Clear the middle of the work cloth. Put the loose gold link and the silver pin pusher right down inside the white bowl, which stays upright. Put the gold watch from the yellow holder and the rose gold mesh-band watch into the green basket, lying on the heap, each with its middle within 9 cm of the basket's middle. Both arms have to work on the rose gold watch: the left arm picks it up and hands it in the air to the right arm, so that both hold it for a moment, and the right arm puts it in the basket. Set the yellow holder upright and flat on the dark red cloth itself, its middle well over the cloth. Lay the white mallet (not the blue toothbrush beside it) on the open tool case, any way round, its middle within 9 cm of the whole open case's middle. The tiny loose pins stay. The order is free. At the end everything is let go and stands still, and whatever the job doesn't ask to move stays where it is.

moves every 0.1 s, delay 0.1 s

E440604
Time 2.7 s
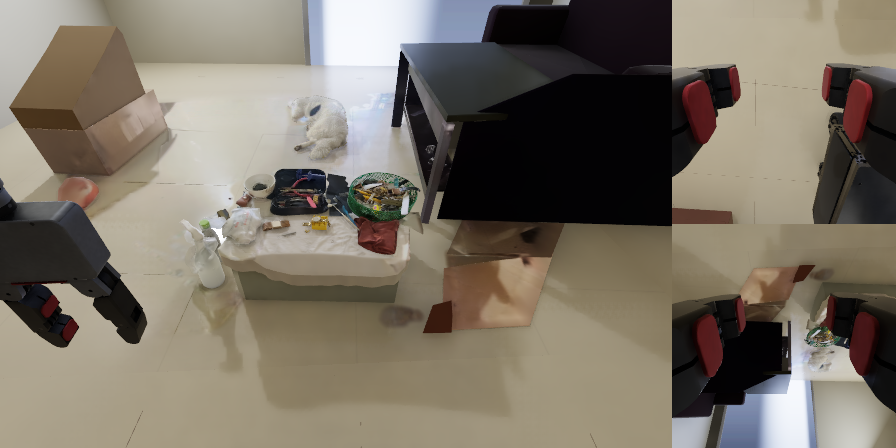C541 R621576303498581559400500497106e667527207 L389636331499600498600501501106e353572301 E499544

L501497501 E440605
L501497501 E478559
E499513
hold
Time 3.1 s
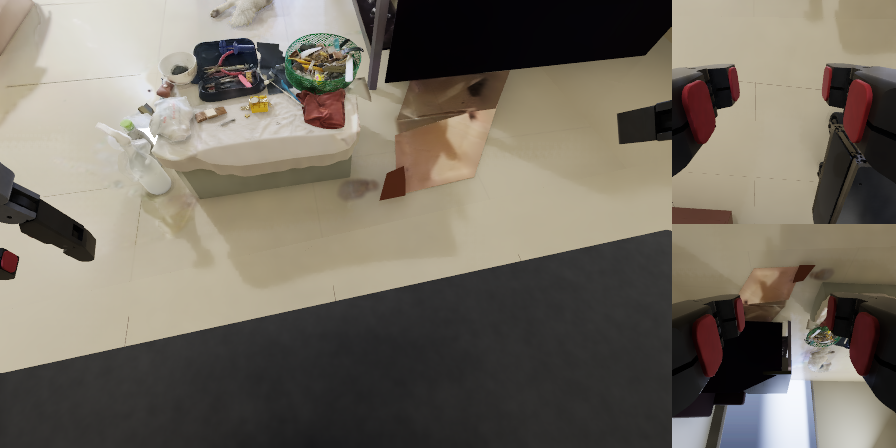C562 R605572324486581557403500476106e671523240 L372632302500600498598501522106e344568266 E488562

B504502500
B509505500
B513507501
B516509501
B517509501
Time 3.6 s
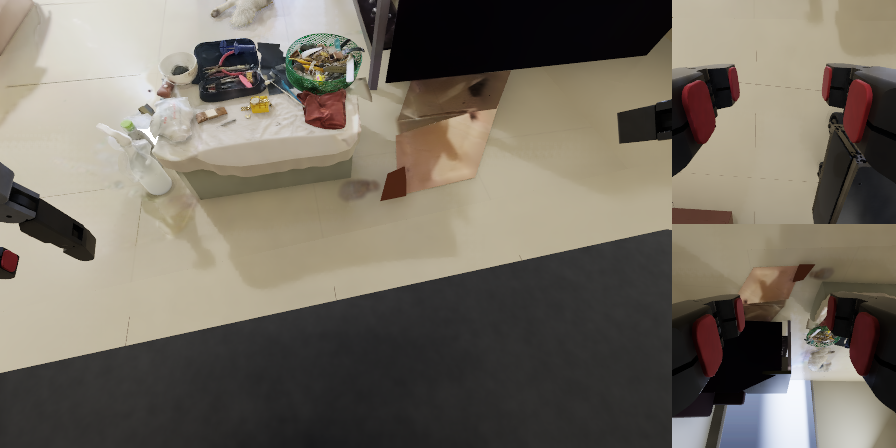C562 R604572328486581557403500476106e670523243 L371632306500600498598500522106e343568269 E488562

B518509501
B518509501
B518510501
B518510501
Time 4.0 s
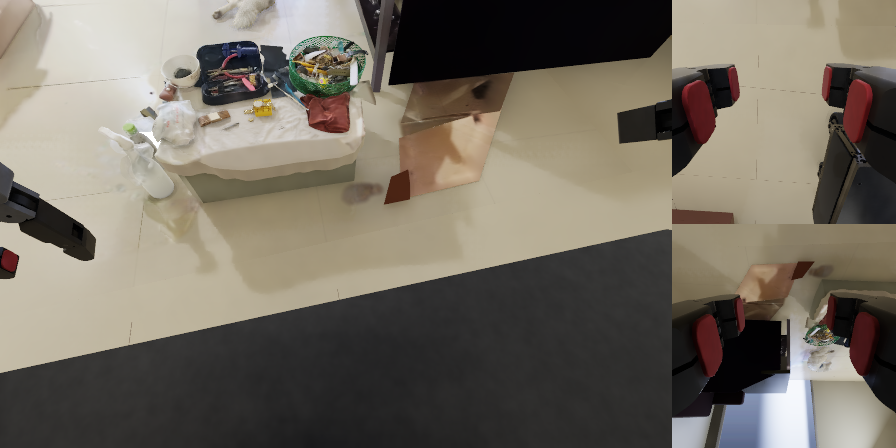C562 R607570325486581557403500476106e672521240 L374630303500600498598500522106e345566266 E488562

B518510501
B518510501
B518509501
B518509502
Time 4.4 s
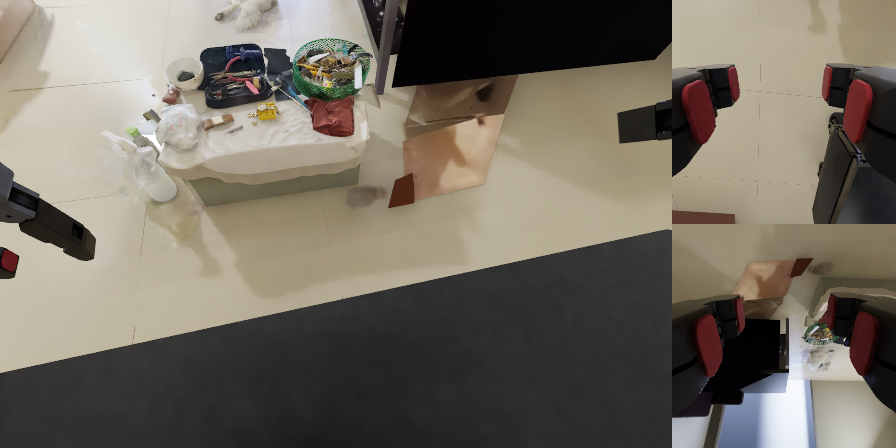C562 R605572325486581557403500477106e669523240 L371632305500600498598500521106e343568268 E488562

B518509502
B517510502
B517510502
B517510501
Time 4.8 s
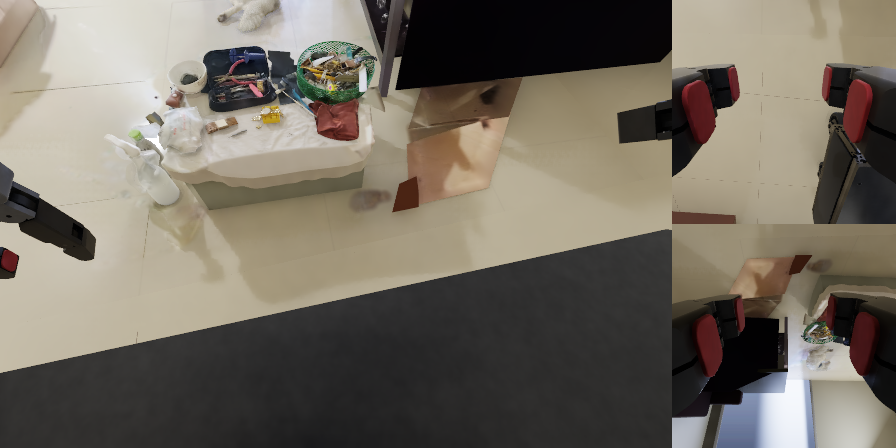C562 R608572328486581557403500476106e674523243 L375632305500600498598500522106e347568268 E488562

B518510501
B518510501
B518510501
B518509501
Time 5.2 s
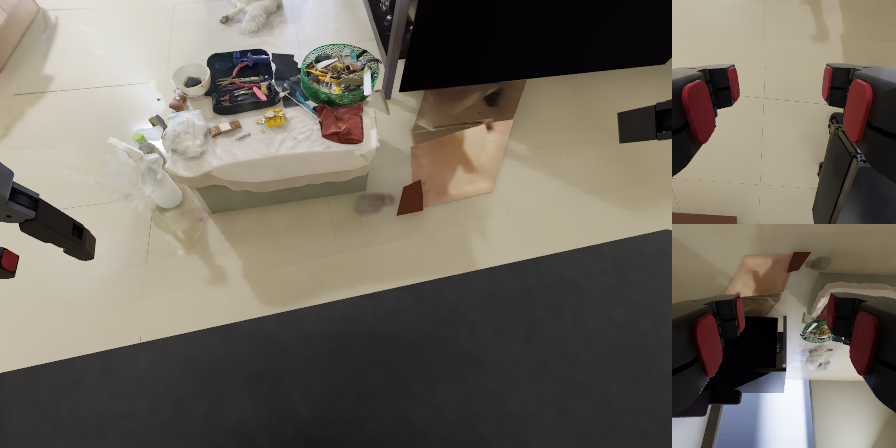C562 R604570324486581557403500476106e669521239 L370630302500600498598500522106e342566265 E488562

B518509502
B518509502
B518510502
B518510501
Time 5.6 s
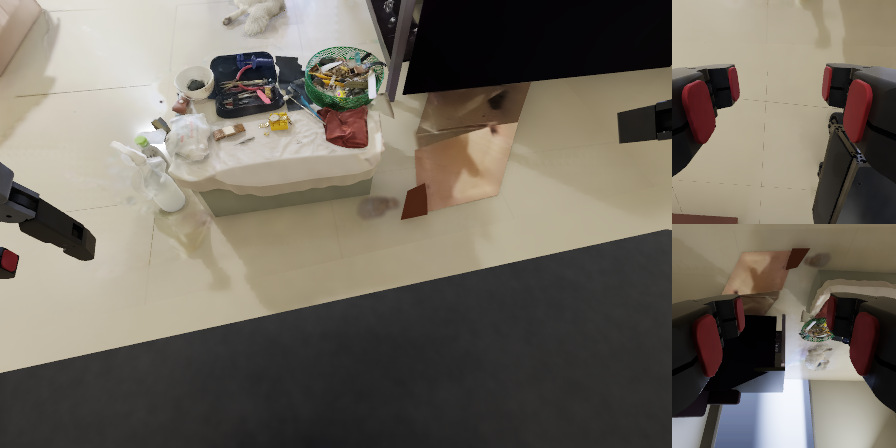C562 R603571322486581557403500476106e668522238 L370631300500600498598500522106e341567263 E488562

B518510501
B517510501
B517509501
B517509502
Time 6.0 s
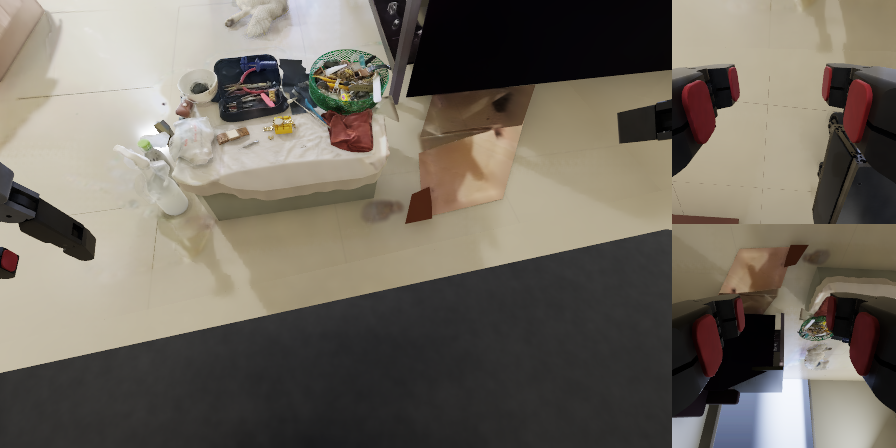C562 R605570327486581557403500477106e669522242 L371630306500600498598500521106e343567269 E488562

B518509502
B518510502
B518510502
B518510501
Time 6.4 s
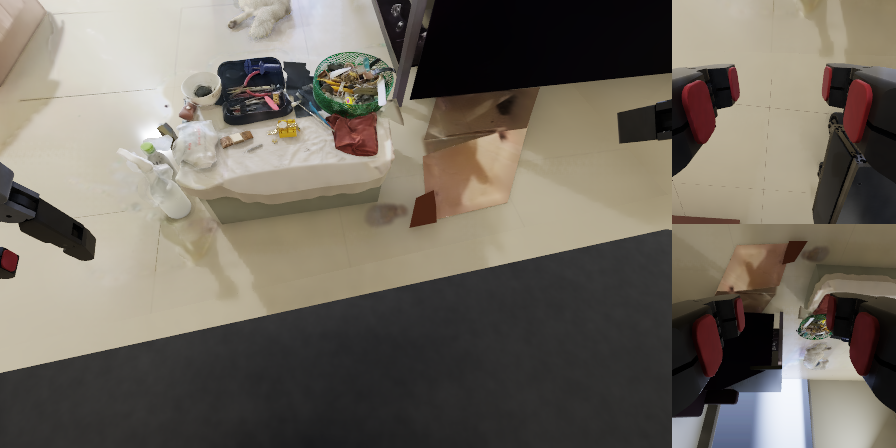C563 R605572326485581557403500475106e672524242 L372632301500600498597500523106e344569264 E488562

B518510501
B518510501
B518510502
B518509502
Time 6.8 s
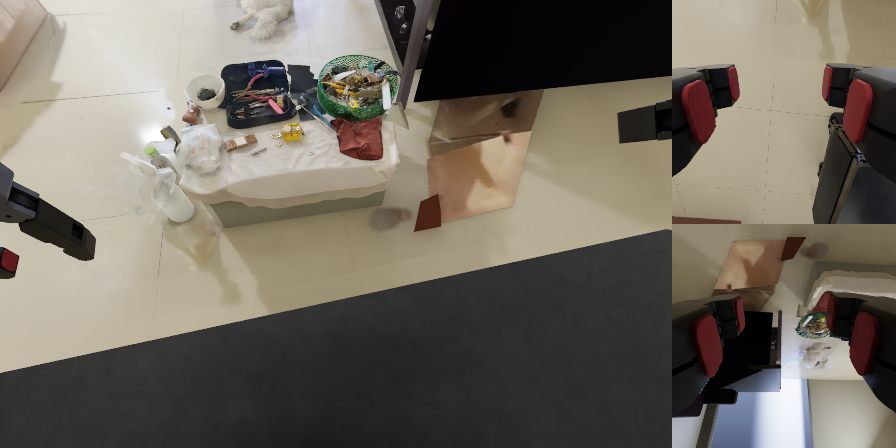C562 R602571328485581557403500475106e669522244 L369631303500600498597500523106e341567265 E488562

B518509502
B517509501
B517510501
B517510501
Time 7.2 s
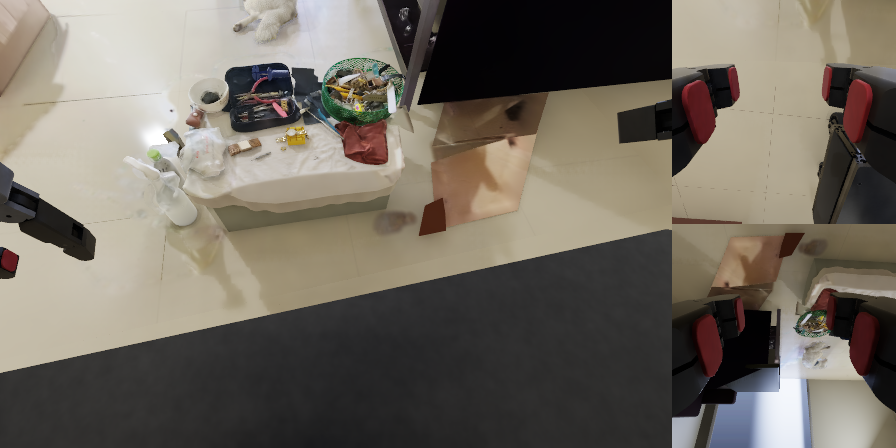C561 R606570325486581557403500476106e672521240 L373630302500600498598500522106e345566265 E488562

B518510502
B518510502
B518509502
B518509502
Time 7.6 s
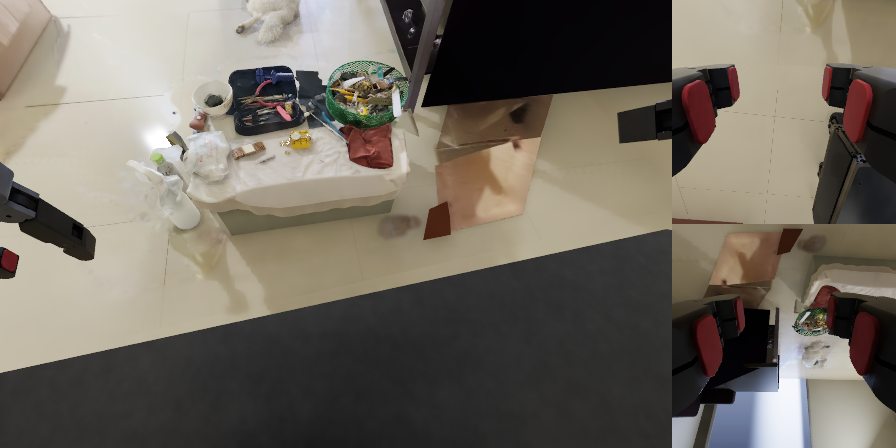C562 R606571325486581557403500477106e671522240 L373631303500600498598500522106e344567266 E488562

B518509501
B518510501
B518510501
B518510501
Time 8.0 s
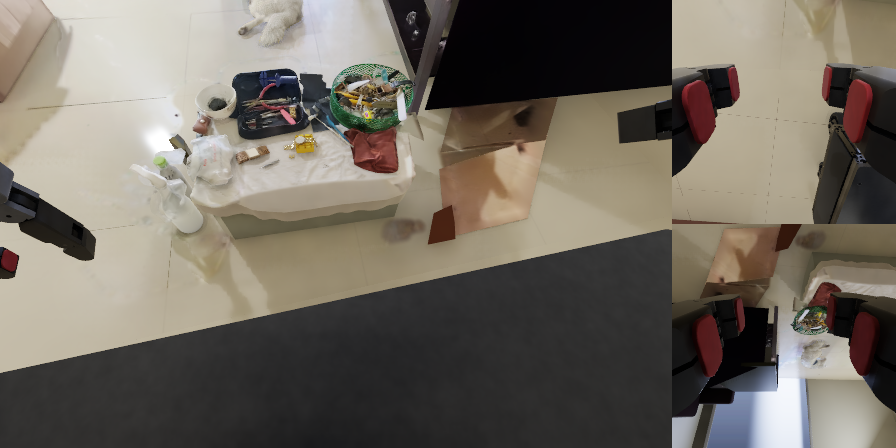C562 R606571328485581557403500476106e671523244 L372632304500600498597500522106e344568267 E488562

B518510502
B517509502
B517509502
B517509502
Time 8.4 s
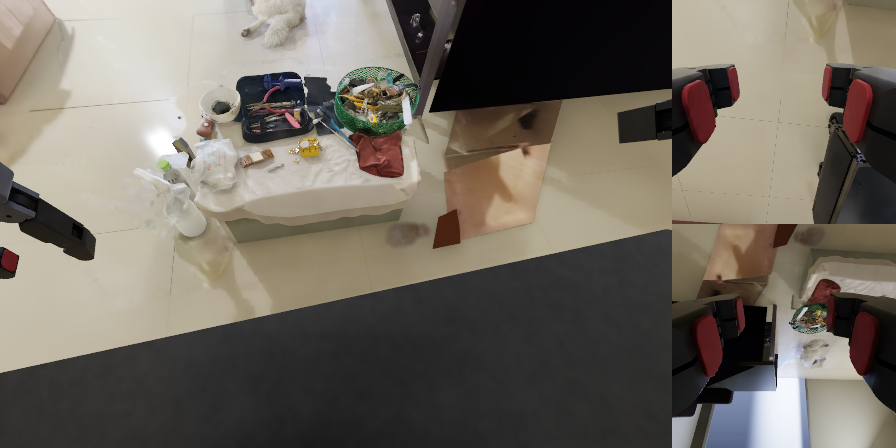C562 R605573327486581557403500476106e671524242 L372633304500600498598500522106e344569267 E488562

B518510501
B518510501
B518510501
B518510501
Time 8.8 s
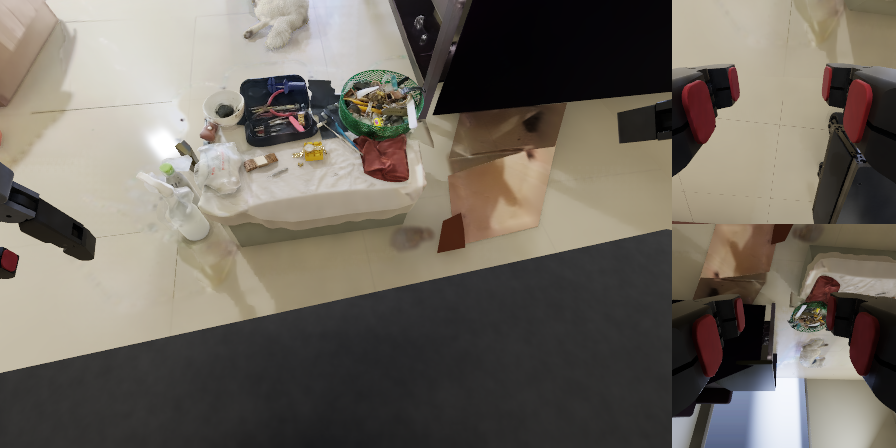C561 R607571325486581557403500477106e672523240 L374632304500600498598500521106e345568267 E488562

B518510502
B518509502
B518509502
B518509502
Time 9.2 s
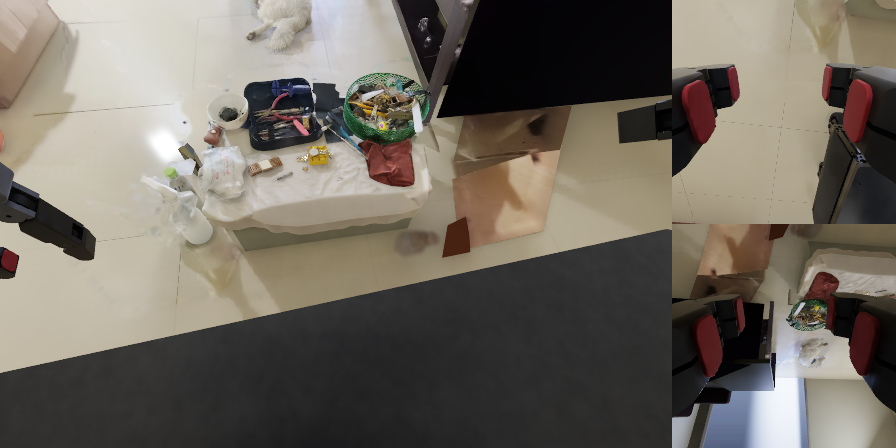C562 R607571327486581557403500476106e673523243 L374631305500600498598500522106e346568268 E488562

B517510501
B517510501
B517510501
B518510501
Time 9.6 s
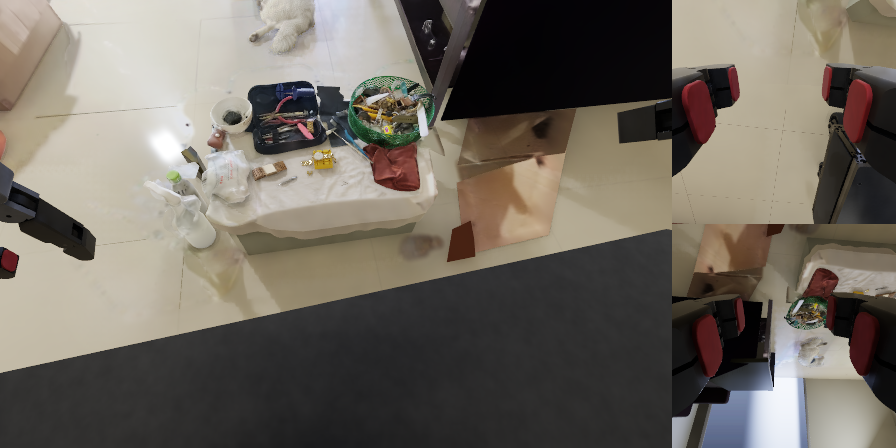C562 R603574327487581557402500478106e667525241 L369634309500600498598500520106e340570273 E488562

B518509502
B518509502
B518509502
B518510501
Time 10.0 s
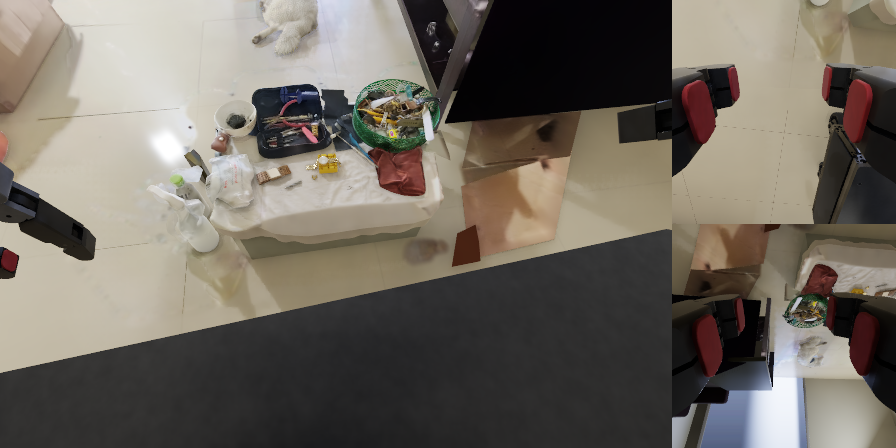C562 R604571326486581557403500477106e670522242 L371631305500600498598500522106e343567268 E488562

B518510501
B518510501
B518510501
B518509501
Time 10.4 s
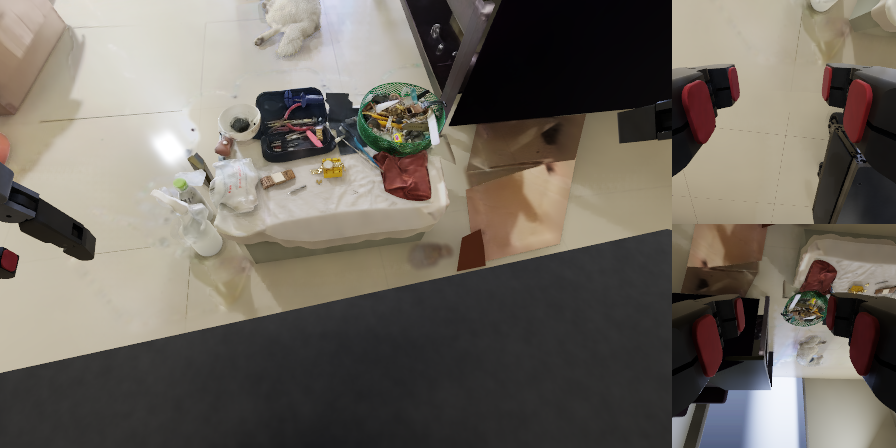C562 R608570325487581557403500478106e672522239 L375630306500600498598500520106e346567269 E488562

B518509502
B518509502
B517510502
B517510502
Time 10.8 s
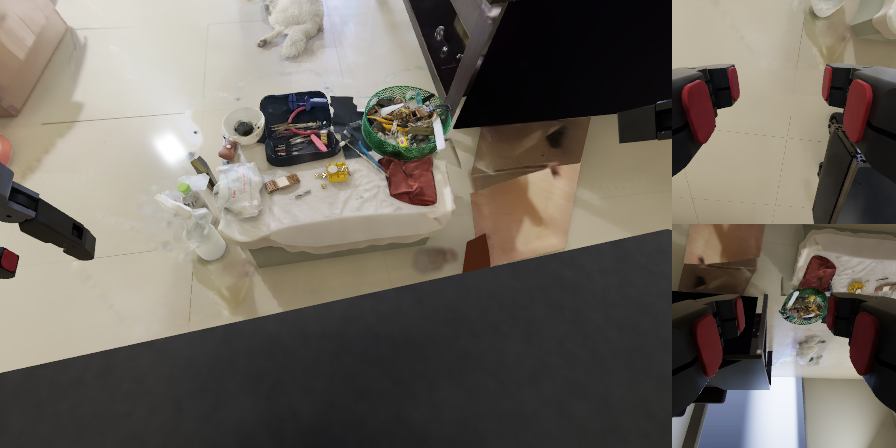C562 R604573323486581557403500477106e669525238 L370634302500600498598500521106e342570265 E488562

B517510501
B518510501
B518509501
B518509501
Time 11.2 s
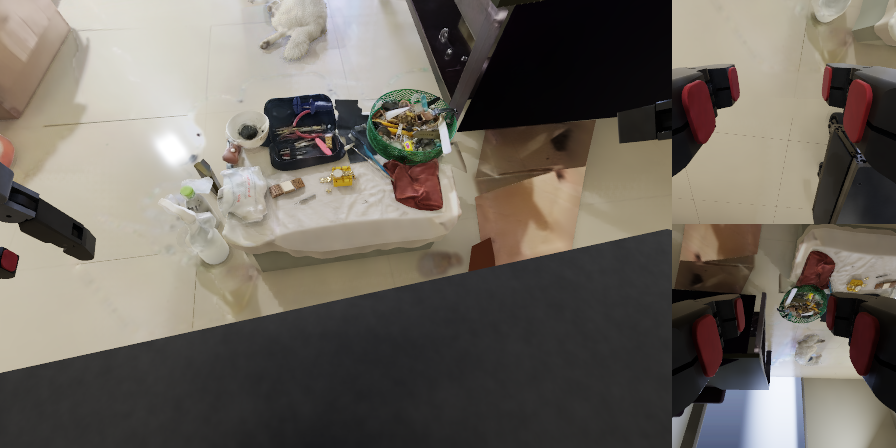C562 R606572325486581557403500476106e671524240 L372633303500600498598500522106e344569266 E488562

B518509501
B518510502
B518510502
B518510502
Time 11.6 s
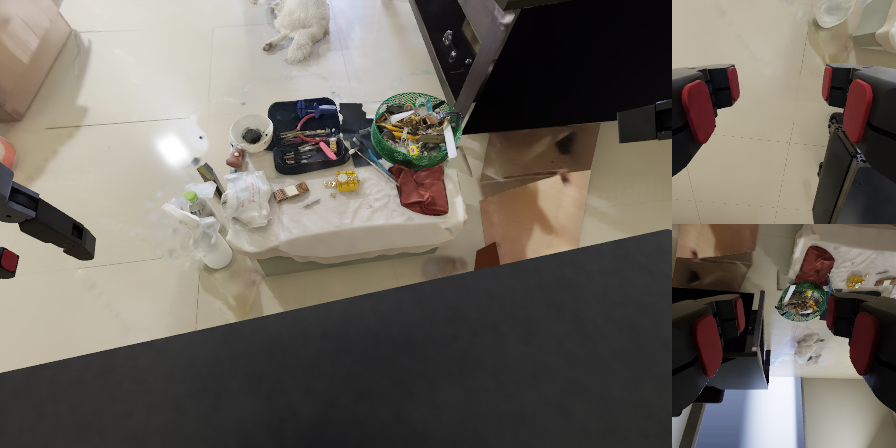C563 R606572326486581557403500477106e671523242 L373632305500600498598500522106e344568268 E488562

B518510502
B518510501
B518509501
B517509501
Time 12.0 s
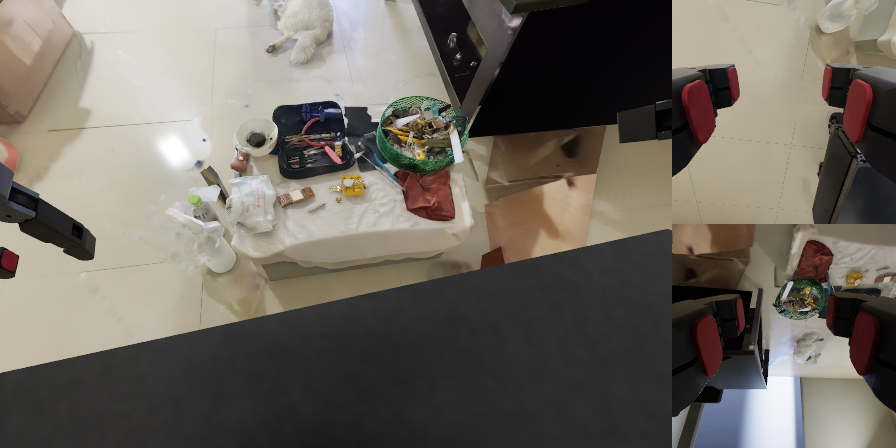C561 R606566323486581557403500476106e672518238 L373627301500600498598500522106e345563264 E488562

B517509501
B517510502
B518510502
B518510502
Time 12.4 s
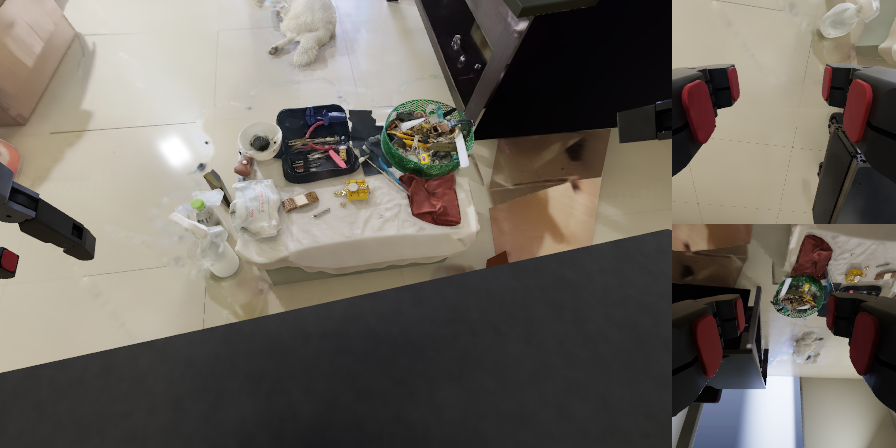C562 R603572325486581557403500477106e667523240 L369632304500600498598500521106e341568267 E488562

B518510502
B518509501
B518509501
B518509501
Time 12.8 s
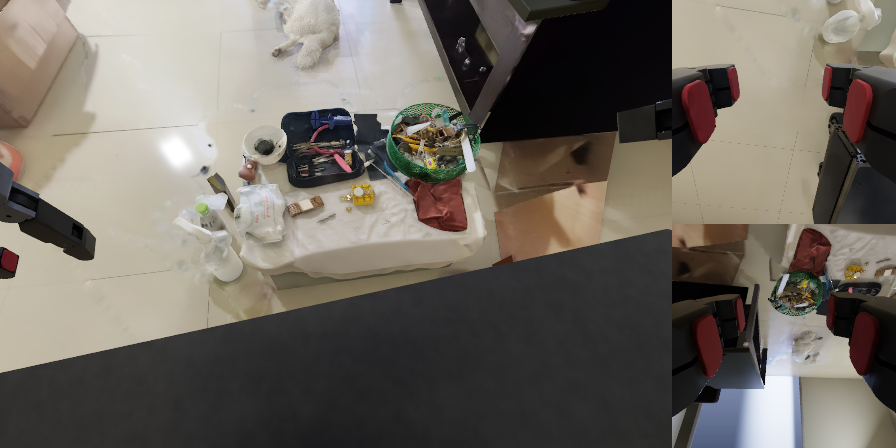C562 R609569327486581557403500477106e674520242 L375629306500600498598500521106e347565269 E488562

B518510501
B518510502
B518510502
B518510502
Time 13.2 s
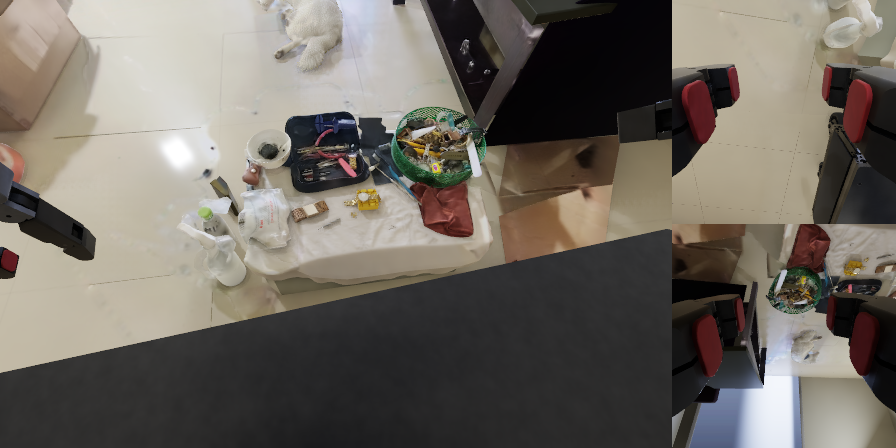C562 R606571324486581557403500476106e671522239 L373631302500600498598500522106e344567265 E488562

B513507501
B509505501
B504503501
hold
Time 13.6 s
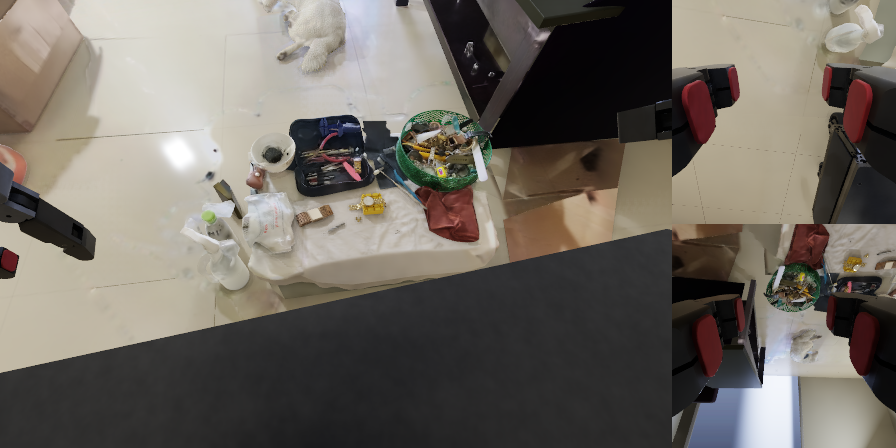C562 R606572327486581557403500476106e672523243 L373632305500600498598500522106e345568268 E488562

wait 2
R499500501e500500500
R497500503500501501500e499498501
R493499506499502503500e499496502
R489499509499503504500e497493503
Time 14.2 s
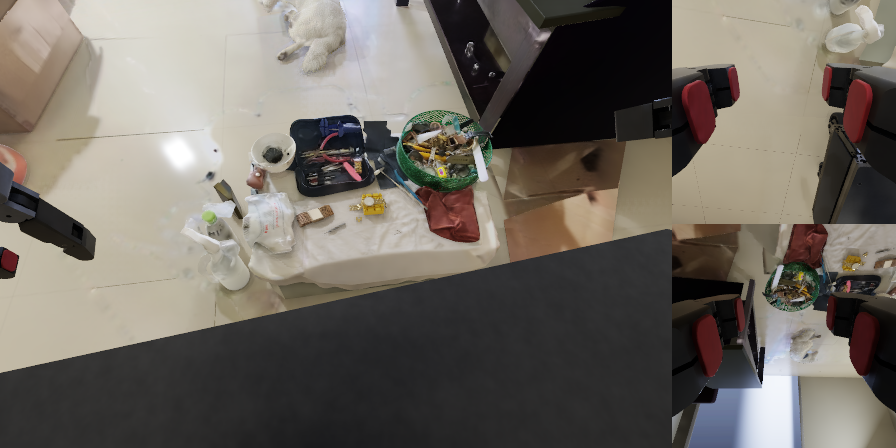C562 R605571328485581557403498477106e672522243 L373632305500600498598500522106e345568268 E488562

R486499512499504506500e497491503
R483499516498505507500e496489504
R480500519497505508500e494486507
R478501522497506509500e494485508
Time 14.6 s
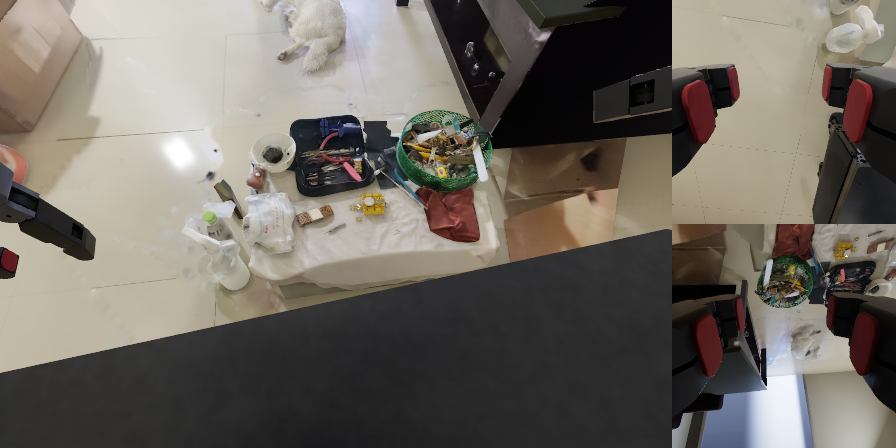C562 R599571334481581556402489483106e670518245 L373632305500600498598500522106e345568268 E488562

R477501524497508510500e492484509
R475502528497509511500e491482511
R473504531497510511500e490481514
R473505534496511512500e489480516
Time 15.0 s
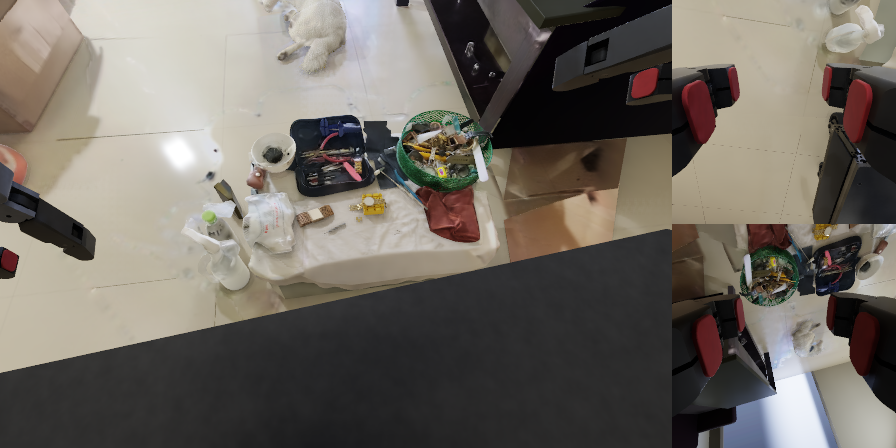C562 R590571343476580555403475494106e667512248 L373632305500600498598500522106e345568268 E488562

R474508537496512513500e488480518
R475510539496512513500e487482519
R475512542496513514500e486482523
R476516544496514514500e484482525
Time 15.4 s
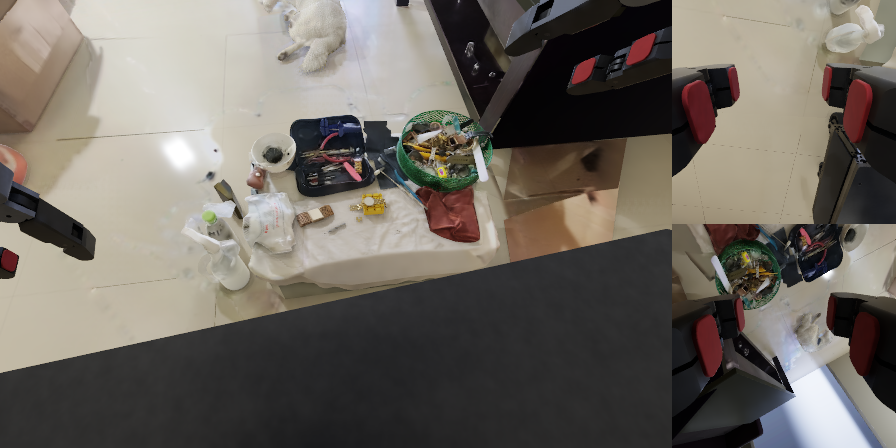C562 R577575361470578555412455515106e661503257 L373632305500600498598500522106e345568268 E488562

R479519546496515514500e482483528
R481520547496516514500e482485530
R483524548496516514500e480487533
R485527548496516514500e480490534
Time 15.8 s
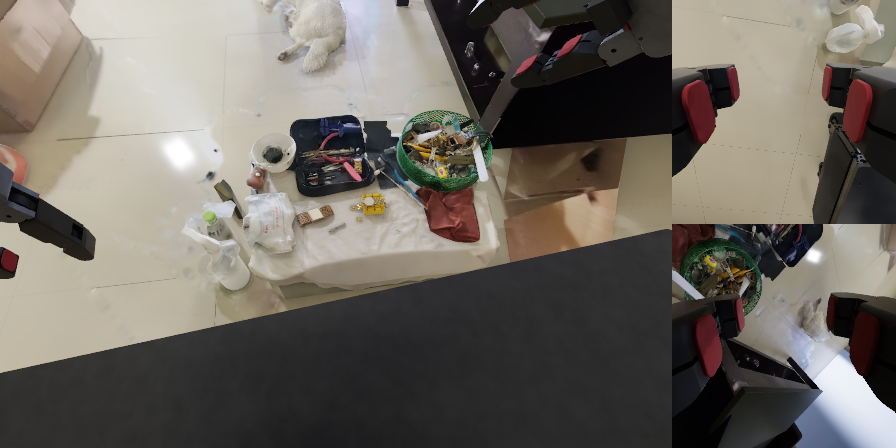C562 R569581378467575557427441535106e655497267 L373632305500600498598500522106e345568268 E488562

R488528547497516514500e479493534
R491533545497516514500e478495535
R493535544498515514500e478499537
R495535541498515514500e478502537
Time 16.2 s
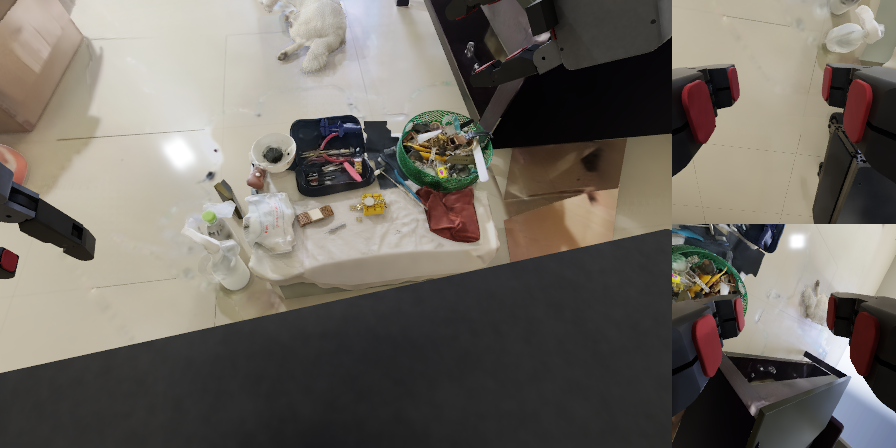C562 R564593398466571562451431553106e646493282 L373632305500600498598500522106e345568268 E488562

R496536539498514513500e476505539
R497538535499514513500e475509539
R497538530500513513500e476512538
R498538527500512513500e477516538
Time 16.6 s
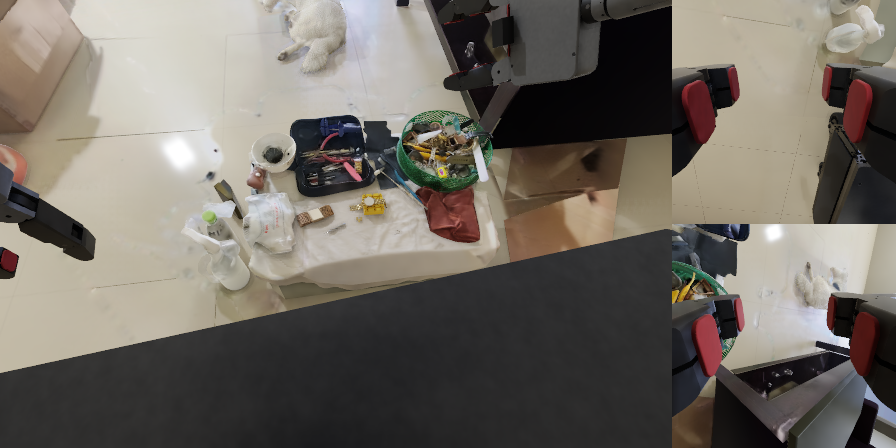C562 R563610417466565568483424563106e635496299 L373632305500600498598500522106e345568268 E488562

R497539521499510513500e477519536
R495536517500509514500e477521533
R492536511500507514500e477525532
R491533507500506513500e478526529
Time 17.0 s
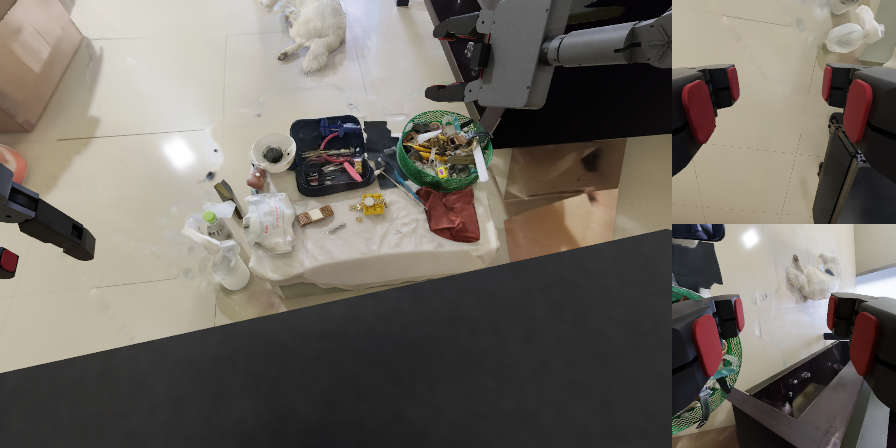C562 R562626426465558573508424564106e625504314 L373632305500600498598500522106e345568268 E488562

R489531502499505513500e478528527
R486529498499504514500e479530525
R484526493499502514500e479532522
R482522490499501514500e481532519
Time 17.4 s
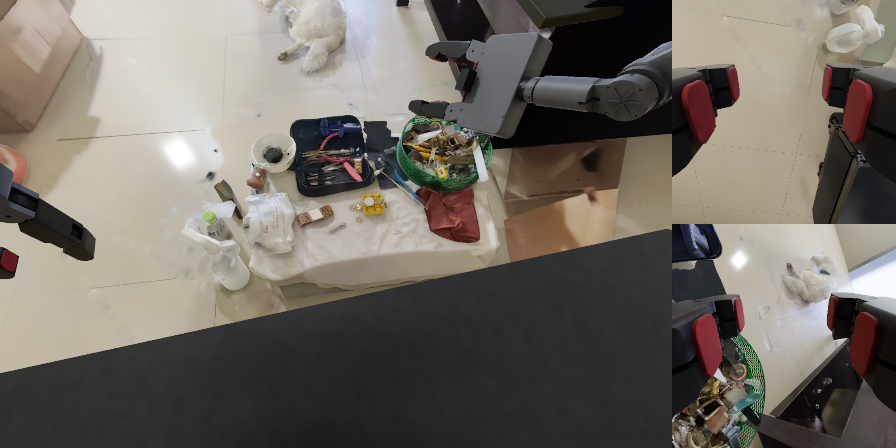C562 R558637427460552576526427564106e617514324 L373632305500600498598500522106e345568268 E488562

R482524484498500514500e482533517
R480520481498499514500e483533515
R479517478497499514500e484531512
R479516475496498513500e485530509
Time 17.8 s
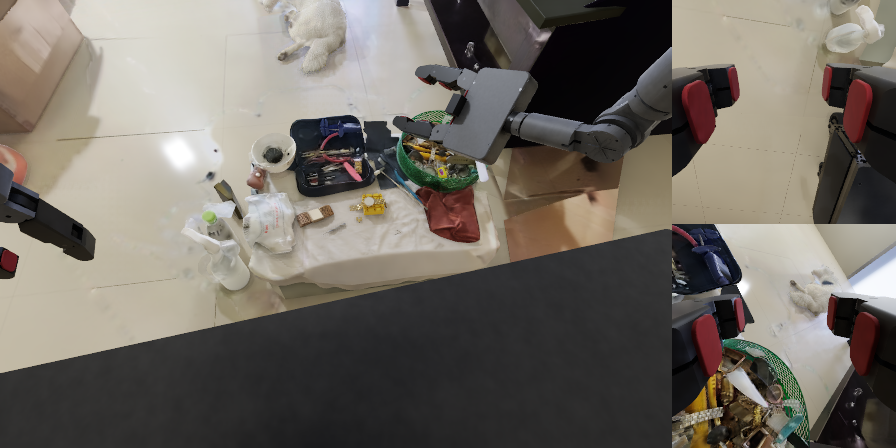C562 R549647420449544574542437566106e608530332 L373632305500600498598500522106e345568268 E488562

R478513474496498513500e486529507
R479509474496498512500e487528506
R480507473496497512500e488526504
R482506474496497511500e490526503
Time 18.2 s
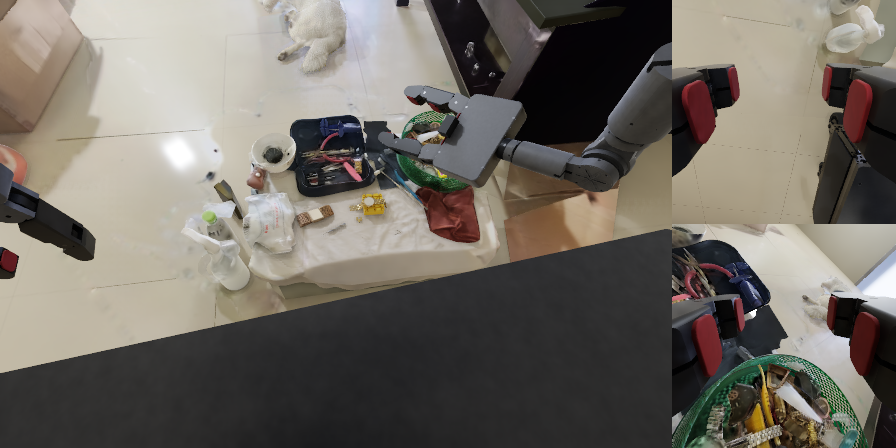C562 R541652410439537570551450570106e602542335 L373632305500600498598500522106e345568268 E488562

R483505474496497510500e491523502
R485504476496497509500e492521501
R488502479497498508500e493518500
R490501482497498507500e495515500
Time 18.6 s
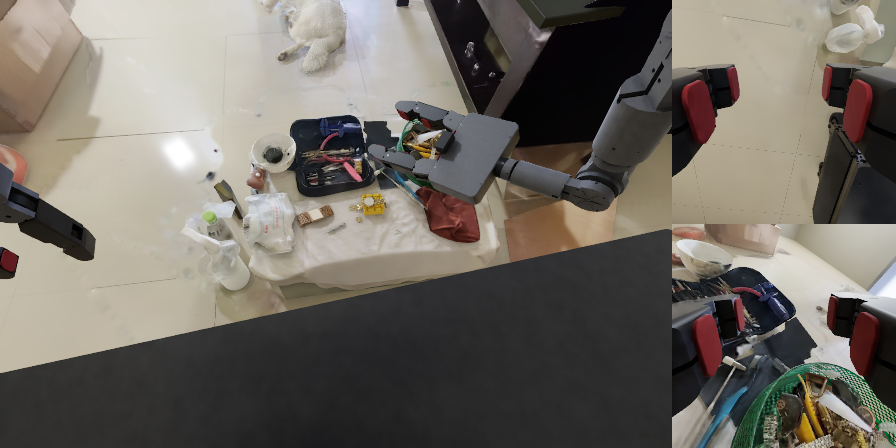C562 R534653400432532566554462575106e599551336 L373632305500600498598500522106e345568268 E488562

R491501485497498505500e496511500
R494501489498499503500e497507500
R497500494e498505500
R498500498e499503500
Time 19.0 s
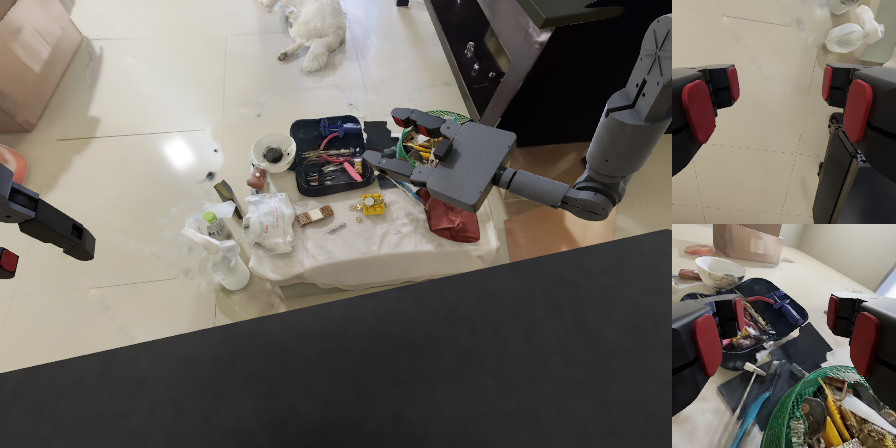C562 R531653395429529563555467577106e597555336 L373632305500600498598500522106e345568268 E488562

hold
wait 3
R496502490499499503500e501509500
R485505468497498509500e502528498
R477505445494498516500e502547494
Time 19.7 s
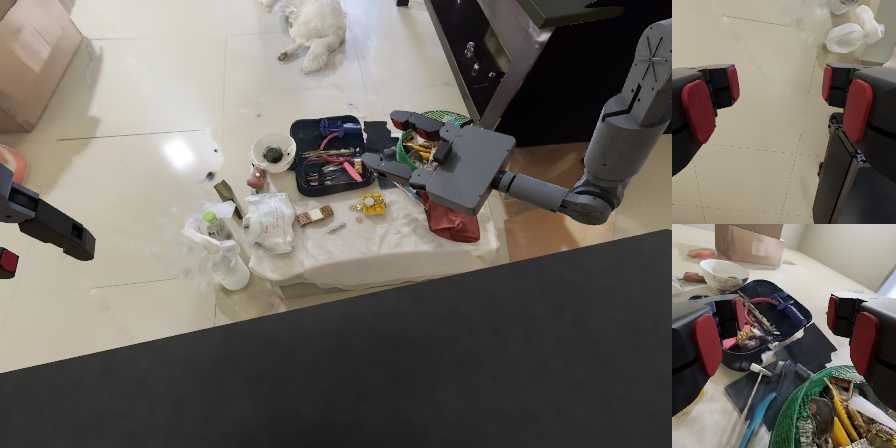C562 R531654393428528563555468577106e597556336 L373632305500600498598500522106e345568268 E488562

R478501432493500519500e503558489
R487495436493503520500e505559484
R497495447494504517500e505552482
R502494469497503510500e503532487
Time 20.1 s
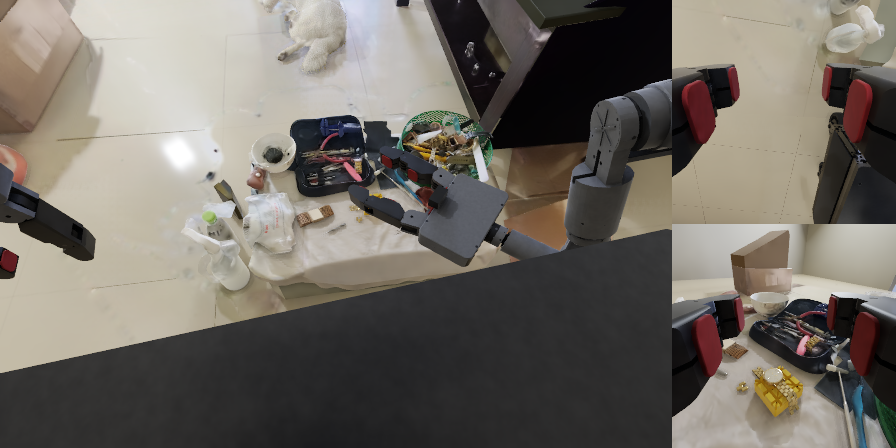C562 R521654364422513561561494579106e598580331 L373632305500600498598500522106e345568268 E488562

R502498487498501503500e501511495
R501499498
hold
hold
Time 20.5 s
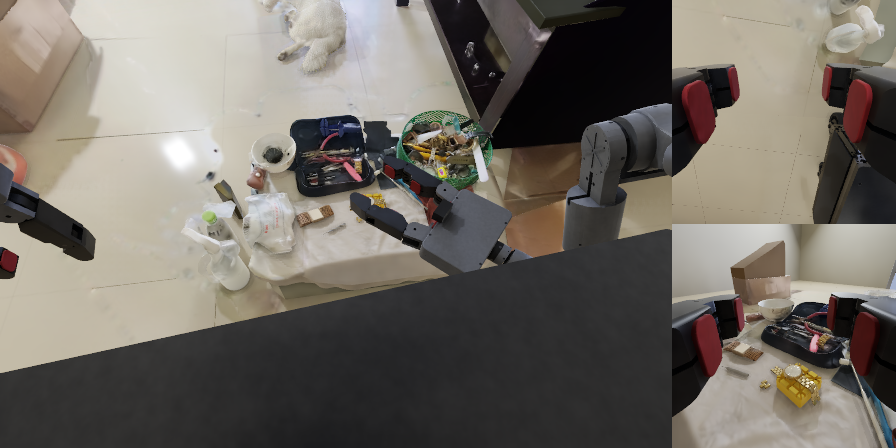C562 R522652359422509562562500578106e599586328 L373632305500600498598500522106e345568268 E488562

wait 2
R501511502e498509496
R503533506e494523488
R504545509e491531482
R501534507e493525484
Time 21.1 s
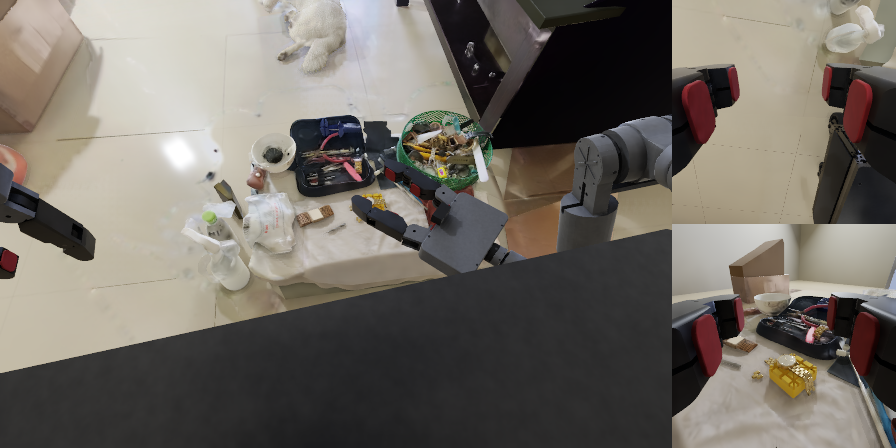C562 R523661362422509562563499578106e598591326 L373632305500600498598500522106e345568268 E488562

R500514503e497511492
R500503500
hold
hold
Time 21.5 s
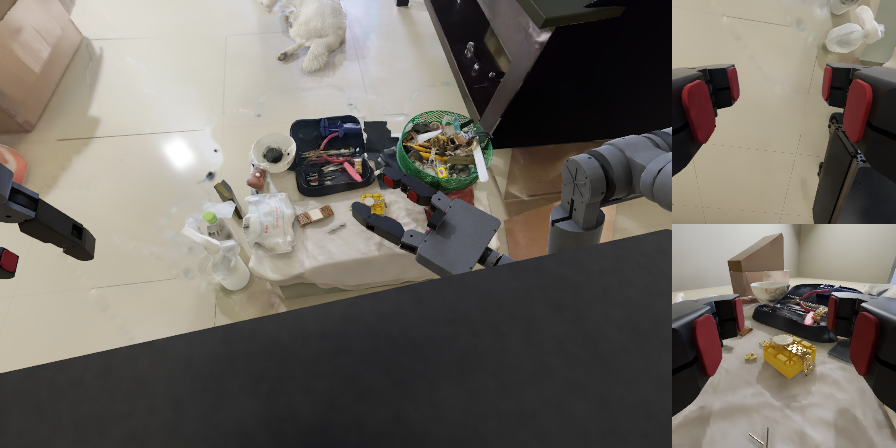C562 R524667363422510562563499578106e596597322 L373632305500600498598500522106e345568268 E488562

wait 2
R497501489e498507495
R492502469e494516488
R492502464e493518487
R496502482e497510492
R500500497
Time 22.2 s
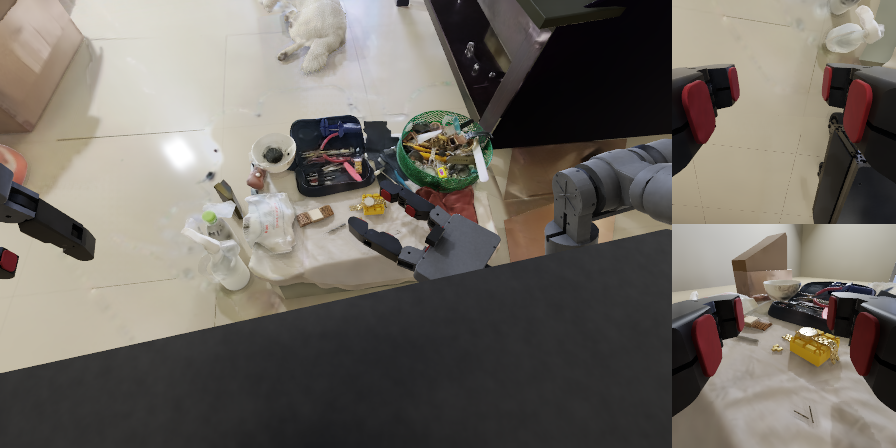C562 R521668352422510562562500578106e594600320 L373632305500600498598500522106e345568268 E488562

R500500500
hold
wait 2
R502499510e502497502
R506496528e506488509
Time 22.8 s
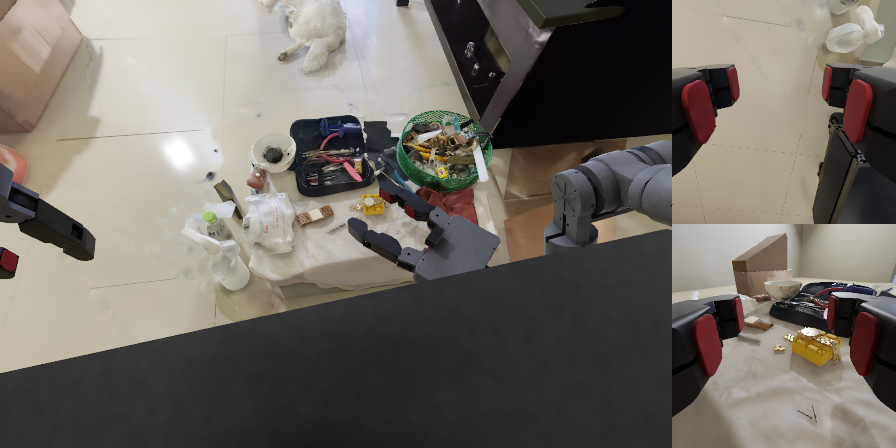C562 R521668352422510562562500578106e594600320 L373632305500600498598500522106e345568268 E488562

R506494531e506486510
R505497517e504493505
R501499504
hold
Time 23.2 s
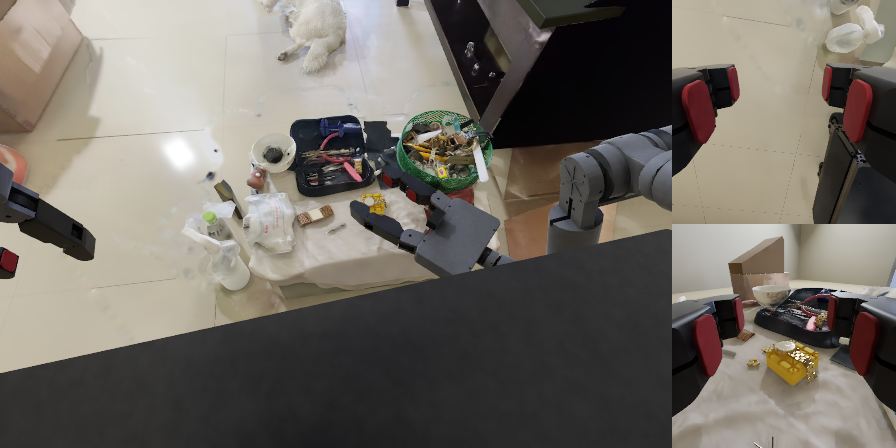C562 R523665362422509562563499578106e595596323 L373632305500600498598500522106e345568268 E488562

hold
hold
R499510500e501509494
R498525502e501520486
R499528502e501521484
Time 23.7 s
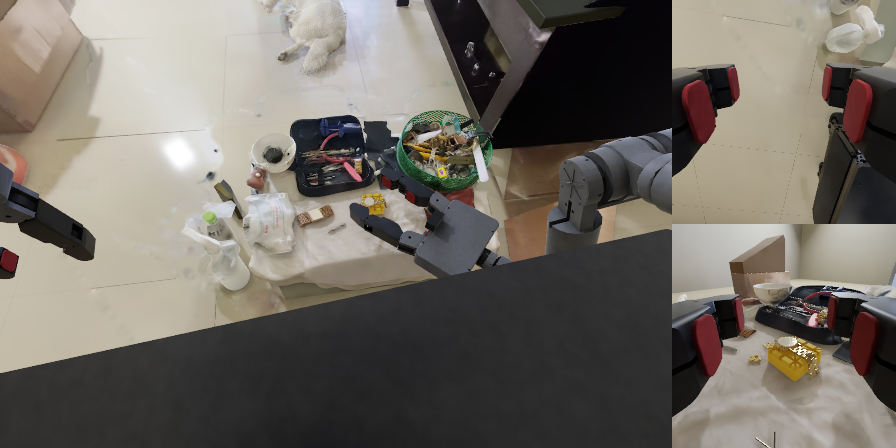C562 R522667362422509562562499578106e595597322 L373632305500600498598500522106e345568268 E488562

R500514501e501511491
R500503500
hold
hold
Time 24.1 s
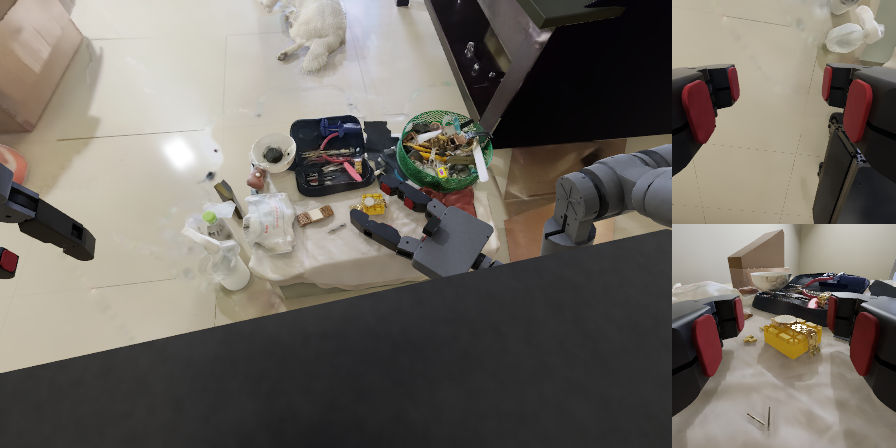C562 R523675362422510562562499578106e596602319 L373632305500600498598500522106e345568268 E488562

hold
R500500501500500501495
R500500500500500501495
R500500500501500500489
R500500500500500500489
R500500500500500500489
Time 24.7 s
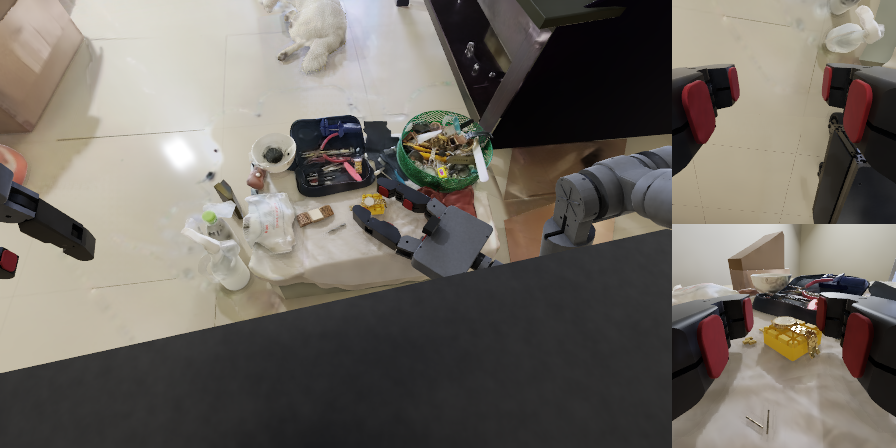C562 R523674362422509562563499578084e596602318 L373632305500600498598500522106e345568268 E488562

R500500500500500500489
R500499500500500500489
R500500500500500500489
R500501500500500500489
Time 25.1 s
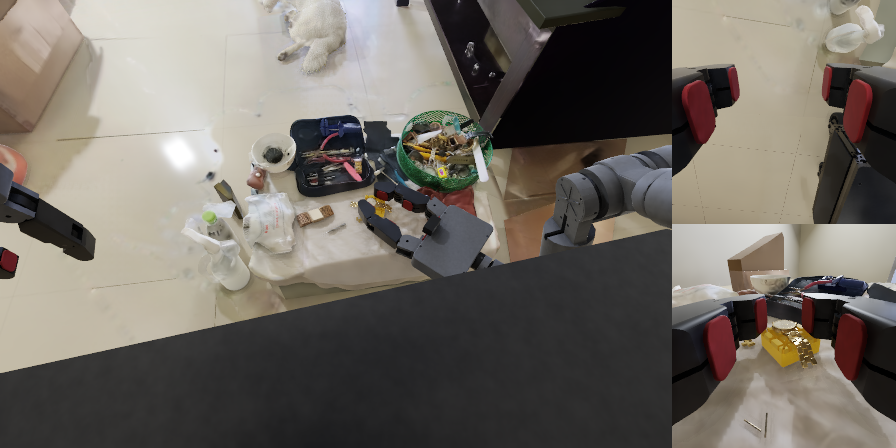C562 R523674363422509563563499578055e596602318 L373632305500600498598500522106e345568268 E488562

R500500500500500500489
R500500500500500500489
R500500500500500500489
R500500500500500500490
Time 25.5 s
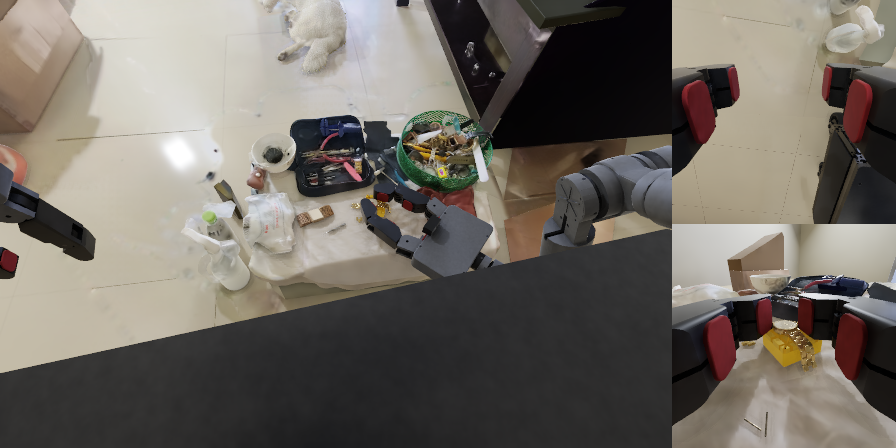C562 R523674363422509562563499578031e596602318 L373632305500600498598500522106e345568268 E488562

R500500500500500500489
R500500500500500500494
R500500500500500500496
hold
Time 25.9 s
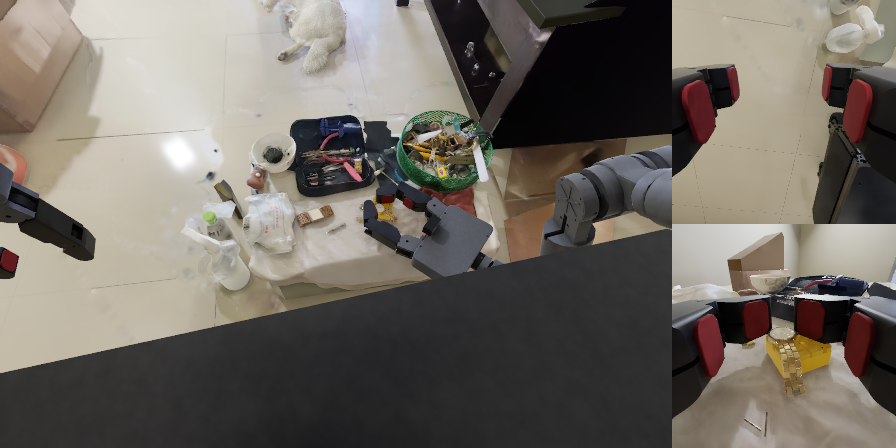C562 R523674363422509562563499578003e596602318 L373632305500600498598500522106e345568268 E488562

hold
R500500500500500500505
hold
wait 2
R499489500
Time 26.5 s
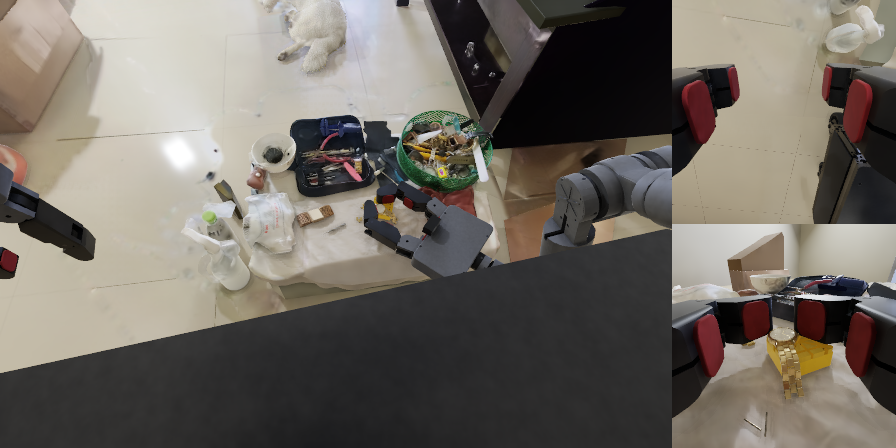C562 R523674363422509562563499578003e596601319 L373632305500600498598500522106e345568268 E488562

R500479500
R500464501
R500454502
R500462501
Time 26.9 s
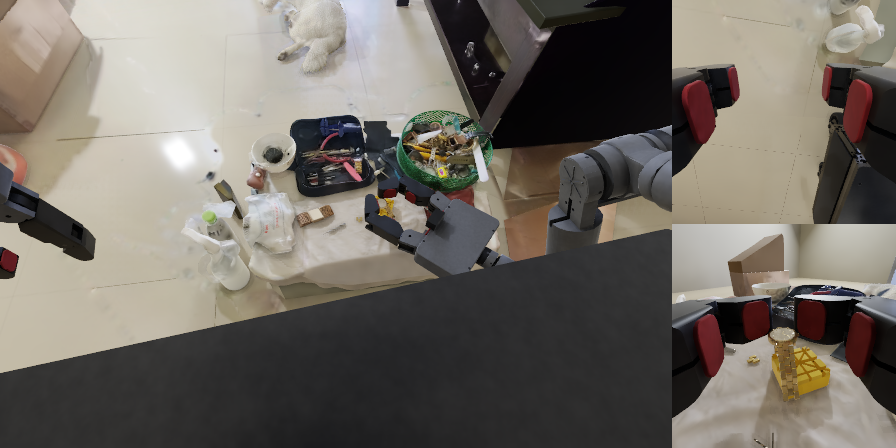C562 R523664362422510562563500578003e595595323 L373632305500600498598500522106e345568268 E488562

R499471501
R499485500
R500497499
hold
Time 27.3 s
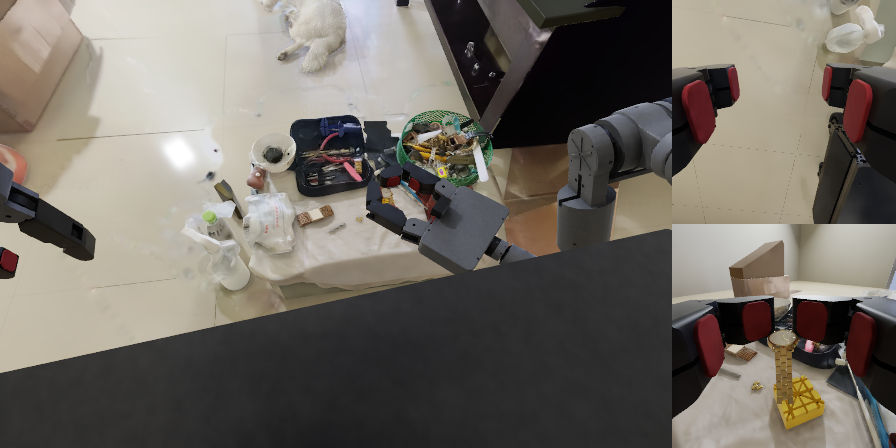C562 R522654362422509562563500578002e594587328 L373632305500600498598500522106e345568268 E488562

hold
hold
hold
hold
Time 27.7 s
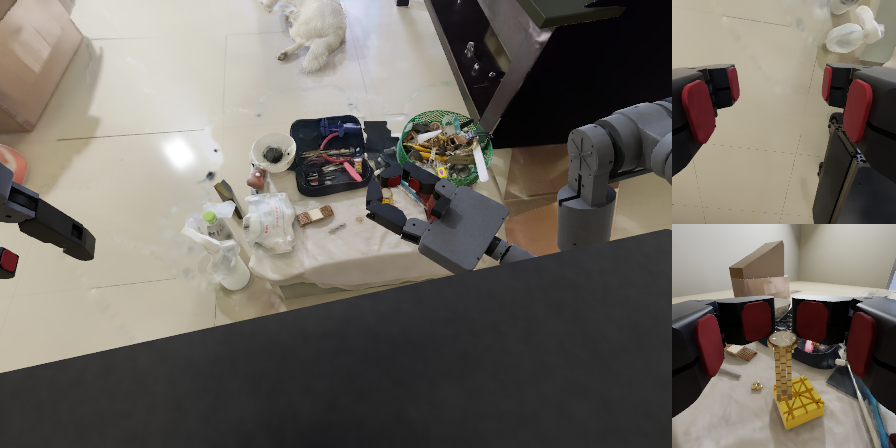C562 R522654362422509562563500578002e594587328 L373632305500600498598500522106e345568268 E488562

hold
hold
hold
hold
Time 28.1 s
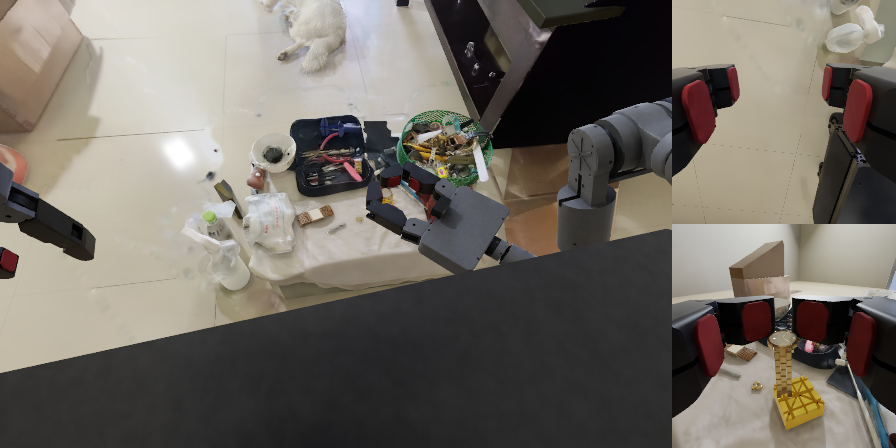C562 R522654362422509562563500578002e594587328 L373632305500600498598500522106e345568268 E488562

hold
hold
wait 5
R510503512500502499500e506494503
R538509543498506495500e521479510
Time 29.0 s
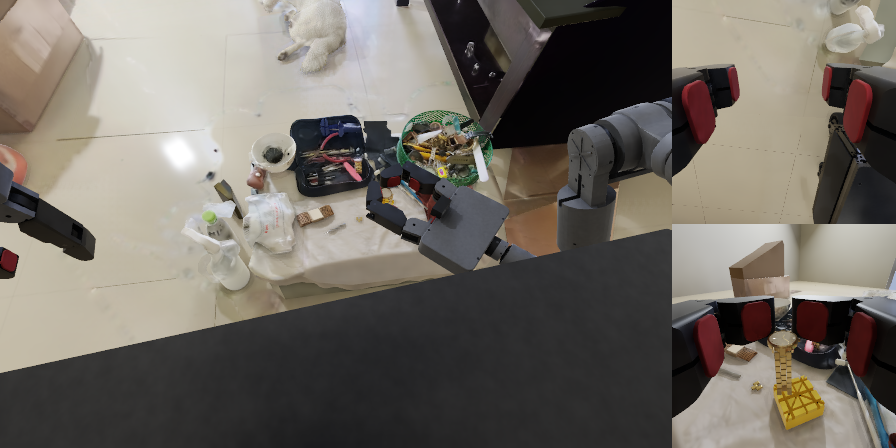C562 R523654363423509563563500578002e596585328 L373632305500600498598500522106e345568268 E488562

R574512577495512492500e539459515
R606505599493518492500e551447513
R619495596493521494500e552445506
R613487578495521497500e547453499
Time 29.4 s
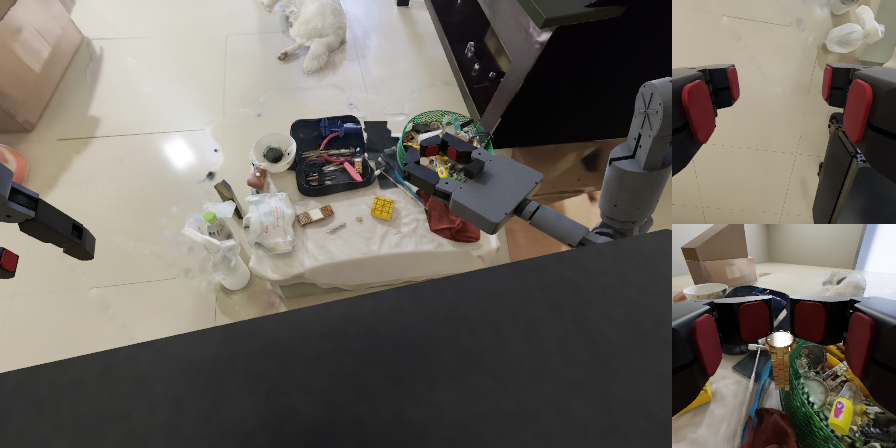C562 R550658390434520573574499567002e608573333 L373632305500600498598500522106e345568268 E488562

R578488547497515499505e531470496
R532494517499506500500e512487498
R505499503
hold
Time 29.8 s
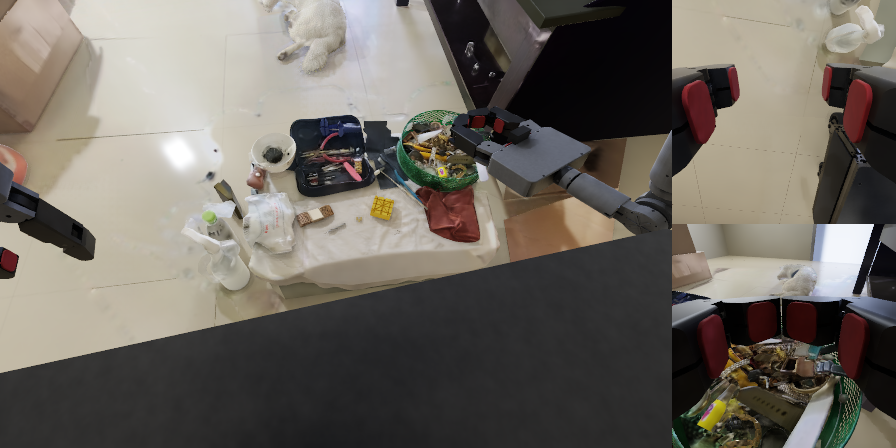C562 R583653413452525584587499549002e622559332 L373632305500600498598500522106e345568268 E488562

hold
hold
R500511500e498508500
R501534501500499499500e495531497
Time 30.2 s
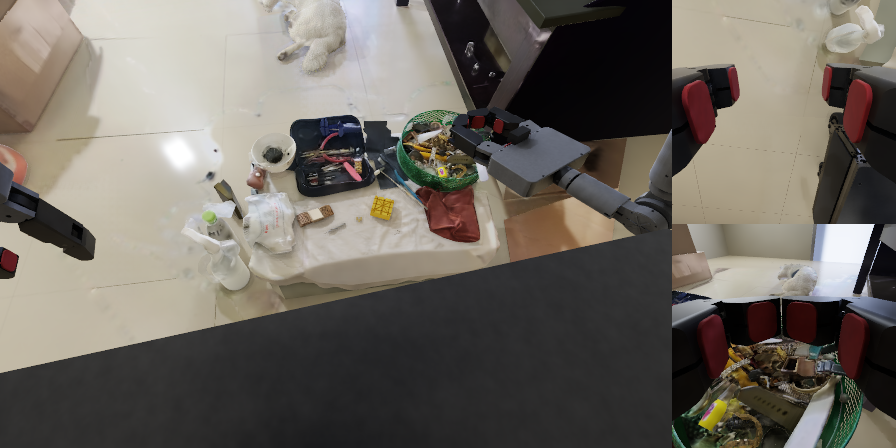C562 R583654413452525584587499550002e622561332 L373632305500600498598500522106e345568268 E488562

R500550499e493547493
R500542497e495539492
R500520497e498518496
R500505499
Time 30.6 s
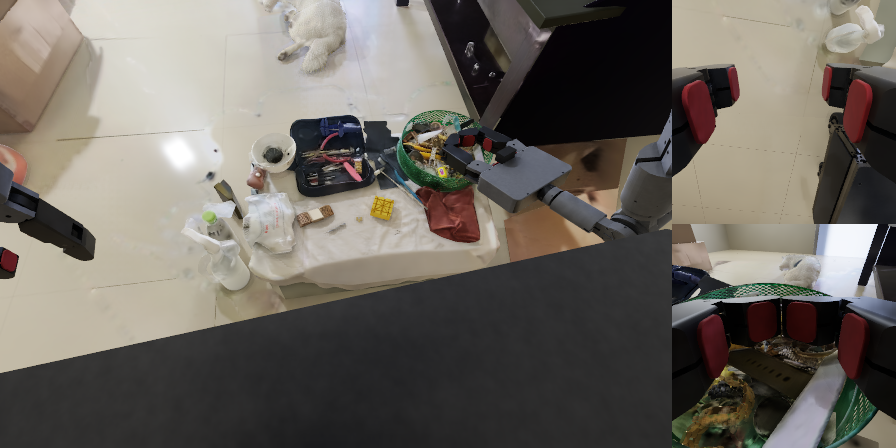C562 R583669412451527583586499551002e620575330 L373632305500600498598500522106e345568268 E488562

hold
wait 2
R500500500500501501540
R500500500500501501540
R500499500500500500540
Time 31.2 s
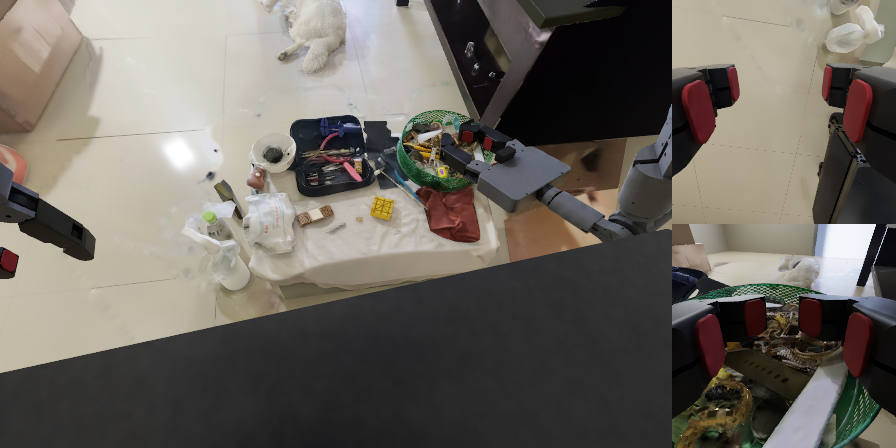C562 R583670413452526584587499550032e620576330 L373632305500600498598500522106e345568268 E488562

R500499500500500500516
R500500500500500500508
R500500500500500500507
R500496500
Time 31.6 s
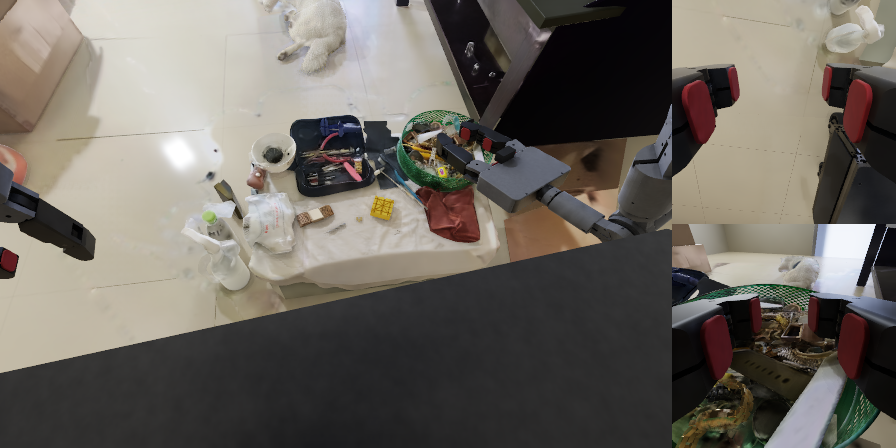C562 R583670412452526584587499550065e620575330 L373632305500600498598500522106e345568268 E488562

R500491500
R495482496500500500531
R490475492500500500523
R479471484500500500529
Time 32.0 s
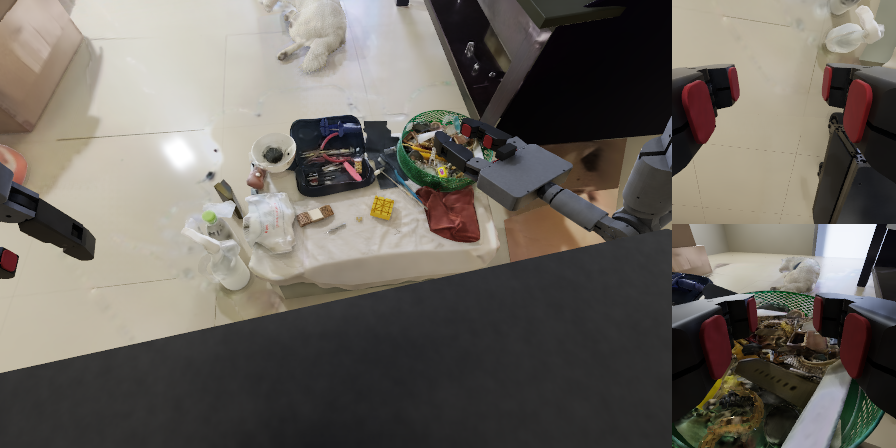C562 R581665411452526584587500550081e619571331 L373632305500600498598500522106e345568268 E488562

R470469476500500500531
R474476478500500500506
R479481485
R490491493
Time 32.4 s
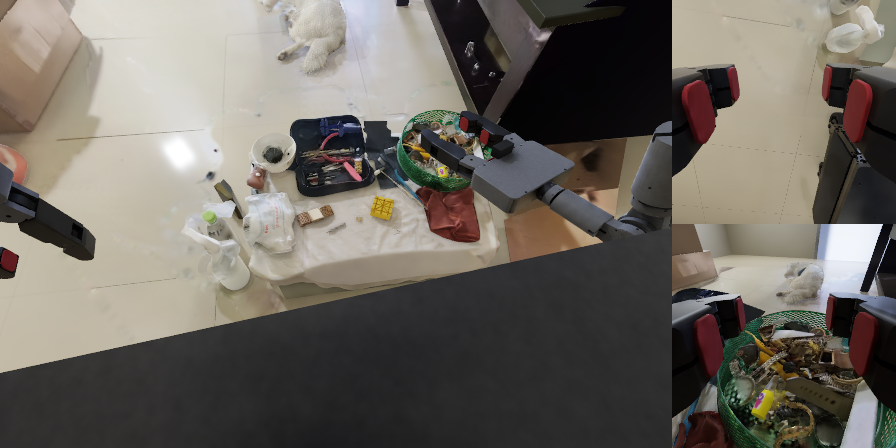C562 R571654402452526584587500550106e618562333 L373632305500600498598500522106e345568268 E488562

R497497499
hold
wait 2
R493503495501496499500e496504500
R472510481502486499500e485516501
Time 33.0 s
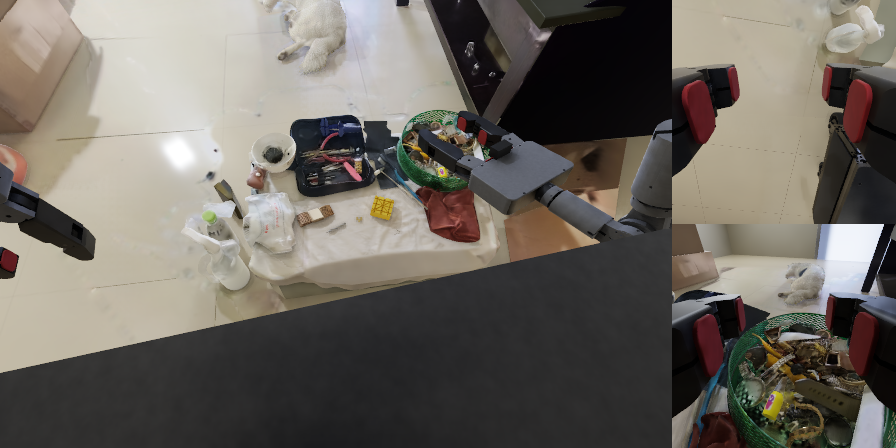C562 R570652401452526584587500550106e617560333 L373632305500600498598500522106e345568268 E488562

R446518460503475499500e473529500
R426522437502466500500e466537497
R422521419500463502500e465538493
R431515417499467504500e470534491
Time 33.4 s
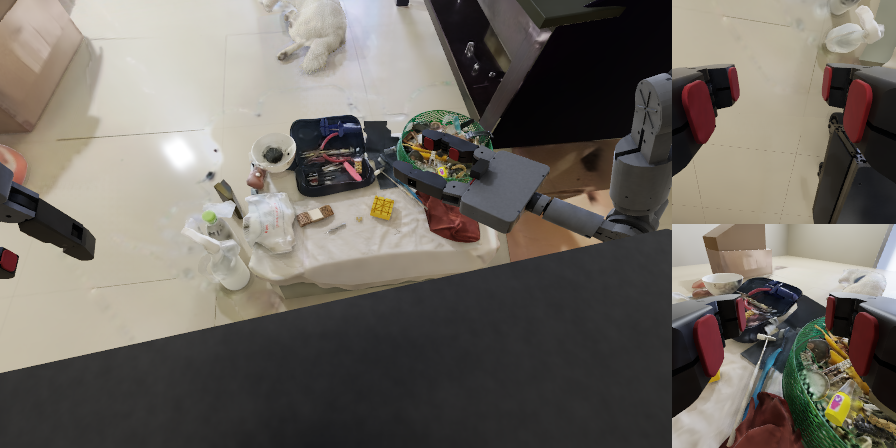C562 R546660382423524559560496580106e606572333 L373632305500600498598500522106e345568268 E488562

R457508442498479504500e481522492
R482503476499491502500e492509497
R497501495
hold
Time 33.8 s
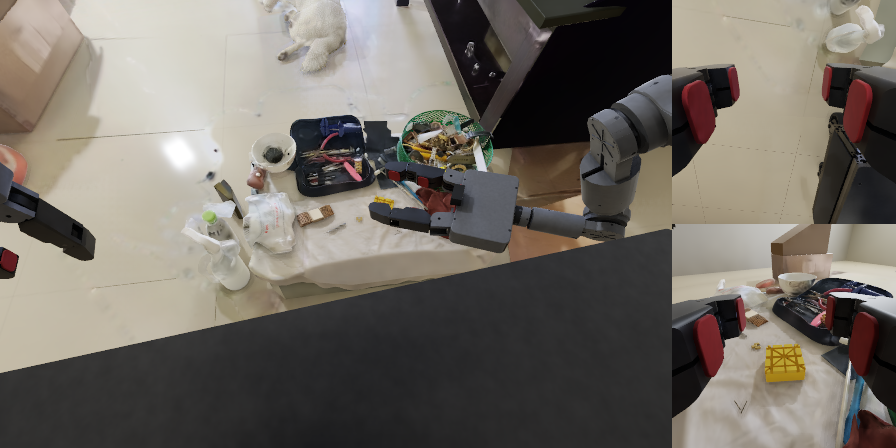C562 R530663362409521536537500593106e598581330 L373632305500600498598500522106e345568268 E488562

hold
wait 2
R500509500e501507497
R499527498e504522490
R500539497e506533485
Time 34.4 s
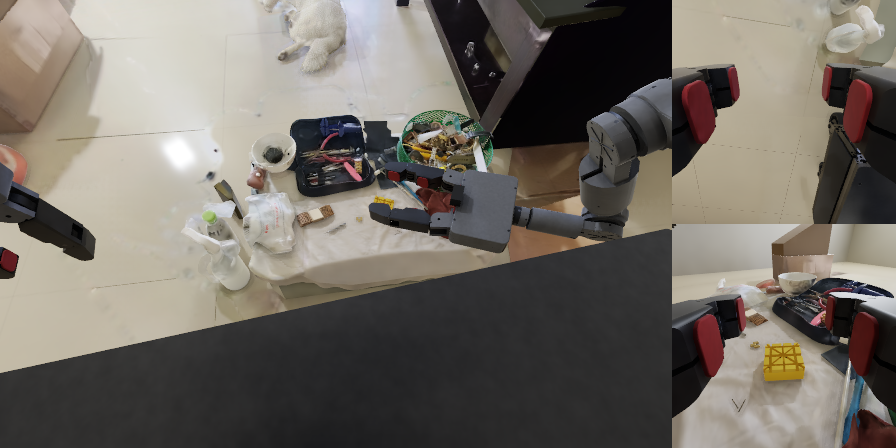C562 R529666362409521536536499593106e599583329 L373632305500600498598500522106e345568268 E488562

R501533497e506527486
R501514498e503511494
R501504498
hold
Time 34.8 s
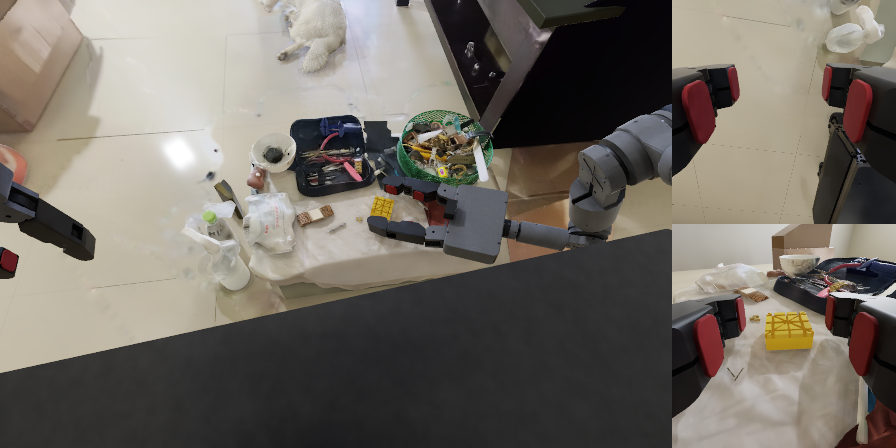C562 R530676360409521536537500593106e601592325 L373632305500600498598500522106e345568268 E488562

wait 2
R499500500500500500495
R500500500500500500495
R500500500500500500489
R499500500500500500489
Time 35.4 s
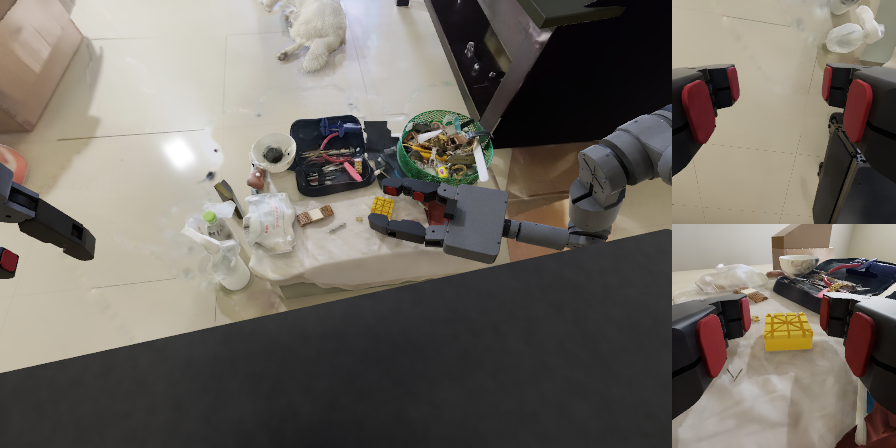C562 R530676360409521536537500593093e601592325 L373632305500600498598500522106e345568268 E488562

R500500500500500500489
R500500500500500500495
R500500500500500500489
R500500500500500500489
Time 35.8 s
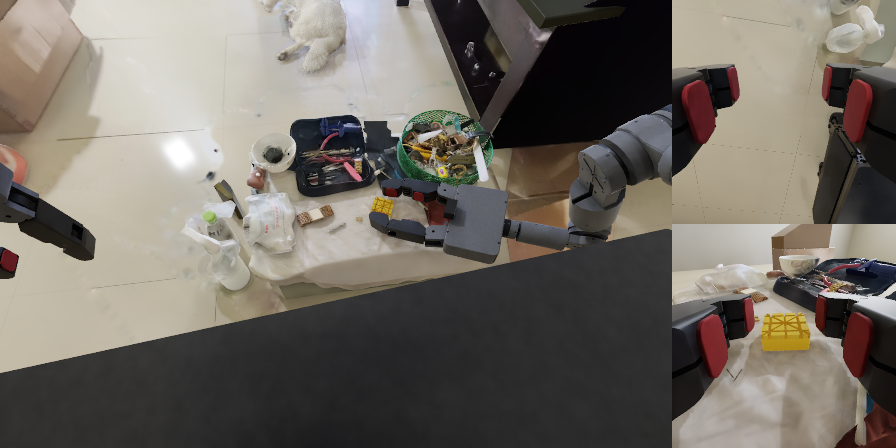C562 R530676360409521536537500593083e601592325 L373632305500600498598500522106e345568268 E488562

R500500500500500500489
R500500500500500500489
R500500500500500500489
R500500500500500500489
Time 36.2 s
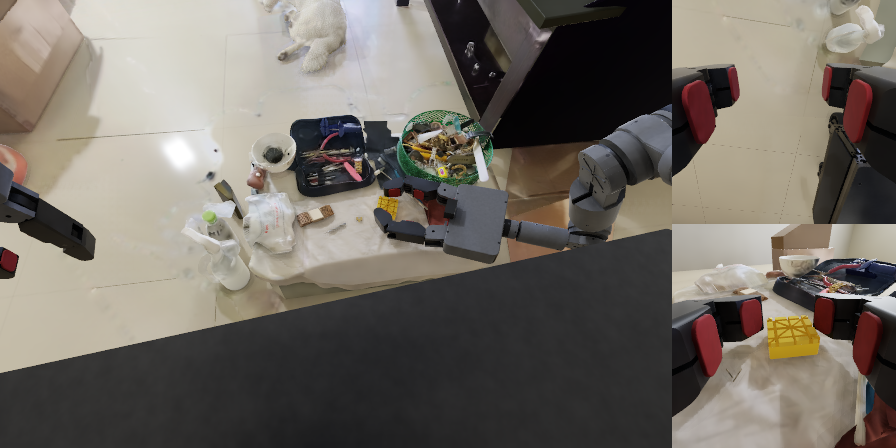C562 R530676361409521536537499593044e601592325 L373632305500600498598500522106e345568268 E488562

R500500500500500500489
R500500500500500500489
R500500500500500500489
R500500500500500500489
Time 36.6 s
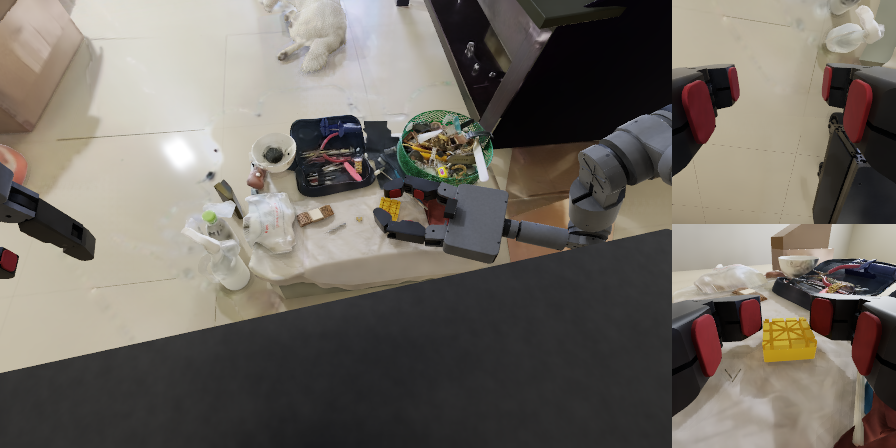C562 R530676361409521536537499593036e601591325 L373632305500600498598500522106e345568268 E488562

R500500500500500500495
R500500500500500500495
R500500500500500500495
R500500500500500500505
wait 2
R500489500
R500478500
R499473501
R499473500
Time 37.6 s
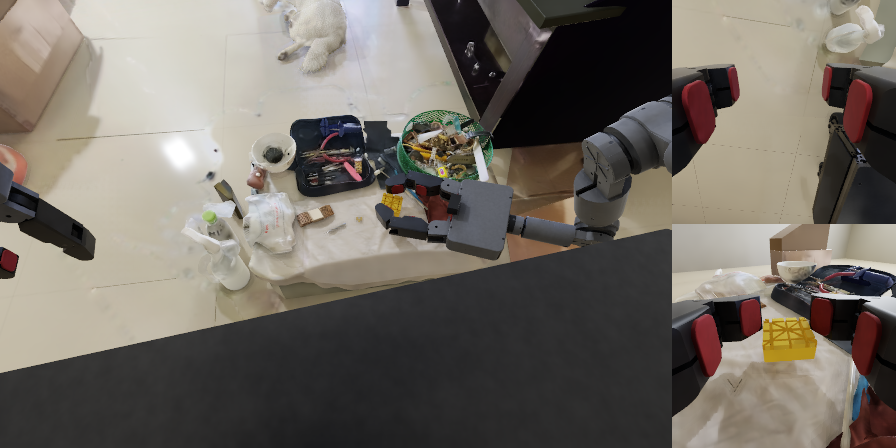C562 R531671361409521537538500593036e600587327 L373632305500600498598500522106e345568268 E488562

R500485500
R500496501
hold
hold
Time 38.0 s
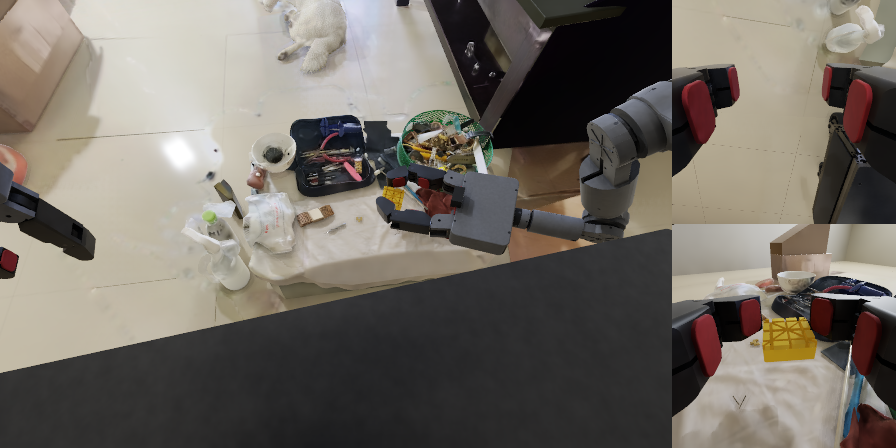C562 R530665362409521537537499593036e600583329 L373632305500600498598500522106e345568268 E488562

hold
R506500497499504501500e504505498
R524501491498514504500e517518492
R549502488497526506500e533532483
R574503490498535503500e544537475
R588500493500537498500e547533471
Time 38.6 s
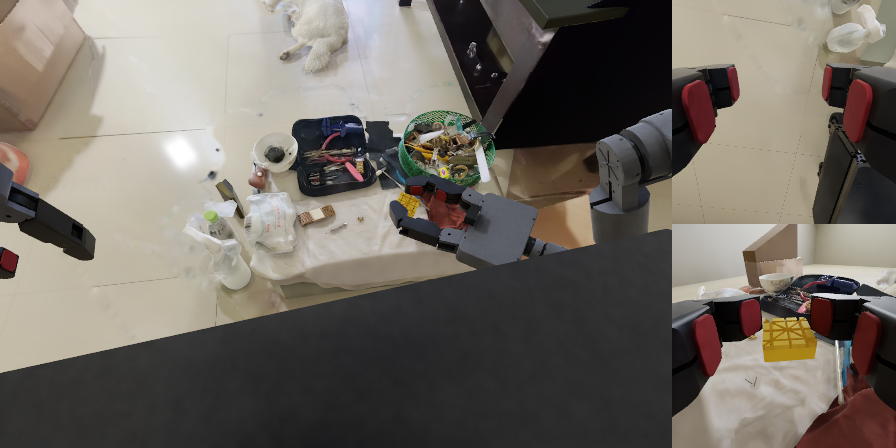C562 R540665358417517553554504584036e605589326 L373632305500600498598500522106e345568268 E488562

R585499495500532494500e540524473
R560501495499521494500e526515481
R523500499500509498500e510505492
R505500500
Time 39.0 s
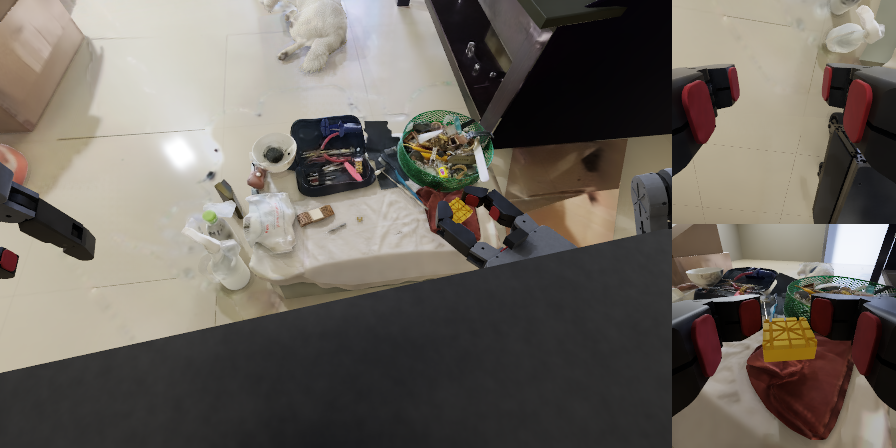C562 R573665356450522584586500551036e622600316 L373632305500600498598500522106e345568268 E488562

hold
hold
hold
R500502500e503500499
R499507499499500501500e511501495
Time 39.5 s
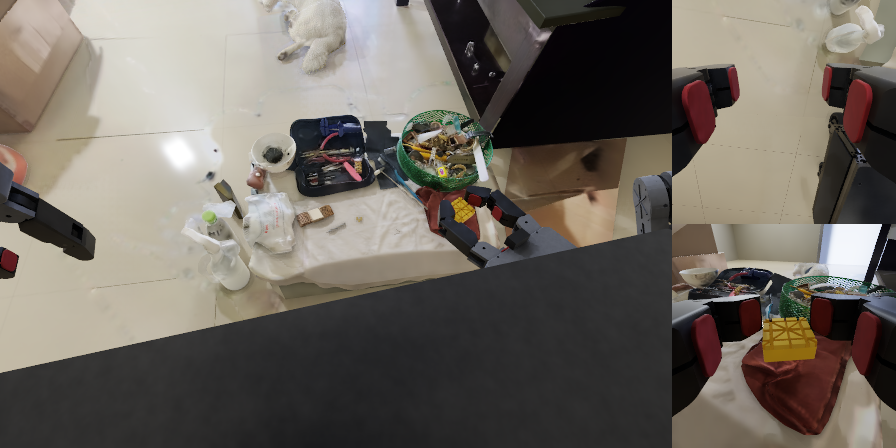C562 R573665356451521585587500550036e623600315 L373632305500600498598500522106e345568268 E488562

R499513498e520501492
R500514499e524501489
R500511500500500499500e522500489
R502507500e515500493
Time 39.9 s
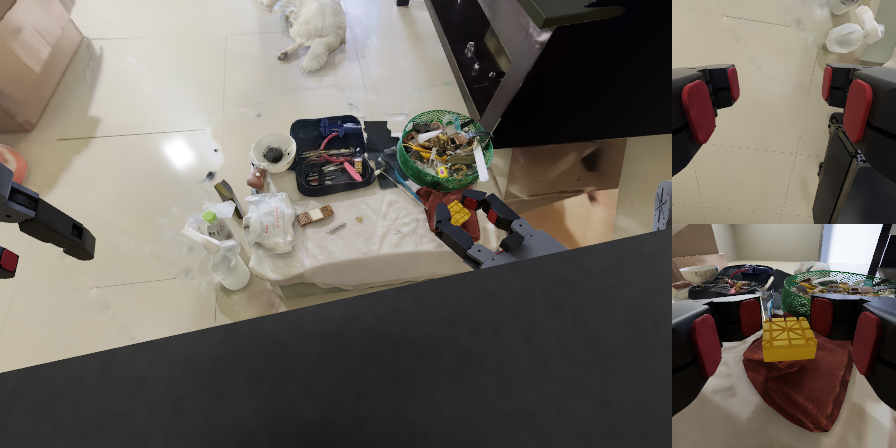C562 R572669356451521585587501550036e629600312 L373632305500600498598500522106e345568268 E488562

R501503500e505500497
hold
hold
hold
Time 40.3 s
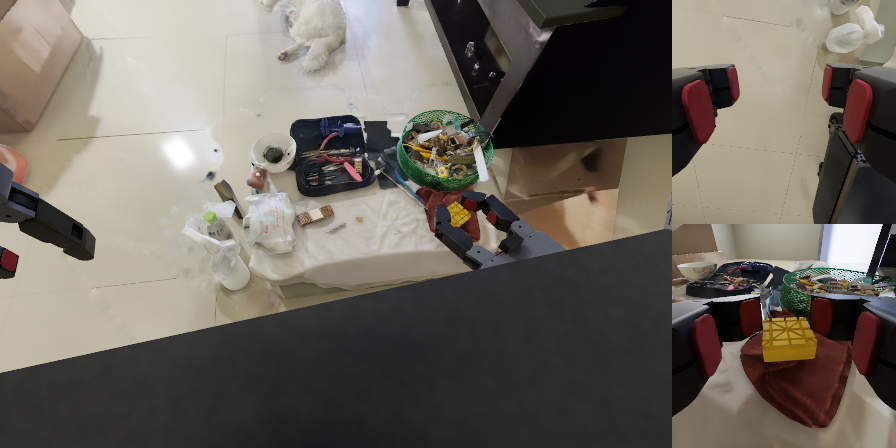C562 R573671356451521585587500550036e633600311 L373632305500600498598500522106e345568268 E488562

hold
R500501499
R500502500
R500502501
R500503500
R500503499
hold
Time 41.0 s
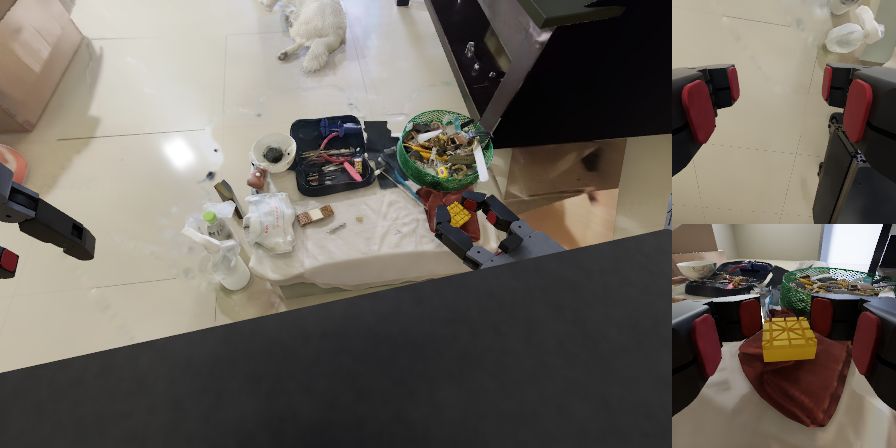C562 R573671356451521585587500550036e633600311 L373632305500600498598500522106e345568268 E488562

hold
hold
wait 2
R500500500501500500540
R500500500501500500540
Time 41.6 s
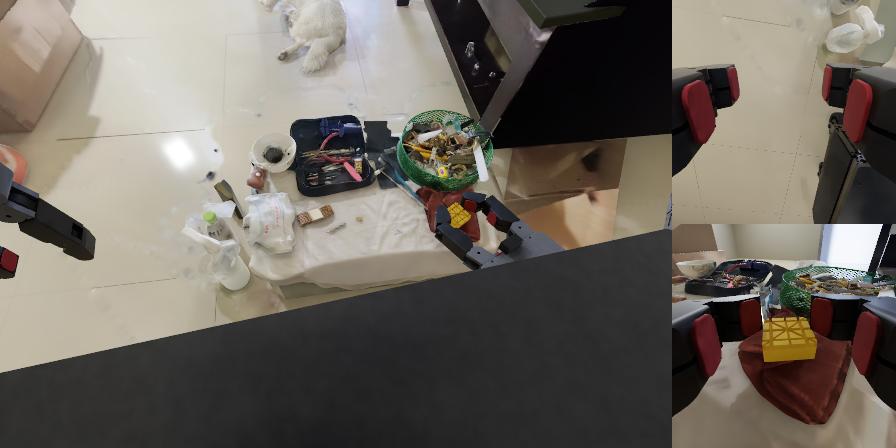C562 R573672356451521585587500550036e633601311 L373632305500600498598500522106e345568268 E488562

R500500500500500500540
R500499500500500500538
R500500500500500500526
R500500500500500500505
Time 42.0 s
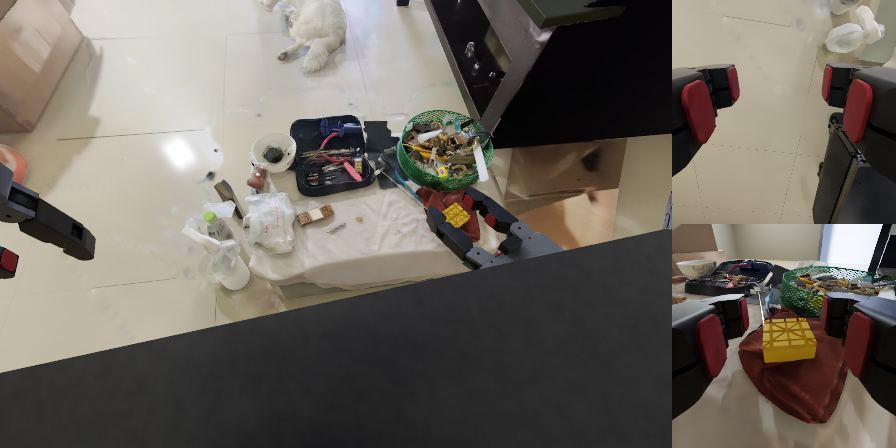C562 R573672356451521585587499550105e632601310 L373632305500600498598500522106e345568268 E488562

R500498500
R500496500
R500487500
R500479500
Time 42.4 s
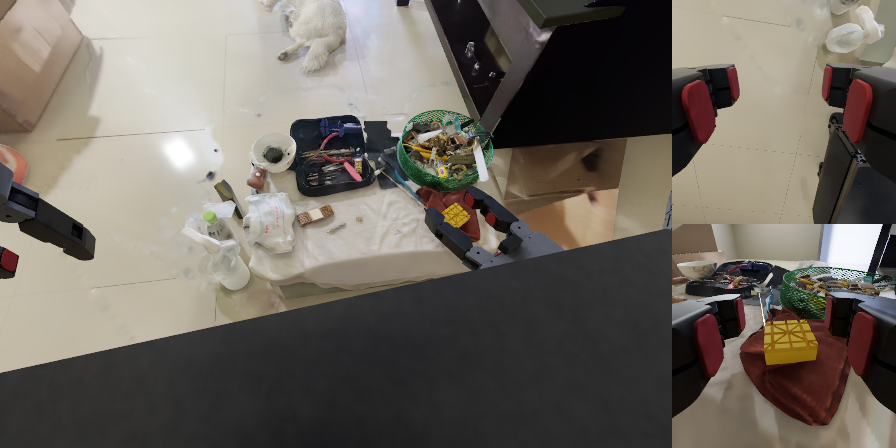C562 R573671356451521585587500550106e633600311 L373632305500600498598500522106e345568268 E488562

R500465501
R500455501
R500446502
R500444501e522461508
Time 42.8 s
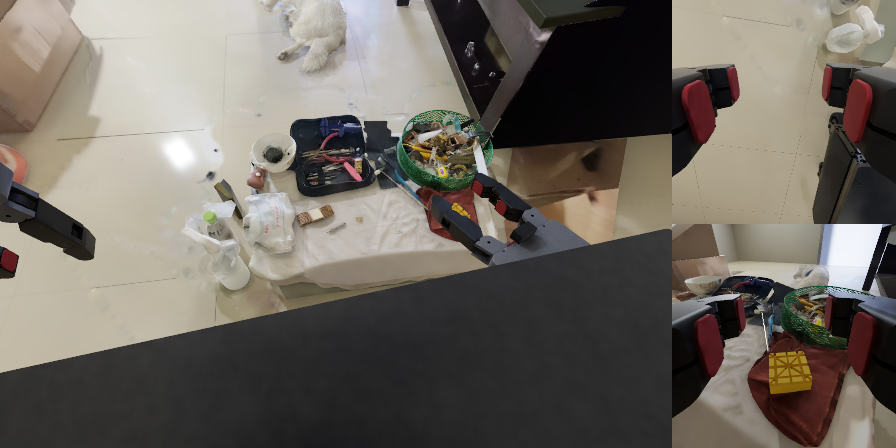C562 R573655356451522585587500550106e637591315 L373632305500600498598500522106e345568268 E488562

R501454501e522466503
R501466501
R500483501
R500496500
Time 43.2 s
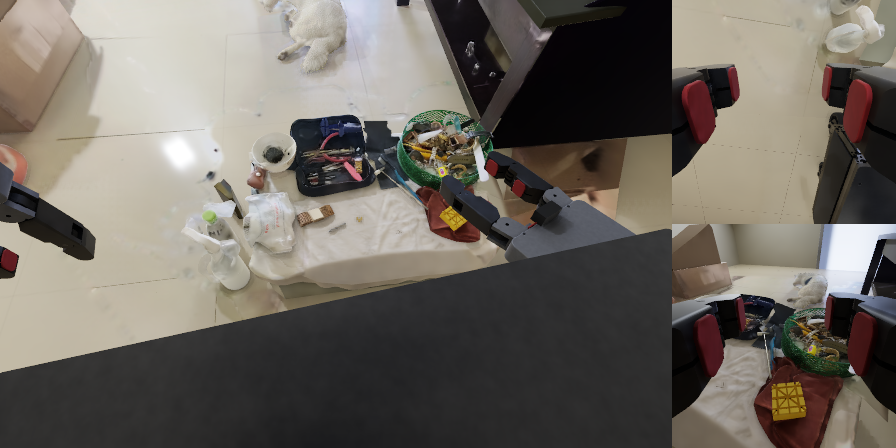C562 R573638356451521585587500550106e643579317 L373632305500600498598500522106e345568268 E488562

hold
hold
E660490
E660490
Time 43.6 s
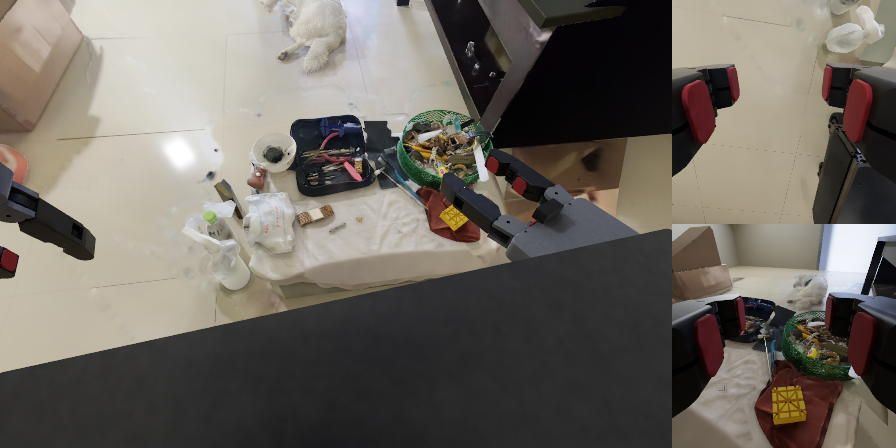C562 R573637356451521585587500550106e643578317 L373632305500600498598500522106e345568268 E488562

E615496
E544500
E508500
hold
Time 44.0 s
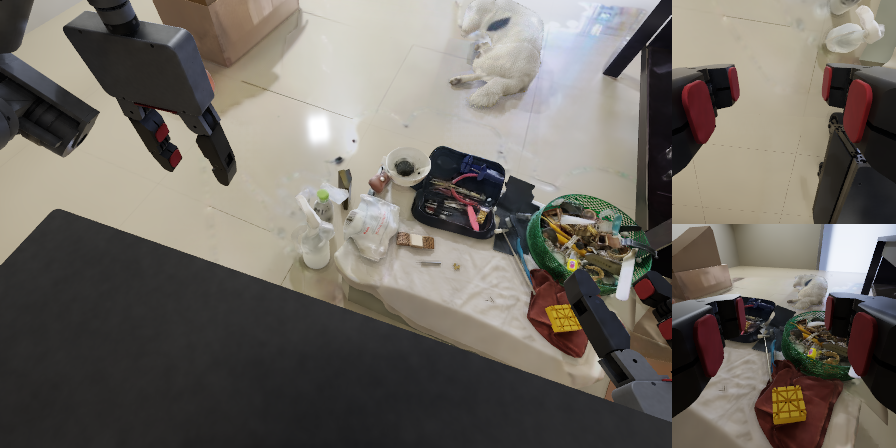C560 R624639297504521598600500496106e664580227 L428634360499600498594500467106e384570343 E520560

B500495500
B500490500
B500486500
B500482500
B499480500
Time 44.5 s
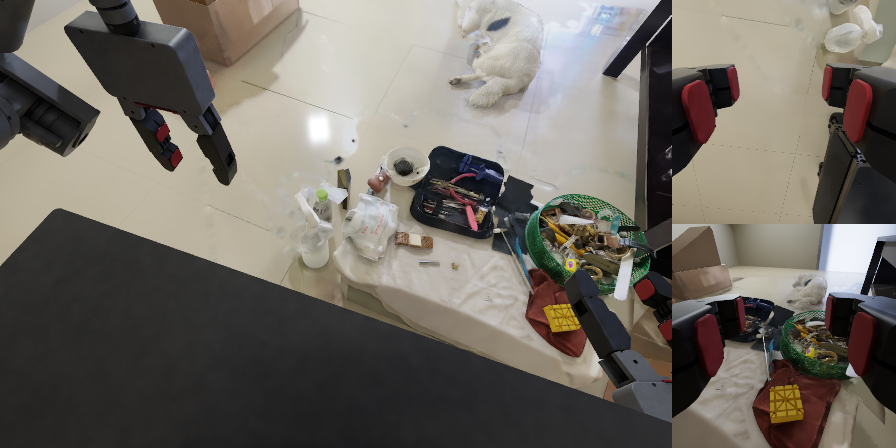C560 R625639298503521598600500496106e665580228 L429633361499600498594500467106e385569344 E520560

B499480500
B499480500
B499480500
B499480500
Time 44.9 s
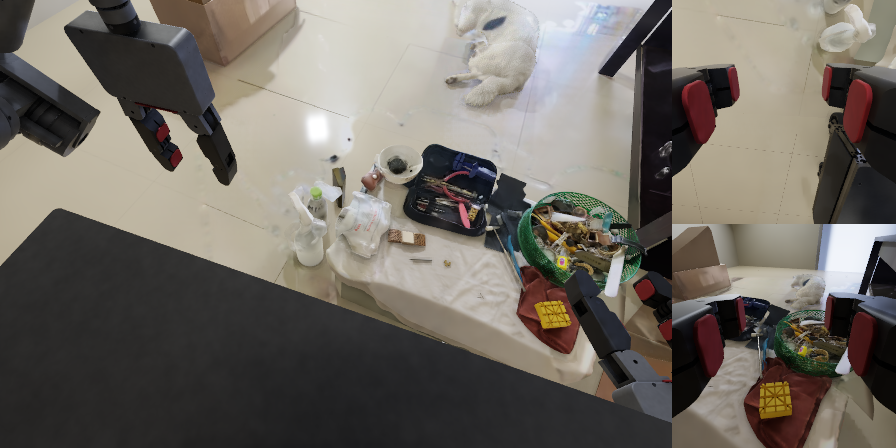C560 R627638298503521598600500497106e667579228 L430632359499600498595500467106e387568342 E520560

B499480500
B499480499
B499480499
B499480500
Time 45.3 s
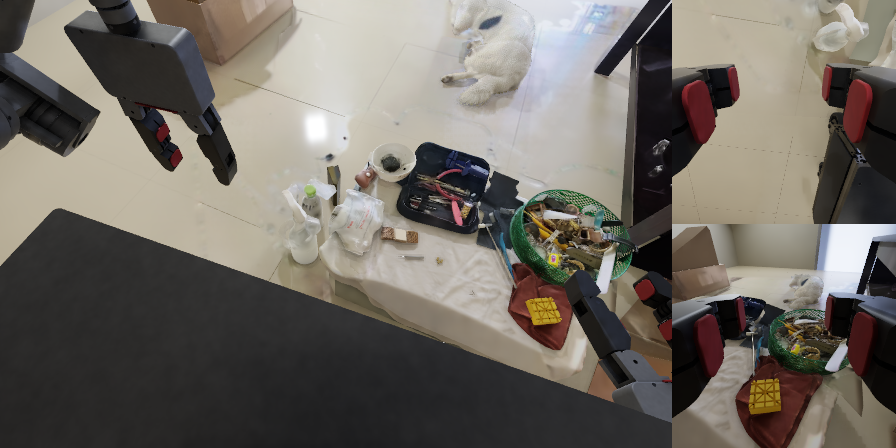C560 R623636301503521598600500497106e662577231 L426630363499600498594500467106e383567346 E520560

B499480500
B499480500
B499480500
B499480500
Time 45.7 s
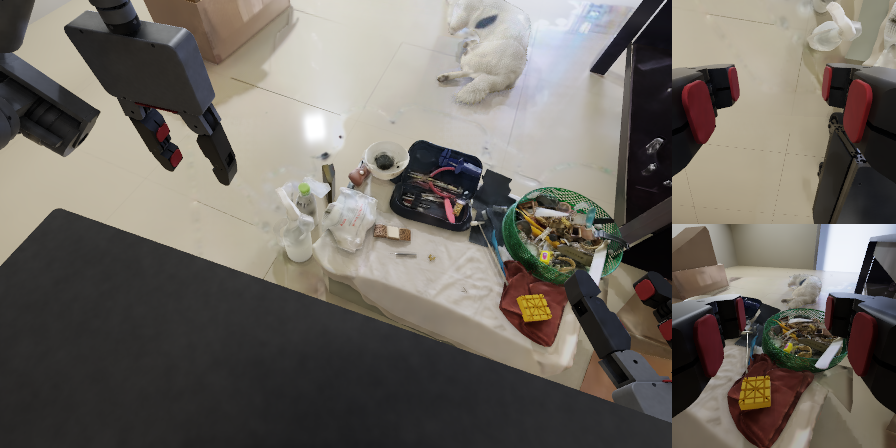C560 R625639298504521598600500496106e664580227 L429633361499600498594500466106e385569345 E520560

B499480500
B499480500
B499481500
B499481500
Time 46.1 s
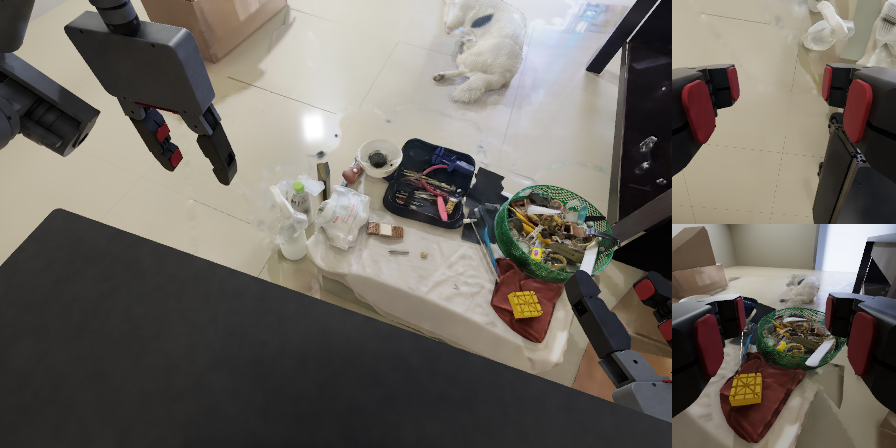C561 R623641297504521598600500496106e662582226 L427635360499600498594500466106e383572343 E520560

B498481500
B498480500
B498480500
B498480500
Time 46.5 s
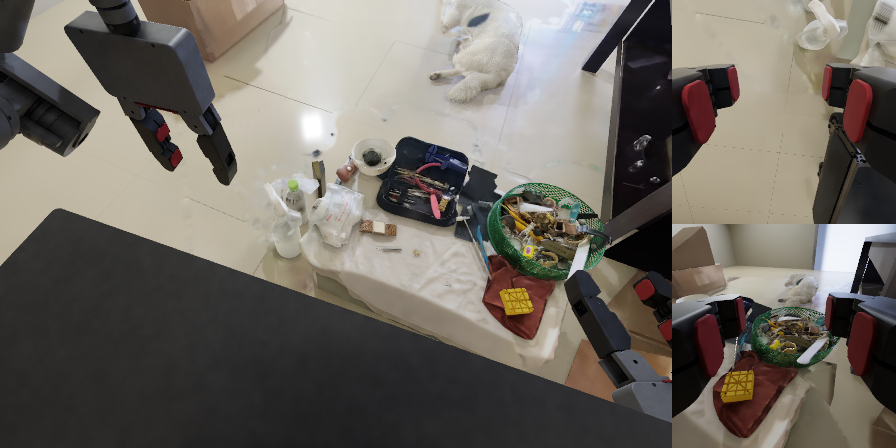C560 R625636298504521598600500496106e664577228 L429631362499600498594500466106e385567345 E520560

B498480500
B498480500
B498480500
B498480500
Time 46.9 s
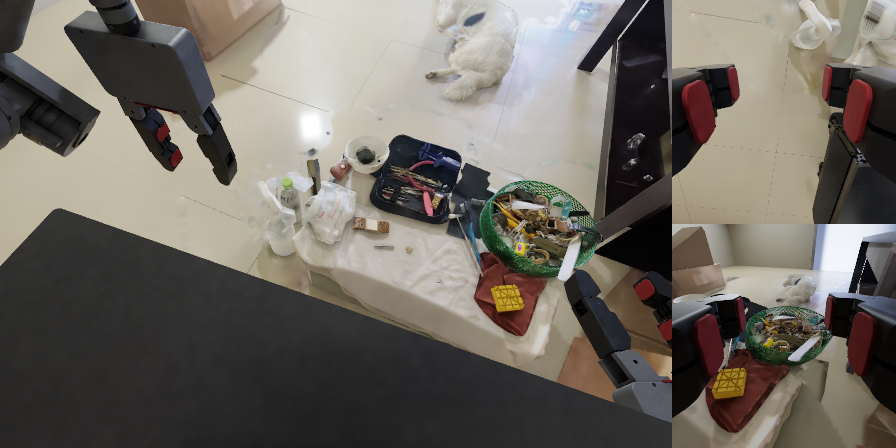C560 R627635297503521598600500497106e666576227 L430629359499600498594500467106e387566343 E520560

B498480500
B498480500
B498480500
B498480500
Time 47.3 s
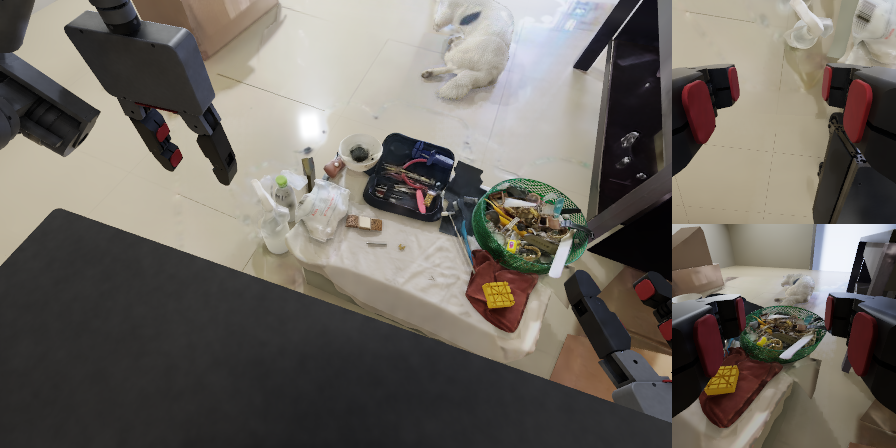C560 R623640298504521598600500496106e662581227 L427634362499600498594500466106e384570345 E520560

B498480500
B498480500
B498481500
B498481500
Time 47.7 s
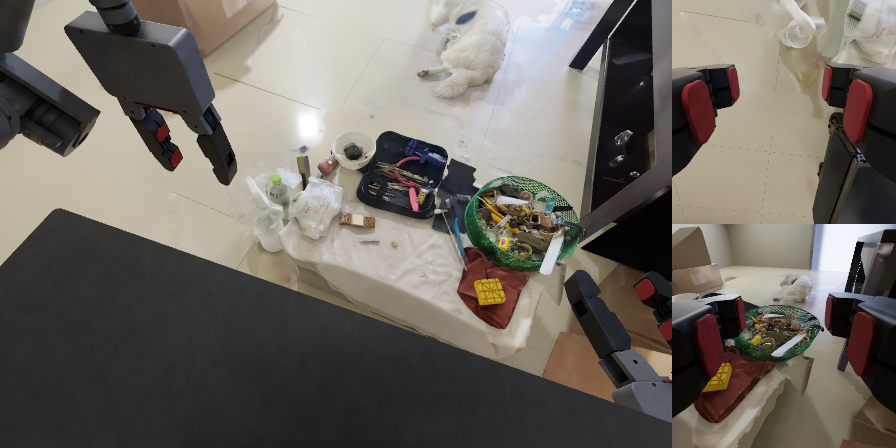C560 R625639295503521598600500497106e665580225 L428633356499600498595500468106e384570339 E520560

B498481500
B498480500
B498480500
B498480500
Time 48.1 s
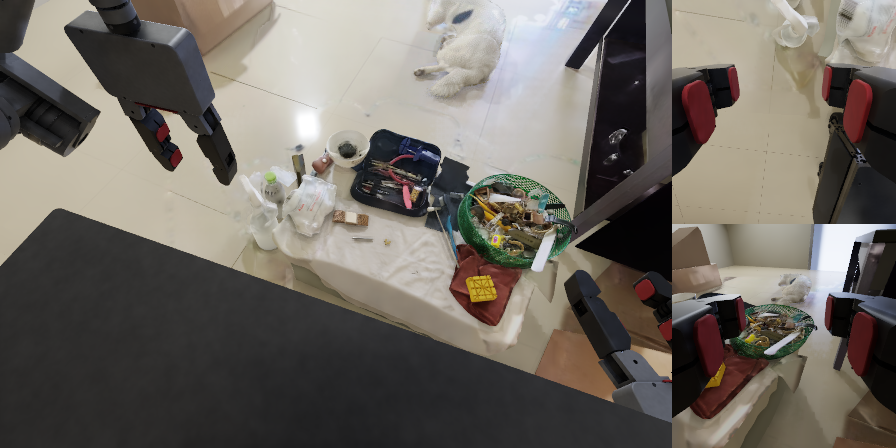C560 R624639300503521598600500497106e664580230 L427634361499600498595500467106e383570345 E520560

B498480500
B498480500
B498480500
B498480500
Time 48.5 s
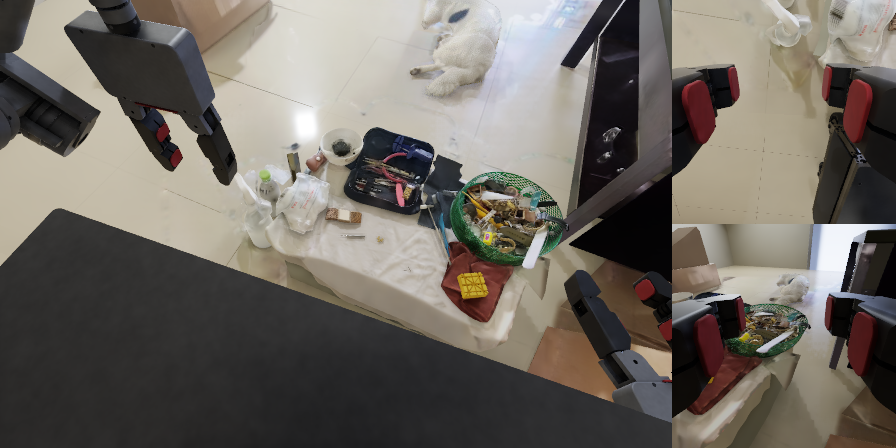C560 R628640298503521598600500497106e667581228 L431635359499600498595500467106e387571342 E520560

B498480500
B498480500
B497480500
B497480500
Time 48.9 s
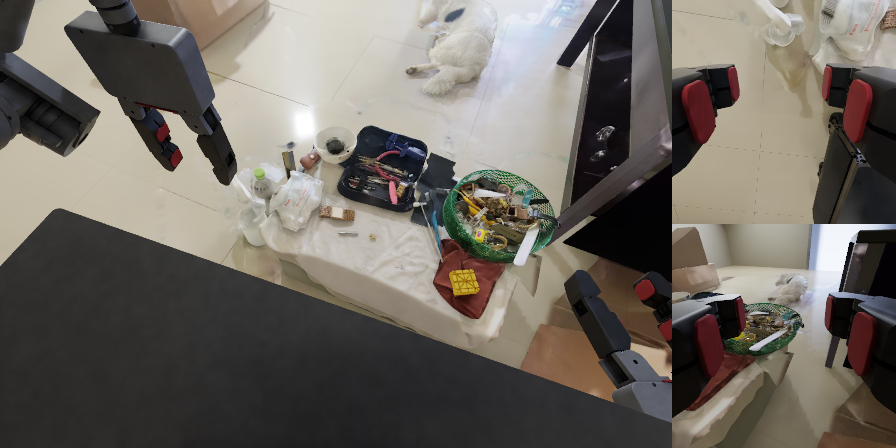C560 R624638300503521598600500497106e664579229 L427633361499600498595500467106e384569344 E520560

B497480500
B498480500
B498481500
B498481500
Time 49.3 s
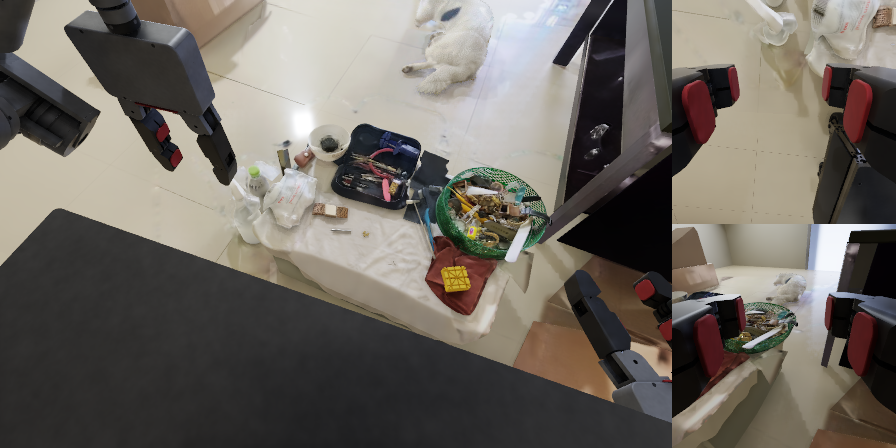C560 R626637299503521598600500497106e665578228 L429632361499600498594500467106e386568344 E520560

B498481500
B498480500
B498480500
B498480500
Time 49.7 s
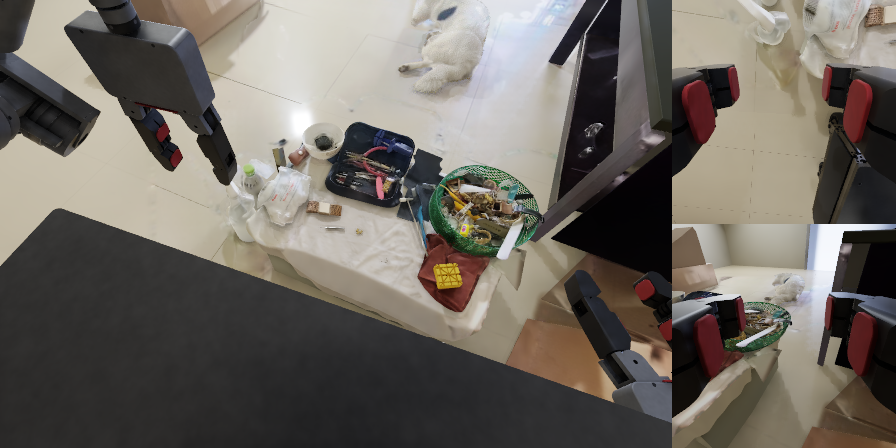C560 R624636300502521598600500498106e665577230 L427631360499600498595500468106e384567343 E520560

B498480500
B498480500
B498480500
B498480500
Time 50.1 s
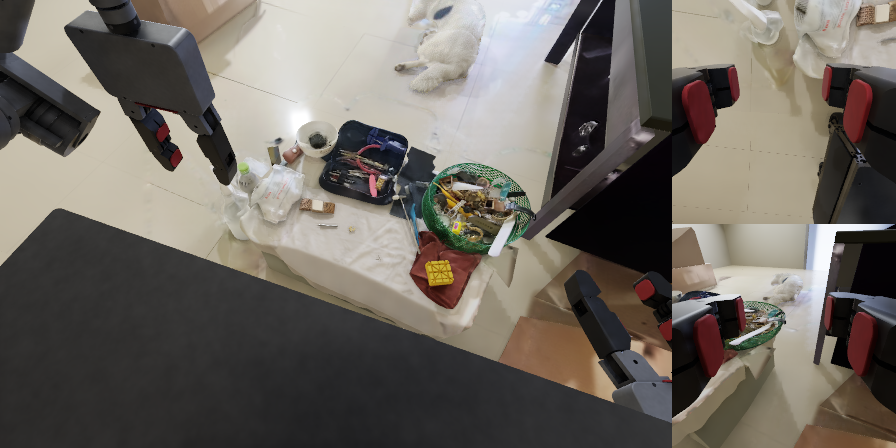C561 R628639296502521598600500498106e668580226 L431633356499600498595500468106e387569339 E520560

B498480500
B498480500
B498480500
B498480500
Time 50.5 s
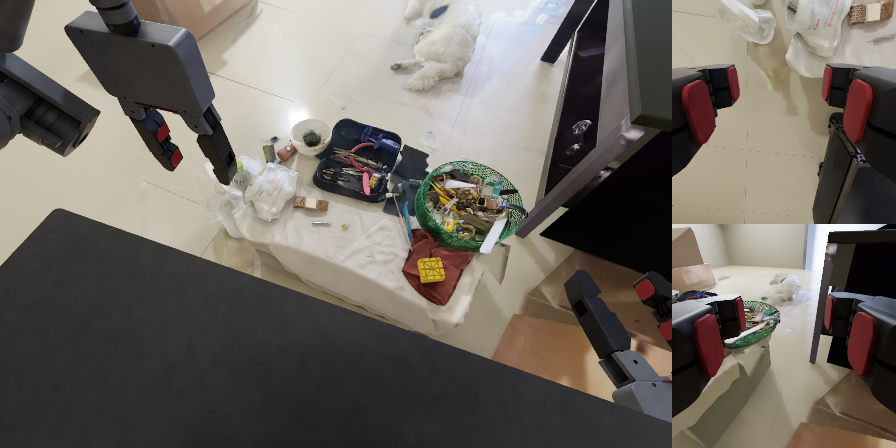C561 R627635295502521598600500498106e667576226 L429629355499600498595500468106e386566338 E520560

B498481500
B498481500
B498481500
B498480500
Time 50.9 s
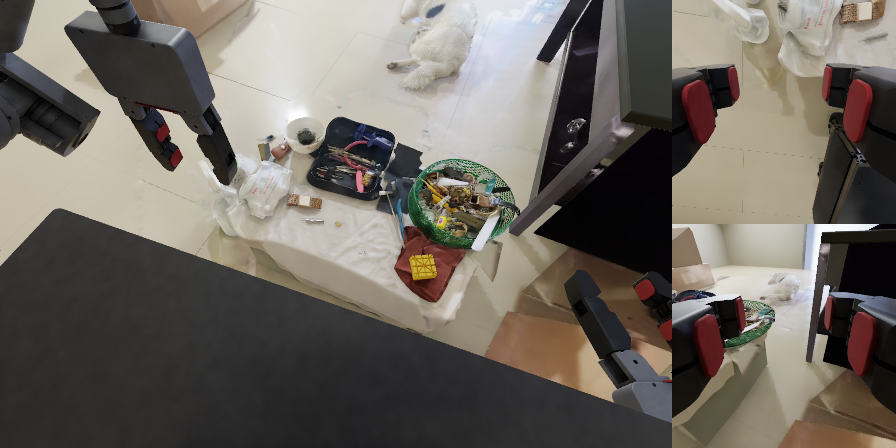C560 R626640297504521598600500496106e665581227 L430634361499600498594500466106e386571344 E520560

B498480500
B498480500
B497480500
B497480500
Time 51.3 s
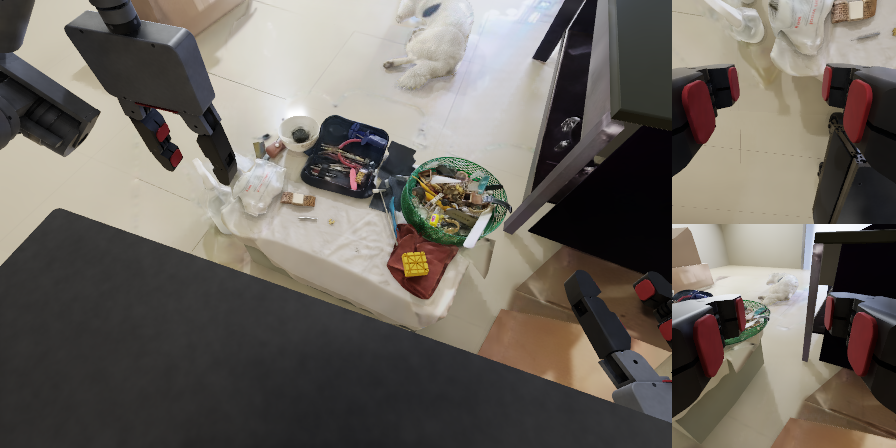C560 R622634302503521598600500497106e662575232 L425628362499600498595500468106e382564345 E520560

B497480500
B498480500
B498480500
B498480500
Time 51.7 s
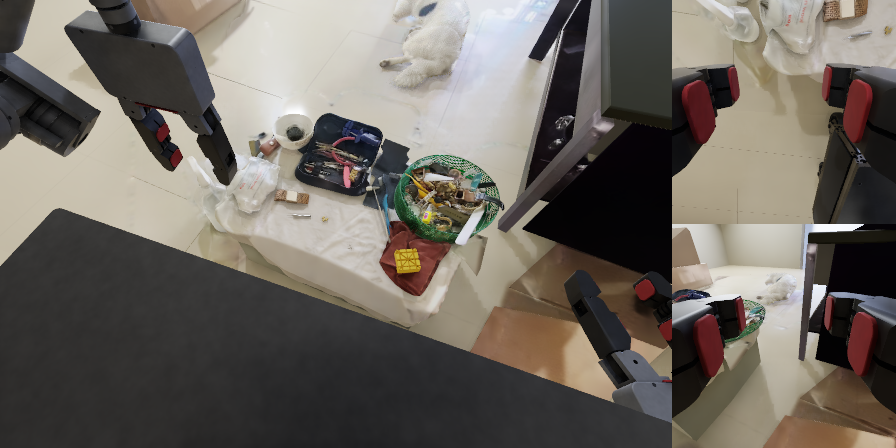C560 R623638300504521598600500496106e662579229 L427633363499600498594500467106e383569346 E520560

B498480500
B498480500
B498480500
B498481500
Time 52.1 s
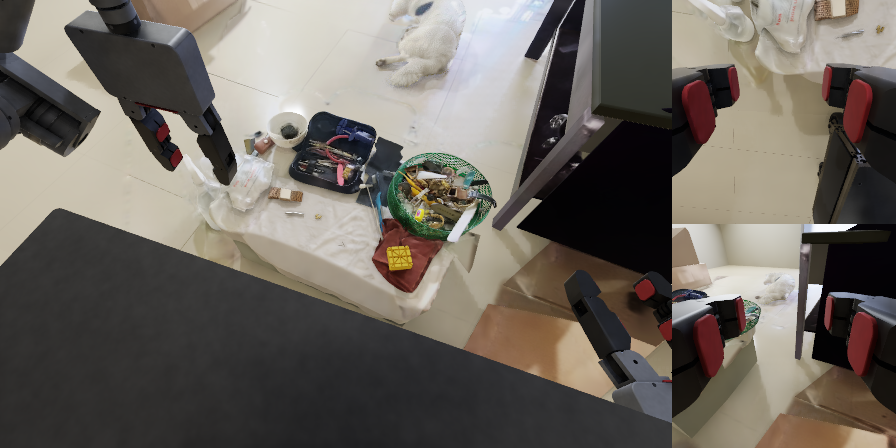C559 R627637301502521598600500498106e667578231 L429632361499600498595500468106e386568344 E520560

B498481500
B498481500
B498480500
B498480500
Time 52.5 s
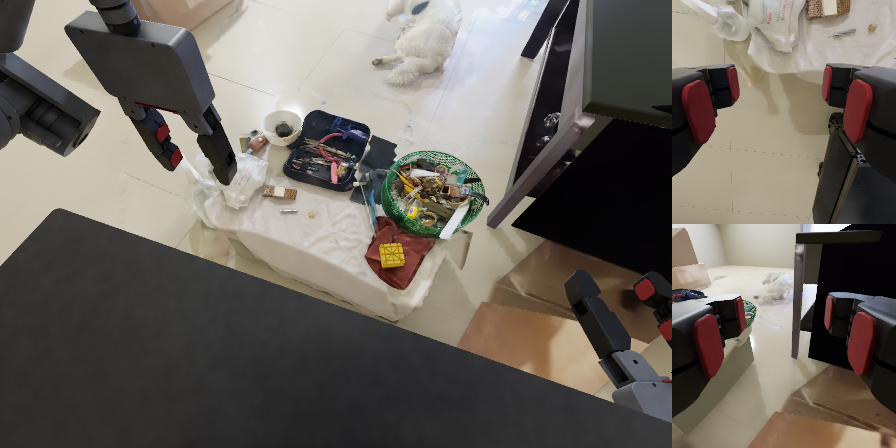C561 R629638293503521598600500497106e668579223 L432632355499600498594500467106e388569339 E520560

B498480500
B498480500
B498480500
B498480500
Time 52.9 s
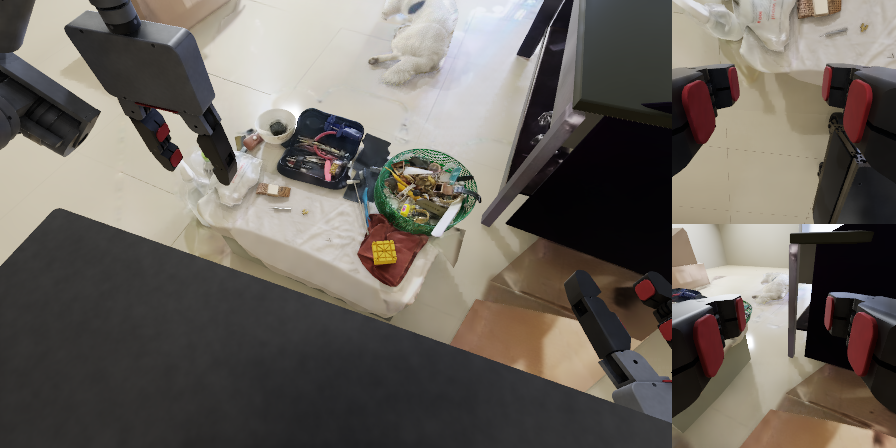C560 R626642297503521598600500496106e666583227 L430637360499600498594500467106e386573343 E520560

B498485500
B498490500
B499495500
hold
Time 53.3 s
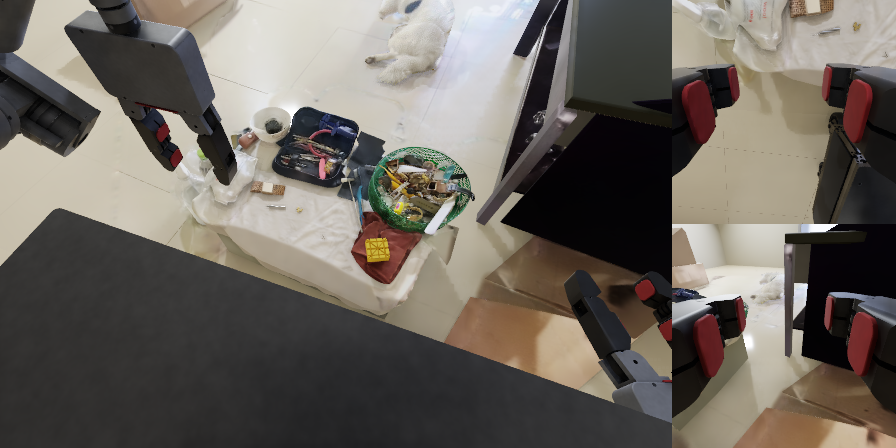C560 R627638299504521598600500496106e666579228 L430632361499600498594500467106e387568345 E520560

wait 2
L501501500e500501500
L504503499500501499500e499501500
L509505498499502498500e498502499
L513508498499503497500e497503499
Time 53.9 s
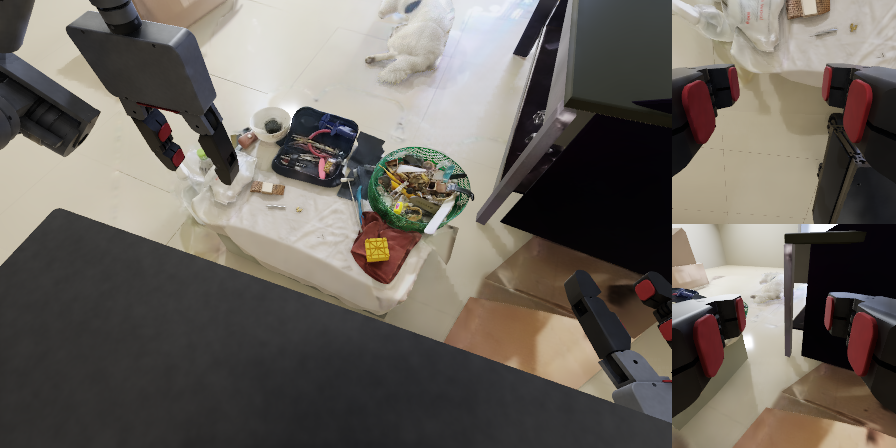C560 R625638299504521598600500496106e664579229 L431633362500600499594499465106e385569346 E520560

L517510497499504496500e496505498
L521512496498504495500e495506497
L524515495498505493500e493507496
L527516495498506492500e492509496
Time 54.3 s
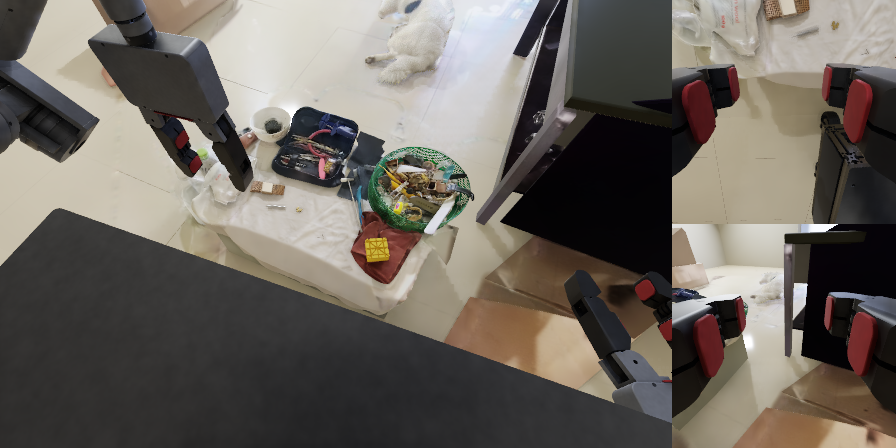C560 R625638299504521598600500496106e664579229 L437637361506600497592494461106e384571345 E520560

L530516494498507492500e493508496
L534518493499507491500e492508495
L536518492499507490500e490509494
L537518491499507490500e490509494
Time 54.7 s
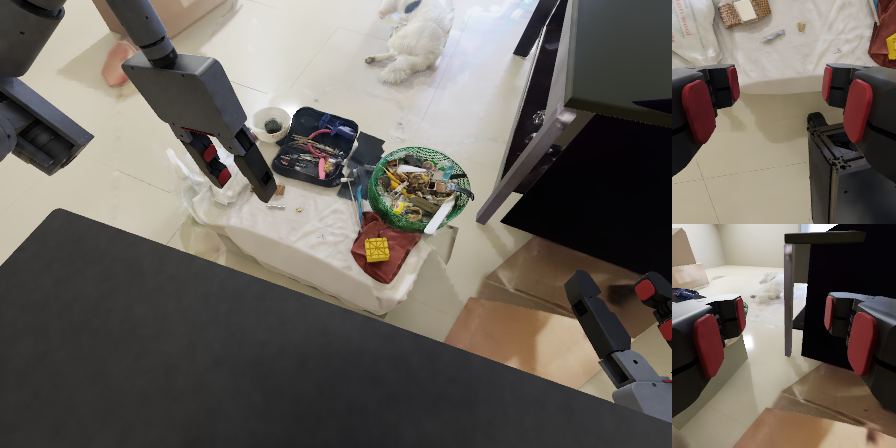C560 R625638299504521598600500496106e664579229 L452645358519598493585480451106e380575343 E520560

L539518491499508489500e490509494
L541516491499508488500e489509493
L542515491500508487500e488509492
L541515490501507486500e486510491
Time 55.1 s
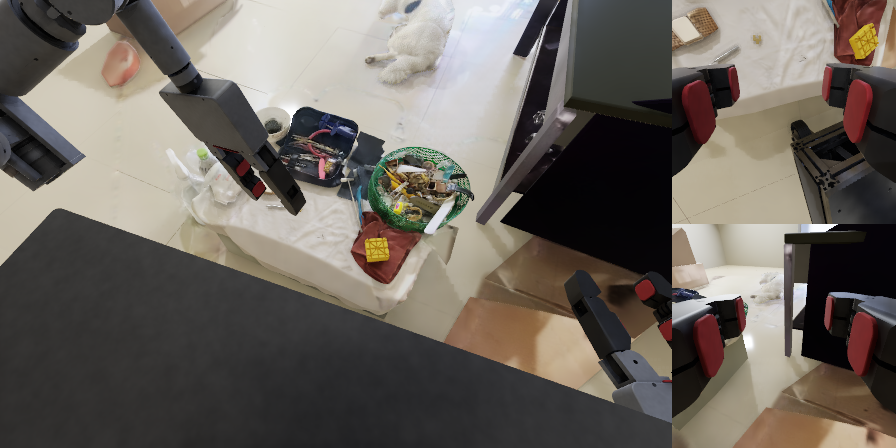C560 R625638299504521598600500496106e664579229 L469652355535593489574466442106e376578340 E520560

L541513490501507486500e486510490
L542510491502507486500e489508491
L540509492503506486500e487508490
L538508493503505485500e486508489
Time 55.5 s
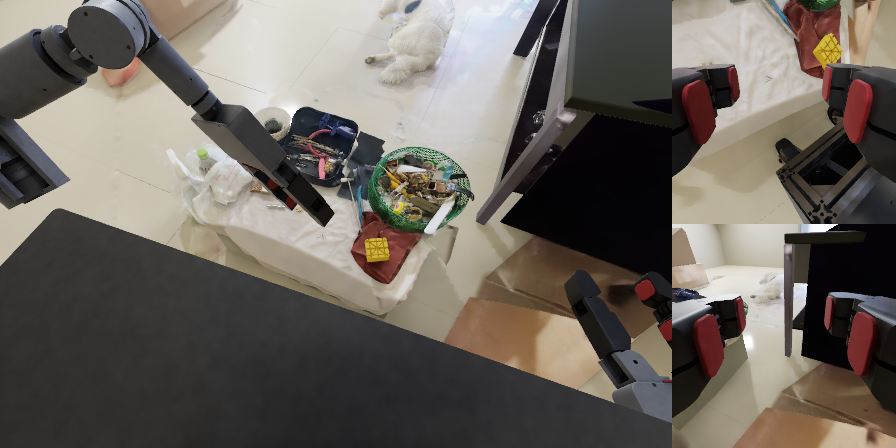C560 R625638299504521598600500496106e664579229 L484656351550586487561455435106e371582337 E520560

L537506493504504485500e486508488
L533504495505504485500e487506489
L531502497505503485500e487505489
L528500499506502486500e488505489
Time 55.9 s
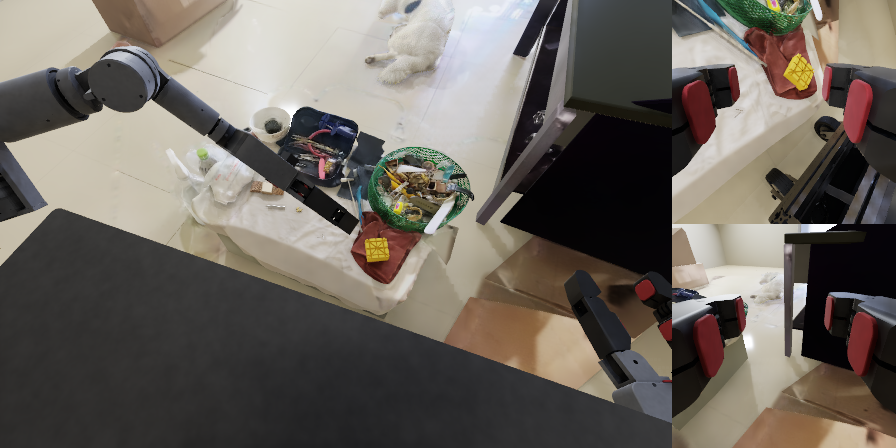C560 R625638299504521598600500496106e664579229 L502659348569571488542446427106e364585331 E520560

L524499501507501487500e487504489
L520498503508499487500e487503489
L516497505508498487500e486502488
L513497508508497488500e488502489
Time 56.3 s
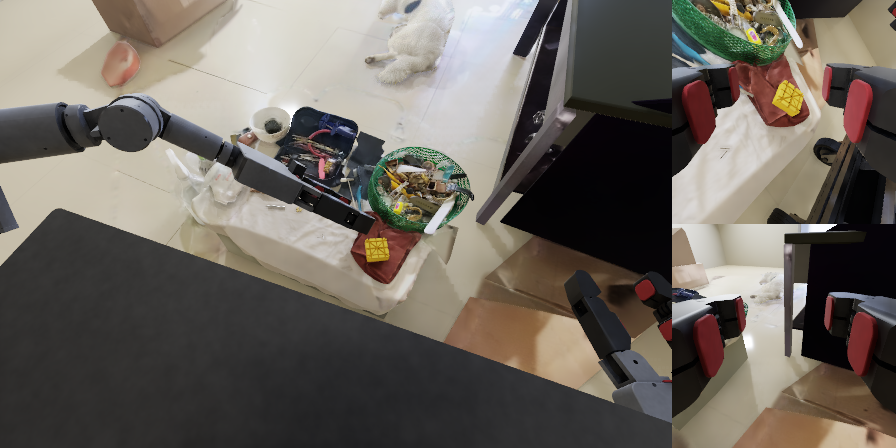C560 R625638299504521598600500496106e664579229 L512658349582557495531448421106e359586327 E520560

L508496510509496489500e488501489
L503495511510496490500e488500489
L498496513510495491500e489499490
L494497515510494492500e490499491
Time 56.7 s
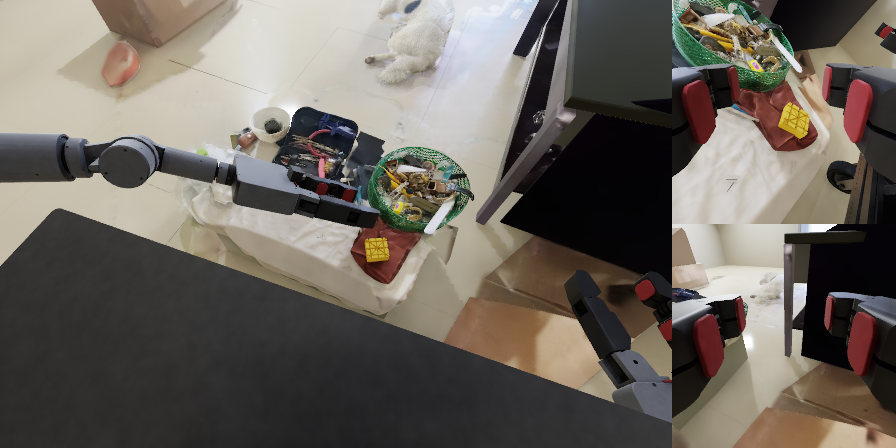C560 R625638299504521598600500496106e664579229 L515656353589545505528454416106e354587323 E520560

L491495516511493493500e490499491
L487497516511492494500e491498491
L484497517510492495500e492498492
L480496519510491496500e492497492
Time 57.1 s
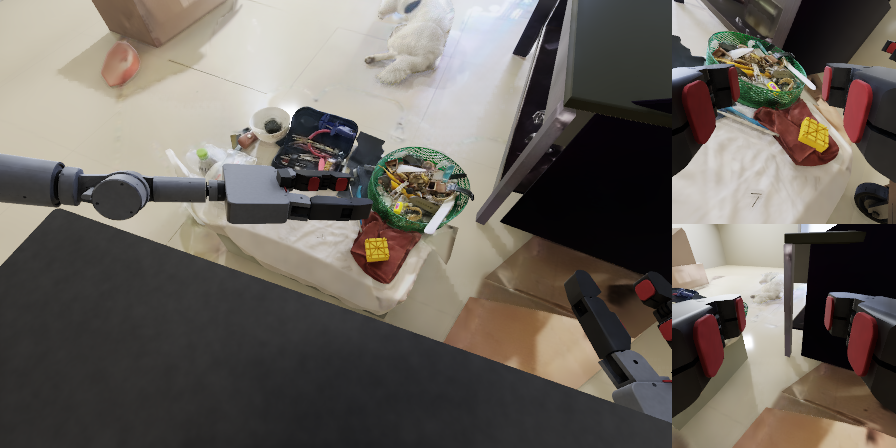C560 R625638299504521598600500496106e664579229 L511654359592533520531465412106e350586319 E520560

L476497517510491498500e492496493
L474499517509491499500e492496493
L473499517509492500500e493497494
L471499515509492500500e494496494
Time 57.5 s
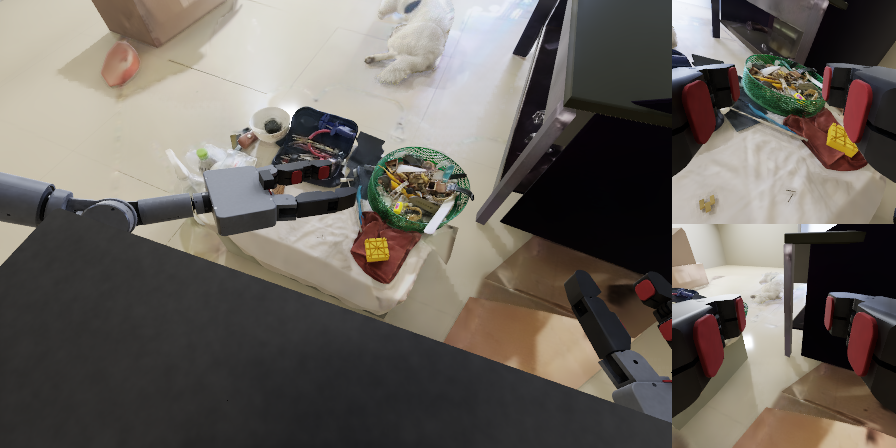C560 R625638299504521598600500496106e664579229 L500653368589525538543478413106e347585316 E520560

L470499513509492501500e495497495
L471499512508492502500e495497496
L472500511507492502500e496497497
L472499511507493502500e497498497
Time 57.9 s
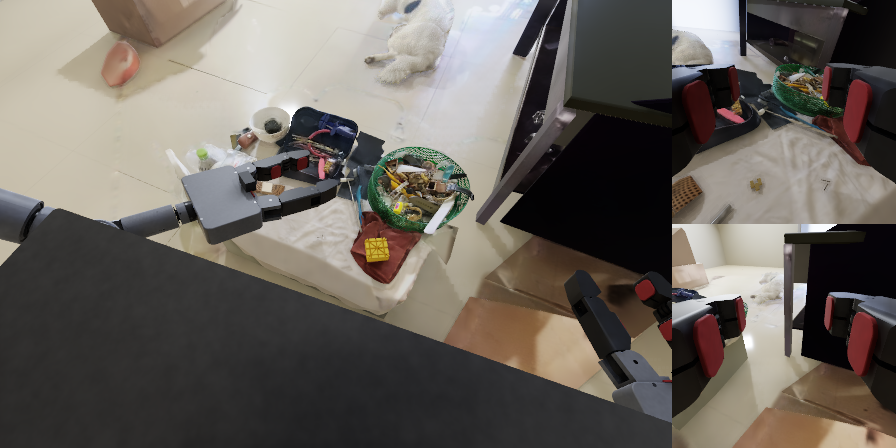C560 R625638299504521598600500496106e664579229 L488652374584521551553490416106e344583314 E520560

L474499509506494502500e497497497
L476499507505494502500e497498498
L479498506505495502500e498498498
L483499505504496502500e498498498
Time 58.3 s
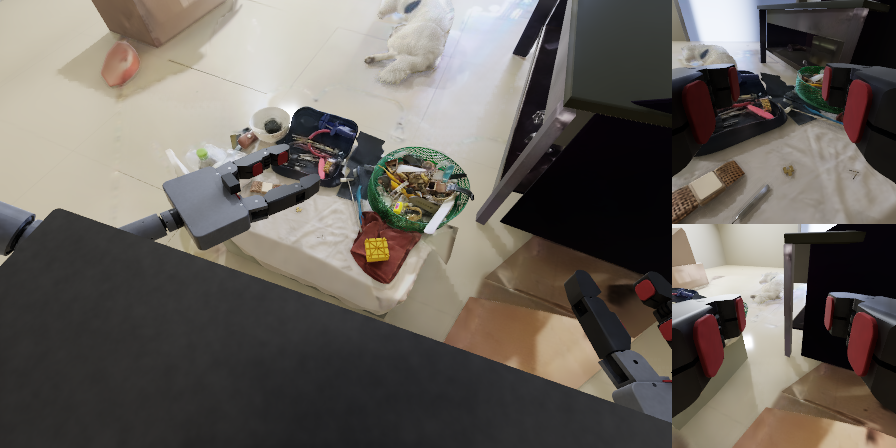C560 R625638299504521598600500496106e664579229 L477652378578518560561499421106e343582313 E520560

L487500504503497502500e499499499
L490500502502498501500e499499499
L494499501e499499499
L498500501e500500500
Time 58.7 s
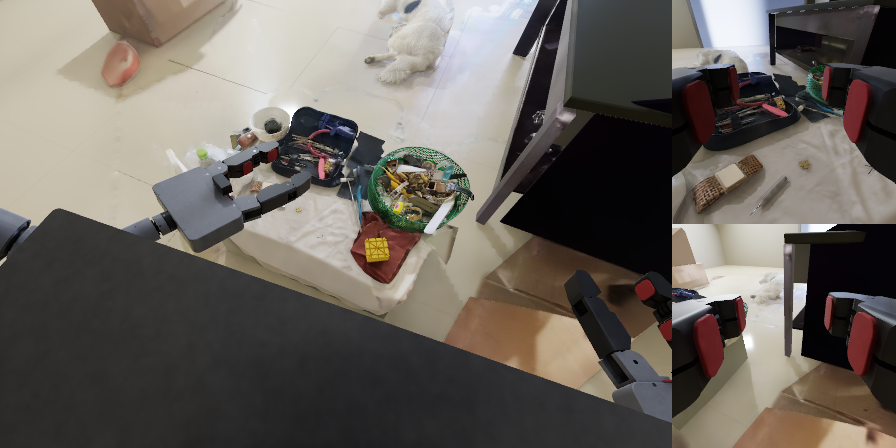C560 R625638299504521598600500496106e664579229 L472651379575517564564503423106e342581312 E520560

hold
hold
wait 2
L501501499500499499500e500506496
L503505496502499497500e502521487
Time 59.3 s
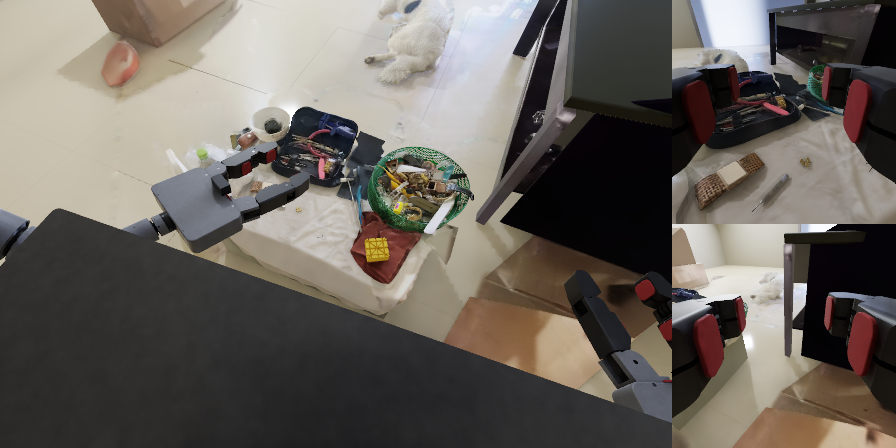C560 R625638299504521598600500496106e664579229 L472652379575517564564503424106e342583311 E520560

L503510493504498495500e503537473
L499517490504496494500e505547458
L491525485504494494500e508550445
L480534481503492497500e510543438
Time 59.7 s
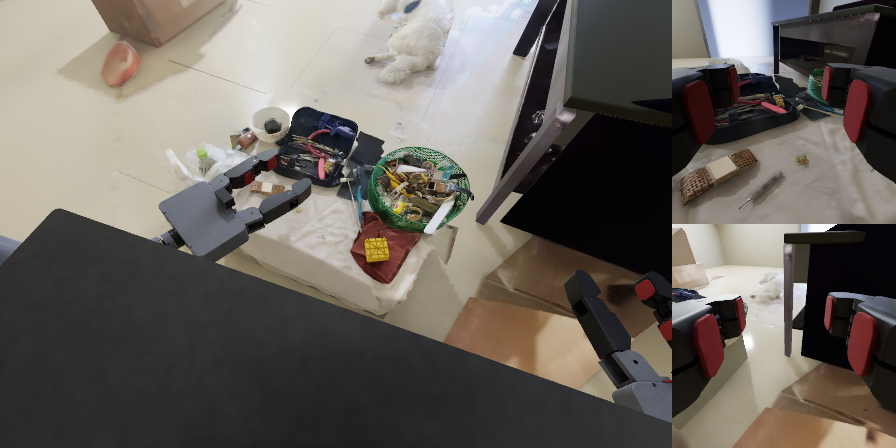C560 R625638299504521598600500496106e664579229 L471657376573509568568503426106e344596299 E520560

L474538479501491499500e510533438
L474535479500492501500e509522446
L482523484499495502500e505511465
L492511492e501503485
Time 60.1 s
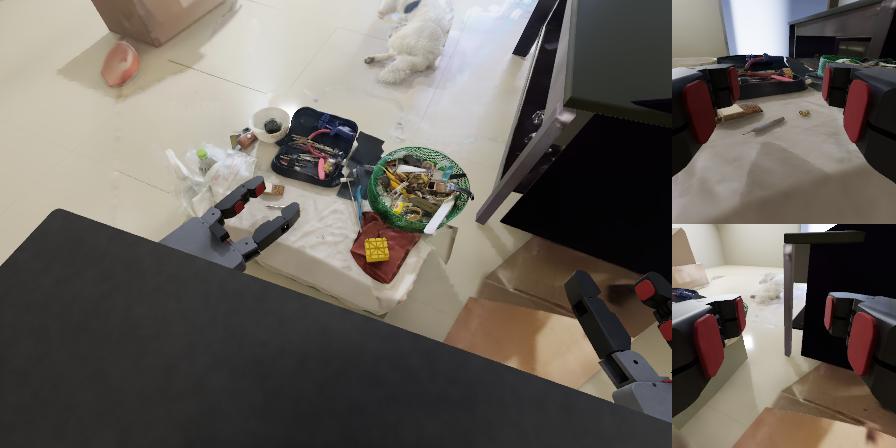C560 R625638299504521598600500496106e664579229 L462671368565507575575503434106e348609277 E520560

L497503498
hold
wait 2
L499505501e505505495
L499516501e512512487
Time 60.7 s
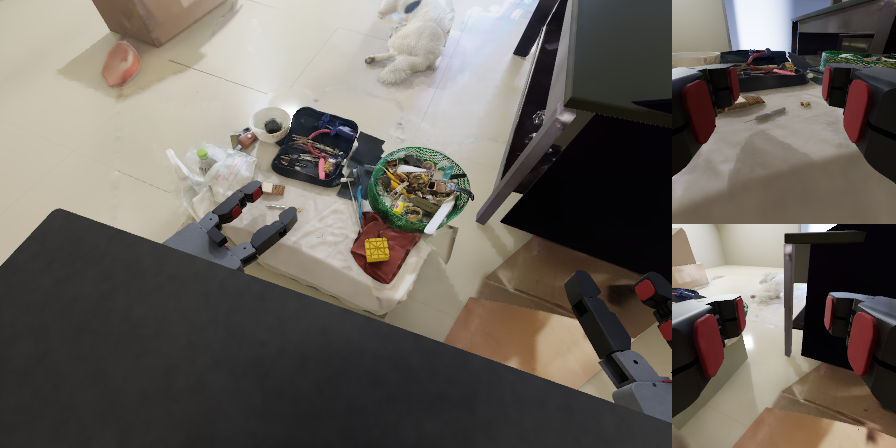C560 R625638299504521598600500496106e664579229 L461673367565508576576503435106e348610273 E520560

L499520500e514513485
L500509500e508507492
hold
hold
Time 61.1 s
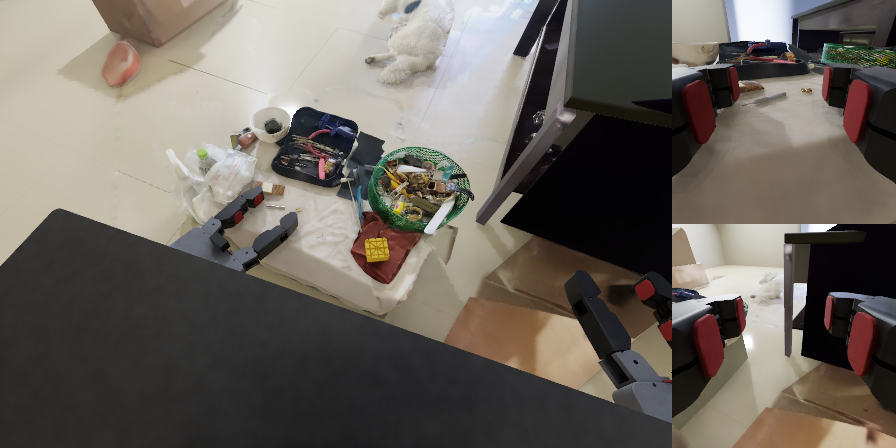C560 R625638299504521598600500496106e664579229 L461679367565508576576503435106e351613269 E520560

hold
hold
L499502500
L499503500
L500502500
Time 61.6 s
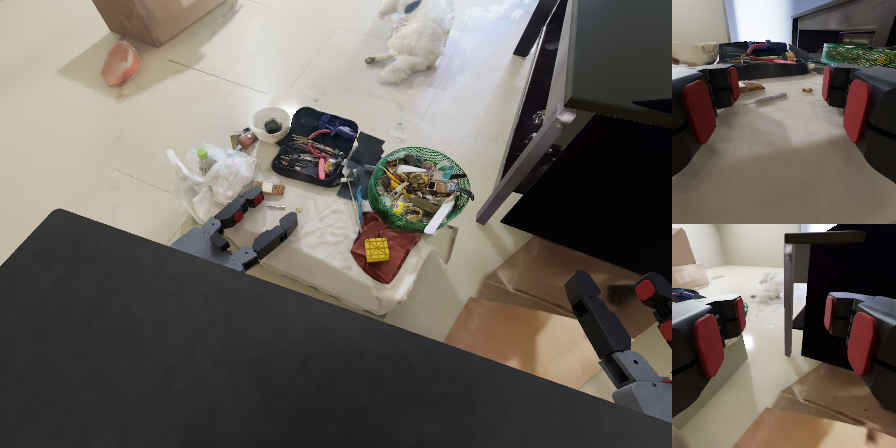C560 R625638299504521598600500496106e664579229 L460679367565508576576503435106e352613269 E520560

L500502500
L500502500
L500502500
L500502500
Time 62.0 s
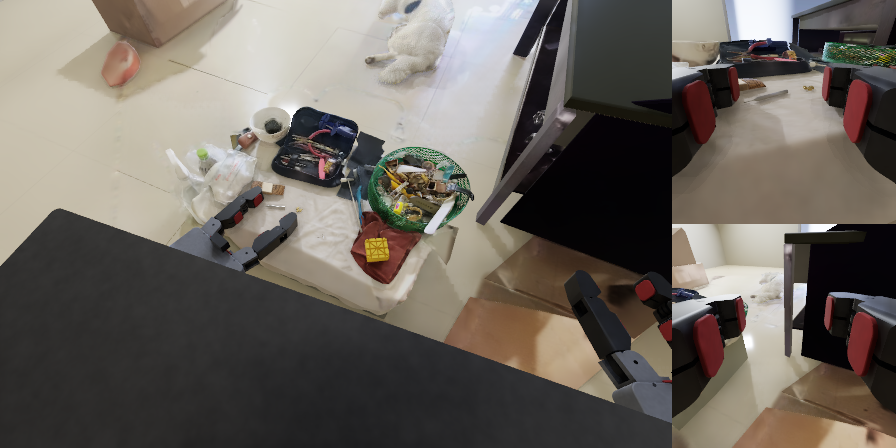C560 R625638299504521598600500496106e664579229 L460680367565508576576503435106e352614269 E520560

L500503500
L500502500
L500502500
L500502500
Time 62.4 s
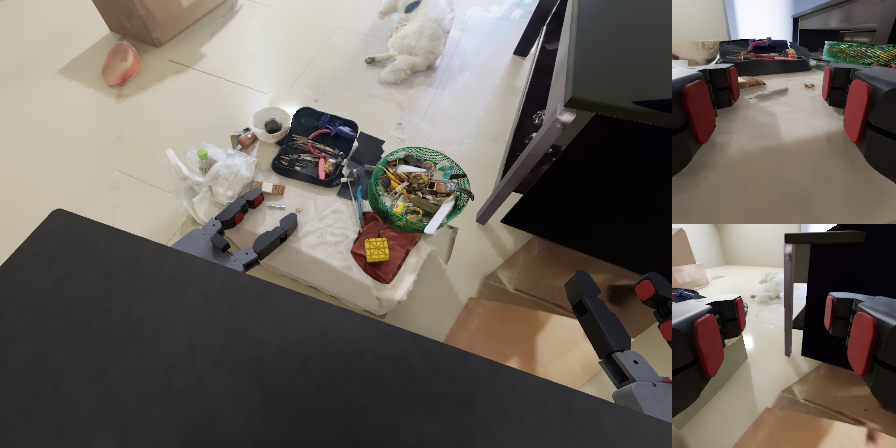C560 R625638299504521598600500496106e664579229 L460681367565508576576504435106e353614270 E520560

hold
hold
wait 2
L500502500
L501502500
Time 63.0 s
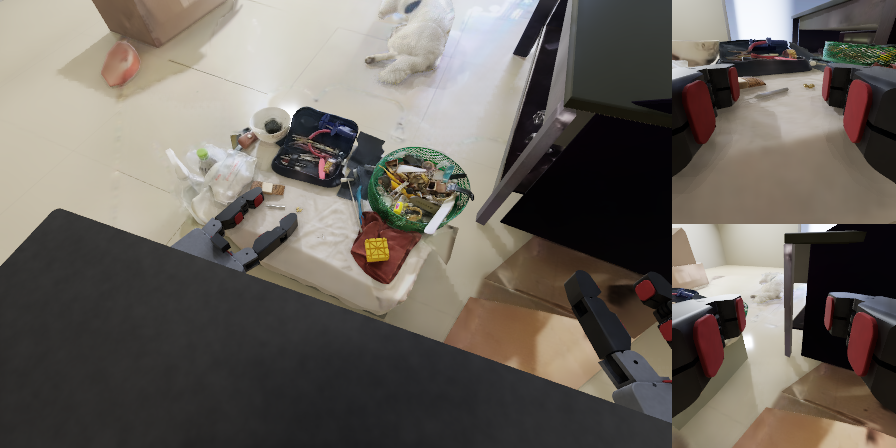C560 R625638299504521598600500496106e664579229 L460681367565508576576504435106e353614270 E520560

L500502500
L500502499
hold
hold
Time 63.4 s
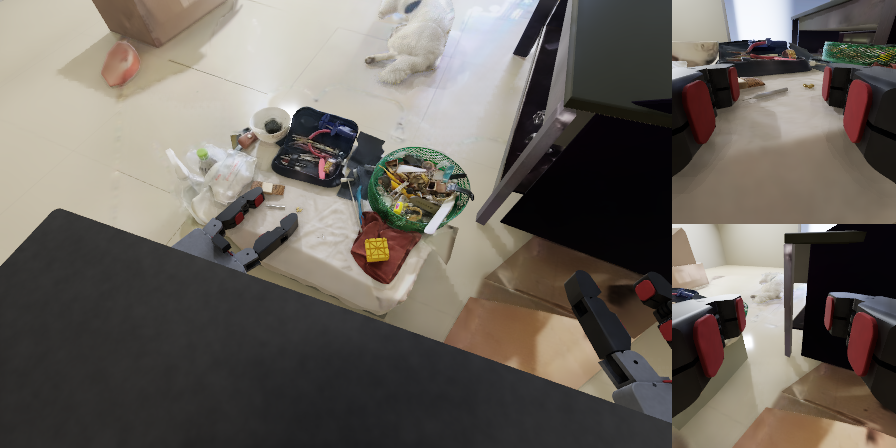C560 R625638299504521598600500496106e664579229 L461681367565507576576504435106e354615270 E520560

hold
hold
L500501500
L500502500501500501500
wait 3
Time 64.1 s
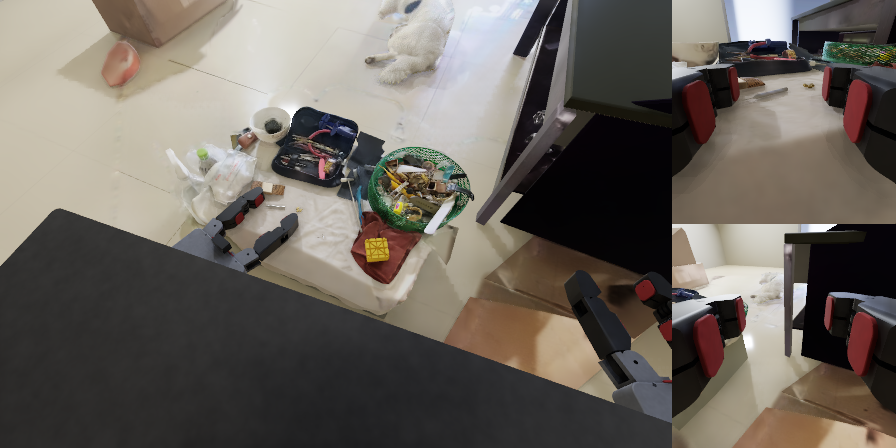C560 R625638299504521598600500496106e664579229 L461681367565507576576505435106e354615270 E520560

hold
L500499500
L500496500
L500499501500500500460
L501501502500500500460
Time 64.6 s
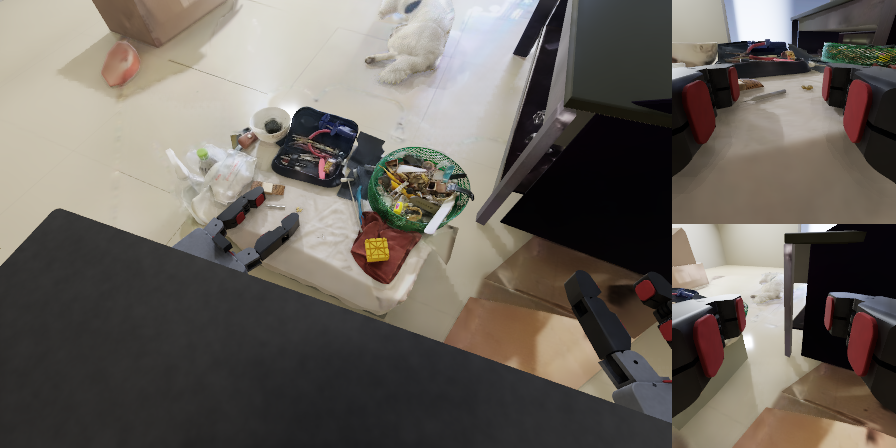C560 R625638299504521598600500496106e664579229 L461680367565507576576504435106e354615269 E520560

L502501502500500500460
L502501502500500500460
L502501503500500500476
L501501501500500500484
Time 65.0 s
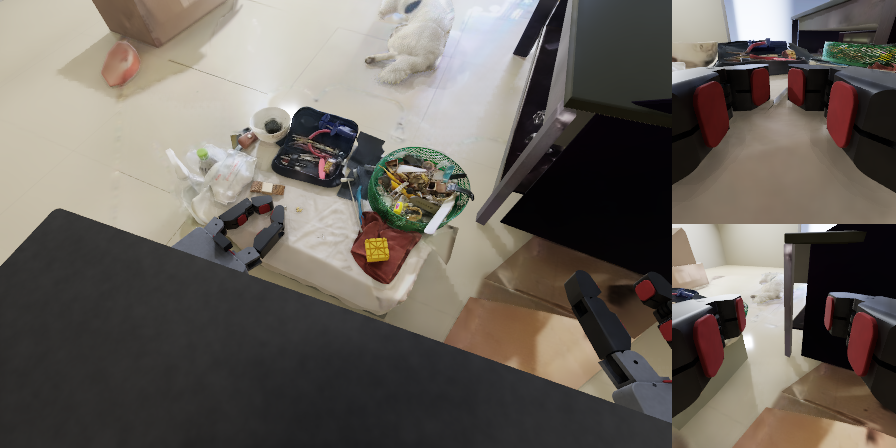C560 R625638299504521598600500496106e664579229 L462681368565507576576505435010e354615270 E520560

L500500501
L500501500
L500502501
L500503501
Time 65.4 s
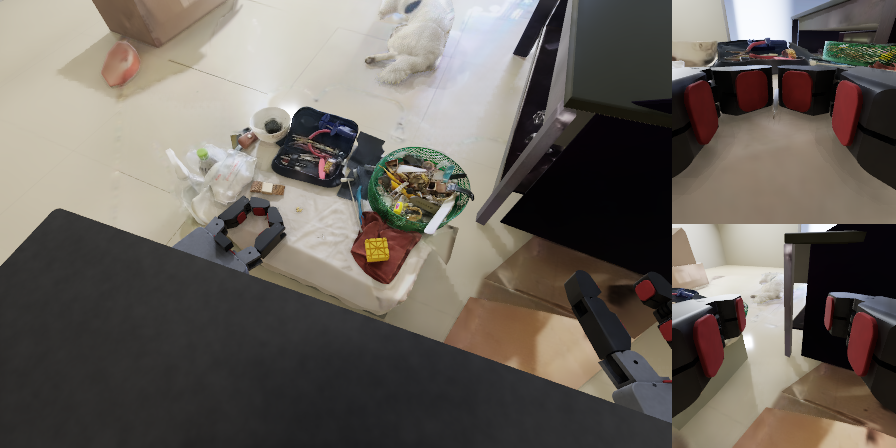C560 R625638299504521598600500496106e664579229 L462681368565507576576505435002e355616270 E520560

L501502501
hold
hold
hold
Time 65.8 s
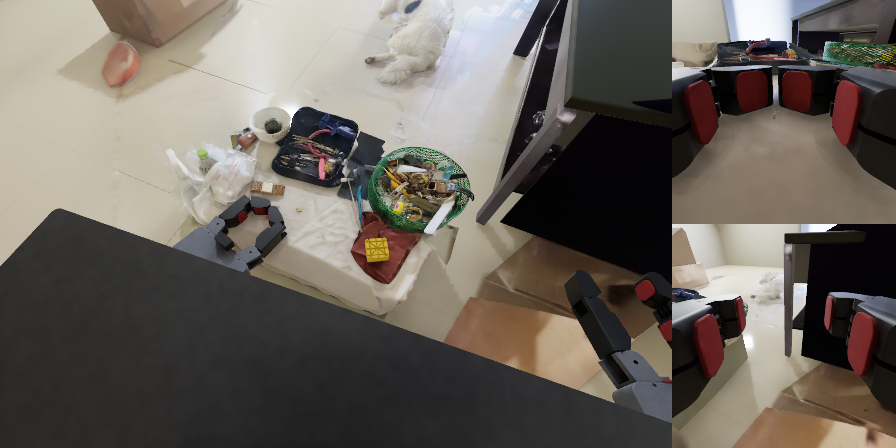C560 R625638299504521598600500496106e664579229 L462681369565506576576505435002e355616270 E520560

L500501499
hold
hold
L500500500
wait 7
L500492500
L500484500
L499482500
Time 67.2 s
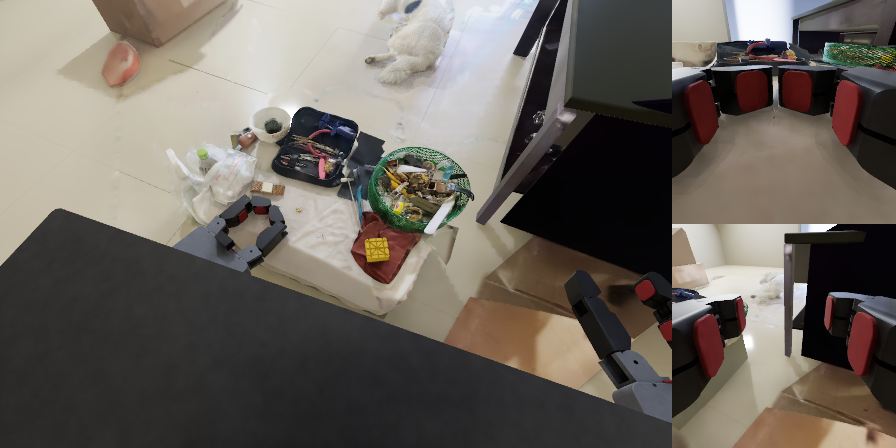C560 R625638299504521598600500496106e664579229 L462680369565507576576504435002e355616270 E520560

L499482500
L500490499
hold
hold
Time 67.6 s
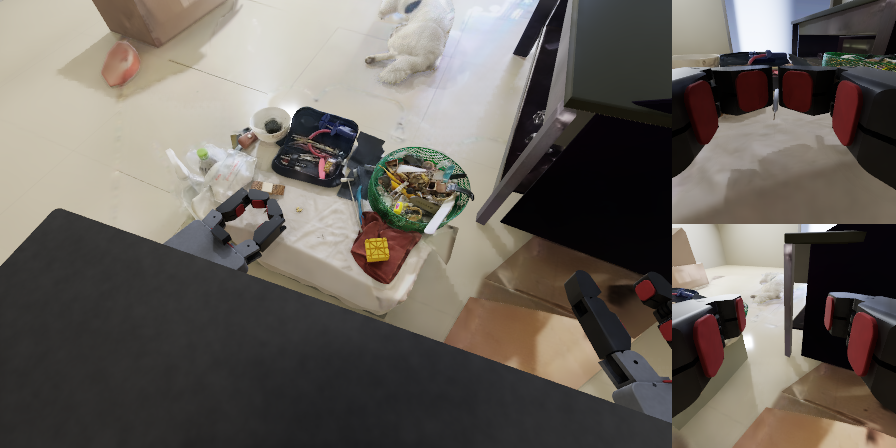C560 R625638299504521598600500496106e664579229 L462673369565506576576504435002e350612270 E520560

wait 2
L499495508
L499489516499501501500
L498481528497502503500
L497476537496503504500
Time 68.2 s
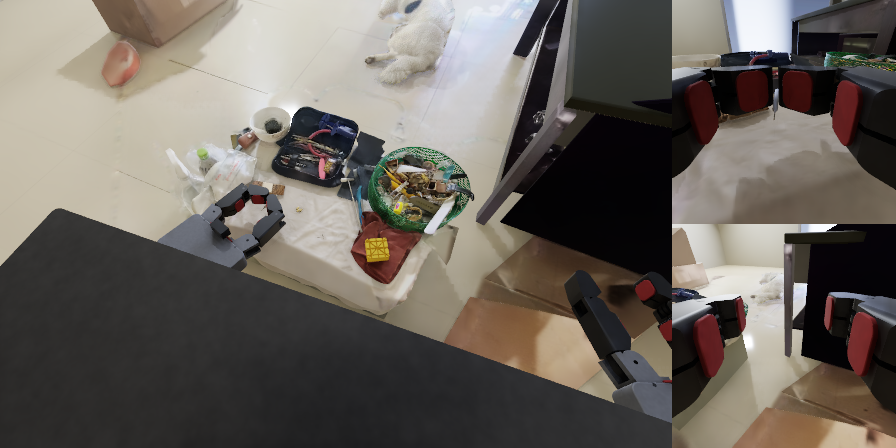C560 R625638299504521598600500496106e664579229 L462671373565509575575504434002e348609272 E520560

L496474540496503503500
L497474540496503503500
L497474540496502504500
L497474540496502504500
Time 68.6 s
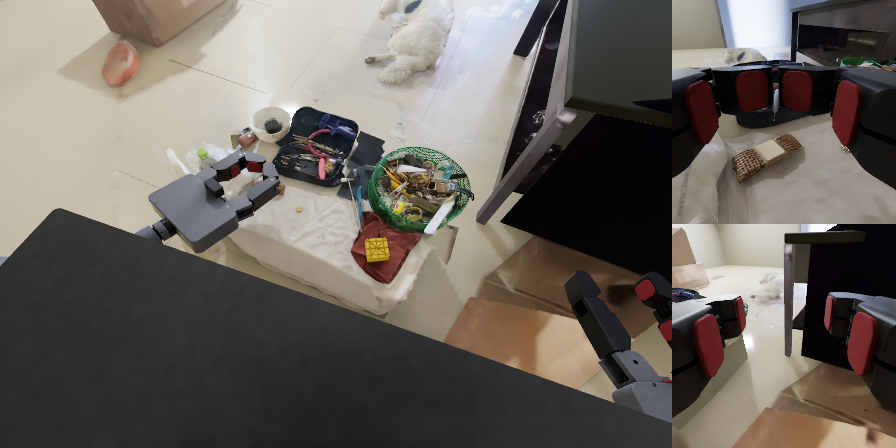C560 R625638299504521598600500496106e664579228 L460660391567517572572504431002e340597283 E520560

L498480531497502502500
L499486521498502501500
L499493510
L500498502
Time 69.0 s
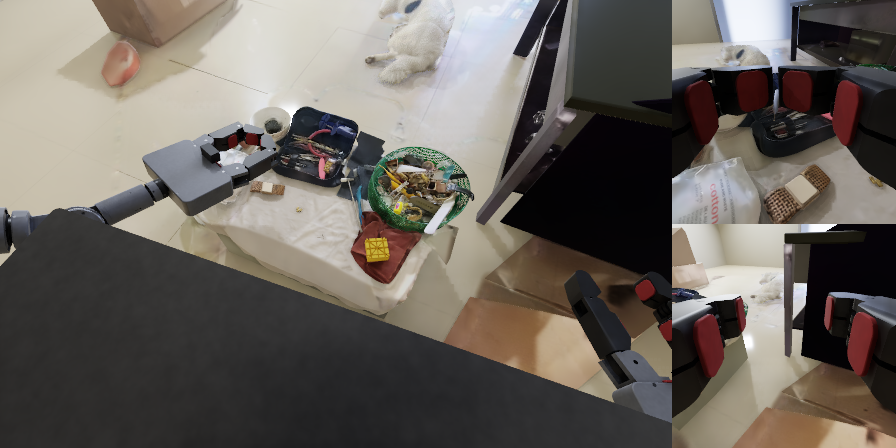C560 R625638299504521598600500496106e664579228 L459652403569521569570504429002e337589292 E520560

hold
hold
L500500501e500501500
L501500504e501501502
L503499508e503502506
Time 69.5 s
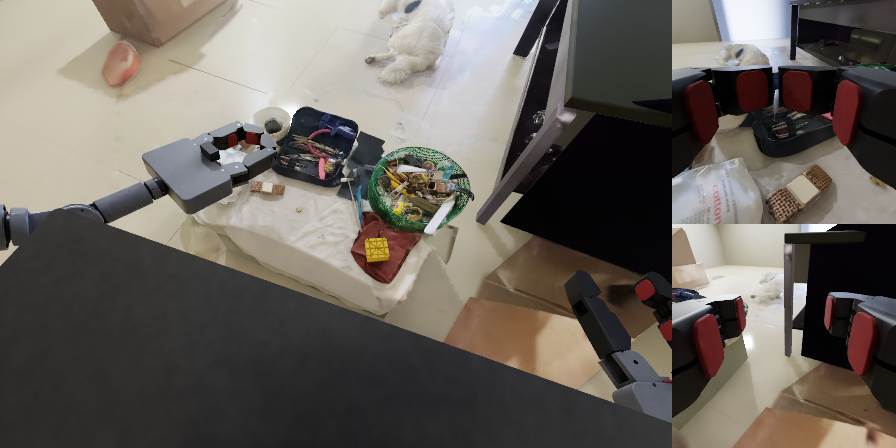C560 R625638299504521598600500496106e664579228 L459652403569522569570504429002e337588293 E520560

L504498512500502499500e504502509
L505499514500503498500e505502511
L506499516500503499500e506503513
L507499519500503500500e507502515
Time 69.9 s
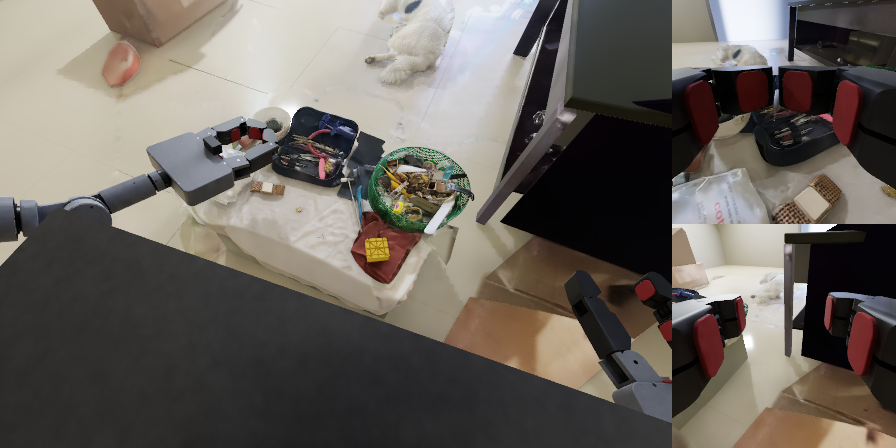C560 R625638299504521598600500496106e664579228 L461652408571521567568503427002e339589297 E520560

L506500520500503500500e508501517
L505500523500503500500e509500519
L505502523499504501500e509498519
L504502524498504502500e509497520
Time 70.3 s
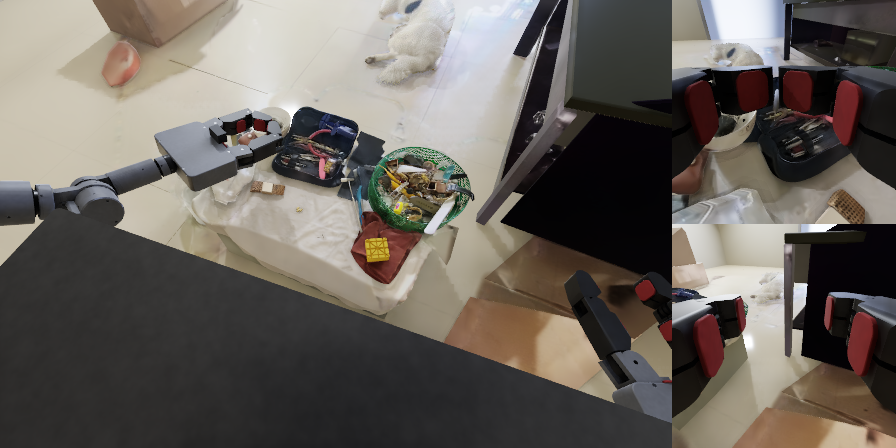C560 R625638299504521598600500496106e664579228 L463654417574522564565501424002e342589304 E520560

L502503525498503503500e509495519
L499504525498502504500e509494519
L496505526498501505500e509493518
L494504526497500504500e508493517
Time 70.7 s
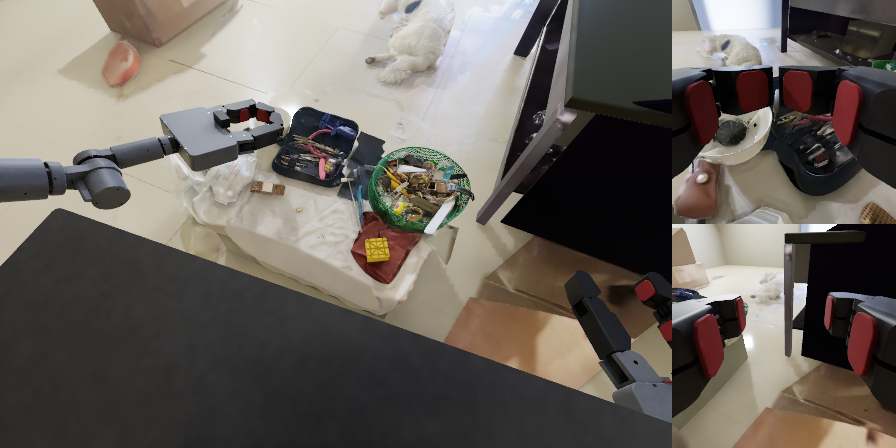C560 R625638299504521598600500496106e664579228 L463656427575528560562501422002e346587313 E520560

L492504525497500504500e508493515
L491503523498499505500e507492514
L491502520499499504500e505492511
L491501518499499503500e505494510
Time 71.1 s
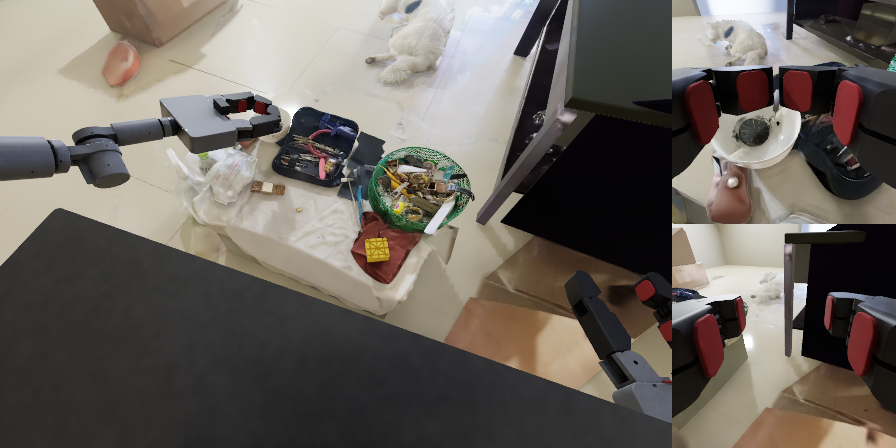C560 R625638299504521598600500496106e664579228 L459658437573535559563502422002e349584319 E520560

L493500514499499503500e504496507
L497499508e502497504
L499500503e501499502
hold
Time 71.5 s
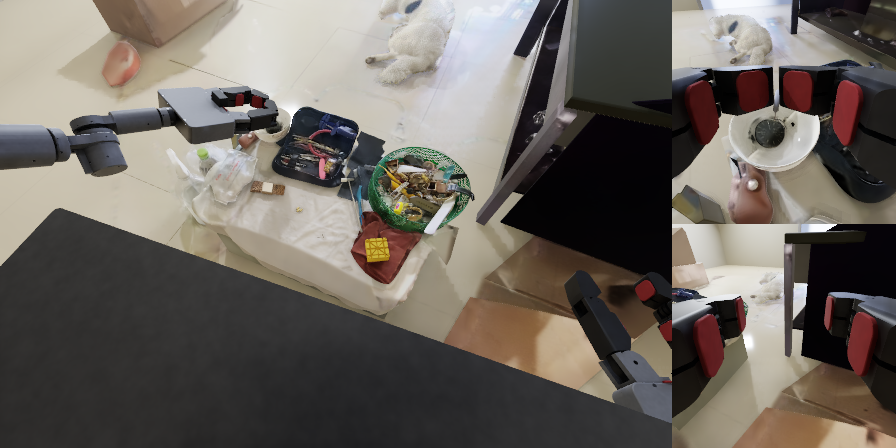C560 R625638299504521598600500496106e664579228 L457658441571538559563503423002e350582321 E520560

hold
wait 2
L498509503e504509499
L496529505e514524499
L497535501e516526499
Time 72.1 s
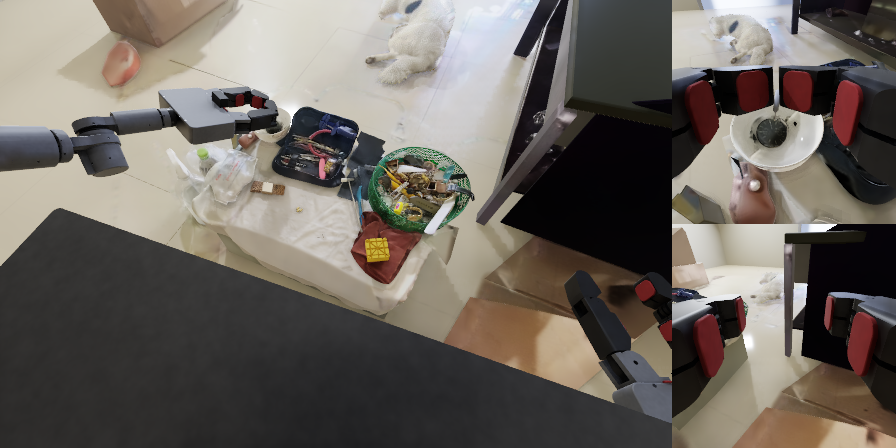C560 R625638299504521598600500496106e664579228 L456659442571538560563503423002e351584321 E520560

L499520499e508513499
L501504499
hold
hold
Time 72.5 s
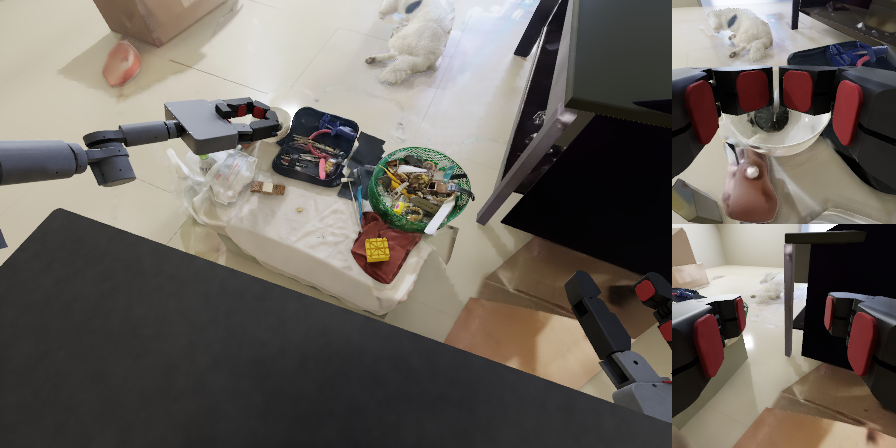C560 R625638299504521598600500496106e664579228 L456669442571538559563503423002e355590321 E520560

hold
L500500500500500500522
L501500500500500500522
L500500500500500500520
L500500500 B500500500
L500500500500500500505
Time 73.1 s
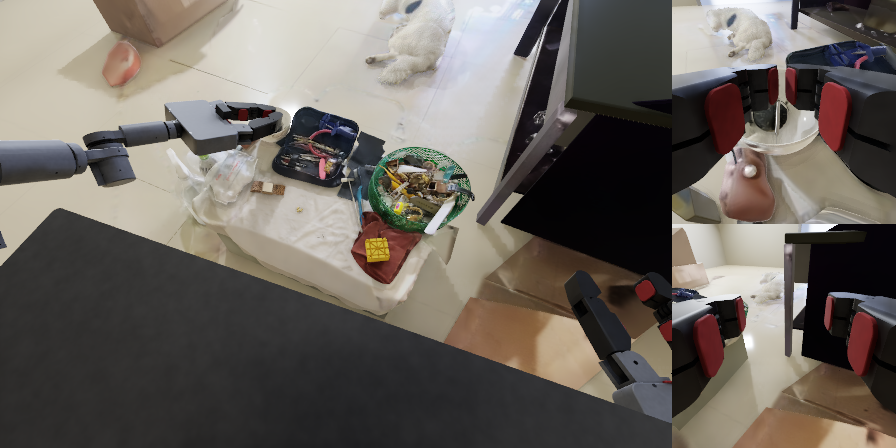C560 R625638299504521598600500496106e664579228 L455669442571538559563503423028e355590321 E520560

hold
hold
L500500500500500500512
L500500500500500500508
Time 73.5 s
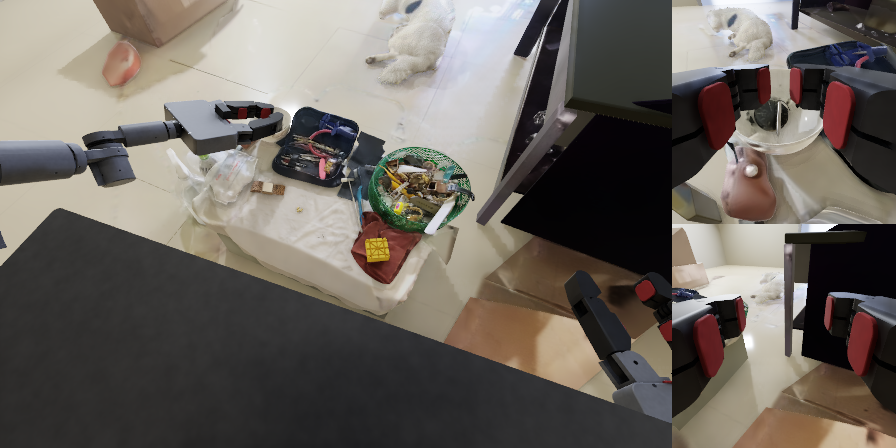C560 R625638299504521598600500496106e664579228 L455669442571538559563502423032e355590321 E520560

hold
hold
L500500500500500500512
L500500500500500500509
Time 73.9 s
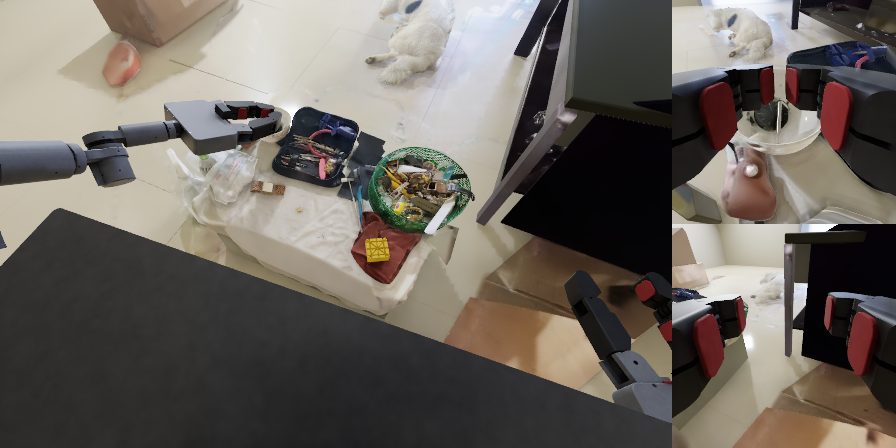C560 R625638299504521598600500496106e664579228 L455669442571538559563502423022e355590321 E520560

hold
hold
L500500500500500500513
L500500500500500500509
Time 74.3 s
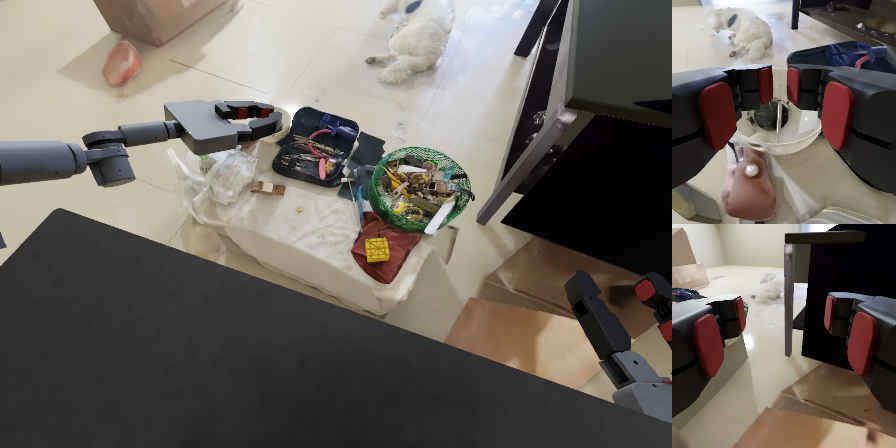C560 R625638299504521598600500496106e664579228 L455669442571538559563502423029e355590321 E520560

hold
hold
L500500500500500500512
hold
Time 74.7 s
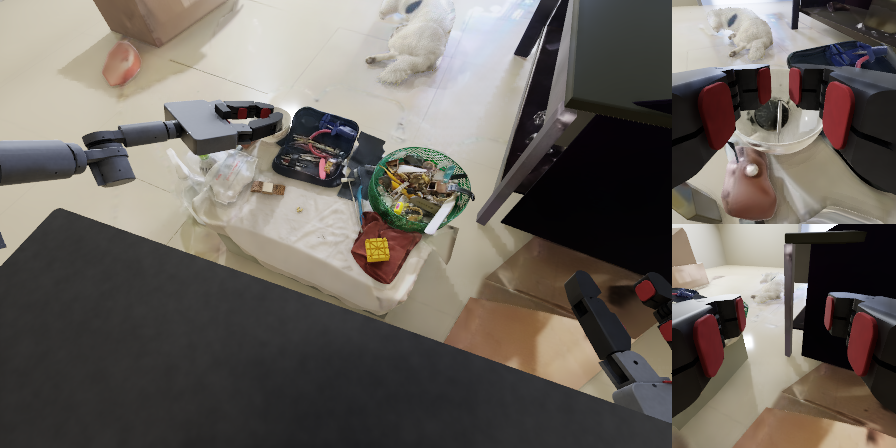C560 R625638299504521598600500496106e664579228 L455669442571538559563502423032e355590321 E520560

hold
L500500500500500500506
L500500500500500500513
L500500500500500500507
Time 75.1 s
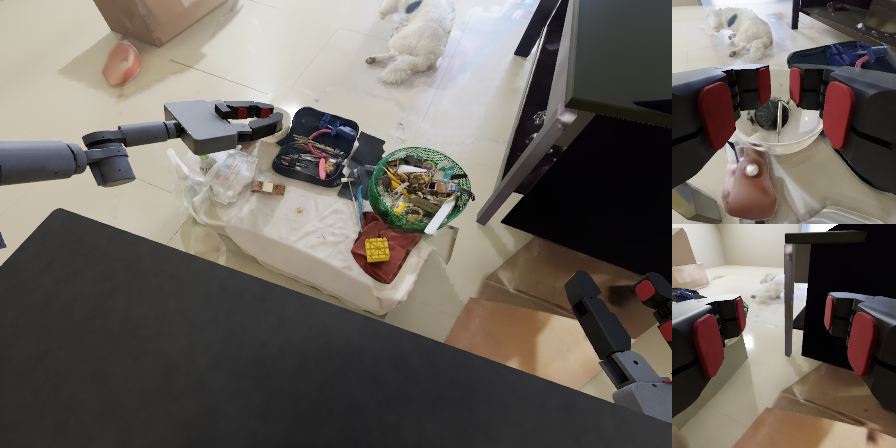C560 R625638299504521598600500496106e664579228 L455669442571538559563502423032e355590321 E520560

hold
L500500500500500500507
L500500500500500500516
L500500500500500500509
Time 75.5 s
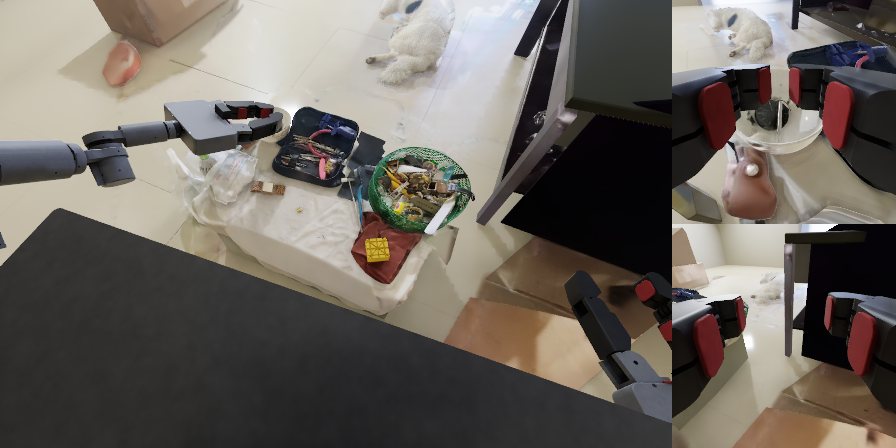C560 R625638299504521598600500496106e664579228 L455669442571538559563502423030e355590321 E520560

hold
hold
L500500500500500500513
L500500500500500500509
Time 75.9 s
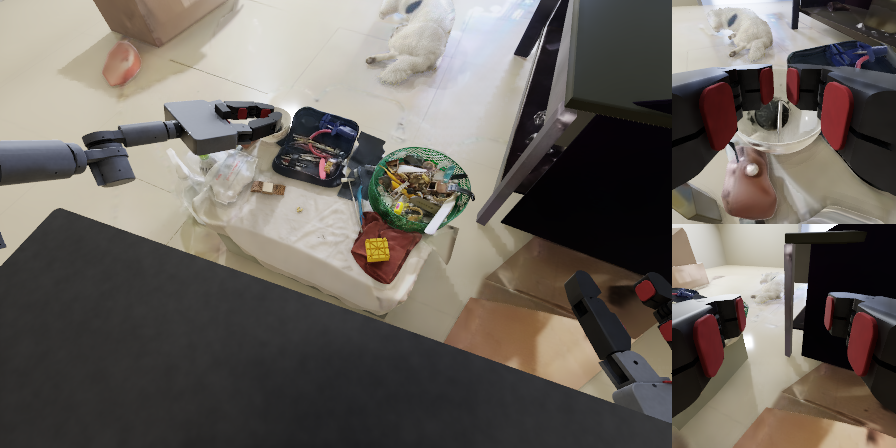C560 R625638299504521598600500496106e664579228 L455669442571538559563502423030e355590321 E520560

hold
hold
L500500500500500500513
L500500500500500500509
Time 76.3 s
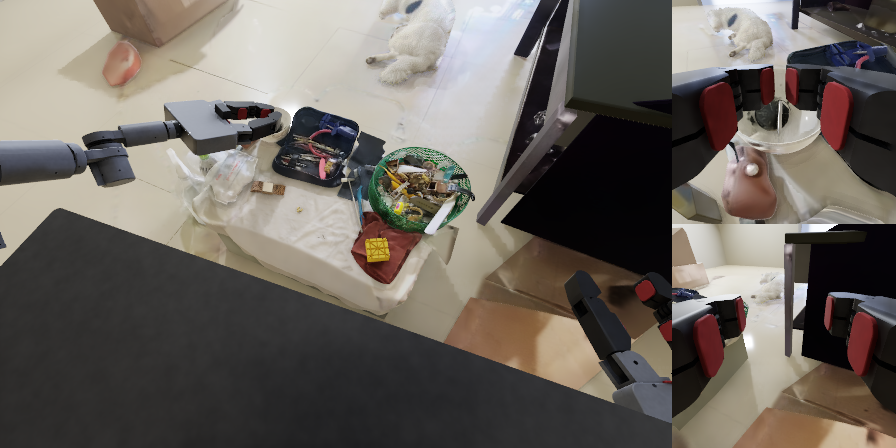C560 R625638299504521598600500496106e664579228 L455669442571538559563502423028e355590321 E520560

hold
hold
L500500500500500500509
L500500500500500500514
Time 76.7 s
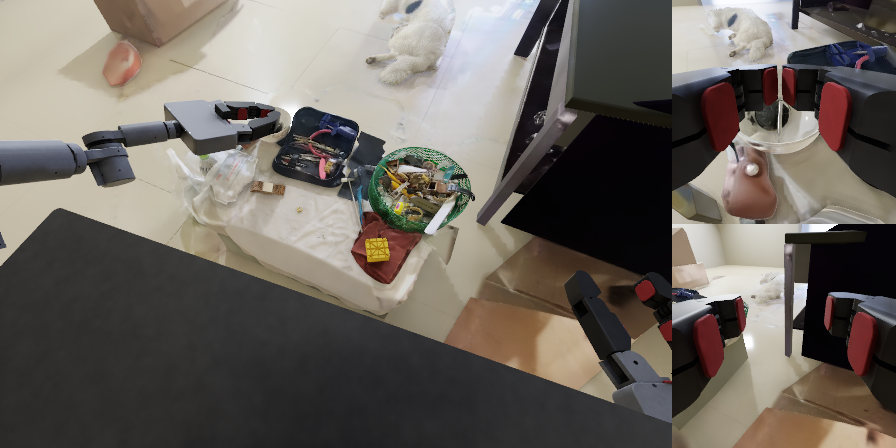C560 R625638299504521598600500496106e664579228 L455669442571538559563502423024e355590321 E520560

hold
hold
L500500500500500500508
L500500500500500500519
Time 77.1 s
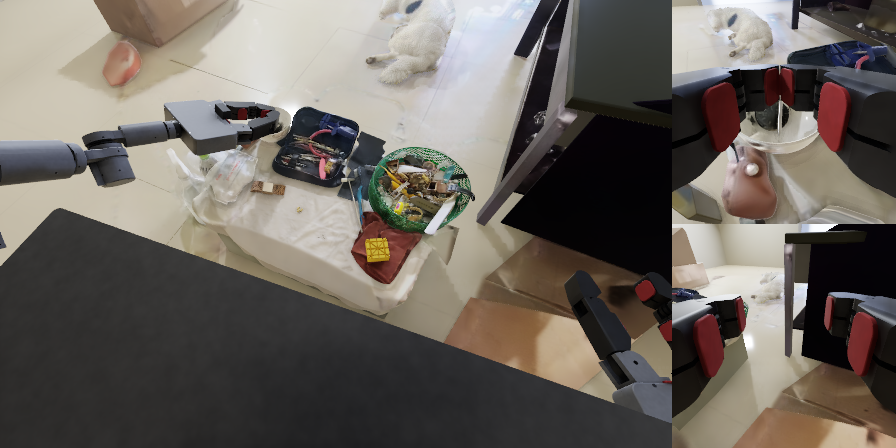C560 R625638299504521598600500496106e664579228 L455669442571538559563502423021e355590321 E520560

hold
hold
L500500500500500500506
L500500500500500500514
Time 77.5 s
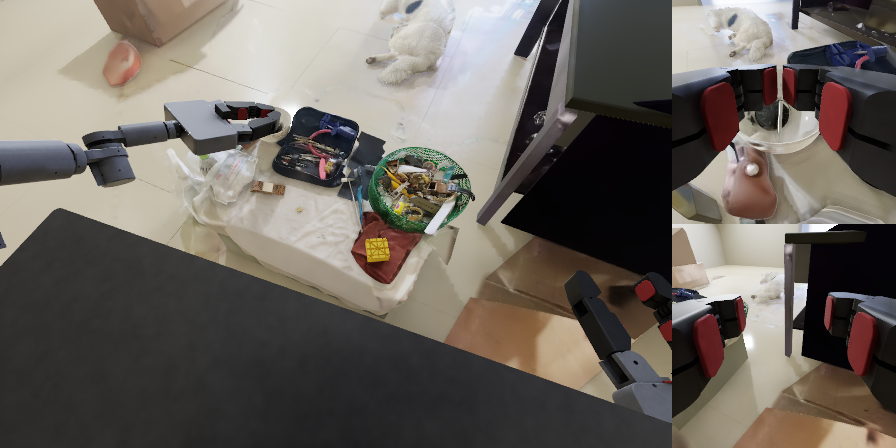C560 R625638299504521598600500496106e664579228 L455669442571538559563502423024e355590321 E520560

hold
hold
L500500500500500500506
L500500500500500500513
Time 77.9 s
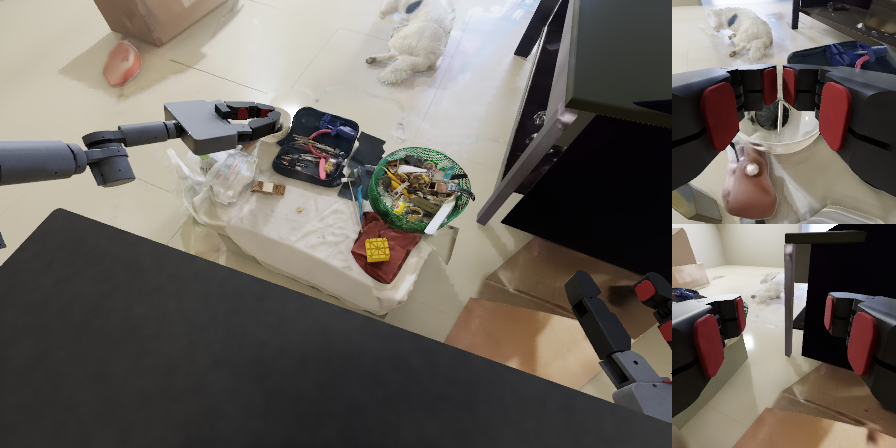C560 R625638299504521598600500496106e664579228 L455669442571538559563502423024e355590321 E520560

hold
hold
L500500500500500500508
L500500500500500500517
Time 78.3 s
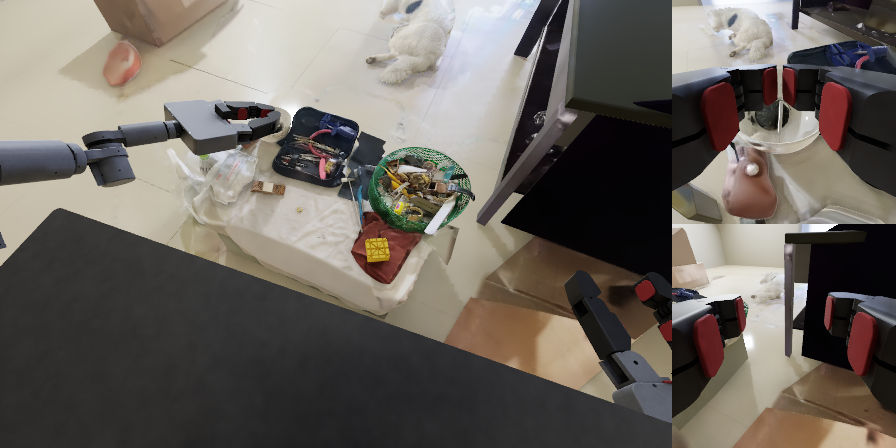C560 R625638299504521598600500496106e664579228 L455669442571538559563502423024e355590321 E520560

hold
hold
L500500500500500500510
L500500500500500500516
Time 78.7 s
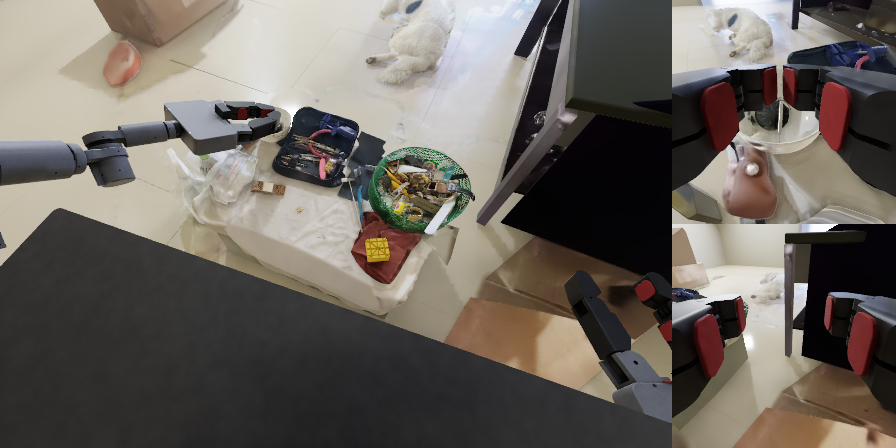C560 R625638299504521598600500496106e664579228 L455669442571538559563502423015e355590321 E520560

hold
hold
L500500500500500500508
L500500500500500500517
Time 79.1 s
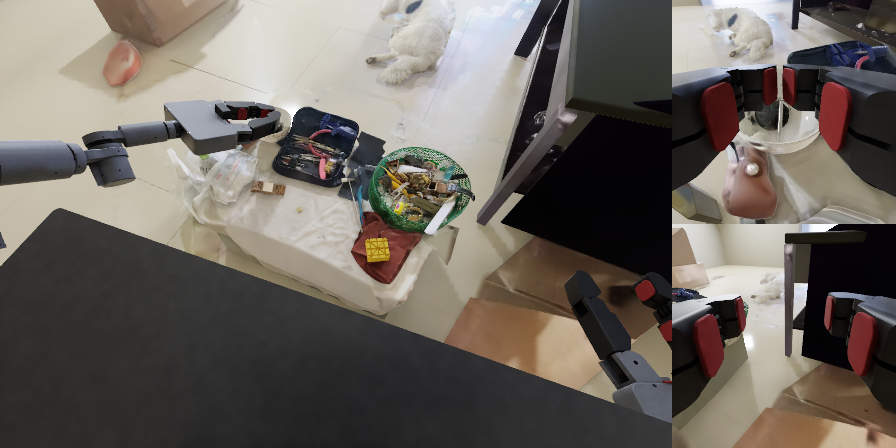C560 R625638299504521598600500496106e664579228 L455669442571538559563502423015e355590321 E520560

hold
hold
L500500500500500500513
L500500500500500500508
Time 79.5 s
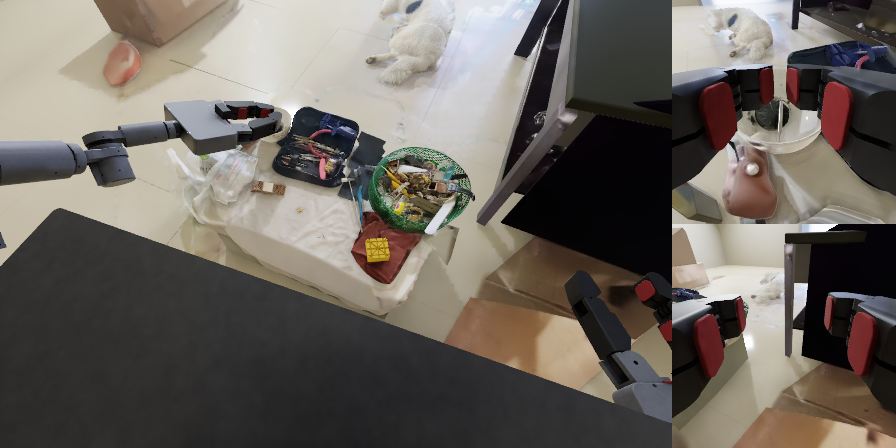C560 R625638299504521598600500496106e664579228 L455669442571538559563502423029e355590321 E520560

hold
hold
L500500500500500500513
L500495500
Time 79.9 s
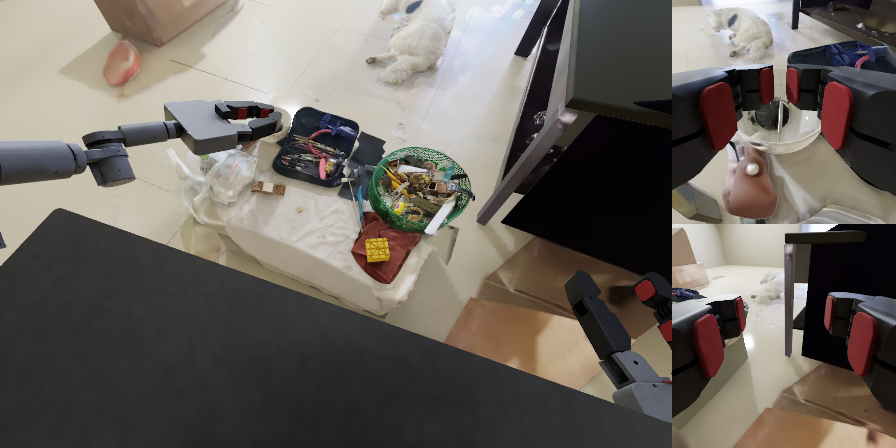C560 R625638299504521598600500496106e664579228 L455669442571538559563502423024e355590321 E520560

L500489500500500500491
L501480499500500500494
L500475498500500500508
L503472488501499499538
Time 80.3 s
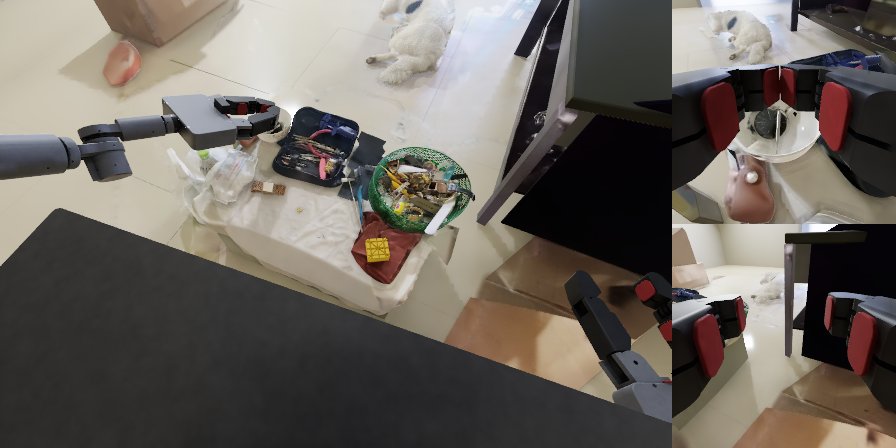C560 R625638299504521598600500496106e664579228 L457663442571538559563503422017e352588320 E520560

L506474477502499498526
L505476469502499498540
L508478462502498498540
L506485470502498498537
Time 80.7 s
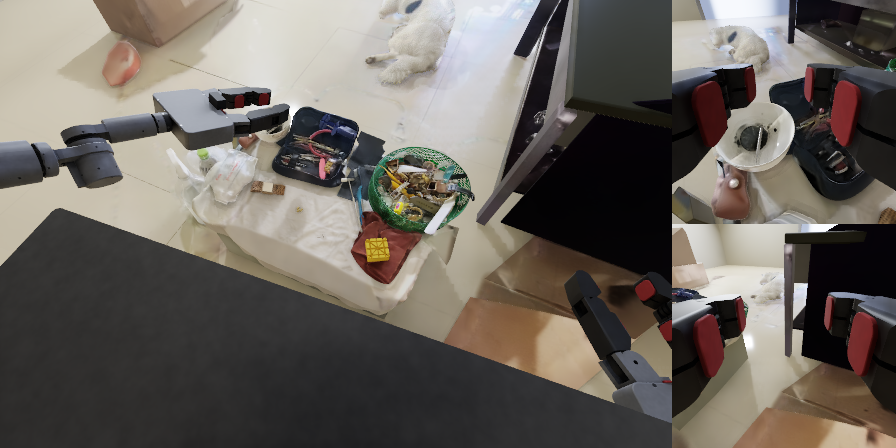C560 R625638299504521598600500496106e664579228 L460650432572533561564503423075e345587310 E520560

L504492478501499499535
L502497489500500500509
L500500497
hold
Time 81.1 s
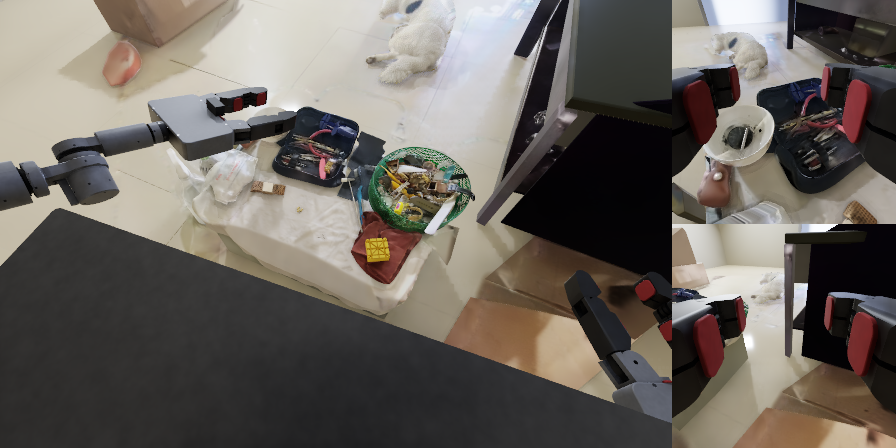C560 R625638299504521598600500496106e664579228 L461646424571532563565503424106e343592300 E520560

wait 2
L502500498e501504497
L506503493501500498500e503511492
L510506486503501496500e507520484
L514509478502501494500e510528476
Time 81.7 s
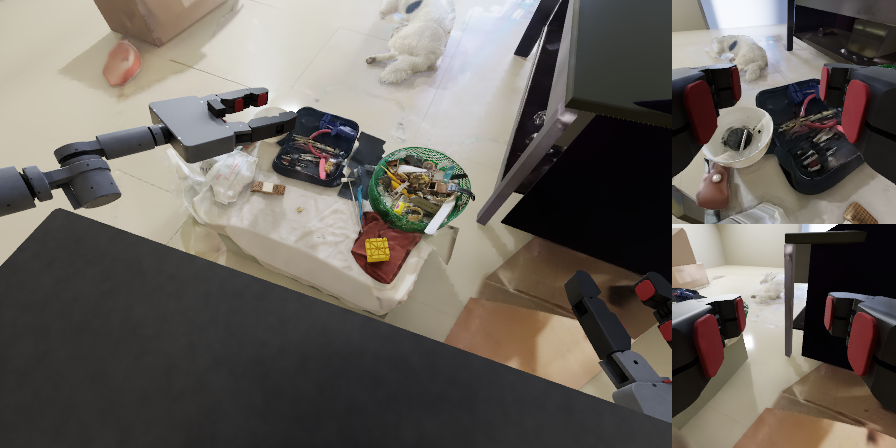C560 R625638299504521598600500496106e664579228 L463647422572529563565504424106e344596297 E520560

L516509472503501494500e514533468
L516511466505501494500e519536459
L515513462505500493500e524536452
L515513459505498493500e529534446
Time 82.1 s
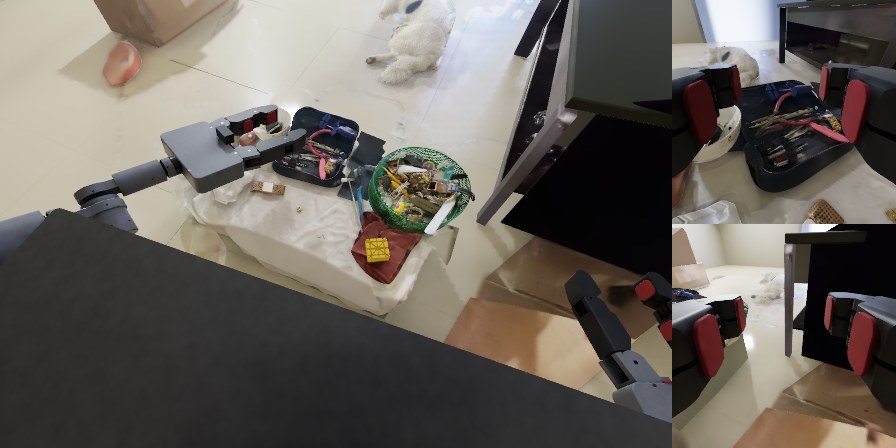C560 R625638299504521598600500496106e664579228 L469651410575519563564502423106e351609283 E520560

L513513456505497494500e533529440
L509513455504496496500e536522438
L508514454504495497500e540515437
L508513456503495498500e542509441
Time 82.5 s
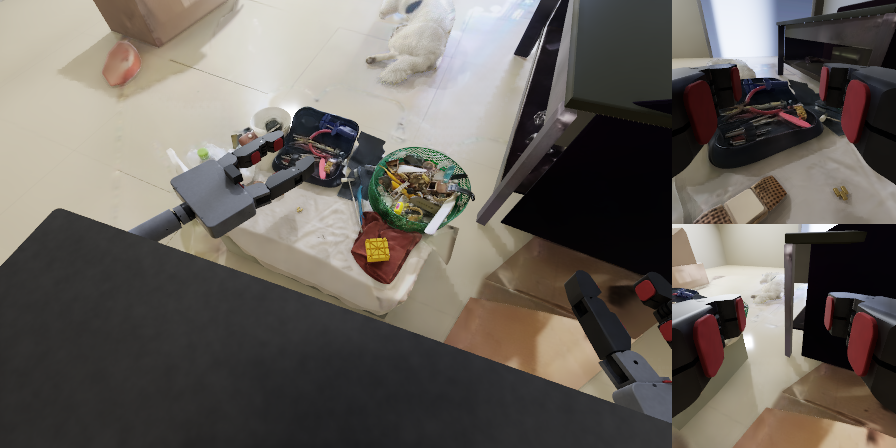C560 R625638299504521598600500496106e664579228 L475656391573509568568502426106e365620259 E520560

L507512458502496499500e542502445
L508512461501496500500e540497452
L507509467501496500500e535494460
L506507473501496500500e530493469
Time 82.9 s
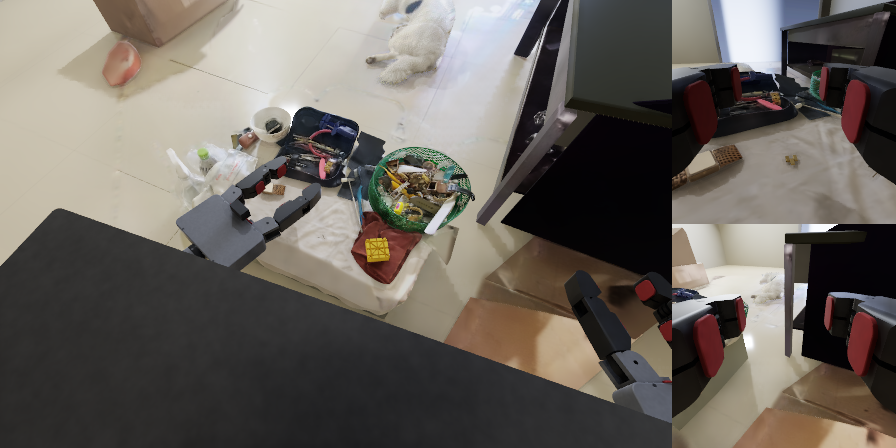C560 R625638299504521598600500496106e664579228 L478661374569505572572503431106e381621237 E520560

L504506480e522493477
L502503489e513496488
L501501496e505498494
hold
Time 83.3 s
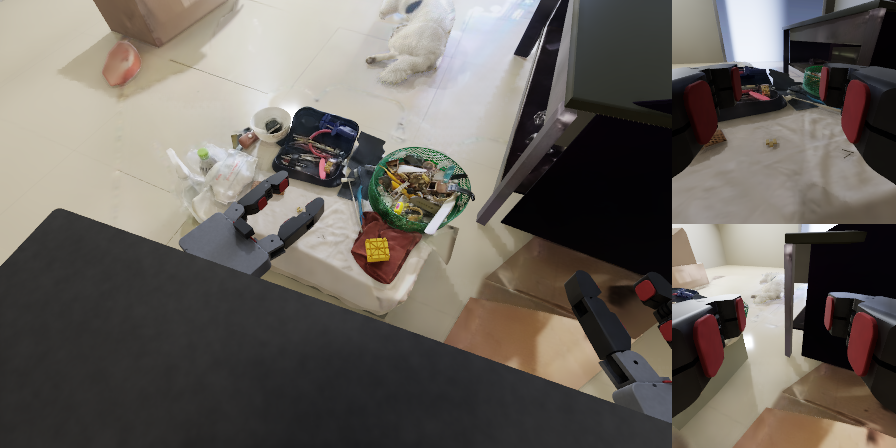C560 R625638299504521598600500496106e664579228 L479663367567505574574504433106e389619229 E520560

hold
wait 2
L501504499e502500500
L502516498500499500500e503504505
L501528498500498499500e503507511
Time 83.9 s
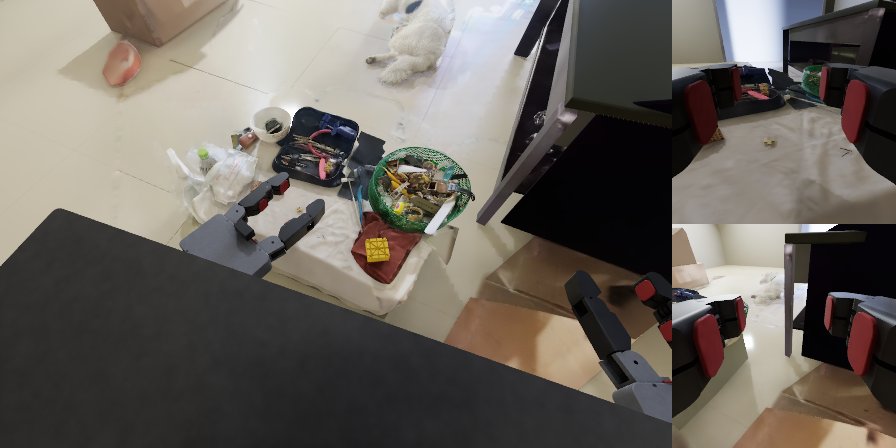C560 R625638299504521598600500496106e664579228 L479664366567505574574504433106e390619229 E520560

L497535499500496499500e503509515
L493534501500496501500e503509514
L493522502500497501500e502506510
L497509501e501503505
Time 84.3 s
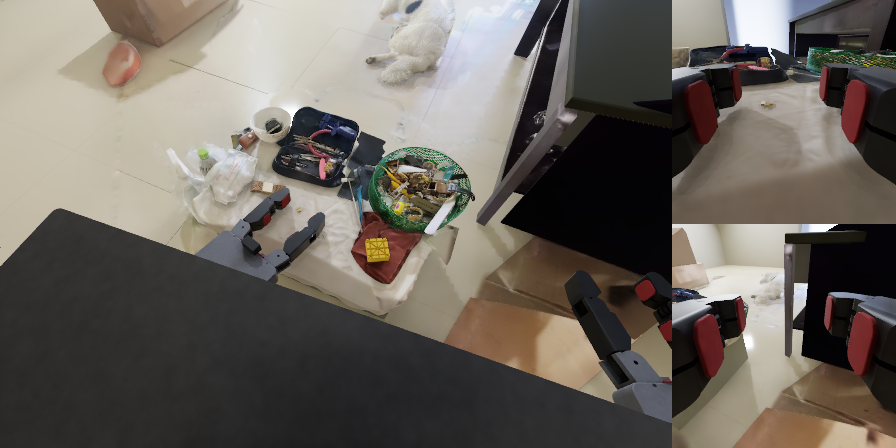C560 R625638299504521598600500496106e664579228 L479678365564506577577504436106e392622233 E520560

hold
hold
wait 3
L500501500
L500502500
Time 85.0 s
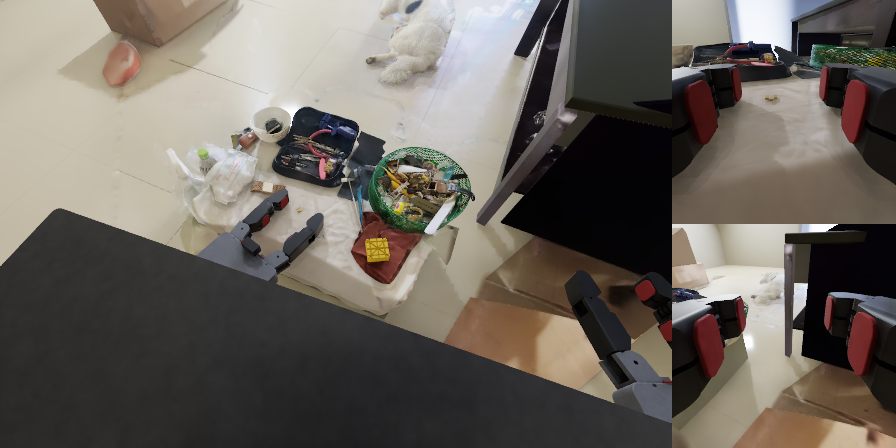C560 R625638299504521598600500496106e664579228 L478680366563506578578504437106e392623235 E520560

L500503500
L500503500
L500502500
L500502500
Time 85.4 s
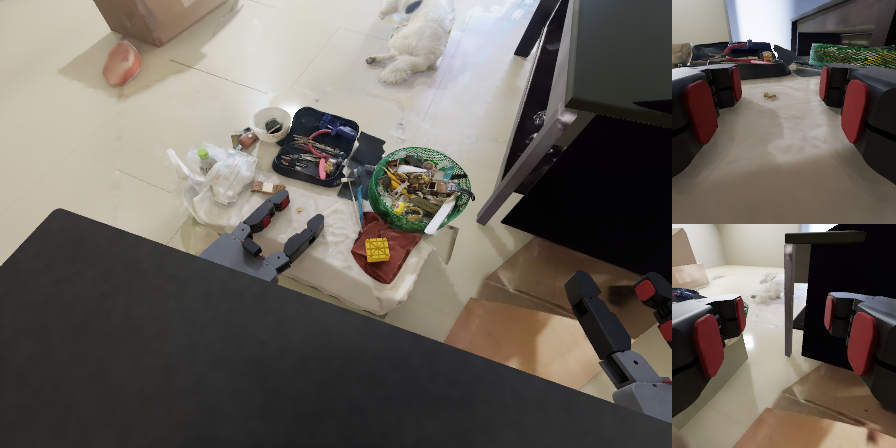C560 R625638299504521598600500496106e664579228 L478681366563506578578505437106e392623235 E520560

L500503500
Le495501504
Le494500503
hold
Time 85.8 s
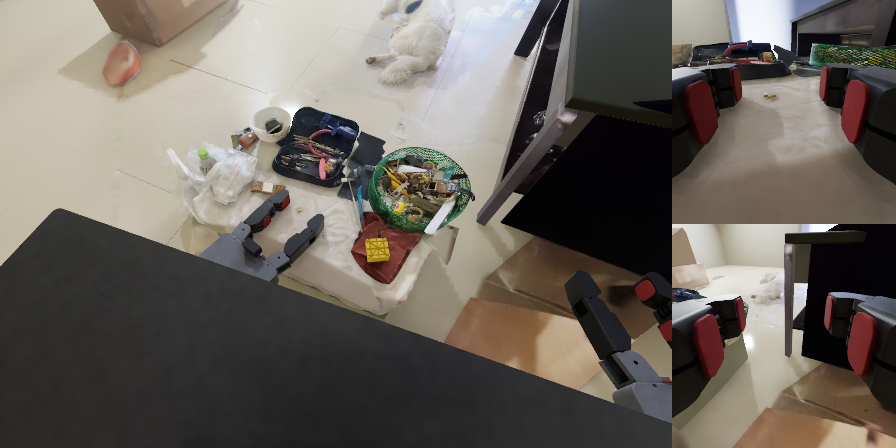C560 R625638299504521598600500496106e664579228 L478681366563505578578505437106e391624236 E520560

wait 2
L500501500
L500502500
L500503500
hold
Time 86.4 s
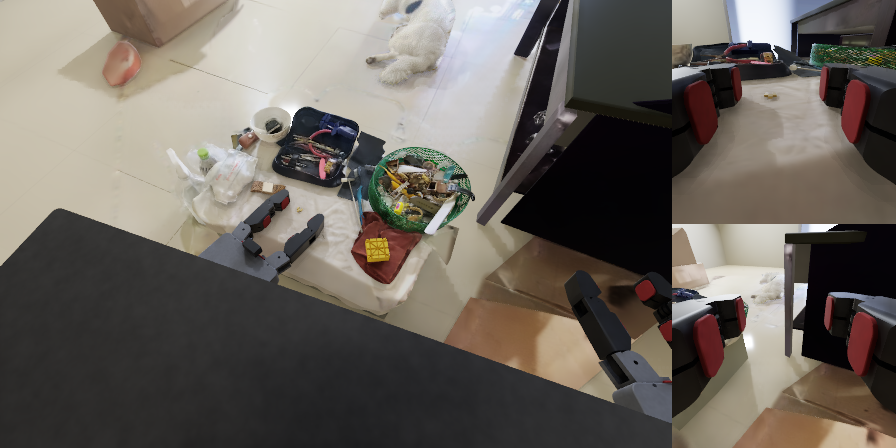C560 R625638299504521598600500496106e664579228 L478681366563505578578505437106e391624237 E520560

hold
hold
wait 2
L500499500
L500497501
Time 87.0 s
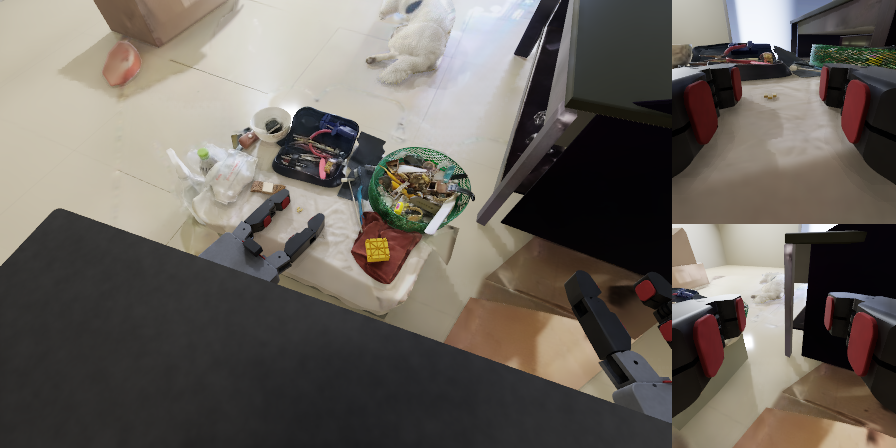C560 R625638299504521598600500496106e664579228 L478681366563505578578505437106e391624237 E520560

L499498502500500500460
L498501502500500500460
L498501503500500500460
L498501503500500500460
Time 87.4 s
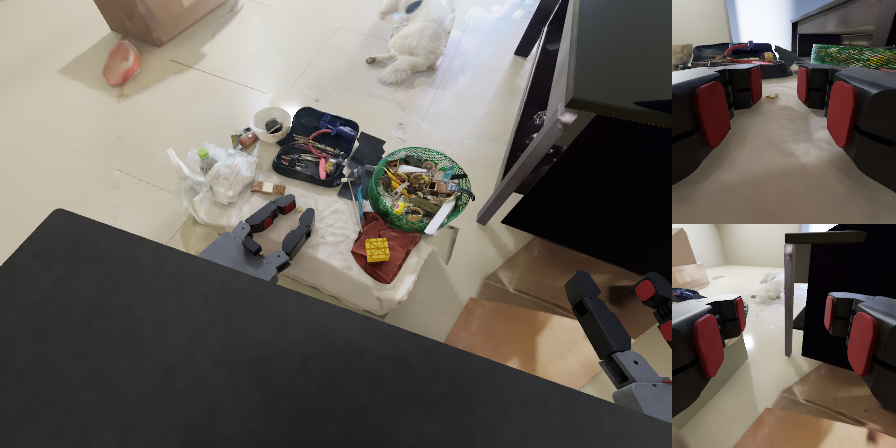C560 R625638299504521598600500496106e664579228 L478681367563505578578505437053e391624237 E520560

L498502502500500500489
L498501502
L498501502
L498501502
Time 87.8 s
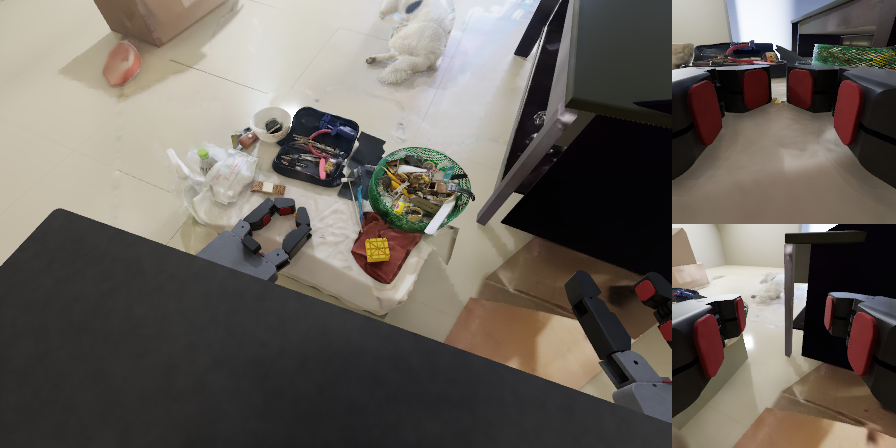C560 R625638299504521598600500496106e664579228 L477681368563505578578505437003e390625238 E520560

L499501502
L499501503
L498501503
L498501501
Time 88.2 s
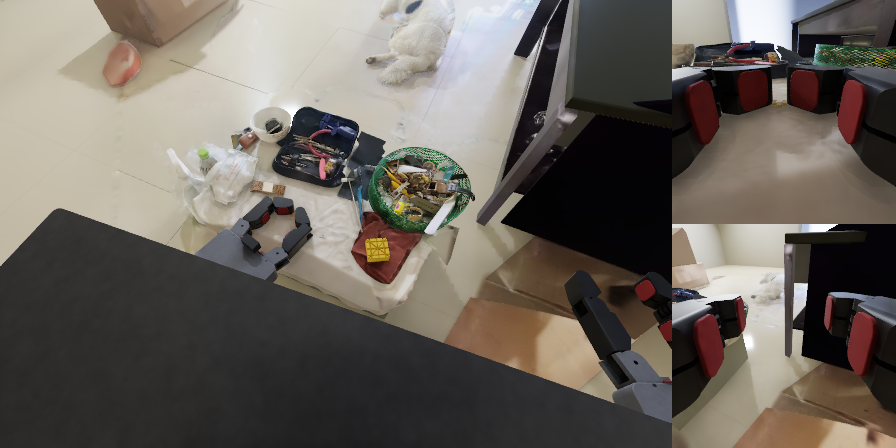C560 R625638299504521598600500496106e664579228 L477681369563504578578505437002e390625239 E520560

L499502500
L500503501
L500503501
L500502501
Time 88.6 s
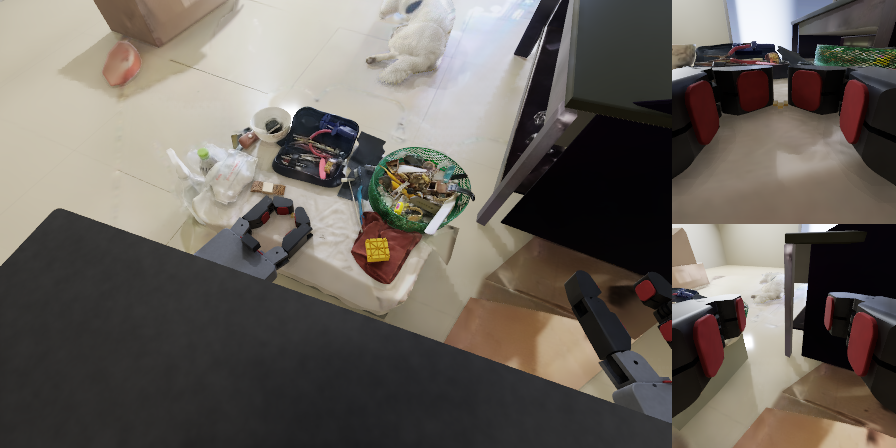C560 R625638299504521598600500496106e664579228 L477681369563504578578505437002e390625240 E520560

L500503500
L500504500
L499503500e495500503
L499503500e495500502
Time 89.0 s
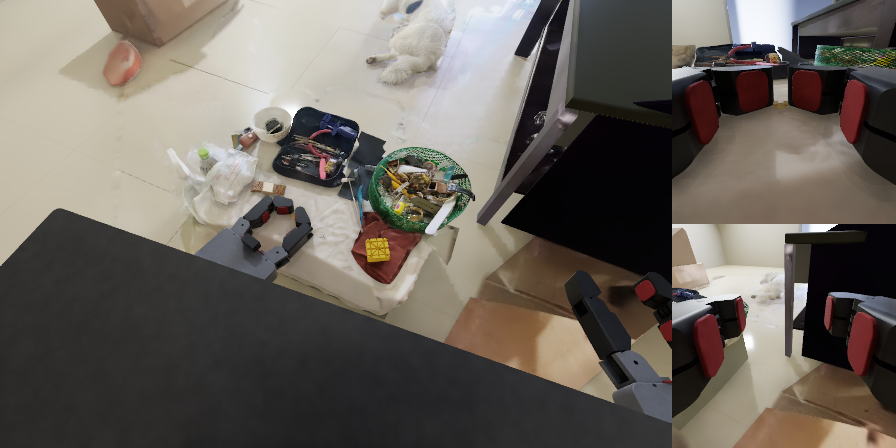C560 R625638299504521598600500496106e664579228 L477681370563503578578505437002e390626241 E520560

L499503500
L499502499
L499503499
L500503501
L500502501
L500500500
hold
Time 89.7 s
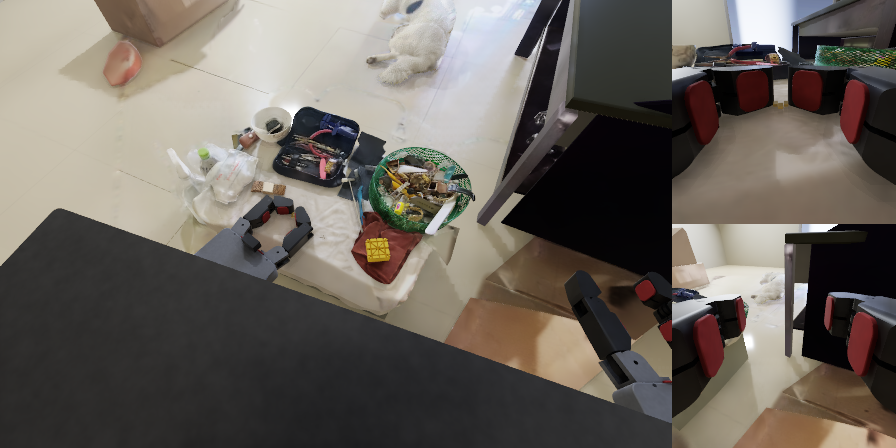C560 R625638299504521598600500496106e664579228 L477681370563503578578505437002e389626241 E520560

L500501499
L500500499
hold
hold
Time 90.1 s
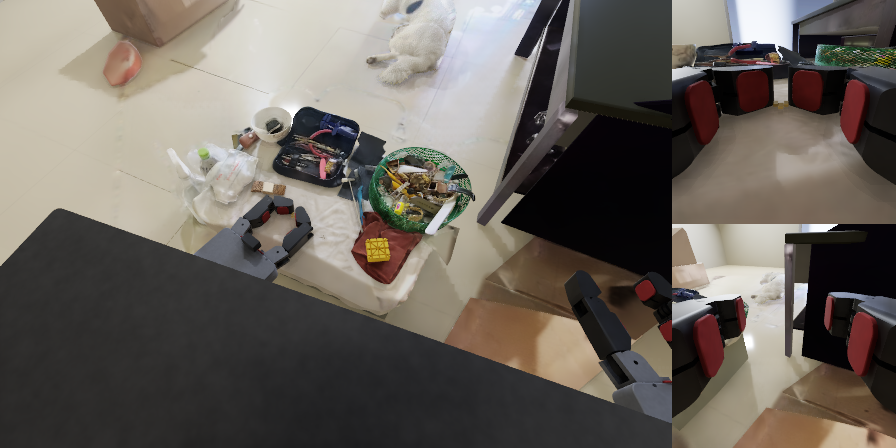C560 R625638299504521598600500496106e664579228 L477681370563504578578505437002e389625240 E520560

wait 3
L499495500
L500490500
L500489499
L500488499
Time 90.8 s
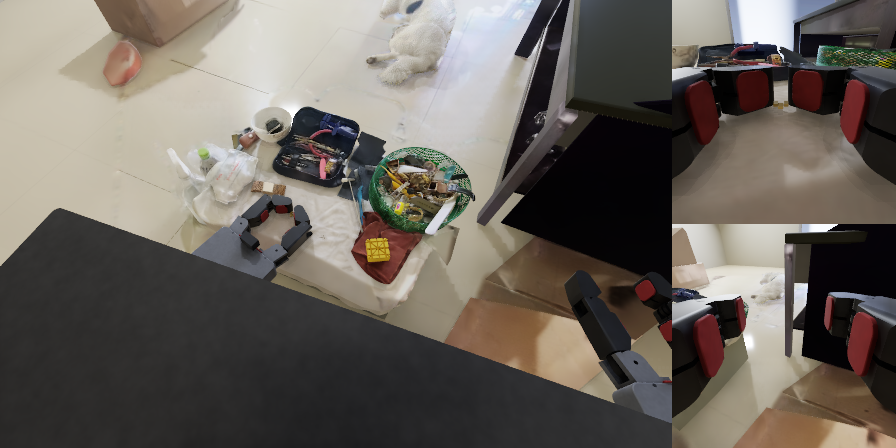C560 R625638299504521598600500496106e664579228 L476679370562505578578504438002e388624239 E520560

L500493499
hold
hold
hold
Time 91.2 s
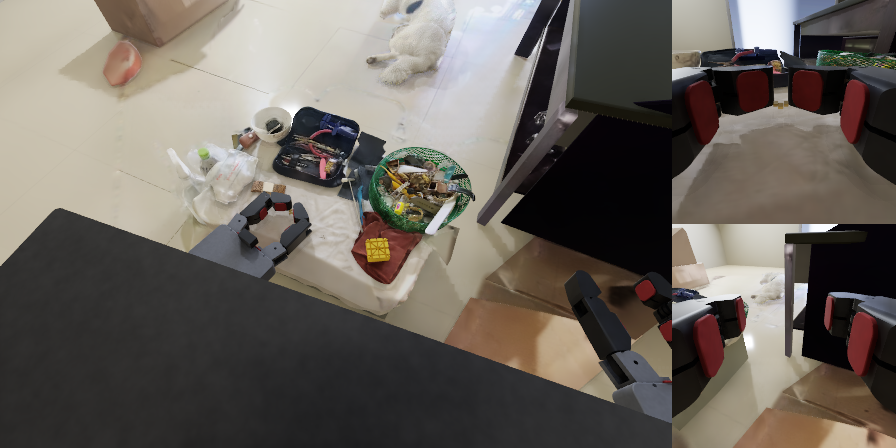C560 R625638299504521598600500496106e664579228 L476677370562505578578504438002e387623237 E520560

hold
L498494509
L496488518499501501499
L492479531497503503499
L489473540496504504499
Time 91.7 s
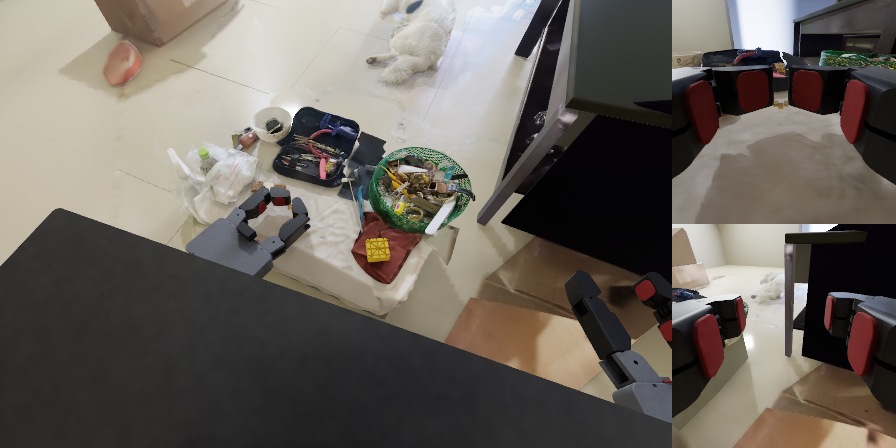C560 R625638299504521598600500496106e664579228 L475674375563507577577504436002e383623239 E520560

L489471542496503504499
L489471543496503504499
L489471543496503504499
L488472544496503505499
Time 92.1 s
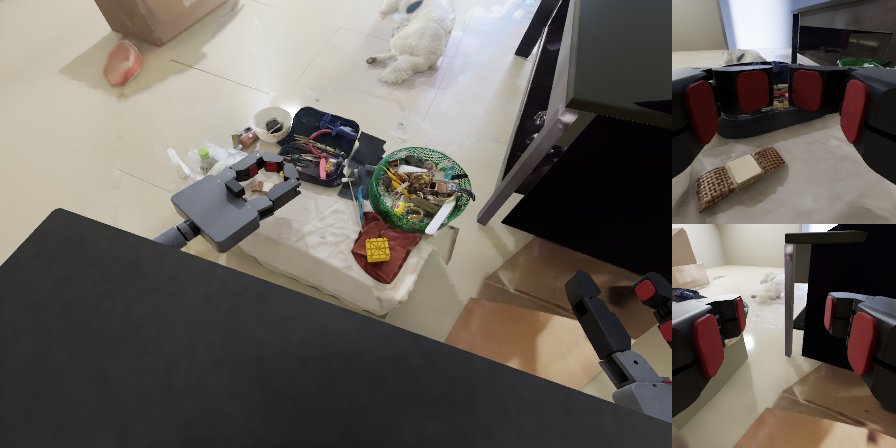C560 R625638299504521598600500496106e664579228 L471663390566514574574504433002e370622250 E520560

L491476535497503503499
L494482525498502502499
L498492512
L499499503
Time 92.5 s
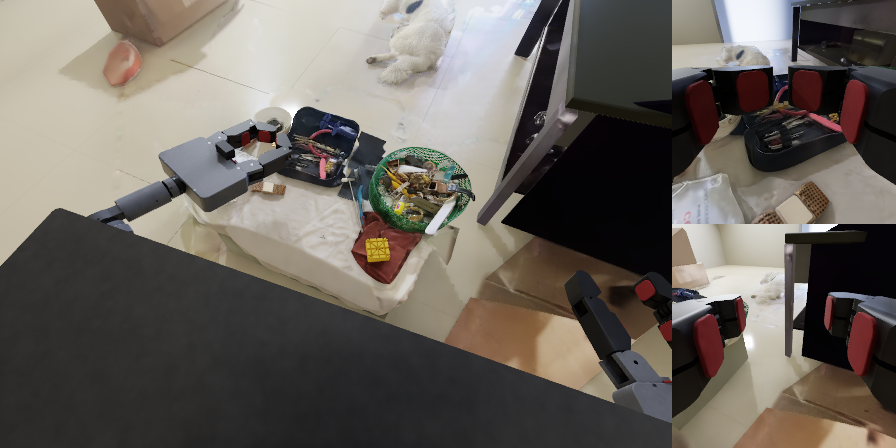C560 R625638299504521598600500496106e664579228 L467653406568521570571505430002e356616269 E520560

hold
hold
L502500503e499499506
L508502509500502500499e499498518
L513505517499505499499e499497532
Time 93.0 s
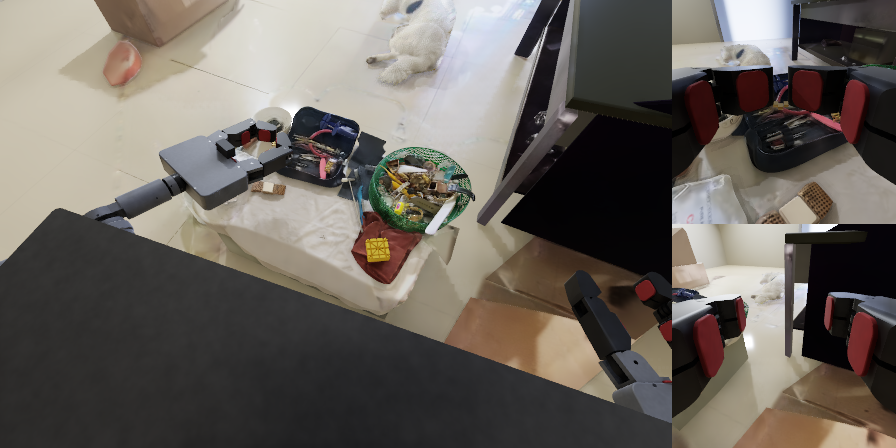C560 R625638299504521598600500496106e664579228 L467653407568522570571505430002e355615271 E520560

L514505525498506500499e500494544
L513505531498506502499e501489550
L505507537498506503499e501484553
L496503542498505504499e501477554
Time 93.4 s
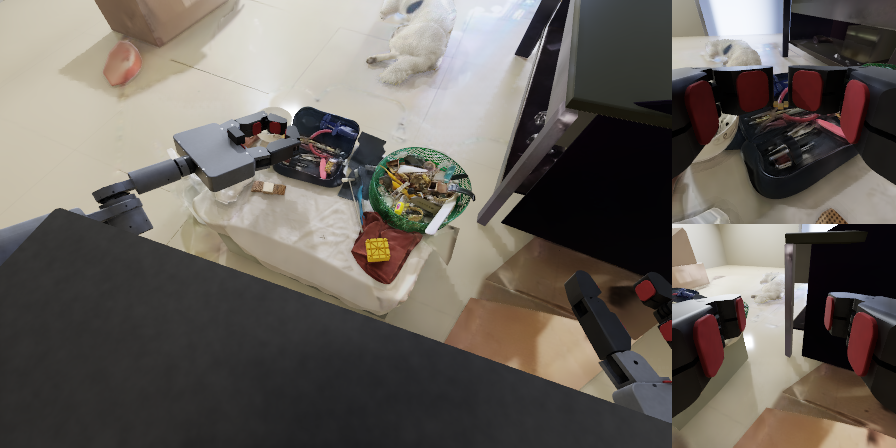C560 R625638299504521598600500496106e664579228 L472656416573524564565502424002e355612288 E520560

L484504545497503506499e499472550
L472503545496500506499e499470542
L468499541496499506499e499472534
L472497532497498505499e499478523
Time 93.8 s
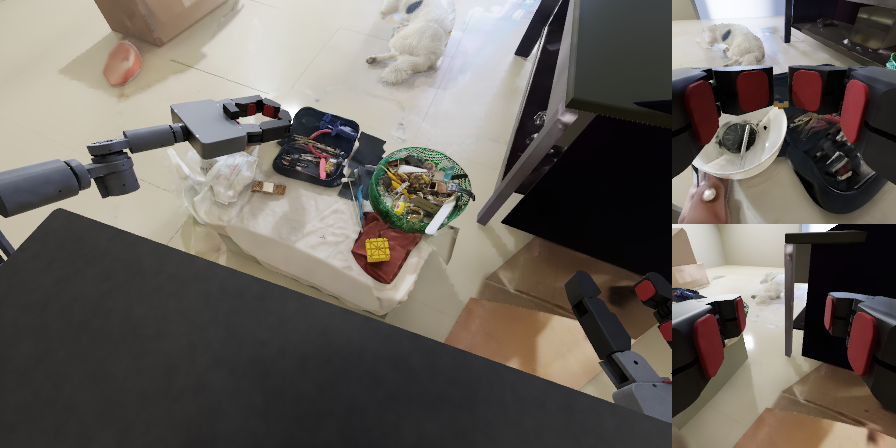C560 R625638299504521598600500496106e664579228 L464660436573534559563502422002e355601310 E520560

L482496520499499503499e499485514
L492498507e500494505
L498499501
hold
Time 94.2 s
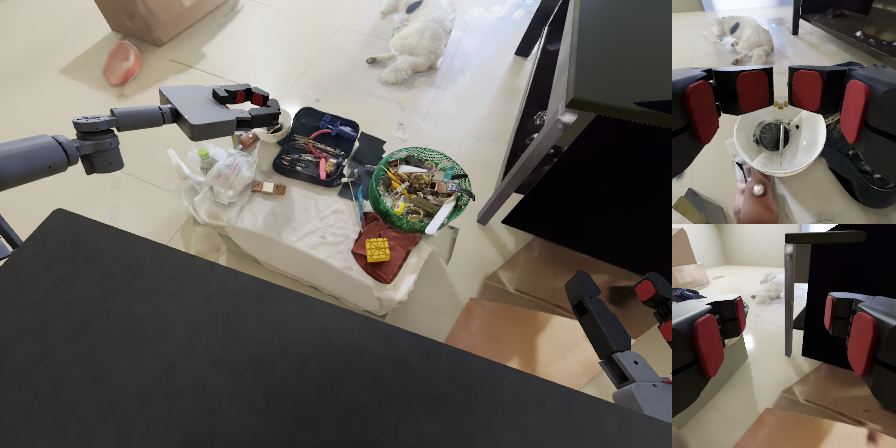C560 R625638299504521598600500496106e664579228 L457658444571538560563503423002e355595316 E520560

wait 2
L500510500e504503501
L499529500e511511502
L500531500e513513502
L501514500e507507501
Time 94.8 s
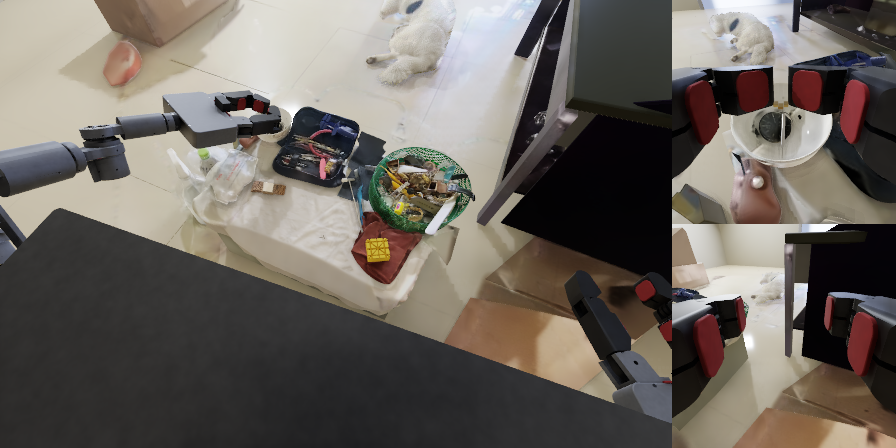C560 R625638299504521598600500496106e664579228 L456666443571538559563504423002e357597316 E520560

L500502500
hold
hold
hold
L500500500500500500521
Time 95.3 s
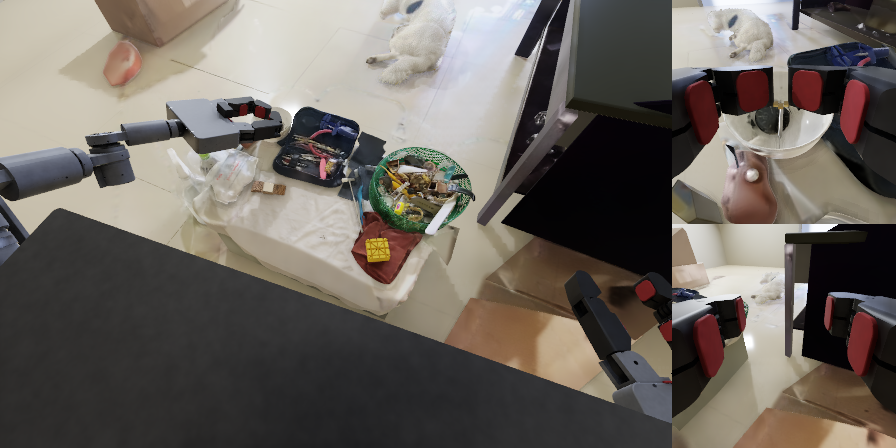C560 R625638299504521598600500496106e664579228 L457668443571538559563503423002e358599316 E520560

L500500500500500500521
L500500500500500500520
hold
L500499500
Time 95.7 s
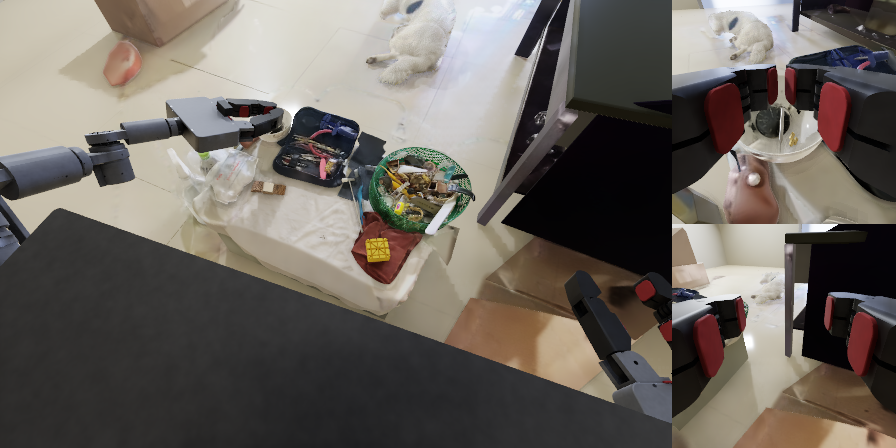C560 R625638299504521598600500496106e664579228 L457667444571537560563503423027e358599316 E520560

hold
L500497500
L501494500500500500505
L500485500500500500515
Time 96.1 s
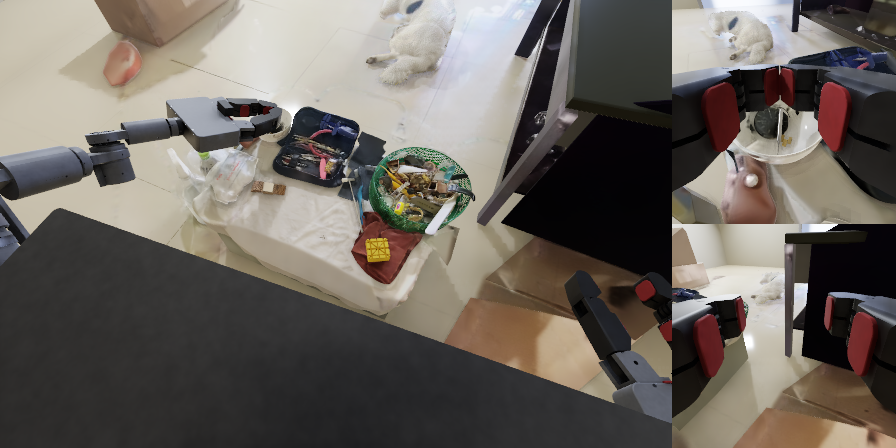C560 R625638299504521598600500496106e664579228 L457666443571537560563503423014e358598316 E520560

L499476499500500500507
L500473489501500500507
L503471479501500499507
L504471468502499498540
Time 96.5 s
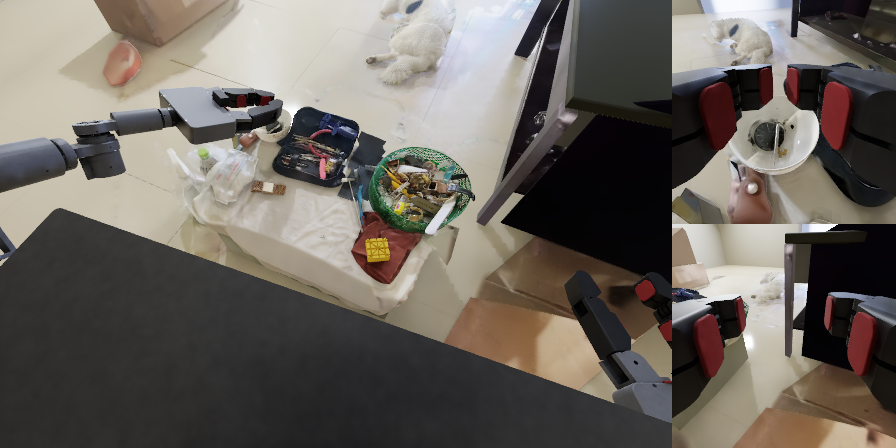C560 R625638299504521598600500496106e664579228 L458656440571536560563503423019e352594313 E520560

L505475459502499497540
L503483465501499498540
L501490475501500499540
L500495488501500500518
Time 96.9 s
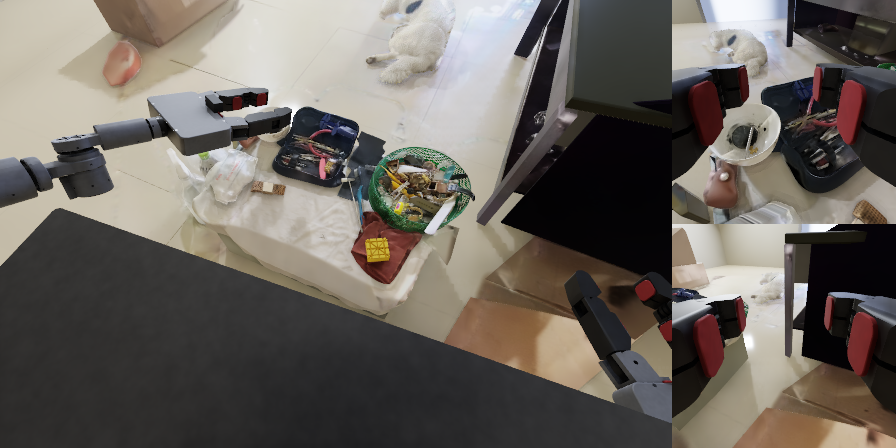C560 R625638299504521598600500496106e664579228 L460647426572532561564502423097e344594301 E520560

L500500496
hold
hold
hold
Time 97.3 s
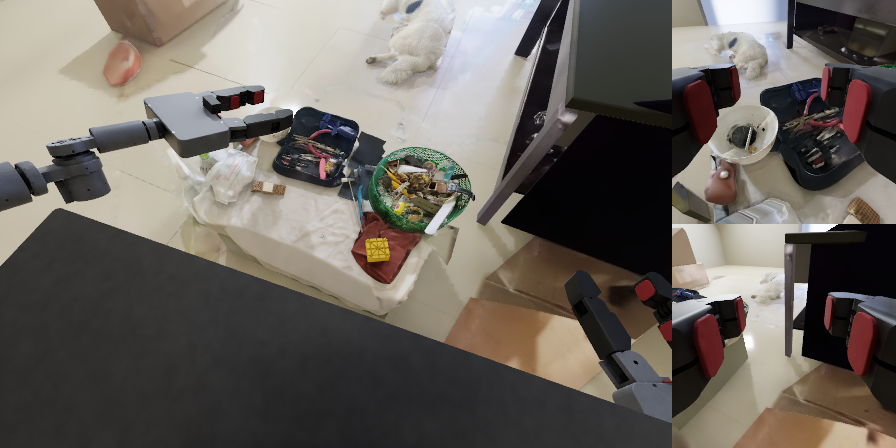C560 R625638299504521598600500496106e664579228 L460645425572532562565503424106e344595298 E520560

L505506492499501499500e501505496
L515522472497501499500e504517483
L526538447496502498500e508529465
L529544429495501497500e512536448
L526540422495499497500e516535433
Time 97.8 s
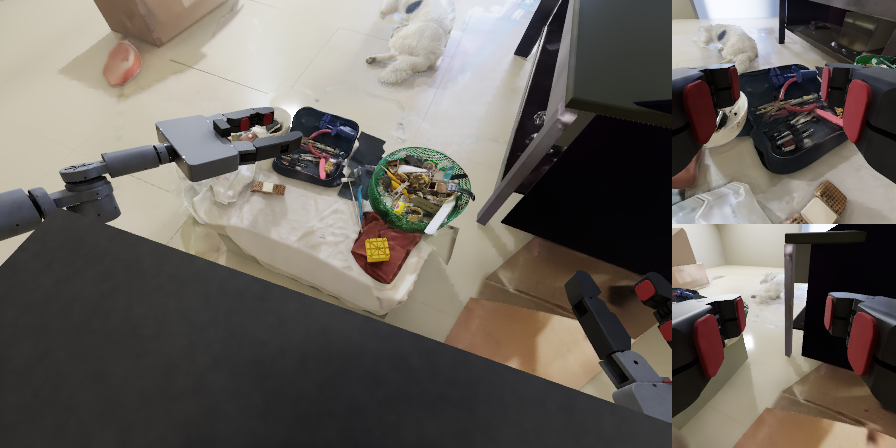C560 R625638299504521598600500496106e664579228 L467656409574533559563499422106e346602288 E520560

L518530427496496498500e519528425
L507520439497493498500e522518423
L496512454498492500500e521508430
L489507469498492501500e518500444
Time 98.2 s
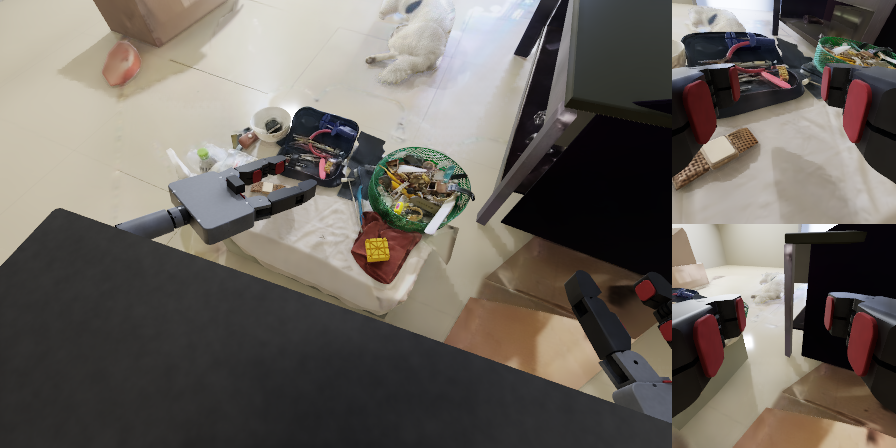C560 R625638299504521598600500496106e664579228 L474666383572533561566493425106e353613262 E520560

L491504483499495501500e512498466
L496502493e504498486
hold
hold
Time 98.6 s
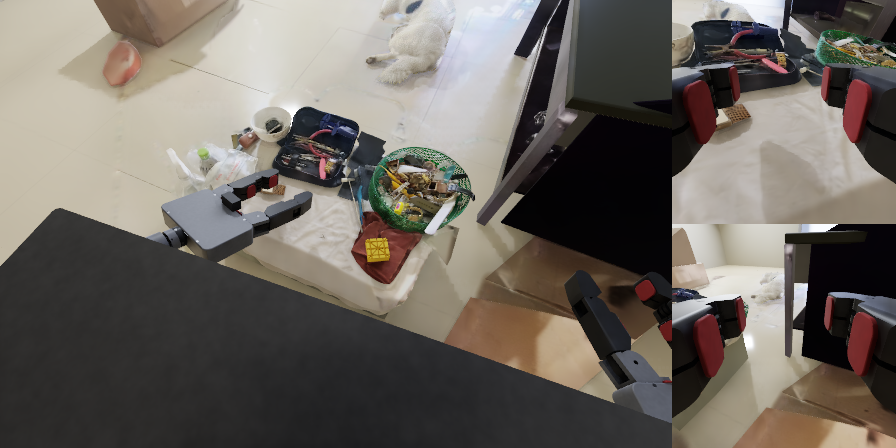C560 R625638299504521598600500496106e664579228 L471668374567535566572492431106e358613246 E520560

hold
hold
L499507501e510505494
L498519502e523511488
L499520502e524511489
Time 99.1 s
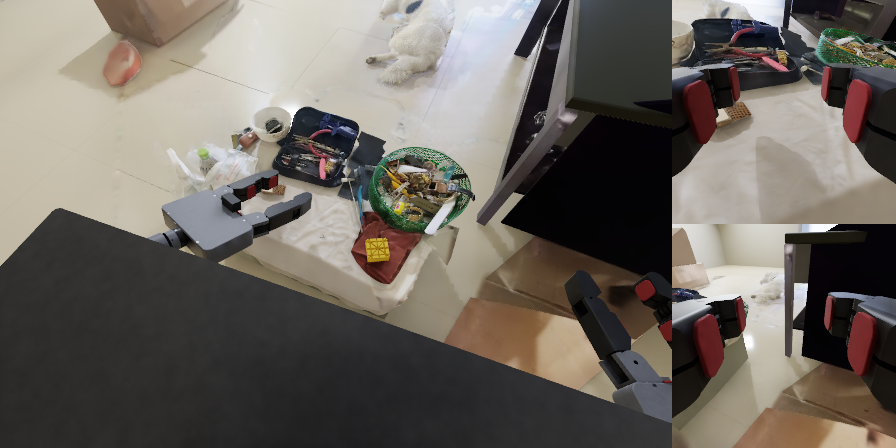C560 R625638299504521598600500496106e664579228 L471671374567535566572492431106e360614245 E520560

L500509501e512505495
hold
hold
hold
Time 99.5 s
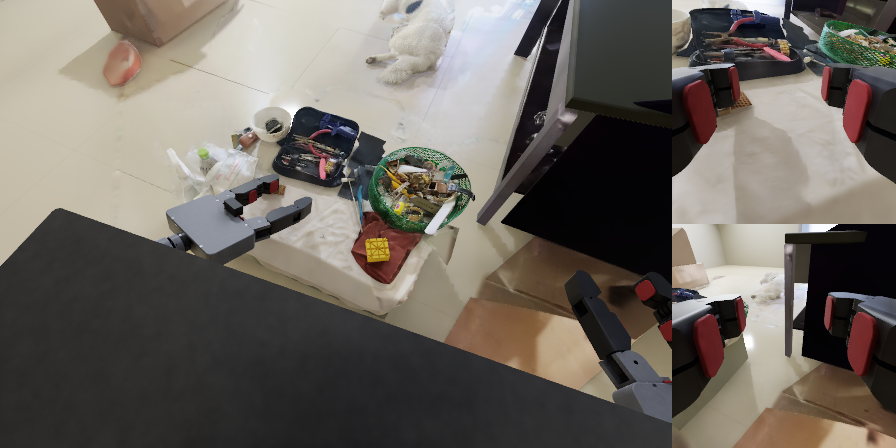C560 R625638299504521598600500496106e664579228 L470675374567535566572492431106e366616242 E520560

hold
L500501500
L500502500
L500502500
L500502500
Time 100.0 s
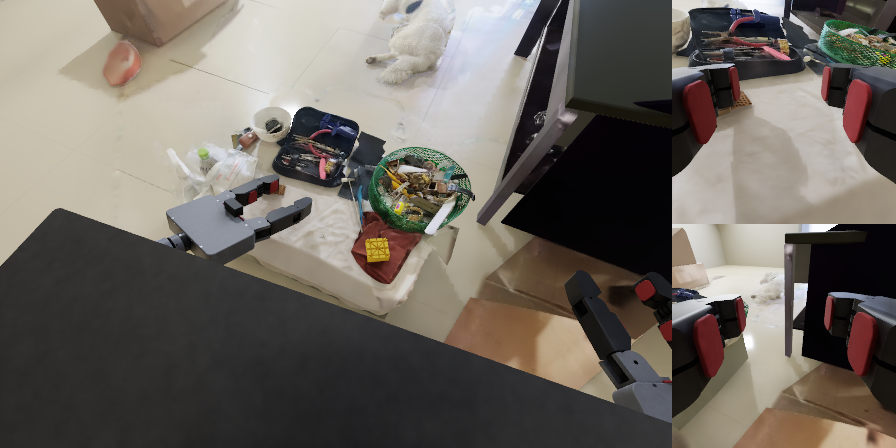C560 R625638299504521598600500496106e664579228 L470675374567535566572492431106e366617242 E520560

L500502500e507503496
L500503500e508503496
L500503500
L500502500
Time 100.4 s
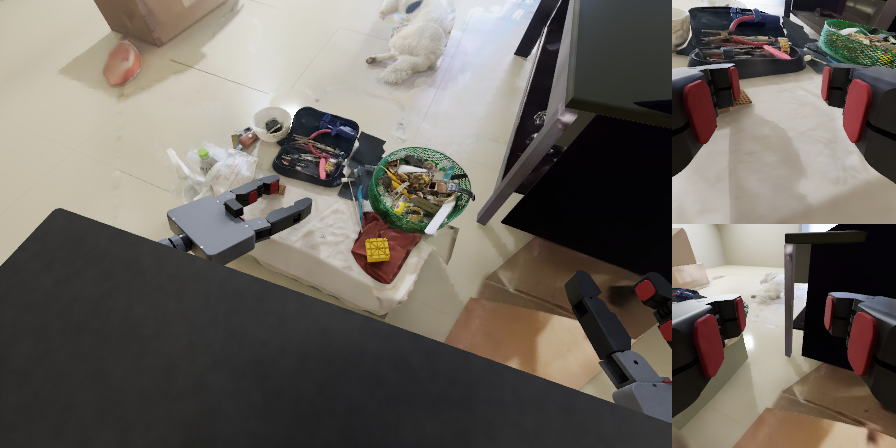C560 R625638299504521598600500496106e664579228 L470676375567535566572493431106e368617241 E520560

L500503500
hold
hold
hold
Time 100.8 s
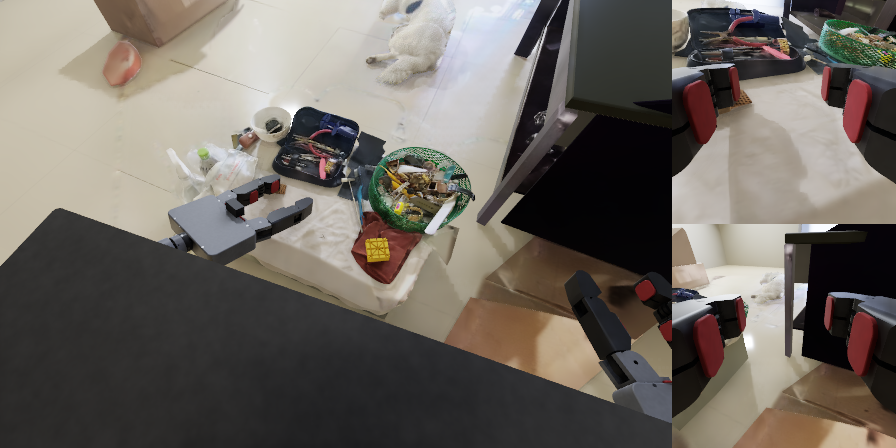C560 R625638299504521598600500496106e664579228 L471676375567534566572493430106e369618241 E520560

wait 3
L501500494500502500500
L503500488500504500500e499498497
L503501486500505500500
L502501486500505499500
L503500485500505499500
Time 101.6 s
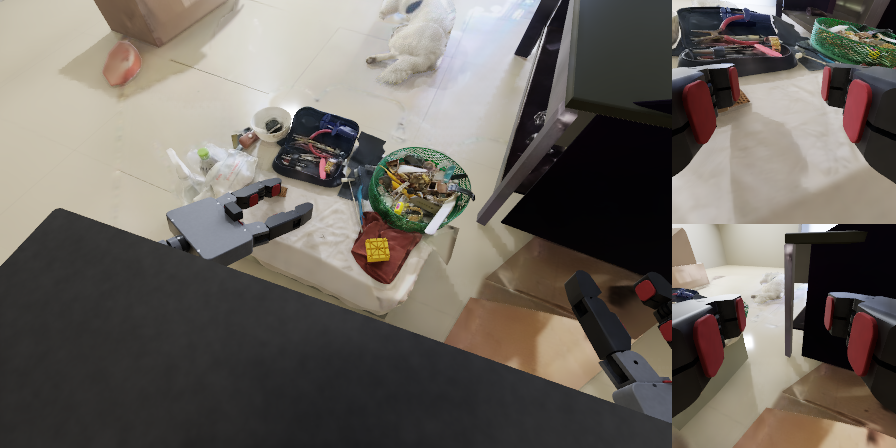C560 R625638299504521598600500496106e664579228 L472676371571534562568493427106e369617241 E520560

L503500486499505500500
L503501486499505500500
L502500486500505500500
L502500485500506500500
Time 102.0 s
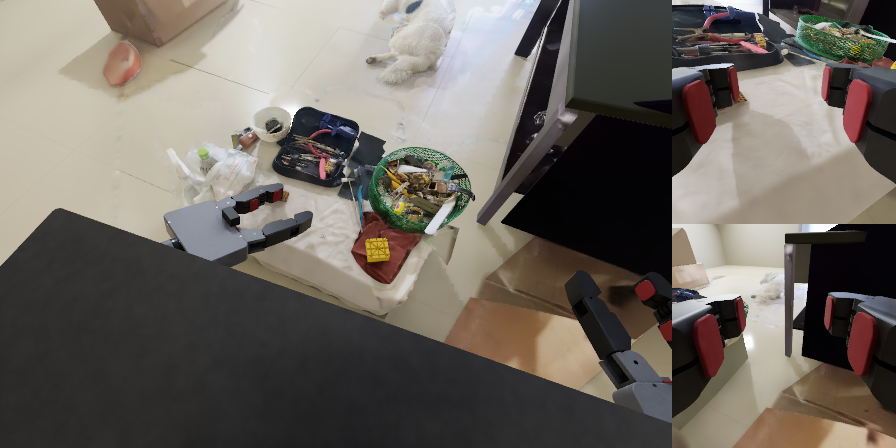C560 R625638299504521598600500496106e664579228 L472676366574534557563493423106e367616241 E520560

L502501485500506500500
L503500486500505500500
L503500487500505500500
L502500487499505500500
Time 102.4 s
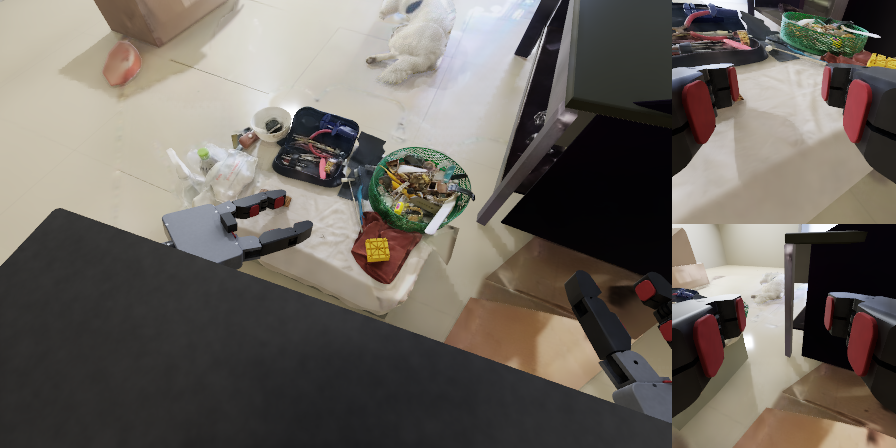C560 R625638299504521598600500496106e664579228 L474676359579534551556493417106e364614242 E520560

L502500487499505500500
L503500486500505499500
L503500486500505499500
L502500486499505500500
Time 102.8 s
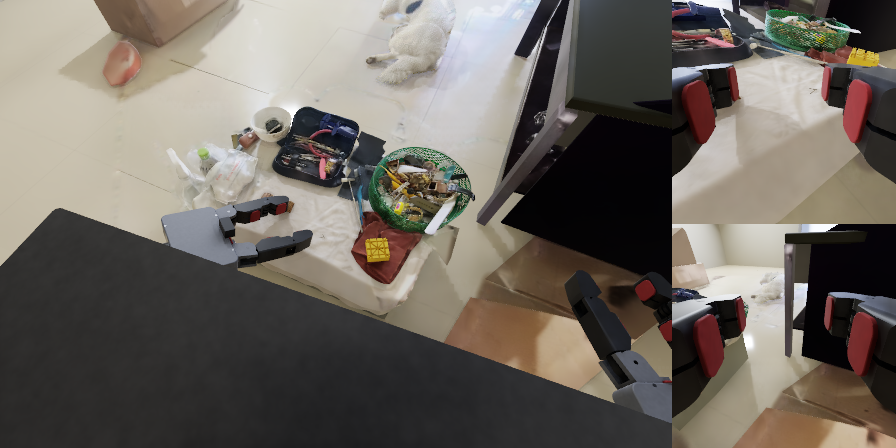C560 R625638299504521598600500496106e664579228 L475676353583534544549493413106e361613243 E520560

L502500488500505500500
L501500494
hold
L500490500
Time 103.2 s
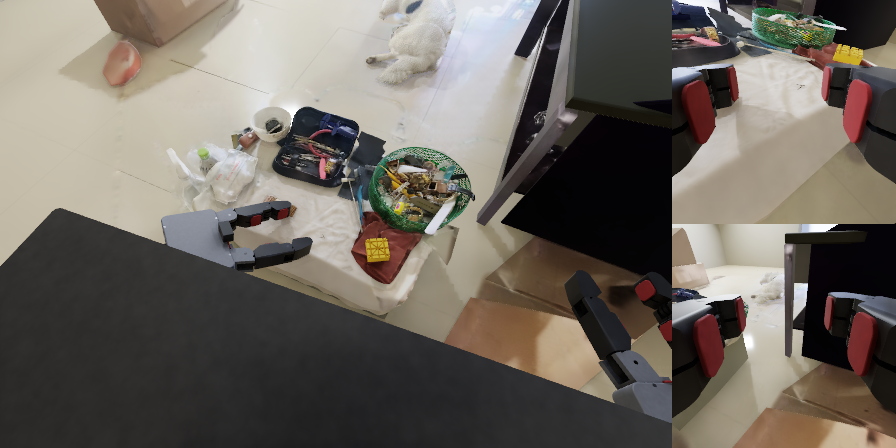C560 R625638299504521598600500496106e664579228 L475676349585534540544493411106e359612245 E520560

L500480500
L500473500
L500468500
L500481499
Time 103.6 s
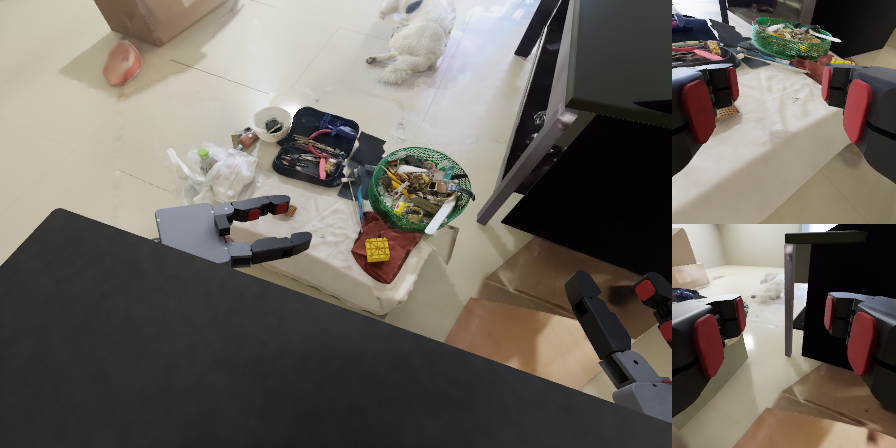C560 R625638299504521598600500496106e664579228 L475667349586534539544492411106e355609245 E520560

L499497499
hold
hold
L500499501e500500500
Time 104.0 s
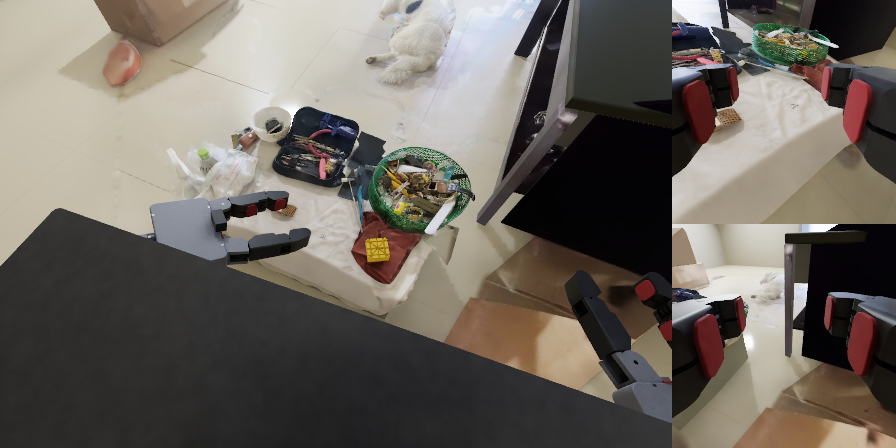C560 R625638299504521598600500496106e664579228 L475664349585534539544492411106e353607245 E520560

L499499505501498499500e505503496
L497500510503496497500e512507491
L496499514505495496500e518511488
L495498517506494496500e524513486
L495498520506492495500e529514485
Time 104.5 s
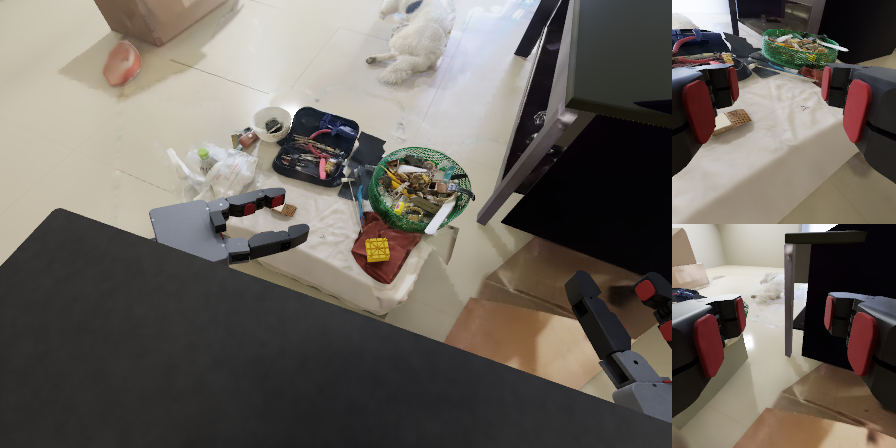C560 R625638299504521598600500496106e664579228 L474664353584529546549495413106e359610241 E520560

L493497522507491494500e533515484
L491497523508490494500e536514485
L492497521508489495500e538512485
L491497520507488496500e537510487
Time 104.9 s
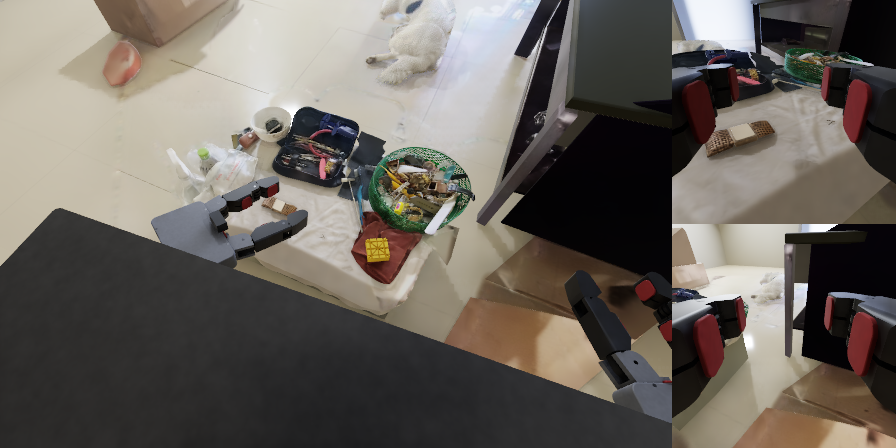C560 R625638299504521598600500496106e664579228 L471664361580518557558500419106e371615235 E520560

L491498518507488496500e536508489
L492500515506489496500e533507493
L493499512504491497500e527505495
L494499509503493498500e520503496
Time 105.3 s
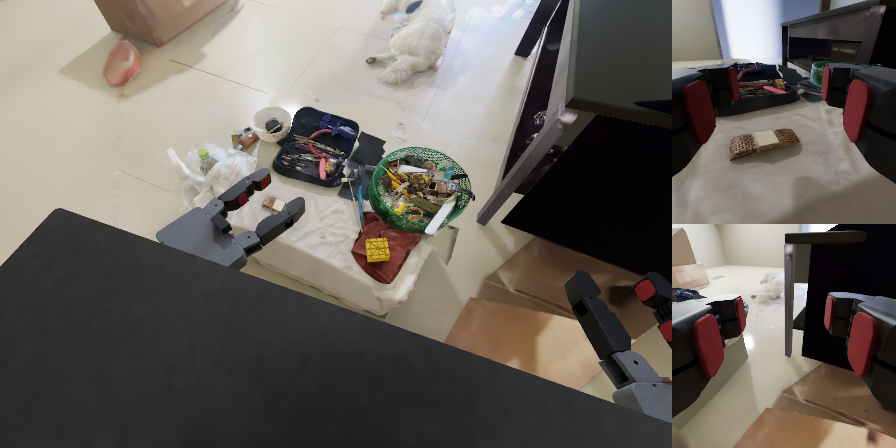C560 R625638299504521598600500496106e664579228 L467664369569508572571504430106e386619230 E520560

L497500506502496499500e512502498
L499500503e505501500
hold
hold
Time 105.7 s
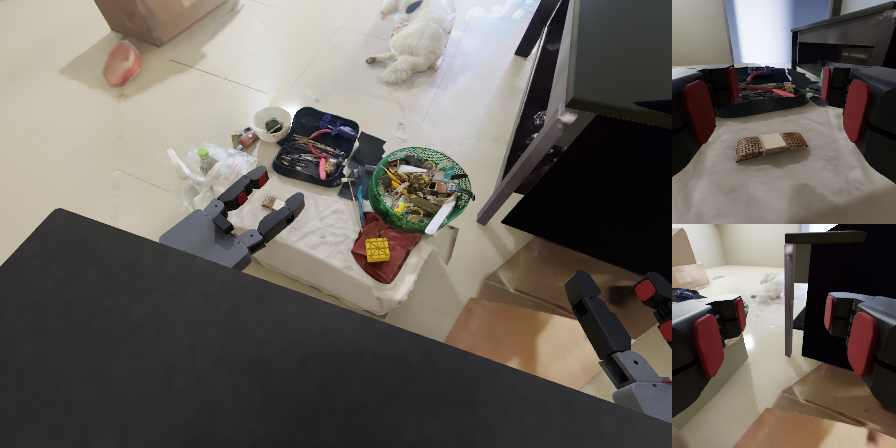C560 R625638299504521598600500496106e664579228 L466664371565504576576504435106e391620230 E520560

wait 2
L500500500501499500500e501500500
L499502502501498499500e502501501
L498505505501496498500e502502503
L498510506502494498500e503503503
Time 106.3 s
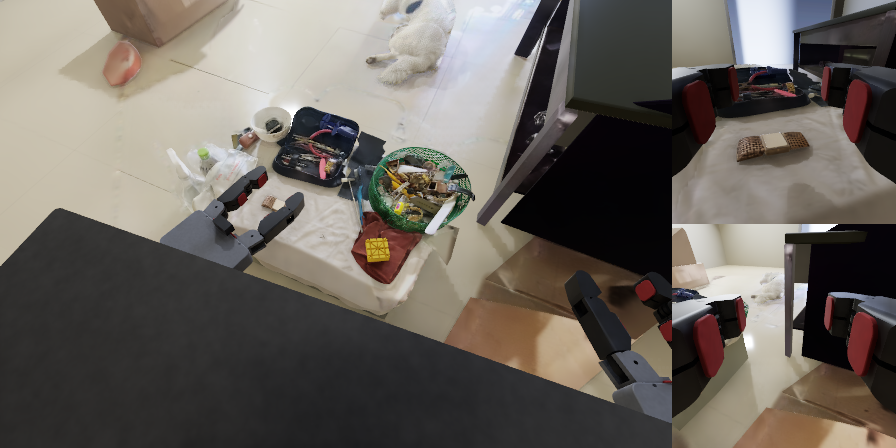C560 R625638299504521598600500496106e664579228 L466664371564503577577505436106e392620230 E520560

L497517505501492499500e503504504
L496522504499492500500e503503503
L496525502498493501500e503503503
L497524500498494502500e502503503
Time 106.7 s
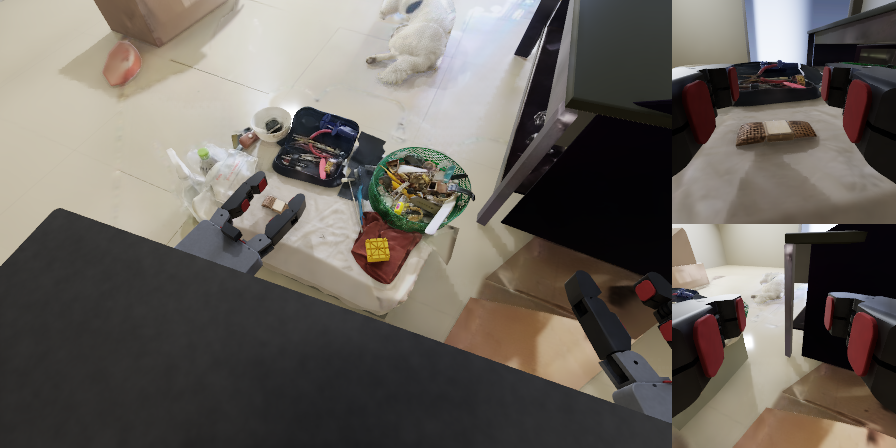C560 R625638299504521598600500496106e664579228 L465671374555502584583505445106e393621232 E520560

L498515500499497501500e501502502
L499506500e501501502
hold
hold
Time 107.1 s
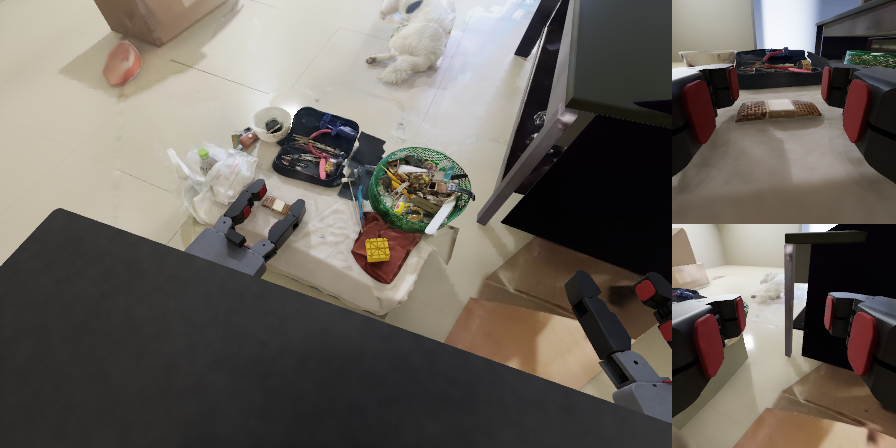C560 R625638299504521598600500496106e664579228 L464677373552504585585505448106e394622233 E520560

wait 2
L500502501
L500503501500499500500
L499503501
L499503501
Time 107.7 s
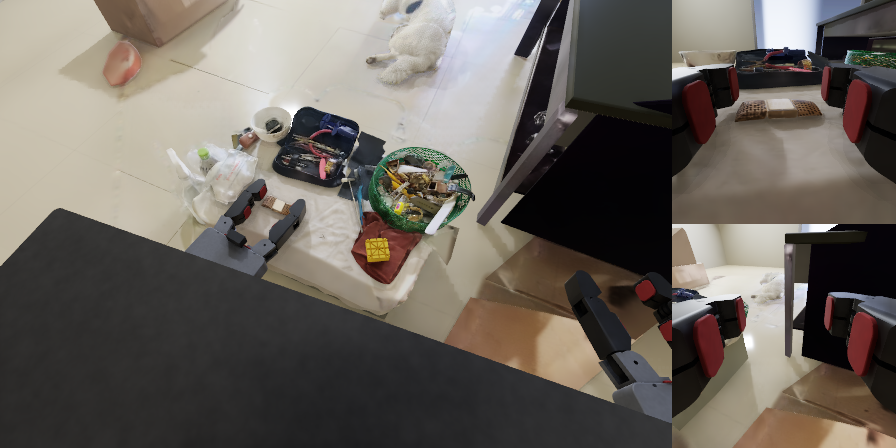C560 R625638299504521598600500496106e664579228 L464677374551504586586505449106e394623233 E520560

L499502501500499500500
L499502501
Le494500502
L500502500e493500502
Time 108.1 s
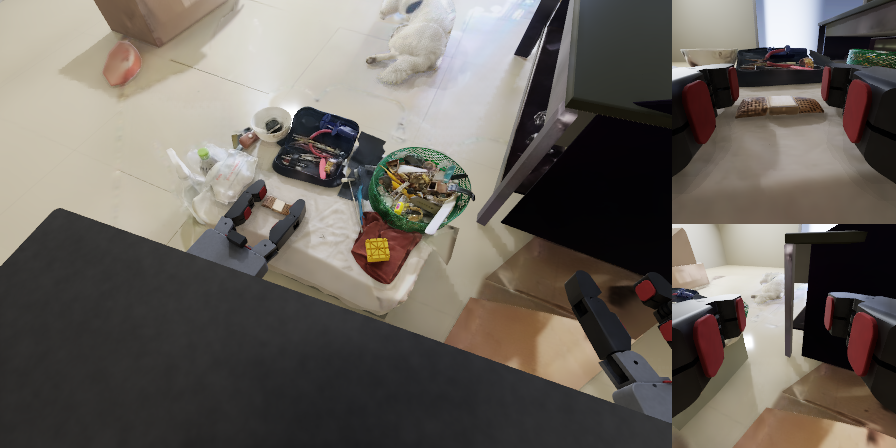C560 R625638299504521598600500496106e664579228 L464678374550504586586505450106e395623234 E520560

L499503500
L500502500
L500502500
L500503500
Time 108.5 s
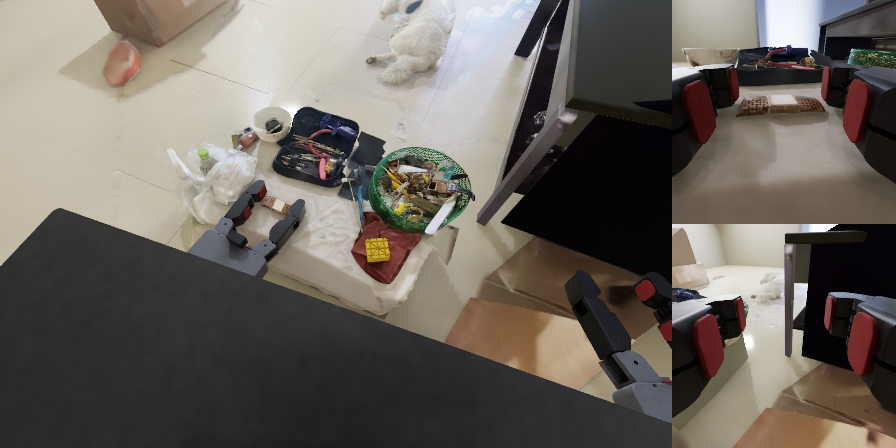C560 R625638299504521598600500496106e664579228 L464679374550503587586504450106e394623234 E520560

L500503500
L500503500e494500503
L500503500e493500503
L499503500
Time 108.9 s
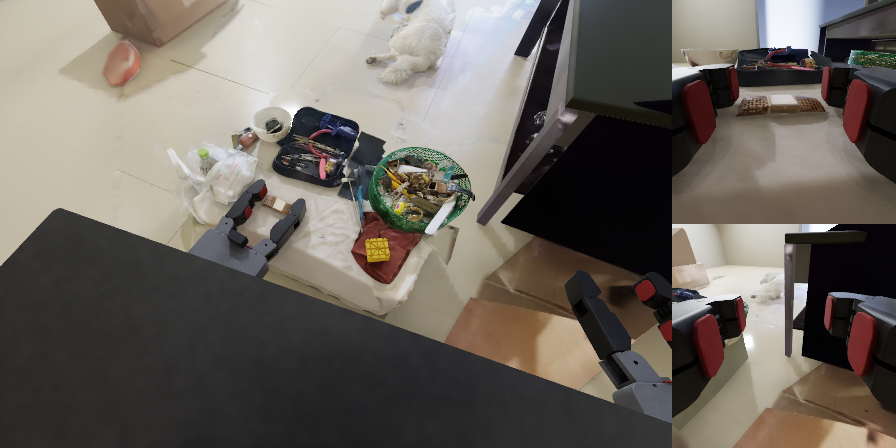C560 R625638299504521598600500496106e664579228 L464679375550502587586504450106e393624236 E520560

L500502500
hold
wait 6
L500499499500498501500
L501497498
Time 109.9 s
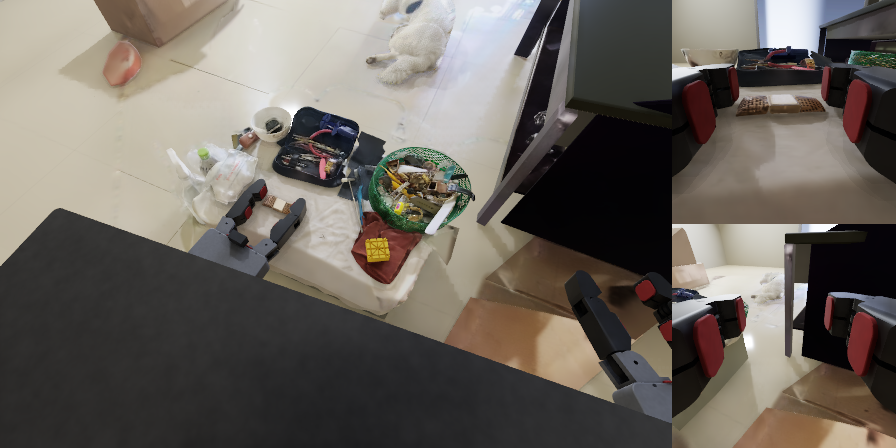C560 R625638299504521598600500496106e664579228 L464679375550502587587504450106e393624236 E520560

L502499498
L502502498
hold
L501501500
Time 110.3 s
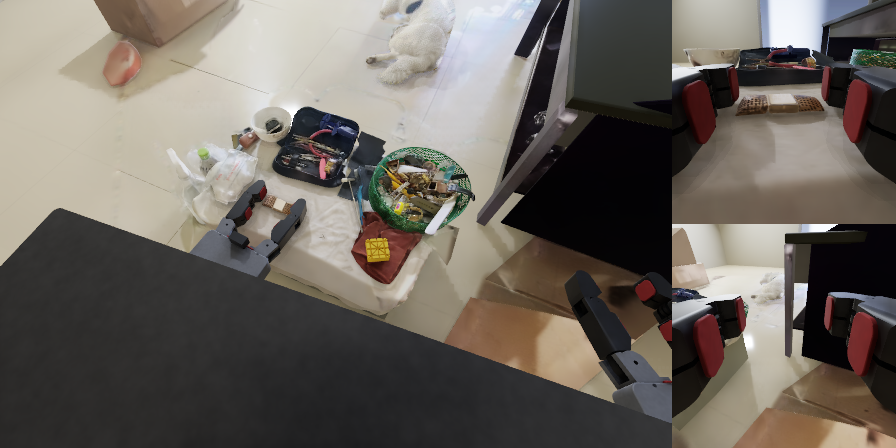C560 R625638299504521598600500496106e664579228 L464679374548503587587505451106e394623235 E520560

L500502500
L500503500
L500503500e493501504
L500503500e492501504
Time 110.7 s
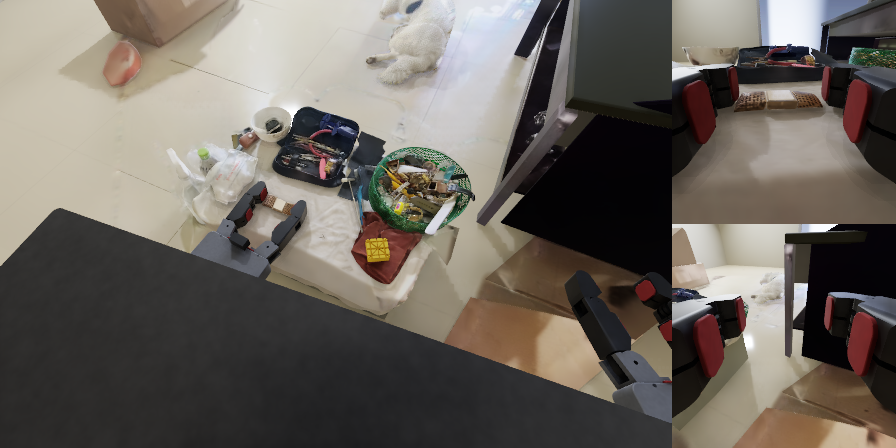C560 R625638299504521598600500496106e664579228 L465680374549503587587505451106e394624235 E520560

L499503500
L499502499
hold
hold
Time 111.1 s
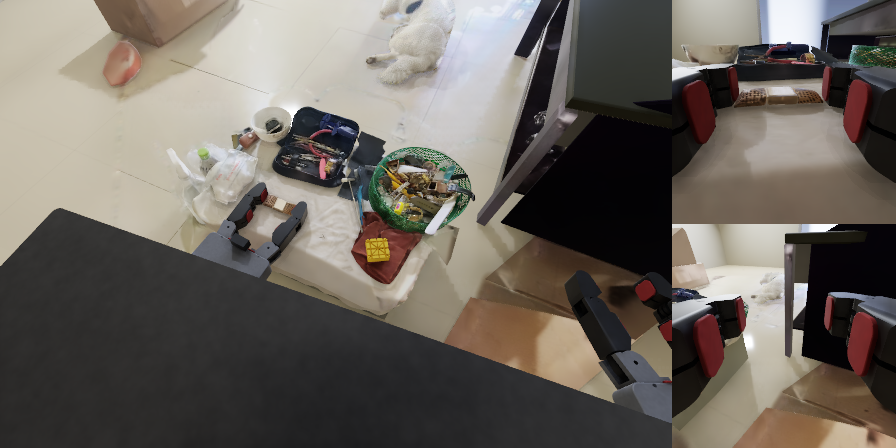C560 R625638299504521598600500496106e664579228 L465681374549504587587505451106e393624236 E520560

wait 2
L500501500
L500502500
L500502500
L500502500
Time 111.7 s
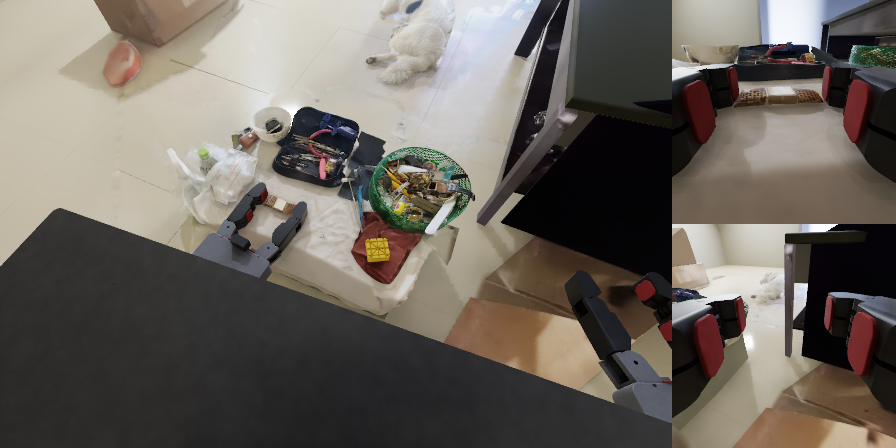C560 R625638299504521598600500496106e664579228 L464681374548503587587505451106e393624236 E520560

hold
hold
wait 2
L500500500
L500498500
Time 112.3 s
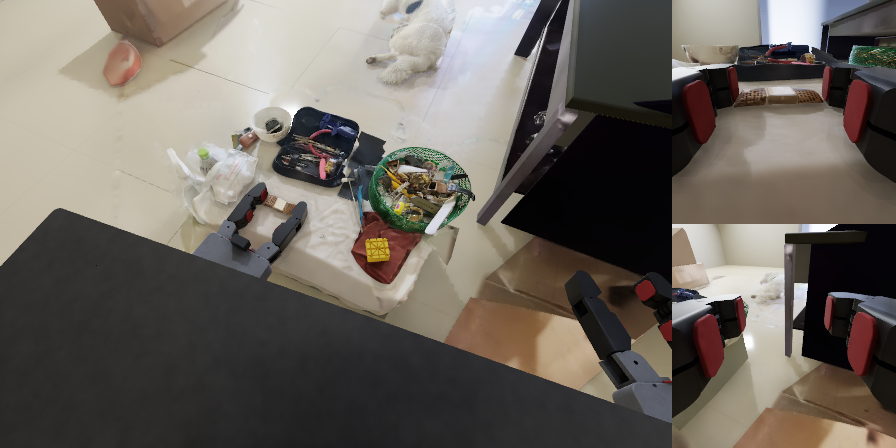C560 R625638299504521598600500496106e664579228 L465681374548503587587505451106e393624236 E520560

L500500500500499500495
L501502501500499500495
L501502502500500500489
L500502501500500500489e494501504
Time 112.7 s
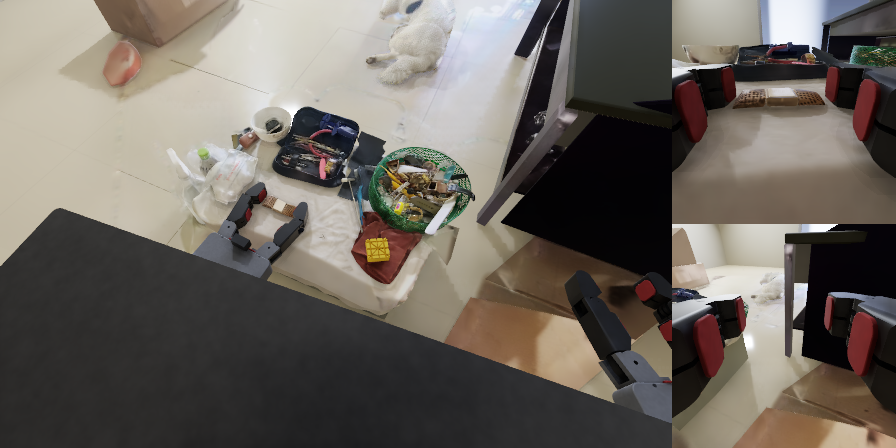C560 R625638299504521598600500496106e664579228 L465681374548503588588505452105e393624236 E520560

L500502500500500500489
L500501500500500500489
L500502500500500500489
L500502500500500500489
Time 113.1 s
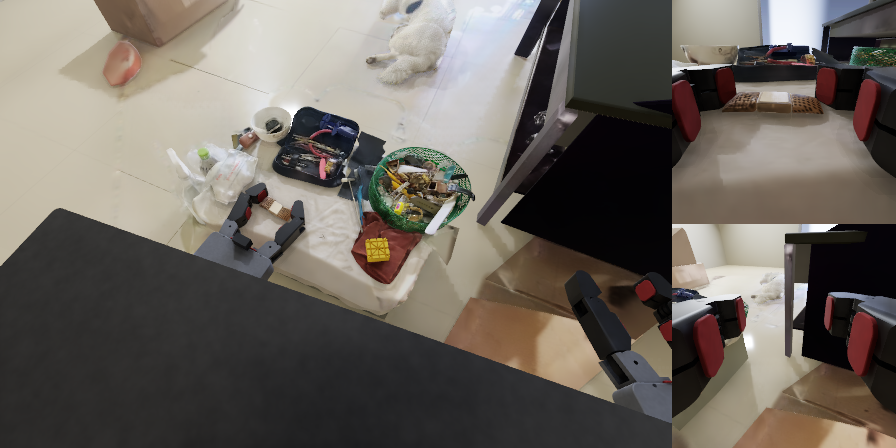C560 R625638299504521598600500496106e664579228 L465681375548502588588505452075e392625238 E520560

L500503499499500500489
L500501500499500500489
L500500500500500500489
L500500500500500500489
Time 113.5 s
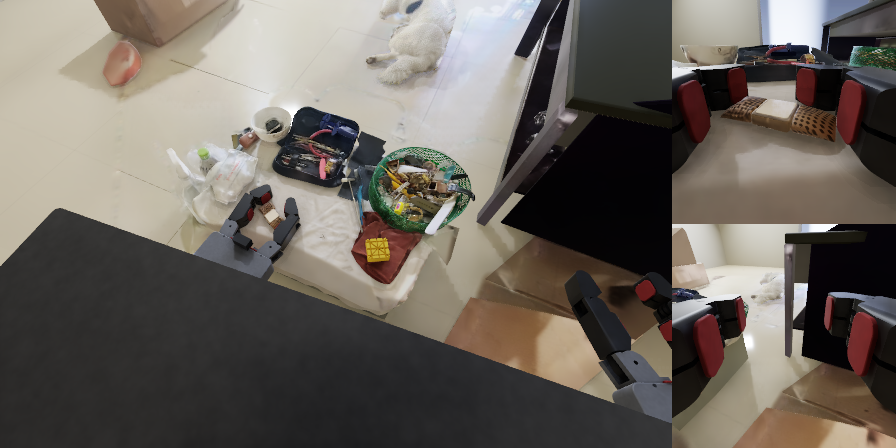C560 R625638299504521598600500496106e664579228 L465681375548503588588505452041e392625238 E520560

L500500500500500500489
L500501500500500500495
L500501500500500500489
L500501500499500500495
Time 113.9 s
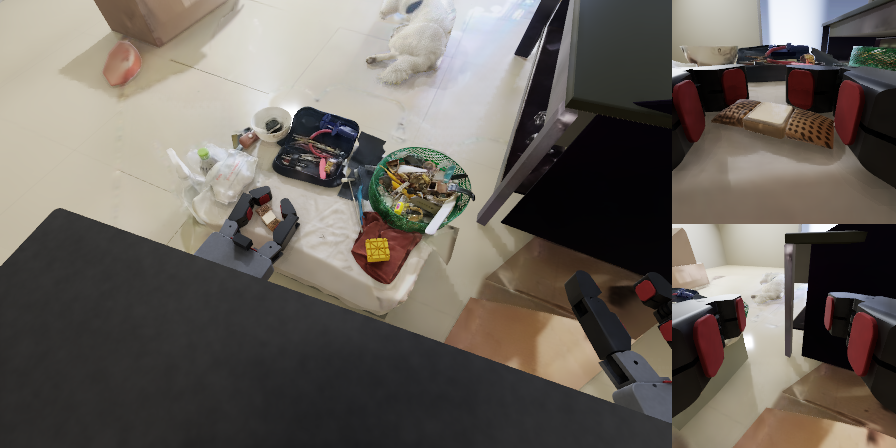C560 R625638299504521598600500496106e664579228 L466681375548502588588505452009e392625238 E520560

hold
hold
hold
hold
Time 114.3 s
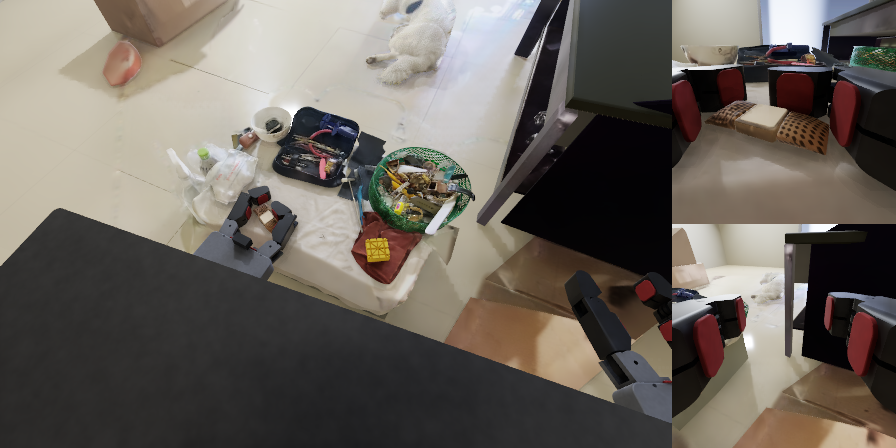C560 R625638299504521598600500496106e664579228 L465681375548503588588505452002e392625238 E520560

hold
L504500503500501500505
L506500507
L506501506
L506500505500501500500
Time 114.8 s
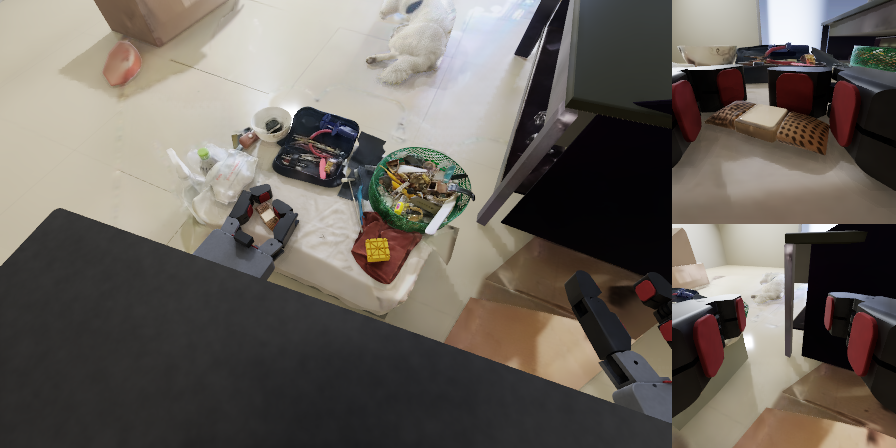C560 R625638299504521598600500496106e664579228 L466681377549503587587505451002e392625239 E520560

L505500506
L505500506500501500500
L505500505e495502508
L505500504500501500500
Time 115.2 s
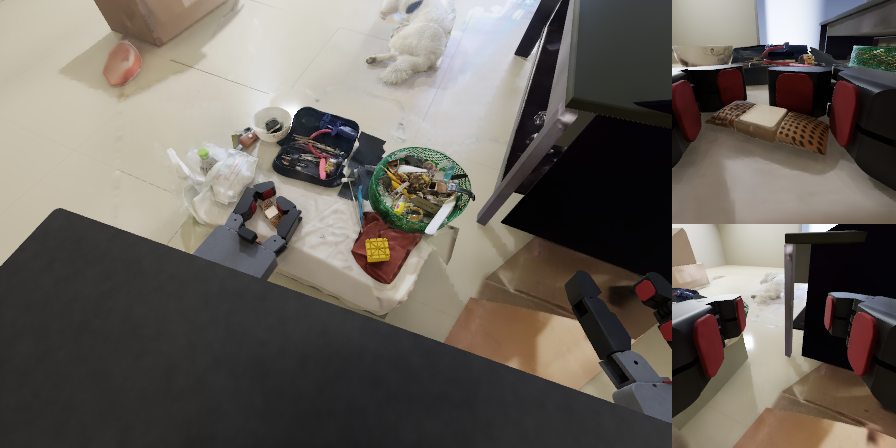C560 R625638299504521598600500496106e664579228 L469681379550503587587505450002e393626241 E520560

L503500503
L502500503
L503500503
L503500503500501500500
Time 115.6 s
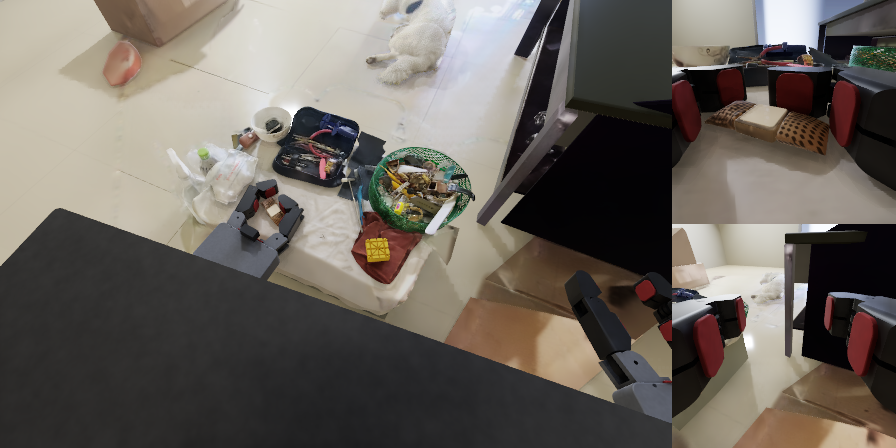C560 R625638299504521598600500496106e664579228 L470681380550503586586505449002e391627243 E520560

L503500503
L503500503
L503500503
L502500502500501500500
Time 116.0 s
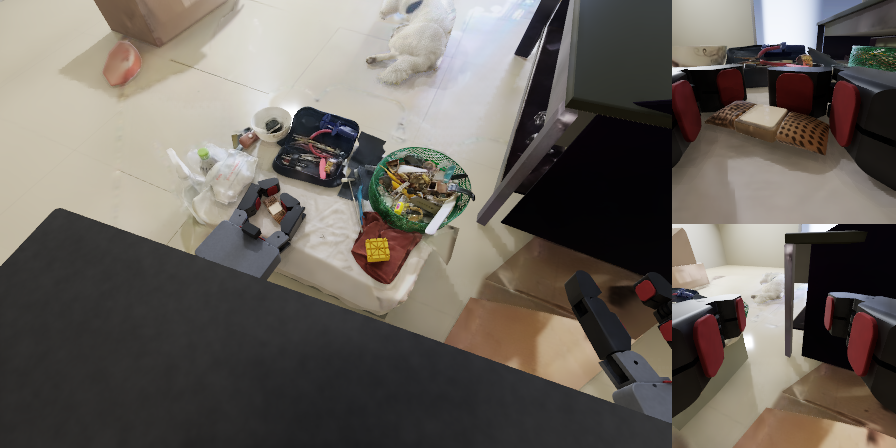C560 R625638299504521598600500496106e664579228 L471681381551503586586505449002e391627244 E520560

L502500502
L502500502
L502500502
L502500502
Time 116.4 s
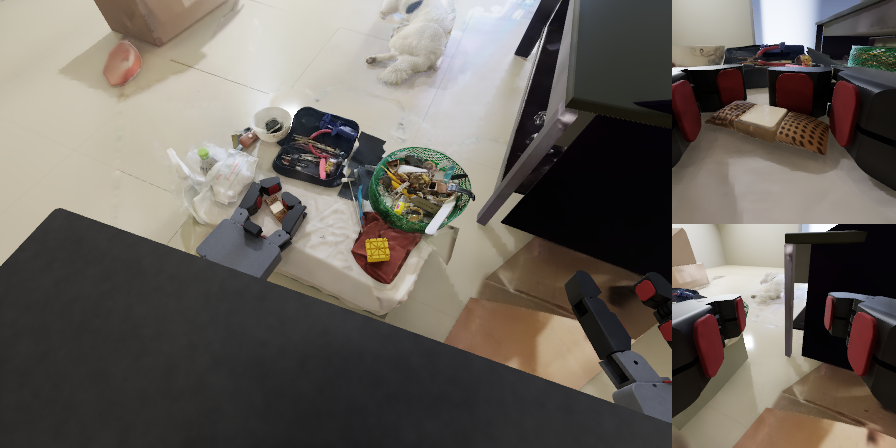C560 R625638299504521598600500496106e664579228 L472681382552503585585505448002e391628245 E520560

L502500502
L502499502
hold
L500500500500501500540
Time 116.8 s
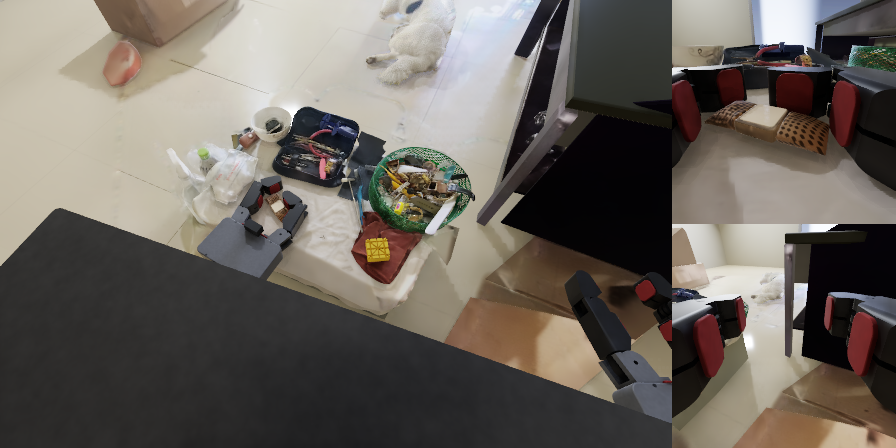C560 R625638299504521598600500496106e664579228 L473681383552503585585505448002e391628246 E520560

L500499500500501500540
L501499500500500500540
L500498500500500500540
L499498500500500500540
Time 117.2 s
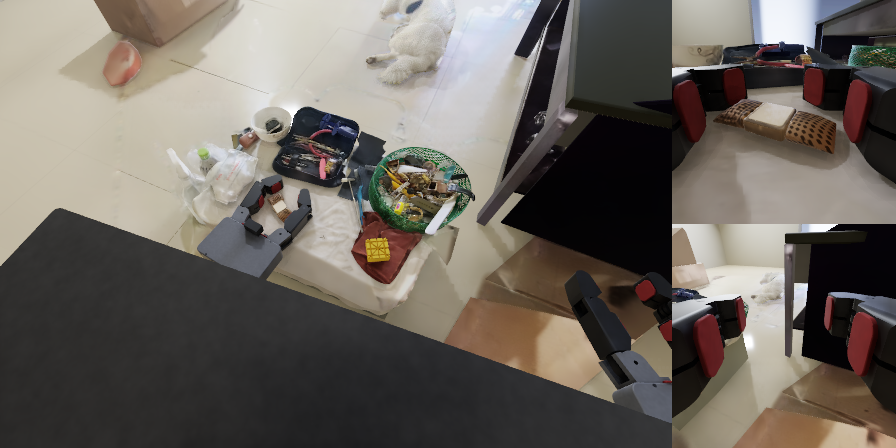C560 R625638299504521598600500496106e664579228 L473681383552503585585505448045e391628246 E520560

L500499500500500500526
L500498501500500500540
L500498500500501500505
hold
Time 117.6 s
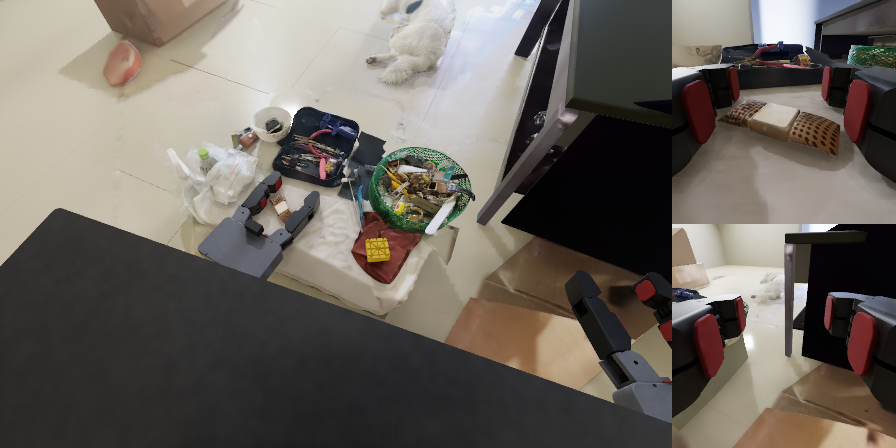C560 R625638299504521598600500496106e664579228 L473681383552504585585505447106e391628245 E520560

hold
hold
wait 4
L500495501
L500490500
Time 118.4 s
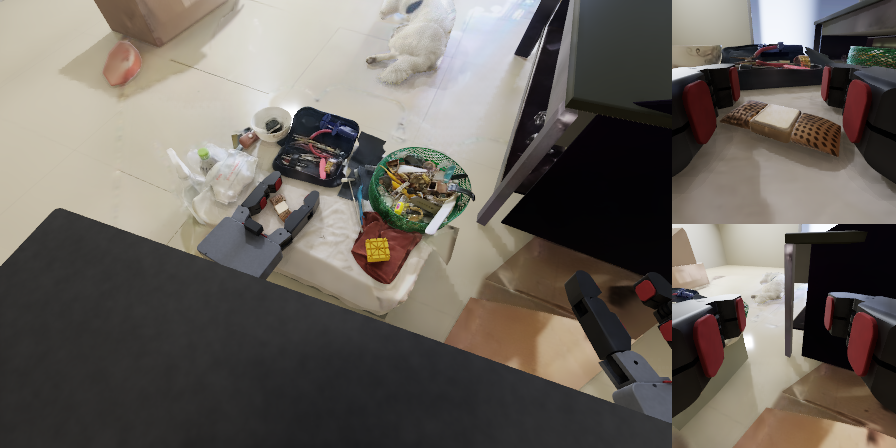C560 R625638299504521598600500496106e664579228 L473680383553504585585504447106e390627245 E520560

L498486497500503500500
L497483494500505500500
L495484490500510500500
L493488487500514501500
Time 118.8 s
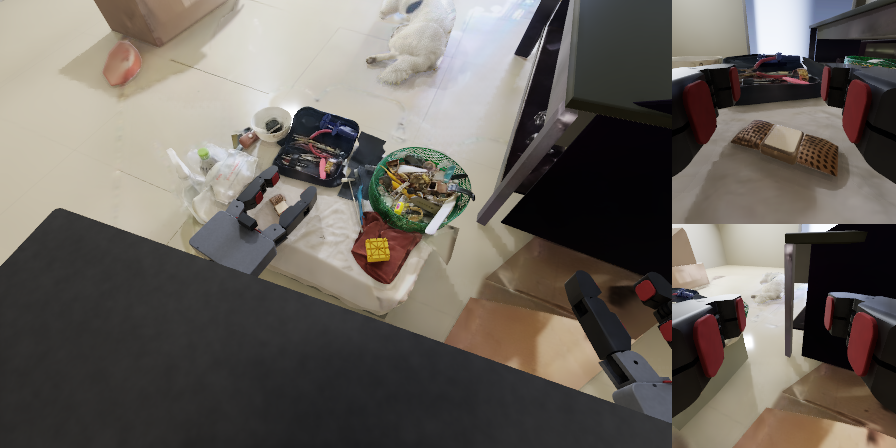C560 R625638299504521598600500496106e664579228 L472674382555503583583504444106e385626244 E520560

L494491490500511501500
L496494492500508500500
L499497496500504500500
hold
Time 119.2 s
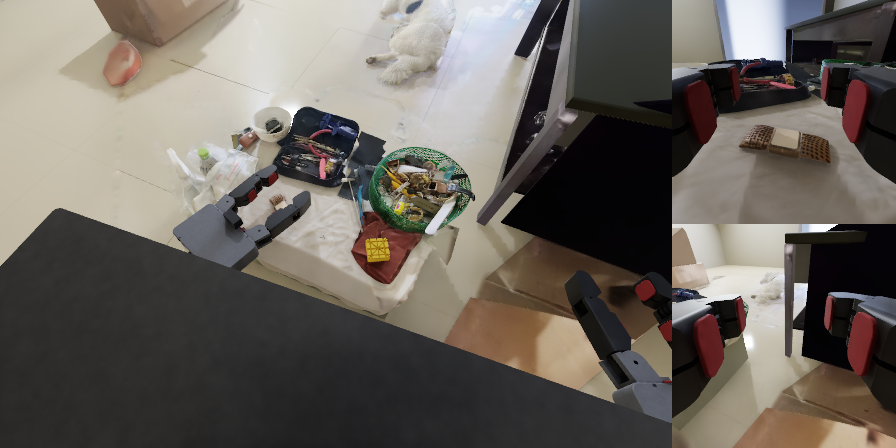C560 R625638299504521598600500496106e664579228 L470670377568504573573504432106e368621251 E520560

hold
hold
L499501499501502500500e498500504
L498505496502506500500e495500514
L498508493502510500500e492500524
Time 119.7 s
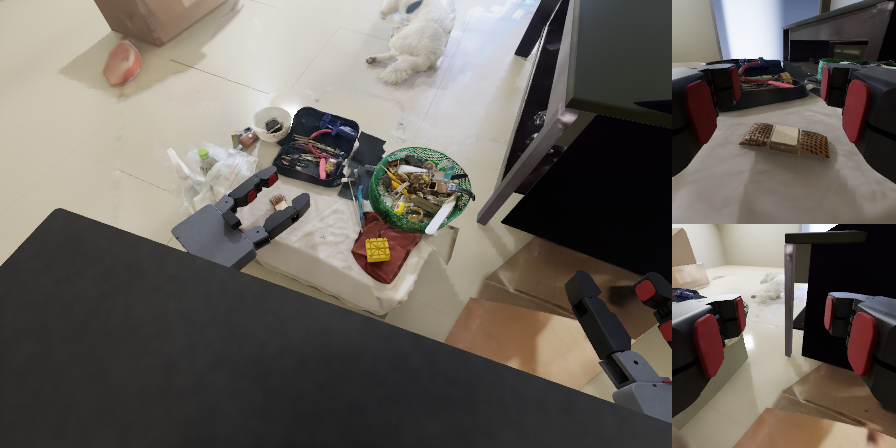C560 R625638299504521598600500496106e664579228 L470672376571504571570504429106e366621253 E520560

L495510490501513500500e490499530
L493511487499513500500e491498528
L495508490499508500500e494498518
L498503496500504500500e498499508
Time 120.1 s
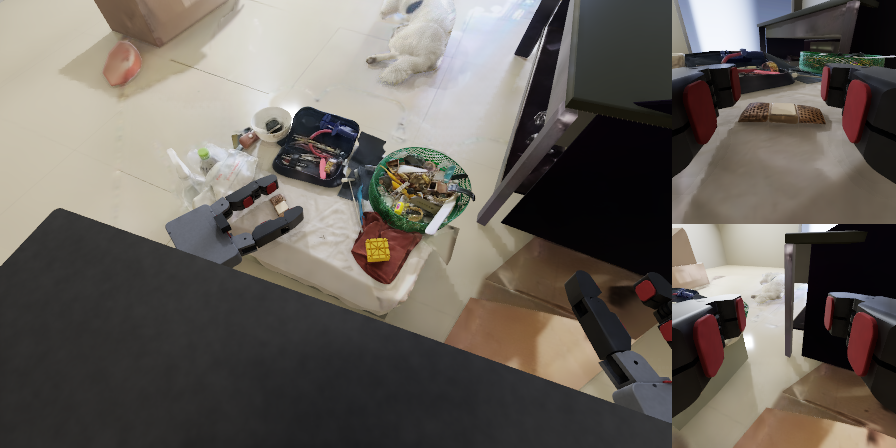C560 R625638299504521598600500496106e664579228 L467677372581504558558504419106e363620263 E520560

hold
hold
hold
hold
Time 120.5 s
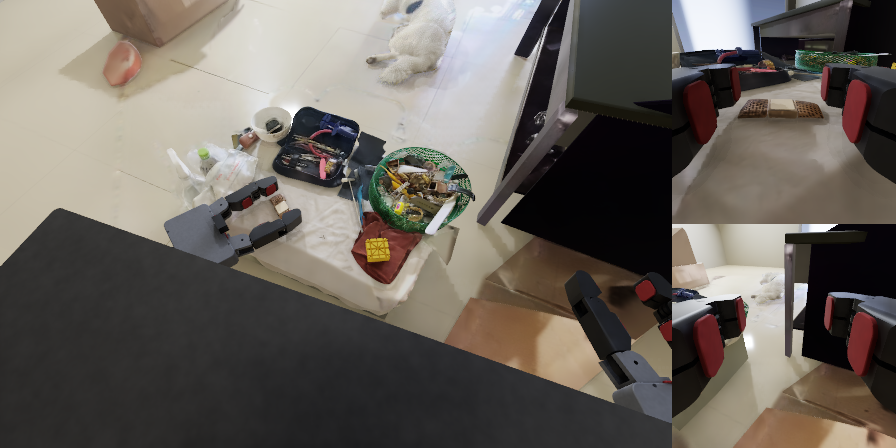C560 R625638299504521598600500496106e664579228 L467677371583504556556504417106e363620265 E520560

L501501500
L502503501
L502503501
L502502501
L502502501
L501502501
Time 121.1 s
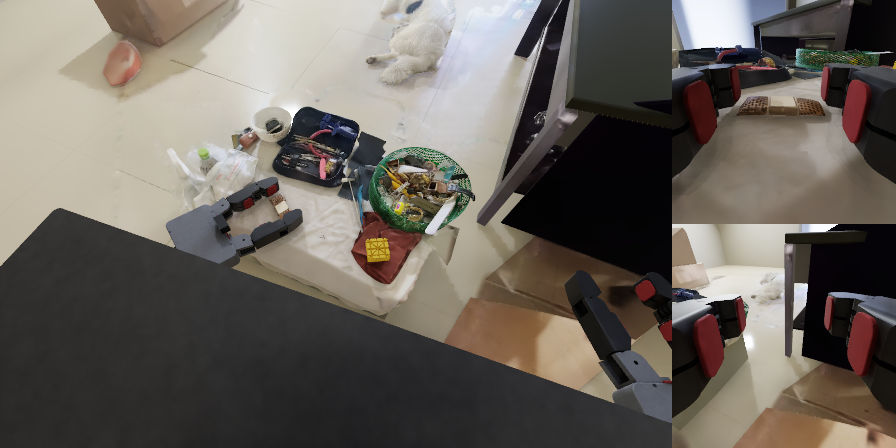C560 R625638299504521598600500496106e664579228 L467678372583504556556504417106e364621266 E520560

L500502500
L500503500
L500502500
L500502500
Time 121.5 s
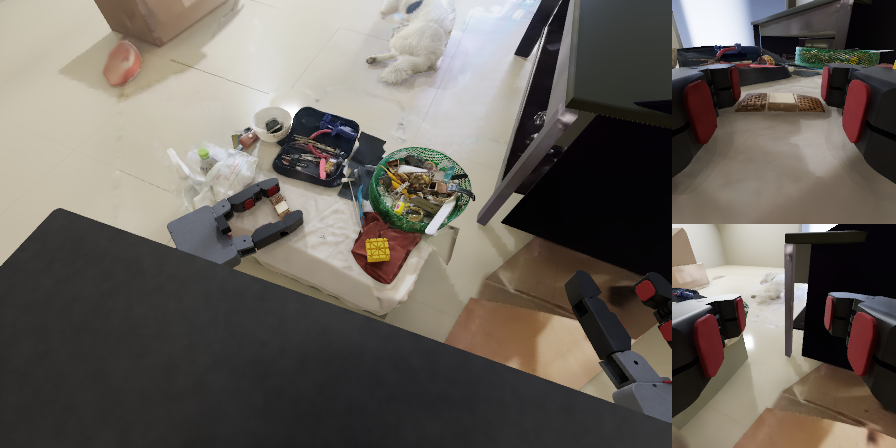C560 R625638299504521598600500496106e664579228 L467679372583504556556504417106e364622267 E520560

L500502500
L500502500
L500502500
L500503500
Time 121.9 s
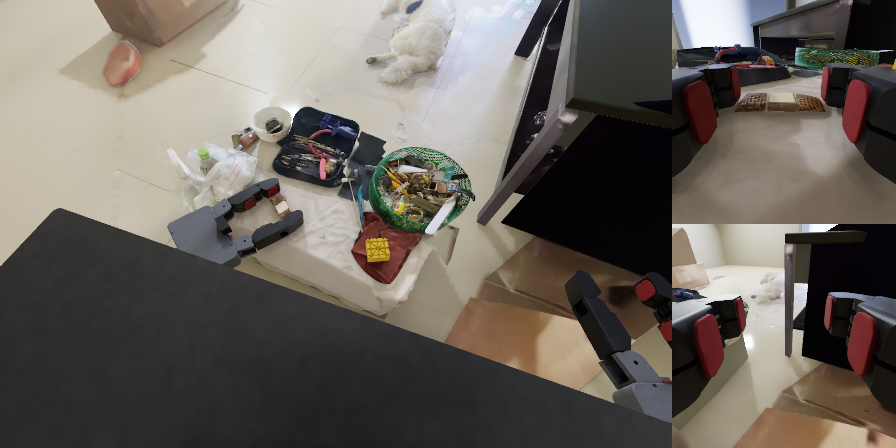C560 R625638299504521598600500496106e664579228 L467680372583503556556505417106e365622268 E520560

L500503500
L500502500
L500503500
hold
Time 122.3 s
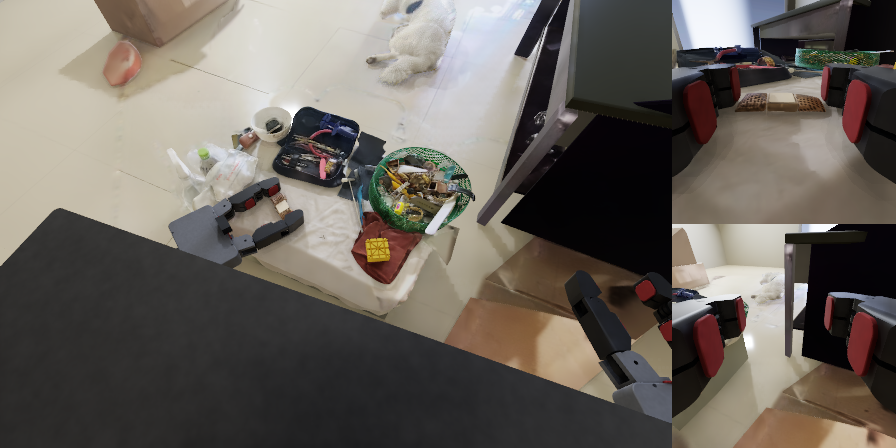C560 R625638299504521598600500496106e664579228 L468680372583502556556505417106e366622268 E520560

hold
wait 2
L500497500
L500493500
L498496498
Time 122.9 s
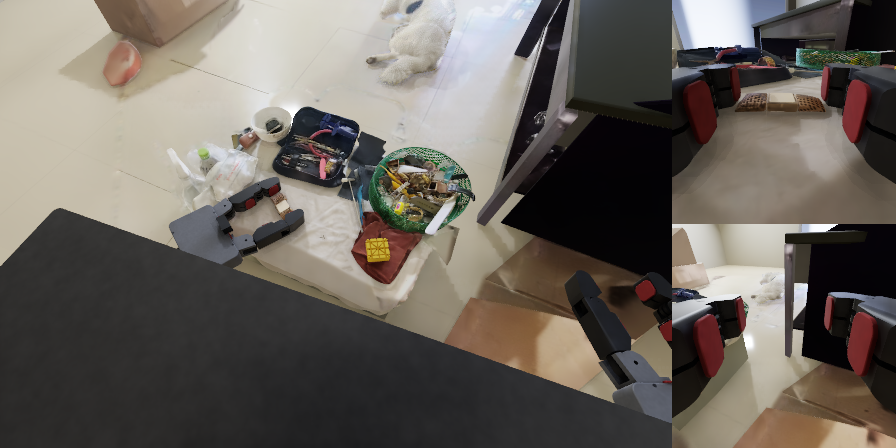C560 R625638299504521598600500496106e664579228 L468679372583503556556505417106e366622268 E520560

L497499497
L497500498
L497500498
L497500498
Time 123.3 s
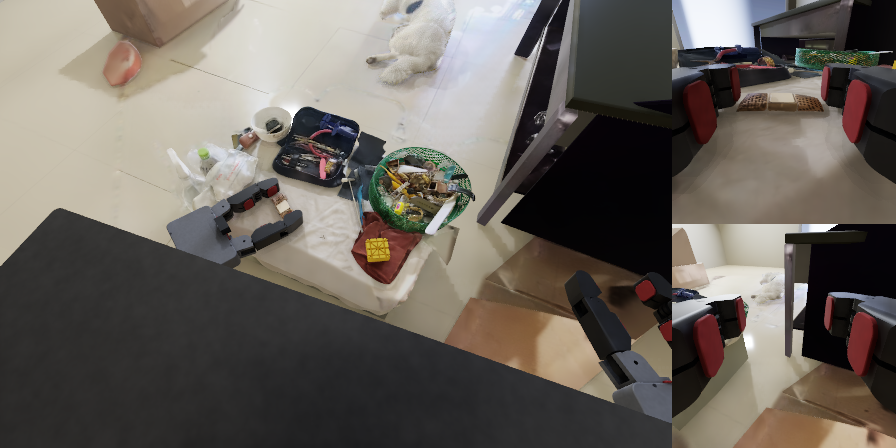C560 R625638299504521598600500496106e664579228 L467679371583503556556504417106e364622267 E520560

L498500499
L498500499
L499501499
L500502500
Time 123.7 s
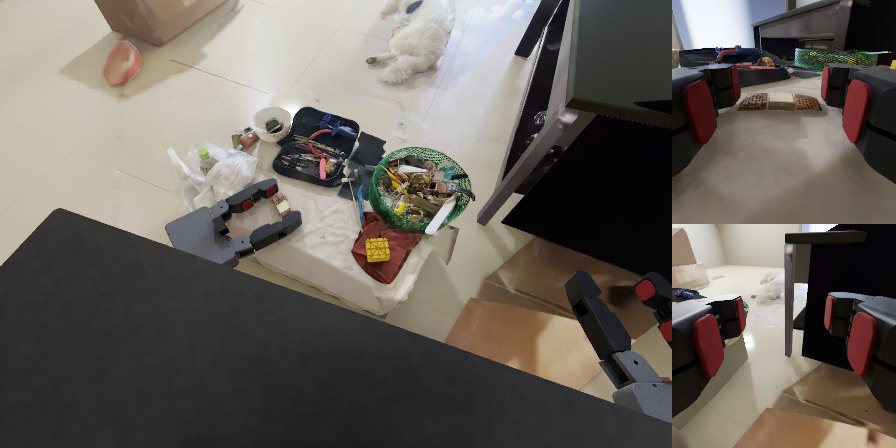C560 R625638299504521598600500496106e664579228 L466679370583503556556504417106e364621266 E520560

L500502500
L500501500
L500502500
L500503500
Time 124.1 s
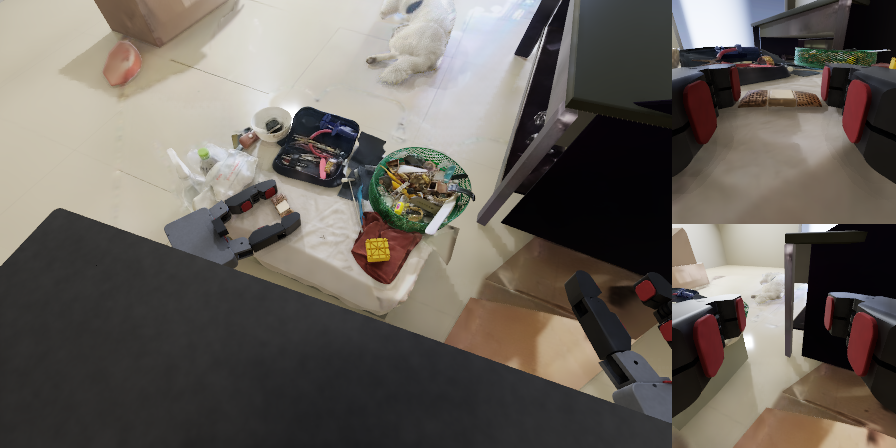C560 R625638299504521598600500496106e664579228 L466680370583503556556505417106e364621267 E520560

L500503500
L500503500
L500503500
hold
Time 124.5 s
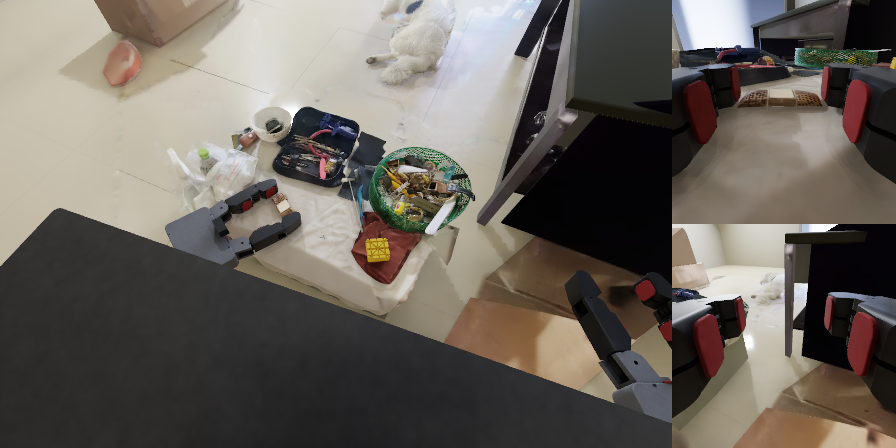C560 R625638299504521598600500496106e664579228 L466680371583503556556506417106e365622268 E520560

hold
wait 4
L500496500497499499500
L500490500496499498500
L500495503496500498500
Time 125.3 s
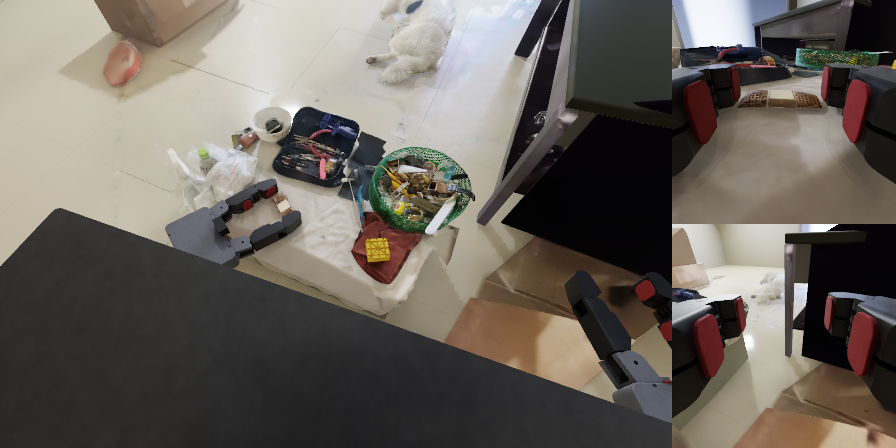C560 R625638299504521598600500496106e664579228 L466679371583503556556503417106e364622267 E520560

L501499506497500498500
L501501507497500498500
L503499507497500498500
L502502504
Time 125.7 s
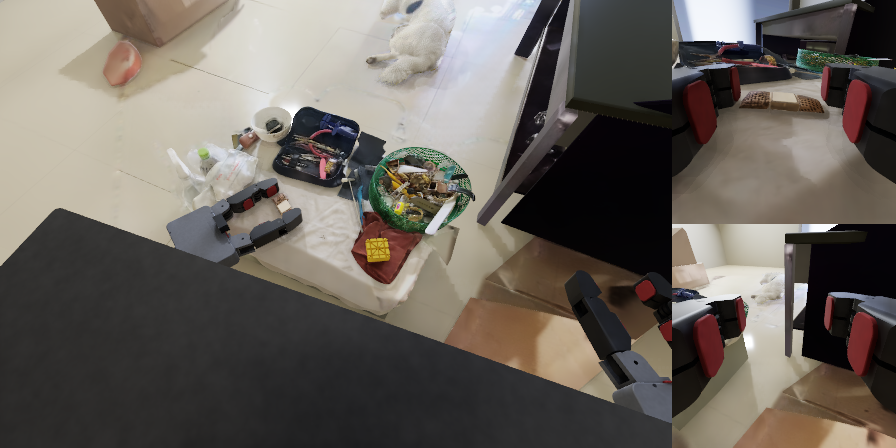C560 R625638299504521598600500496106e664579228 L467679372583504556556497417106e363621267 E520560

L500505501
L500505500
L500503500
L500503500
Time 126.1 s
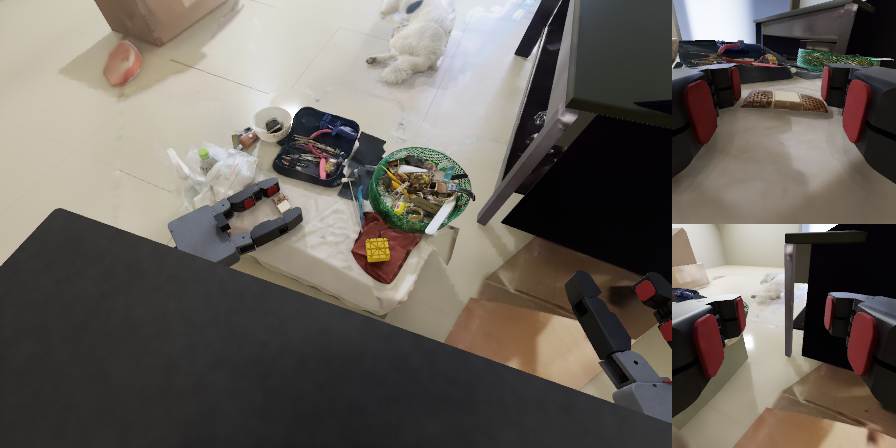C560 R625638299504521598600500496106e664579228 L467680373583504556556497417106e364621269 E520560

L501502499
L501501498
L502501497
L502501497
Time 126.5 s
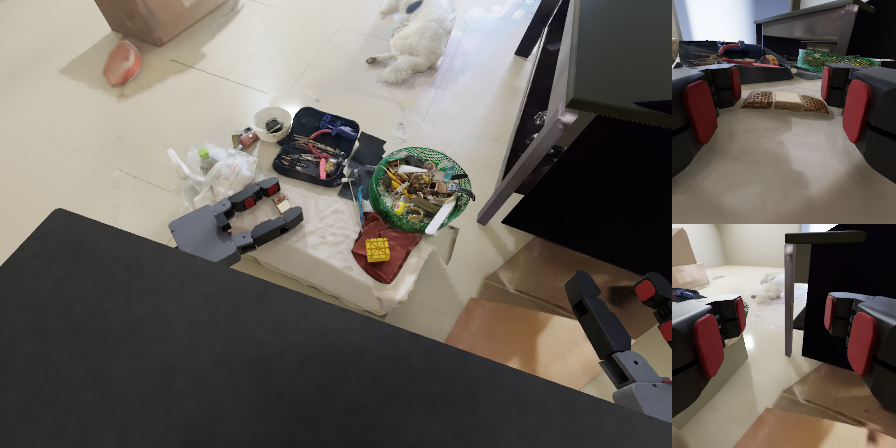C560 R625638299504521598600500496106e664579228 L467679373583503556556497417106e365622269 E520560

L501501498
L501501498
L502501498
L501501498
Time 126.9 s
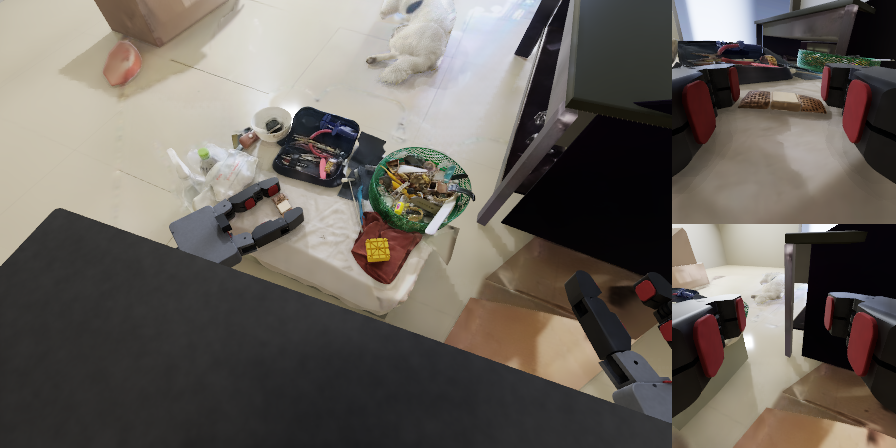C560 R625638299504521598600500496106e664579228 L468679373582503557557497418106e365622268 E520560

L501502498501500501500
L501503498502500502500
L501503499503501502500
L500503499504501502500
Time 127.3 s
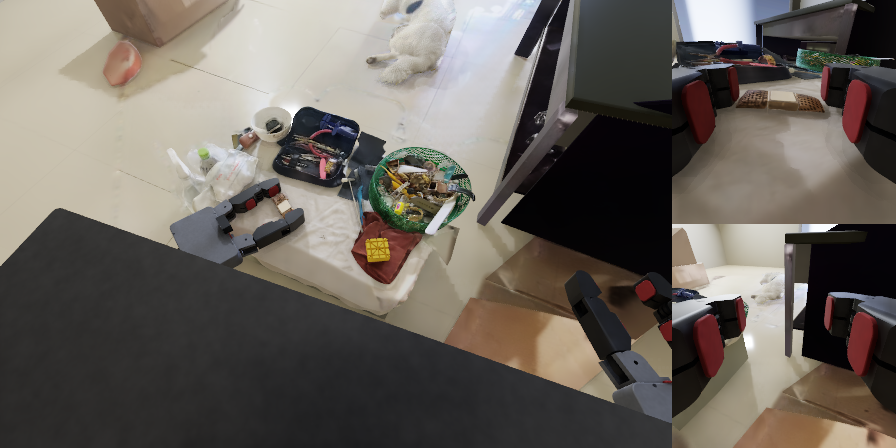C560 R625638299504521598600500496106e664579228 L468680372582503557557498418106e365622267 E520560

L500502500503500502500
L501503499503500503500
L501502499
hold
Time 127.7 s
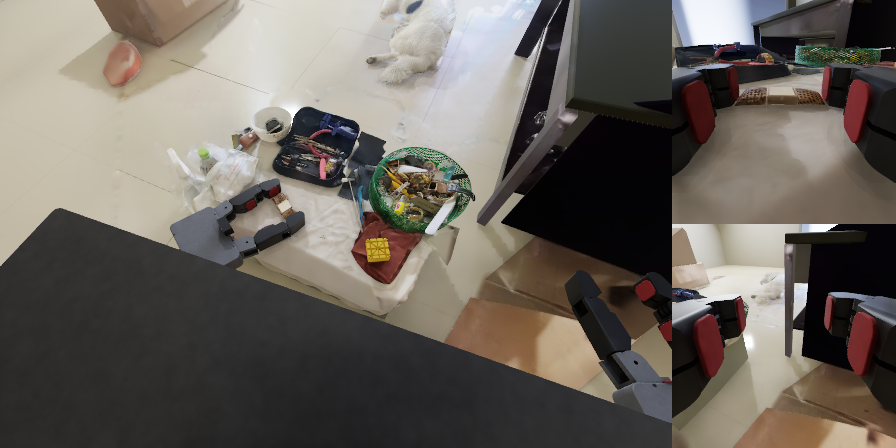C560 R625638299504521598600500496106e664579228 L468681372583503556556505417106e366623268 E520560

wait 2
L500501500500500500495
L500501501500500500495
L500501501500500500493
L500501500500500500493
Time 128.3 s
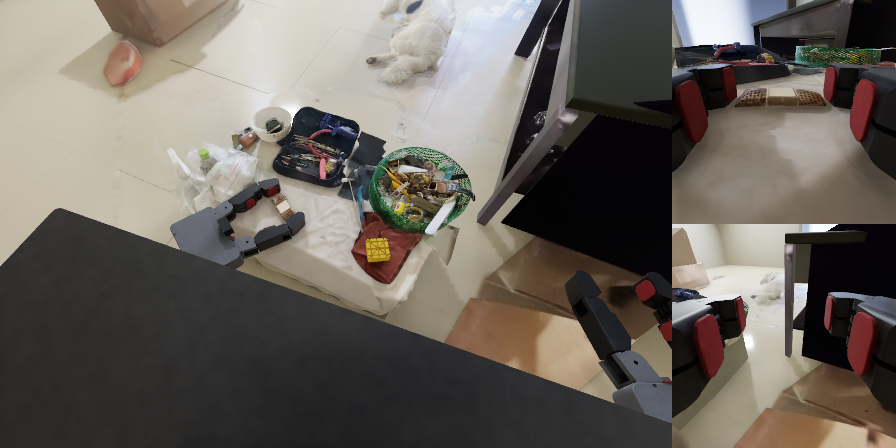C560 R625638299504521598600500496106e664579228 L468681372583503556556505417104e367623268 E520560

L500501500500500500493
L500501501500500500493
L500502500500500500493
L500501501500500500493
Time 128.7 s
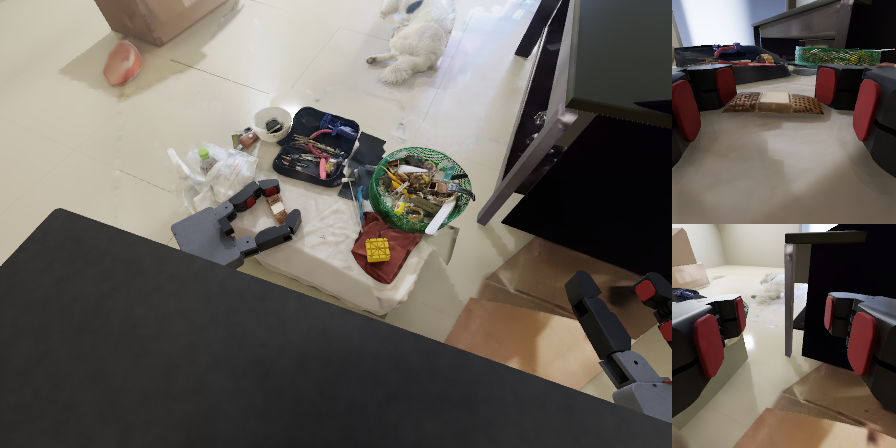C560 R625638299504521598600500496106e664579228 L469681372583503556556505417074e367623269 E520560

L501501500500500500493
L500501500500500500493
L500501499499500500493
L500501500499500500493
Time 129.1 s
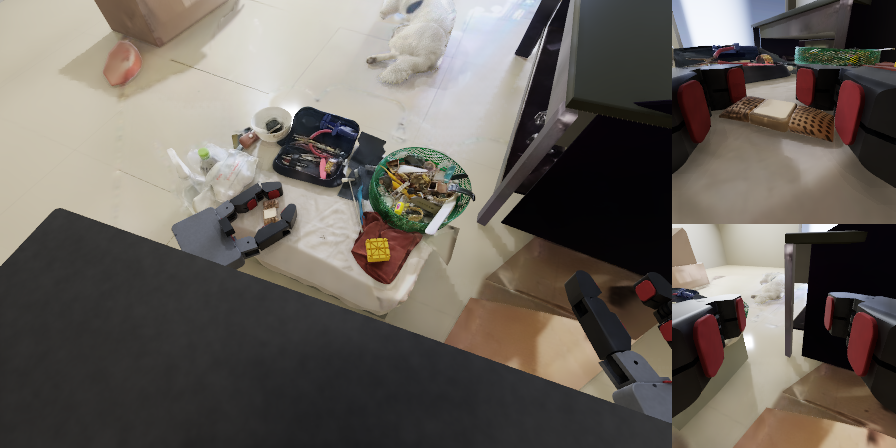C560 R625638299504521598600500496106e664579228 L469681372583502556556505417040e367623269 E520560

L500501499500500500493
L500500500500500500493
L500500500500500500496
L500500500500500500493
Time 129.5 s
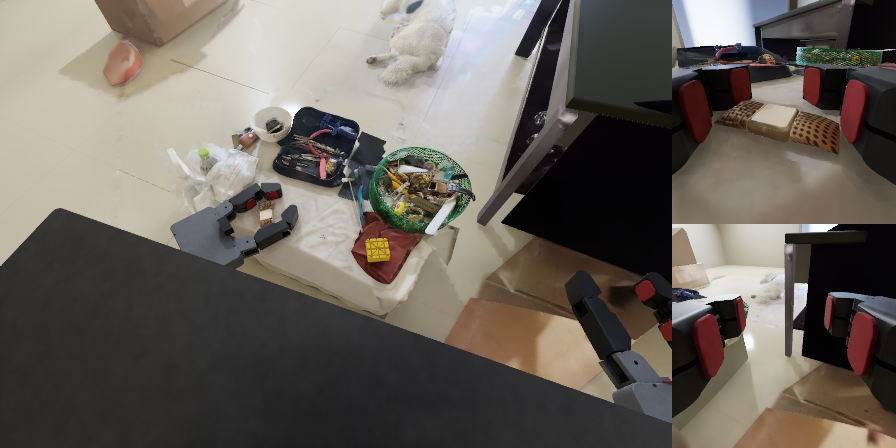C560 R625638299504521598600500496106e664579228 L469681372582502556556505418032e367623268 E520560

L500495502500500499495
hold
L500499500500500500493
L500499500500500500496
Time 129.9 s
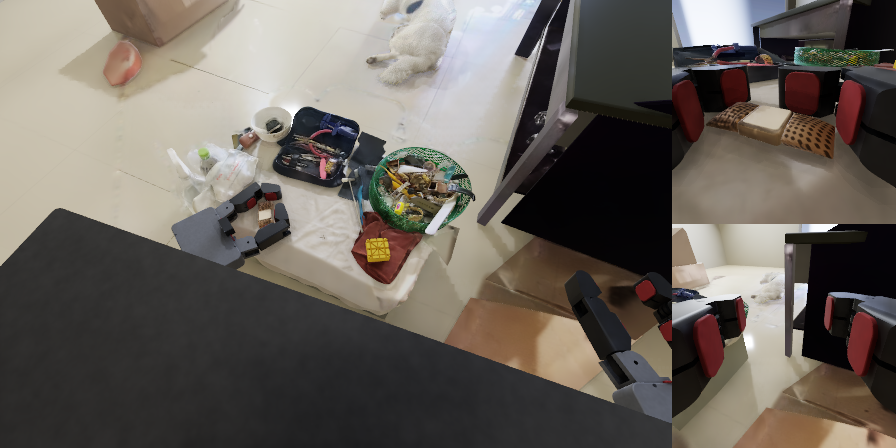C560 R625638299504521598600500496106e664579228 L469681372583503556556504417002e367623268 E520560

hold
hold
hold
hold
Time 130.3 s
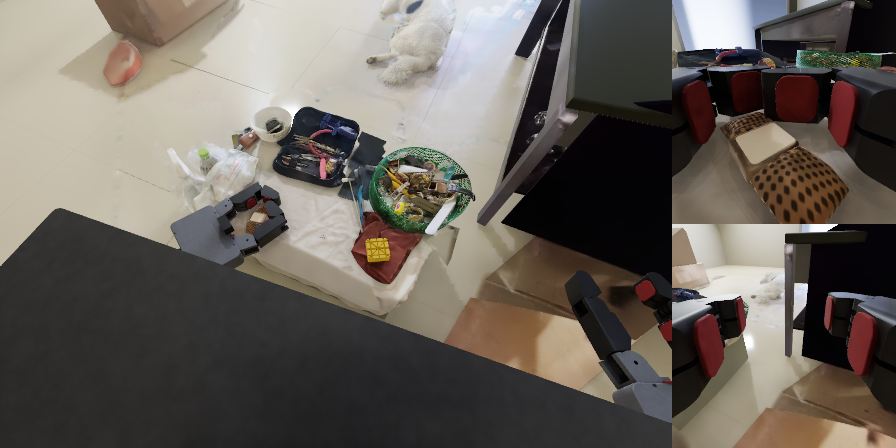C560 R625638299504521598600500496106e664579228 L469680372582502557556504418001e367623268 E520560

hold
hold
L500500500500500500506
L500500500
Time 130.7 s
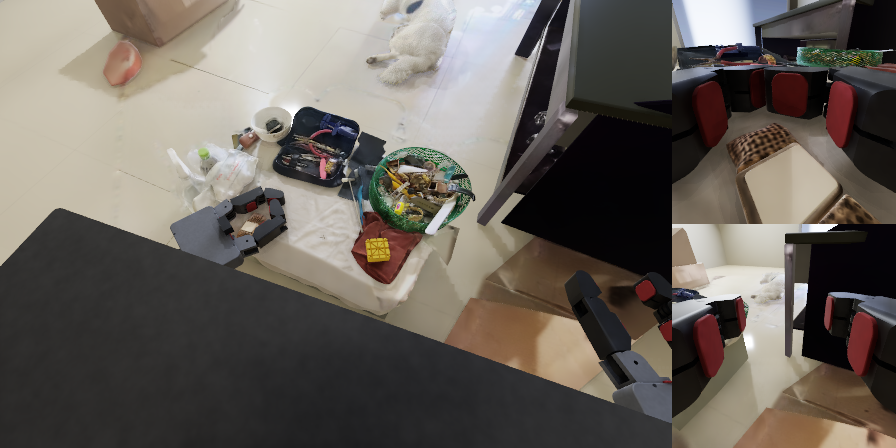C560 R625638299504521598600500496106e664579228 L469681372583503556556504417001e367623268 E520560

hold
hold
L500500500500500500506
hold
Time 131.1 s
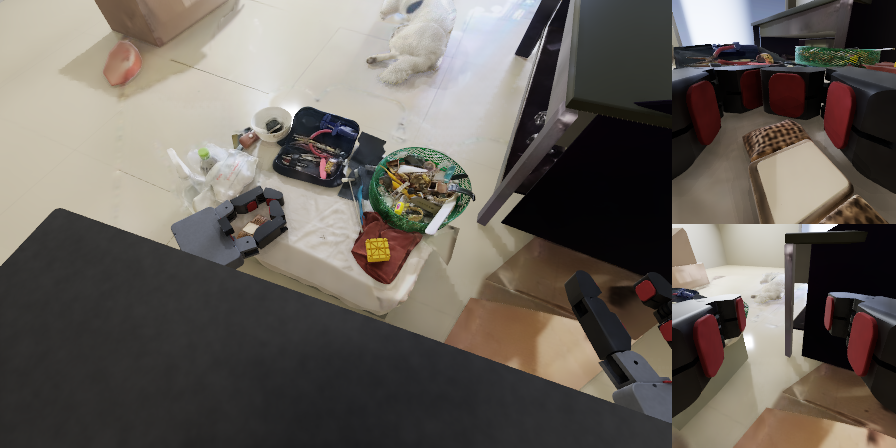C560 R625638299504521598600500496106e664579228 L468681372583503556556504417001e367623268 E520560

hold
hold
hold
hold
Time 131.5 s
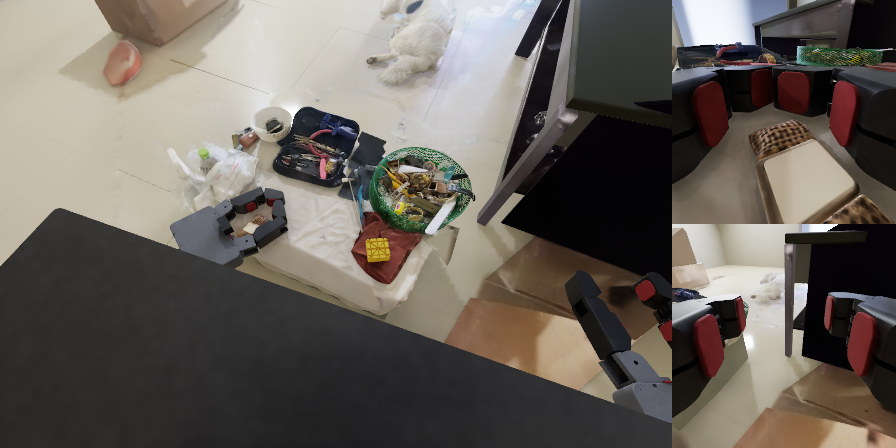C560 R625638299504521598600500496106e664579228 L468681372583503556556505417002e367623268 E520560

hold
hold
hold
hold
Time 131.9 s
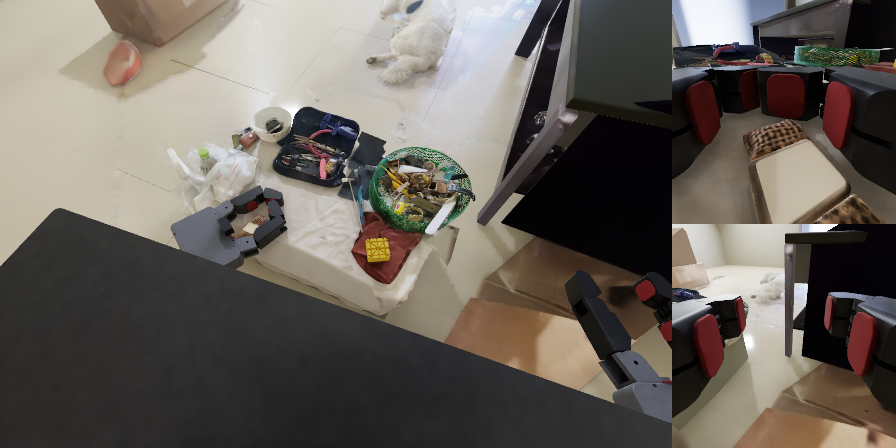C560 R625638299504521598600500496106e664579228 L469681372583503556556505417000e366623269 E520560

hold
hold
hold
hold
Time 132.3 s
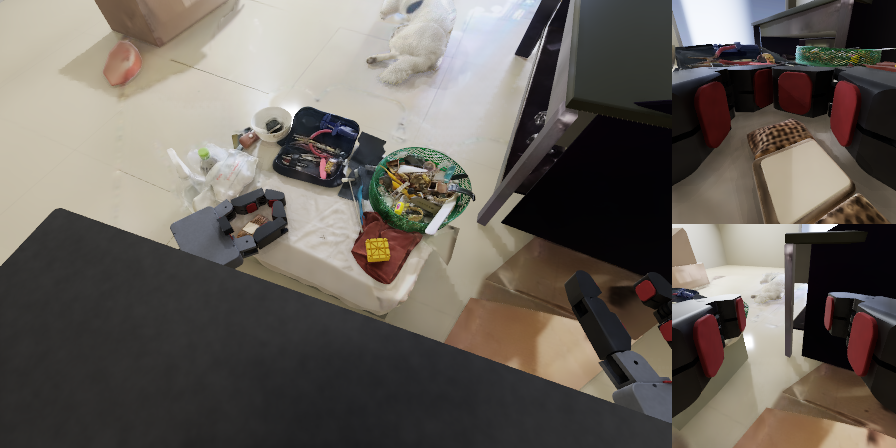C560 R625638299504521598600500496106e664579228 L468681372583503556556505417001e366623269 E520560

hold
hold
hold
hold
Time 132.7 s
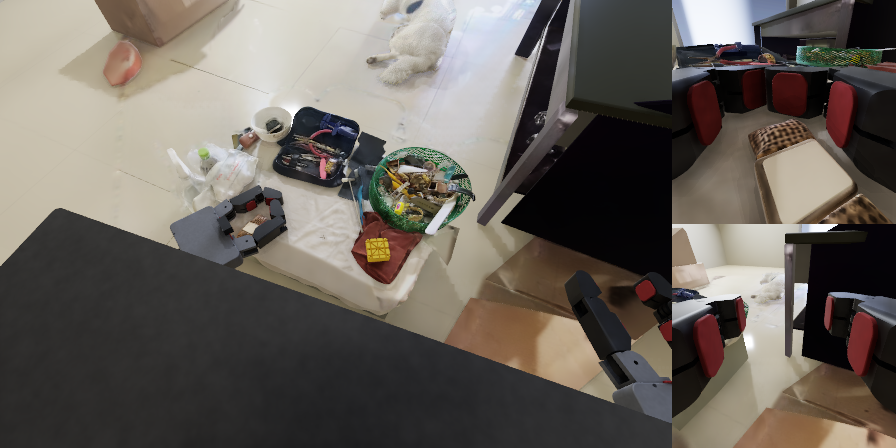C560 R625638299504521598600500496106e664579228 L468681372583503556556505417002e366623269 E520560

hold
hold
hold
hold
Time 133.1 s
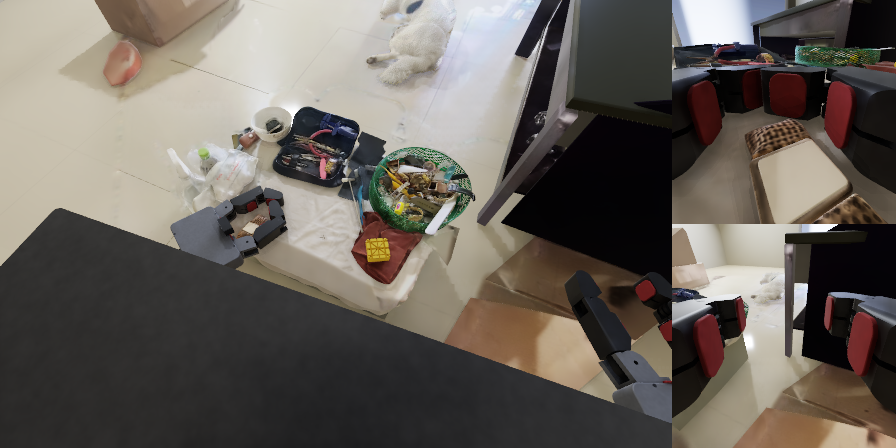C560 R625638299504521598600500496106e664579228 L468681372583503556556505417001e366623269 E520560

hold
hold
hold
hold
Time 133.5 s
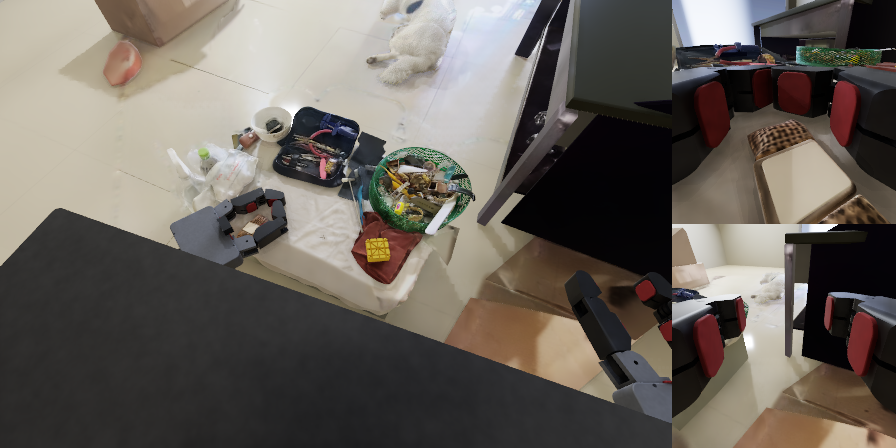C560 R625638299504521598600500496106e664579228 L468681372583503556556505417002e366623269 E520560

hold
hold
hold
hold
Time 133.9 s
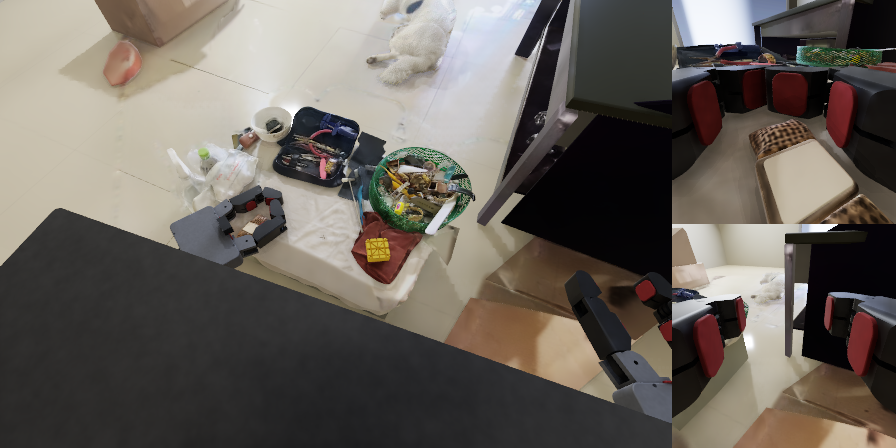C560 R625638299504521598600500496106e664579228 L468681372583503556556505417002e366623269 E520560

hold
hold
hold
hold
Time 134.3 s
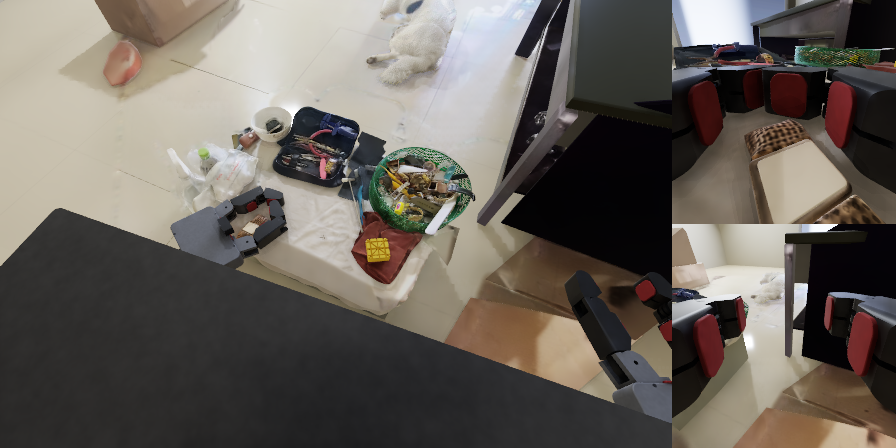C560 R625638299504521598600500496106e664579228 L469681372583503556556505417000e366623269 E520560

hold
hold
hold
hold
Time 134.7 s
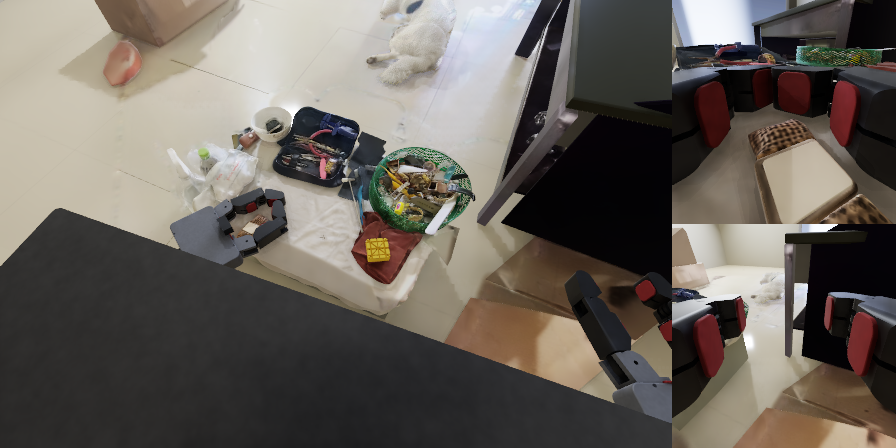C560 R625638299504521598600500496106e664579228 L468681372583503556556505417001e366623269 E520560

hold
hold
hold
hold
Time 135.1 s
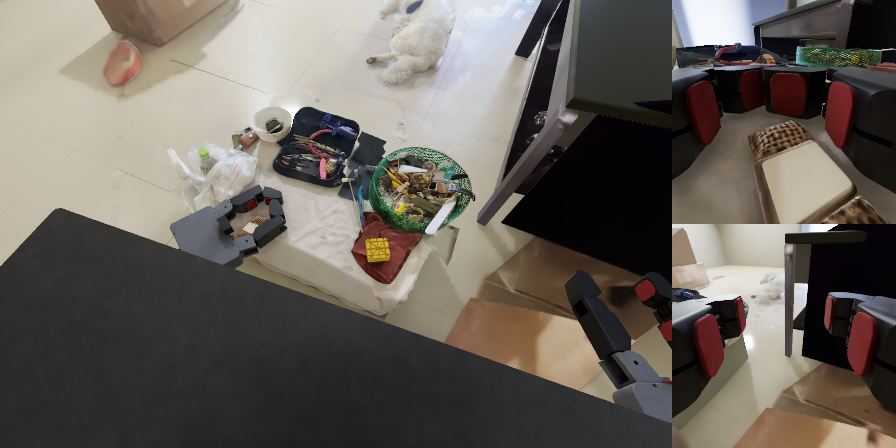C560 R625638299504521598600500496106e664579228 L468681372583503556556505417001e366623269 E520560

hold
hold
hold
hold
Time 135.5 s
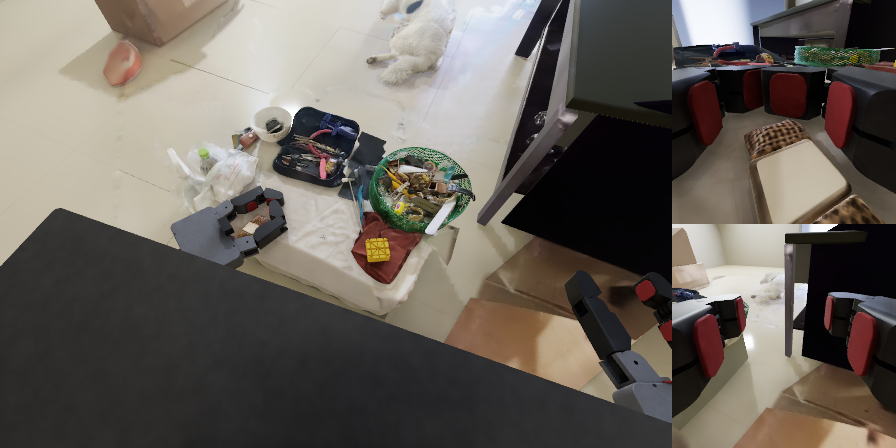C560 R625638299504521598600500496106e664579228 L468681372583503556556505417001e366623269 E520560

hold
hold
hold
hold
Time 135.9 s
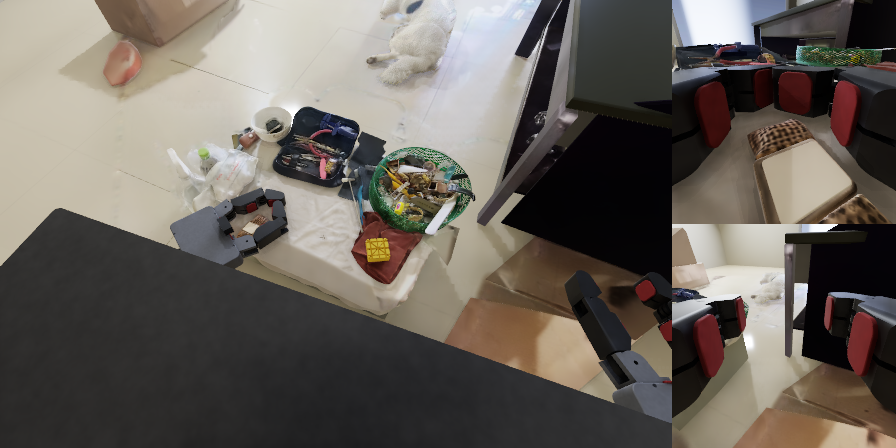C560 R625638299504521598600500496106e664579228 L468681372583503556556505417001e366623269 E520560

hold
hold
hold
hold
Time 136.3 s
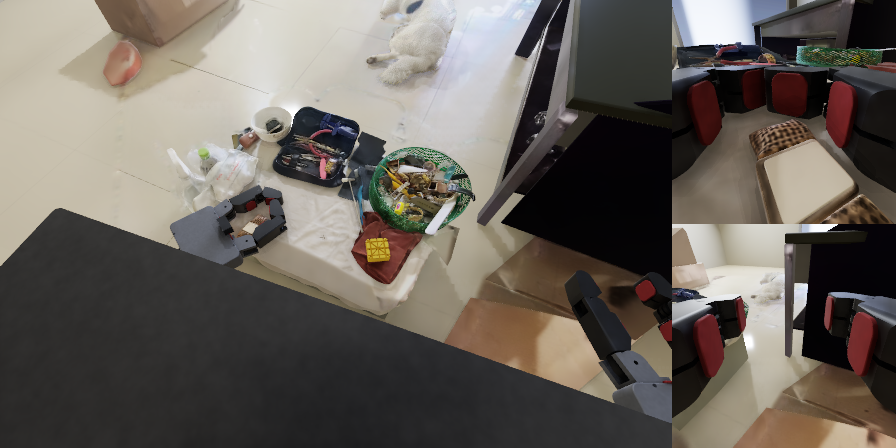C560 R625638299504521598600500496106e664579228 L468681372583503556556505417001e366623269 E520560

hold
hold
hold
hold
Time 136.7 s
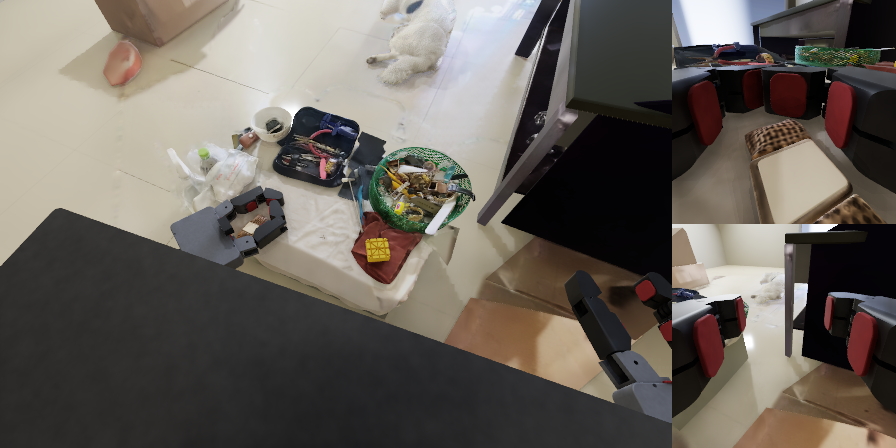C560 R625638299504521598600500496106e664579228 L468681372583503556556505417000e366623269 E520560

hold
hold
hold
hold
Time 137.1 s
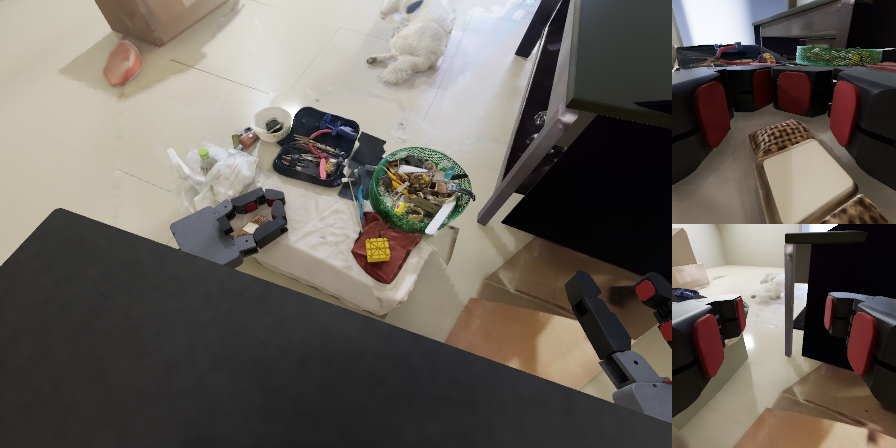C560 R625638299504521598600500496106e664579228 L468681372583503556556505417001e366623269 E520560

hold
hold
hold
hold
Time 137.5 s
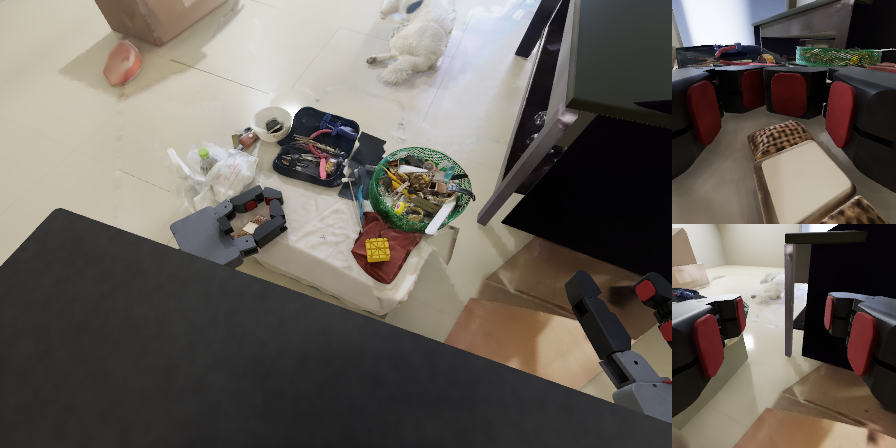C560 R625638299504521598600500496106e664579228 L468681372583503556556505417001e366623269 E520560

hold
hold
hold
hold
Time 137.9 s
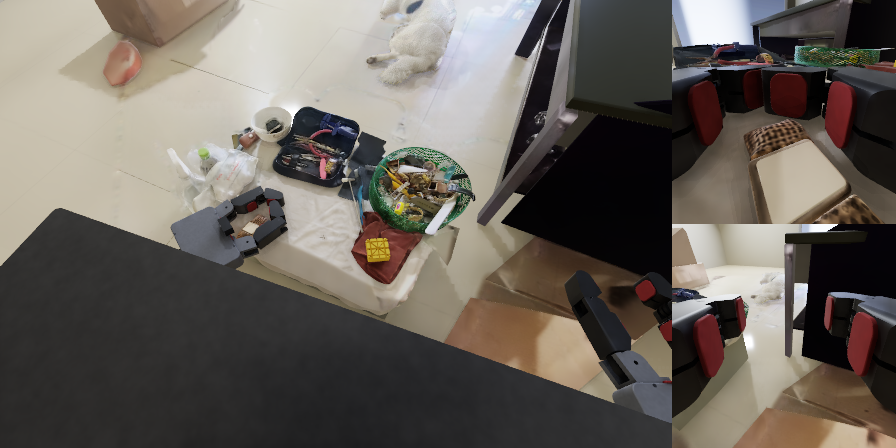C560 R625638299504521598600500496106e664579228 L468681372583503556556505417001e366623269 E520560

hold
hold
hold
hold
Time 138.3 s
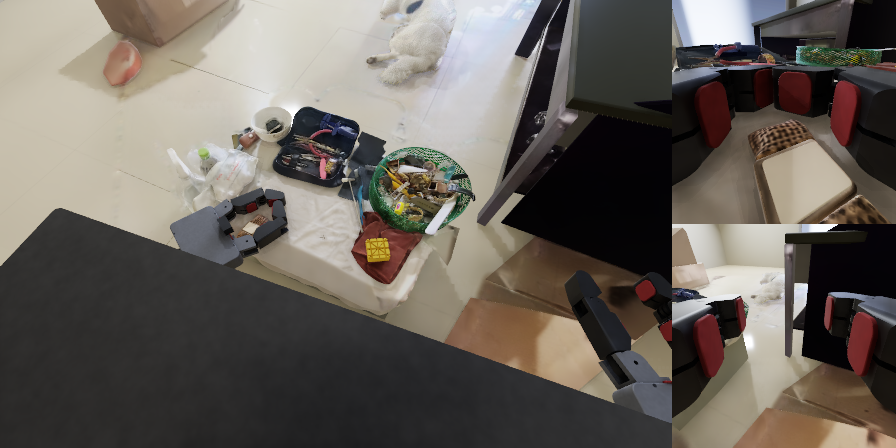C560 R625638299504521598600500496106e664579228 L468681372583503556556505417001e366623269 E520560

hold
hold
hold
hold
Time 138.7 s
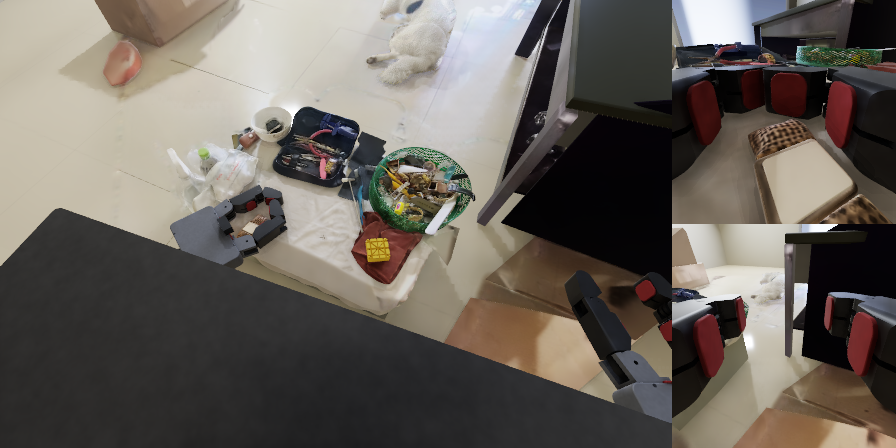C560 R625638299504521598600500496106e664579228 L468681372583503556556505417001e366623269 E520560

hold
hold
hold
hold
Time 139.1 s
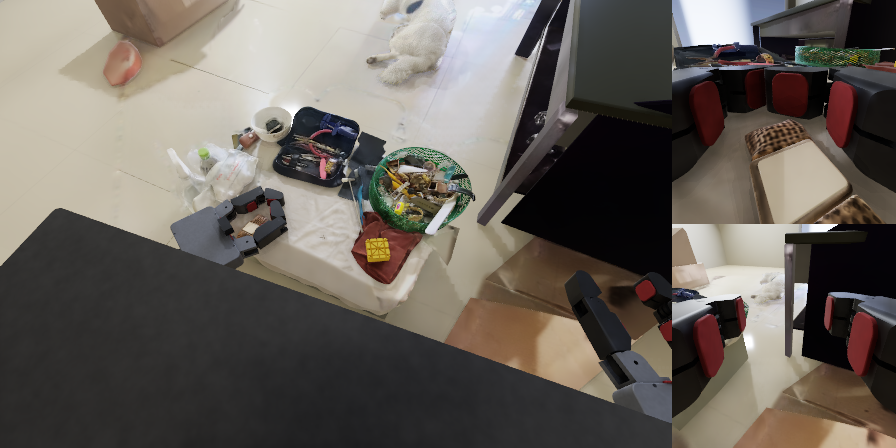C560 R625638299504521598600500496106e664579228 L468681372583503556556505417001e366623269 E520560

hold
hold
hold
hold
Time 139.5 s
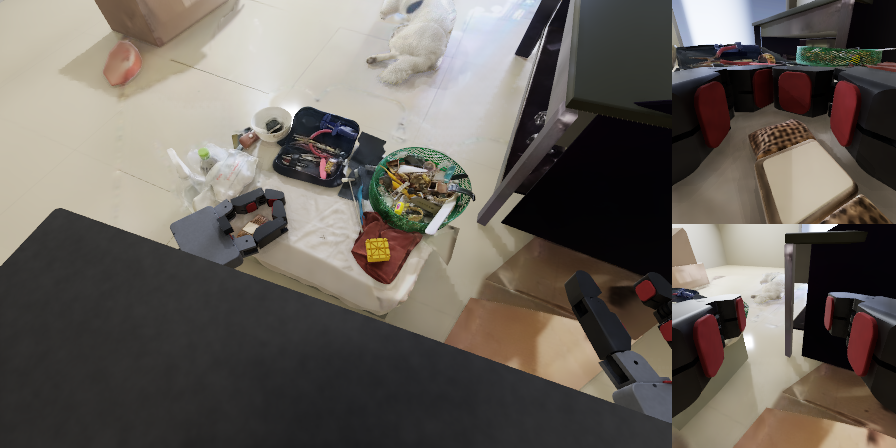C560 R625638299504521598600500496106e664579228 L468681372583503556556505417001e366623269 E520560

hold
hold
hold
hold
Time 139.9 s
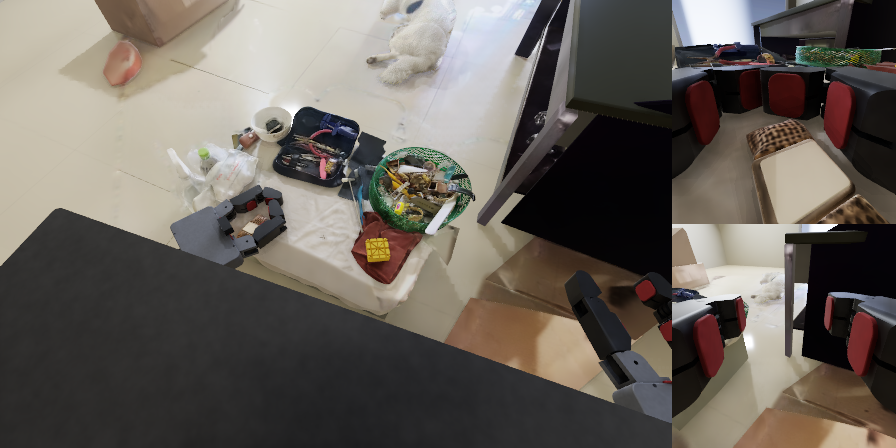C560 R625638299504521598600500496106e664579228 L468681372583503556556505417001e366623269 E520560

hold
hold
hold
hold
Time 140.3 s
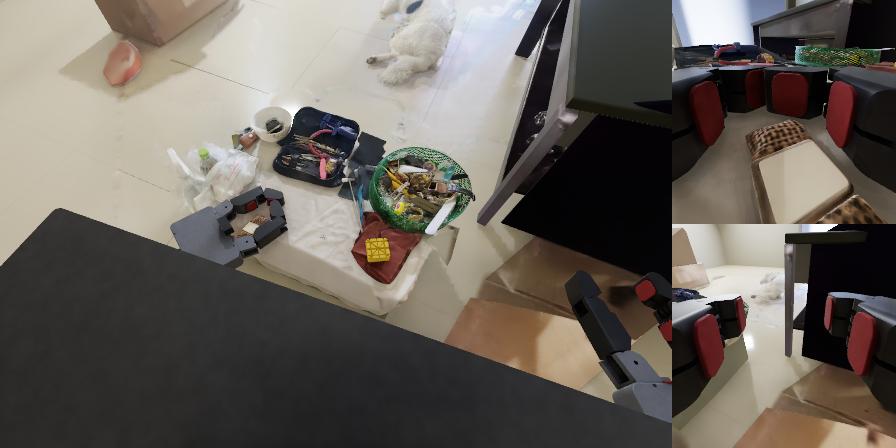C560 R625638299504521598600500496106e664579228 L468681372583503556556505417001e366623269 E520560

hold
L503500502500500500525
L506500504500500500525
L509499506500500500516
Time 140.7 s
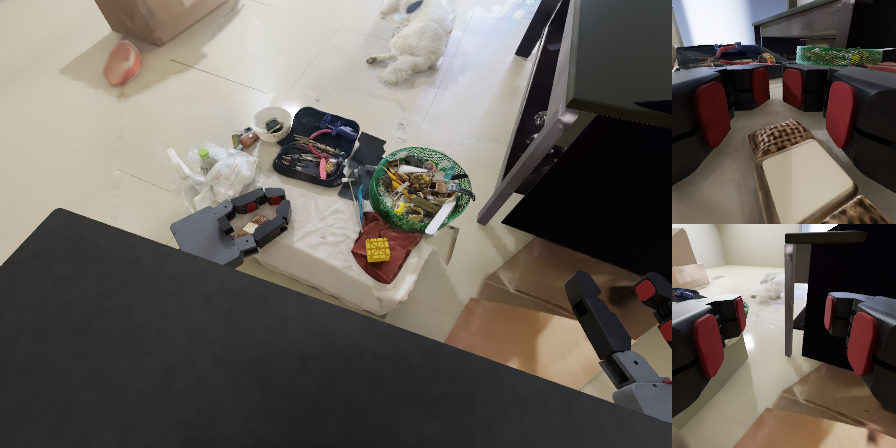C560 R625638299504521598600500496106e664579228 L469681373583503556556505417021e367623269 E520560

L511500506
L510501505
L507501505500500500508
L507500505500500500517
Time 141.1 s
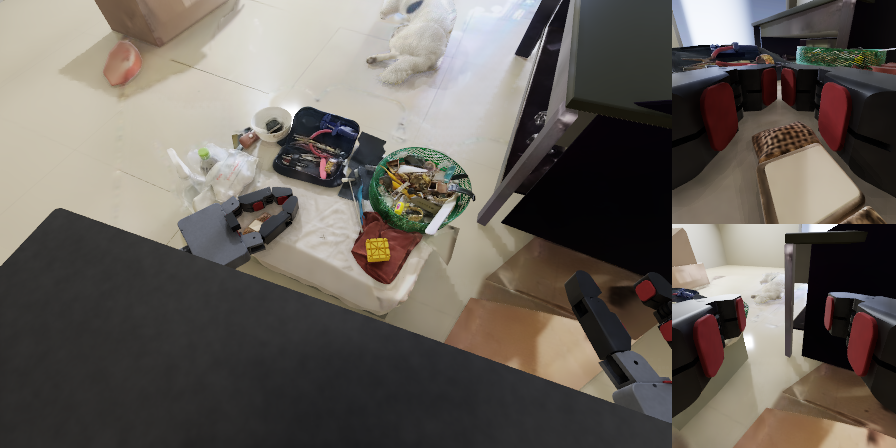C560 R625638299504521598600500496106e664579228 L472681375583503556556505417013e368624270 E520560

L507500504
L507500503
L506500504500500500511
L506500504500500500509
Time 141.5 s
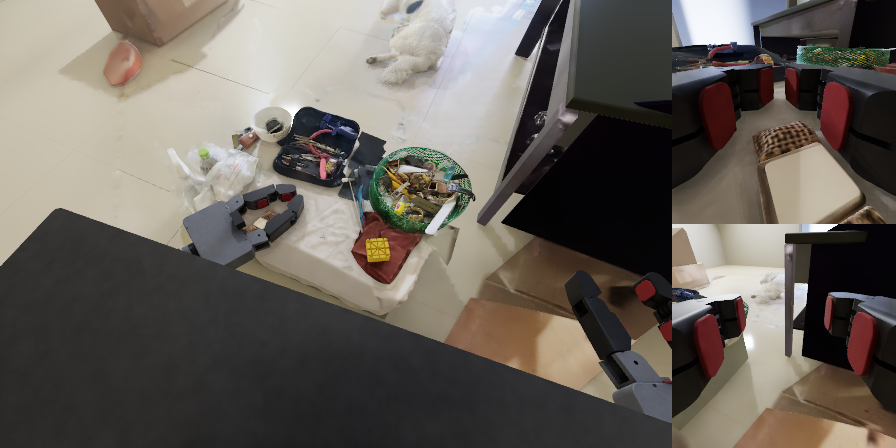C560 R625638299504521598600500496106e664579228 L475681377583503556556505417026e370625271 E520560

L505500503
L505500502
L504500503500500500516
L502501502
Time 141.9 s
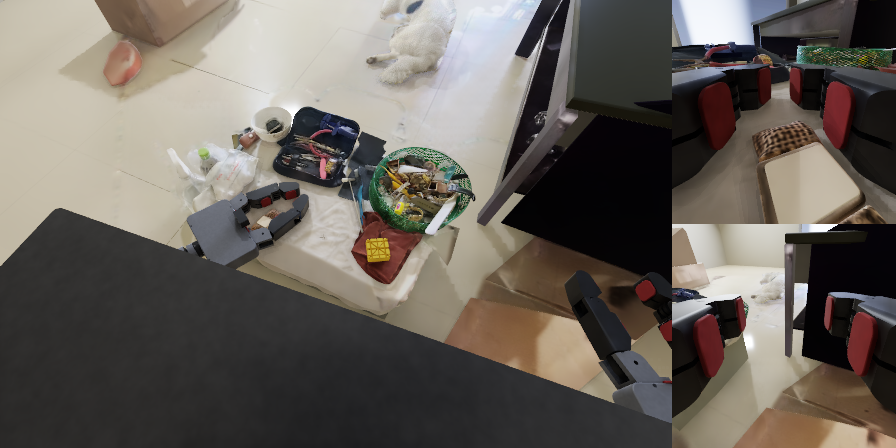C560 R625638299504521598600500496106e664579228 L477681378583503556556505417031e371625272 E520560

L502500501
L503500502499500500505
L503500502500500500516
L502500502
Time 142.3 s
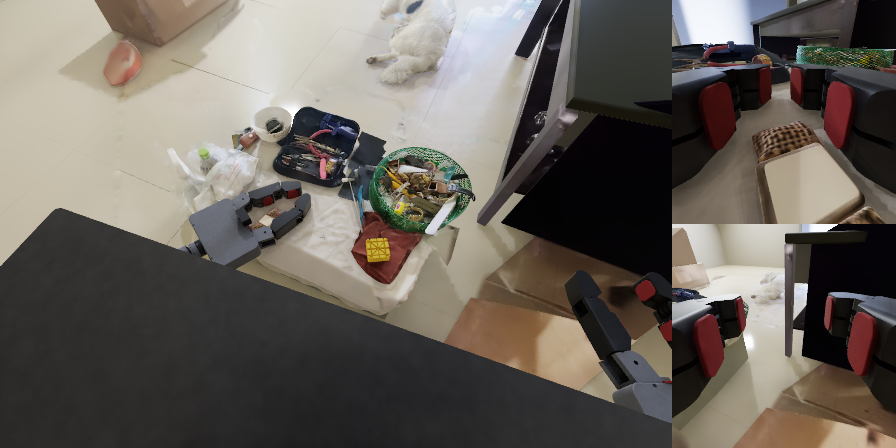C560 R625638299504521598600500496106e664579228 L478681378583503556556505417031e372626272 E520560

L503500501
L502500501499500500506
L502500501499500500517
L502501501
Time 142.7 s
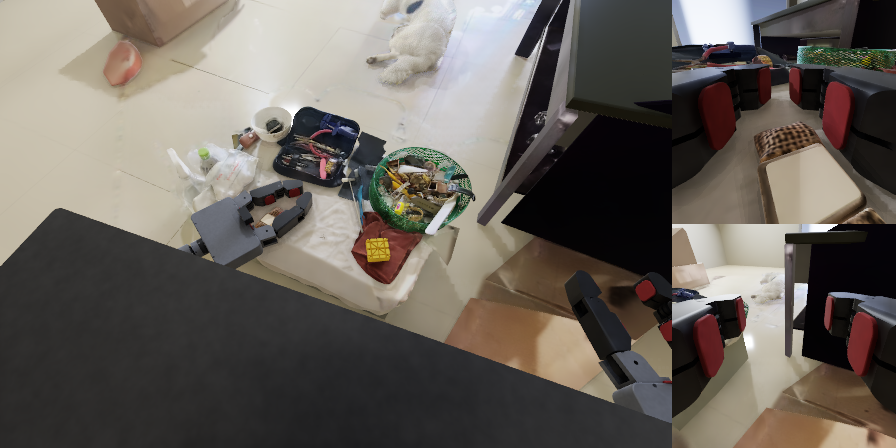C560 R625638299504521598600500496106e664579228 L480681379582503557556505418032e373626273 E520560

L502500502
L502500501
L500500500500500500517
L500500500500500500506
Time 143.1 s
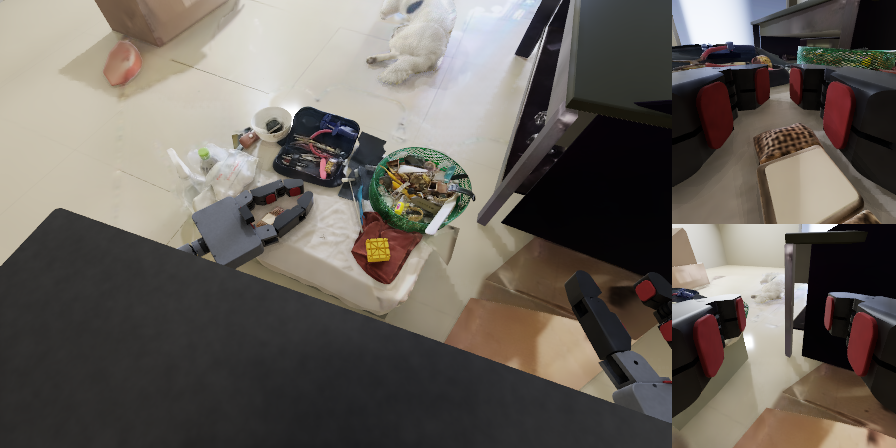C560 R625638299504521598600500496106e664579228 L480681380583503556556505417031e373626273 E520560

hold
L500500500500500500506
L500500500500500500519
hold
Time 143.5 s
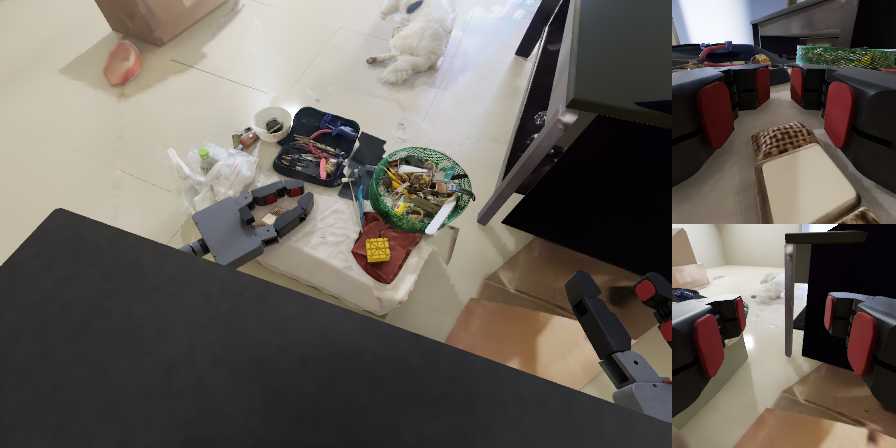C560 R625638299504521598600500496106e664579228 L480681379583504556556505417031e373626273 E520560

hold
L500500500500500500507
L500500500500500500516
hold
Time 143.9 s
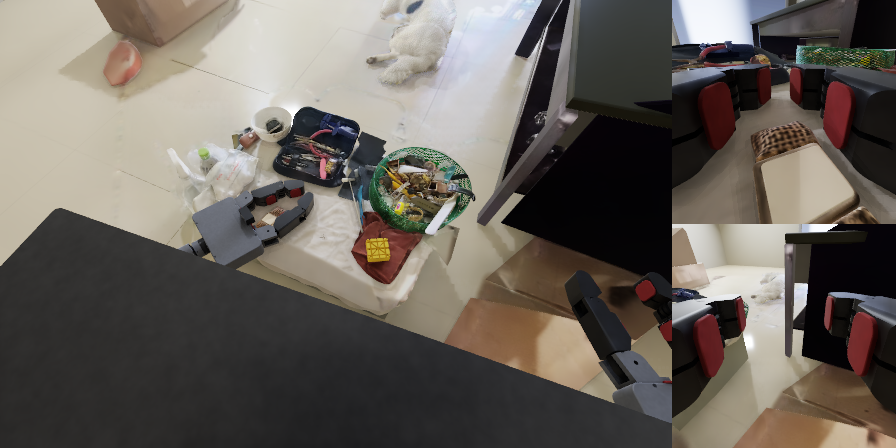C560 R625638299504521598600500496106e664579228 L480681379583504556556505417031e373626273 E520560

hold
L500500500500500500506
L500500500500500500516
L500501500500500500507
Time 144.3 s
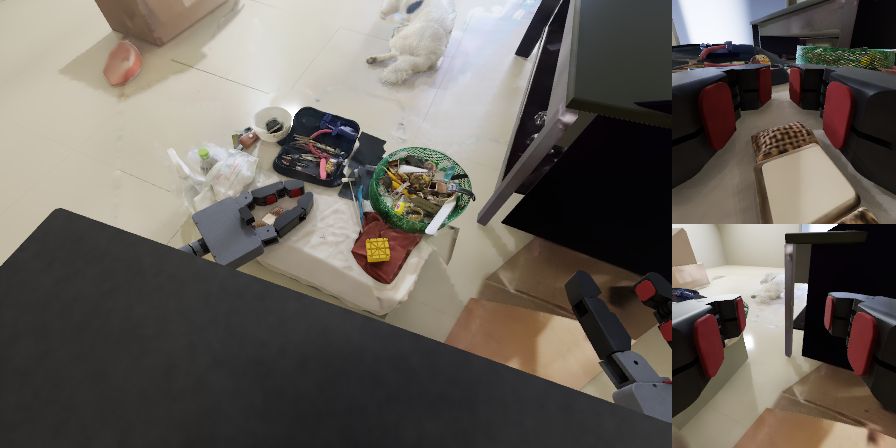C560 R625638299504521598600500496106e664579228 L480681379583504556556505417031e373626273 E520560

hold
L500498500500500500505
L500500500500500500515
hold
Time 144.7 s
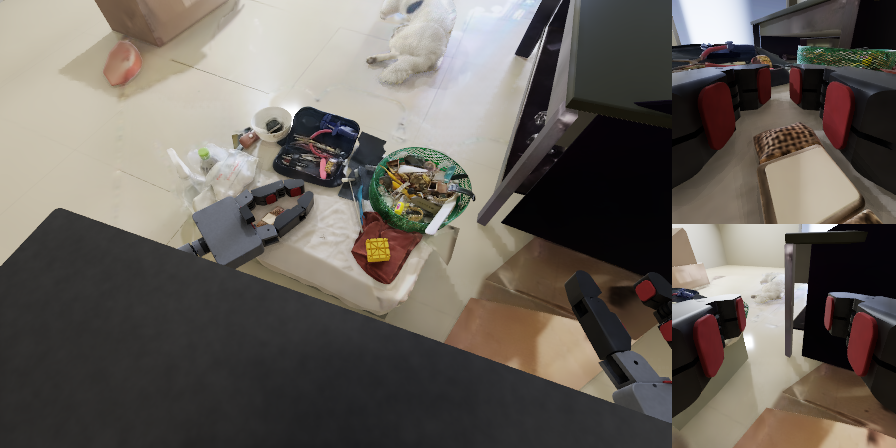C560 R625638299504521598600500496106e664579228 L480681380583503556556505417032e373626273 E520560

hold
hold
L500500500500500500512
hold
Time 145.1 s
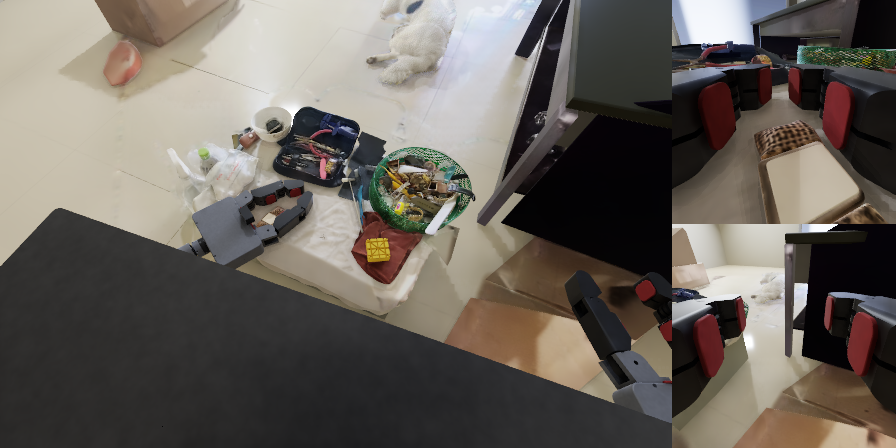C560 R625638299504521598600500496106e664579228 L480681380583503556556505417030e373626273 E520560

hold
hold
L500500500500500500511
L500500500500500500509
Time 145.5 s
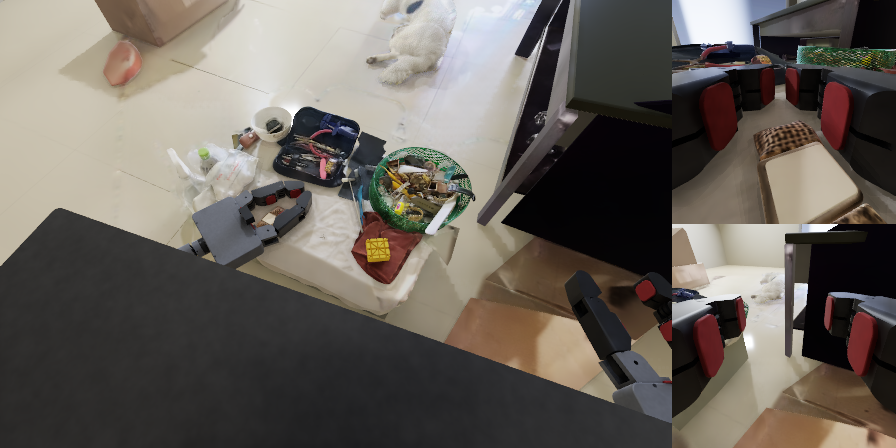C560 R625638299504521598600500496106e664579228 L480681380583503556556505417027e373626273 E520560

hold
hold
L500500500500500500507
L500500500500500500515
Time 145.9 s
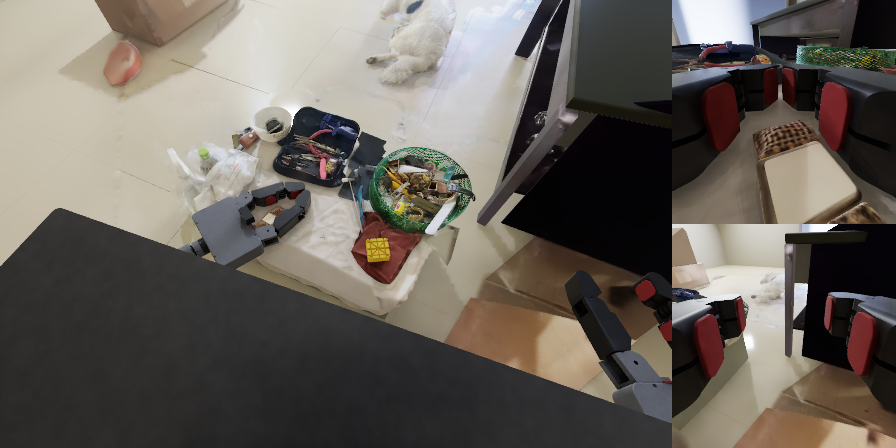C560 R625638299504521598600500496106e664579228 L480681379583503556556505417023e373626273 E520560

hold
hold
L500500500500500500511
L500500500500500500510
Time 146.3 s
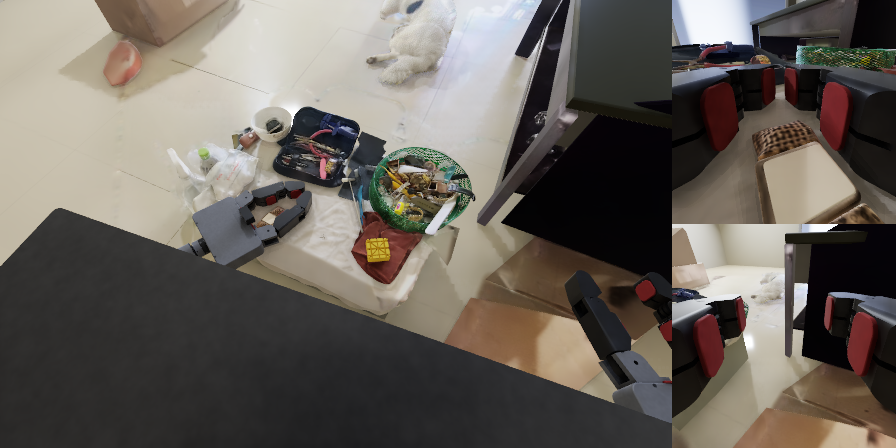C560 R625638299504521598600500496106e664579228 L480681379583503556556505417026e373626273 E520560

hold
hold
L500499499500500500508
L500500500500500500516
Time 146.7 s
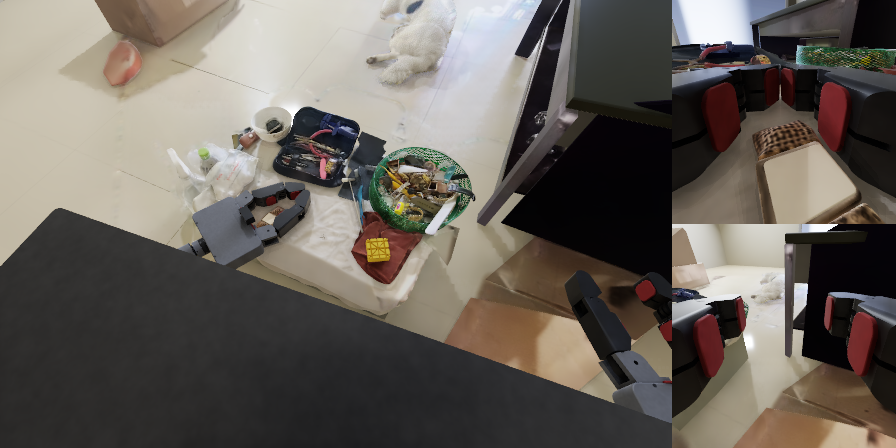C560 R625638299504521598600500496106e664579228 L480681379583503556556505417021e373626273 E520560

hold
hold
L500501499499500500507
L500498499500500500513
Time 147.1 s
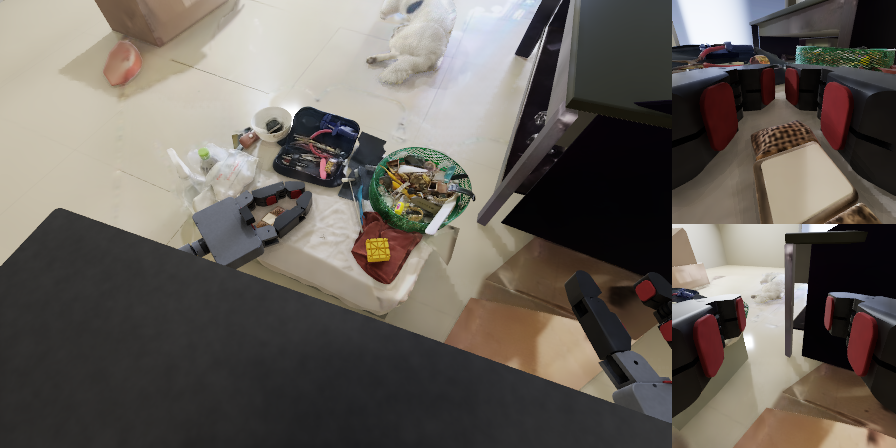C560 R625638299504521598600500496106e664579228 L481681379583503556556505417021e373626273 E520560

hold
hold
L500500500500500500507
L500500500500500500517
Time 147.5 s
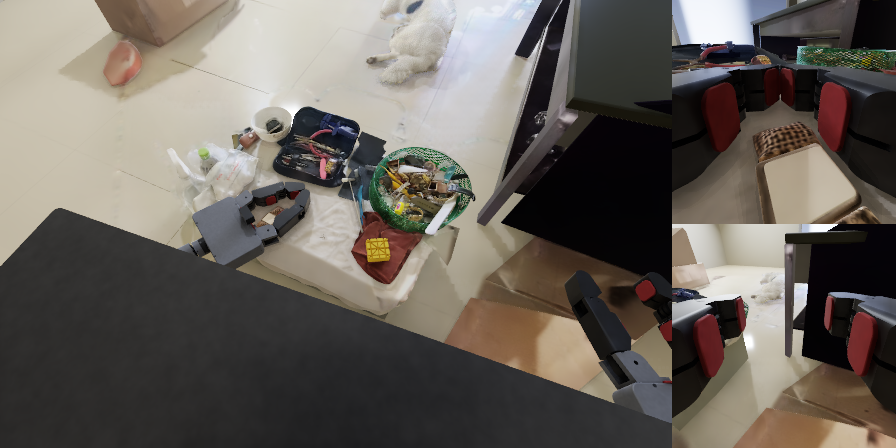C560 R625638299504521598600500496106e664579228 L480681380583503556556504417020e373626273 E520560

L500500500500500500506
hold
L500489500
L500478500500500500516
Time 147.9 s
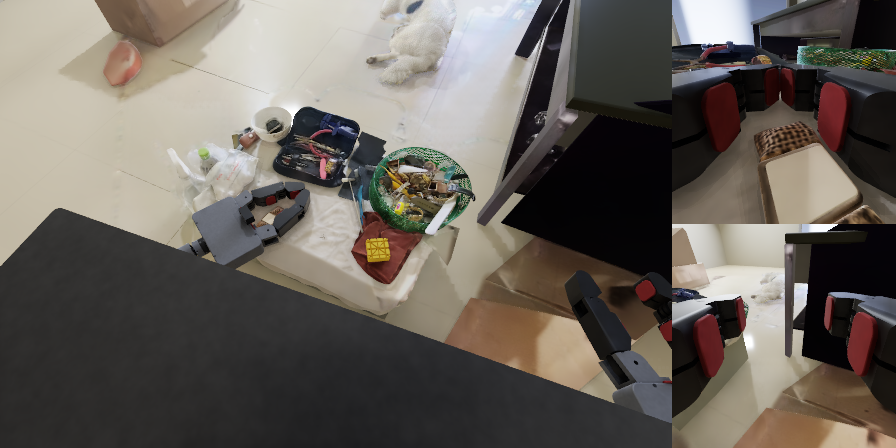C560 R625638299504521598600500496106e664579228 L481680380582503556556504417020e372626272 E520560

L494474494500497500540
L487473490500494500540
L481478486499492501540
L479478481499491500538
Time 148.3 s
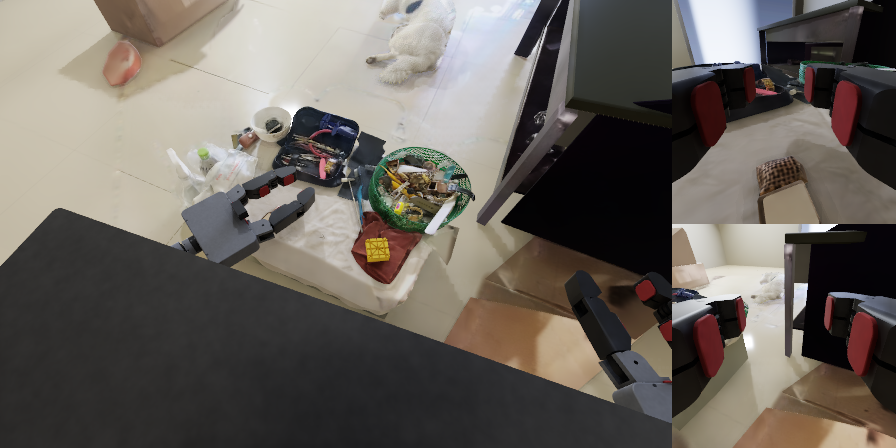C560 R625638299504521598600500496106e664579228 L478670378580503560560504420070e367623262 E520560

L480484484499491501521
L484488487500492501500
L491495493500496500500
L498499499
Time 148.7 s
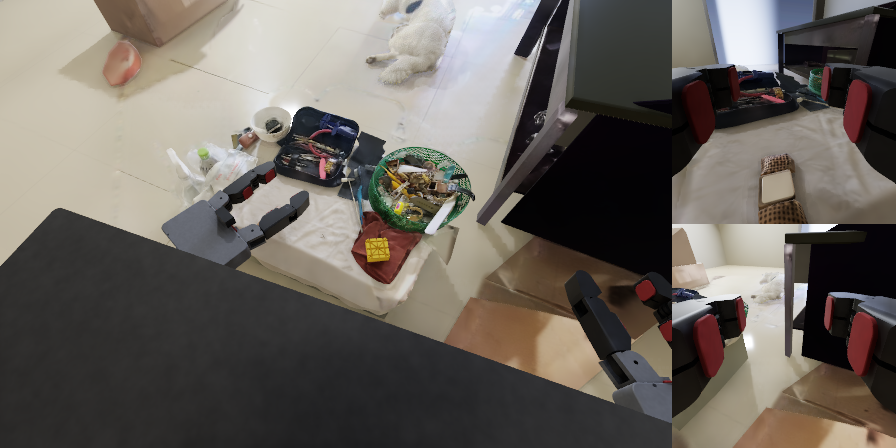C560 R625638299504521598600500496106e664579228 L470661372572504570569505428106e368618242 E520560

hold
hold
L491508492500497500500e507498488
L472525473500490500500e524494465
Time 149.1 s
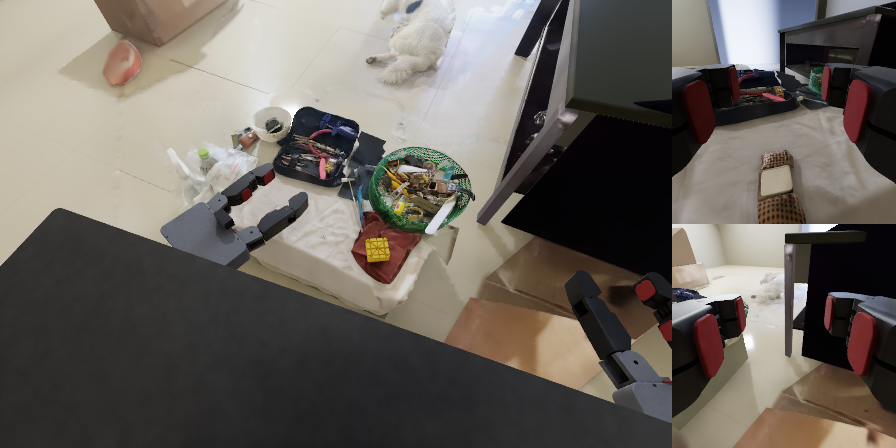C560 R625638299504521598600500496106e664579228 L469662371571504571571504429106e370617239 E520560

L458536456500485500500e536488451
L464528461499487501500e530488461
L484511481499493500500e514493482
L497501496
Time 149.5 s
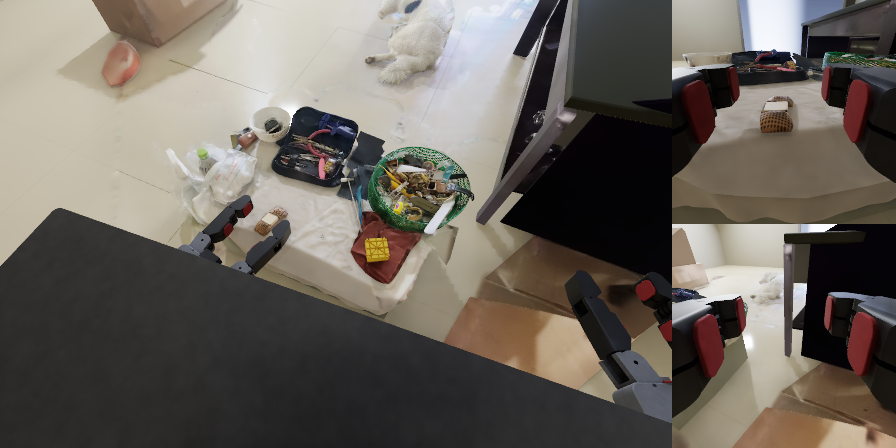C560 R625638299504521598600500496106e664579228 L456674356558505582581504442106e380614225 E520560

hold
hold
hold
L501507501e502504505
L503519503e505512514
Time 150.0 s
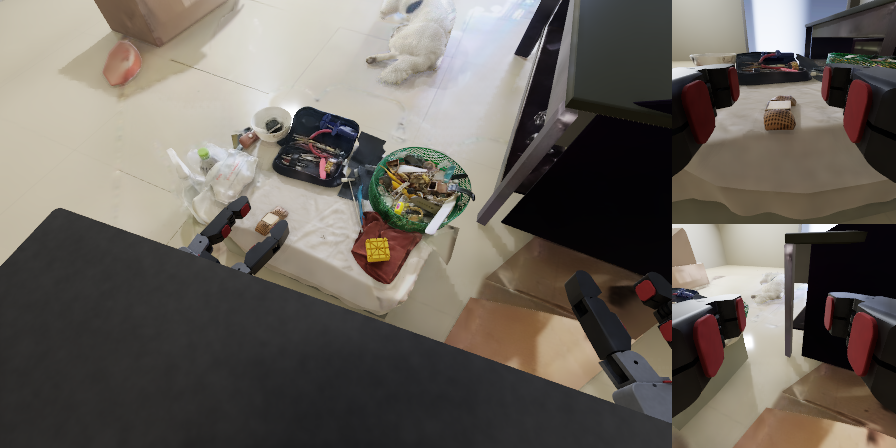C560 R625638299504521598600500496106e664579228 L455674356557505582582504443106e381614225 E520560

L503520505e506513516
L501508504e504507508
hold
hold
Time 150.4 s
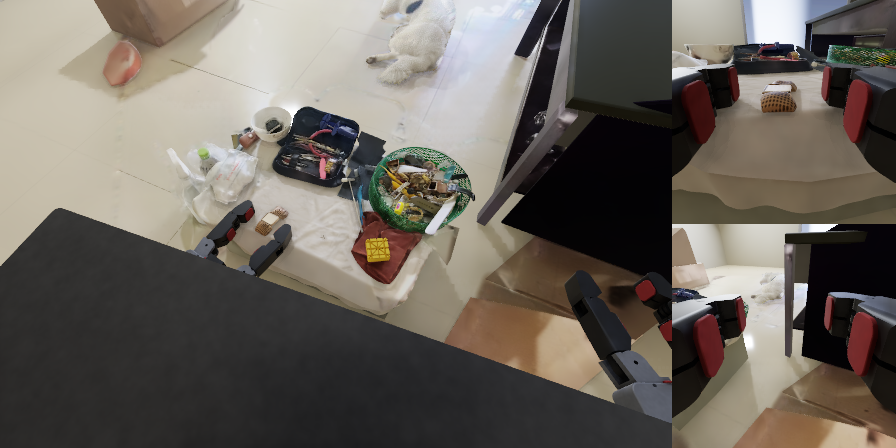C560 R625638299504521598600500496106e664579228 L456680357557505582582504443106e383617229 E520560

hold
hold
L500501500
L500502500
L500502500
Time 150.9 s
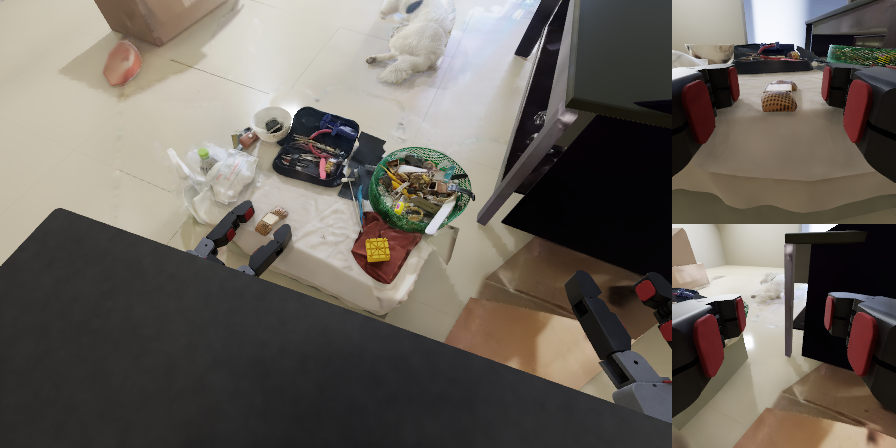C560 R625638299504521598600500496106e664579228 L456680357557505582582504443106e383617229 E520560

L500502500
L500502500
L500502500
L500503500
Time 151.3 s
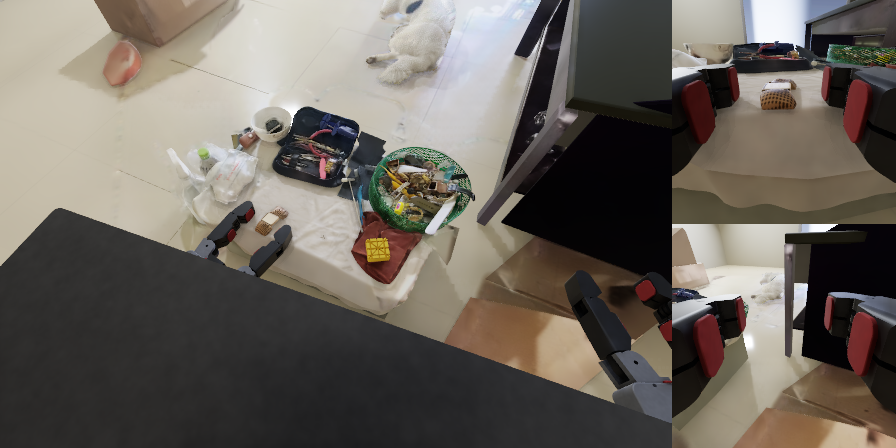C560 R625638299504521598600500496106e664579228 L456681357557505582582504443106e383618230 E520560

L500503500
hold
hold
hold
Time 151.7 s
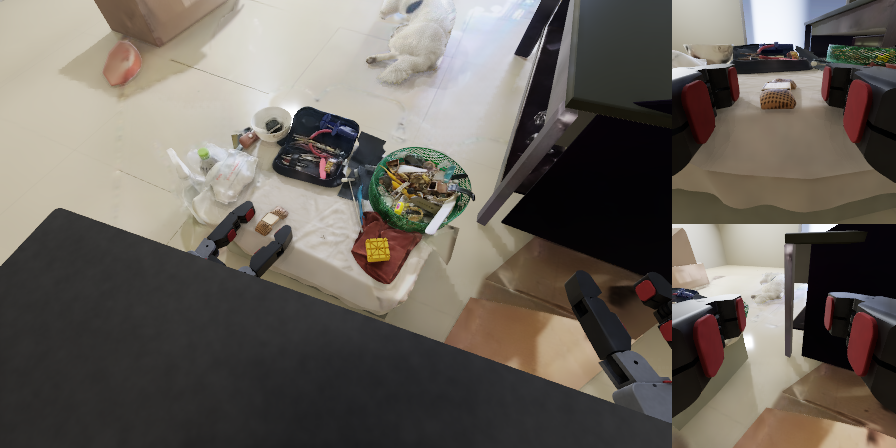C560 R625638299504521598600500496106e664579228 L456681357557504582582505443106e383618230 E520560

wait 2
L500499500
L500497500
L500499500500500500495
L500501502500500501495
L500501502500500500489
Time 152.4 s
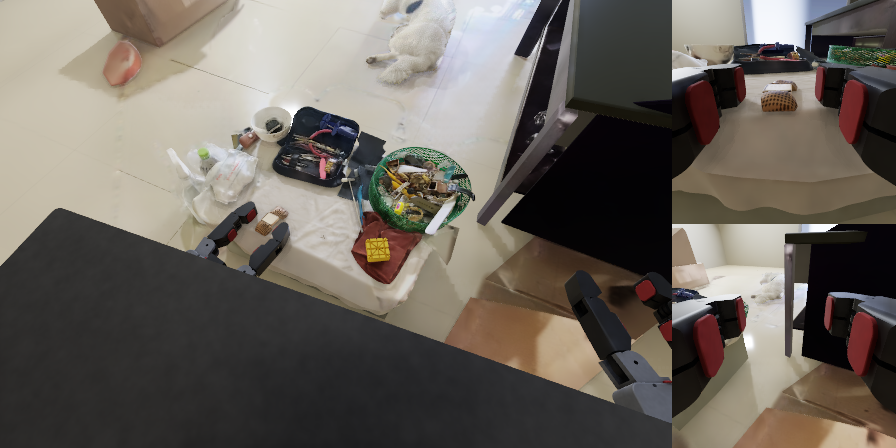C560 R625638299504521598600500496106e664579228 L456681358557504582582505443097e383618230 E520560

L500501502500500500489
L499501502500500500489
L499502501500500500489
L500503500500500500489
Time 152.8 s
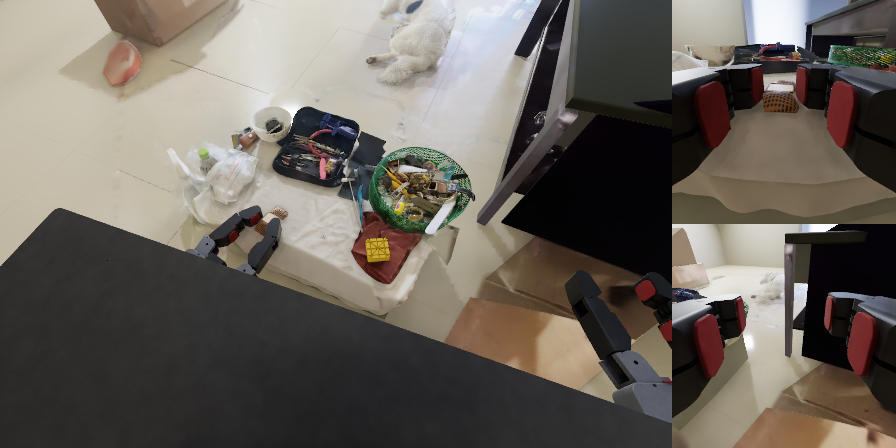C560 R625638299504521598600500496106e664579228 L456680358557504582582505443047e383618230 E520560

L500502500500500500489
L500502500500500500489
L500502500500500500489
L497505502500500501489
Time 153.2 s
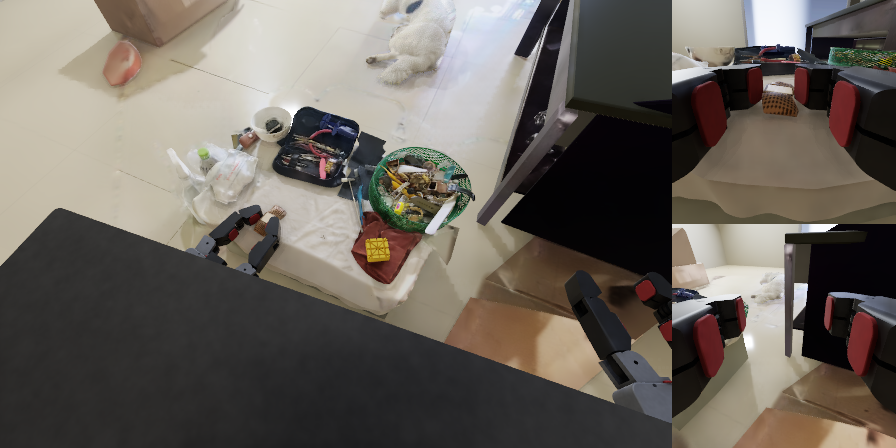C560 R625638299504521598600500496106e664579228 L457680359557503582582504443033e383619231 E520560

L498505500499500501489
L500501500500500500489
L500502500500500500494
L500502500500500501496
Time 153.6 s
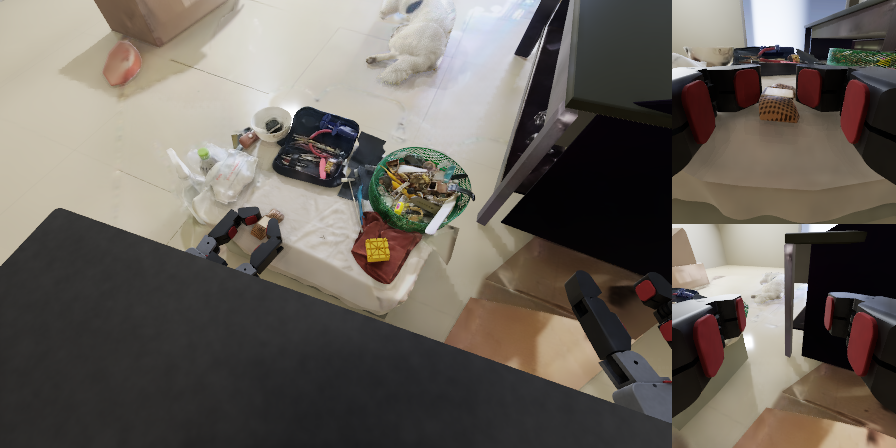C560 R625638299504521598600500496106e664579228 L457680359557503582582504443012e383619231 E520560

L500500500500500500500
hold
L500500500500500500505
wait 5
L500498500
L500495500
L503490502
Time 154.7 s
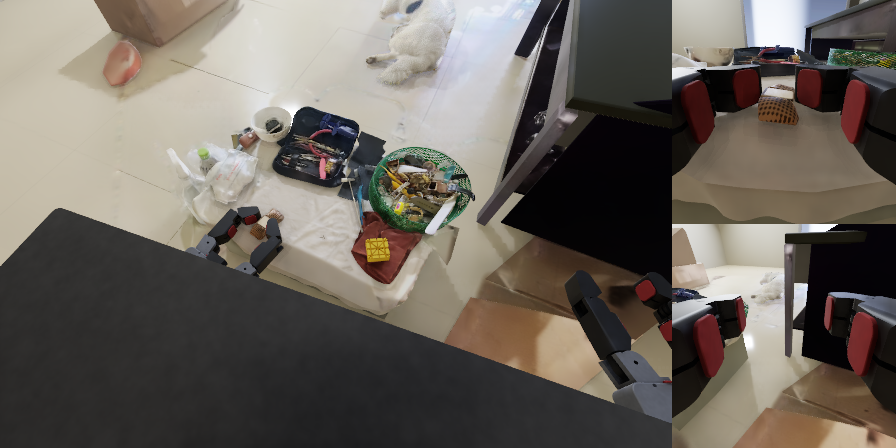C560 R625638299504521598600500496106e664579228 L457679359557503582582504443007e383619231 E520560

L506485505
L508486506
L507492505500500501505
L504496502
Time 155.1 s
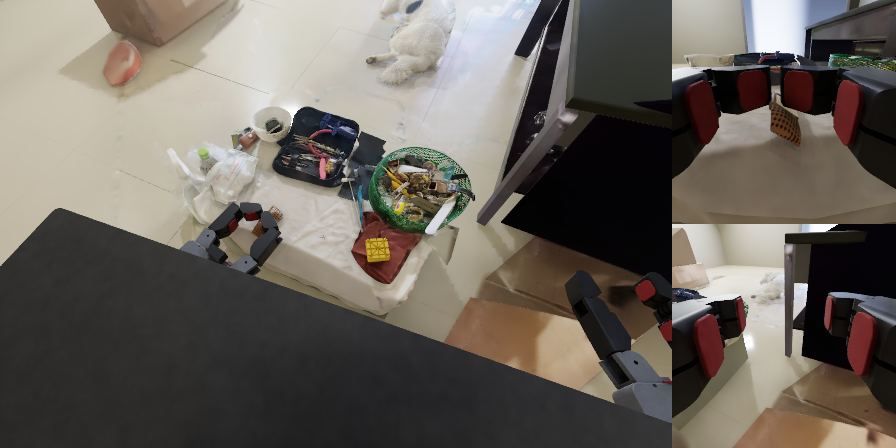C560 R625638299504521598600500496106e664579228 L459674361557503582582504443002e383617228 E520560

hold
hold
hold
L500503500500500500540
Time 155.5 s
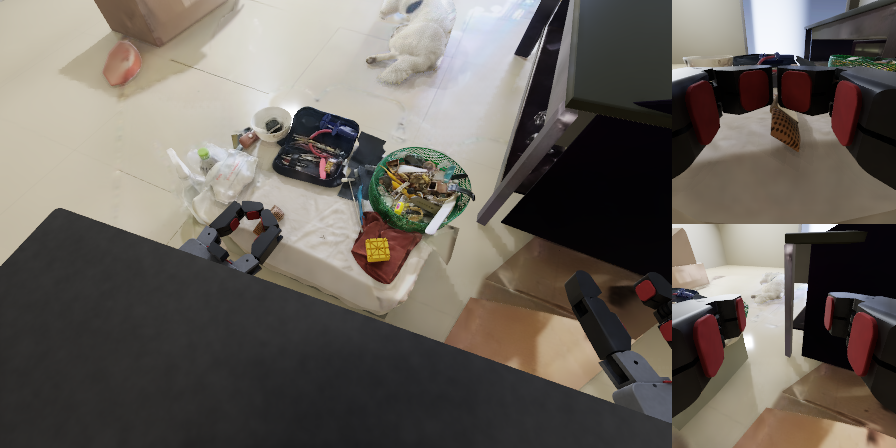C560 R625638299504521598600500496106e664579228 L459673362557503582582505443002e383617228 E520560

L500505500500500500540
L500503500500500500540
L501502500500500500540
L501503500500500500540
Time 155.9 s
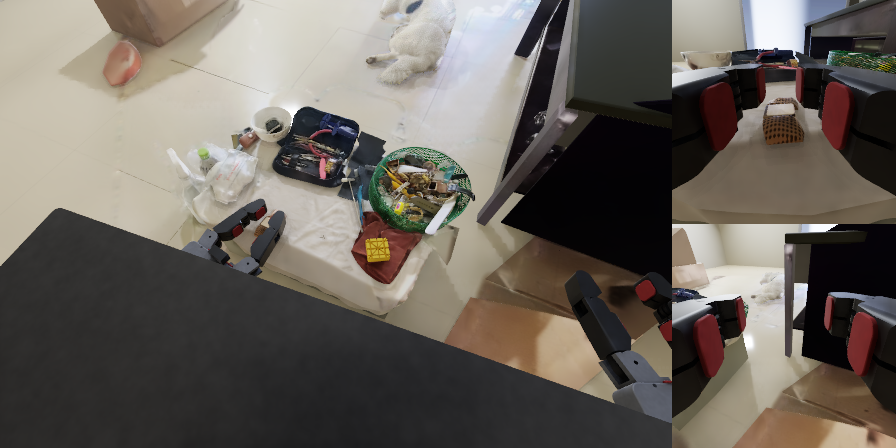C560 R625638299504521598600500496106e664579228 L459676361557505582582505443057e383617228 E520560

L501502500500500500528
L501502500500500500513
L501502499
L501502499
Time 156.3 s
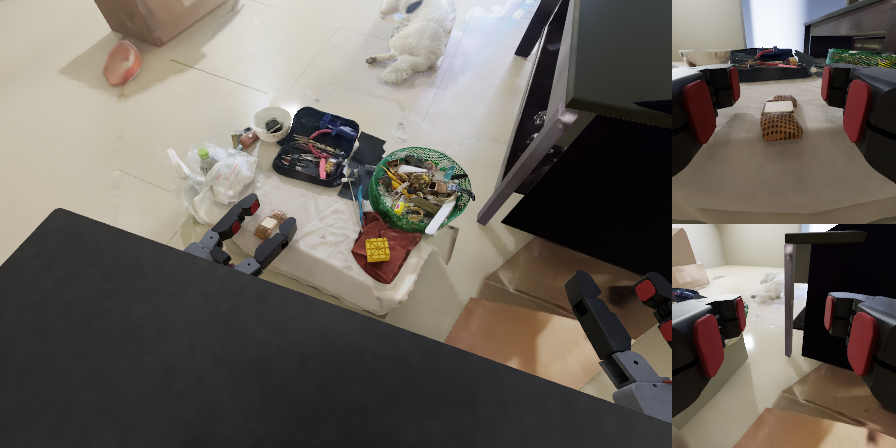C560 R625638299504521598600500496106e664579228 L460677361557505582582505442106e384618229 E520560

L501502499
L501501500
L501501500
L501502500
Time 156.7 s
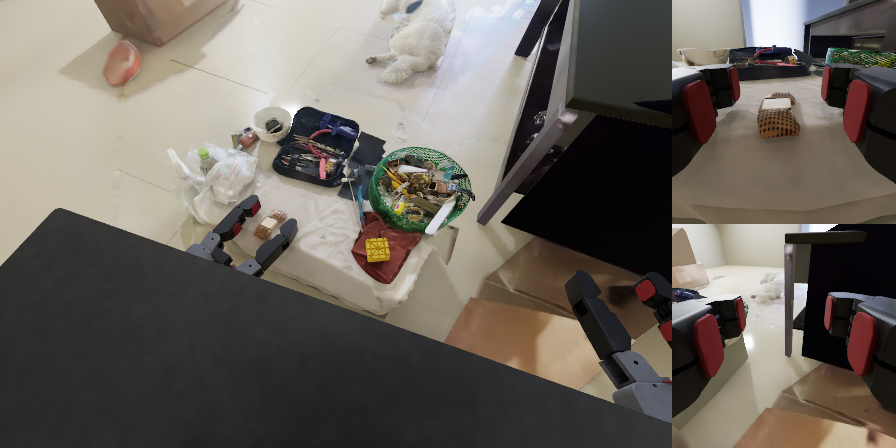C560 R625638299504521598600500496106e664579228 L460678360557505582582505442106e384618229 E520560

L501502499
L501501500
L500501501
L500502500
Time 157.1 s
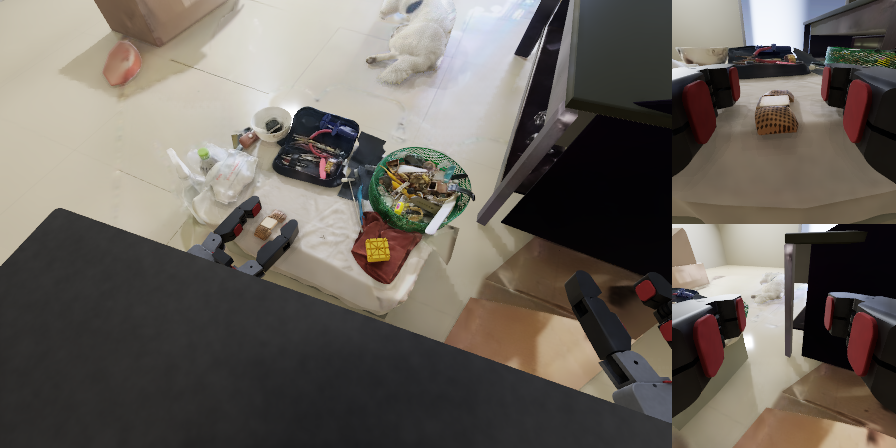C560 R625638299504521598600500496106e664579228 L461679360557505582582505442106e385618230 E520560

L500502500
L500502500
L500502500
hold
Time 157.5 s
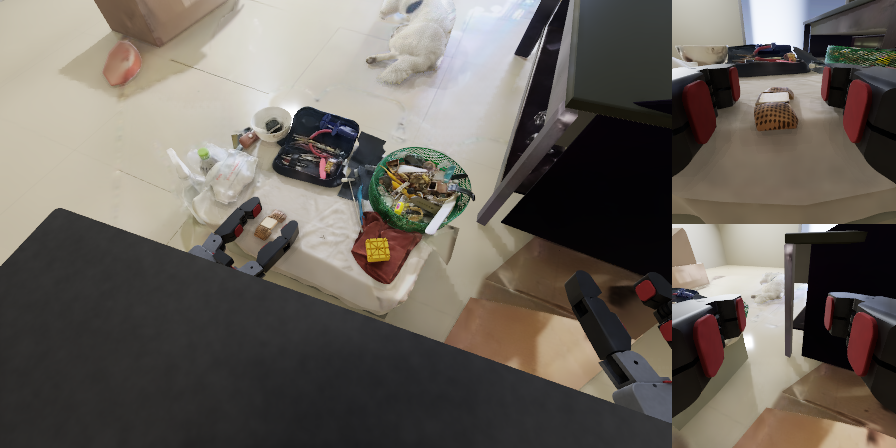C560 R625638299504521598600500496106e664579228 L461680360557505582582505442106e385619230 E520560

hold
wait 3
L498500499
L496500498
L495500498
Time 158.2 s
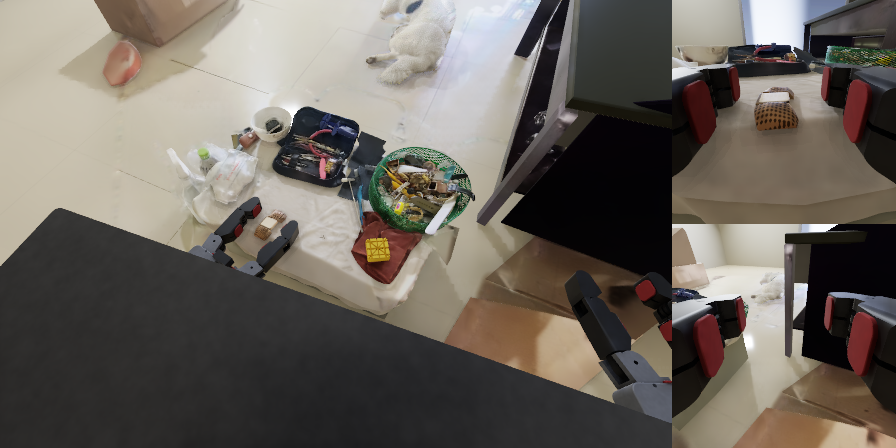C560 R625638299504521598600500496106e664579228 L461680360557504582582505442106e385619230 E520560

L496501498
L496501497
L496500498
L497500498
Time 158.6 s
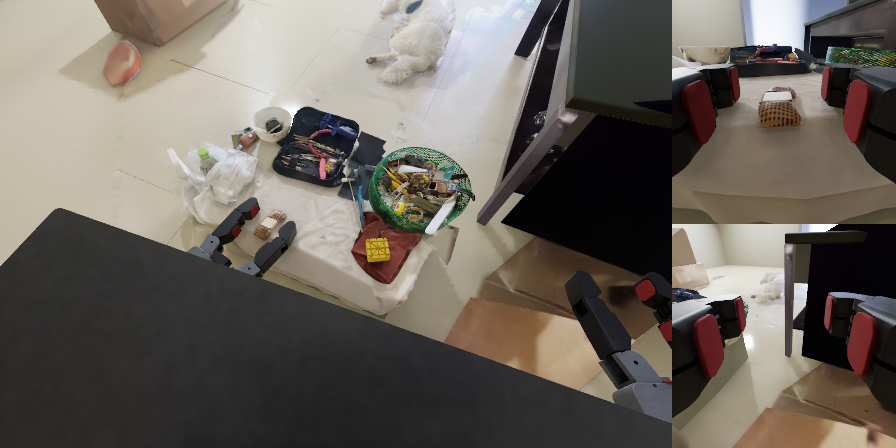C560 R625638299504521598600500496106e664579228 L459680359557504582582505443106e384619230 E520560

L497500498501500499500
L497500499
L497501498
L499500500
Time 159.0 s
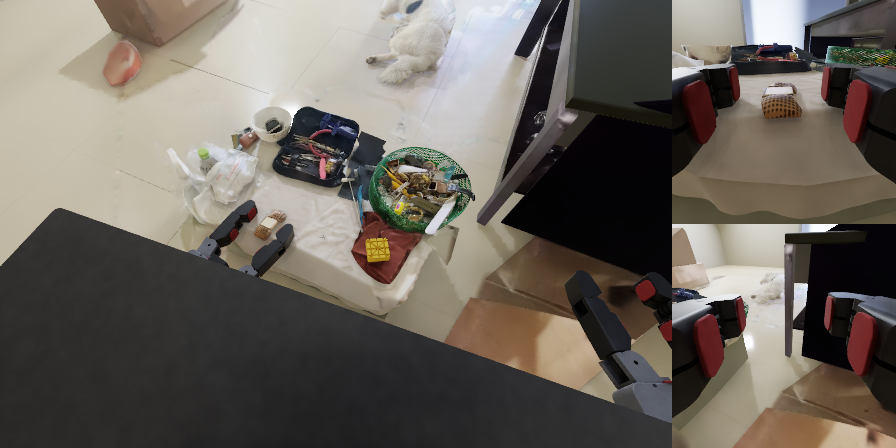C560 R625638299504521598600500496106e664579228 L458680358557503582582504443106e384619231 E520560

L500502500
L500502500
L500502500
L500502500
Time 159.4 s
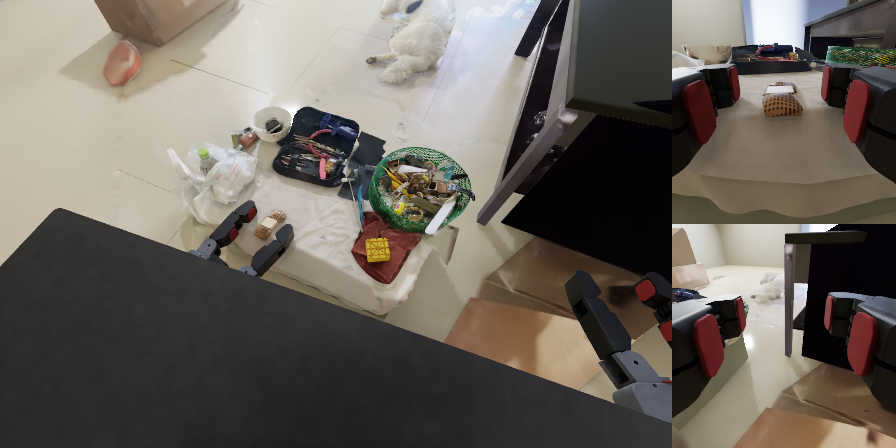C560 R625638299504521598600500496106e664579228 L457681358557503582582504443106e384619231 E520560

L500502500
L500502500
L500503500
L500503500
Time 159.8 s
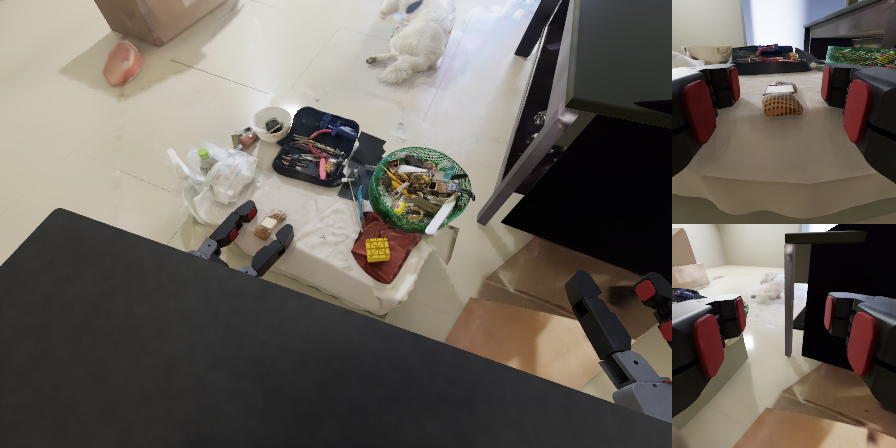C560 R625638299504521598600500496106e664579228 L457681358557502582582505443106e384619232 E520560

L500502500
hold
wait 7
L499499500
L499496500
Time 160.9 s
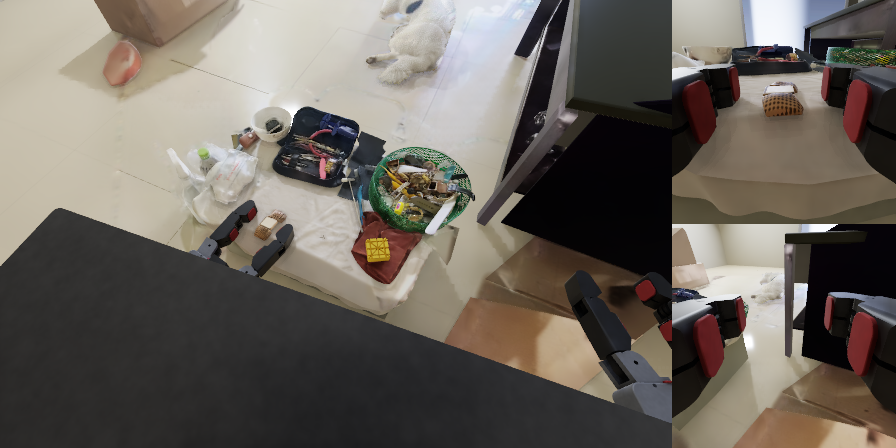C560 R625638299504521598600500496106e664579228 L458681358557502582582505443106e384620232 E520560

L500499500500500500495
L501502500500500501495
L501502501500500500489
L500502501500500500489
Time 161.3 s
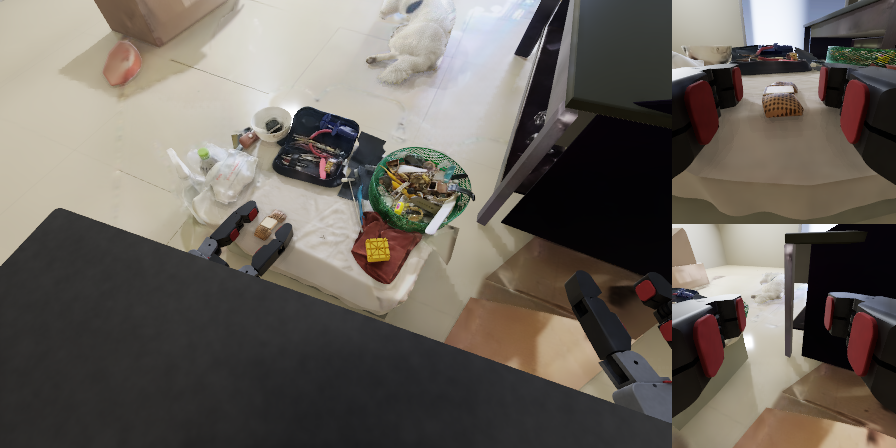C560 R625638299504521598600500496106e664579228 L458681358557503582582505442104e384619232 E520560

L500501501500500500489
L500502500500500500489
L500504500499500500489
L500502500500500500489
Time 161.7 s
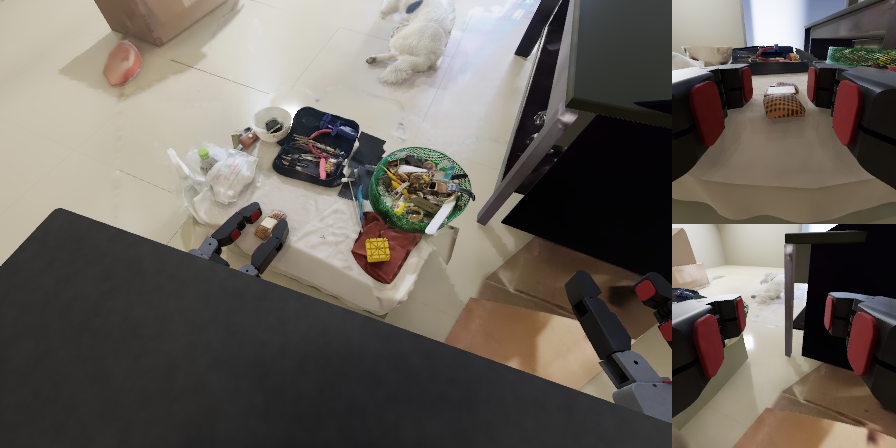C560 R625638299504521598600500496106e664579228 L458681359557502582582505443062e384620233 E520560

L500503499500500500489
L500502500500500500489
L497508501499499501489
L498507499499500501489
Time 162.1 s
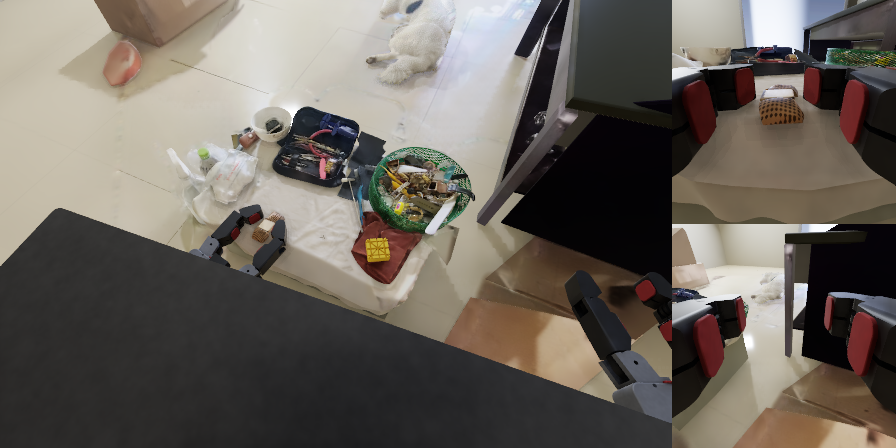C560 R625638299504521598600500496106e664579228 L458680359558501582582504442040e385620233 E520560

L495510501499499502489
L499505501500499501495
L494511501498499501493
L498504501499500501496
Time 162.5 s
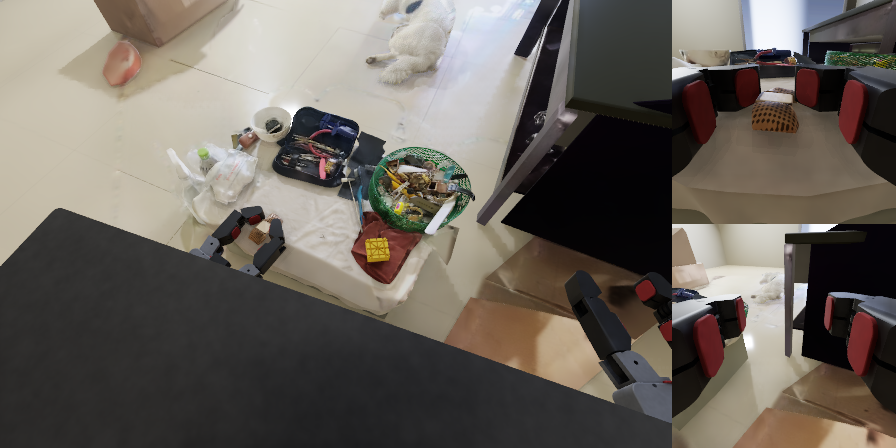C560 R625638299504521598600500496106e664579228 L459680359558500582581504442017e385621234 E520560

L499504499
L499504499
L499504500500500501505
L500504500
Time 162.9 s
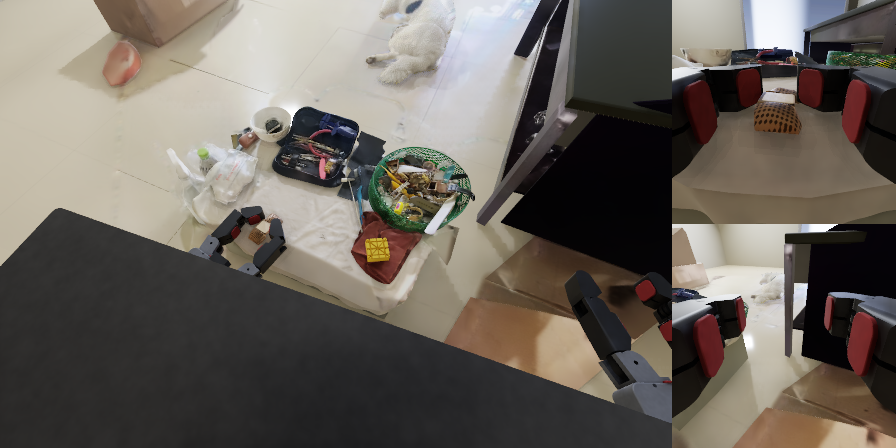C560 R625638299504521598600500496106e664579228 L459680359557500582582504443014e385621233 E520560

L500500500500500500500
L500500500
L500501500
hold
L500501499
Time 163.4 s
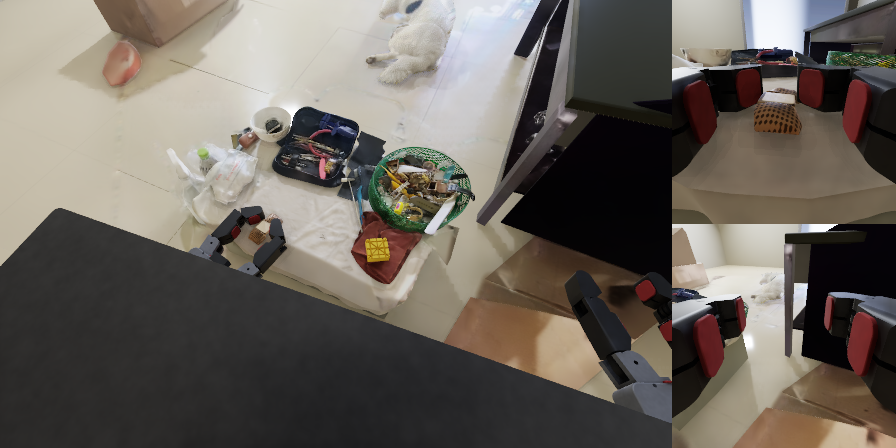C560 R625638299504521598600500496106e664579228 L459680360557500582582503443012e385621233 E520560

L500499500
hold
hold
hold
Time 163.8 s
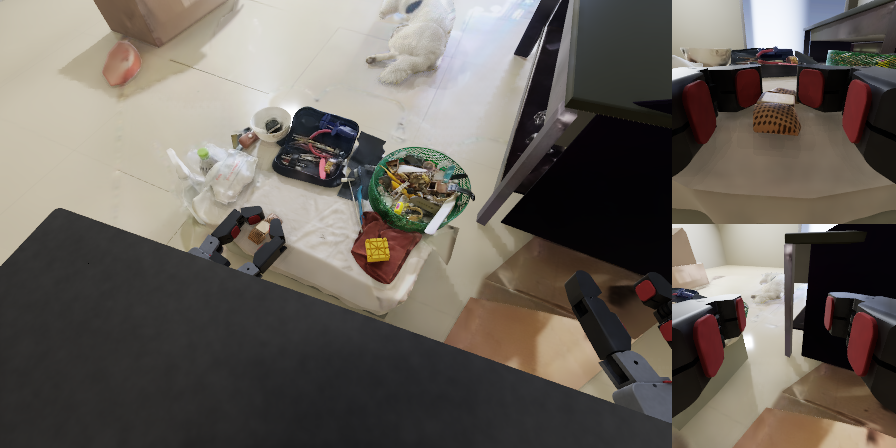C560 R625638299504521598600500496106e664579228 L459680360557501582582504443012e385620233 E520560

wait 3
L500502499
L500503499
L500503500
L500504500
L500504500
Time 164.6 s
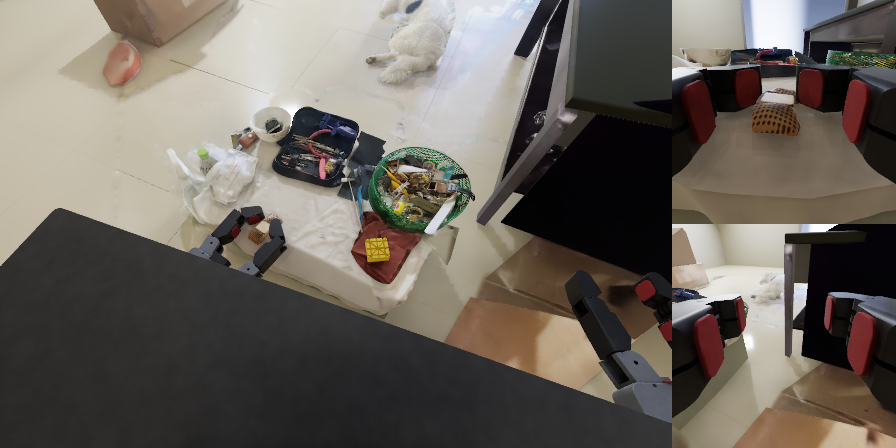C560 R625638299504521598600500496106e664579228 L459680359558501582582504442011e385620233 E520560

L500503500
L499504500
L499505499
L500505499
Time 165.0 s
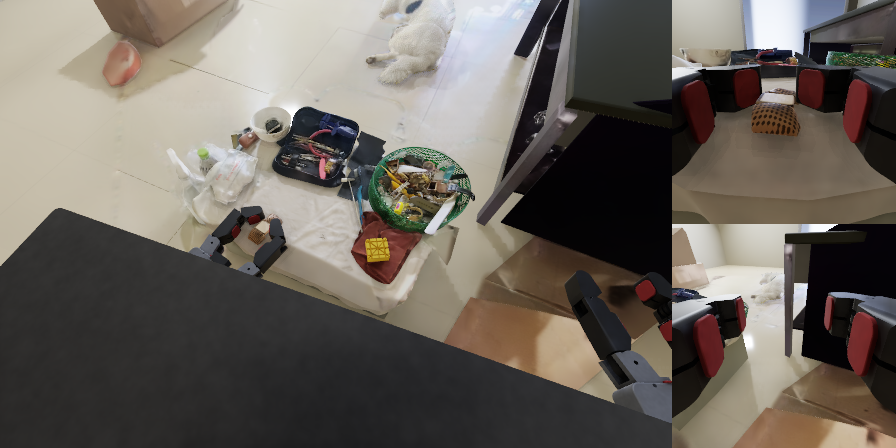C560 R625638299504521598600500496106e664579228 L459680360558500582582503443008e385621234 E520560

L500505500
L499506500
L499505499
L500504499
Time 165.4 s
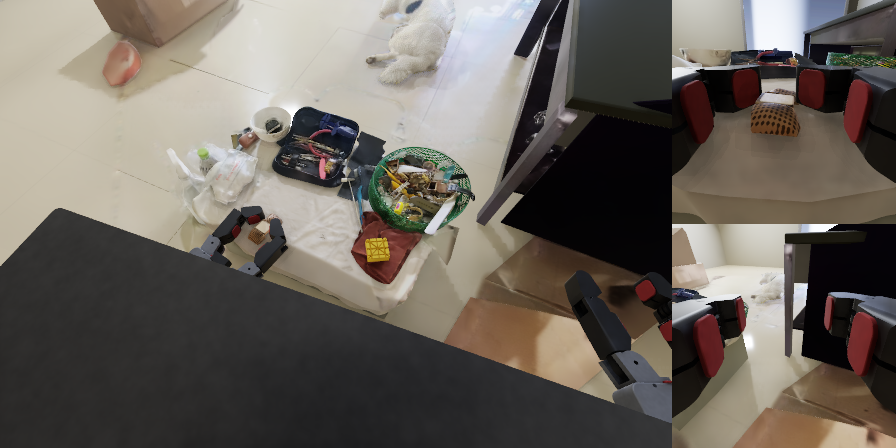C560 R625638299504521598600500496106e664579228 L459680360557499582582503443006e385621235 E520560

L499504499
L499504499
L499505499
L499505499
L500504499
L500504499
L499504499
L499499499
L499495499
L499495499
L500495499
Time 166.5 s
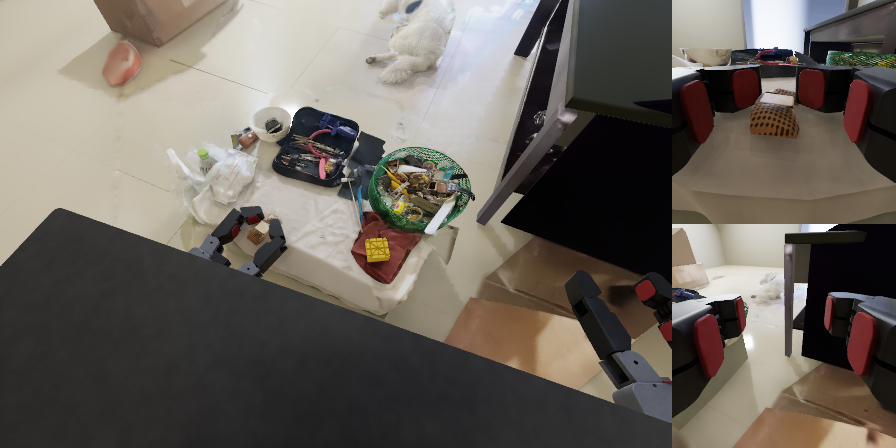C560 R625638299504521598600500496106e664579228 L459680360557501582582504443005e385620233 E520560

L500495499
L499496499
L500497500
L500497500
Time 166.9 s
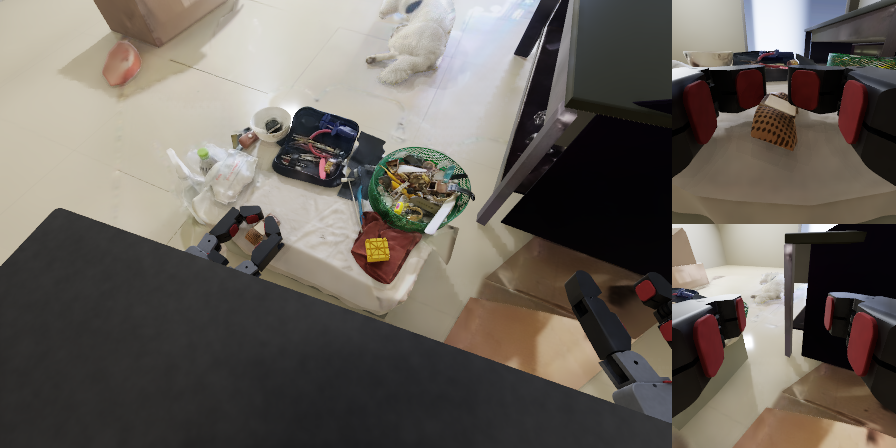C560 R625638299504521598600500496106e664579228 L458677360557501582582503443003e384619231 E520560

L500502499500500501505
L500502500
L499502500
L499503499
L500503499
hold
L500502499500500500540
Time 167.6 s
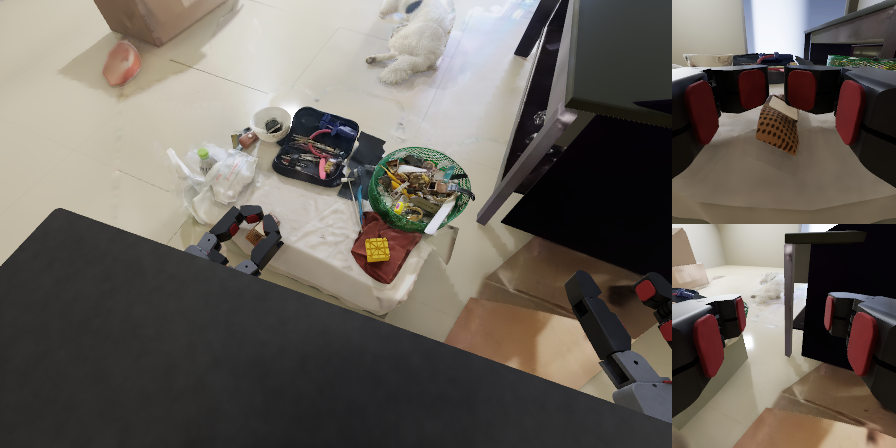C560 R625638299504521598600500496106e664579228 L458676360557500582582504443002e384619231 E520560

L499502499500500500540
L499502498499500500540
L499500498500500500540
L499501499500500500540
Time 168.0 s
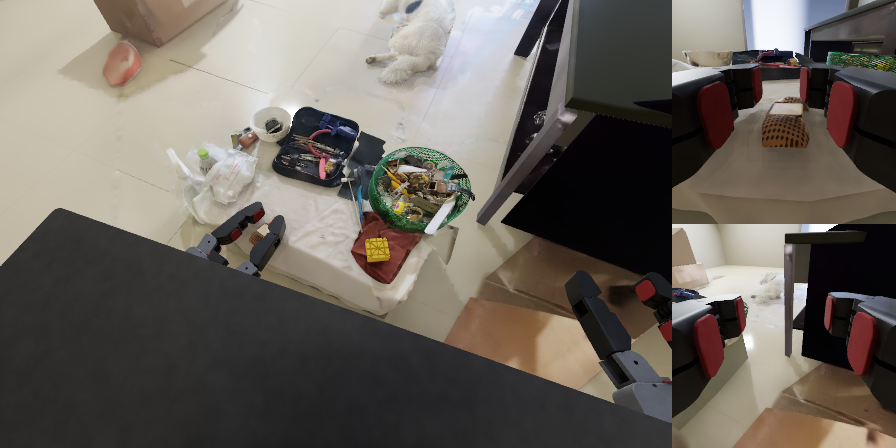C560 R625638299504521598600500496106e664579228 L458678359557502582582504443062e384619231 E520560

L499502500500500500524
L500502500500500500511
hold
L500501500
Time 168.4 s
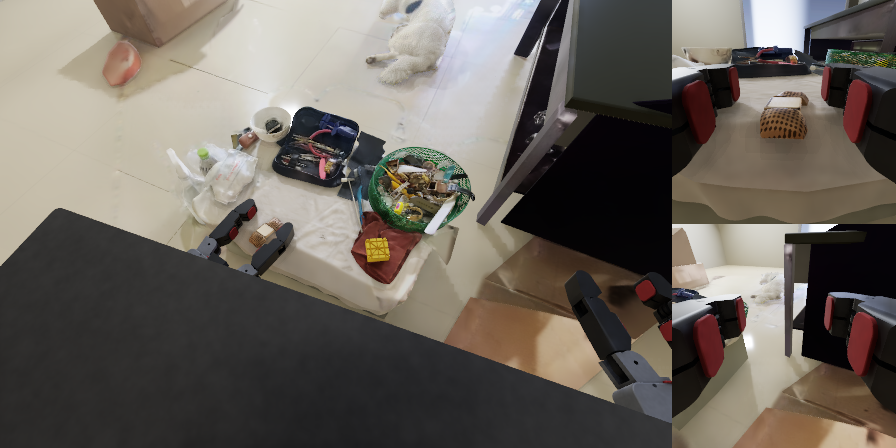C560 R625638299504521598600500496106e664579228 L458679358557502582582504443106e384619231 E520560

hold
hold
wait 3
L497500495500499500500
L494500489500498500500
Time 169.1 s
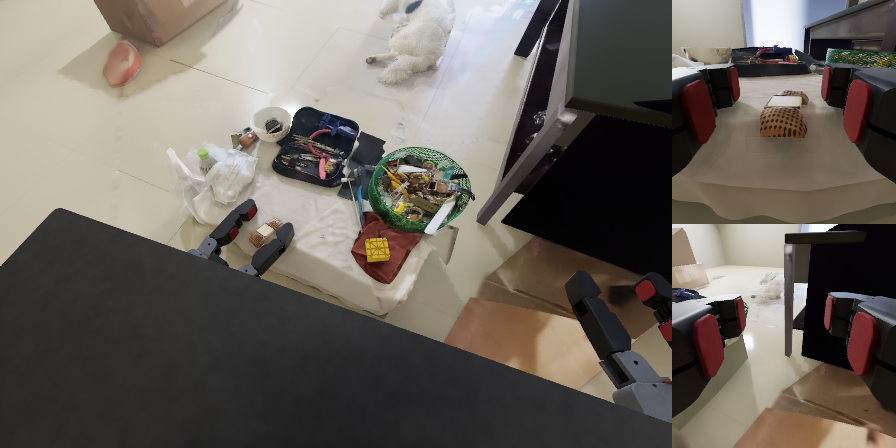C560 R625638299504521598600500496106e664579228 L458680358557503582582504443106e384619231 E520560

L495501492
L495501492500498500500
L493500489500497500500
L493500488
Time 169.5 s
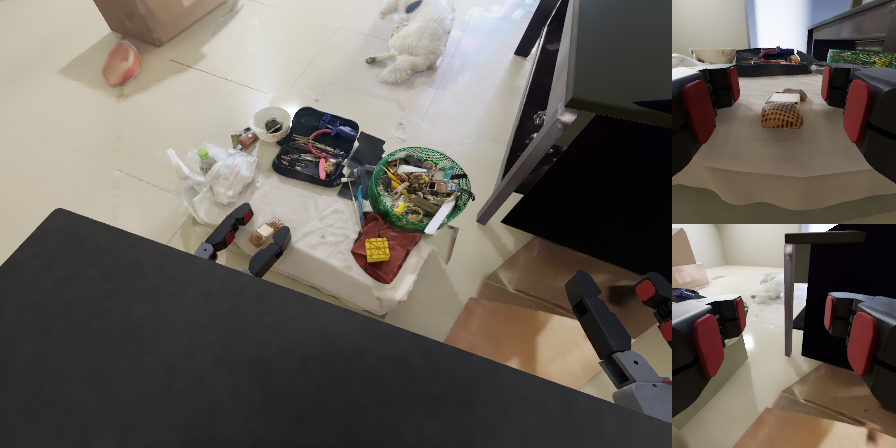C560 R625638299504521598600500496106e664579228 L455679354555502584583504445106e385617228 E520560

L493501489500498500500
L493500490500497500500
L496500494
L497500494
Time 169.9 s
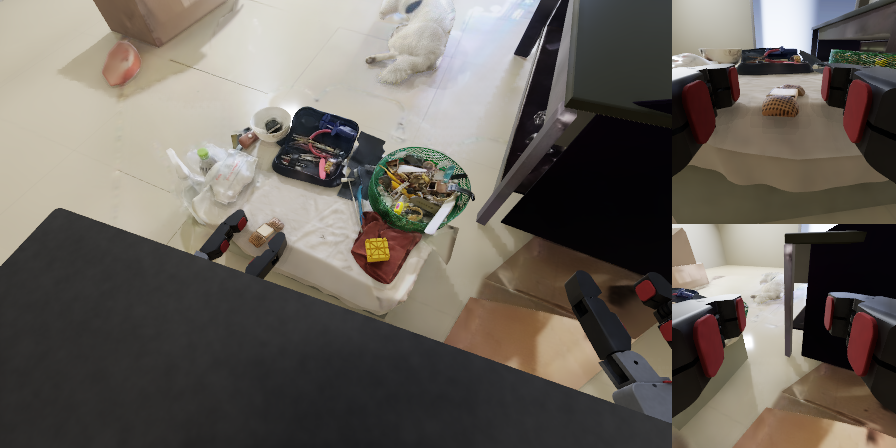C560 R625638299504521598600500496106e664579228 L453679350552502585585504448106e387616225 E520560

L496500493500498500500
L496500493
L496501493e495497498
L496500494500498500500e494497499
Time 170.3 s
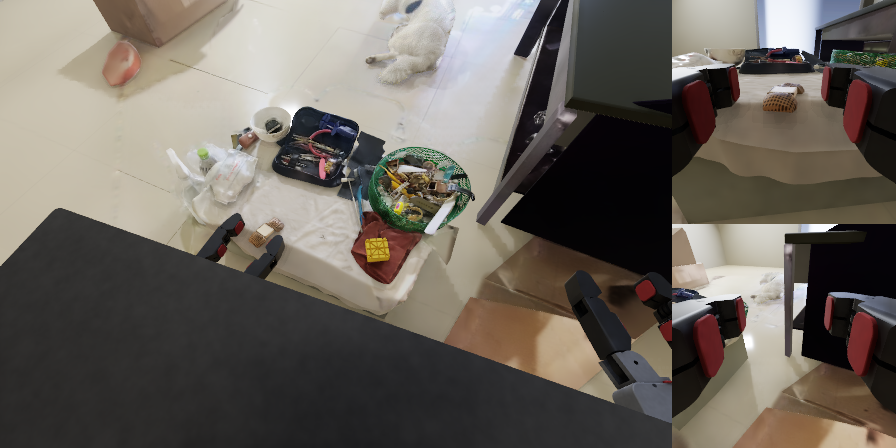C560 R625638299504521598600500496106e664579228 L452679348550502586586504450106e388615223 E520560

L496500495
L497501495
L497500496
L498500496500499500500
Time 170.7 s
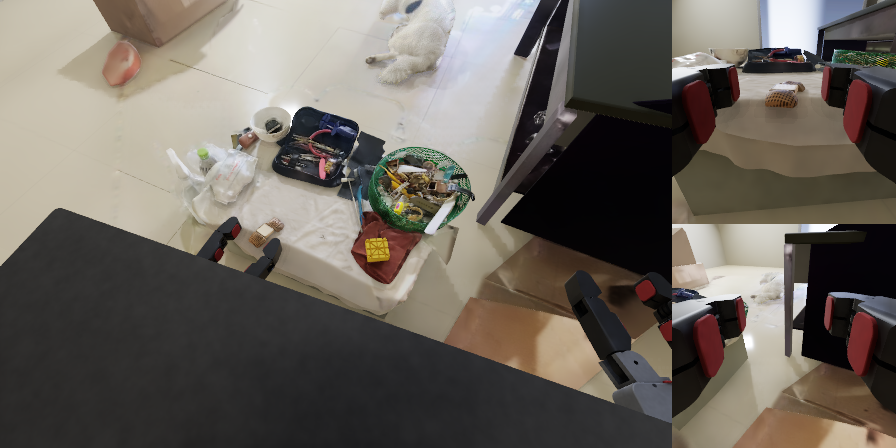C560 R625638299504521598600500496106e664579228 L450679346549502587587504451106e386614223 E520560

L498500496
L498500497
L498500497500499500500
L498500498
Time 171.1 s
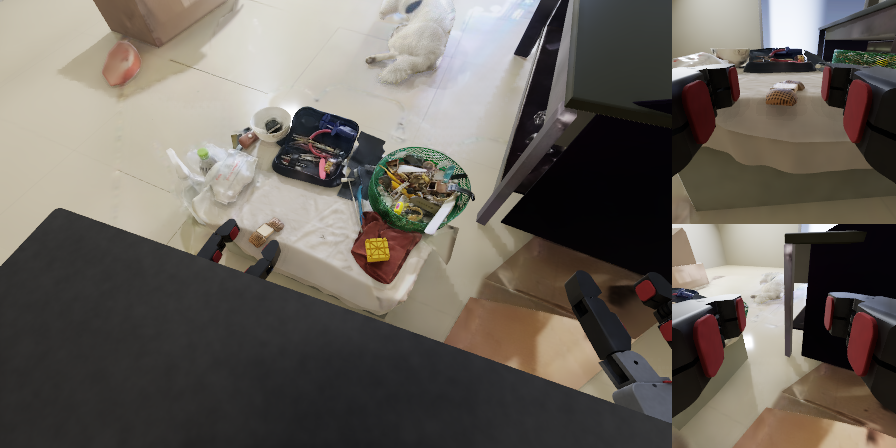C560 R625638299504521598600500496106e664579228 L449679344548502588588504452106e386613222 E520560

L498501498e494498500
L499500498e493498500
L499500498
L499500497500499500500
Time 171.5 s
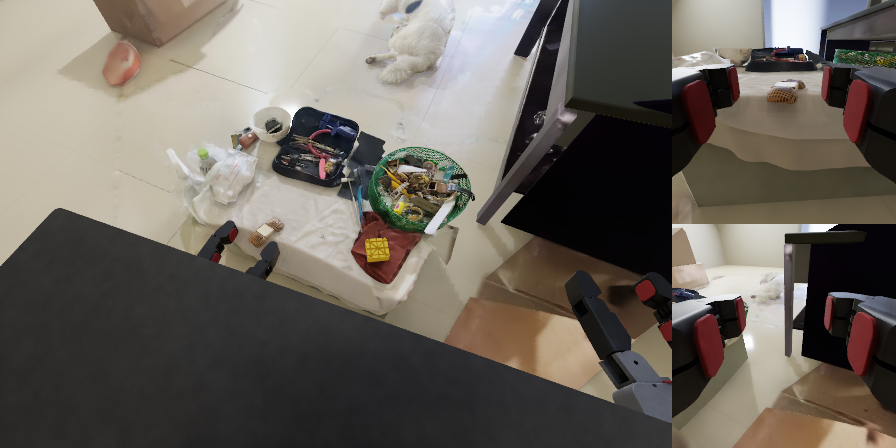C560 R625638299504521598600500496106e664579228 L448680343547502588588504453106e386613222 E520560

L498500498
L498500498
L499500498
L499501498
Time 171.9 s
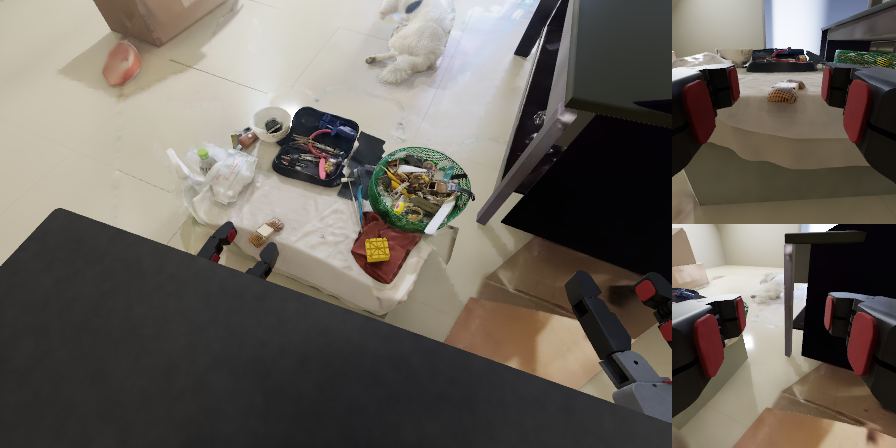C560 R625638299504521598600500496106e664579228 L448679342547502588588504453106e386613221 E520560

L499500498500499500500
L498500498
L499500498e493498501
Le492499501
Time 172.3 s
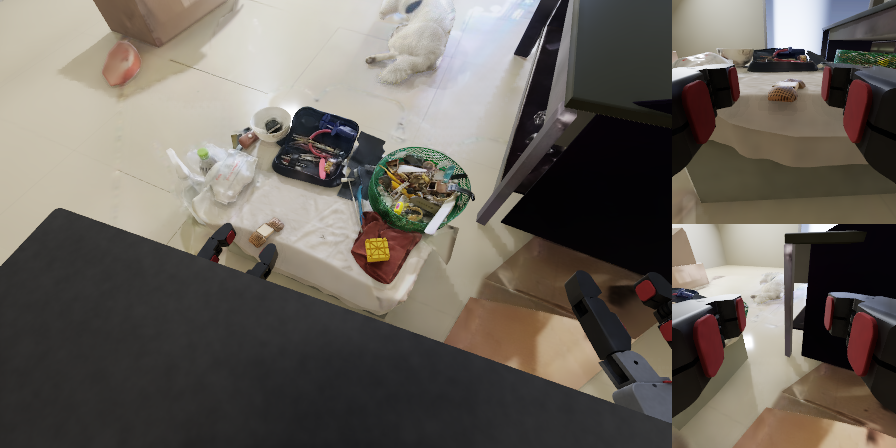C560 R625638299504521598600500496106e664579228 L447679341546502589589504454106e386613221 E520560

hold
hold
hold
hold
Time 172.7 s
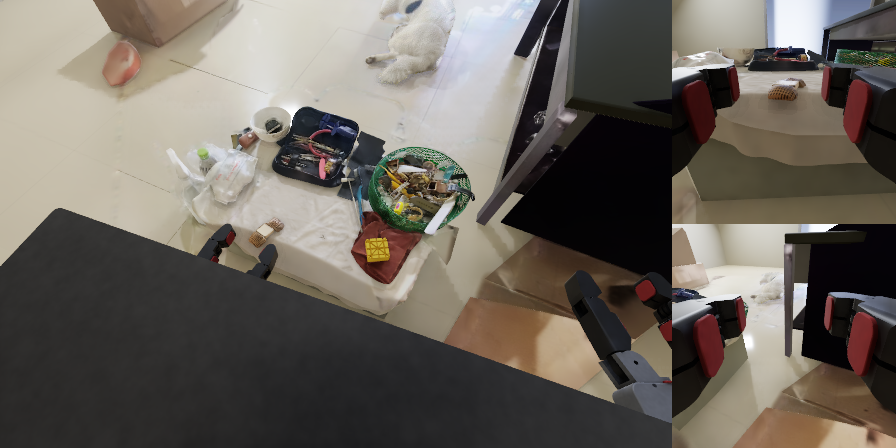C560 R625638299504521598600500496106e664579228 L447680341545502589589504454106e385613222 E520560

L500501500
L500502500
L500502500
L500503500
L500502500
L500502500
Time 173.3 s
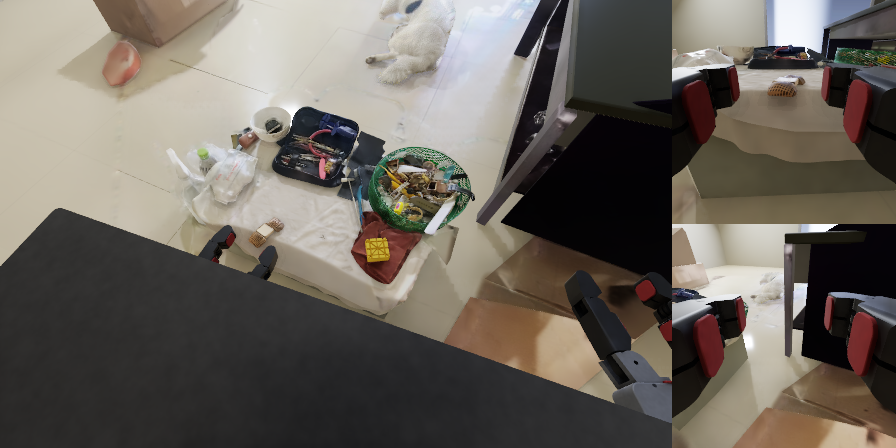C560 R625638299504521598600500496106e664579228 L447681341546502589589504454106e385613222 E520560

hold
L500502500
L500503500
L500502501
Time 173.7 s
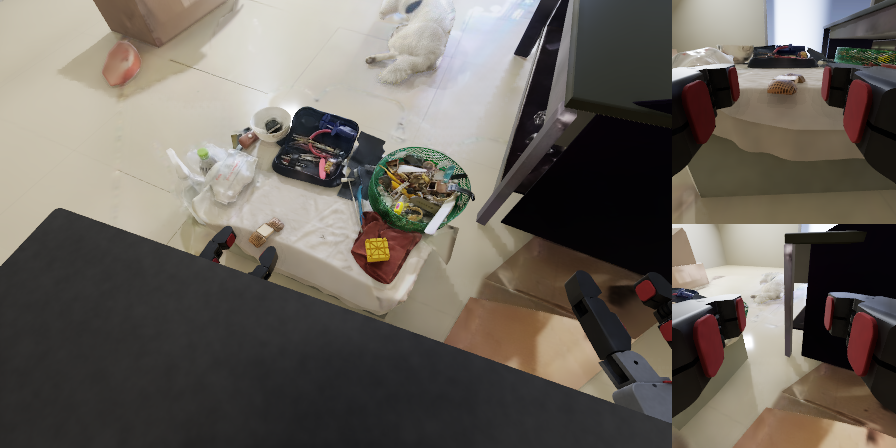C560 R625638299504521598600500496106e664579228 L447682341546502589589504454106e385614223 E520560

L500502500
L500502500
L500503500e495501503
Le494500503
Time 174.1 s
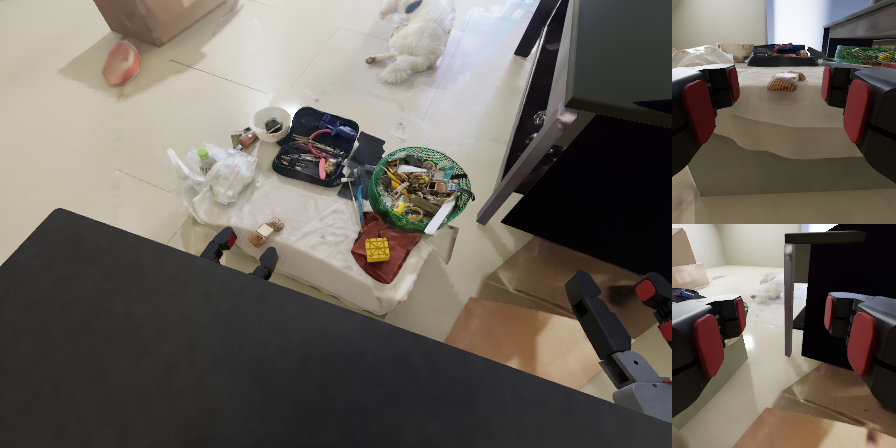C560 R625638299504521598600500496106e664579228 L447682341546502589589504454106e385614223 E520560

hold
L500502500
L500503500
L500502500
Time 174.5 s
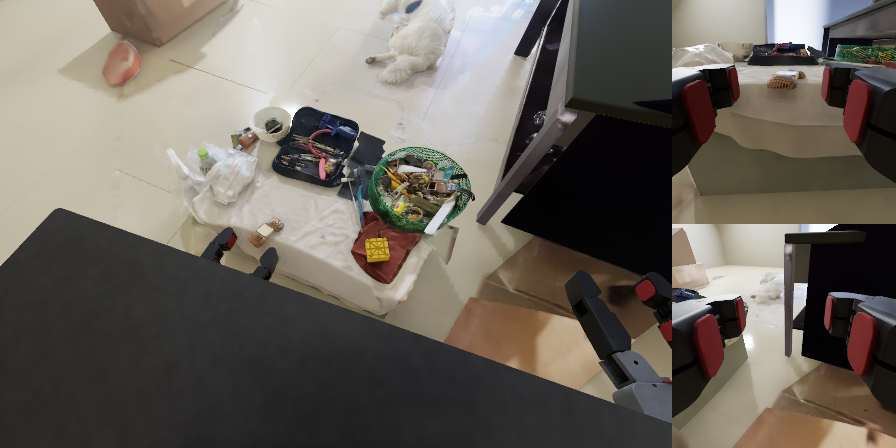C560 R625638299504521598600500496106e664579228 L447683341546502589589504454106e384615225 E520560

L500502500
L500503500
hold
L500501501
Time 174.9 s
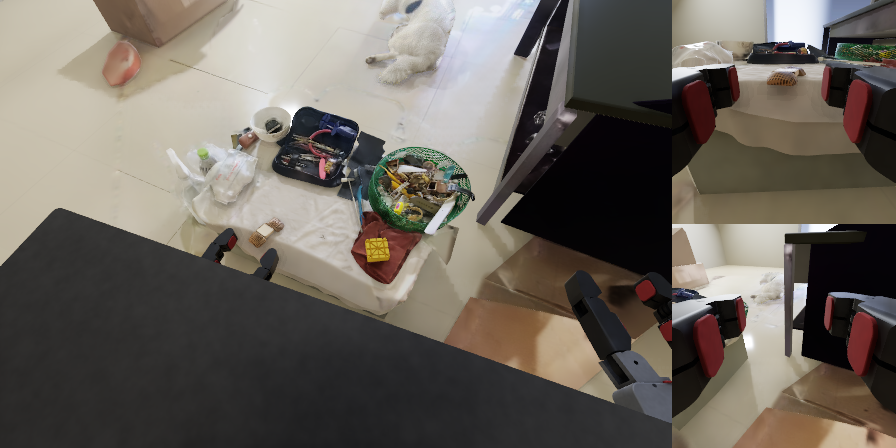C560 R625638299504521598600500496106e664579228 L447684341546502589589504454106e384616225 E520560

L500502500
L500503500
L500503500
hold
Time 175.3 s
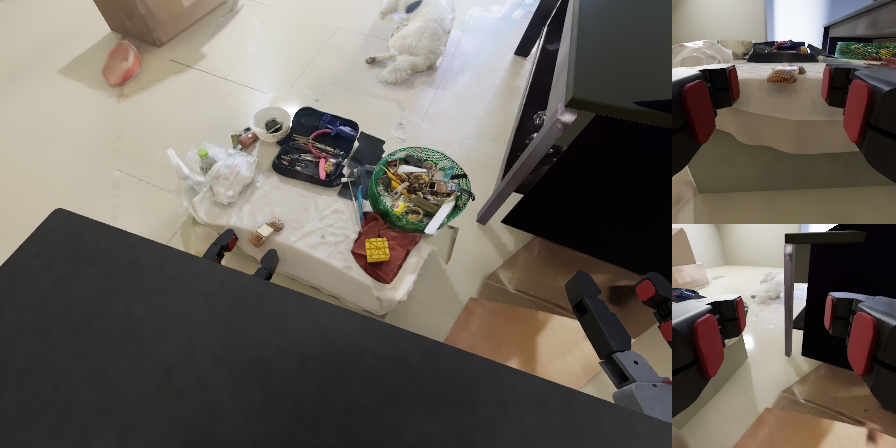C560 R625638299504521598600500496106e664579228 L447685341546502589589504454106e385616226 E520560

L500502500
hold
hold
hold
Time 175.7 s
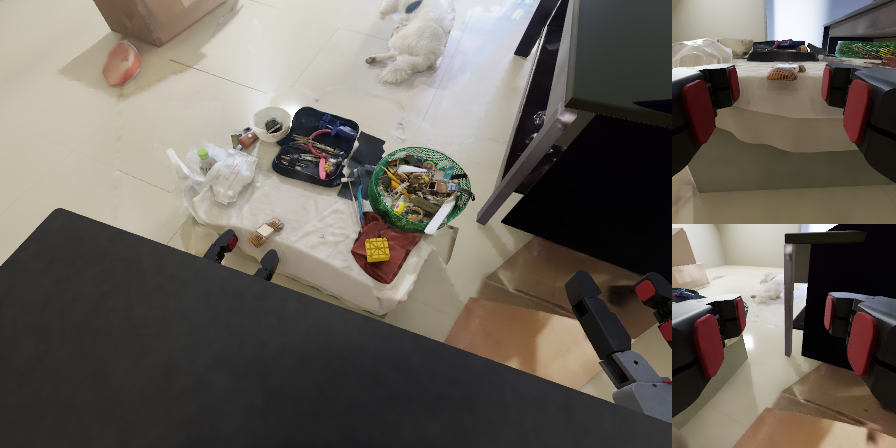C560 R625638299504521598600500496106e664579228 L447686341546502589589504454106e385617227 E520560

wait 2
L501500501
L501500502
L501500502
L501500502
L501500503
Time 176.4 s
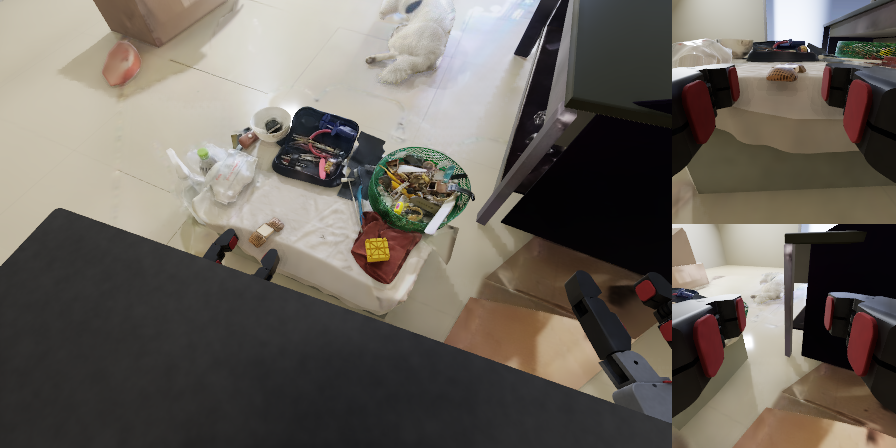C560 R625638299504521598600500496106e664579228 L447686341546502589589504454106e385617227 E520560

L501500503
L501500502
L501500502
L501500502
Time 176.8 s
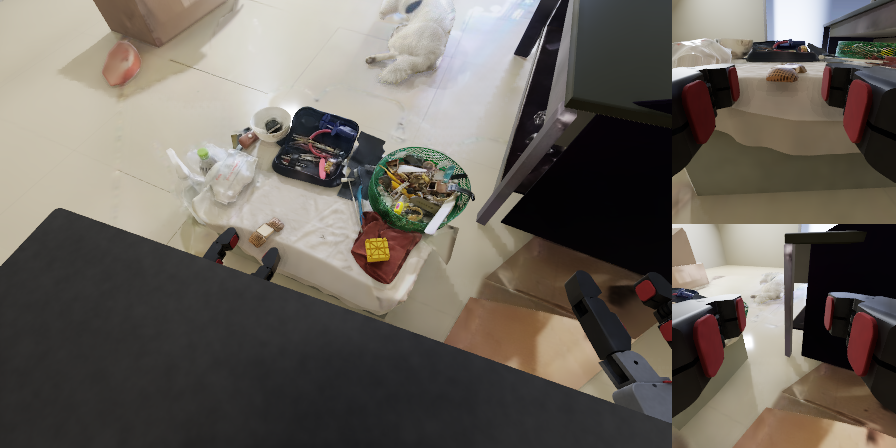C560 R625638299504521598600500496106e664579228 L448686342546502589589504454106e385617227 E520560

L502500502
L502499502
L501499502
L500500500
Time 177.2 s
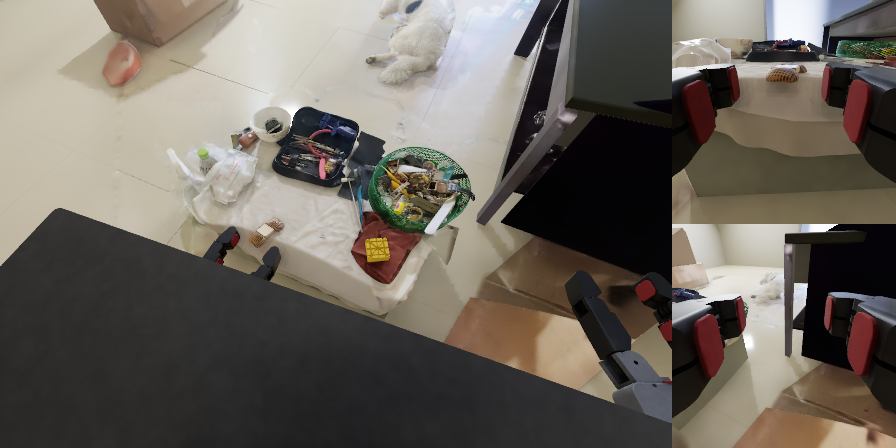C560 R625638299504521598600500496106e664579228 L448686343546502589589504454106e385617227 E520560

hold
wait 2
L500499500
L500498500
L500498500
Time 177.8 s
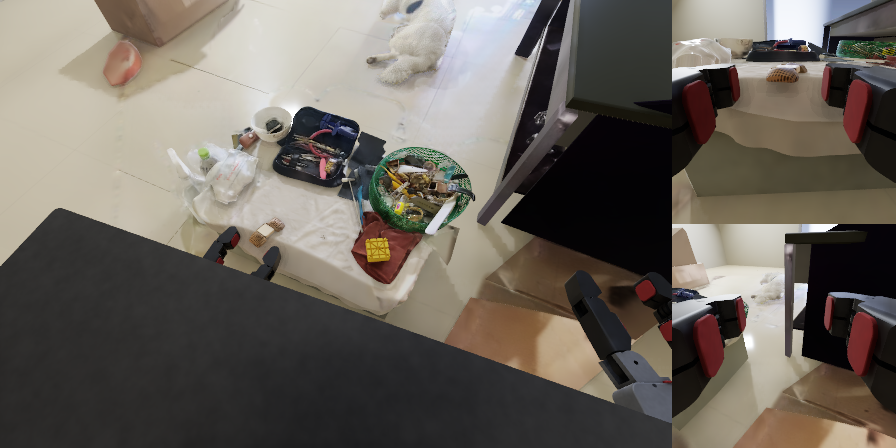C560 R625638299504521598600500496106e664579228 L448686343546503589589504454106e385617227 E520560

L500497500
L500500500
L500500500
hold
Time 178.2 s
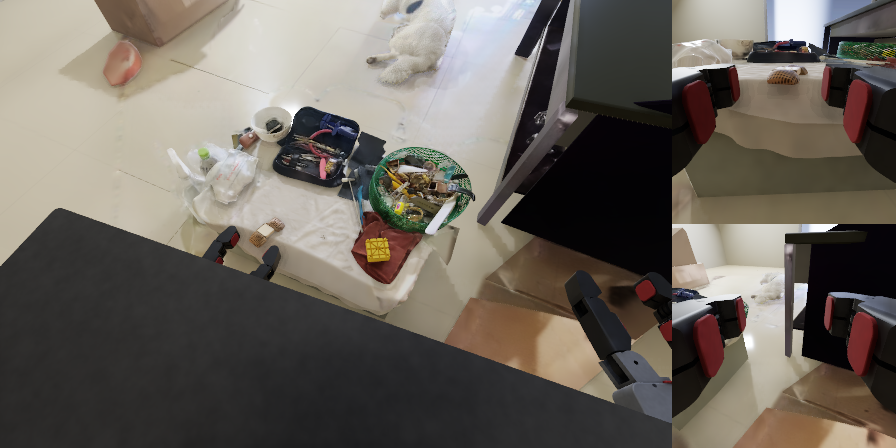C560 R625638299504521598600500496106e664579228 L448685343546502589589504454106e385617227 E520560

hold
hold
hold
L500497498
L499493496499500502500
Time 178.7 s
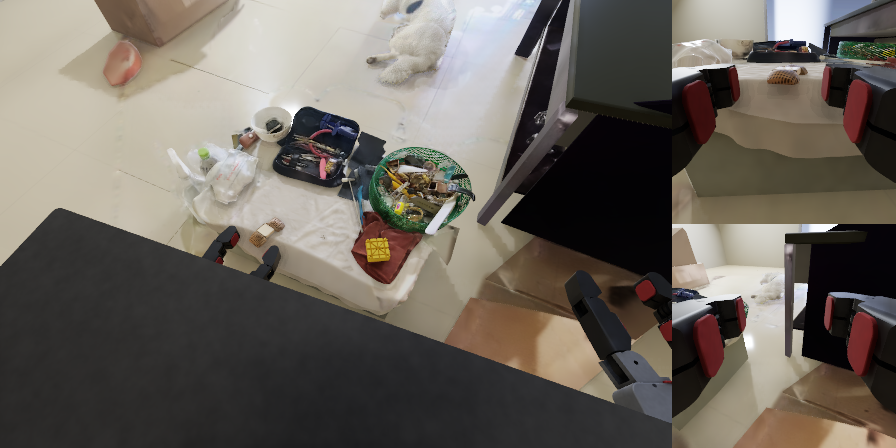C560 R625638299504521598600500496106e664579228 L448685343545502589589504454106e385616226 E520560

L502485496498501503500
L507477496498503502500
L510487496498504502500
L512492499499503501500
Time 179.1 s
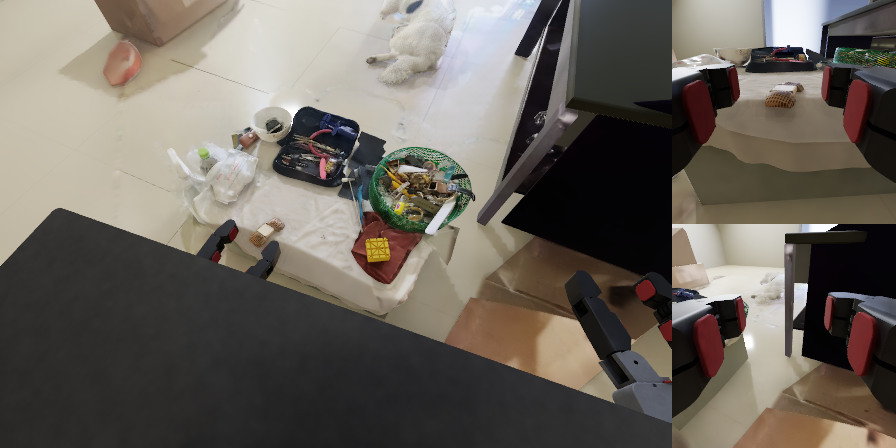C560 R625638299504521598600500496106e664579228 L450677343547505588588505453106e382610219 E520560

L513497499498503501500
L513495500498503501500
L513496500498503501500
L508498500
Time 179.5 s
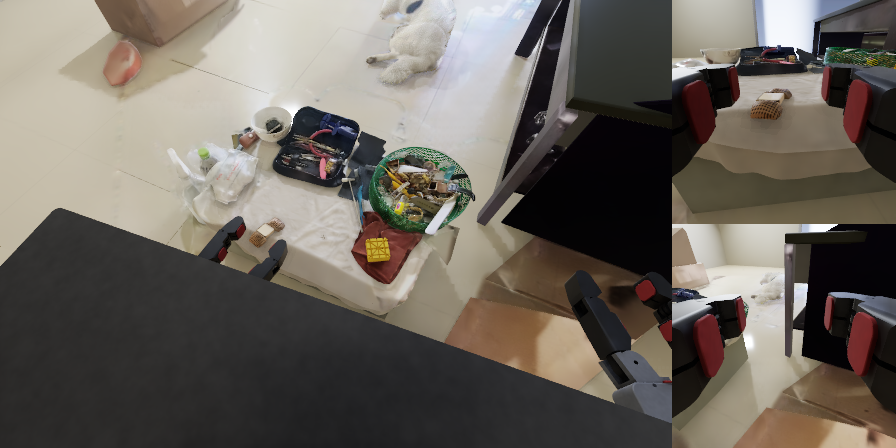C560 R625638299504521598600500496106e664579228 L455675343551508586586505449106e380607217 E520560

L502500499
hold
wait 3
L502499500500504500500
L503499501500508500500
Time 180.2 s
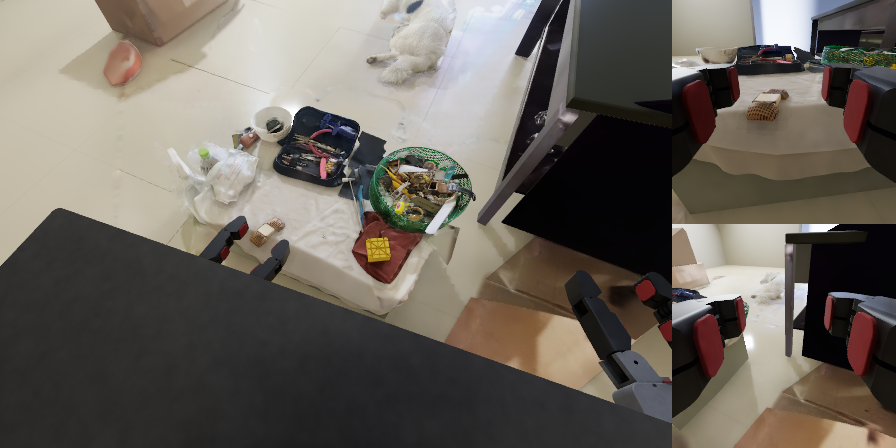C560 R627638299504521598600500496106e666579228 L458674342552508585585505447106e380606217 E520560

L506499500499511501500
L509499500499511501500
L509499499500510501500
L506499500500508500500
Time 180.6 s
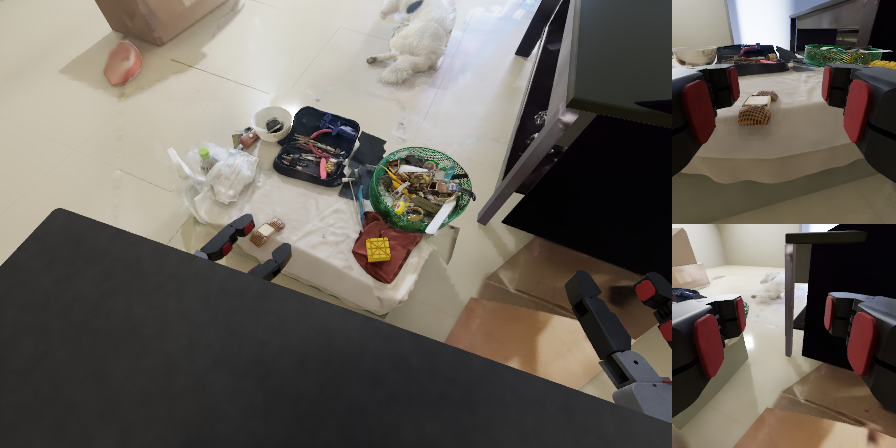C560 R627638299504521598600500496106e666579228 L460674342563510577577505437106e371606222 E520560

L506500500500505500500
L506501499500504500500
L506501498500503500500
L506501498500503500500
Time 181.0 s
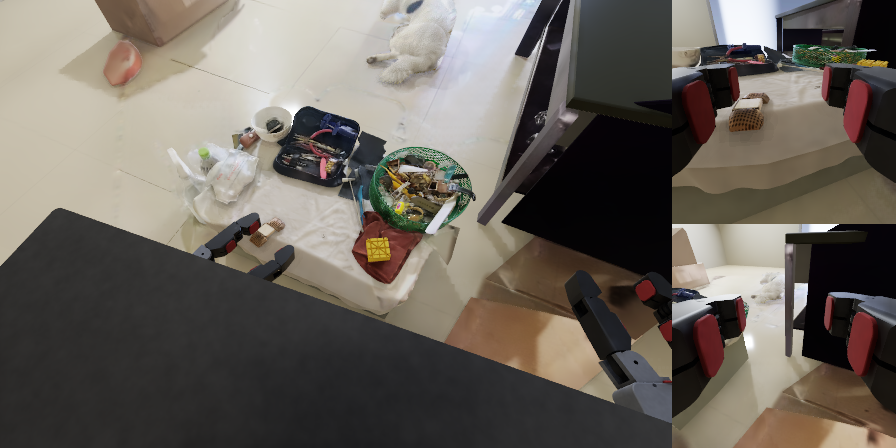C560 R627638299504521598600500496106e666579228 L463674341570510571571505430106e365606228 E520560

L505501499
L504500499500502501500
L504500499500502501500
L504501499499502500500
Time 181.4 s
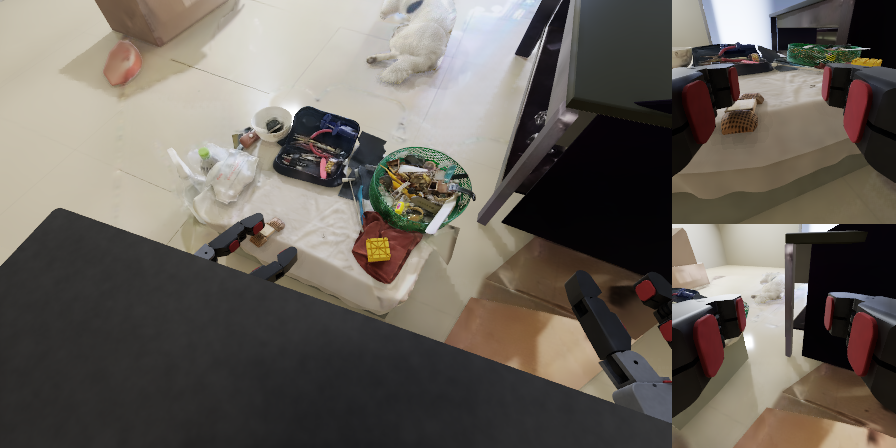C560 R627638299504521598600500496106e666579228 L465674341572510569569505428106e364607230 E520560

L503501499
L502500499500502500500
L503500499
L503501500
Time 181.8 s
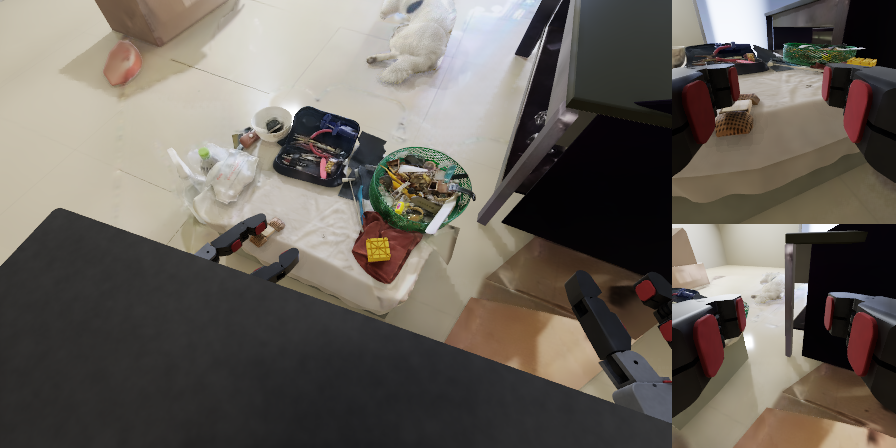C560 R627638299504521598600500496106e666579228 L466674340574511567567505425106e362607232 E520560

L502501500500501500500
L502500499
L502500499500501500500
L502501500
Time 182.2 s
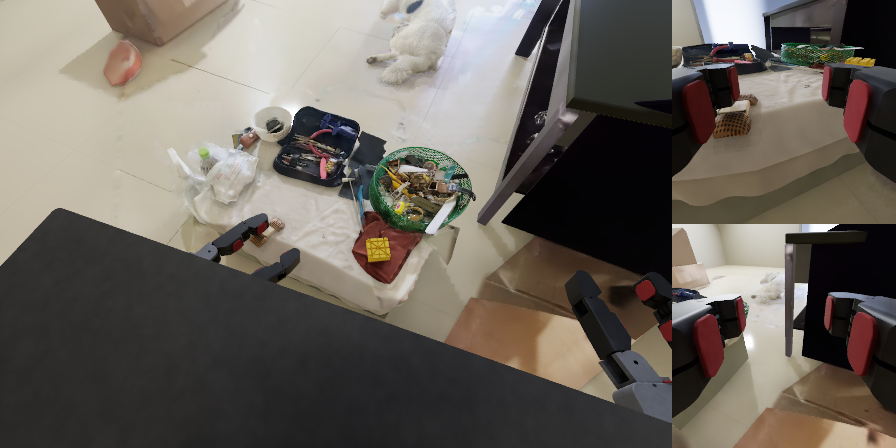C560 R627638299504521598600500496106e666579228 L467675340574511566566505425106e362607233 E520560

L501502500
L501502499
L501502500500501500500
L501502500
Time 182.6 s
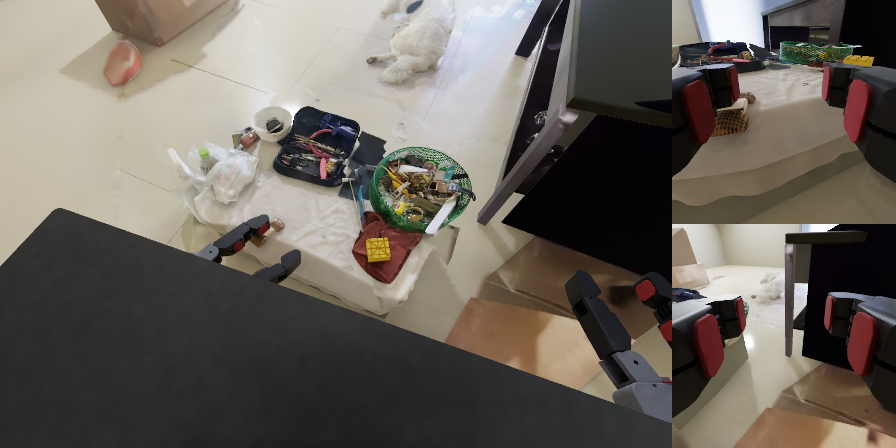C560 R627638299504521598600500496106e666579228 L468675340575511565565505424106e362607233 E520560

hold
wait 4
L501501500
L501502500
L500503500
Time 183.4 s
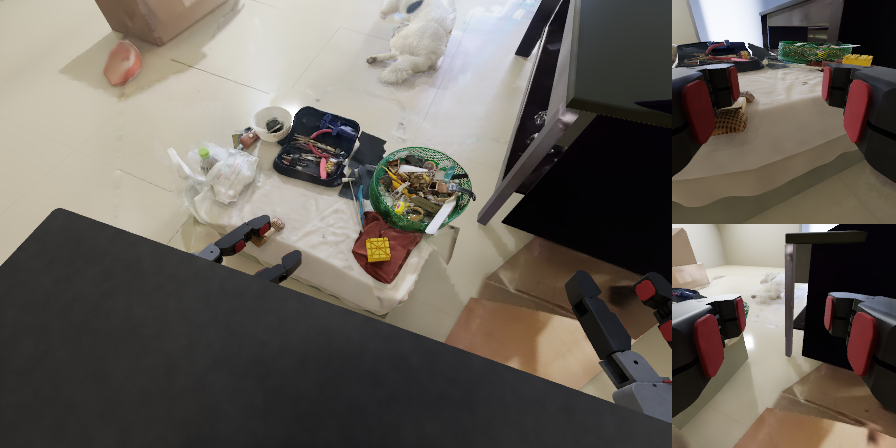C560 R627638299504521598600500496106e666579228 L468676340576511565565505424106e362608234 E520560

L500503500
L500502500
hold
hold
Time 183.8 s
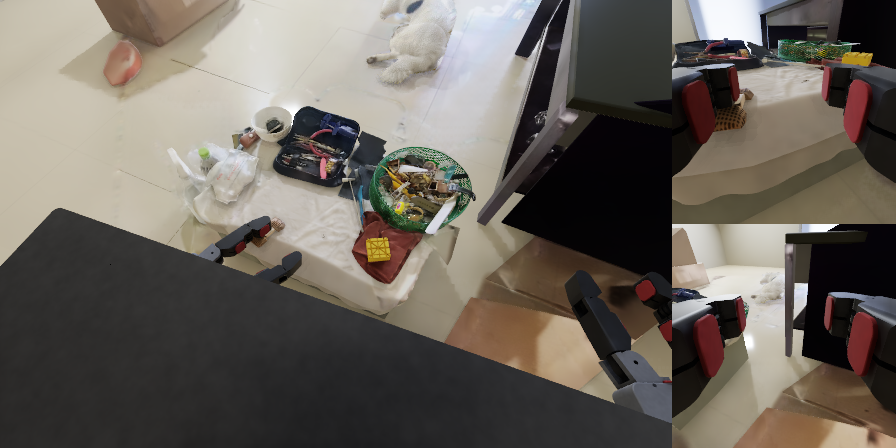C560 R627638299504521598600500496106e666579228 L468677340576511564564505424106e362609235 E520560

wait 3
L500501500
L500502500
L500502500
hold
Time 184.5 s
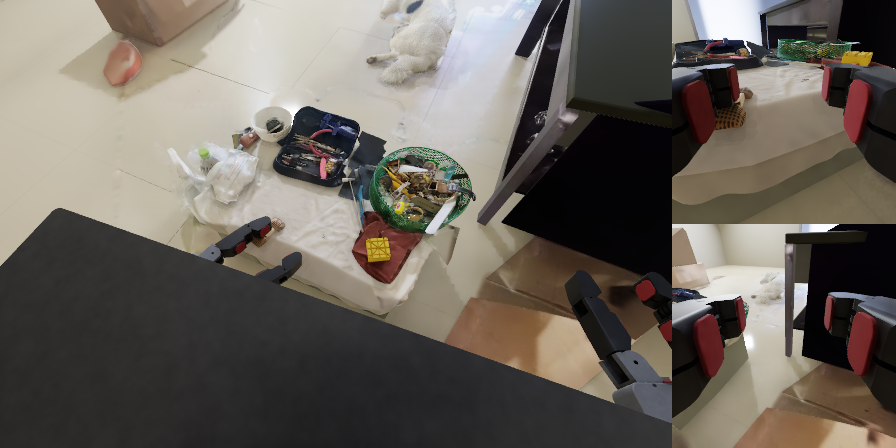C560 R627638299504521598600500496106e666579228 L468678340576511564564506423106e362609235 E520560

hold
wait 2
L500501500
L500502500
L500502500
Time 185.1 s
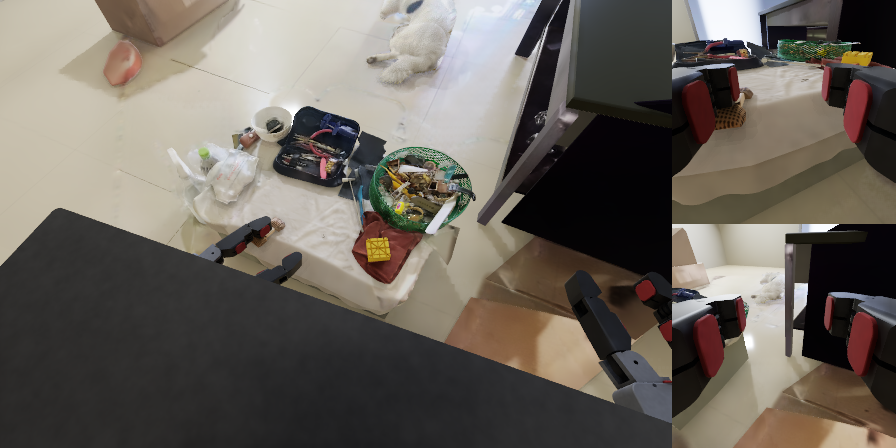C560 R627638299504521598600500496106e666579228 L468678340576510564564506423106e362609235 E520560

hold
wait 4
L500501500
L499501499
L498501497
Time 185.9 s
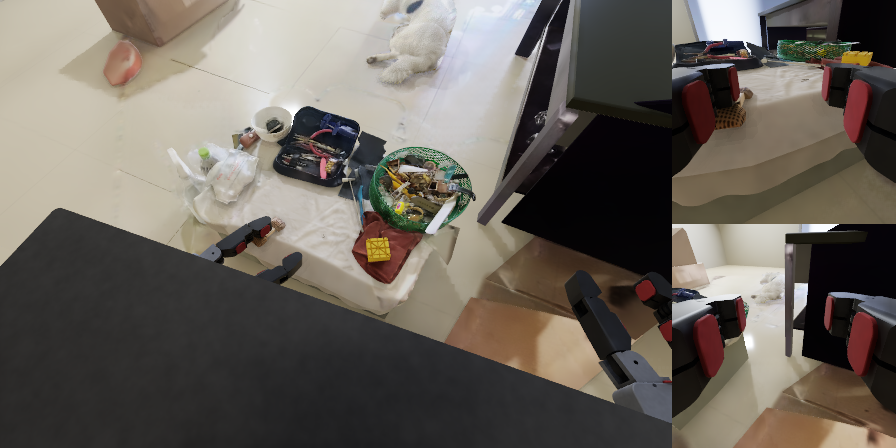C560 R627638299504521598600500496106e666579228 L468678340576510564564506423106e363609236 E520560

L498501497
L498500497
L498500497
L499500497
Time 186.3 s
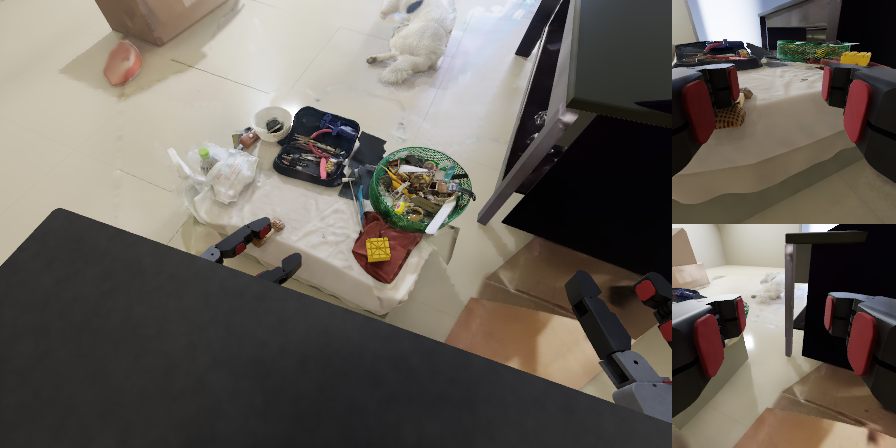C560 R627638299504521598600500496106e666579228 L468678339576510564564506423106e362609235 E520560

L499500498
L499500498
L499500498
L498500498
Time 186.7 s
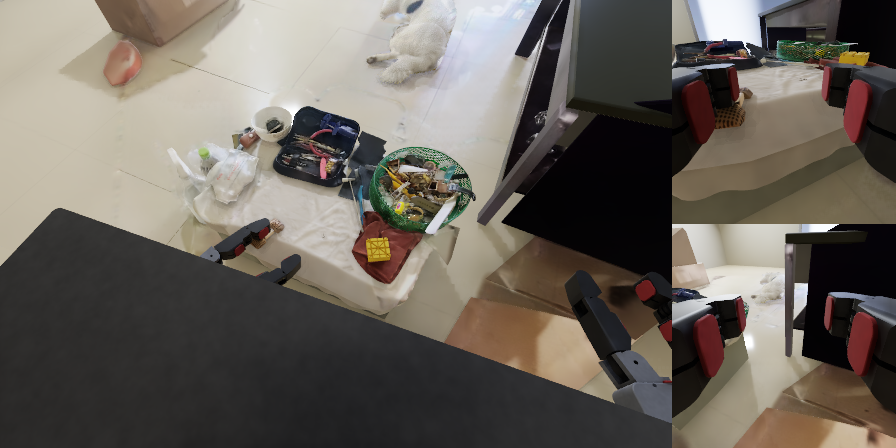C560 R627638299504521598600500496106e666579228 L468678338576510564564506423106e362609235 E520560

L498500498
L499500498
L499500498
L498500497
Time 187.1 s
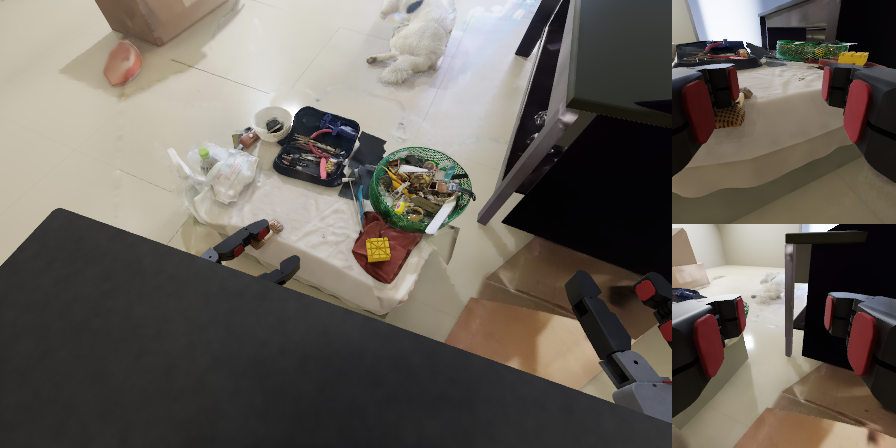C560 R627638299504521598600500496106e666579228 L467678338576510564564506423106e362609235 E520560

L498500497
L499500498
hold
hold
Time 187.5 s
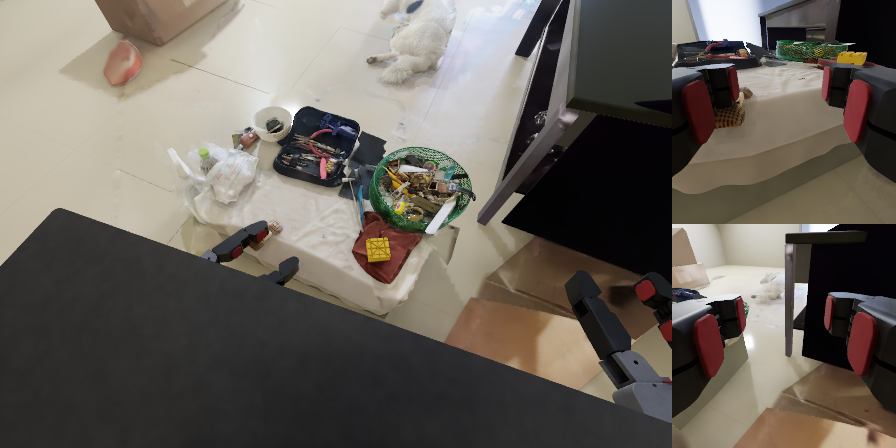C560 R627638299504521598600500496106e666579228 L467678337576510564564506424106e362608234 E520560

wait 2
L499500499
L498500497
L499500498
hold
L500496500
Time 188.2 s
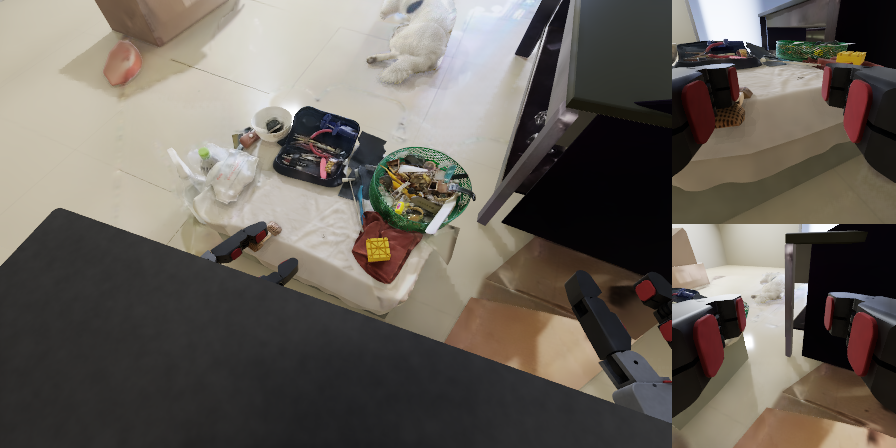C560 R627638299504521598600500496106e666579228 L466678336576510564564506424106e362608234 E520560

L500492500
L495491501500497500500
L490490502501494500500
L487494503502492500500
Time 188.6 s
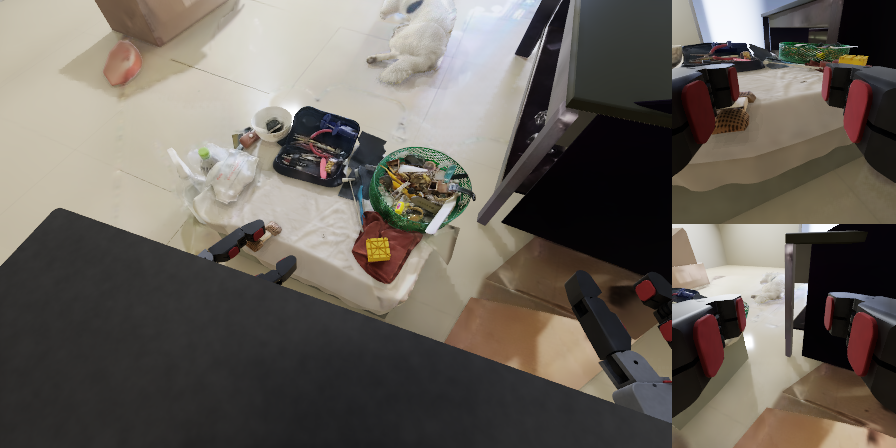C560 R627638299504521598600500496106e666579228 L465675336574510566566505425106e362606231 E520560

L487497503502491499500
L487499504502491499500
L489499503502492500500
L490499503502493500500
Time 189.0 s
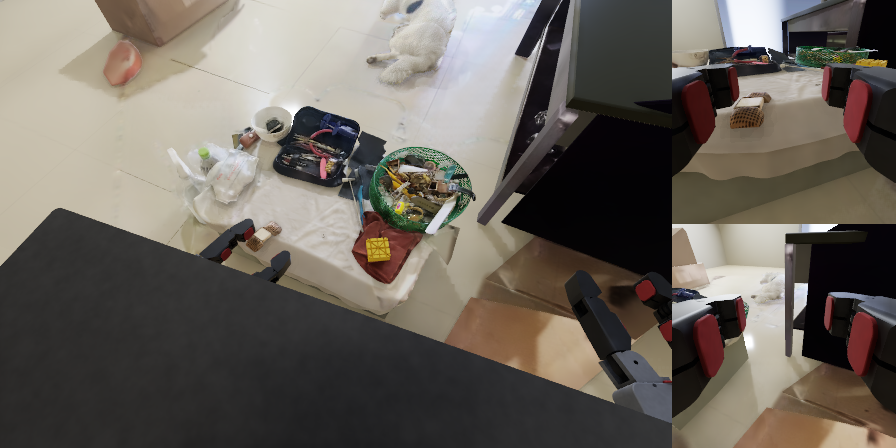C560 R627638299504521598600500496106e666579228 L460674338565508575575507434106e369606224 E520560

L491499503501494500500
L491499503501494500500
L492499502501495500500
L492499502501495500500
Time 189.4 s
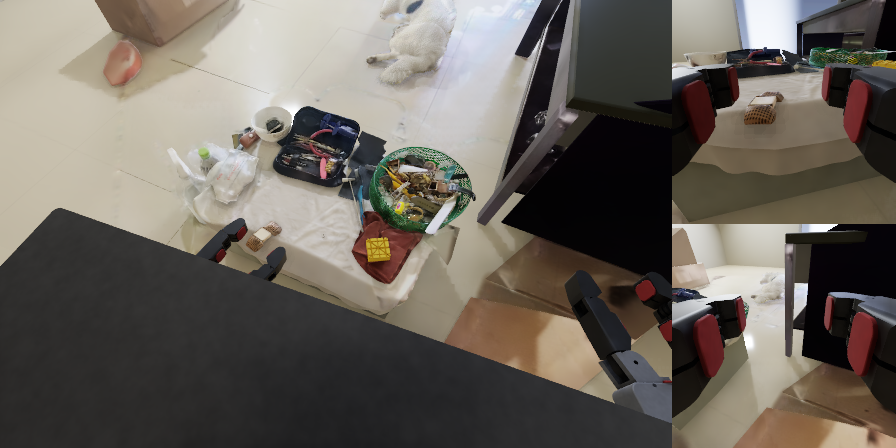C560 R627638299504521598600500496106e666579228 L457674339559506580580507441106e374606221 E520560

L493499502502496500500
L495500501501497500500
L496501501501497500500
L496501501
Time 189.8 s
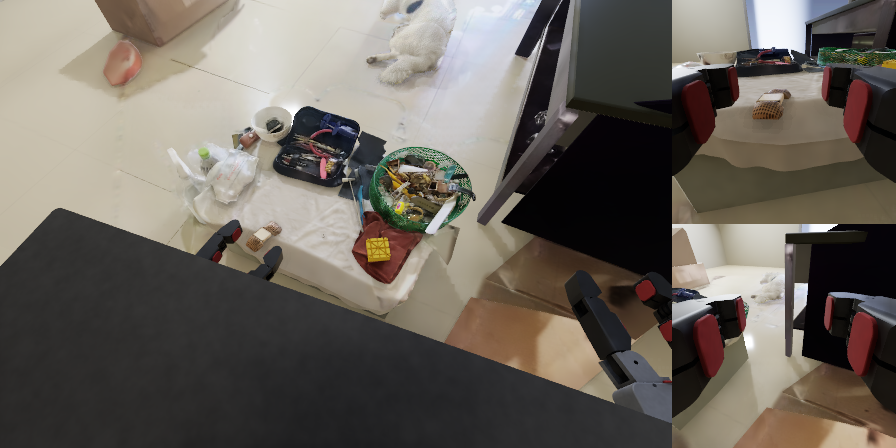C560 R627638299504521598600500496106e666579228 L454674339554505584584508446106e378606219 E520560

L496501501501498500500
L496501502501497500500
L497502501
L498501501500498500500
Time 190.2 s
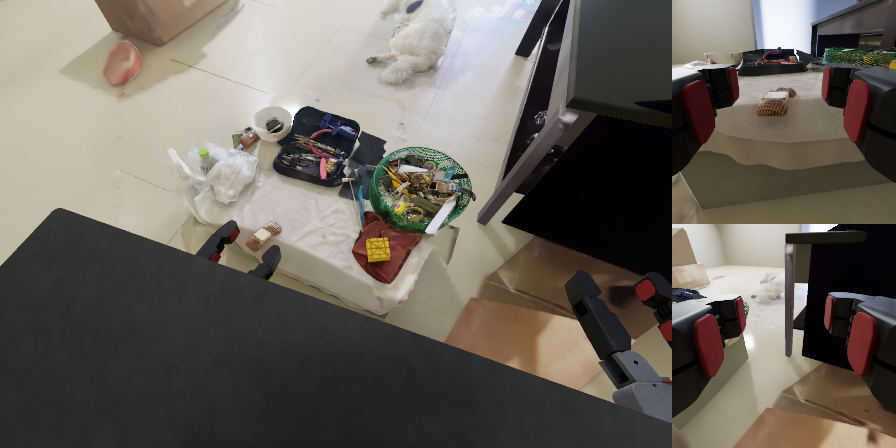C560 R627638299504521598600500496106e666579228 L452675339551505586585508448106e380607218 E520560

L498500501
L498501501501499500500
L498501501501498500500
L498500501
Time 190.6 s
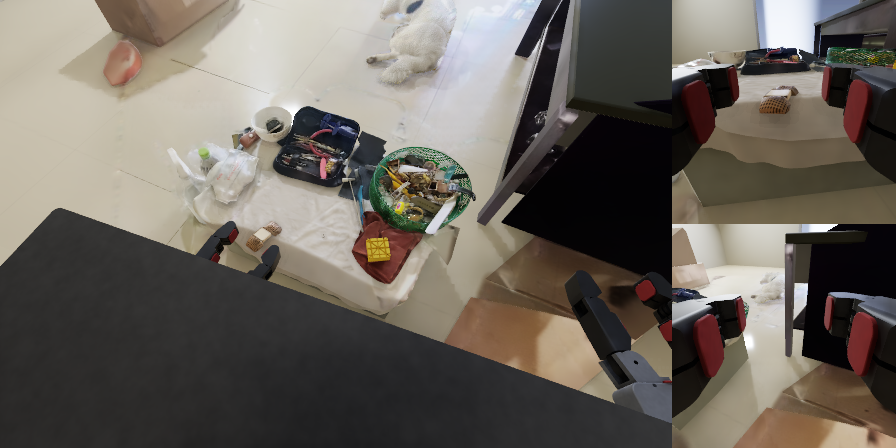C560 R627638299504521598600500496106e666579228 L451676339549504587587508450106e381608218 E520560

L499500500
L500501500
L500502501
L500502501
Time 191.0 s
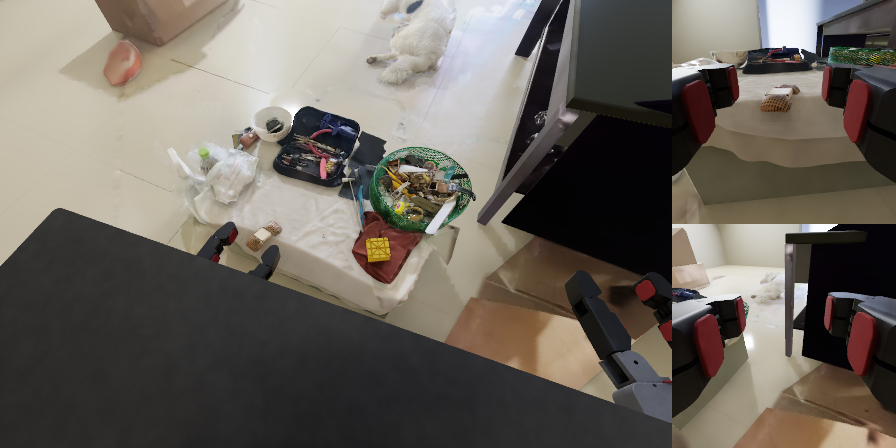C560 R627638299504521598600500496106e666579228 L451677339548504587587508451106e382609218 E520560

L499502500
hold
L499501500
L500501500
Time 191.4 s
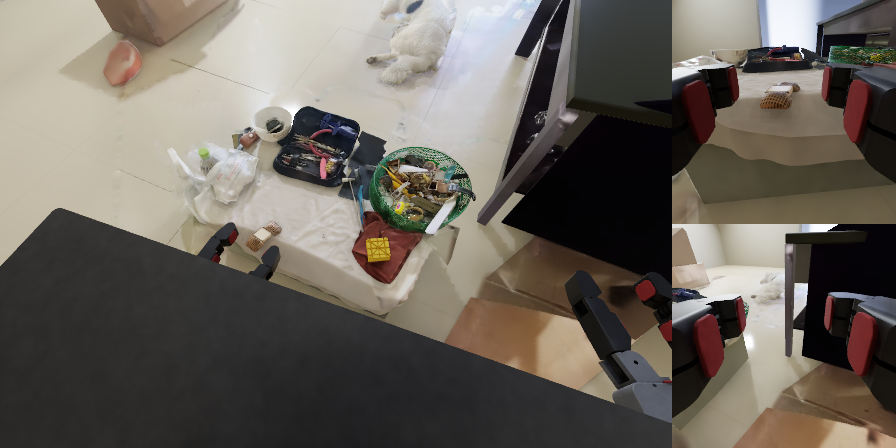C560 R627638299504521598600500496106e666579228 L451677339548504587587508451106e383609219 E520560

hold
hold
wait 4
L500503501
L500505501
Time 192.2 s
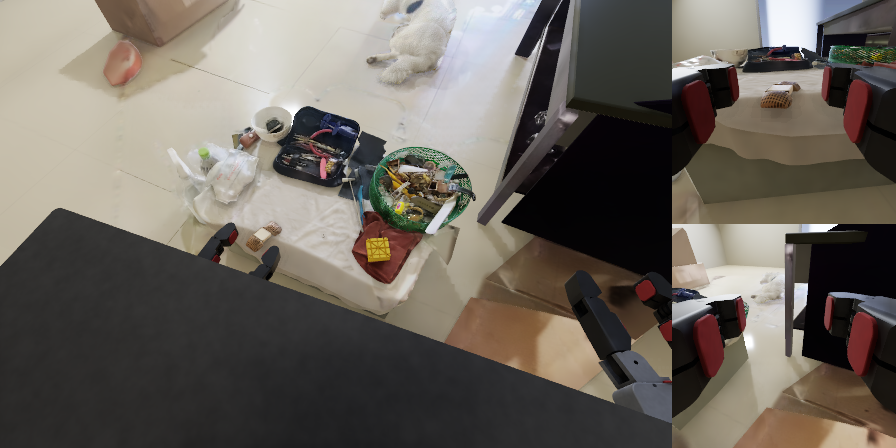C560 R627638299504521598600500496106e666579228 L451678340548504587587508451106e383610220 E520560

L500503500
L500503500
L500504501
L500504501
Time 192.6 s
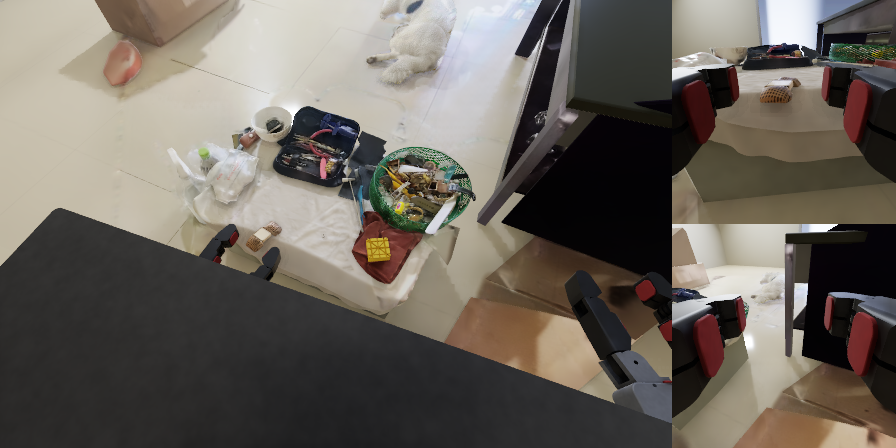C560 R627638299504521598600500496106e666579228 L451680340548504587587508451106e383611221 E520560

L500504501
L500503500
L500503500
L500503501
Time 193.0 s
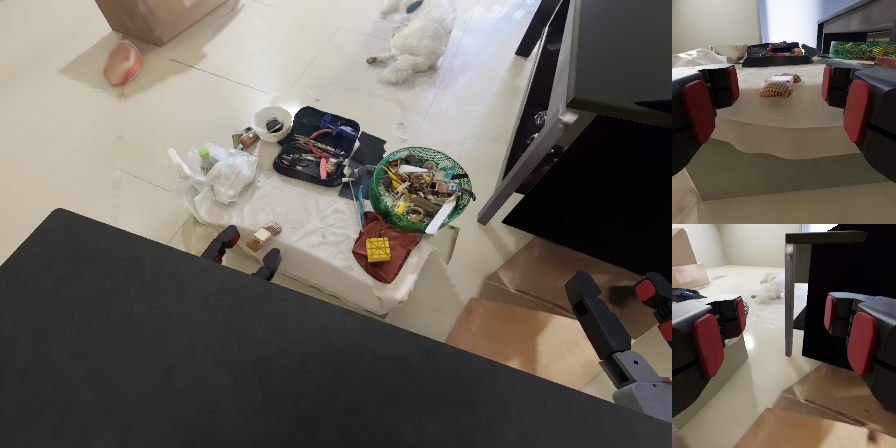C560 R627638299504521598600500496106e666579228 L451681340548504587587508451106e384612222 E520560

hold
L500501500
L501502500
L501502501
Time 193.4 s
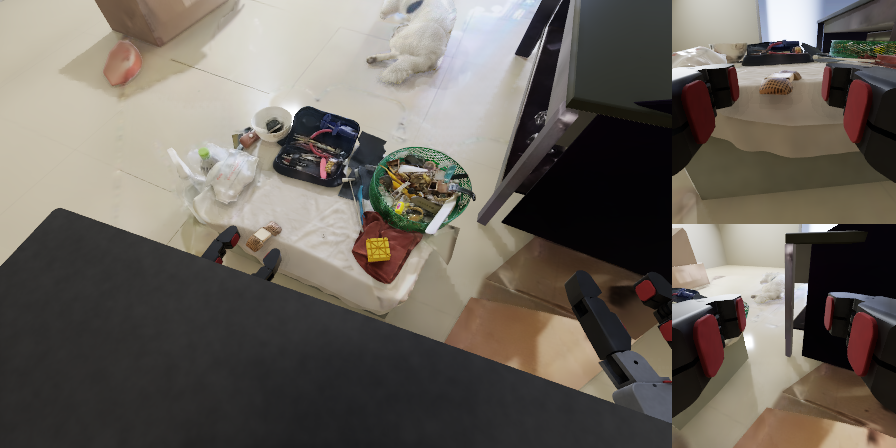C560 R627638299504521598600500496106e666579228 L451682340548504587587508451106e384613223 E520560

L500502501
L500502501
L501502501
L501502501
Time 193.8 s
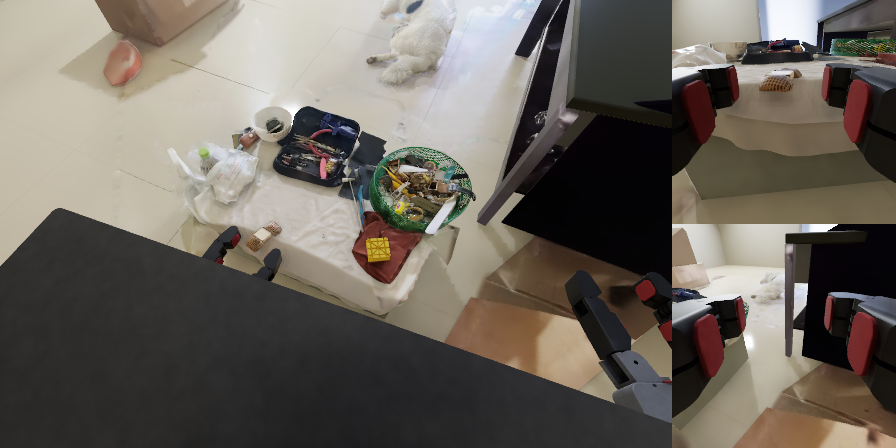C560 R627638299504521598600500496106e666579228 L451683340548504587587508451106e384614224 E520560

hold
L500501501
L500501502
L500501502
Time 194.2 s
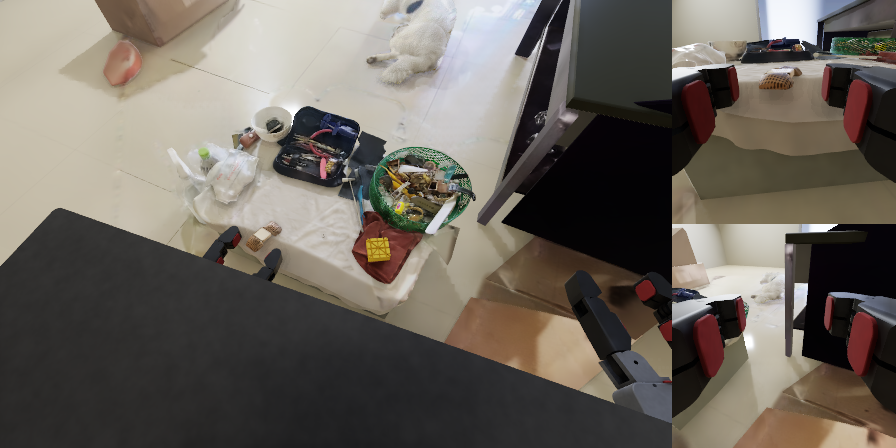C560 R627638299504521598600500496106e666579228 L451684341548504587587508451106e385614224 E520560

hold
hold
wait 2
L500500500500500500495
L500500499500500500495
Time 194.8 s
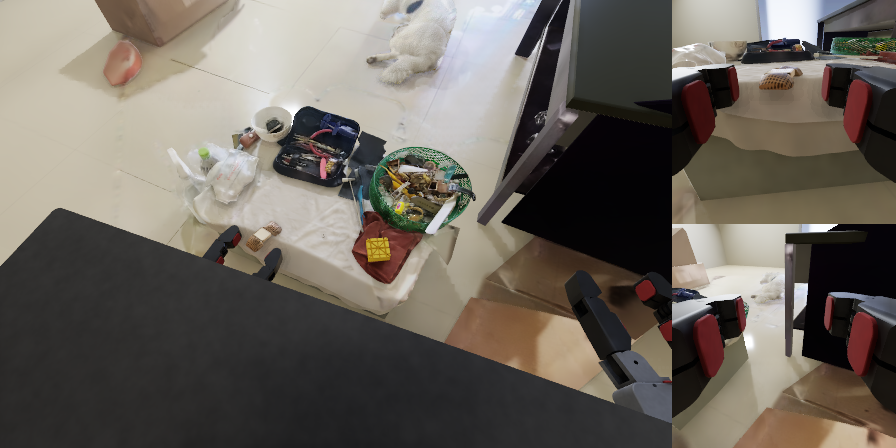C560 R627638299504521598600500496106e666579228 L451684341548504587587508452100e385615225 E520560

L500500500500500500489
L500501501500500500489
L500500501500500500489
L501500501500500500489
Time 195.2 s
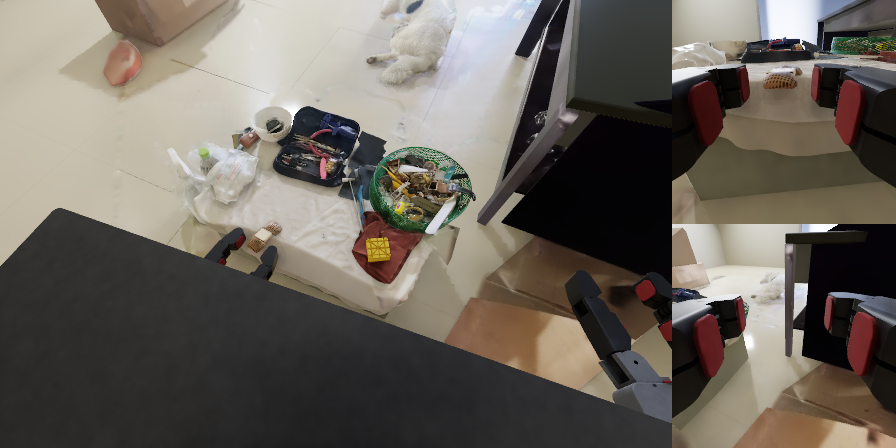C560 R627638299504521598600500496106e666579228 L451684341548504587587508452087e385615225 E520560

L501500501500500500489
L501500501500500500489
L501500501500500500489
L501500501500500500489
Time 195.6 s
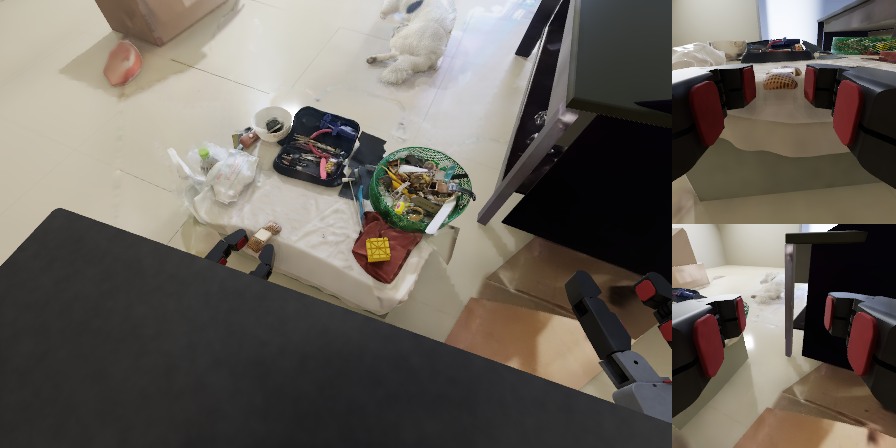C560 R627638299504521598600500496106e666579228 L451684342548504587587508452054e385615225 E520560

L500500501500500500489
L500500501500500500489
L501500501500500500489
L501500501500500500493
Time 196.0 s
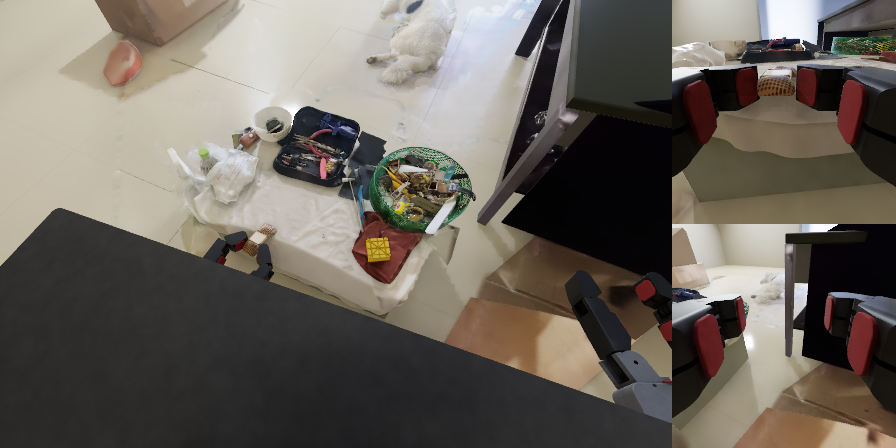C560 R627638299504521598600500496106e666579228 L452684342548504587587508452019e385615225 E520560

L500500500500500500496
hold
hold
L500500501500500500505
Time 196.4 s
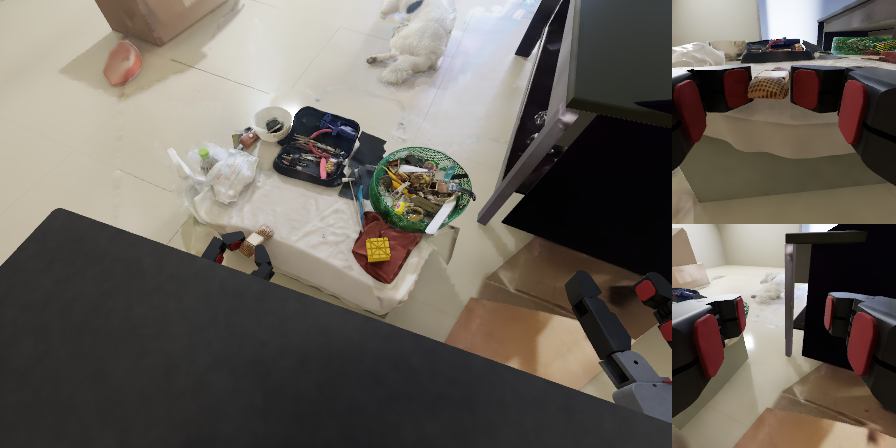C560 R627638299504521598600500496106e666579228 L452684342548504587587508452011e385615225 E520560

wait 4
L500498500
L500496500
L501493501
L501491501
L503488503500501500500
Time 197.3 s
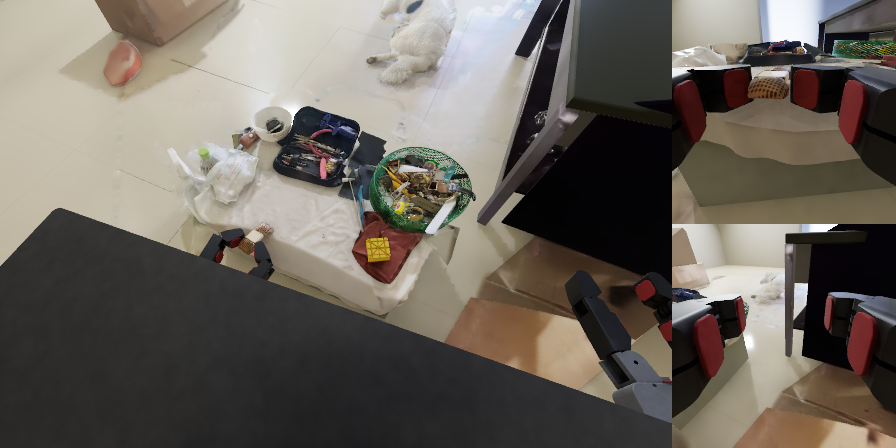C560 R627638299504521598600500496106e666579228 L452682344548504588587508452010e384614224 E520560

L505486506500502500500
L509487509499504500500
L512487512499505500500
L511490510499504500500
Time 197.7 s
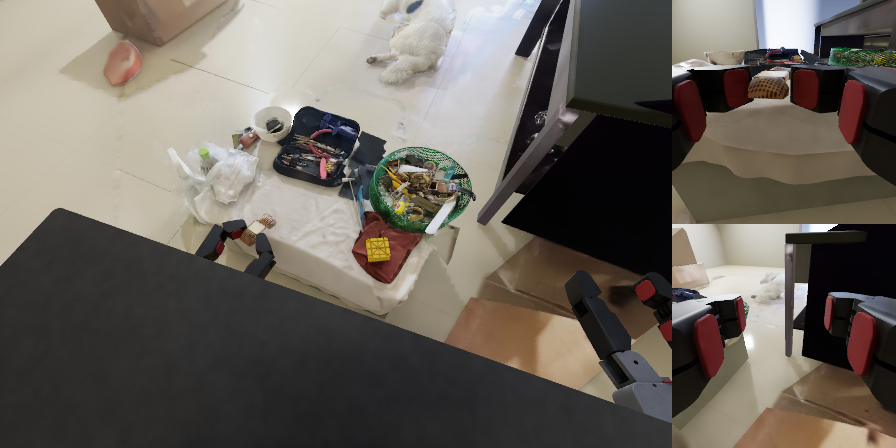C560 R627638299504521598600500496106e666579228 L454677346550504586586507450011e382611222 E520560

L508494506
L506496505499502500500
L505497505
L504497504500502500500
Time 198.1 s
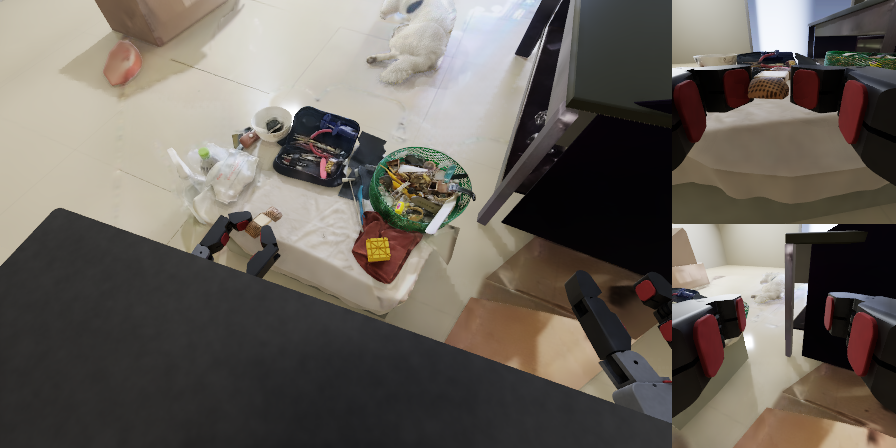C560 R627638299504521598600500496106e666579228 L458673350554505584584507446010e379611223 E520560

L504497504
L504497503500501500500
L503497503499501499500
L503498503
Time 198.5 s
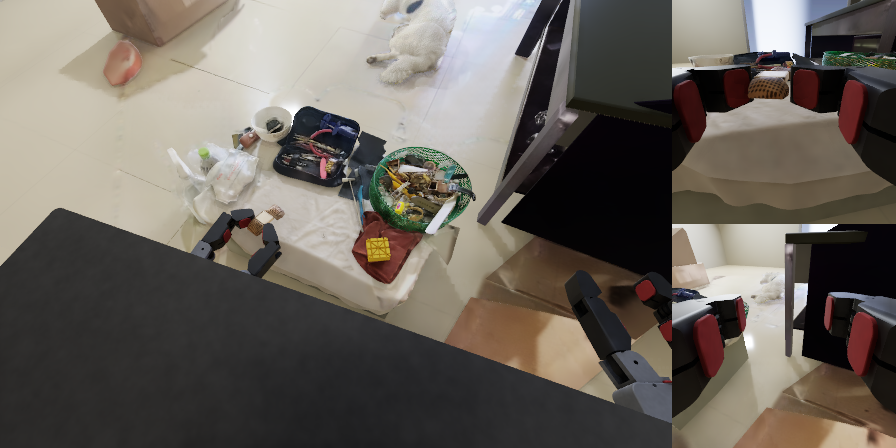C560 R627638299504521598600500496106e666579228 L459672351556505583583507444010e378610223 E520560

L503498503500501500500
L503498502
L502498502500501500500
L502499502
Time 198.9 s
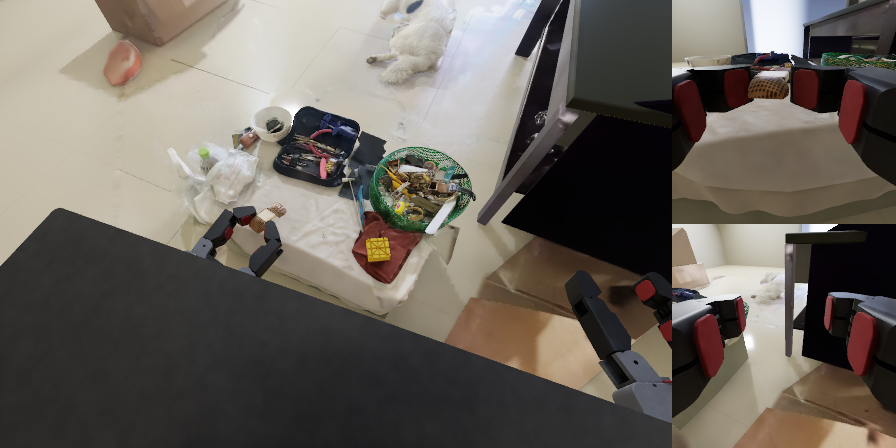C560 R627638299504521598600500496106e666579228 L460671352557505582582506443010e377611224 E520560

L502499502
L502498502500501500500
L502498502
L501499502
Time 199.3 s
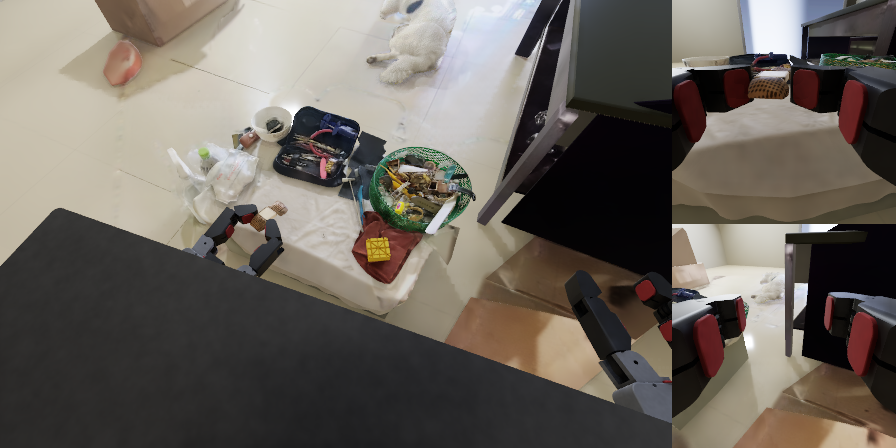C560 R627638299504521598600500496106e666579228 L461671353558505582581506442010e376611224 E520560

L501499501
hold
L501499501500501500500
L502499502
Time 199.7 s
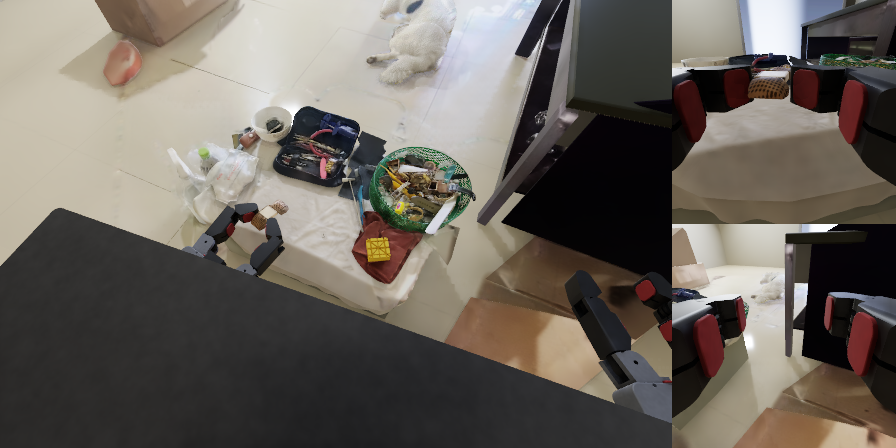C560 R627638299504521598600500496106e666579228 L461670354558505581581506442010e376611225 E520560

L502499502
L502499502
L502499501499501500500
L501498501
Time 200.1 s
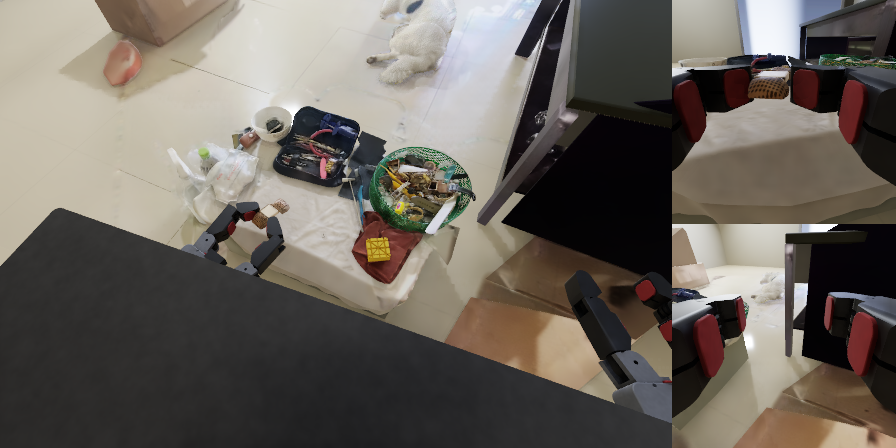C560 R627638299504521598600500496106e666579228 L462670354559506581581506441010e375611225 E520560

hold
hold
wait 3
L504498499500503500500
L508496498500505500500
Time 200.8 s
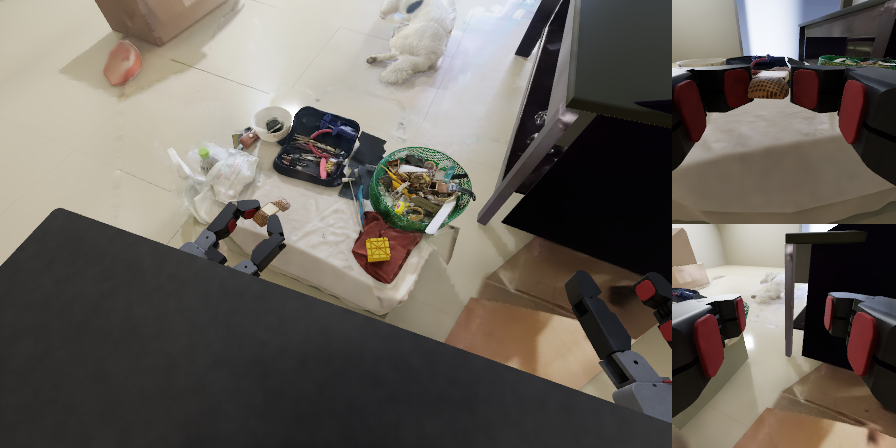C560 R627638299504521598600500496106e666579228 L463669355560506580580505440010e374611226 E520560

L514492496500509500500
L520487495500512500500
L525485493501516500500
L529482492501519500500
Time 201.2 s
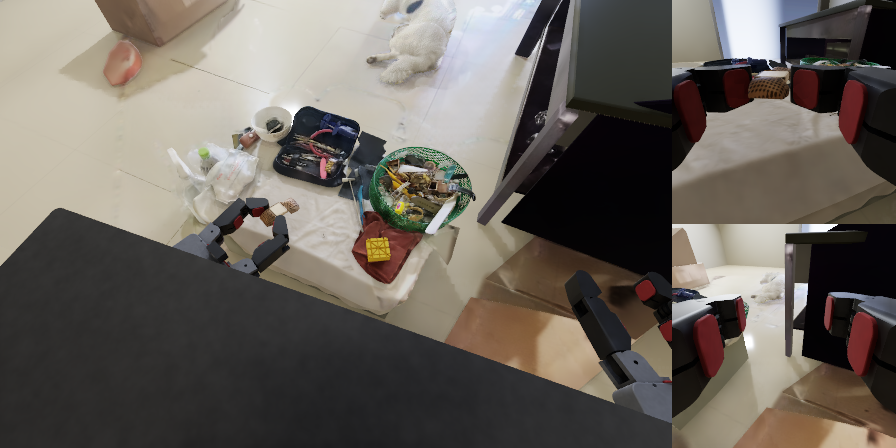C560 R627638299504521598600500496106e666579228 L469665353571506570570505429010e365609234 E520560

L530481492500519500500
L530482492500519500500
L530481492500519500500
L529481492501519501500
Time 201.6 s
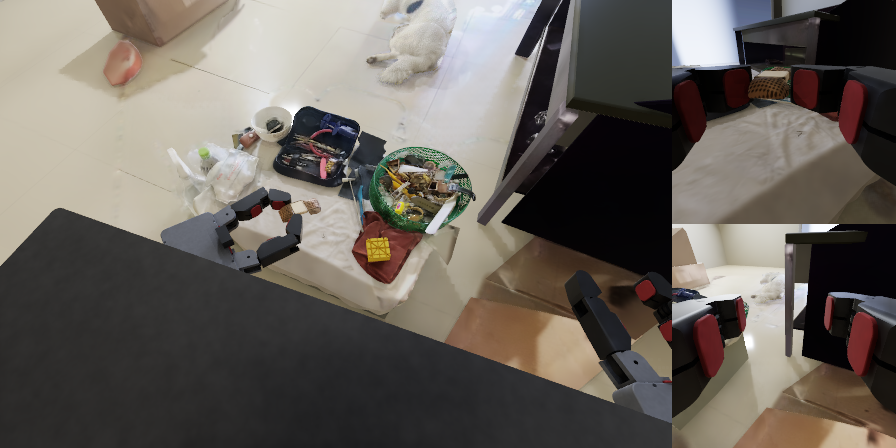C560 R627638299504521598600500496106e666579228 L482658349588506548547504412010e351607256 E520560

L530481492501519500500
L530481493501519500500
L529481493500519500500
L530480494501519500500
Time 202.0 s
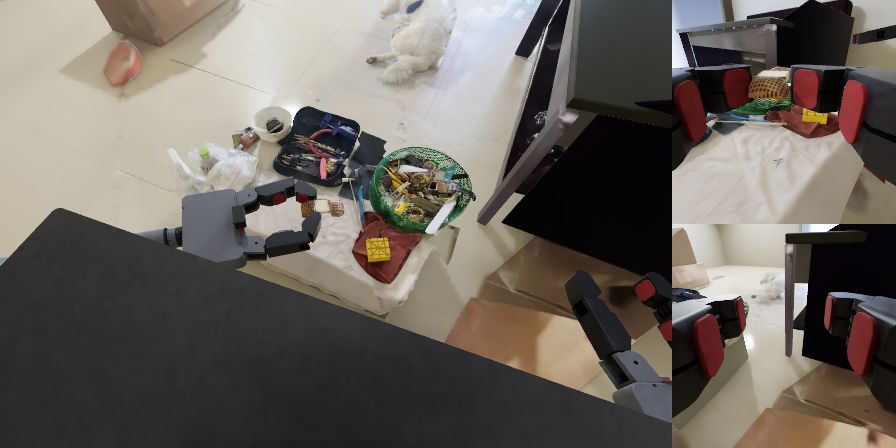C560 R627638299504521598600500496106e666579228 L495650345598505521521504402010e347603283 E520560

L530479494501519500500
L530478493501519500500
L527481494501517500500
L522485496501514500500
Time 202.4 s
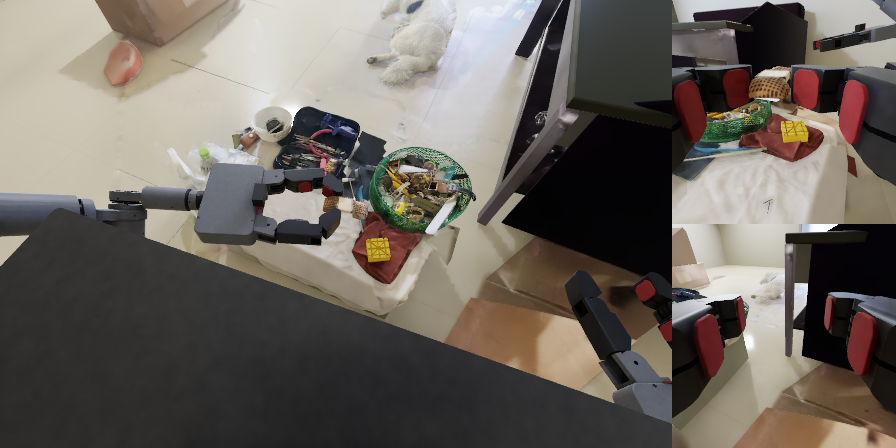C560 R627638299504521598600500496106e666579228 L506644342600506496496504400011e353599307 E520560

L517487496501510499500
L512490498501507500500
L506494500500503500500
Le502503499
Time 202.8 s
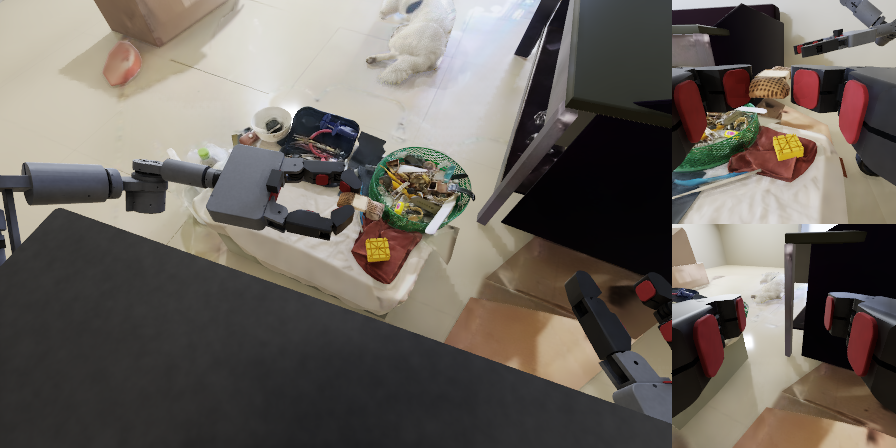C560 R625638299504521598600500496106e664579228 L512640341598506480479505402011e361598320 E520560

hold
hold
R494499503501498501500e499499502
R477498510503493504500e496500510
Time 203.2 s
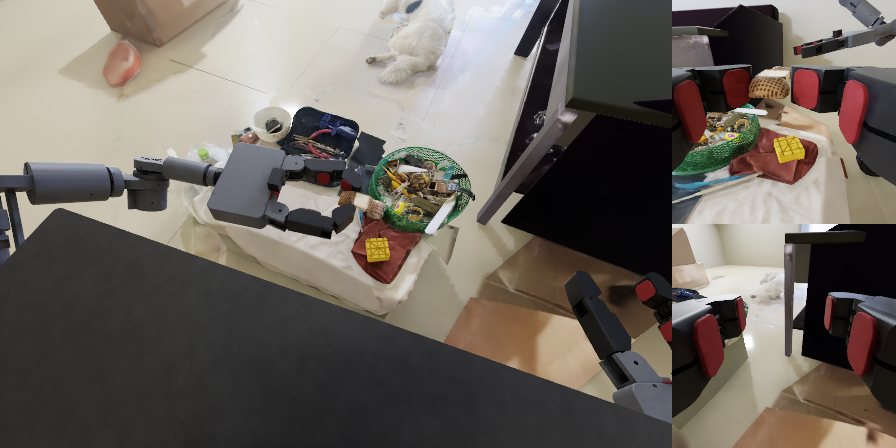C560 R625638299504521598600500496106e664579228 L512639342598506480479505402011e362599320 E520560

R457497519506486507500e491501519
R436495525508480510500e487500528
R422494527509475511500e482499535
R413494526508471510500e477495540
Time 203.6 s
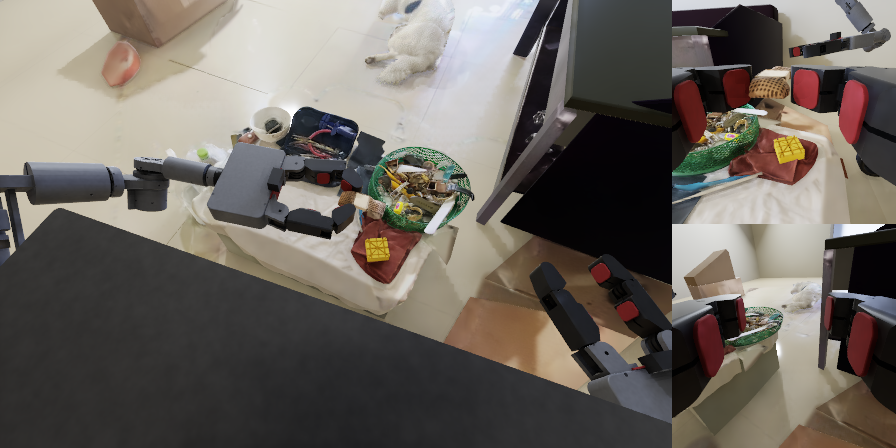C560 R605638307479511597598511520106e660579237 L512639342598506480479505402011e362599320 E520560

R410496524507468507500e473490544
R411497522506466504500e468486545
R418501521504467500500e465482543
R424502523504469497500e462479541
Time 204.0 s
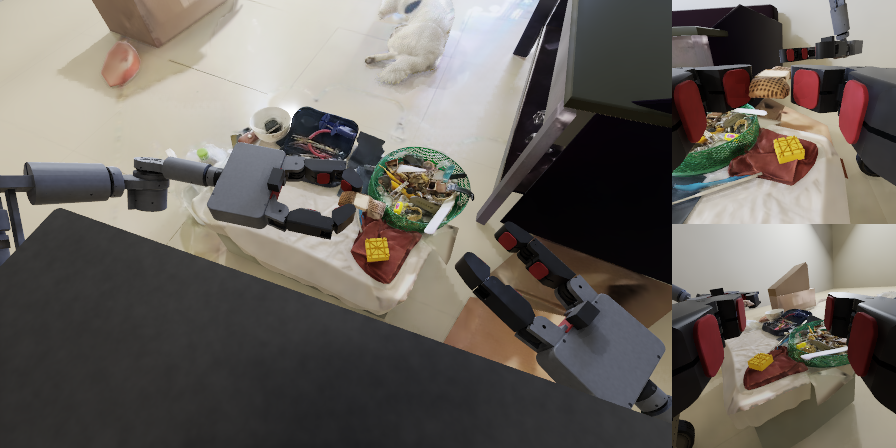C560 R568636317436499577576515563106e648575255 L512639342598506480479505402011e362599320 E520560

R435502526503473493500e461478536
R446502528503478491500e463475530
R456500530503482490500e466478524
R466497529503487491500e471480518
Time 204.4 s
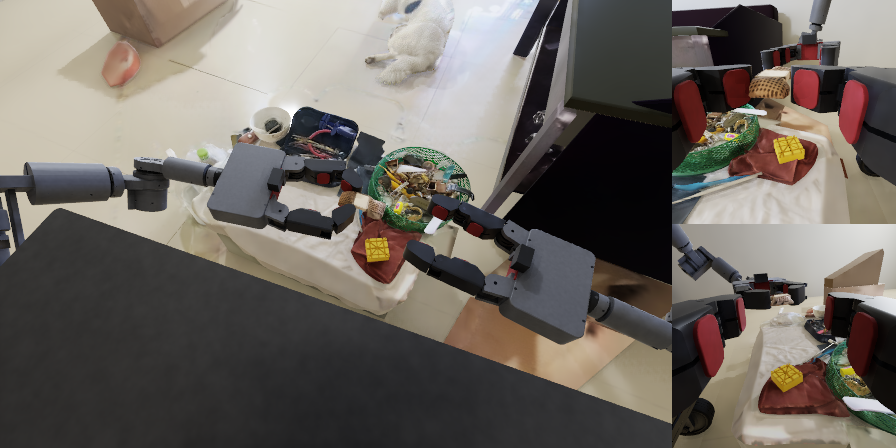C560 R542637329413504549549506587106e633565269 L512639342598506480479505402011e362599320 E520560

R474496522502491493500e478486512
R486496514502495496500e487491507
R494498505e495497502
hold
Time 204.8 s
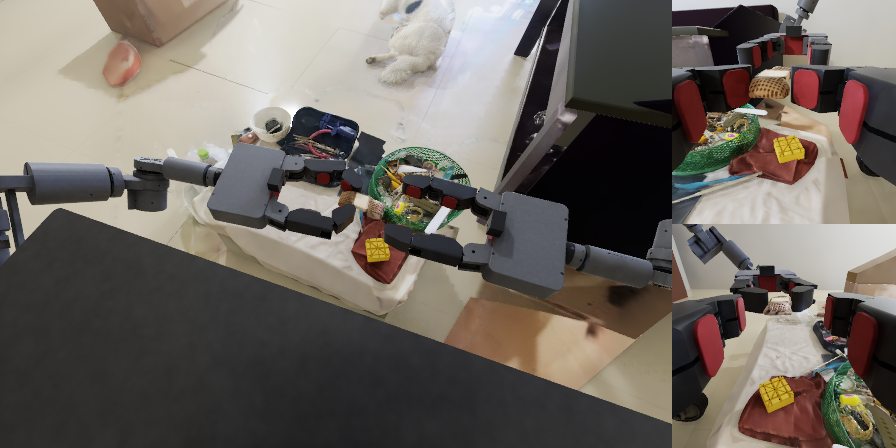C560 R533635338408510539539499592106e625560274 L512639342598506480479505402011e362599320 E520560

hold
hold
hold
R487501504e493499503
R461503509e480500508
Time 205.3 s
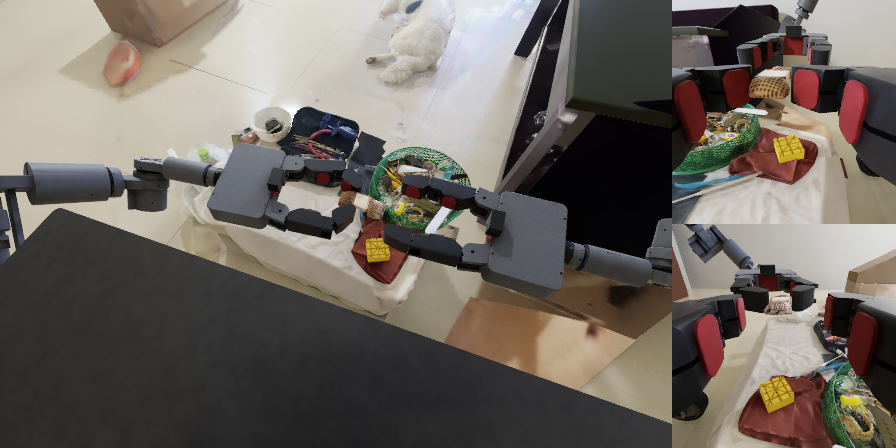C560 R533636337408511538539499592106e625560274 L512639342598506480479505402011e362599320 E520560

R455503509e477499508
R476501504e488499504
R493500500
hold
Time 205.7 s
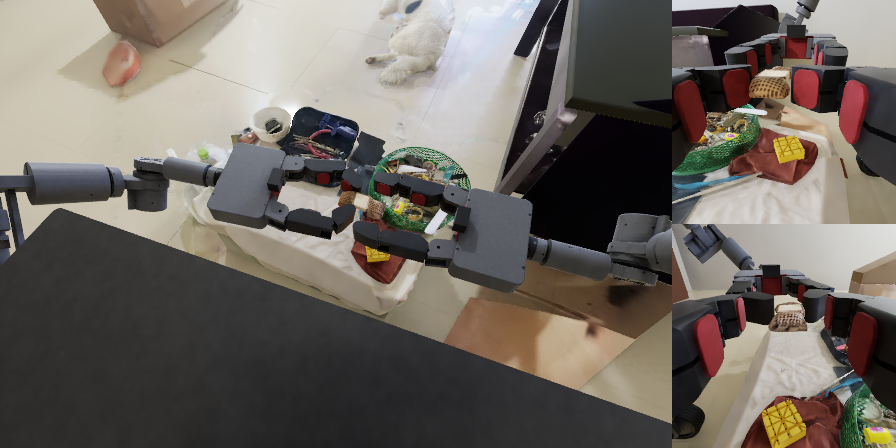C560 R519636340408510538538500593106e617560277 L512639342598506480479505402011e362599320 E520560

hold
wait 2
R501501501500500500495
R500502501500500500495
R500502500500500500489
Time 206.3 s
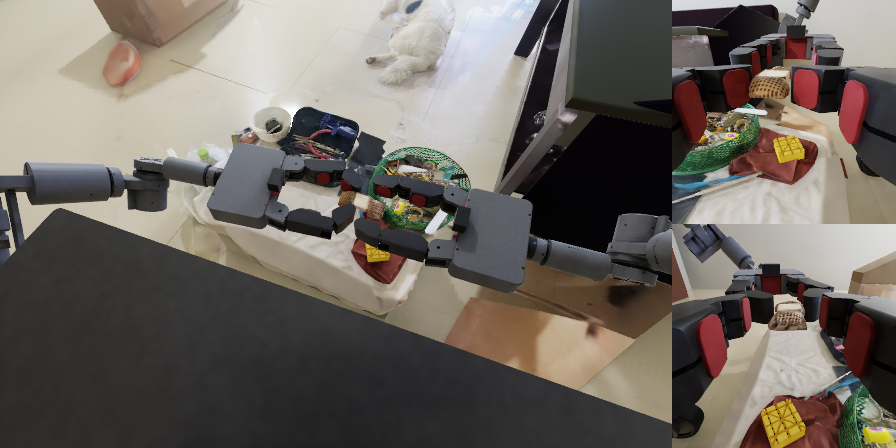C560 R519637340408510538538499593098e617561277 L512639342598506480479505402011e362599320 E520560

R500501499499500500489
R499500500500500500489
R499499501500500500489
R498500501500500500489
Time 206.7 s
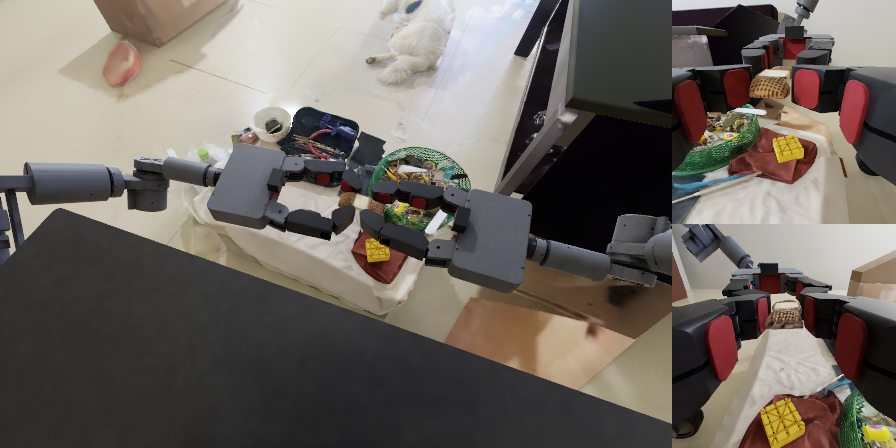C560 R519637340408510538538500592066e617561277 L512639341598506479479505402011e362599320 E520560

R497500501500500500489
R497500501500500500489
R498500501500500500489
R498500501500500500489
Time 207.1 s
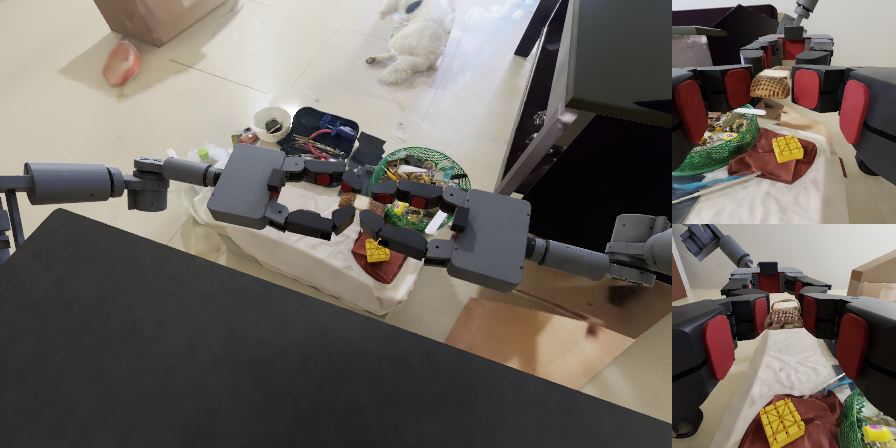C560 R518637340408511538538500592049e617561277 L512639341598506479479505402011e362599320 E520560

R498500501500500500489
R498500500500500500489
R498500501500500500490
R498500501500500500491
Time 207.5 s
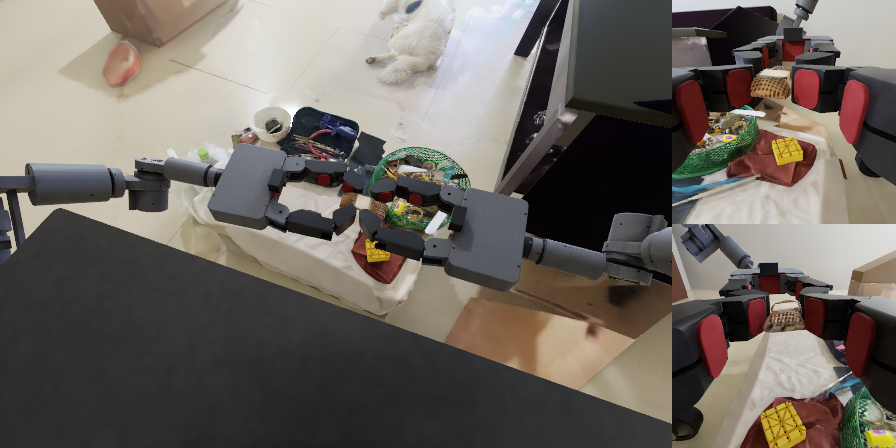C560 R517637341408511538538500592029e617561277 L513639341598505479479505402011e362599320 E520560

R498500501500500500495
R498500501500500500492
R498500501500500500495
R498500501500500500493
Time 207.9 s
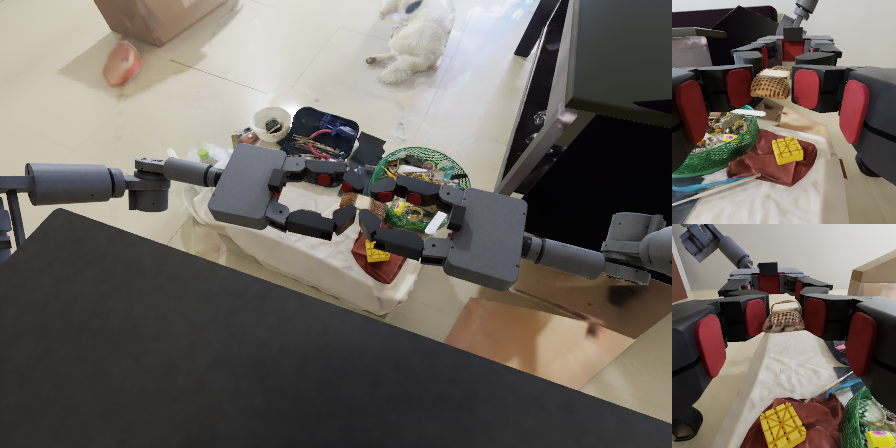C560 R517637341408511538538500592026e616561277 L513639341598506479479505402011e362599320 E520560

R498500501500500500493
R499500500500500500493
R499500500500500500505
hold
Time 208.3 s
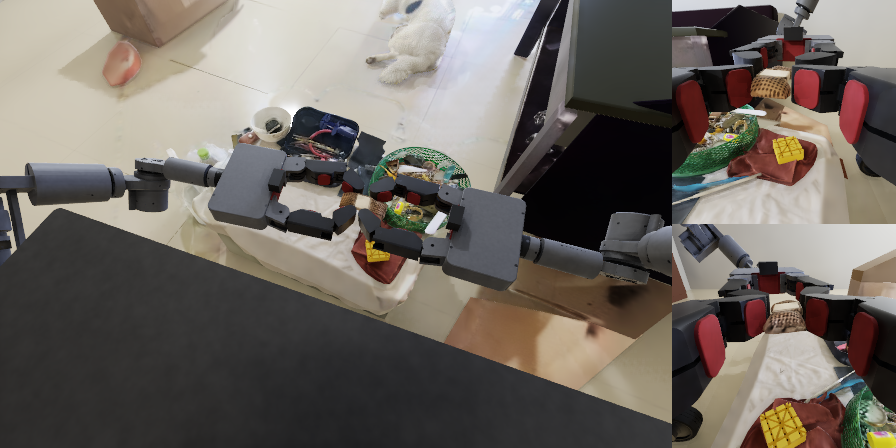C560 R517638341408511538538500592023e616561277 L512639341598506479479505402011e362599320 E520560

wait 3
L498500500500500500540
L496499500500500500540
R501500499500500500505 L494501501500500500540
R500499500500500500496 L494500500501501500540
L493500501501500500540
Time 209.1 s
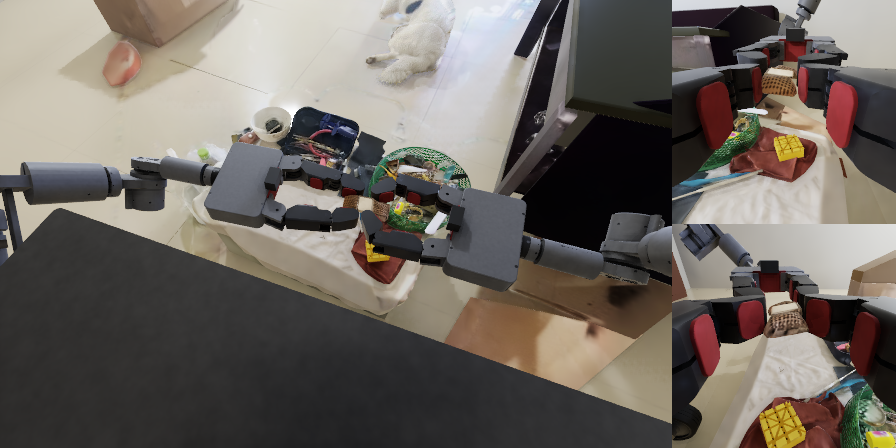C560 R517638341408511538538499592012e616561277 L510639342598506480479504402071e361598320 E520560

L493499501500500500525
R499500500500500500505 L493500502500500500510
L493500501e498502497
L488493502
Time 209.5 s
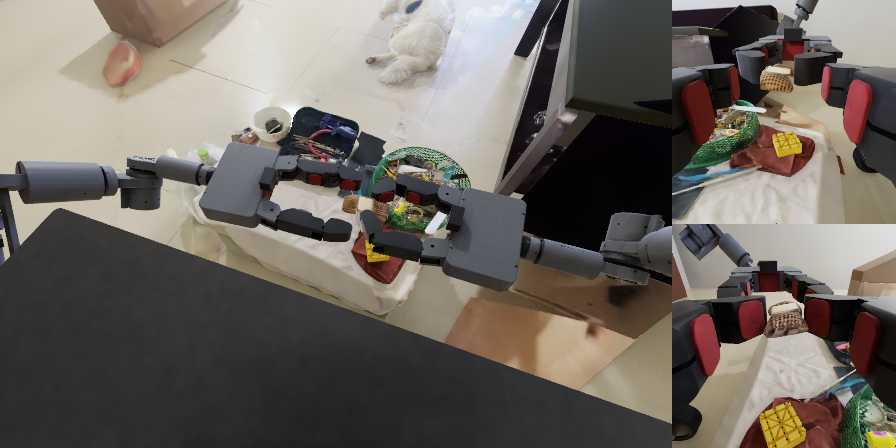C560 R517638341408511538538499592012e616561277 L508639342598506479479505402106e360597320 E520560

L483486503
L474477505
L467471507
L472476507
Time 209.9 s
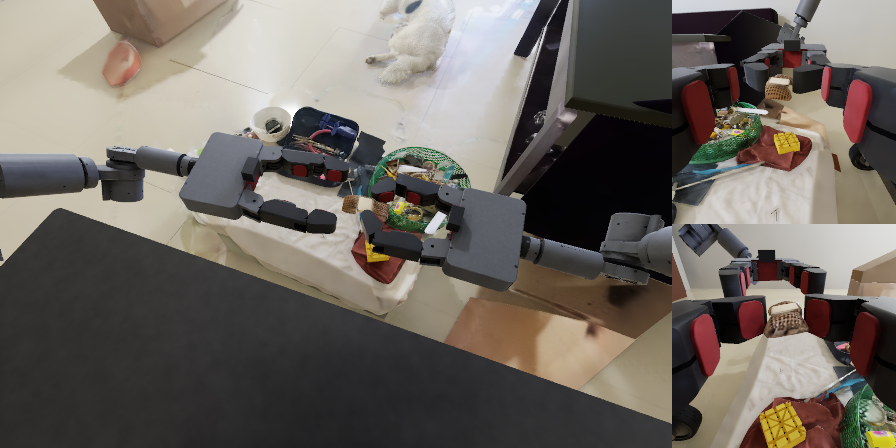C560 R517638341408511538538500592012e616561277 L499631344598506479479505402106e354592319 E520560

L479483504
L490491502
L497498500
hold
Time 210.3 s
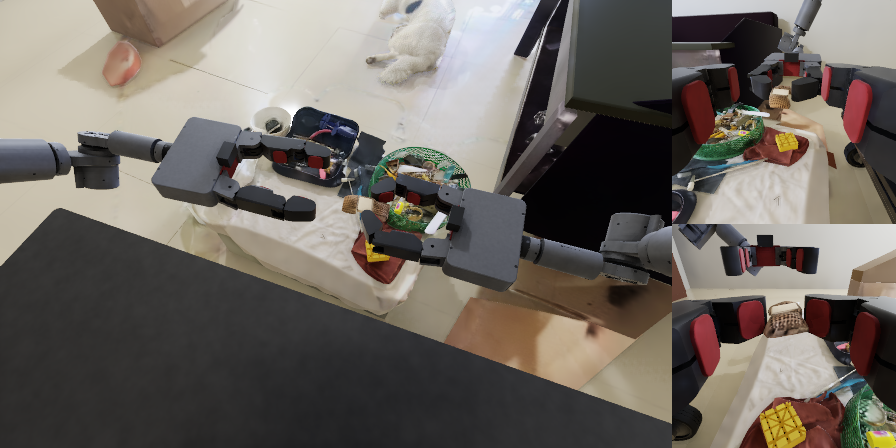C560 R517638341408511538538500592012e616561277 L491625346598506479479505402106e349585318 E520560

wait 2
R501500502500502500500e502500500
R504500508500505501500e506502498
R507501516501509502500e510506497
R511502523502513502500e514509495
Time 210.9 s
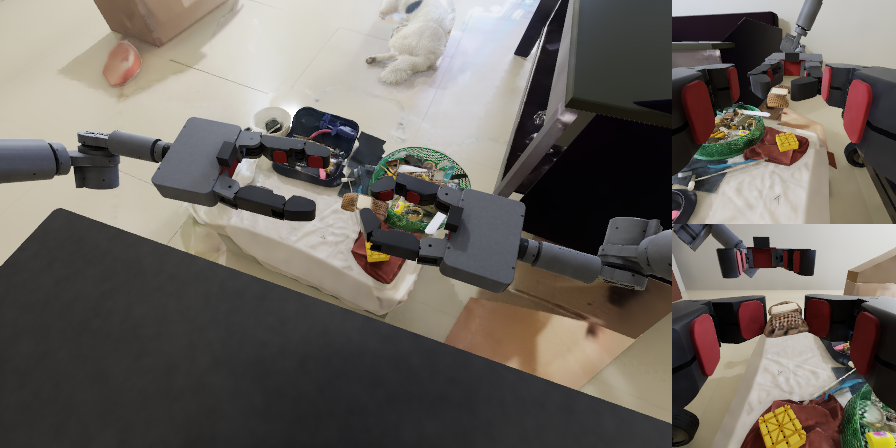C560 R516637342409510541541500591011e617561277 L491625346598506479479505402106e349585318 E520560

R515506525501516502500e518512493
R519508527500518501500e522513491
R521511525498518500500e524513489
R521511522497518499500e524514488
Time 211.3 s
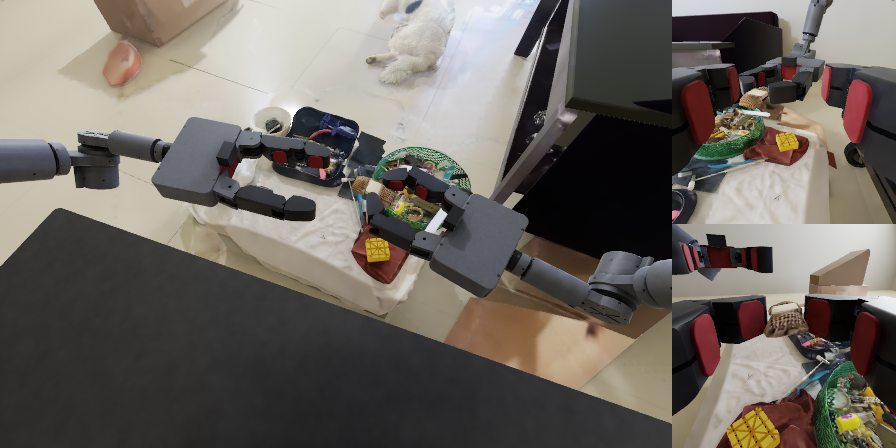C560 R523640354422507563563499578011e625566274 L491625346598506479479505402106e349585318 E520560

R522512517496516498500e523513486
R520513512495514498500e522513486
R517510509496511498500e520512485
R514506506496509498500e519510486
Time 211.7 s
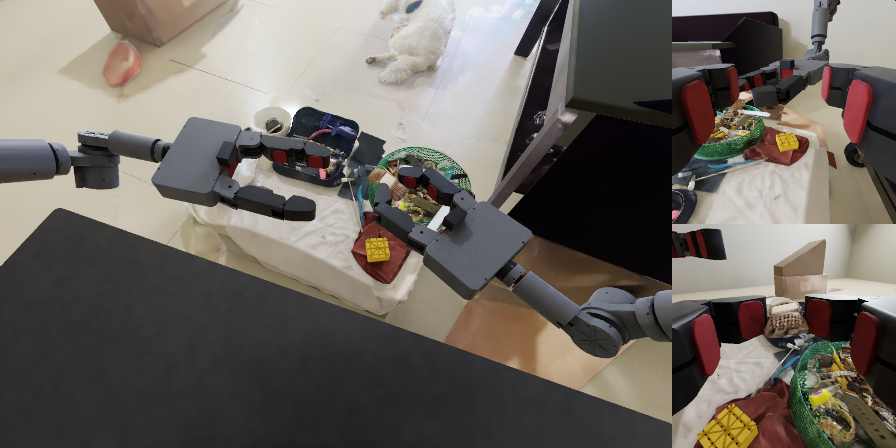C560 R531644360437512577577501563011e634571269 L491625346598506479479505402106e349585318 E520560

R511504503496507498500e517507487
R507503501497504498500e512505491
R504501501e507502495
R502501500e503501498
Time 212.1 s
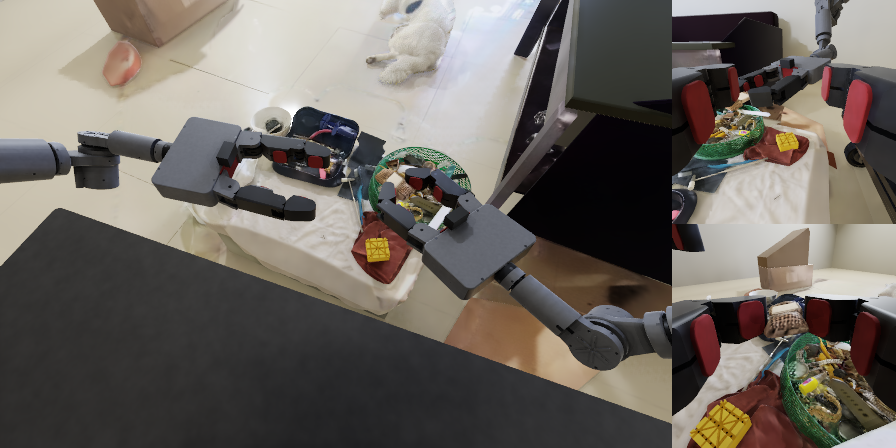C560 R535645362445518582583502555011e641574264 L491625346598506479479505402106e349585318 E520560

hold
hold
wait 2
R500500502499501500500e498500501
R501499508499503501500e494501504
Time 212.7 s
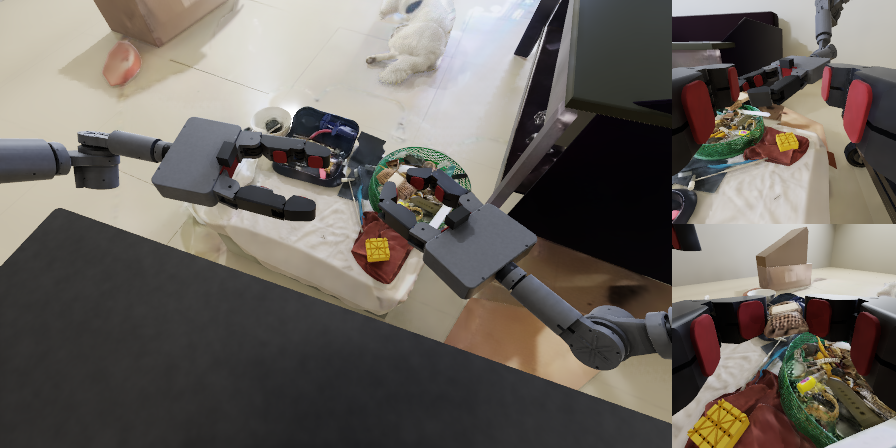C560 R536646362446518582584502554011e641575264 L491625346598506479479505402106e349585318 E520560

R502499515500506502500e488504507
R504499521500509503500e482506510
R507500524499511503500e478505512
R510504526498512502500e475504513
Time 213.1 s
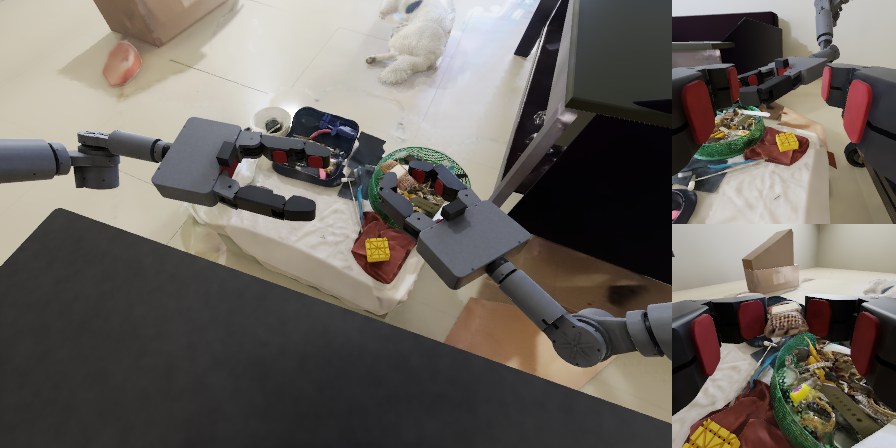C560 R538645369455518587589505545011e635576267 L491625346598506479479505402106e349585318 E520560

R512505526498513501500e472504513
R515507524498515500500e469504513
R518509520498515499500e467504512
R519510515497515498500e467502511
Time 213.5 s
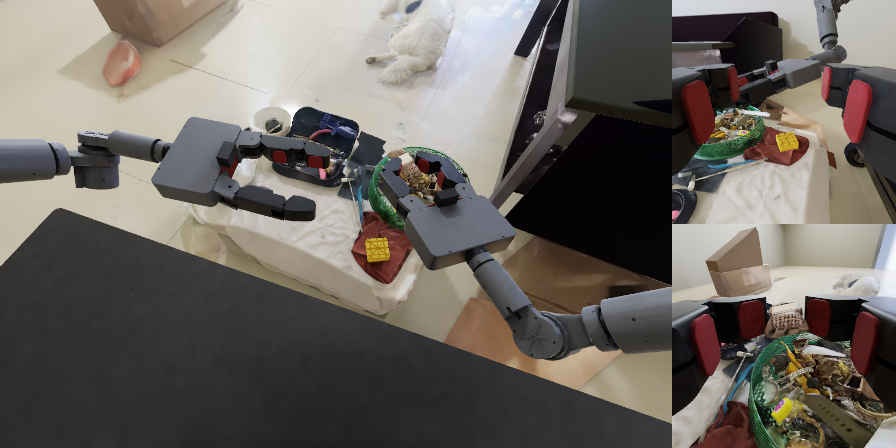C560 R543648380473520594596507526011e623578272 L491625346598506479479505402106e349585318 E520560

R520509511497515497500e468502509
R519510506497513497500e470502507
R517509502498511497500e473501506
R515506499498510497500e477500504
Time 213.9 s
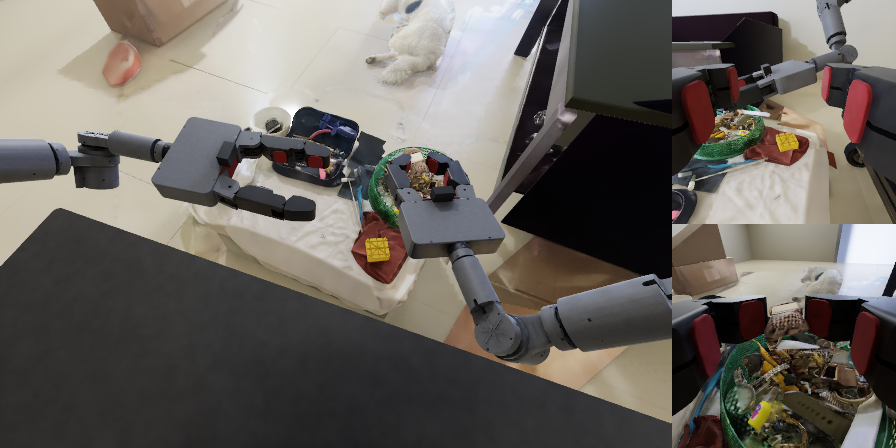C560 R552652384493524597600503506011e611579276 L491625346598506479479505402106e349585318 E520560

R512505498498508497500e483500503
R506503499499504498500e490500501
R502500500e497499501
hold
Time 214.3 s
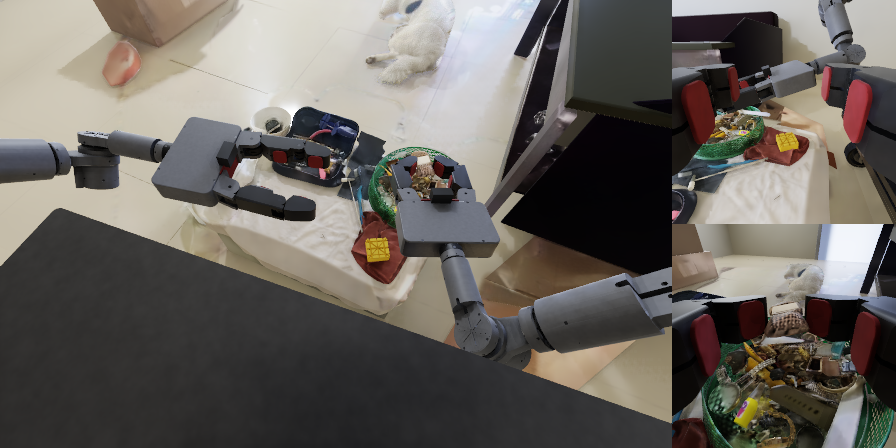C560 R555653383503526597600500497011e604579277 L491625346598506479479505402106e349585318 E520560

hold
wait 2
R500512503499500500500e502508497
R503535509496500500500e506522491
R504542508494500500500e507524490
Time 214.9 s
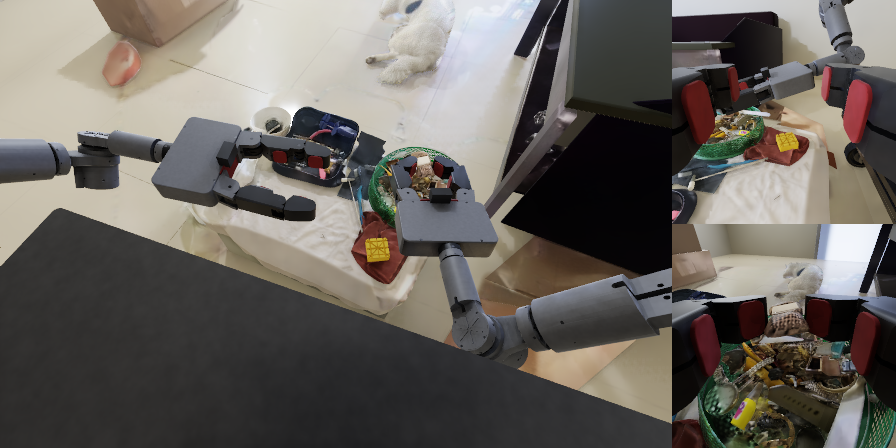C560 R555657385503527596600500497011e604581276 L491625346598506479479505402106e349585318 E520560

R502522503497499500500e504511495
R501506500
R500500500
hold
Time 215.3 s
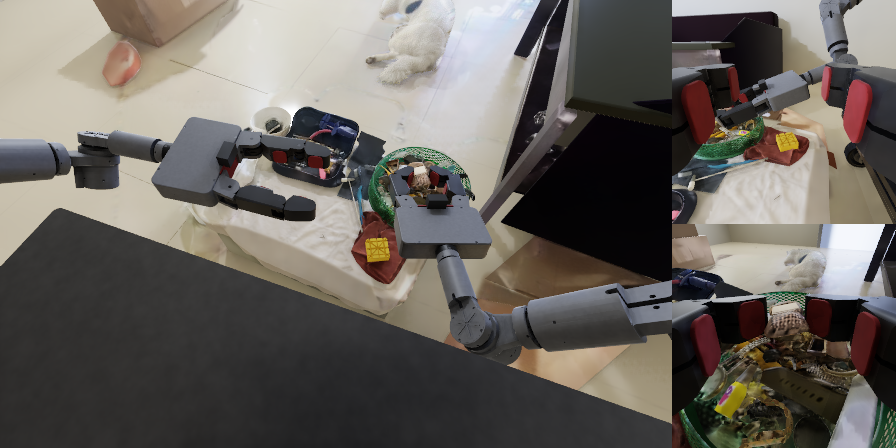C560 R556666386503531595600499498011e606587274 L491625346598506479479505402106e349585318 E520560

hold
R500501500
R500502500
R500503500
R500502500
R500502500
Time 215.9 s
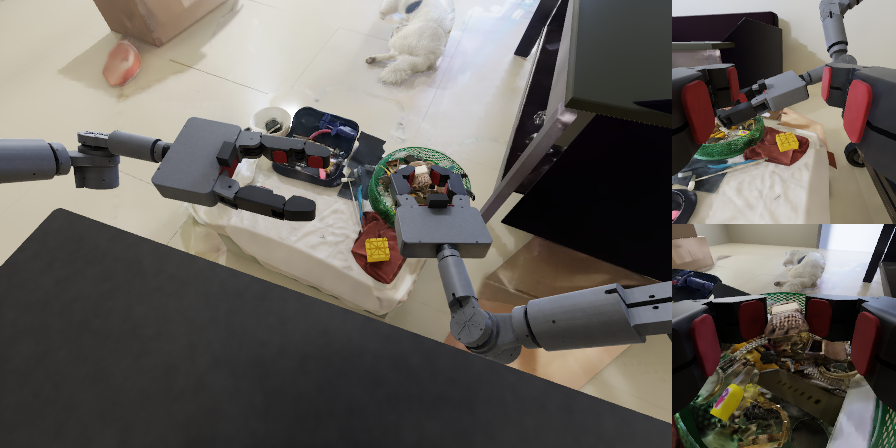C560 R557666386503531595600499497011e606587274 L491625346598506479479505402106e349585318 E520560

R500502500
R499502500
R499502500
R500502500
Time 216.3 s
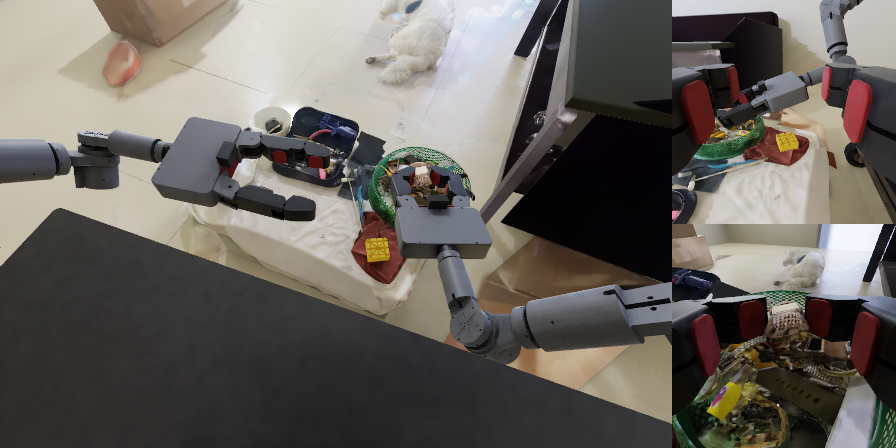C560 R557667386503531595600499497011e606588273 L491625346598506479479505402106e349585318 E520560

R500502500
R500502500
R500503500
R499503500
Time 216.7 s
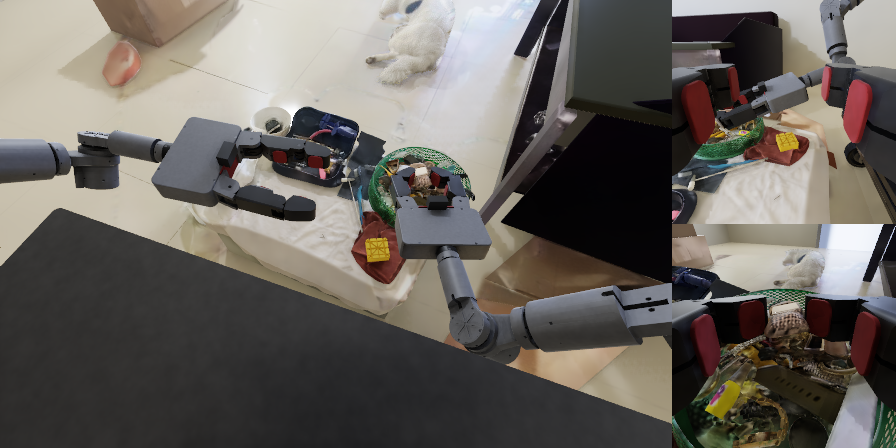C560 R558668386503531595600499497011e605588273 L491625346598506479479505402106e349585318 E520560

hold
R500501500
R500502500
R500503500e502506497
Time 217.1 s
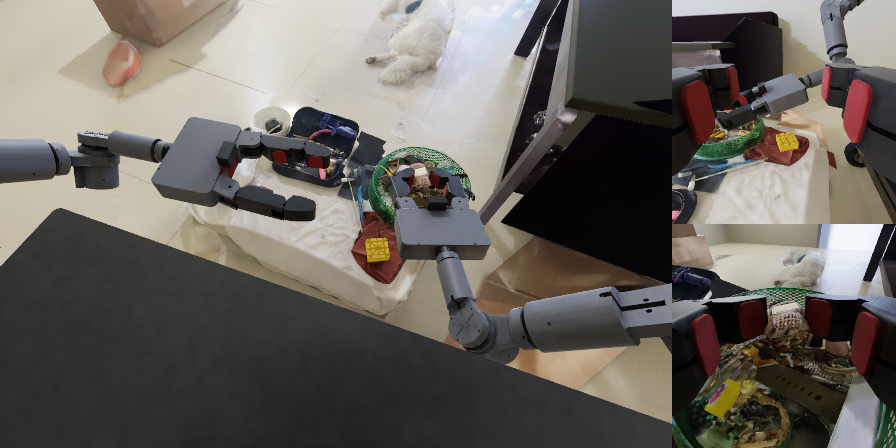C560 R557668386503531595600499497011e605589273 L491625346598506479479505402106e349585318 E520560

R500503500e502506497
R499503499
R499503499
R500500500
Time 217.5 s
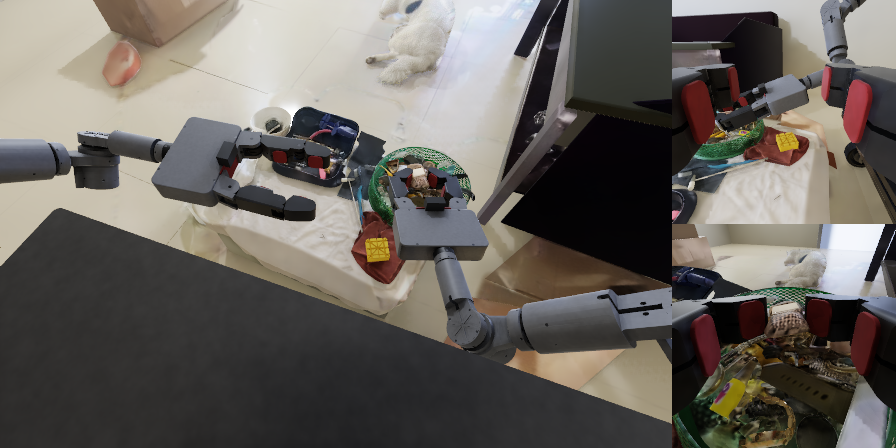C560 R556669386502530595600500497011e605590272 L491625346598506479479505402106e349585318 E520560

R500500500
hold
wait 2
R500500499500500500540
R500500498500500500540
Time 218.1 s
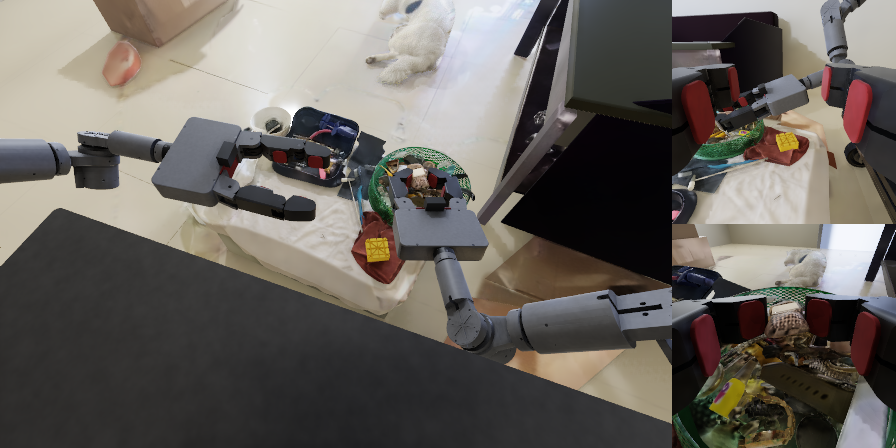C560 R556669386502530595600500498019e605590272 L491625346598506479479505402106e349585318 E520560

R500498496500500500540
R500498494500500500533
R501498494500500500511
R500498494
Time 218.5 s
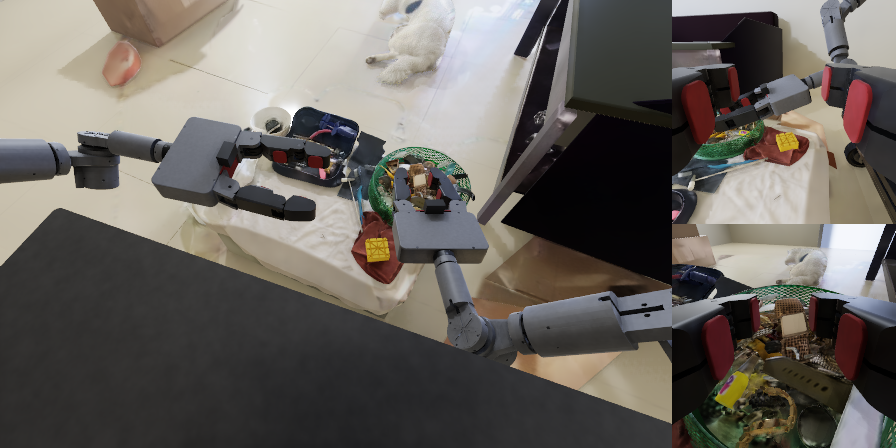C560 R556669384502531595600500498075e605590272 L491625346598506479479505402106e349585318 E520560

R500499495
R501499497500500500510
R501494499
R500490500
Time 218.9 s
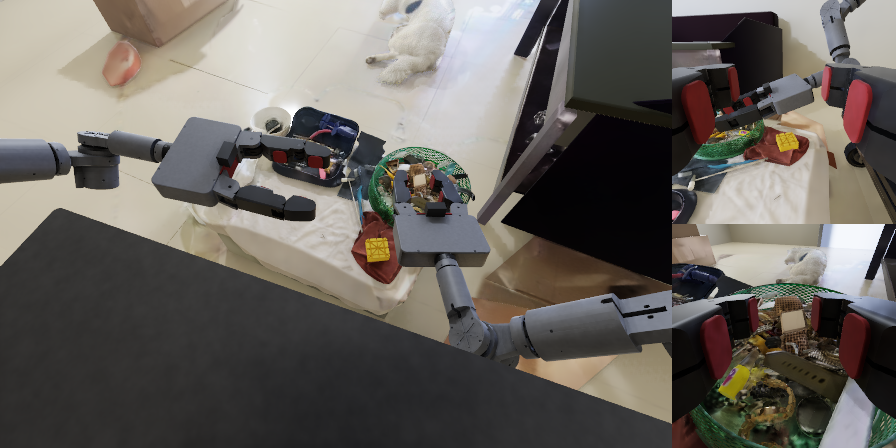C560 R556668382502531595600500498067e607590272 L491625346598506479479505402106e349585318 E520560

R500483500498500500540
R501478499496500500538
R501476494490500500513
R500475490485500500500
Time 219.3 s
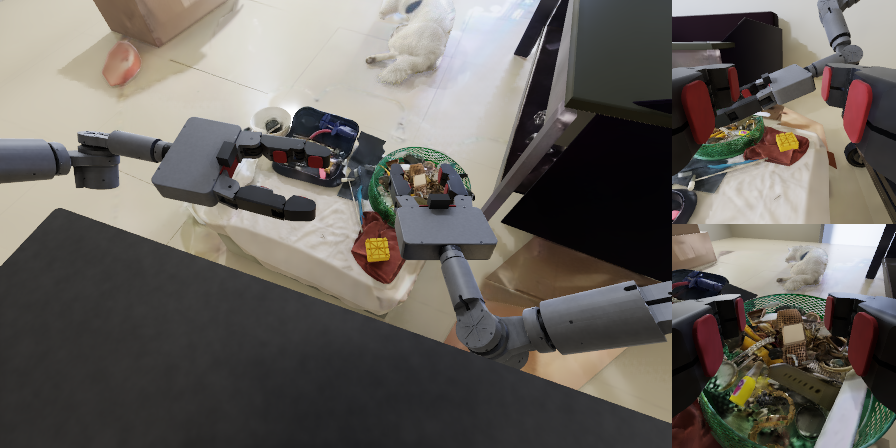C560 R555661381502536593600499498106e610582275 L491625346598506479479505402106e349585318 E520560

R501484489488500500500
R501491493493500500500
R501497492494500500500
R500497493495500501500
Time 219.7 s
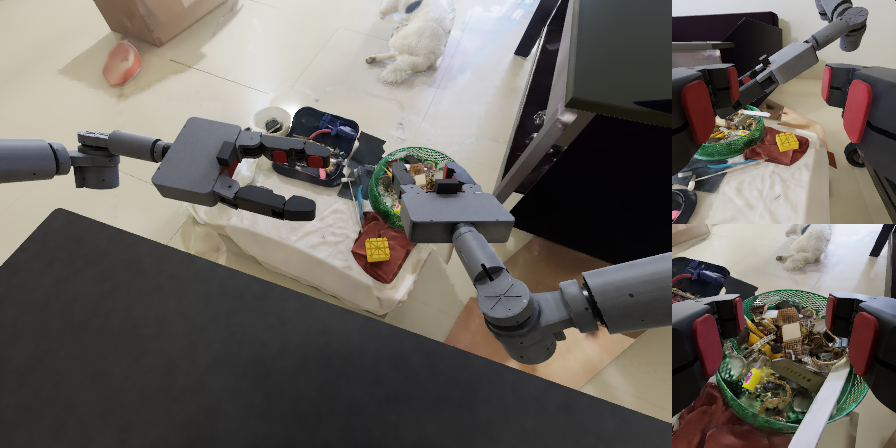C560 R555656377502550586600499499106e615568278 L491625346598506479479505402106e349585318 E520560

R500496495496500500500
R500497495497500500500
R500498495497500500500
R499498495497500500500
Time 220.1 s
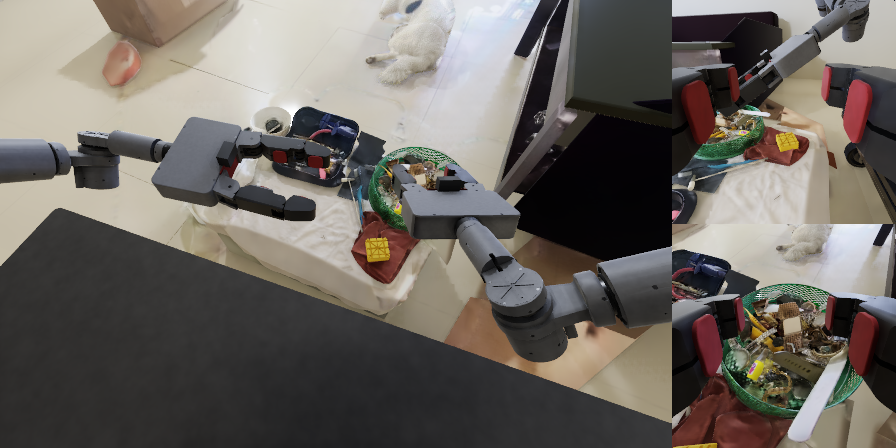C560 R555654375501555583600499499106e616564278 L491625346598506479479505402106e349585318 E520560

R500498495497500500500
R500499496
R500499498498500500500
R500499498
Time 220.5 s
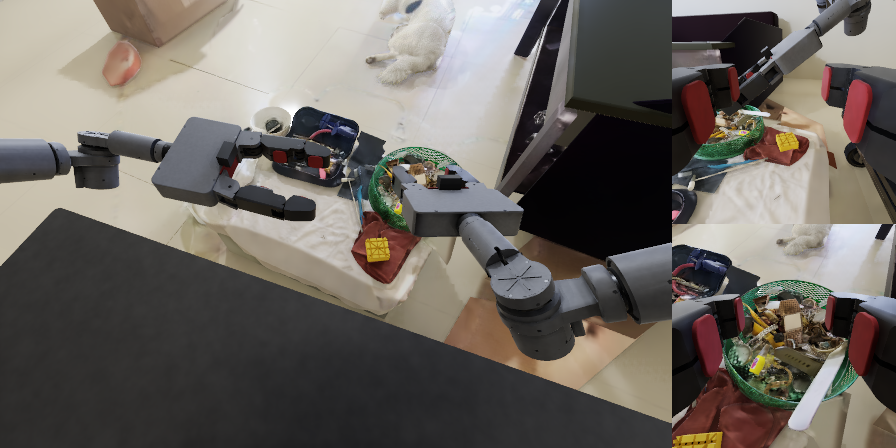C560 R555654373501558581600499499106e617561278 L491625346598506479479505402106e349585318 E520560

R501499497498500500500
R500499497
R500499498499501500500
R500499498498500500500
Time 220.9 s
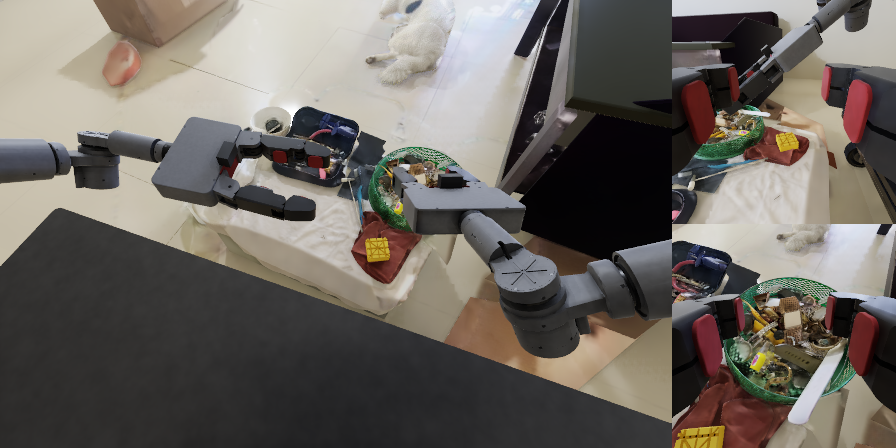C560 R555653372501560580600499499106e617560279 L491625346598506479479505402106e349585318 E520560

R501499498
R500499498
R500499498499501500500
R501499497498501500500
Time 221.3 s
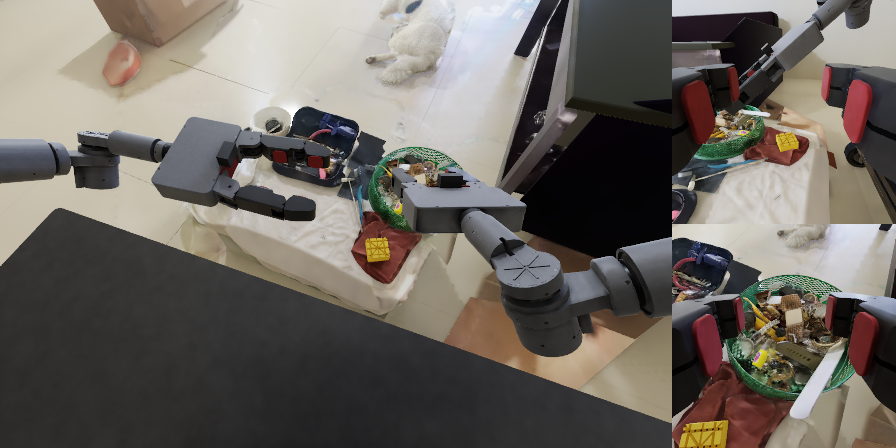C560 R555653371501562579600499499106e617559279 L491625346598506479479505402106e349585318 E520560

R501499498
R500499498499500500500
R500499497498500500500
R500499498
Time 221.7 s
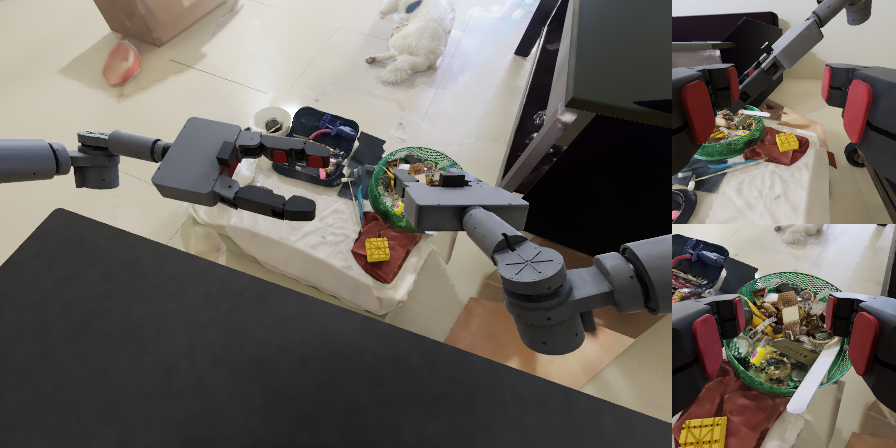C560 R555653370502563578600499498106e617557279 L491625346598506479479505402106e349585318 E520560

hold
hold
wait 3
R508505493497499497500e503494499
R524515478490498491500e505485499
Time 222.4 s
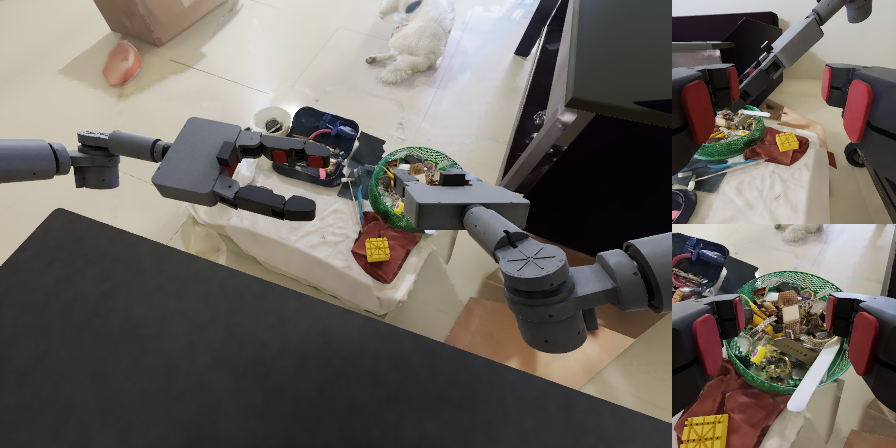C560 R555652370502564577600499498106e617557279 L491625346598506479479505402106e349585318 E520560

R535521466485497487500e505479498
R530518470487497489500e504482498
R513507487495499496500e501492499
R502501497
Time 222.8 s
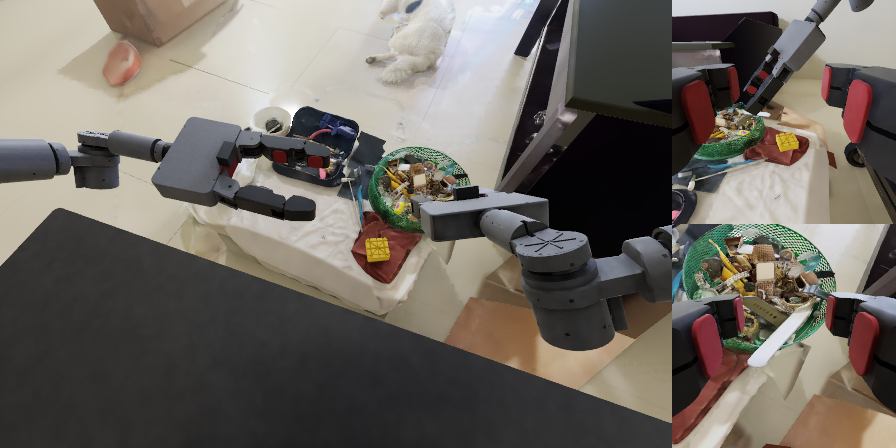C560 R566660358510576565599484504106e619550278 L491625346598506479479505402106e349585318 E520560

hold
hold
hold
R500500501497502499500
R500500501494503498500
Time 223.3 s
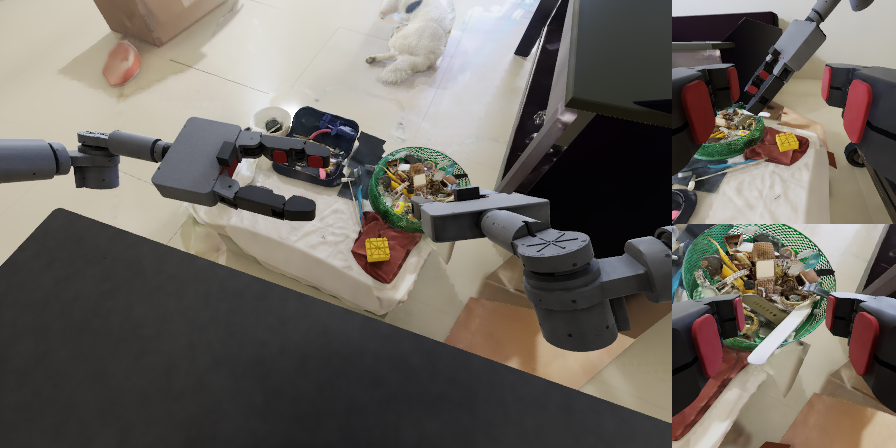C560 R567660358510576564599484503106e618549278 L491625346598506479479505402106e349585318 E520560

R498500501490505498500
R499501501487507498500
R497500500486507498500e460478505
R498501500485508497500e454480503
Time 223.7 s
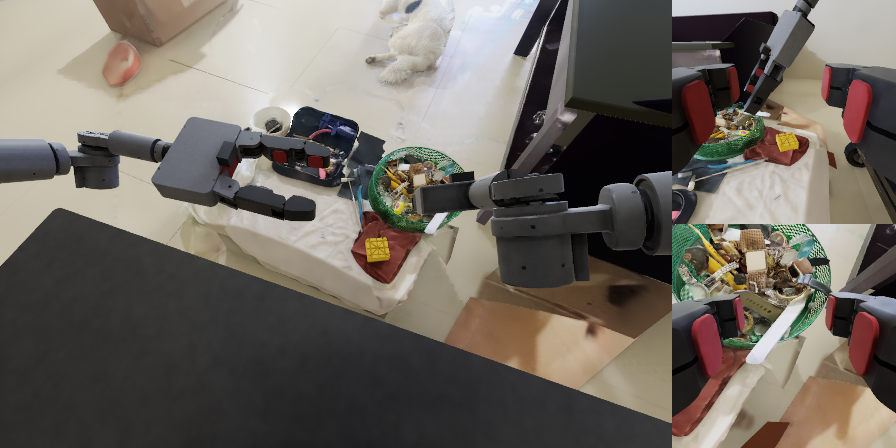C560 R568660359518584550598480498106e609545280 L491625346598506479479505402106e349585318 E520560

R496500501489506498500
R496501498492503499500
R496502497496501500500e484494499
R498501498e493492499
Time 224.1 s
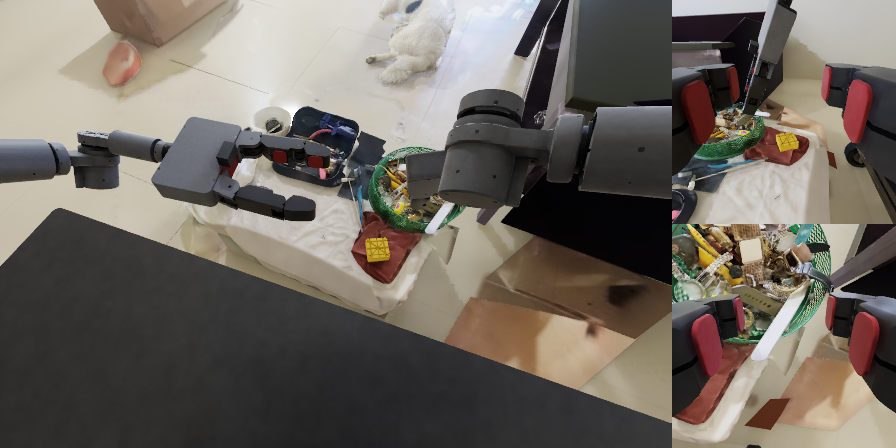C560 R567660360524590536597477494106e595541281 L491625346598506479479505402106e349585318 E520560

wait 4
R500501500
R500502500
R500502500
R500503500e492491498
R500502500e491489498
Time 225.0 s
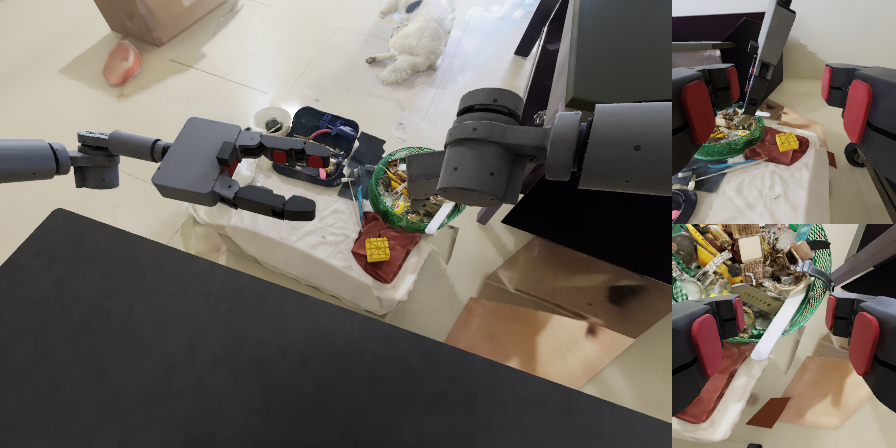C560 R567660359523590536597477493106e594539281 L491625346598506479479505402106e349585318 E520560

R499501500
R500502500
R500502500
R499503500
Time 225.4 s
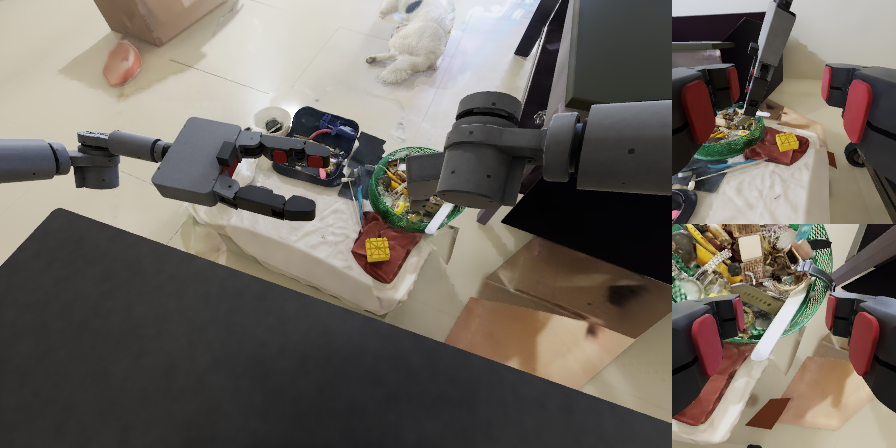C560 R567661359523590536597477494106e592537280 L491625346598506479479505402106e349585318 E520560

R500502500
R500502500e495497499
R500502500e495497499
R500503500
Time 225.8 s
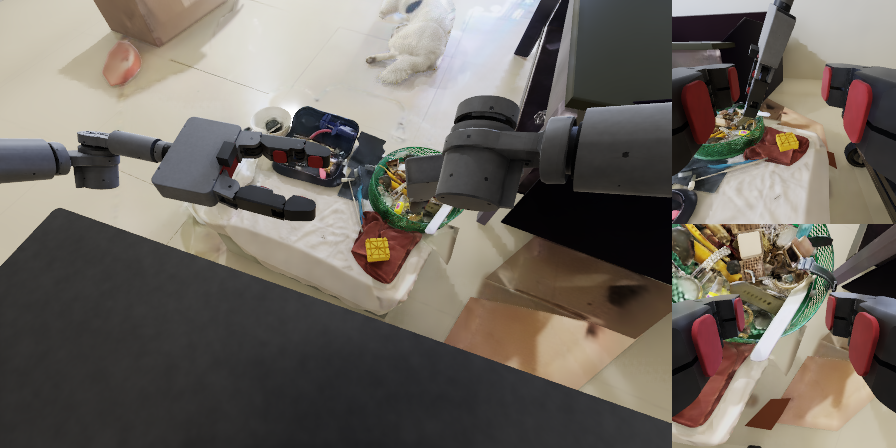C560 R567662359524590536597477494106e592537280 L491625346598506479479505402106e349585318 E520560

R500503500
hold
R500501500
R499502500
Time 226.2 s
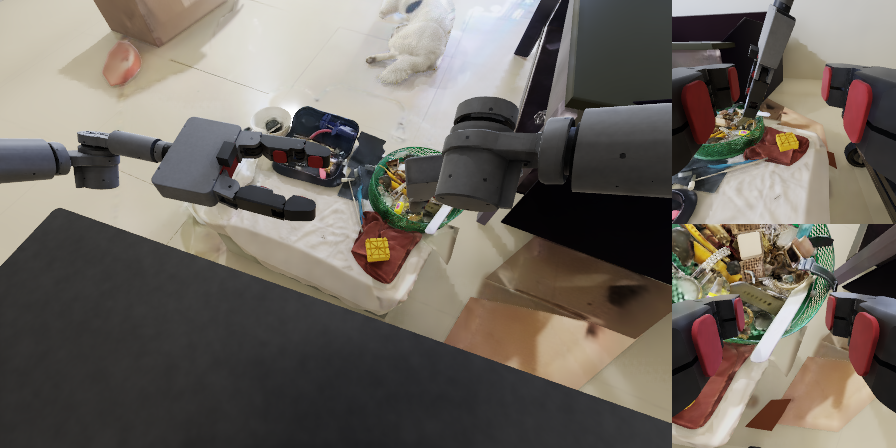C560 R567663360523590536597477493106e591536280 L491625346598506479479505402106e349585318 E520560

R499503500
R500503500
hold
R500501500
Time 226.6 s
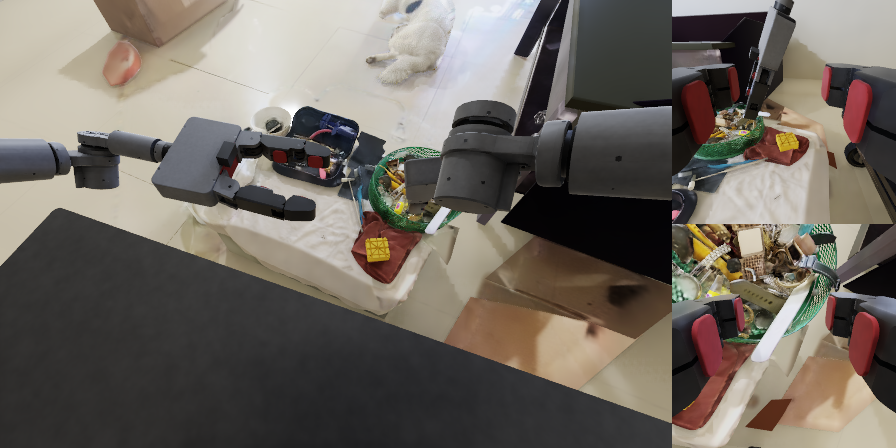C560 R567664359523590536597477494106e591537280 L491625346598506479479505402106e349585318 E520560

R500502500
R500503500
R500502500
R500501500
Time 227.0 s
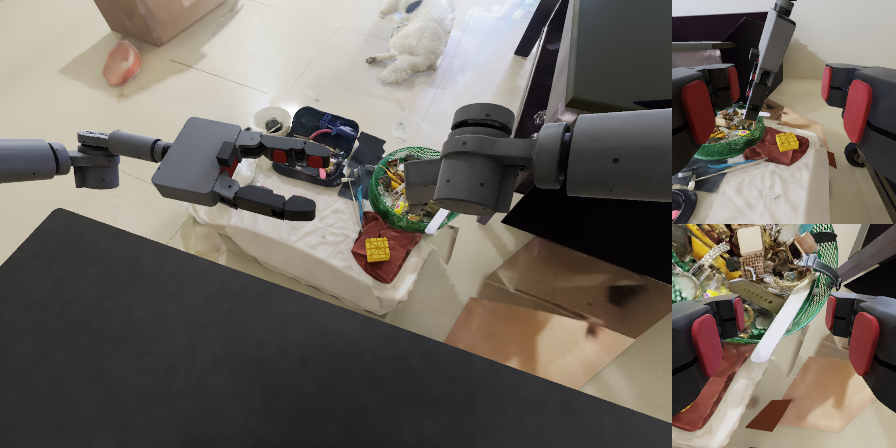C560 R567665359523590536597477494106e591538280 L491625346598506479479505402106e349585318 E520560

R500502500
R500502500
R500502500
R500502500
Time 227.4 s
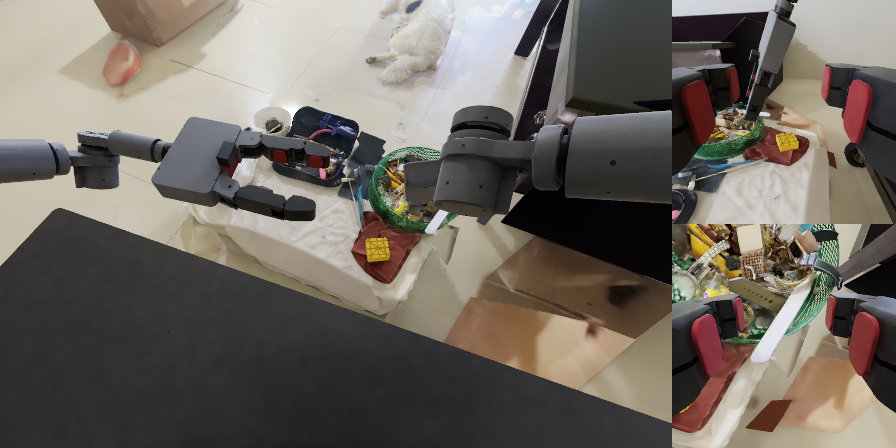C560 R567666359523590536597477494106e591538281 L491625346598506479479505402106e349585318 E520560

R500502500
R500502501
R500502500
R500500500
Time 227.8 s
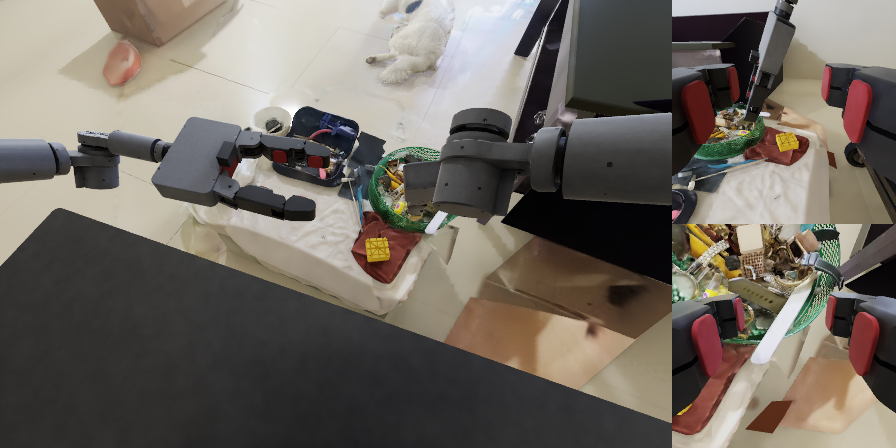C560 R567666360523590536597477493106e591539281 L491625346598506479479505402106e349585318 E520560

R500500500
hold
hold
hold
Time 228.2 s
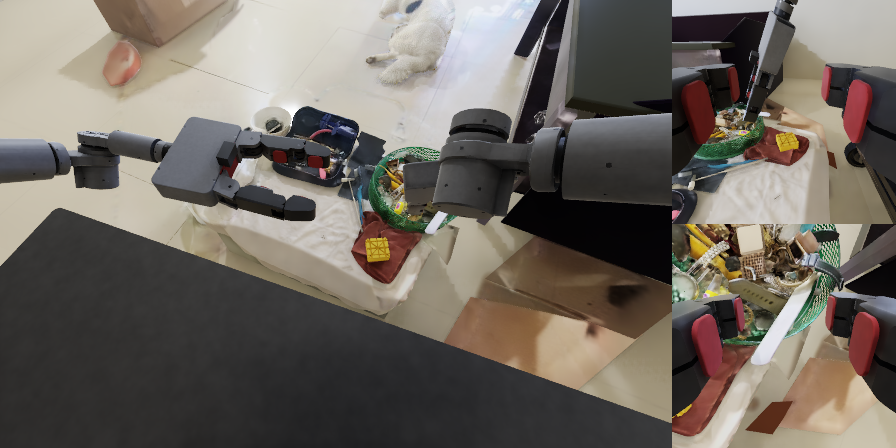C560 R567666360523590536597477493106e591539281 L491625346598506479479505402106e349585318 E520560

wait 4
R500500502
R501501503
R501501504
R501500504
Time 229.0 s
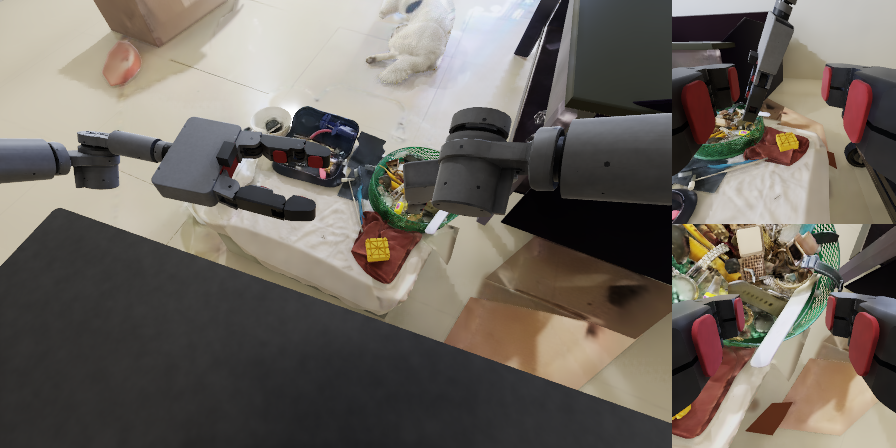C560 R567666361523590536597477493106e591539281 L491625346598506479479505402106e349585318 E520560

hold
R500500501
R500500502
R500500502
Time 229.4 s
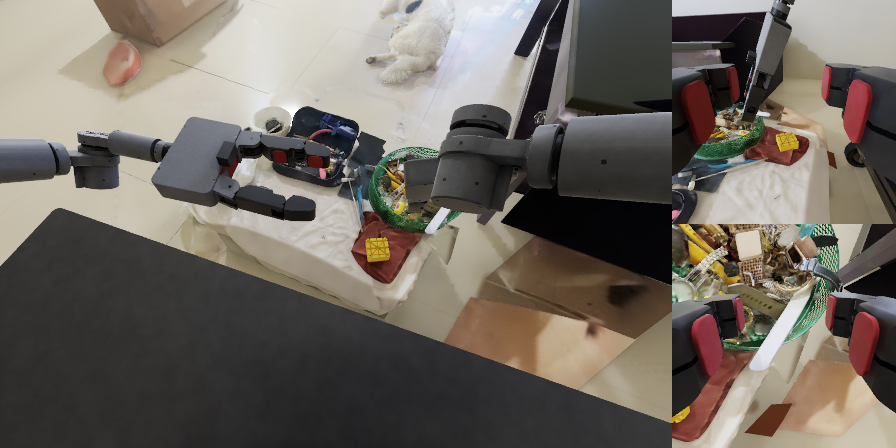C560 R567666362523590536597477493106e590540281 L491625346598506479479505402106e349585318 E520560

R500500502
R501500502
R500500502
R500501501
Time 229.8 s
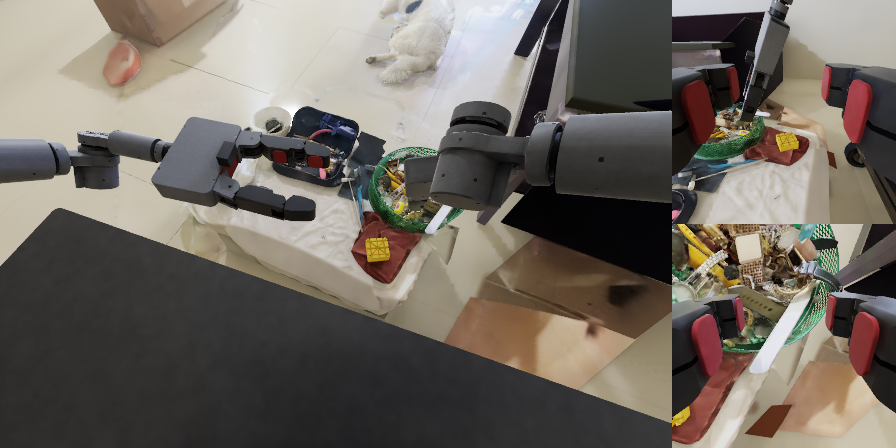C560 R568666363523590536597477493106e590540281 L491625346598506479479505402106e349585318 E520560

R501501501
R501501502
R500500502
hold
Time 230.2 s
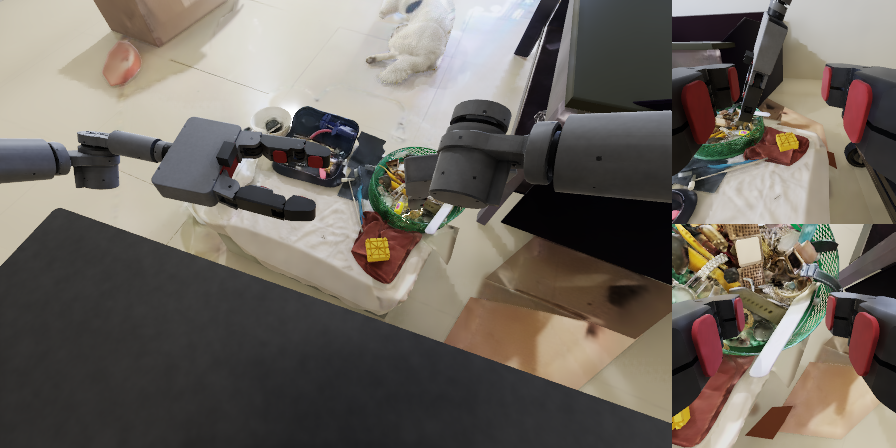C560 R568666364523590537597478493106e590540281 L491625346598506479479505402106e349585318 E520560

R500500501
R501501502
R501501503
hold
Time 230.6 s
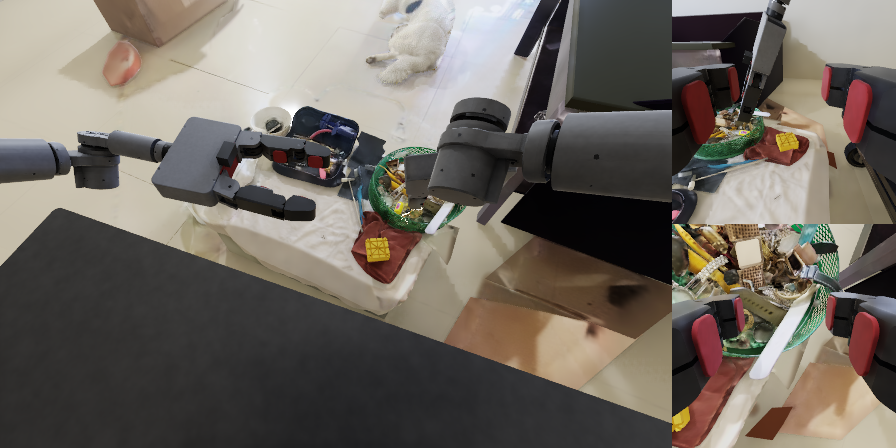C560 R568666365523590537597478493106e590541281 L491625346598506479479505402106e349585318 E520560

hold
hold
hold
hold
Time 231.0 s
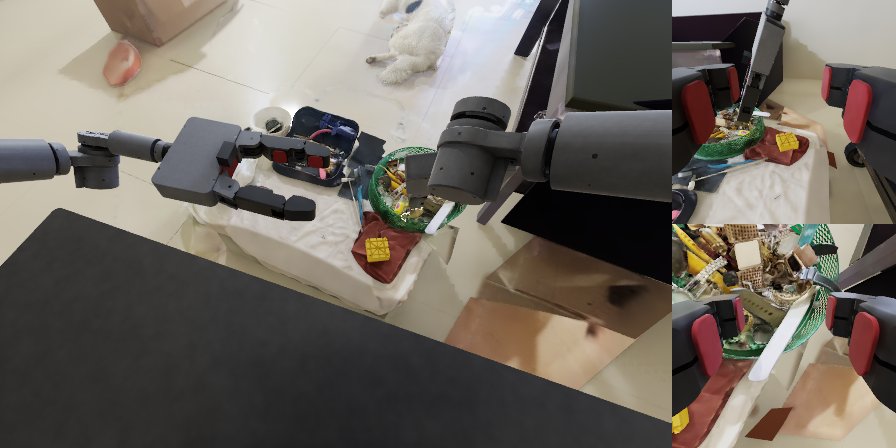C560 R568666365523590537597478493106e589541281 L491625346598506479479505402106e349585318 E520560

hold
hold
hold
hold
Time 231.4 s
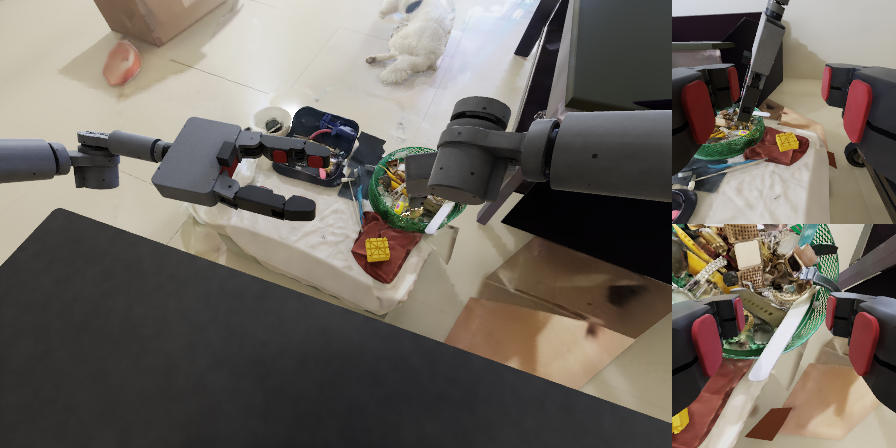C560 R568666365523590537597478493106e589541281 L491625346598506479479505402106e349585318 E520560

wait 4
R500500502
R501500503
R501499503
R501499504
R501501503
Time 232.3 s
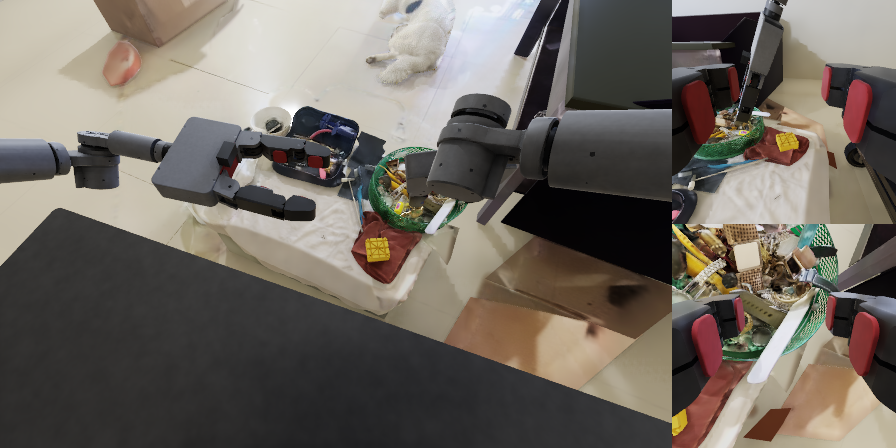C560 R569667366523590536597477494106e589542281 L491625346598506479479505402106e349585318 E520560

R501501503
R501501503
R501501503
R501502503
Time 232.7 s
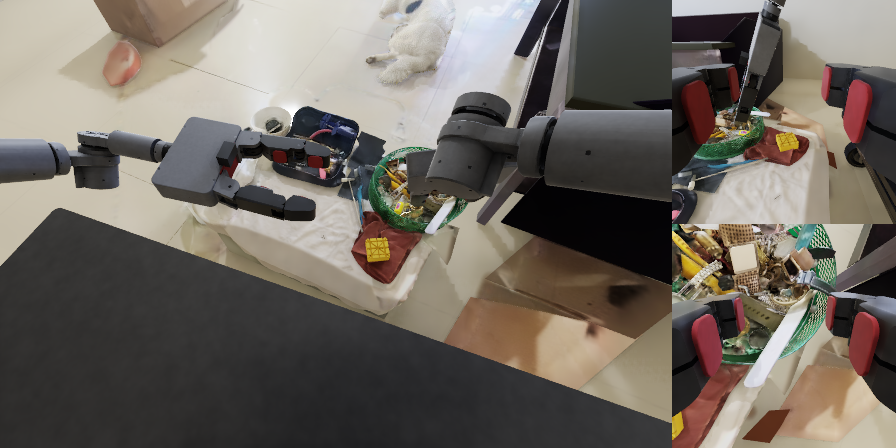C560 R569667367524590536597477494106e589542281 L491625346598506479479505402106e349585318 E520560

R501502504
R500501504
R500501503
R501502503
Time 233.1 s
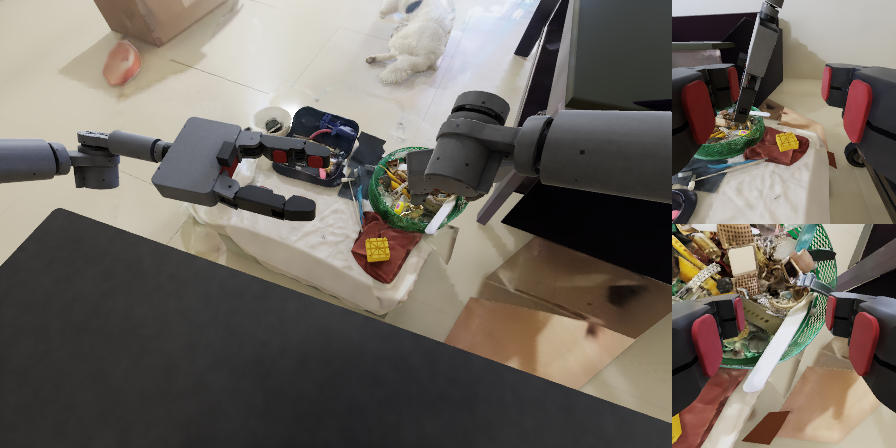C560 R570668368524590536597477494106e588544281 L491625346598506479479505402106e349585318 E520560

R501502503
R500501503
R500501502
R501501503
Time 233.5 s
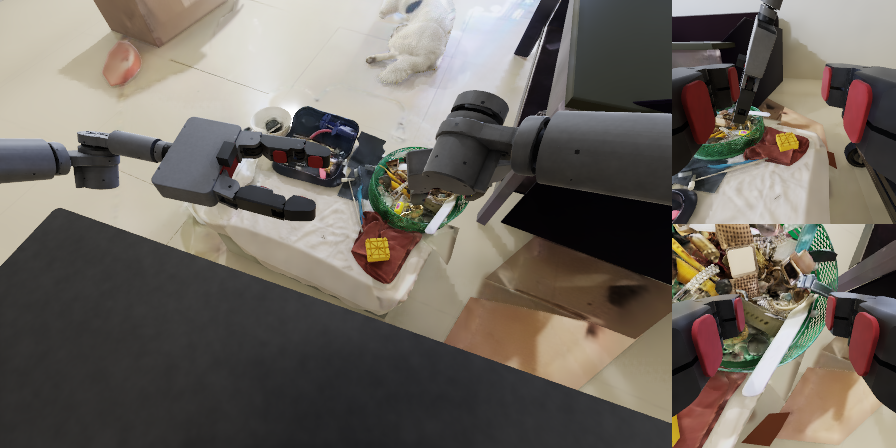C560 R570669369524590536597477494106e588545281 L491625346598506479479505402106e349585318 E520560

R501502503
R501502504
R501501503
Re496497499
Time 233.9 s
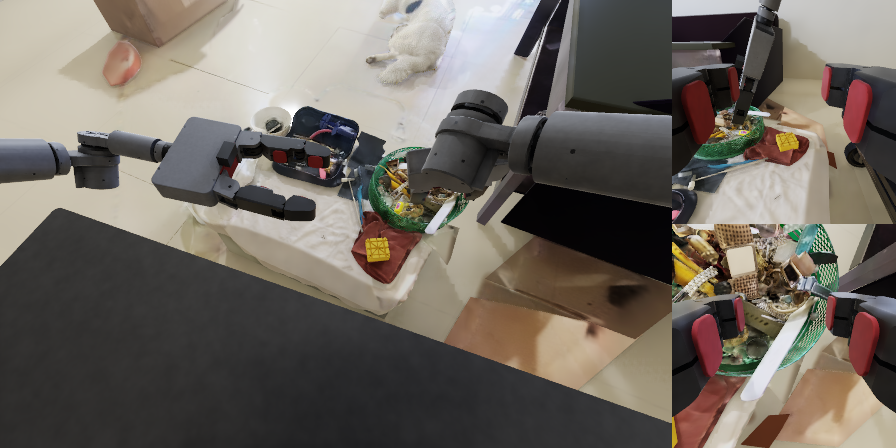C560 R570669370524590536597477494106e587546281 L491625346598506479479505402106e349585318 E520560

Re496496499
hold
R500501501
R500500500
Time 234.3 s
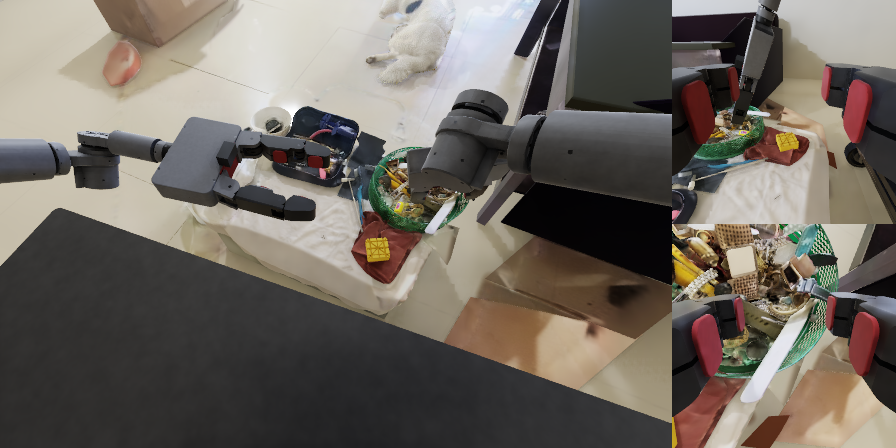C560 R570669370523590536597477494106e586545281 L491625346598506479479505402106e349585318 E520560

R500500500
hold
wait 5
R500496500
R500491500
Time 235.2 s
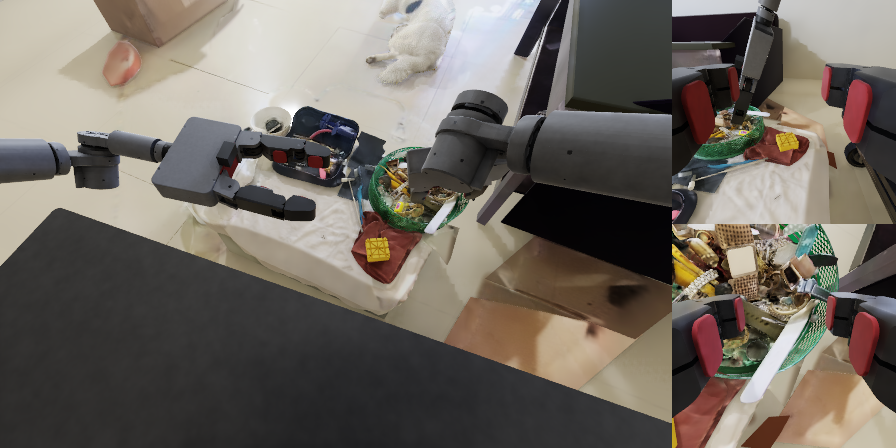C560 R570669371523590536597477494106e586545281 L491625346598506479479505402106e349585318 E520560

R500485500
R500480500
R497481500503499502500
R493484500507498504500
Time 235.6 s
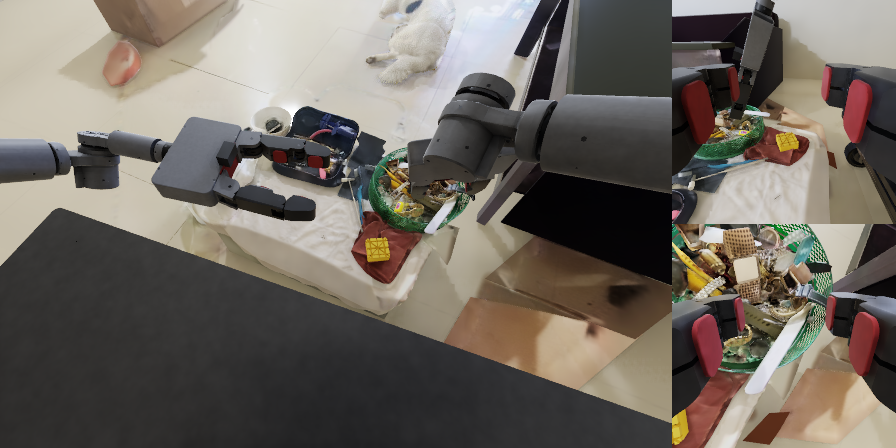C560 R569664371523590536597478494106e586541281 L491625346598506479479505402106e349585318 E520560

R488485501511497507500
R486487500513496509500
R484487502514496509500
R485488500514496509500
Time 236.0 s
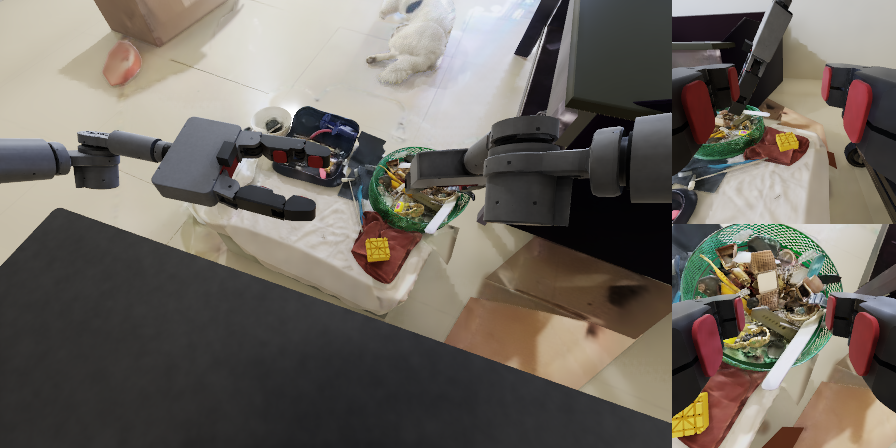C560 R564659369513586549599488495106e599530278 L491625346598506479479505402106e349585318 E520560

R488489502512497507500
R491493501508498505500
R496497500504499502500
R499498501e506505501
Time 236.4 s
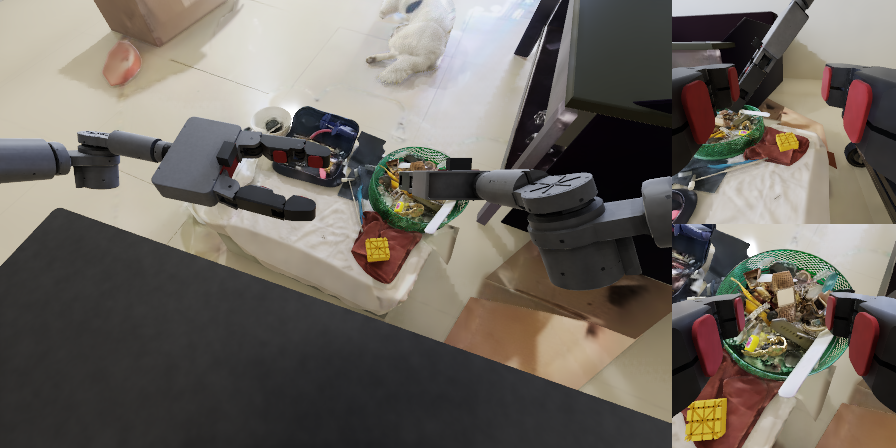C560 R558654370501577564600500499106e607527276 L491625346598506479479505402106e349585318 E520560

Re504504501
hold
hold
hold
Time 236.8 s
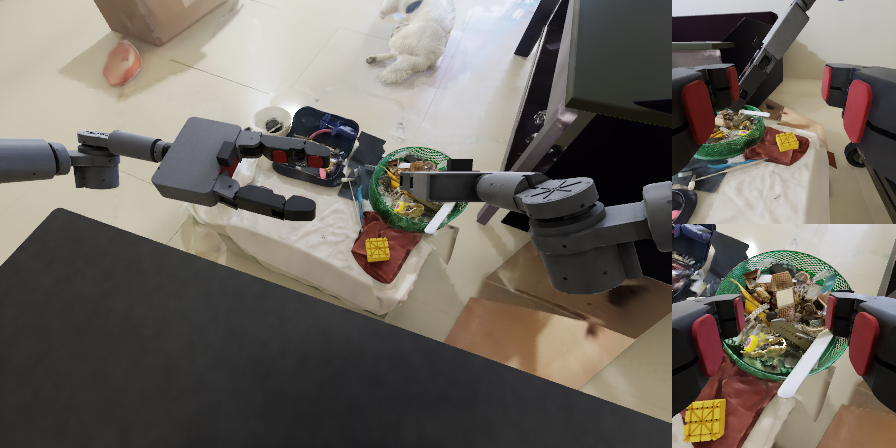C560 R559654370501577564600500498106e609528276 L491625346598506479479505402106e349585318 E520560

R497502506500499502500e506505501
R494506522501499508500e518516501
R497511536502499513500e529527501
R507515539503500514500e534533498
R517519532502500511500e532533496
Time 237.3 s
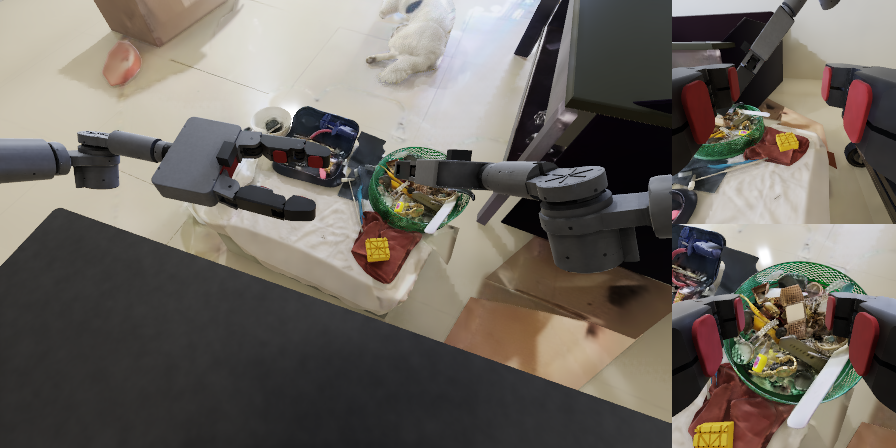C560 R557656378492575565599510500106e615534277 L491625346598506479479505402106e349585318 E520560

R516516518501499506500e521523496
R508507506e509509498
R502501501
hold
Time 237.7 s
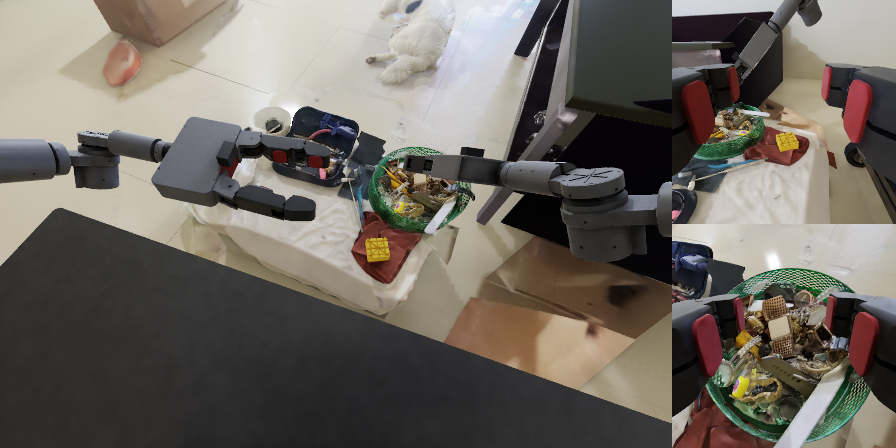C560 R564663387485573567598520500106e625544275 L491625346598506479479505402106e349585318 E520560

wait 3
R500501500
R500502500
R500503500
R500503500
hold
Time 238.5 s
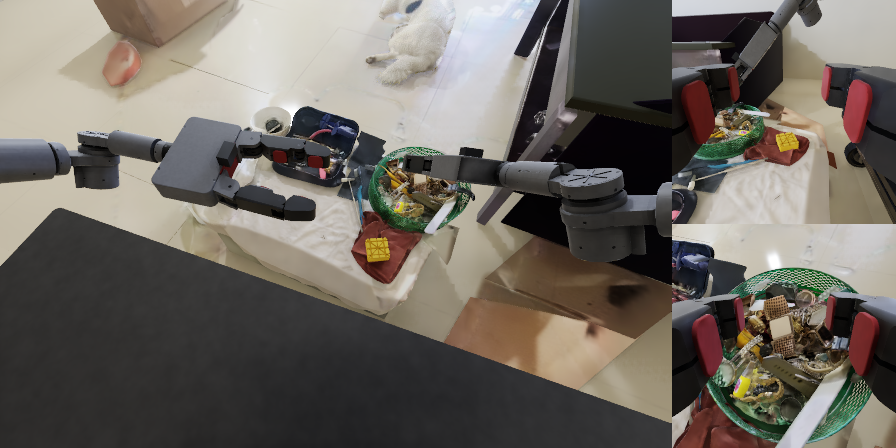C560 R563663387484573567598520501106e625544275 L491625346598506479479505402106e349585318 E520560

R500501500
R500502500
R500502500
R500502500
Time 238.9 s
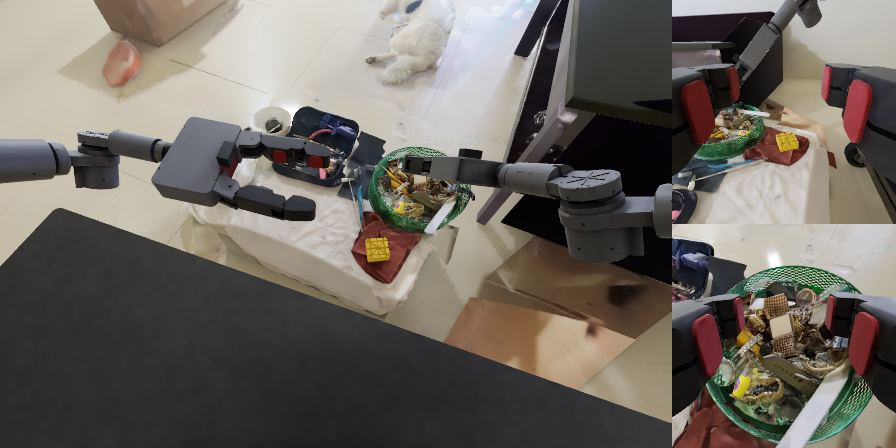C560 R563664387484573567598521501106e625545276 L491625346598506479479505402106e349585318 E520560

R500502500
R500502500
R500502500
R500502501
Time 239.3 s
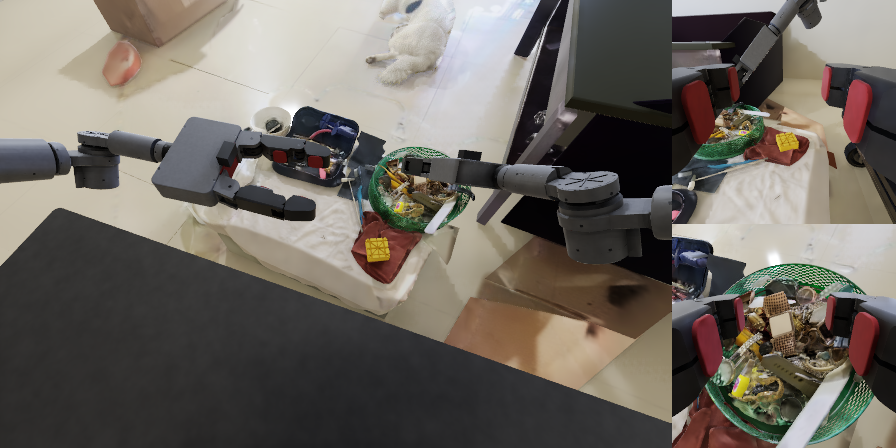C560 R563664387484573567598521501106e625545276 L491625346598506479479505402106e349585318 E520560

R500503500
hold
R500502500
hold
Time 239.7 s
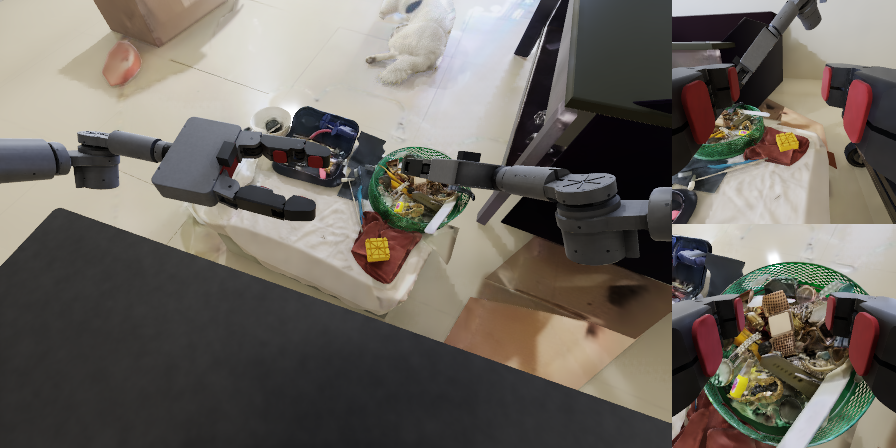C560 R563665387484573567598521501106e625546276 L491625346598506479479505402106e349585318 E520560

R500502500
R500502500
R500502500
R500502501
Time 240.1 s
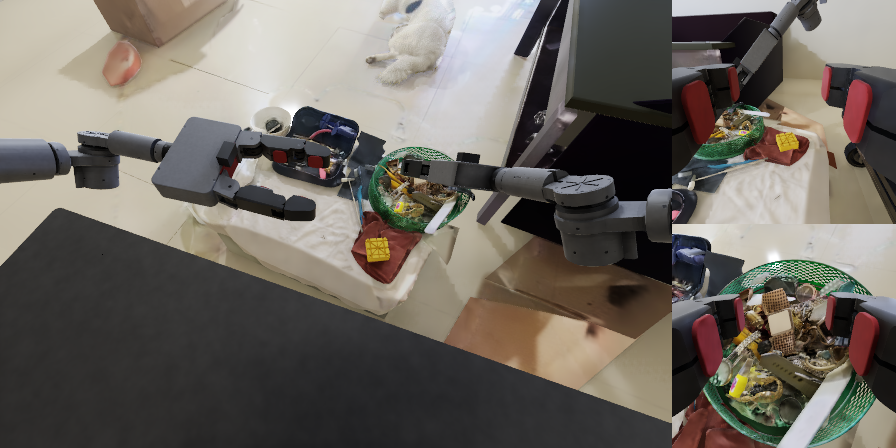C560 R563666387484573567598521501106e625547276 L491625346598506479479505402106e349585318 E520560

R501502501
R500502500
R500502500
R500502500
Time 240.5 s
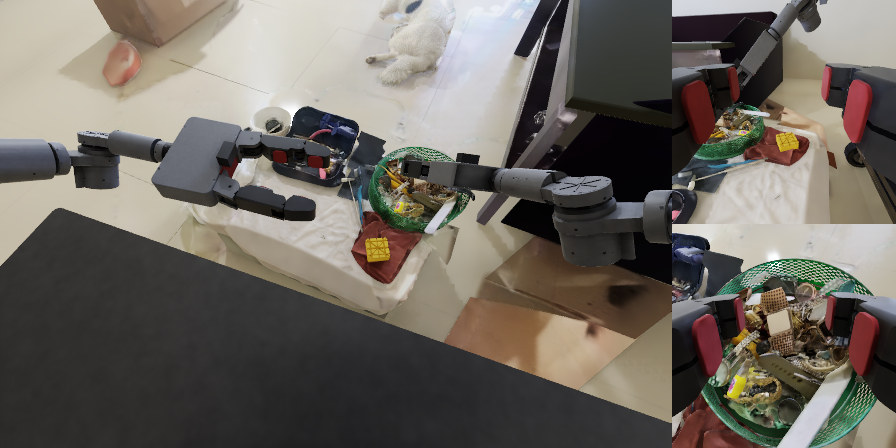C560 R563667387484573567598520501106e625548276 L491625346598506479479505402106e349585318 E520560

R500502500
R500502500
R500502500
R500503500
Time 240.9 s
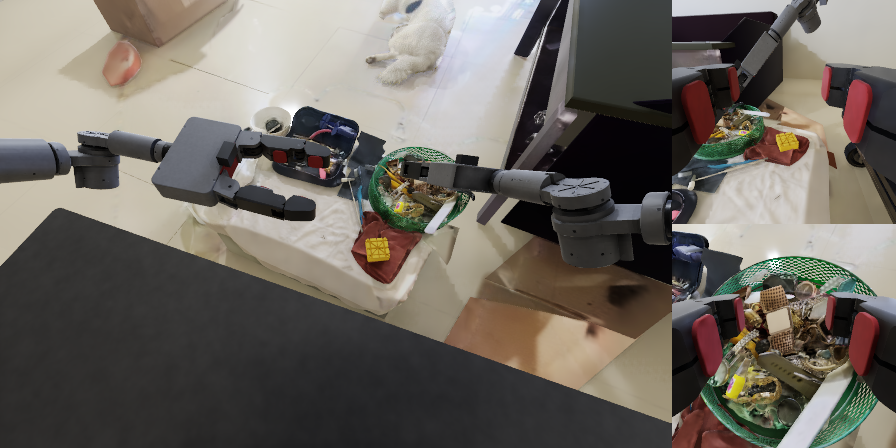C560 R563668387484573567598521501106e625549276 L491625346598506479479505402106e349585318 E520560

hold
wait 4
R500501500
R500502500
R500501500
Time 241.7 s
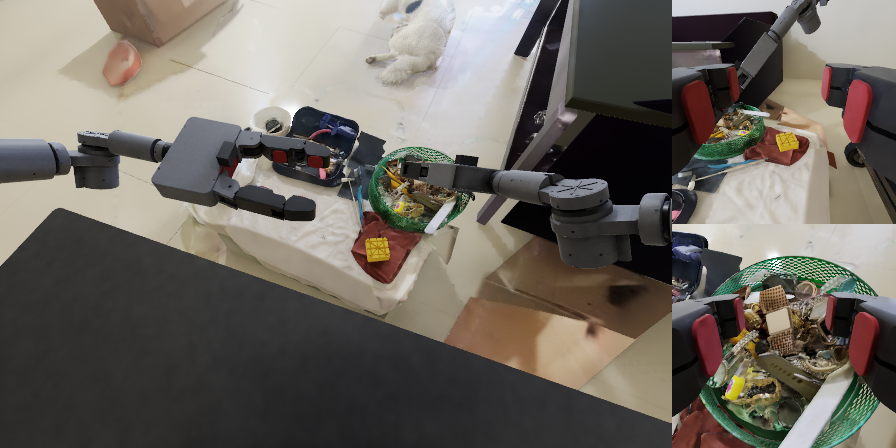C560 R563668387484572567598521501106e625549276 L491625346598506479479505402106e349585318 E520560

R498500499
R498500499
R498500499
R498500499
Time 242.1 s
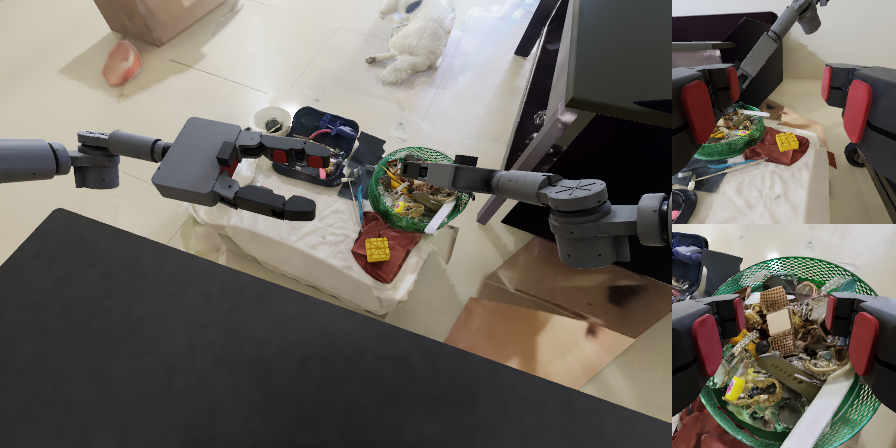C560 R563668387484572567598521501106e625550276 L491625346598506479479505402106e349585318 E520560

R498500499
hold
R499500499
R498500499
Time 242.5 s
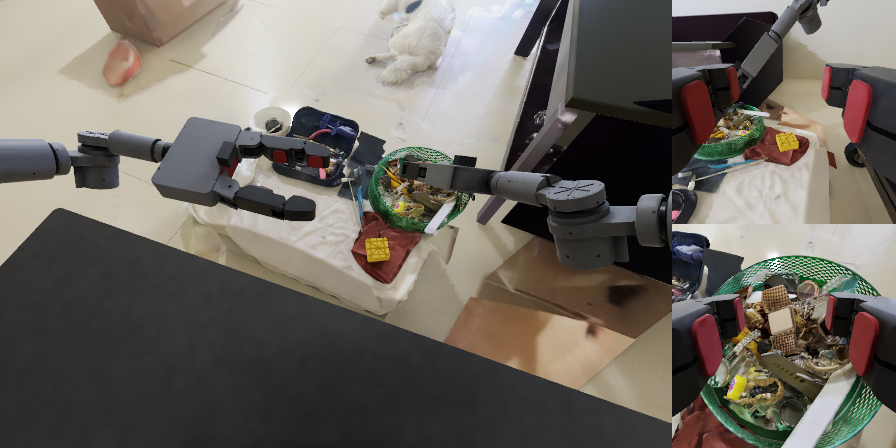C560 R562668387484572567598520501106e624550276 L491625346598506479479505402106e349585318 E520560

R498500499
R498500499
R498500499
R498500499
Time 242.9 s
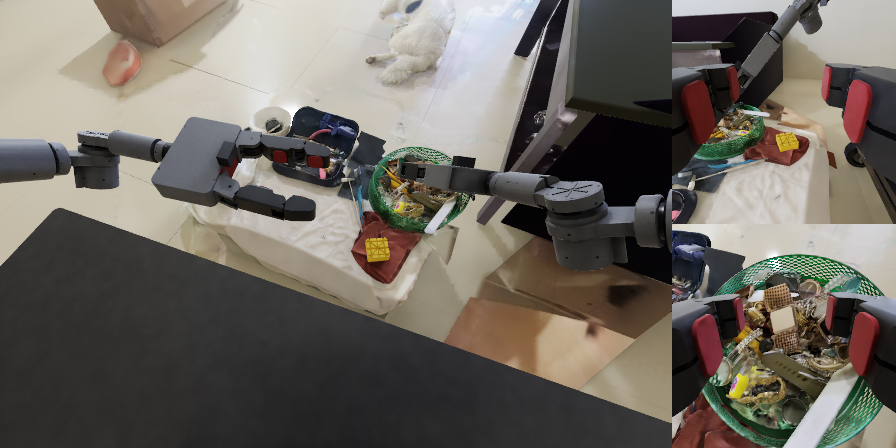C560 R561668387484572567598520501106e624550276 L491625346598506479479505402106e349585318 E520560

hold
R499500499
R498500499
R498500499
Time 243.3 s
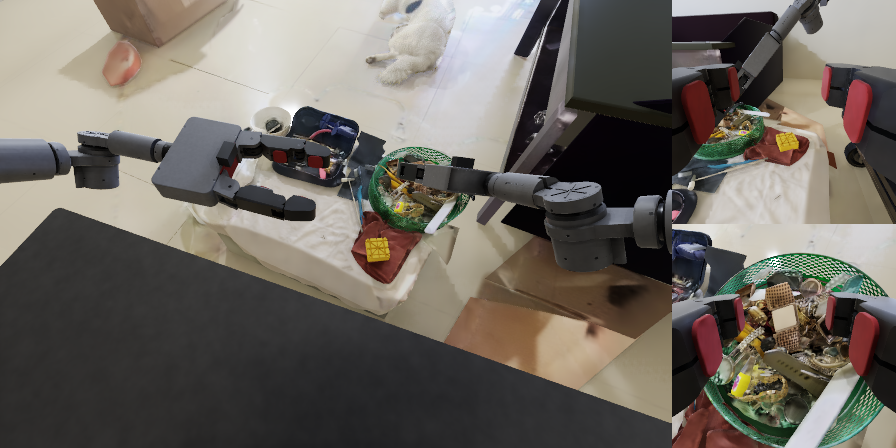C560 R560668386484572567598521501106e624550276 L491625346598506479479505402106e349585318 E520560

R497500499
R498500499
R498500498
hold
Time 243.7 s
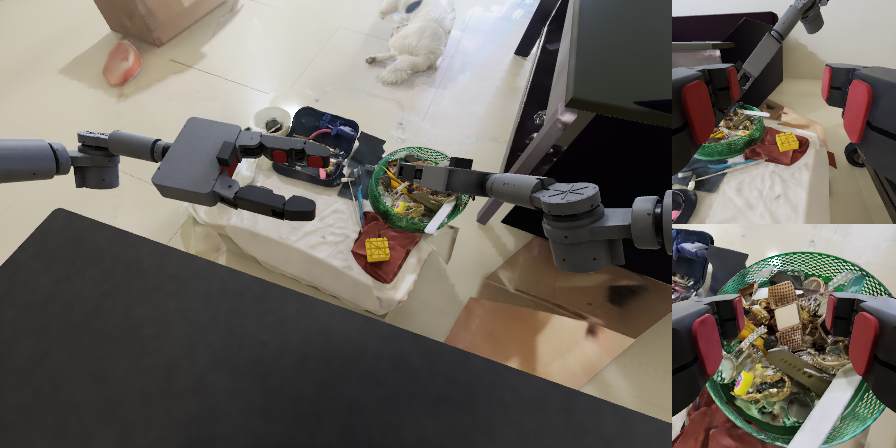C560 R560668386484572567598521501106e623550277 L491625346598506479479505402106e349585318 E520560

R499500499
R498500500
R498500499
R498500499
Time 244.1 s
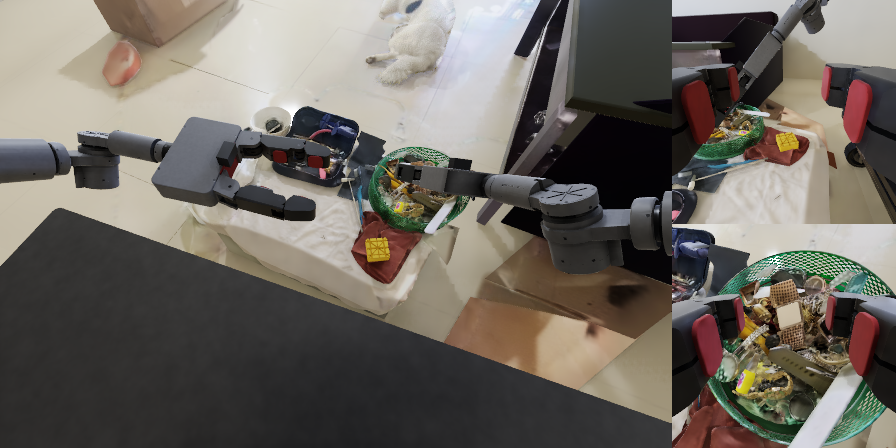C560 R559668385484572567598521501106e623550277 L491625346598506479479505402106e349585318 E520560

R498500499
R498500499
hold
R498500499
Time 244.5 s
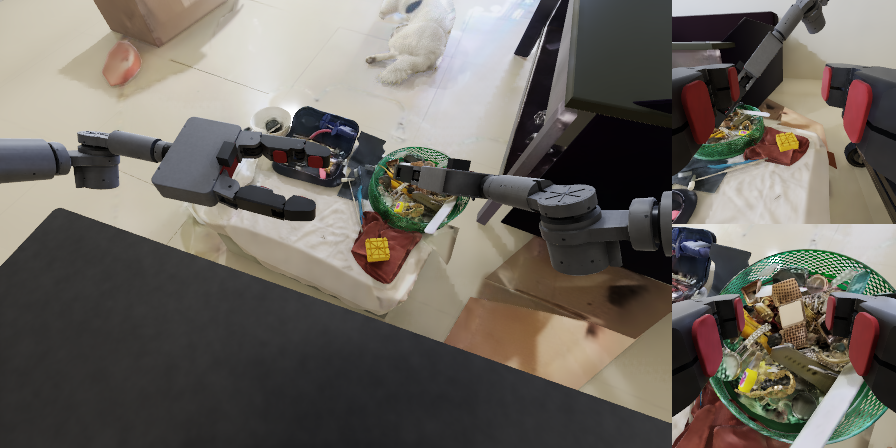C560 R558668385484572567598521501106e623550277 L491625346598506479479505402106e349585318 E520560

R498500499
R498500499
R498500499
R498500499
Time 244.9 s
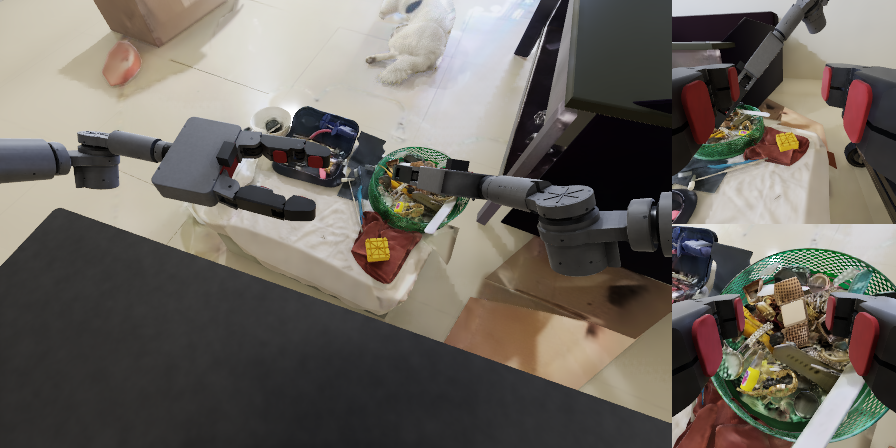C560 R557668384484572567598521501106e622550277 L491625346598506479479505402106e349585318 E520560

R498500499
hold
hold
hold
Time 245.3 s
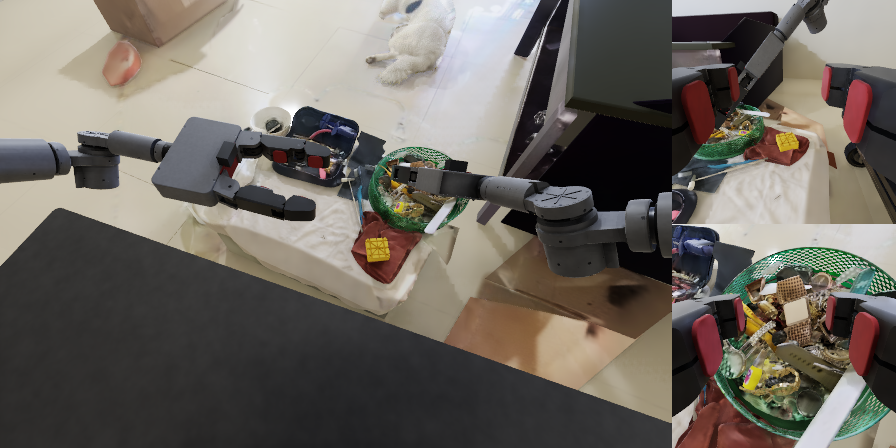C560 R557668384484572567598521501106e622550277 L491625346598506479479505402106e349585318 E520560

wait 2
R500496500
R500493500
R501486497
R503480495500499499500
R508477487502496498500
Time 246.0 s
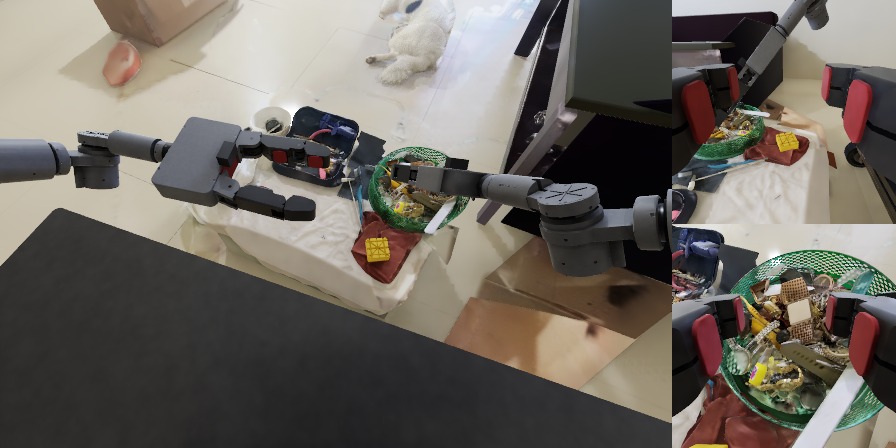C560 R555664382484573567598521501106e623546276 L491625346598506479479505402106e349585318 E520560

R513475479504494497500
R513482484504496498500
R509490488503498499500
R507493490502497499500
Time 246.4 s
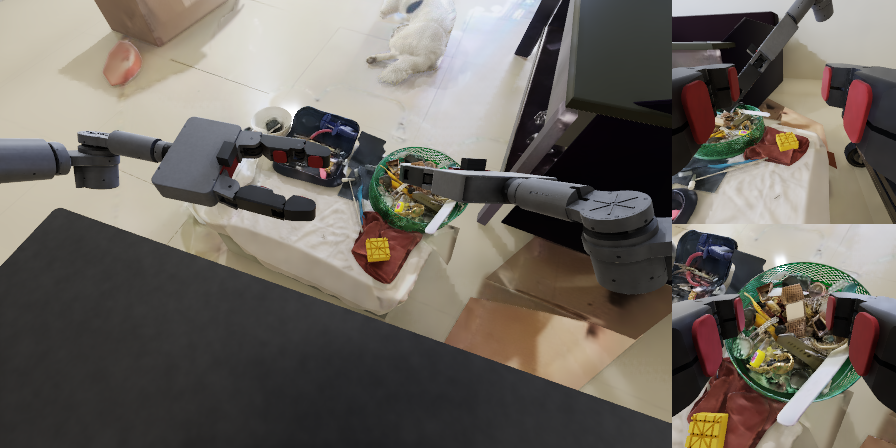C560 R560656376482570569598517508106e631540272 L491625346598506479479505402106e349585318 E520560

R507493491502497499500
R506493489502498499500
R507492490502498498500
R507493490502497498500
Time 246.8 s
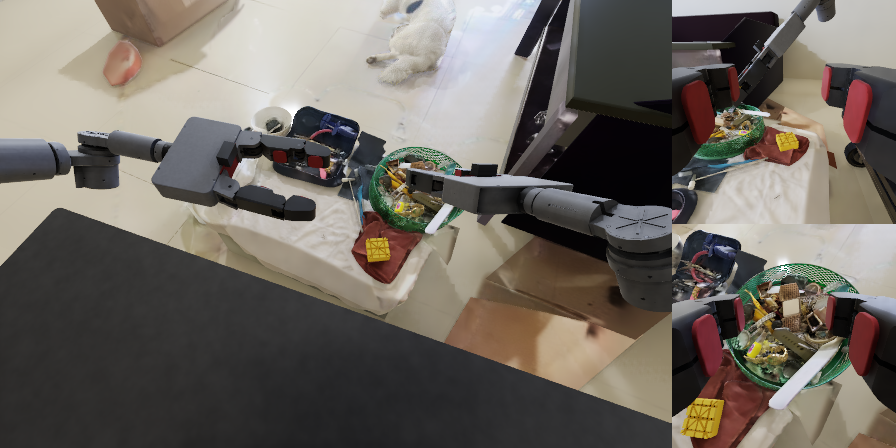C560 R562653371480568570598516512106e637540268 L491625346598506479479505402106e349585318 E520560

R505495494
R504495493502498499500
R505494491502498499500
R506493490502497499500
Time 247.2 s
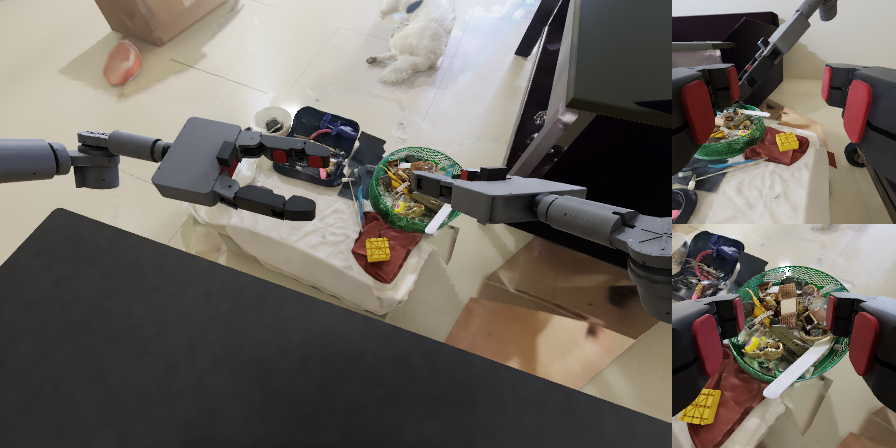C560 R564651368479567571598514516106e641539266 L491625346598506479479505402106e349585318 E520560

R507494489502497499500
R507493490502498499500
R506493490502498499500
R507492490502497498500
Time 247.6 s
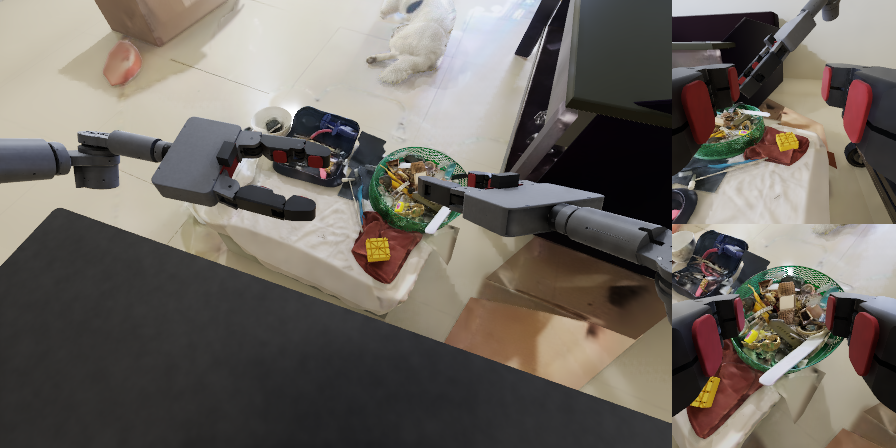C560 R567648363477565572597512520106e647538261 L491625346598506479479505402106e349585318 E520560

R505495494502498499500
R505495494502498499500
R506493491502497499500e506491491
R507493490502497499500e506489490
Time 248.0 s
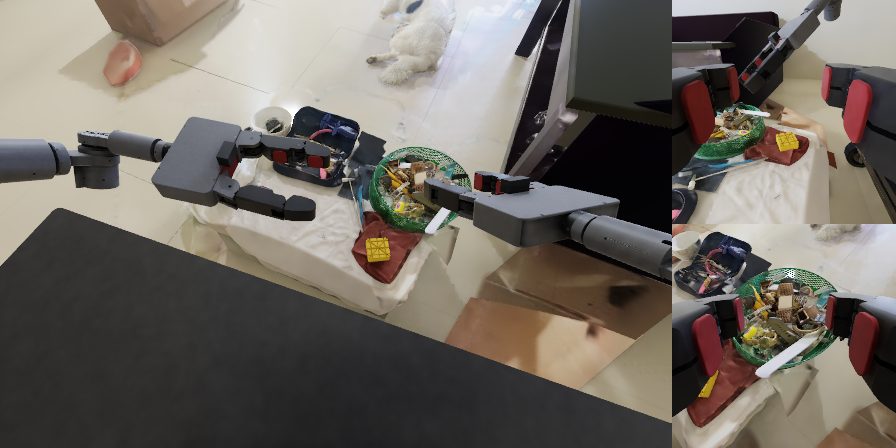C560 R569646359476564573597510524106e650538257 L491625346598506479479505402106e349585318 E520560

R506493489502498498500
R506493489502498498500
R506493490502497499500
R506493490502497499500
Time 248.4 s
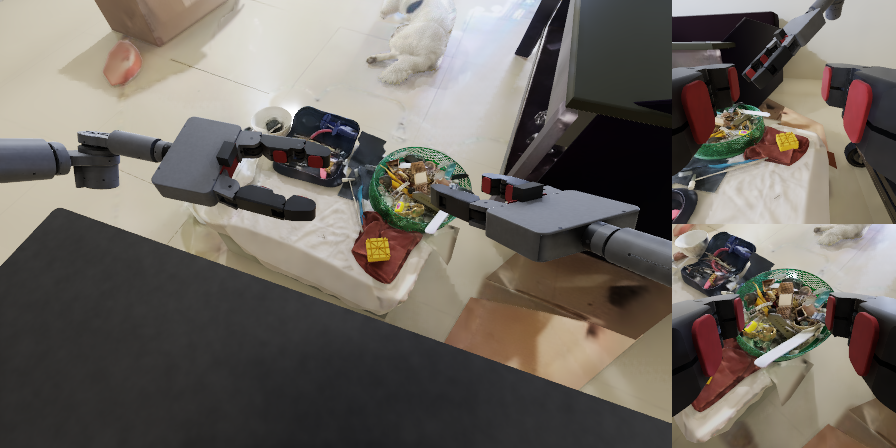C560 R572643355474562574596507528106e653534252 L491625346598506479479505402106e349585318 E520560

R504495493
R504495493501498499500
R504495492
R505495493501498499500e503492492
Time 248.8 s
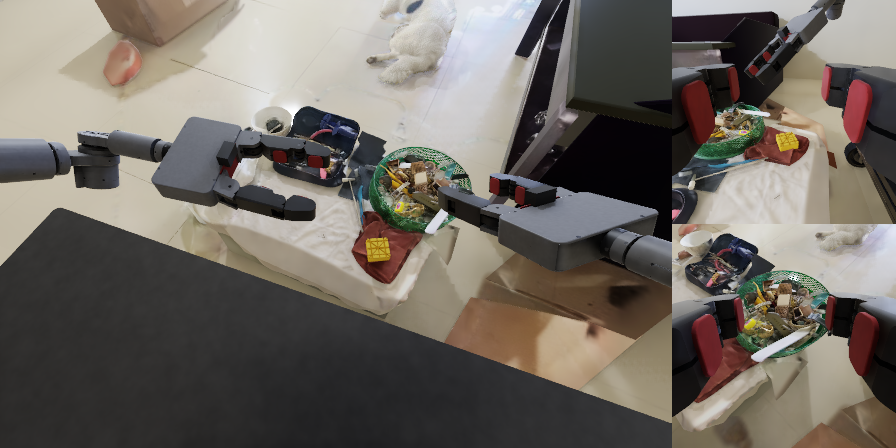C560 R574640352473561575595505530106e657533248 L491625346598506479479505402106e349585318 E520560

R504495494502498499500e502491492
R504495494
R503496494501498499500
R503497495
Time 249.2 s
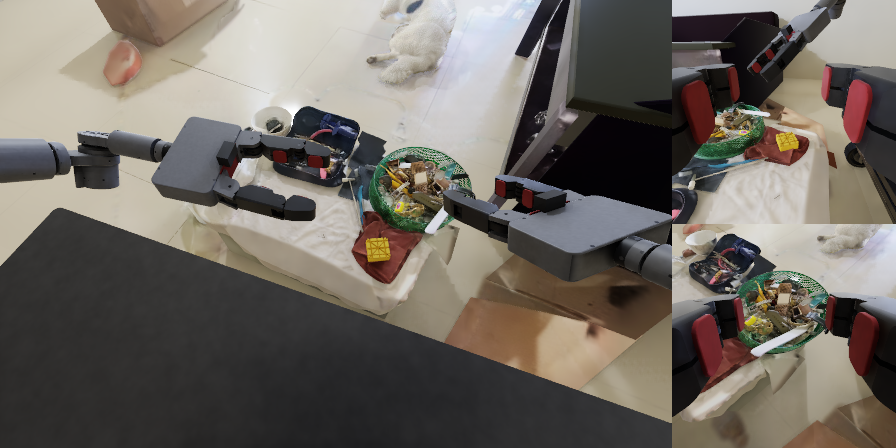C560 R576638349472560575594503533106e659531244 L491625346598506479479505402106e349585318 E520560

R503497496501499500500
R503497496501499500500
R503497496e498491497
R502498497501499499500e497490499
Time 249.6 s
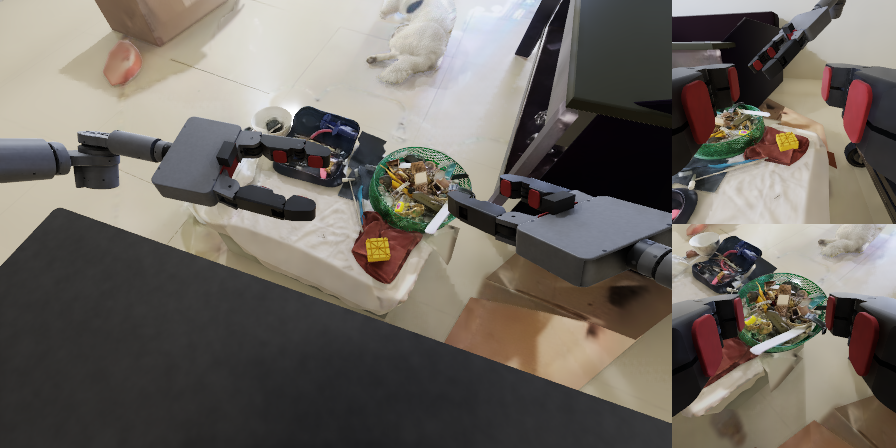C560 R577637347471559575594503534106e660531241 L491625346598506479479505402106e349585318 E520560

R502497498
R500497499
R501499498
R501499498501499500500
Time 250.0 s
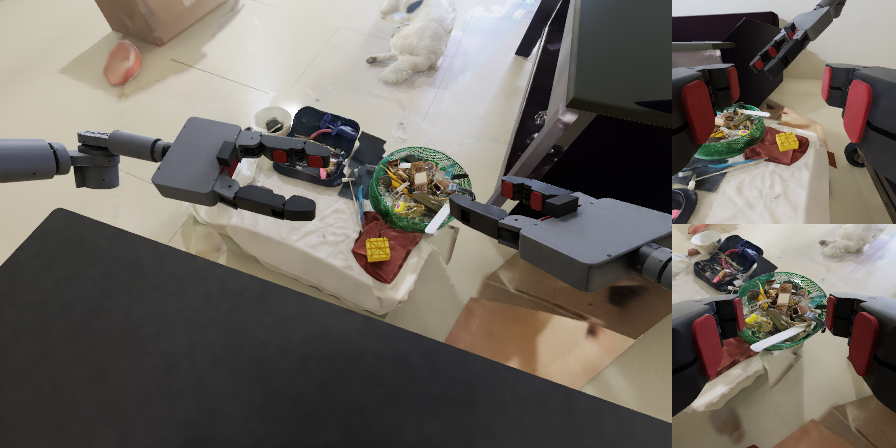C560 R577637346470559575594502535106e660528240 L491625346598506479479505402106e349585318 E520560

R502499498
R501498498e496490500
R501498498e494488502
R500498499501499499500
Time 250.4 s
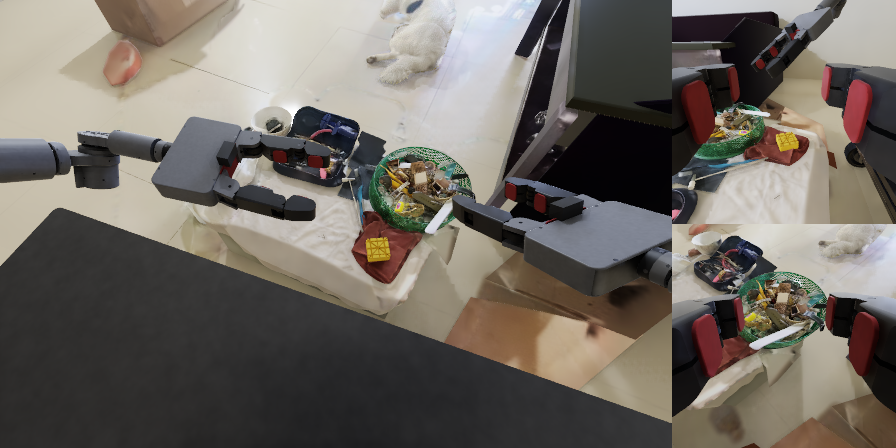C560 R579636345470558576594502535106e660527239 L491625346598506479479505402106e349585318 E520560

R501499499
R501498498
R501498498
R501499498500499499500
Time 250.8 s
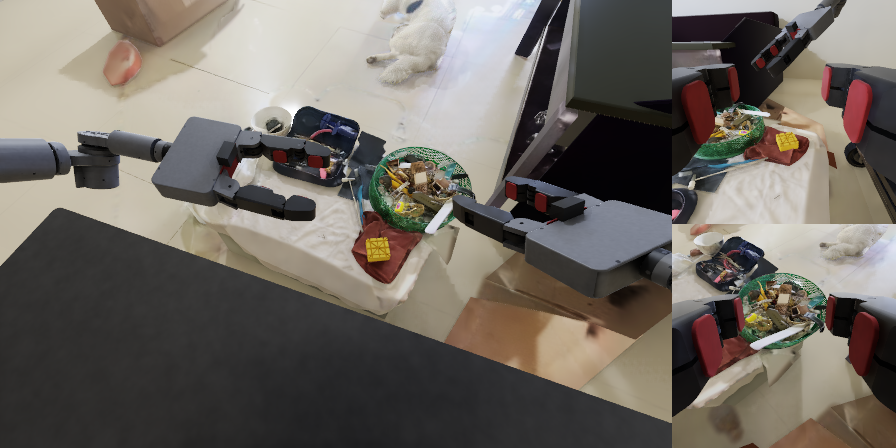C560 R578635344470558576593501536106e660526239 L491625346598506479479505402106e349585318 E520560

R501499498e497493499
R501499499e497493500
R501498499501499500500
hold
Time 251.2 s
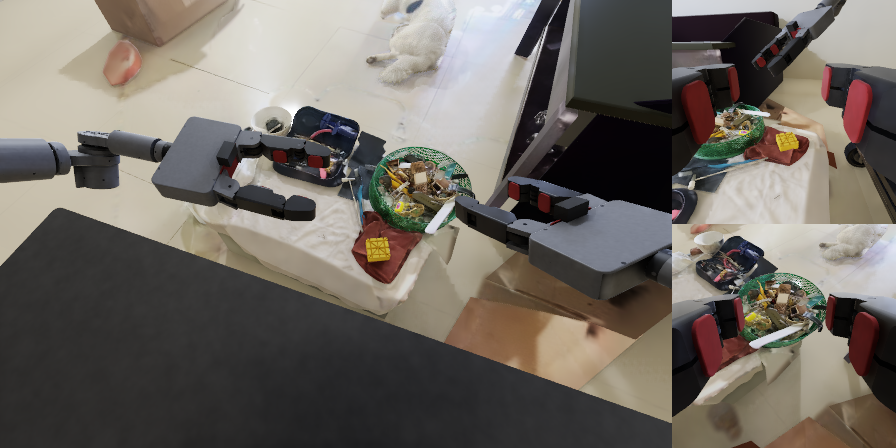C560 R579634344470558576593500537106e659524238 L491625346598506479479505402106e349585318 E520560

Re497495501
Re496495503
hold
hold
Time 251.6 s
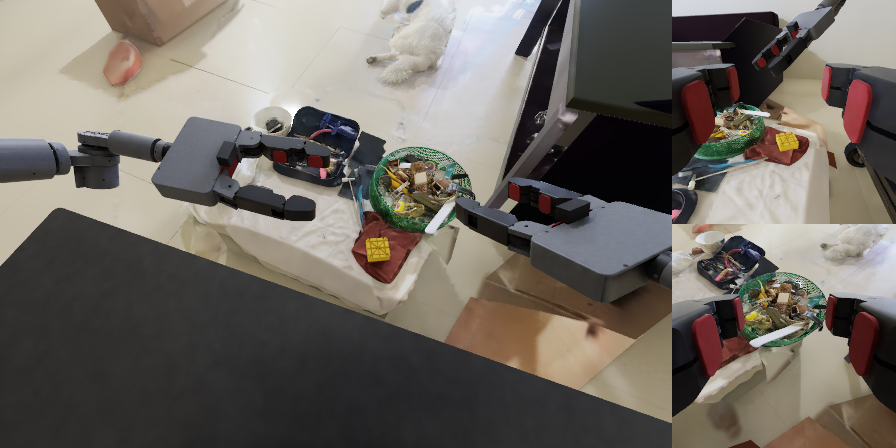C560 R579635343469558576593500538106e659523238 L491625346598506479479505402106e349585318 E520560

hold
hold
hold
L503501501501499499500e500503498
L509503505502496499500e500507494
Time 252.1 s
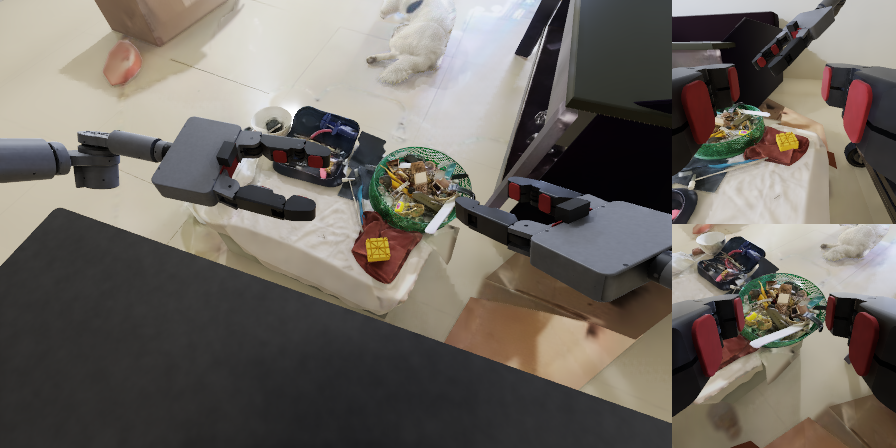C560 R579635343469558576593500538106e659523238 L491625346598506480479505402106e349586317 E520560

L516507510503493499500e498511489
L520510515504489499500e497515484
L519513519504487500500e495517479
L516516522503485501500e495518475
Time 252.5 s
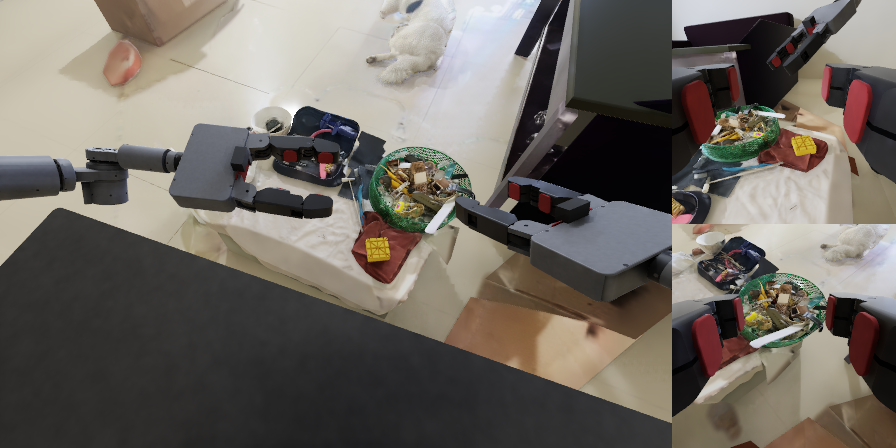C560 R579635343469558576593500538106e659523238 L498628351600505492491511401106e348591312 E520560

L511518524503484503500e494517472
L504520522502485504500e494514471
L498520520502486505500e494511472
L494520516501488506500e494508474
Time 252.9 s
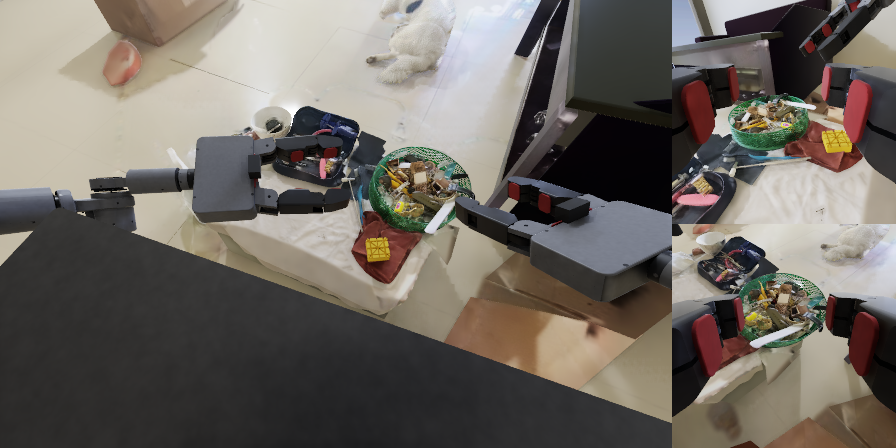C560 R579635343469558576593500538106e659523238 L502634359599508512510516402106e346597303 E520560

L493516512500490505500e495505480
L495511506500494503500e497503488
L497505502e499501495
hold
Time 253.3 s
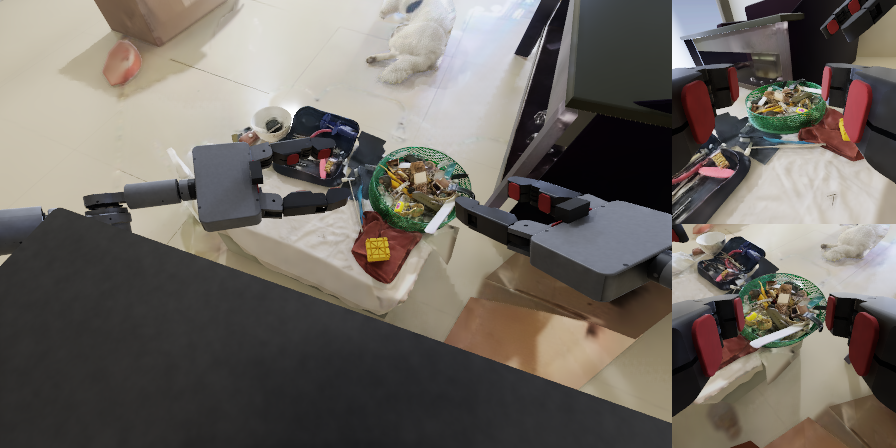C560 R579635343469558576593500538106e659523238 L500641364595515526523518404106e344599294 E520560

hold
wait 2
L501501502e501502499
L504503505502497500500e506512492
L508506509504494499500e513524480
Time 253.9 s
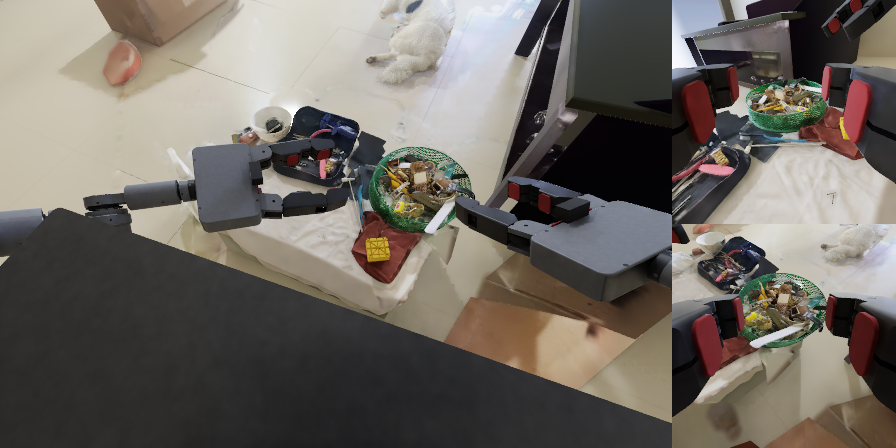C560 R579635343469558576593500538106e659523238 L500641365595515526524517404106e345600294 E520560

L511509514504491499500e522534471
L513512517505488500500e530539463
L512514520505486501500e538540457
L511515522504486501500e545537455
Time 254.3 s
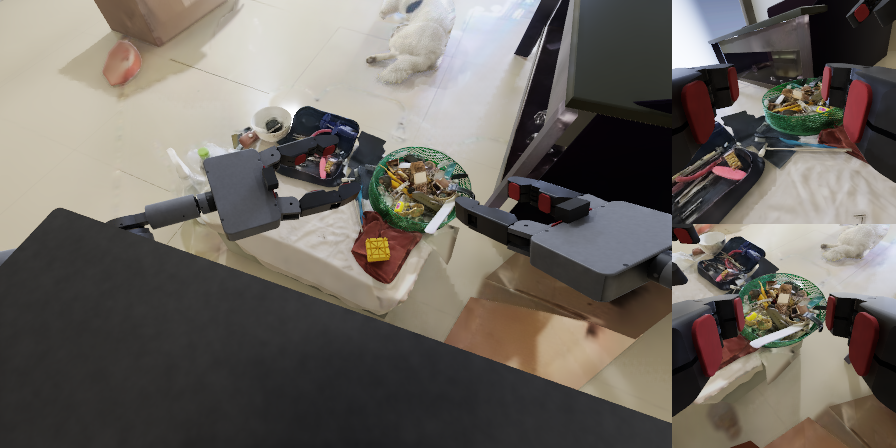C560 R579635343469558576593500538106e659523238 L504644371591512539536525410106e353613282 E520560

L509516521503486502500e550532455
L506517519502486504500e552525456
L504516517501487504500e550517461
L503513514499489504500e544511469
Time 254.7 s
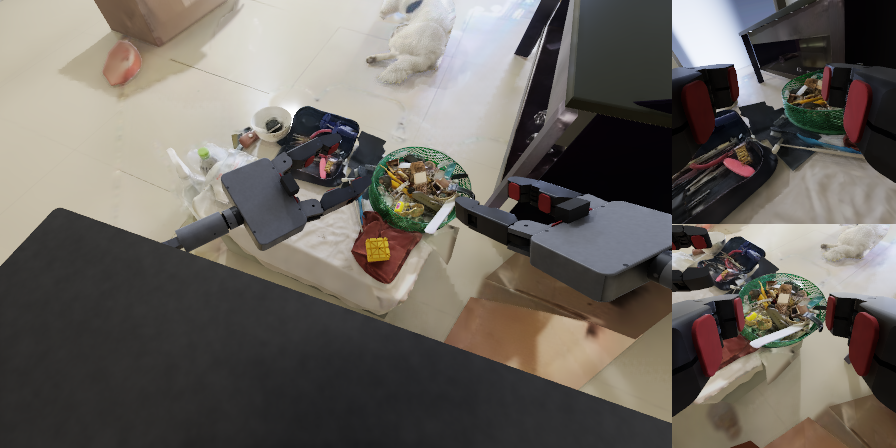C560 R579635343469558576593500538106e659523238 L509650379581512557552530420106e374626264 E520560

L502510509499492503500e533506478
L500506505500495502500e521503485
L500503502e509501494
hold
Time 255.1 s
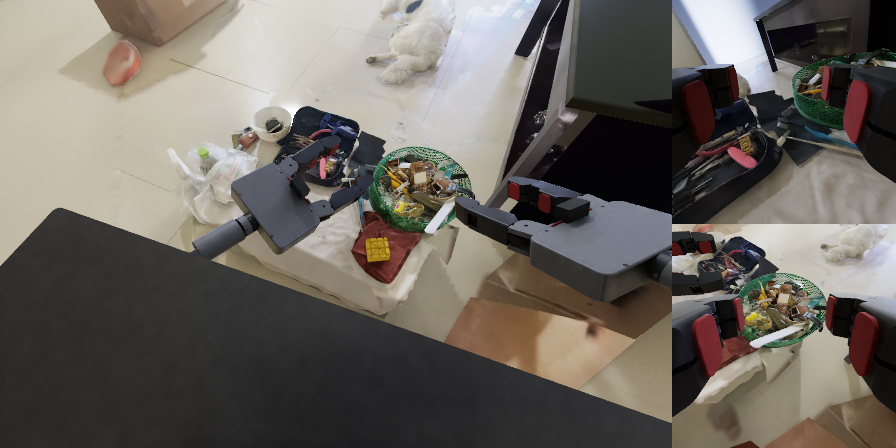C560 R579635343469558576593500538106e659523238 L510655383573516567560532427106e388630254 E520560

hold
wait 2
L499509499498500502500e495500504
L496531495494499507500e488499510
L491547491491499511500e483499513
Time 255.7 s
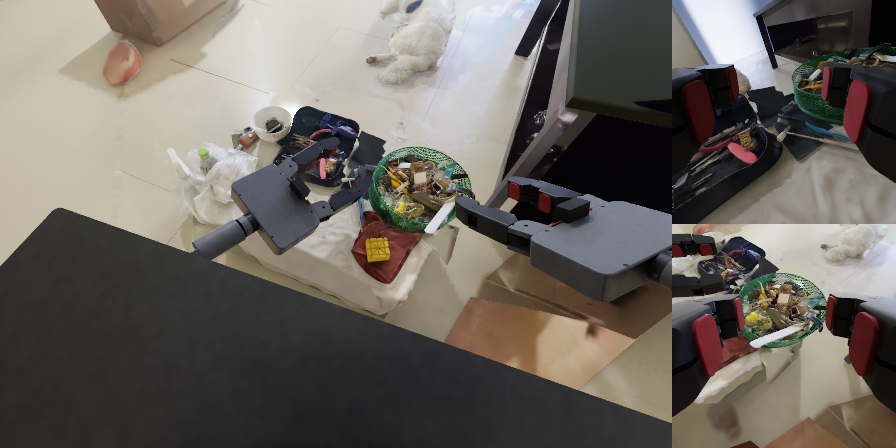C560 R579635343469558576593500538106e659523238 L509657383572518567560532427106e388630254 E520560

L490539491493499510500e486499510
L494519496496499504500e494499505
L498503500
hold
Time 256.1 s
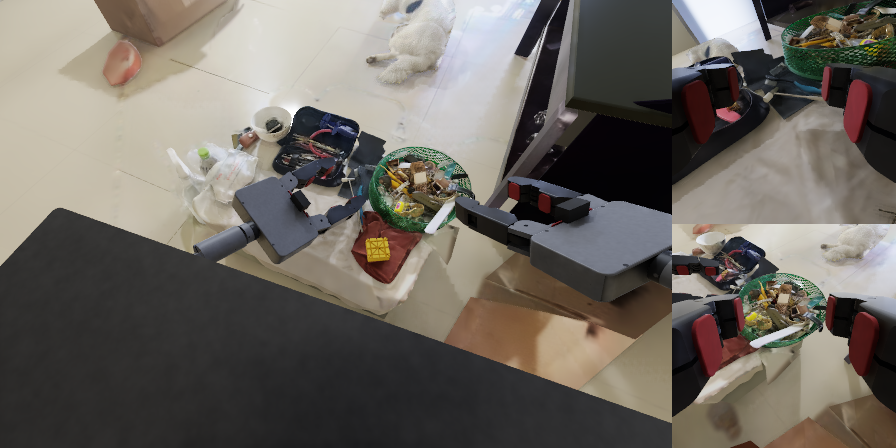C560 R579635343469558576593500538106e659523238 L506672380568533566558531425106e383629258 E520560

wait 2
L501501500
L501502501
L501502501
L501502501
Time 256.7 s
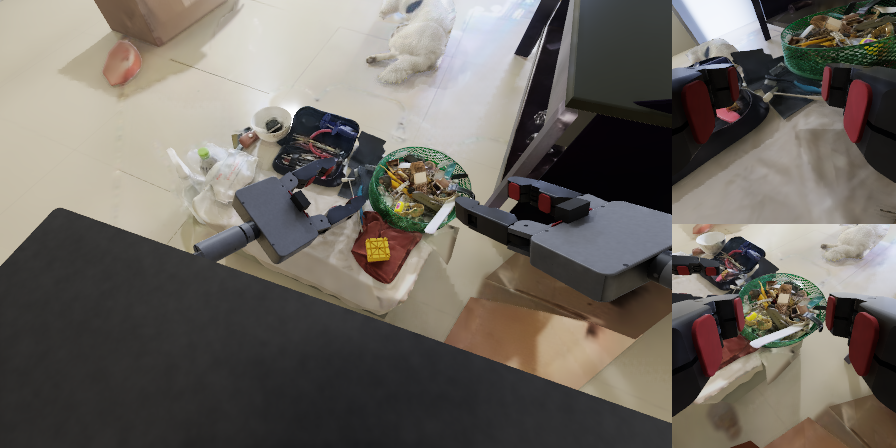C560 R579635343469558576593500538106e659523238 L506672380568533565557532424106e382629258 E520560

L501502501
L501502501
L501502501
L501502501
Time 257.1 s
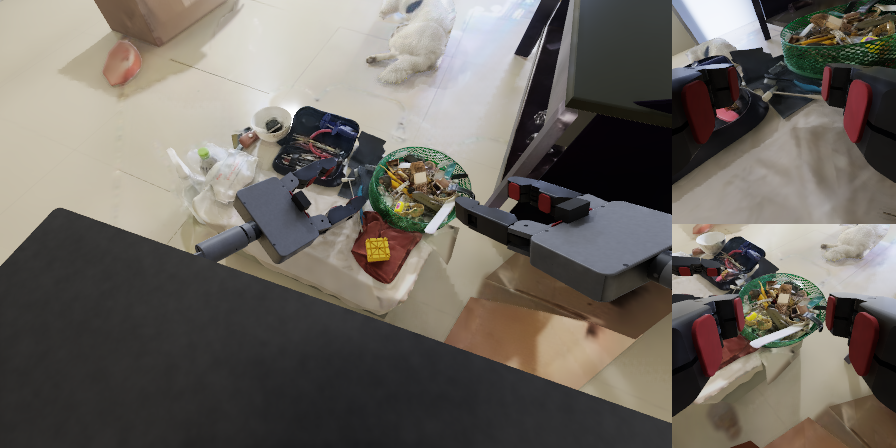C560 R579635343469558576593500538106e659523238 L506673381568533565557532424106e383629258 E520560

L500502501
L500502501
L501502501
hold
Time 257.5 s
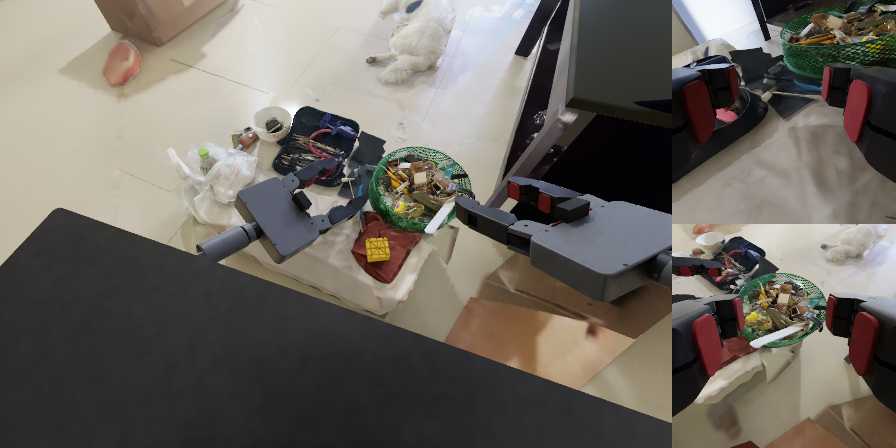C560 R579635343469558576593500538106e659523238 L507674381568533565557531424106e384629258 E520560

hold
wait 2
L500501500
L500502500
hold
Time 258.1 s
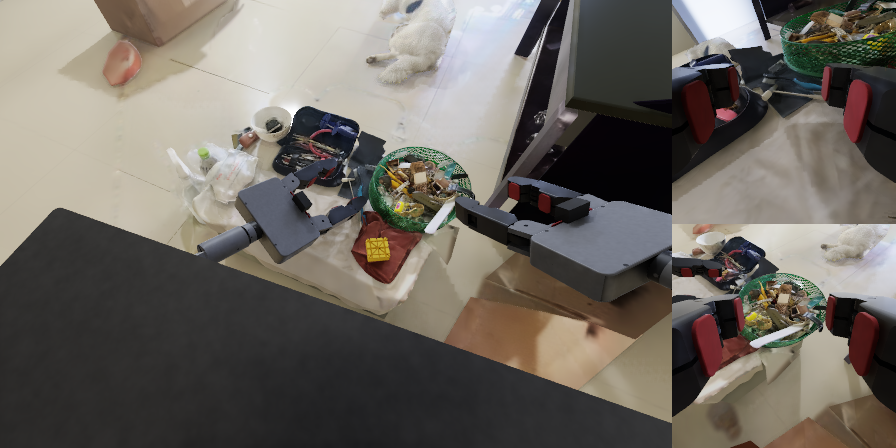C560 R579635343469558576593500538106e659523238 L507674381568533565557532424106e384630258 E520560

hold
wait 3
L500501500
L500502500
L500502500
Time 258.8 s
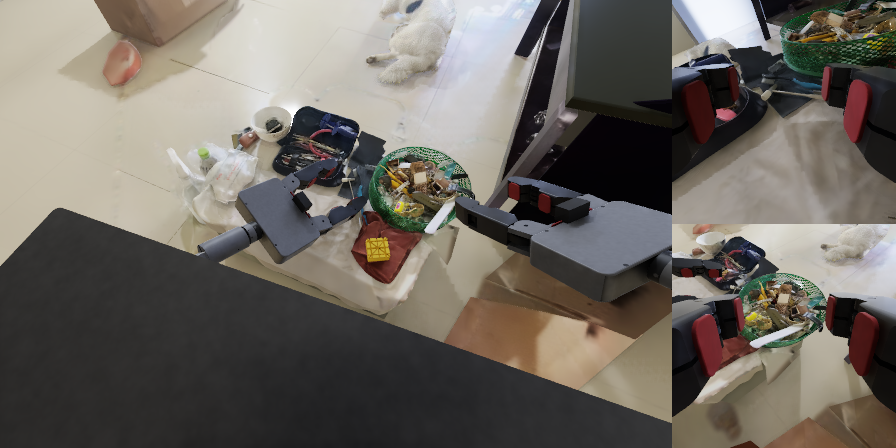C560 R579635343469558576593500538106e659523238 L507675381568533565557531424106e385630258 E520560

hold
hold
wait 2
L494501500
L488501499
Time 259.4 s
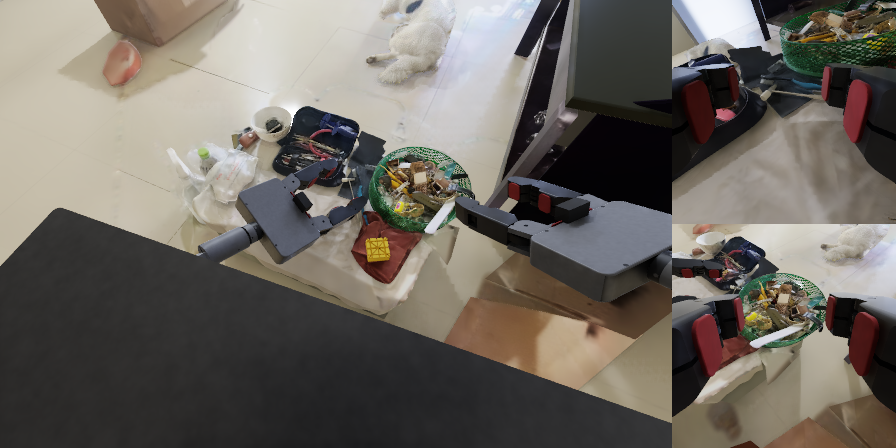C560 R579635343469558576593500538106e659523238 L507675381568533565557532424106e384630258 E520560

L486499499
L486500498
L492500499
L491501501
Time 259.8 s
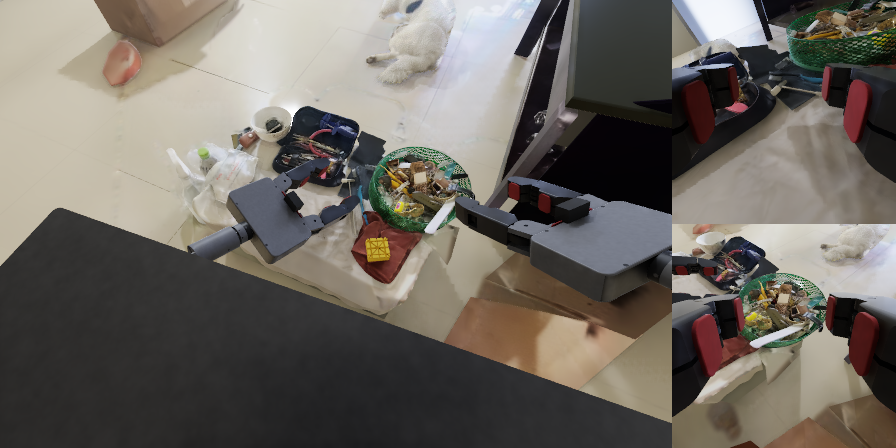C560 R579635343469558576593500538106e659523238 L502674381568532566558532425106e381628257 E520560

L487501502
L486500502
L485501502
L491501501
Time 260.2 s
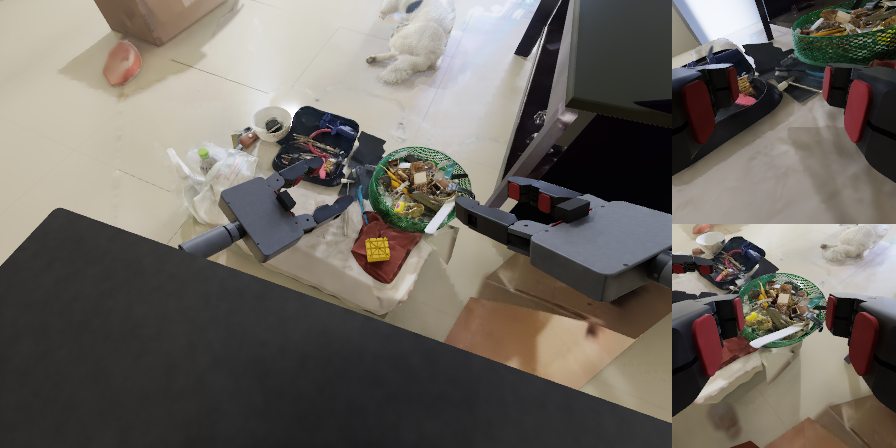C560 R579635343469558576593500538106e659523238 L497674382568532566558531425106e377627257 E520560

L491501502
L488501505
L487501506
L486501506
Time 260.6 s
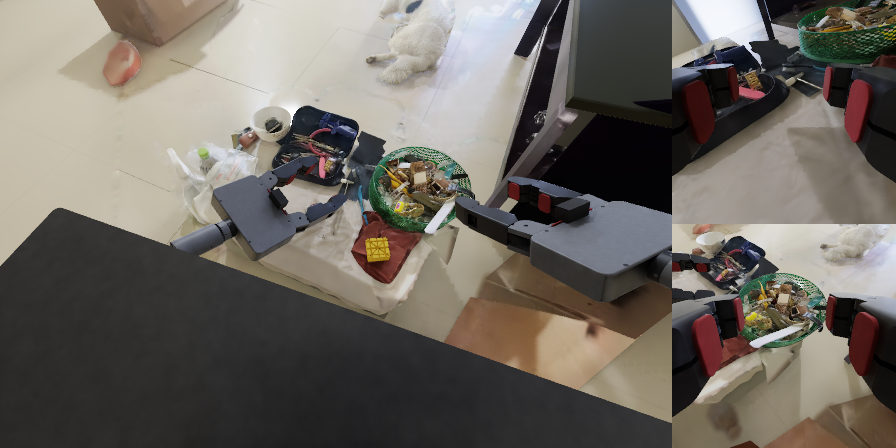C560 R579635343469558576593500538106e659523238 L493674383568532566558531425106e374626258 E520560

L491501503
L493500504
L491500507
L489500509
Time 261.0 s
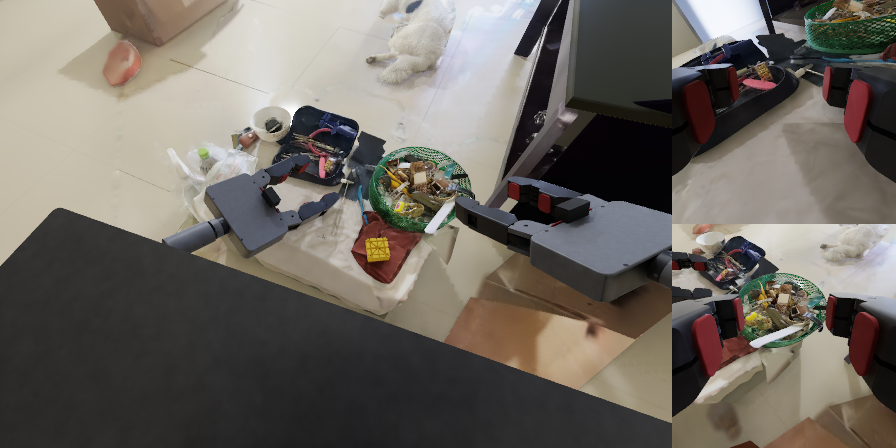C560 R579635343469558576593500538106e659523238 L489675385568533566557532425106e371624259 E520560

L489500508
L494499505
L498500502
hold
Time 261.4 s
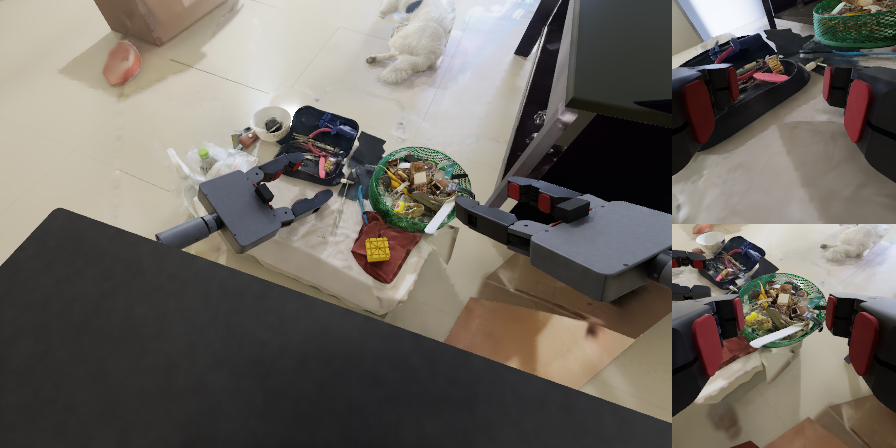C560 R579635343469558576593500538106e659523238 L484675388568533566557532425106e368623261 E520560

L500493500
L500487500
L503482495499500496500
L506479490499500493500
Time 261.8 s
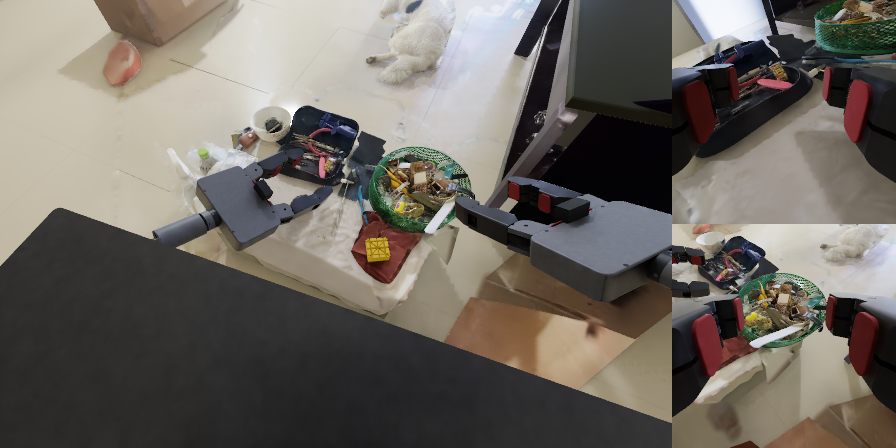C560 R579635343469558576593500538106e659523238 L484671388568532566558532425106e367623261 E520560

L511481484498500488500
L514484480498500484500
L515484479498501483500
L515484479498500482500
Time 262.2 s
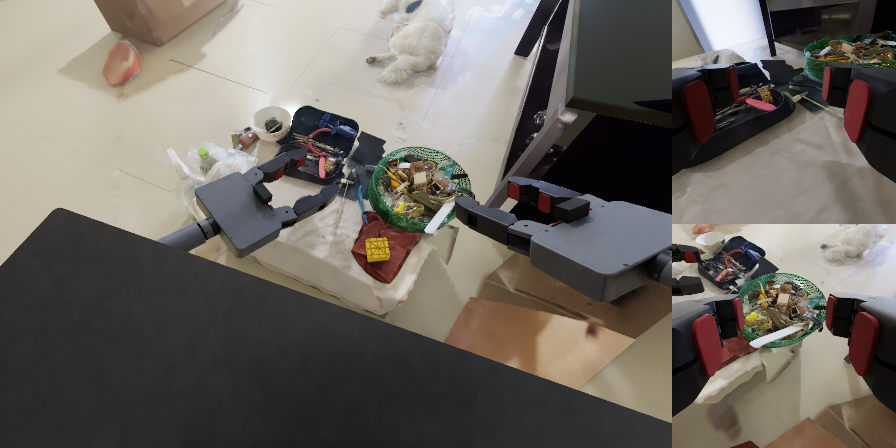C560 R579635343469558576593500538106e659523238 L489664382573523565561521424106e370623254 E520560

L512487484498500486500e525504480
L508491489498500491500
L504495494499500496500
L501499498
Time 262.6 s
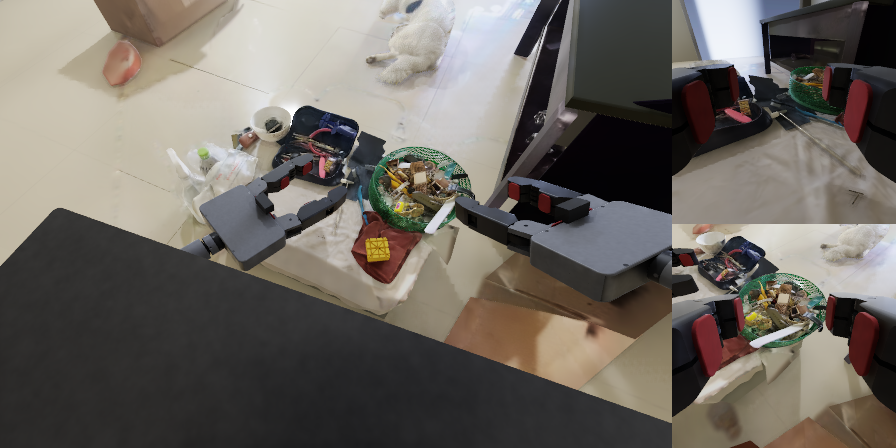C560 R579635343469558576593500538106e659523238 L494659375576510564564506423106e380624246 E520560

hold
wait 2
L502501501500500501500e500501501
L506505501501501504500e498501504
L511509500502501509500e496501507
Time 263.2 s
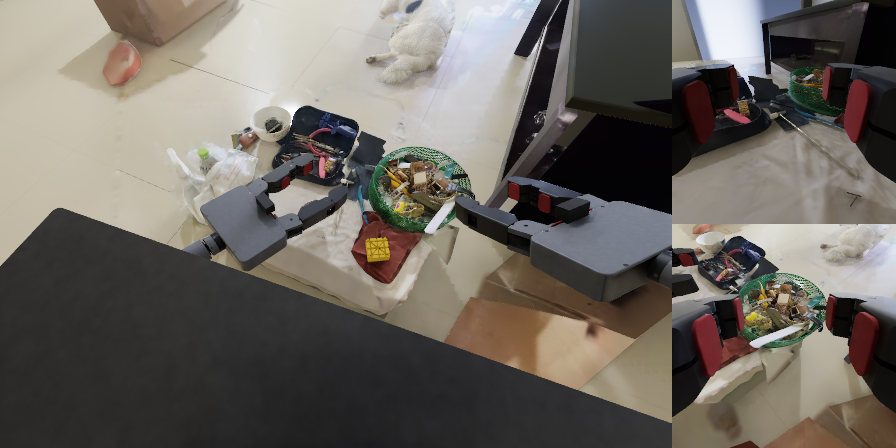C560 R579635343469558576593500538106e659523238 L494660375576511564564506423106e380625246 E520560

L513511500502501512500e494501508
L511511500502500514500e492501510
L507511500502500515500e492501510
L501511501501499515500e492501511
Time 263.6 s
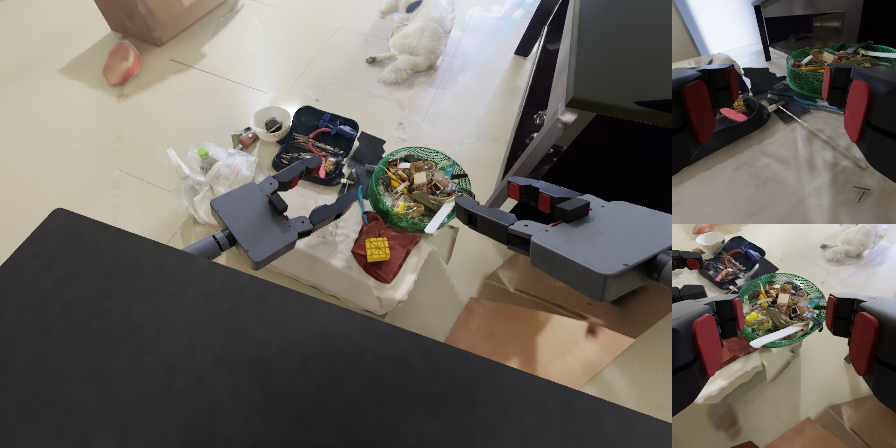C560 R579635343469558576593500538106e659523238 L499664375573522564561521423106e377625249 E520560

L499507500502499512500e494501509
L496503501503499510500e495500507
L497501501502499506500e497500504
Le499500502
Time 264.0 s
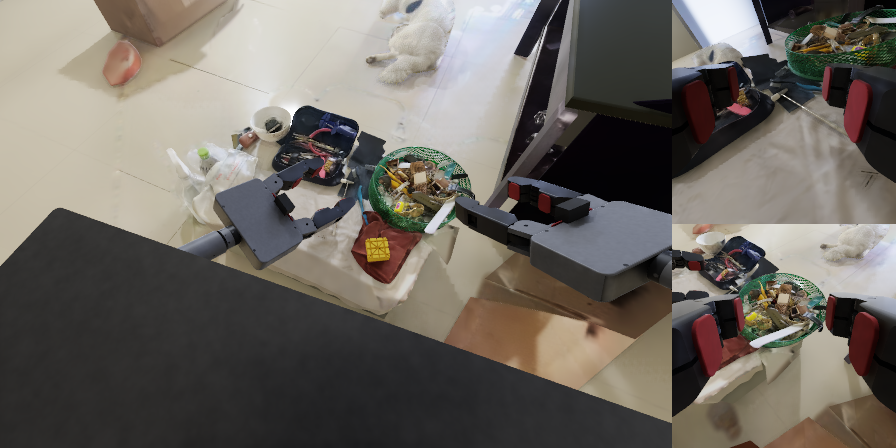C560 R579635343469558576593500538106e659523238 L499667375568532566557532425106e375625252 E520560

hold
hold
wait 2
L500506501e502501500
L500518501e509502494
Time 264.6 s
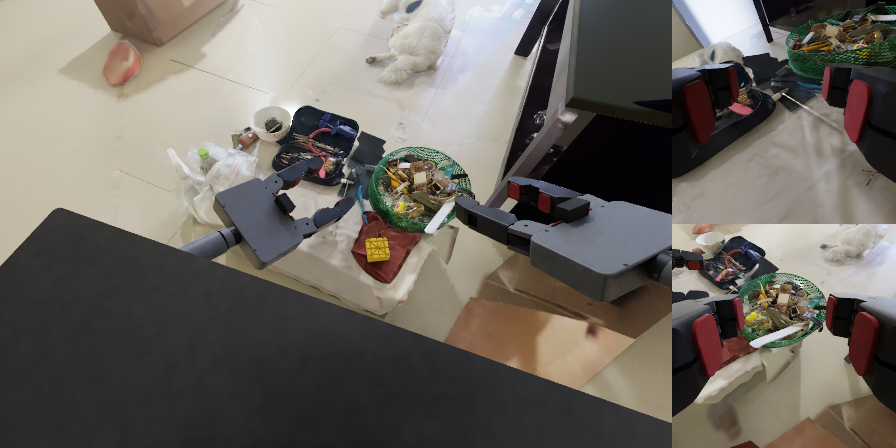C560 R579635343469558576593500538106e659523238 L498667375568533566557533425106e375625252 E520560

L500520499e512502491
L500510499e507501495
L500502500
hold
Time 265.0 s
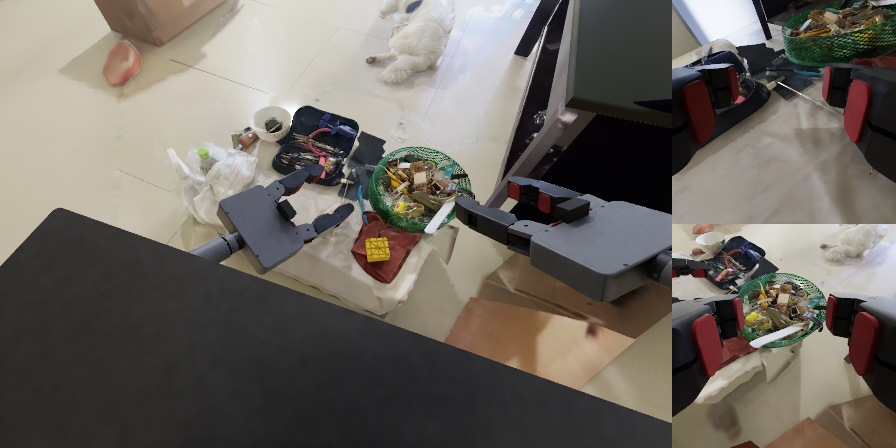C560 R579635343469558576593500538106e659523238 L498673375568533566557534425106e378626251 E520560

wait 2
L500501499
L500502500
L500503500
L500503500
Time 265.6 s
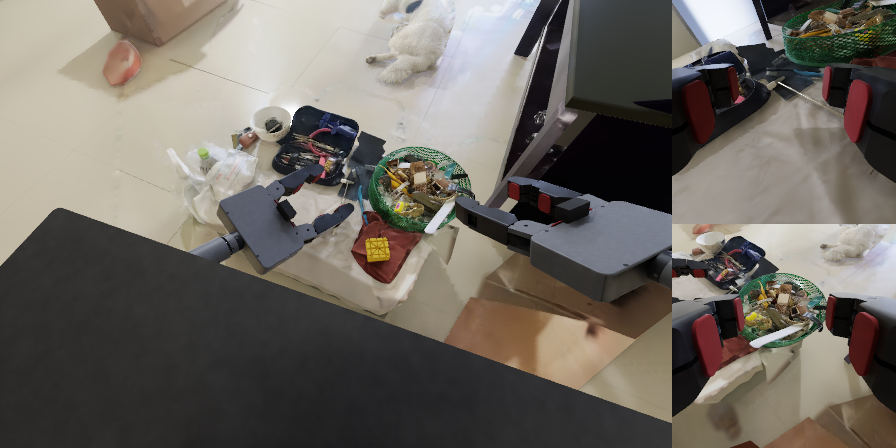C560 R579635343469558576593500538106e659523238 L498673375568533566557534425106e378626250 E520560

L500502500
L500502500
L500502500
L500503500
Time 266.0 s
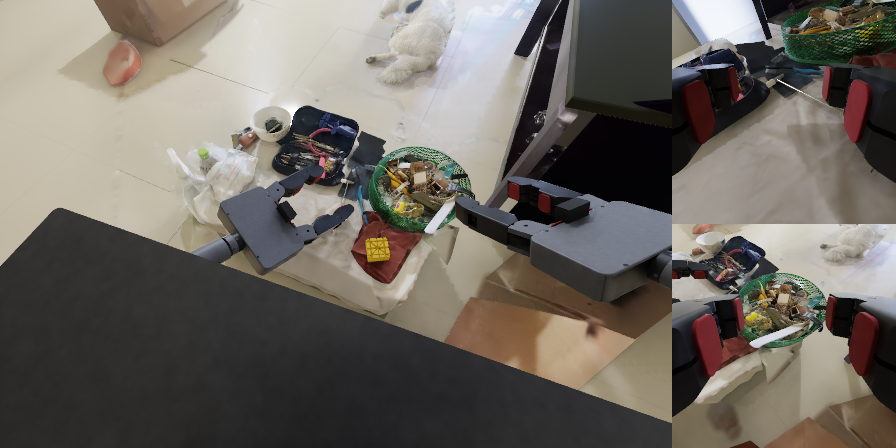C560 R579635343469558576593500538106e659523238 L498674375568533566557533425106e379626250 E520560

L500503499
hold
Le497500503
Le497500504
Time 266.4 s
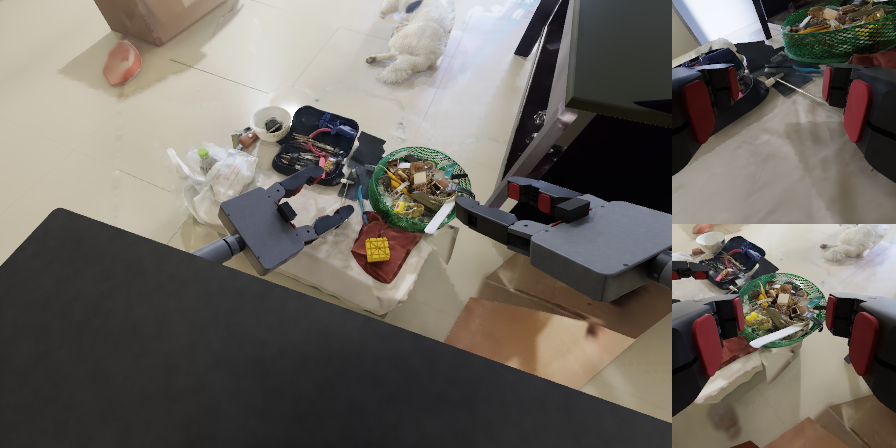C560 R579635343469558576593500538106e659523238 L498675375568533566557533425106e379626249 E520560

hold
hold
L500501500e497500504
L500502500e498500504
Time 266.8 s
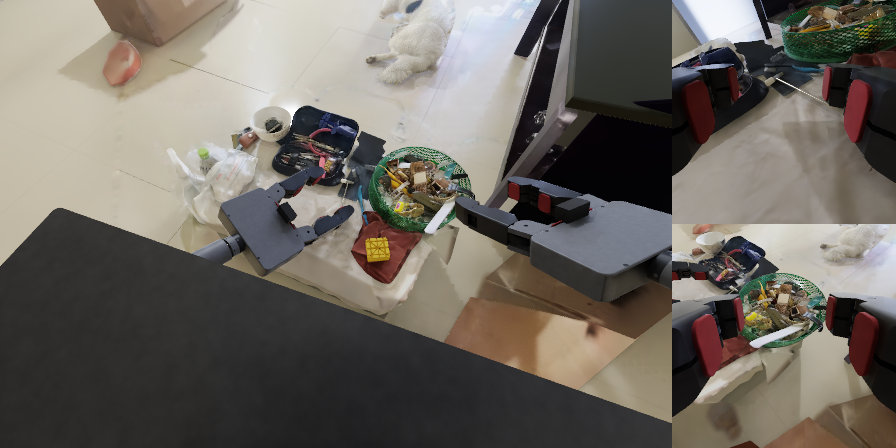C560 R579635343469558576593500538106e659523238 L498675375568533566557533425106e379626250 E520560

L501502500
hold
hold
hold
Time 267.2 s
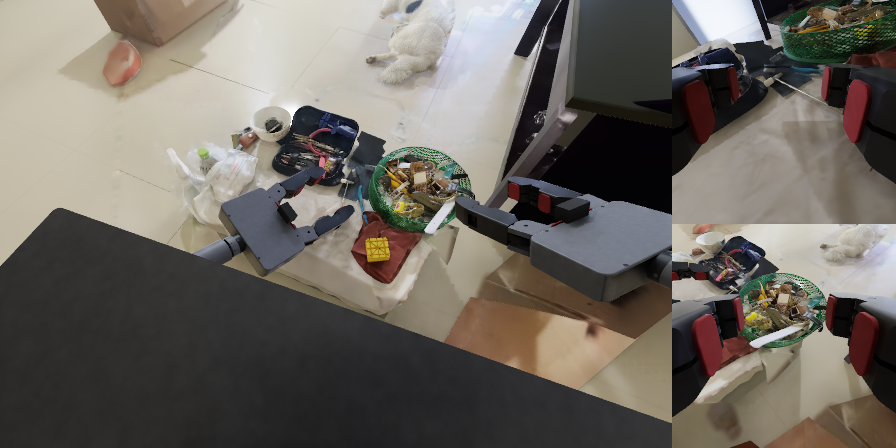C560 R579635343469558576593500538106e659523238 L499675375568532566557533425106e378626251 E520560

hold
L494500502e491498507
L489500505e487497508
L489501506
L491501505
L489502506
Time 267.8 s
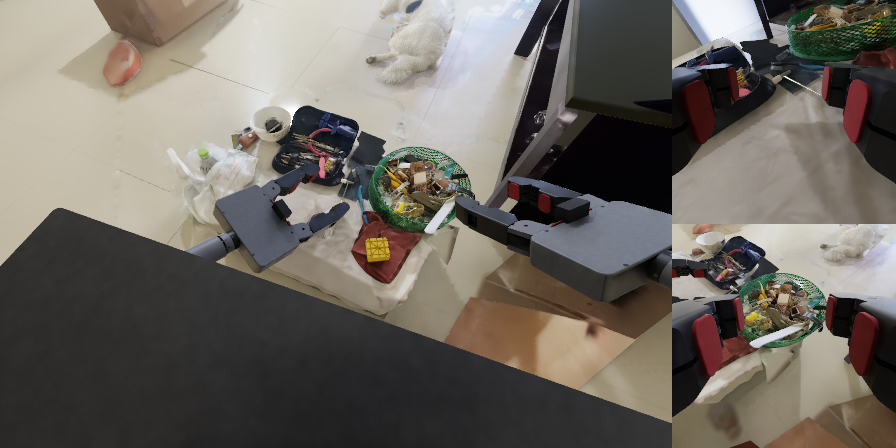C560 R579635343469558576593500538106e659523238 L495675377568532566557533425106e376625252 E520560

L488502506
L491502504e489497507
L490503504e488497508
L488504506
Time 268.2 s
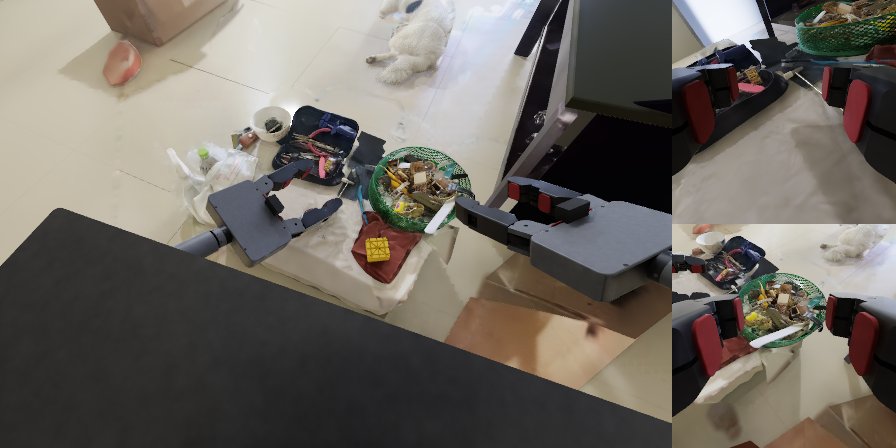C560 R579635343469558576593500538106e659523238 L491674380568532566557535425106e374625253 E520560

L489502505
L489502505
L488502506
L490502505
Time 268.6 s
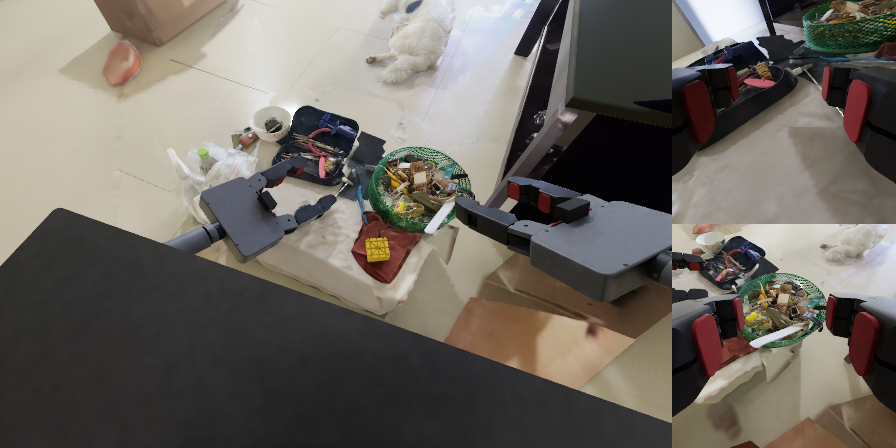C560 R579635343469558576593500538106e659523238 L487674382568532566557534425106e372624254 E520560

L495502502
L499502500
L500496499
L499490499
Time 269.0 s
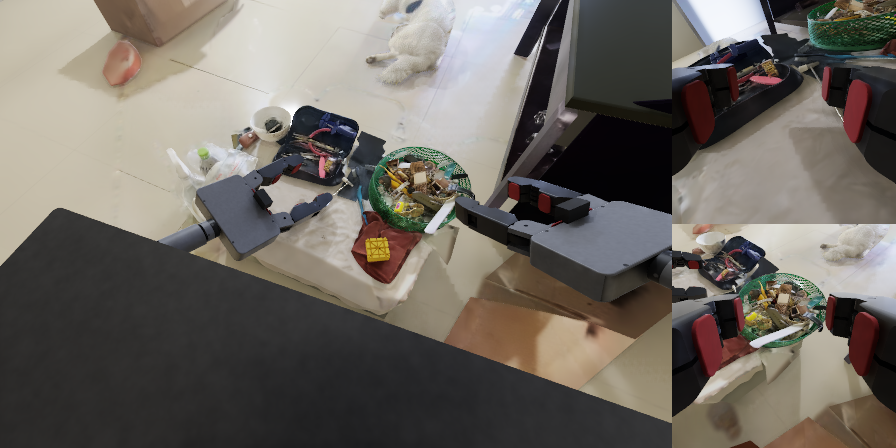C560 R579635343469558576593500538106e659523238 L484674384568532566557534425106e370623255 E520560

L503486495498500496500
L507482492498500492500
L507488491498500491500
L508495490498501492500
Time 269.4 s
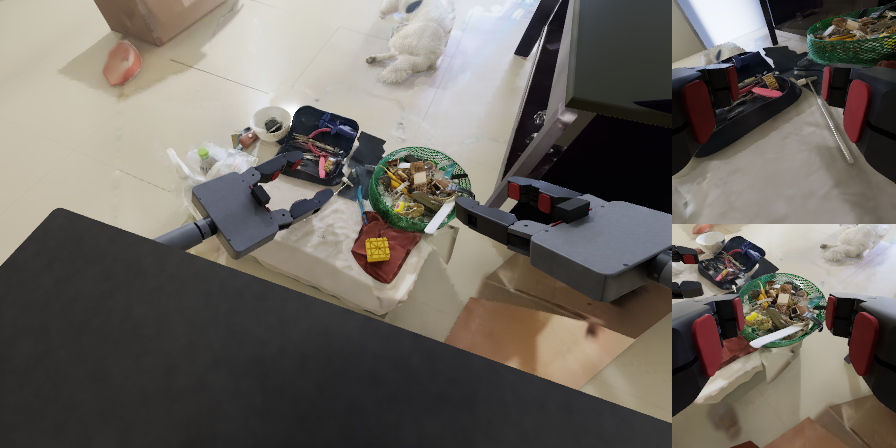C560 R579635343469558576593500538106e659523238 L485667382570528566559529425106e369622253 E520560

L508498490498501493500
L506498492498500493500e522504485
L506499492498501494500e520503487
L506501492498501495500
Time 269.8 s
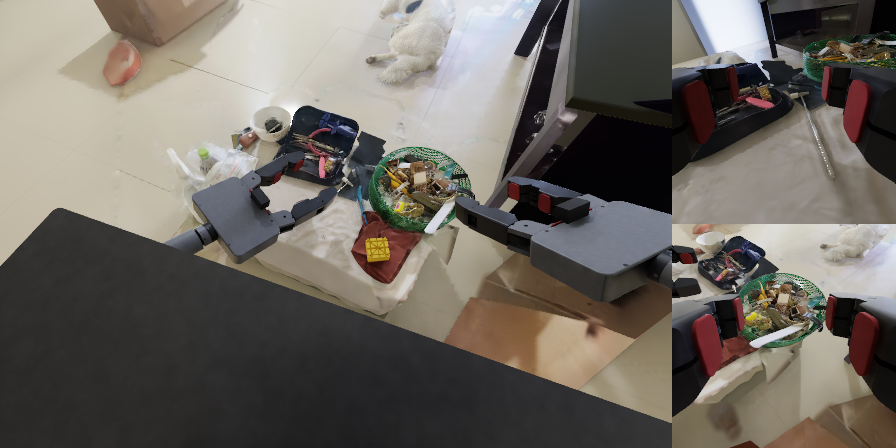C560 R579635343469558576593500538106e659523238 L487664380572521566562522425106e377624247 E520560

L506501492497501496500
L506502492497501496500
L506503493498501496500e510501495
L505503493498501497500
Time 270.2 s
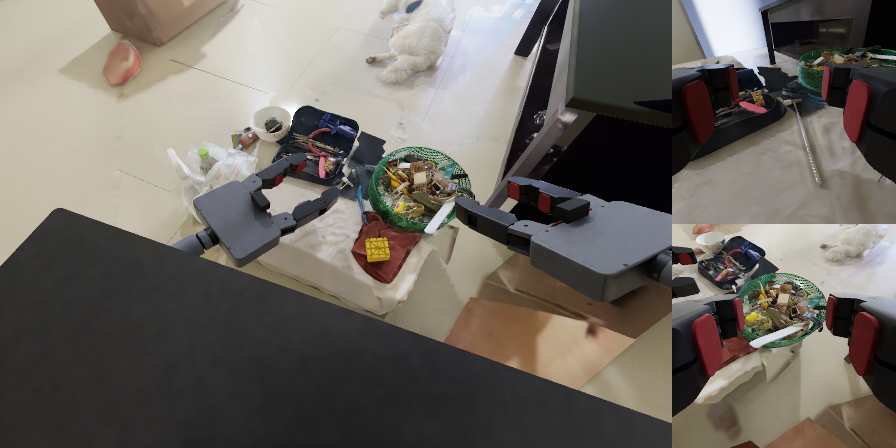C560 R579635343469558576593500538106e659523238 L489663378574517565563517424106e382624244 E520560

L505503493498501497500
L505504493498501497500
L505504493498501498500
L505504494498501498500
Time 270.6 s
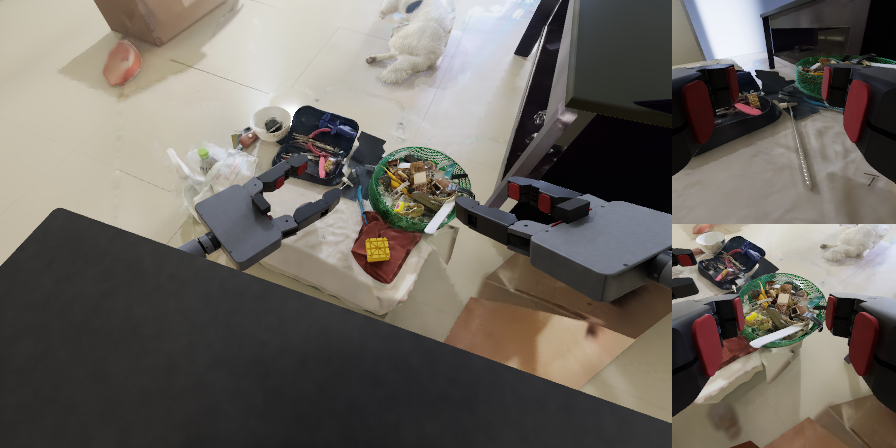C560 R579635343469558576593500538106e659523238 L490662376575513565564514424106e385625242 E520560

L505505494497501498500
L505505494497502499500
L505504494498502499500
L505505494
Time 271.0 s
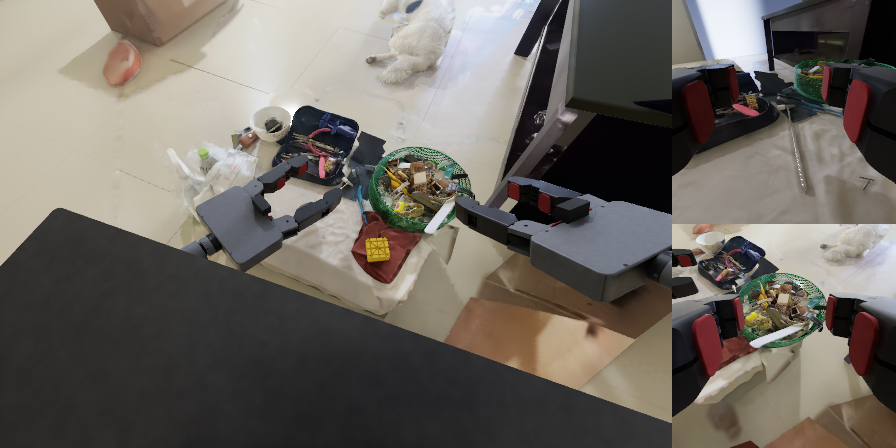C560 R579635343469558576593500538106e659523238 L491662376575512566565511424106e387625241 E520560

L505505493498501499500
L504505494498501498500
L504505494498502498500
L505505493497502499500
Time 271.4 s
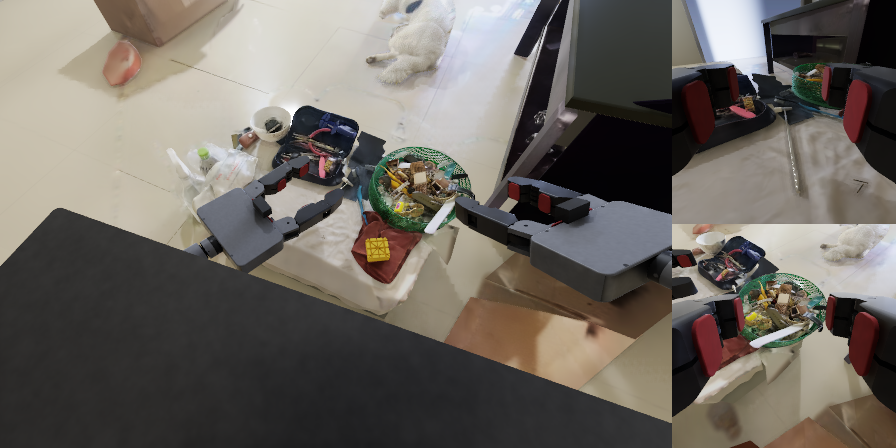C560 R579635343469558576593500538106e659523238 L491661374575510565565509424106e388625240 E520560

L505505493497501499500
L505505493
L505505494498502499500
L505505494498502498500
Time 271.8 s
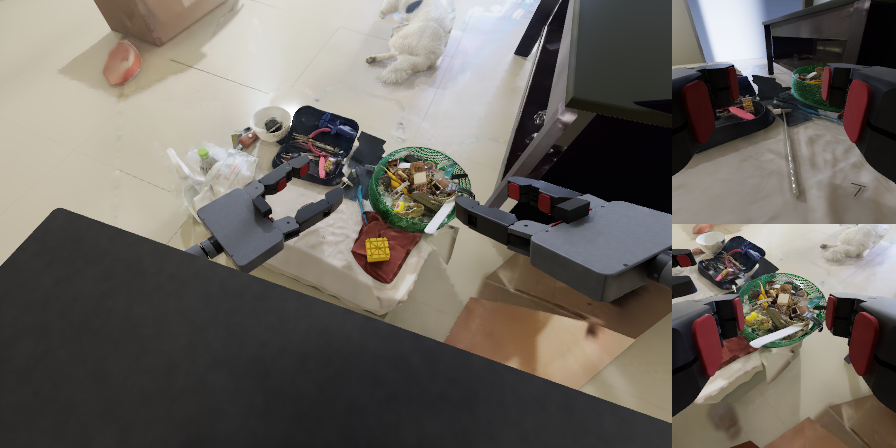C560 R579635343469558576593500538106e659523238 L492660374575509565565508424106e389625240 E520560

L505505494
L505506494
L504506495
L504506495
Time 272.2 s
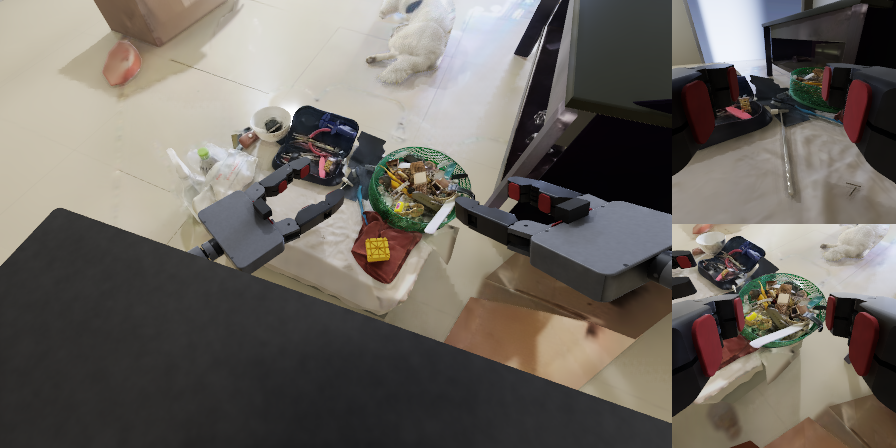C560 R579635343469558576593500538106e659523238 L492660373575508565565507424106e390625240 E520560

L504506495
L504506495
L503504497
L502502498
L501502498
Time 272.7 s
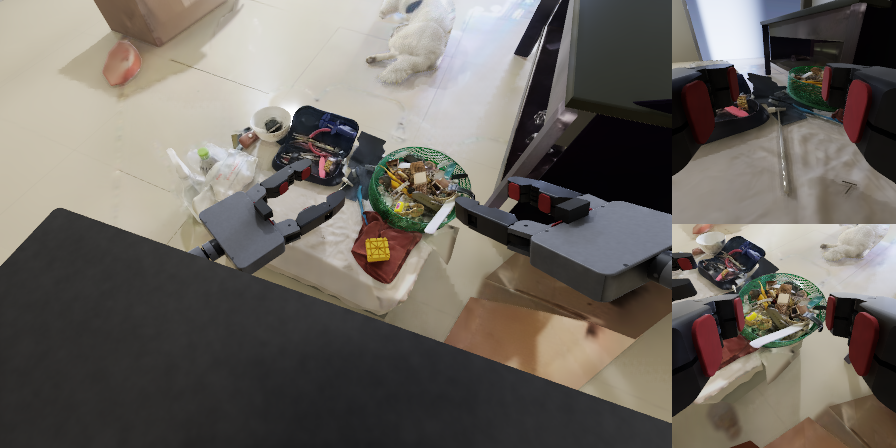C560 R579635343469558576593500538106e659523238 L493661373576509565564505424106e390625240 E520560

L500501499
hold
hold
hold
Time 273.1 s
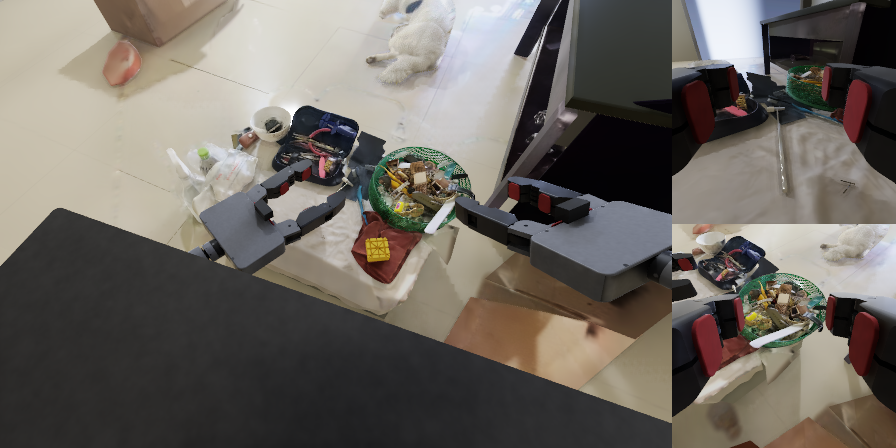C560 R579635343469558576593500538106e659523238 L493662373576509564564505423106e390625240 E520560

L502505500e501501502
L505519499e503504507
L507532499e506506512
L505537500e508507515
L501536501500498500500e507506514
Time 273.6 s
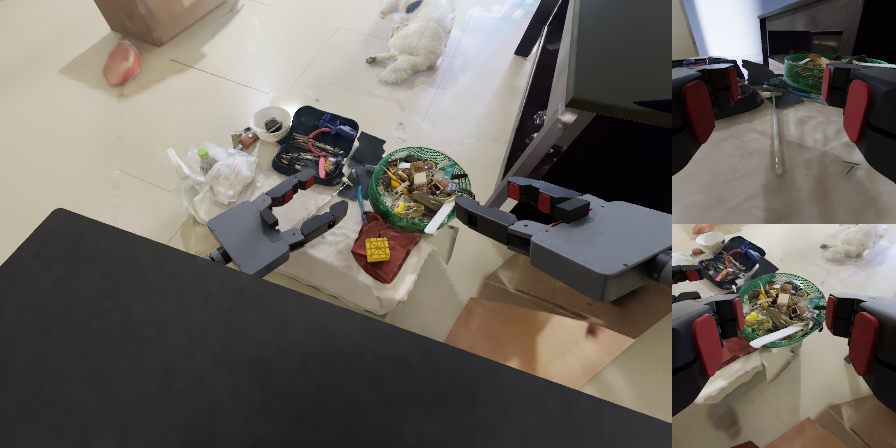C560 R579635343469558576593500538106e659523238 L495672372576510564564506423106e391627243 E520560

L500522502e505504509
L499509502e502502504
hold
hold
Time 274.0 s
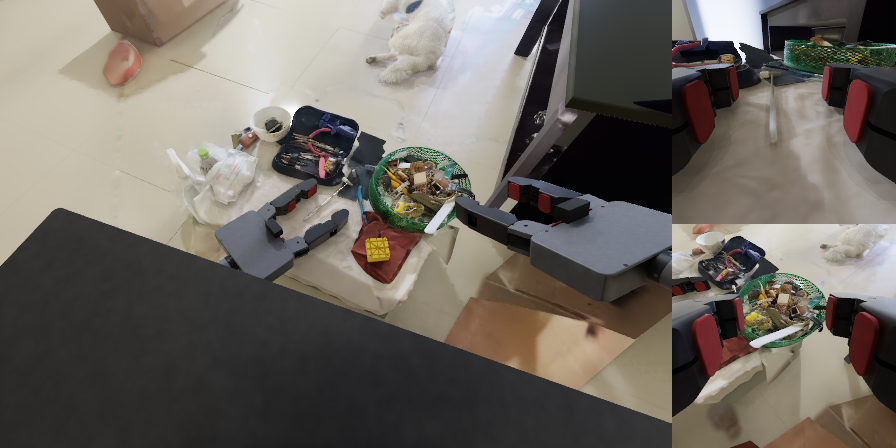C560 R579635343469558576593500538106e659523238 L495680372575509565565506424106e393628247 E520560

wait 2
L500501500
L500502500
L500502500
L500502500
L500502500
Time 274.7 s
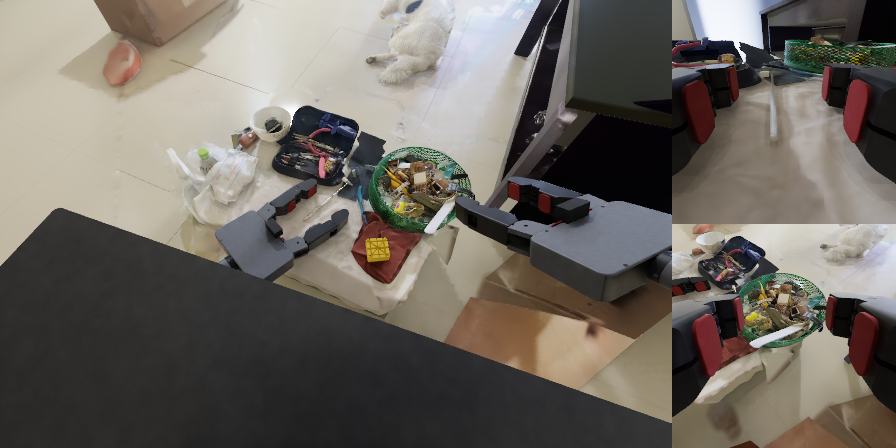C560 R579635343469558576593500538106e659523238 L495681372575509565565506424106e393628248 E520560

L500503500
L500503500
L500503500
hold
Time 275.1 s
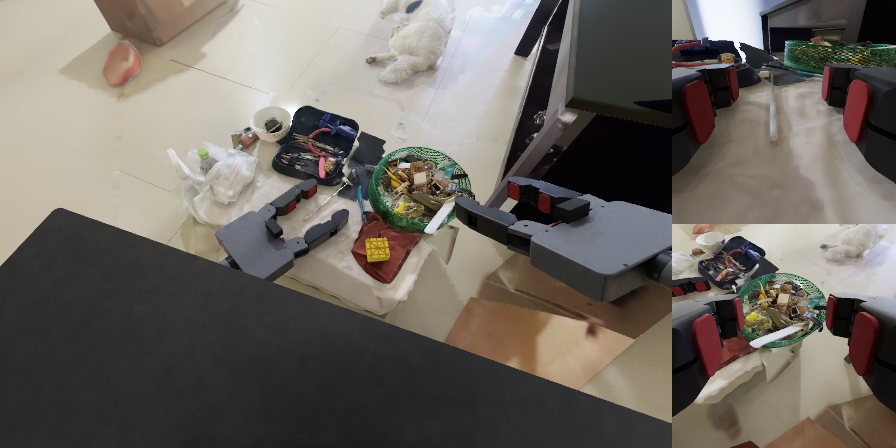C560 R579635343469558576593500538106e659523238 L495681372575508565565505424106e394629248 E520560

hold
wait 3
L500499500
L499497500
L499499499500500500460
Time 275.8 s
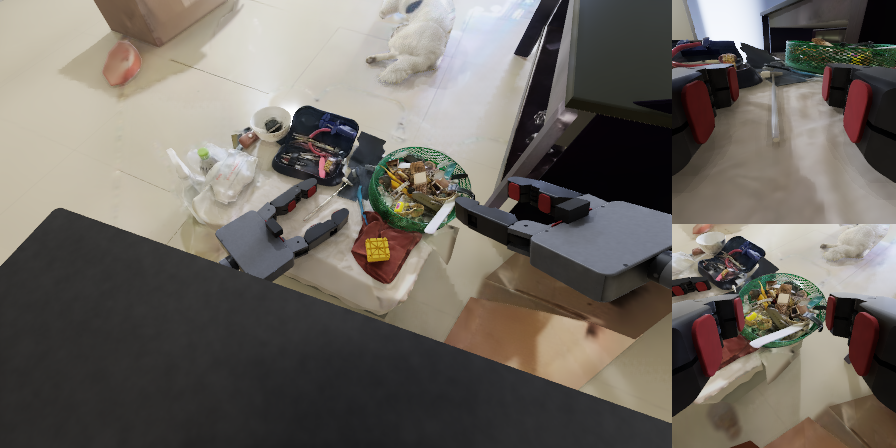C560 R579635343469558576593500538106e659523238 L495680373575508565565506424106e394629248 E520560

L501501500499500500460
L501502501499500500460
L501501500500500500460
L501502500500500500484
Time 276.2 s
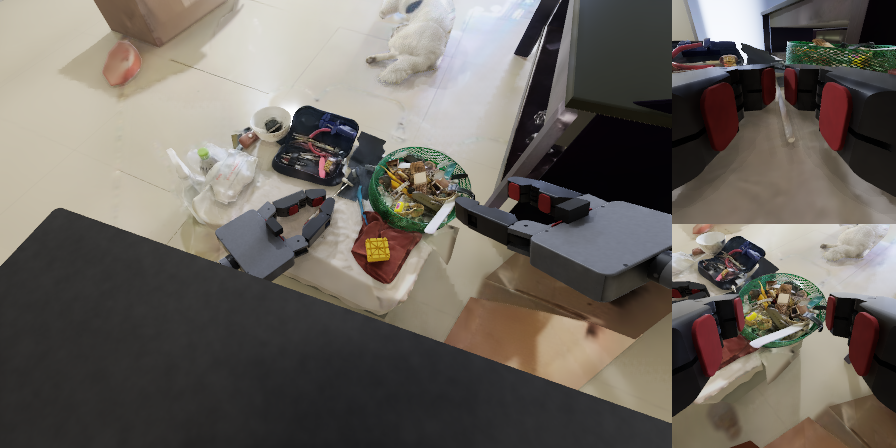C560 R579635343469558576593500538106e659523238 L495680373575509565565505424021e394629248 E520560

L501502500500500500485
L500502500
L500503500
hold
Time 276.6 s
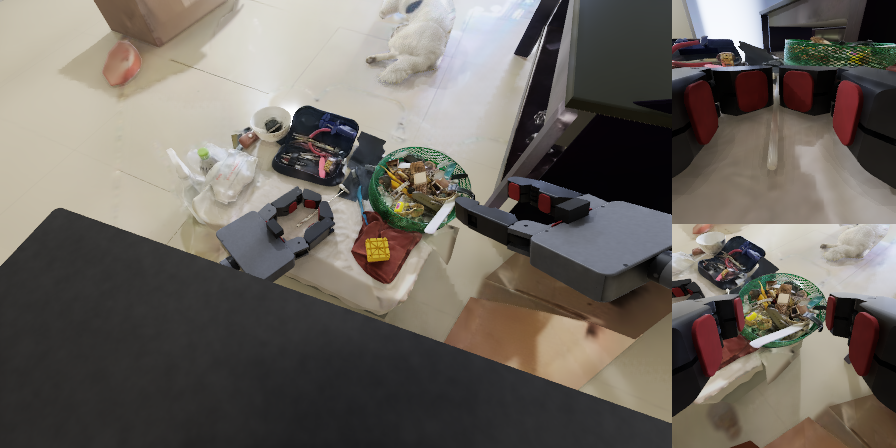C560 R579635343469558576593500538106e659523238 L496681372575509565565505424002e394629248 E520560

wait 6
L500500500
hold
hold
hold
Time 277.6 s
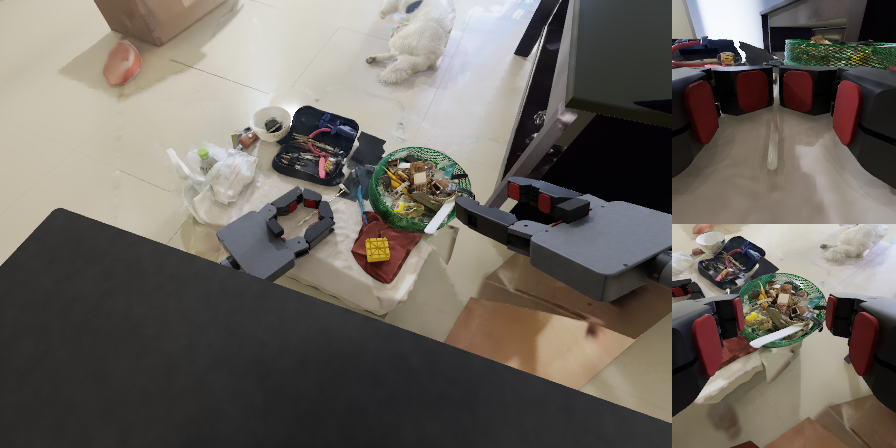C560 R579635343469558576593500538106e659523238 L496681373575509565565505424002e394629248 E520560

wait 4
L500494500
L500488500
L500479500
L500472499
L500471499
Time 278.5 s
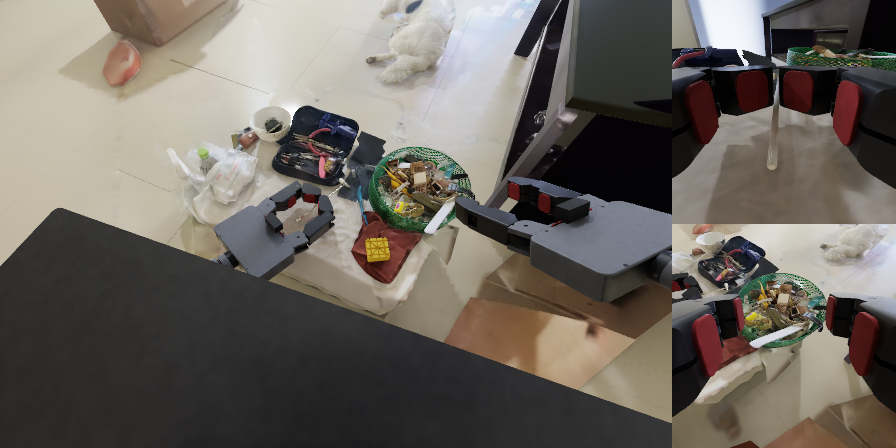C560 R579635343469558576593500538106e659523238 L496674373575509566566505425002e392628246 E520560

L500472499
L499477500
L500486499
L500493499
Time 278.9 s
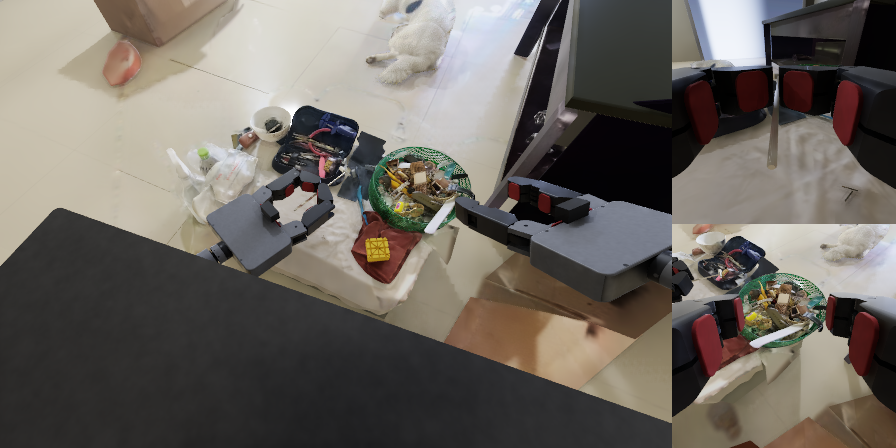C560 R579635343469558576593500538106e659523238 L496663373575509566566505425002e387626243 E520560

hold
hold
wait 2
L500501505e501502505
L499503518502502501500e503507519
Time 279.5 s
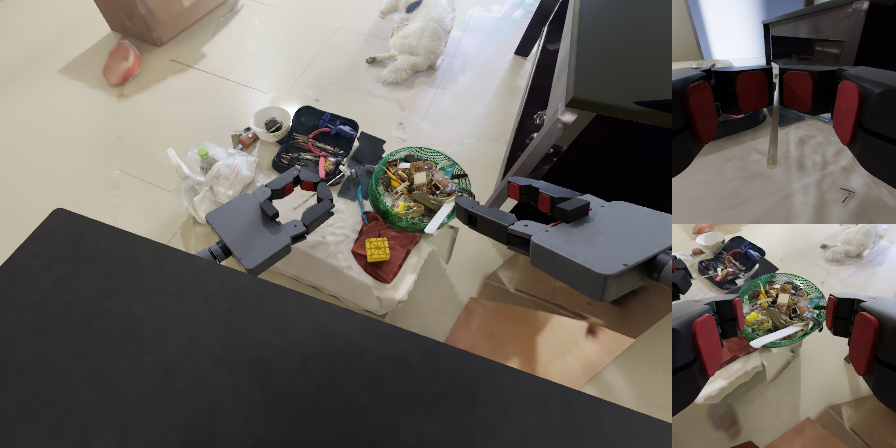C560 R579635343469558576593500538106e659523238 L495662373575509566565505425002e386625242 E520560

L497504535503503502500e504511536
L492504550502503502500e505512549
L486501562501503502500e507511557
L483498565499502501500e509507560
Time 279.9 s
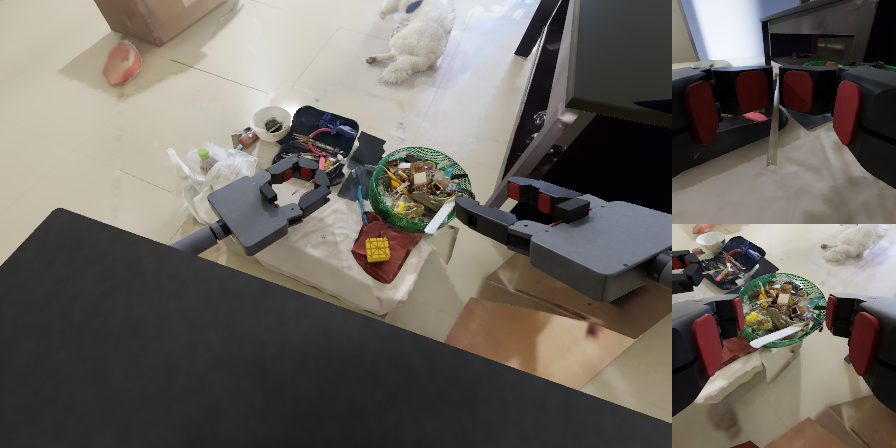C560 R579635343469558576593500538106e659523238 L493666389577510563562507422002e388629258 E520560

L481495561498501501500e508502555
L484493549498500500500e506499544
L490495530498500499500e504498528
L496495513e502499512
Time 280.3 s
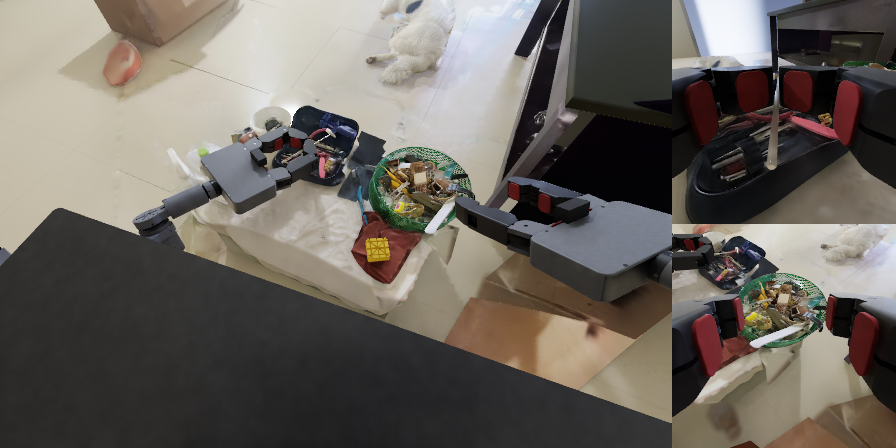C560 R579635343469558576593500538106e659523238 L485664412578512562562506421002e391630277 E520560

L500498502
hold
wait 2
L499508501e503500503
L499523501e509500508
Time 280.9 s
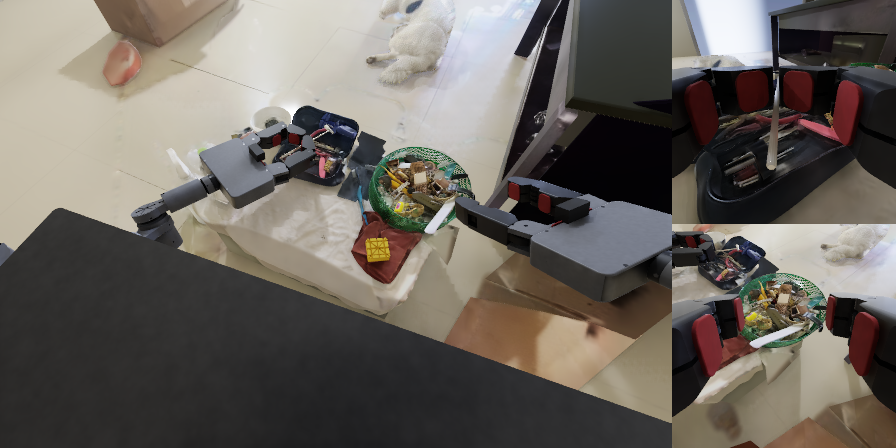C560 R579635343469558576593500538106e659523238 L484664414578513562562505421002e391630280 E520560

L501523500e511500508
L501509501e506500504
hold
hold
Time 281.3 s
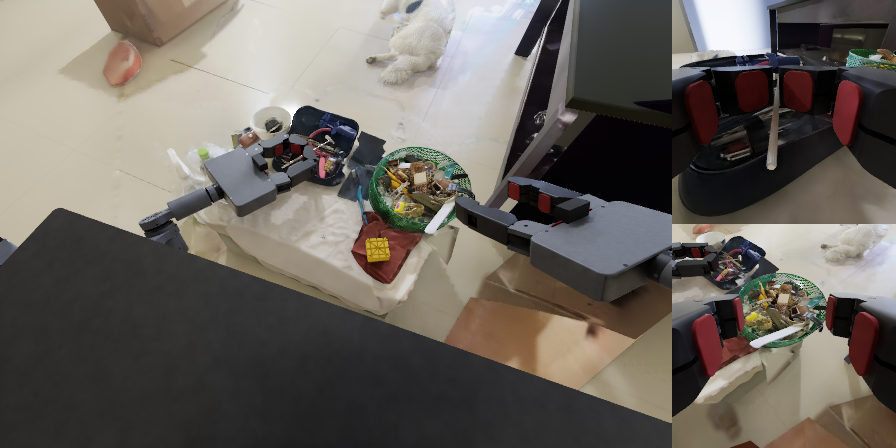C560 R579635343469558576593500538106e659523238 L485673413578513561561505421002e394630282 E520560

hold
hold
L500500500500500500523
L500500500500500500523
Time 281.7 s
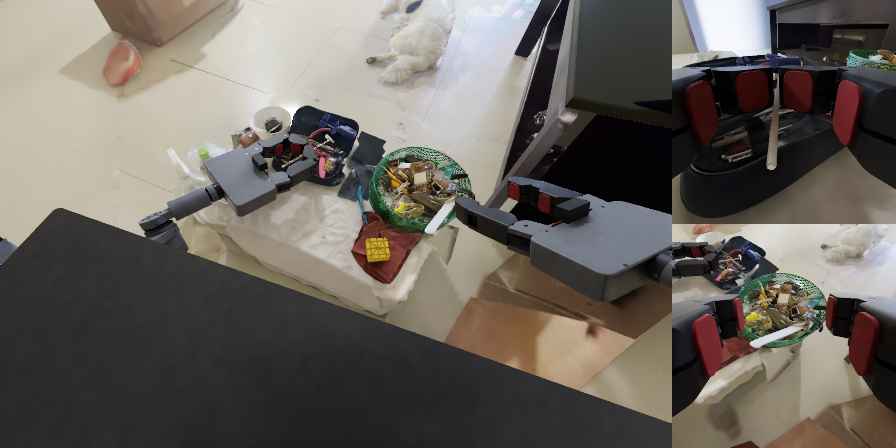C560 R579635343469558576593500538106e659523238 L485672413578513561561505421002e394630282 E520560

L500499500500500500521
L500499499500500500495
hold
hold
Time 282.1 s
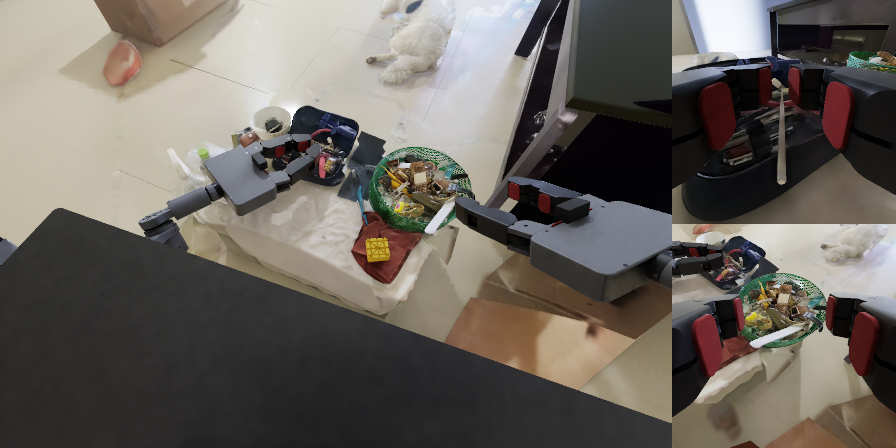C560 R579635343469558576593500538106e659523238 L485672414578513561561505421026e394630282 E520560

L499496500500500500505
L498492499500500500512
L496484497500500501511
L494477494
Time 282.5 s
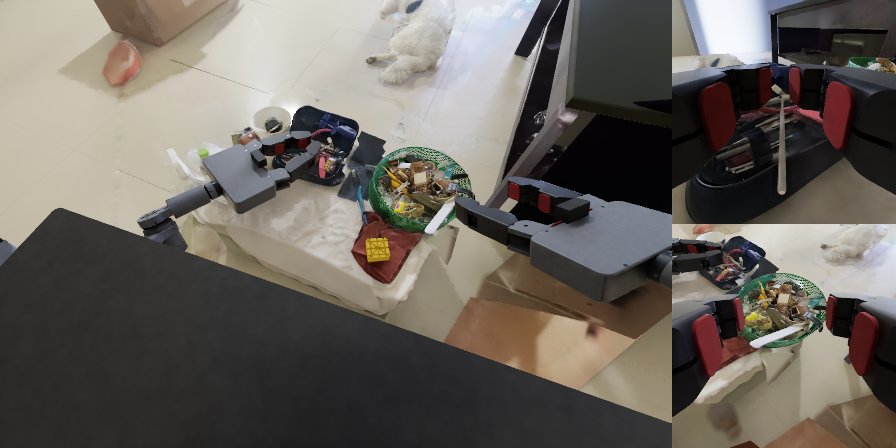C560 R579635343469558576593500538106e659523238 L485669414578512561561505421030e394630281 E520560

L490473491500500500516
L486471489500500500526
L481469485500500500536
L478469482500500500540
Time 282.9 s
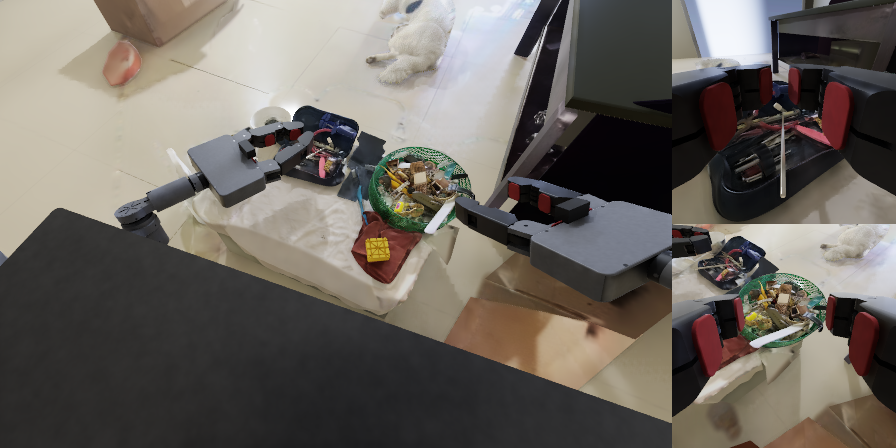C560 R579635343469558576593500538106e659523238 L480657411578512562561505421030e386629275 E520560

L476470480500500501540
L475469480500500501539
L481475484500500500510
L486483489
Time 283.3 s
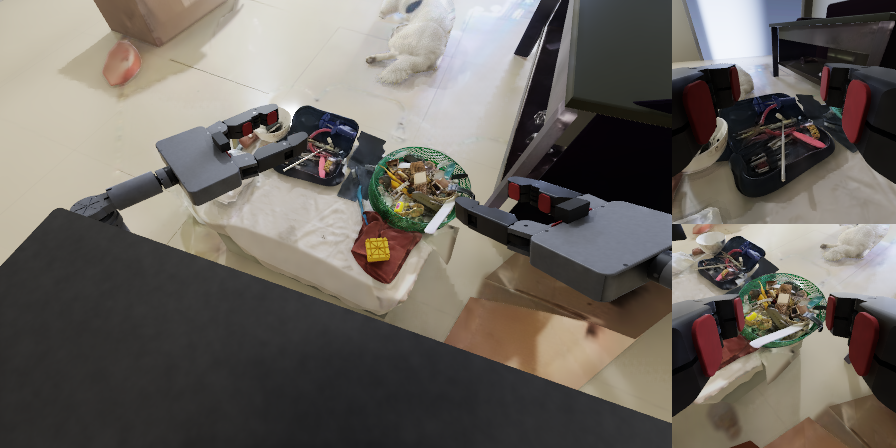C560 R579635343469558576593500538106e659523238 L470642402578512562561505421106e373625266 E520560

L493491494
L499499498
hold
hold
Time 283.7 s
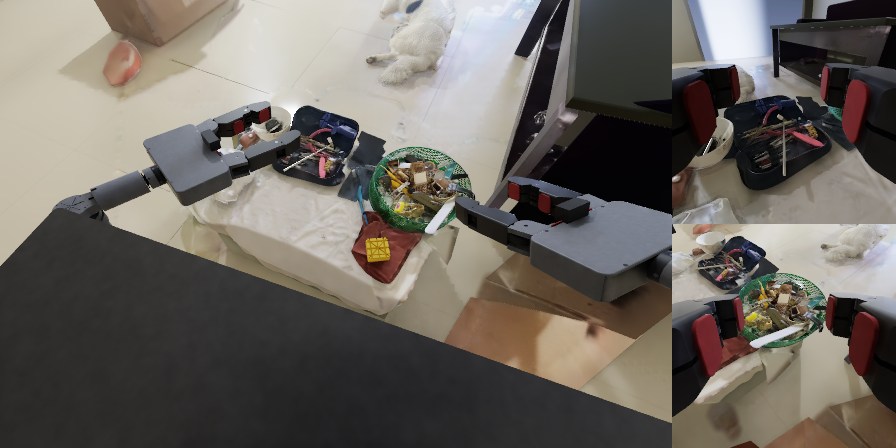C560 R579635343469558576593500538106e659523238 L467639400578512562562505421106e370623263 E520560

hold
hold
hold
hold
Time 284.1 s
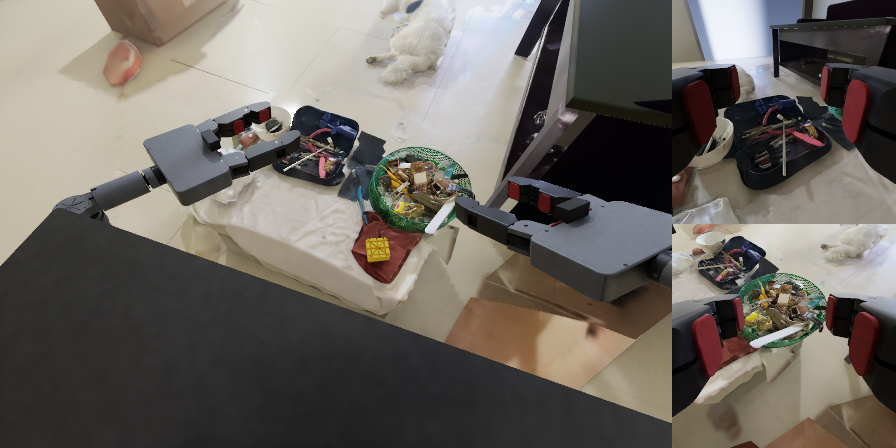C560 R579635343469558576593500538106e659523238 L467639400578512562562505421106e370623263 E520560

hold
hold
hold
hold
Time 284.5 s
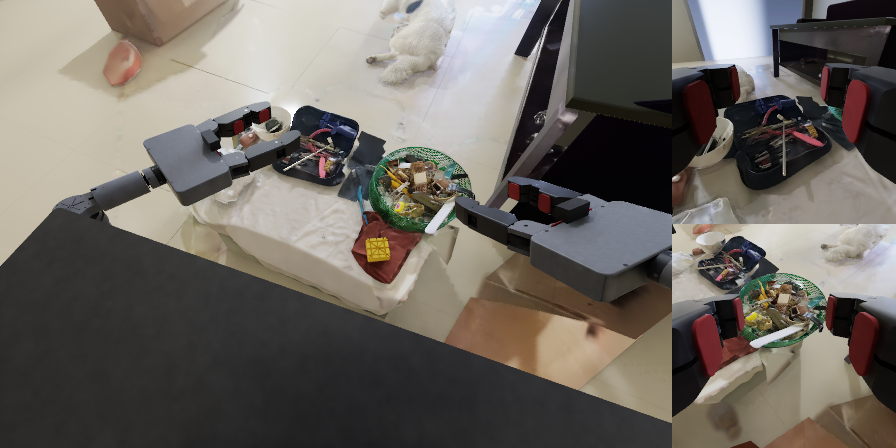C560 R579635343469558576593500538106e659523238 L467639400578512562562505421106e370623263 E520560

hold
hold
hold
hold
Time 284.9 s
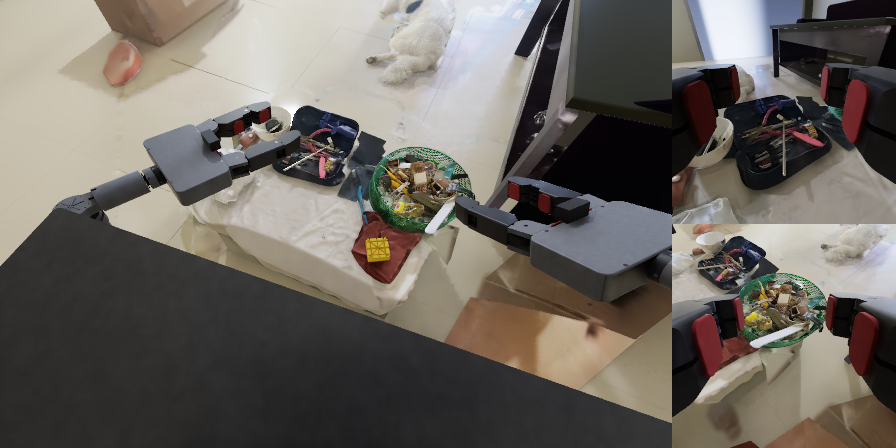C560 R579635343469558576593500538106e659523238 L467639400578512562562505421106e370623263 E520560

done
